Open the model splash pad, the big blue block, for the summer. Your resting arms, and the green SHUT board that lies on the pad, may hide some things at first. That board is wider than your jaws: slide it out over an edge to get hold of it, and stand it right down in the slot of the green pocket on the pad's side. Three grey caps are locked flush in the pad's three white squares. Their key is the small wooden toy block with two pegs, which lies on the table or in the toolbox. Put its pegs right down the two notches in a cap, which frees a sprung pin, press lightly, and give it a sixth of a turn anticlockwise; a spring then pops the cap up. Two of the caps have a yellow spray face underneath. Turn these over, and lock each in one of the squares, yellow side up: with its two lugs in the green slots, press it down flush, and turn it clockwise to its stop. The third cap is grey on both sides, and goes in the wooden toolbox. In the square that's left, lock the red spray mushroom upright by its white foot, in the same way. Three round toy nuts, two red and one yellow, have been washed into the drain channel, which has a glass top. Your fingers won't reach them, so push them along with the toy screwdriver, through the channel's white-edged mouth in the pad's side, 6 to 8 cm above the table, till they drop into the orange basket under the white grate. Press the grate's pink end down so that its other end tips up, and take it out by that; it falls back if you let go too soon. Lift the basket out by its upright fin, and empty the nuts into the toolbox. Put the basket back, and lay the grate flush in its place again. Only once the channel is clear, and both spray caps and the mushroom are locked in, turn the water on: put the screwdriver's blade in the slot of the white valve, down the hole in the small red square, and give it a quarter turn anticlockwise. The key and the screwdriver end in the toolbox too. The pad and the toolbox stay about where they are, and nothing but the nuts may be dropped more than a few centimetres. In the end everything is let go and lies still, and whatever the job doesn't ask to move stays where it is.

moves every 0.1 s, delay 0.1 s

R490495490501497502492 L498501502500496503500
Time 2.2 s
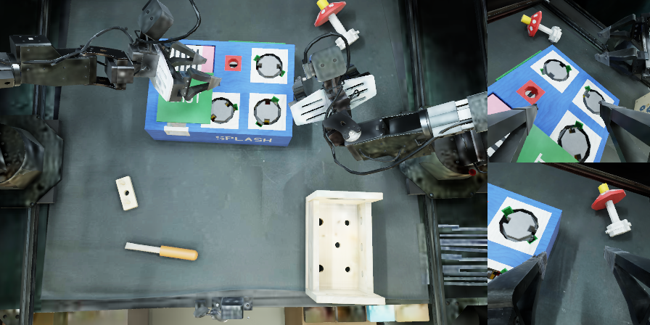C579 R537683329483561577593485533061 L488675328585549520457544579061

R480489479503493505492 L495502506499491507500
R474485473503491507494 L494501506499489508500
R469482470504490508490 L495495507499489508492
R469481471504491508491 L496492508497489508493
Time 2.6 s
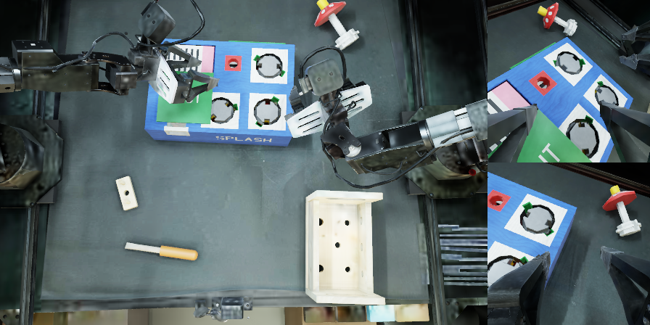C579 R532681323475558577591488539052 L486679329578556527446540574059

R470481472504491508495 L496493508495488507495
R469480471503490508494 L496494506494487507500
R469480471503490508494 L497493506495489507500
R470481471503491508500 L498494506495490507500
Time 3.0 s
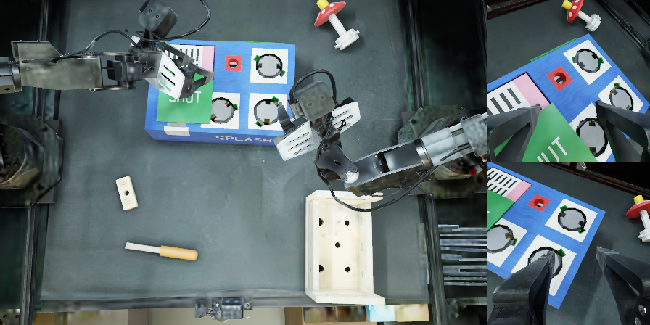C579 R523676313462553576587493549042 L483679331567566534432536564054

R469480470504491509500 L497496507495489508493
R469481469504490509500 L496497508494488510493
R474483474503492508500 L498496506495490508500
R483497483502495505500 L497496505493490509500
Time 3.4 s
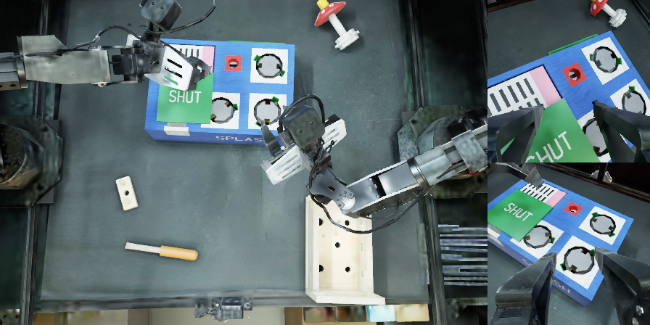C579 R514672303450546573582498557040 L481679333554575537421531552047

R489509491501497504500 L497496506493490509500
R493509495500498503500 L498496505495492507500
R496504497 L497496506493491508493
R498500498 L496495508491489509493
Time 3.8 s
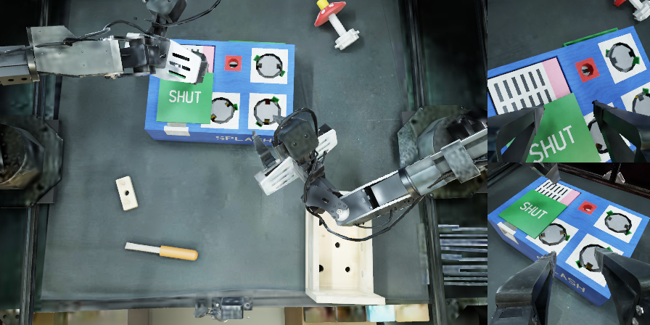C579 R511674300446544572580501560040 L479680333540585535412525540045

R499499499 L494496510489488511500
R499499498 L493497512488488512500
R499498498 L493497512487488512500
R499497499 L494496511487488511500
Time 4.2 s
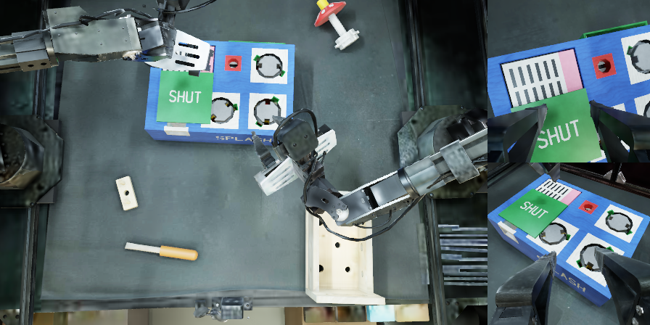C579 R511674300446544572580501560040 L476681335524593527405517526041

R499498499 L496495509491492506500
R499498498 L496495509491493506500
R499498499 L496495509489492507500
R499498498 L496495509491493506500
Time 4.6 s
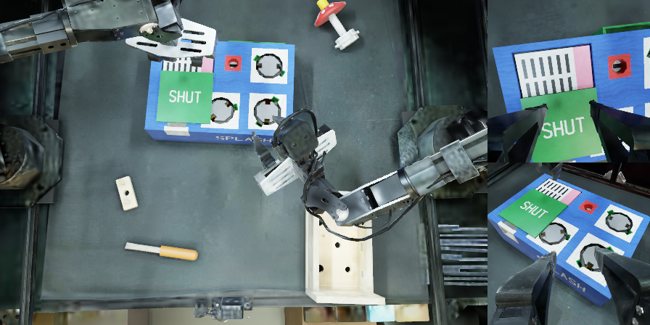C579 R511674300446544572580501560040 L475681336511598515402509515041

R499497499 L495495509490493506500
R499498499 L495494508488493507500
R499498499 L496495508491494506500
L498495508495496502500
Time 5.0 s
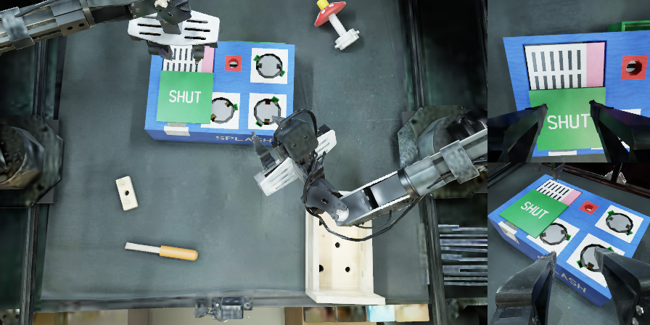C579 R511674300446543572580501560040 L473682337501600502400501508041

L500494506
L501494505
L501493505
L500493506
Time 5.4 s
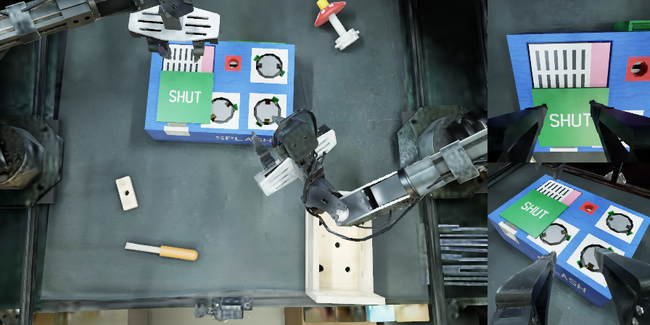C579 R511674300445543572580501560040 L472682337499600498400499506041

L500493506
L501493506
L501494506
L501493506
L500494505
L500494506
L500495505
L500495504
L500495504
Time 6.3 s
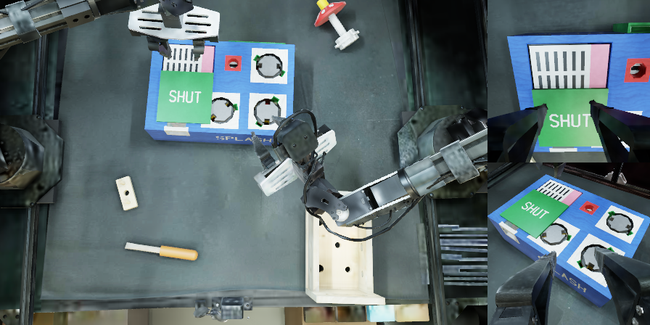C579 R511674300445543572580501560040 L472682338499600498400499506041

L500495504
L500495504
L500496503
L500495504
L500496503
L500496502
L500496502
L500496502
L500496502
L500496502
L500496502
L500496502
L500496502
L500496502
L501496502
L500496502
L500496502
R496502497506499494500 L499506503
R491504495512497488500 L499515504
R487506493515496485500 L498521504
R486506493516496485500 L497522502
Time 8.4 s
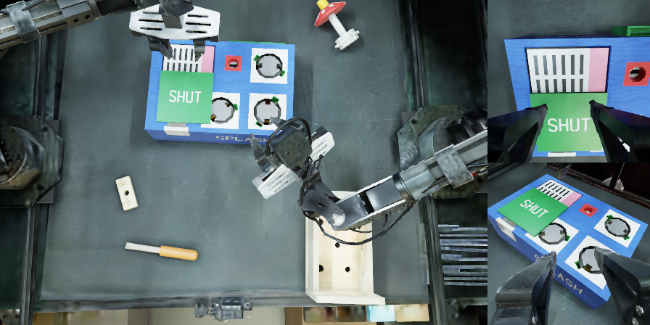C579 R510675299447542574578489562040 L473684339500600499400501506041

R486505492516496486494 L497515501
R486505492516496486494 L498507501
R486505492516496485494 L497503501
R485505492516496485500 L497503501
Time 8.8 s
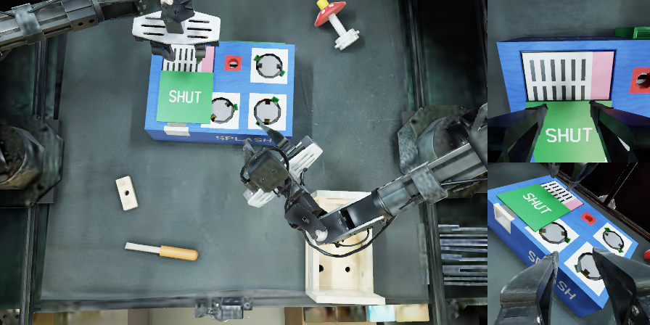C579 R506677296450535579570463561035 L473688339501600499400501506041

R485505493516496486500 L497502501
R485505492516496486500 L497502501
R485505492516496486500 L498502502
R485504492516496486500 L498502500
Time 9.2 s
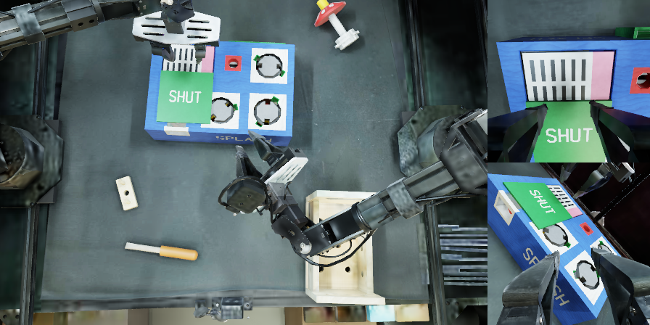C579 R502679294451528582557439555033 L473688339501600499400501506041

R485504492516496486494 L498502501
R486504492516497486494 L498501500
R486504492516497487495 L498501500
R486504492516496487500
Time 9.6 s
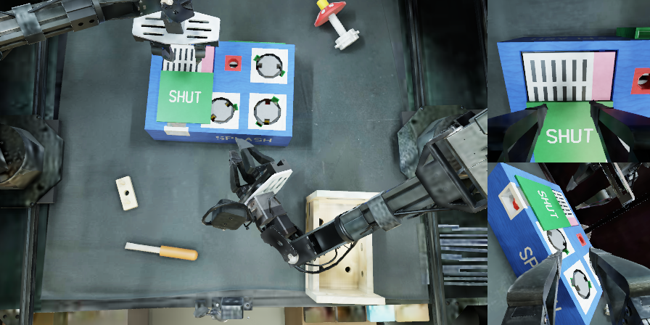C579 R497681291451519585539418541027 L472688339500600499400500505041

R485504492515496486500
R485504492515496486500
R486503492515496487500
R486504491516496487500
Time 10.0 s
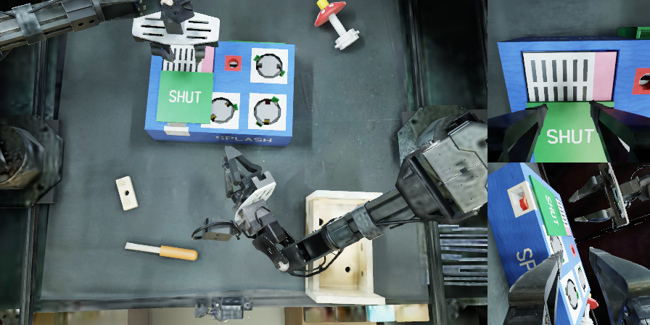C579 R493683289449512585523407527027 L472689339500600499400500505041

R486504491516496487500
R486504492516496487500
R487506495513497489500
R489509497510498492500
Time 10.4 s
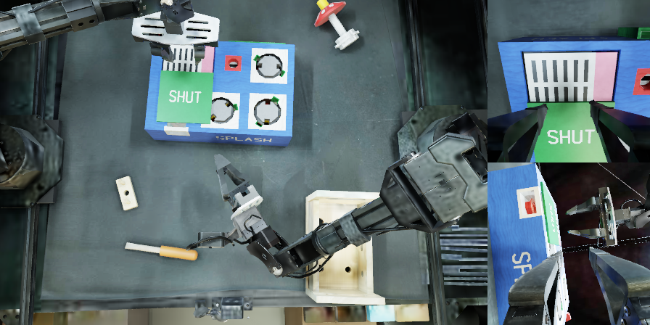C579 R489685286445504584505400508027 L472689339500600499400500505041

R492506499505499496500
R494506502
R495506504
R496507505
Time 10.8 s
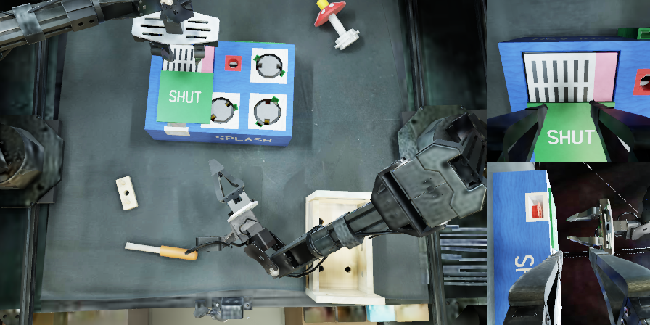C579 R487688285443502582499400501027 L472689339500600499400500505041

R495506506
R496506508
R496506508500502501500
R496505508
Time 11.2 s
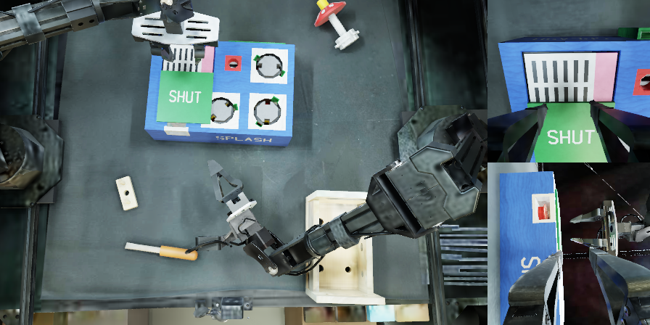C579 R487691285443502582498400501027 L472689339500600499400500505041

R497502506
R497500506
R498500505
R498499505
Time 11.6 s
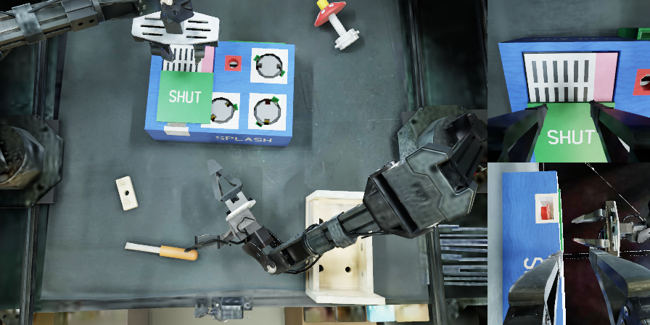C579 R486692286443501582498400500027 L472689339500600499400500505041

R498498505
R498499506
R498499505
R498500505
R498499504
R499499503
R499499503
R499499503
R499499504
R499499503
R499499503
R499499503
R499500503
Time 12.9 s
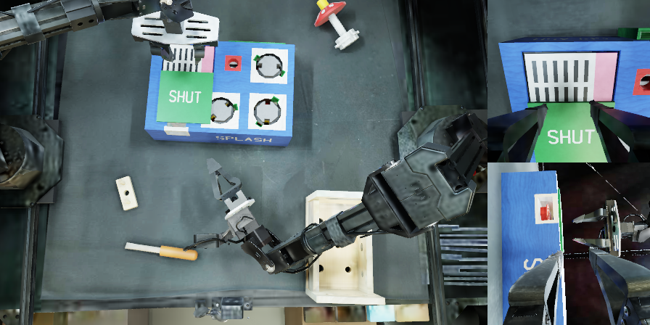C579 R486692286443501582499400501027 L472689339500600499400500505041

hold
hold
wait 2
L501505500
L500511500500499501500
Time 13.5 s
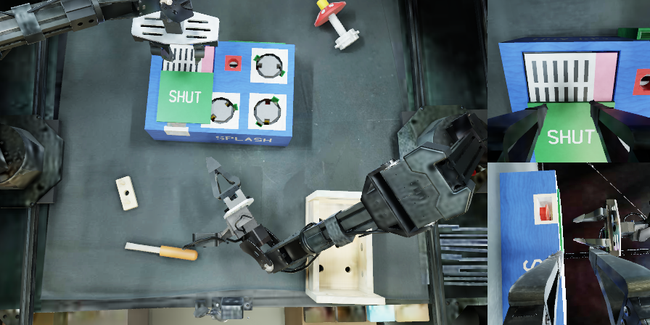C579 R486692286444501583499400501027 L472689339500600499400500505041

L501514499
L501516497
L502513497
L502512497
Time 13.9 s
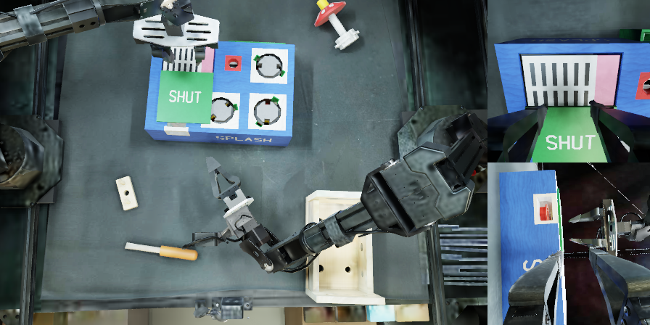C579 R486692287444501583500400501027 L472691339501600499400501504041

L501513497
L501513498
L501513498
L502514497
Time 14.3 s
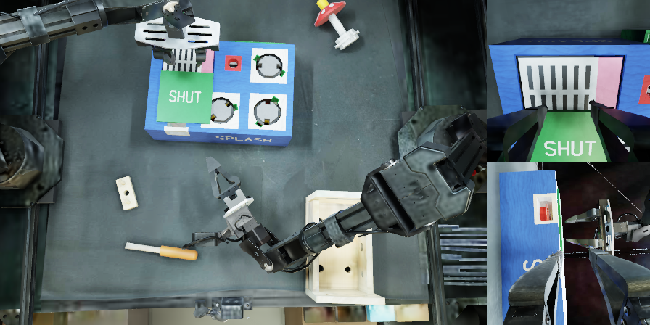C579 R486692287444501583500400501027 L472693339501600499400501504041

L502513497
L502511497
L501508497
L500506497
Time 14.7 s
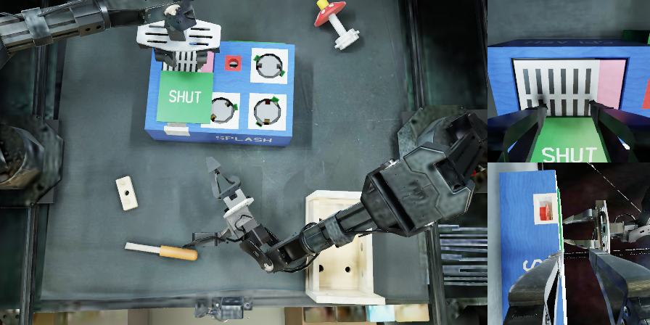C579 R486692287444501583500400501027 L473696340501600499400501504041

L500506497
L501505497
L501505497
L501505497
L501505497
L501505498
L501505498
L501505498
L500505498
L501505498
L500505498
L500505498
L501504498
L500505498
L501505498
L500505498
L500505498
L500505498
L500505498
L500505498
L501504499
L501506499500501501500
L500507499
L500507499
L500507499
L500507499
L500507498
L499507498
L500508498
L500507498
L500507498
L500507498
L500507498
L499507498
L500507498
L499507498
L499507498
L499507498
L500507499
L500507498
L500507498
L500506499
L500507499
L500507498
L499507499
L500506499
L500506499
L499508499
L499511499
L500510499
L499509499
L499509499
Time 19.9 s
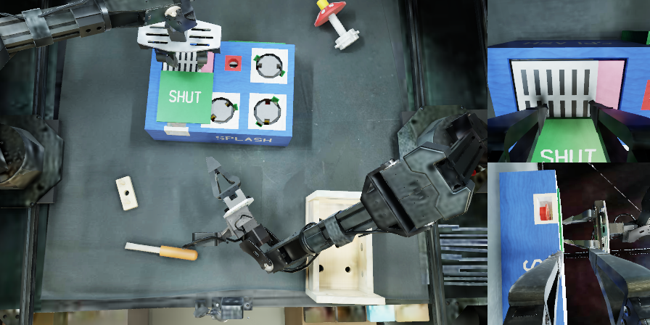C579 R486692287444501583500400501027 L473696340501600500400501504040

L499509499
L499509499
L499509499
L499509499
L499509499
L499509499
L498509499
L499509499
L499509499
L499509499
L499509498
L499509499
L499509499
L499509499
L499509499
L499509499
L498504496
L498499493499500501500
L498501489
L499501484
L498501481
L498503479
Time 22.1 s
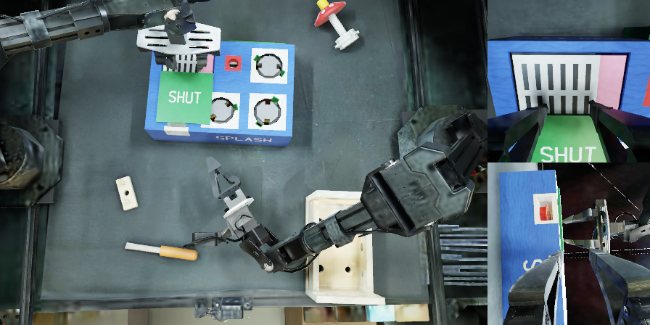C579 R486692287444501583500400501027 L473696337501600500400501503040

L498502478
L498502479
L498502477
L499503476
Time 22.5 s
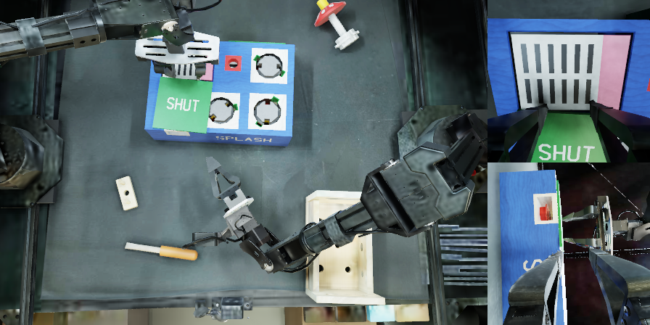C579 R486692287444501583500400501027 L472696333501600501400501503040

L500503482
L500503482
L499503482
L499503481
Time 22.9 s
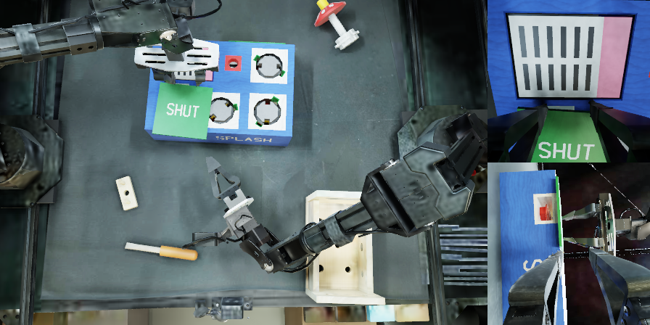C579 R486692287444501583500400501027 L472695330501600501400501503040

L499503481
L498504482
L498504482
L498504483
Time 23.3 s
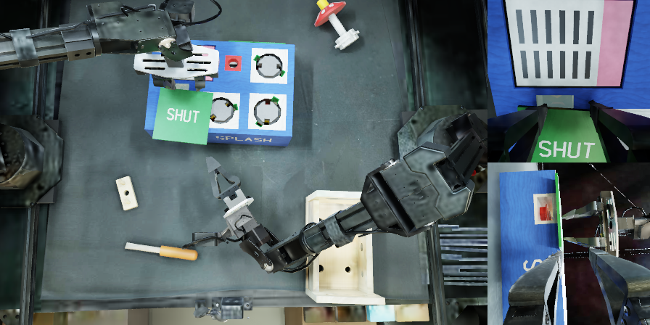C579 R486692287444501583500400501027 L472695327502600501400502503040

L499504486
L499504489
L498505490
L498505490
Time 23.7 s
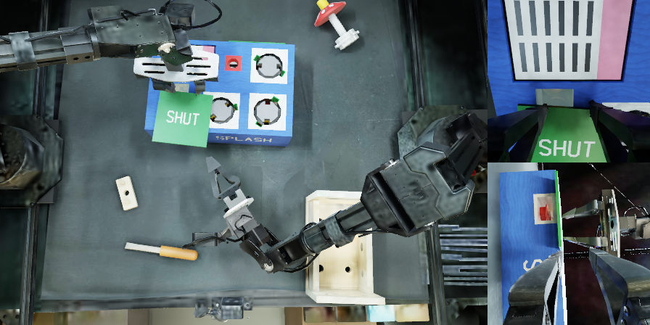C579 R486692287444501583500400501027 L472695325502600501400502503040

L498505490
L498505490
L499504490
L499504490
L499505490
L499505490
L498505490
L498505490
L499504490
L499504491
L499504491
L498505490
R498503504499502500500 L499492494
R496506507499504500500 L499480497
R494508510499505500500 L501471502
R494507512499505500500 L504466507
R496505509499504500500 L503470507
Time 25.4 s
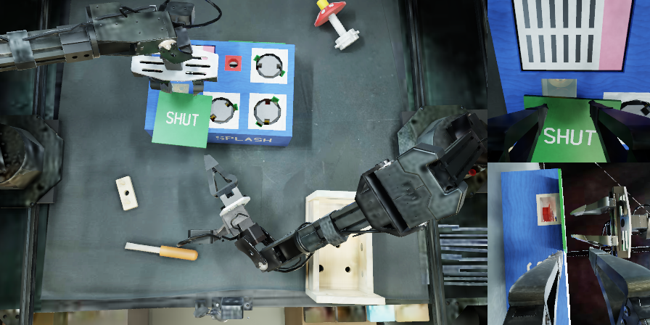C579 R484694289447502585500400503027 L472690324498600499400498505040

R495503510 L502480507
R493502511 L502488506
R495501510 L502491505
R494500509 L502492504
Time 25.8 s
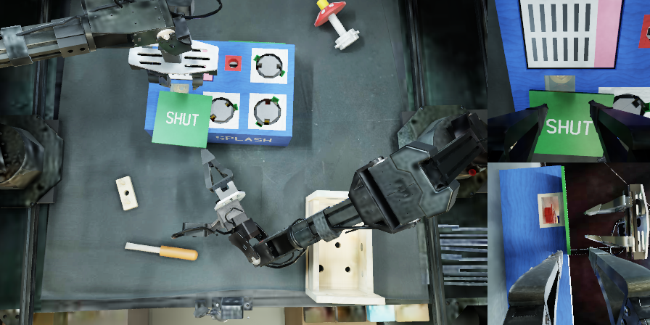C579 R482694291449502586501400503027 L472687325498600499400498505040

R494501508 L501493504
R494500509 L502493504
R496500507 L501493504
R496501506 L501493504
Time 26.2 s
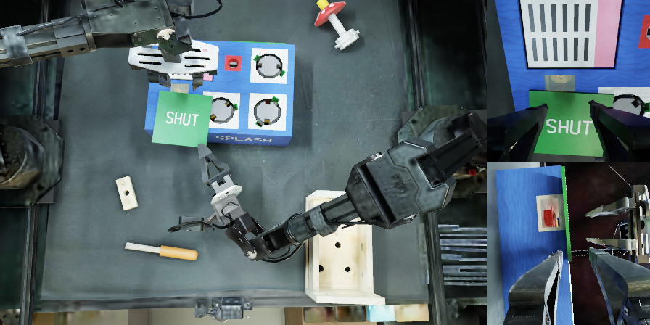C579 R481694294449502586501400503027 L472686325498600499400498505040

R496500506 L501493504
R495500508 L501493504
R495500508 L501493504
R496500505 L502493504
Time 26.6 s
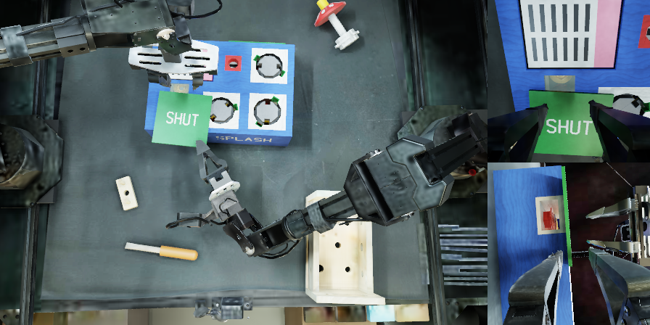C579 R480695296449502586501400503027 L472686325498600499400498505040

R497501503 L501493504
R499501502 L501493504
L502493504
L502492504
L501493504
R499501502 L502493504
L502493504
L501493504
L501493504
L502493504
L502492504
L501493504
L501493504
L502493504
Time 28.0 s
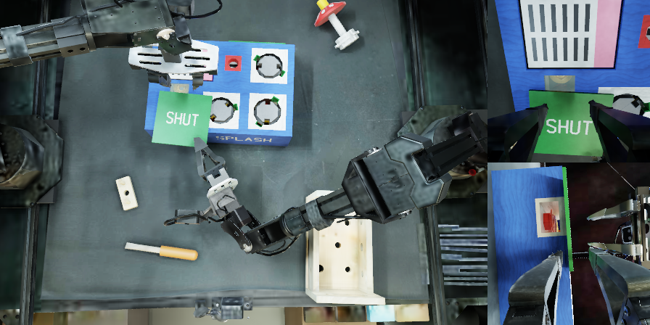C579 R479695297449503586500400503027 L472686325498600499400498505040

L502493504
R500500500500500500473 L502493504
R500499499500499500473 L501493504
R500500500500500500486 L501493503
L501493504
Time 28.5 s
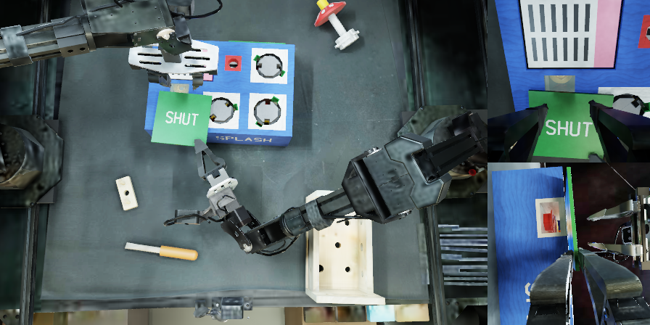C579 R479695297449503586500400503004 L472686325498600499400498505040

L501493504
L501493504
L502494503
L502495503
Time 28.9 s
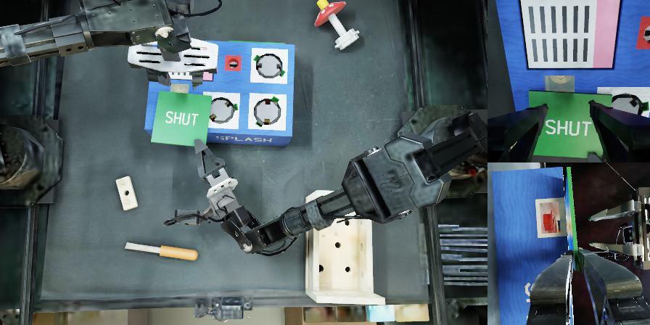C579 R479695297449503586500400503004 L472686325499600499400499505040

L501496502
L501498501
L501497501
L501498501
L501497502
L501497501
L501498501
L501497501
L501498501
L501497502
L501497501
L501498501
L501498501
L487496498500505499500
L472493494500510499500
L461493492500513500500
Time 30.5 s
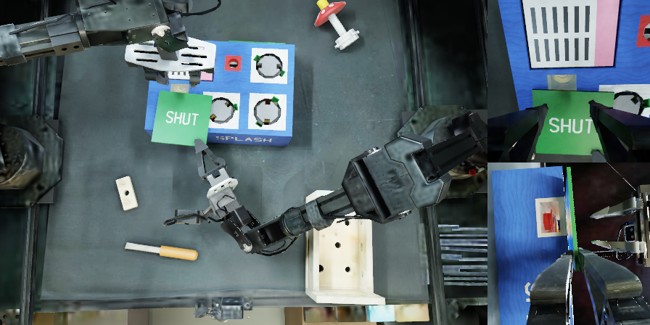C579 R479695297449503586500400503004 L470684325500600499400500509040

L470496495500509500500
L470497493500509500507
L465498489500511501507
L460497487500513501500
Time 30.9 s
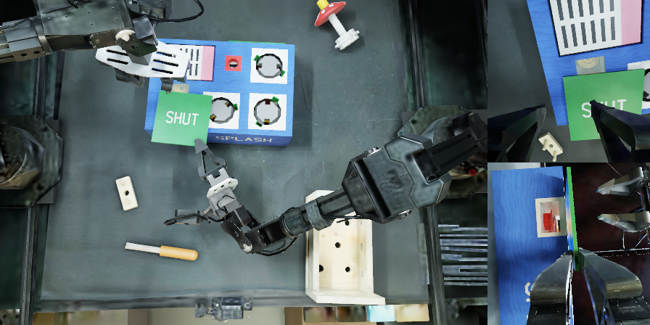C579 R479695297449503586500400503004 L458682322500600499403501522044

L471499491500509501500
L472500489500509501500
L468501485500512502500
L462500482500514502500
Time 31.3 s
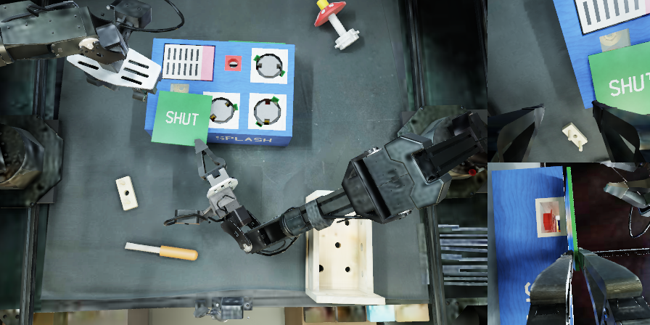C579 R479695297449503586500400503004 L448680318501600500406501534046

L472502485500510502500
R500490500 L473503483499510502508
R500480500 L469504479499513502508
R501471501498500501497 L465503476499515502500
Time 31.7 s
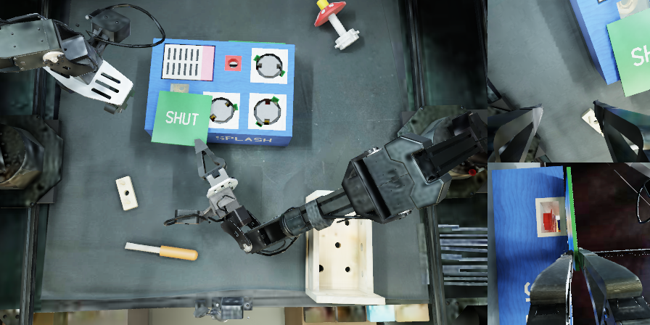C579 R479694297449503586499400503004 L437678312501600500411501546051

R501473501 L474504481500511502500
R503476504494500502497 L476506479500510503500
R506477507490500501497 L473506475500512503500
R507473509487500501497 L470506470499515503500
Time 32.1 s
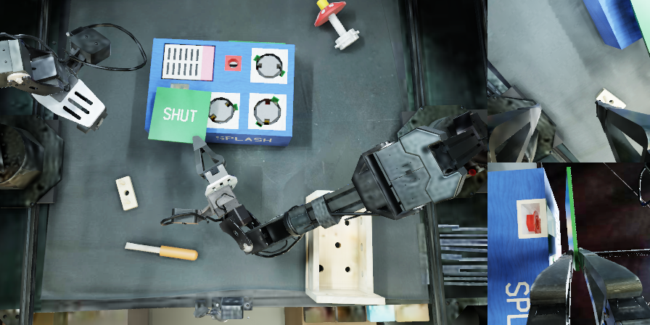C579 R479687297449508586499400509004 L427678304502600500419501559054

R505478509490500502497 L478507478499511503500
R507480512490501501497 L483510475500511503507
R510480514488501501497 L484512469500513503507
R511476516485501501497 L482514462500516503500
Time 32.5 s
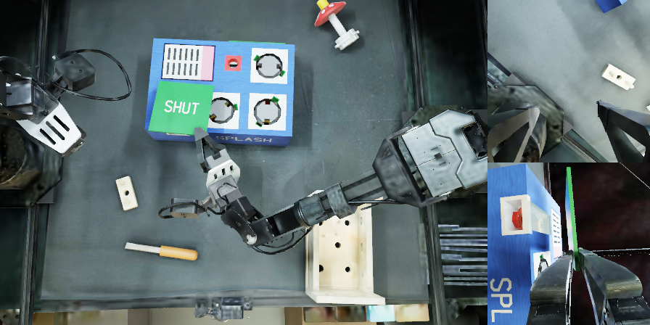C579 R481681300450518585500402520004 L421678296502600500427502569058

R508482512489500502497 L487511474500511503500
R509485512489500501497 L498516476500510503500
R512485515487500501497 L508521473501511503500
R513481518485500502497 L512525466501515503500
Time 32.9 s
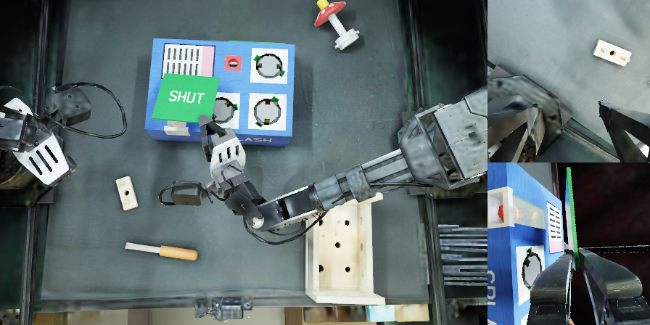C579 R483676304450530581500406534004 L419681286503600499438502578060

R514483520484500502497 L519526471501516503500
R514485520485500501497 L525527478501514503500
R515487520485500501497 L531527483501514503500
R511491514489501501497 L524518487501510502500
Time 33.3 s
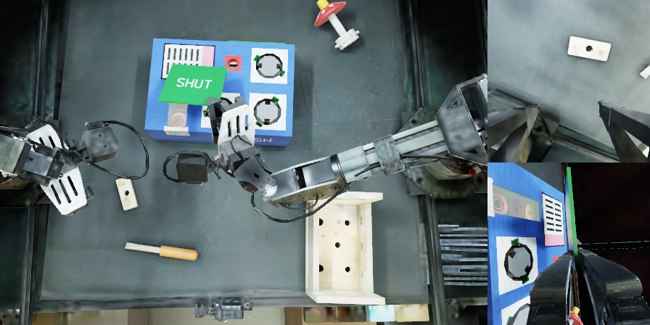C579 R488670312451546574501415553004 L427690276501600499455501589060

R512491517487500501497 L526518490500510501500
R515491520484500501497 L530521492500512501500
R514490520485500502497 L527520494500510501500
R517491524483501502497 L518522496500505501500
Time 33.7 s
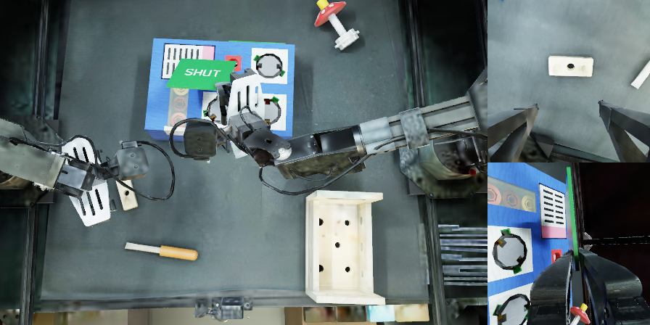C579 R491667317451556567501423564004 L435695273500600500466500594060

R519492525480500502497 L510526498
R521491530477501502497 L505519500
R522492533476501503497 L499513501
R522494532475502503497 L497508502
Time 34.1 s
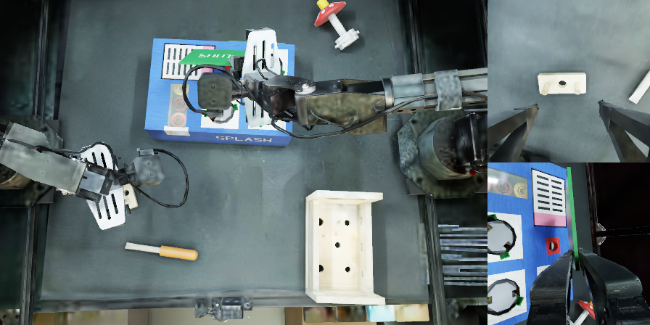C579 R498664327452570553501440580004 L439701272501600499469501595060

R521494531474502503497 L497507502
R519493530475502504497 L497507502
R518492531475502505497 L497507501
R517491530475502505497 L497507501
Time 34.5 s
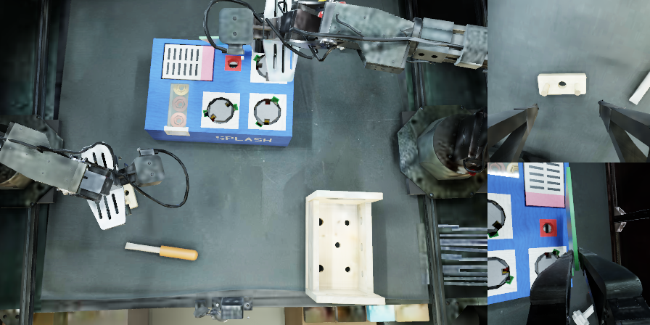C579 R507663340454584528501469595004 L440701272501600499469501595060

R515492527477502505497 L497506502
R509495520483502504497 L497506502
R505501516486501503497 L497506502
R503502513488500503497 L497506502
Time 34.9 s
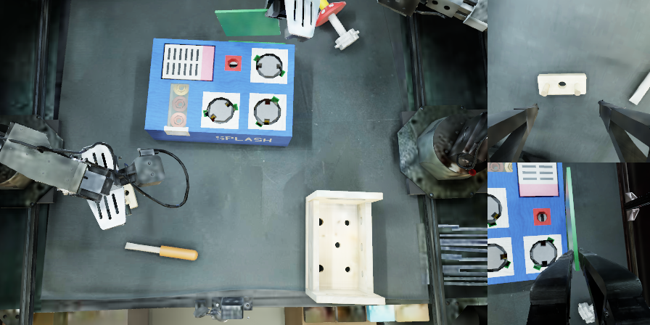C579 R512661349452587511504489599004 L440701272501600499469501595060

R503503513489501502497 L497506502
R502502512492501502497 L497506502
R498505507495500502497 L497506502
R495507503497500502497 L498505501
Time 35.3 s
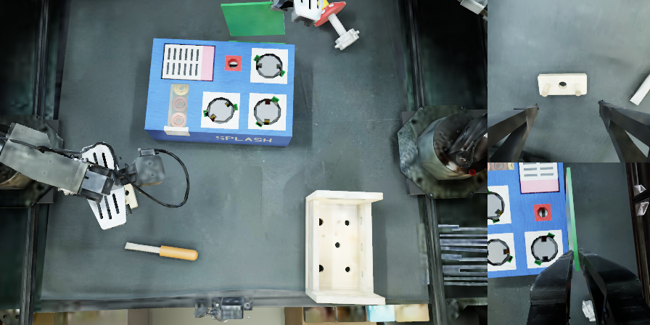C579 R515661352452588502505500600004 L439701273500600499469501595060

R495509502 L498503501
R495511502 L499502500
R497514502
R498514502
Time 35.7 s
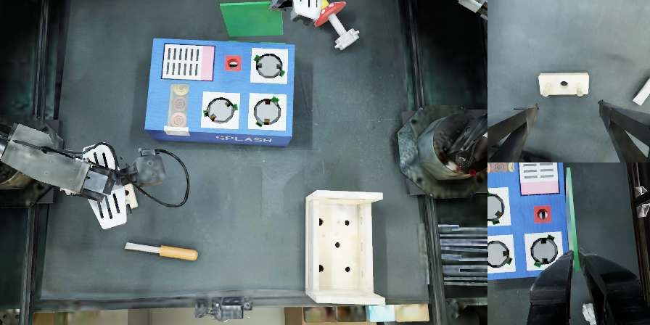C579 R514663353451587501504501600004 L439702273500600500469500595060

R498513501
R498509502
R498507501
R498507501
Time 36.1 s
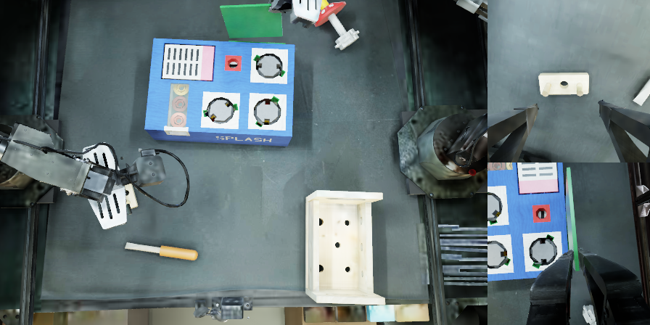C579 R514664353451587501504501600004 L439702273499600500469500595060

R498507501
R498506501
R498506501
R498506501
R498506500
R498506500
R498505501
R498506501
R498505501
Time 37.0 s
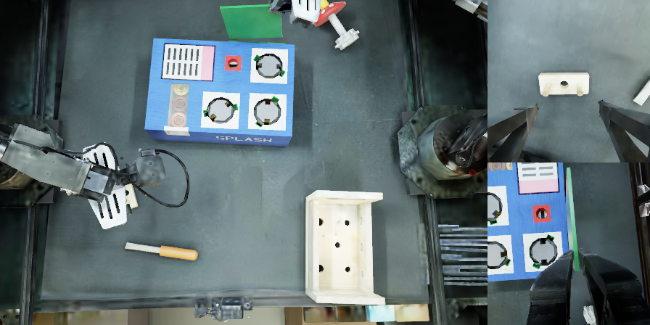C579 R514665353451587501505502600004 L439703273499600500469500595060

R498503500
R499504500
R498503501
R499503501
R498503500
R498503501
R498503500
R499504500
R499503501
R498503500
R498503501
R498503500
R498504501
R501505501
R504506502501501501497
R505508503
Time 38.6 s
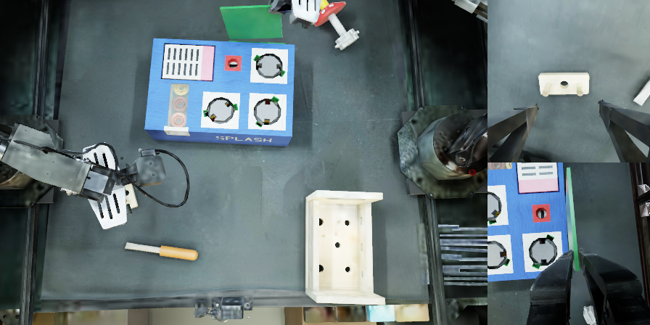C579 R514666353451587501505502600004 L439703273499600500469500595060

R505508502502501502497
R503506500
R500504497
R499503496
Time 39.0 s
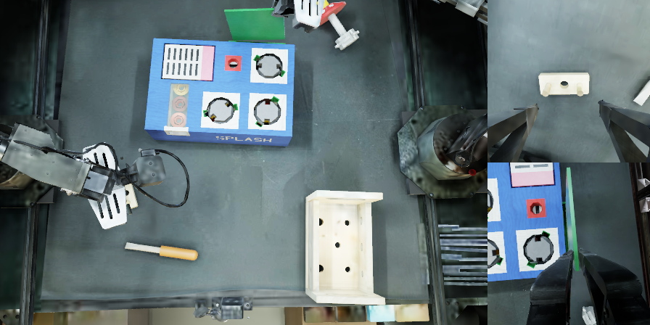C579 R516670354451587503506500600004 L439703273499600500469500595060

R498504495
R498504495
R498503495
R497501495
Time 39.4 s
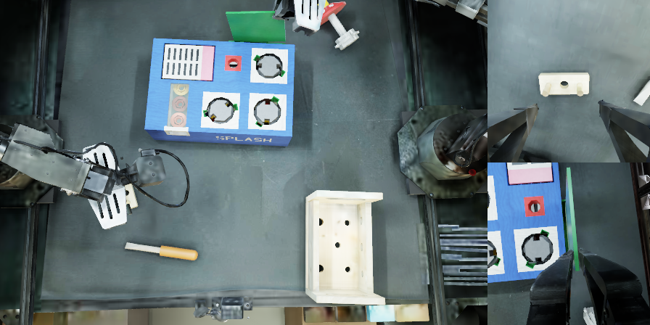C579 R517672354451587503507500600004 L439703273499600500469500595060

R497498496
R497498496
R496497496
R497497496
R497498496
R497498496
R497498496
R497498496
R497497496
R497497496
R498497496
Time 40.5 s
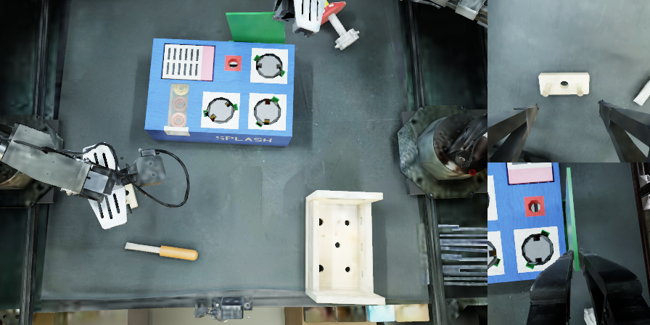C579 R516672354451587503507500600004 L439703273499600500469500595060

R498498497
R498499497
R498499497
R498499497
R498499497
R498498497
R498498497
R499499498
R499499498
R498498499
R499499499
hold
R499499499
hold
R499499499
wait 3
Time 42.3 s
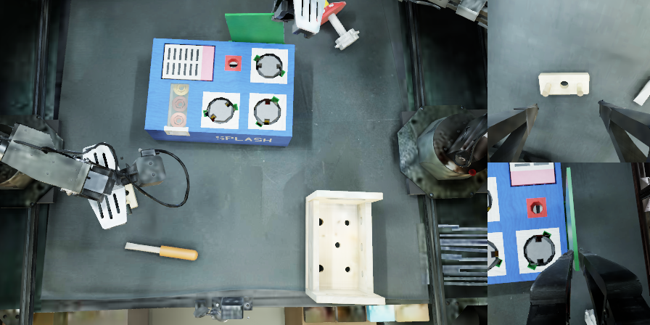C579 R516672353450586503506500600004 L439703273499600500469500595060

hold
R499504499
R499509499500500499497
R499511499
R498512500501499498497
R496512501500500498497
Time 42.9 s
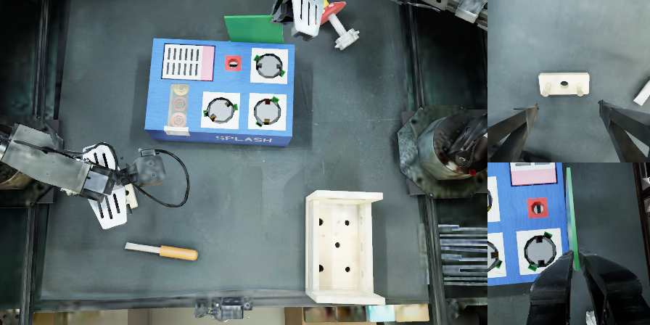C579 R516673352450586504506499600004 L439703273499600500469500595060

R494511501
R496513502499500500497
R498512502
R499511502
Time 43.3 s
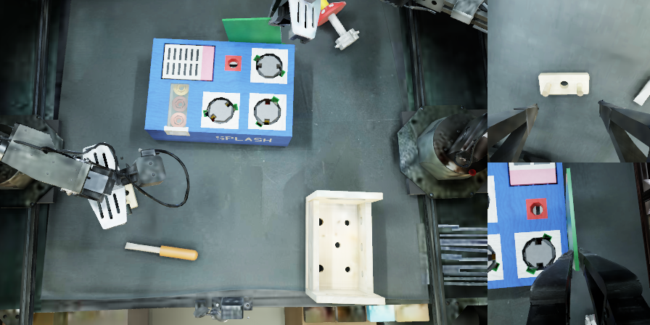C579 R515675352449586504505498600004 L439703273499600500469500595060

R501512502499501501497
R501512502
R502513502499501501497
R502510502
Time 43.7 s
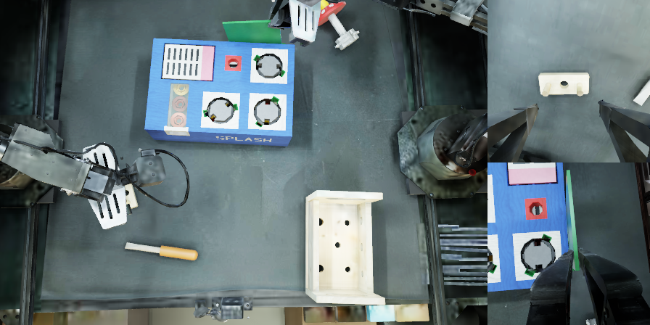C579 R515677352448585504505498600004 L439703273499600500469500595060

R501508502
R500505502
R501505501
R500505501
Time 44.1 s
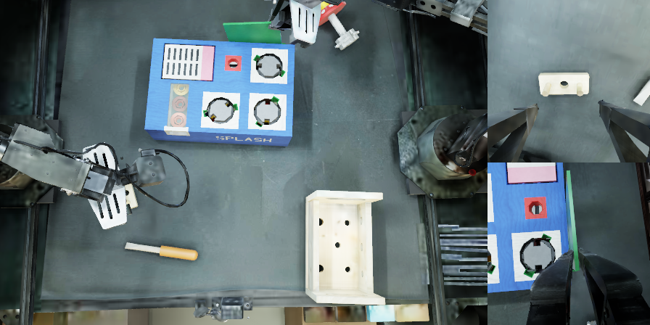C579 R515678352447585504505498600004 L439703273499600500469500595060

R500504501
R500504501
R500504501
R500504501
R500504501
R501503501
R500502501
hold
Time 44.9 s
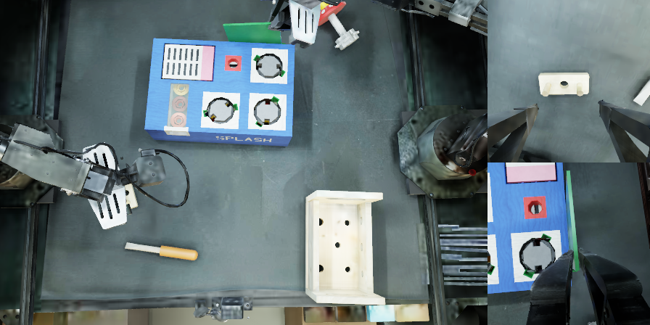C579 R515679352447585504505499600004 L439703273499600500469500595060

hold
hold
R502505500500500502497
R504509500501500504497
R505513500500500505497
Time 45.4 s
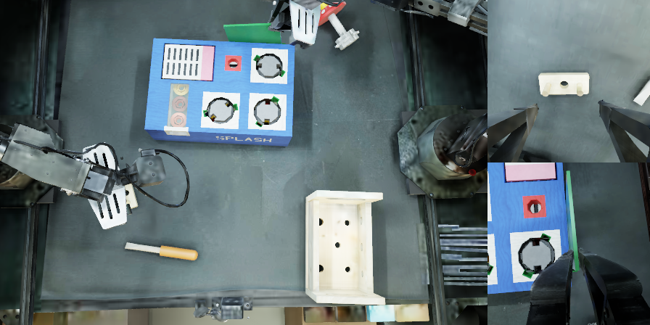C579 R515680353446584504505499600004 L439703273499600500469500595060

R506514499500500505497
R505516499500501504497
R504516498
R502512498
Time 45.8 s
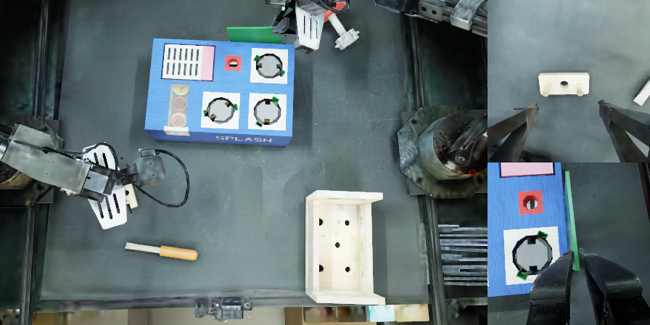C579 R517685353442581504506499600004 L439703273499600500469500595060

R502511498
R502512499499499500497
R502511499
R501511498
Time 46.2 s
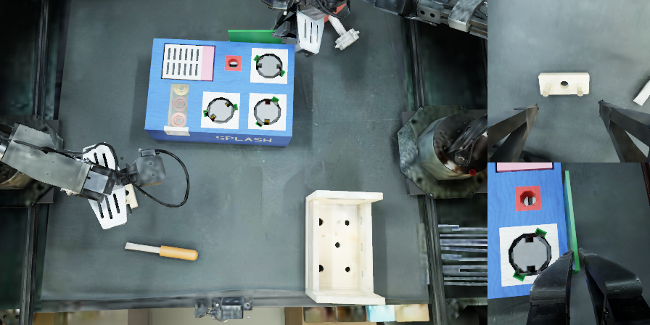C579 R517688353441580504506499600004 L439703273499600500469500595060

R502511499499500500497
R501511499
R501509499
R501506499
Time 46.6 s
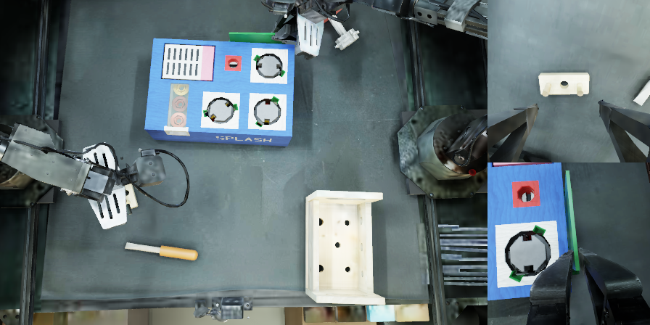C579 R517691353440580504506500600004 L439703273499600500469500595060

R501504499
R501503499
R501503499
R501503499
R501504498
R501504499
R501503499
R501503499
R501503499
R501503499
R501503499
R501503499
R501503499
R501503499500500500519
R501504499500499500519
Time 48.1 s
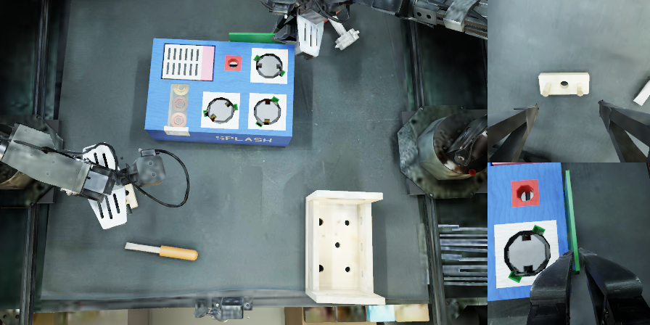C579 R517691353440580504506500600005 L439703273499600500469500595060

R501503499500499500514
hold
R501501498
R501500498
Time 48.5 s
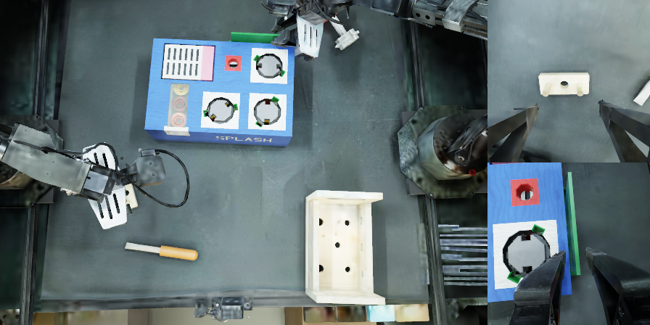C579 R517692353440580504506500600021 L439703273499600500469500595060

R501501498
hold
hold
hold
R501500498
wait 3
R499479497500500499500
R499458496500501498500
R493457484501502494506
R487469472502503490506
R486483470503502490500
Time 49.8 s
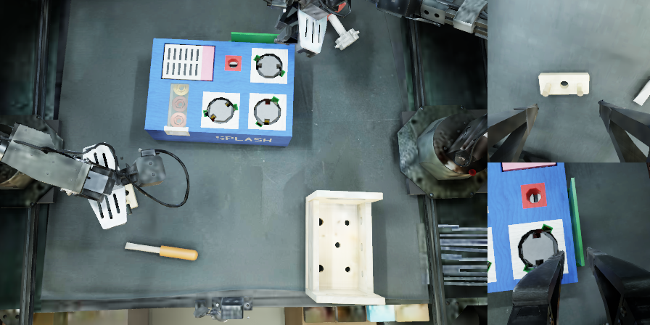C579 R518685349446584503510503599024 L439703273499600500469500595060

R486487469505503491506
R487488469506505492506
R485488466507505492500
R483487463509505494507
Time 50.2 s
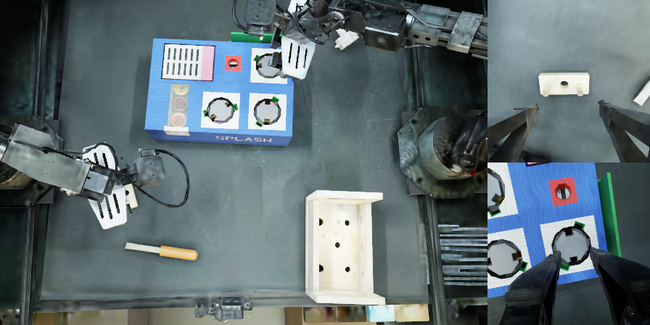C579 R515684337460591509517498599031 L439703273499600500469500595060

R483488463511505496506
R483489462512505498500
R487490475509503500500
R486491476509502503507
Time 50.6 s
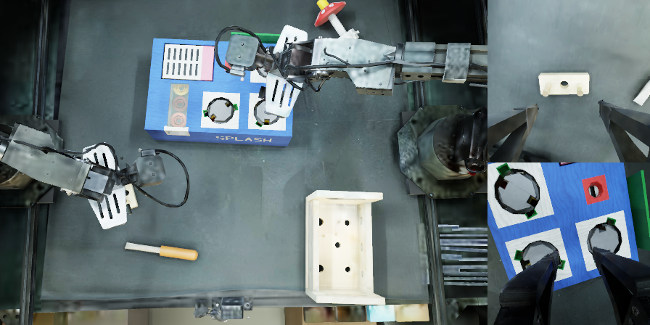C579 R511682321467592522523485596036 L439703273499600500469500595060

R485493474510504505507
R482494464512503506500
R487496472509500504500
R488495473509499506506
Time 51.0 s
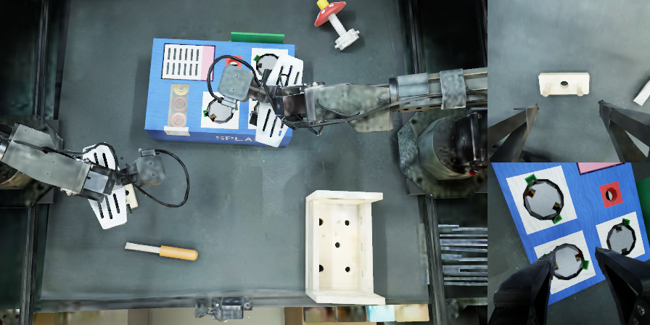C579 R508681313464588532529478593042 L439703273499600500469500595060

R487495472509501510506
R485496465509500511500
R485498460508497513505
R485497461507496516500
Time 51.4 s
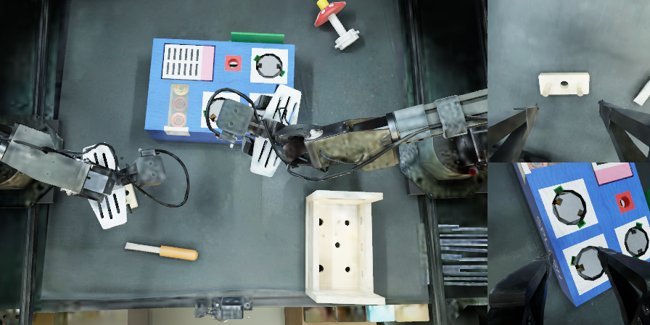C579 R504680301454579541534473590049 L439703273499600500469500595060

R487497468506496514500
R486497467504494515500
R485497465502493517500
R489498471501493513500
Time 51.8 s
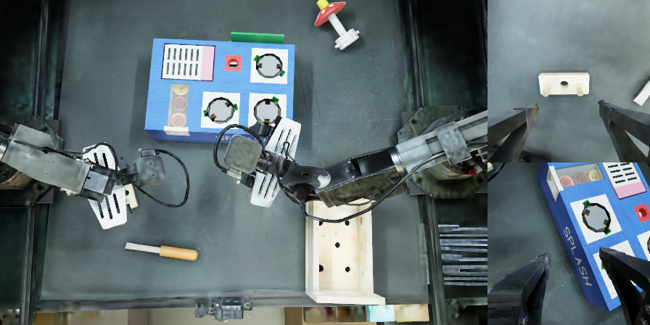C579 R500680290440569541535476590051 L439703273499600500469500595060

R489497469500491513500
R487496468498490515500
R490497476499492512500
R492498475498491510500
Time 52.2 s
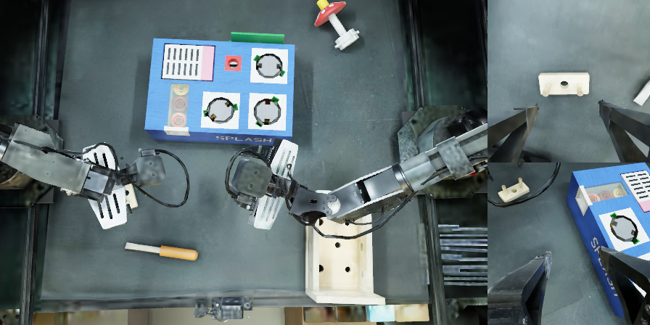C579 R497679280427559534531484594051 L439703273499600500469500595060

R491498477497491510500
R491498476496491510500
R494497482498493507500
R496498486498494506500
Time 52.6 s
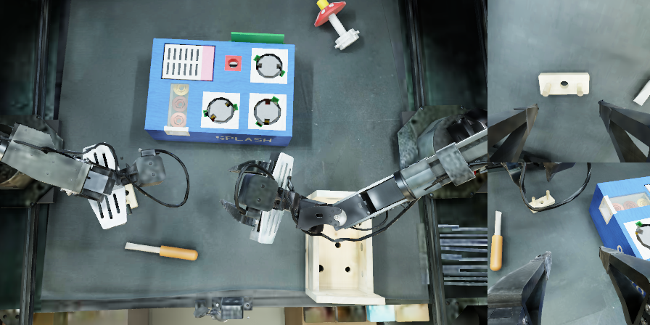C579 R494679272417551523523493597051 L439703273499600500469500595060

R496498486498494505500
R496498487498494505500
R496499487498495504500
R497499489499496504500
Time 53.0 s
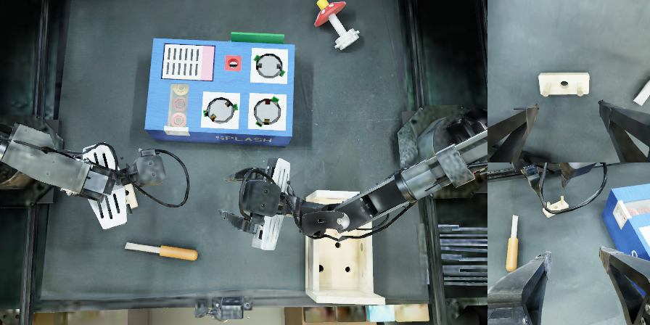C579 R493679268414547517518498598051 L439703273499600500469500595060

R497499489499496504500
R497499489499496504500
R497499491499496503500
R499499493499497502500
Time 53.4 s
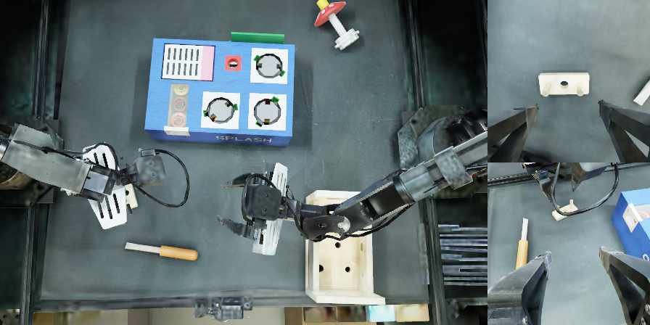C579 R492678266412545513515501599051 L439703273499600500469500595060

R499499496
R500499497
R500498498
R500499497
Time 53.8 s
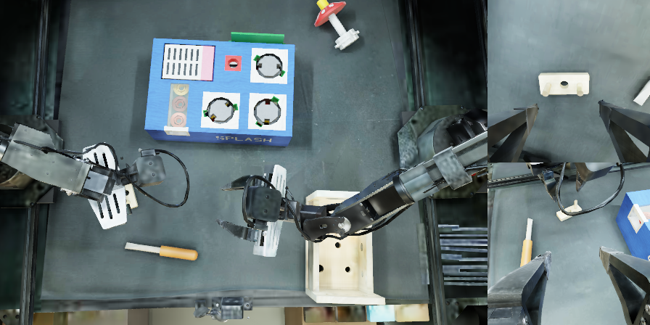C579 R492679265411544511514502599051 L439703273499600500469500595060

R500499498
R500499498
R500499498
R500499498
R500499498
R500499498
R500499498
R500499498
L500506502
R500498498 L501512504
R500499498 L500516506
R499498498 L499517506
R500498498 L499512506
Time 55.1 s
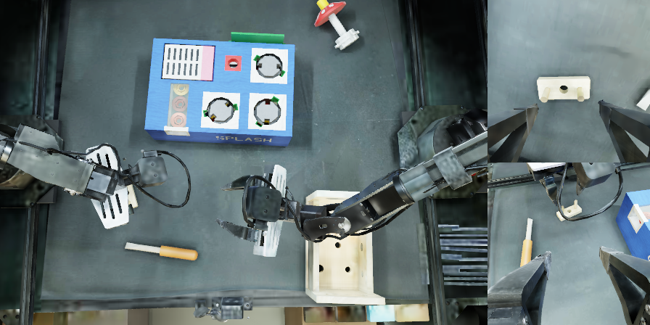C579 R492679265411544511514502599051 L439707273500600499469501595060

R500499498 L499511505
L499510504
R500498497 L499511503
R500499498 L499511503
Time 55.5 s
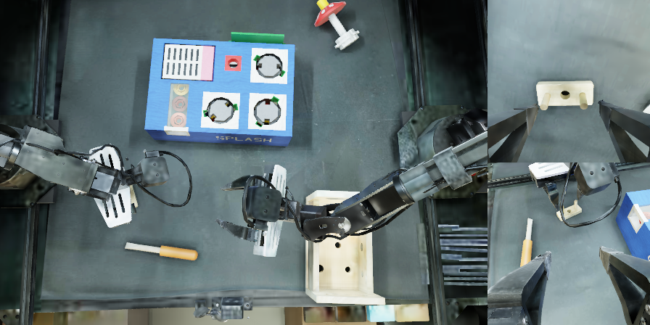C579 R492679265411544511514502599051 L439709274500600499469501595060

R500499498 L498511503
R500499498 L498512503
R500499498 L498512503
R500499498 L498507503
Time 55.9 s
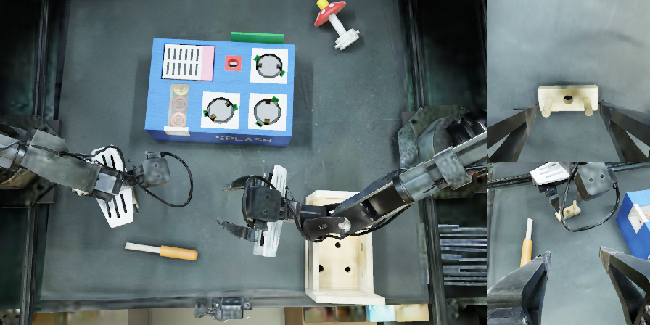C579 R492679265411544511514502599051 L439712274500600499469501595060

R500499498 L499503503
L499502503
L498502503
L498502503
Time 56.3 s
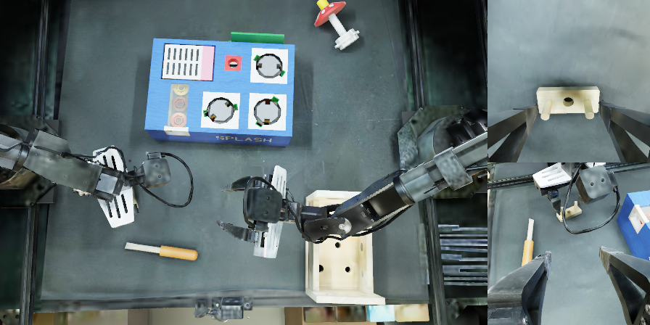C579 R492678264411544511513502599051 L439713274500600499469500595060

L498502503
L499501503
L499501503
L499501503
L499501502
L499501502
L498502503
L499501503
L499501503
L499501502
L499501503
L499502504501498501500
L499502504
L499501504
L500501503
L499501503
L500501503
L500501503
L500500502
L500500502
L500500502
L500500502
L500501502
L500500502
L500500502
L500500502
L500500502500499500460
L500501502500499500460
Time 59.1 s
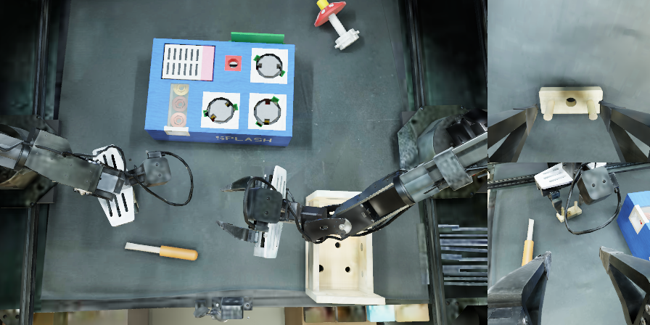C579 R492678264411544511513502599051 L439713274499600500469500595050

L500500502500499500460
L500500502500499500460
L500500502500499500460
L500501502
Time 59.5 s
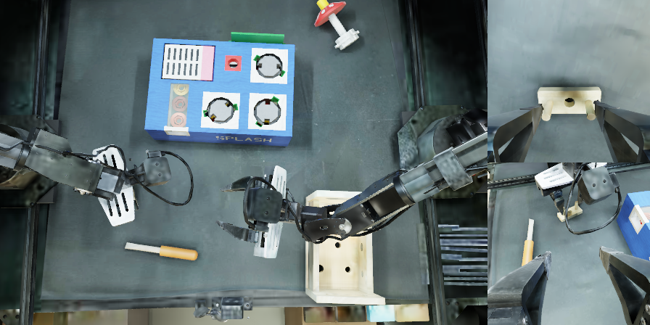C579 R492678264411544511513502599051 L439713275499600500468500595050

hold
hold
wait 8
R501495503501507504500 L499485500
R503490506501514508500 L499470500
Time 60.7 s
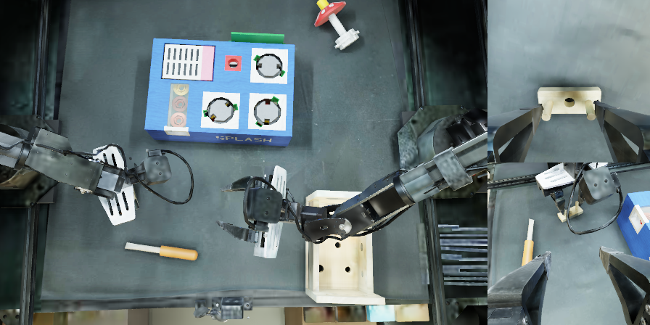C579 R492678265411543512514502599051 L439713275499600500468500595050

R502490504500512507500 L502473499
R501488502500512507500 L508471500497500498490
R500484505499515509500 L513466501494499498490
R501481505500518511500 L522464505487498499490
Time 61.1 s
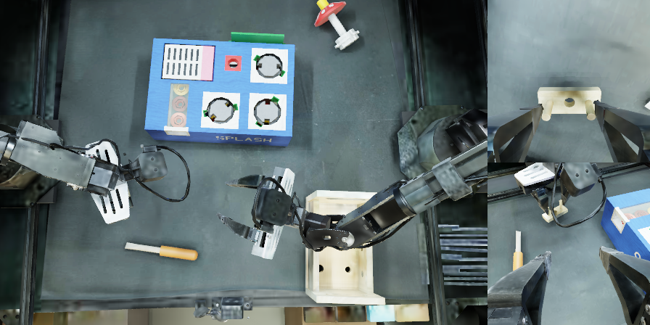C579 R494676268411536527530502596051 L439705275497600498467501594050

R502480505500519512500 L529467507482497499490
R502481506500520512500 L534470510479496499490
R502480505499520513500 L535471509478496499490
R502480506500520513500 L535470508478497500490
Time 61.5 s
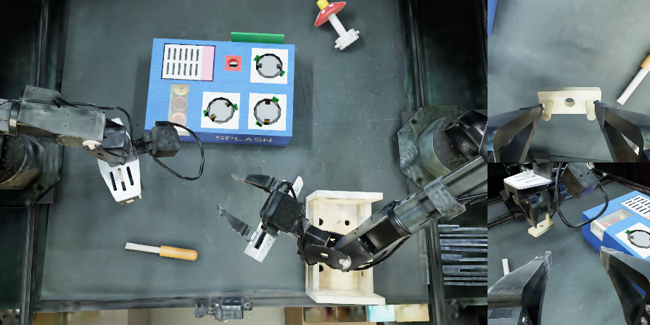C579 R495671270416525548551506586051 L447695279497598478464520591050

R503480505500519513500 L535470508478497500490
R503480506500520512500 L535469509478497499490
R503480505500520512500 L535469509477497499490
R504480506500520513500 L535468509477497499490
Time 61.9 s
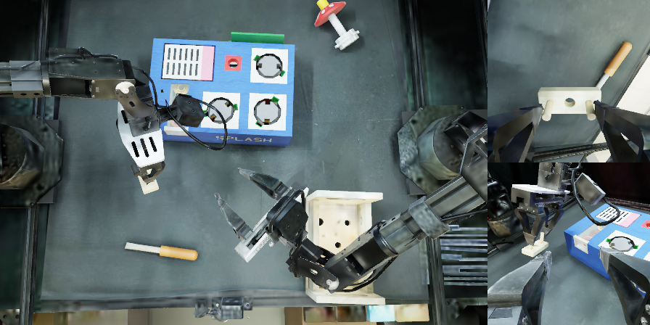C579 R496666273427514567569514572051 L457686283498588453459542581050

R504481506499520513500 L534469509477497499490
R504482505500519512500 L534468509478497498490
R504481505500519512500 L534467510478498498490
R504480507500520512500 L534466509478498497490
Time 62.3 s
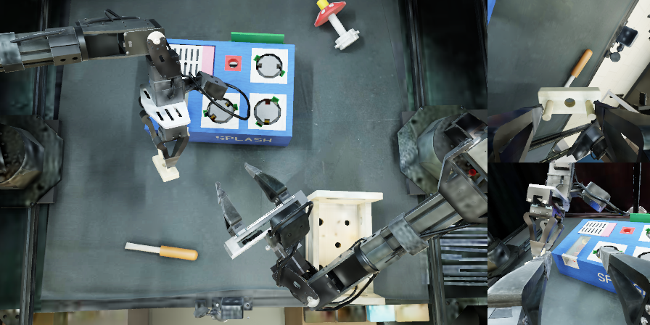C579 R498661275444505583581523554051 L468678287500573431454561565050

R504481508499520513500 L533466509477498497490
R504481510500521513500 L533465510477498497490
R505480511500521513500 L533465510478497498490
R504481511500520512500 L533464510478497497490
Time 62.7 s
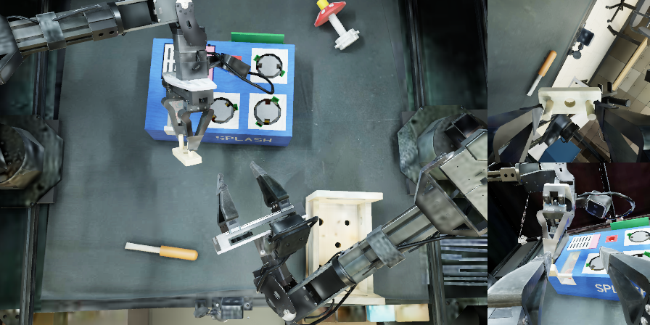C579 R500655277467497594588535532051 L480669292503549413451577541050

R505482510499519512500 L532463510478497497490
R502487508499512508500 L521472507485499496490
R501490512499508506500 L518474506487499496490
R500490514499505505500 L518473506487499496490
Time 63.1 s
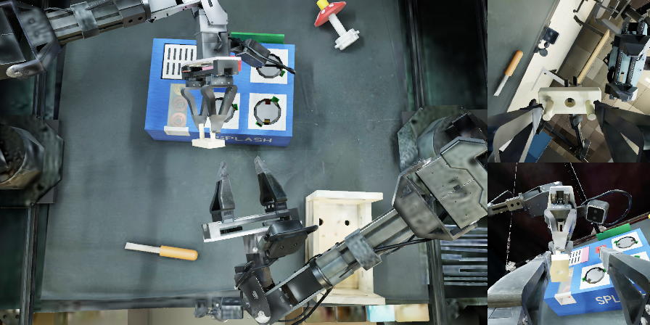C579 R501652279482495598589543518051 L488663295506532405449583524050

R500491516500505504500 L518472506487499496490
R499492512500503503500 L512477504491500496490
R499492511499502503500 L510479503492500496490
R499492510499501503500 L509479503493499495490
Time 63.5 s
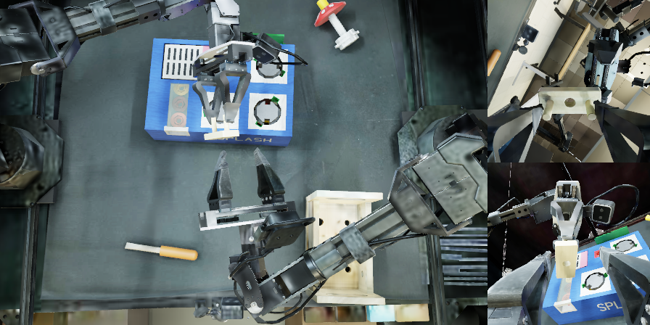C579 R500652283486495599589544515051 L494658297508518402448585511050

R499492510 L509479503493499495490
R500492511 L507480503494500496490
R500491510 L506481501495500496490
R501491510 L505481501495500495490
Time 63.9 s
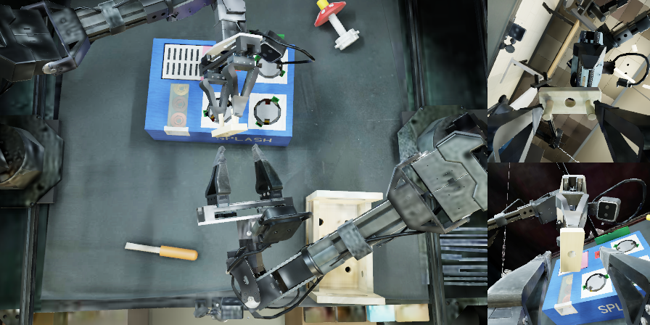C579 R500652285487495599589544514051 L497656298509512401448585505050

R501489510 L505481501495500495490
R502488510 L505481502496500495490
R502488509499500503500 L503483501497500496490
R502487507499500503500 L500484500498500495490
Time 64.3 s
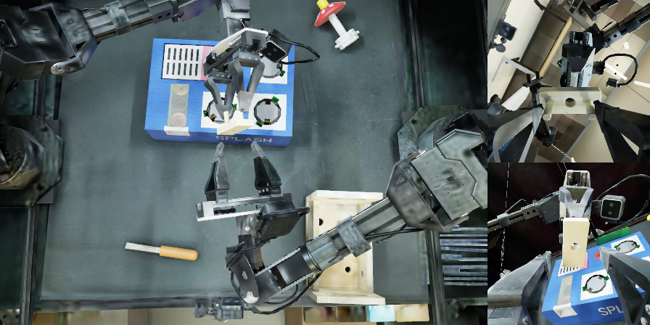C579 R499653286487495599589544514051 L499654299510506401448586500050

R502488506500501503500 L499485500499500495490
R502488506500501503500 L499486499500501495490
R502489506499501503500 L498487499500501496490
R502489506499501503500 L498487500500500496490
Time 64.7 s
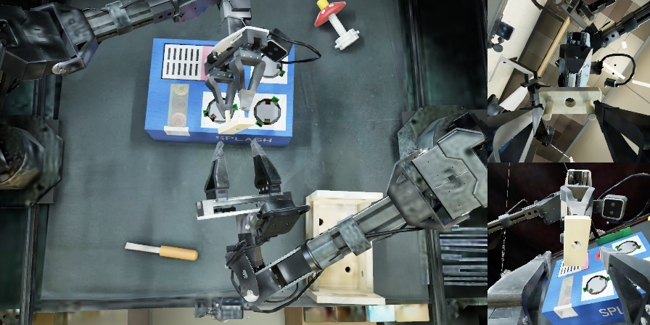C579 R499653287486495599589544515051 L499654299510505401448586499050

R502489505499501503500 L498487499500500496490
R502489505 L498487499500501495490
R502489505 L498487499500501495490
R502489505 L498487499500500496490
R502488505499501503500 L498486499500500495490
R502489505 L498487499500500495490
R502490504 L498486499500501495490
R502490503 L498486499500501495490
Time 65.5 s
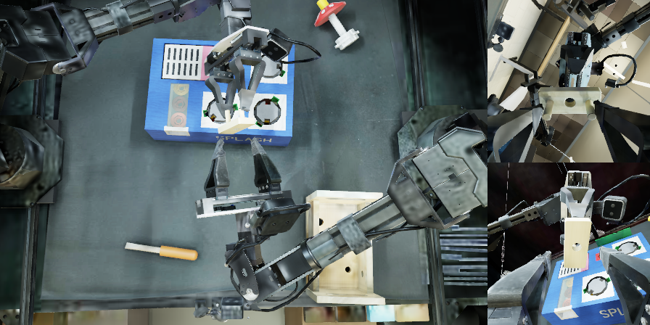C579 R499652287487495599588544514051 L499654299510505401448586499050

R501491503 L498486499500500495490
R501491503 L498487499500500495490
R501492503 L499487499500500495490
R501491503 L498487499500500496490
R501491503 L498487499500500495490
R501491503 L498487499500501495490
R501491503 L498487499500501495490
R501491503 L498487499500500496490
R501491503 L498487499500500495490
R501493507499500505500 L498486499500500495490
R501494512499500508500 L498486498500501495490
R501497514499501508500 L498487499500501495490
R501499513499501506500 L498487499500500495490
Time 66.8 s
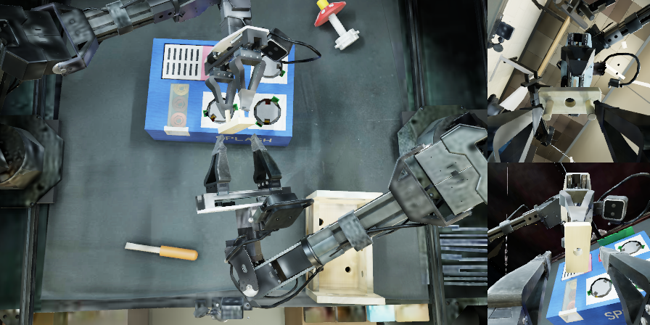C579 R499651289487495599586550513051 L499654299510505401448586499050

R501499508499500503500 L498487499500500495490
R501498507 L498487499500500496490
R501497508 L498486499500501495490
R501497508 L498486499500501495490
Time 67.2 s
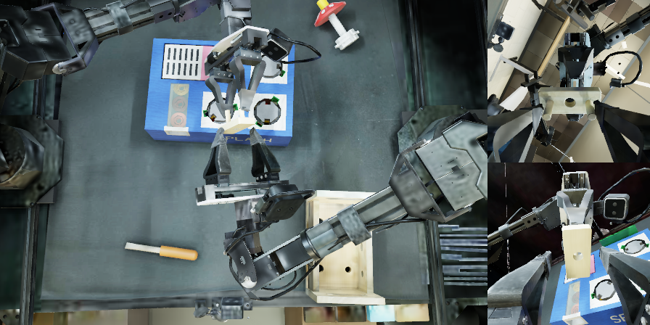C579 R499652292488495599584553513051 L499654299510505401448586499050

R500497509500500501500 L498487499500500495490
R500496509 L498486499500500495490
R500495507 L498487498500500496490
R501495505 L497487499500501496490
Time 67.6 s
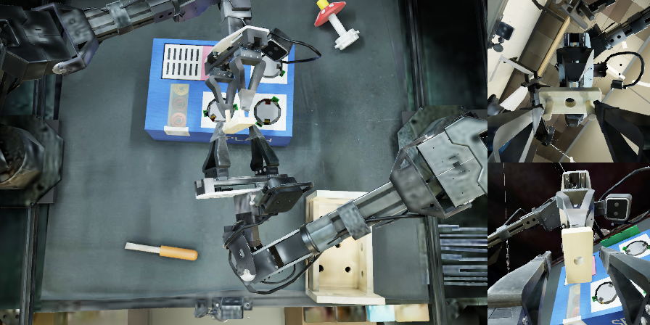C579 R499652294488496599584553513051 L500654299510506401448586499050

R501496502 L498487499500500496490
R501497501 L498486499500500495490
R501497501 L498487499500500496490
R501497501 L497487499500501496490
R501496501 L498486498500501495490
R501497501 L498487498500500496490
R501498501 L498486499500500496490
R501497501 L498487499500500495490
R501498501 L497487499500501496490
R501498501 L498486499500501495490
R501497501 L498486499500500495490
R501498501 L498486498500501495490
R501497501 L498487498500500496490
R501498501 L498487499500500496490
R501497501 L498486498500501495490
R501498501 L498486499500501495490
R500500501 L498486499500500495490
R500503500500500499500 L498487499500500496490
R499505499501500498500 L498486499500500495490
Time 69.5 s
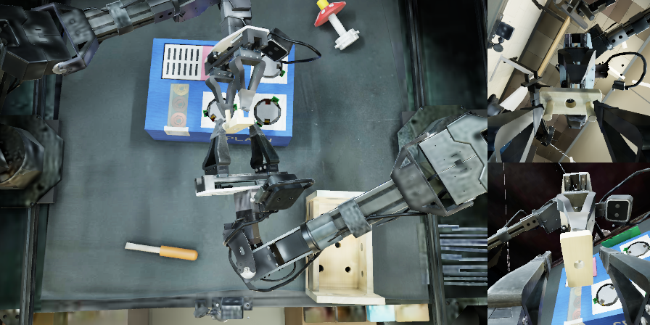C579 R499651295487495599583554513051 L500654299510506401448586499049

R499508499501501497500 L498487499500500495490
R499508499500501497500 L498486499500500495490
R499508499500500497500 L498487498500501496490
R499506499 L498486499500500495490
R499505499 L498486499500500495490
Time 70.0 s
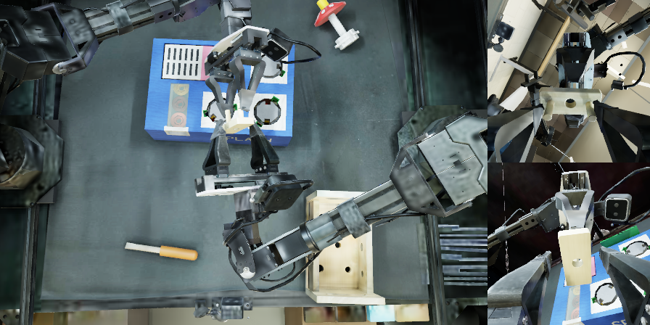C579 R499652295488496599584553513051 L500654299510506401448586499049

R499505499 L498487499500500495490
R499505499 L498487498500501495490
R499505499 L498487499500501495490
R499505499 L498487499500500495490
R499504499 L498486499500500495490
R500504499 L498486499500500495490
R499505499 L497486499500501495490
R499505499 L497487499500501496490
R499504499 L498487499500500495490
R499504499 L498487499500500495490
R500504499 L498487499500500496490
R499503499 L498486498500501495490
R499504499 L498486499500501495490
R499505499 L498486499500500495490
R499504499 L498486499500500495490
R499505498 L498486498500500495490
R499504498 L498486499500500495490
R499503499 L497487499500501496490
R498504498 L498487498500501495490
R499504499 L498487499500500495490
R499504498 L498487499500500495490
R499503499 L498487499500500495490
R499504499 L498487499500501496490
R499503498 L498487499500501496490
R499503499 L498486499500500495490
R499503499 L498486499500500495490
R499504499 L498486499500500495490
R499504499 L497486499500501495490
R499503499 L497486499500501495490
R500503499 L498486499500500495490
R499502498 L498487499500500496490
R499502499501500499460 L498486499500500495490
R499503499501500498460 L497486499500501495490
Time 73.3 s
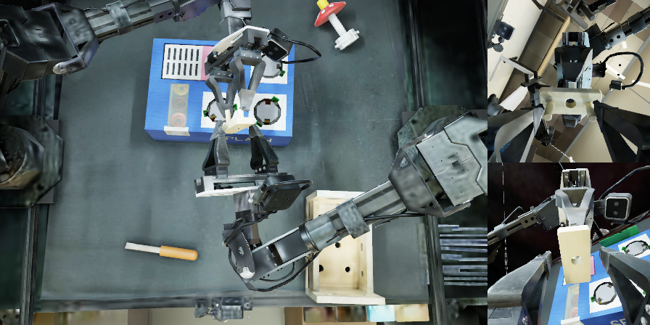C579 R499653295488496599584552513045 L500654299510506401448586499049

R499503499500500498461 L498486499500500495490
R499502499500500499471 L498487499500500495490
R499501499500500499471 L498486498500500495490
R499502499500500499471 L498486499500500495490
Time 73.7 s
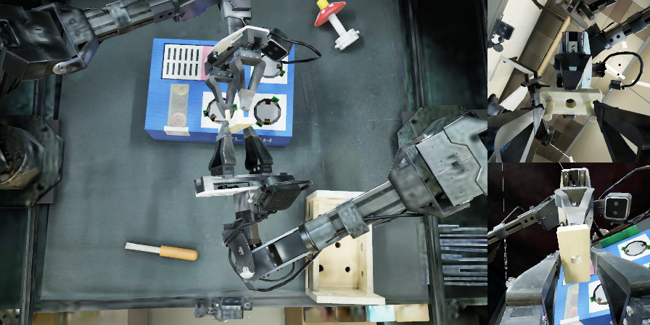C579 R499653295488496599585552513029 L499654299510505401448586499048

L498487499500500495490
R500502499 L498486498500501495490
R500502499 L498486499500500495490
R499502499 L498486499500500495490
R499502499 L498486499500500495490
R499502499 L498487499500500495490
R499502499 L498486498500501495490
R500502499 L498486499500500495490
R499502499 L498487499500500495490
R499502499 L498487499500500495490
R499502499 L498486498500501495490
R500502499 L498486499500500495490
R499502499 L498487499500500495490
R499501499500500499514 L498486499500500495490
R499502499500500499507 L498487499500500495490
R500502499500500499505 L498487498500501495490
R499502499 L498487499500501495490
R499502499 L498487499500500495490
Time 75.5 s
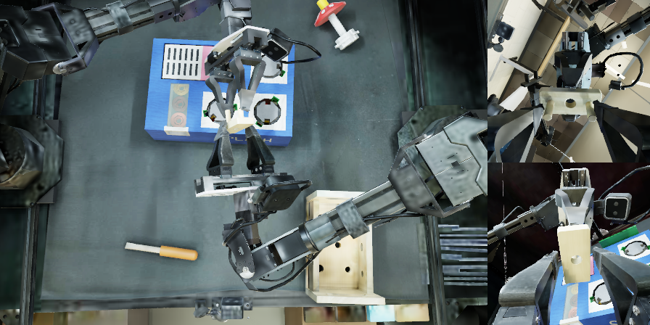C579 R499653295488496599585551513037 L500654299510506401448586499048

R500502499 L498487499500500495490
R500501497 L498486499500500495490
R500501495 L497486499500501495490
R500501495 L497486499500501495490
R499502495 L498486499500500495490
R499501495 L498487498500500495490
R499501495 L498487499500500495490
R499500495 L498486499500500495490
R499501495 L497487499500501495490
R499500495 L497486499500501495490
R499500495 L498487499500500495490
R499500495 L498486499500500495490
R499500495 L498486498500500495490
R499500496 L498486499500500495490
R499501496 L497486499500501495490
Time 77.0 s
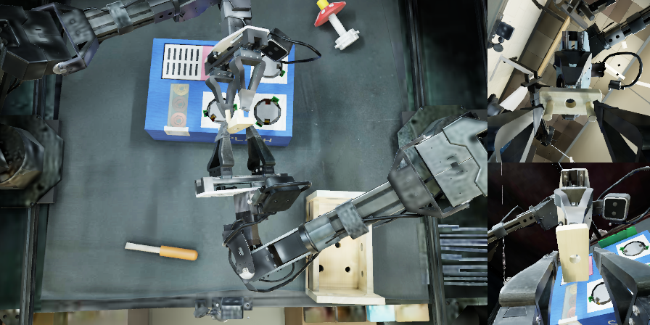C579 R499653294488496599585551512036 L500654299510505401448586499048

R499500497 L498487498500501496490
L498486498500501495490
L498486499500500495490
L498486499500500495490
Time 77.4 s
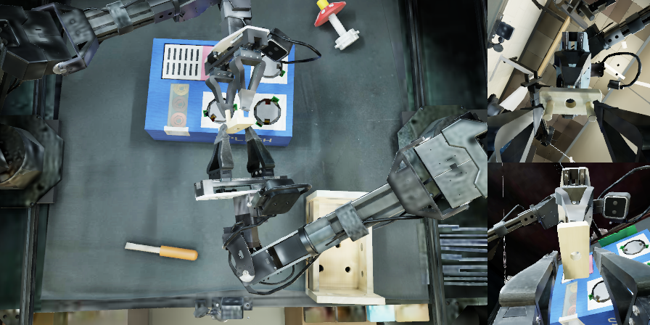C579 R499653293488496599585551513036 L500654299510505401448586499048

L498486499500500495490
R500500500500500501463 L497487499500501495490
R500500500500500501463 L497486499500501495490
R500500500500500500471 L498486499500500495490
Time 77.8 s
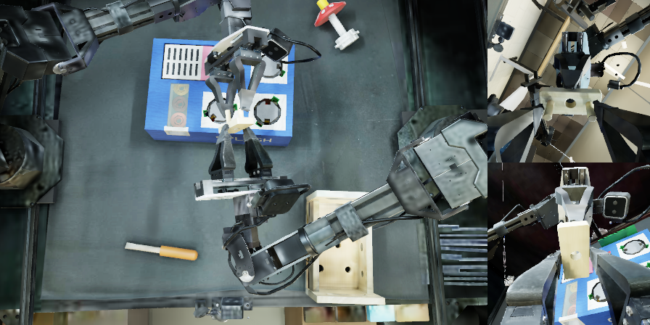C579 R499653293488496599585551513017 L500654300511506401448586499048

R500501501500500500483 L498486497500501495490
L498487497500501495490
L498486497500501495490
R500500500 L498486497500501495490
R500500500 L498486497500501495490
L498487497500501495490
L498486497500501495490
R500500500500500500540 L498486497500501495490
R500500500500500500540 L498486497500501495490
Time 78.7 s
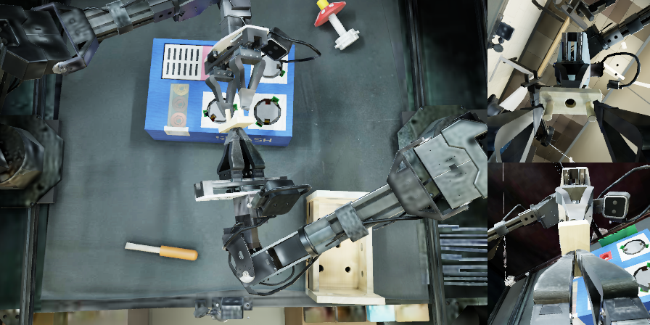C579 R499653293488496599585551513005 L500654300511506401448586499048

R500500500500500500530 L498486497500501495490
R500500500500500500511 L498487497500501495490
L498486497500501495490
L498486497500501495490
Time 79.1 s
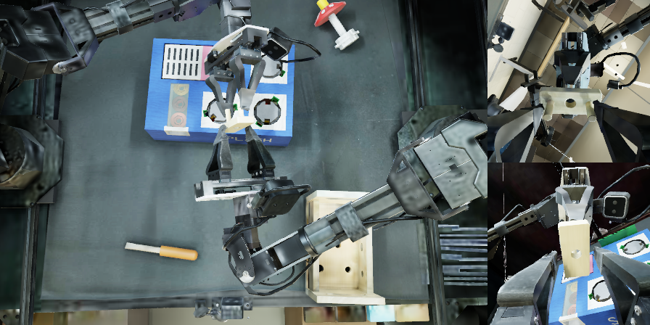C579 R499653293488496599585551513039 L500654300511506401448586499048

L498486497500501495490
L498486497500501495490
R500499503 L498486497500501495490
R500499505 L498488497500501496490
R501498506 L498488497500501496490
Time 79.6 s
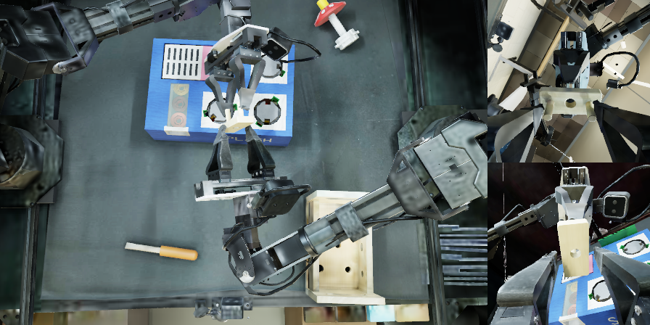C579 R499653293488496599585551513039 L499654300511505401448586499048

R501498507 L498487497500501496490
R501497507 L498489497500501496490
R502496507 L498488497501501496490
R502496507 L498488497501501496490
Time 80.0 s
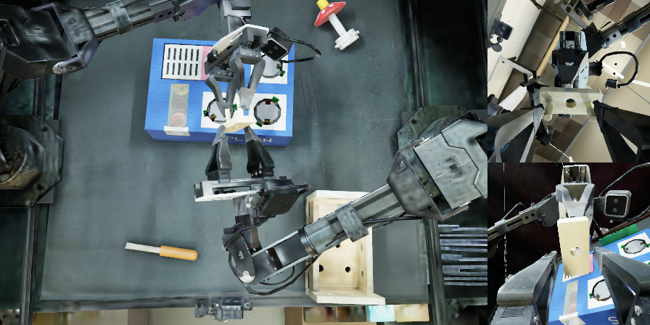C579 R498654293487496599585550514039 L499654300511505401449586499048

R502496507 L498488497501501496490
R502496506 L498489497501500496490
R502497506 L498489497501501496490
R502497506 L498488497501501496490
R502496506 L498489497500501496490
R502497506 L498488497500501496490
R502496506 L498489497501500496490
R502496506 L498489497501501496490
R502497506 L498489497501501496490
R502496506 L498489497500501496490
R502496506 L498489497501500496490
R502496507 L498489497500501496490
R502495507500501499500 L498489497501501496490
R503495508500502498500 L498489497501501496490
R503494509 L498489497501500496490
R503493510500502498500 L498489497501500496490
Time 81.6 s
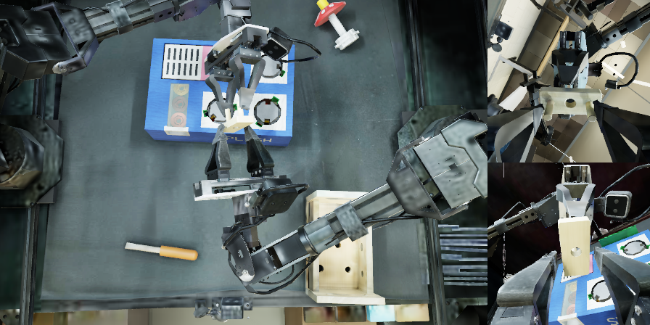C579 R498654294487496599586549513039 L499654300511505401449586499048

R504493509 L498489497500501496490
R503493508 L497489497500501496490
R503494507 L498489497500501496490
R503493507 L498489497500501496490
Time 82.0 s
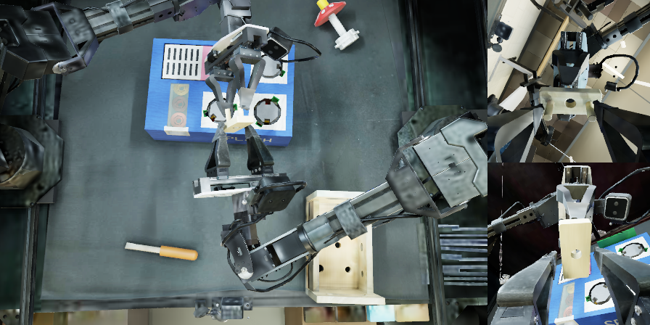C579 R498654295488496599588547513039 L499654300511505401449586499048

R503494507 L498488497501501496490
R503493507 L498489497501500496490
R504493507 L498489497501500497490
R504493507 L498488497500501496490
R503494506 L497489497500501496490
R503494506 L498489497501501496490
R503494506 L498488497501501496490
R503495506 L498489497500501496490
R503494506 L498489497500501496490
R503494506 L498489498501500496490
R503494506 L498489497501500496490
R503494506 L498489497500501496490
R503493507 L498489497500501496490
R503494506 L498488497501501496490
R502495504 L498489498501500496490
R502496503 L498489497501500496490
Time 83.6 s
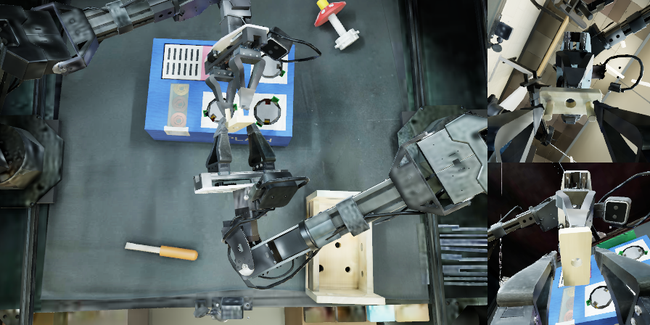C579 R499652296488496599587547512039 L499654300511505401449586499048

R502496502 L498489497500501496490
R501497502 L498489497500501496490
R501499502 L498489497501501497490
R501498502 L498488497500501496490
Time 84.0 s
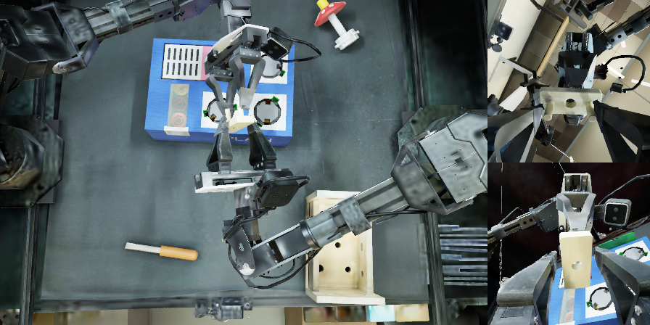C579 R499651296488496599587547512039 L499654300511505401449586499048

R501498502 L498488497500500496490
R501499502 L498489498501500496490
R501499502 L498489497501501497490
R501498502 L498489497501501496490
R501498502 L498489497500501496490
R501498502 L498489497501501496490
R501498502 L498488497500501496490
R501498502 L498489497501500497490
R501498501 L498489497501501496490
R501499502 L498489497501501496490
R501499501 L498489497500501497490
L498489497500501496490
L498489497501501496490
L498489497501501496490
R499502499500499499500 L498489497501500497490
R498504497 L498489497501500496490
R498504495 L498489497500501496490
R498505494 L497489497500501496490
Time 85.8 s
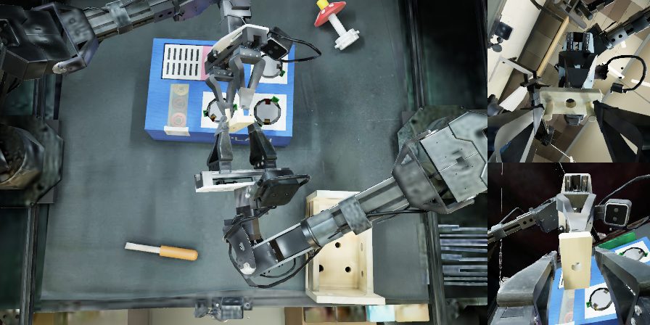C579 R499651296488496599588547512039 L500654300511505401449586499048

R497506493500499498500 L498488497500501496490
R497506494 L498489497501501496490
R497506494 L498489498500500497490
R497505494 L498489497501500496490
R497505494 L498489497501501497490
R497505494 L498489497500501496490
R497505494 L498488497500501496490
R497505494 L498488497500501496490
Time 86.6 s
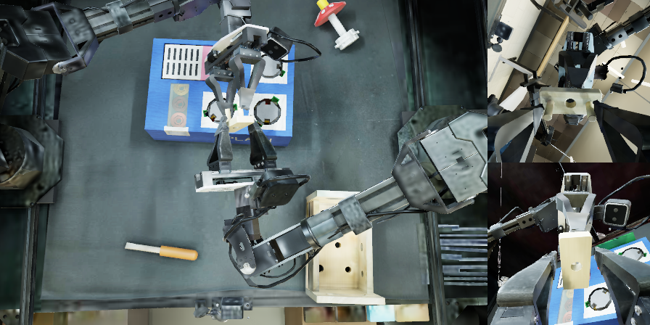C579 R499652296488496599588546512039 L500654300511505401449586499048

R497504495 L498489497501501496490
R498503496 L498488497501500496490
R498503498 L498489497501500496490
R499501497 L498489497500501497490
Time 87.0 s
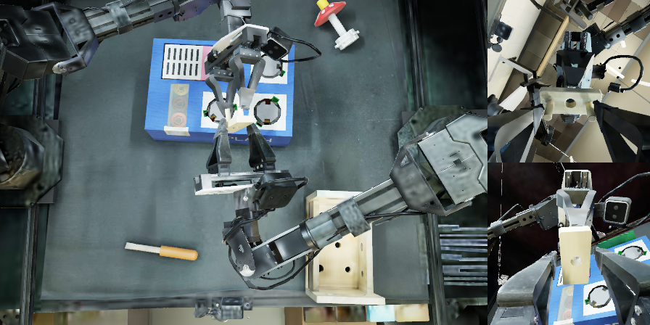C579 R499652295488496599588546513039 L499654300511505401449586499048

R499502497 L497489497501501496490
R499502498 L498489497501501496490
R499501498 L498489497500501497490
R499502497 L498489498501500496490
R499502498 L498489497501500496490
R499502498 L498489497500501497490
R499502497 L498489497500501496490
R499502497 L498488497500501496490
R499502497500500500461 L498489497501501497490
R499501498500500500461 L498488497501500496490
R499501498500499500471 L498489497501500496490
R500501498500500500471 L498489497500501496490
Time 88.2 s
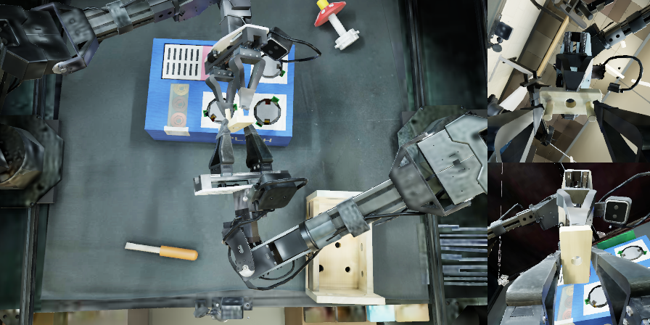C579 R499652295488496599588546513029 L499654300511505401449586499048

R499502498500500500471 L498489498500501497490
R500502498 L498489497501501496490
R500501498 L498489497500501496490
R499501498 L498489498500500496490
R499502498 L498489498500500496490
R500501498 L498489497500501496490
R499502498 L498489497500501496490
R499502498 L498489497501500496490
R499502498 L498489498501500496490
R499501499 L498489497500501496490
R499502499 L498489497500501496490
R499502498 L498488498500500496490
L498489497501500497490
L498489497501501497490
R499501498 L498489498500501496490
R500501498 L498489498500500496514
L498488498500500496513
L498489498500500496511
L498488498500500496500
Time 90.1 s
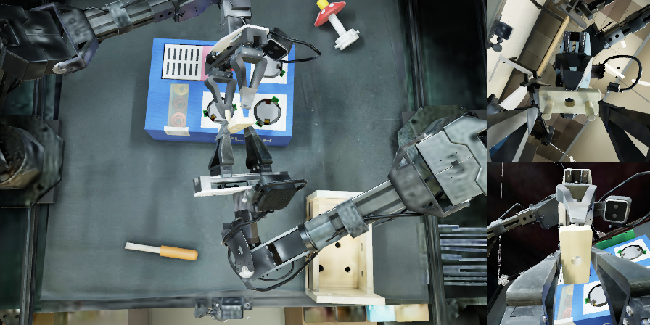C579 R498653295488496599588546513029 L499654300510505401449586499059

L498489498500500496500
L498489498501500497500
L498489498500501497500
L498489498500501497500
L498488498501500497500
L498489498501500496500
L498489498501500496500
L498489498501501497500
L498489498501501496500
L498489498501500496500
L498490497500501497500
L498489498500500497500
L498490498500500496500
L498489498501500496500
L498490498501501497500
L498489498500501497500
L498489498501500496500
L498494510500500498500
L499498523500499500500
L498499530
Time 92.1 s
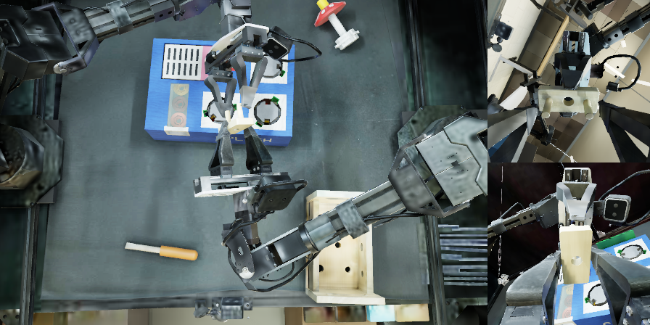C579 R499653295488496599588546513029 L499654301510505401449586499060

L497495533
L487498518508499500500
L477502506516498502500
L471502498521497502500
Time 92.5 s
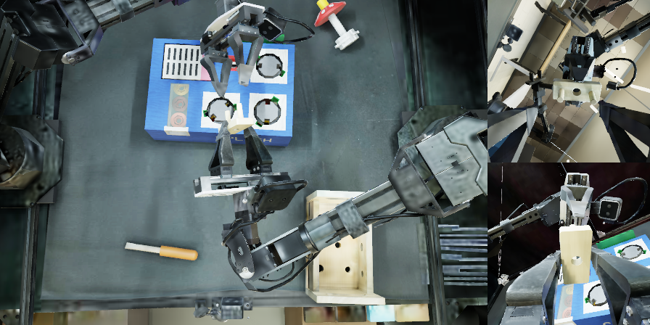C579 R499653295488496599588546513029 L497657310512510401445583501060

L470500495523497502500
R499504497494501501490 L469502496523497502500
R500507495488502502490 L469504496523497503500
R498510499482504503490 L469505497523497503500
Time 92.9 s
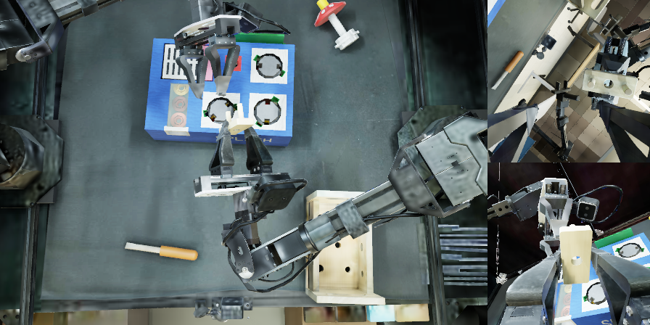C579 R499654295489500599588546510029 L487660309514535407439576520060

R496511504479504504490 L469506497523496503500
R495511509477505505490 L469507497523496503500
R495509513477506505490 L470507496523497504500
R496507515476506506490 L471508494523498504500
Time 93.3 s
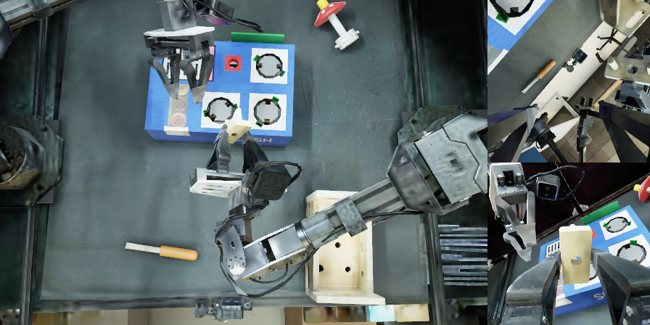C579 R498660295493523597588547495029 L477664309516559421432564535060

R497504515476506506490 L471508493523498505500
R496504513476506507490 L470509493523498505500
R496504513477506506490 L470509495523497505500
R495504513477506506490 L470510495522497505500
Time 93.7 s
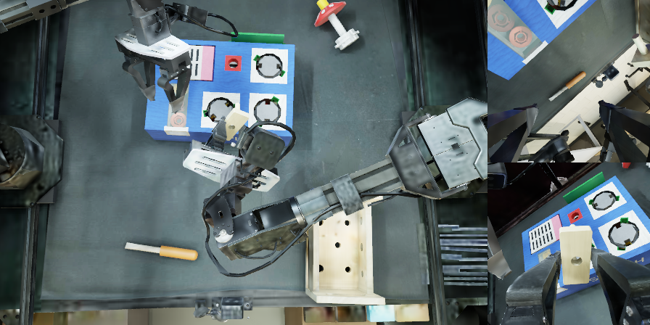C579 R497665299499548587586545476029 L467668308513579440425547547060

R495504512476506506490 L471510495522498505500
R495504512476506506490 L471510496523498505500
R495504513477506506490 L471511497523498505500
R495503512477506506490 L471512497523498505500
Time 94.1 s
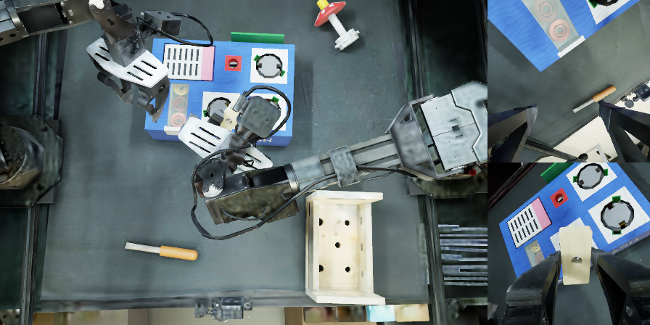C579 R495670303503570571582539458029 L456672306508593464420528553060

R495503512477505506490 L471512497523498505500
R494502511476505506490 L471512498523498505500
R494501511478505506490 L473511499522498505500
R495498509485504505490 L482508500515499504500
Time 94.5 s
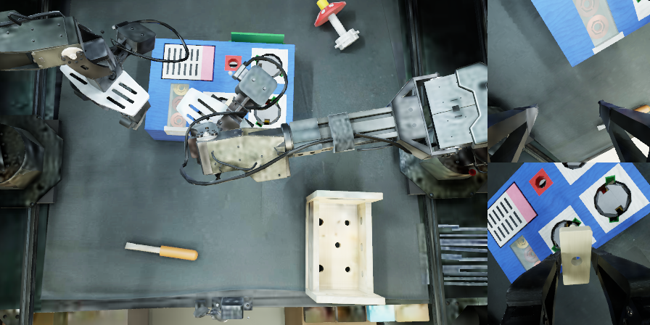C579 R494675307506587549577527443029 L446676305502599489416508553060

R495498508484504505490 L491505500508501502500
R494500507481504506490 L497502501504501501500
R494500510480504506490
R494499512482504506490
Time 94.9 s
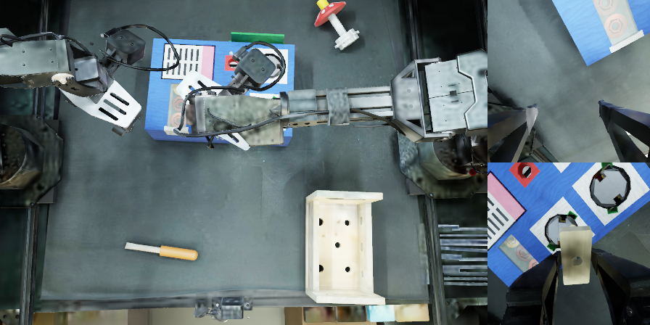C579 R493678309506595529574516434029 L443677305500600499415501553060

R494498509485504506490
R495496505490503505490
R495496503491502504490
R495498503491501503490
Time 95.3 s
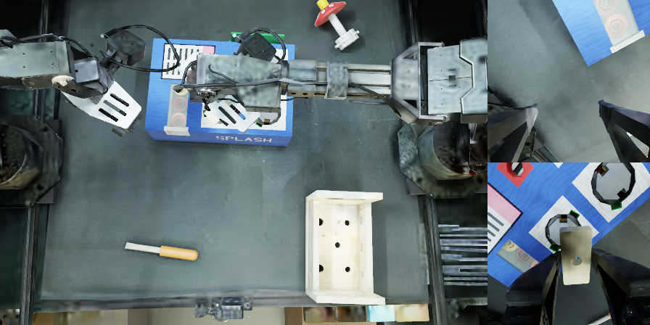C579 R492679312504599513570507429029 L443677305500600500415500553060

R495499506490502504490
R495501507489503503490
R495501506491502503490
R496501504495501502490
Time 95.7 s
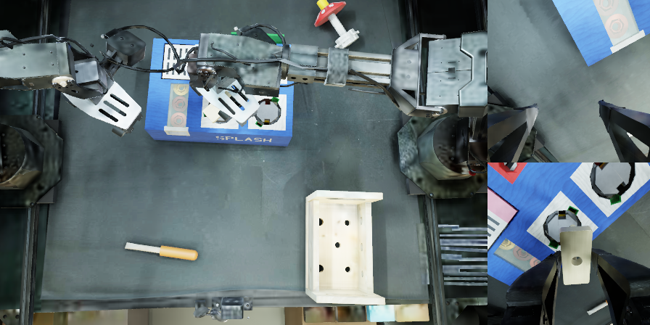C579 R492680313502600502568500427029 L443677305499600500416500554060

R496500502
R496500500
R497500501
R497499501
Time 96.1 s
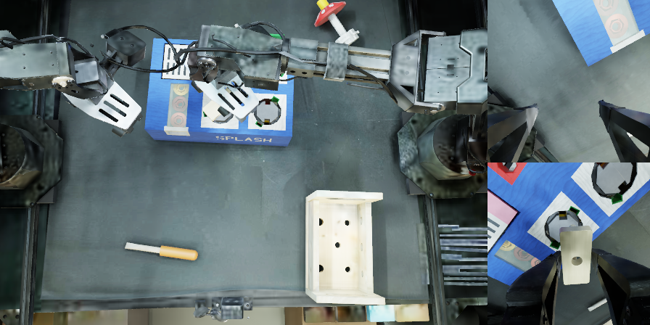C579 R491680313501600499568498426029 L443677305499600500416500554060

R497499501
R497499501
R497499501
R497500501
R497499501
R497499501
R497499502
R497499501
R498499501
R498499502
R498499501
R498499501
R498499501
R498499501
R498499502
R498505502
R498515501
R499520501
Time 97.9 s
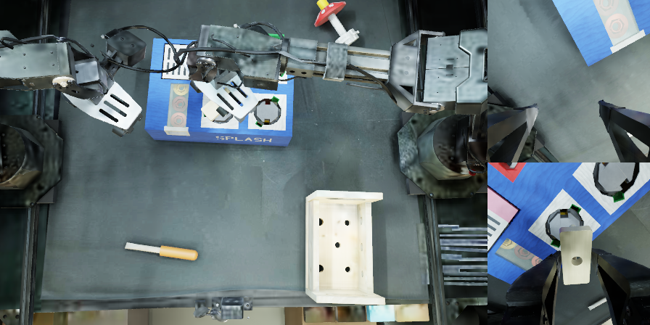C579 R490681313500600499568499426029 L443677305499600500416500554060

R500516501
R501508501
R501504501
R502504500
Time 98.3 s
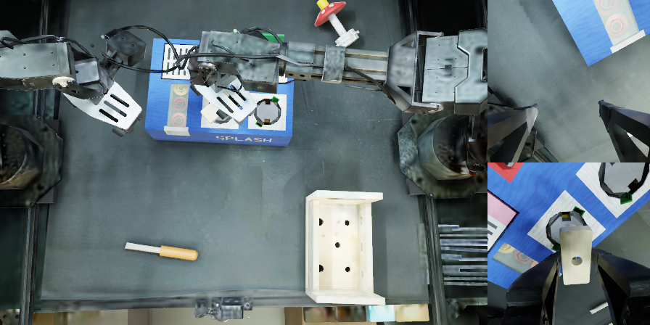C579 R490684313500600499568499426029 L443677305499600500416500554060

R501504501
R501504500
R501502502
R501503501
R501502501
R501502500
R501503501
R501502501
R500503501
R501502501
R501502501
R501502501
R501502501
R501505502
R501508504
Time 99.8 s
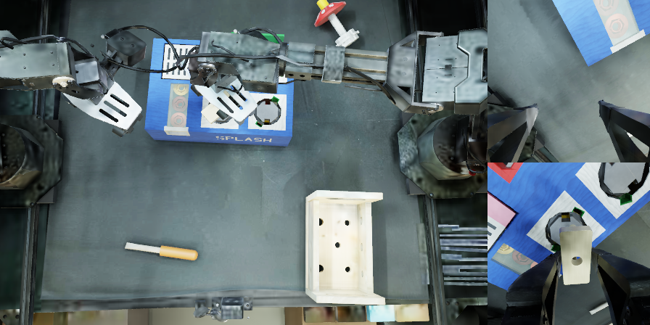C579 R490684313500600499568499427029 L443677305499600500416500554060

R499508505
R499508504
R500508505
R500507504
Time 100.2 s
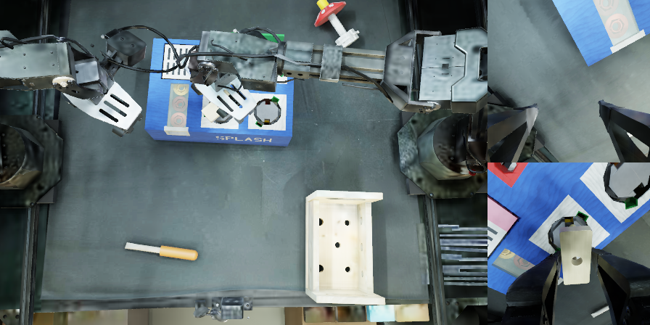C579 R490687315500600499568499427029 L443677305499600500416500554060

R500505503
R500503502
hold
hold
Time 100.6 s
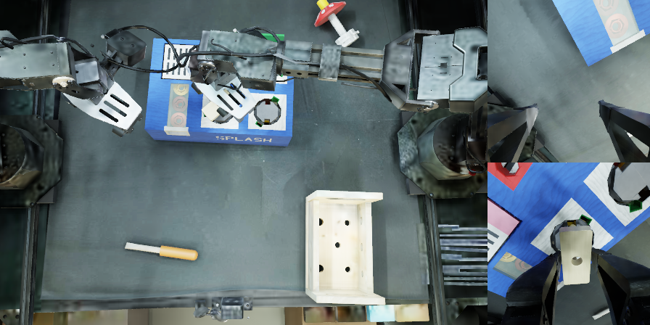C579 R490688315500600499568499426029 L443677305499600500416500554060

hold
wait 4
R500499498501500501490
R500498496501500502490
R500499497
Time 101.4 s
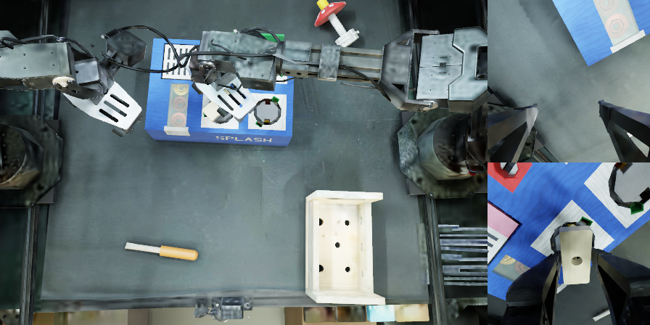C579 R490689316501600499568498426029 L443677305499600500416500554060

R500498496
R500497497
R501495497
R500497497
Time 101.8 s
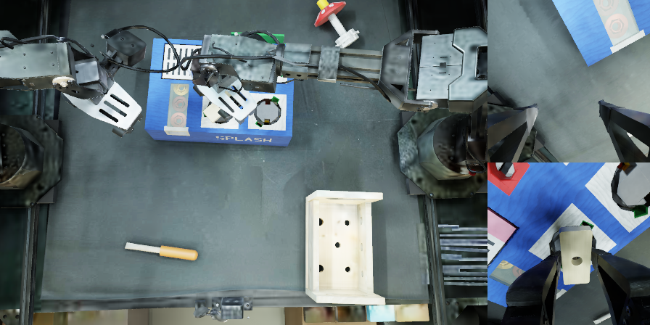C579 R491691316500600499568499426029 L443677305499600500416500554060

R499498497
R499499498
R499497498
R499496498
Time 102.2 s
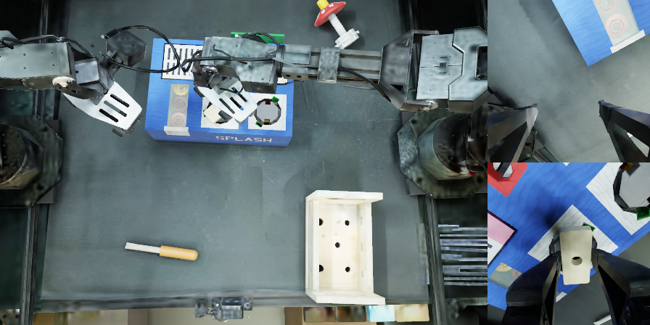C579 R491693316500600499568499426029 L443677305499600500416500554060

R499495497
R499495497
R499494497
R499495498
R499494498
R499494497
R499494498
R499494498
R499495497
R499495498
R499494498
R499495498
R499494498
R499498498
R498502498
R499505499
R499506498
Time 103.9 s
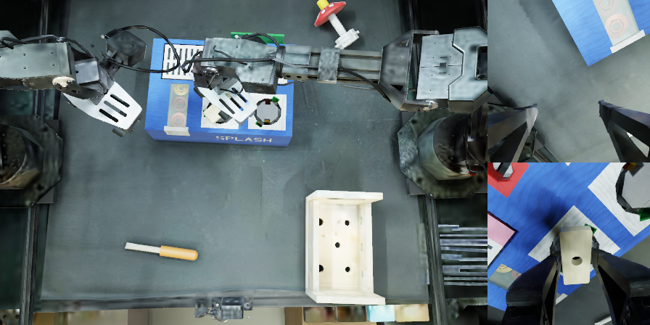C579 R490693316499600499568500426029 L443677305499600500416500554060

R499506498
R499507498
R499509498
R500508499
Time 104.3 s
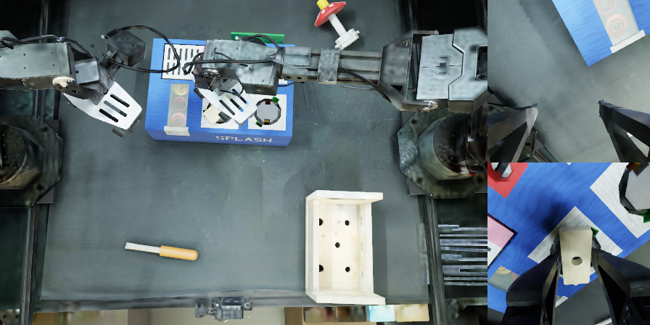C579 R490695316498600499568500426029 L443677305499600500416500554060

R500507499
R500506499
R500505499
R500505499
R500504499
R500505499
R500505498
R500505499
R500505499
R500504499
R500505499
R500504499
R500504499
R500504499
R499504498500492498490
R499503498500484498490
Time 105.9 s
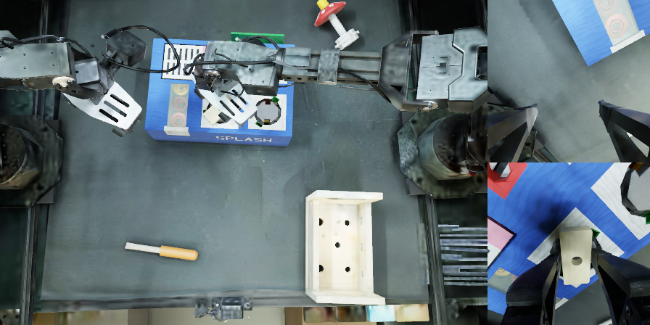C579 R490695316498600499568501427029 L443677305499600500416500554060

R500504498500478498490
R500503499501477499490
R500503499501477499490
R501503500500477499490
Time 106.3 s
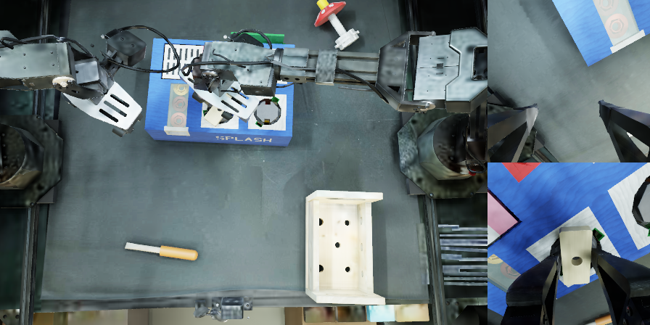C579 R490695315498600499583501445029 L443677305499600500416500554060

R500503500500477499490
R501504500501478498490
R501504500501478498490
R501503500501477498490
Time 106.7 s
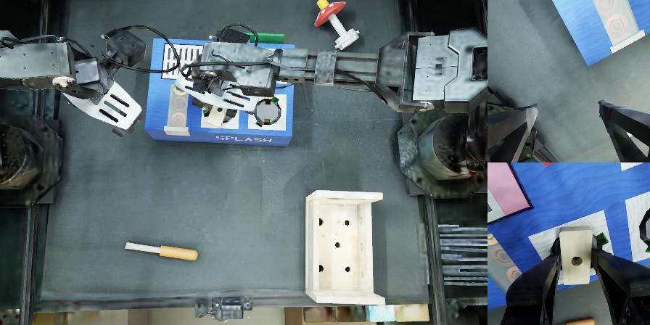C579 R489696315498600499596501472029 L443677305499600500416500554060

R501504500500477498490
R501504501500477499490
R501503500500478499490
R501503500500478499490
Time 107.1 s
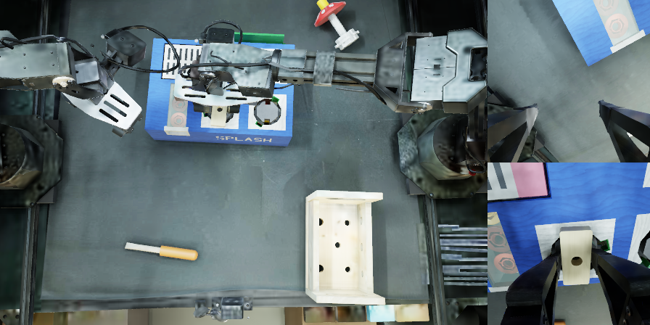C579 R489696315499600499600501495029 L443677305499600500416500554060

R502503499500477499490
R501502500500477499490
R501502500500477499490
R501503500500478499490
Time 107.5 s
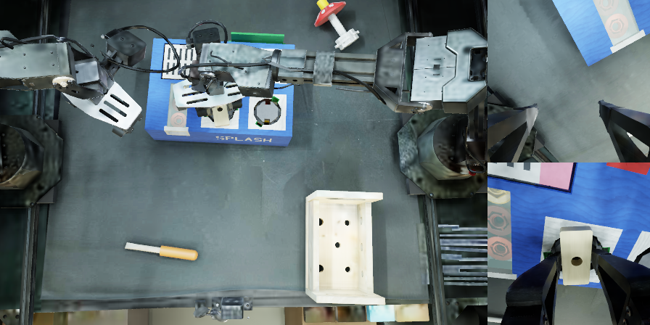C579 R489696315499600499597502522029 L443677305499600500416500554060

R501503500500486499490
R501503500500493499490
R501503500500495499490
R501502500500495499490
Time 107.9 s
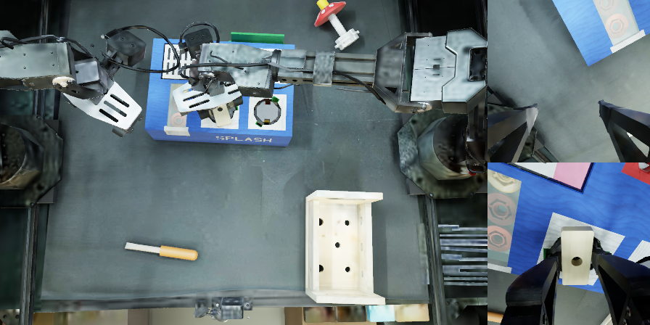C579 R489696315499600499594502534029 L443677305499600500416500554060

R501502500500496499490
R501503500500496499490
R501502500500496499490
R501503500500496499490
R501503500500496499490
R500502500500496499490
R501502500500496499490
R501502500500496499490
R501502500500496499490
R501497500501498500490
R501493500502501500490
R501489499502502500490
R501485499501502500490
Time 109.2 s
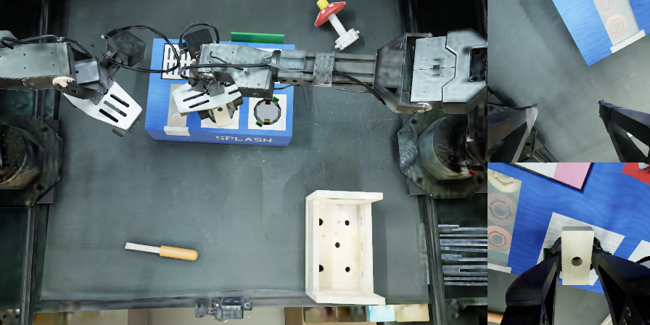C579 R489696315499600500594501533029 L443677305499600500416500554060

R500479500
R499473501
R499468501501501502490
R499465500
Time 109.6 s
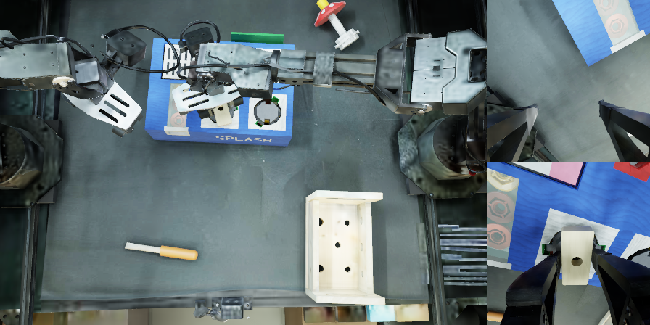C579 R490693315501600501595499532029 L443677305499600500416500554060

R499458501
R499452501
R514461500500505503490
R529472499500511503490
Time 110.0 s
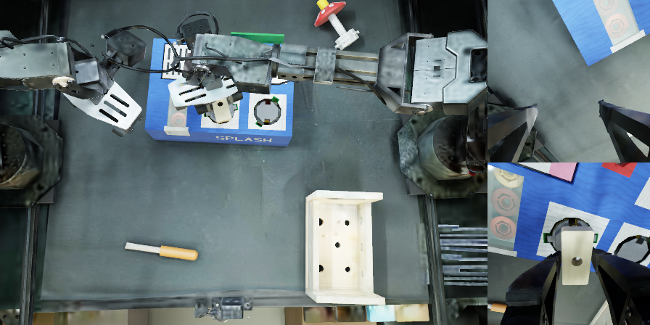C579 R491684315503600501596497530030 L443677305499600500416500554060

R530480499500512504490
R534486499500513503490
R535489501500513503490
R534490502500513503490
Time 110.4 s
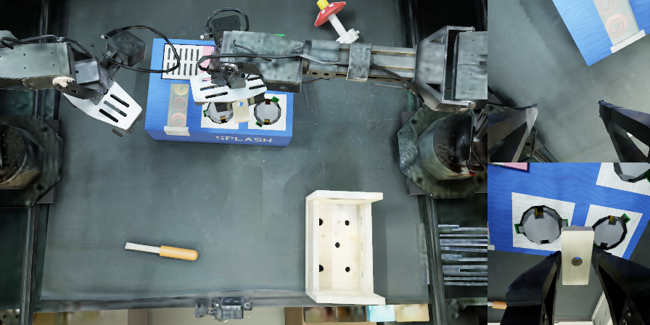C579 R501682314502600501599497516030 L443677305499600500416500554060

R521489502500508503490
R517492502500506502490
R517495501500506502490
R517495502500507502490
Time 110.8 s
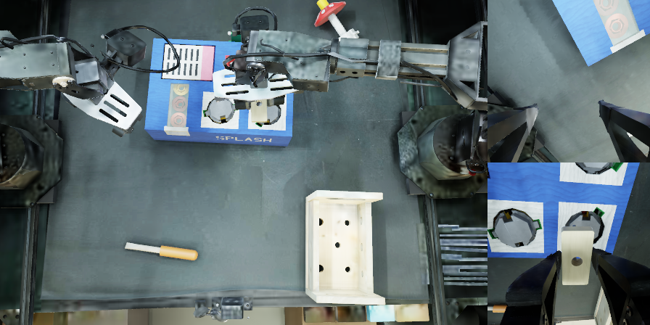C579 R509682314502600501600498506030 L443677305499600500416500554060

R513494503501506502490
R507496503500503502490
R504499503
R502500503
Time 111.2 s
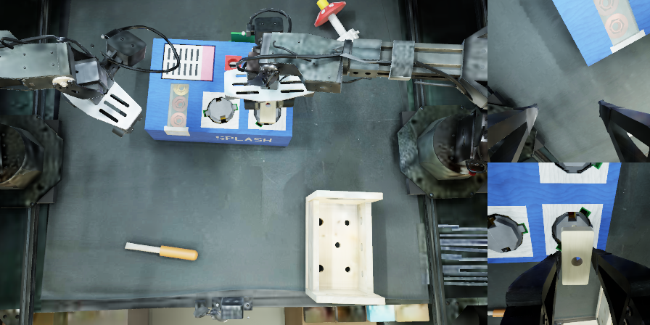C579 R513684314502600501600498501030 L443677305499600500416500554060

R501500503
R501500502
R500500503
R500499503
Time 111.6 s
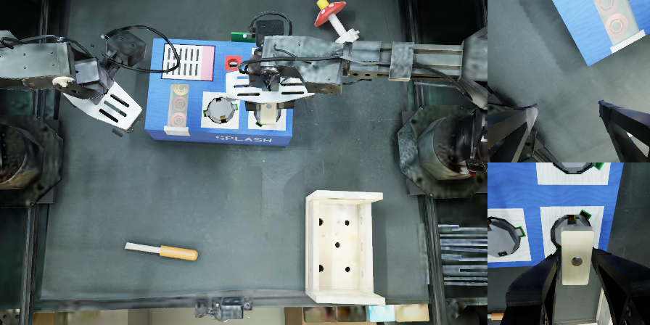C579 R514686314502600501600498501030 L443677305499600500416500554060

R500496503
R501495503
R501495503
R501496502
R500495502
R500495502
R501495503
R500495502
R501495503
R500495503
R500495503
R500495503
R500495502
R500495503500501503490
R499494504500502504490
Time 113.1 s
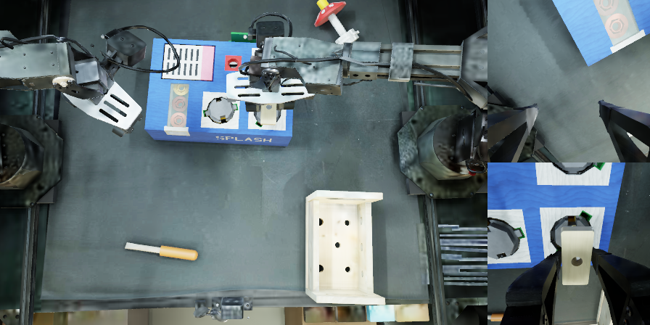C579 R514687314501600501600499501030 L443677305499600500416500554060

R499494505499502505490
R500495506500502505490
R501493505500501504490
R501493503
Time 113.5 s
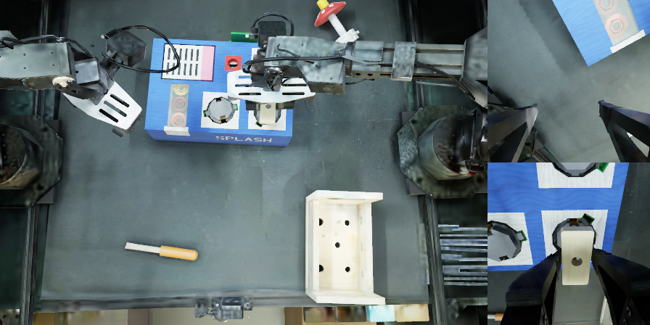C579 R513688314498600500600502500030 L443677305499600500416500554060

R500492503
R500492503
R500492503
R500492503
R500493502
R500492503
R500492502
R500493502
R500492502
R500493502
R500493503
R501496503
R502500503500500500490
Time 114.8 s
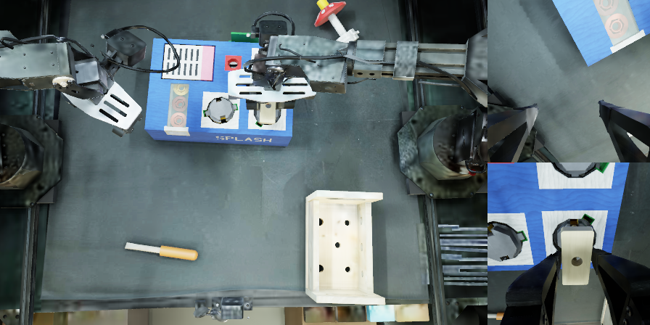C579 R513687315497600500600503499029 L443677305499600500416500554060

R502503503
R501505501
R501505500
R501505501
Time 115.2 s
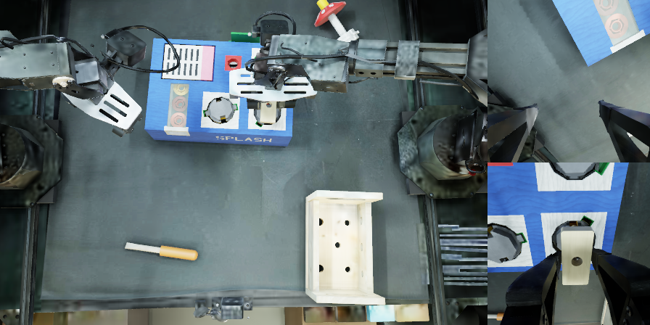C579 R514688315497600500600503499029 L443677305499600500416500554060

R501506501
R502506501
R501507501
R500509501
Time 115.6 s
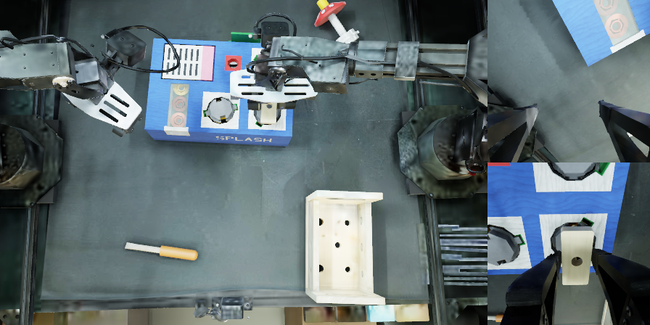C579 R514689315497600500600503499029 L443677305499600500416500554060

R500508501
R500506501
R500505500
R501505501
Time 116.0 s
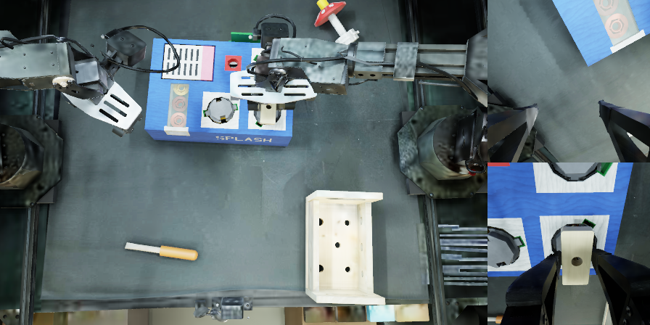C579 R514690315496600501600504499029 L443677305499600500416500554060

R500503500
R500502500
R500503501
R500503501
R501502501
R501502500
R501503501
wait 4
R500506499
R499509498
R499508498
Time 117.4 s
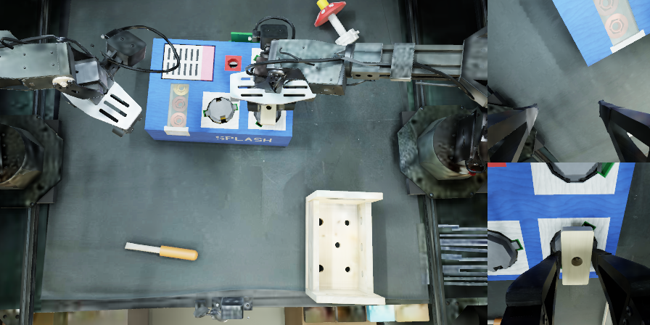C579 R514692315497600500600503499029 L443677305499600500416500554060

R499507498500499499490
R499507498
R499507497
R499507498
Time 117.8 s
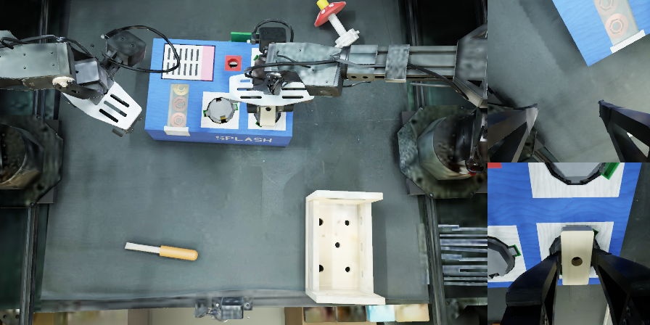C579 R514695315498600500600502499029 L443677305499600500416500554060

R500507498
R500505498
R500505498
R500505498
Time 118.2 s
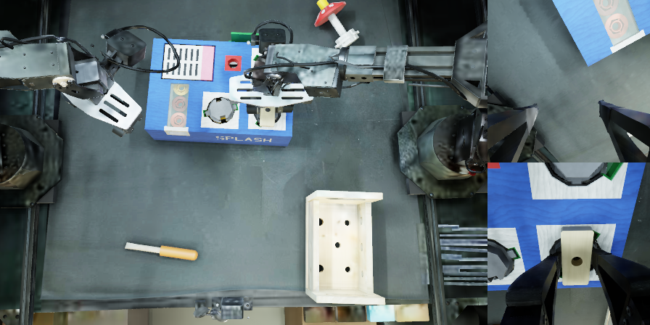C579 R514696315498600500600502499029 L443677305499600500416500554060

R500504498
R500504498
R500504498
R500504498
R500504498
R499504498
R500504498
R500504498
R500504498
R499504498
R499504498
R500504498501492500490
R500504497502484500490
R500503497502479500490
R500503497501478499490
R501503498501478499490
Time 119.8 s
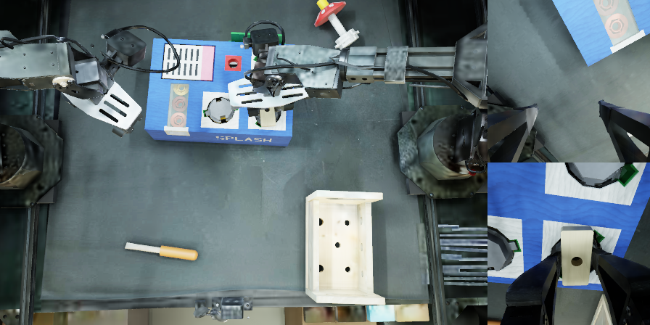C579 R513696315497600501598503520029 L443677305499600500416500554060

R501503500501478499490
R501503498501478499490
R500502498500478500490
R500503498500477500490
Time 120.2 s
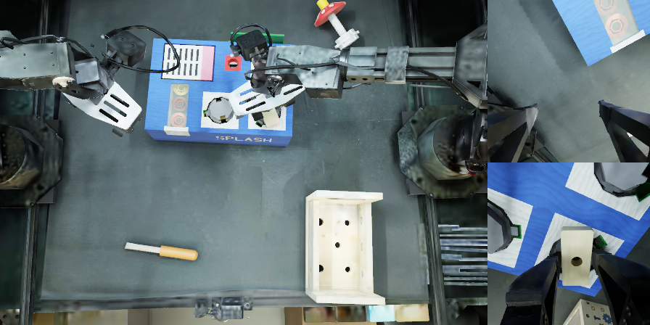C579 R513696315497600501590503543029 L443677305499600500416500554060

R500503498500478500490
R501503498500478499490
R501503499500478499490
R501503499500479499490
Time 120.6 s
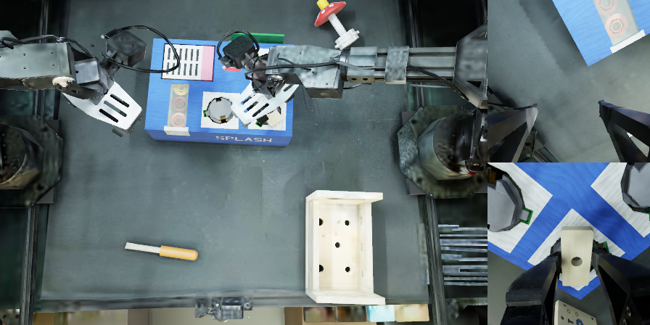C579 R513696315496600500575503566029 L443677305499600500416500554060

R501503499500479499490
R501503499500479499490
R501503498500479499490
R501503499500478499490
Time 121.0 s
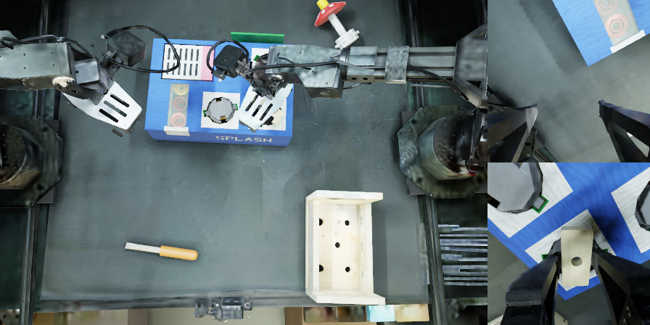C579 R513696315496600499554503584029 L443677305499600500416500554060

R500503499500478499490
R501503499500487499490
R500503498500493499490
R501503498500496499490
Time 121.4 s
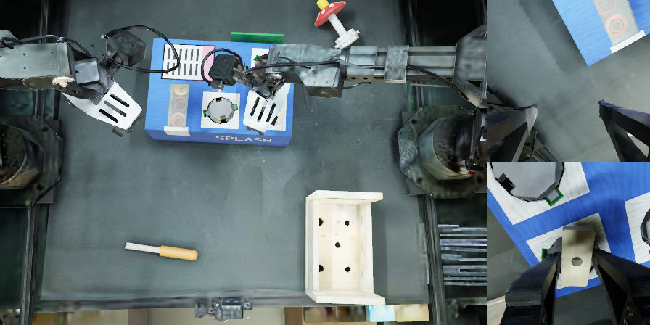C579 R513696315496600498538503592030 L443677305499600500416500554060

R501503498500496499490
R501503498500496499490
R501503498500496499490
R501503498500496499490
R501503498500496499490
R501503498500496499490
R501503498500496499490
R501503498500496499490
R501503499500497499490
R501503498500497499490
R501503499500496499490
R501499498501498500490
R501495496502500501490
R501490497501501501490
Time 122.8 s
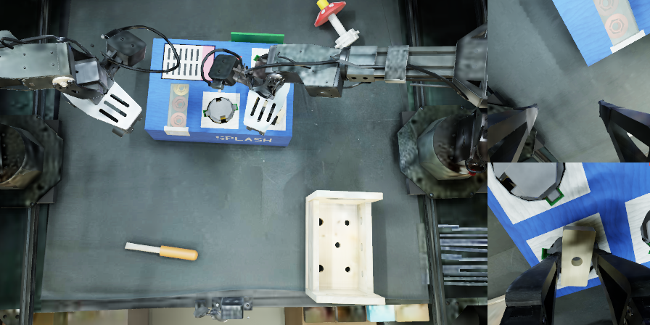C579 R513696315496600498538503593030 L443677305499600500416500554060

R501486498501503501490
R501480498
R499474498
R498470499
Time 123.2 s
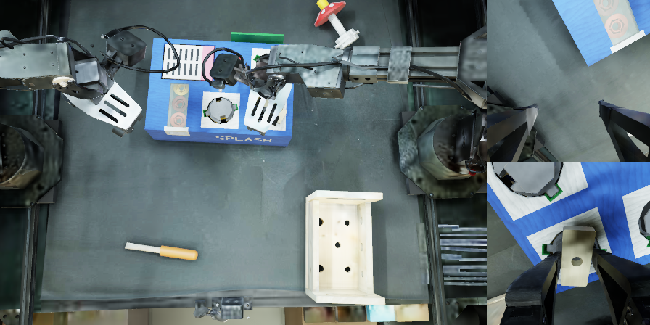C579 R513694314496600499540502592030 L443677305499600500416500554060

R498468499
R498463499
R498458499
R498468513500493503490
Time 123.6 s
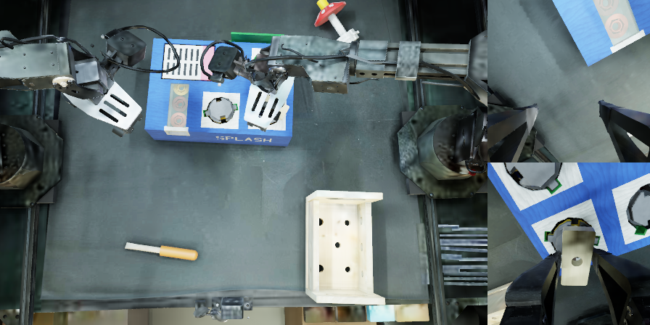C579 R514686314498600499540502592030 L443677305499600500416500554060

R498480526500486504490
R499488537500483504490
R499492539500482503490
R498495537499482502490
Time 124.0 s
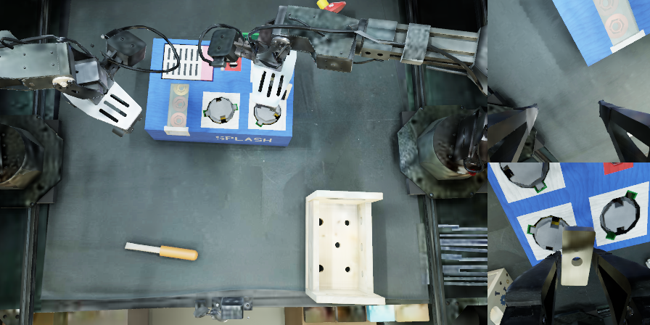C579 R515681323496600499522502598030 L443677305499600500416500554060

R498496532499484502490
R497496523499489502490
R496497518500491502490
R496499515500491502490
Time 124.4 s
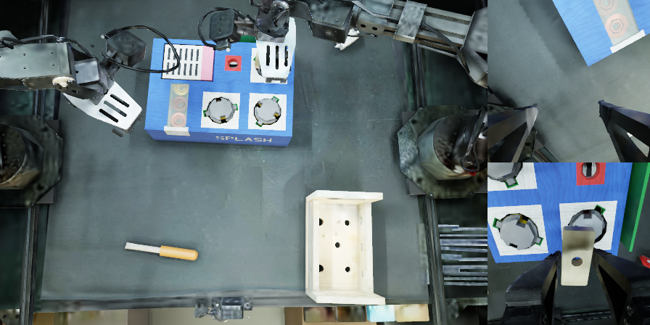C579 R515681335497600497502503600030 L443677305499600500416500554060

R496499514500492502490
R495497509499496502490
R495499505
R495502501
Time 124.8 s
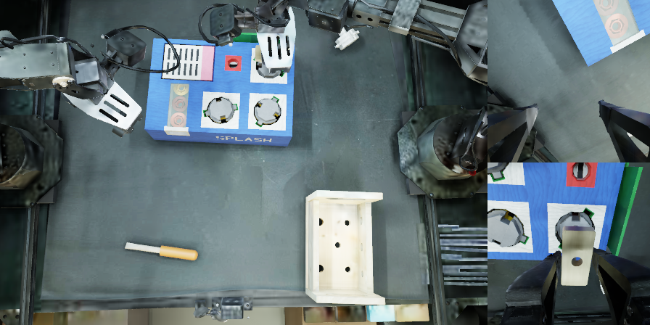C579 R515682338497600496495504600030 L443677305499600500416500554060

R495503500
R496505499
R497506498
R498507498
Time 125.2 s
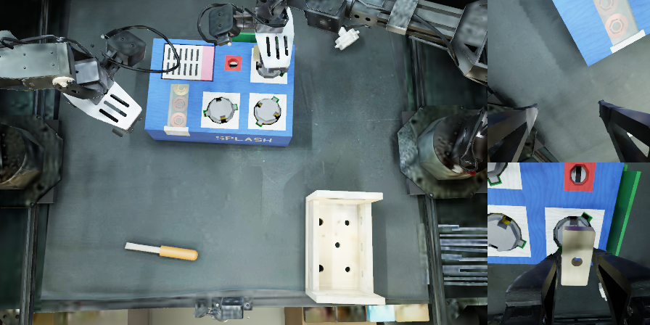C579 R514684339496600496495503600030 L443677305499600500416500554060

R498505498
R498502498
R498500498
R498500498
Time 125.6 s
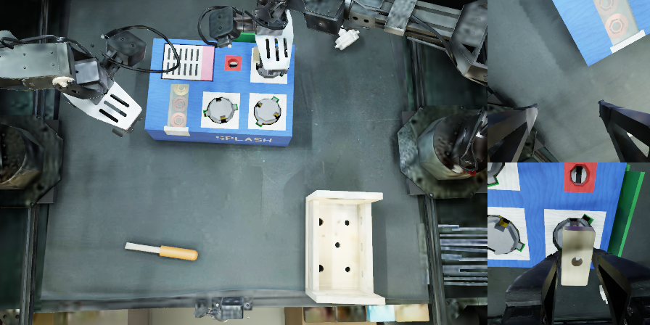C579 R514686339496600497495503600030 L443677305499600500416500554060

R498499498
R498499498
R498499498
R498499499
R498499498
R498499498
R498499499
R498499498
R499499498
R498499498
R498502498500501500490
R498504499500502499490
R498506498500502497490
R498504497
R497501497
R495497496
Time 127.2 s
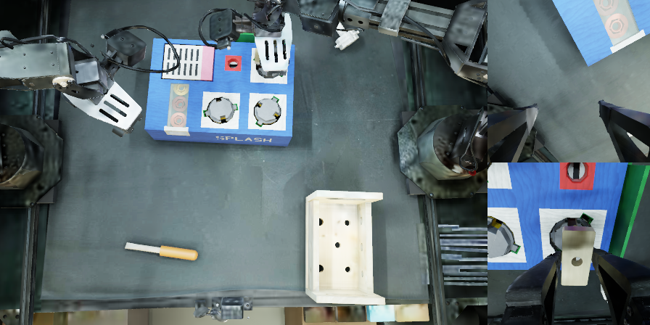C579 R515688339500600497497503600030 L443677305499600500416500554060

R495497496
R495496496
R495496497
R495496497
R495496497
R495497496
R495496497
R495496497
R495497496
R495496497
R495496497
R495497496
R493496495500500503490
R492495495500501503490
R491494494500501503490
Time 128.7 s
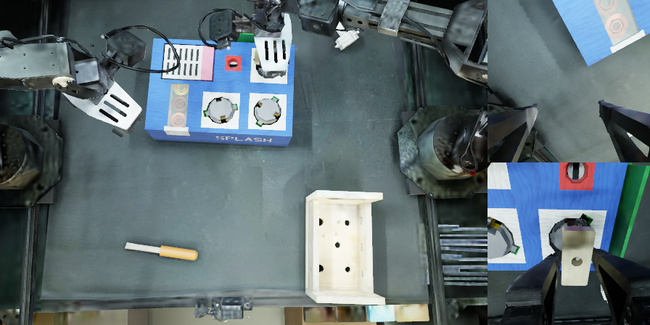C579 R515689340499600497498503600030 L443677305499600500416500554060

R492495494499501503490
R492495494499500503490
R492495495
R493495495
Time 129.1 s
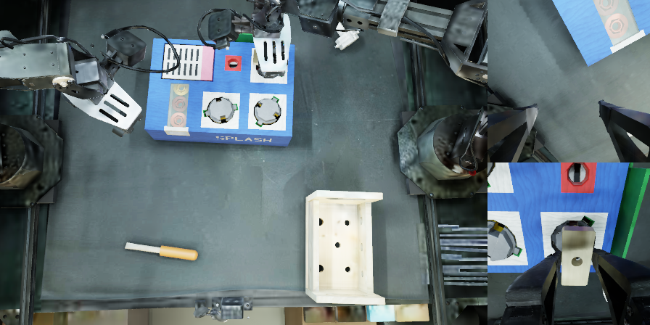C579 R514689339499600496498504600030 L443677305499600500416500554060

R494495496
R494495496
R493495495
R494495495
R494494496
R494495496
R494495496
R494495496
R494495495
R494494496
R495495498
R497495499
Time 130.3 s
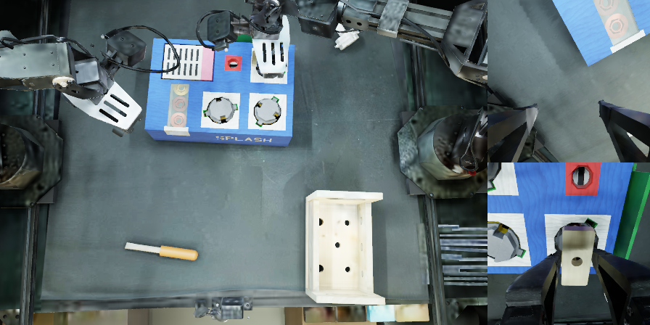C579 R514688338498600496498504600030 L443677305499600500416500554060

R497496499
R497496499
R497496499
R497496499
R497496499
R498496499
R498497499
R498497499
R498497499
R498497499
R498497499
R499497500
R499497500
R499497500
R499497500
R499497500
R501498501
R503500503501501500490
R504500504
R505500504
R506499504
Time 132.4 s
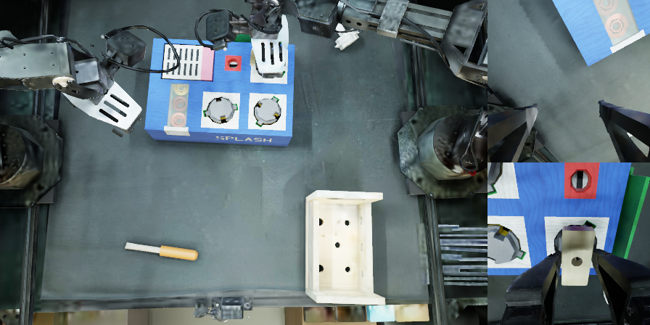C579 R513688338497600496498504600030 L443677305499600500416500554060

R506499503
R506499503
R505498503
R505499503
R505499503
R505499503
R505498503
R505498503
R505498503
R505499503
R504497503
R505498503
R505499503
R505499504
R505500503
R506499504500501499490
R507499505
R507498505
R506498504
R506498503
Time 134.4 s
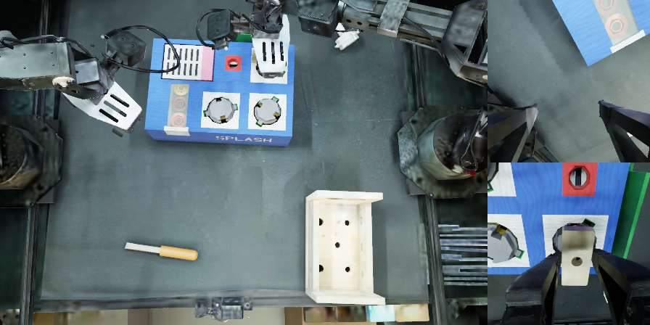C579 R514688339498600496499504600030 L443677305499600500416500554060

R505499503
R505499503
R505498503
R505498503
R505499503
R505499503
R505499503
R503499501
R502499500
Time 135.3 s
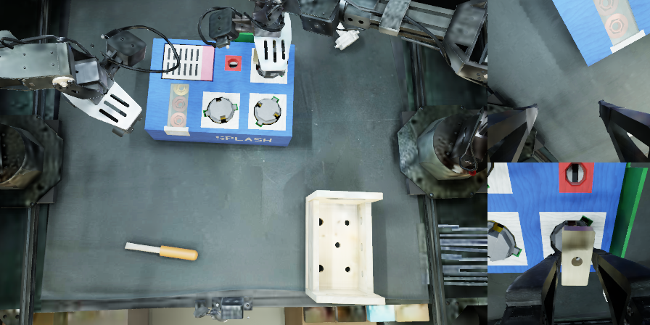C579 R515688339498600496499504600030 L443677305499600500416500554060

R502498501
R502499501
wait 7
R498502498
R496504496500500499490
R496506496
R497507495
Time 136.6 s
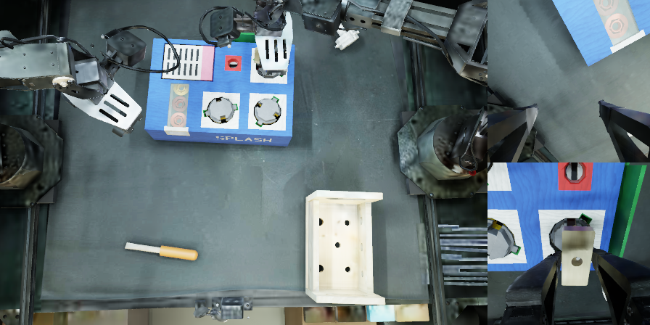C579 R515688340498600497499503600030 L443677305499600500416500554060

R497508496
R497509496
R499510496
R499510496
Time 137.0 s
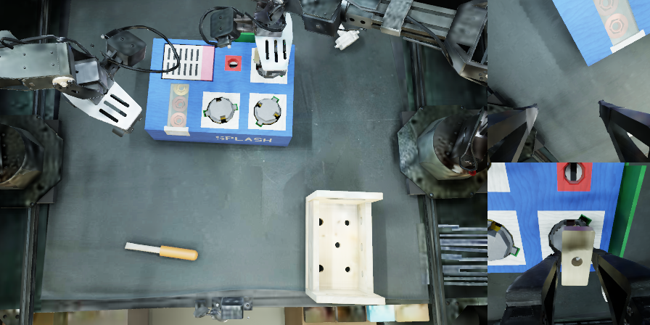C579 R515689340497600497499503600030 L443677305499600500416500554060

R498511496
R497512496
R497513497
R498512496
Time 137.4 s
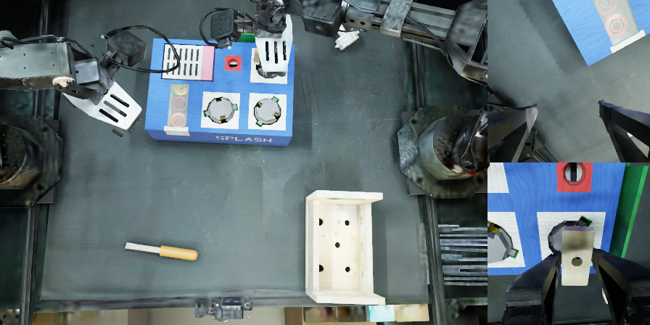C579 R515689340497600497499503600030 L443677305499600500416500554060

R499512496498500497490
R499511496
R498510496
R498510496
R499510496
R498510496
R498510496
R498510495
R498510496
R498510496
R499511496
R498510496
R498510496
R498510496
R498505496
R498501497499500499490
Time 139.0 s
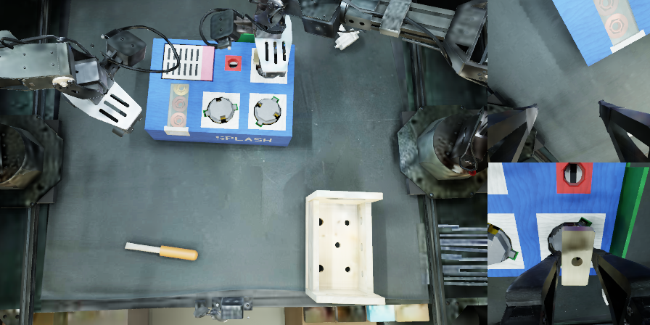C579 R515690340497600497499503600030 L443677305499600500416500554060

R498503496499500498490
R497504495
R497506495499500497490
R498508496
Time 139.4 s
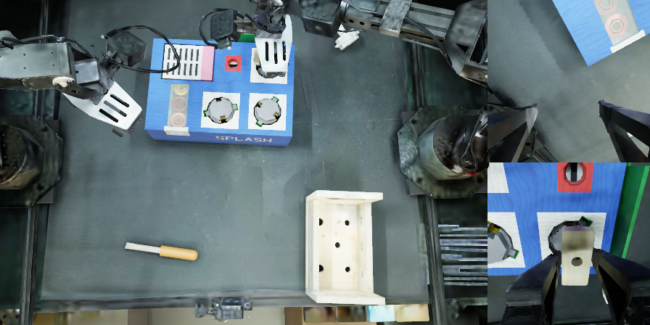C579 R515690340497600497499503600030 L443677305499600500416500554060

R498510497
R499513498
R499512498
R499511498
R500511498
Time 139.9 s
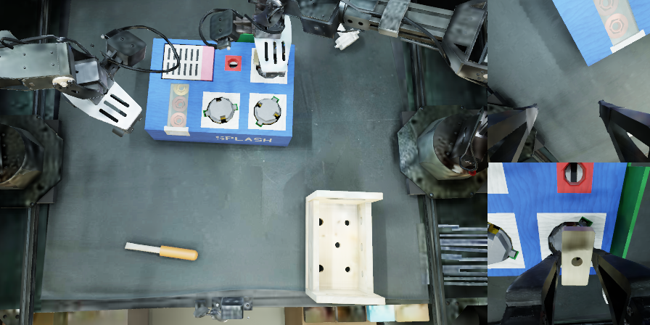C579 R515690340498600497499503600030 L443677305499600500416500554060

R499511497
R500511497
R499509498
R499509497
R500511497
R500510497
R499510498
R499510498
R499509498
R500510497
R499502499499501499490
R499494499500500500490
R497493498500501498490
R495492497499501496490
R495495497499501496490
R495499497
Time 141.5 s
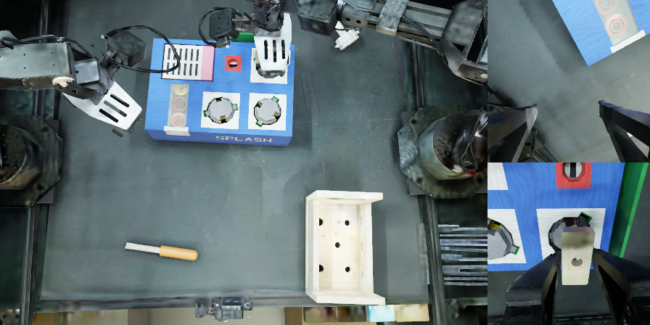C579 R515688340502600496501504600030 L443677305499600500416500554060

R494499498
R495500499
R495500499
R495500499
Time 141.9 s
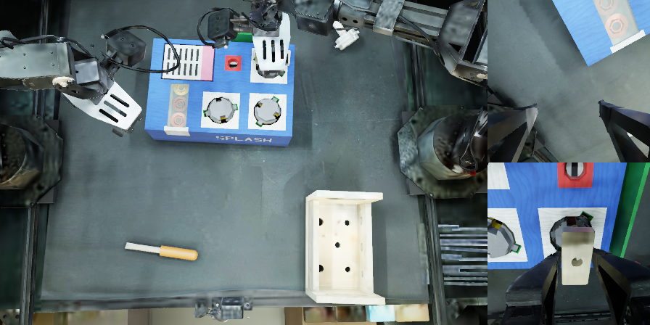C579 R515688339503600496501504600030 L443677305499600500416500554060

R495499499
R495499499
R494500498
R495499499
R495499499
R494499498
R495501499
R495499499
R495500499
R495500499
R495501498
R495501498
R495502498
R495502498
R496502498
R496502498
R496502498
R497502498
R496502498
R496502498
R497502498
R496502498
R496502498
R496502498
R496502498
R496501498
R497500498
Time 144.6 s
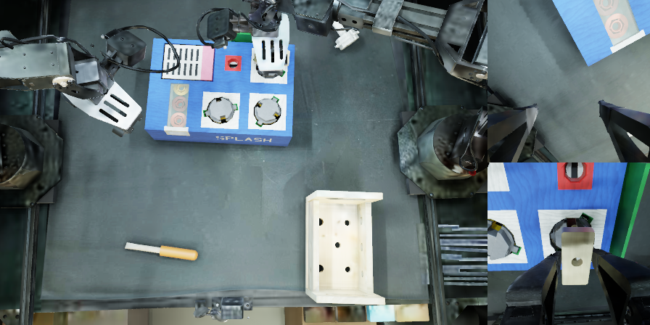C579 R515689339503600496501504600030 L443677305499600500416500554060

R497500500
R498499500
R498499500
R498499499
hold
R498499500
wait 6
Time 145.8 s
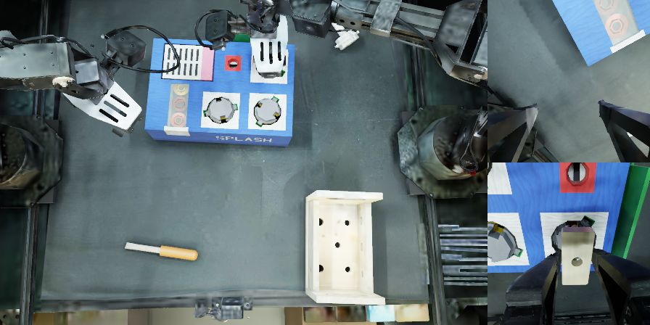C579 R514689339503600496501504600030 L443677305499600500416500554060

hold
R500501500
R501502500
R500503500
R501504500
R503506500
R503505499
R503508499
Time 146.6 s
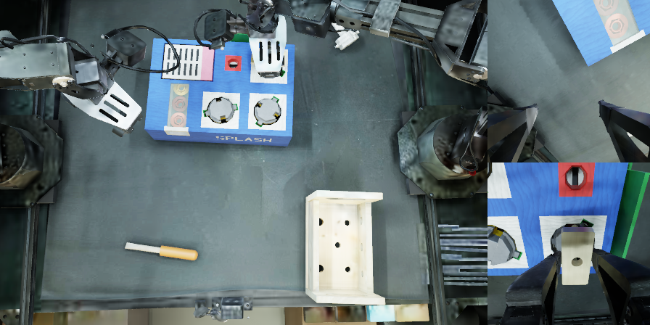C579 R513689339502600497501503600030 L443677305499600500416500554060

R504510499
R504509499
R504508499
R504508498
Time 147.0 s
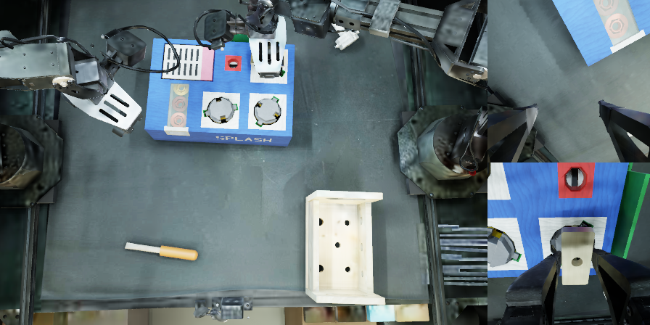C579 R513690339501600497501503600030 L443677305499600500416500554060

R504508498
R504508498
R504508498
R504508498
R504508498
R504507498
R504508499
R504508498
R504508498
R504508498
R504508499
R505506498499501498490
R505504498
R505503498
R506504498
R506503498
R506504498
R506505498
R506506497
R505506498
R505508498
R505508498
R506508498
R505507498
R506508498
R505507498
R505508498
R505508498
R505507498
R505507498
R505507498
R505507498
R505507498
R505508498
R505507499
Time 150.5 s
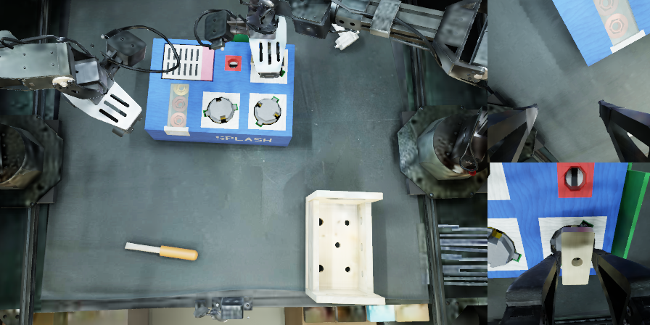C579 R513690339501600497501503600030 L443677305499600500416500554060

R504503499
R504499499
R504497498
R503493499
R500490500
R498487500
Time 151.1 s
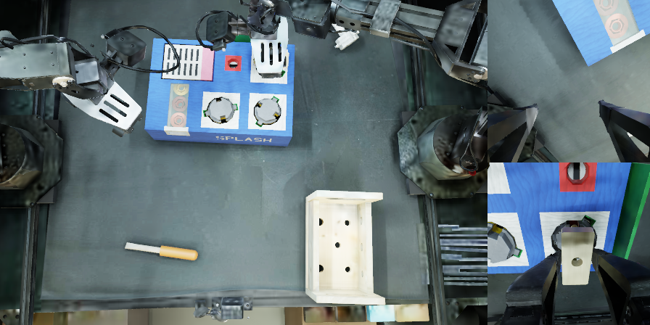C579 R515689339504600496501504600030 L443677305499600500416500554060

R498490501
R499495500
R499497500
R499498501
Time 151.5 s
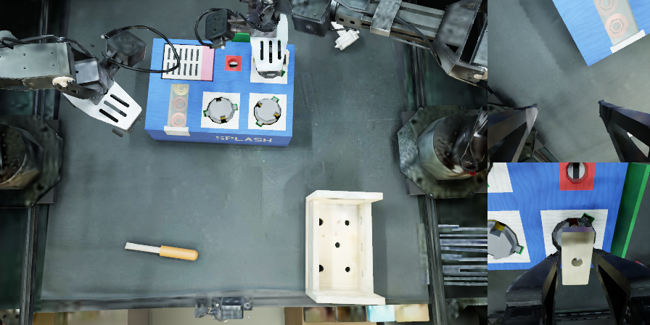C579 R515688339504600496502504600030 L443677305499600500416500554060

hold
R499500500
hold
R500501500
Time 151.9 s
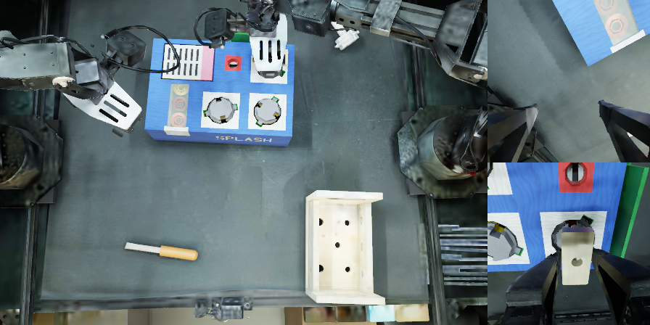C579 R514688339503600496502504600030 L443677305499600500416500554060

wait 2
R501501499
R501501499
hold
R502501500
hold
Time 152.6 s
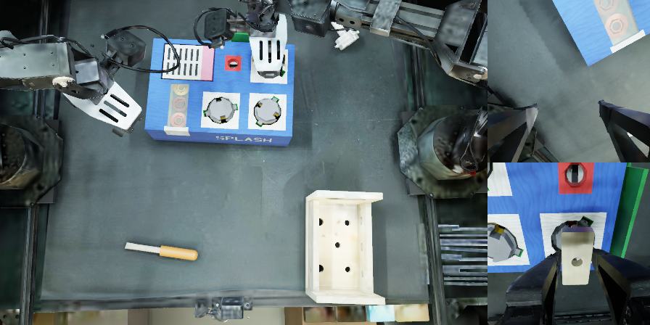C579 R514688339503600496502504600030 L443677305499600500416500554060

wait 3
R500500499
R501501500500499500490
R500501500
R500502500501498500490
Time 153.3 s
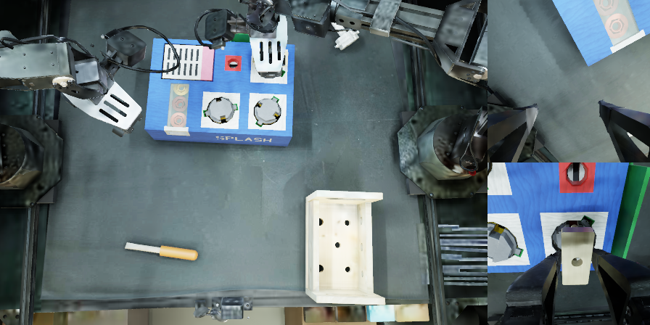C579 R514689339503600496502504600030 L443677305499600500416500554060

R501502501
R501501500501497500490
R501501500
R500501500
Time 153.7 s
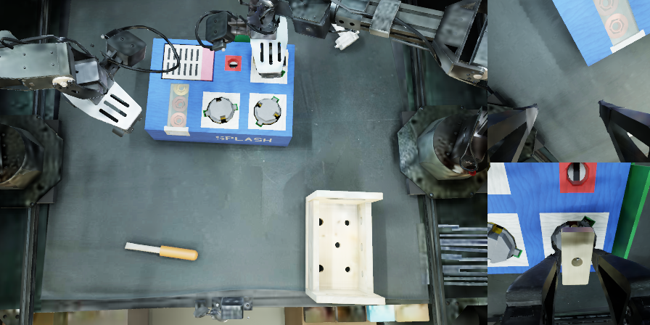C579 R514689339503600497501503600030 L443677305499600500416500554060

R500502500
R500501500
R501503500
R502504500
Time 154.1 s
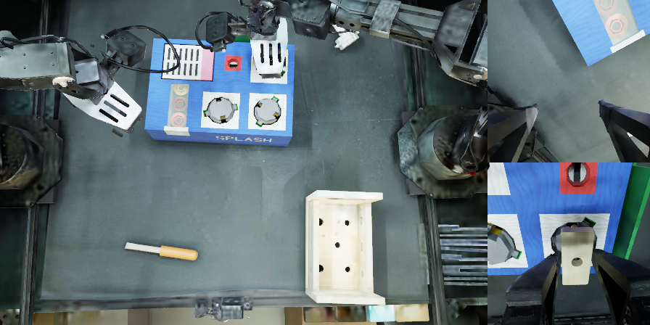C579 R514690339503600497500503600030 L443677305499600500416500554060

R501504500
R501505500
R500503500
R500502501
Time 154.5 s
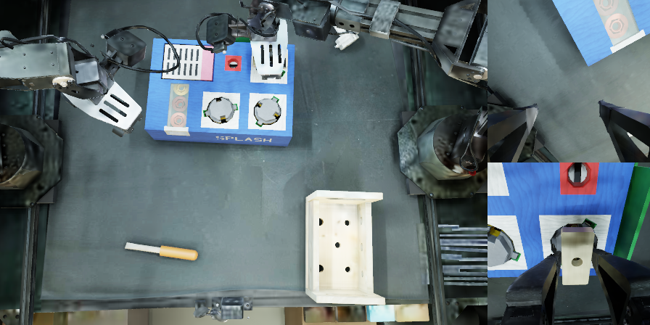C579 R514691339503600497500503600030 L443677305499600500416500554060

R500502500
hold
hold
hold
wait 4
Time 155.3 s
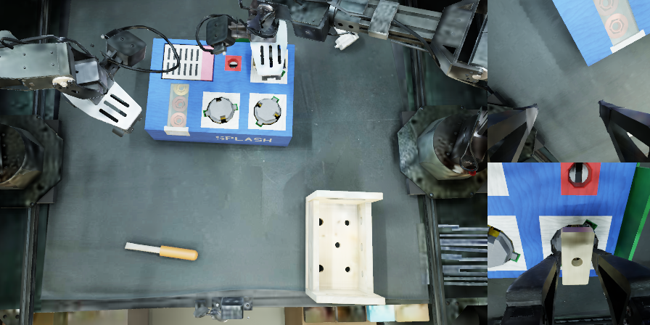C579 R514692339503600497499503600030 L443677305499600500416500554060

hold
R500505500
R500509500
R501510500
R501507500
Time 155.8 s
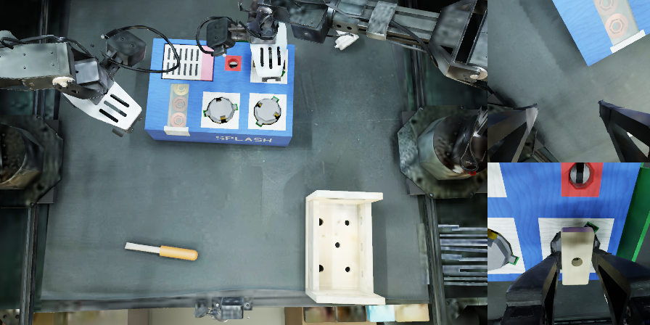C579 R514693339503600497499503600030 L443677305499600500416500554060

R500506500
R500507501
R500506500
R500506500
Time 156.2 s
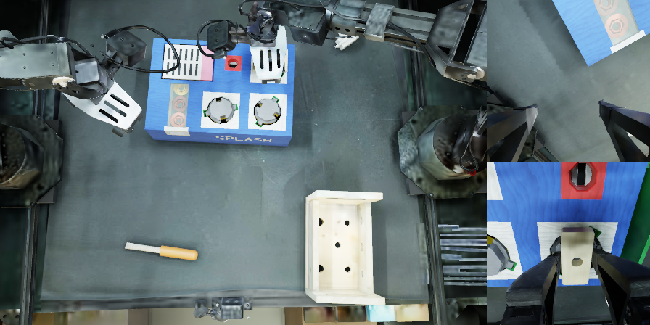C579 R514696339503600497499503600030 L443677305499600500416500554060

R500506500
R500506500
R500505501
R500505501
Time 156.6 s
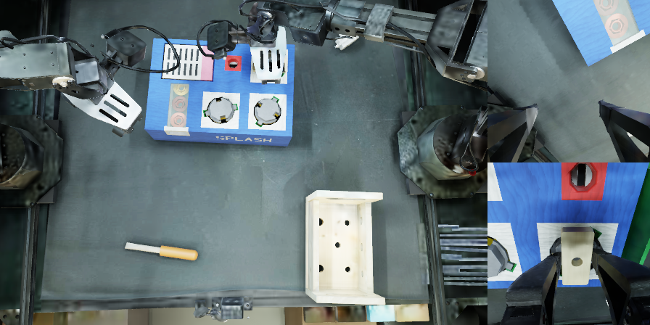C579 R514696339503600497499503600030 L443677305499600500416500554060

R500506500
R500505501
R500505501
R499505500
R500505501
R500506501
R500506500
R500506500
R500506500
R500506500
R501505501499493500490
R501505503500485501490
R501504502500480501490
R501504502500480500490
R501504501500479499490
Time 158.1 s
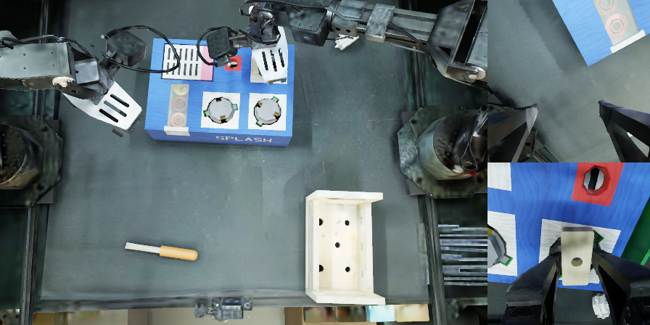C579 R514696339502600498480503598030 L443677305499600500416500554060

R501503500500479499490
R501505499499479499490
R502504499499479499490
R502504499500479499490
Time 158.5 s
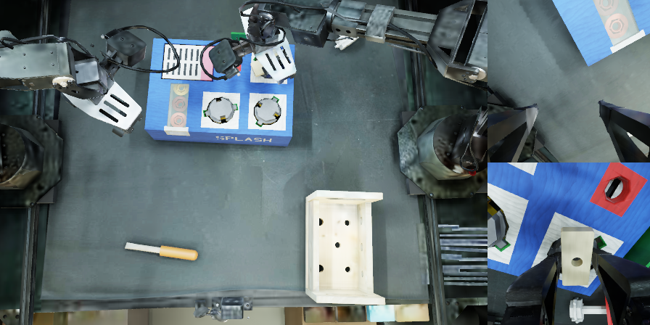C579 R514696339502600498455502589030 L443677305499600500416500554060

R502505499500479499490
R502504500500479499490
R502504500499479499490
R502504500499479499490
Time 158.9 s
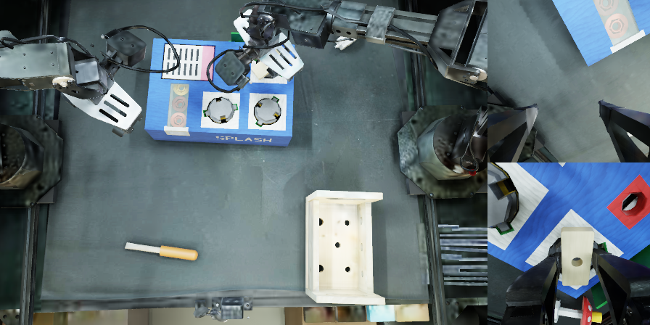C579 R514696338502600499433502574030 L443677305499600500416500554060

R502504500500479499490
R502504500500479499490
R502504500500479499490
R502504500500479499490
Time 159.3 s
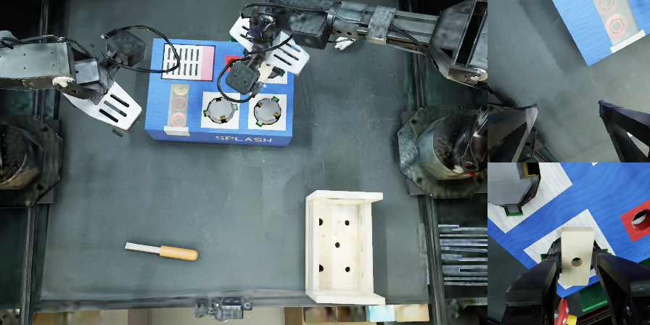C579 R514696338503600500416503554030 L443677305499600500416500554060

R501503500499479499490
R501504500499486499490
R502504500500492499490
R501504501500497499490
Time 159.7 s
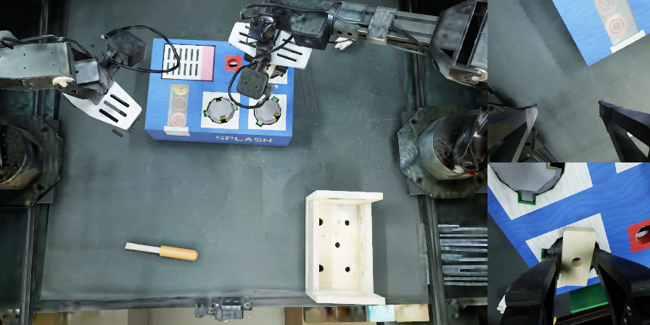C579 R515696338503600500407503537030 L443677305499600500416500554060

R501504500500497499490
R502504500500497499490
R502504500500497499490
R502504500500497499490
R501504500
R501504500
R502504500500497499490
R501504500
R502504500
R501504500
R502498501499499500490
R502492502498500501490
R502490502498502501490
R501486502499504501490
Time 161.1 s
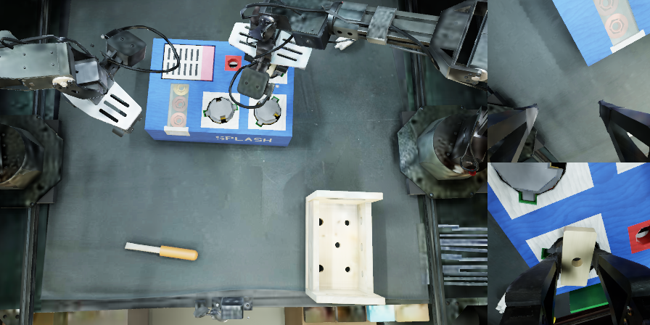C579 R515696338503600499407503536030 L443677305499600500416500554060

R501488502499504501516
R500489503500503502516
R499490502500502502514
R499490503501502502500
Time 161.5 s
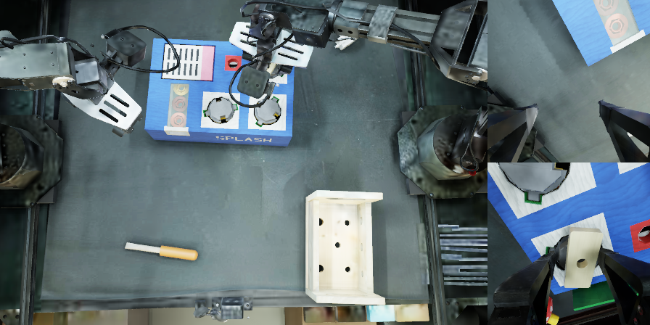C579 R515695338504600497407505537043 L443677305499600500416500554060

R499491503501502502500
R499490504501502503500
R498491503500502502500
R499492503
R499492504501502502500
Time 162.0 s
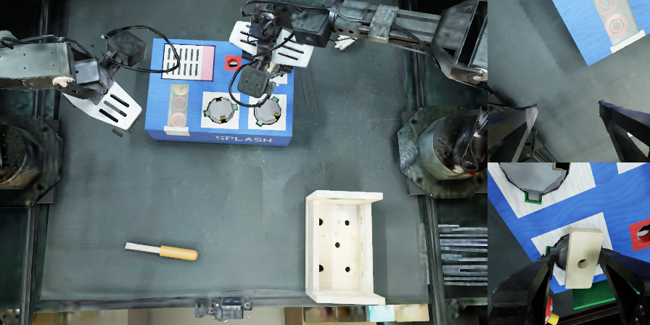C579 R515695338504600497407505537045 L443677305499600500416500554060

R498493504501502502500
R499493504501502502500
R499493503501502502500
R499493503501502502500
R499492504500502502500
R499493503
R499493504501502502500
R499493504501502502500
R499493504
R499493503
R499493503
R498478502501502503500
R498463501502503503500
R497456500502503504500
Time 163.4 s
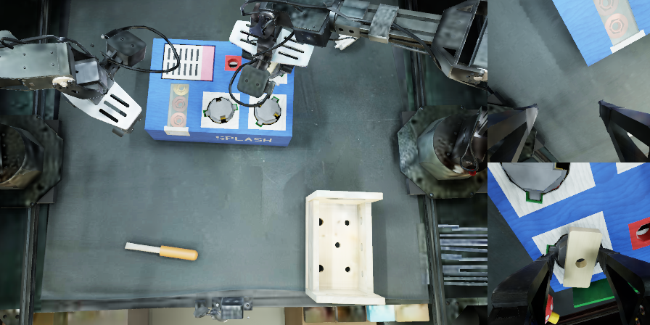C579 R515693338504600497408505538045 L443677305499600500416500554060

R493464491506507508500
R487474480510510511500
R484481471513512513506
R485485468514512514506
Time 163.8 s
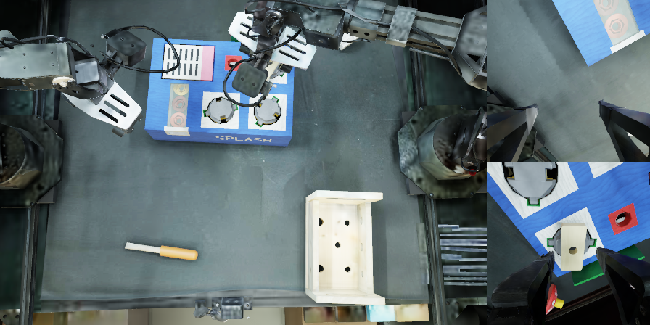C579 R513684334497600505412495547046 L443677305499600500416500554060

R486487469514512514506
R486486470514512514500
R488488475512511512505 L503486501
R489488479511509511500 L506471501
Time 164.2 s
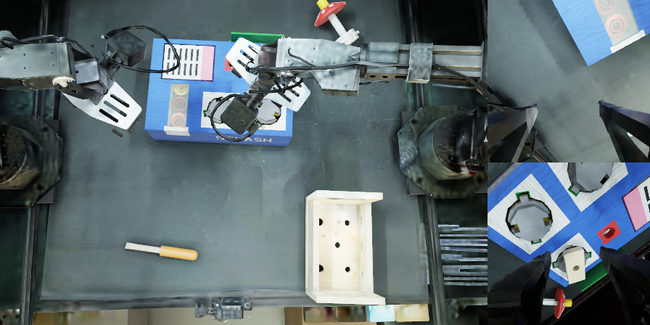C579 R508681321483596524423472558053 L443676305499600500416500554060

R491489482510509510500 L509461502
R491489482510509510500 L513459502
R490488480510508510500 L515459502
R491489481509508510500 L516461502
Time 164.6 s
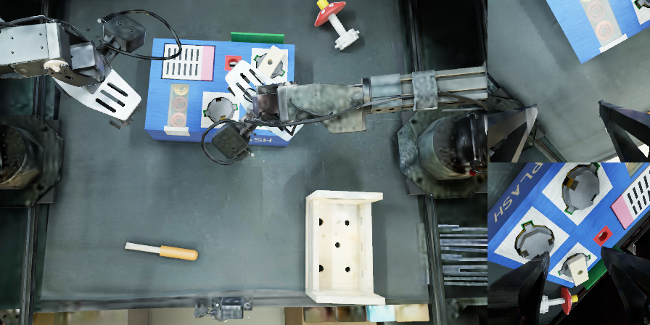C579 R505680314478591536432460562055 L446665305499600500416499554060

R491490481509508509505 L520464504
R491492482509509509505 L524465504
R490494483509509508500 L525467504
R489492482510509509500 L530473505
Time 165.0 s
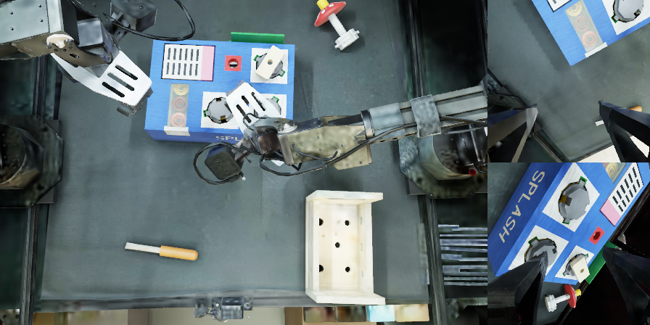C579 R503678307473584547444447563059 L453652307499600500416499554060

R487490481510509510500 L535479506
R487489481509508510500 L535482507
R486489481509508510500 L536492507
R487489481510510510500 L538502507
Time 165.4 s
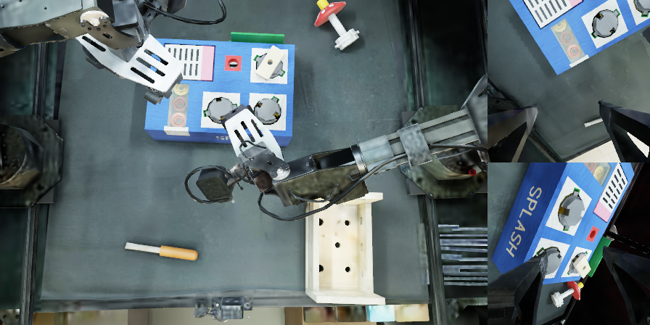C579 R500677300471576559455435562059 L465646309498600500416499554060

R487490482510510510500 L536507507
R487489481509509510500 L532515507
R487488480509509511500 L529521507
R488489481509509510500 L527523506
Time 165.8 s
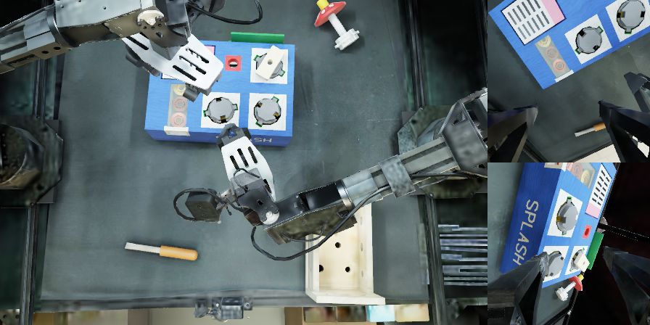C579 R497675293471566570468425558059 L477651311498600500416498554060

R491490488506506508500 L524526506
R494492495503503505500 L520530506
R496492502501502504500 L518531506
R496492503500501504500 L513534505
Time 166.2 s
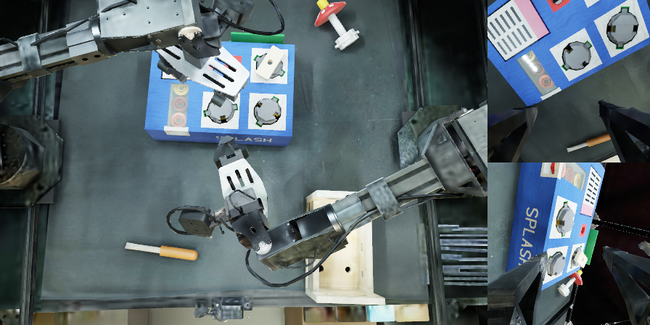C579 R496674288472559575475420554059 L485662312499600500416499554060

R496492503500502504500 L511536504
R497493503500502504500 L509536504
R497493503500502504500 L505522503
R496493503500502504500 L503518504
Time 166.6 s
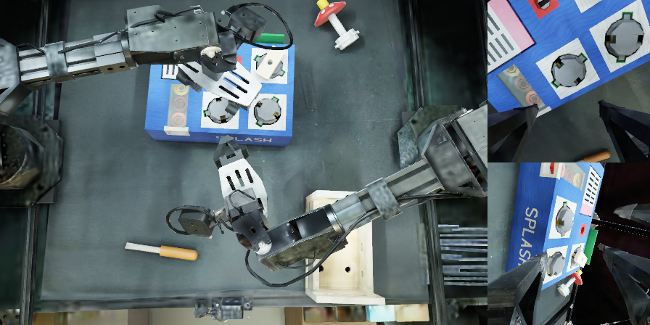C579 R496674288472559575475419554059 L490675313499600500416499554060

R496493504500501504500 L502517503
R496493503500501504500 L501519503
R497493503500501503500 L501515503
R497493503500502503500 L500509504
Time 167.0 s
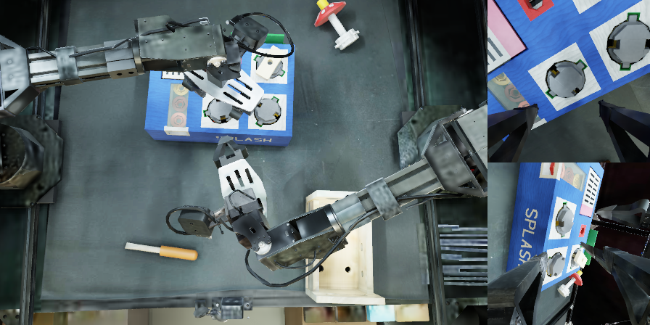C579 R496674288471559575475419554059 L491682313499600500416499554060

R497493503500502503500 L500507504
R497494503500502503500 L499506503
R497494503500501503500 L499505502
R497494503500501503500 L499505503
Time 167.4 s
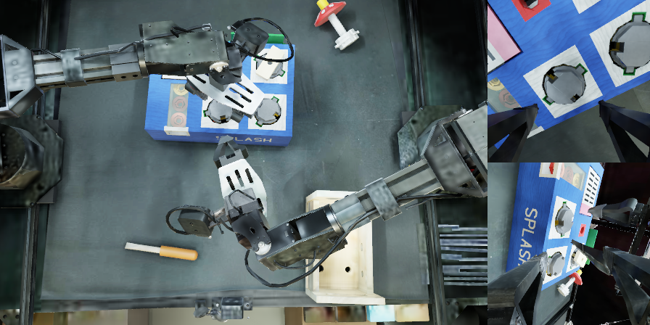C579 R496674288472559576475419554059 L491686313499600500416499554060

R497494503500501503500 L499505504
R497493503500501503500 L499504503
R497492503500501503500 L498503503
R497493503500501503500 L499499503
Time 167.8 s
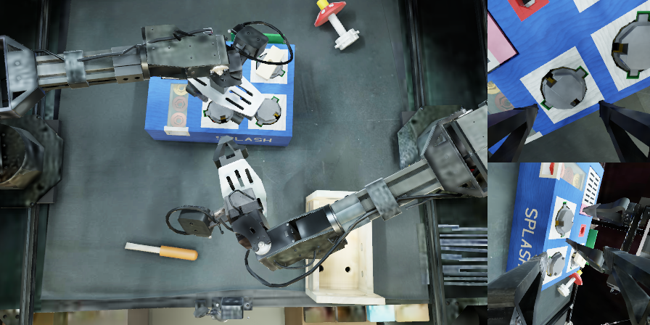C579 R496674288472559576475419554059 L491689313499600499416499554060

R497493503500502503500 L498498503
R497493503500502504500 L499497504
R497493503500501503500 L499496503
R497493503500501503500 L499496503
R497493504500501503500 L499496503
R497493503500501503500 L499496503
R497494503500501503500 L499496503
R497493503500501503500 L499496503
R497494503500501503500 L499496503
R497493503500501503500 L499496503
R497494502500501503500 L499496503
R497493503500501503500 L499496504
R497493503500501503500 L499496503
R497494503500501503500 L499496503
R497493503500501503500 L499496503
R497493503500502503500 L499500505
R497493503500501503500 L498504506
R497493503500501503500 L498503505
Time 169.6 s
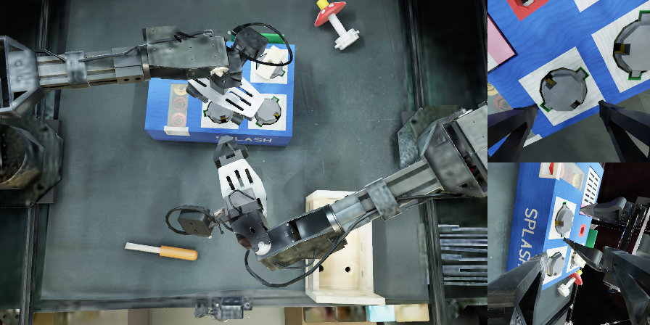C579 R496674288472559576476419554059 L491690313499600499416499554060

R497493503500501503500 L498503505
R497493503500501503500 L498503505
R497494503500501503500 L498504505500499499500
R497493502500501503500 L498505505
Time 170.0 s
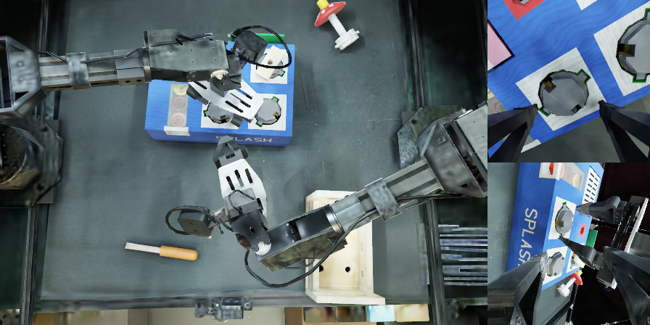C579 R495674288471559576476419554059 L491693313499600499416499554060

R498493503500501503500 L498505506
R497493503500501503500 L498504506
R497494504500501503500 L498501506
R497493503500501503500 L498498505
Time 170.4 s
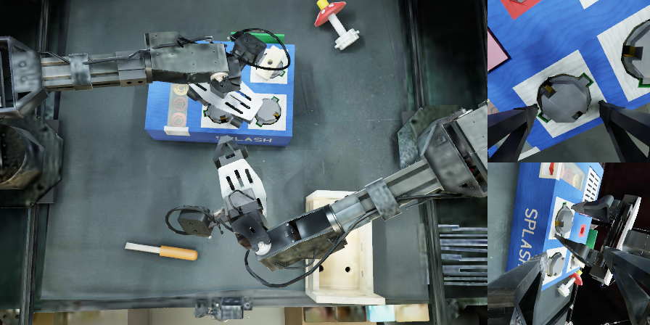C579 R495674288471559575476419554059 L491695314499600499416499554060

R497493503500501503500 L498498504
R498493503500502503500 L498497505
R498494503500501503500 L499496505
R497493503500501503500 L498496505
R497494504500501503500 L498496505
R498494503500502503500 L499496505
R498493503500501503500 L499496505
R498493503500501503500 L498497504
R497494503500501503500 L498496505
R497493503500501503500 L498496505
R498494504500502503500 L499496505
R497493503500501503500 L498496505
R498493503500502503500 L498496505
R498493503500502503500 L499496505500499499460
R497493503500501503500 L499496505500499499460
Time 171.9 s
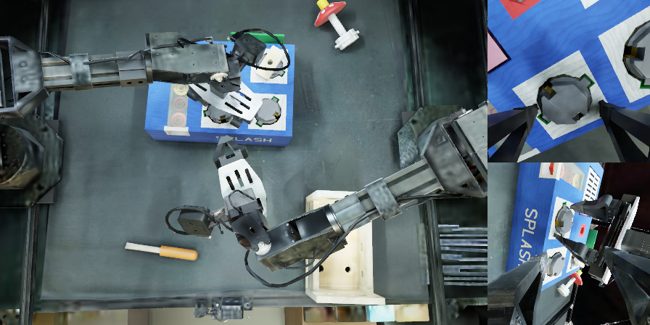C579 R496674288472559576476419554059 L491696314499600500416499554054

R497493503500501503500 L499496504499499498460
R497493503500501503500 L501496503500500498460
R497493503500501503500 L501495503500500498460
R497493503500501503500 L501495502500500498460
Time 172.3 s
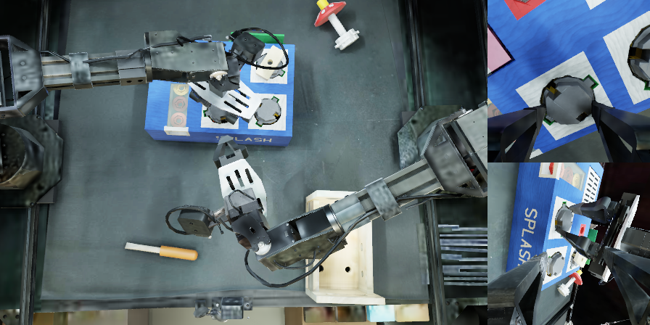C579 R496674288472559576476419554059 L490696314498600499416499553043

R497494503500501503500 L501495502
R497493503500501503500 L501495503
R497493503500501503500 L501495503
R497493503500501503500 L501495503
R497494503500501503500 L501495503
R497493503500501503500 L501495502
R497493503500501503500 L501495502
R497493503500501503500 L501495503
R497494503500501503500 L501495502
R498493503500501503500 L501495503
R498493502500501503500 L501495503
R498493503500501503500 L501495502
R497493503500501503500 L501495503
R498494503500502503500 L501495502
R498493503500501503500 L501495503
R497493503500501503500 L501495502
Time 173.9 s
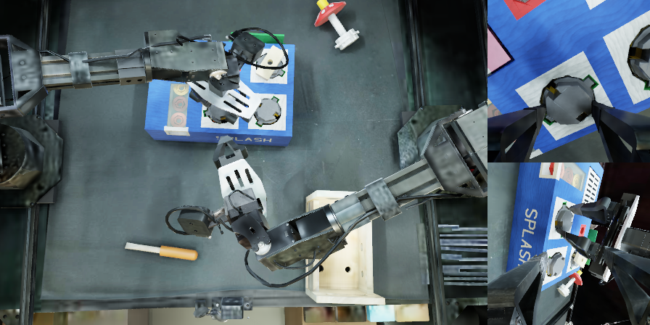C579 R495674288471559576476419554059 L490696314499600499416499554043

R497493504500501503500 L501495502
R497493503500501503500 L501495502
R497489500508502500500 L501488503
R497484498515502497500 L501481503
R496482494520502494500 L501477502
R495480492521502494500 L501475502
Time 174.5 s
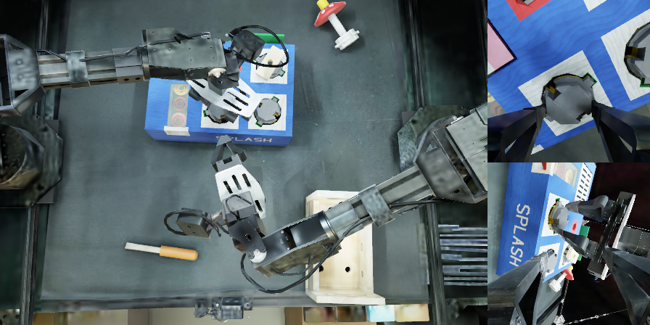C579 R495673288475551582472415545059 L490693315499600499416500554043

R496479492522502495500 L499470501
R497478493522502495500 L500465501
R496478494522502495500 L499466496492499498490
R496479493522502495500 L499469491484499497490
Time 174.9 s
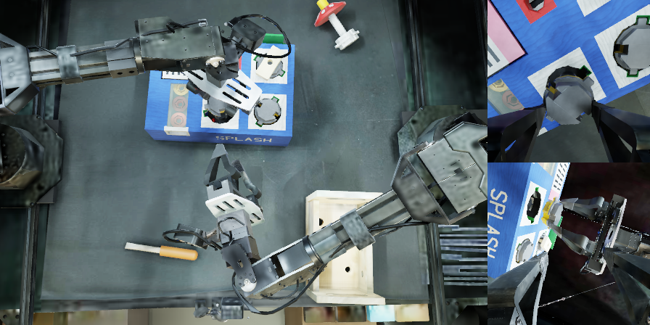C579 R495668285480530593463410521059 L490684314500600498416501554043

R496478493522502495500 L499472489480499497490
R496478492522501495500 L499473489479499497490
R497478492522501496500 L500473487479499497490
R497478492522501496500 L500474485478499497490
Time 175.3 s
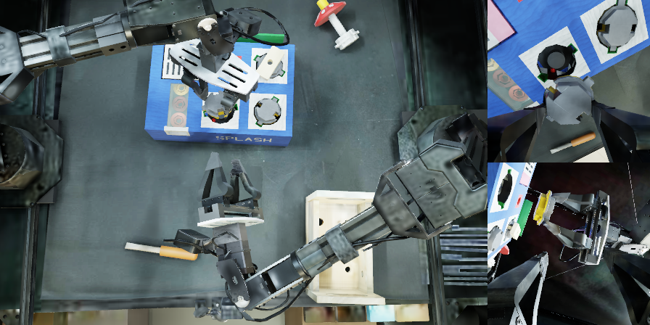C579 R494664282482506598453412497059 L490676311504597475415516550043

R498478491522501496500 L500474485478499497490
R498478490522502495500 L500476485478499498490
R498478491521501496500 L500476485478500498490
R498479492520501496500 L499477485477501498490
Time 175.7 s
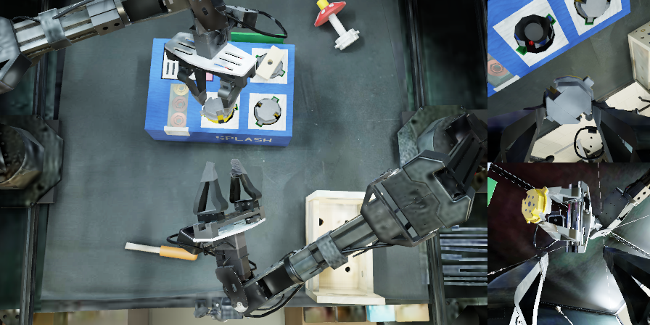C579 R493659280482482597445421475059 L490667306509587452415532542043

R498480501515501498500 L500479486477500498490
R497483509511500499500 L500478486477500498490
R497484518506500501500 L500478486477500498490
R497482526503501502500 L499480484477501498490
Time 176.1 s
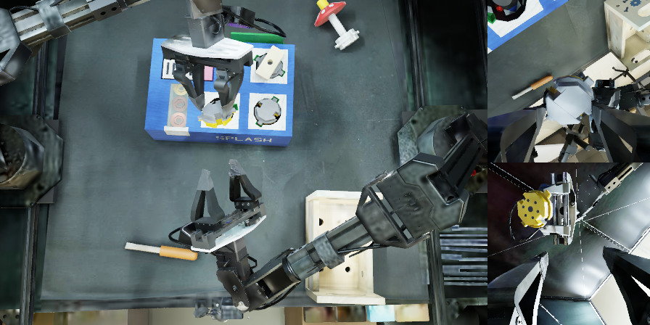C579 R492656278480467592441429462059 L490659302513572432417546532043

R499482523501501503500 L499488489484501499490
R501482516500501504500 L499489490485501499490
R502484508500500504500 L499489490485501500490
R502484505500500504500 L498489491484501500490
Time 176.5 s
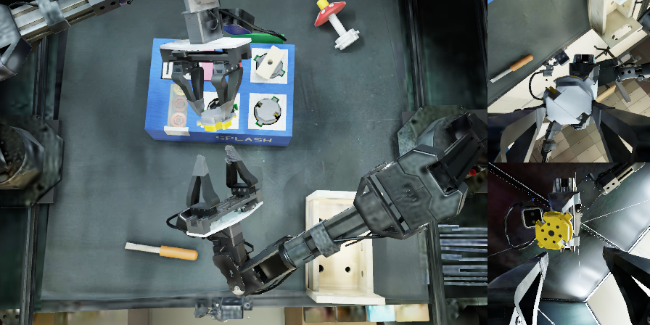C579 R491655283480465592440431461059 L490653298516557420419554522043

R503485506500501504500 L498494494489501500490
R503485506500501505500 L499496495490501500490
R503485505500500505500 L499495495491501500490
R503485505499500504500 L499495494490501500490
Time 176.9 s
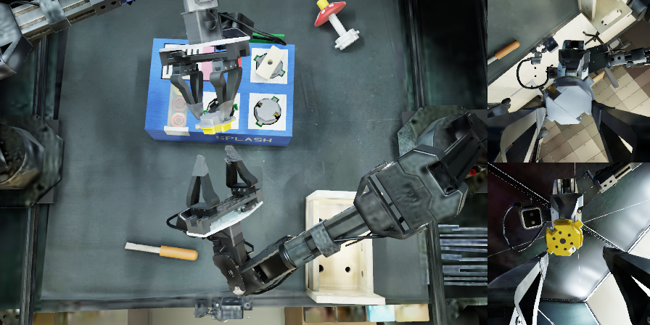C579 R490655283480465592440431460059 L490650296517548414420557516043

R503485505500501505500 L498495495490501501490
R503484506500501505500 L498494495490501500490
R503484505500501505500 L498495496491501500490
R502485505499500504500 L499497497493501501490
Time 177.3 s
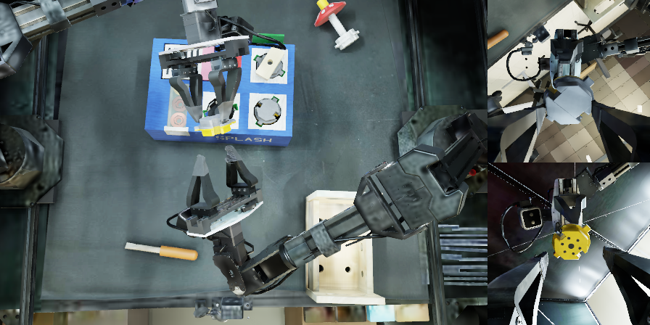C579 R491655283480465592440431460059 L490648294518540410420559510043

R502485505499500504500 L499499498496501501490
R503484506500501505500 L499501499497501501490
R503485505500501505500 L499501500497501501490
R503485505500501505500 L499500499497501501490
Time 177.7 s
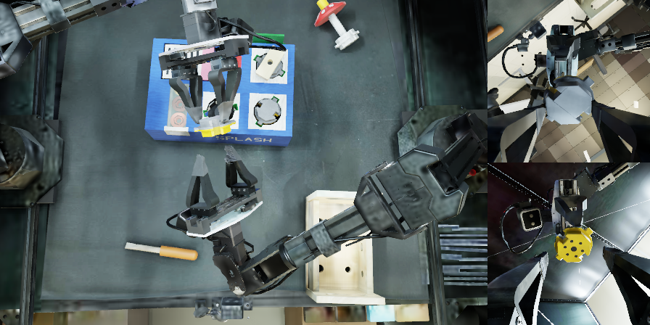C579 R490655283480465592440431460059 L490647294518537409420560509043

R503485505500501504500 L498502500497501501490
R503485505500501504500 L499502499497501501490
R503485506500501505500 L499501499497502501490
R503486505500501505500
R502485505499500504500
R502486505499500504500
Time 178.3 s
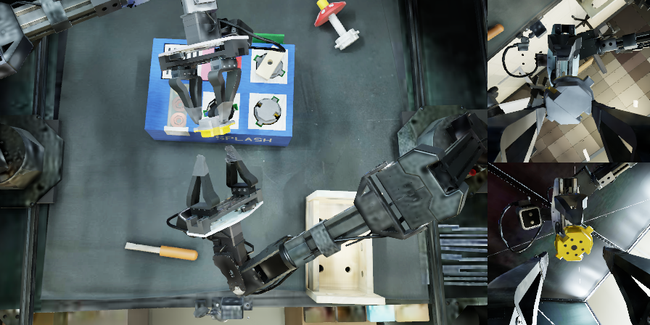C579 R491655283480465592440431460059 L490647294518537409420560509043

R502485505499500504500
R503485506500501505500
R503485505500501505500
R503485505500501504500
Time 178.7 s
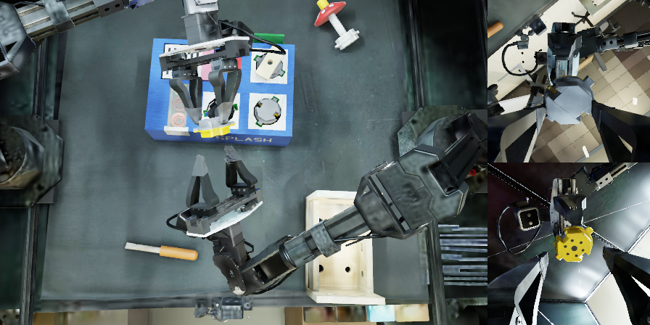C579 R490655283480465592440431460059 L490647294517535408420559508043

R503485505500501504500
R503485505500501505500
R504481509499501507500
R504478514499501508500
R505475517499502509500
R505474519500502509500
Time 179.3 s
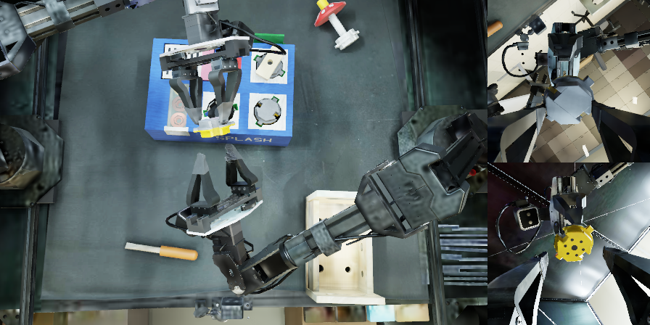C579 R491653285481465592441429461059 L490647294516535408420560508043

R505478516500502508500
R504480514500501507500
R504481513500501506500
R503480514500500506500
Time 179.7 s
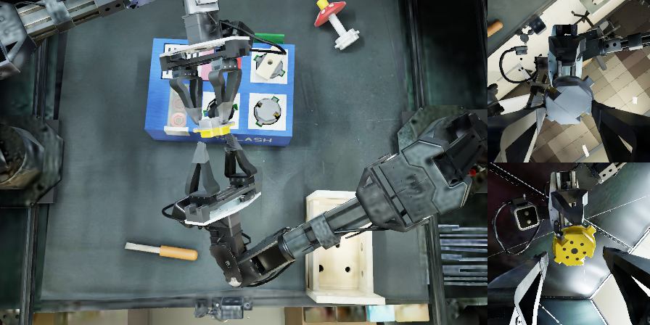C579 R491651288483465592443427462059 L490647294516535408420560508043

R503482512500500506500
R503483512500501506500
R503483512500501506500
R503483514500500505500
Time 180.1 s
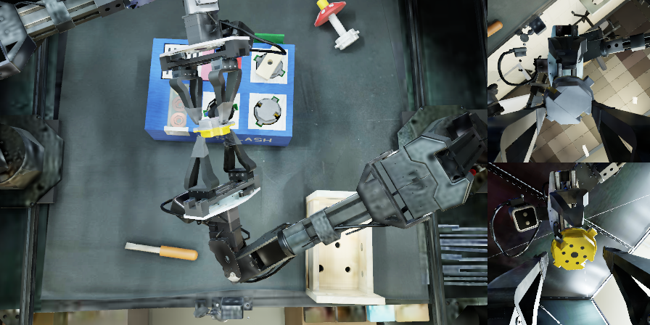C579 R491650290484465592443427462059 L490647294516535408420560508043

R503482512500500505500
R503484510500500505500
R504484507500501505500
R504485506500500505500
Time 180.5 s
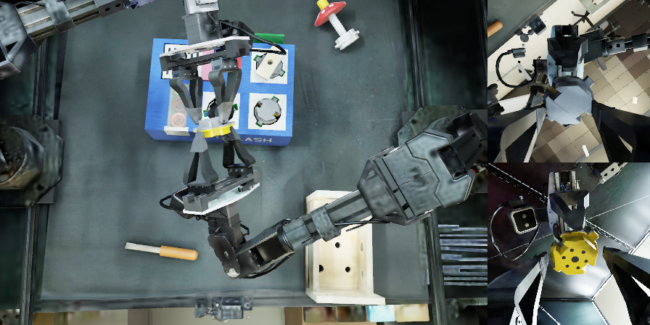C579 R490650291483465592443427462059 L490647294516535408420560508043

R504485507500501505500
R504485507500501505500
R504485507500501505500
R504485507500501505500
R504486507500501505500
R504486507500501505500
R504486507500501505500
R504485507500500505500
R504486507500501505500
R504485506500501505500
R504485506500501505500
R503485506500500505500
R503485506500500505460
R504485506500501505460
R504485507500501505460
R503485506500500505460
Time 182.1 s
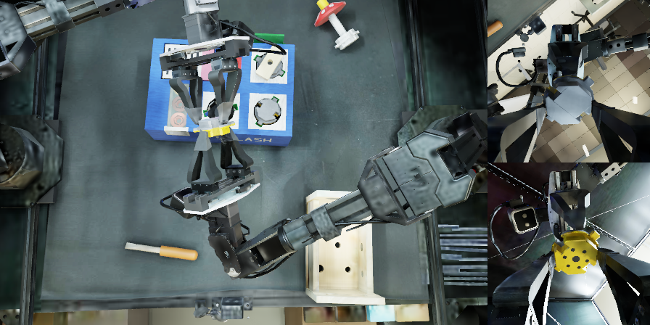C579 R490650291483465592443427462044 L490647294516535408420560508043

R504485506500501505460
R504485506500501505460
R504485506500501505490
R503485506500500505490
R503485506500500505490
R504485506500501505490
R504485506500501505490
R504485506500500505490
R503485506500500505490
R503485506500500506490
R504485506500501505490
R504485506500501505490
R503485506500500505490
R504485506500501505490
R503485506500501505490
R504485506500501505490
R503485506500501505490
R504485506500500506490
R503485506500500505490
R504485506500501505490
R503485506500501505490
R503485506500500505490
R503485506500500505490 L500500500500500500518
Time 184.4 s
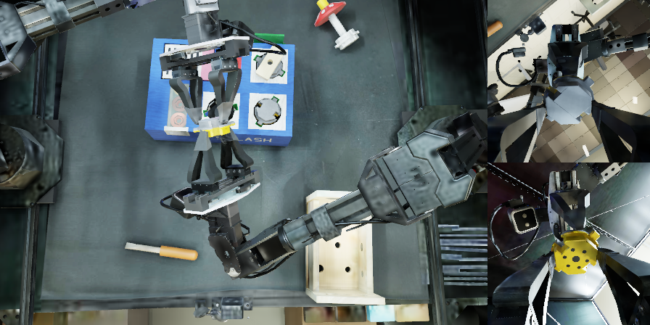C579 R490650291483465592443427462044 L490647294516535408420560508043

R503485506500501505490 L500501500500500500518
R504485506500501505490 L500501500501500500516
R504485506500501505490
R504484506500501505490
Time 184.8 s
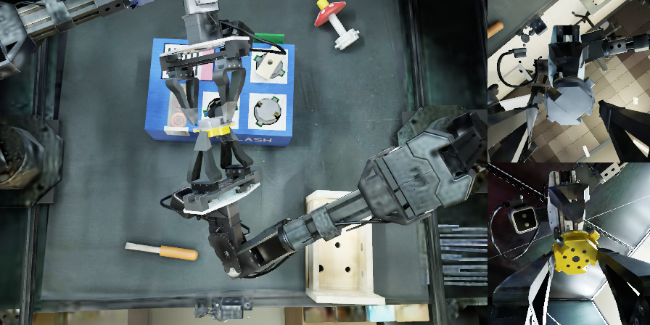C579 R490650291483465592443427462044 L490648294516536408420559509060

R504485506500501505490
R503484506500501506490
R504485506500501506490
R504485506500501505490
R503485506500500505490
R503485506500501505490
R503485506500500505490
R503485505500500505490
R503485506500501505490
R504484506500501505490
R504485506500501505490
R503484506500501505490
R503484506500501505490
R504485506500501505490
R504485506500501505490
R504485506500501505490
R504486506500501505490
R503485506500501505490 L496495513
R503486506500501505490 L493490528501500499500
R504485506500501505490 L492490532502500500500
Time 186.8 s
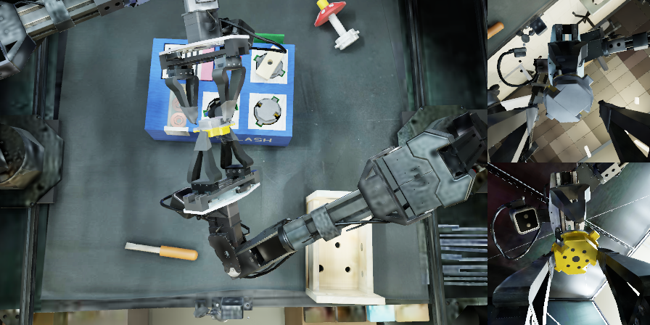C579 R490650291483465592443427462044 L489645296516536408421561511060

R504485506500501505490 L495497525
R504485506500501505490 L498502512
R510490503494500504490 L500504504
R516495499488500502490 L500505503
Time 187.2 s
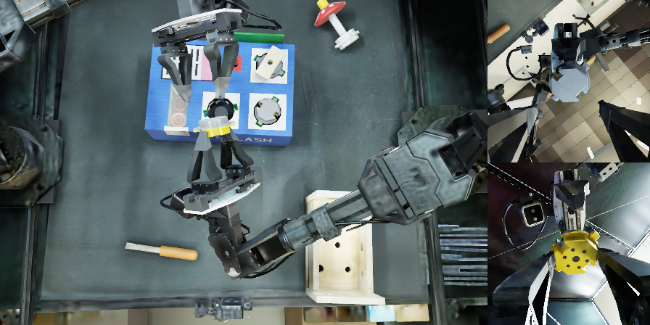C579 R491650291484466593443427463043 L488643302517537409422561511060

R521498501482499501490 L500505503
R523497502478498500490 L500505503
R523499507477498500490 L500505503
R522501510477499500490 L500505502
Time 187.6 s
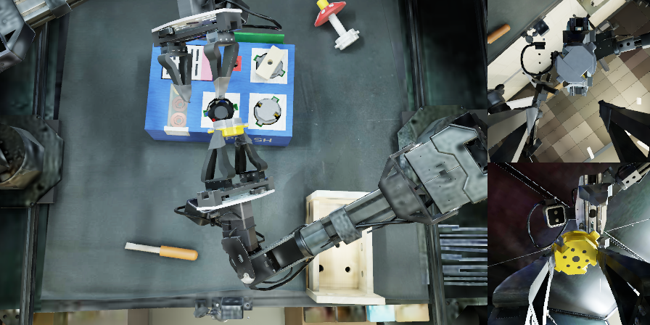C579 R497654292482490598438424481043 L488643302517537409422561511060

R520503512477499499490 L500505503
R520504512477499499490 L500505503
R517506513477499499490 L501504503
R516507515477499499490 L500505503
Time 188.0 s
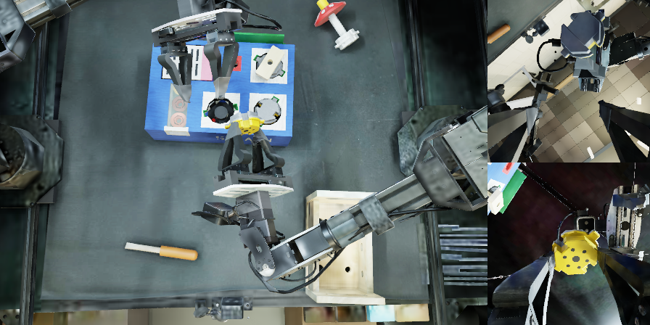C579 R503658295481515597434425498043 L488643302517537409422561511060

R512509516477499498490 L500505502
R510509520477500498490 L500505503
R507510522477501498490 L490508503506503499500
R505511521477501498490 L480511502512507497500
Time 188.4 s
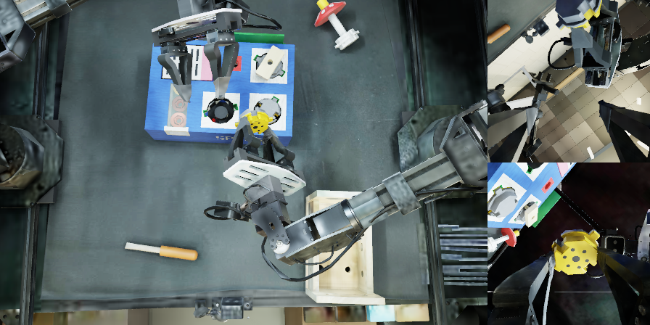C579 R506664298481542589429432517043 L487643302516538409422561512060

R501512520477500497490 L472512501517508495500
R498511520477500497490 L469510499519509495500
R495510520477501498490 L469512498519509495500
R492509519477501498490 L469513498519510495500
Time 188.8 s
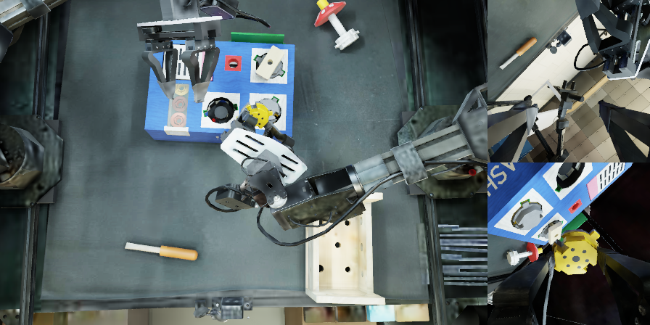C579 R507671303485566573423446533043 L479646302511555417428562531060

R488506517477501499490 L470515498519510496500
R486504516477501500490 L470515499519509496500
R483504515477501499490 L470517498519509496500
R481506514477501498490 L471518499519509495500
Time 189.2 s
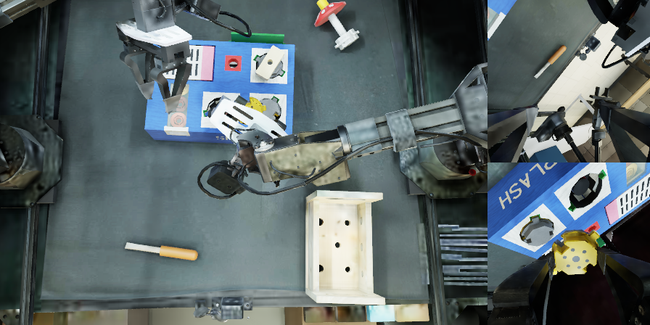C579 R503676307490587549418465546043 L468650301507574433438556555060

R480508515477501497490 L471519500519509495500
R479507514477501498490 L472520501519509496500
R479505513477501497490 L472521502519509496500
R479504512477501497490 L473522501519509496500
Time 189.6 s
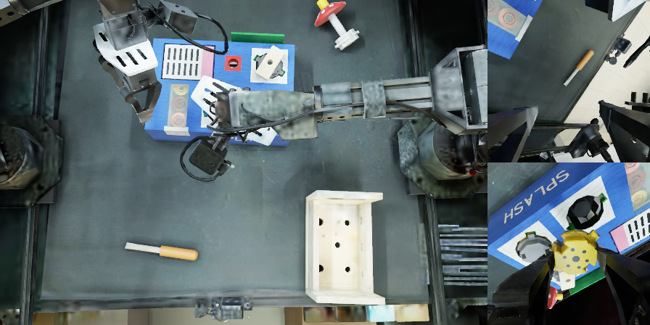C579 R497680310496596527416482551043 L459653301507585449448547571060

R480504511479501497490 L473524502520509496500
R482505511481502498490 L475526502519510496500
R488510508488502500490 L478528503519510496500
R492514505494502501490 L480530504519509496500
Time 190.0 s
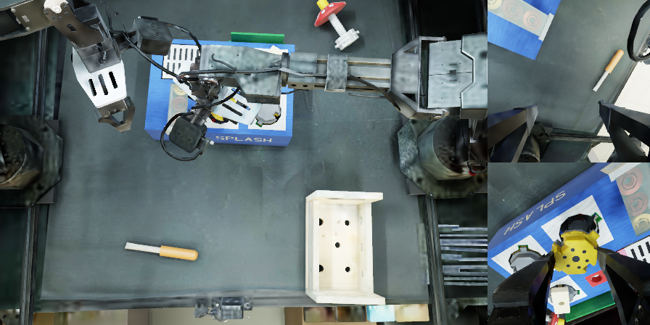C579 R491684312503600503415501553043 L451659300509595469460532586060

R495508503498501502490 L487523504513506498500
R498502503 L493523505512505499500
R500499503 L496525506512505499500
R500497503 L497526505512506499500
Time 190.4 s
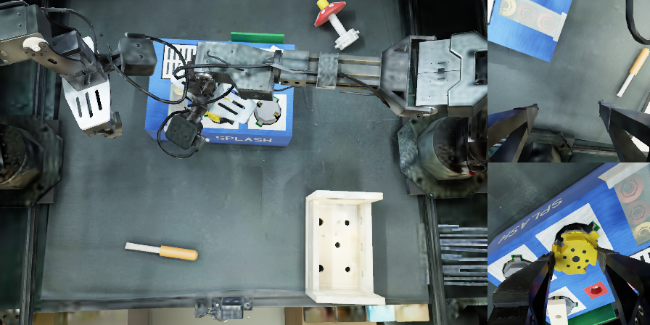C579 R490687312502600500415502553043 L447665301513598484468519593060

R500497504 L498520504508504500500
R500498504 L502516504507503501500
R500498503 L503516505507503501500
R500497504 L504516504507503501500
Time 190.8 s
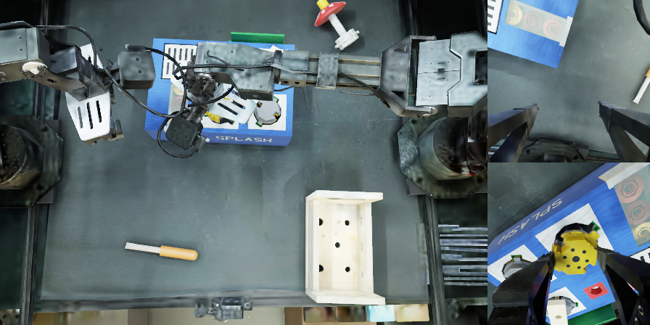C579 R490687312502600500415502553043 L447669301516599493474511596060

R500498504 L504516504507503501500
R500497503 L503515505507502501500
R500497504 L504516504507502501500
R500496504 L503515504506502502500
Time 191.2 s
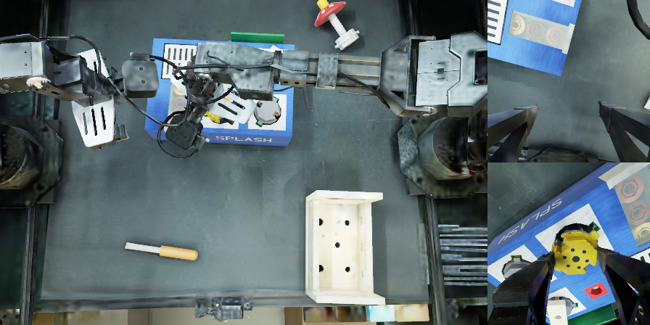C579 R490688312502600500415502553043 L449671302518598500477505597060

R500497504 L501513504504501503500
R500497504 L499512503502500504500
R500496504 L499511503501499503500
R500497504 L498511503501499503500
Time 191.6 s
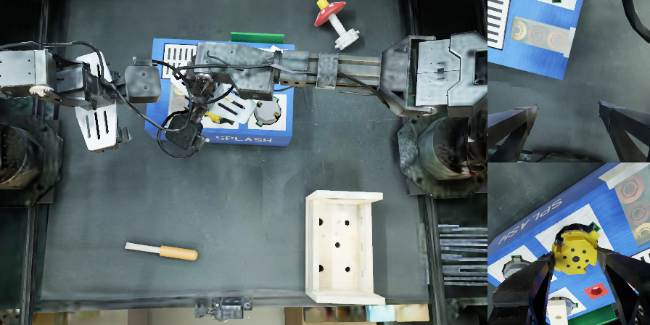C579 R490688312502600500415502553043 L450671302519598502479502598060

R500497504 L498510503501499503500
R500497502 L499510503501500503500
R499497500 L498510503501500504500
R499497499 L498510503501499504500
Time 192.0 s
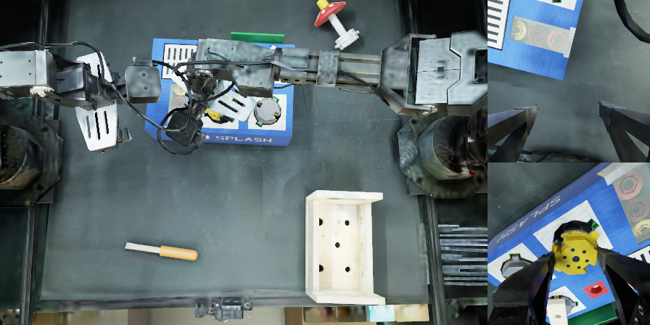C579 R490688313502600500416502554043 L450672302519598502479502598060

R499497500 L498509503501499503500
R499497499 L498509503501500503500
R500497499 L499510503501500503500
R500497499 L499510503501499503500
R500497499 L498509503501499503500
R499497500 L498509503501499503500
R499497500 L498510503501499504500
R499497499 L498509503501500503500
R499498500 L498509503502499503500
R499500500499500502490 L499509504502499503500
L499509503501500503500
R500502500 L498510503501500504500
R500501501499500501490 L499510503501500503500
R501502501 L499509502501500503500
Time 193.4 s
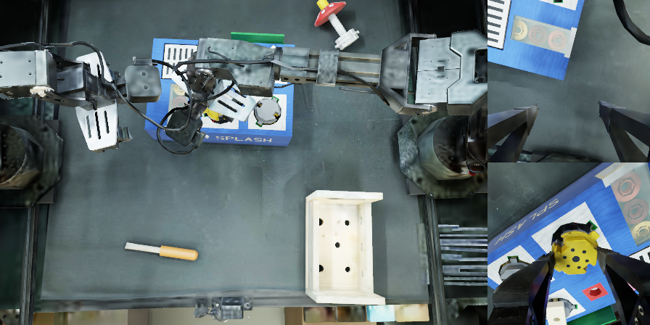C579 R489688313501600498416501554043 L450672302519598503479501598060

R501503501499500501490 L499510502501500503500
R501503502 L498509502501500503500
R502503502499500501490 L498509502501500503500
R501502502 L499509503501500503500
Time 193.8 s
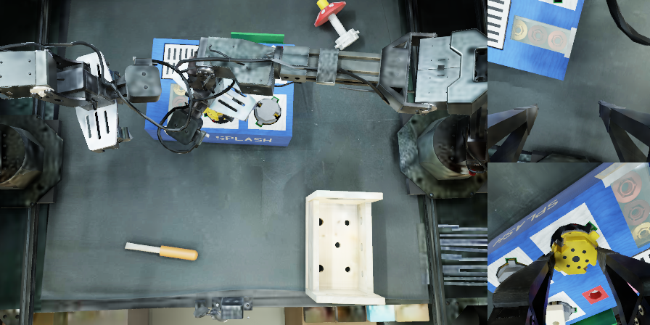C579 R489689314500600497416501554043 L450672302519598503479501598060

L498509502501500503500
L498510503501500504500
L498509503501500503500
L498509503501500503500
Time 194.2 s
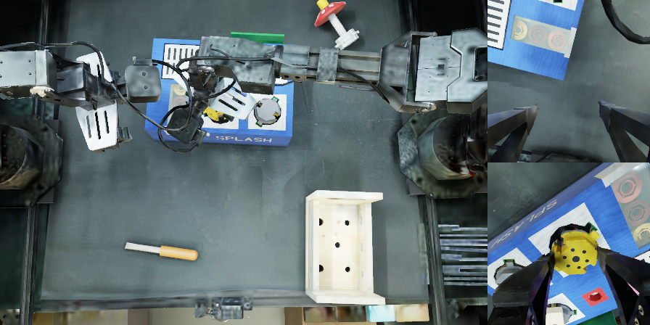C579 R489690314500600497416501554043 L450672302519598503479501598060

R501498499 L498510502501500504500
R501498500 L498510503501500504500
R500497500 L498509503501500503500
R500497500 L498509503501500503500
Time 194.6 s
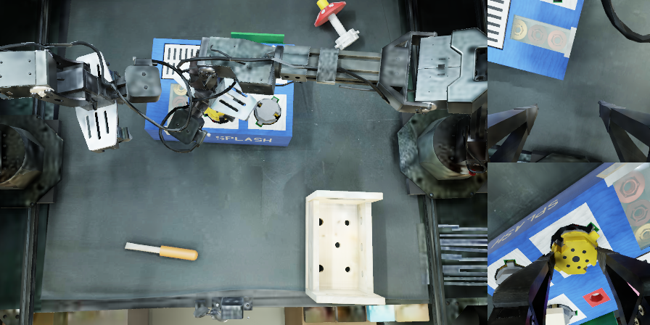C579 R489690314500600497416502554043 L450672302519598503479501598060

R500497500 L498509503501500503500
R500497500 L498510503501500503500
R500497500 L498509503501500503500
R500497500 L498509503501500503500
R500497500 L499509503502500503500
R500497501 L499509503502500503500
R500497500 L499509503501500503500
R500497500 L499509503501500503500
R500497500 L498509503501500503500
R500499500 L499509503501500503500
R500502500 L499509502501500503500
R501503500 L499509503501500503500
R500503500500500502490 L499509503501500503500
R500504500 L499509503501500503500
R500503500 L499509503501500503500
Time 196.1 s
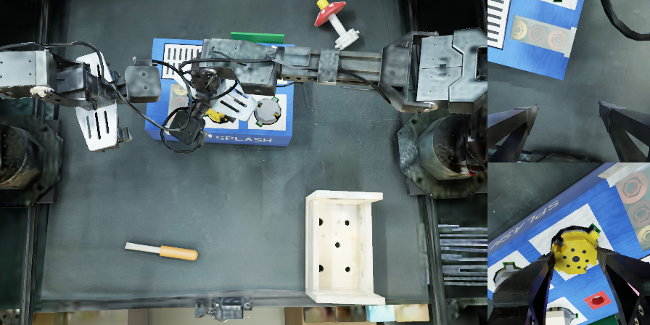C579 R490692314499600497416501554043 L450672302519598503479501598060

R500502501 L499509503501500503500
R500502501 L499509503501500503500
R500503500 L499509503501500503500
R500502500 L499509503501500503500
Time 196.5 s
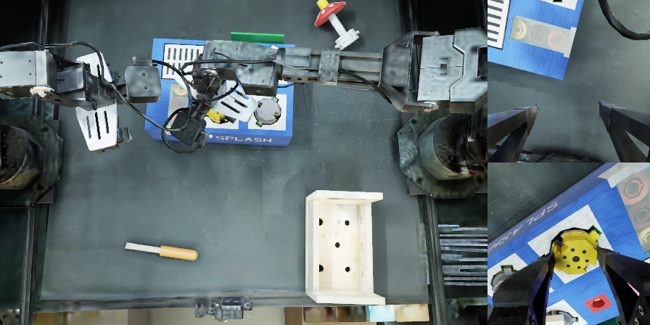C579 R490693314498600497416500554043 L450672302519598503479502598060

R500503500 L499509503501500503500
R500504500 L499509503501500503500
R500503500 L499509504502500503500
R500502500 L499509503501500503500
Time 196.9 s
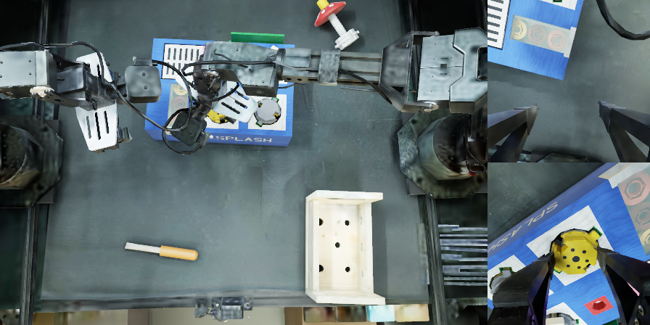C579 R490694314498600497416500554043 L450672302519598502479502598060

L499509503501500503500
L499509502501500503500
L499509503501500503500
L498509503501500503500
L498509503501500503500
L499509504502500503500
L499509503501500503500
L499509502501500503500
L499509502501500503500
L499509503501500503500
L498509503501500503500
L498509503501500503500
L499509503501500503500
L499509503501500503500
L498509504502500503500
L499509503501500503500
R500501500500500499515 L499509503501500503500
R500500500500500500515 L499509502501500503500
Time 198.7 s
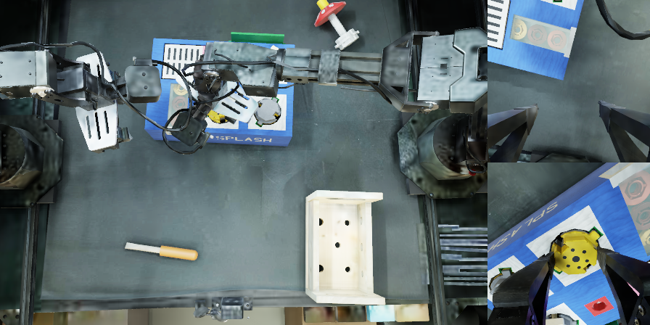C579 R490694314498600497416500554044 L450672302519598503479502598060

R499500500500500500513 L499509503501500503500
L499509503501500503500
L499509503501500503500
L499509503501500503500
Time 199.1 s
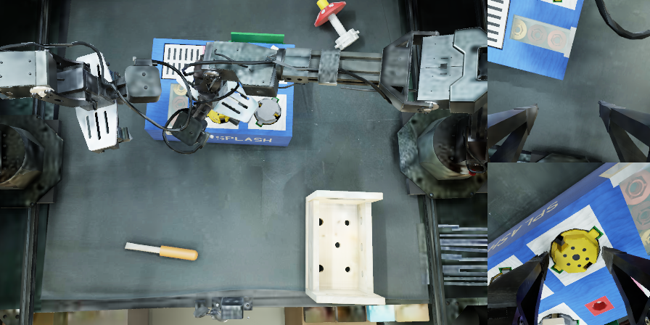C579 R490694314498600497416500554057 L450672302519598503479501598060

L499509503501500503500
L499509503501500503500
L499509503502500503500
L499509503502500503500
L498509503501500503500
L499509503501500503500
L499509503501500503500
L499509502501500503500
L499509503501500503500
L499509502501500503500
L499509502501500503500
L499509503501500503500
L499509503501500503500
L499509503501500503500
L499509502501500503500
L499509503501500503500
R502488500499500500500 L484509501501500503500
R503477501498499501500 L469510499502500503500
R504468502497500502500 L459511498501500503500
R502470504499500503500 L469511499501500504500
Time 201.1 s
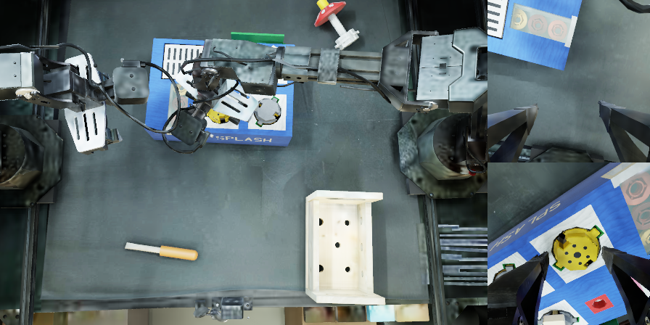C579 R490692314500600495415502553057 L444672301519598503479502598060

R507477506495500505500 L468512499501500504500
R512482508491499507500 L463513497501500504500
R516485511489500508500 L460512497501500504500
R521487513486500509500 L459515497501500504500
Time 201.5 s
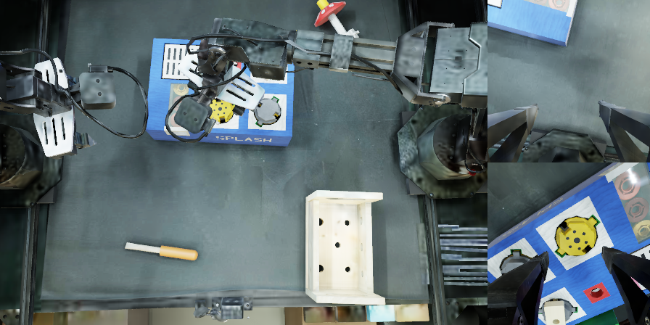C579 R492686316495599487414502551057 L432673300520598503479502598060

R525488513483500510500 L458518498501499504500
R518491508488501507500 L471516499501499504500
R517491507489501507500 L501515504501499505500
R518491504487499507500 L524516506501500505500
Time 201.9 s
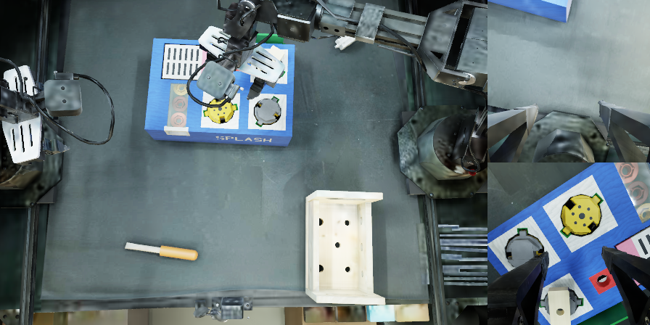C579 R498683321486595471414503551057 L421675298520598502479502598060

R518491504487499507500 L531514507501500504500
R519491509488501506500 L535511508502500503500
R519492507488500506500 L539509509502499503500
R519492506487499507500 L543509510501499503500
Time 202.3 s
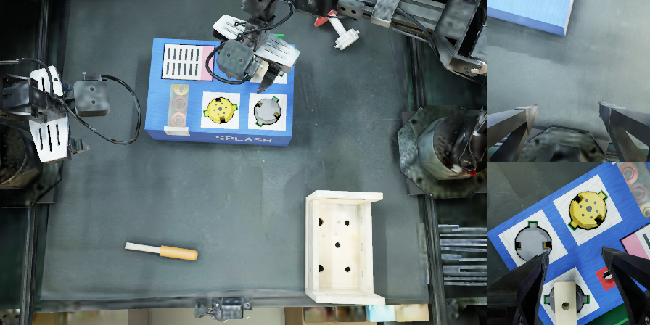C579 R503681324478587456412503548057 L433678299518598502479501598060

R514494502490500504500 L529508509501499503500
R514493503490500504500 L528508508
R516493503489499505500 L534507510
R519492505487499507500 L541509510
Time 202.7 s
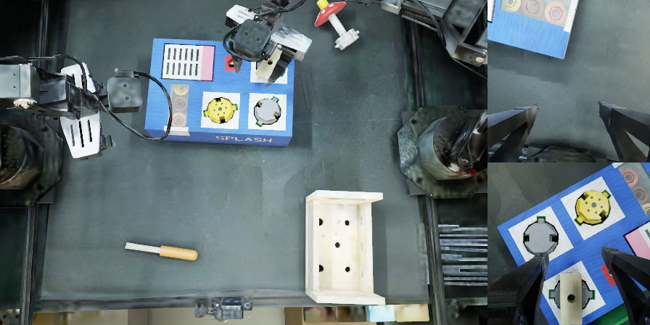C579 R507679326475581447412503546057 L443678301518598502479501598060

R520491509487500507500 L543508511
R519491507486500507500 L543508511
R519492505486499506500 L543509512
R514495503490500504500 L528508509
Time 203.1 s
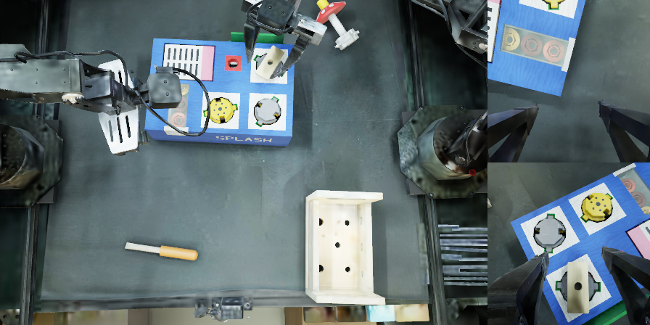C579 R512676330469570435411502545057 L457679303517599502479501598060

R513498502489500503500 L529507509
R515499503487499504500 L534507510
R518498505485499505500 L540507511
R519497508485499505500 L541508512
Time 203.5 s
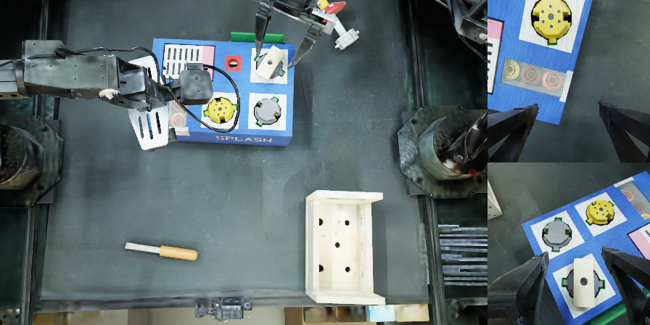C579 R517673333466559427410501543057 L469680304517598502479501598060

R520497507485499506500 L542508512
R519497506484499506500 L542508512
R513499503489499503500 L527507509
R507502500493500500500 L527507510
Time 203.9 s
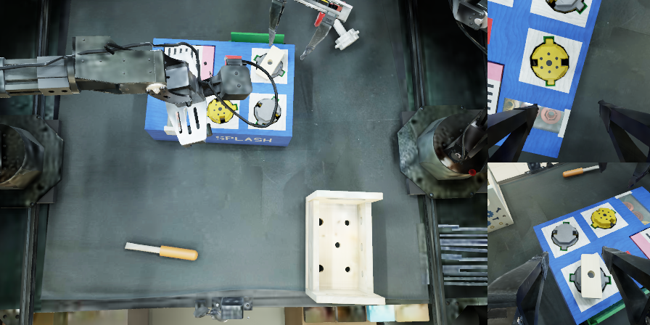C579 R522671337463545419409500542057 L483680306517599502479501598060

R503502497496500499500 L533506512
R502502496497500499500 L540506512
R502503497 L526506510
R502503497 L526507510
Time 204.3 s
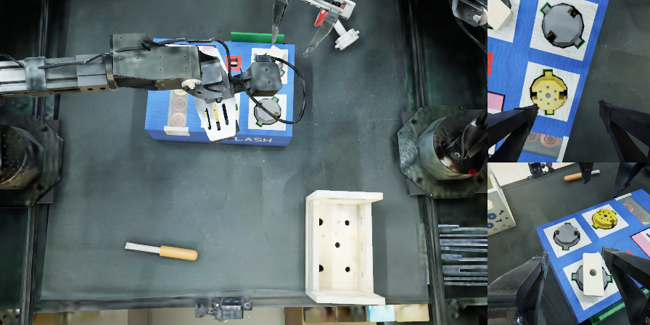C579 R523671337462543418409500542057 L494681308516599502479501598060

R502503496497500499500 L532505512
R502503496497500499500 L537506512
R502503496497500499500 L526505511
R502503497 L522506510
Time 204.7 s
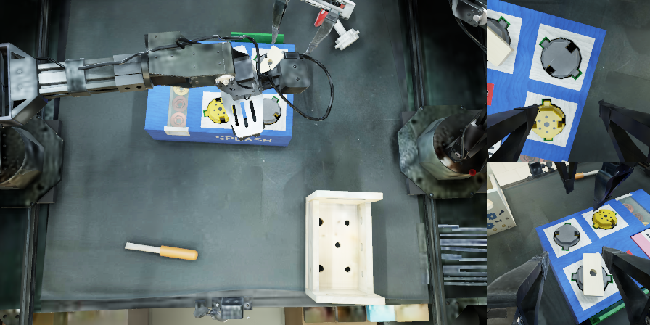C579 R523671337462543418409500542057 L506682310516599502479501598060

R502503497 L521506511
R502503497497500499500 L520507511
R502503497497500499500 L516506511
R502503497497500499500 L511505509
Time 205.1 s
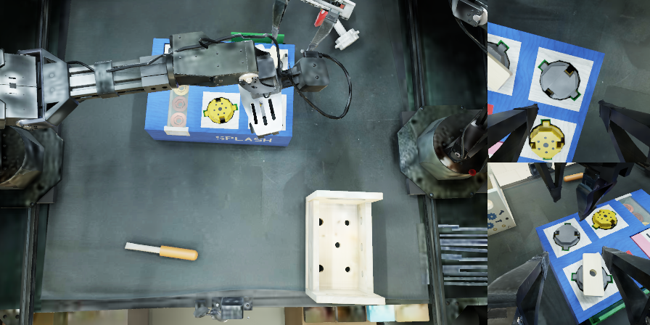C579 R523671337462543418409500542057 L512683311516599502479501598060

R503503497 L505508509
R502503497 L503509509
R502502498 L502510508
R501502498 L501511508
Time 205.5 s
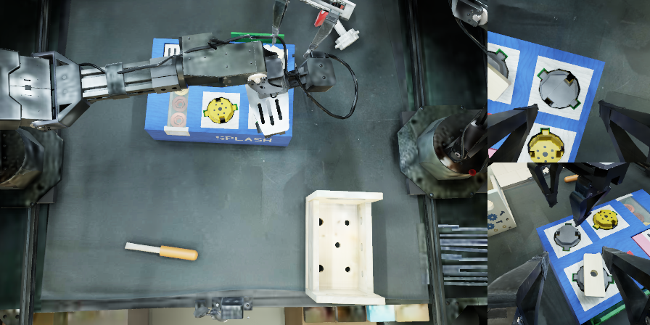C579 R523671337462543418409501542057 L514684311516599502479501598060

R501501498 L500512508
R502502498 L499516508
R502502498 L498513507
R501502498 L498510507
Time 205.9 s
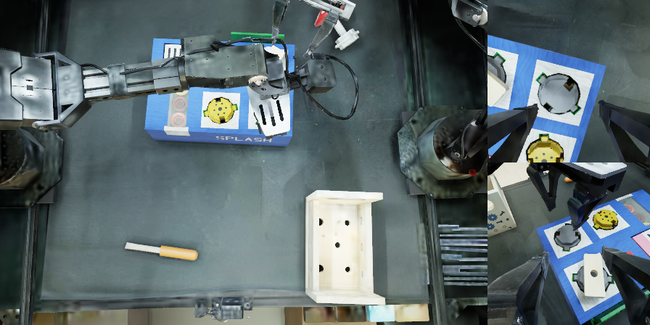C579 R523671337462542418409501542057 L515686311517599502479501598060

R502502498 L498508507
R502502498 L498507508
R502501498 L498507508
R502502498 L498506507
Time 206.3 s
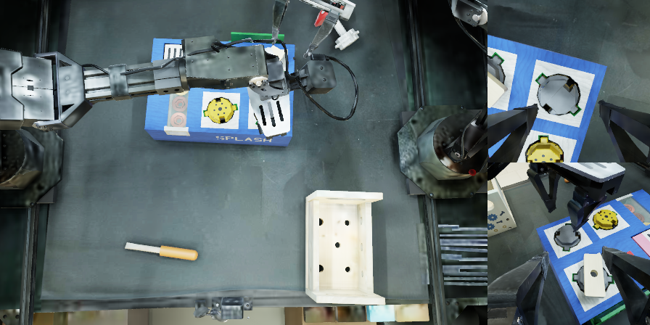C579 R523671337462542418409501542057 L515687311517599502479501598060

R502502498 L498505507
R502502499 L498503505
R502502498 L499502502
R501502498 L499501501
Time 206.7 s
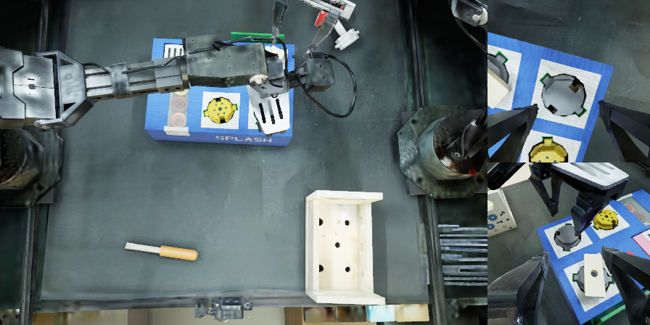C579 R523671337462542418409501542057 L515688313516599503478501598060

R502501498
R502502498
R501502498
R502502498
R501501498 L499504501
R501501498 L500507501
R502501499 L500509501
R502502498 L501509501
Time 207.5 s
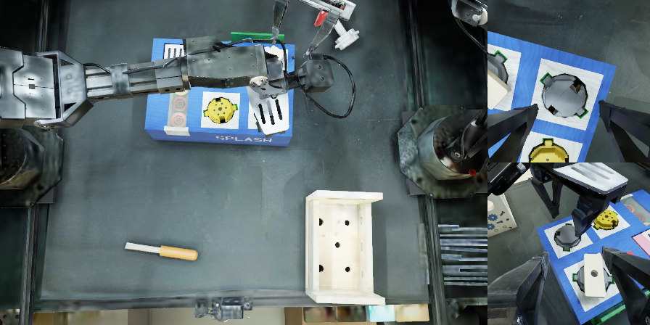C579 R523671337463542418409501542057 L515690313516599503478500598060

R501501498 L500510502
R502501498 L500510501
R501502498 L500508501
R501501498 L500508502
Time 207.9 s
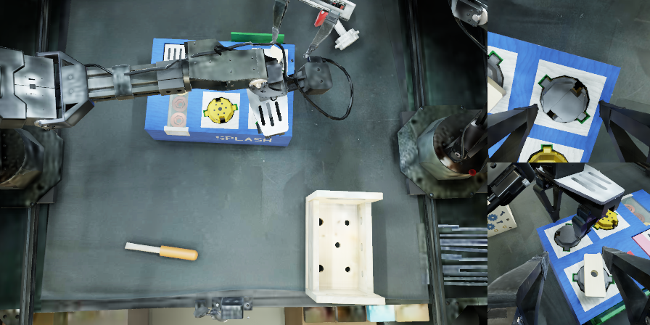C579 R523671337463542418409501542057 L515693313516599503478500598060

R502501498 L500508502
R501501498 L500507502
R501501498 L500505502
R502502498 L500503501
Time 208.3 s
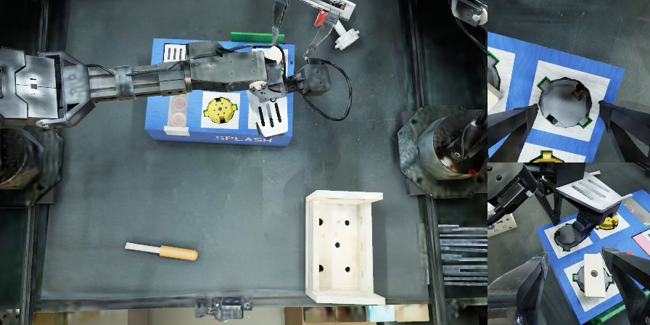C579 R523671337462542418409501542057 L515695313516599503478500598060

R501501498
R502501498
R502502498
R502502498
R501501498
R502501499
R502502498
R502502498
R501501498
R501501498
R502502498
R501501498 L500500500500500500460
R502502498 L500499500500500500460
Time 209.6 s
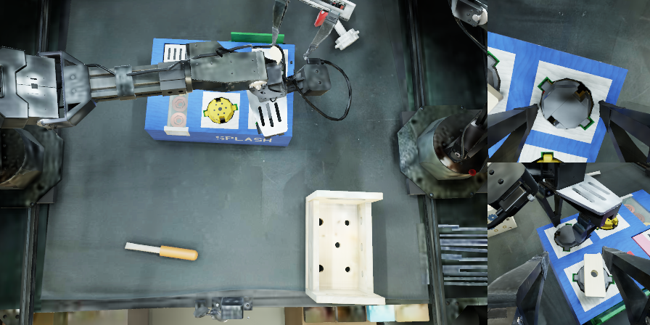C579 R523671337462542418409501542057 L515695314515599503478500598053

R501501498 L500500500500500500460
R501501498 L500499498500501500460
R502502498 L501499498500501500460
R502502499 L501499497500500500460
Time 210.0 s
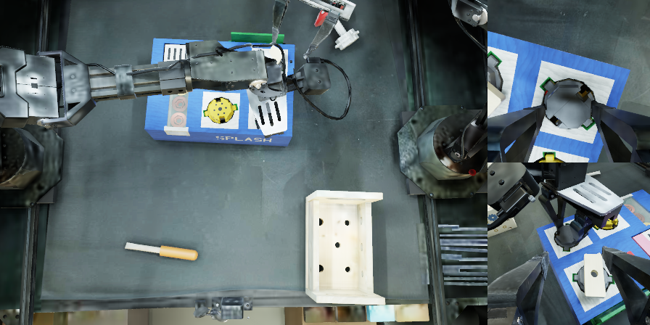C579 R523671337462542418409501542057 L514695314515599504478500598044

R502502498 L501499498
R501501498 L501499497
R501501498 L500500497
R501501498 L500500498
R502502498 L501499498
R502502498 L501499498
R501501499 L500500497
L501499498
L500499497
L500499498
L501499497
L501499498
L501499498
L500500497
L501499498
L500499497
L501499497
L501491500
L501483501500500499490
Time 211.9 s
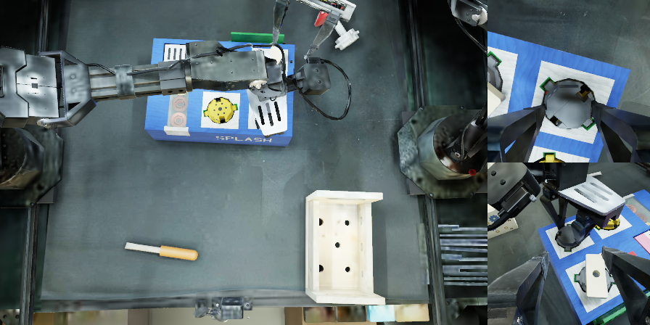C579 R523672336463541417409502542057 L514695314515599504478500598044

L502478500
L502475501
L502466500
L502459500
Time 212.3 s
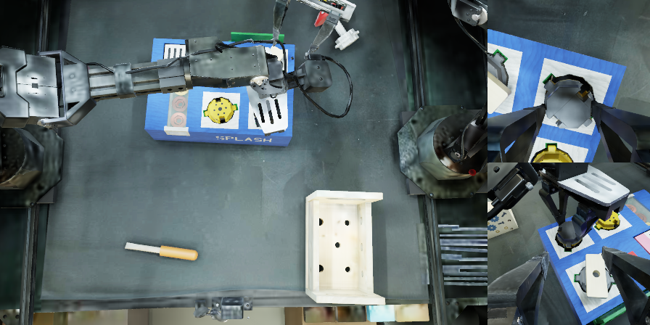C579 R524672336463541417409502542057 L514691314514599504478499598044

L495453500507499493490
L487452498513499488490
R492492497498501507500 L482450494517499484490
R484483493495502514500 L481450490518500483490
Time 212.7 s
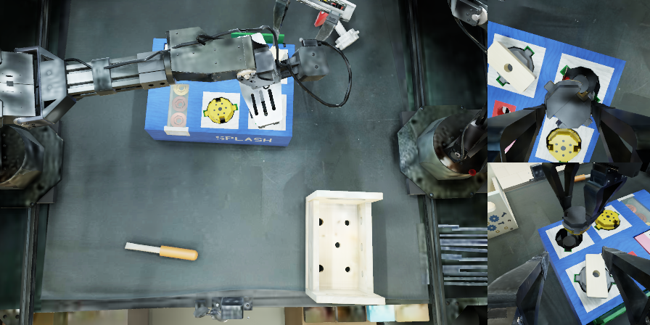C579 R523671336462541417409501542057 L511679317520597514476491597044

R479477491493502520500 L480454490518501484490
R477474491493502522500 L480455492518500485490
R476474489493502522500 L480456494518500484490
R475475488493502521500 L479457494518500485490
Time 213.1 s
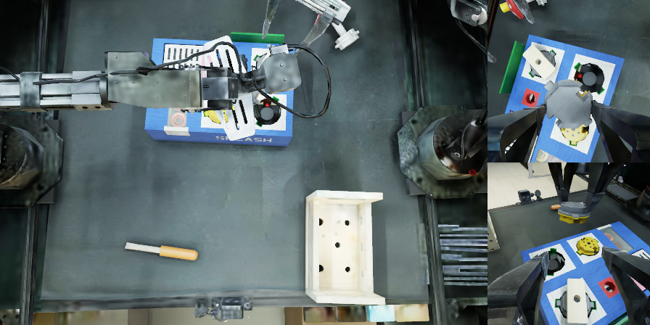C579 R517664335451524416413485547057 L504665314536587534473475593044

R475475488493502521500 L479457494518500485490
R476475488492502521500 L479458494519500485490
R476475488492502521500 L479459494519500485490
R477474488492502521500 L480458494519500485490
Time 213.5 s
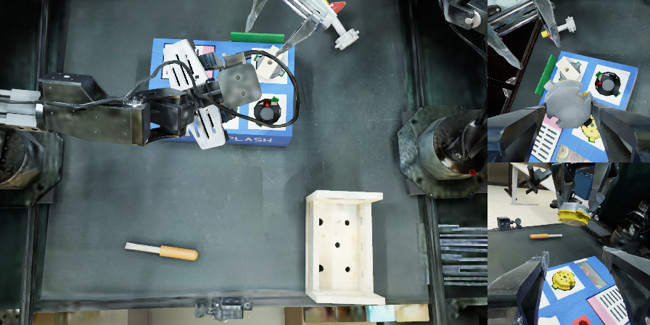C579 R509655332444502417421469552057 L496651313548570553466460585043

R476475488493502521500 L480459494519500485490
R476475488493502521500 L479460495519499486490
R476475488493502521500 L478460494519499486490
R476473489493502522500 L478460495519499486490
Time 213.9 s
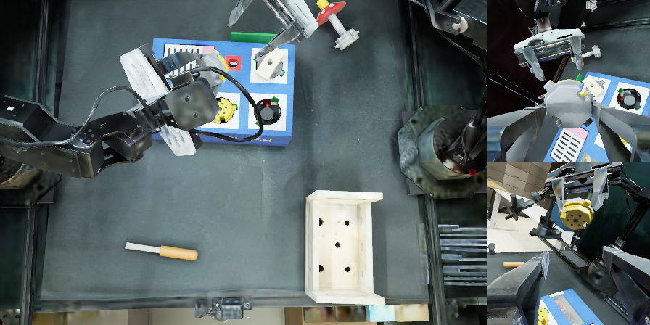C579 R502647329443480420432456559057 L488638311557548567457448574043

R477472489494502522500 L487473496512500490490
R479474489494502520500 L495488497506500495490
R486481491497501513500 L499497499
R488485490499500508500 L500499498
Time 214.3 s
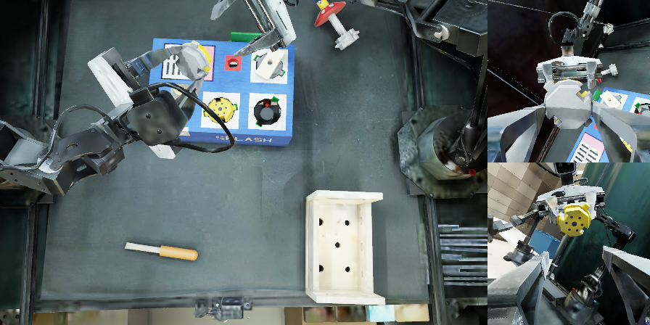C579 R495640326447460425446448566057 L484630310561533572452444567043

R489487489500500506500 L501499497
R489488487500500505500 L501499497
R491490488501499503500 L501499497
R493491489 L501499497
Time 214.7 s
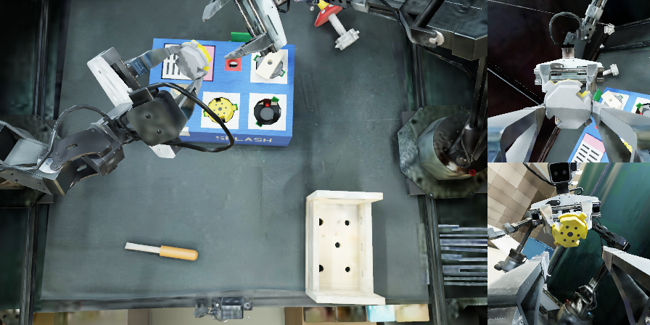C579 R492637323449455426449447567057 L484629311561533572452443567043

R494491491 L501499497
R493492490 L501500497
R494490489 L501500497
R494490489 L501501497
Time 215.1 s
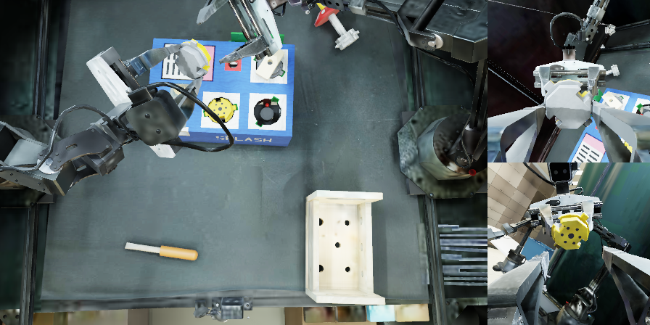C579 R490636321449456426449447568057 L484629310561532572451444566043

R495489488 L501501498
R496489490
R498490492 L501501498
R499489493
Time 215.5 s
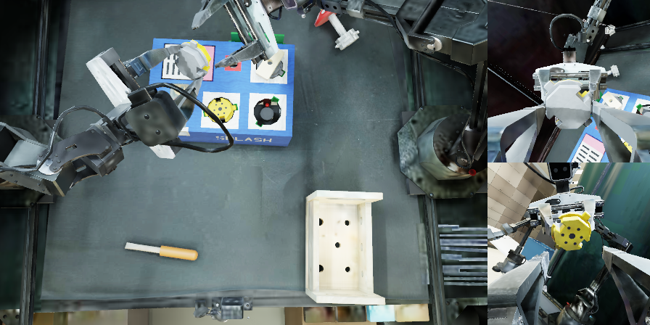C579 R489636320449456426449447568057 L484629310561532572451444566043

R500490495 L501501498
R500490494
R500490494502499502500
R500490494 L501501499
R500490494
R500490494502499502500
R500490494
R501491494
R501491494
R501491495
R501491495
R501491495
R500492495
R501491495
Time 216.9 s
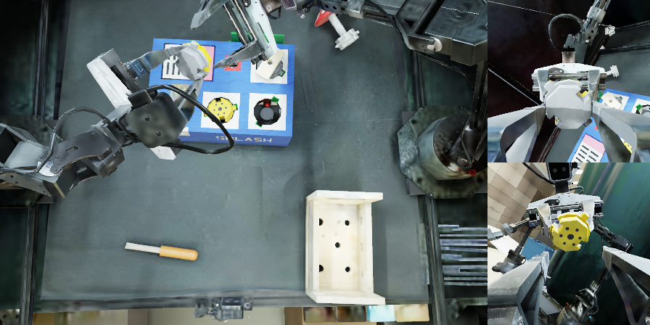C579 R489636320449456426449447567057 L484629310561532572451444566043

R501493496
R501494497
R501495497
R500495497
R500495497
R500495497
R500495497
R500496497
R500496497
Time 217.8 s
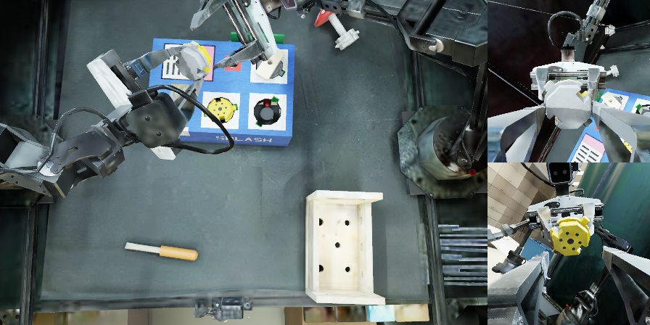C579 R489634319450456426449446567057 L484629310561532572451443566043

R501497499
R501498499
hold
hold
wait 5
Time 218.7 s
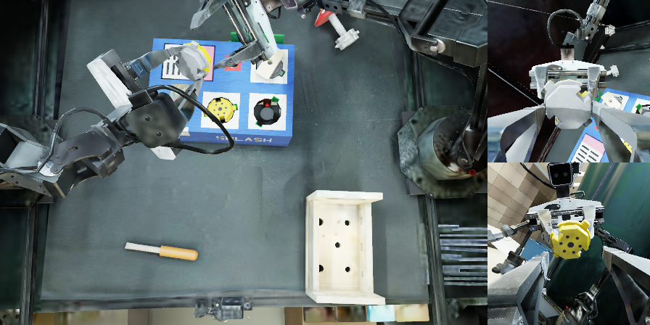C579 R489634319450456426449445567057 L484629310561532572451443566043

hold
R497499495501500501500
R493500491502499502500
R494499492502499502500
R495498493 L501500500
R495499496
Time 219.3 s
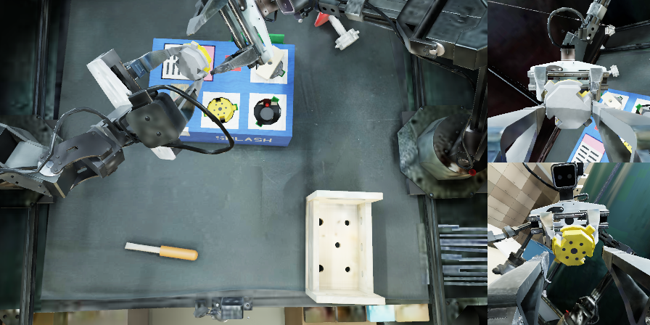C579 R488633316452456424449443565057 L484629310561532572451443566043

R496497496501501501500
R497496497
R497496496
R497496496
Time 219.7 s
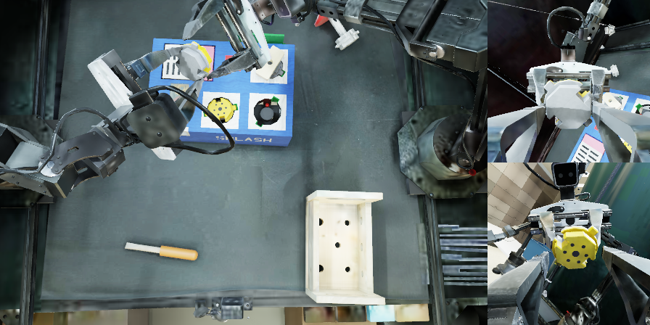C579 R486632314452457424449443565057 L484630310561532572451443566043

R496495495
R497496496
R498497498
R499498500
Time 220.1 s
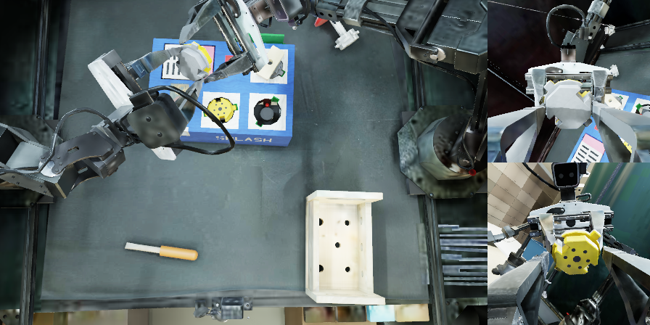C579 R485631312452457424449443564057 L484630310561532572451443566043

R500498501
R500498501
hold
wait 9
R500500501499499500460
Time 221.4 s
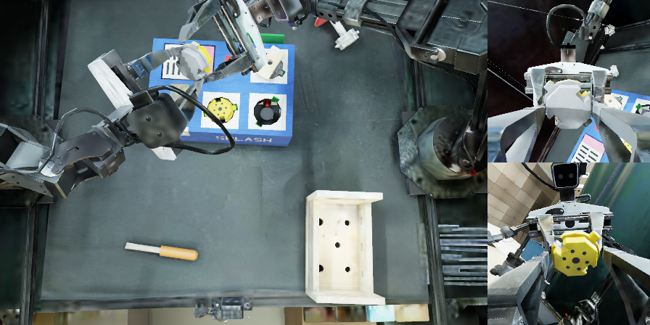C579 R485631312452457424450442565057 L484629310561532572451443566043

R500501501500500500460
R499502501500500499460
R499501500499500499460
R500501501499500500460
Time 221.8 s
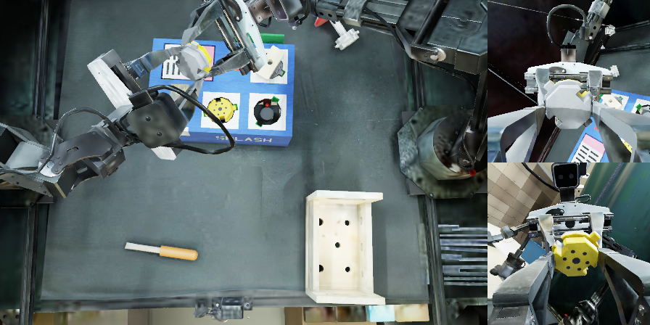C579 R485631312452457424450442565044 L484629310561532573451443566043

R500501501499500500460
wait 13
L500501500500500500518
L500500500500500500518
L499501501500500500516
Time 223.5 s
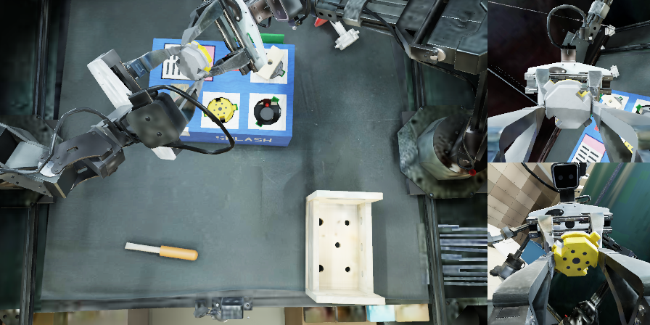C579 R485630312452456424451442565044 L484629310561532572451444566051

R499504499
R499504499
R500503499
R500503499
R500503499
R499504498
R499503498
R500503499
R500503499
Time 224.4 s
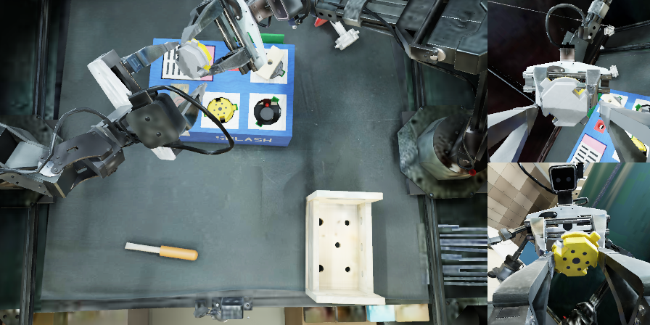C579 R485630312452455425451443566044 L484629310561532572451444567060

R500503499
R499504499
R500503499
R500503499
R500503499
R499503498
R500503499
R500503499
R500503499
R500503499
R499504499
R499503499
R500502500
hold
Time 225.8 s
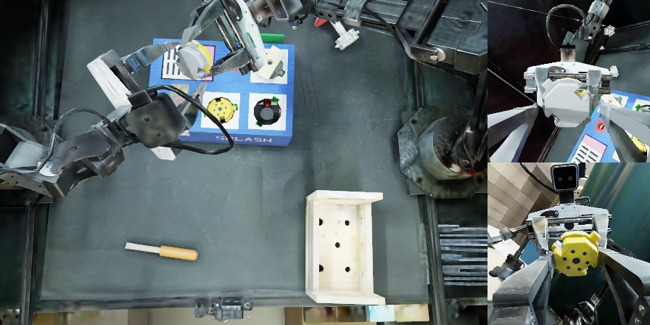C579 R485630312452456424450442565044 L484629310561532572451444567060

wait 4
L490500488499500502500
L481497477
L476496469498502502500
L478509471495503505495
L482523475493504508495
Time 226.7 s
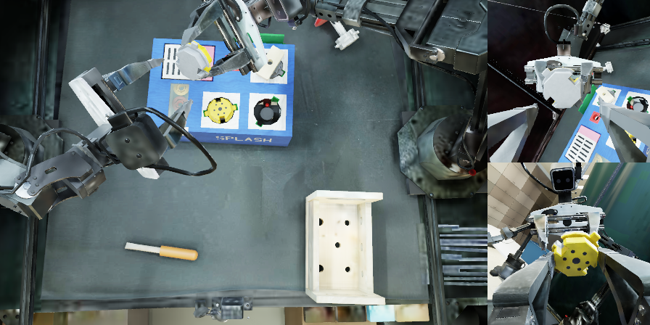C579 R485631312452456424450442565044 L478629301562536570454445569058

L484532477492505510500
L489525483494504508500
R503505503504500497490 L490524482493504508495
R506510505507500495490 L489528479492505509495
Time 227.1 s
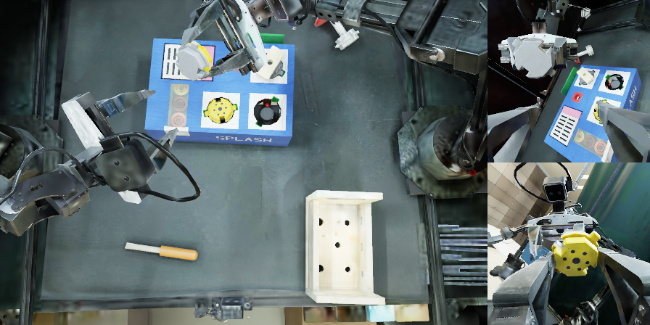C579 R485631312452457424450442564044 L474637295561546564461447576055

R510512508508500495490 L486532475491506510500
R509505509506500497490 L490524481494504508500
R509503505508500496490 L489524481494504508494
R509503502511500495490 L488528479493505509494
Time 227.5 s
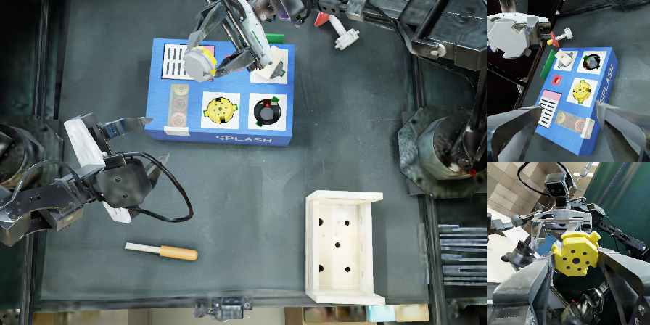C579 R487637314450466420445441559043 L470646287560558556470452582050

R510502500513500495490 L487533476491506510500
R508499501509501497490 L490524481493505507500
R508501501509501496490 L490525481493505507495
R508501501511501495490 L488528478493505509495
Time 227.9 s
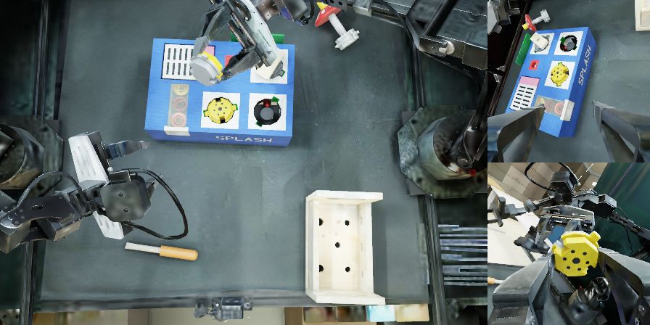C579 R489641313449480416440438551043 L466656280556569546479458588044

R509504501513500494490 L486533474491506510500
R508499501510500496490 L489525480494505508500
R508499502510501496490 L490525481494505508495
R508500501511501496490 L488530478493505509495
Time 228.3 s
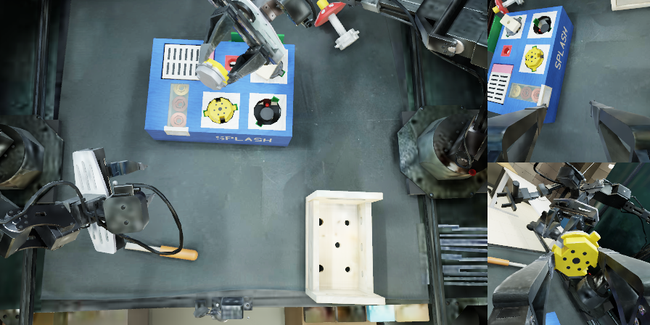C579 R491644313449494414435437543043 L462665272552577536487466593040

R509502501513500495490 L486534475492506510500
R507501502510500496490 L489527481494505508500
R507501502510501496490 L489527481494505509500
R507500502511501496490 L488530478493505510500
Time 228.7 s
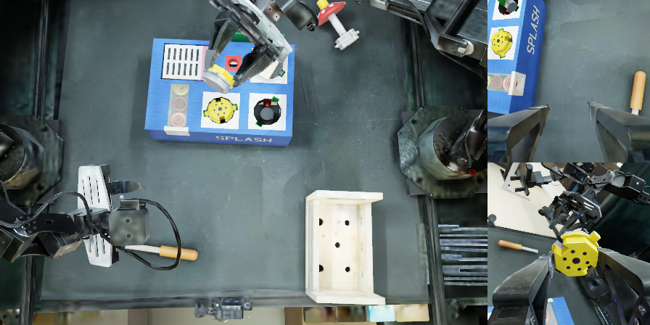C579 R493648313450507414431437535043 L459673266547584527494473596038

R508501502513501495490 L486534474491506510500
R507499502510501497490 L489526481493505508500
R506500502510500497490 L488526480493505508500
R507502501511500495490 L487530478493505509500
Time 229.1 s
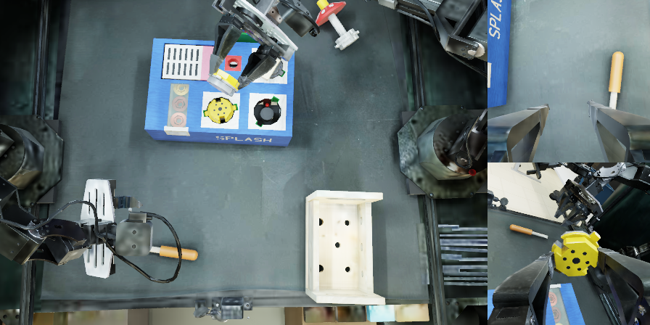C579 R495651313451520415427437527043 L456683259540590516502482598038

R508503502512500494490 L485534474491506510500
R506498501510500497490 L489525481493505508500
R506500500512500496490 L488526481493504508500
R506502500514500495490 L487531479493504508500
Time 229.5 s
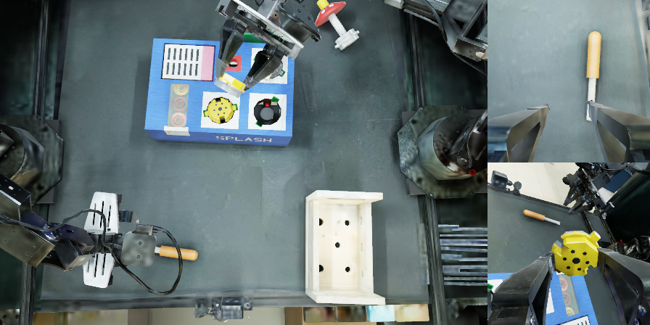C579 R497655313453534418422441520043 L452692252532594505509492599038

R506501499513500496490 L488529480493504507500
R507503498515499494490 L492528487496503505500
R508507497518499492490 L495528493498502503500
R509509497520498491490 L497520497
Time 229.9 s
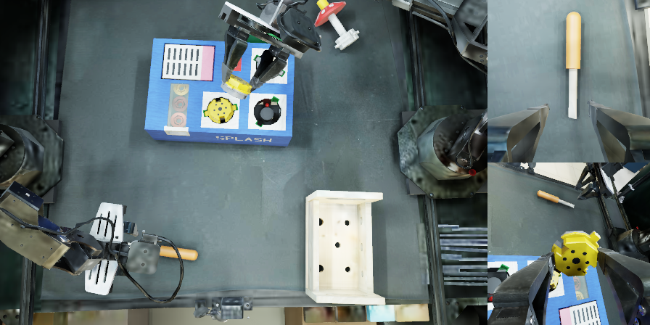C579 R500659314458551425417446510043 L449701246526596498512499599038

R510510498520498490490 L498510498
R510510499521499490490 L499504499
R510510499521499491490 L499503500
R509510499521499491490 L499503499
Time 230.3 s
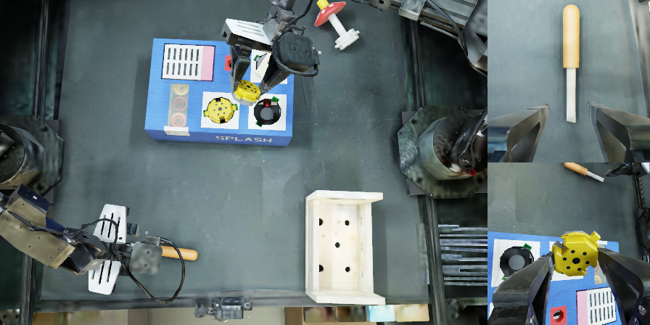C579 R504666314467572439410457497043 L449704246526597497513499599038

R510512499520498490490 L498502499
R511512499520498490490 L498503499
R512513500520499489490 L499502500
R511513500521499490490 L499502499
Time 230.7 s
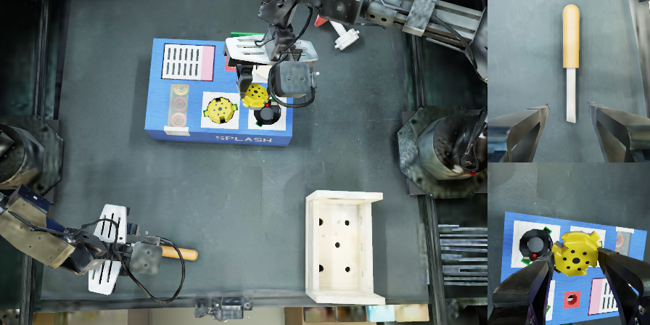C579 R508672314479588458405472487043 L449705246526597497513499599038

R511513500521498490490 L499502499
R511512501521498490490 L499502499
R511513501520498489490 L498502499
R509512501517498491490 L498502499
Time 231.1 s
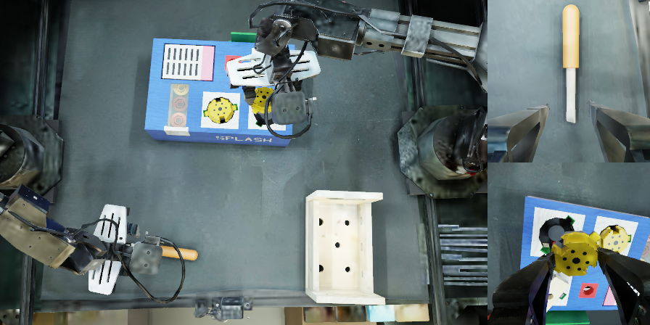C579 R512679314494599484402491481043 L449705246526597497513499599038

R507512500514498493490 L499502500
R505510501510499495490 L499502499
R502509501506499498490 L498502499
R500509501503499499490 L499502499
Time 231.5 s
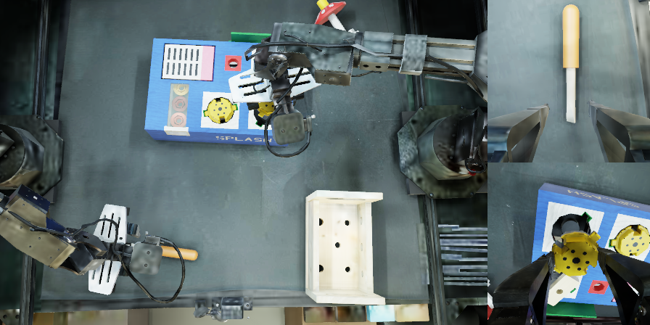C579 R514682314500600496402499480043 L449705246526597497513499599038

R500510500 L499502500
R499510500 L498502500
R499510500 L499502499
R499509499 L499502499
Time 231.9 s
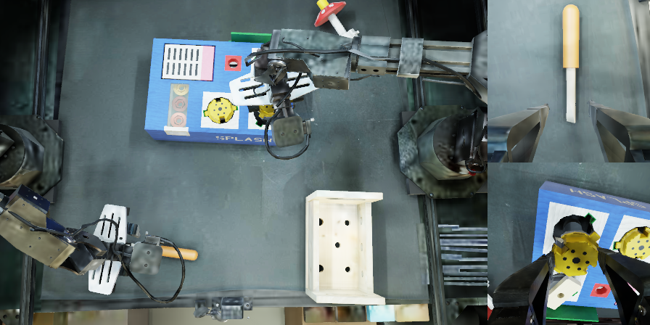C579 R515685314501600498402500480043 L449705246526597497513499599038

R500507499 L498502499
R499504499 L499502499
R500503500 L499502499
R499502499 L498502499
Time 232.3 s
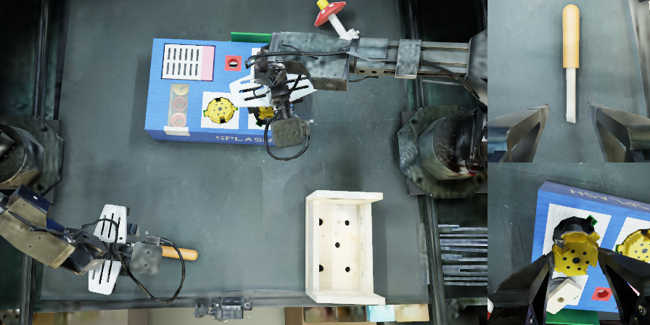C579 R515686314501600498402500480043 L449705246526597497513499599038

L499502499
L499502499
L498502499
L498502499
L499502499
L499502499
L499502499
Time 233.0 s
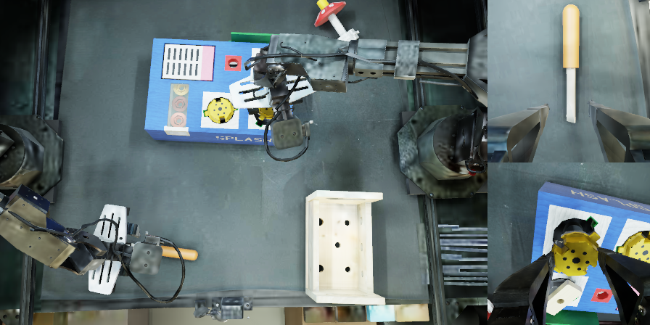C579 R515687314501600498402501479043 L449705246526597497513499599038

L499502499
L499502499
L498502499
R499501501 L498502499
R499502500501500500490 L499502499
R499503500 L499502500
R499504499 L499502499
R500504499501500500490 L499502499
R501505500 L498502499
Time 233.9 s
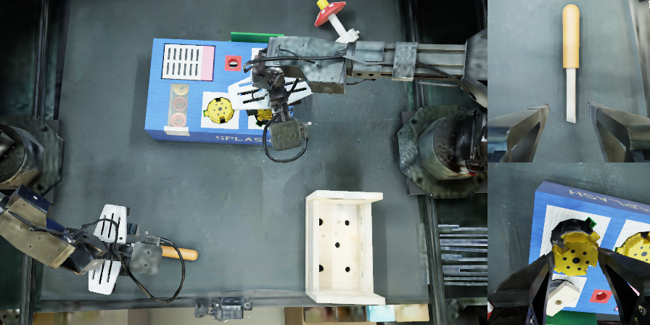C579 R514688314500600499402500479043 L449705246526597497513499599038

R501505499501501499490 L499502499
R502506499 L499502499
R502506499 L499502499
R502506499501500499490 L499502499
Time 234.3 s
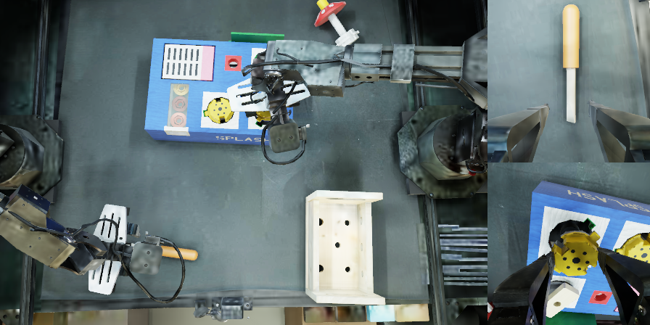C579 R513689314501600500402501479043 L449705246526597497513499599038

R502505499 L498502499
R502504500
R503503500
R503502500
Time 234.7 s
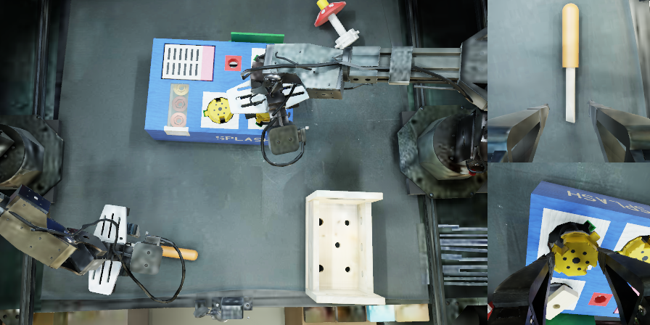C579 R513690313501600501402501479043 L448705245525597497513500599038

R502502500
R503502500
R503502500
R503502500
R502502500
R502502500
R502502500
R502502500
R502502500
R502501500
R503502500
R502501500
R502501500
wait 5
R502501500
hold
hold
hold
R500502500
R501504500
R501505500
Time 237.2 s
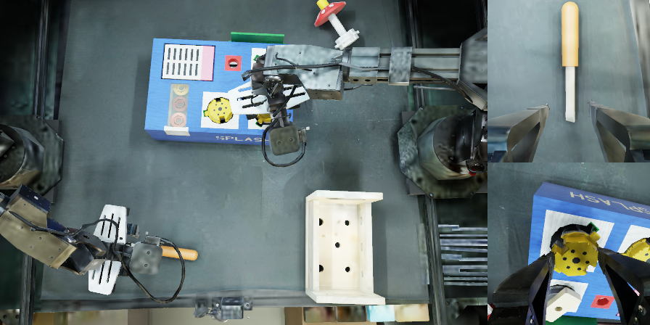C579 R514691313502600501402502479043 L448705245525597497513500599038

R500505501
R501506501
R500506501
R500506500
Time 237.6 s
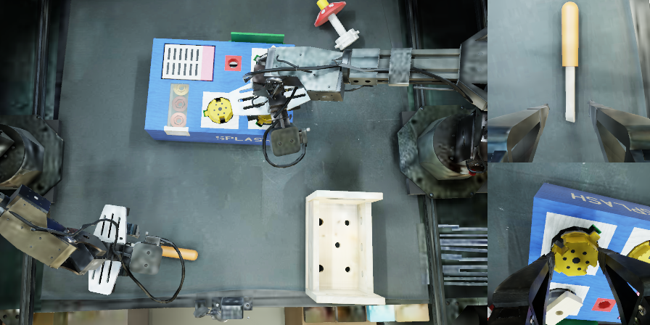C579 R514692313501600501402502479043 L448705245525597497513500599038

R500506500
R500505500
R500506500
R500506501
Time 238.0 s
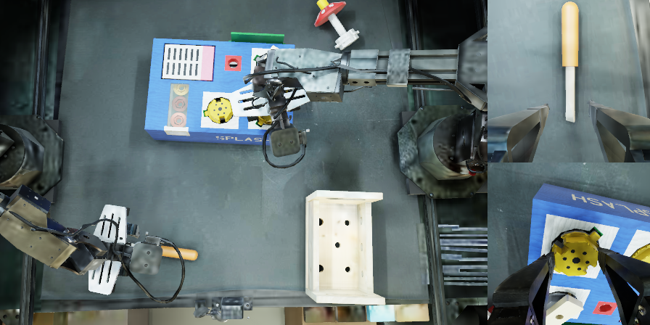C579 R514694313501600501402502479043 L448705245525597497513500599038

R500506501
R500504500
R500503500
R500503500
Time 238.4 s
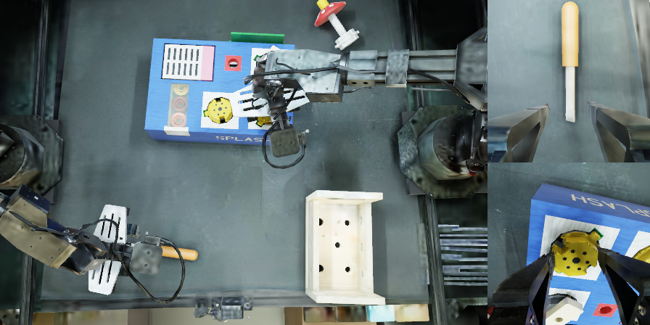C579 R514694313501600501402501479043 L448705245525597497513500599038

R501503500
R500503500
R500503500
R501503500
R501502500
R500503500
R501503500
R501503500
R501503500
R501503500
R501503500
R500503500500500499515
R500502500500501499515
R500502500500500499513
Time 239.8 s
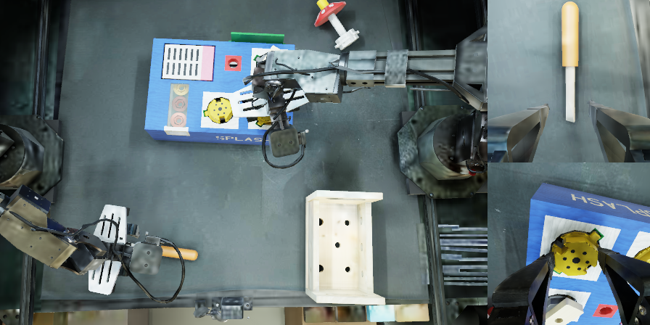C579 R514695313501600502402502479050 L448705245525597497513500599038

hold
hold
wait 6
R499481502500502501500
R499462504500504501500
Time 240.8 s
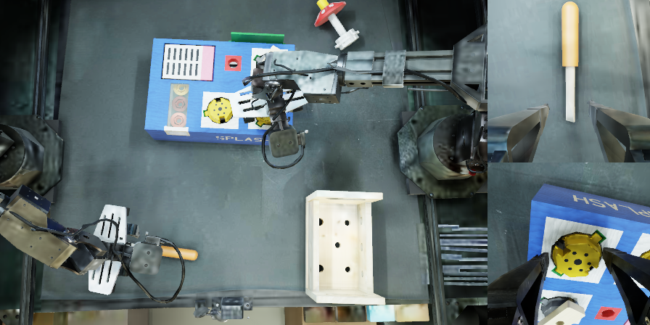C579 R515695313503600501402503479056 L448705245525597497513500599038

R500465511500510501500
R501474520500517502500
R501484526500521503495
R501486527500523503495
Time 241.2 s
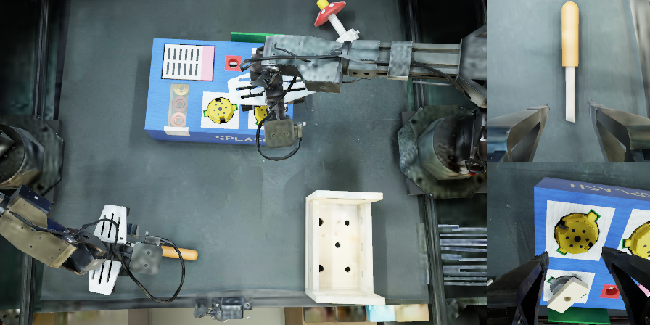C579 R515688317504600501400504492056 L448705245525597497513500599038

R500488526500523503494
R500488525500522502500
R500490526499522502500
R500492526499522501500
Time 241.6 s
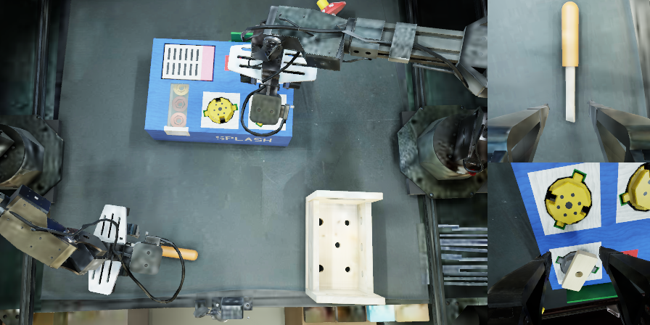C579 R515684326503600501402503519050 L448705246525597497513500599038

R501492526499522501500
R501492525500521501500
R500493518500515501500
R500497515500512501500
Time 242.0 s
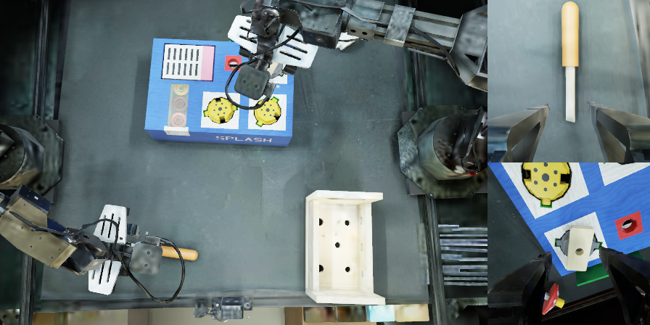C579 R515682334503600499409503542050 L448705246525597497513500599038

R500498514500512501500
R499498512500510502500
R499501507500505502500
R499504504
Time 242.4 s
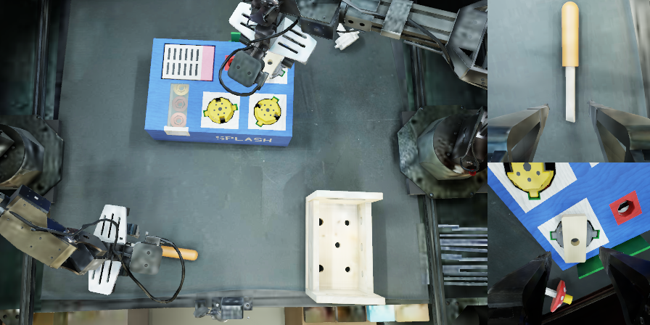C579 R515682337503600499415503552050 L448705246525597497513500599038

R499506502
R501509501
R501510501
R502509501499502500500
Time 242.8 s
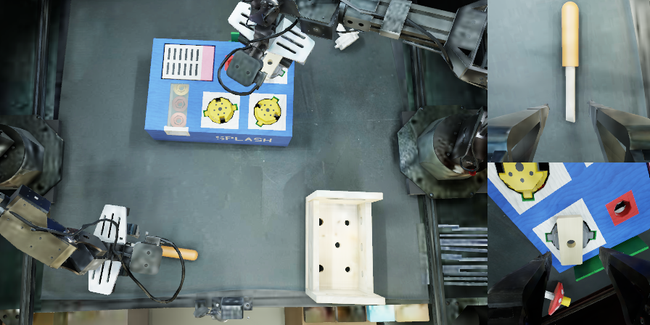C579 R514684338501600500415501553050 L448705246525597497513500599038

R502507500
R502504501
R502503501
R502502500
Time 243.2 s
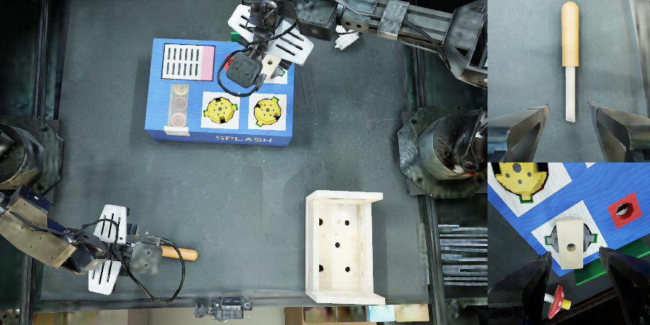C579 R514686338501600500415502553050 L448705246525597497513500599038

R502501501
R502501501
R502501501
R502501501
R502501501
R502501501
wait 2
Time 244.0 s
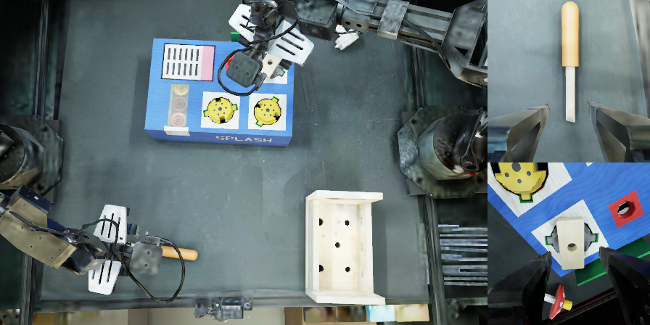C579 R514686338502600499416502554050 L448705246525597497513500599038

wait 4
R501504501
R501508501501499500500
R501507500
R500507500501498500500
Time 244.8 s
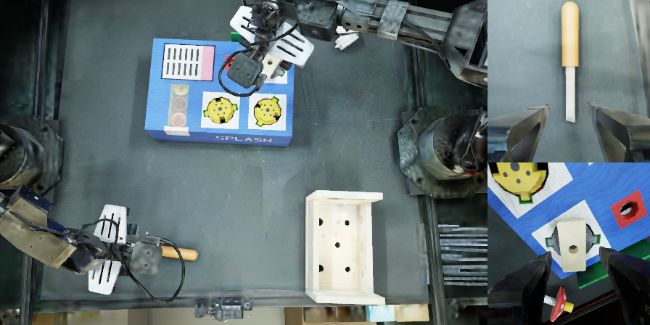C579 R515688338501600499416502554050 L448705246525597497513500599038

R500507500
R500508500501497500500
R500507500
R500507500
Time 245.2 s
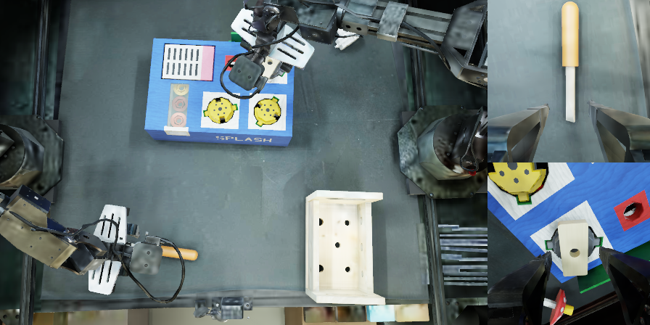C579 R515690338501600500416501554050 L448705246525597497513500599038

R499506499
R499507499
R500506500
R500506500
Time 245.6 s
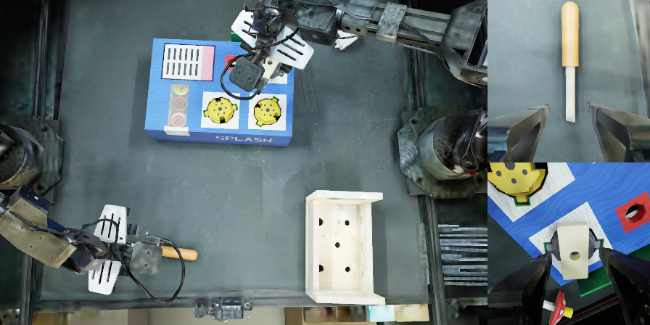C579 R515691338501600500416501554050 L448705246525597497513500599038

R500505499
R500504499
R500503500
R500502500
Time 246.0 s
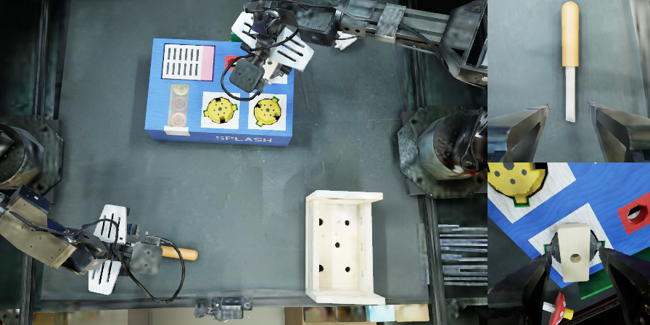C579 R515692338501600500415501553050 L448705246525597497513500599038

R499502500
R499502499
R499502500
hold
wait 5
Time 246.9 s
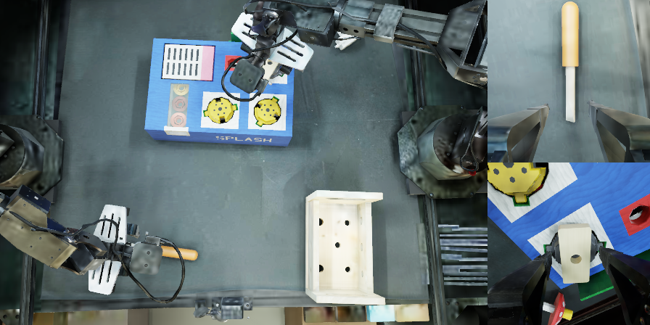C579 R515693339502600500415501552050 L448705246525597497513500599038

hold
R499499499500500501460
R499500499500500500460
R500499500500500500463
R500499500500500500471
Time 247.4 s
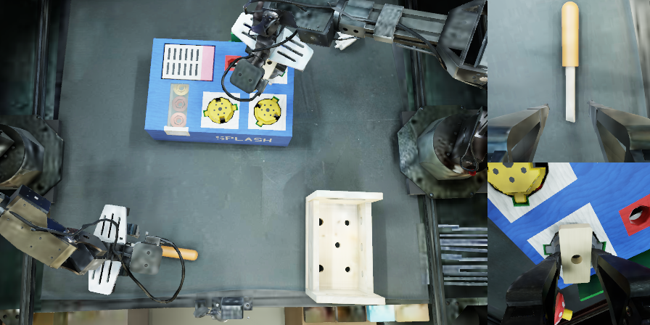C579 R515693339502600500415501552029 L448705246525597497513500599038

R500499500500500500471
R500499499500500500471
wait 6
R499493499
R499487501
R499482501
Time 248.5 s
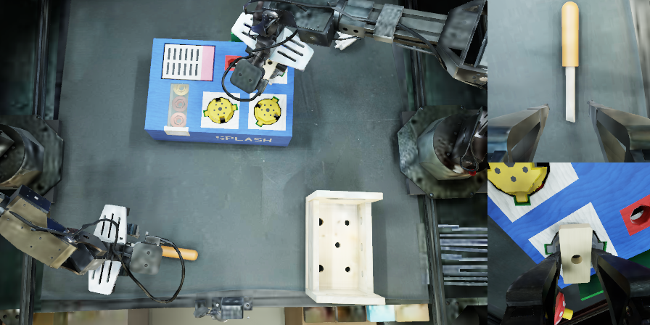C579 R515692339502600500415502552029 L448705246525597497513500599038

R498479501
R498471501
R498463500
R490469493501493502490
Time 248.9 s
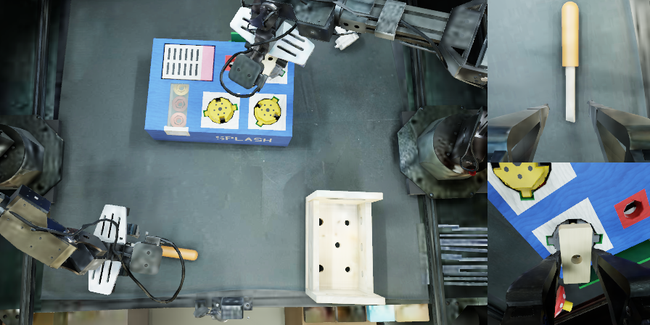C579 R515685339504600499415503552029 L448705246525597497513500599038

R481479485501485502490
R474487478500480502490
R472493475499479500490
R472496476499479500490
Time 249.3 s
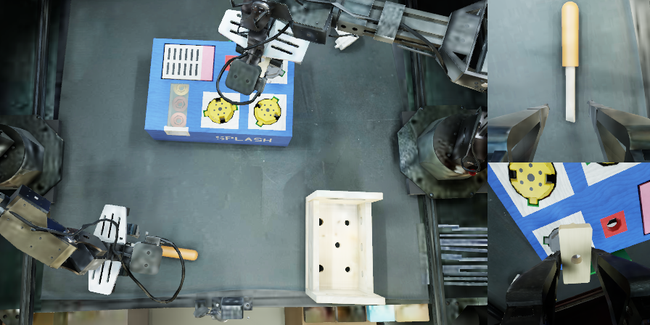C579 R510680333502600500407502536029 L448705246525597497513500599038

R472496476499479500490
R472496476499479500490
R472496476499479500490
R473495477499480500490
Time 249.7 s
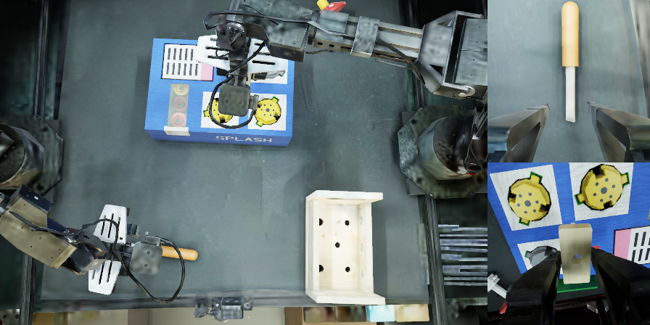C579 R501679325503600500401503510029 L448705246525597497513500599038

R476496479499482500490
R482496484499487500490
R485497487499489500490
R487499490499490500490
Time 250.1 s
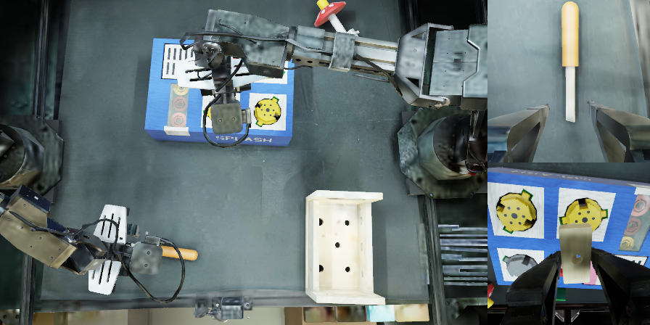C579 R493678318504600499401503488029 L448705246525597497513500599038

R488501490499491500490
R492503492500495501490
R496505496
R498506498
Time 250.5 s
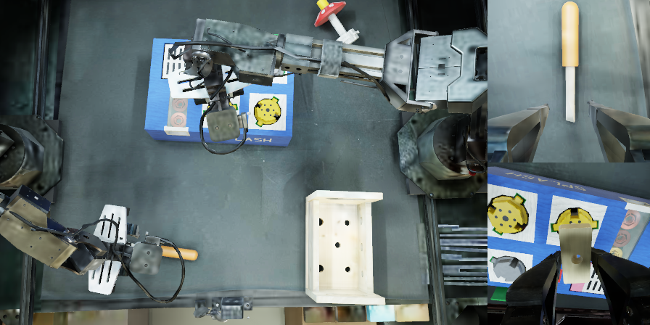C579 R490679315504600499402503481029 L448705246525597497513500599038

R500508499
R501509499
R501510499
R501507499
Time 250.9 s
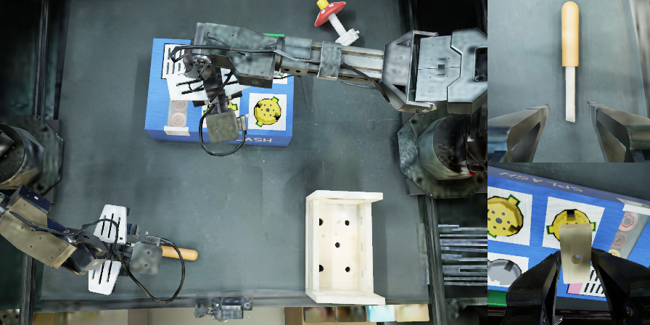C579 R490681315502600499402502481029 L448705246525597497513500599038

R502505499
R502504498
R502503498
R502502500
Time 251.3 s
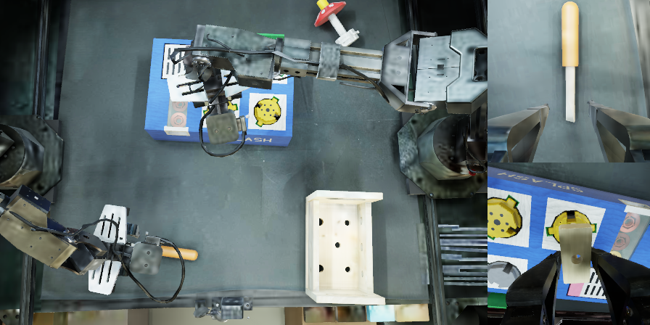C579 R490682315503600499402502481029 L448705246525597497513500599038

R502502499
R502501498
R502501500
R502501499
R502501499
R502502499
R501502499
R502501498
R502501499
R502502499
R502503498500499499490
R501503499
R501505499500498499490
R501506499
R501505498
R501506498501499499490
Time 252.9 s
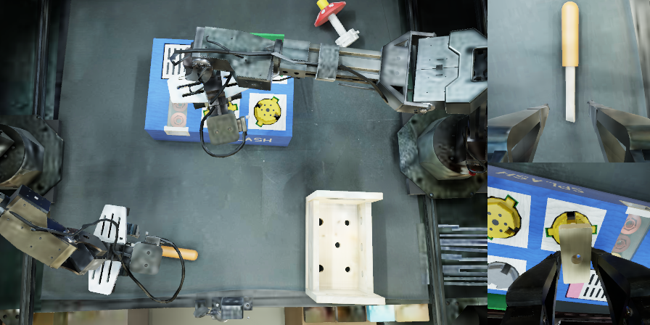C579 R489683315503600500402503479029 L448705246525597497513500599038

R501505498
R501506499501498500490
R502505499
R502504499
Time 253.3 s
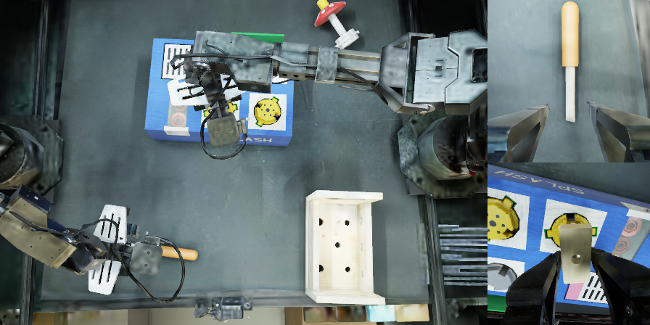C579 R489685315503600501403503478029 L448705246525597497513500599038

R502501499
hold
hold
hold
R501499498
R501500499
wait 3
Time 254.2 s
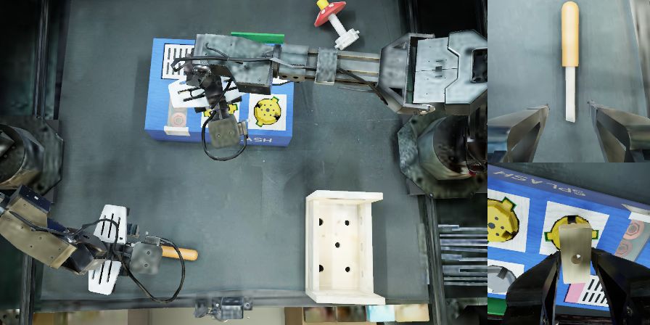C579 R490686315503600501403503477029 L448705246525597497513500599038

R501498501
R501498500
R501498500
R500498501
R500497500
R500497500
R500498500
hold
R500500500
hold
R500500500
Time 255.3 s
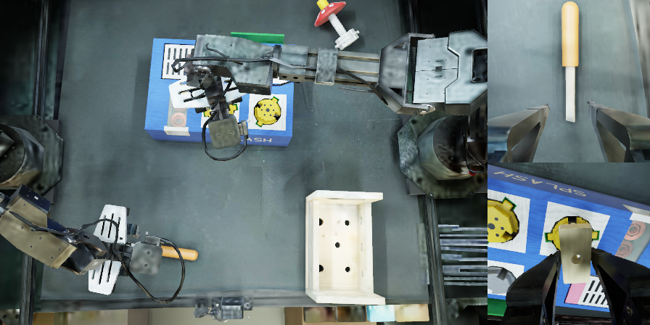C579 R490686315503600501403503477029 L448705246525597497513500599038

R501501500
R502501501
R501501501
R501501500
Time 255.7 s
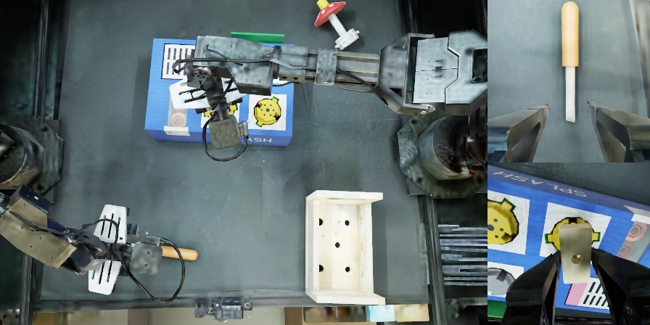C579 R490687315503600501403503477029 L448705246525597497513500599038

R501501500
R500501500
R500502501
R500504501
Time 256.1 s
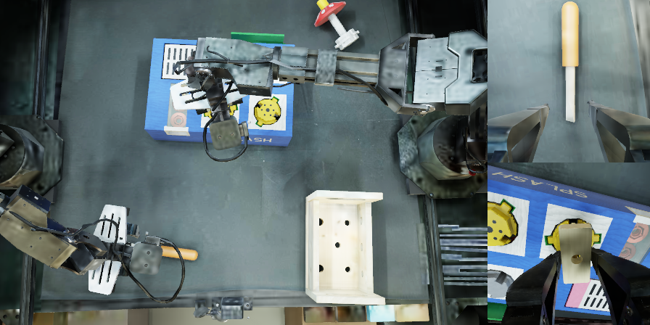C579 R490688315503600501403503477029 L448705246525597497513500599038

R501506500
R501504501
R501506501
R500507501
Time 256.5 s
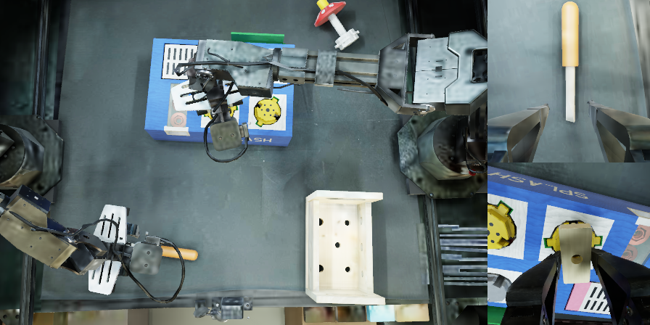C579 R490690315503600501403503477029 L448705246525597497513500599038

R500506501
R501504501
R501503501
R500502501
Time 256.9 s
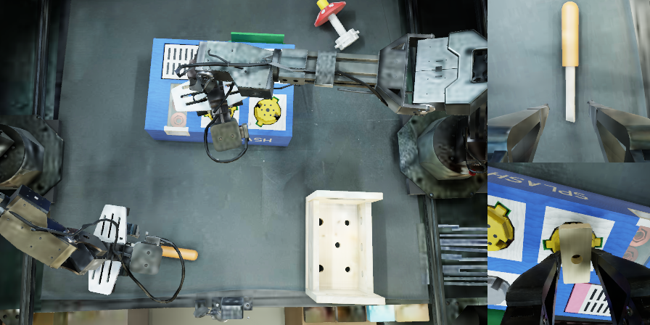C579 R490691315502600501403503477029 L448705246525597497513500599038

R500502501
R501503501
R500502501
R501503501
R501503501
R501502501
R501502501
R501503501
R501503500
R501502501
R500502501
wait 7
R500504500
R500507502
R501510503499501499490
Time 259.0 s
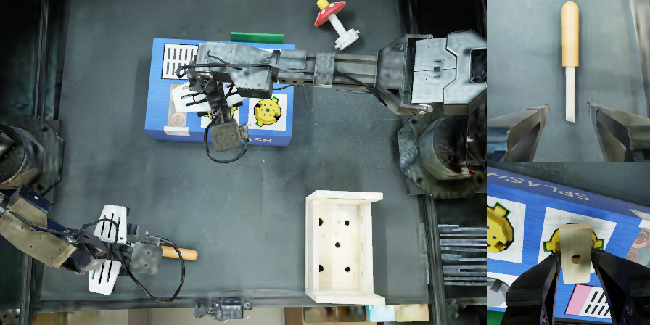C579 R490692315502600501403503477029 L448705246525597497513500599038

R502508502
R502508502
R502510502
R502509502
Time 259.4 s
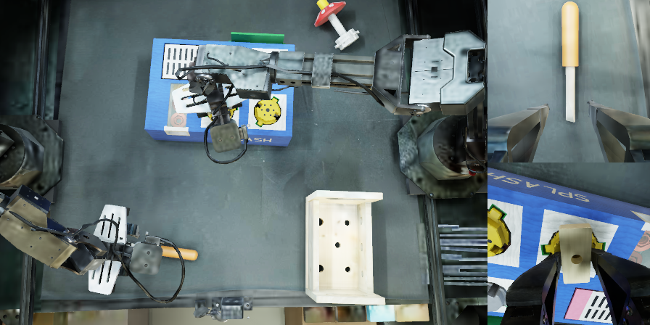C579 R490694315503600501403503477029 L448705246525597497513500599038

R501509501
R501510501
R502508502
R502507502
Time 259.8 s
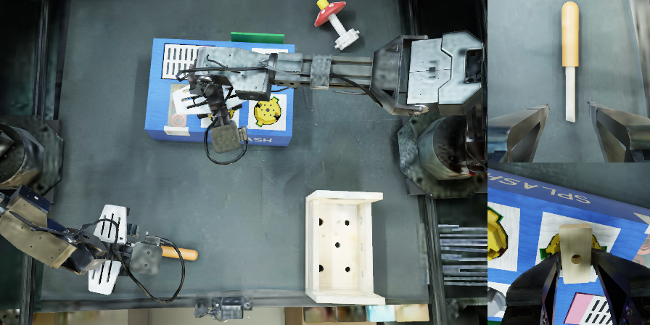C579 R489696315503600501403503477029 L448705246525597497513500599038

R502506502
R501505501
R502506501
R502506501
R502506501
R502506502
R502506502
R502505502
R502506501
R502506501
R502506502
R502506501
R502505501499509499490
R503506502499517499490
R502505501499522500490
R503505501499523499490
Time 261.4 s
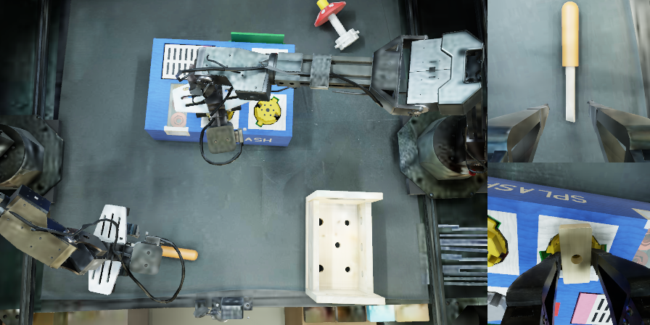C579 R489696315503600500401503488029 L448705246525597497513500599038

R502504501498524500490
R502504501498524500490
R502504502499524500490
R502504502499524500490
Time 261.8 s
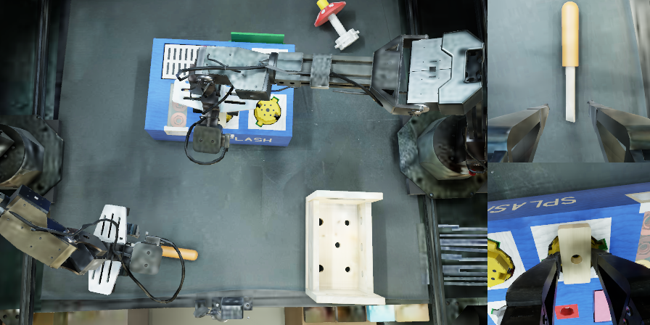C579 R489696314503600499402503518029 L448705246525597497513500599038

R502504503499524500490
R502504502499524500490
R502503502499524500490
R502503502499524500490
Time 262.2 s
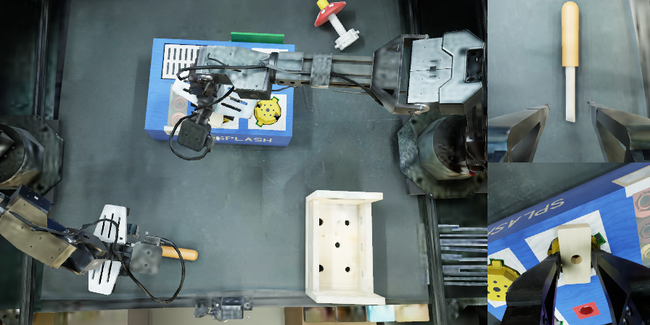C579 R489696314502600498409503541029 L448705246525597497513500599038

R502503502499524500490
R503504502499523500490
R502504502499524500490
R502504502499524500490
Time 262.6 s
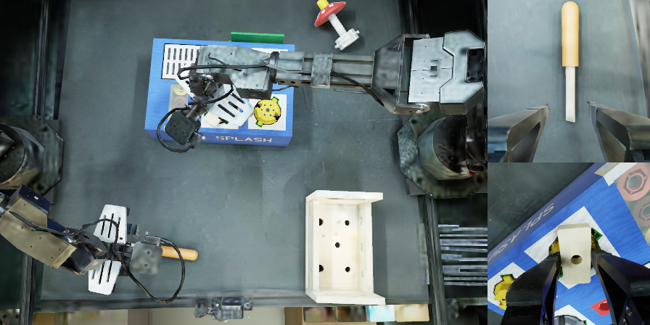C579 R489696314501600498424502565029 L448705246525597497513500599038

R502504501499524500490
R502504501499524500490
R502503502499516500490
R502504501499508500490
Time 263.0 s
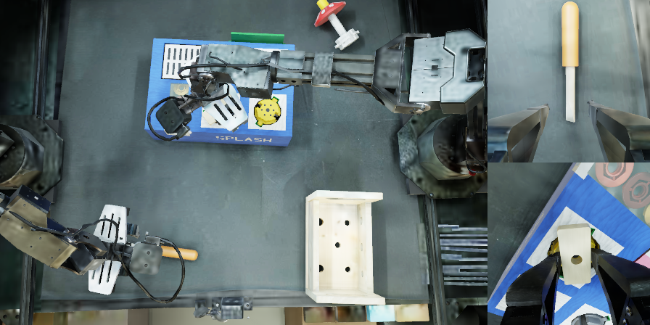C579 R489696315501600498442502582029 L448705246525597497513500599038

R502503501499505500490
R502503501499505500490
R501504501499505500490
R502504501499504500490
R502504501499504500490
R502503501499504500490
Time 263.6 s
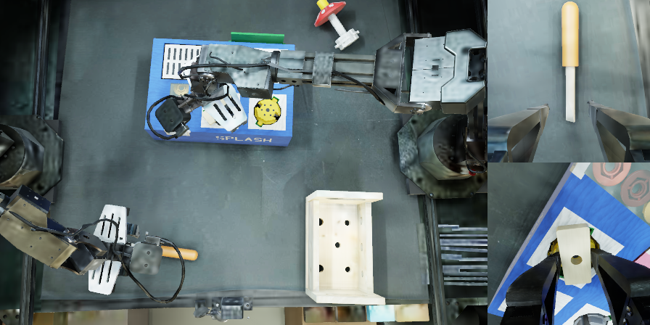C579 R489696315500600498444502583030 L448705246525597497513500599038

R502503501499504500490
R501503501499504499490
R501503501499504500490
R502504501499504499490
R502503501499504499490
R502498501498504500490
R502494500498504500490
R502488501498502501490
R501483501498500501490
R501475500
R501470499498500501490
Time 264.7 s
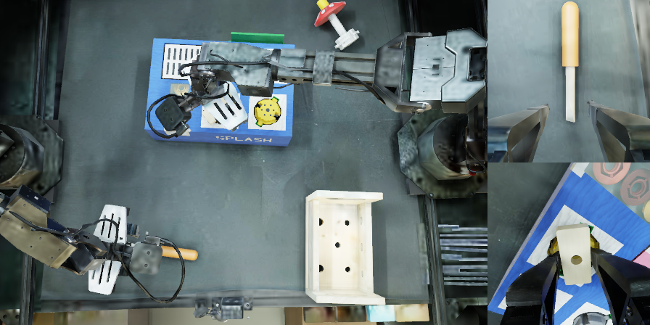C579 R490695315501600497444503582030 L448705246525597497513500599038

R499461499
R499455499
R504461499500509503490
R509472499500517504490
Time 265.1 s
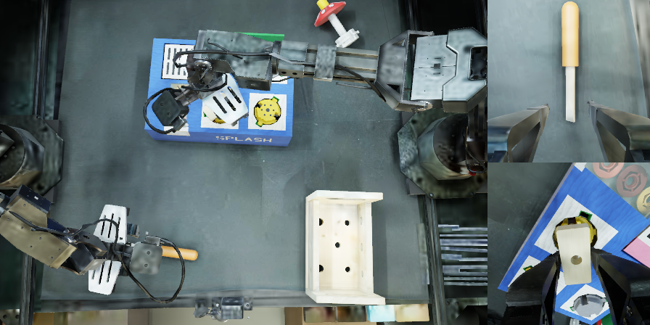C579 R491687314504600495444506583030 L448705246525597497513500599038

R512481499501522504490
R515486499501523503490
R515488500500523503490
R516488500500523503490
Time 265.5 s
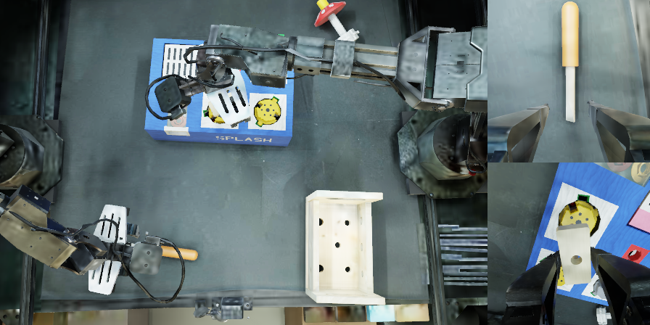C579 R495683314501600495467505594030 L448705246525597497513500599038

R516489501500523503490
R516489501500523502490
R516490501500524502490
R516491502501524502490
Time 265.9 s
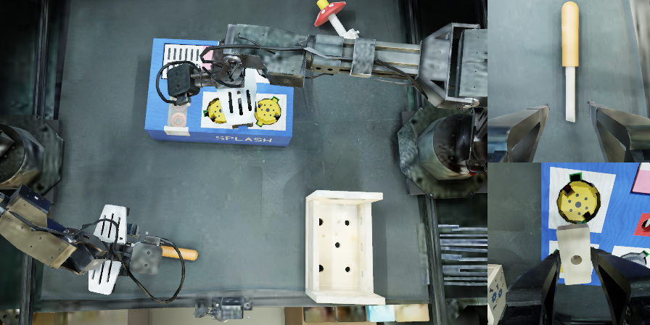C579 R500681313500600496494504600030 L448705246525597497513500599038

R516490502501523502490
R516490502501523502490
R516491502501523502490
R516492502501524502490
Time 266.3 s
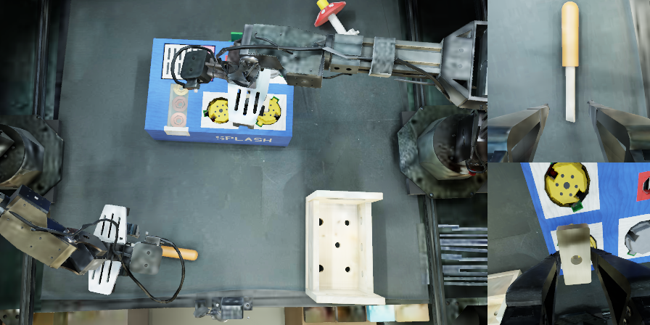C579 R505680313499600496522504597030 L448705246525597497513500599038

R516492503501524502490
R517493503500523502490
R515495503500521502490
R512498502501519502490
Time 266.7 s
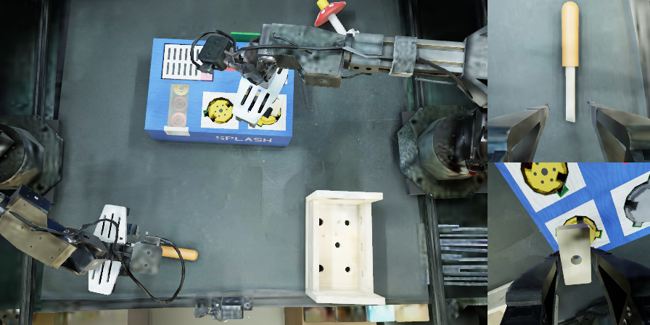C579 R511679313498600497548503588030 L448705246525597497513500599038

R508501503501512502490
R504503503501506502490
R501505503501503502490
R501505503
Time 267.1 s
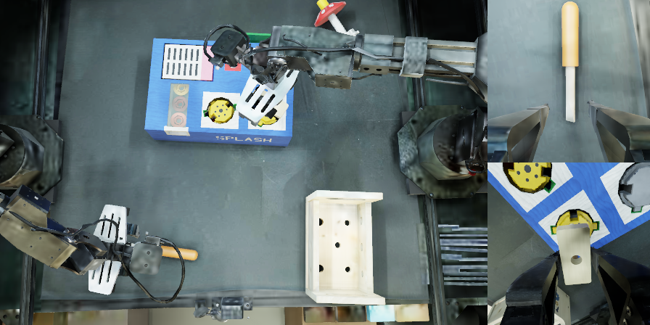C579 R513681313498600498558503581030 L448705246525597497513500599038

R501504503
R501505502
R501503502
R501500502
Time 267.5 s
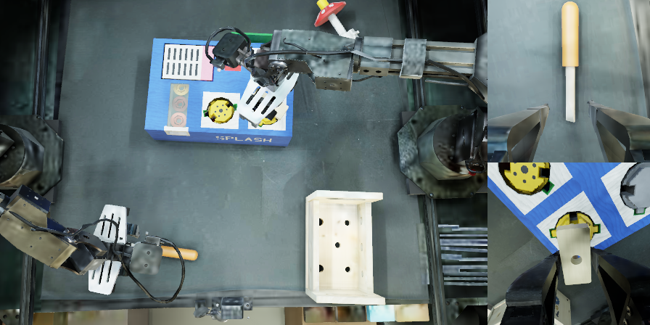C579 R514683313497600498559503581030 L448705246525597497513500599038

R500499503
R500498503
R500498502
R500499503
R500498503
R500498503
R500498503
R500498503
R500498502
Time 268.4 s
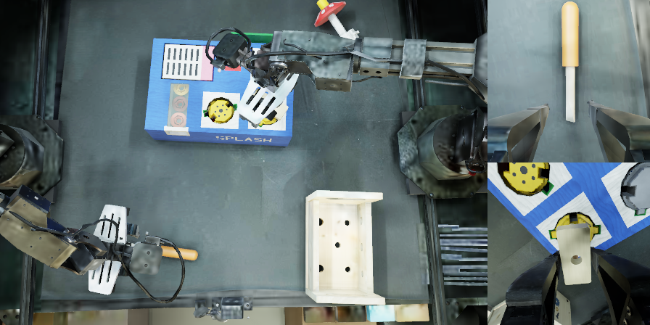C579 R514683313497600498559503581030 L448705246525597497513500599038

R500498501
R500498501
R500498502
hold
R500500502
hold
R500501501
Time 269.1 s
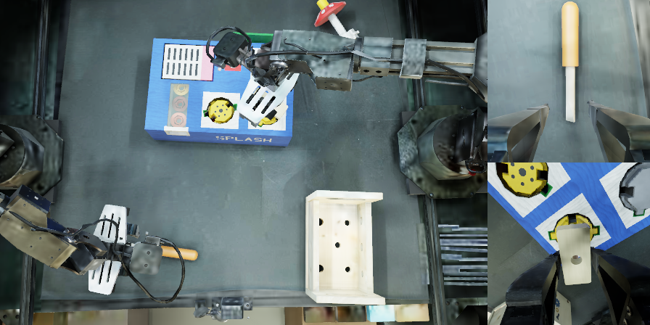C579 R513683314496600498560504580030 L448705246525597497513500599038

R501502501499500499490
R500502500
R500503501
R500504500
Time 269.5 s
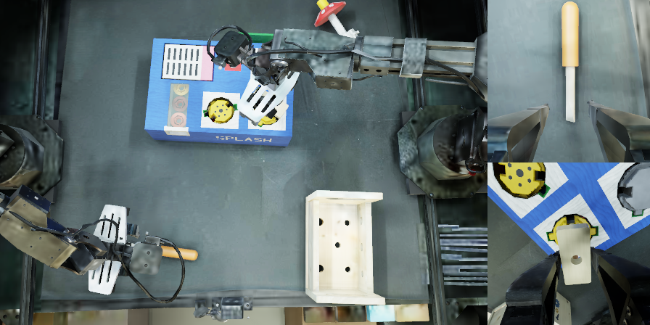C579 R514684314496600498560503580030 L448705246525597497513500599038

R499504500
R500505500
R500505500
R500505500
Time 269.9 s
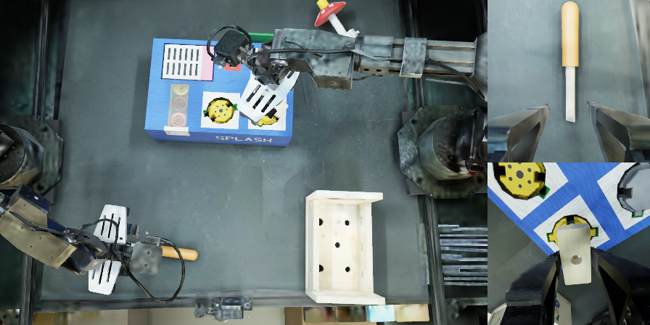C579 R514684314496600498560504580030 L448705246525597497513500599038

R500504500
R500504499
R500504499
R501505499
R500504499
R500504499
R500504500
R500504499
R500504499
R500504500
R500504499
R500505499
R500504499
R500505499
R500506499
R500505499
R500505499
R500505498
R500506498
R500505499
R500505499
R500505498
R500505498
R500505499
R499504498
R500505498
R500505498
R500505499
R500505499
R500505499
R500506498
R500507498
R500507499
R501507498
R500508498
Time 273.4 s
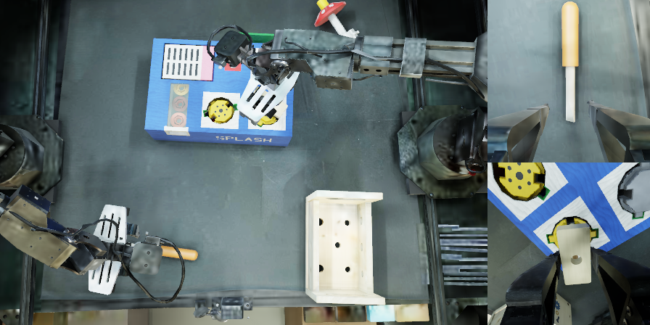C579 R513684315495600498560504580030 L448705246525597497513500599037

R500508499
R501509498
R501509498
R500508498
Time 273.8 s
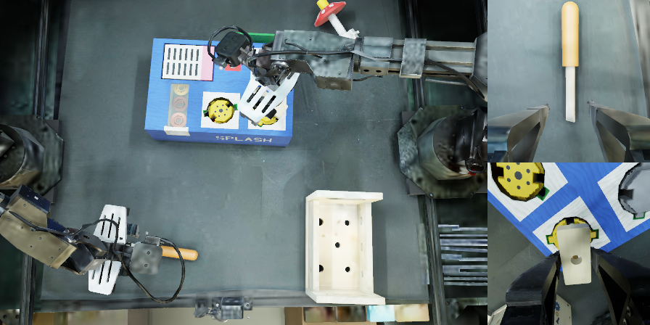C579 R514685314495600498560504580030 L448705246525597497513500599037

R501509498
R501510498
R501511498
R500512498
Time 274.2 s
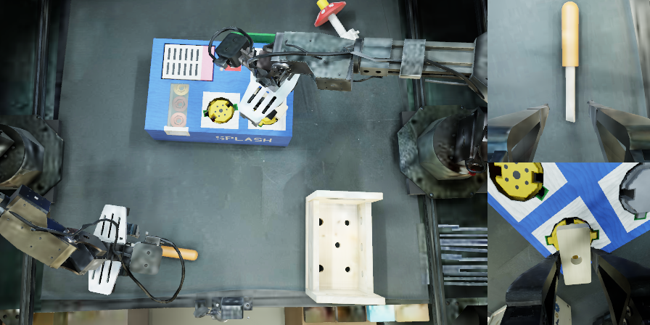C579 R514686314495600498560504580030 L448705246525597497513500599037

R500514499
R500513498
R500513498
R500513498
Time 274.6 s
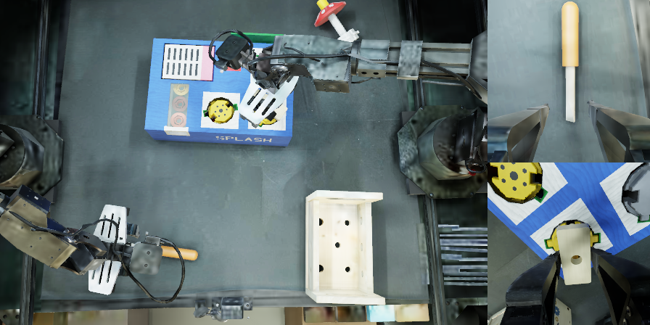C579 R514688314495600498560504580030 L448705246525597497513500599037

R500512498
R500509498
R501507498
R501507498
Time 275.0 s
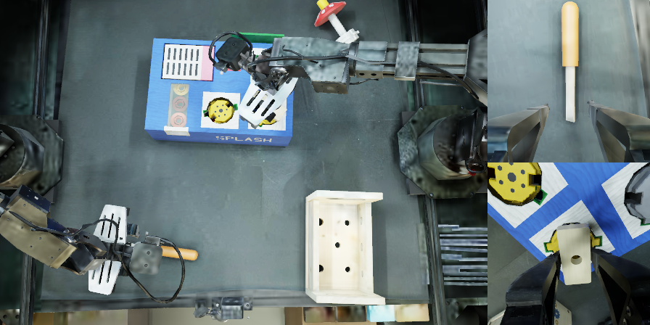C579 R514690315495600498560504580030 L448705245525597497513500599037

R500507498
R500506498
R501506498
R500505498
R500505498
R500506498
R500505498
R500505498
R500505498
R501506498
R500505498
R500503498
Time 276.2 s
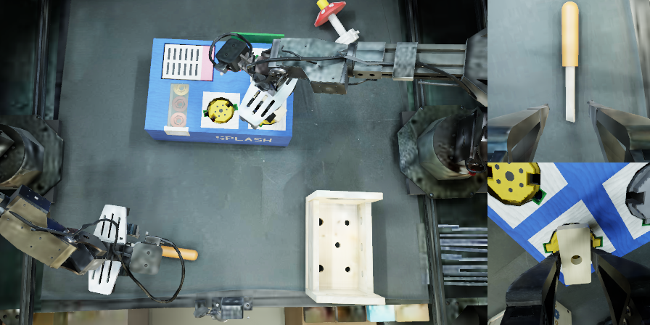C579 R514691314496600498560504580030 L448705245525597497513500599037

R500503499
R500502499
R500502499
R500502499
R500502499
R500502499
R500502499
R500502499
R500502499
R500502499
R500502499
R500502499
hold
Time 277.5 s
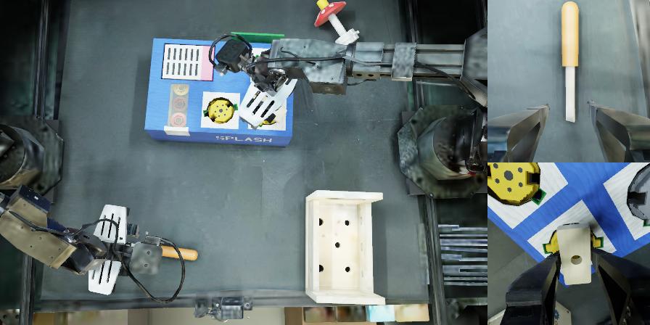C579 R514692314497600498560504580030 L448705245525597497513500599037

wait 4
R500504498500498500490
R498507497
R498508497500498502490
R499509497
R499508497
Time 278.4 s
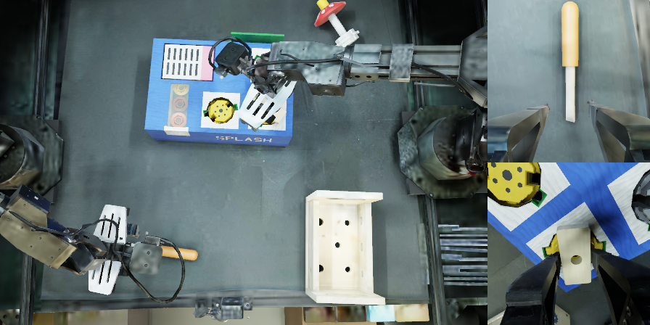C579 R514694314496600498559504581030 L448705245525597497513500599037

R500506498
R499507497
R500508498
R500506498
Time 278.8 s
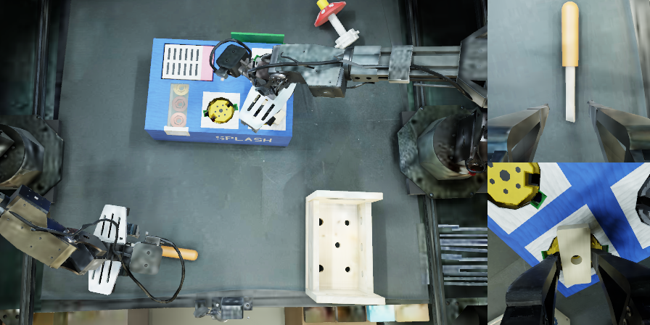C579 R514696314495600498559505581030 L448705245525597497513500599037

R500505497
R500505498
R500505498
R500505497
R500505497
R500505498
R500505497
R500505498
R500505497
R500505498
R500505498
R500505497
R500505498
R500505497
R500505498
R500504498501508500490
R500503499502516501490
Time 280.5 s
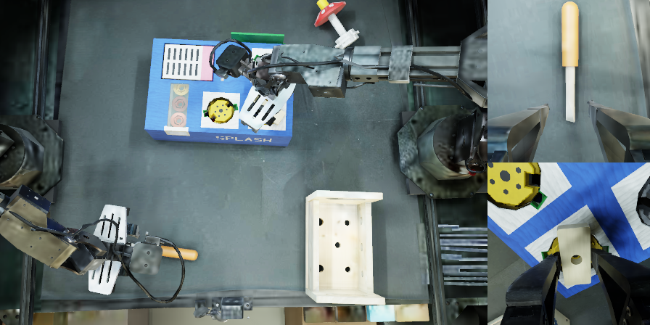C579 R513696314495600498559505580029 L448705245525597497513500599037

R500503499501520501490
R500503498501521500490
R501504498500522500490
R501504498500522499490
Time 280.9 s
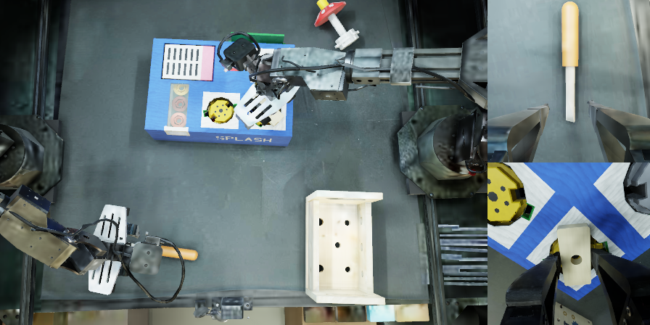C579 R513696315493600501577504564029 L448705245525597497513500599037

R501504498500521499490
R502505498499522499490
R502505499499522499490
R501504498499522499490
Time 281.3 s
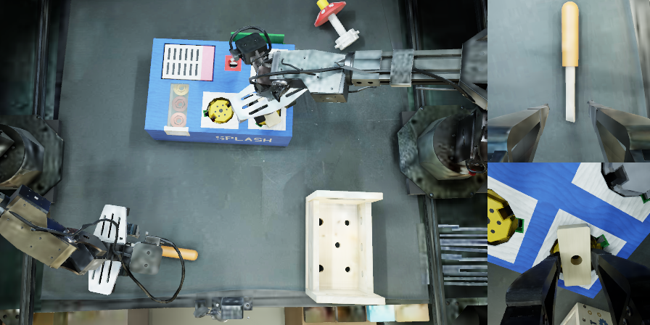C579 R513696315493600503591505542029 L448705245525597497513500599037

R501504498500522498490
R501505498500522498490
R501504497500521498490
R501504498500521499490
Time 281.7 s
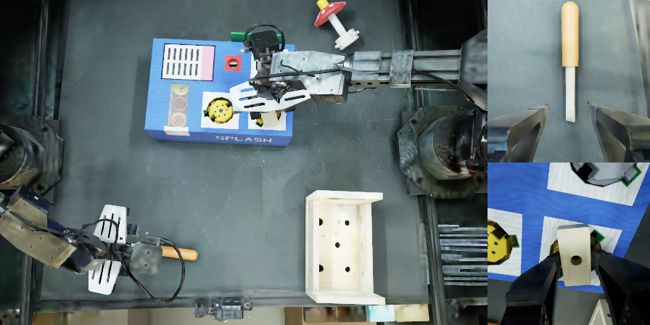C579 R513696315495600504599505515029 L448705245525597497513500599037

R500504498499522499490
R500504498499522499490
R500504497499522498490
R500504497500521498490
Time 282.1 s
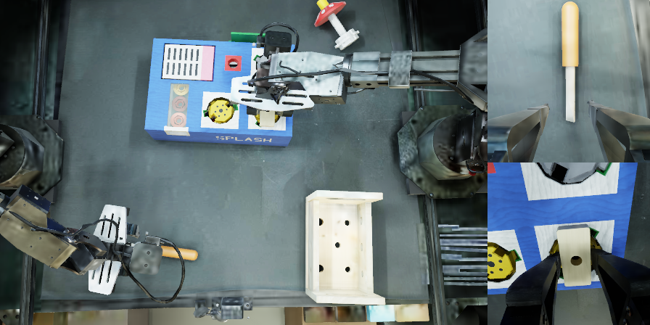C579 R514696315496600505599505488029 L448705246525597497513500599037

R500504497500513498490
R500504498500507499490
R500504498499505499490
R500504498499504499490
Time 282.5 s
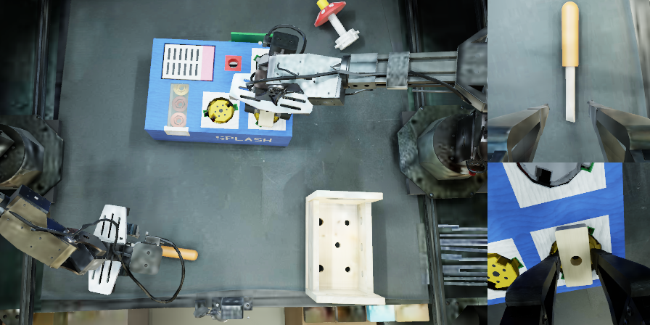C579 R514696315497600506597504477030 L448705246525597497513500599037

R501504498499504499490
R500504497499504499490
R500504498499504499490
R500504498499504499490
R500504498499504499490
R500504498499504499490
R500504498499504499490
R500504498499504499490
R500504497499504499490
R500498498500504500490
R500491498502503501490
R500486498502502501490
R500482498501500501490
R500475498500499501490
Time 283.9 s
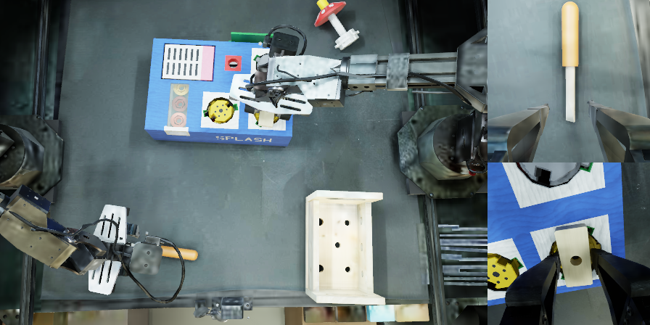C579 R514696315498600508597504477030 L448705246525597497513500599037

R500468498
R499462499
R499458500
R506453484500498501490
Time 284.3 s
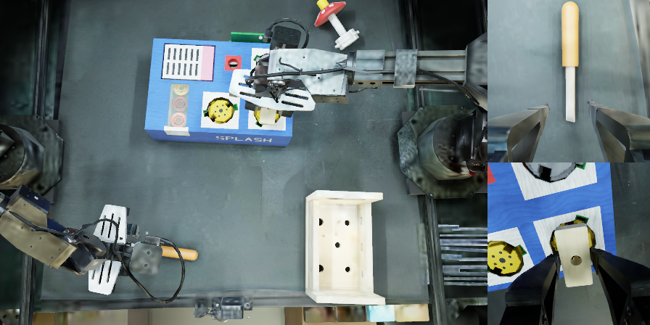C579 R514688314499600507597503477030 L448705246525597497513500599037

R511450469500497502490
R514457460500496502490
R514467460500497502490
R514475463499498502490
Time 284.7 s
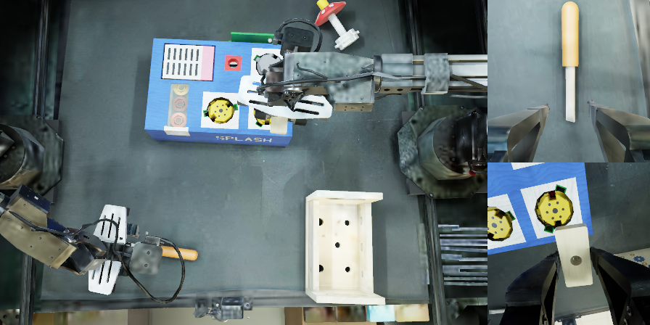C579 R519674303499600506598502481030 L448705246525597497513500599037

R516481464499498501490
R518486463
R518488462500498500490
R518490462499498501490
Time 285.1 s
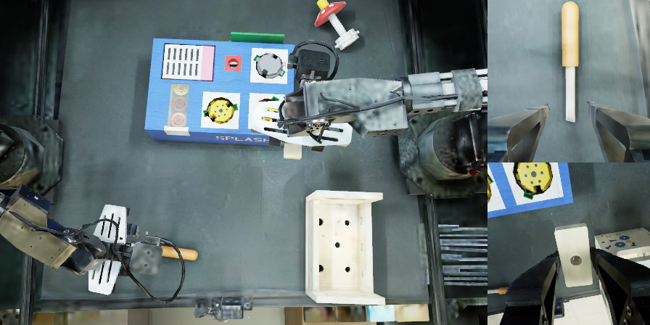C579 R524670292499600505599502483030 L448705246525597497513500599037

R519493461499498500490
R519494463499498500490
R519497462
R519499462499498500490
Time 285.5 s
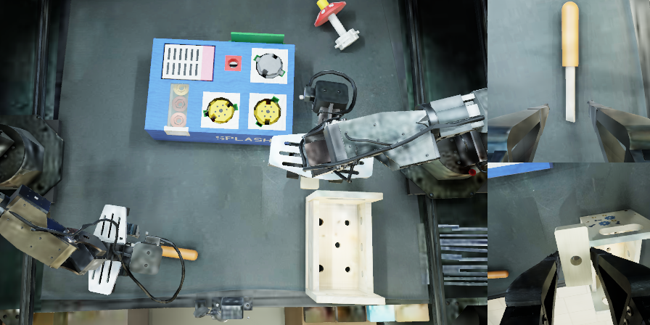C579 R531668279499600503599502486030 L448705246525597497513500599037

R519500462499497500490
R518502462
R518504462500498500490
R518505462499498500490
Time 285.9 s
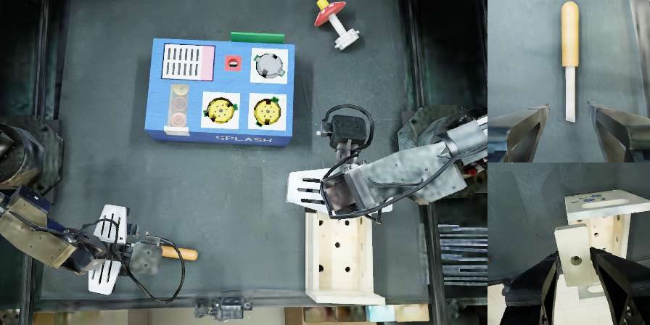C579 R537669265499600502599501489030 L448705246525597497513500599037

R518508463499497499490
R517511464
R517514465500498499490
R516520466500498499490
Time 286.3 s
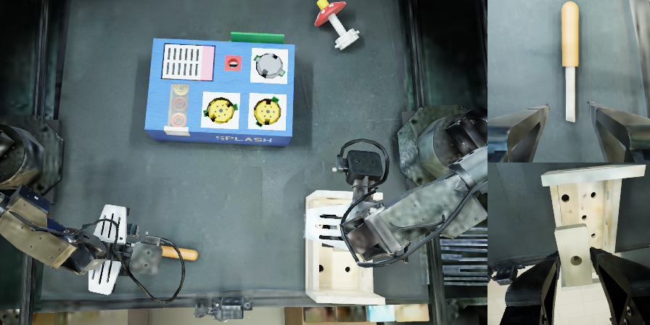C579 R544672253499600501600501492030 L448705246525597497513500599037

R516524468500498499490
R514526470500498499490
R512531476
R510536481500498499490
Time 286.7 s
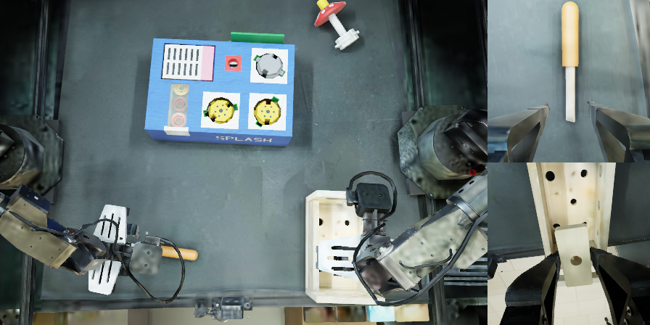C579 R549680242500600500600500495030 L448705246525597497513500599037

R505541489
R503540495
R502533499
R502528500
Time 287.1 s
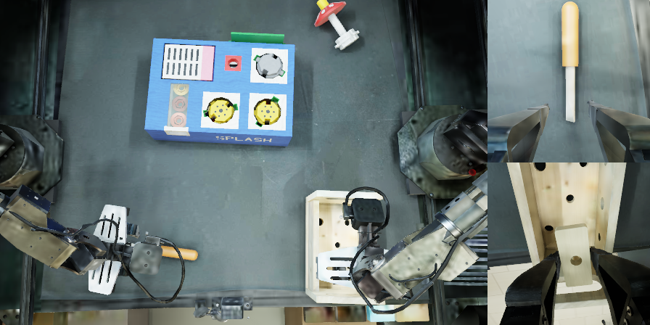C579 R551694238500600499600500496030 L448705246525597497513500599037

R502523500
R502520500
R502517501
R502512501
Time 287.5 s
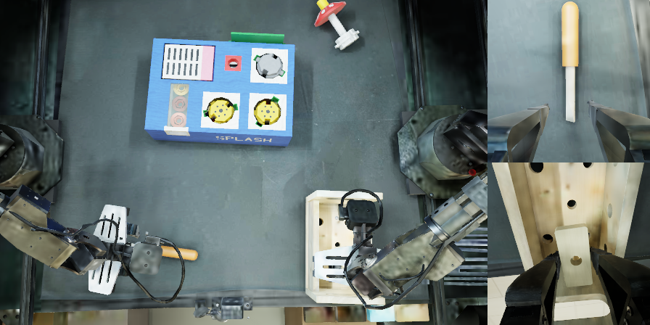C579 R551700238500600499600500496030 L448705246525597497513500599037

R502510500
R502509501
R502509500
R502510501
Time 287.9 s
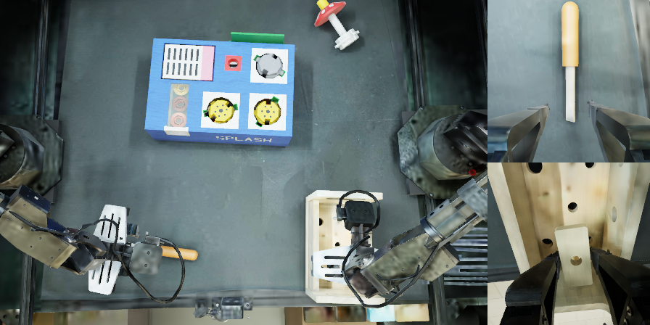C579 R551703238500600499600500496030 L448705246525597497513500599037

R502510500
R502508501
R502505500
R502503501
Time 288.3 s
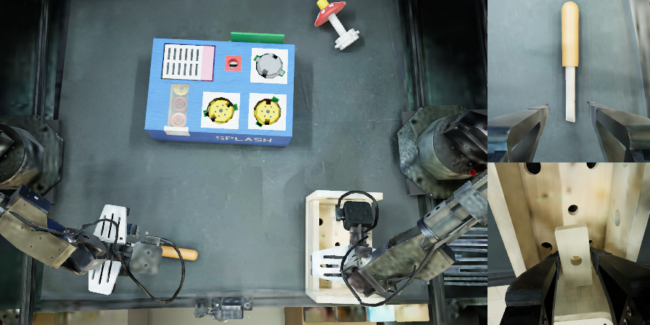C579 R551705238500600499600500496030 L448705245525597497513500599037

R502502501
R502502501
R502502501
R502502501
R502502501
R502502501
hold
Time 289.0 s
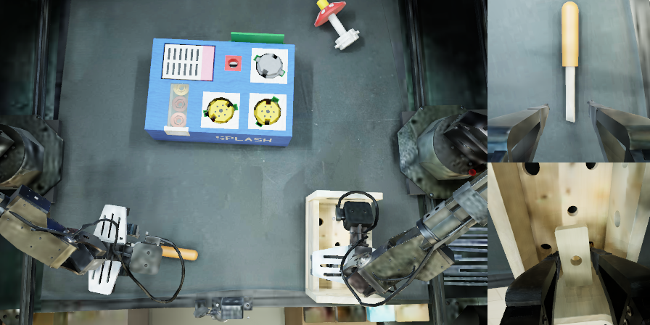C579 R551706238500600500600500496030 L448705245525597497513500599037

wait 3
R500503501
R500505500
R500505500
R499502499500500500514
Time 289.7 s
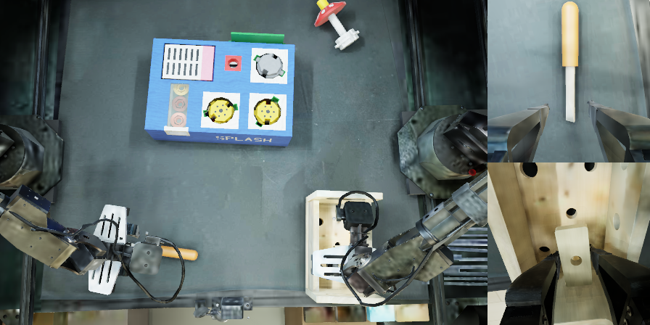C579 R551707238501600500600499496030 L448705245525597497513500599037

R500501500500500500509
R500501500500500500508
R500500499
hold
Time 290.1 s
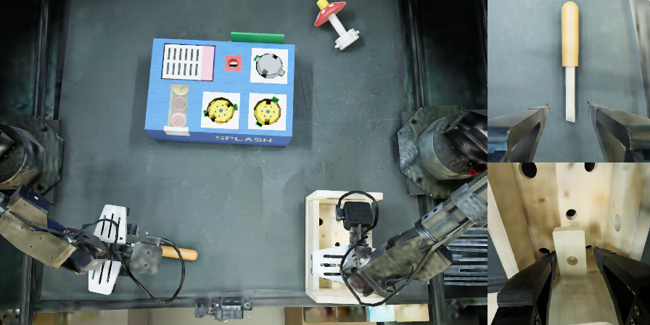C579 R551708239501600501600499495039 L448705245525597497513500599037

hold
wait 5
R499477499
R499454499
R497436501
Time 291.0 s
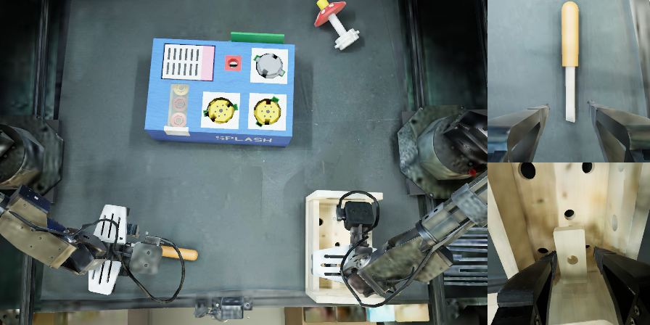C579 R552705239502600502600498495039 L448705245525597497513500599037

R496431502
R493445514498503502500
R489460526498505501500
R486473531498505501500
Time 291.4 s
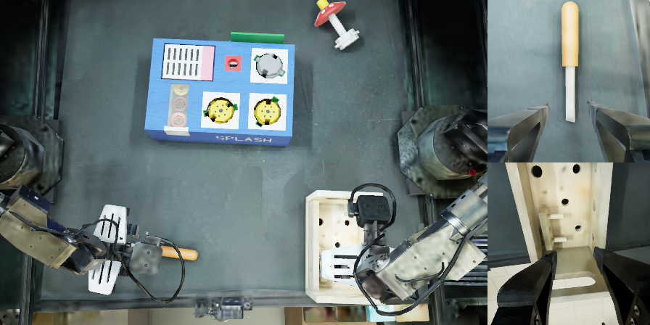C579 R552686241502600502600498495039 L448705245525597497513500599037

R484480535499506501506
R485484536498506502506
R484486540498506502500
R489491529499504501500
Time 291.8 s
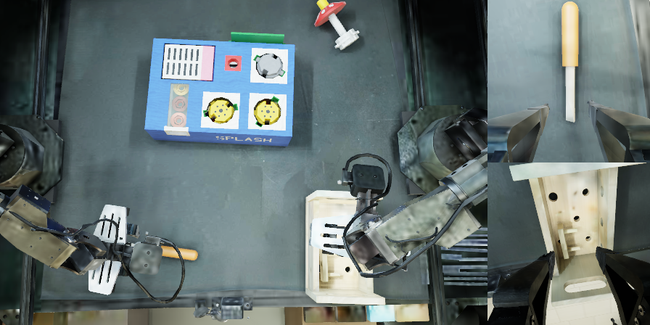C579 R546680252502600500599498488044 L448705245525597497513500599037

R492494529500504500505
R490494533500505501505
R487493542500506501500
R491495531500505501500
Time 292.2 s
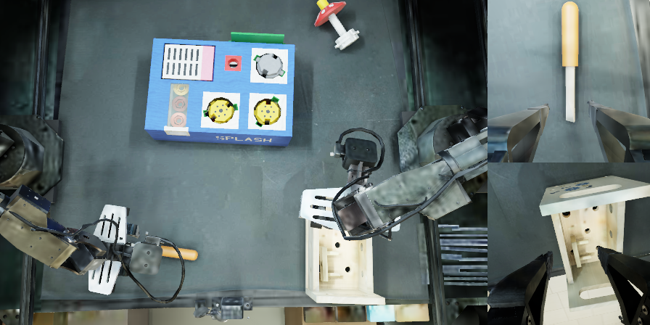C579 R542679262501600500599499483048 L448705245525597497513500599037

R492497531500505500500
R491496534499504501500
R488496543499506501500
R491496532500505501500
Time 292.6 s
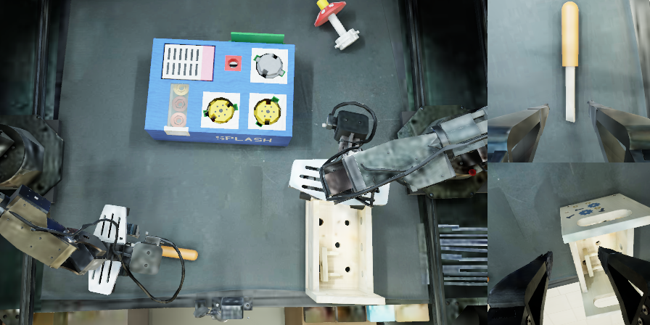C579 R538678273501600499597499478048 L448705245525597497513500599037

R491496530500505500507
R489496532500504501507
R485496542500506501505
R488497531500505501500
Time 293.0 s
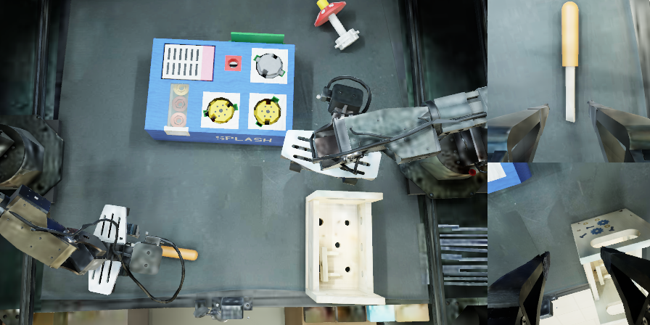C579 R535678286502600499596498471054 L448705245525597497513500599037

R488498530500505501500
R487498533500504501500
R484497542500506501500
R488497532500505501500
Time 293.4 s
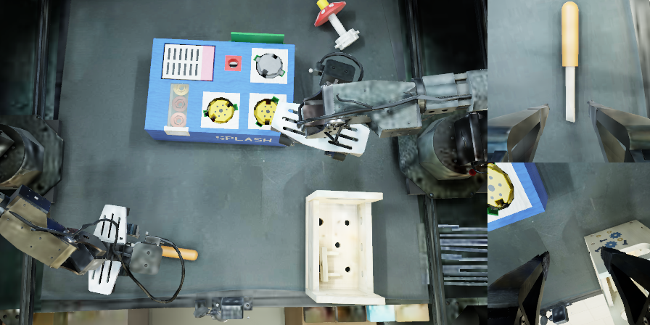C579 R531678296502600499594498466055 L448705245525597497513500599037

R489498531500505501506
R487498534500504501506
R485499542500506501500
R489498532500505502500
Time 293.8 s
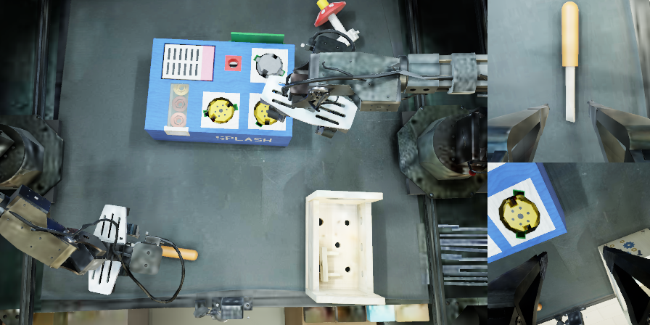C579 R527678307502600499592498461059 L448705245525597497513500599037

R489498531500504502500
R487500535500504502500
R485500542500506502500
R490499532500505501500
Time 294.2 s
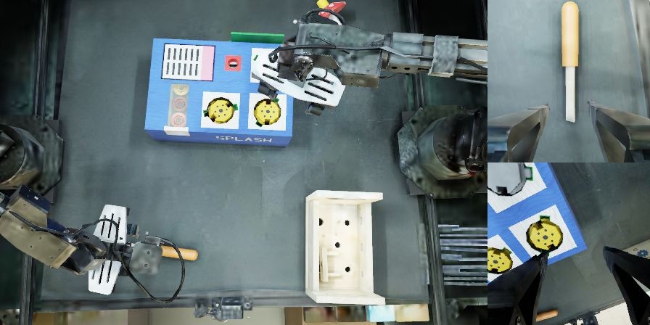C579 R523679315502600499590498457059 L448705245525597497513500599037

R489500532500505501500
R487502534500504501500
R487503541501506502500
R491500532501505502500
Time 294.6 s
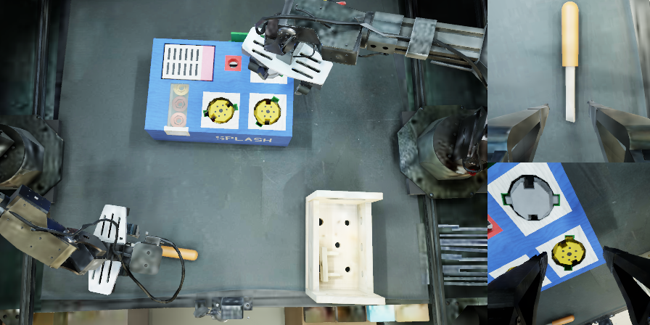C579 R519681325502600498587497451059 L448705245525597497513500599037

R492502527501503502500
R492503525501502502500
R492504525501503502500
R493502523501503502500
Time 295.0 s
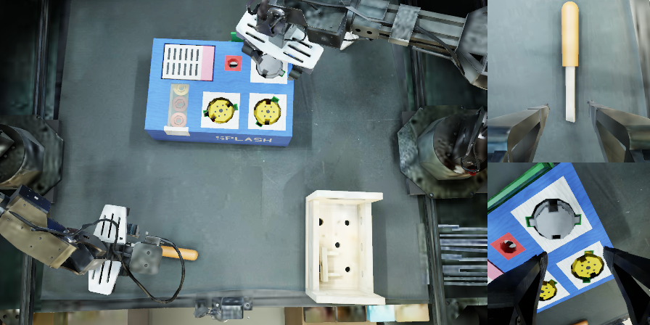C579 R517684333502600498585497448059 L448705245525597497513500599037

R494500518
R496501513
R498502509
R498503508
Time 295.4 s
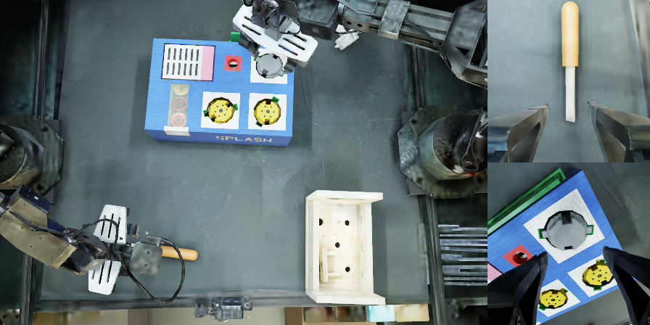C579 R515686337502600498584497446059 L448705245525597497513500599037

R500505507
R501505506
R502506506
R502505506
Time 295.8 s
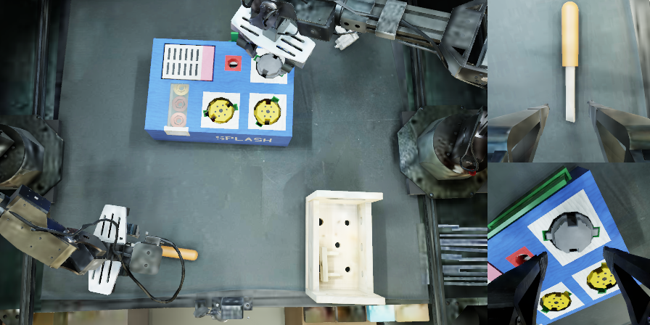C579 R514688338501600499584499446059 L448705245525597497513500599037

R503502506
R503500505
R502499505
R502499505
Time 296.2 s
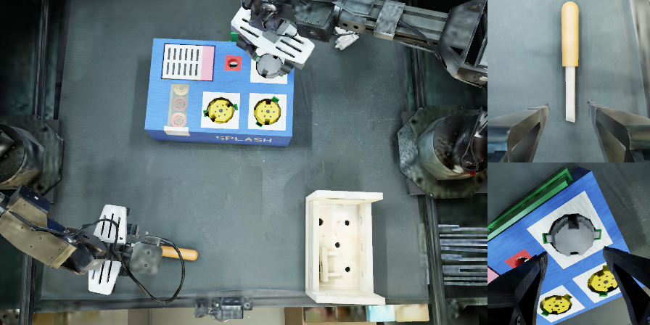C579 R514689338501600498584499446059 L448705245525597497513500599037

R502498505
R502498505
R502498505
R502499504
R502498503
R502499503
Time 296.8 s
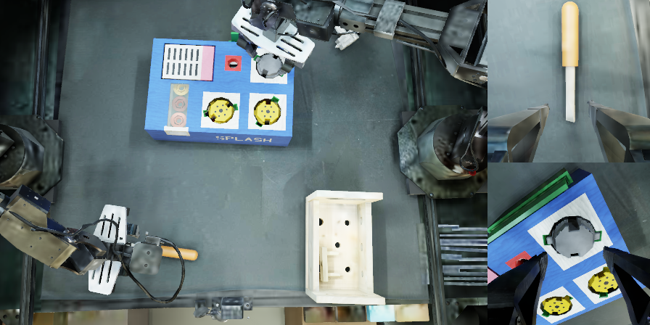C579 R514689338501600498584499446059 L448705245525597497513500599037

R502499503
R501498503
R501498503
R501498503
R501498503
R501498503
R501498503
R501498503
R502502504
R502506505
R503506505
R503507504
R502506504501500501500
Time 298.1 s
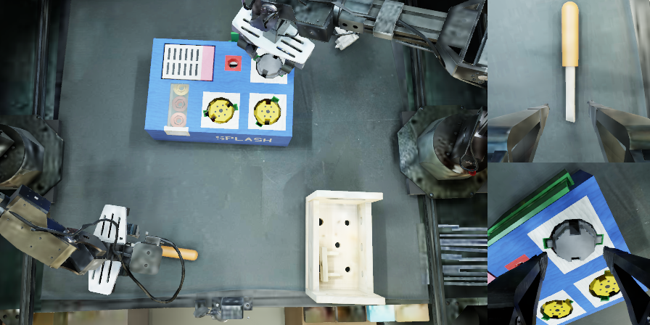C579 R514691339500600499584499446059 L448705245525597497513500599037

R502507504
R502505504
R502504504
R503504504
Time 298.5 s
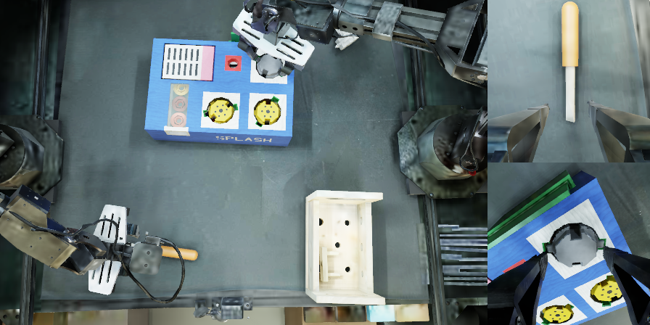C579 R514693339500600499584500446059 L448705245525597497513500599037

R503504504
R502504503
R502503503
R502502503
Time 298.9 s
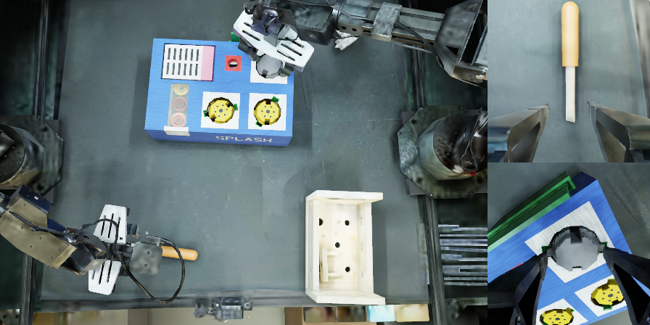C579 R515695339500600499584500446059 L448705245525597497513500599037

R502501503
R502500503
R501500503
R502500504
R502500503
R502499504
R502499504
R502500503
R502499504
R502499503
R502499503
R502499503
R502499503500500501460
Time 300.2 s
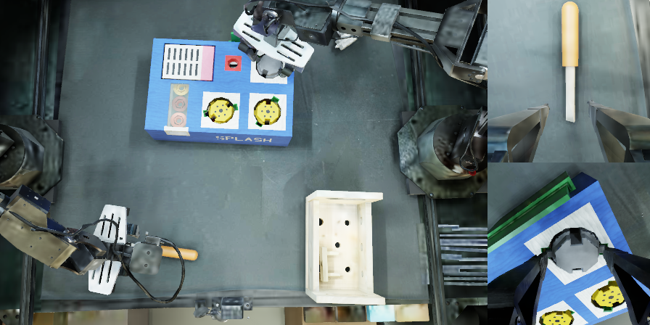C579 R515695339500600499584500446059 L448705245525597497513500599037

R502499503500499501460
R501499503500500501460
R501499503500500500460
R501499503500501500460
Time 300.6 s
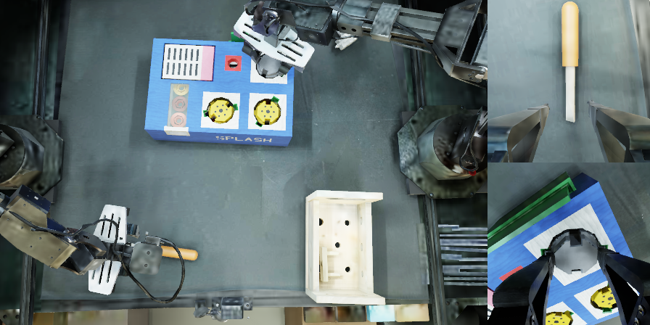C579 R515696339500600499585500447044 L448705245525597497513500599037

R501499503501501501460
R501499503
R501498503
R501498503
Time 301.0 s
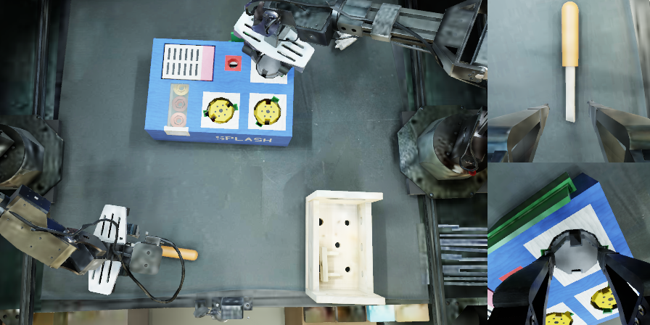C579 R515696339499600499585500447044 L448705245525597497513500599037

R501497503
R501497503
R502498502
R501497503
R501497503
R502497502
R501497503
R501497503
R501497503
R501497503
R501497502
R501497503
R501497503
R501497503
R501492503
R500486502
R500480502
R500475502
R499466502
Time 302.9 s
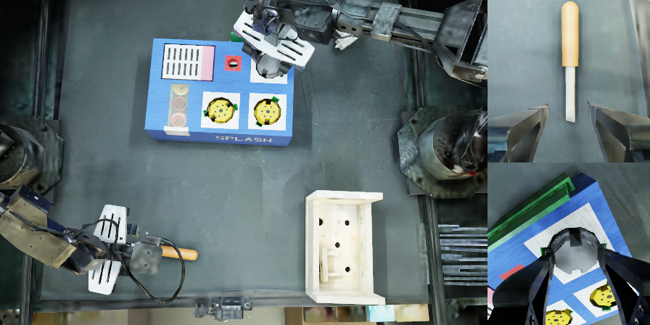C579 R516694339501600498585498447044 L448705245525597497513500599037

R498458503
R503447491503497502490
R507440479504494502490
R510441465505491502490
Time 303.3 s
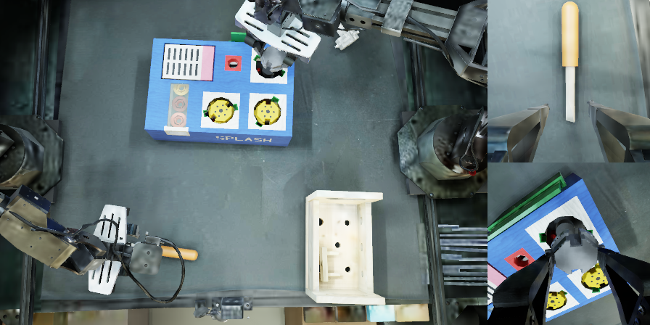C579 R517683338502600499585497448044 L448705245525597497513500599037

R512447455506490502490
R514460456505492501490
R516471459504493501490
R516478462504494500490
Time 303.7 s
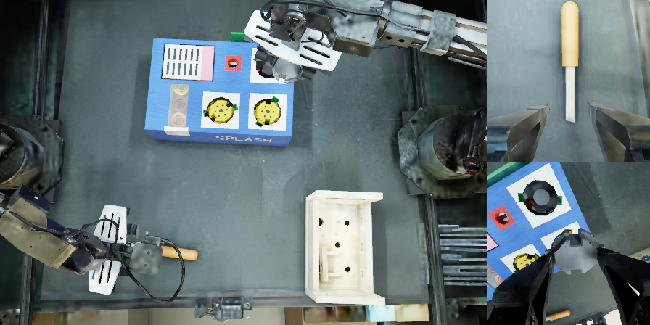C579 R522668324502600504590500457044 L448705245525597497513500599037

R516483462504494500490
R516486460503494500490
R516489460503493500490
R517492460503493499490
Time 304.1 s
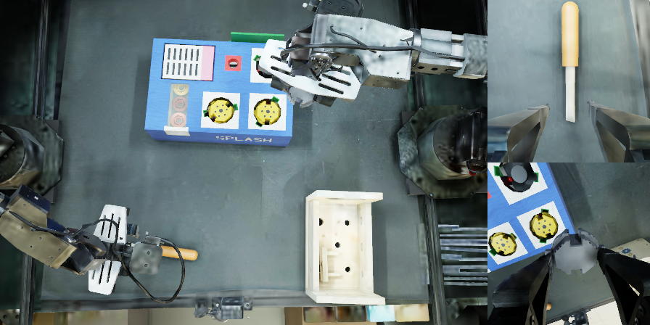C579 R528662309502600509594501465044 L448705245525597497513500599037

R517495460503494500490
R517496460503494500490
R511497474502496500490
R511500475502496499490
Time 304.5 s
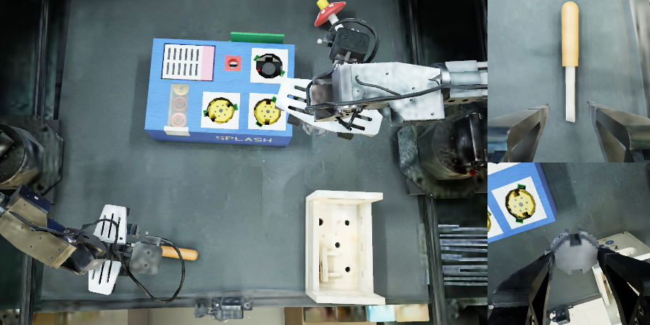C579 R533661297502599512596501471044 L448705245525597497513500599037

R513503472503496499490
R516504462503494500490
R511502473502495500490
R511506475502495500490
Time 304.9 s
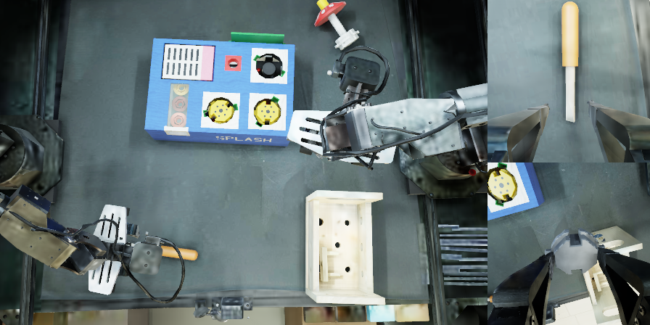C579 R538663287503599515597501476044 L448705245525597497513500599037

R512509473503496500490
R515511464503494500490
R510507474502495500490
R509510477502495500490
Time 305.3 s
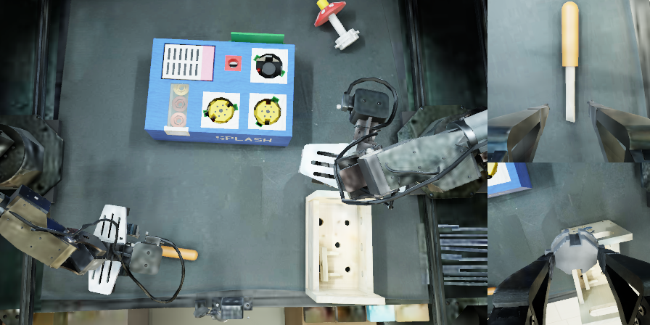C579 R543666276502598518599501483044 L448705245525597497513500599037

R510516476503496499490
R513520467503494499490
R513527467503493498490
R511531471503494498490
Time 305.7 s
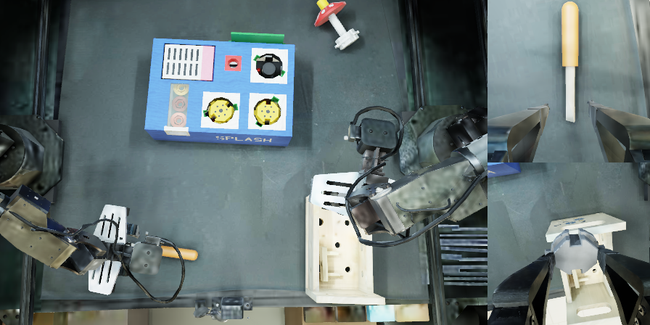C579 R547672268502598521599501488044 L448705245525597497513500599037

R511534475504494498490
R509537480504494499490
R507540484503495499490
R504529491502497499490
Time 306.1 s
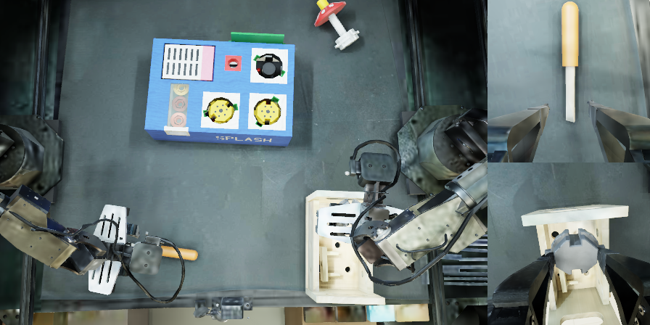C579 R550682261501597524600500494044 L448705245525597497513500599037

R502531495
R502533498
R502532499
R502527499
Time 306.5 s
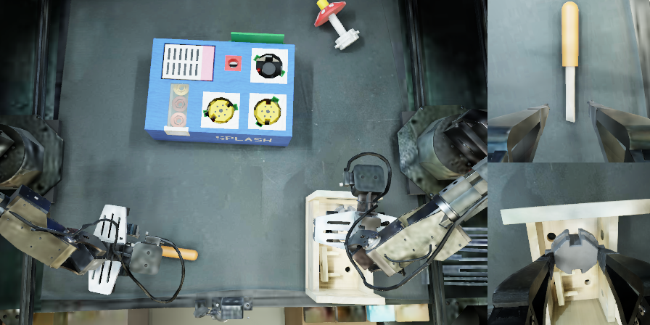C579 R550694259501597525600500495044 L448705245525597497513500599037

R502524499
R502521499
R502517500
R502512500
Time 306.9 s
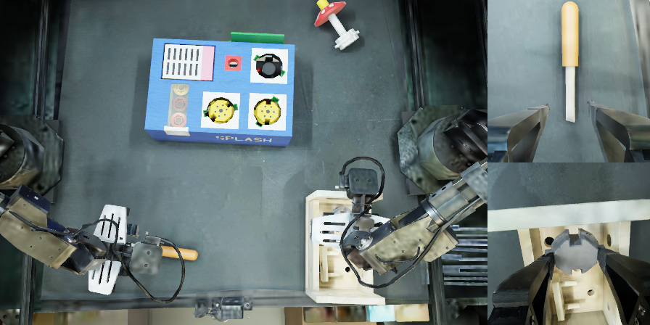C579 R551701259501597525600500495044 L448705245525597497513500599037

R502510501
R502509500
R502510500
R502511500
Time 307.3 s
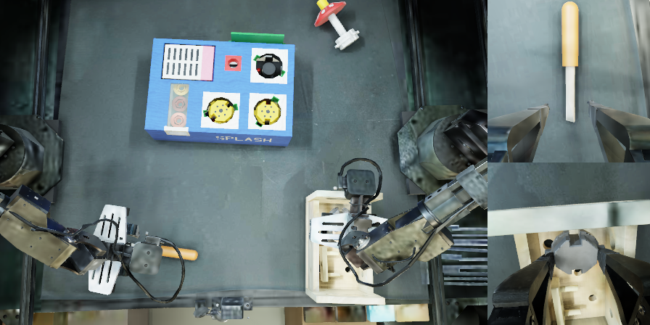C579 R551704259501597525600500495044 L448705245525597497513500599037

R502511500
R503508500
R503505501
R502503501
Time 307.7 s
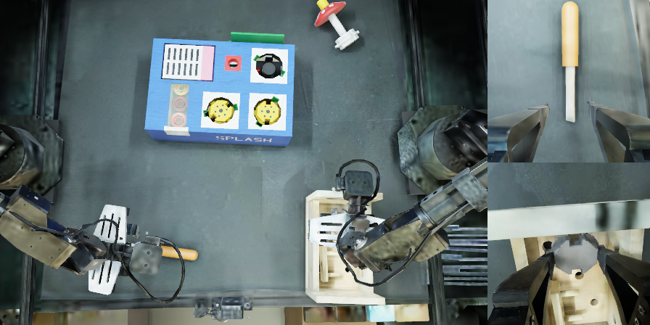C579 R550706259501597525600500495044 L448705245525597497513500599037

R502503500
R502502500
R503502500
R502502500
R502502500
R502502500
R502502500
R503502501
R502502500
R502502500
R502501501
R502503500
R502505499
R502506499
R503507499
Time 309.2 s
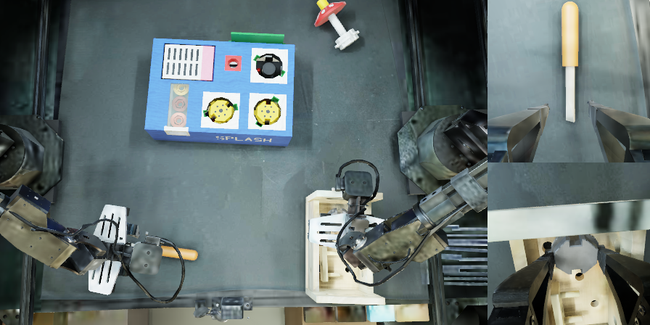C579 R550707259501597525600500495044 L448705245525597497513500599037

R503505499501499499514
R502503499501499499510
R502502499501500500508
R502502500
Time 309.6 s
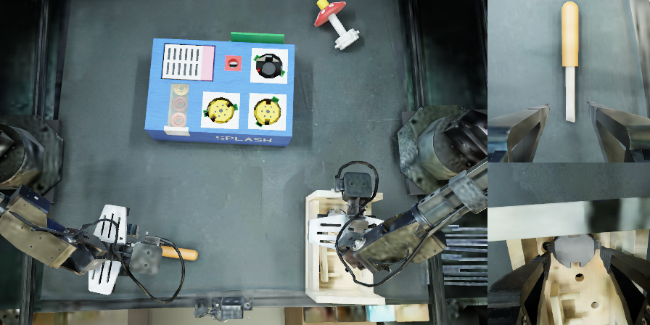C579 R550707259501597525600500495053 L448705245525597497513500599037

R502502500
R502502499
R503502500
R503502500
R502502500
R502502500
R502502500
R503502500
R502502500
R502501500
R502501500
R502501500
R503502500
R502502500
R502501500
R502478500
R502454501
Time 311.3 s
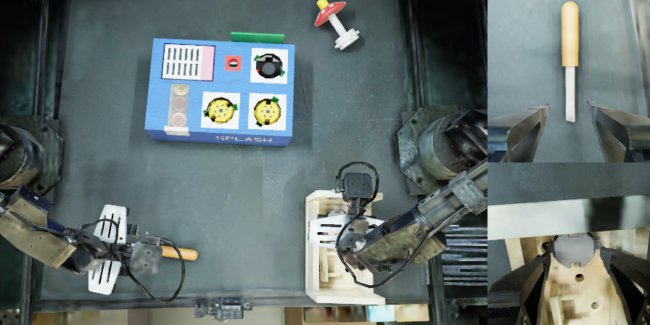C579 R551707259502597526600500495053 L448705245525597497513500599037

R498439498501498501500
R495436497501497502500
R486456499506494505500
R479474501510491507500
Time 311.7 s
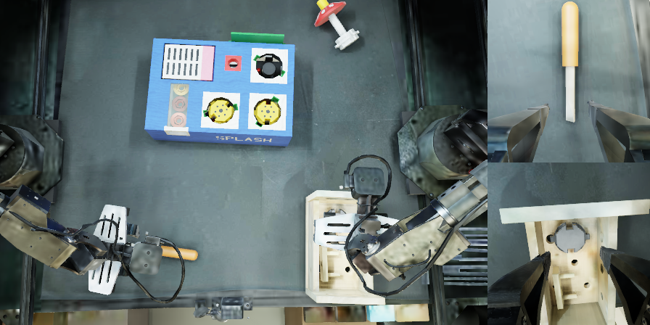C579 R550690260501596529600500496053 L448705245525597497513500599037

R473488502513487509500
R470495503516486509500
R469497502516485509500
R469497502516485508500
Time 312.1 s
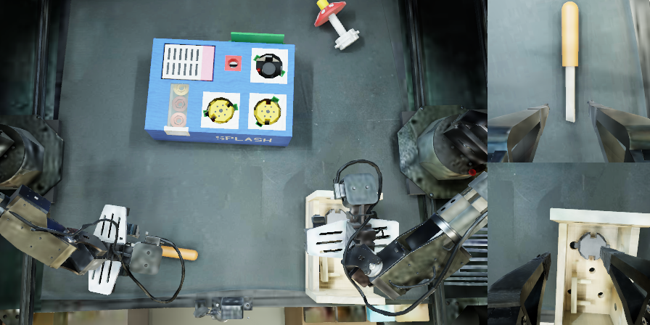C579 R542686261487589543599510511053 L448705245525597497513500599037

R468496502516484508500
R469497502516484507500
R469497501516483507500
R469497501516483506500
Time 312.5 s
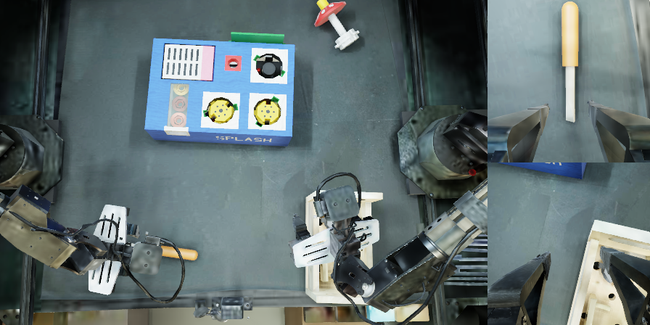C579 R531687263469576556593514533053 L448705245525597497513500599037

R469497501516482505500
R469497502515482505500
R470497501515482505500
R472499502516482504500
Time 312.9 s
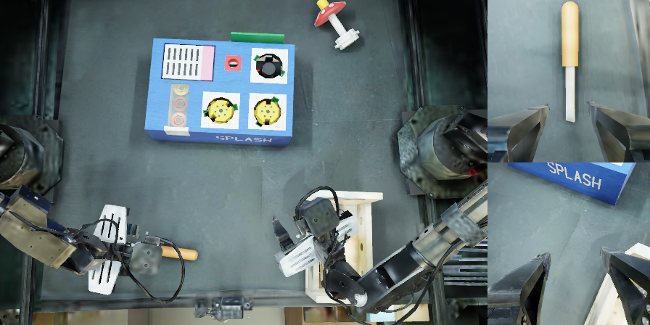C579 R520686263451564560583512555053 L448705245525597497513500599037

R473500504516482503500
R473501504516482502500
R472501505516482501500
R472501507516483501500
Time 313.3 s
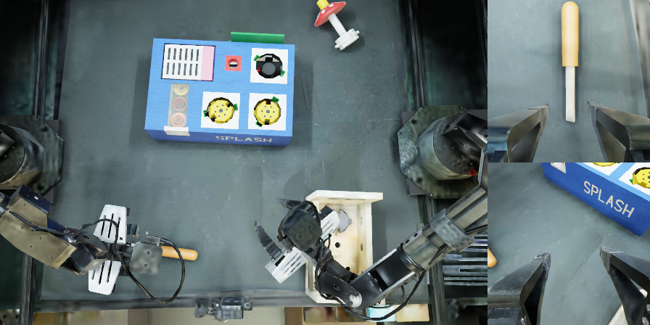C579 R511687262436551557568503573053 L448705245525597497513500599037

R473502507516483501500
R474504507516483500500
R483502505510489500500
R484501505509490500500
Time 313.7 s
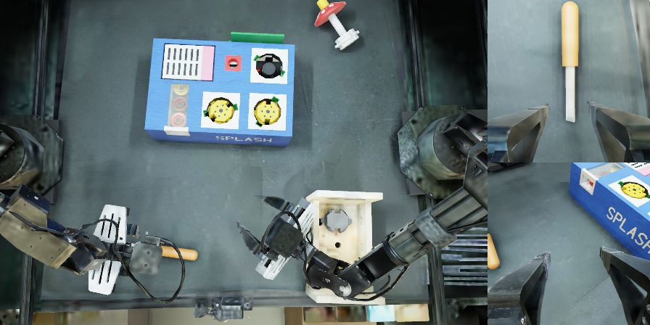C579 R503688263426542552554491584053 L448705245525597497513500599037

R485502505509490500500
R485503505510489499500
R490502505507493500500
R492502504506494500500
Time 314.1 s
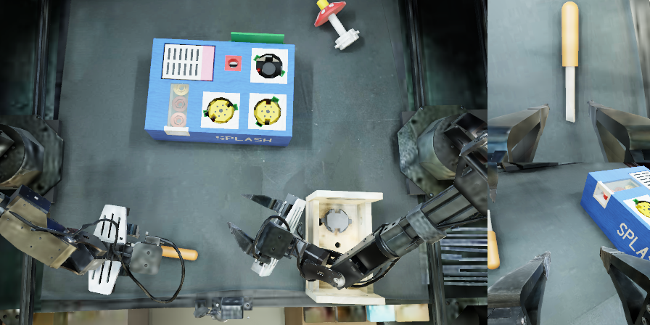C579 R498690263420538547543483588053 L448705245525597497513500599037

R493503503505495500500
R492502504505495500500
R492503506505495500500
R492503505505495499500
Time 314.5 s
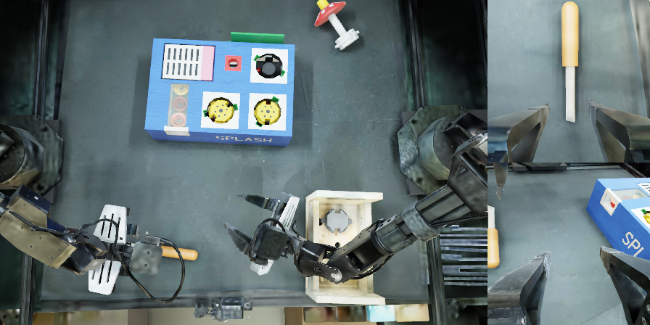C579 R496691263416535542536477590053 L448705245525597497513500599037

R492502505505495500500
R495501504504497500500
R497499504
R499499503
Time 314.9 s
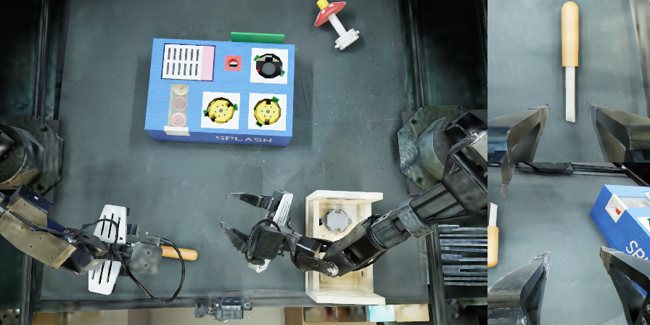C579 R494692264415534540532474591053 L448705245525597497513500599037

R499498503
R499498503
R499498504
R499498504
R499498503
R499498503
R499498504
R499498504
R499498504
R500498503
R499498504
R500498503
R500498503
R500499502
R500499503 L501507500
R500498502 L500515501
R500498502 L499520500
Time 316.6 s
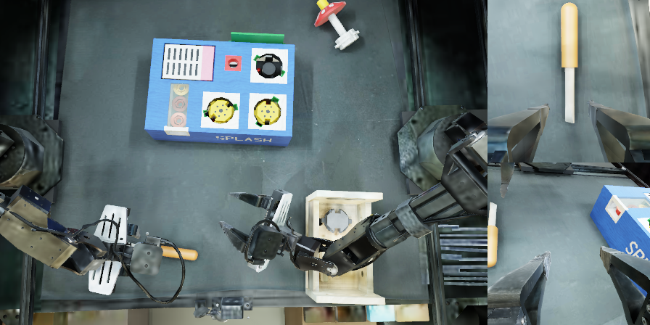C579 R494692264414533540532473591053 L449707245526597497514500599037

R500498502 L497521500
R500498502 L498515501
R500498502 L498513501
R499498502 L498512501
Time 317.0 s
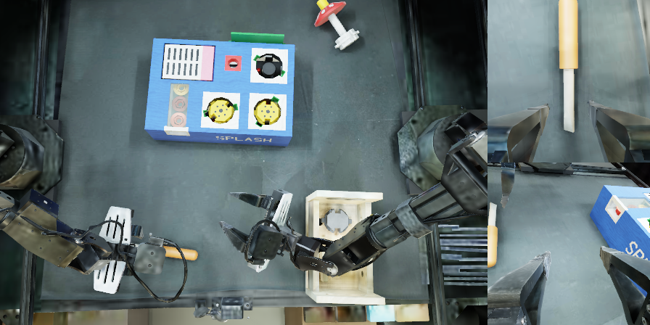C579 R494692264415533540532473591053 L449711245526597497514500599037

R500498502 L498513501
R500498502 L498510501
L498509502
L498509502
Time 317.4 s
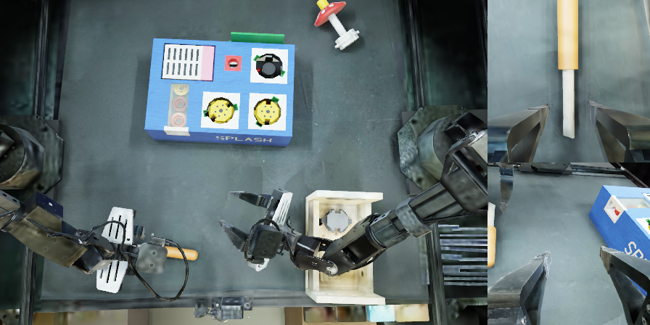C579 R494692264415533540532473591053 L449714245526597497514500599037

L498511502
R500498501 L497510501
L497508502
L497505502
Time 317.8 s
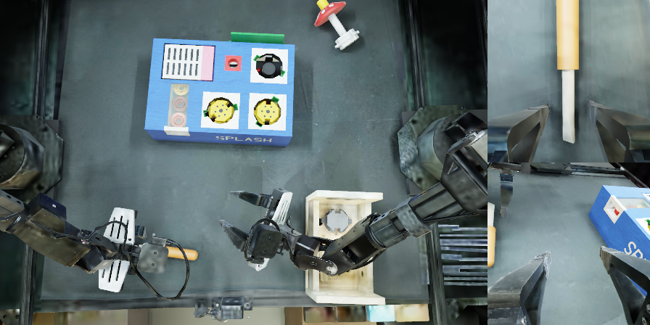C579 R494692264415533540532473591053 L449717245526597497514500599037

L498503501
L498503502
L498503502
L498503501
L498503502
L498502501
L498502502
L498502501
L498502501
L498502501
L498502501
L498502501
L498502501500500501463
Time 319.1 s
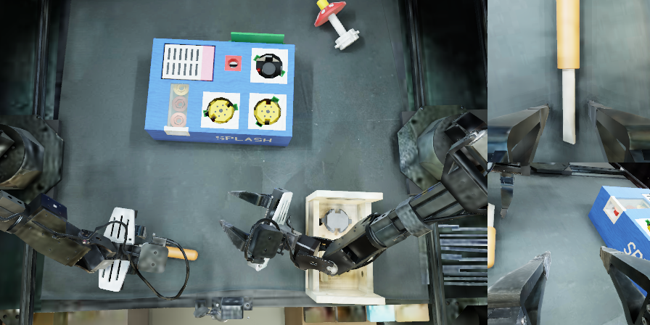C579 R494692264415533540532473591053 L449717245525597497514500599037

L499502501500500501463
L499502501500500501477
L499501501500500500490
L499501501500500500490
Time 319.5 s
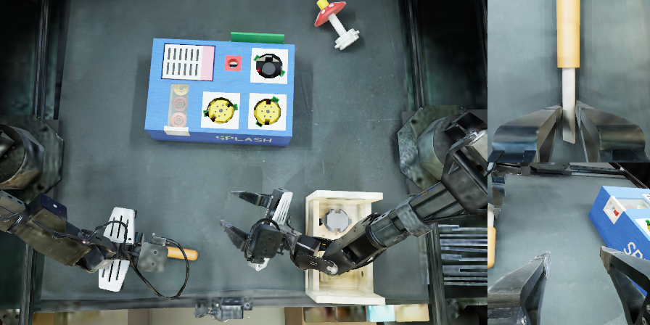C579 R494692264415533540532473591053 L449717245525597496514500599011

L498502501500500501490
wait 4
R511498501499497494500 L500486501
R521495502498495489500 L499471501
R519496501497496491500 L502471499
R522496501497496490500 L506471498499497498490
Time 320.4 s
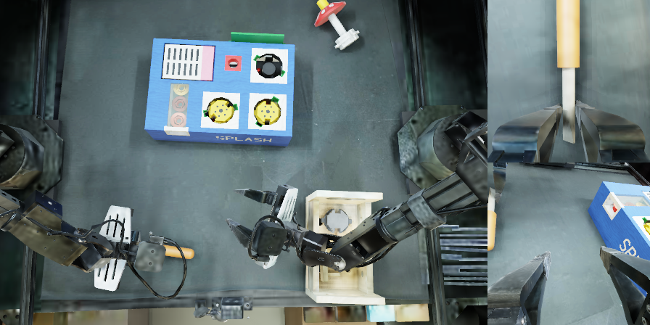C579 R498690265416539537527471592053 L447714246523597497514499599011

R527498501497495486500 L507471499499493498490
R532495501496494484500 L511475501499486497490
R533496501496494484500 L513483503499481498490
R522499500497496490500 L515489505499478498490
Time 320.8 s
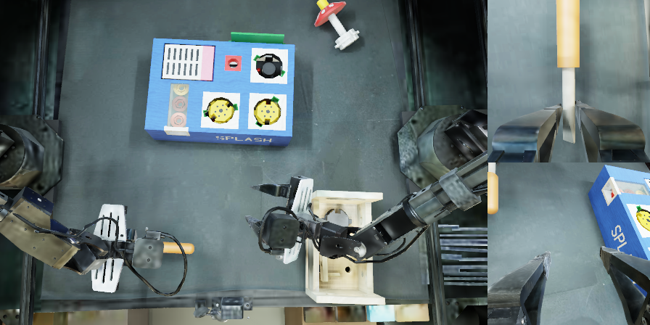C579 R507688267421553531516469594053 L448707247523597500502499600011

R511503498497498495500 L515491506500478498490
R504504498 L516492508500477498490
R502505497 L516493508500477498490
R501504498 L516493508500477498490
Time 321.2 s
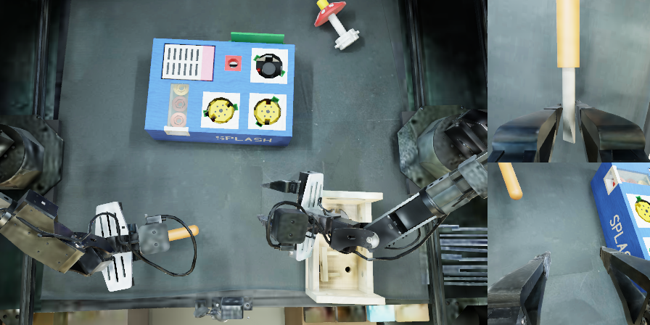C579 R511687267424558528512471595053 L451705249523597506475500597011

R501504498 L515493508500477499490
R501504498 L515493509500477499490
R500505498 L515493509500477498490
R500505498 L516493509501477498490
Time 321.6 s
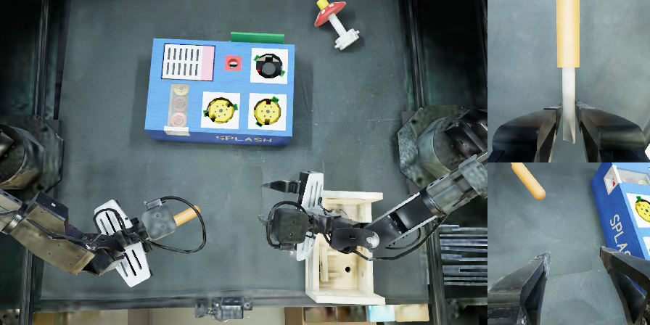C579 R511687267424558528512471595053 L454704252521597512449500586011

R501505498 L515493509501477499490
R501504499 L515493509500476499490
R501504499 L515492509500477498490
R500503499 L515493509500476498490
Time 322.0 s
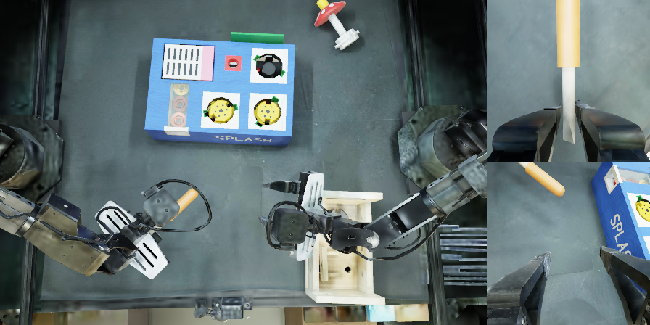C579 R511687267424559528512471595053 L458703255516597519425500566011

R500504498 L514493508500476499490
R500503499 L514493509501476499490
R500503498 L515492509500477499490
R500504498 L514493509500477499490
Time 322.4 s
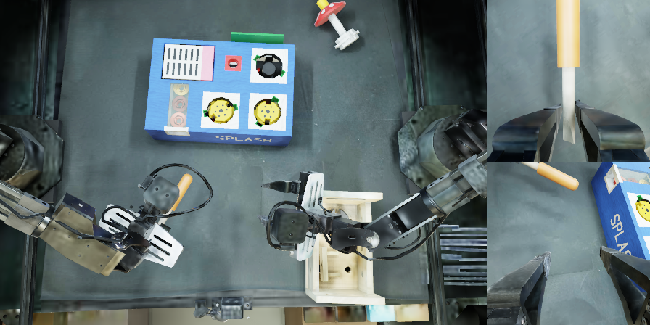C579 R511687267424559528512471595053 L461702257511597522411500546011

R500504498 L514492510500476498490
R500504498 L513493510501476499490
R500504498 L513493509501477499490
R500504499 L512494513500482499490
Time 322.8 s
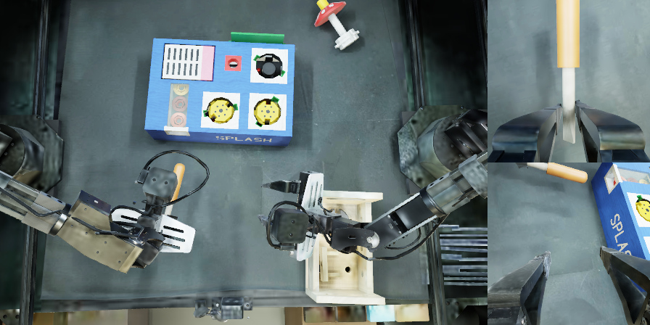C579 R511687267424559528512471595053 L464701260505597525402500519011

R500503499 L510496515500488498490
R500503499 L508497513500492498490
R500503499 L506498511500495499490
R500503499 L505498511
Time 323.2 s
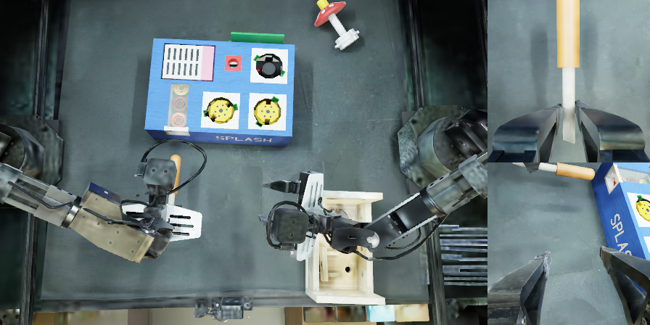C579 R511687267424559527512471595053 L466701264502597525400500506011

R500503500 L504498511
R500503499 L503499511
R499503499 L502499512
R500502500 L502500512
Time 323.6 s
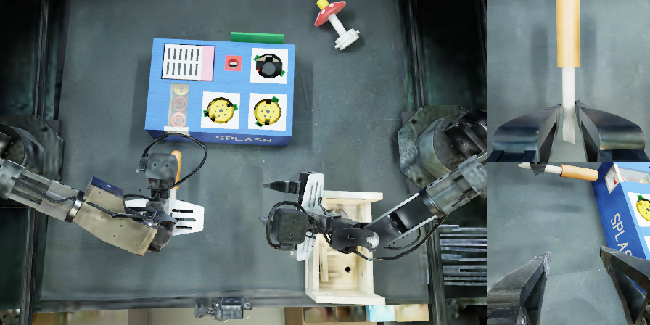C579 R511687267424559527512471595053 L466701266501597525400500505011

L503499510
L502497507
L502496506
L501495504
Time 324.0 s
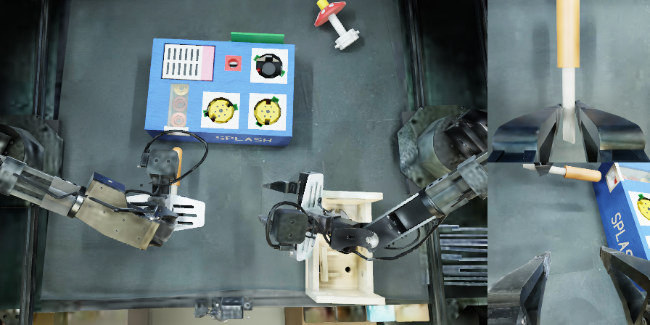C579 R511688267424559528512471595053 L466702267501597525400500504011

L502495505
L502495504
L501496505
L502496505
L502496505
L502495504
L502495505
L502495504
L502495504
L502495505
L502496507
L502496510
L502496511500499498490
L502496511
L502496511499499499490
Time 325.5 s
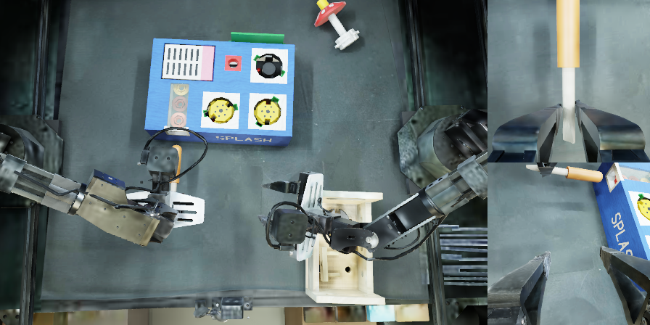C579 R511688267424559528512471595053 L466703269501597525400500504011

L502496511
L502495511
L502495511
L501495507
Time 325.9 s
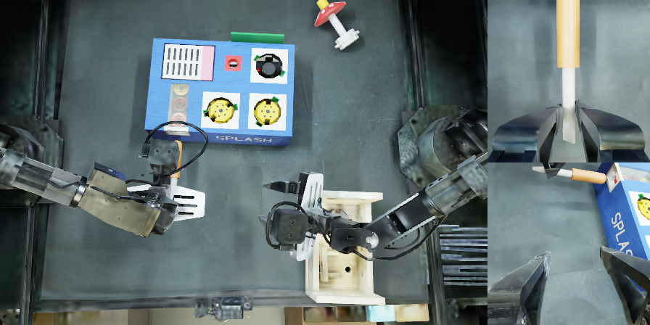C579 R511688267424559528512471595053 L466703272500597524400499504011

L501495506
L501495505
L502495504
L502494504
L502494504
L502495504
L502495504
L502494504
L502494504
L502495504
L502494504
L502494503
L502495504
L502495504
L502494504
L502494504
L502495504
L502494504
L502495504
L501496504
L502495504
L502494505500500499490
L502495505
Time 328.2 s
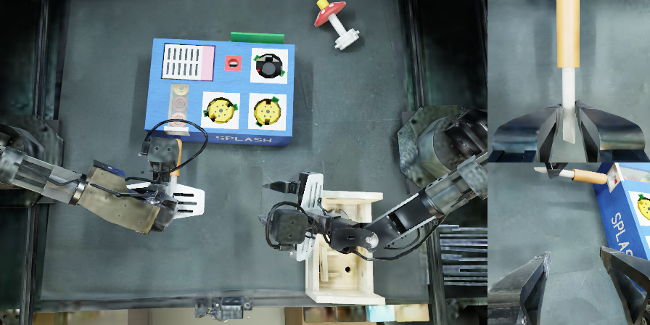C579 R511688267424559528512471595053 L466704272500597524400499504011

L503494505
L503493505500500498490
L504492505500500497490
L503492506
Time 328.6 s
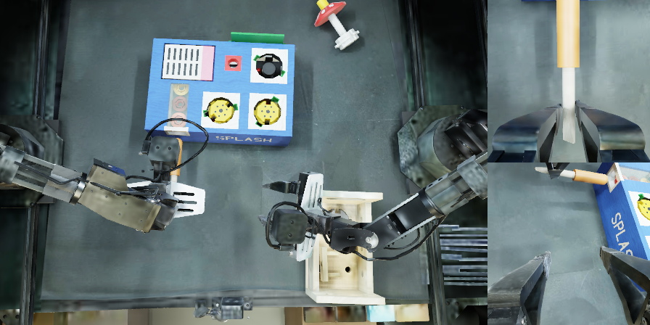C579 R511688267424559528512471595053 L466704273500597524400499505011

L503492506
L502493506
L503493505
L503493505
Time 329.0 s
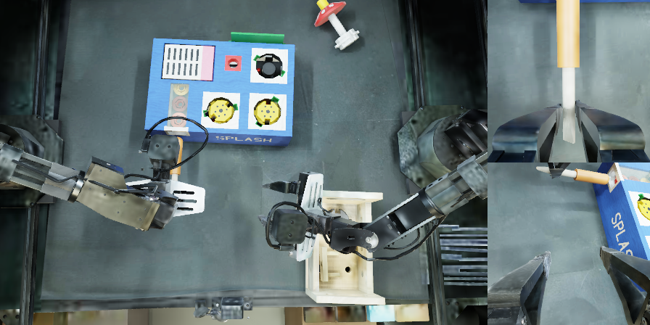C579 R511688267424559528512471595053 L466703273501597523400500505011

L503493506
L503493505
L502493505
L503493504
L502493504
L502494504
L502494505
L502494505
L503494504
L503494504
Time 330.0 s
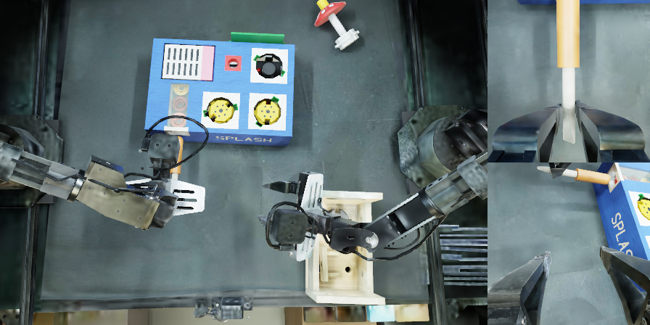C579 R511688267424559528512471595053 L467703274502597523400500505011

L502495504
L501495503
L501496502
L502495503
L502496503
L502496503
L501496502
L501496502
L501496502
L501496502
L501496502
L501497502
L501498501
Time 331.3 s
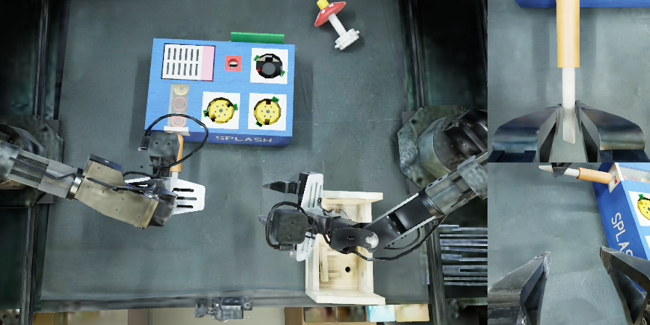C579 R511688267424559528512471595053 L467702274502597524400501505011

L501498502
L501498502
L501498501
L501498502
L501498502
L501497501
L502497501
L501498502
L501498501
L501498502
L501497502
L501499505
L501499508
L500500510
L500501511500499500490
L501500514
L501500516
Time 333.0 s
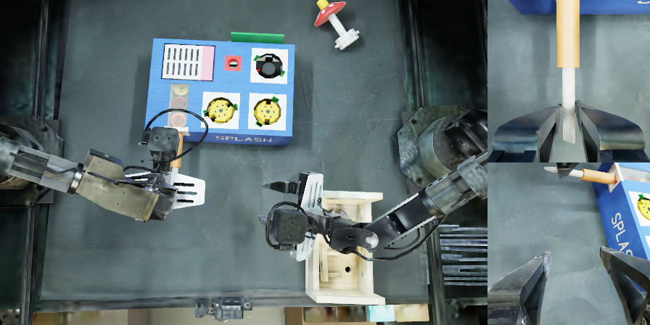C579 R511688267424559528512471595053 L467702277502597524400501505011

L502499520
L501500522
L502499523
L501499522
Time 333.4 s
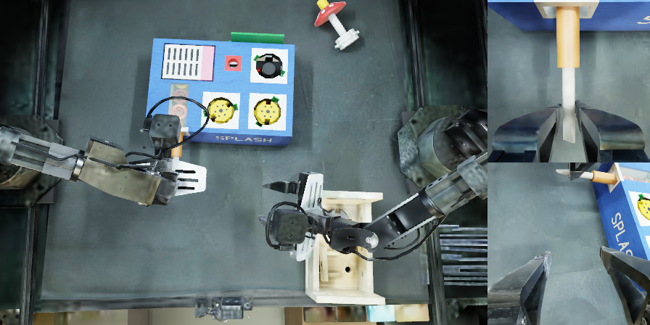C579 R511688267424559528512471595053 L467703283501597523400500504011

L502499522
L501499522
L501499521
L501499518
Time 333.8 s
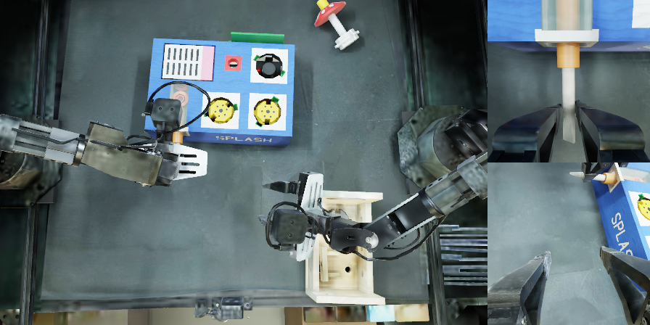C579 R511688267424559528512471595053 L467703290501597523400500504011

L501499515
L501499509
L501499508
L501499509
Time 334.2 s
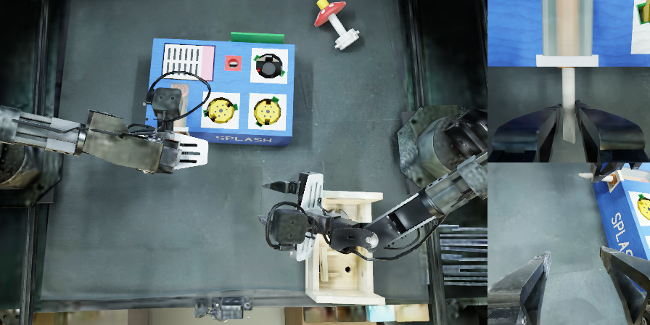C579 R511688267424559528512471595053 L467703294501597523400500504011

L500499511
L501499511
L501499510
L500499507
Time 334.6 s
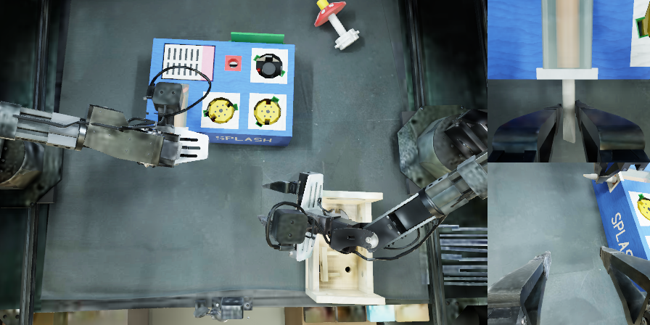C579 R511688267424559528512471595053 L468703297501597523400500504011

L500499503
hold
L500499502
L500499502
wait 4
L500499502
hold
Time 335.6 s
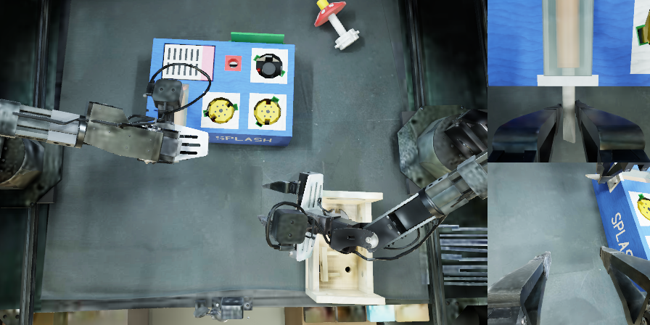C579 R511688267424559528512471595053 L467703298501597524400501504011

hold
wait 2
L500500503
L501500506
L501500506
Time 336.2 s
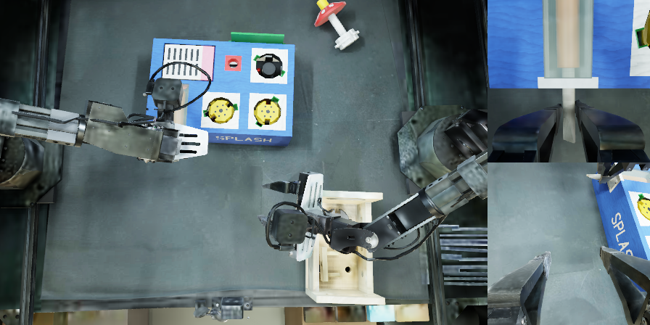C579 R511688267424559528512471595053 L467703299502597524400501504011

L501500507
L501499507
L501499506
L501499503
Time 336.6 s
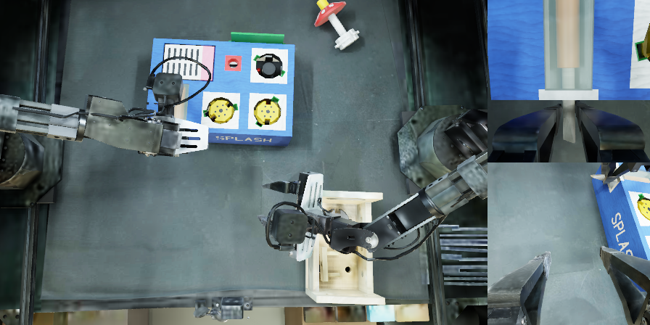C579 R511688267424559528512471595053 L467703301501597524400500504011

hold
hold
hold
hold
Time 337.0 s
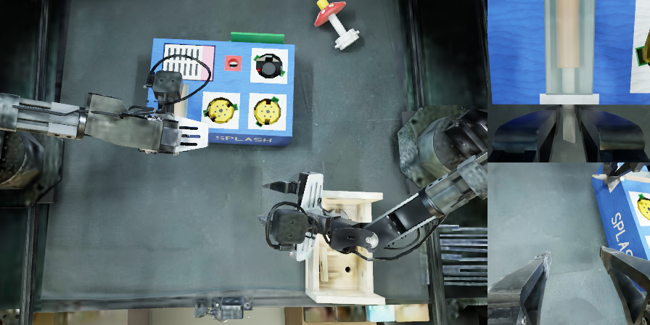C579 R511688267424559528512471595053 L467703302501597524400500504011

hold
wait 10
L499501500500500500524
L500500500500500500524
L499500500500500500518
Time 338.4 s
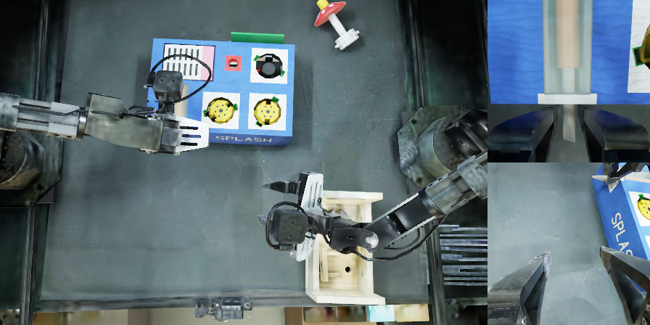C579 R511688267424559528512471595053 L468702302502597524400501504023

hold
hold
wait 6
R497500508496505500494 L499486497
R495500516493509499494 L499471493
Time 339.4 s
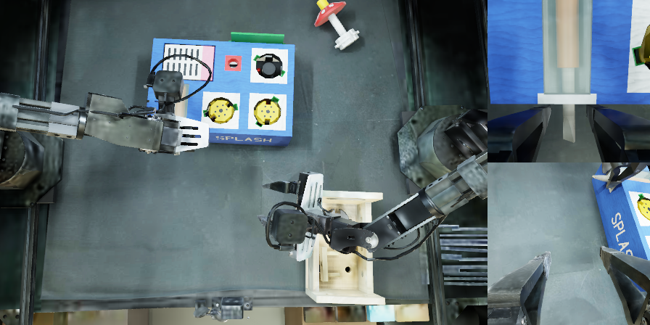C579 R511688267425560528512471595051 L467702302501597524400501504033

R492499520491512499500 L500464492499500499500
R490497524489514500493 L499468501495503493500
R489496525488515500494 L497474513492505489500
R488496528486516500491 L495482525490505485500
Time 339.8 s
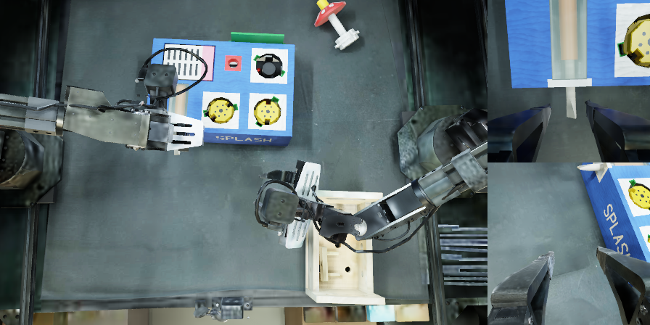C579 R509688274430564532524480595044 L467691301506598520400505507033

R487496530486517500493 L492489532488504484500
R487495530486518500490 L492493534488504484500
R487495529486518500494 L492496534487504484500
R487496529485517500491 L492497533487504484500
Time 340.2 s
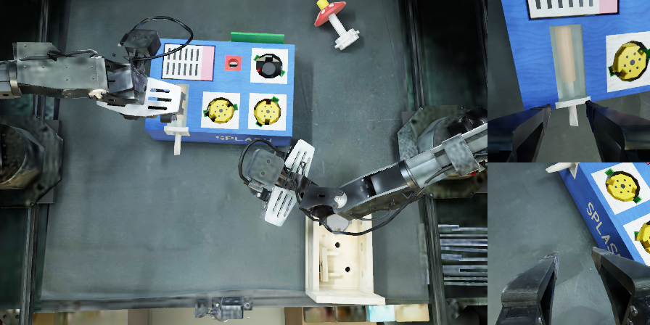C579 R505688284438570535544494590033 L464686311526596506404525515033

R487498529485517499494 L492498533487504484500
R487498530486517499491 L493498533486503483495
R487498529486517499493 L493498533486503483495
R487498530486517499490 L493498533485503484495
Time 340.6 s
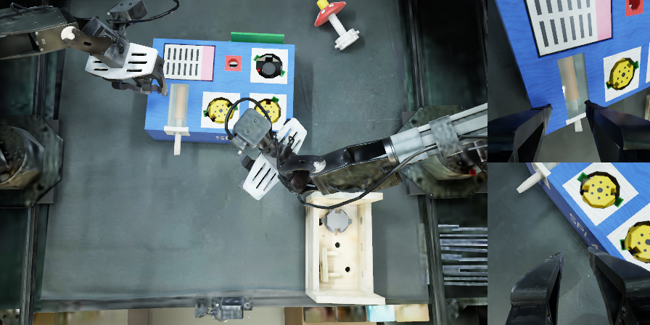C579 R502687294447578534561507579023 L460685322545589490413546519030

R487497530486517500493 L493500533484503484500
R486497530486518500491 L493500532484504484500
R487497530486518500494 L493499534485504484500
R487497530486517500494 L495497535485504483500
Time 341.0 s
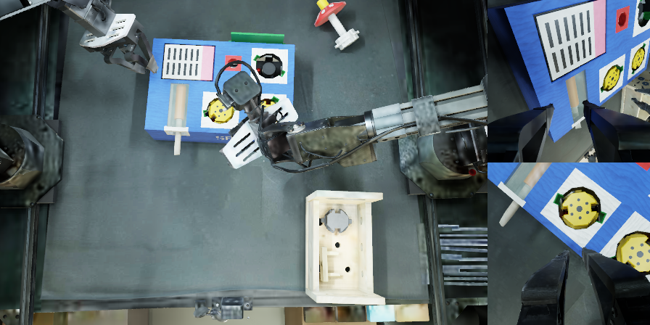C579 R497687305457585530578518560010 L456685334560574470427566517027

R487497530486517500500 L495495536486504483500
R487496531486518500492 L495495536486505483500
R487496530486517500495 L494496536486505482500
R487495531486517500500 L494496535487505483500
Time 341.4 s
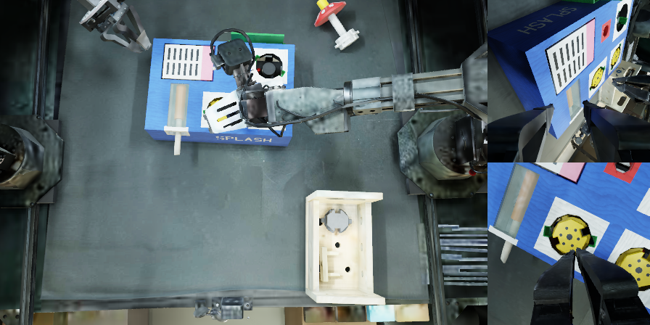C579 R494687313464590525588524541000 L453684344569558457440580511027

R487495531486517500500 L494496533487505484500
R486495531487517500500 L502500520491503488500
R487495531487517500500 L509503509494502491500
R487494531487517501500 L517505498497500494500
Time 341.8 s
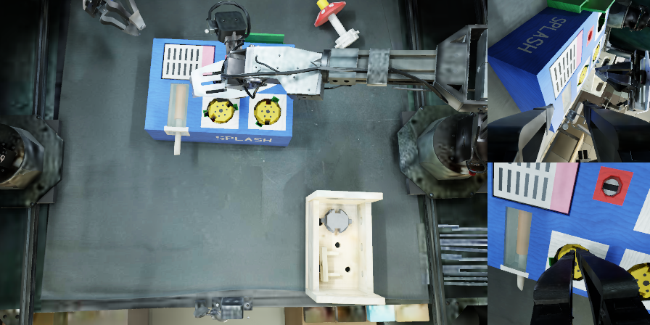C579 R489688324472595516595526516000 L452685353574539446455589503027

R487494532486518501500 L521506491498500496500
R487494532486518501500 L517504491
R488493529488516501500 L509503494
R490493521492512501500 L504501499
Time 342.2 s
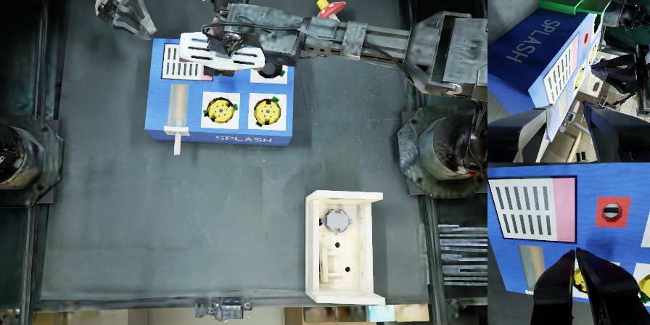C579 R486688333476597506597524495000 L456686351575537445457590503027

R491495517493510502500 L502500500
R492497514494508502500
R493497515495507502500
R495499511497505502500 L502500500
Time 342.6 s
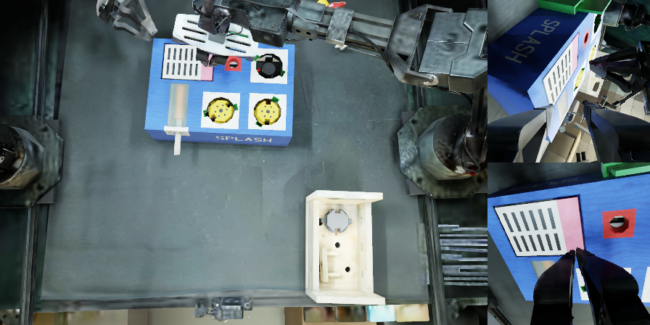C579 R484688338478597501596522482000 L457686351575537445457590503027

R496500507498503502500 L502500500
R496501504
R497501504
R497502505
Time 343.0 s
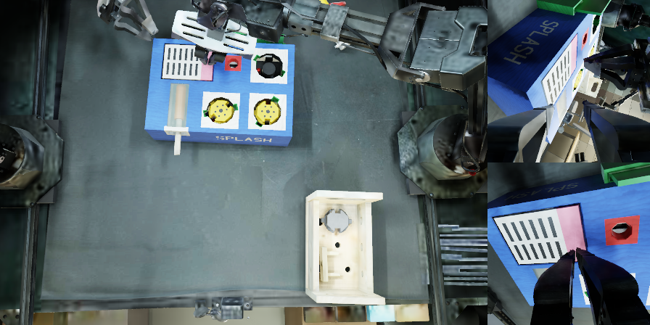C579 R483690339478598499595521479000 L457686351575536445458591502027

R498503504
R500502504
R501500504
R501500503
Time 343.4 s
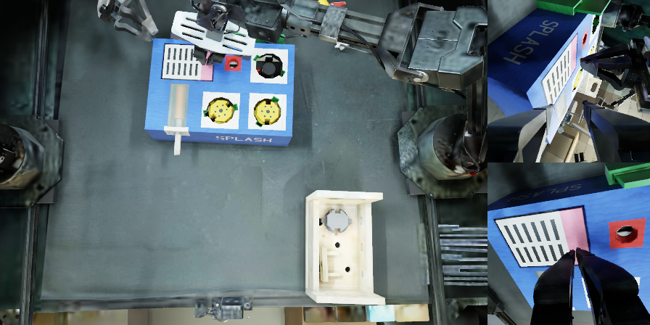C579 R482691339477597499595522479000 L457686351575536445458591502027

R500499504
R500499504
R501498504
R501498504
R501498504
R501498504
R500497504
R500498503
R500497503
R500497503
R501498504
R501500504
R501503504
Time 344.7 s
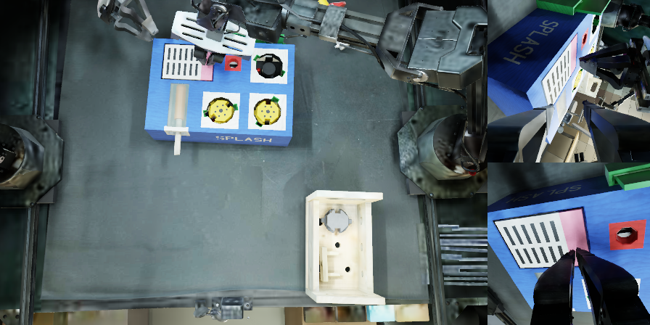C579 R482692340477597499595522478000 L457686351575536445458591502027

R501505503
R501507503501500501500
R501508503
R502508504
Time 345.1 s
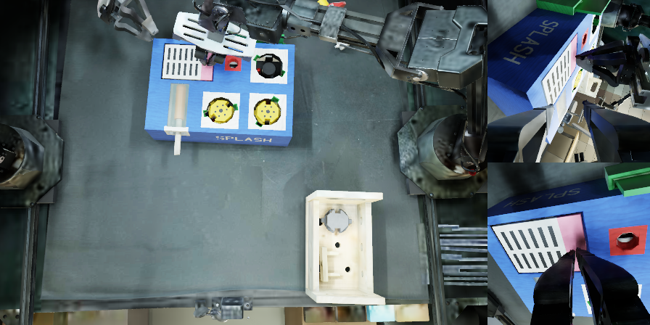C579 R483694340476597499595523478000 L457686351575536445458591502027

R501507503
R501506503
R501505503
R501505502
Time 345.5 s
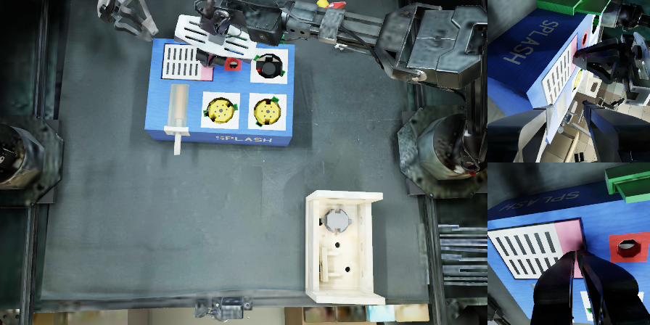C579 R483697340476597500595523478000 L457686351575536445458591502027

R501504503
R501502503
R501500503
R501500502
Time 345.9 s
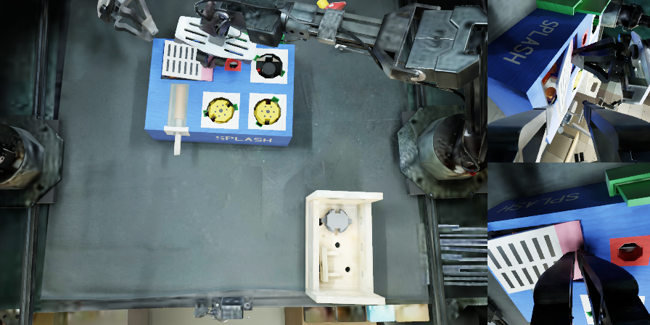C579 R483697340476597500595523478000 L457686351575536445458591502027

R501500503
R501500502
R500499502
R501500502
R501500502
R501500503
R501500502
R501500502
R501500502
R501499503
R501500503
R501501504501499501500
R502501504
R501499503
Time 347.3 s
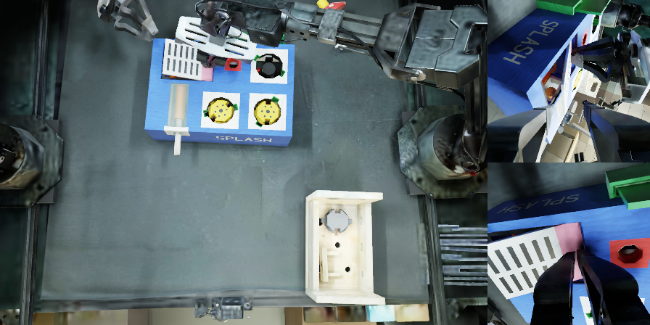C579 R483698341476597500595524479000 L457686351575536445458591502027

R501498502
R500499501
R501498502
R500498502
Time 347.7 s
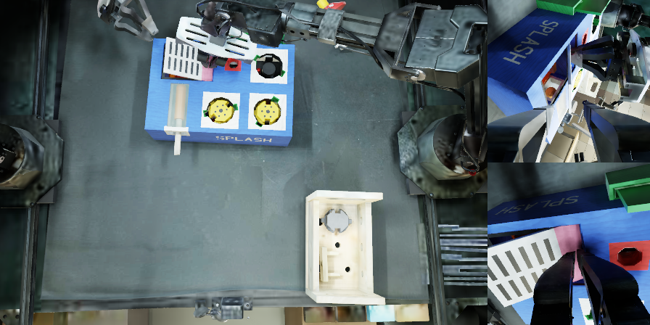C579 R483698341476597500595524479000 L457686351575536445458591502027

R501498503
R500497503
R500498502
R500498502
R500497502
R501498503
R501499502
R500498502
R500498502
R501498503
R500497502
R500498502
R500497502
R500498502
R500497502
R500498501 L505502497500500501500
R500500499 L509504494
L512506491
L513507489500500501500
L512507489
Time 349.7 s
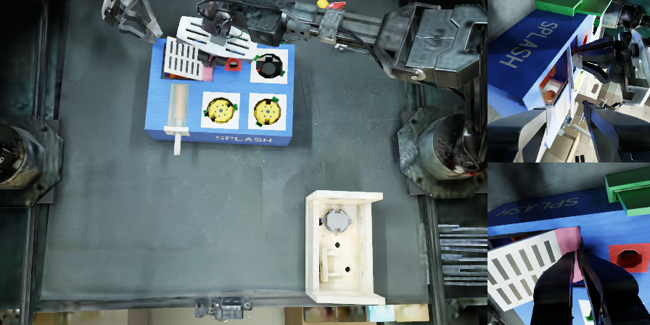C579 R483699341476597500595524479000 L460687350575537445458591502027

L511507490
L510506491
L508505492
R500498500 L507505493
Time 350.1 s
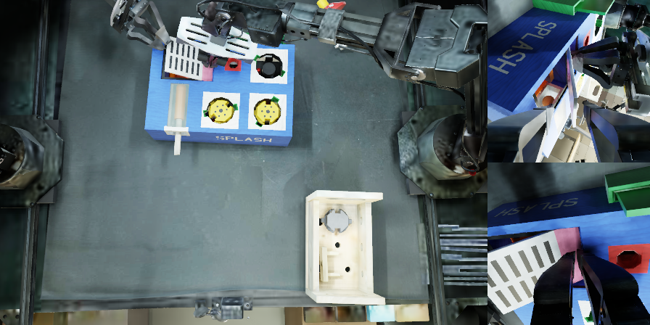C579 R483699341476597500595524479000 L463689347575537446457590502027

R500498500 L506505494
L506505494
R499498499 L506505494
L505504494
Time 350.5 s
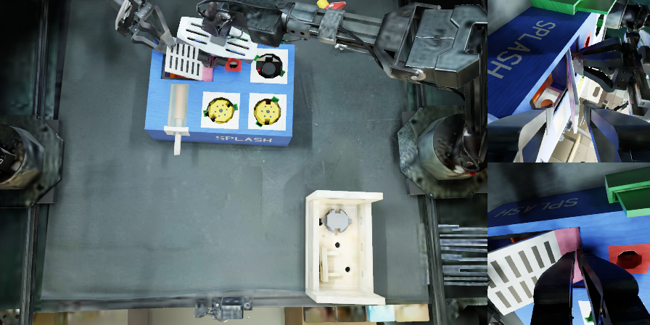C579 R483699341476597500595524479000 L466690345575537446457590502027

R499498500 L503503496
R499498500 L502502497
L501503497
L500502498
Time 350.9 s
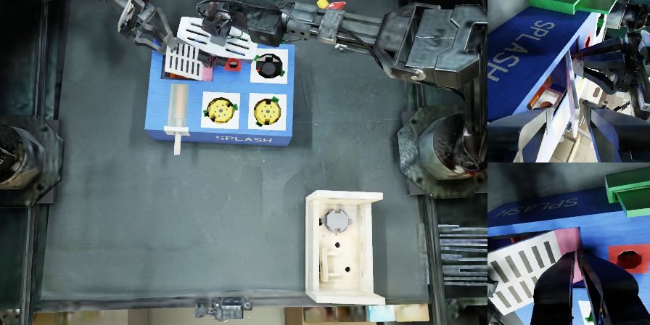C579 R483699341476597500595524479000 L467690345575537446457590502027

L500502498
L500502498
L500502498
L500502498
R500498499 L500502498
L500502498
R500498500 L500502498
L500502498
L500502498
L500502498500500501473
L500502498500500501473
L500502498499500500486
L500502498
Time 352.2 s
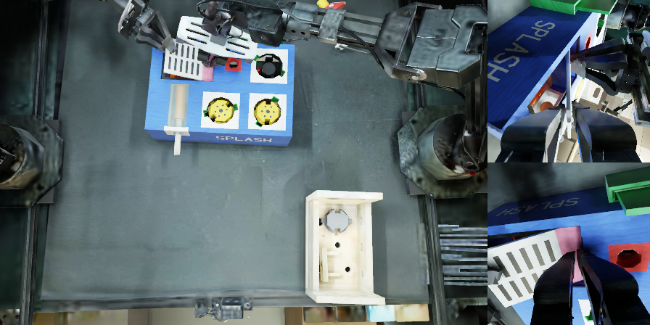C579 R483698341475597500595524479000 L467691345575537446457590502004

L500501498
L500502497
hold
L500501497
L500501498
L500501497
L500502498
L500502498
L500502498
L500501498
L500501498
L500501498
hold
L500501498
hold
hold
L500501498
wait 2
L500501498
R503488500 L500501498
R505473500
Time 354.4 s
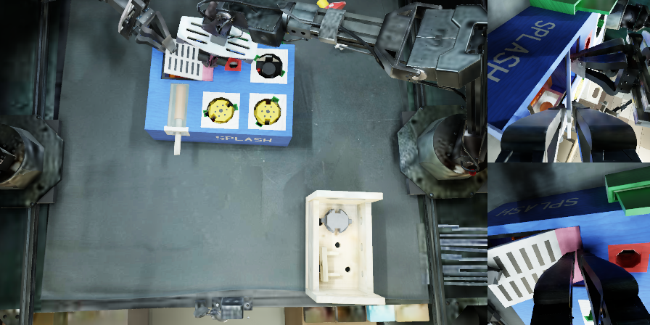C579 R483698341476597500595524479000 L467691345576537446457591502004

R510465500501500502500
R512461501502501505500
R523471501505501511500 L496493499
R534484501508501516500 L493485500
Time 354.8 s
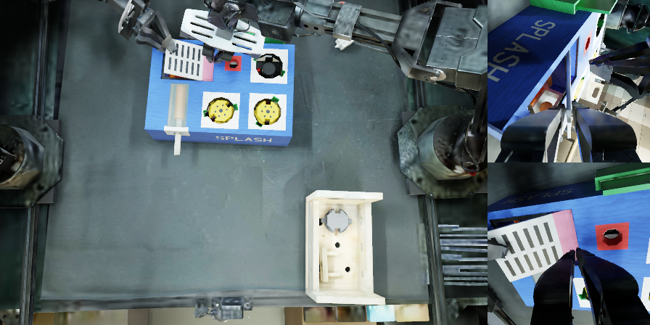C579 R487689340473596501594526480000 L467691344576536446458591501004

R527492503507501514500 L493484501
R529494503507502515500 L491478501
R535497501508502516500 L489473501
R527496501507502514500 L490476501
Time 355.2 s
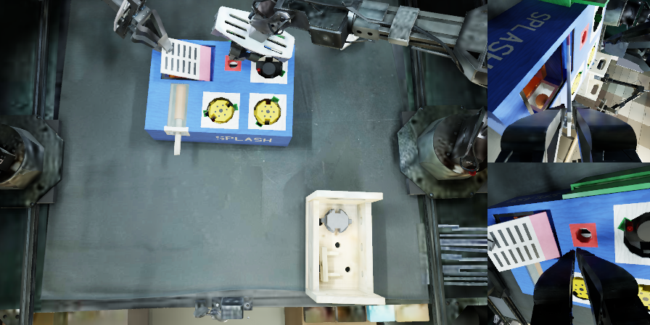C579 R498686340456590509588544481000 L465687343575537445456590501004

R529497502507502514500 L488485494501501493497
R534499501508501515500 L485494488500502488497
R527498502506501513500 L487495491499501489497
R515500503503502507500 L484497487498501486497
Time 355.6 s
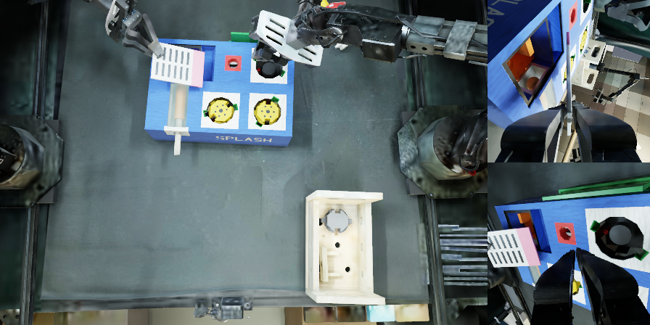C579 R510683340439577517576563486000 L461684338575530440465594502004

R505504502 L481499480498502482497
R501504502 L478501476497503480497
R500504502 L480502478496503482497
R500504502 L484502484497502487497
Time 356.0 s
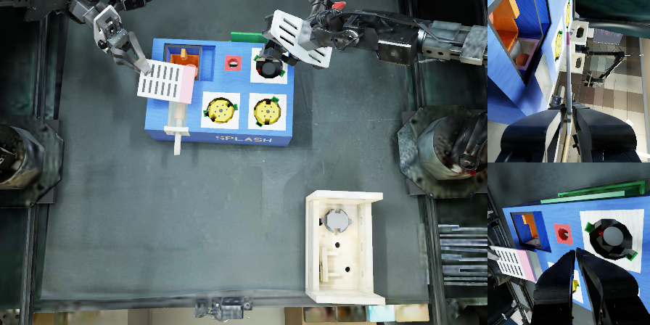C579 R511683340437576518574565485000 L455684329575514436484599503004

R500504502 L487503488497501489497
R500504502 L489505492498500491497
R500504502 L490506494498500492497
R500504502 L494507499499499495497
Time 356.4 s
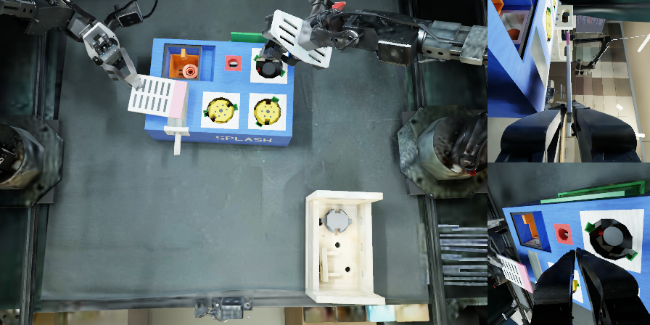C579 R511683340437576518574565485000 L452686323574503432497600501004

R500504502 L496507502
R500504502 L497508504
R500504502 L498507505
R500504502 L498508505
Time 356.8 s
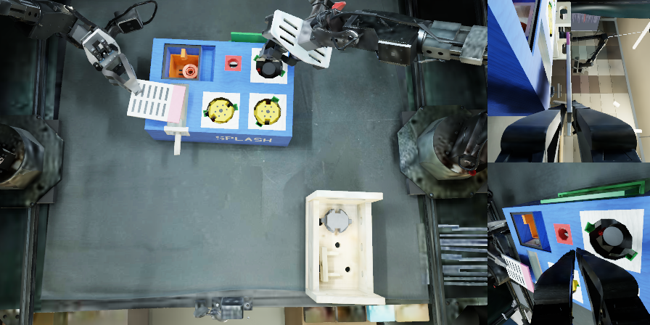C579 R511683340437576518574565485000 L451689321573500432500600499004

R500503502 L498508505
R500504502 L498507505
R500504501 L498504506
R500504502 L498501506
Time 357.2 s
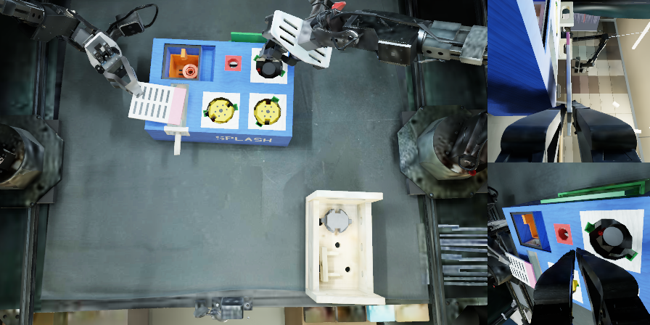C579 R511683340437576518574565485000 L451691321573499432500600499004

R500504503 L498500505
R500504502 L498500506
R500504502 L498500506
R500503502 L498500506
R500503502 L498500506
R500504502 L498500506
R500504502 L498500506
R500503502 L498500506
R500503502 L499500505
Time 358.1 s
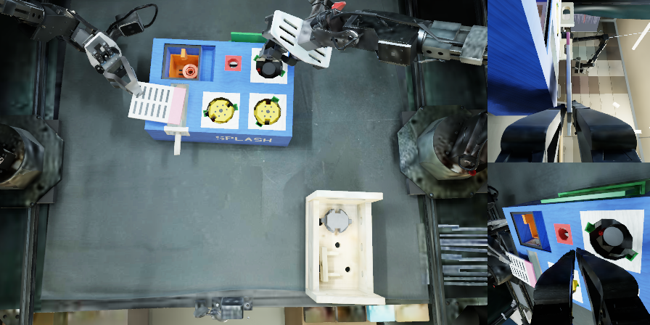C579 R511683340437576518574565485000 L451691322574499432500600499004

R500503502 L499500503
R500504502 L500500502
R501504502 L500500502
R500503502 L500500502
R500503502 L500500502
R501505502 L499500502
R500503501 L500500502
R500503502 L500499502
R500503502 L500499502
R500504502 L500499502
R500503502 L499502502
R500503502 L498504501499500500497
R500503502 L497507500
R500504502 L497507500
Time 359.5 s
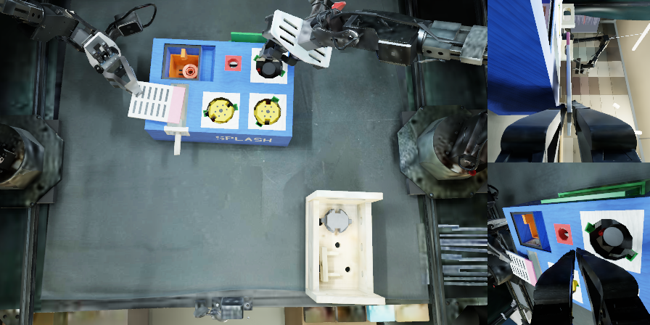C579 R511683340437576518574565486000 L450692322574499433500600499004

R500504501 L498506501
R500503501 L498505501
R500503501 L499505501
R500504501 L499505501
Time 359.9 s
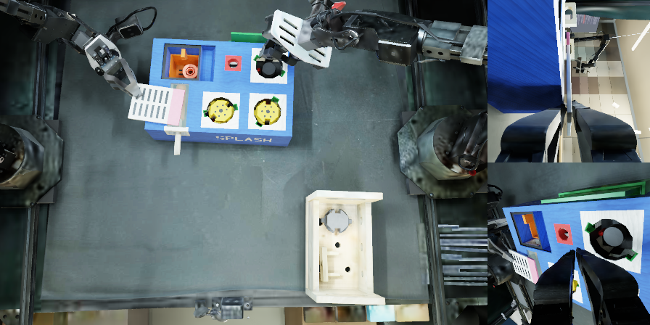C579 R511683340437576518574565486000 L450695322574499433500600498004

R500503501 L500504501
R500503501 L499502501
R500503502
R500503501
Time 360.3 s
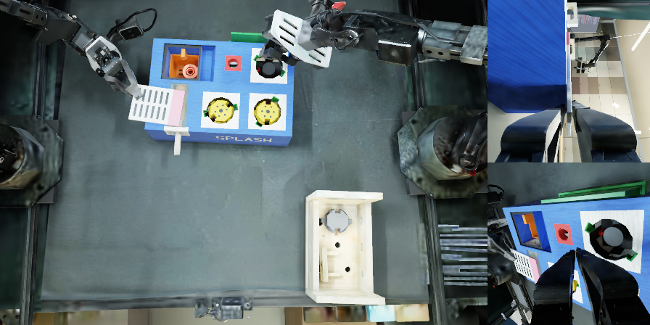C579 R511683340437576518574565486000 L450695322574499433500600499004

R500504501
R500504501
R500503501 L499500502
R500503501
R500504502
R500503501
R500503501
R500503501
R500504501
R501504502
R500504501
R500503502 L501500500499500500519
R500503502 L501500500499500500519
R500503502 L501500500499500500514
R500503501
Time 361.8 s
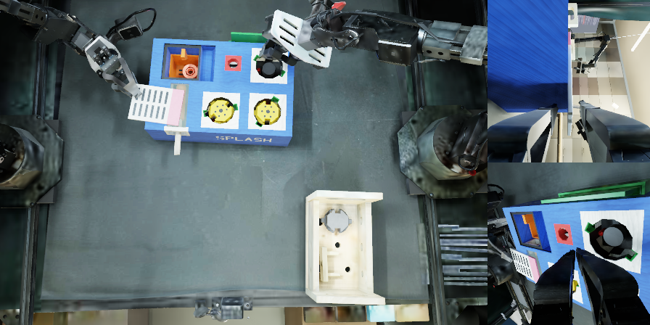C579 R511683340437576518574565486000 L449696322574499433500600498020

R500504501
R500503502
R500504502
R500503502
R500503502
R500504501
R500503502
R500504501
R500503502
R501504502
R500504502
R500503502
R500503502
R500503502
R500503502
R500503501
R500504501
R500503501
R500503501
R500503501
R500503502
R500503502 L489500510
R500503501 L478500520
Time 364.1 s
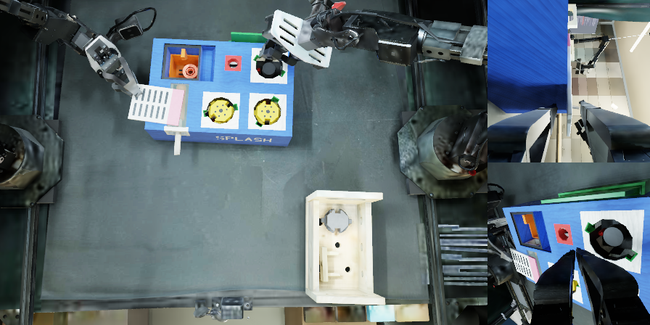C579 R511683340437576518574565486000 L449696322574498433500600498021

R500503501 L474499525501501502500
R500503501 L477498525502503505500
R500503502 L489494515505508510500
R500502501 L498489509507512513500
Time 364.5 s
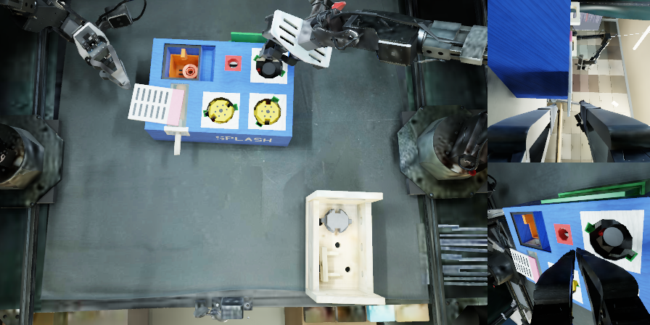C579 R511683340437576518574565486000 L442696329572502430495600498021

R500503501 L505487505509513515500
R500503501 L508488503510513516500
R500503501 L510489504511512517500
R500503501 L510490506512511517500
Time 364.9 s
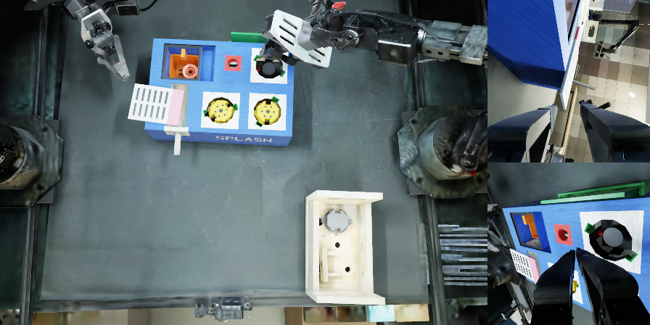C579 R511684340437576518574565485000 L443692331558520421475597506021

R500502501 L511491507512509518500
R500503501 L513491507512507518500
R500503501 L514492508513505518500
L514492508513504518500
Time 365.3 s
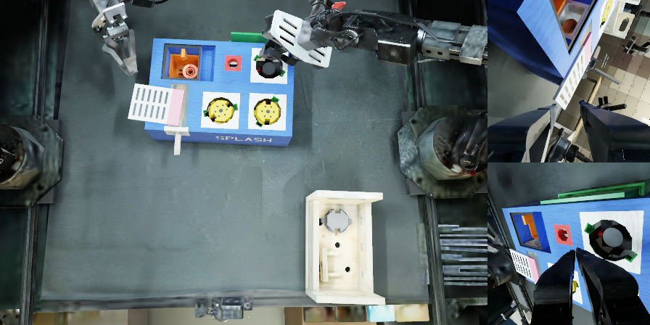C579 R511684340437576518574565485000 L447690333542541419454586520021

R500502501 L514493509513501518500
R500502501 L515492509514500518500
L516493509514498518500
L516492510514497518500
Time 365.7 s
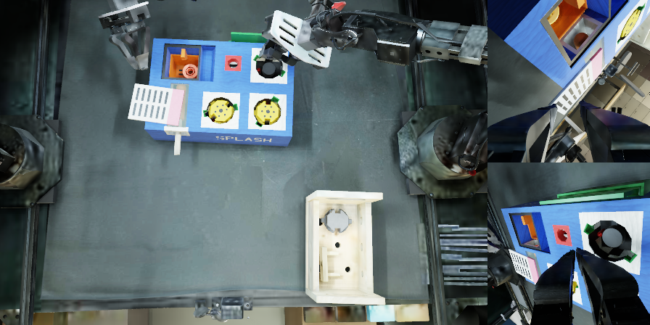C579 R511684340437576518575565485000 L451689335528559424434569530021

L516493511514495517500
L517493511515494516500
L517494511515493515500
L517493511516492515500
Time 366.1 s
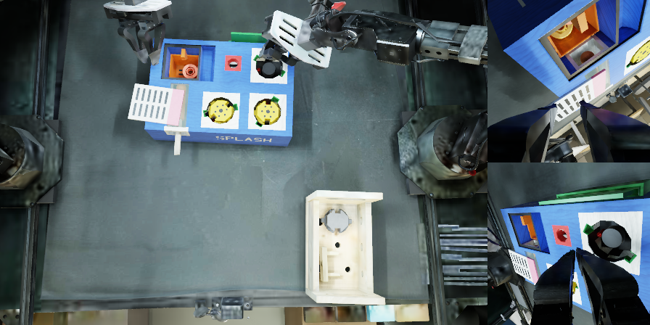C579 R511684340438576518575565485000 L456688337515574435418546533021

L517495511516490514500
L517496511516489513500
L518496511516488512500
L518496512516487511500
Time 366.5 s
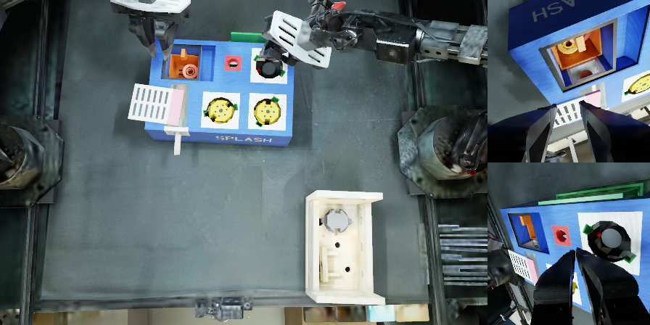C579 R511684340438576518575565485000 L461687340507586449407524528021

L518497511515486511500
L518498512515486510500
L516499511514487508500
L515501510514488506500
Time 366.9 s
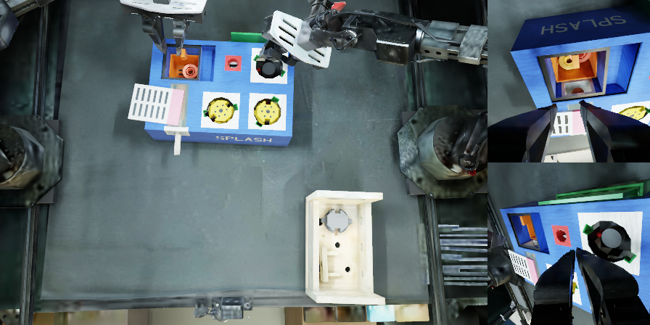C579 R511684340438576518575565485000 L467687343500593463401505513021

L510500508509492503500
L506502506506497500500
L504504505504499499500
L502506506503498499500
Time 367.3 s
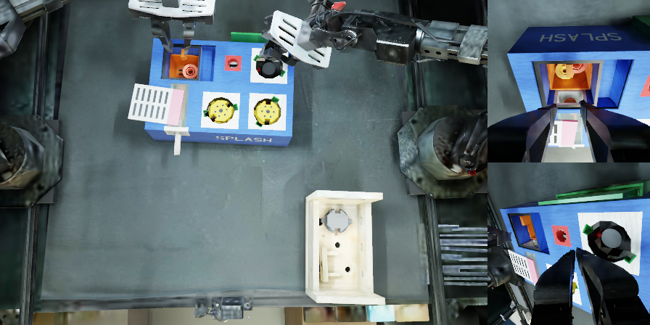C579 R511684340438576518575565485000 L469688344498596471400500506021

L501508503
L501508503
L501508502
L500505502
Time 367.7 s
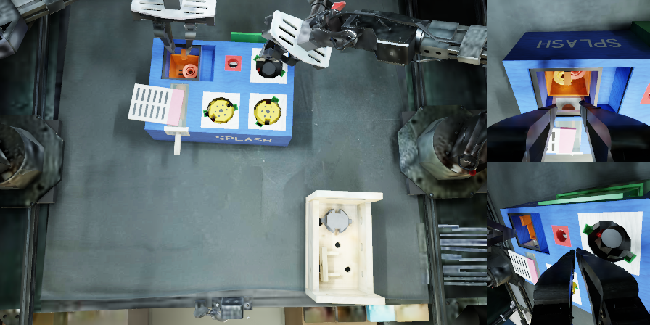C579 R511684340438576518575565485000 L470691344498596472400500505021

L500502503
hold
L500500502
L500499502
L500500502
L500500503
L500500502
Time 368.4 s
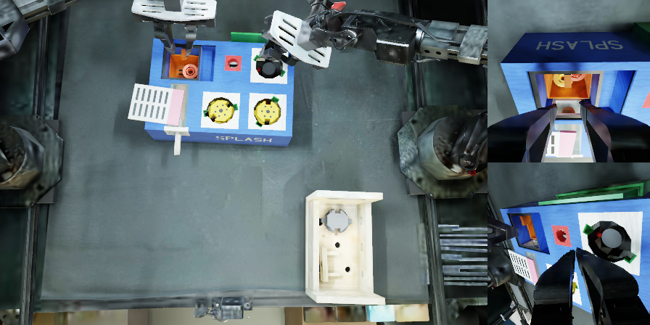C579 R511684340438576518575565485000 L470692344498596472400500505021

L500498503
L500498501
L501498501
L500498502
L500497501
L500497501
L500498500
L500498501
L500497501
L500497501
L500501501
L500505502
L500507503
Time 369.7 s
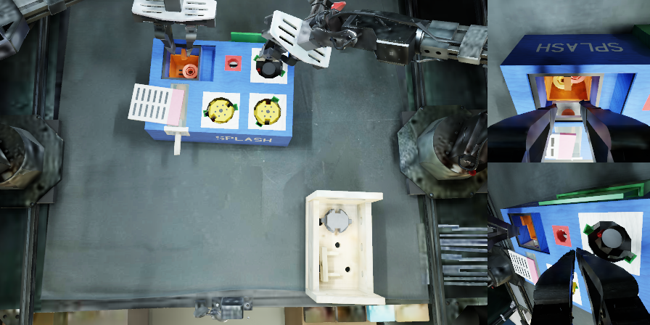C579 R511684340438576518575565485000 L470693345499596473400500505021

L500509503
L499510503
L499511503
L499511503
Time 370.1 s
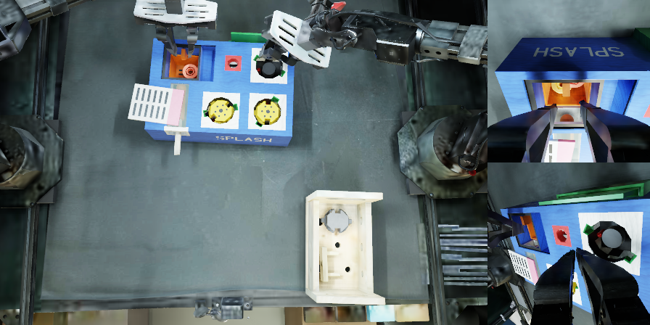C579 R511684340438576518575565485000 L470695345499596473400500504021

L499511503
L499507503
L498508503
L499508502
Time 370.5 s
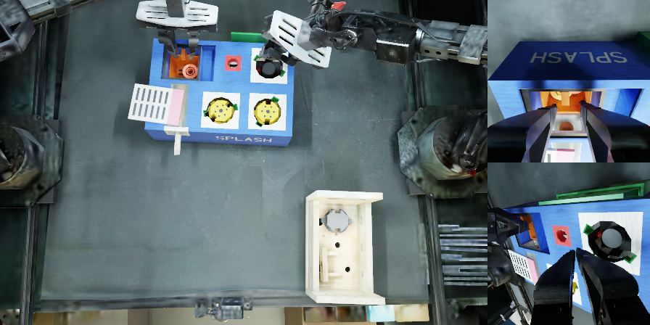C579 R511684340438576518575565485000 L470698345499596473400500504021

L498507502
L498508502
L498508503
L498507503
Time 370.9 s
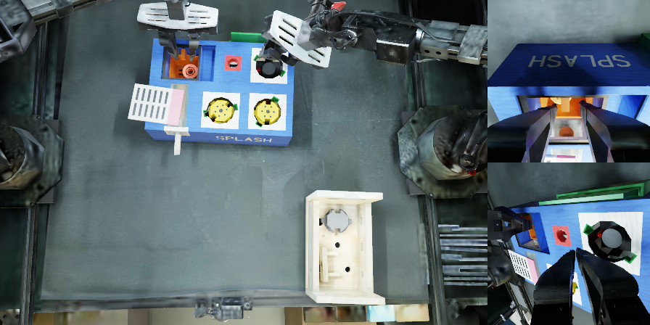C579 R511684340438576518575565485000 L470700345499596473400500504021

L499504502
L498502502
L499501503
L499501503
L499501503
L499501503
L499501503
L499501503
L499500503
L499500503
L499500503
L498501503
L499500503
L499500503
L499500503
L499500503
L499500503
L499500503
L499500502500500500479
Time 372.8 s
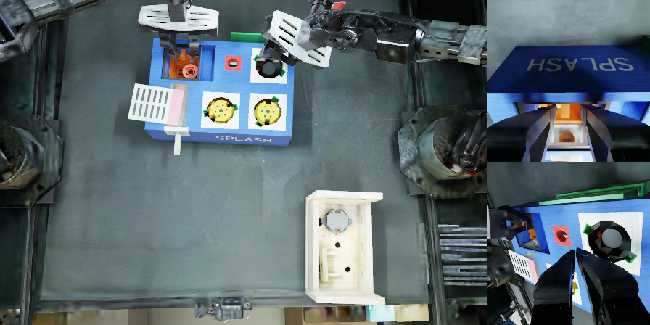C579 R511684340438576518575565485000 L470702345499596473400500505021

L499500503500500500479
L499499502500500500491
L499500502500500500493
L499499502500500500493
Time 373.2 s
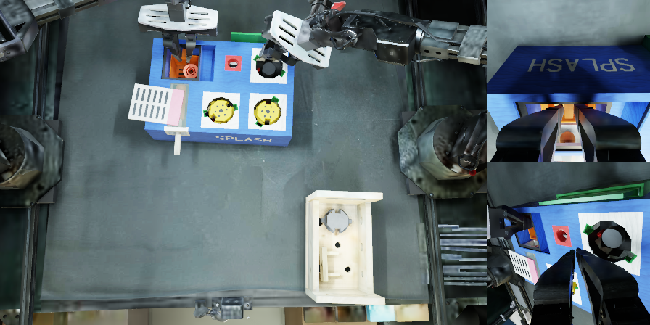C579 R511684340438576518575565485000 L470702345498596473400500505008

L500500502500500500493
L500500502
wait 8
L500494502
L499488503
L499484502
L500480502
L501475502
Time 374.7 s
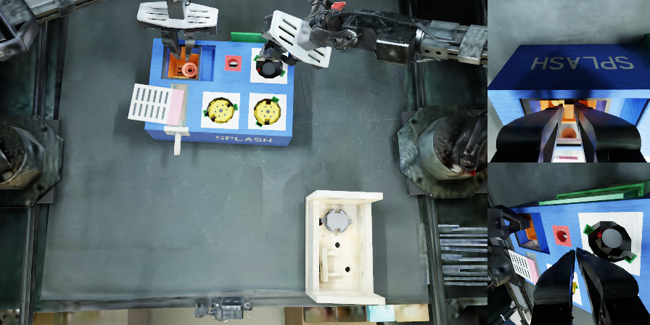C579 R511684340438576518575565485000 L470700345497596472400499506008

L501471502502499499493
L501464502502498498493
L501461501502499498493
L501457501502499498493
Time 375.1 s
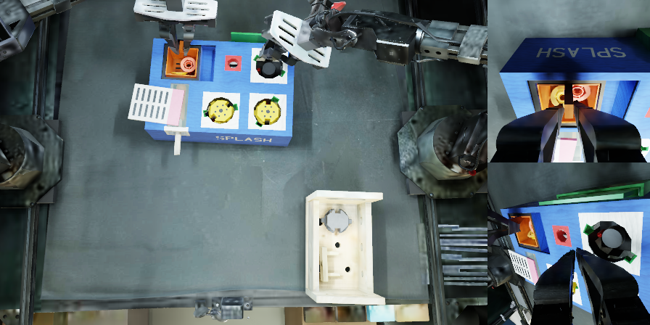C579 R511684340438576518575565485000 L470693346497596472400498505008

L500457501
L497458499
L495459497
L496470498
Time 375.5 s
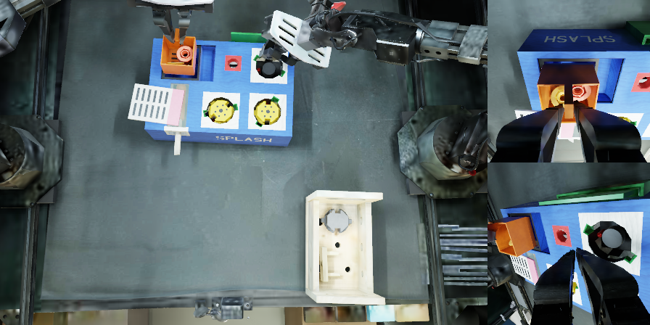C579 R511684340438576518575565485000 L469681346497596472400499505008

L498482497
L500490498
L501492498
L501492498
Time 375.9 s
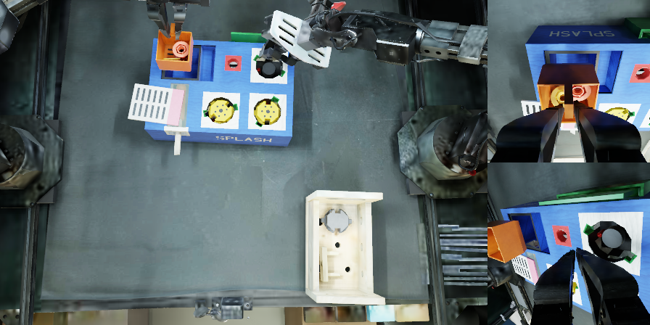C579 R511684340438576518575565485000 L468677346497596472400499505008

L501492498
L501492498
L501492498
L501492498
L500493498
L500493498
L500494498
L501495498
L501495498
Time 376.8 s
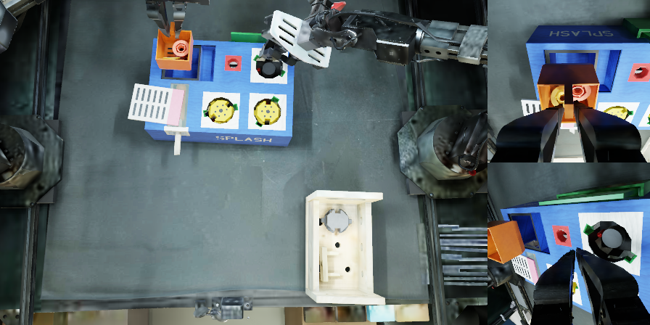C579 R511684340438576518575565485000 L468676346498596473400499504008

L500496499
L501497498
L501497498
L500497498
L501497498
L501497498
L501497498
L501497498
L501497498
L500497499
L501497498
L501497498
L501497498
L501497498
L501498498
L501497498
L506489487502508498493
L510481476503516496493
L515477466504522494493
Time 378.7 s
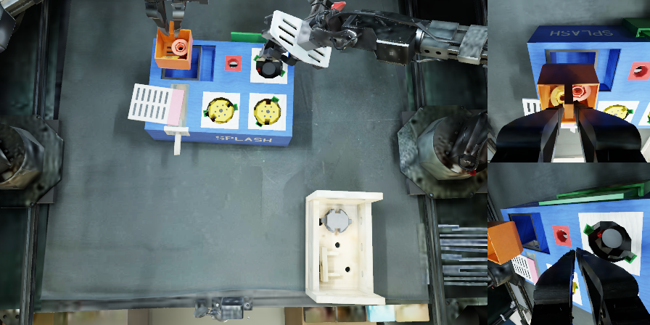C579 R511684340438576518575565485000 L469674345498597474400500507008

L517479460504523494493
L517483460504523494493
L517485461504523494493
L517486460504523494493
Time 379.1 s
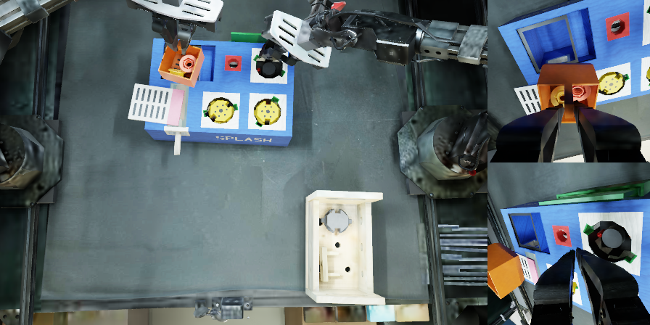C579 R511684340438576518575565485000 L474668333498598479406505533008

L518488459504523494493
L518489459504523494493
L518490459504523494493
L518491459504523493493
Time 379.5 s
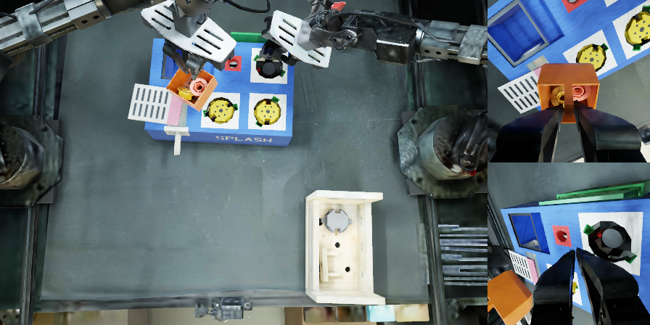C579 R511684340438576518575565485000 L481665319498599484420508560008

L518492459504523493493
L518493460504523493493
L518493459504523494493
L518495459504523494493
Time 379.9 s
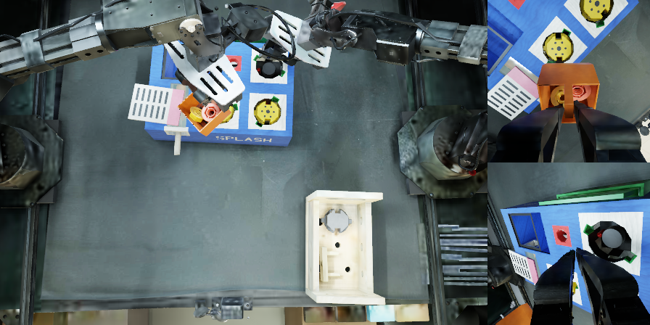C579 R511684340438576518575565485000 L486662307501599488437510577008

L519499459504523495493
L519501458504523495493
L519501458504523495493
L518501458504523495493
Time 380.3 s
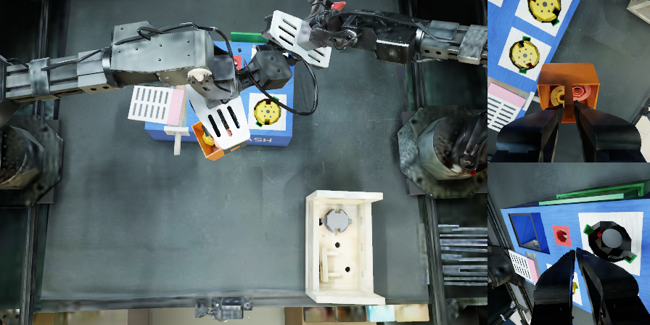C579 R511684340438576518575565485000 L492661294505600492460509591008

L519501458504523495493
L519501457504523495493
L518502457504523495493
L517501457504523495493
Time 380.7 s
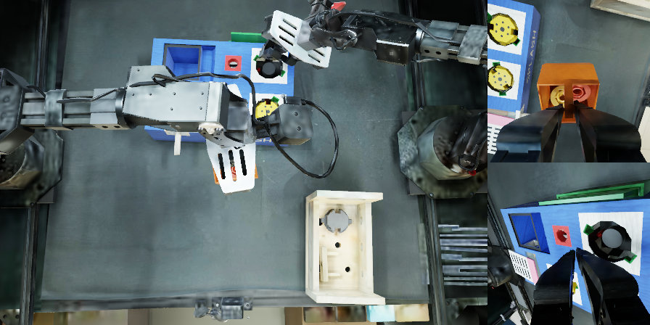C579 R511684340438576518575565485000 L499660281510599495486506599008

L517502457503523495493
L518502458503521494493
L520501461503519493493
L526501470501513489493
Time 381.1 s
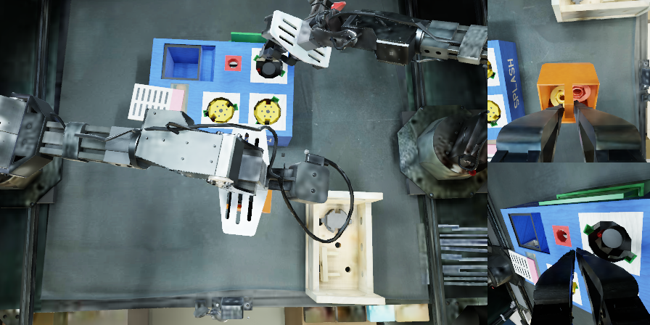C579 R511684340438576518575565485000 L506660268515599496512502599008

L532501478498507485493
L538500484496503482493
L540500486496502481493
L540504485496502482493
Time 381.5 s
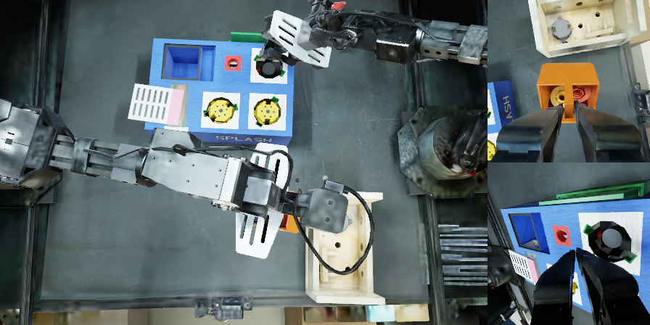C579 R511684340438576518575565485000 L518659261535593493520500598008

L540504484496502482493
L540506485496502483493
L540506484496502482493
L540507485496502482493
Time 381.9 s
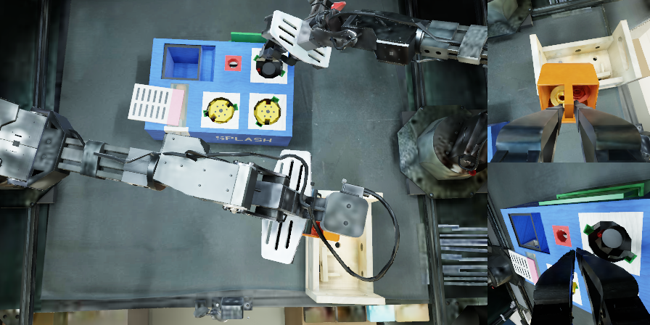C579 R511684340438576518575565485000 L531659259552584489520501598008

L540506486496502482493
L538507486496501482493
L537507487496501482493
L535507486496501481493
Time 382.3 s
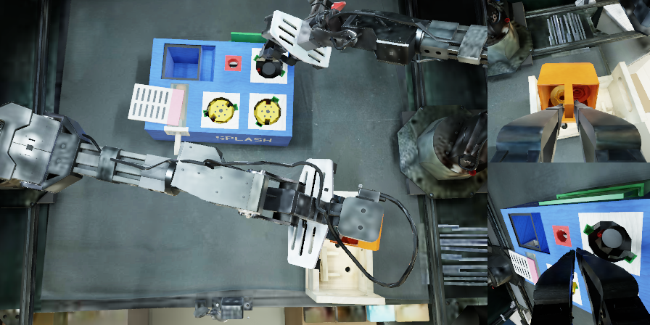C579 R511684340438576518575565485000 L545660256569570485521501598008

L534508487496501482493
L528507488496501481493
L523507489496501481493
L513506492496501481493
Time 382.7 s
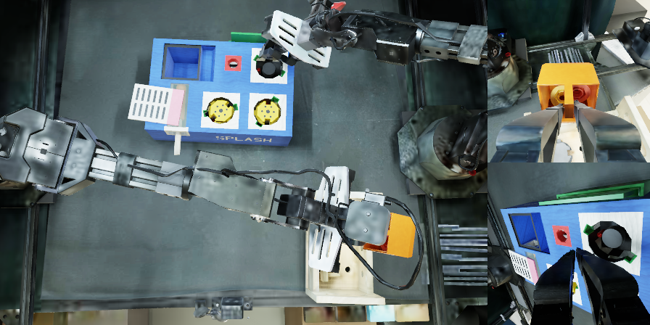C579 R511684340438576518575565485000 L556662253583552482521500598008

L504508493495501482493
L496503494495501481493
L492491496495501479493
L490487496495501478493
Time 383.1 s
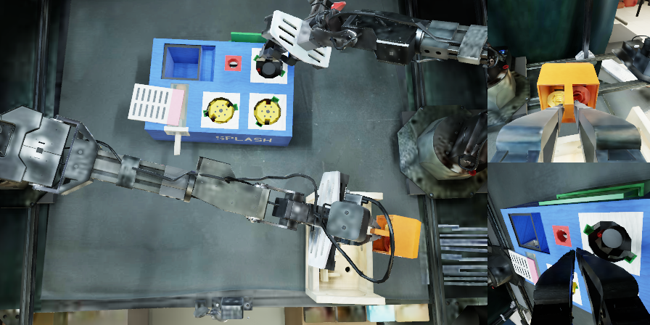C579 R511684340438576518575565485000 L558668253593531480521500598008

L490488498495500479493
L490488497494500480493
L490489497495501481493
L490488496495501481493
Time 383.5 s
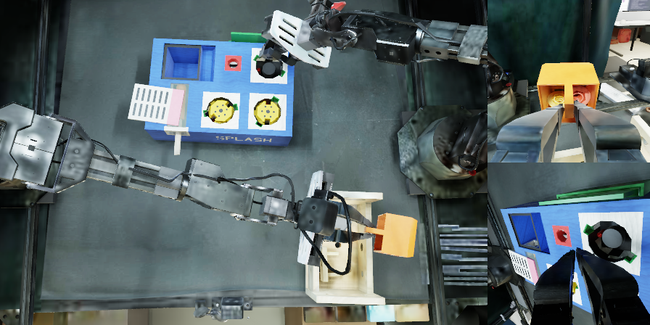C579 R511684340438576518575565485000 L556668253597511479521500598008

L490491496496501481493
L491495496496501482493
L491498496496501483493
L491498496496501483493
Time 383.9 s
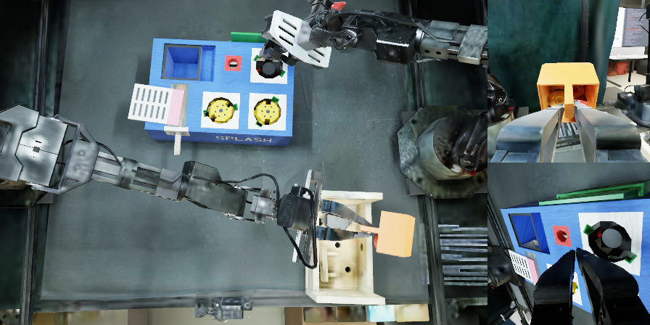C579 R511684340438576518575565485000 L554664254597488479522499598008

L491498496495501483493
L492498496495501483493
L492499496496501484493
L493497496496501483493
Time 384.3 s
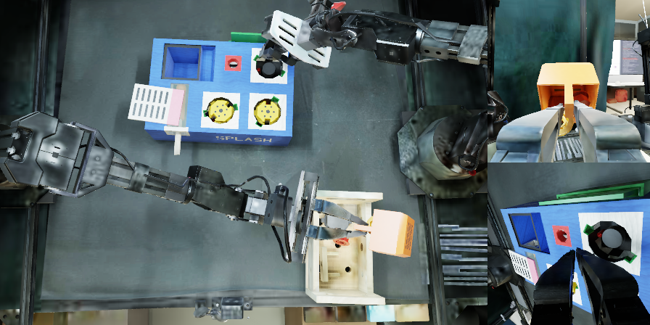C579 R511684340438576518575565485000 L552663254593468479522500598008

L493493496495501482493
L495496496497501488493
L496498494499501494493
L498498494
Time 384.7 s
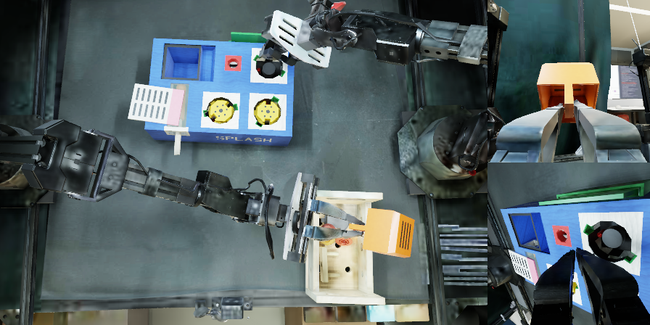C579 R511684340438576518575565485000 L550662254586452481522499598008

L498499495
L498500494
L498500495
L498500495
L498498496
L498498496
L498498496
L498499495
L498498494
L498499495
L498499495
L498500495
L499499496
L498500495
L499502496
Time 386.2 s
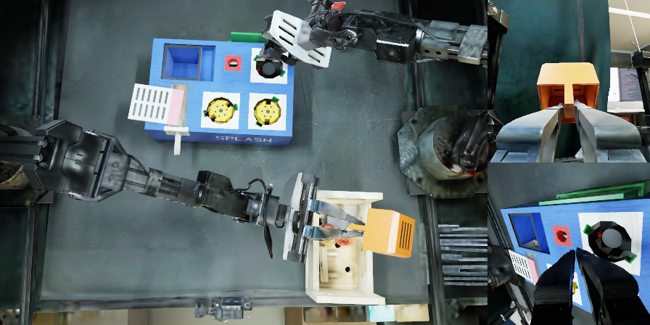C579 R511684340438576518575565485000 L550662254585452481522499598008

L499500496
L499501497
L499500497
L499501497
L499501497
L499500497
L499502497
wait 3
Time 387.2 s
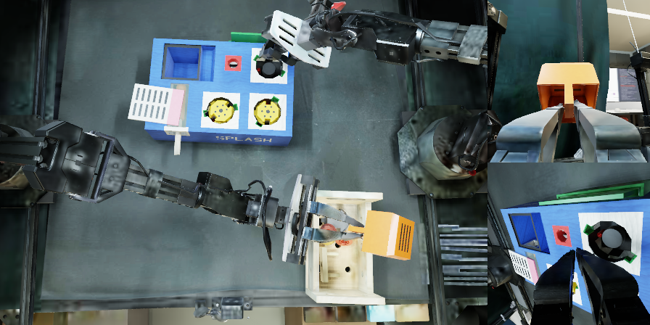C579 R511684340438576518575565485000 L550662253585451480522499597008

hold
L502502500502500508493
L504505499504500516493
L505502499505500520493
L504496499505500520493
L504497499505500521493
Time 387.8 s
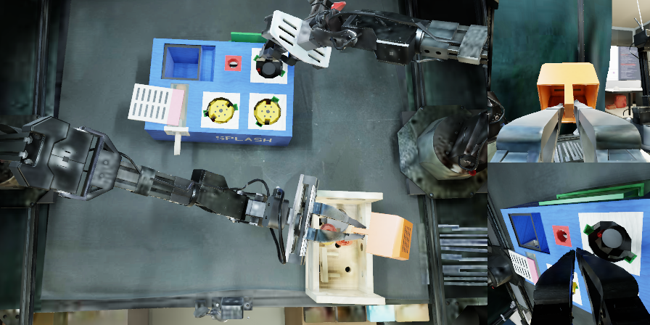C579 R511684340438576518575565485000 L552666253593469478522499597008

L504499499505500522493
L505498499505500522493
L506496499505500521493
L507488497505500520493
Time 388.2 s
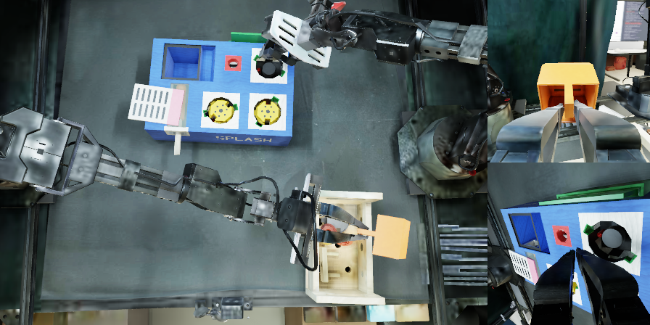C579 R511684340438576518575565485000 L554669253597498478522499597008

L507483498505499520493
L507480498505500520493
L507479496504500520493
L508479497504500520493
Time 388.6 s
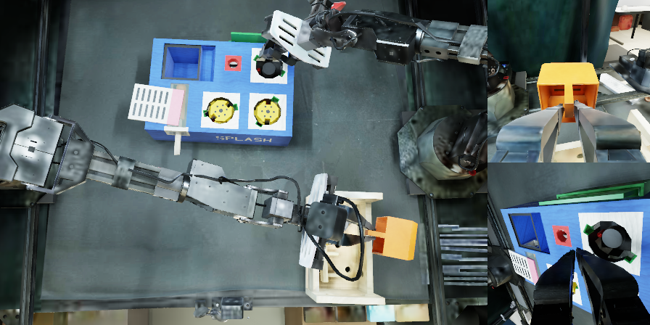C579 R511684340438576518575565485000 L557668252594525478522500598008

L509483500507500520493
L495490504507500521493
L480491506506500521493
L468490509506500521493
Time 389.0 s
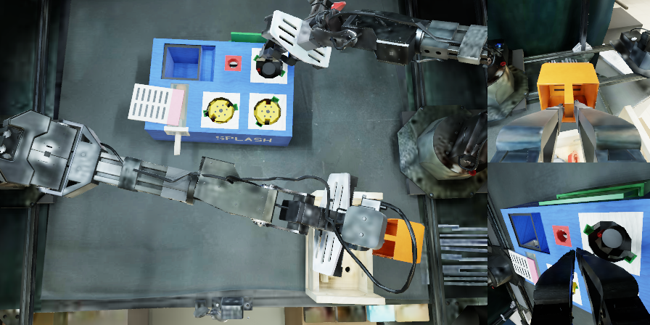C579 R511684340438576518575565485000 L557664251584550481522500598008

L461487510506500521493
L472481507503500512493
L473477507502500509493
L473479507502500510493
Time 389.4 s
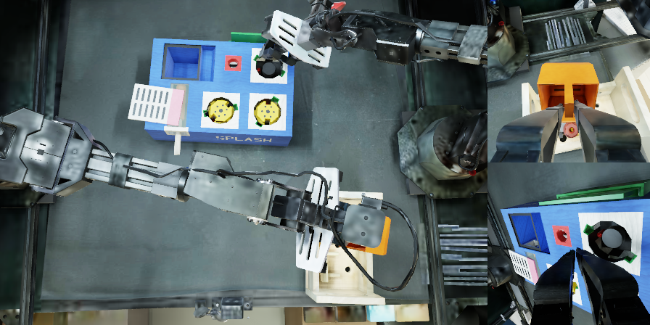C579 R511684340438576518575565485000 L546666254569571485521500598008

L470481507503501511493
L481482505502501506493
L484482505501500504493
L484484504501500504493
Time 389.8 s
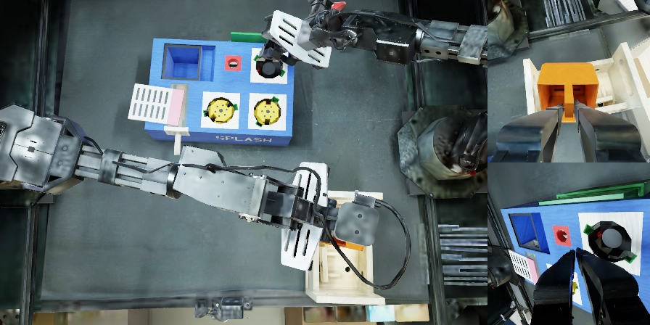C579 R511684340438576518575565485000 L539665256560579487521500598008

L484483504501500504493
L486485504501500503493
L488485504501500502493
L489485503501500502493
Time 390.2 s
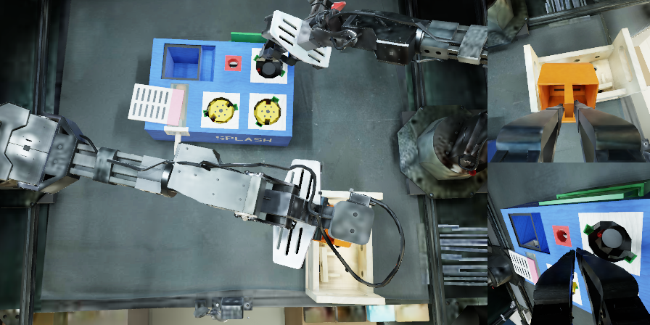C579 R511684340438576518575565485000 L534664257554583488521500598008

L490486503501500502493
L490486503500500502493
L491486502
L494486502
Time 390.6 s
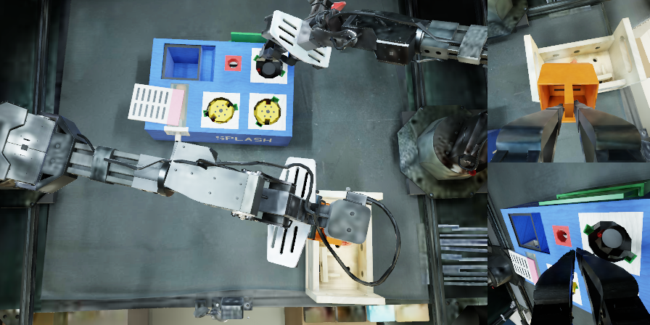C579 R511684340438576518575565485000 L531664258550586489521500598008

L495488501
L497490501
L497491502
L497491501
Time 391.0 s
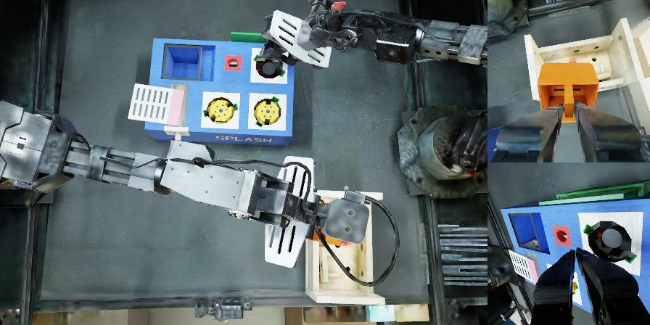C579 R511684340438576518575565485000 L531663258550586489521500598008

L497491501
L498490501
L497492501
L498491501
L498491501
L498491501
L498491501
L498491501
L483491505502500506493
L468491509503500513493
L469488508503500512493
L471488515501496510493
L470489522499491509493
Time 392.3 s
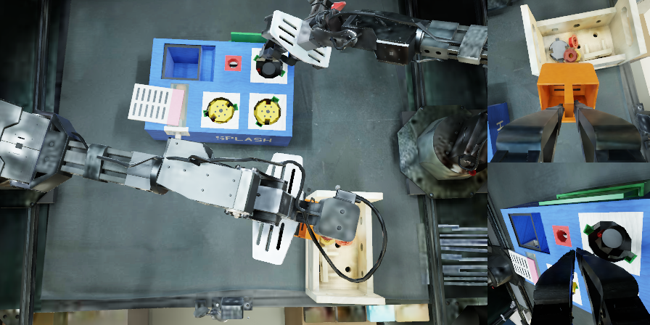C579 R511684340438576518575565485000 L521663260536593492521500598008

L471491532497485508493
L475496542496480508493
L478498546495478507493
L478500546495478507493
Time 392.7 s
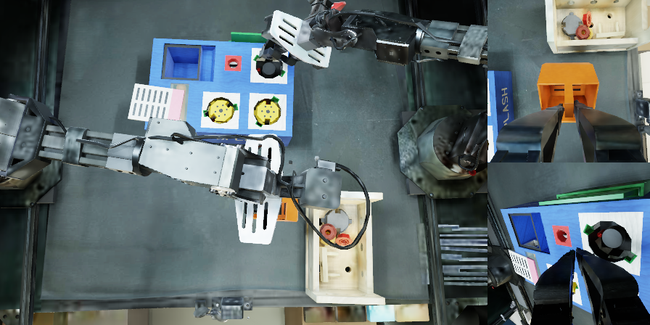C579 R511684340438576518575565485000 L513663270528596494500506600008

L478499544495479507493
L478499542495479507493
L477501542494478507493
L476501542494478507493
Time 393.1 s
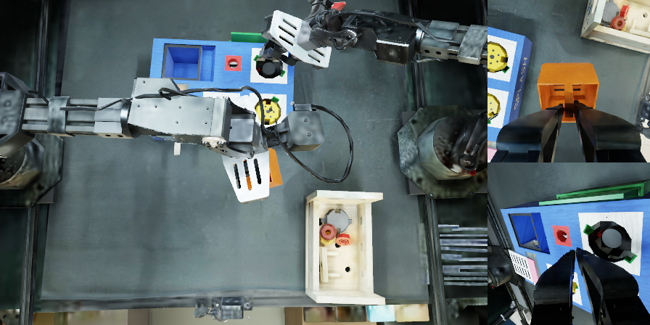C579 R511684340438576518575565485000 L506664282523597494478511597008

L477501543495478507493
L476502543495479508493
L476503541495479508493
L476502541494478507493
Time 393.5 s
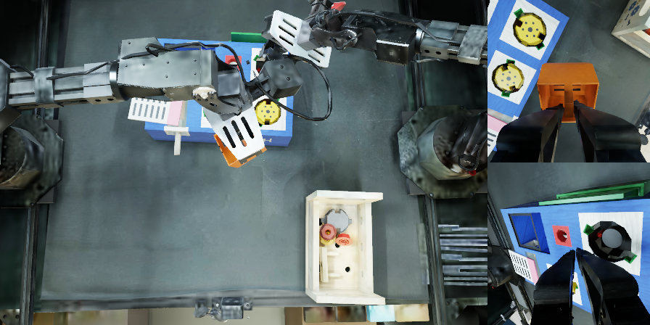C579 R511684340438576518575565485000 L499665295517598493453514587008

L476502540494478507493
L476502540494478508493
L476503540495479508493
L476503539495479508493
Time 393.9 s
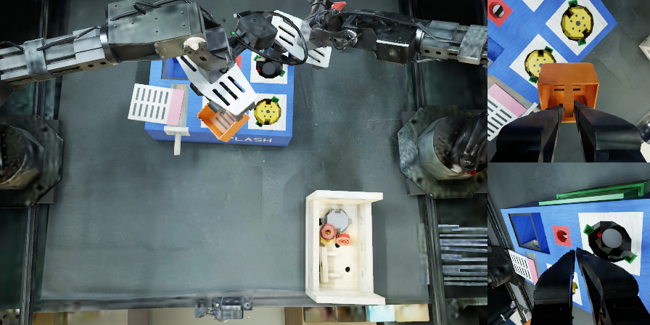C579 R511684340438576518575565485000 L492666308511599490431515571008

L476503539494479508493
L475503540494478508493
L475504540494478508493
L475504539494478508493
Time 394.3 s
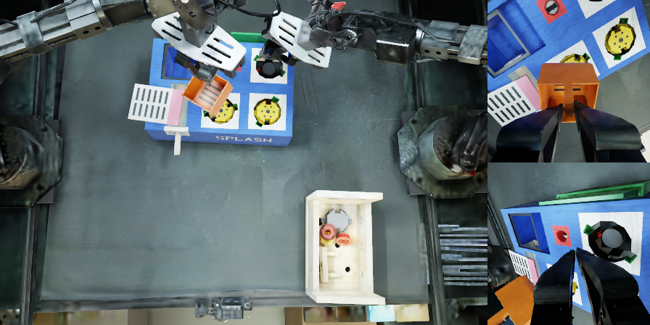C579 R511684340438576518575565485000 L485667321506599486414513550008

L475506539494478508493
L475506538494479508493
L477508537494480509493
L479508533494482508493
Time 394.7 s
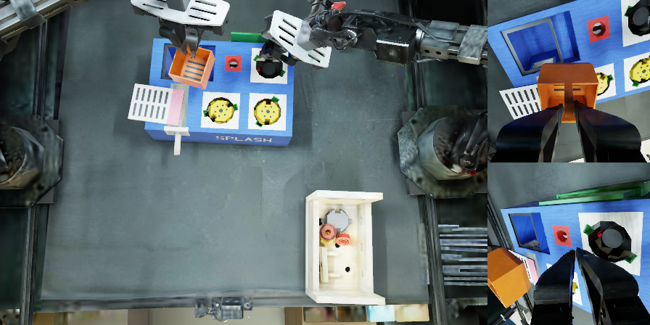C579 R511684340438576518575565485000 L476668335503598480403508523008

L485506527495485506493
L488507520496489505493
L490509516497491504493
L491509513497492504493
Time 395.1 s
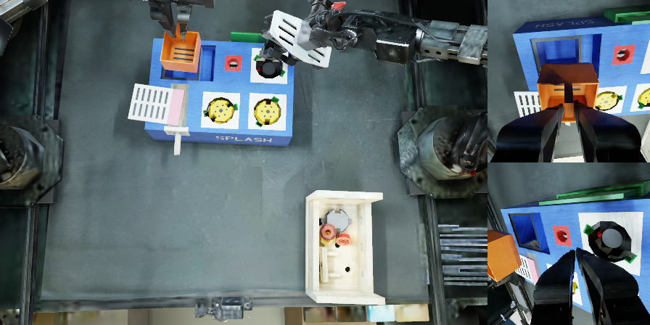C579 R511684340438576518575565485000 L472670342502597477401504510008

L493511509498495503493
L494512506498497502493
L495513503498498502493
L496514501
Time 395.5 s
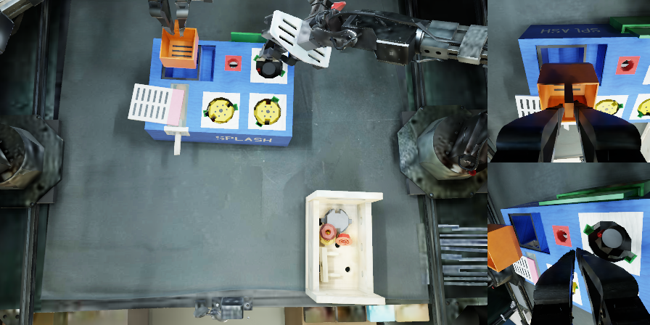C579 R511684340438576518575565485000 L471672345502597476400503505008

L495514502498499502493
L495513502
L495510502
L495508501
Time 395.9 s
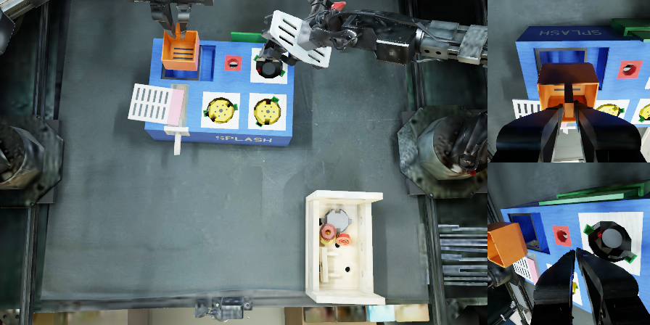C579 R511684340438576518575565485000 L471675345502597476400503504008

L495506501
L494505502
L495505501
L495505501
L495504502
L495505501
L495505501
L495504502
L495505502
L495505501
L495504501
L495505501
L495505501
L495504502
L495504501
L494505502
L494507502
L494509501498499502493
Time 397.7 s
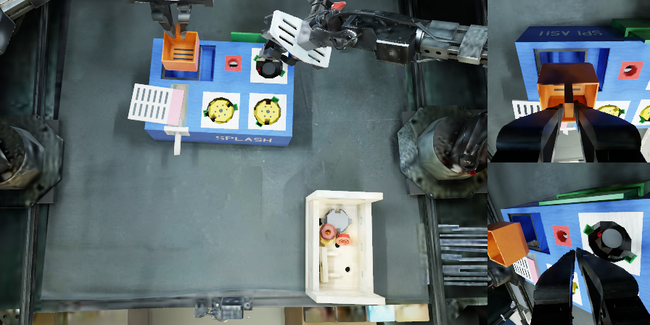C579 R511684340438576518575565485000 L471676345502597476400503504008

L495507502
L495504502499499501493
L496503501
L495505501
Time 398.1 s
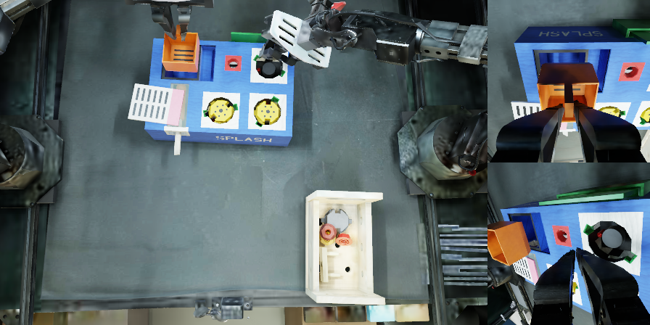C579 R511684340438576518575565485000 L471677345502597476400503504008

L494505502
L494505501
L493505501
L493505502
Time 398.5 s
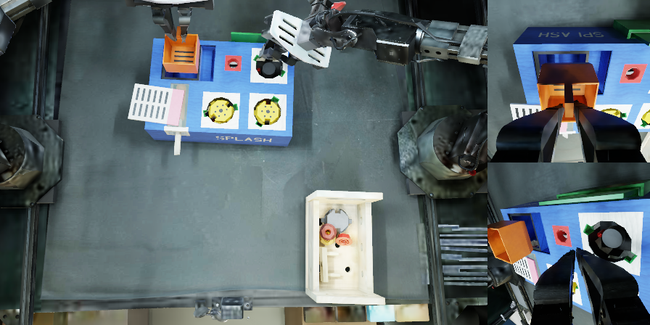C579 R511684340438576518575565485000 L471678345502597475400503504008

L493504502
L493504502499499500493
L493503502
L493503502
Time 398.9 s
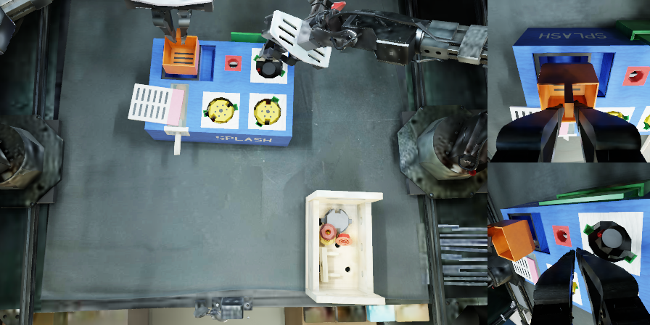C579 R511684340438576518575565485000 L471680345502597475400503503008

L494501502
L494500502
L494499501
L494499501
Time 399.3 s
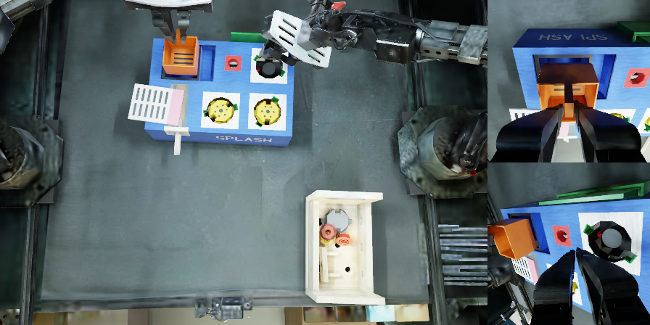C579 R511684340438576518575565485000 L471681345503597475400504503008

L494498501
L494499502
L495498502
L495498501
L495499501
L495498501
L495498501
L494499502
L495498501
L494499502
L495499501
L495499502
L495499501
L496499501
L496499501
L496499501499499500493
L496498501
L496499501
L496499501
L495499501
L495498502
L496499501
L496499501
L495499501
L495499501
L495499501
L495498501
L495499501
L496499501
L496499500
L496499501
L497499501
L496499501
L496500501
L496500501
L496500501
L497500501
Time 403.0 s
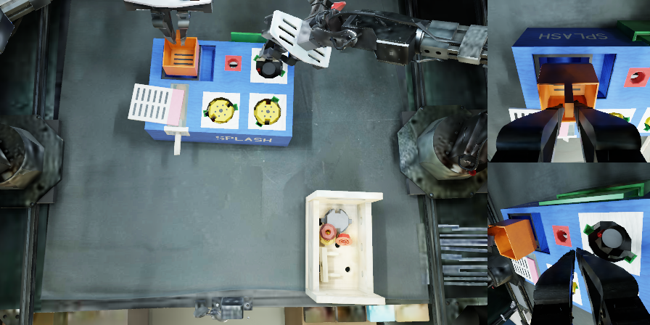C579 R511684340438576518575565485000 L470681345503597475400504503008

L497500500
L497499500
L496499501
L497499501
L496499500
L497499501
L497499501
L497499501
L496500501
L497499501
L497499501
L497499501
L497500501
L496501501
L497502501
L496503501
L497504501
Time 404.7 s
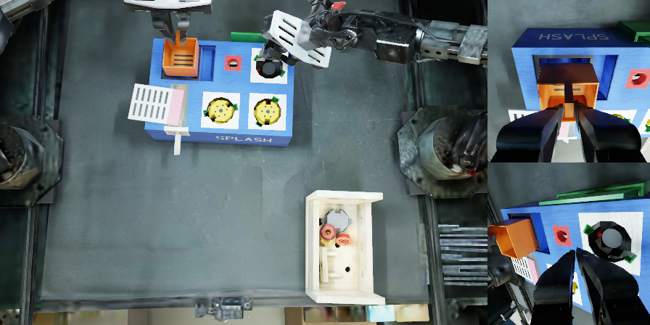C579 R511684340438576518575565485000 L470682345503597475400504503008

L496505501
L496504501
L496505501
L496504502
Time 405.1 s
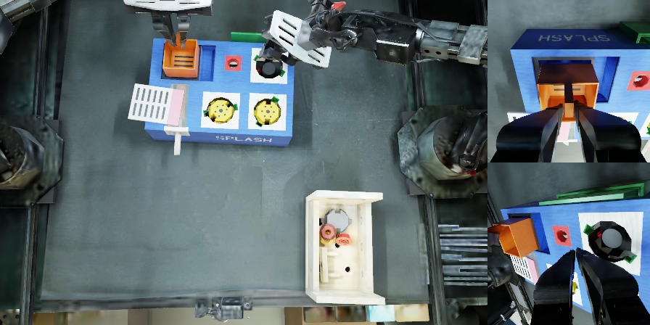C579 R511684340438576518575565485000 L470683345503597475400504503008

L497502501
L497501501
L497500501
L497500501
L497500501
L497500501
L497500501
L497500501
hold
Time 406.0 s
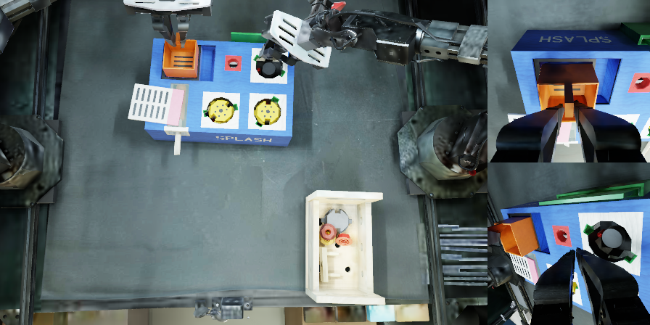C579 R511684340438576518575565485000 L470684345503597475400504502008

hold
hold
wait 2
L501508500
L501517499
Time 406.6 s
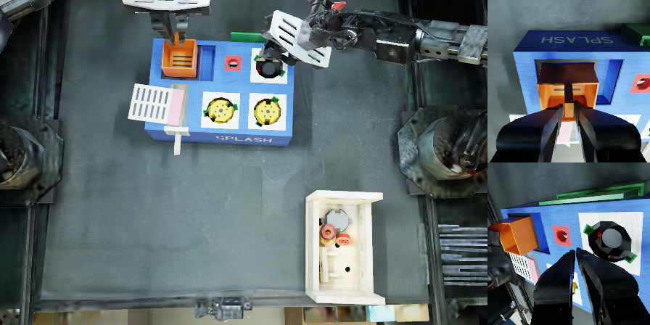C579 R511684340438576518575565485000 L469684345503597474400504502008

L501524500
L501527500
L501528499
L501527500
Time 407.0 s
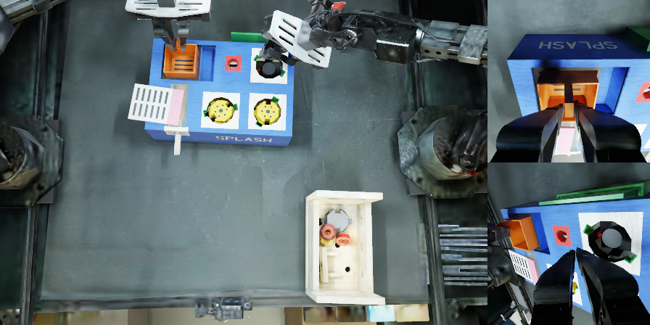C579 R511684340438576518575565485000 L469690345504597475400505502008

L501522499
L501520499
L500517499
L500517499
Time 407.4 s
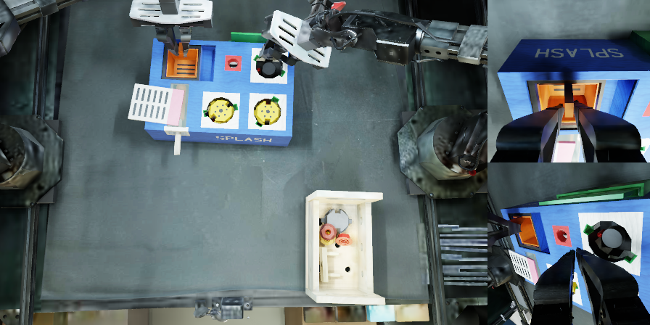C579 R511684340438576518575565485000 L470695345504597475400505502008

L500516499
L500515499
L500515499
L500515499
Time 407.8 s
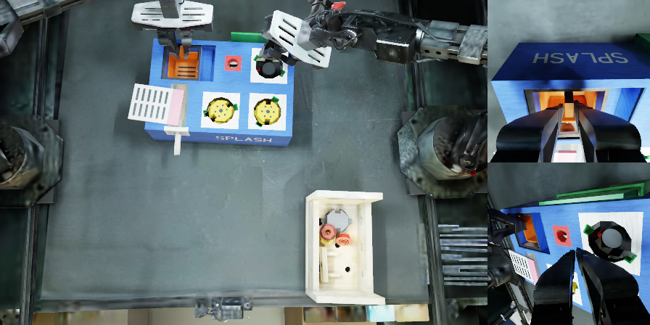C579 R511684340438576518575565485000 L470698345504597475400505502008

L500512499
L500509499
L500507499
L500507500
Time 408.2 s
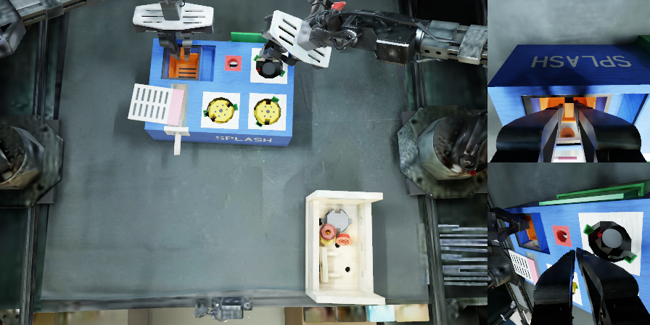C579 R511684340438576518575565485000 L470700345504597475400505502008

L500507499
L500507499
L500504499
L500503500
L500504499
L500504499
L501503500
L500504499
L501503500
L501503500
L501503500
L500503499
L500503500
L500503499
L501502500
L501502500
hold
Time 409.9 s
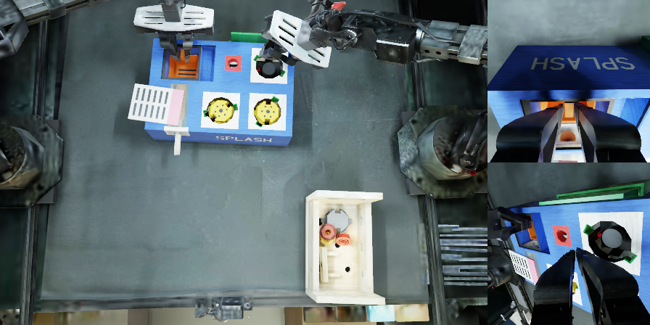C579 R511684340438576518575565485000 L469701345503597474400504502008

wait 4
L501501500500500499515
L500500499500500500515
L500501500500500500512
hold
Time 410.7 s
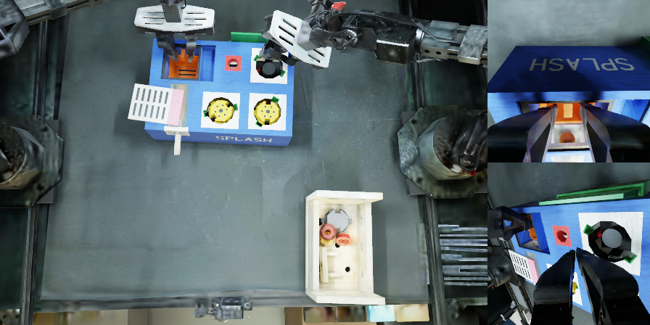C579 R511684340438576518575565485000 L470702345503597474400504502021

hold
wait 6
L500493500
L501486501
L501481502
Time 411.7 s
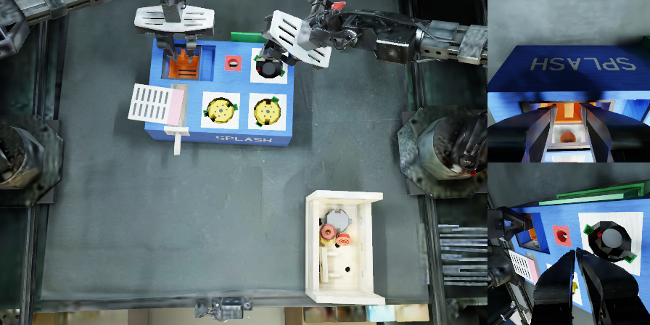C579 R511684340438576518575565485000 L469701345503596474400503503021

L502478502
L501470502
L501463502502499498500
L497466500500500491500
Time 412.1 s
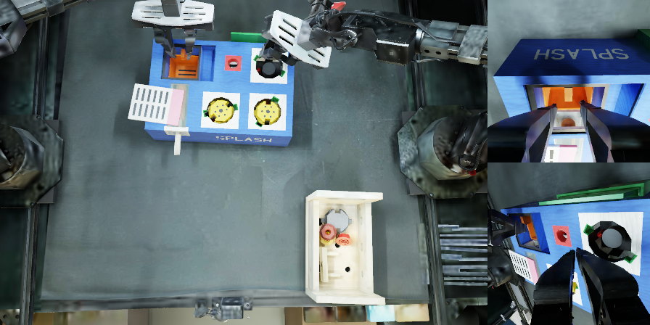C579 R511684340438576518575565485000 L469695345502596473400503503021

L493472499497502483500
L488480499495503479500
L485485499494502479500
L484488496494502479500
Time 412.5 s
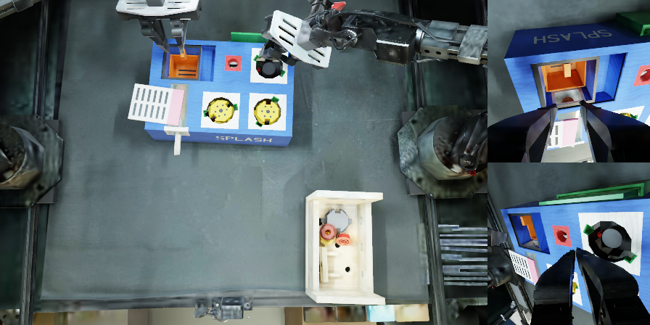C579 R511684340438576518575565485000 L467687344518593469403521508021

L483490495494502479500
L483492494494502479500
L482492495494502478500
L483493495493502478500
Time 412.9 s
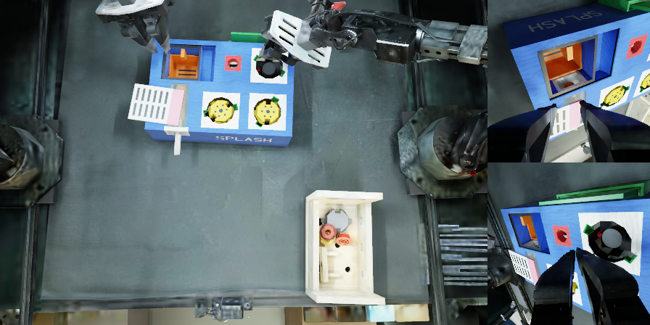C579 R511684340438576518575565485000 L461684341539584461412546511021

L483494495493503478500
L482496494492503479500
L482496493492503479500
L482497493492502479500
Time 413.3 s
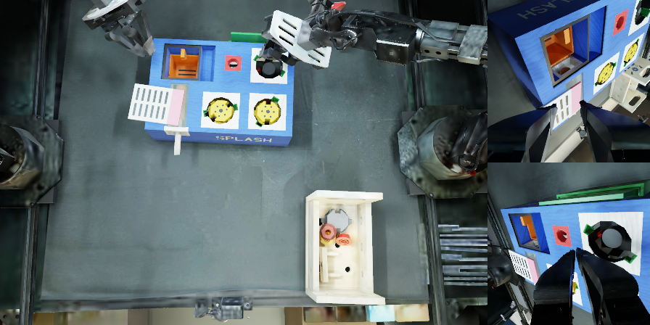C579 R511684340438576518575565485000 L455683339556568453428568512021

L482498494492502479500
L482500494492503479500
L482502493491503479500
L482504493491503479500
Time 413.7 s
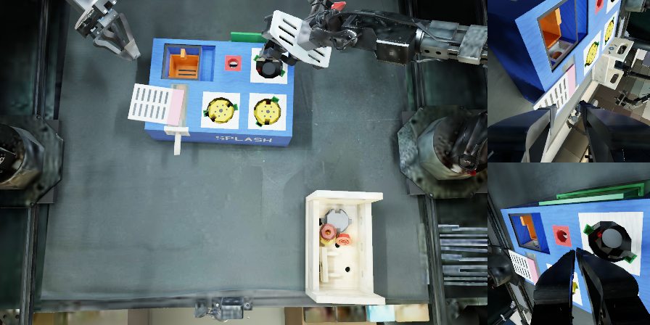C579 R511684340438576518575565485000 L449682337568549445448585511021

L482504493491503479500
L482506494490503479500
L483507494490504479500
L485508495491504478500
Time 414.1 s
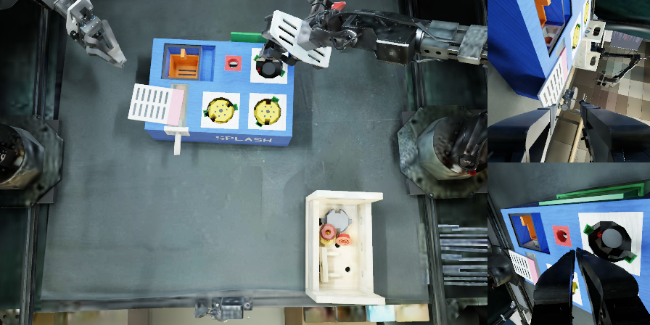C579 R511684340438576518575565485000 L442684335574526438472596507021

L486510494491503478500
L491512493492502483500
L496513493493501489500
L499509494495500493500
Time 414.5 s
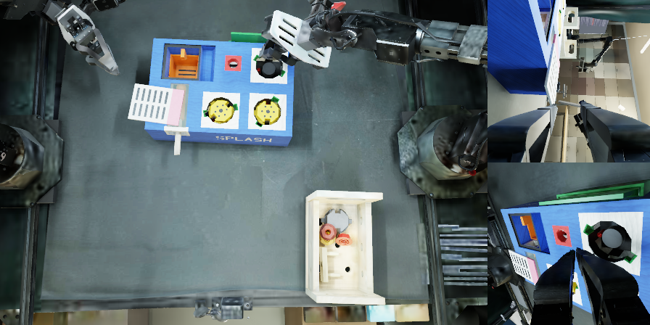C579 R511684340438576518575565485000 L439688333574504433495600501021

L502508494497500496500
L503507493497500498500
L504506493
L505507492
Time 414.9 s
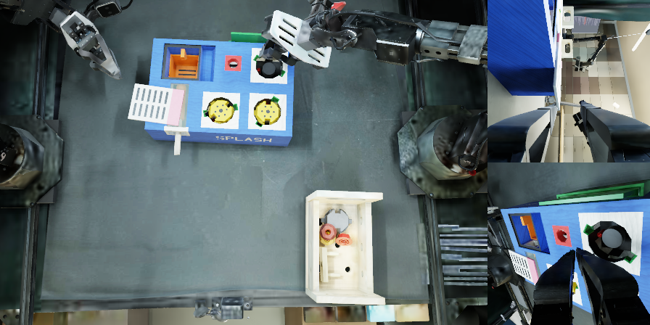C579 R511684340438576518575565485000 L439691332574500433499600499021

L504507493
L504506492
L503504494
L502502495
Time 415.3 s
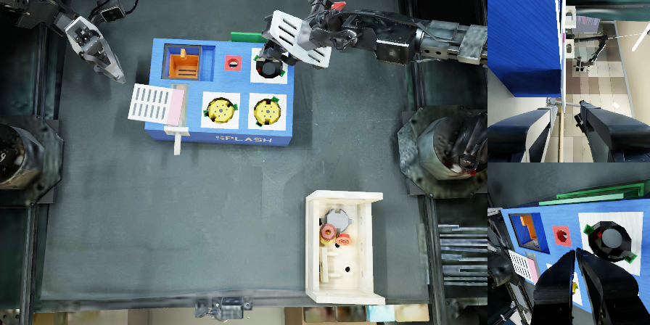C579 R511684340438576518575565485000 L440694331574500433499600499021

L501501495
L501500496
L501500496
L501500496
L501500496
L500500496
L500500496
L500500497
L500500496
L500500496
L500500496
L500500496
L500500496
L503502493
L506504490
L509504489
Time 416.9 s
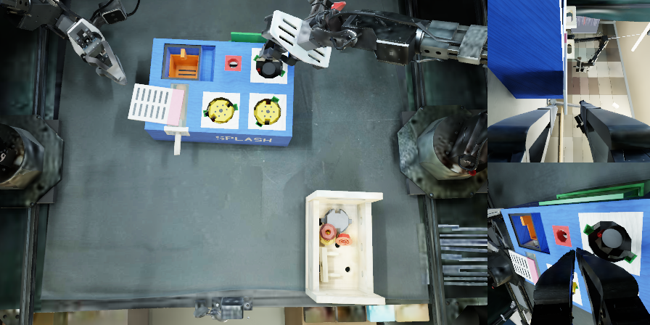C579 R511684340438576518575565485000 L441695330574499433500600499021

L510503489
L510501489
L509501489
L506501492
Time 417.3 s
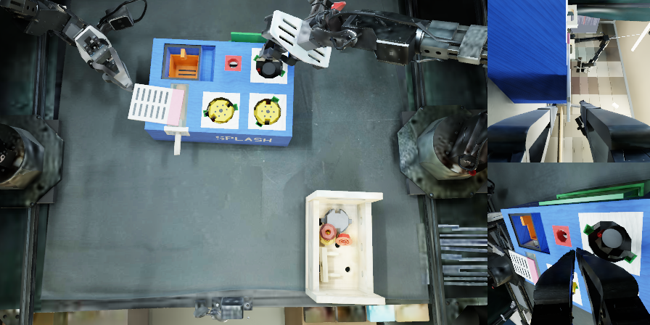C579 R511684340438576518575565485000 L445696326574499433500600498021

L506499492
L506499492
L506499493
L506499492
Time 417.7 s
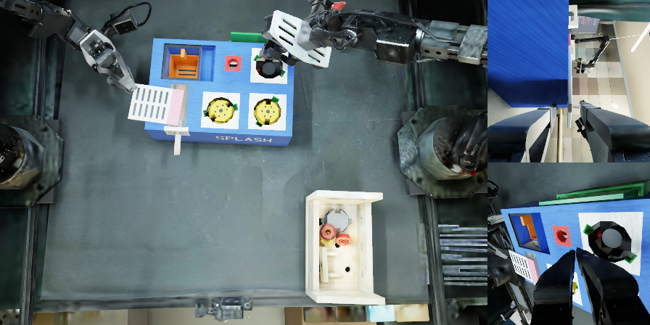C579 R511684340438576518575565485000 L447696325574499433500600498021

L506499492
L506499492
L504498493
L502498496
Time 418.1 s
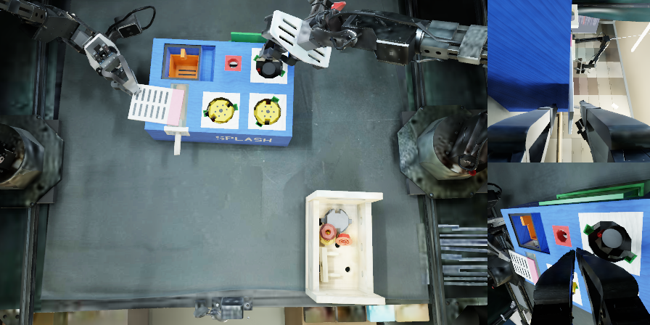C579 R511684340438576518575565485000 L449696323574499433500600498021

L501498498
L500498498
L500498498
L500498498
L500498498
L500498498
L499498498
L500498498
L500498498
L500498498
L500498498
L500498498
L500498498500499499479
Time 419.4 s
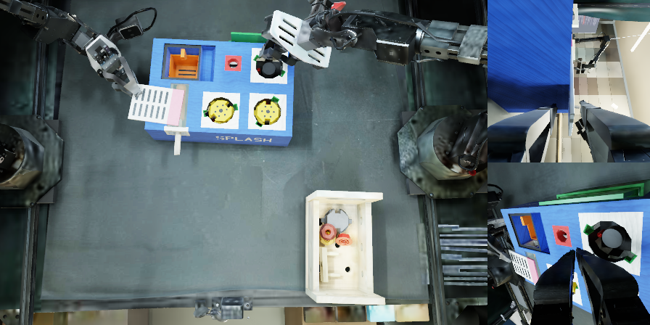C579 R511684340438576518575565485000 L449696323574499433500600497021

L500498498500499499479
L500498498500500500490
L500499498
L500499498
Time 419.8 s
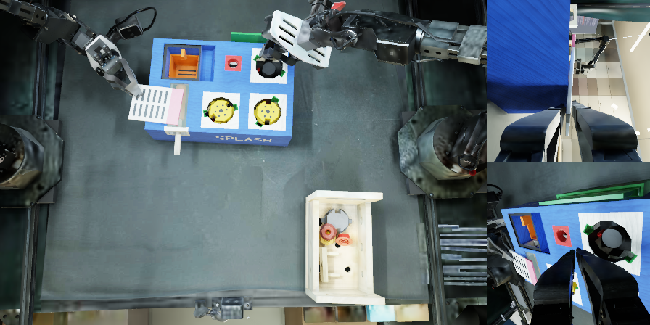C579 R511684340438576518575565485000 L449696322574499433500600498004

L500499498
L499499498
hold
L499499498
L500499498
L499499497
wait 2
R488499501497500494500 L500484500
R476498501494500487500 L500469501500500501497
R478497500495499490500 L501473502
R476495498496497490500 L504480514504499504497
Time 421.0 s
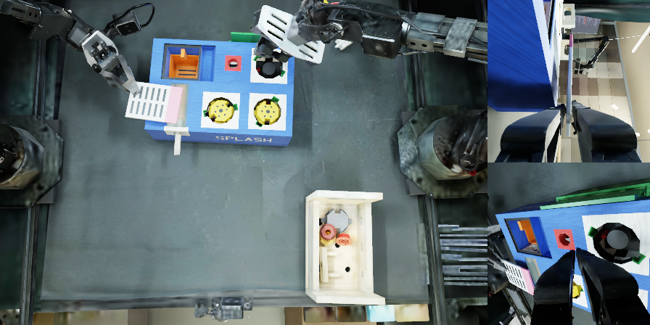C579 R508685341445582515580557481000 L449690322574500433498600498004

R472494500494498488500 L508485527507498510497
R475495499495498490500 L508487528508498509497
R475495498495498490500 L508486532510497510497
R472494499495499489500 L508485537511497512497
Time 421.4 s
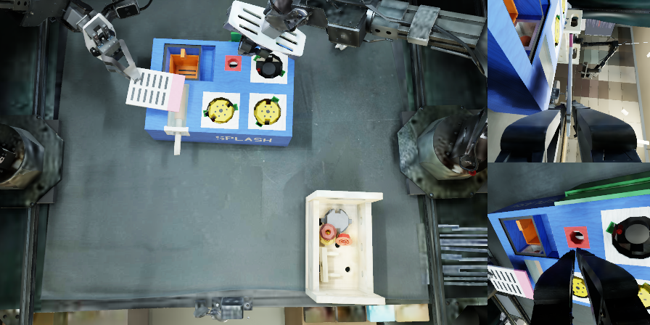C579 R500684342456589509587545479000 L451686328574512433487599503004

R475494498495499490500 L508486535511497510497
R474492498495499489500 L508486537511497510497
R473492498494499488500 L508486537510497511497
R476492498495499490500 L507486533510497509497
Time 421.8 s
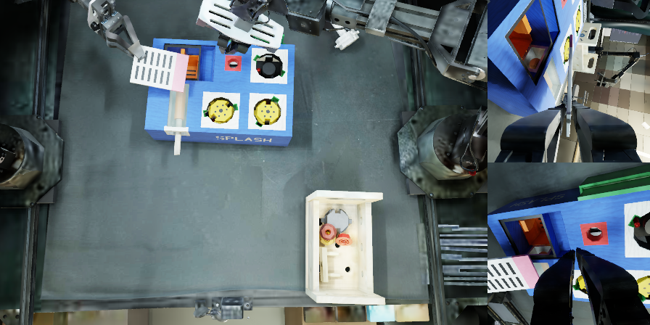C579 R491684342470595503593530477000 L453682339572530437471595512004

R485492498497499495500 L512491522507498504497
R493493497 L517496513505499501497
R496493497 L519499508503499500497
R496493497 L515500505
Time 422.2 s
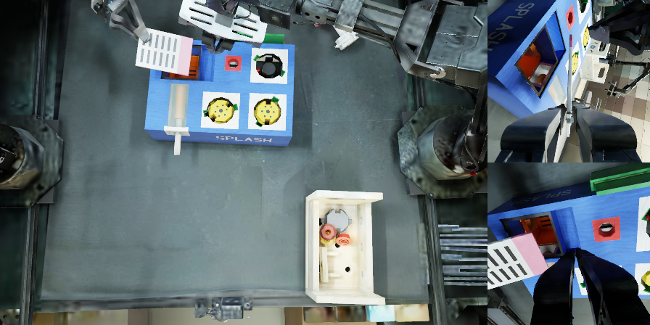C579 R487683342477597499595522477000 L457680345570540441464591519004

R497493497 L513500505
R497494496 L512500505
R497494497 L513499504
R497494497 L513499503
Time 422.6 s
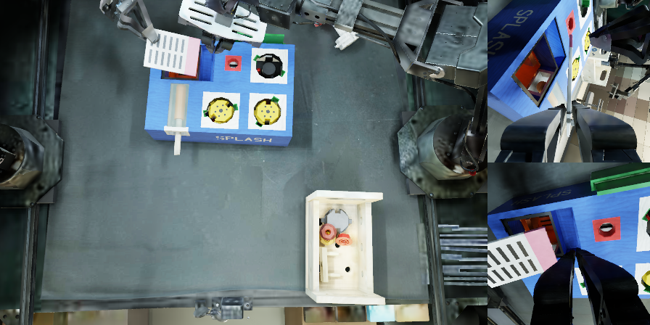C579 R487683342477597499595522477000 L460681345570541441463591519004

R497494496 L513499504
R497494497 L512500505
R497493497 L511499504
R497494496 L508498504
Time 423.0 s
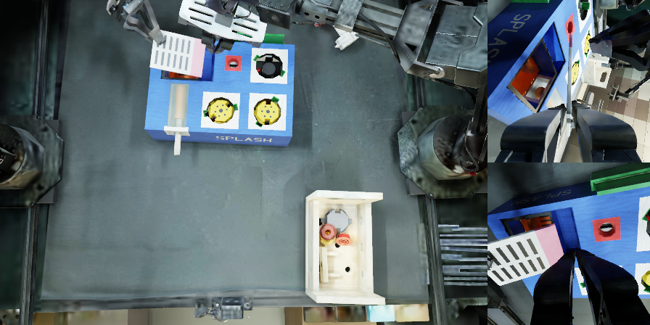C579 R487683342477597499595522477000 L462682345570541441463591519004

R497493497 L506497505
R497494496 L505497505
R497494496 L505497505
R497493497 L504497504
R497493497 L504497505
R497493497 L504497504
R497493497 L504497504
R497494496 L504497504
R498494496 L505497504
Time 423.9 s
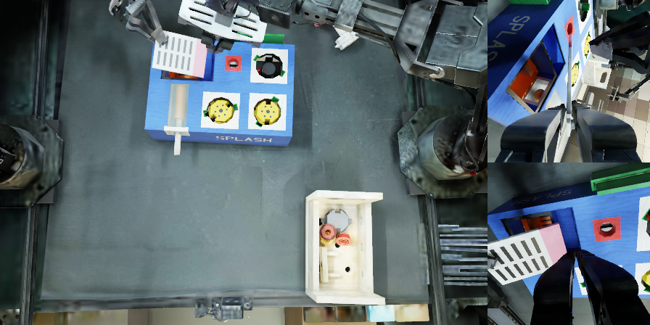C579 R487683342477597499595522477000 L463682345570541441463591519004

R498495497 L504497505
R499495498 L504497504
R499495498 L504497505
R499495498 L504497505
R499495499 L504497504
R499495498 L504496504
R499495499 L504497504
R498495499 L504497504
R499496499 L504497504
R499496499 L504497504
R499496499 L504497504
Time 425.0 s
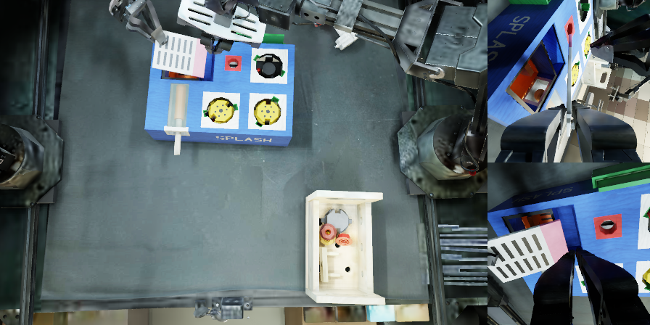C579 R487683341477597499595522477000 L463682345570540441463591519004

R499496499 L503498503
R500497499 L503498503
R499496500 L503498503
R499496499 L502498503
R499496500 L502498503
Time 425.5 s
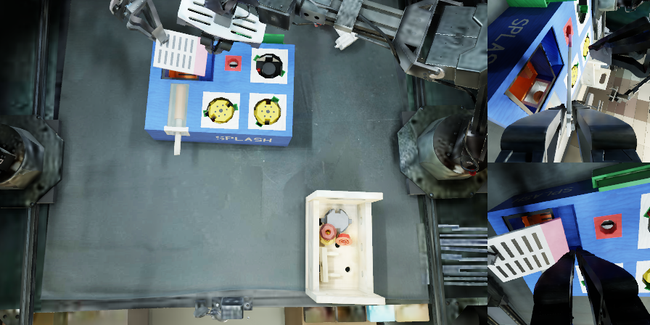C579 R487683341477597499595522477000 L464682346571540442464591519004

R499497499 L502499501
R499497499
R499496499
R499496500
R499497499 L501503501499500501497
R499496499 L502507501
R499497499 L502509500499499502497
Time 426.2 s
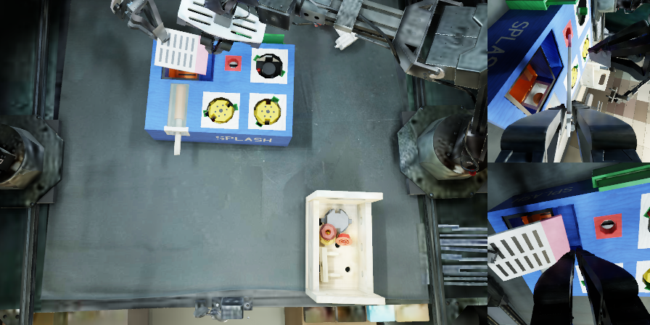C579 R487683341477597499595522477000 L464682346571540442464591518004

R499497499 L502509499
R499496499 L501509498
R499496500 L500510497
R499497499 L499508496
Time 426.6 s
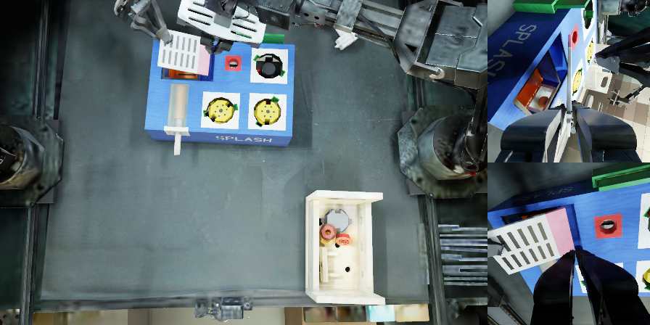C579 R487683341477597499595522477000 L465685347571541443462591518004

R499496499 L499507494
R499496499 L498506494
R499497499 L498506494498500500497
R499496499 L499507495
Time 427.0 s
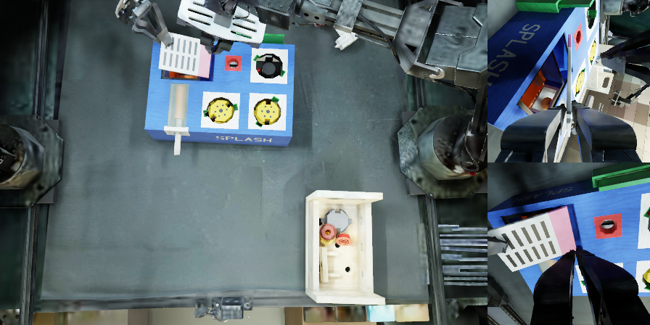C579 R487683341477597499595522477000 L465687346571541443462591517004

R499496500 L499508496497500500497
R499496500 L499508496495499500497
R500497500 L499507497494498500497
R500497499 L499506497493498501497
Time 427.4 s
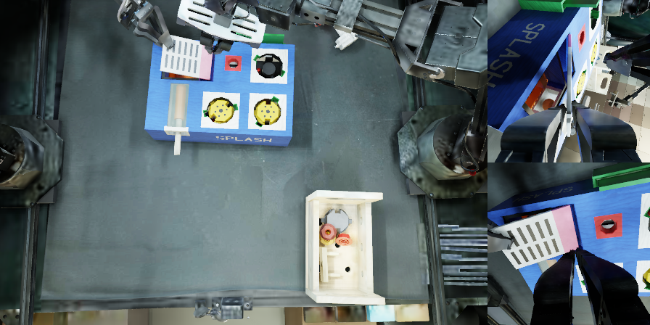C579 R486683341477597499595522477000 L466689346572538442462591514004

R499497499 L499506498492498501497
R500497499 L498506497491497501497
R500497500 L498505499490496501497
R499497499 L497504499493497501497
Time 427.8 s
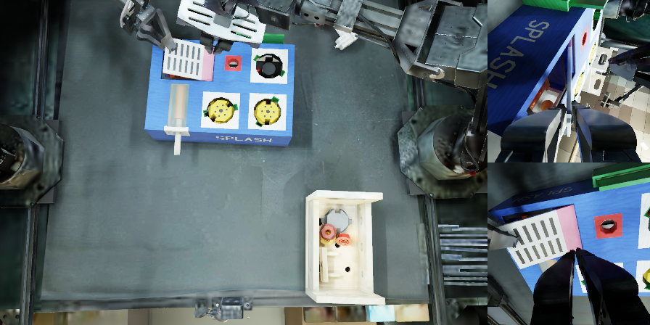C579 R486683341477597499595522477000 L467690345573533441461592504004

R499497499 L497502500496499501497
R500497500 L496502499
R500497500 L497501499
R500497500 L497501500
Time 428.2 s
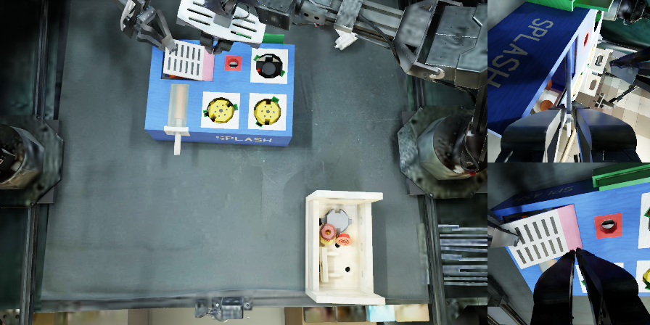C579 R486683341477597499595522477000 L467691345574532440461592501004

R500498499 L497500500
R500498500 L497500500
R500497500 L496500500
R500497500 L497500500
R500497500 L497500501
R500497500 L497500500
R500498500 L497500500
R500498500 L496500500
R500498500 L497501500
R500497500 L497500500
R498504500 L497501500
R495511499 L497501500
R494517500501499500500 L497500501
R495524499 L497501500
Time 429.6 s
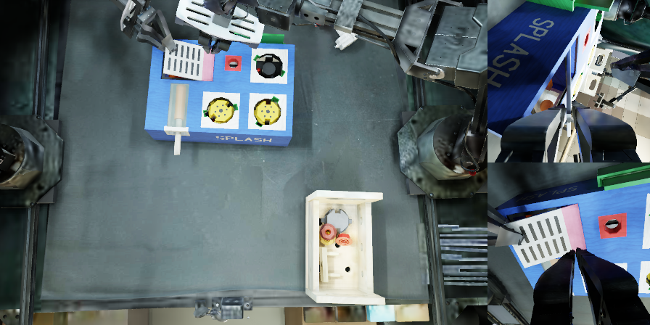C579 R485682341474597500594525477000 L466691345574532440461592500004

R496530499 L497501501
R497531499500499498500 L497501501
R499528499 L497501501
R500526499 L497500501
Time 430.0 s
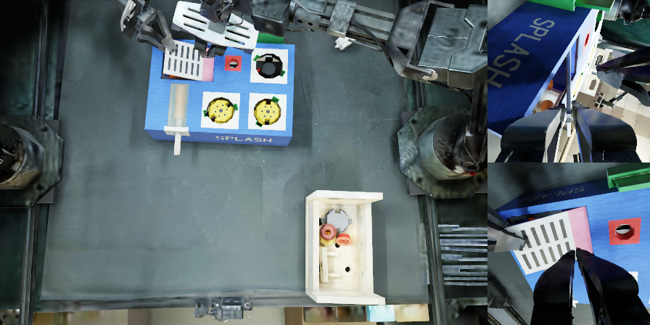C579 R482687341473596500594526478000 L466691345574532440461592500004

R502524499500499497500 L497500501
R503524499499499496500 L497500501
R503522499499499497500 L497500501
R504520500499499497500 L497500501
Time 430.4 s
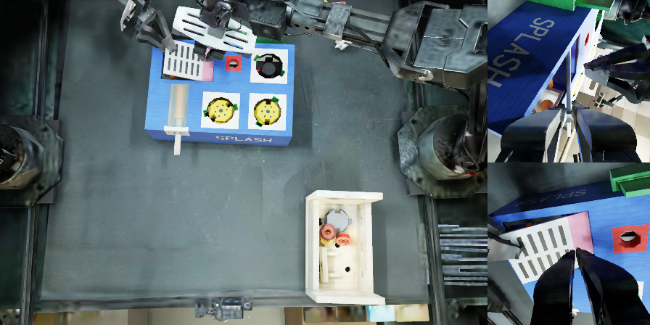C579 R482691341473596501594527478000 L466691345574532440461592500004

R504520499499499497500 L497500500
R504519499499499497500 L497500501
R504519500500499497500 L498500501
R505519500500499497500 L498501501
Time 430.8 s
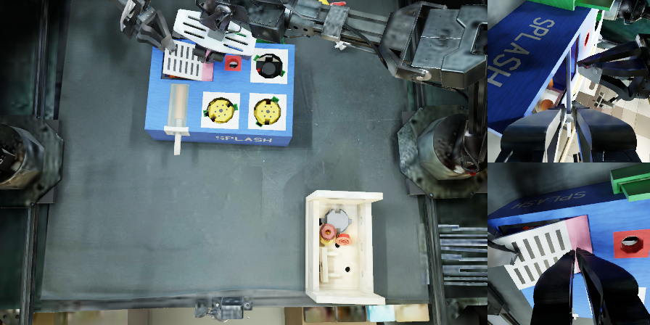C579 R482693341473596501594527478000 L466691345574532440461592500004

R505517500499499497500 L498501501
R504515499499499497500 L497501501
R504514499499499497500 L498500501
R504514499499500497500 L497501501
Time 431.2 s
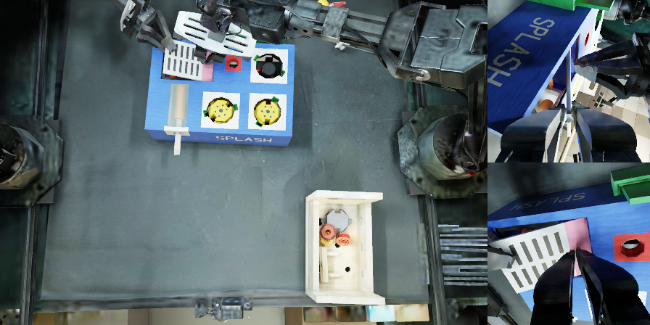C579 R482695341473596501594527478000 L466691345574532440461592500004

R504513499499499497500 L498501501
R504513500499499497500 L498501501
R504513498499499497500 L497501501
R504512499500499497500 L498501501
R504512499500499497500 L497500501
R504513499499499497500 L497501501
R505513499499500497500 L497500501
R504512498499499497500 L498501500
R504513499499499497500 L498501501
R504512499 L498500501
R504513499499499497500 L498501501
R504512499499499497500 L498501501
R504512500500499497500 L498501501
R504512499500499497500 L498501501
R504512500 L498500501
R504512499 L498501500
R504512499499500497500 L498501501
R505515499499500496500
R506518499499499496500
R506519499499499496500 L498501501
R506517499499499496500
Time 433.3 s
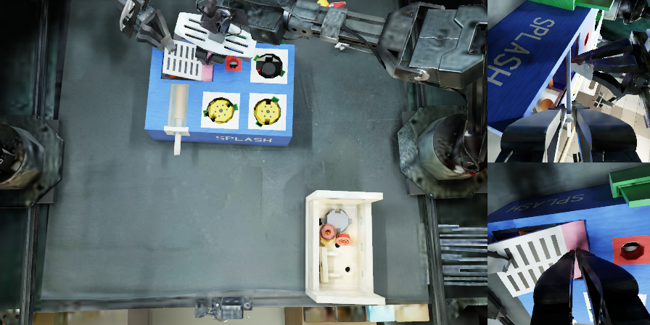C579 R482696341474596501594526478000 L466691345574531440461592500004

R507517498499499495500
R507518499499499495500
R508519498499499495500
R507517498499499495500
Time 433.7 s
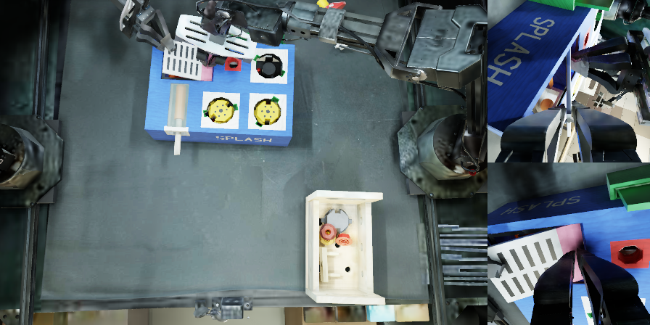C579 R483698341475597500594524478000 L466691345574531440461592500004

R506515498499499496500
R504513499499499496500
R504513498499499497500
R504513499499499497500
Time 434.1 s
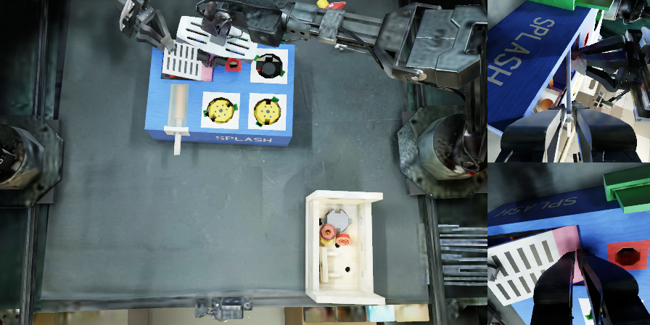C579 R483698341476597500595523478000 L466691345574531440461592500004

R504513499499499497500
R504513499499499497500
R504513499499499497500
R503513498499499497500
R504513499499499497500
R504513499499499497500
R504513499500499497500
R504514499499499497500
R504513499499499497500
R503512499
R504513499499499497500
R504513499499499497500
R504513499499499497500
R504513499499499497500 L500500500500499500515
R504513499500499497500 L500500500500499500515
R504513498499499497500 L502499500500500500511
R504513499499499497500 L504498497
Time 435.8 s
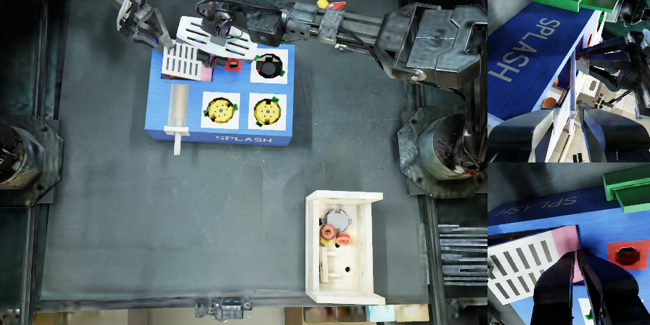C579 R483698341476597500595523478000 L464692346574532441460592499016

R504513499499499497500 L505498497
R504513499499499497500 L505498497
R504513499499499497500 L505498497
R504512500500499497500 L505498496
R503511499 L506498497
R504513500499499497500 L505499497
R504512499 L505499496
R504512499499499497500 L505498496
R504513500499500497500 L505498497
R504513499499499497500 L505498497
R504512499 L505498497
R503511499 L505498497
R504513500499500497500 L505498497
R504512500 L505499496
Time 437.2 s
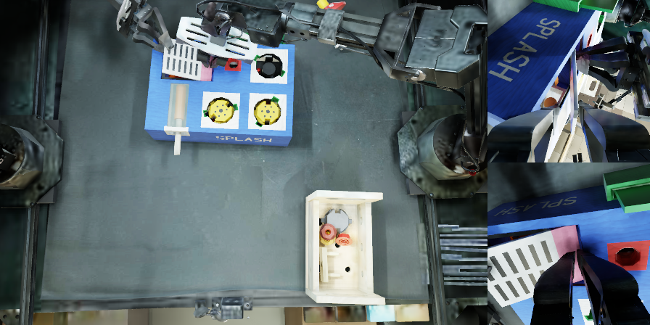C579 R483698341477597500595523479000 L464692346574532441460591499016

R504512500 L505498497
R504512500 L505499498
R504513499499500497500 L504499497
R504512500 L504499498
R504511499 L504499498
R504511499 L504499498
R504511499 L504499498
R504511499 L504500497
R504511499 L503499498
R503510499 L502500499
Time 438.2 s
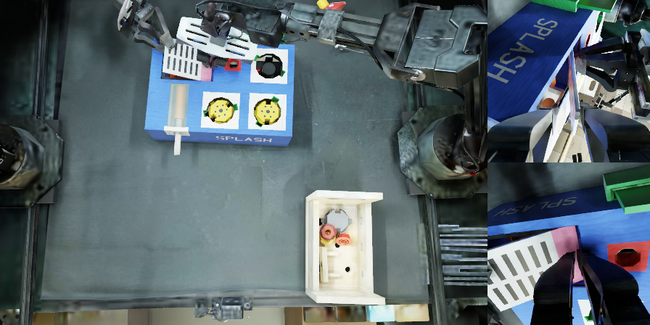C579 R483699341477597500595523479000 L465691346574532441460592499018

R503510500
R503509499
R504510499
R503510499
R504510500
R503510499
R503510500
R504509499
R503509499
R503510500
R503510500 L494496505
R503510499 L487493510
R504510500 L483492514
R503510499 L478490519
R503510500 L476489522
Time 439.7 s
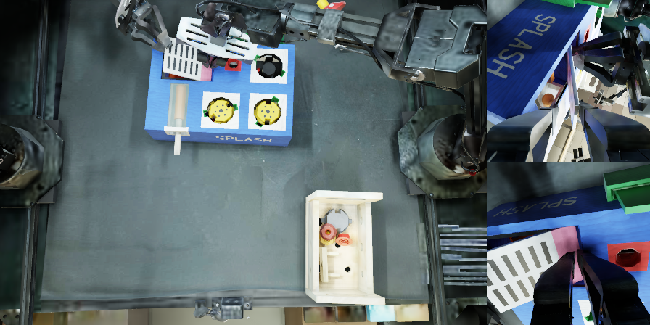C579 R483699341477597500595523478000 L463690347572531439460592500018

R503510500 L476490522
R501503500500500499500 L483492517
R501495500500500500500 L491493510
R501494500 L497494504
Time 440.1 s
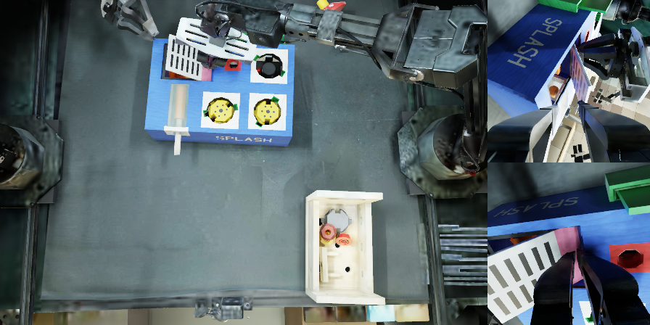C579 R483699341476597500595523479000 L457688352573532440460592500018

R501492500 L498495503
R500491500 L497495503
R499489500500500501500 L497495504
R499488502 L498495503
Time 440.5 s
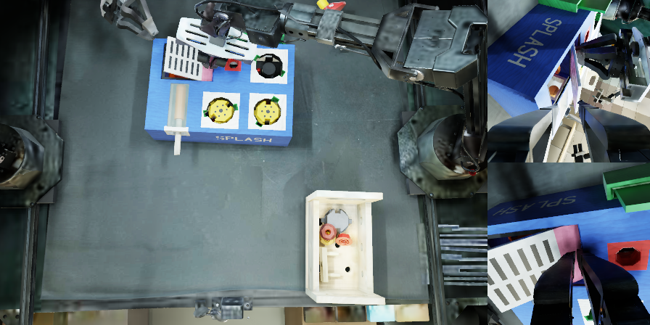C579 R483699341478597500595522479000 L457688352573532440460592500018

R498486501 L497495504
R497480501501500503500 L498495503
R498477501501500503500 L498495503
R497476503501500504500 L498495503
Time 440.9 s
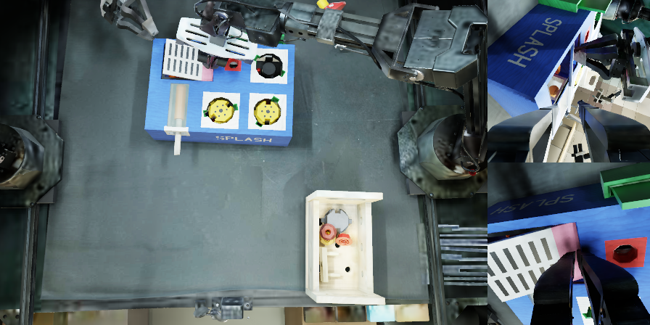C579 R484698340479598499596520479000 L457688352573532440460592500018

R496473503501501504500 L498495503
R496474503502501504500 L498495503
R496473503502500504500 L498495503
R496473502502500504500 L498495503
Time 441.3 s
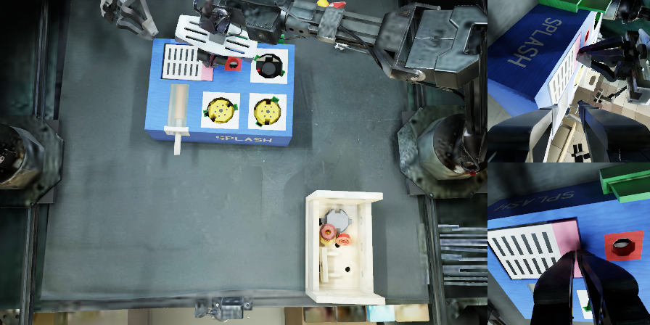C579 R484696340479598498596520478000 L457688352573532440460592500018

R497473503502500504500 L498495503
R497473503502500504500 L498495503
R497475503502500504500 L498496503
R497478503502500504500 L499498502
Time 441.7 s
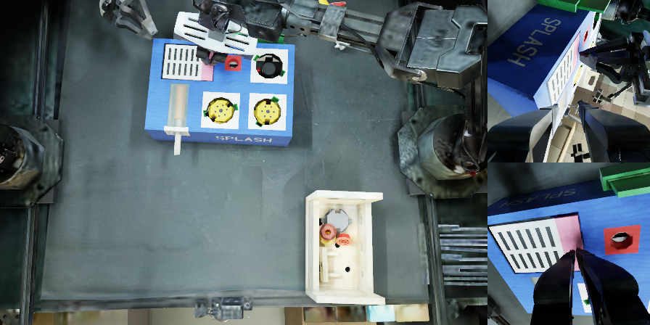C579 R484693340479598498596520479000 L456688352573532440460592499018

R497480503502500504500 L500498501
R497481503502501504500 L500498501
R497480503502500504500 L500498501
R498485502501500503500 L500498501
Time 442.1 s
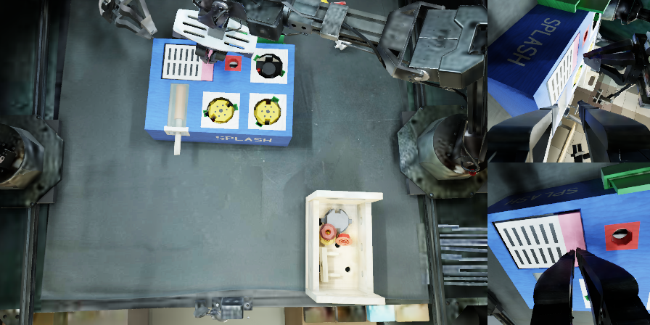C579 R483691340478597499595522479000 L456688352573532440460592499018

R499489502 L500498501
R499489502
R499490502 L500498501
R498490501
R498490501
R498490501
R499490502
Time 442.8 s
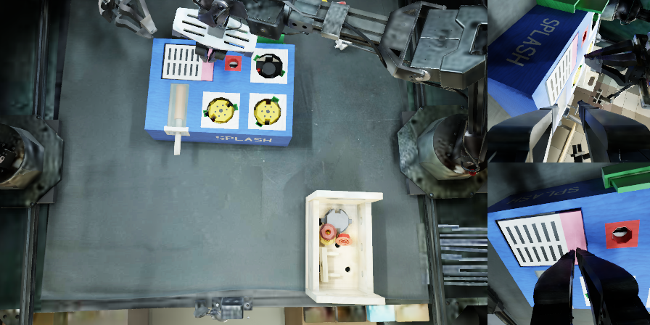C579 R483690340477597499595522479000 L456687352574532440460592500018

R499490502
R499491502
R499493502
R498492501
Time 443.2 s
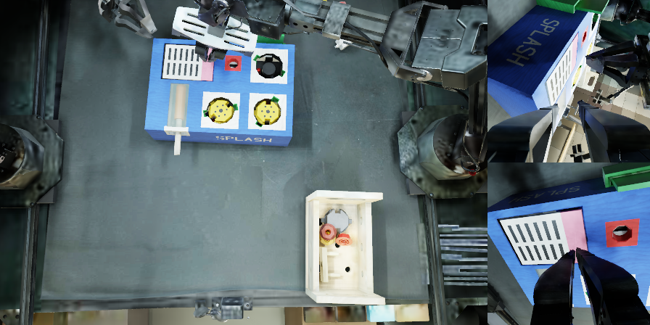C579 R483689340477597499595523479000 L456687353574532440460592500018

R499493502
R500494501
R499494501
R500494501
R500494502
R499494502
R500494501
R500494501
R499494501
R500495501
R499494501
R500494501
R506491505504488499514
R513487509507475497507
R517484514509469496505
R519484516508469495500
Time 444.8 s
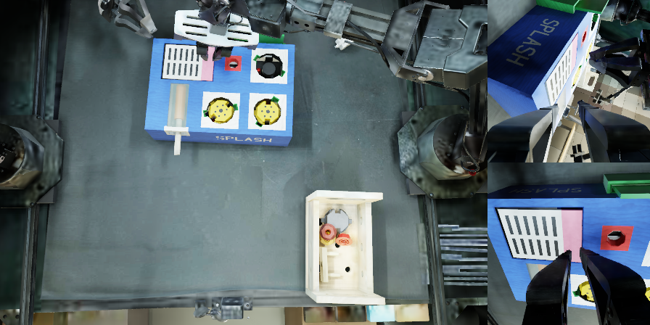C579 R485688341479598499598521500007 L456687353574532440460592500018

R519486516507469495500 L501501493499504507500
R519487516507470495500 L502502487498508514500
R520488516506469494507 L503501481498510518500
R520488516506469494507 L505501478499511518500
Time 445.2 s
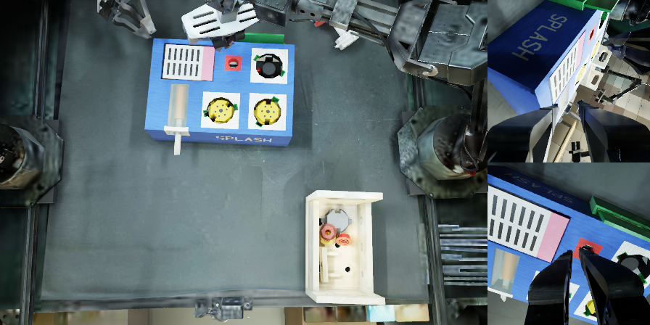C579 R491685345486599500590513541007 L456687351568538437450587498018

R521490516504469494509 L504501478500511518500
R521491517504468494505 L503502479500510518500
R521491517503468494507 L503502479501509519505
R521491517502469494500 L503502479503509520505
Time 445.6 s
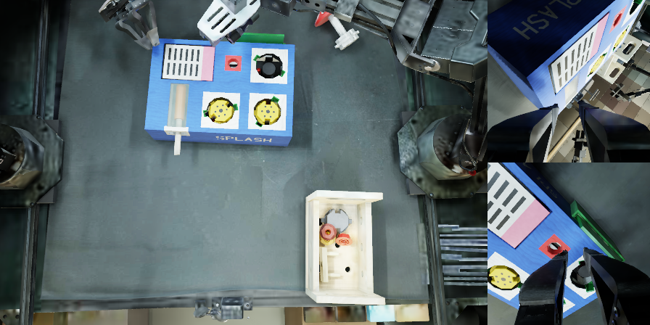C579 R498684350494600500566503575016 L457688345551550430432573503018

R522492516500469493506 L503501479505508520505
R522492516500469493500 L503501478506508520500
R521494516499468493506 L503502478507507520500
R522497516498468493505 L503501478508507519500
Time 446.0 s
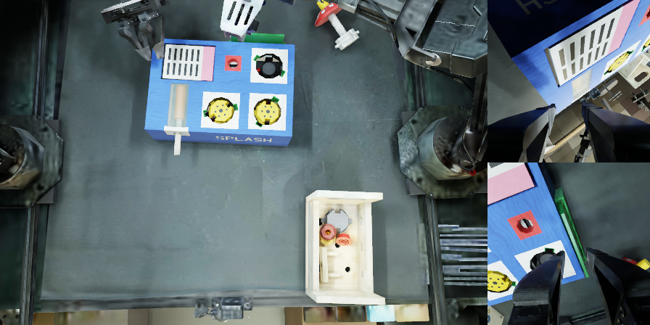C579 R505682354503600500529499596023 L458688338531563429417554511024

R521498515496469493507 L503501479510506519500
R522500516495469493505 L503501478511505518500
R522501516494469493506 L504502478513504517505
R522504515493469492500 L504502478514504517505
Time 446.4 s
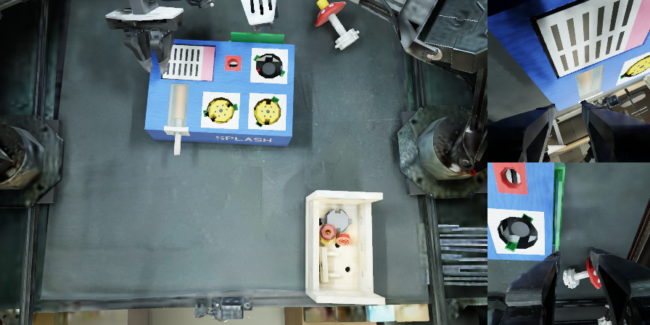C579 R512681359511599499487502599030 L459688331512575434407532519024

R523506515492470492506 L504502479516503515505
R523507515491470492505 L504502478517503514500
R522507515489470493507 L504502479519502512500
R523508515488470493505 L504502479519501511500
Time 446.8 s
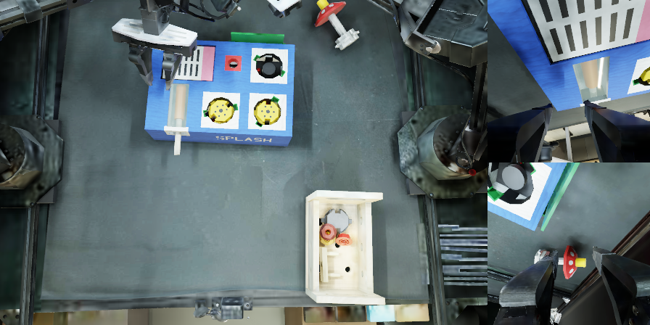C579 R519681364520598497449513585037 L461688324495585448404510525030

R523509514487470493500 L504502478520500509500
R523510514486470493500 L503503477521500508500
R522510514485471494500 L503504476522500506500
R523510514484471494500 L502505476522500504500
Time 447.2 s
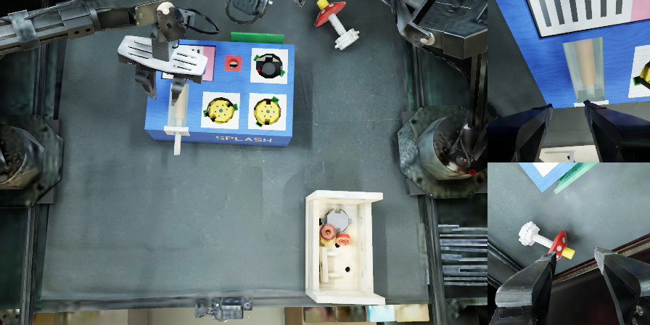C579 R526682368529595492421528555040 L463687316486594469403493523030

R522511513483472495500 L502504477522499501500
R523512513482472495500 L502505478522499499500
R522513512480473496500 L503505478522498496500
R522514512479473496500 L503504478521498494500
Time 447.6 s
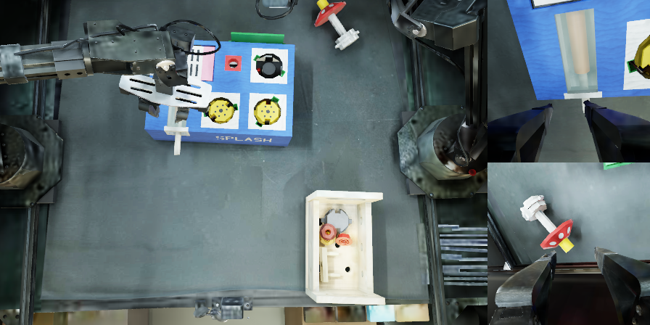C579 R533684373538592487410540515040 L465687308486599493402488517030

R522515512479474497500 L504504477520499492500
R521516511478474497500 L504505478520499491500
R519518510478476498500 L503508482517499491500
R518518509478478498500 L503510486514500491500
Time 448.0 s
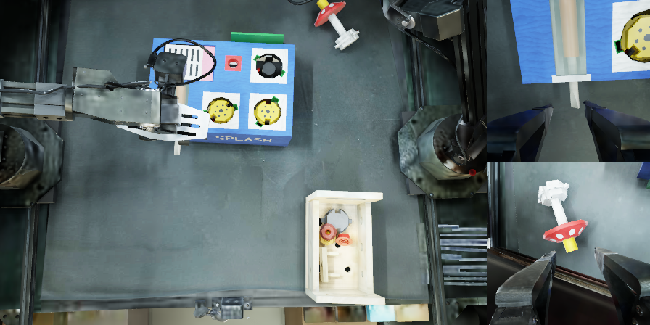C579 R539688377546586479413540473040 L467687299496599515401495510030

R512520508484485498500 L502515495509501494500
R508522508490492498500 L500520501505501498500
R504521508495497499500 L499519504503501500500
R504521507497499499500 L499515504503501501500
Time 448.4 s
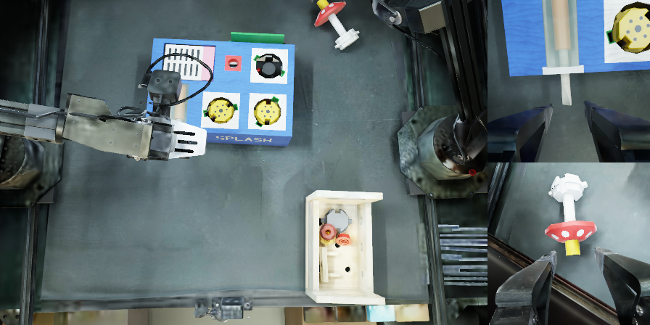C579 R542694380551582474420535452040 L468690297504597523400502509030

R503518507 L498513503503501502500
R504516506 L498510503502501502500
R503513504 L498510503502501502500
R503511503 L498509502502501503500
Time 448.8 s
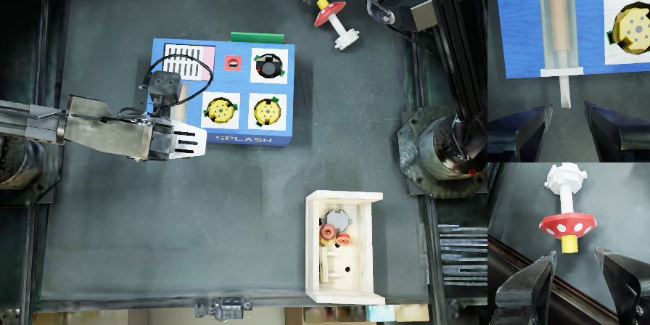C579 R542698382551582474420535451040 L469691297505597524400503509030

R504507502 L497509502502501503500
R504505502 L498508502502501502500
R504504502 L498508502
R504504501 L498508503502500502500
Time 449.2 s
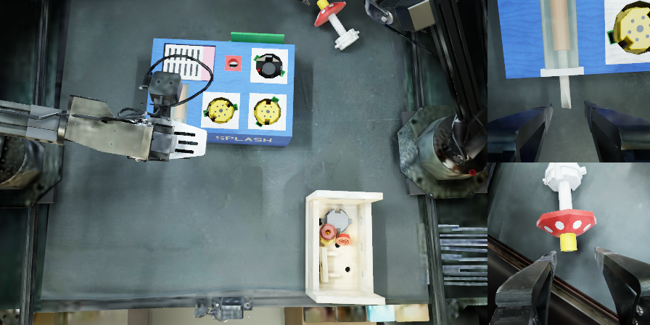C579 R541700382551582475420535451040 L469691297505597524400502509030

R505504500 L498507502
R505504501 L498508502502501502500
R504504500 L498508502502501502500
R505504501 L498508502502501502500
R505504500 L498507502502501502500
R505504500 L498507502502501502500
R505503500 L497508503502501503500
R504503500 L498508502502501502500
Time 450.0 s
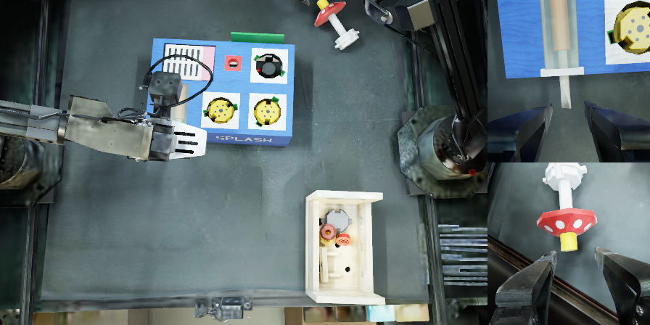C579 R541700382551582474420534451040 L469691297505597524400502509030

R504503500 L499507502
R504502500 L498508503502500502500
R503503500 L498508502502501502500
R503503499 L498508502502501502500
R503502500 L498508503502501502500
R502502500 L498508502502501502500
R502502500 L498507502502501502500
R502502500 L498508503502501502500
R502502500 L498508502502501502500
R502502500 L498507502
R502501500 L498507503502501502500
L498508502502501502500
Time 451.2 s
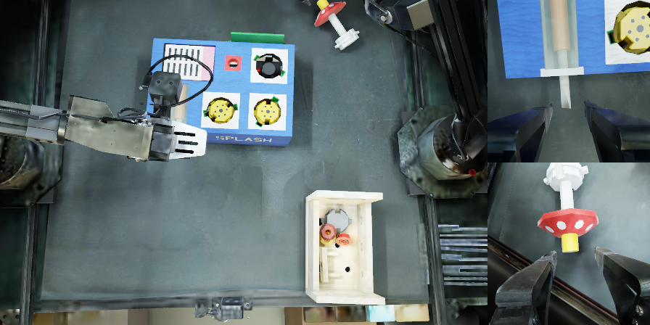C579 R542700382552581473420535451040 L469691297505597524400502509030

L498508502502501502500
L498507502502501502500
R502503500495499502500 L498508503502501502500
R503506500491499504500 L498507502502501502500
R504506502489500506500 L498508502502501502500
R504505504489500507500 L498508502502501502500
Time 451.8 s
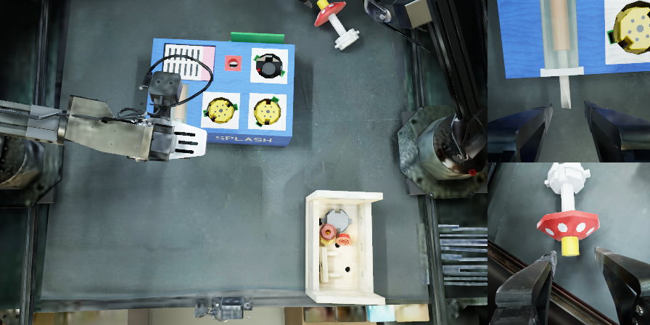C579 R544703382550580466420528446040 L469691297505597524400502509030

R503506504489500507500 L498507502502501502500
R503505503490500507500 L498507502502501502500
R501504501492500506500 L498507502502501502500
R501503501495500505500 L498507502502501502500
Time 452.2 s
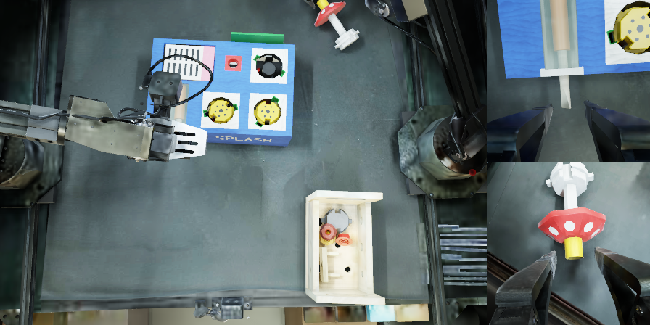C579 R545705383545578457419516443040 L469691297505597524400502509030

R500504499497500503500 L498507502502501502500
R501505498 L498507502
R500504498 L499506502
R501503497 L499506502
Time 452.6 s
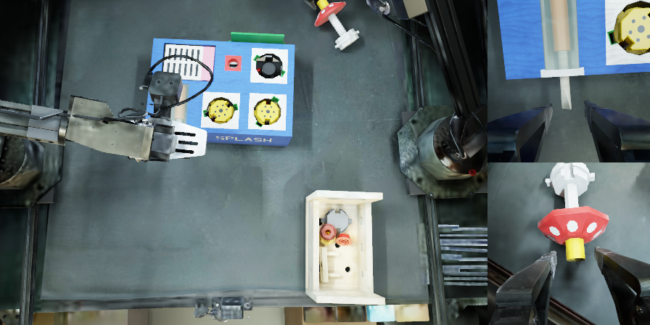C579 R546707383543577454419511443040 L468692297504597524400502510030

R501502497 L498506501
R501501497 L498506501
R501498498 L499505502
R500496499 L498506501
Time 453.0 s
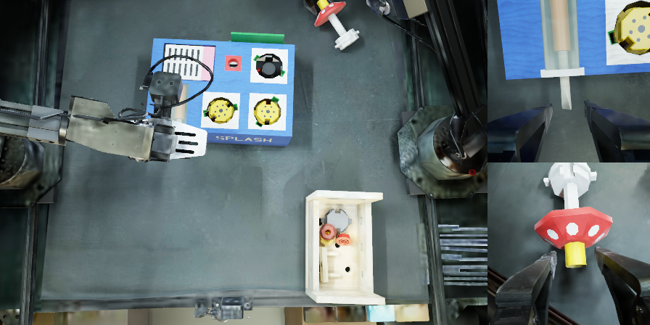C579 R547710382544576452419511443040 L468692297504597524400502510030

R500495499 L499505502
R499492501503500502500 L498506502
R499491501 L499505502
R498489502502500502500 L499505501
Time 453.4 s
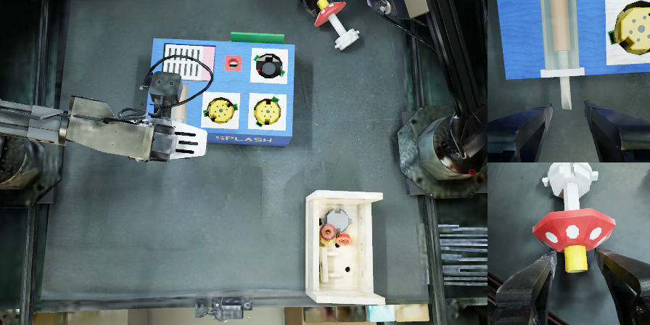C579 R548711381544576452419511443040 L468692297504597524400502510030

R498491501 L498506501
R498491501 L499505501
R498491502 L498506502
R498491501 L499505501
R498491502503501501500 L499505501
R498491501 L498506502
R498491502 L499505501
R498490502 L498506501
R497490501 L499505501
R498490502 L499505502
R498488502503500502500 L499505502
R497486502503501502500 L498506502
R497485502504501502500 L499505501
R498487502504502501500 L499505501
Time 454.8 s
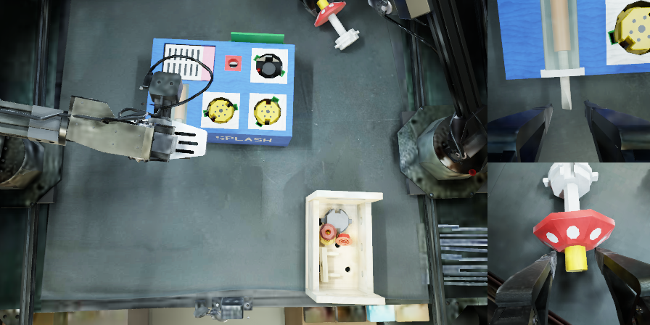C579 R548711381544577453419511442040 L468692297504597524400502510030

R498487502503502501500 L498506501
R497489502503501501500 L499506502
R498489502503501501500 L498506502
R498489502503501502500 L498505501
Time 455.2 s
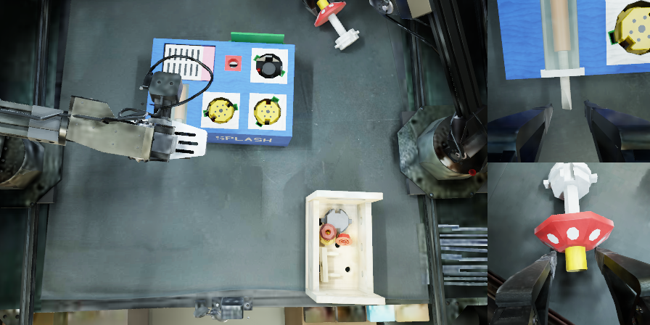C579 R548710381544577453419511443040 L468692297504597524400502510030

R497488502503501502500 L499505501
R497488503504501502500 L499505501
R497488502504501502500 L499506502
R498488503503501502500 L499505502
R498489502503501501500 L499505502
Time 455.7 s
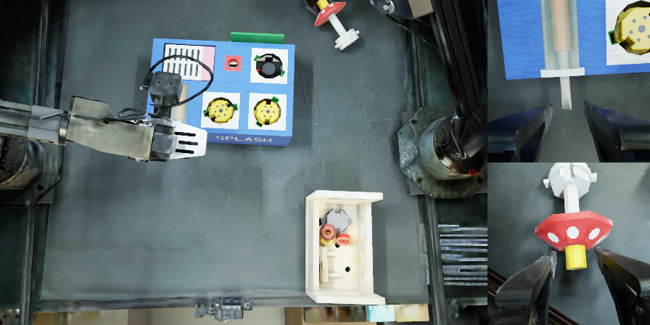C579 R547709381543578454419511443040 L468692297504597524400502510030

R498489502503502502500 L499505502
R498488502503502502500 L498506502
R497488502503501502500 L498506502
R498489502503501501500 L498506501
R498488501503501501500 L499506502
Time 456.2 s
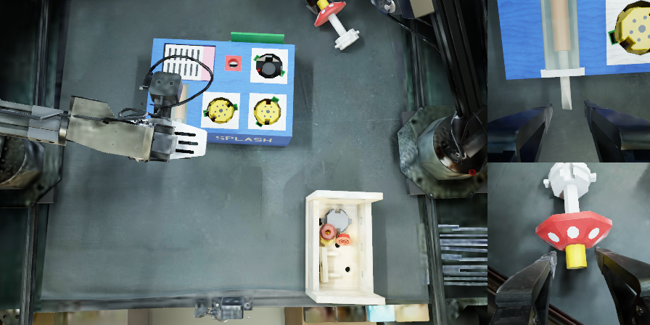C579 R547709382542578454418511443040 L468692297504597524400502510030

R498488501503501501500 L499505501
R498488501503501501500 L499505502
R498489501503501501500 L499505501
R498489501503502501500 L499505502
R498490501502501501500 L499505502
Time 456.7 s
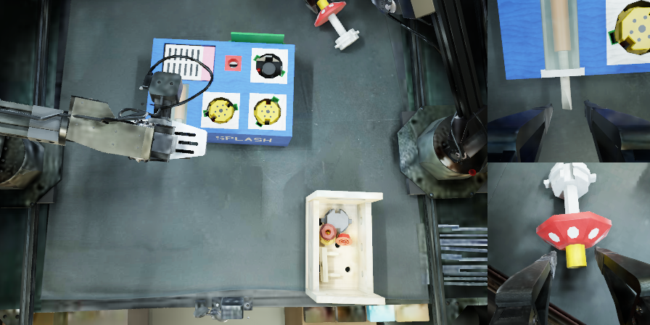C579 R547708382542579454418511444040 L468692297504597524400502510030

R498490501 L499505501
R498491501 L499505501
R498490502503501501500 L499505502
R497491502503501502500 L499505502
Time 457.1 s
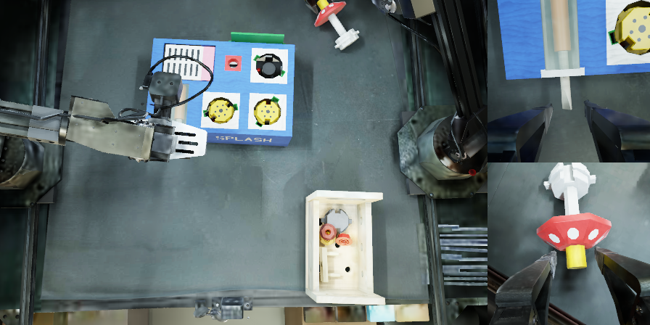C579 R547708382542578454418511444040 L468692297504597524400502510030

R497491502503501502500 L499505501
R498491502503501501500 L499505501
R498491501 L499505501
R498491501 L499505502
R498490501 L499505502
R498491501 L499505501
R498490501 L499505501
R497490501503501502500 L499505501
R498491501 L499505501
R498490501502501501460 L499505501
R498490501502501501460 L499504501
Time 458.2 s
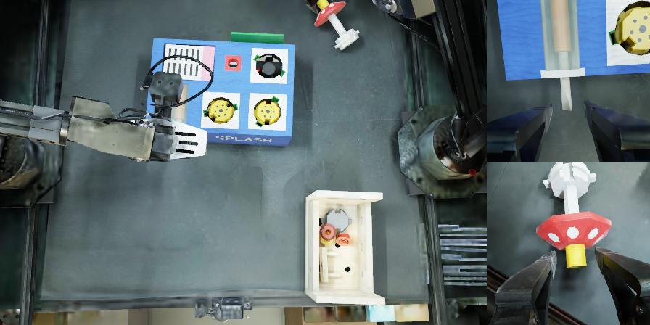C579 R547708382542579454418511444027 L468692297504597524400501510030

R498490502502501501473 L499504501
R498490502503501501480 L498504500
R498490502503501501480 L499503501
R497490502503501501480 L500502500
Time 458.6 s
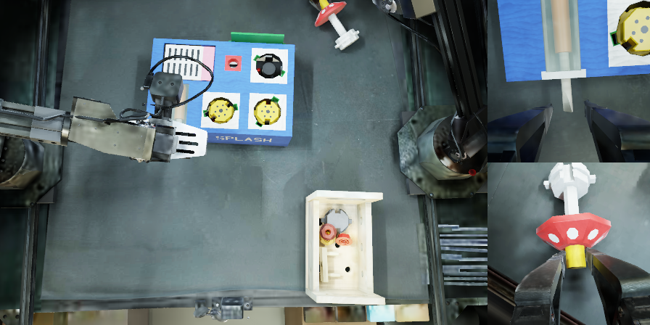C579 R547708381542578454418511444020 L468693298503597525400501510030

R498491502503501501490
R497490502503501501490
R497491502502501501490
R497490502503501502490
R497491502503501502490
R498491502503501501490
R498491501
R498490502503501501490
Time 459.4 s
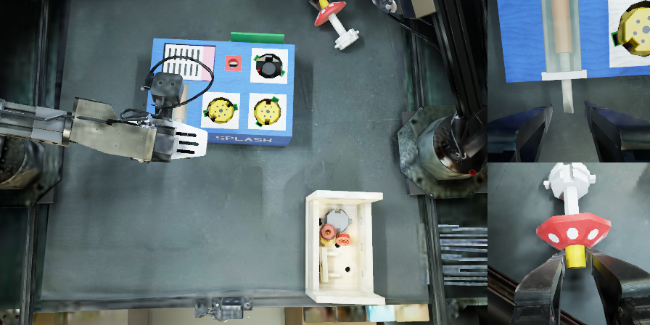C579 R547708381542578454418511444020 L468693298503597525400500510030

R498491502
R498491501
R498490501
R497491501
R497490502502501501490
R501477497
R505464492
R506455489504503501490
R506452488505505500490
R503459491509515497490
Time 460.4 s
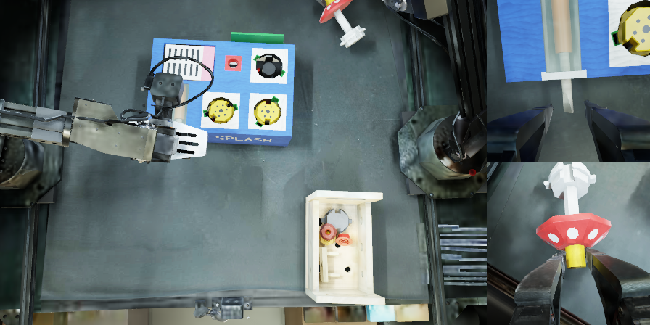C579 R549699379541579455417512445020 L468693298503597525400500510030

R500465493512524494490
R497468495513530492490
R496469496513531492490
R494469495513532492490
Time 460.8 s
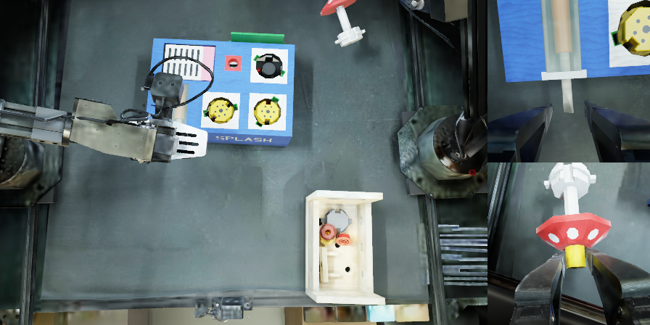C579 R549689376536581453407528478020 L468693298503597525400500510030

R493468496513532493490
R493467495512532493490
R492468495512533493490
R491468494511533493490
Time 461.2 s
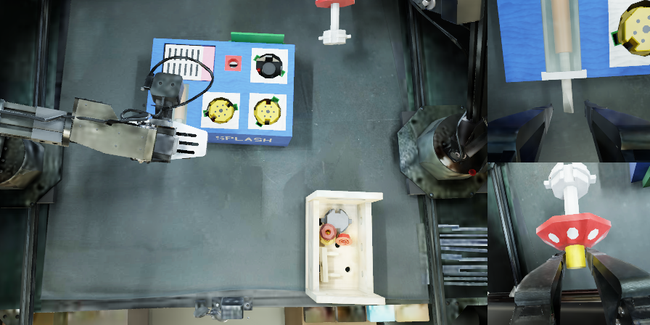C579 R547681374527583452411541521020 L468693298503597525400500510030

R490468493510533493490
R489469493509533493490
R489469492508533494490
R488470491507533494490
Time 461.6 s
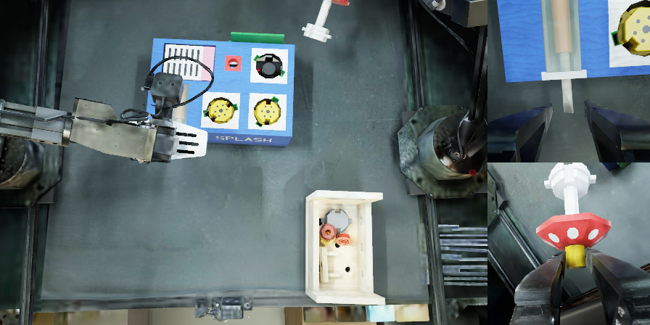C579 R545675372520585451431548555020 L468693298503597525400500510030

R487470490506533494490
R487471490505533493490
R486471489505532493490
R485473488504532494490
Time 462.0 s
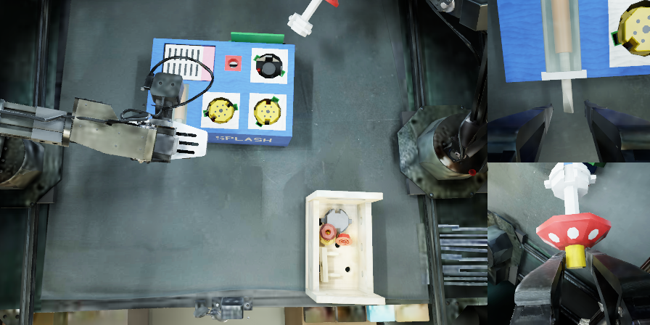C579 R541668369510586450473551582020 L468693298503597525400500510030

R483474486503532494490
R482475485502533494490
R482476483501533493490
R481478482499532493490
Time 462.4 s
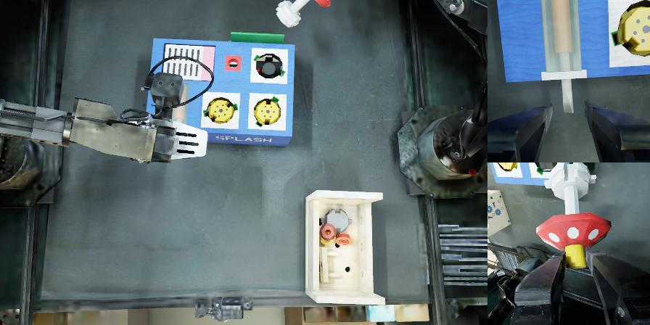C579 R538663366501586450511550586020 L468693298503597525400500510030

R481481480498531493490
R480482479497531493490
R480483479497532493490
R480484479496531493490
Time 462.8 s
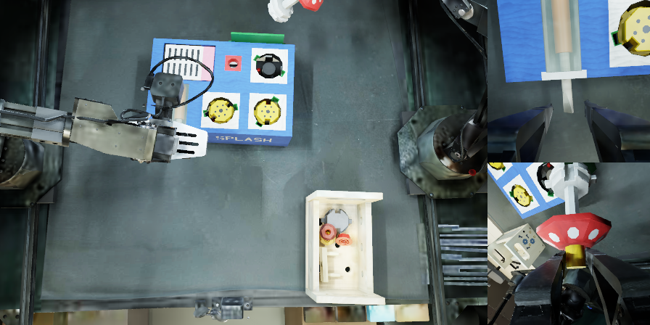C579 R533658361491585449557547568020 L468693298503597525400500510030

R480485479495531493490
R479486479494531493490
R479487479493531492490
R479489478492531492490
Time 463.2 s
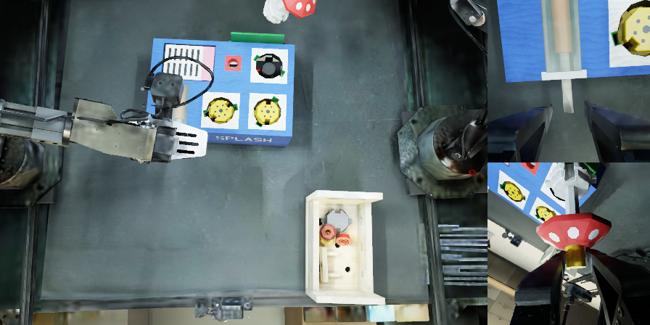C579 R528656356483584448582541540020 L468693298503597525400500510030

R479490477491531493490
R480492478491531493490
R480493478490530492490
R480495479489530492490
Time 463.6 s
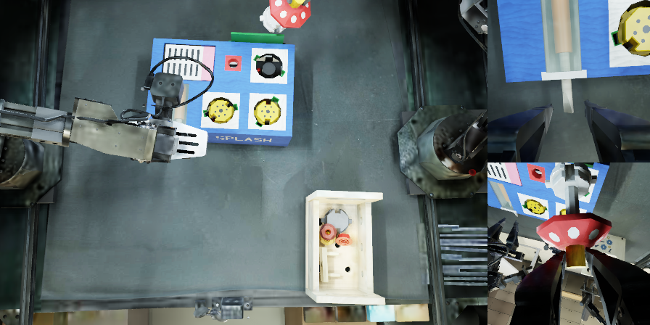C579 R523656350474581447595530499020 L468693298503597525400500510030

R480496479488529492490
R481499479487529491490
R482501480486529491490
R484502482488524493490
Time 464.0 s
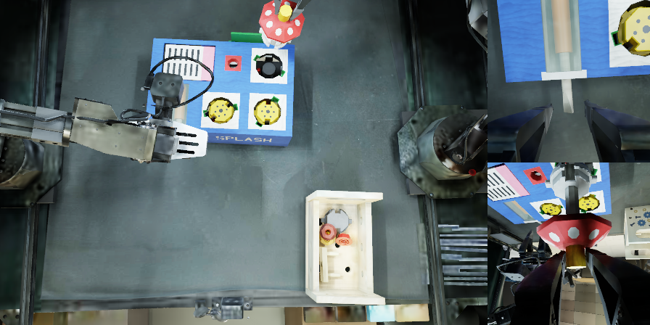C579 R518657345466577447591512460020 L468693298503597525400500510030

R486503486490520495490
R490505489494513497490
R492506491496508499490
R494506493498504501490
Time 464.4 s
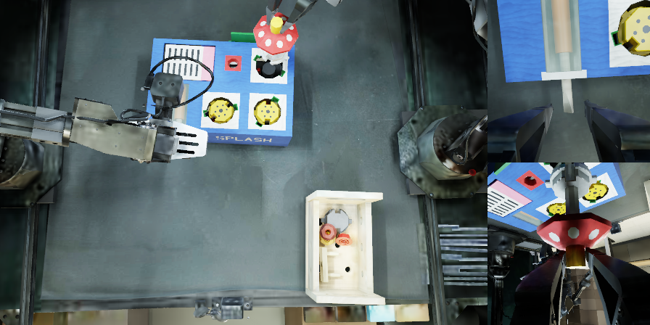C579 R516661342461575447580499440020 L468693298503597525400500510030

R495505494499503501490
R496503495
R496501495
R496497495
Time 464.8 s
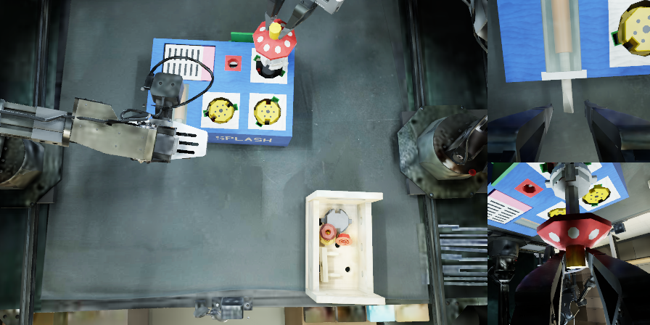C579 R516664341460575447578497437020 L468693298503597525400500510030

R496496495
R496496495
R495495495
R497495495
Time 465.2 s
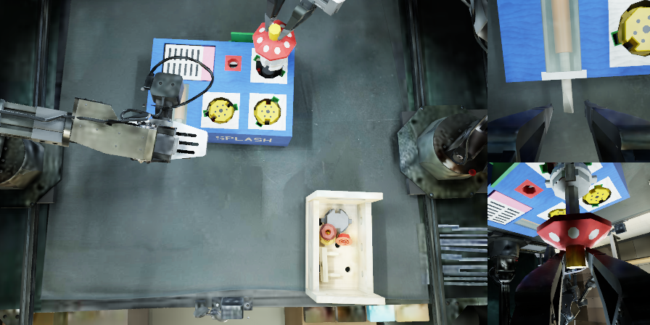C579 R515665341460574447577497437020 L468693298503597525400500510030

R497496496
R497496497
R498496497
R497497496
R497496497
R497496497
R497496497
R497496497
R498496497
R498496497
R498498496
R497499498501499502490
R498500497
R498501497
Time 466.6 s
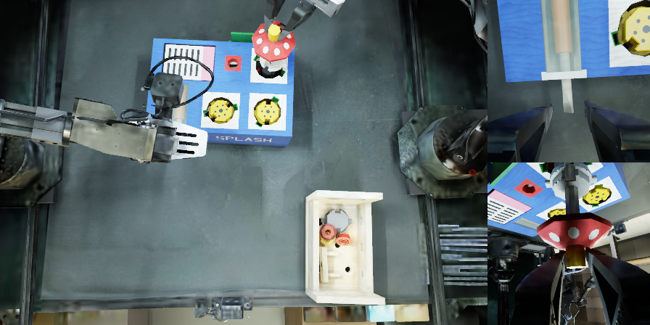C579 R515665340460574447578497437020 L468693298503597525400500510030

R497500497501499502490
R497500497
R497501497501500502490
R498501497
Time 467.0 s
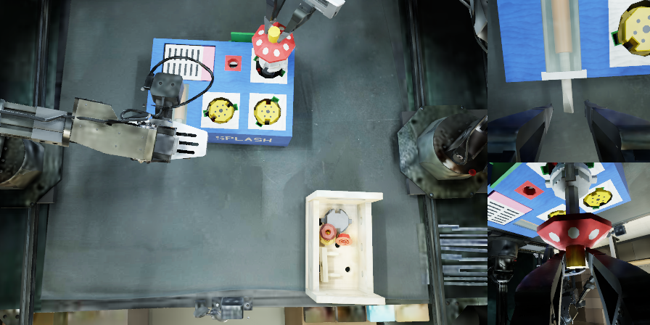C579 R515666340459574447578498438020 L468693298503597525400500510030

R498501497501499503490
R498500496
R498500497
R498500498
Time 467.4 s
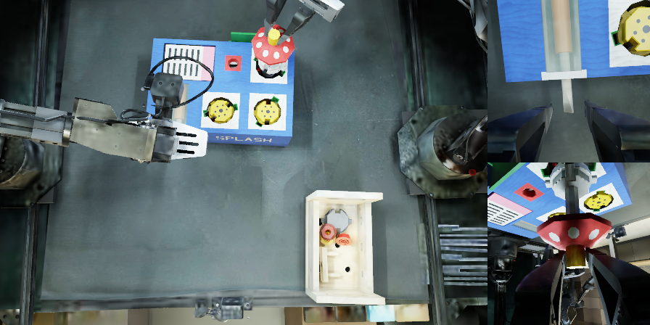C579 R515668340458574447579500438020 L468693298503597525400500510030

R498501498
R498500498501500503490
R498500498
R498498498
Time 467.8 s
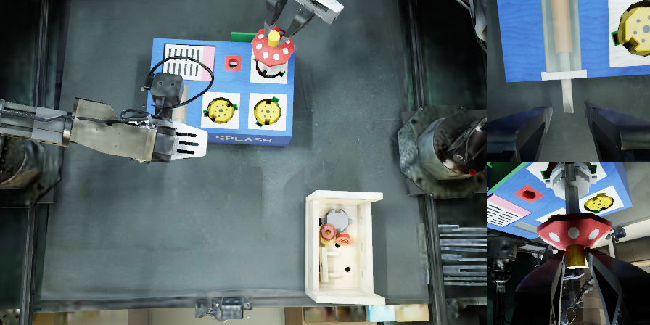C579 R515669340458574447579501439020 L468693298503597525400500510030

R498496498
R498497498
R498497499
R498497498
R498496498
R498496499
R498496499
R498496499
R498496498
R498496499
R498496499
R498496499
R498496499
R498496499
R498496498
R498496499
R498497498
R498496499
R498497499
R498498499
R498499499
R498501499
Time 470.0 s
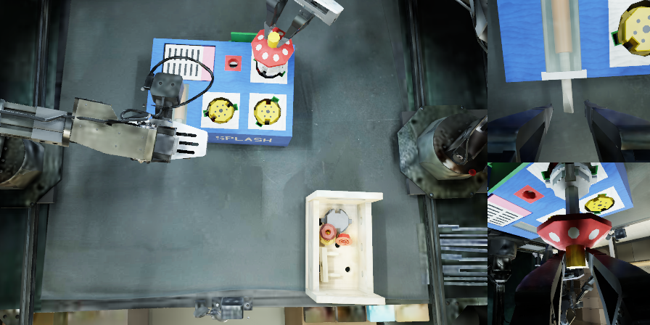C579 R515669340458574447579502439020 L468693298503597525400500510030

R498501498
R498501499
R498501499500499501490
R498502499
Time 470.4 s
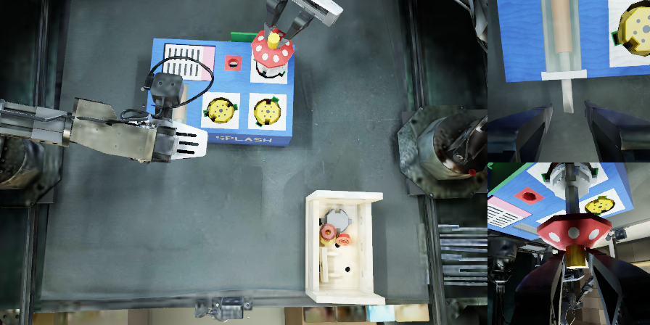C579 R515670340457574447579502439020 L468693298503597525400500510030

R498502499
R499504499
R498504498
R498502499
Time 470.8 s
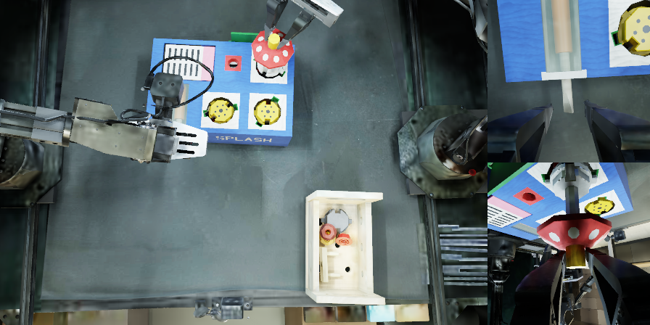C579 R515671340457574447579503439020 L468693298503597525400500510030

R498501500
R498501500
R498501499
R498501500
R498501499
R498501500
R498501500
R498501499
R498501500
R498501500
R498501500
R498502500
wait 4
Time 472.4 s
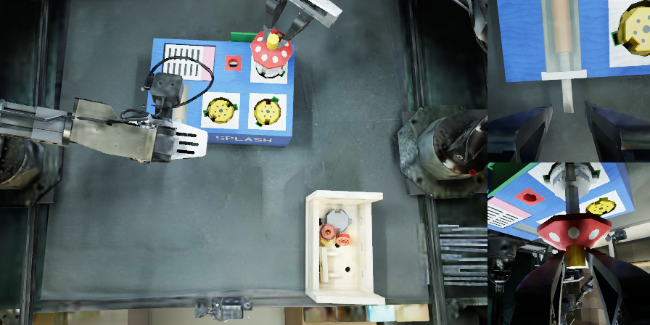C579 R515671340457573447579503439020 L468693298503597525400500510030

hold
R500501499
R500502499
R500503500
R500504499
R500505499
R500505498
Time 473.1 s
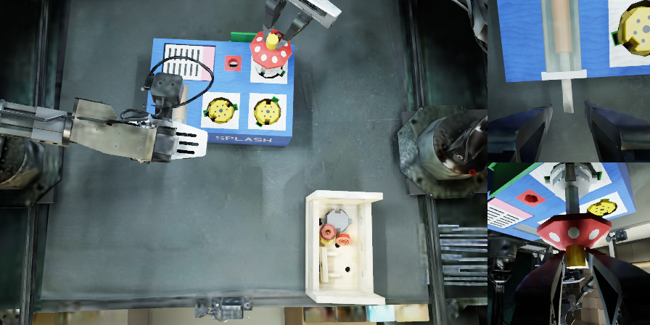C579 R515672340457573448579503439020 L468693298503597525400500510030

R501505498
R501506498
R501506499
R501507499
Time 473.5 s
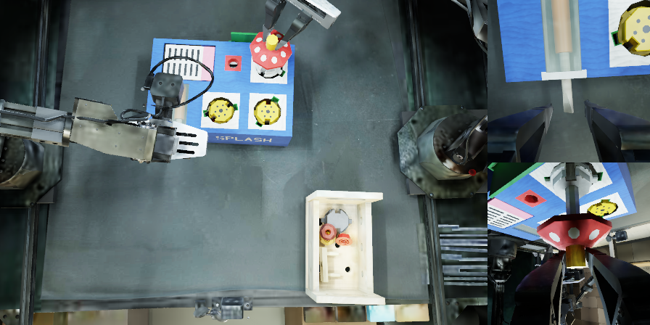C579 R515672340456573447579504439020 L468693298503597525400500510030

R501508499
R501508499
R502507499
R502507499
R502508499
R502507500
R502507500
R502507500
R502507499
R502508500
R501507500
R502507500
R502508500
R502507499
R502507499
R502507500
R502508499
R502507500
R502503500
R502499499
R502495499
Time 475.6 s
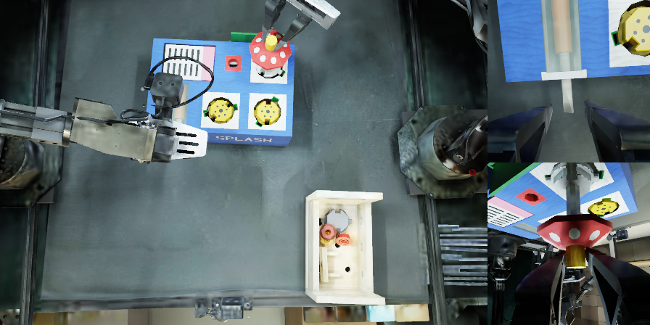C579 R514672340456572447579504439020 L468693298503597525400500510030

R502491499
R501492500
R500494501
R500496501
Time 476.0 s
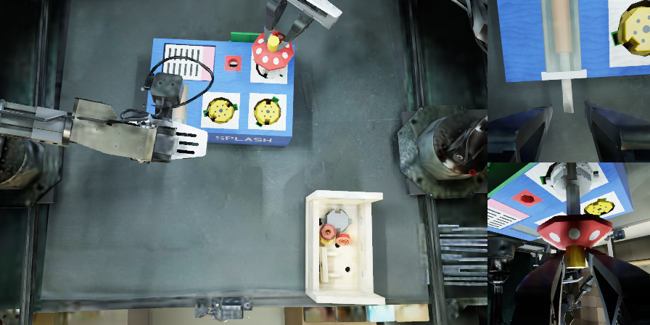C579 R515672339458573446580502439020 L468693298503597525400500510030

R499497501
R500498501
R500499501
R500498501
R500498500
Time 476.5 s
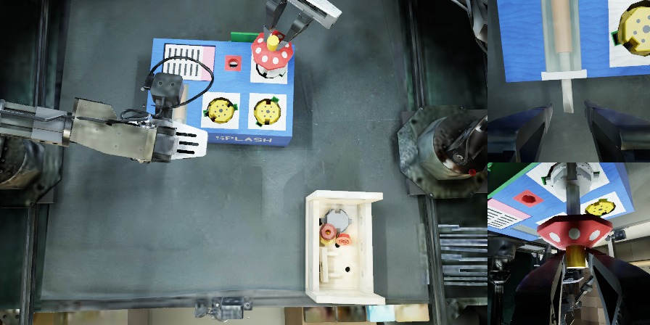C579 R515672339457573447579502439020 L468693298503597525400500510030

R500498500
hold
R500498500
R500498500
hold
R500498500
hold
R500498500
R500498500
R500498499
R500498499
R500497500
R500497500
R500498500
R500498500500500501490
R500498499
R500498499499499501490
R500497499499499502490
hold
R500499500499499502490
hold
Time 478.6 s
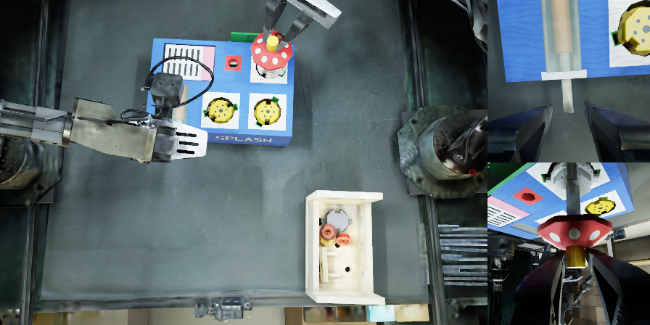C579 R515672339457572446580503440020 L468693298503597525400500510030

hold
hold
hold
hold
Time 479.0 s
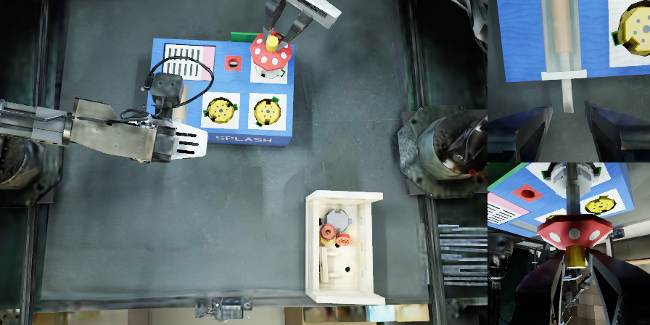C579 R515671339456572445580504441020 L468693298503597525400500510030

hold
hold
hold
R501501502
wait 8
R500500501
hold
hold
R500501501
R500502501
hold
R500502500
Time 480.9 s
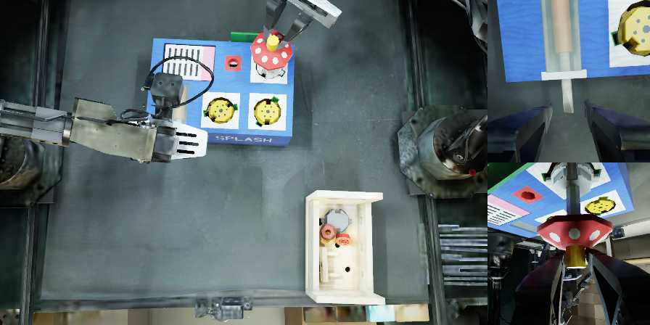C579 R515672339456571445580503441020 L468693298503597525400500510030

R500502500
R501503500
R501503499
R501504500
R501504499
R501504499
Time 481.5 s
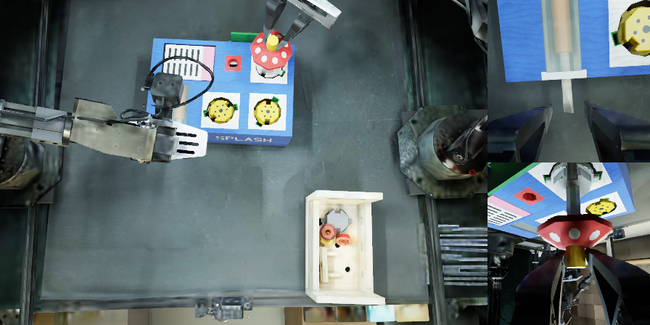C579 R515672340456571445580504441020 L468693298503597525400500510030

R501504499
R501505499
R501504499
R501503499
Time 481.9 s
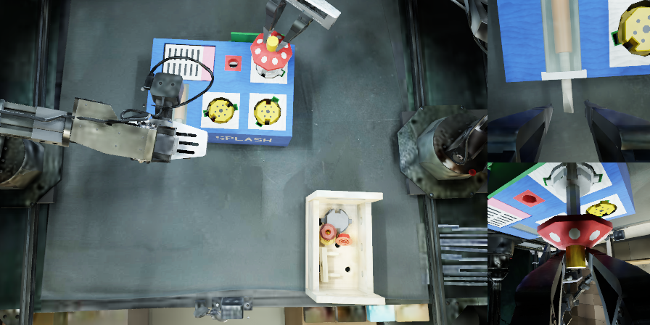C579 R515673340456571445580504441020 L468693298503597525400500510030

R501503499
R501502499
R501502499
R501503499
R501502499
R500502498
R501502499
R501503499
R501502499
R501502499
R501502499
R501502499
R501502499
R500502498
R501502499
R501503498
R501502499
R501502499
R500504499
R500505500
R500507500
R500508499
R500509499
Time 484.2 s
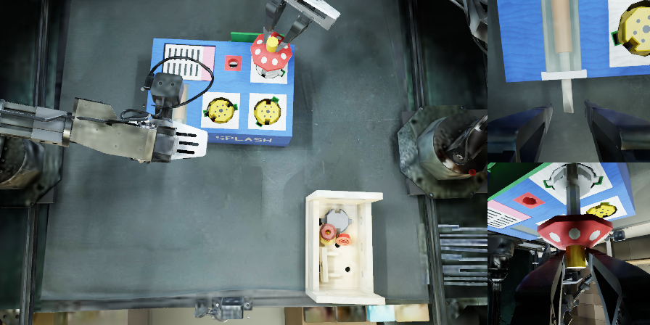C579 R515674340456571445580504441020 L468693298503597525400500510030

R500508499
R500509499
R500509499
R500506499
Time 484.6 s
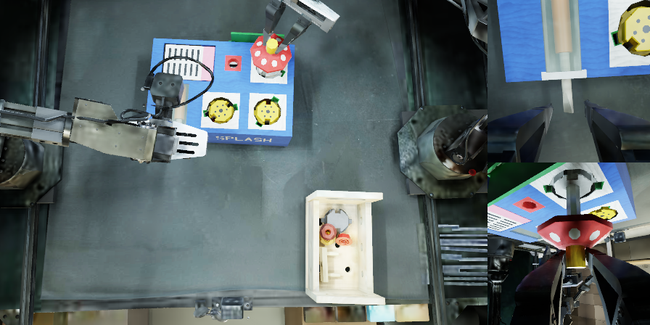C579 R515676340456571445580504440020 L468693298503597525400500510030

R500505499
R501504499
R500504498
R501504499
R501505499
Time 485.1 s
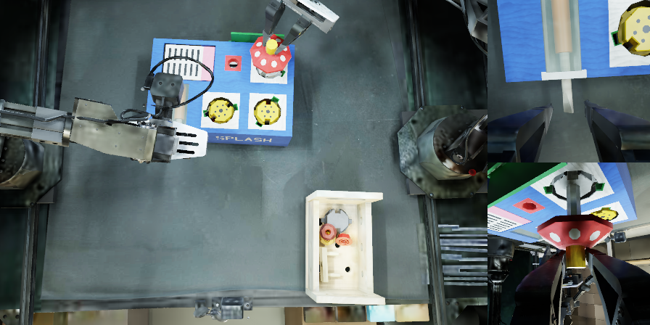C579 R515676340455571445580504440020 L468693298503597525400500510030

R501504499
R501504499
R501505499
R500503499
R500504499
R501504499
R501504499
R500504499
R500502499500504500490
R500500499500508501490
R500499500500510501490
R501501500500511500490
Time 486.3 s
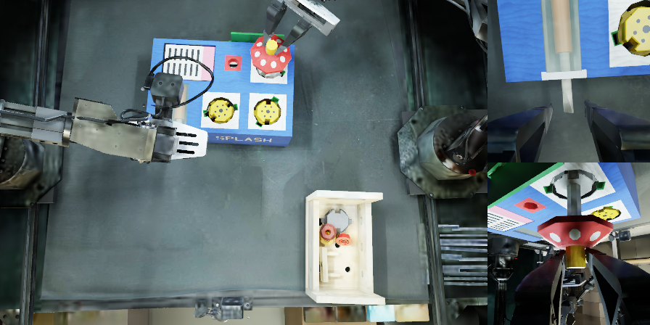C579 R515676339452570447577505436020 L468693298503597525400500510030

R500501499500511500490
R500502500500512500490
R500502500500512499490
R499502499500511499490
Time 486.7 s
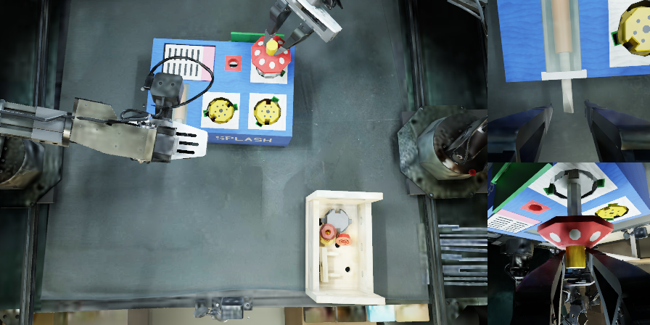C579 R515676339445569454568505427020 L468693298503597525400500510030

R500502499500511499490
R500501499500510500490
R501503499500511499490
R501502500500511499490
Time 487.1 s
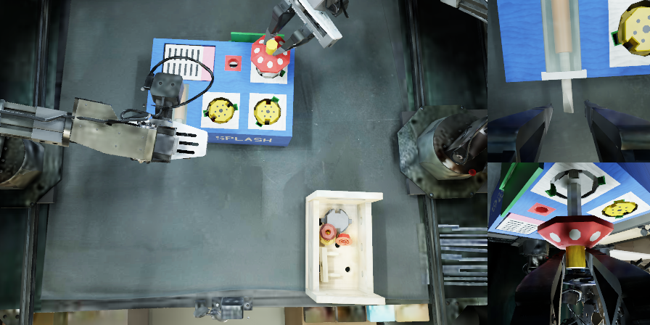C579 R515676340439569461557505418020 L468693298503597525400500510030

R500502499500511499490
R500502499500510499490
R501502499500511499490
R501502499500511500490
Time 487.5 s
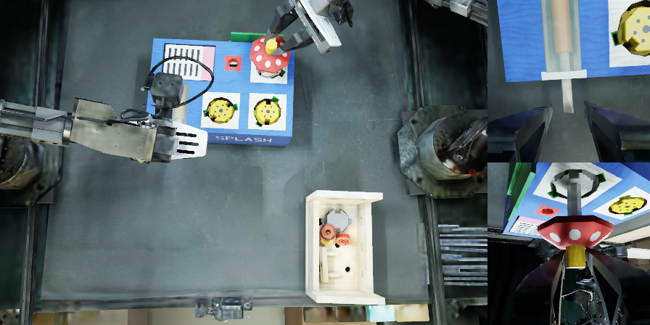C579 R515676340435569470546505411020 L468693298503597525400500510030

R500502499500511500490
R500503499499511499490
R501503500500511499490
R500503499500511499490
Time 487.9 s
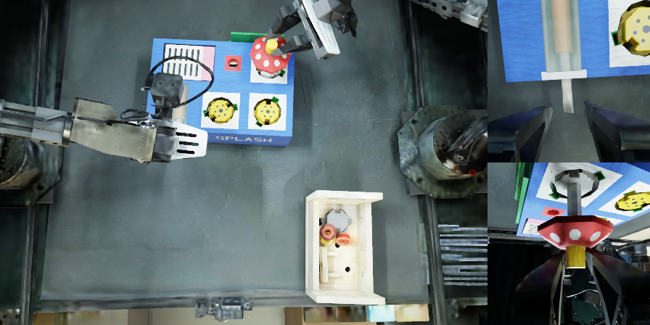C579 R515676340431569479534505406020 L468693298503597525400500510030

R500502500500507499490
R501503499500503499490
R501503500
R501503500
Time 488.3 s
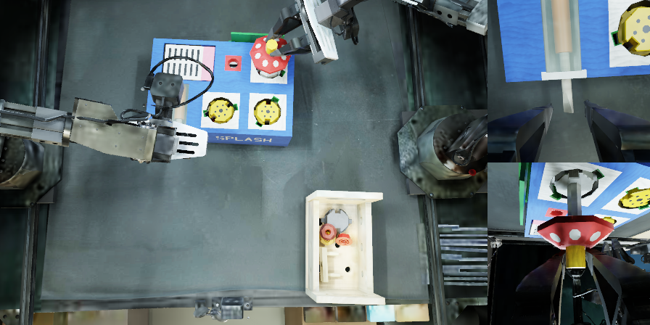C579 R515676339430569484527505404020 L468693298503597525400500510030

R500502499
R500503499
R500503499
R500503499
R500503499
R500503500
R500502499
R500503499
R500503499
R501503500
R500503499
R500501499500503500490
R499501499500506501490
R500502500500508501490
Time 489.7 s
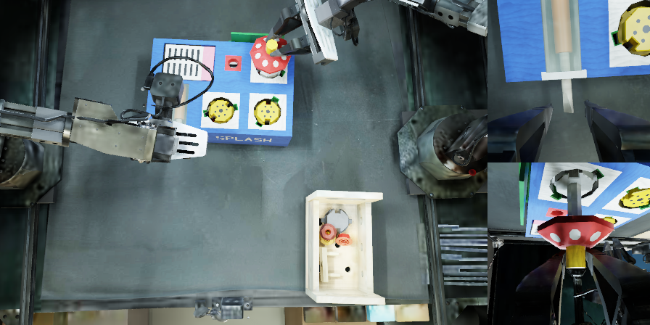C579 R515676339429569485525505403020 L468693298503597525400500510030

R500503500500509500490
R500502500500509500490
R500503500500509500490
R500502499500509500490
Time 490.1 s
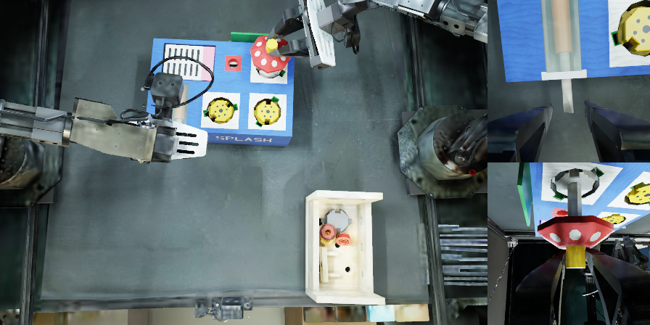C579 R515676340427568494513505401020 L468693298503597525400500510030

R501503499500509499490
R500503499500508499490
R500503499500508499490
R501503499500508499490
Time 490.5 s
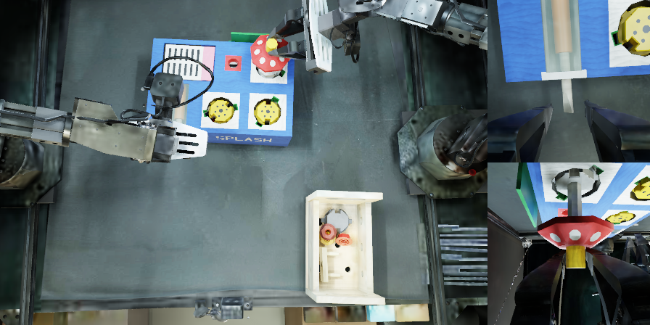C579 R515676340427568501503505400020 L468693298503597525400500510030

R501504499500508499490
R501503499500509499490
R501503499500508499490
R501504498500508499490
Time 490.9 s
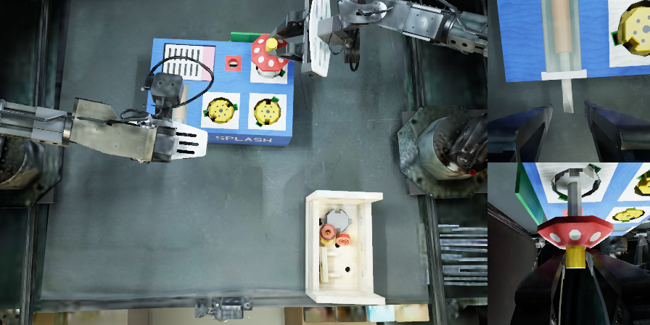C579 R515676340427568509492505400020 L468693298503597525400500510030

R501503498500508499490
R501503500501508499490
R500503499500509500490
R500504499500506500490
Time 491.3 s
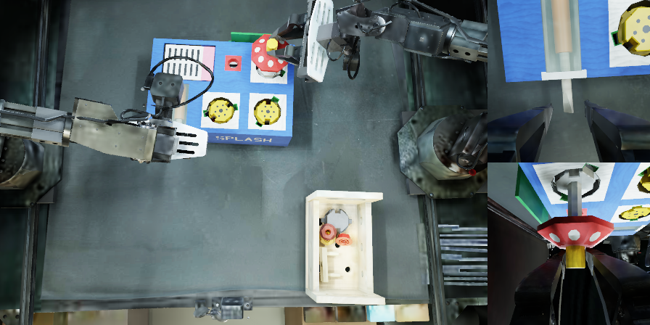C579 R515676340429568517482506402020 L468693298503597525400500510030

R500504498
R501504499
R500503499
R501503499
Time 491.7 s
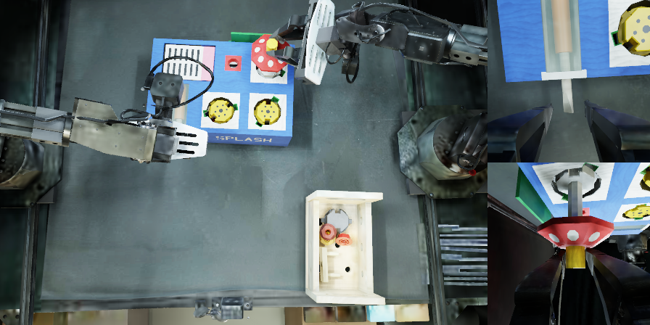C579 R515676340429568520479506403020 L468693298503597525400500510030

R500503498
R500504499
R500504499
R500504499
R500504499
R501504499
R501504499
R501504499
R501504499499500499522 L500505501500498500500
R501504499499500499522 L500511502500497500500
R500502500499500499519 L500516503500496500500
L499517504500495501500
R499498500 L498516504500496501500
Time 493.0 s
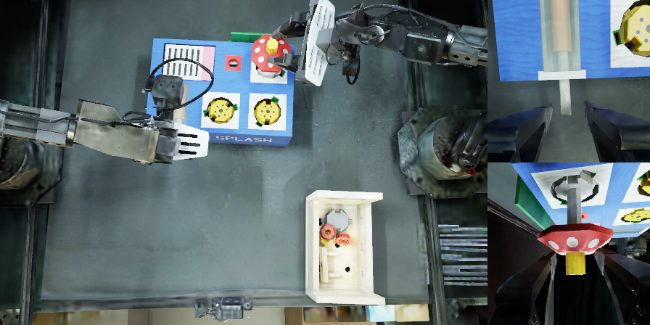C579 R516678339430569519479505402041 L469696298503597525400501507030

R499497501 L498514506
R504492499 L498512506
R509487497 L498510507
R511483498 L498509506
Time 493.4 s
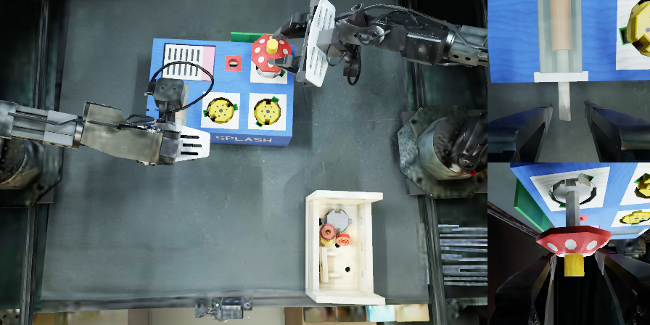C579 R516678339430569518479505402041 L469700298503597525400501506030

R508487500 L498507506
R507489500 L498506505
R507490499 L497506505
R507488500 L497506505
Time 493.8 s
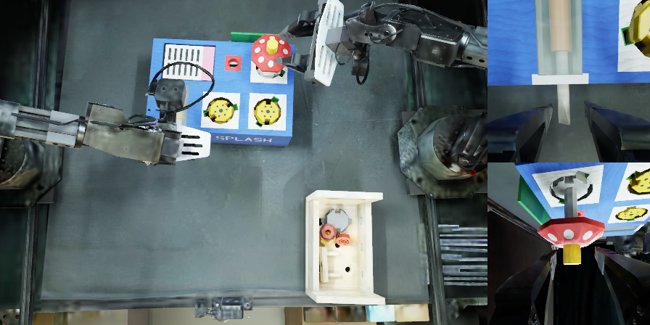C579 R519674338430569518479505402041 L469701298503597525400501506030

R506490499 L498505506
R506490500 L497505505
R506491500 L497506505
R506490501 L498505505
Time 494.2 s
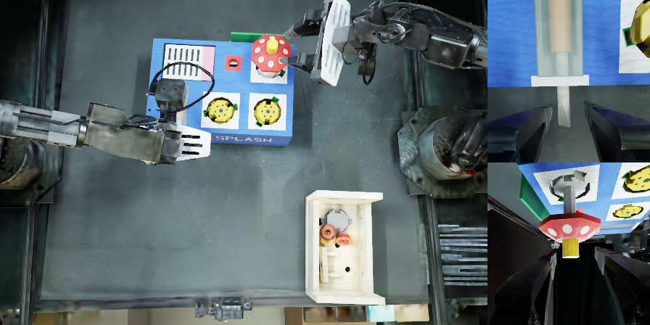C579 R521672337430569518479505402041 L469702298503597525400501506030

R503492501 L497505505
R502495501 L498504505
R501496502 L498503504
R501496502 L498503504
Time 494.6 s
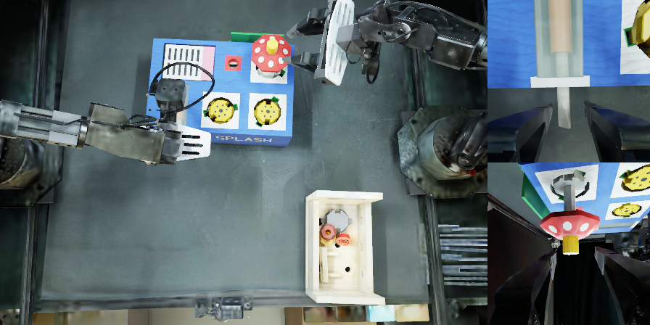C579 R523671337430569518479505402041 L469702299503597525400501506030

R500496502 L498503504
R500496502 L498503504
R500496502 L497503504
R500495502 L498503504
R500496502 L498502503
R500495502 L498502502
R500496502 L499501501
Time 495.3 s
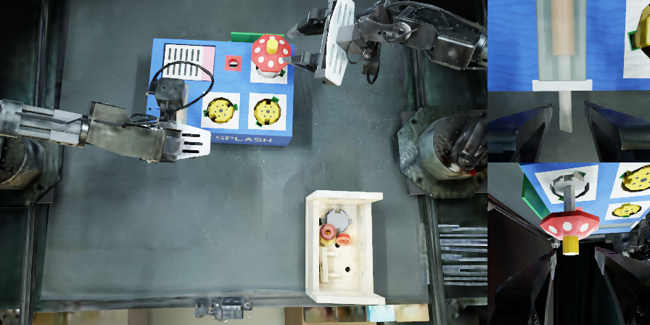C579 R523671337430569518479505402041 L469703299502597525400501505030

R500495502
R500496502 L499501501
R500496502
R500496502
R500496502
R500496502
R500495502 L499501501500500500470
R500495502 L500501501500500500470
R500496502 L500500501500500500483
R500496502 L499500501500500501490
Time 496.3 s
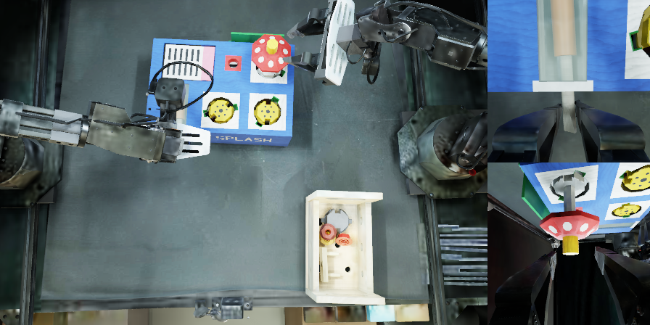C579 R523671337430569518479505402041 L468703299502597525400501505011

R500496502 L499500501500500500490
R500496502 L500500501500500500490
R500496502
R499496502
R500496501
R499496501
R499496501
R499496501
R499496502
R499496502
R499496502
R499496502
R500496502
R500496502
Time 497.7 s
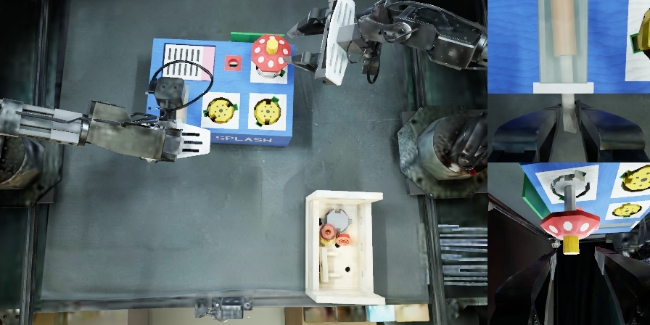C579 R523671337430569519479505402041 L468703300502597525400501504011

R499497501
R499497500
R499497501
R499486490500493504500 L499500495
R501475479500486507500 L499500491
R501468473499482509500 L499500486
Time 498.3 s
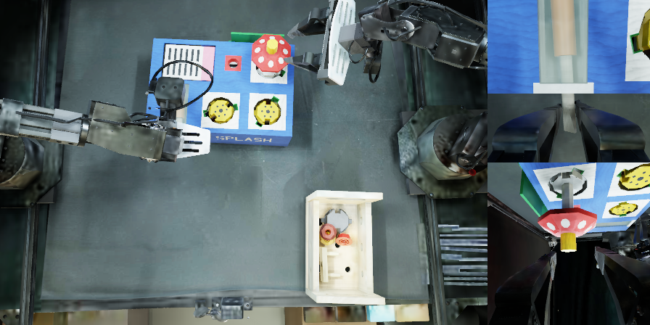C579 R523668334427567513487505401041 L468703300502597525400501504011

R501467471499481510500 L499500483
R501466471499480510500 L499500478
R500464471499480511500 L499500474
R500463471498480511500 L499499472
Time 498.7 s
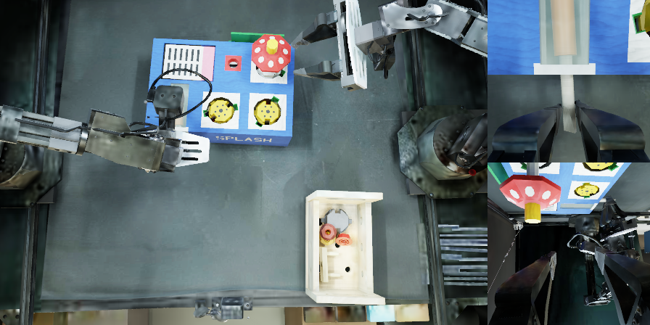C579 R525659325420560496508504400041 L468703295501597526400500504011

R500463471499480510500 L499500470
R500463471499479510500 L501498469
R500463470499479511500 L501498468
R501463471499479511500 L501498465
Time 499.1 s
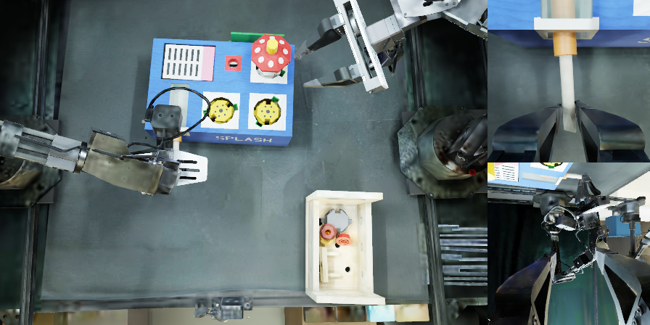C579 R526648315418551475532504405041 L467703286501597526400500504011

R502463471500479511500 L500498464
R502464470500479510500 L500498462
R502465471499479510500 L500497463
R501465471499479510500 L502493466500502498490
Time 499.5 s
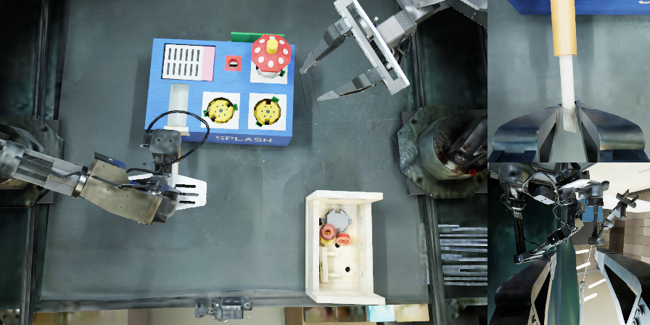C579 R527637305421541454553508416041 L467704275501597526400500504011

R501466470499478510500 L504490469500503496490
R501466469499478510500 L513477478501508491490
R501466468499478510500 L520466486502513487490
R496476470499483508500 L525459491502515484490
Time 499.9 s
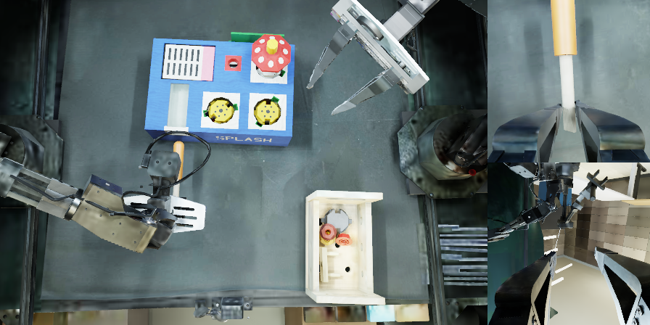C579 R529626296431533436571513430041 L469700267507596527401505510011

R491486474500489505500 L527455492502516482490
R492492482500493504500 L519467493501511487490
R488496483500496503500 L519466491501511487490
R484501482 L521463492502513486490
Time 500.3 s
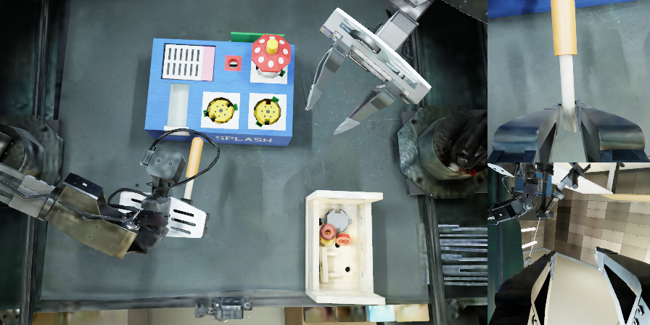C579 R527623289437529428578517439041 L476688267527592528406520526011

R486500485 L517468492501511488490
R493499490 L518466491501512487490
R497498496 L521462491502514486490
R497498498 L517466492501511488490
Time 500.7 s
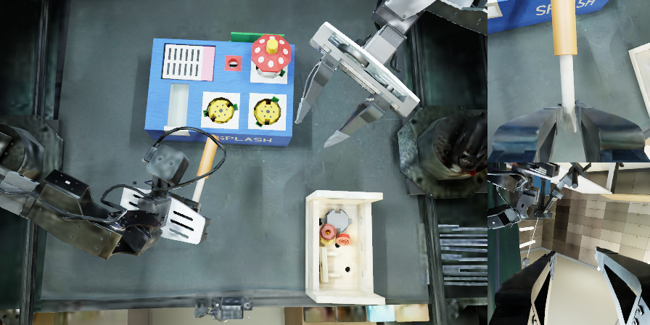C579 R524623285438529427578517440041 L481680266541587527412529538011

R498498498 L518465491501512487490
R498498498 L521461491501514486490
R498498498 L517467492501511488490
R498498498 L518464492501511487490
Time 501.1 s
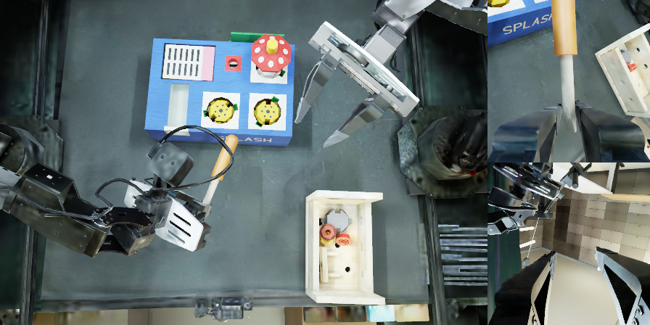C579 R524623285438529428578517440041 L487670264556580522424540551011

R498498498 L521460493501513485490
R498498498 L517466494501511488490
R498498498 L518463496501511487490
R499498498 L521458496502512485490
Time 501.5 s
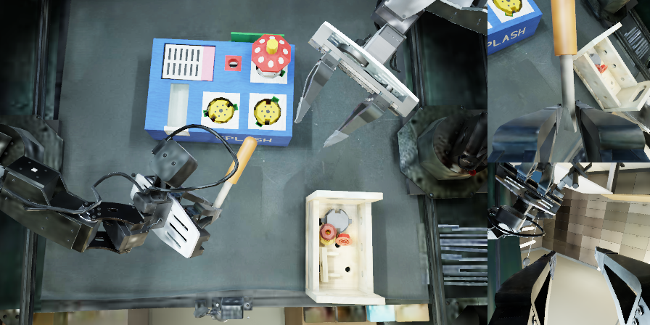C579 R524623285438529428578517440041 L492662263567573516435546561011

R499498498 L518464497501509487490
R498498498 L517465497501509488490
R499498497 L516465496501510488490
R499498497 L517464497501510487490
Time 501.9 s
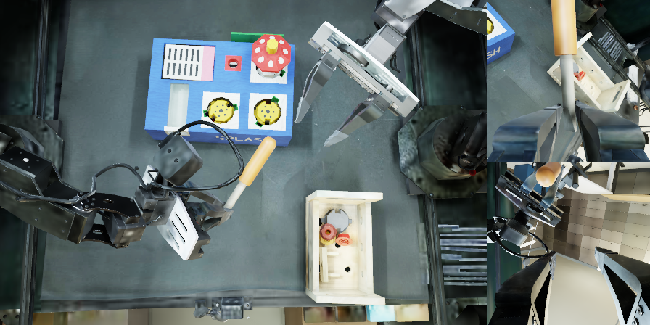C579 R524623285438529428578517440041 L497654262576564510449551569011

R498498498 L512472498500507491490
R499498498 L510475498500506492490
R498498498 L509476497500505492490
R498497498 L509475497500505492490
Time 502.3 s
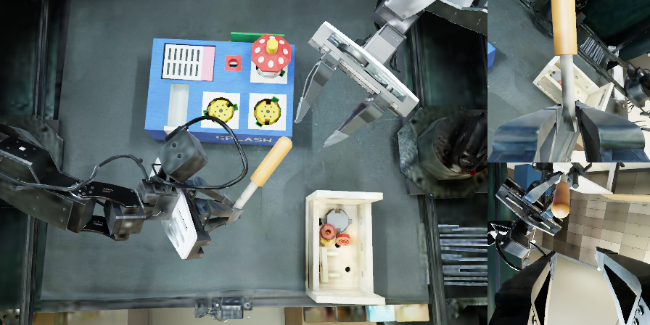C579 R524623285438529428578517440041 L501648262582558504459553574011

R499498498 L508476497500505493490
R499498498 L507478499499504494490
R498498498 L507478499499504494490
R498498497 L506479498499503494490
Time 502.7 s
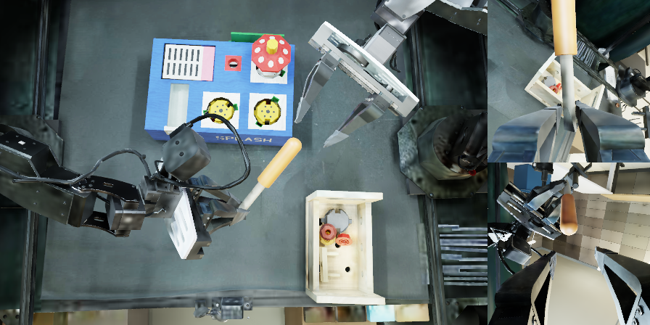C579 R524623285438529428578517440041 L503645261584554501465554577011

R498498497 L506479498499503493490
R498497498 L505481497499503494490
R499498498 L504482500500502495490
R499498498 L503485500500501496490
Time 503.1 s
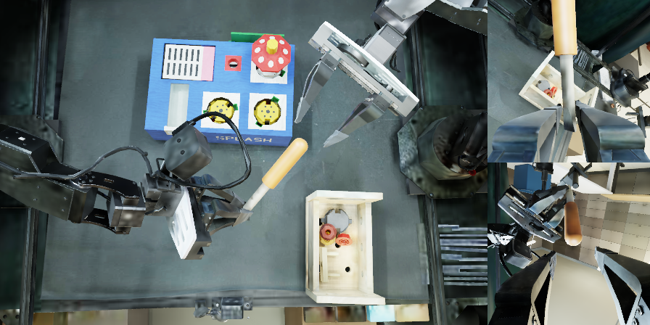C579 R524623285438529428578517440041 L504642261586551498469555578011

R499498498 L502486499499501497490
R498498497 L502487499499501497490
R499498497 L502487499499501497490
R498498498 L502487499499501497490
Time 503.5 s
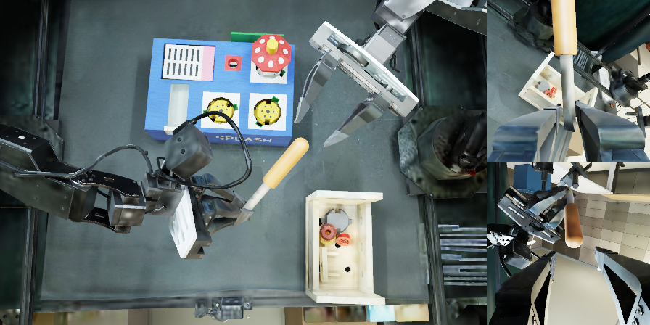C579 R524623285438529427578517440041 L504642261586551498469555578011

R499498498 L502487499499501497490
R499498498 L502486499499501496490
R498498498 L502487500499501496490
R499498498 L501487499499501497490
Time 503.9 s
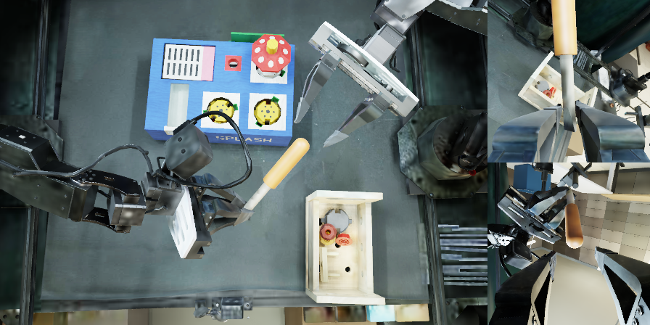C579 R524623285438529427578517440041 L505642261586550498470555578011

R499498498 L501488500
R499498498 L501489500
R499498498 L501489500
R499497498 L501488500
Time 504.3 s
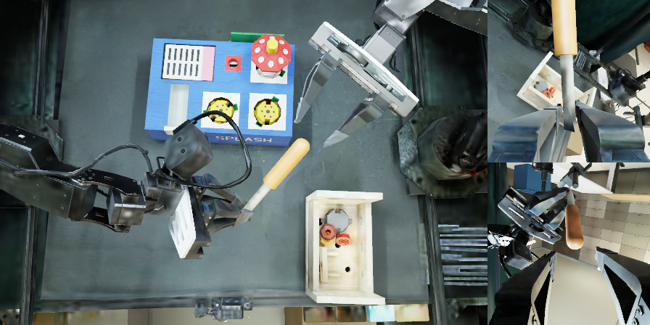C579 R524623285438529427578517440041 L505642261586550497470555578011

R499498498 L501489501
R499498498 L501489499
R498498498 L501489499
R499498498 L501490499
R498497498 L501490499
R499498498 L501490500
R499498498 L501490500
R499498498 L502491499
R499498498 L502492499
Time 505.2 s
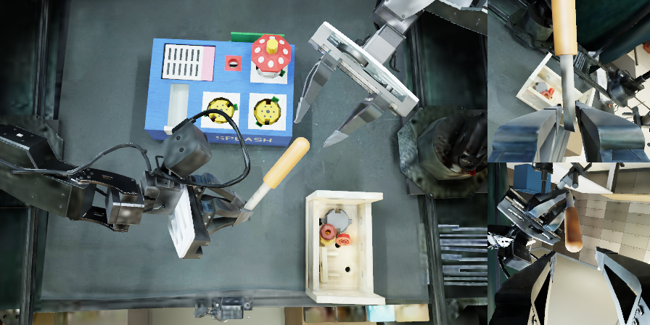C579 R524623285438529427578517440041 L505640261587549497471556578011

R499498498 L501495501
R499498498 L501497500
R499498498 L500496499
R499498498 L501497500
R499498498 L500497500
R499498498 L500497500
R499498498 L500498500
R499498498 L500497499
R499499498 L500497500
R499498498 L501498500
R499498498 L500497500
R499498498
R499498498
R499498498
R499498498
R499498498
R498498499 L501498500
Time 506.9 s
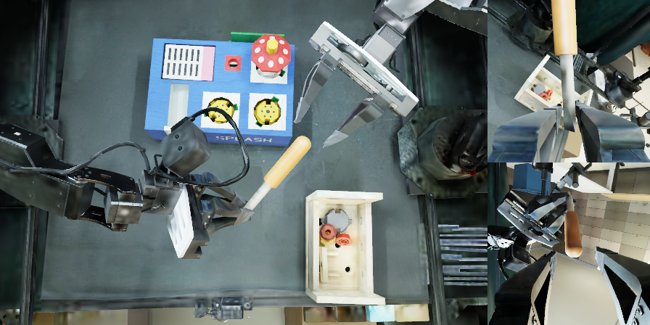C579 R524623285438529427578517440041 L505639261587548497472556578011

R499498498
R499497498
R499498498
R494501493
R490503489
R487505485499498500500
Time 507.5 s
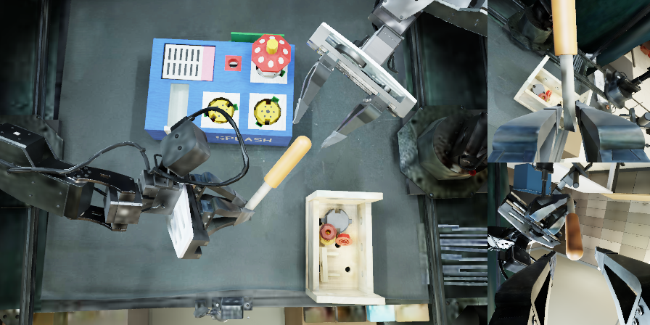C579 R523624284438529427578517440041 L505639261587548497472556578011

R487506484
R486507484
R487507486499499500500
R491505490
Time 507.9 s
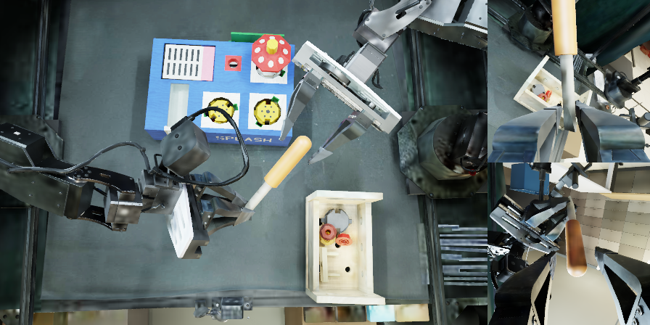C579 R519626279439528426579517441041 L505639261588548497472556578011

R492505491
R493505491499499500500
R494505491
R495503492
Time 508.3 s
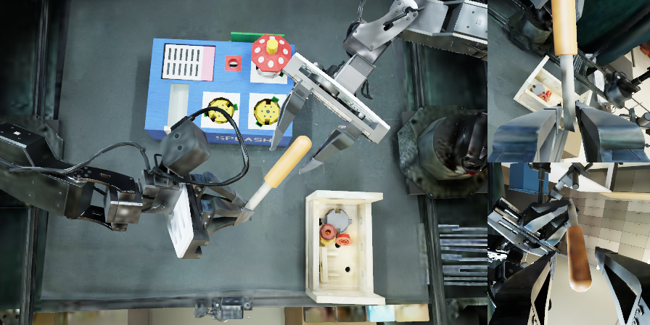C579 R516627276439528426579516441041 L505639261588548497472556578011

R496503493
R497503494
R496504493
R496503493
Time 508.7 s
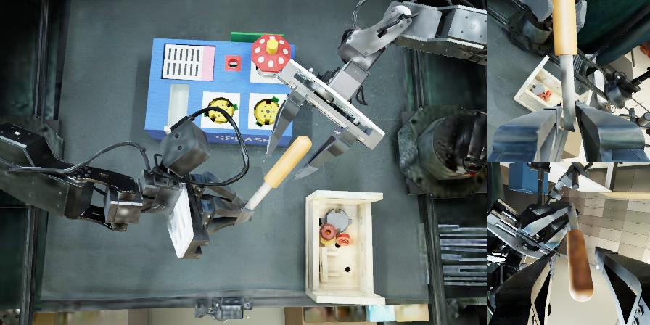C579 R515628275439528426579516441041 L505639261588548497472556578011

R496503493
R499501495
R499501497
R500501497
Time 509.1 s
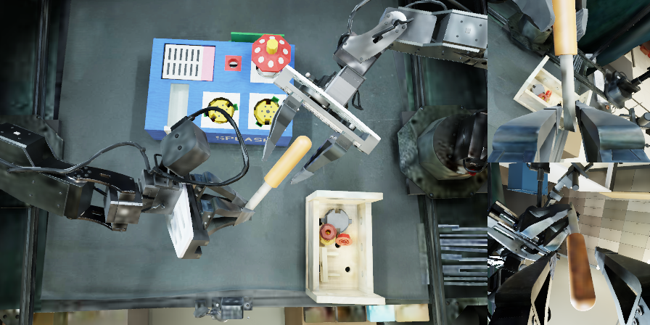C579 R514628274439528426579516441041 L505639261588548497472556578011

R500500498
R500501498
R500501498
R501500497
R500499497
R500501497
R500500497
R500500498
R500500498
R500501498
R500501498
R501500497
R501500497500499500460
R500500498500499500460
R500500498500499500472
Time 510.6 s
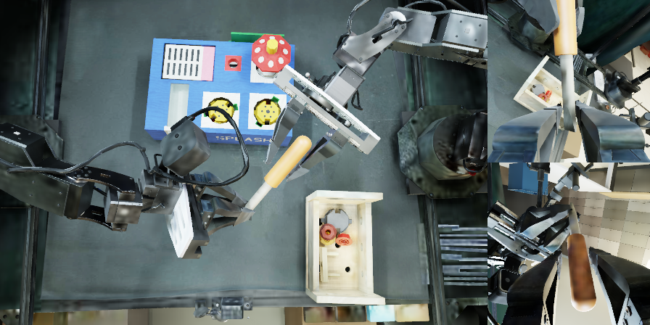C579 R514629274439528426579516441024 L505639261588548497472556578011

R500500498500499500480
R500500498500499500480
R500500498499499500480
hold
hold
hold
hold
R500500498
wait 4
L500499501500499500524
L500500501500499500524
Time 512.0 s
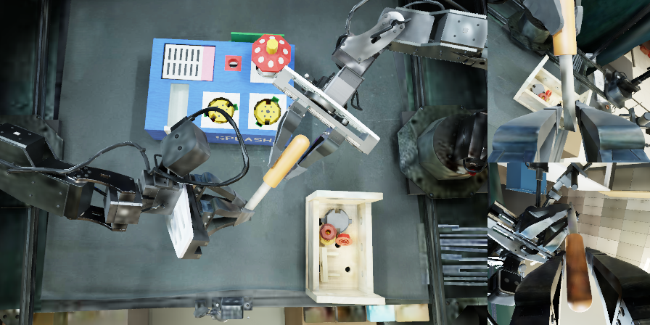C579 R514629273440527425580515442020 L505639261588548497472556578013

L500501500500500500518
L499501498
hold
L499502499
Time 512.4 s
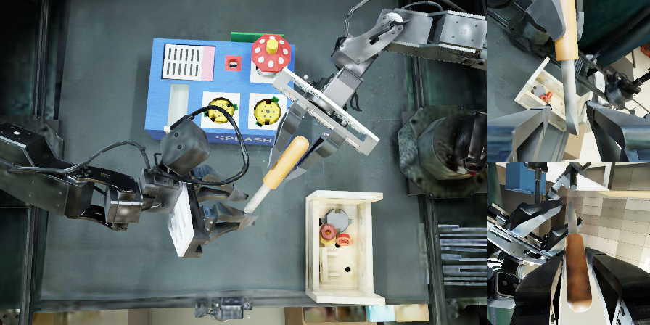C579 R514629273440527425580515442020 L505638261588548497472556578033

L499501498
L499502498
L499502497
L498501497
L499502497
L499502498
L499501498
L499501498
L499501498
L499501498
L499501498
L499501498
L499501498
L499502498
L499500498
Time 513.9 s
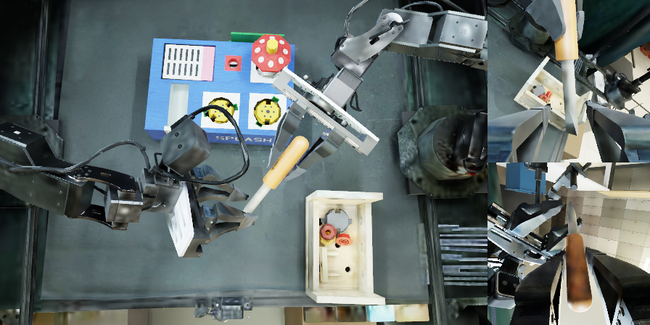C579 R514629273440527425580515442020 L505638261588548497472556578033

L499501498
hold
L486495499
L472489500500500502500
L465485500
L462495501497501508500
L462507505495500515500
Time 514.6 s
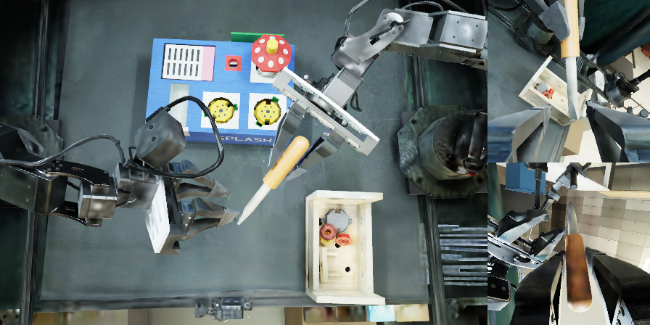C579 R514629273440527425580515442020 L497634262587549497470556577033

R501502514502504496490 L461513508493500519500
R502506528503508492490 L461515510492499521500
R498511538504513487490 L461514511492498521500
R493515541505516485490 L460515510492499521500
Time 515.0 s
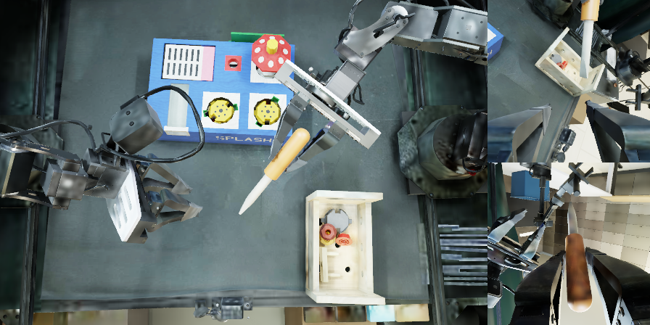C579 R514630278438533429578512438020 L484638264575566492459555573033

R490517539505516484490 L461513510492499520500
R488519539505516484490 L461512510492499520500
R487521540505516483490 L474509506495499514500
R487522542505516483490 L487505503498500507500
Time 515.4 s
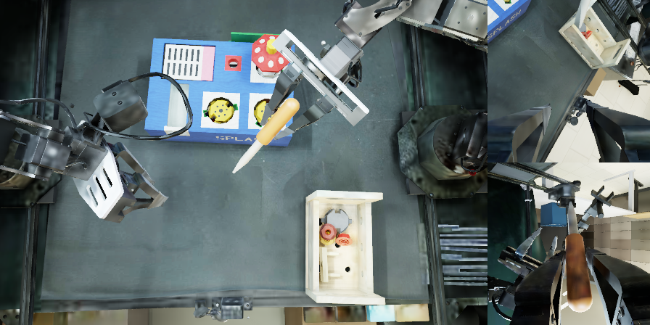C579 R511635290434549443567503426020 L471642268558580486446551567033

R487522542505516483490 L496503499
R487522542505517483490
R488522542506517483490
R488521542506517483490
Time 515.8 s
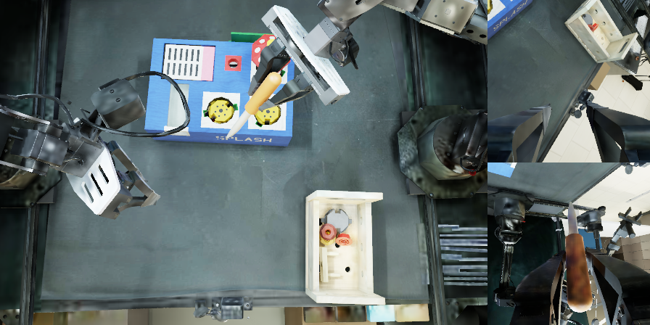C579 R507641303437566459552496414020 L469642268555582485445550567033

R489521542506516483490
R490523541505516482490
R490522541505516482490
R490521541506516483490
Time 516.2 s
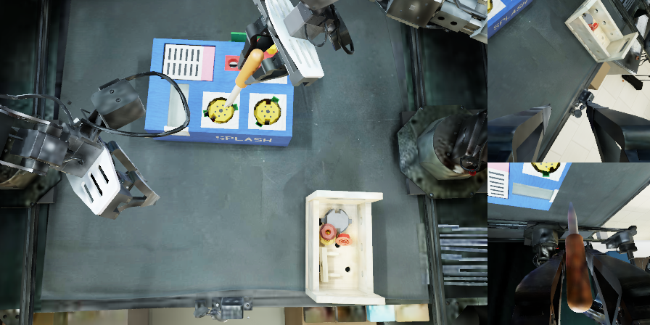C579 R502648315445580475533493406020 L469642268555582485444550567033

R491520542506516483490
R491520541506516483490
R492519540506515483490
R493519536505514484490
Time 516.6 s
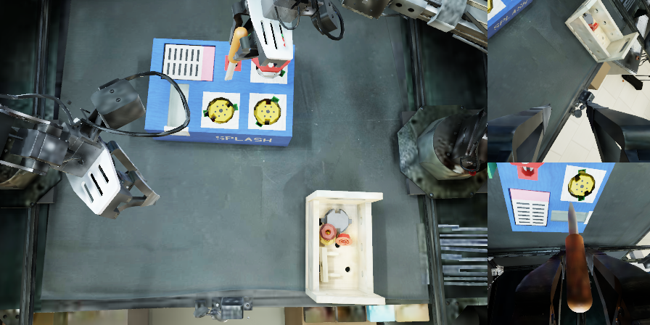C579 R498654328459591490514495401020 L469642268555582485444550567033

R495513526504511488490
R496513521503509491490
R497513517503507493490
R498512515503506494490
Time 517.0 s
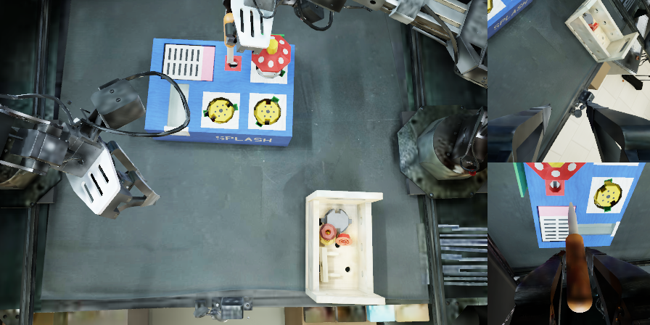C579 R496659337471596498502499400020 L469642268555582485444550567033

R499508511502504496490
R500508507501503497490
R500509504
R501510504
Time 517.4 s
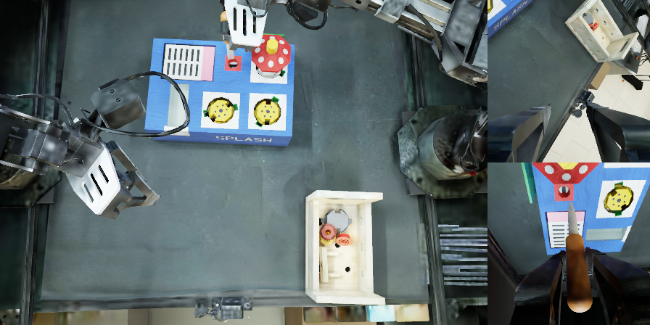C579 R495662339475597501498500400020 L469642268555582485444550567033

R501510503
R503513502
R503514502
R503512502
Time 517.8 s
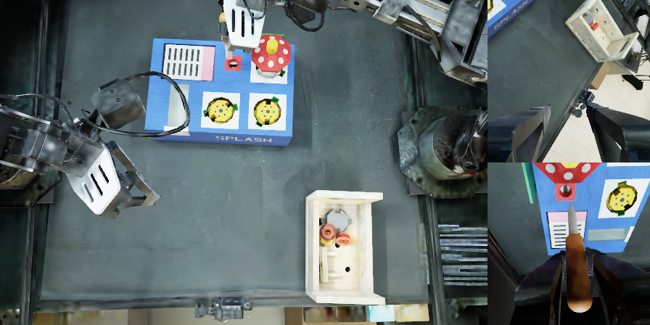C579 R494663340475597501498501400020 L469642268555582485444550567033

R503508501
R504507502
R504506502
R504506502
R504505502
R503505502
R503505502
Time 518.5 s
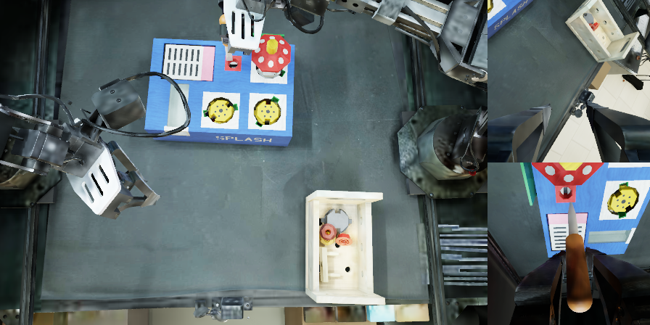C579 R495665340475597501498501400020 L469643268555582485444549567033

R503504502
R503504501
R503504501
R502503501
R502503502
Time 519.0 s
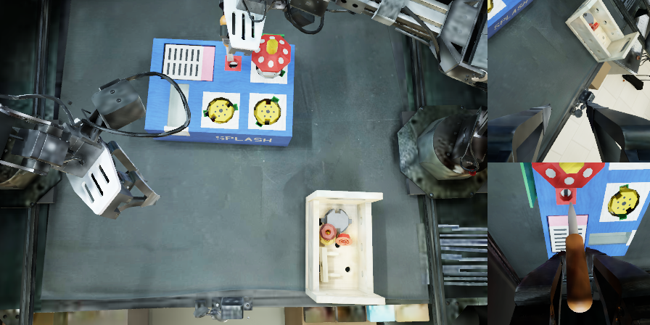C579 R495665340475597501498501400020 L469643268555582485444549567033

R502502501
R502502502
R502503501
R502503502
R502503502
R502502501
R502502501
R502503502
R502503501
R502502501
R502503501
R502502502
R502504502
R503505502
R503506502
R503507502501501500490
R503507502
R503505502
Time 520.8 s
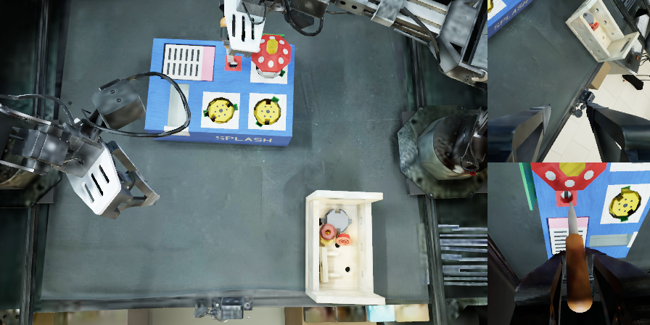C579 R495667340475597501497501400020 L469643268555582485444549567033

R504502501
R503502502
R504502502502501501490
R504502502
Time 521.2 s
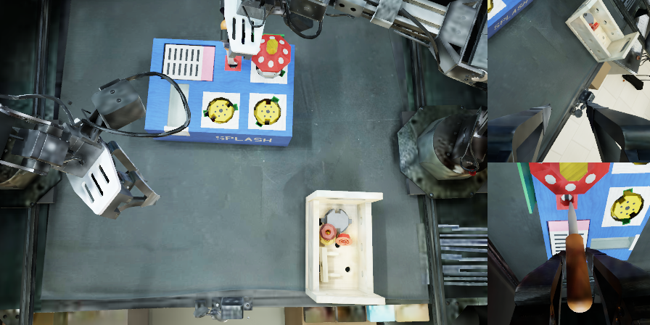C579 R495669340476597502497501400020 L469643268555582485444549567033

R504500502
R503499501
R504499502
R504499501
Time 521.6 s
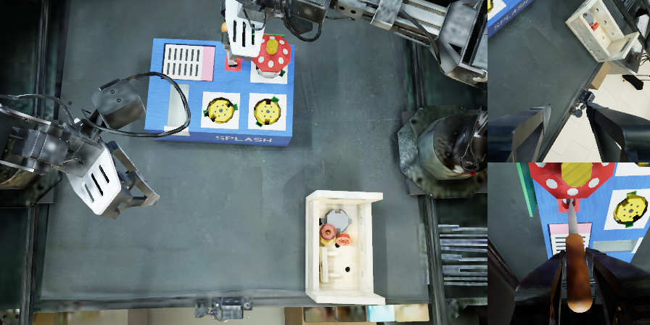C579 R495671340475597502497501400020 L469643268555582485444549567033

R504497502
R504497501
R504496502
R504496502
R504496502
R504497502
R504496501
R504496502
R504496502
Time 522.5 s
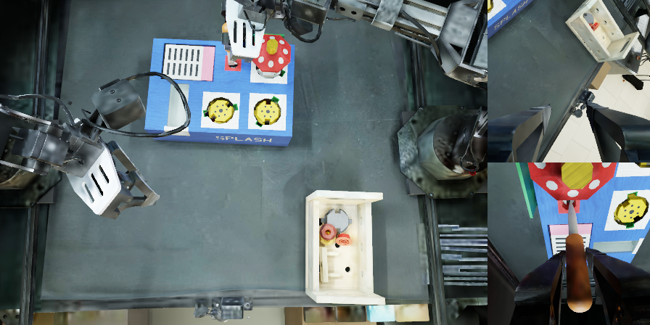C579 R495672340475597503497502400020 L469643268555582485444549567033

R503497502
R503497501
R502496501
R502496501
R502496501
R502496501
R502496501
R502497501
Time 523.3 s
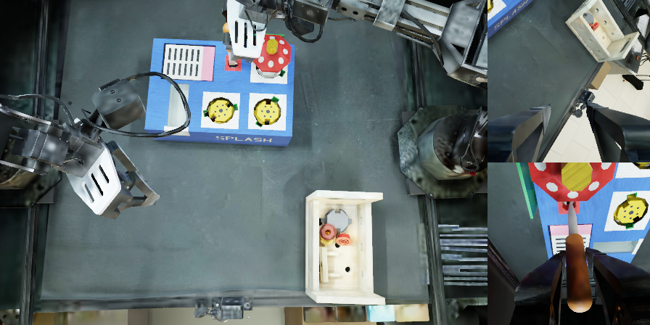C579 R496671340475597503497502400020 L469643268555582485444549567033

R501498502
R501499501
hold
R501499502
R501499502
R501499502
hold
R501499502
R502499502
R501499501
R501499501
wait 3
R501501501
R501503501
R501503500500500501490
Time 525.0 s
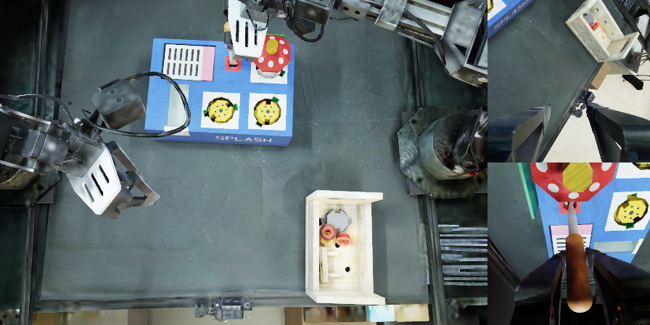C579 R496671340475597503496502400020 L469643268555582485444549567033

R500503500
R501503501
R501504501
R501503500
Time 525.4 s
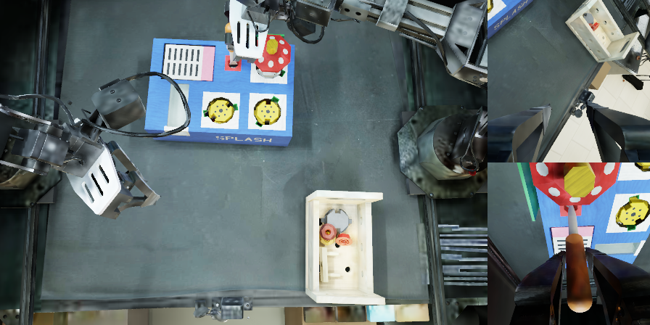C579 R496673341474597504496503400020 L469643268555582485444549567033

R500504500
R500504500
R500503501
R499504500
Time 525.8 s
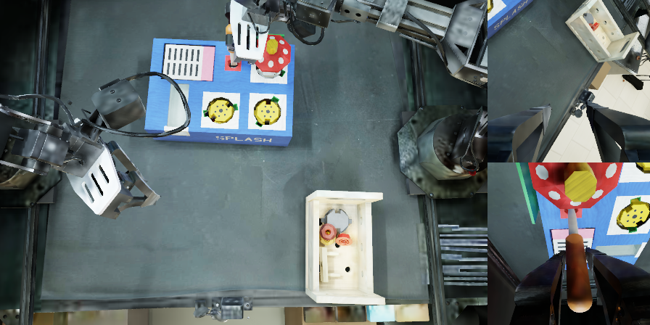C579 R496674341474597504496503400020 L469643268555582485444549567033

R500504500
R499504500
R500505500
R500506500
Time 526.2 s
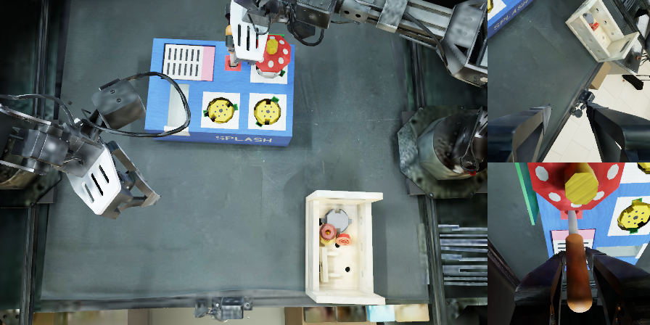C579 R496675341474596504496503400020 L469643268555582485444549567033

R500506500
R500507500
R499507500
R499505500
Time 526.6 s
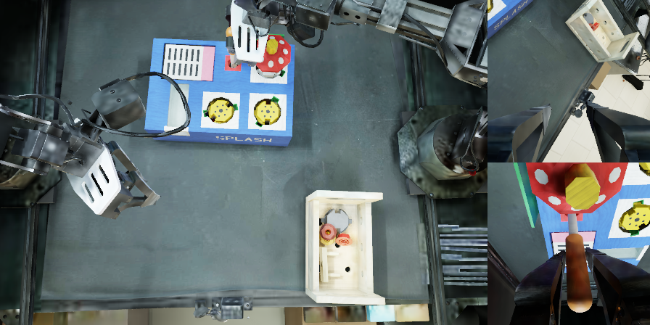C579 R496676341474596504496503400020 L469643268555582485444549567033

R500504500
R500504500
R500504500
R500503500
R500503500
R500503500
R499503500
R499503500
R500504500
R500503500
R499503500
R500503500
R500503500
R500503500
R500503500
R500503500
R500503500
R499503499500493500490
R499503499499486500490
R499503499499483500490
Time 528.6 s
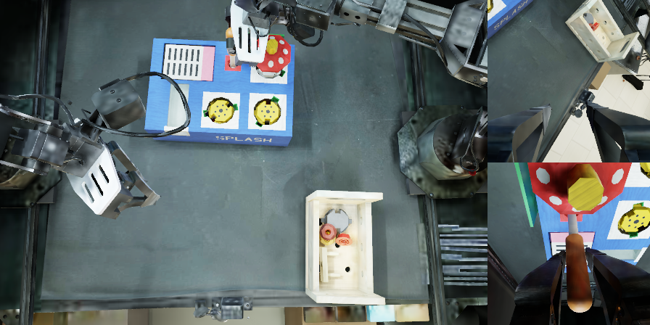C579 R496676341473596502505503400020 L469643268555582485444549567033

R499503500499483500490
R498503499499482499490
R498503499499482499490
R498504500499481499490
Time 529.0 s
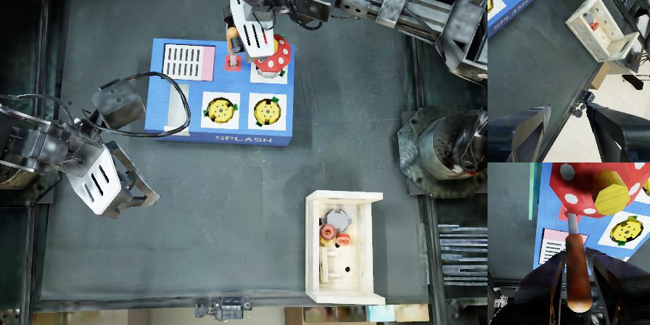C579 R497676341472596497524504403020 L469643268555582485444549567033

R497503499499481499490
R498503499499482499490
R498504500499482499490
R498503499499482499490
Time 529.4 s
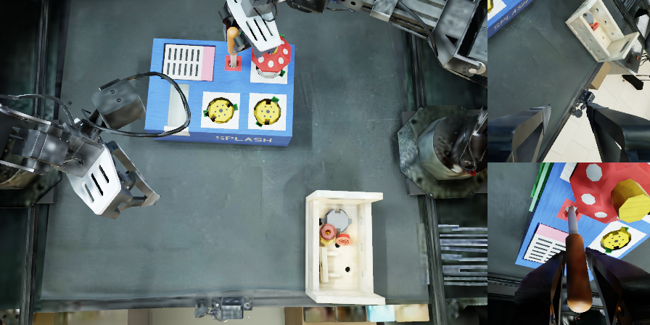C579 R497676341474596490549504413020 L469643268555582485444549567033

R497502500499481499490
R498503499499481499490
R498503499499482499490
R498503499500482499490
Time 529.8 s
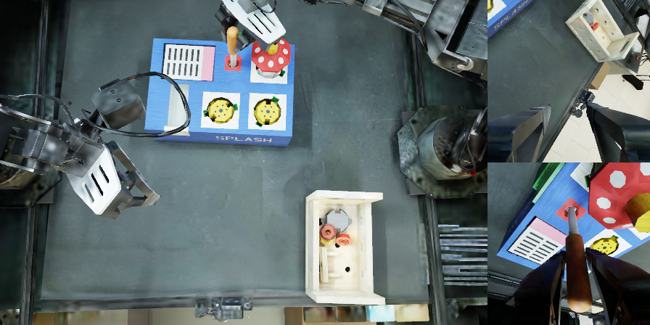C579 R497676341477596485566504425020 L469643268555582485444549567033

R498503499499481499490
R498502500499481499490
R498503500499482499490
R498503499500482499490
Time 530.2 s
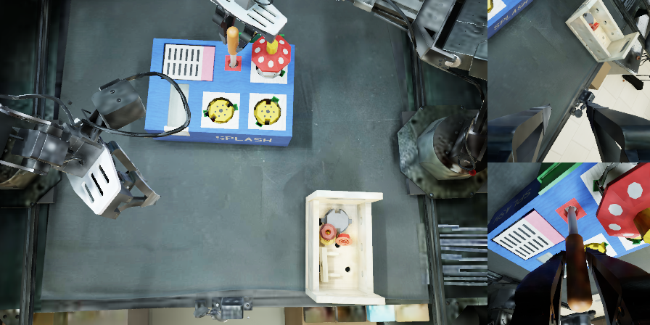C579 R496676341481596480582504442020 L469643268555582485444549567033

R498503499500481499490
R498502500500481499490
R498502500499481498490
R498502498499481499490
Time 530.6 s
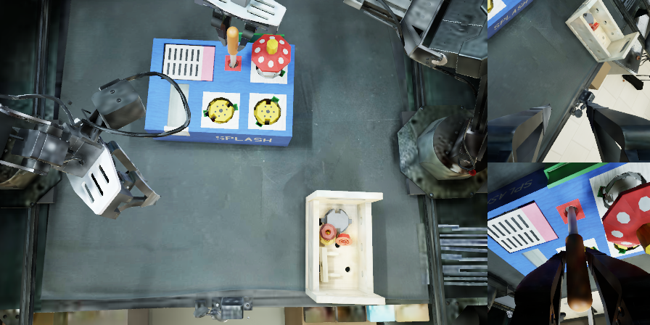C579 R496676341487596476594504466020 L469643268555582485444549567033

R498502498500481499490
R499503498500481499490
R498502498500480499490
R498502498500480498490
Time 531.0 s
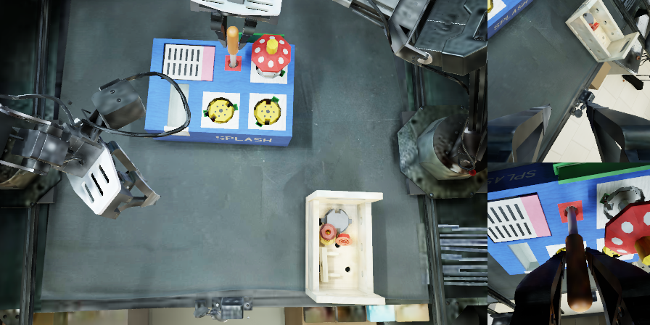C579 R496676341492596474599504485020 L469643268555582485444549567033

R498503498500481498490
R498503499500481499490
R499502499500481499490
R498502499500487499490
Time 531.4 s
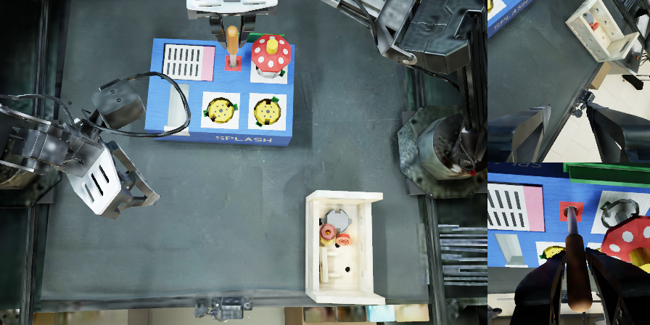C579 R496676341499596473600504508020 L469643268555582485444549567033

R498502499501493499490
R497502498501497500490
R498502499
R498502499
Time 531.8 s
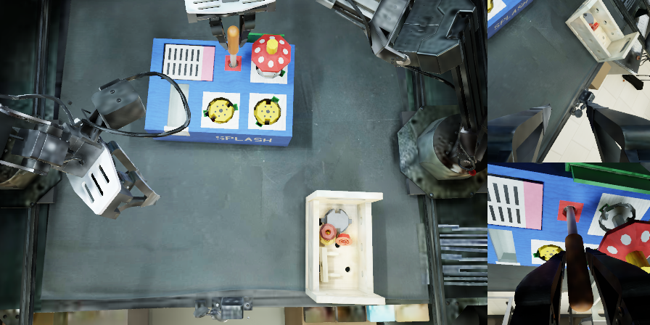C579 R496676341501596473599503515020 L469643268555582485444549567033

R498502498
R498502499
R498502499
R498502499
R498502499
R498502499
R498502499
R497502498
R498502498
R498502499
R498503498
R498502499
R498497498501500498490
R498494498501502497490
R499487497502503499490
R500482496501502502490
R502477498502502504490
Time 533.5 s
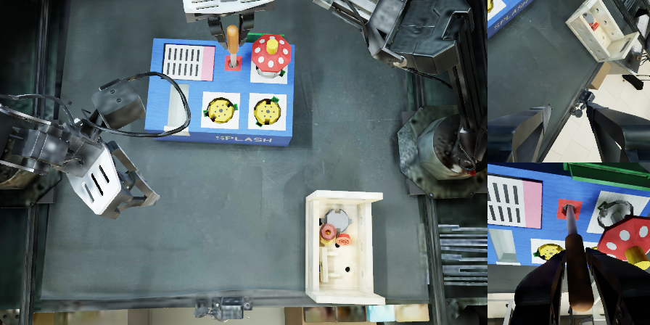C579 R496675341503596474599501514020 L469643268555582485444549567033

R503470499503502505490
R504464497503502506490
R504461497503501507490
R499464481504488510490
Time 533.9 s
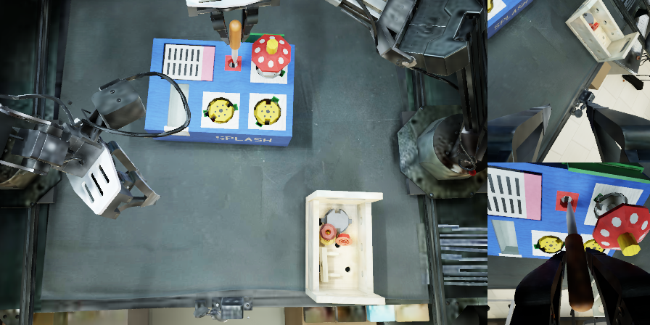C579 R498668340500597475599504513020 L469643268555582485444549567033

R495468465505476513490
R495476452504468512490
R498482445504466510490
R505487446503466509490
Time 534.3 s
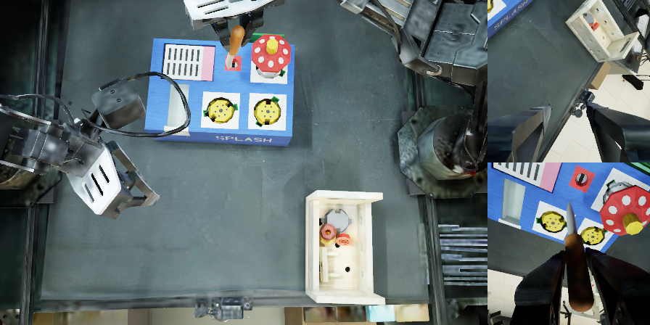C579 R497660330494597478590515540020 L469643268555582485444549567033

R511489448503466508490
R515492448503466508490
R516494447503466508490
R518496448502466508490
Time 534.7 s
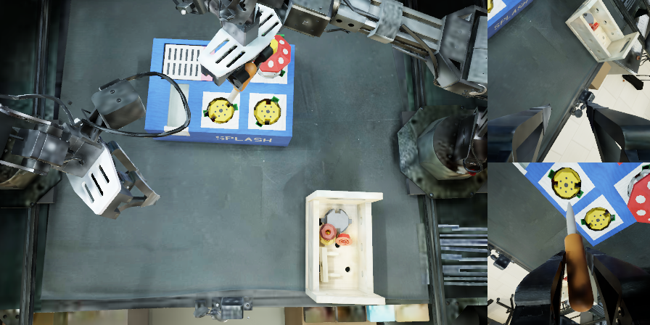C579 R502657313494598479564520574020 L469643268555582485444549567033

R519497449502466507490
R520499451502466507490
R521500451502465508490
R522502452502465508490
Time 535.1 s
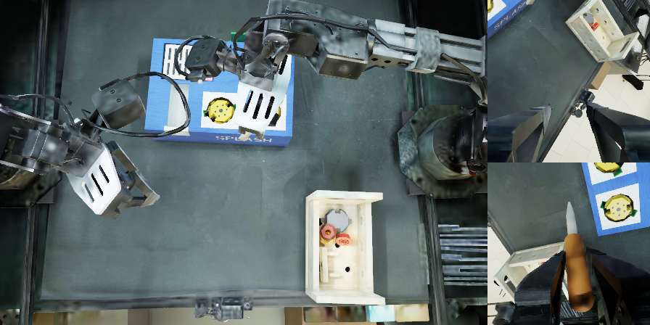C579 R509656296494598479525522594020 L469643268555582485444549567033

R522504453502466507490
R523505455502466507490
R523506456502466507490
R524507457502465507490
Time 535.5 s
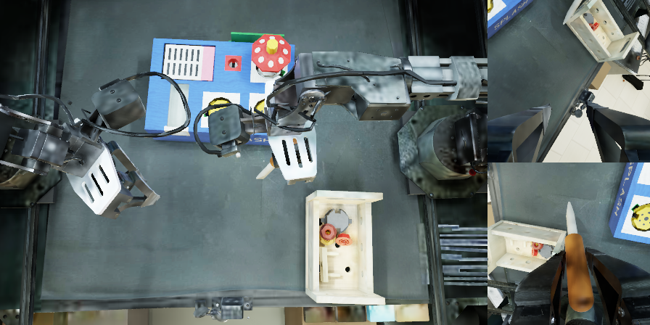C579 R518657281494598479481520596020 L469643268555582485444549567033

R525508457501465507490
R526511458501465506490
R526511459501465506490
R526513459501465506490
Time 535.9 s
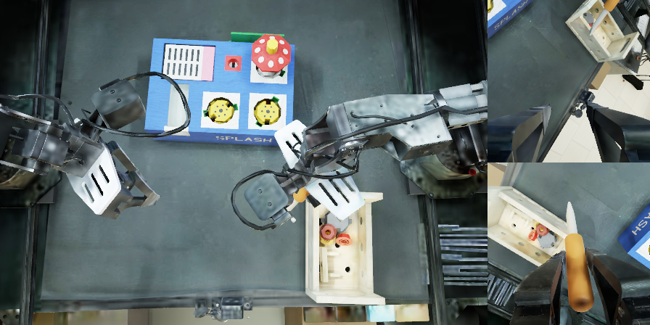C579 R528660268494597478440514579020 L469643268555582485444549567033

R527514461501466505490
R529517462501466504490
R530518464501465504490
R531521467501465504490
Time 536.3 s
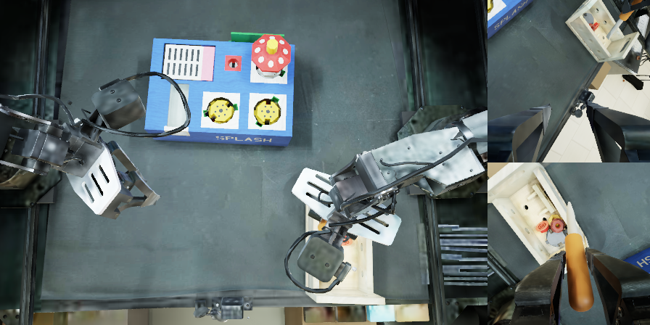C579 R539665255497597478409506541020 L469643268555582485444549567033

R531524469501465503490
R528525474502471501490
R524525478502476500490
R517526484501484499490
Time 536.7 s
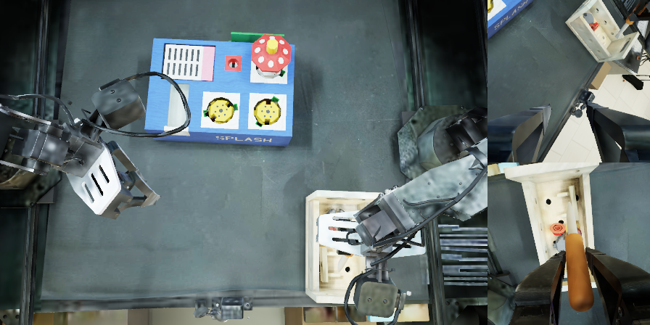C579 R549672246501598479400502504020 L469643268555582485444549567033

R512526487500490499490
R507525490500495499490
R505524490500497498490
R504520491500498497490
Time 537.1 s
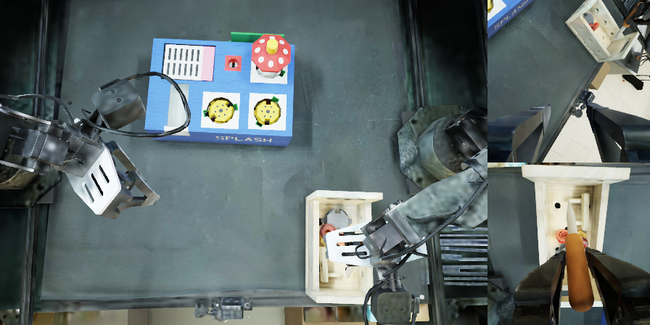C579 R552677244501598479400500495020 L469643268555582485444549567033

R504518493501499497490
R504514495501499497490
R504510495
R503508496
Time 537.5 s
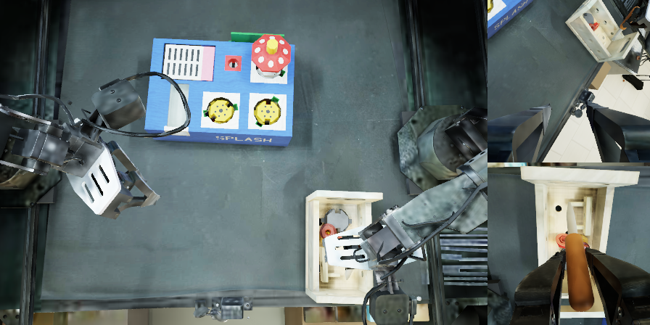C579 R552681243501598479400500494020 L469643268555582485444549567033

R503508497
R503507496
R503507496
R503508497
R503507496
R503507496
R503507496
R503508496
R503508496
R503507496
R503507496
R503507497
R503513494501500498508
R502520492502500498500
R502524491503500498500
R502526492503500497500
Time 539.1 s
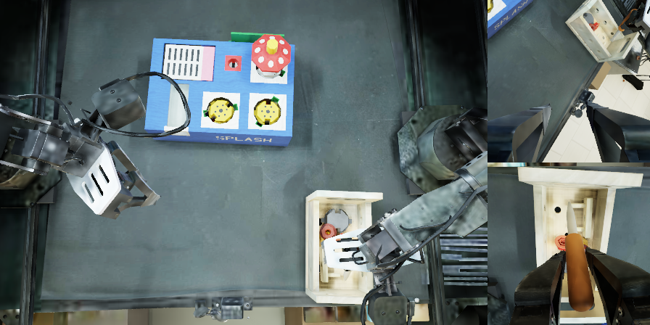C579 R552684242500598481400499493020 L469643268555582485444549567033

R502526493503500497500
R503526495503500497500
R503524498502501498500
R504521502
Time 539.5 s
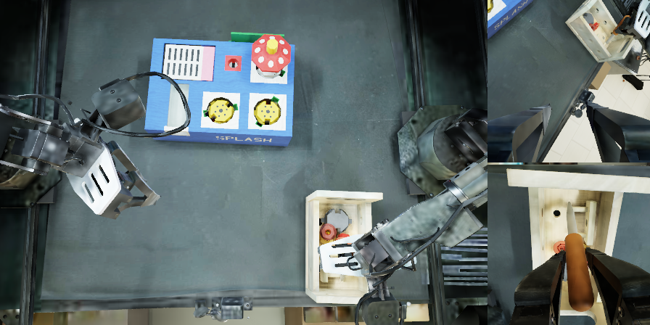C579 R551690241501599483400499493020 L469643268555582485444549567033

R503519507
R503517511501501497500
R502517513501501497500
R504518512500501497500
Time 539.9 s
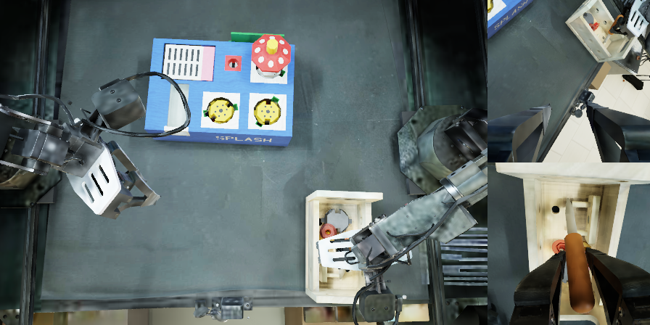C579 R551694244500599483400499493021 L469643268555582485444549567033

R504518510500501497508
R504518510500501497500
R503518511
R502518511
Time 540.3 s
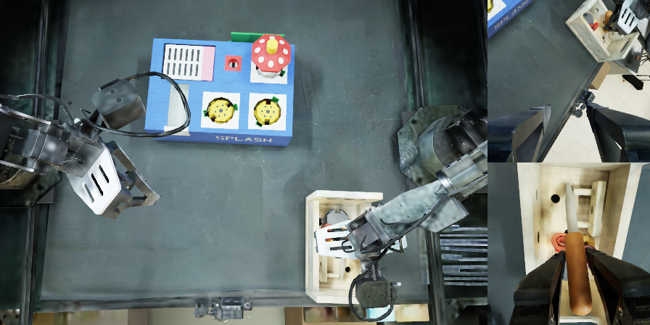C579 R551698248500599483400499493021 L469643268555582485444549567033

R503519509500501497500
R503518508501501497500
R503517506501501497500
R503513504501501497500
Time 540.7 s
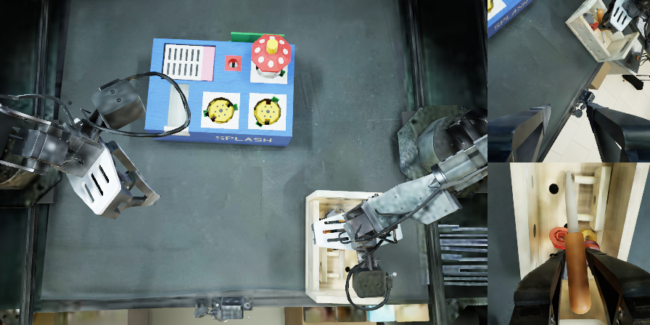C579 R551701251500599483400499493021 L469643268555582485444549567033

R503513503500501497500
R503513504500501497500
R503515505501502496500
R503515505501502496500
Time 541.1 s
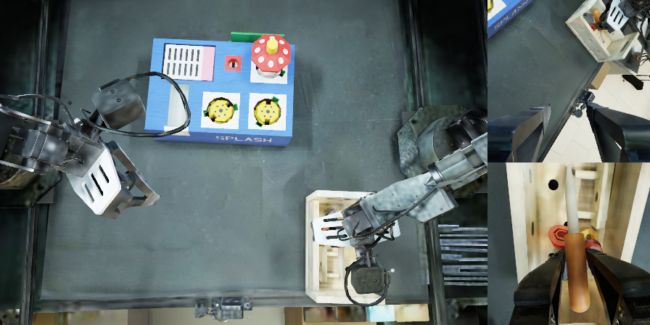C579 R551703252500599483400498492021 L469643268555582485444549567033

R503513503501501497500
R503510502
R504508501500501497500
R504508501500501497500
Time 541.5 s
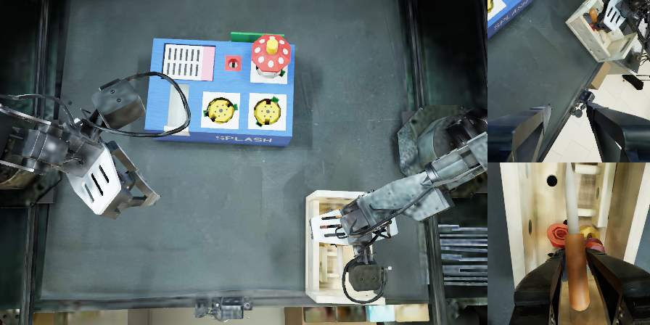C579 R551705253500599483400499492021 L469643268555582485444549567033

R504507501500502497500
R504507501501501497500
R503507501501502497500
R503507501500502497500
R503507500500501497500
R503506500500501497500
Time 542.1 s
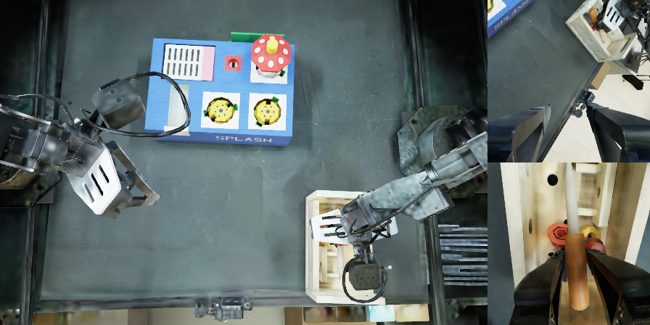C579 R551705253500599483400499492021 L469643268555582485444549567033

R503506500501501497500
R503507501501501497500
R503507500501501497500
R503506500500502497500
R503506500500501497500
R503506500500501497514
R502506500501502497511
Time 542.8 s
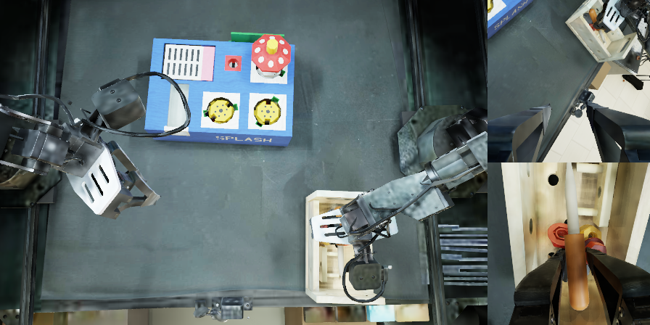C579 R551705253500599483400499492023 L469643268555582485444549567033

R503506500501502497507
R503507500501501497500
R502506499
R503506499
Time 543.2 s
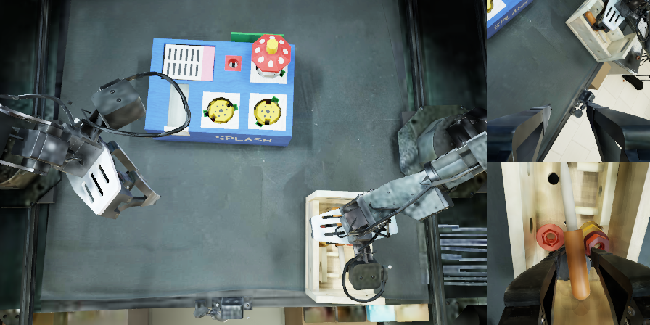C579 R551705253501599483400499492031 L469643268555582485444549567033

R503506500
R502506500
R502506499
R502506499
R502506499
R503506499
R502506499
R502506500
R502506499
R502505499
R502506500
R502505499
R502505499
R502485499
R502464499
R501447498
R499442497
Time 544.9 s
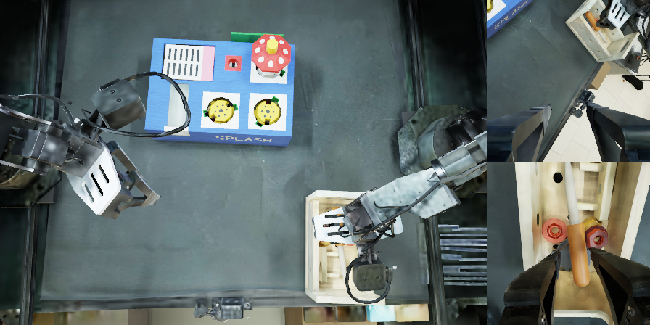C579 R552698254502599484400501492031 L469643268555582485444549567033

R499442498
R499442497
R499462498
R499482497
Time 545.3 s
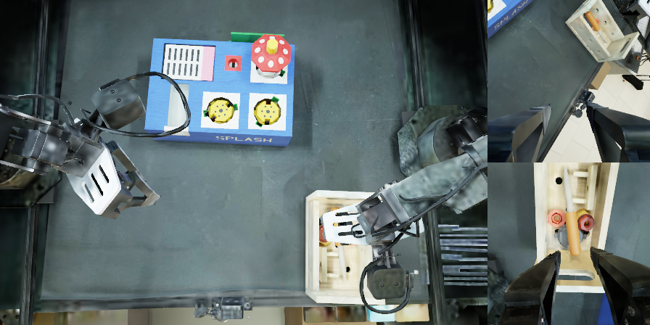C579 R552679254502599484400501492031 L469643268555582485444549567033

R498496497
R498499496
R498500496
R499500497
R499500497
R498500496
R498500496
R498501496
R498500496
R498500496
R498500496
R498500496
R499501496
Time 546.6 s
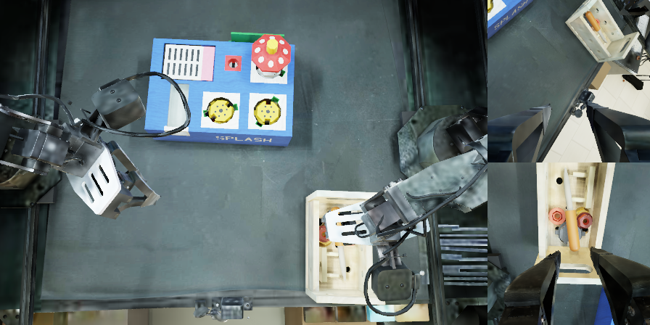C579 R552675254502599484400501492031 L469643268555582485444549567033

R499501497
R500502498
R499502497
R499502497
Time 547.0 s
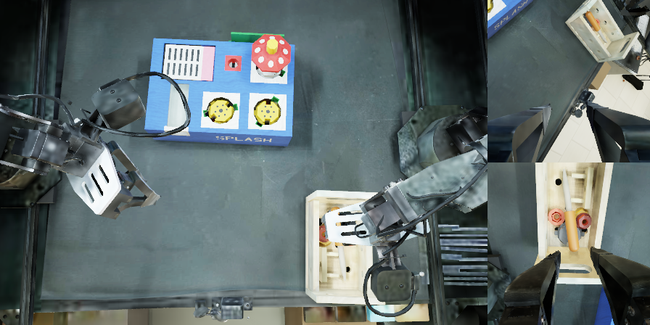C579 R551675253502599484400501493031 L469643268555582485444549567033

R500502498
R500502498
R500502498
R500502498
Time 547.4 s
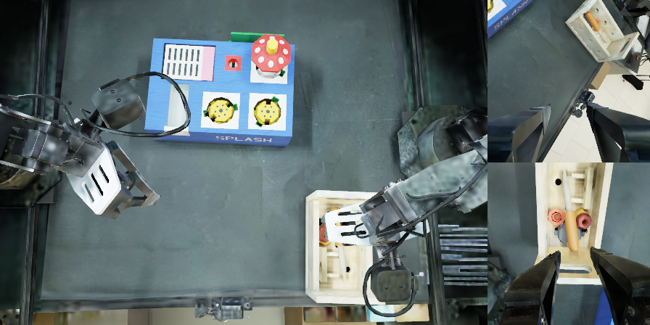C579 R551675253502599484400501493031 L469643268555582485444549567033

done
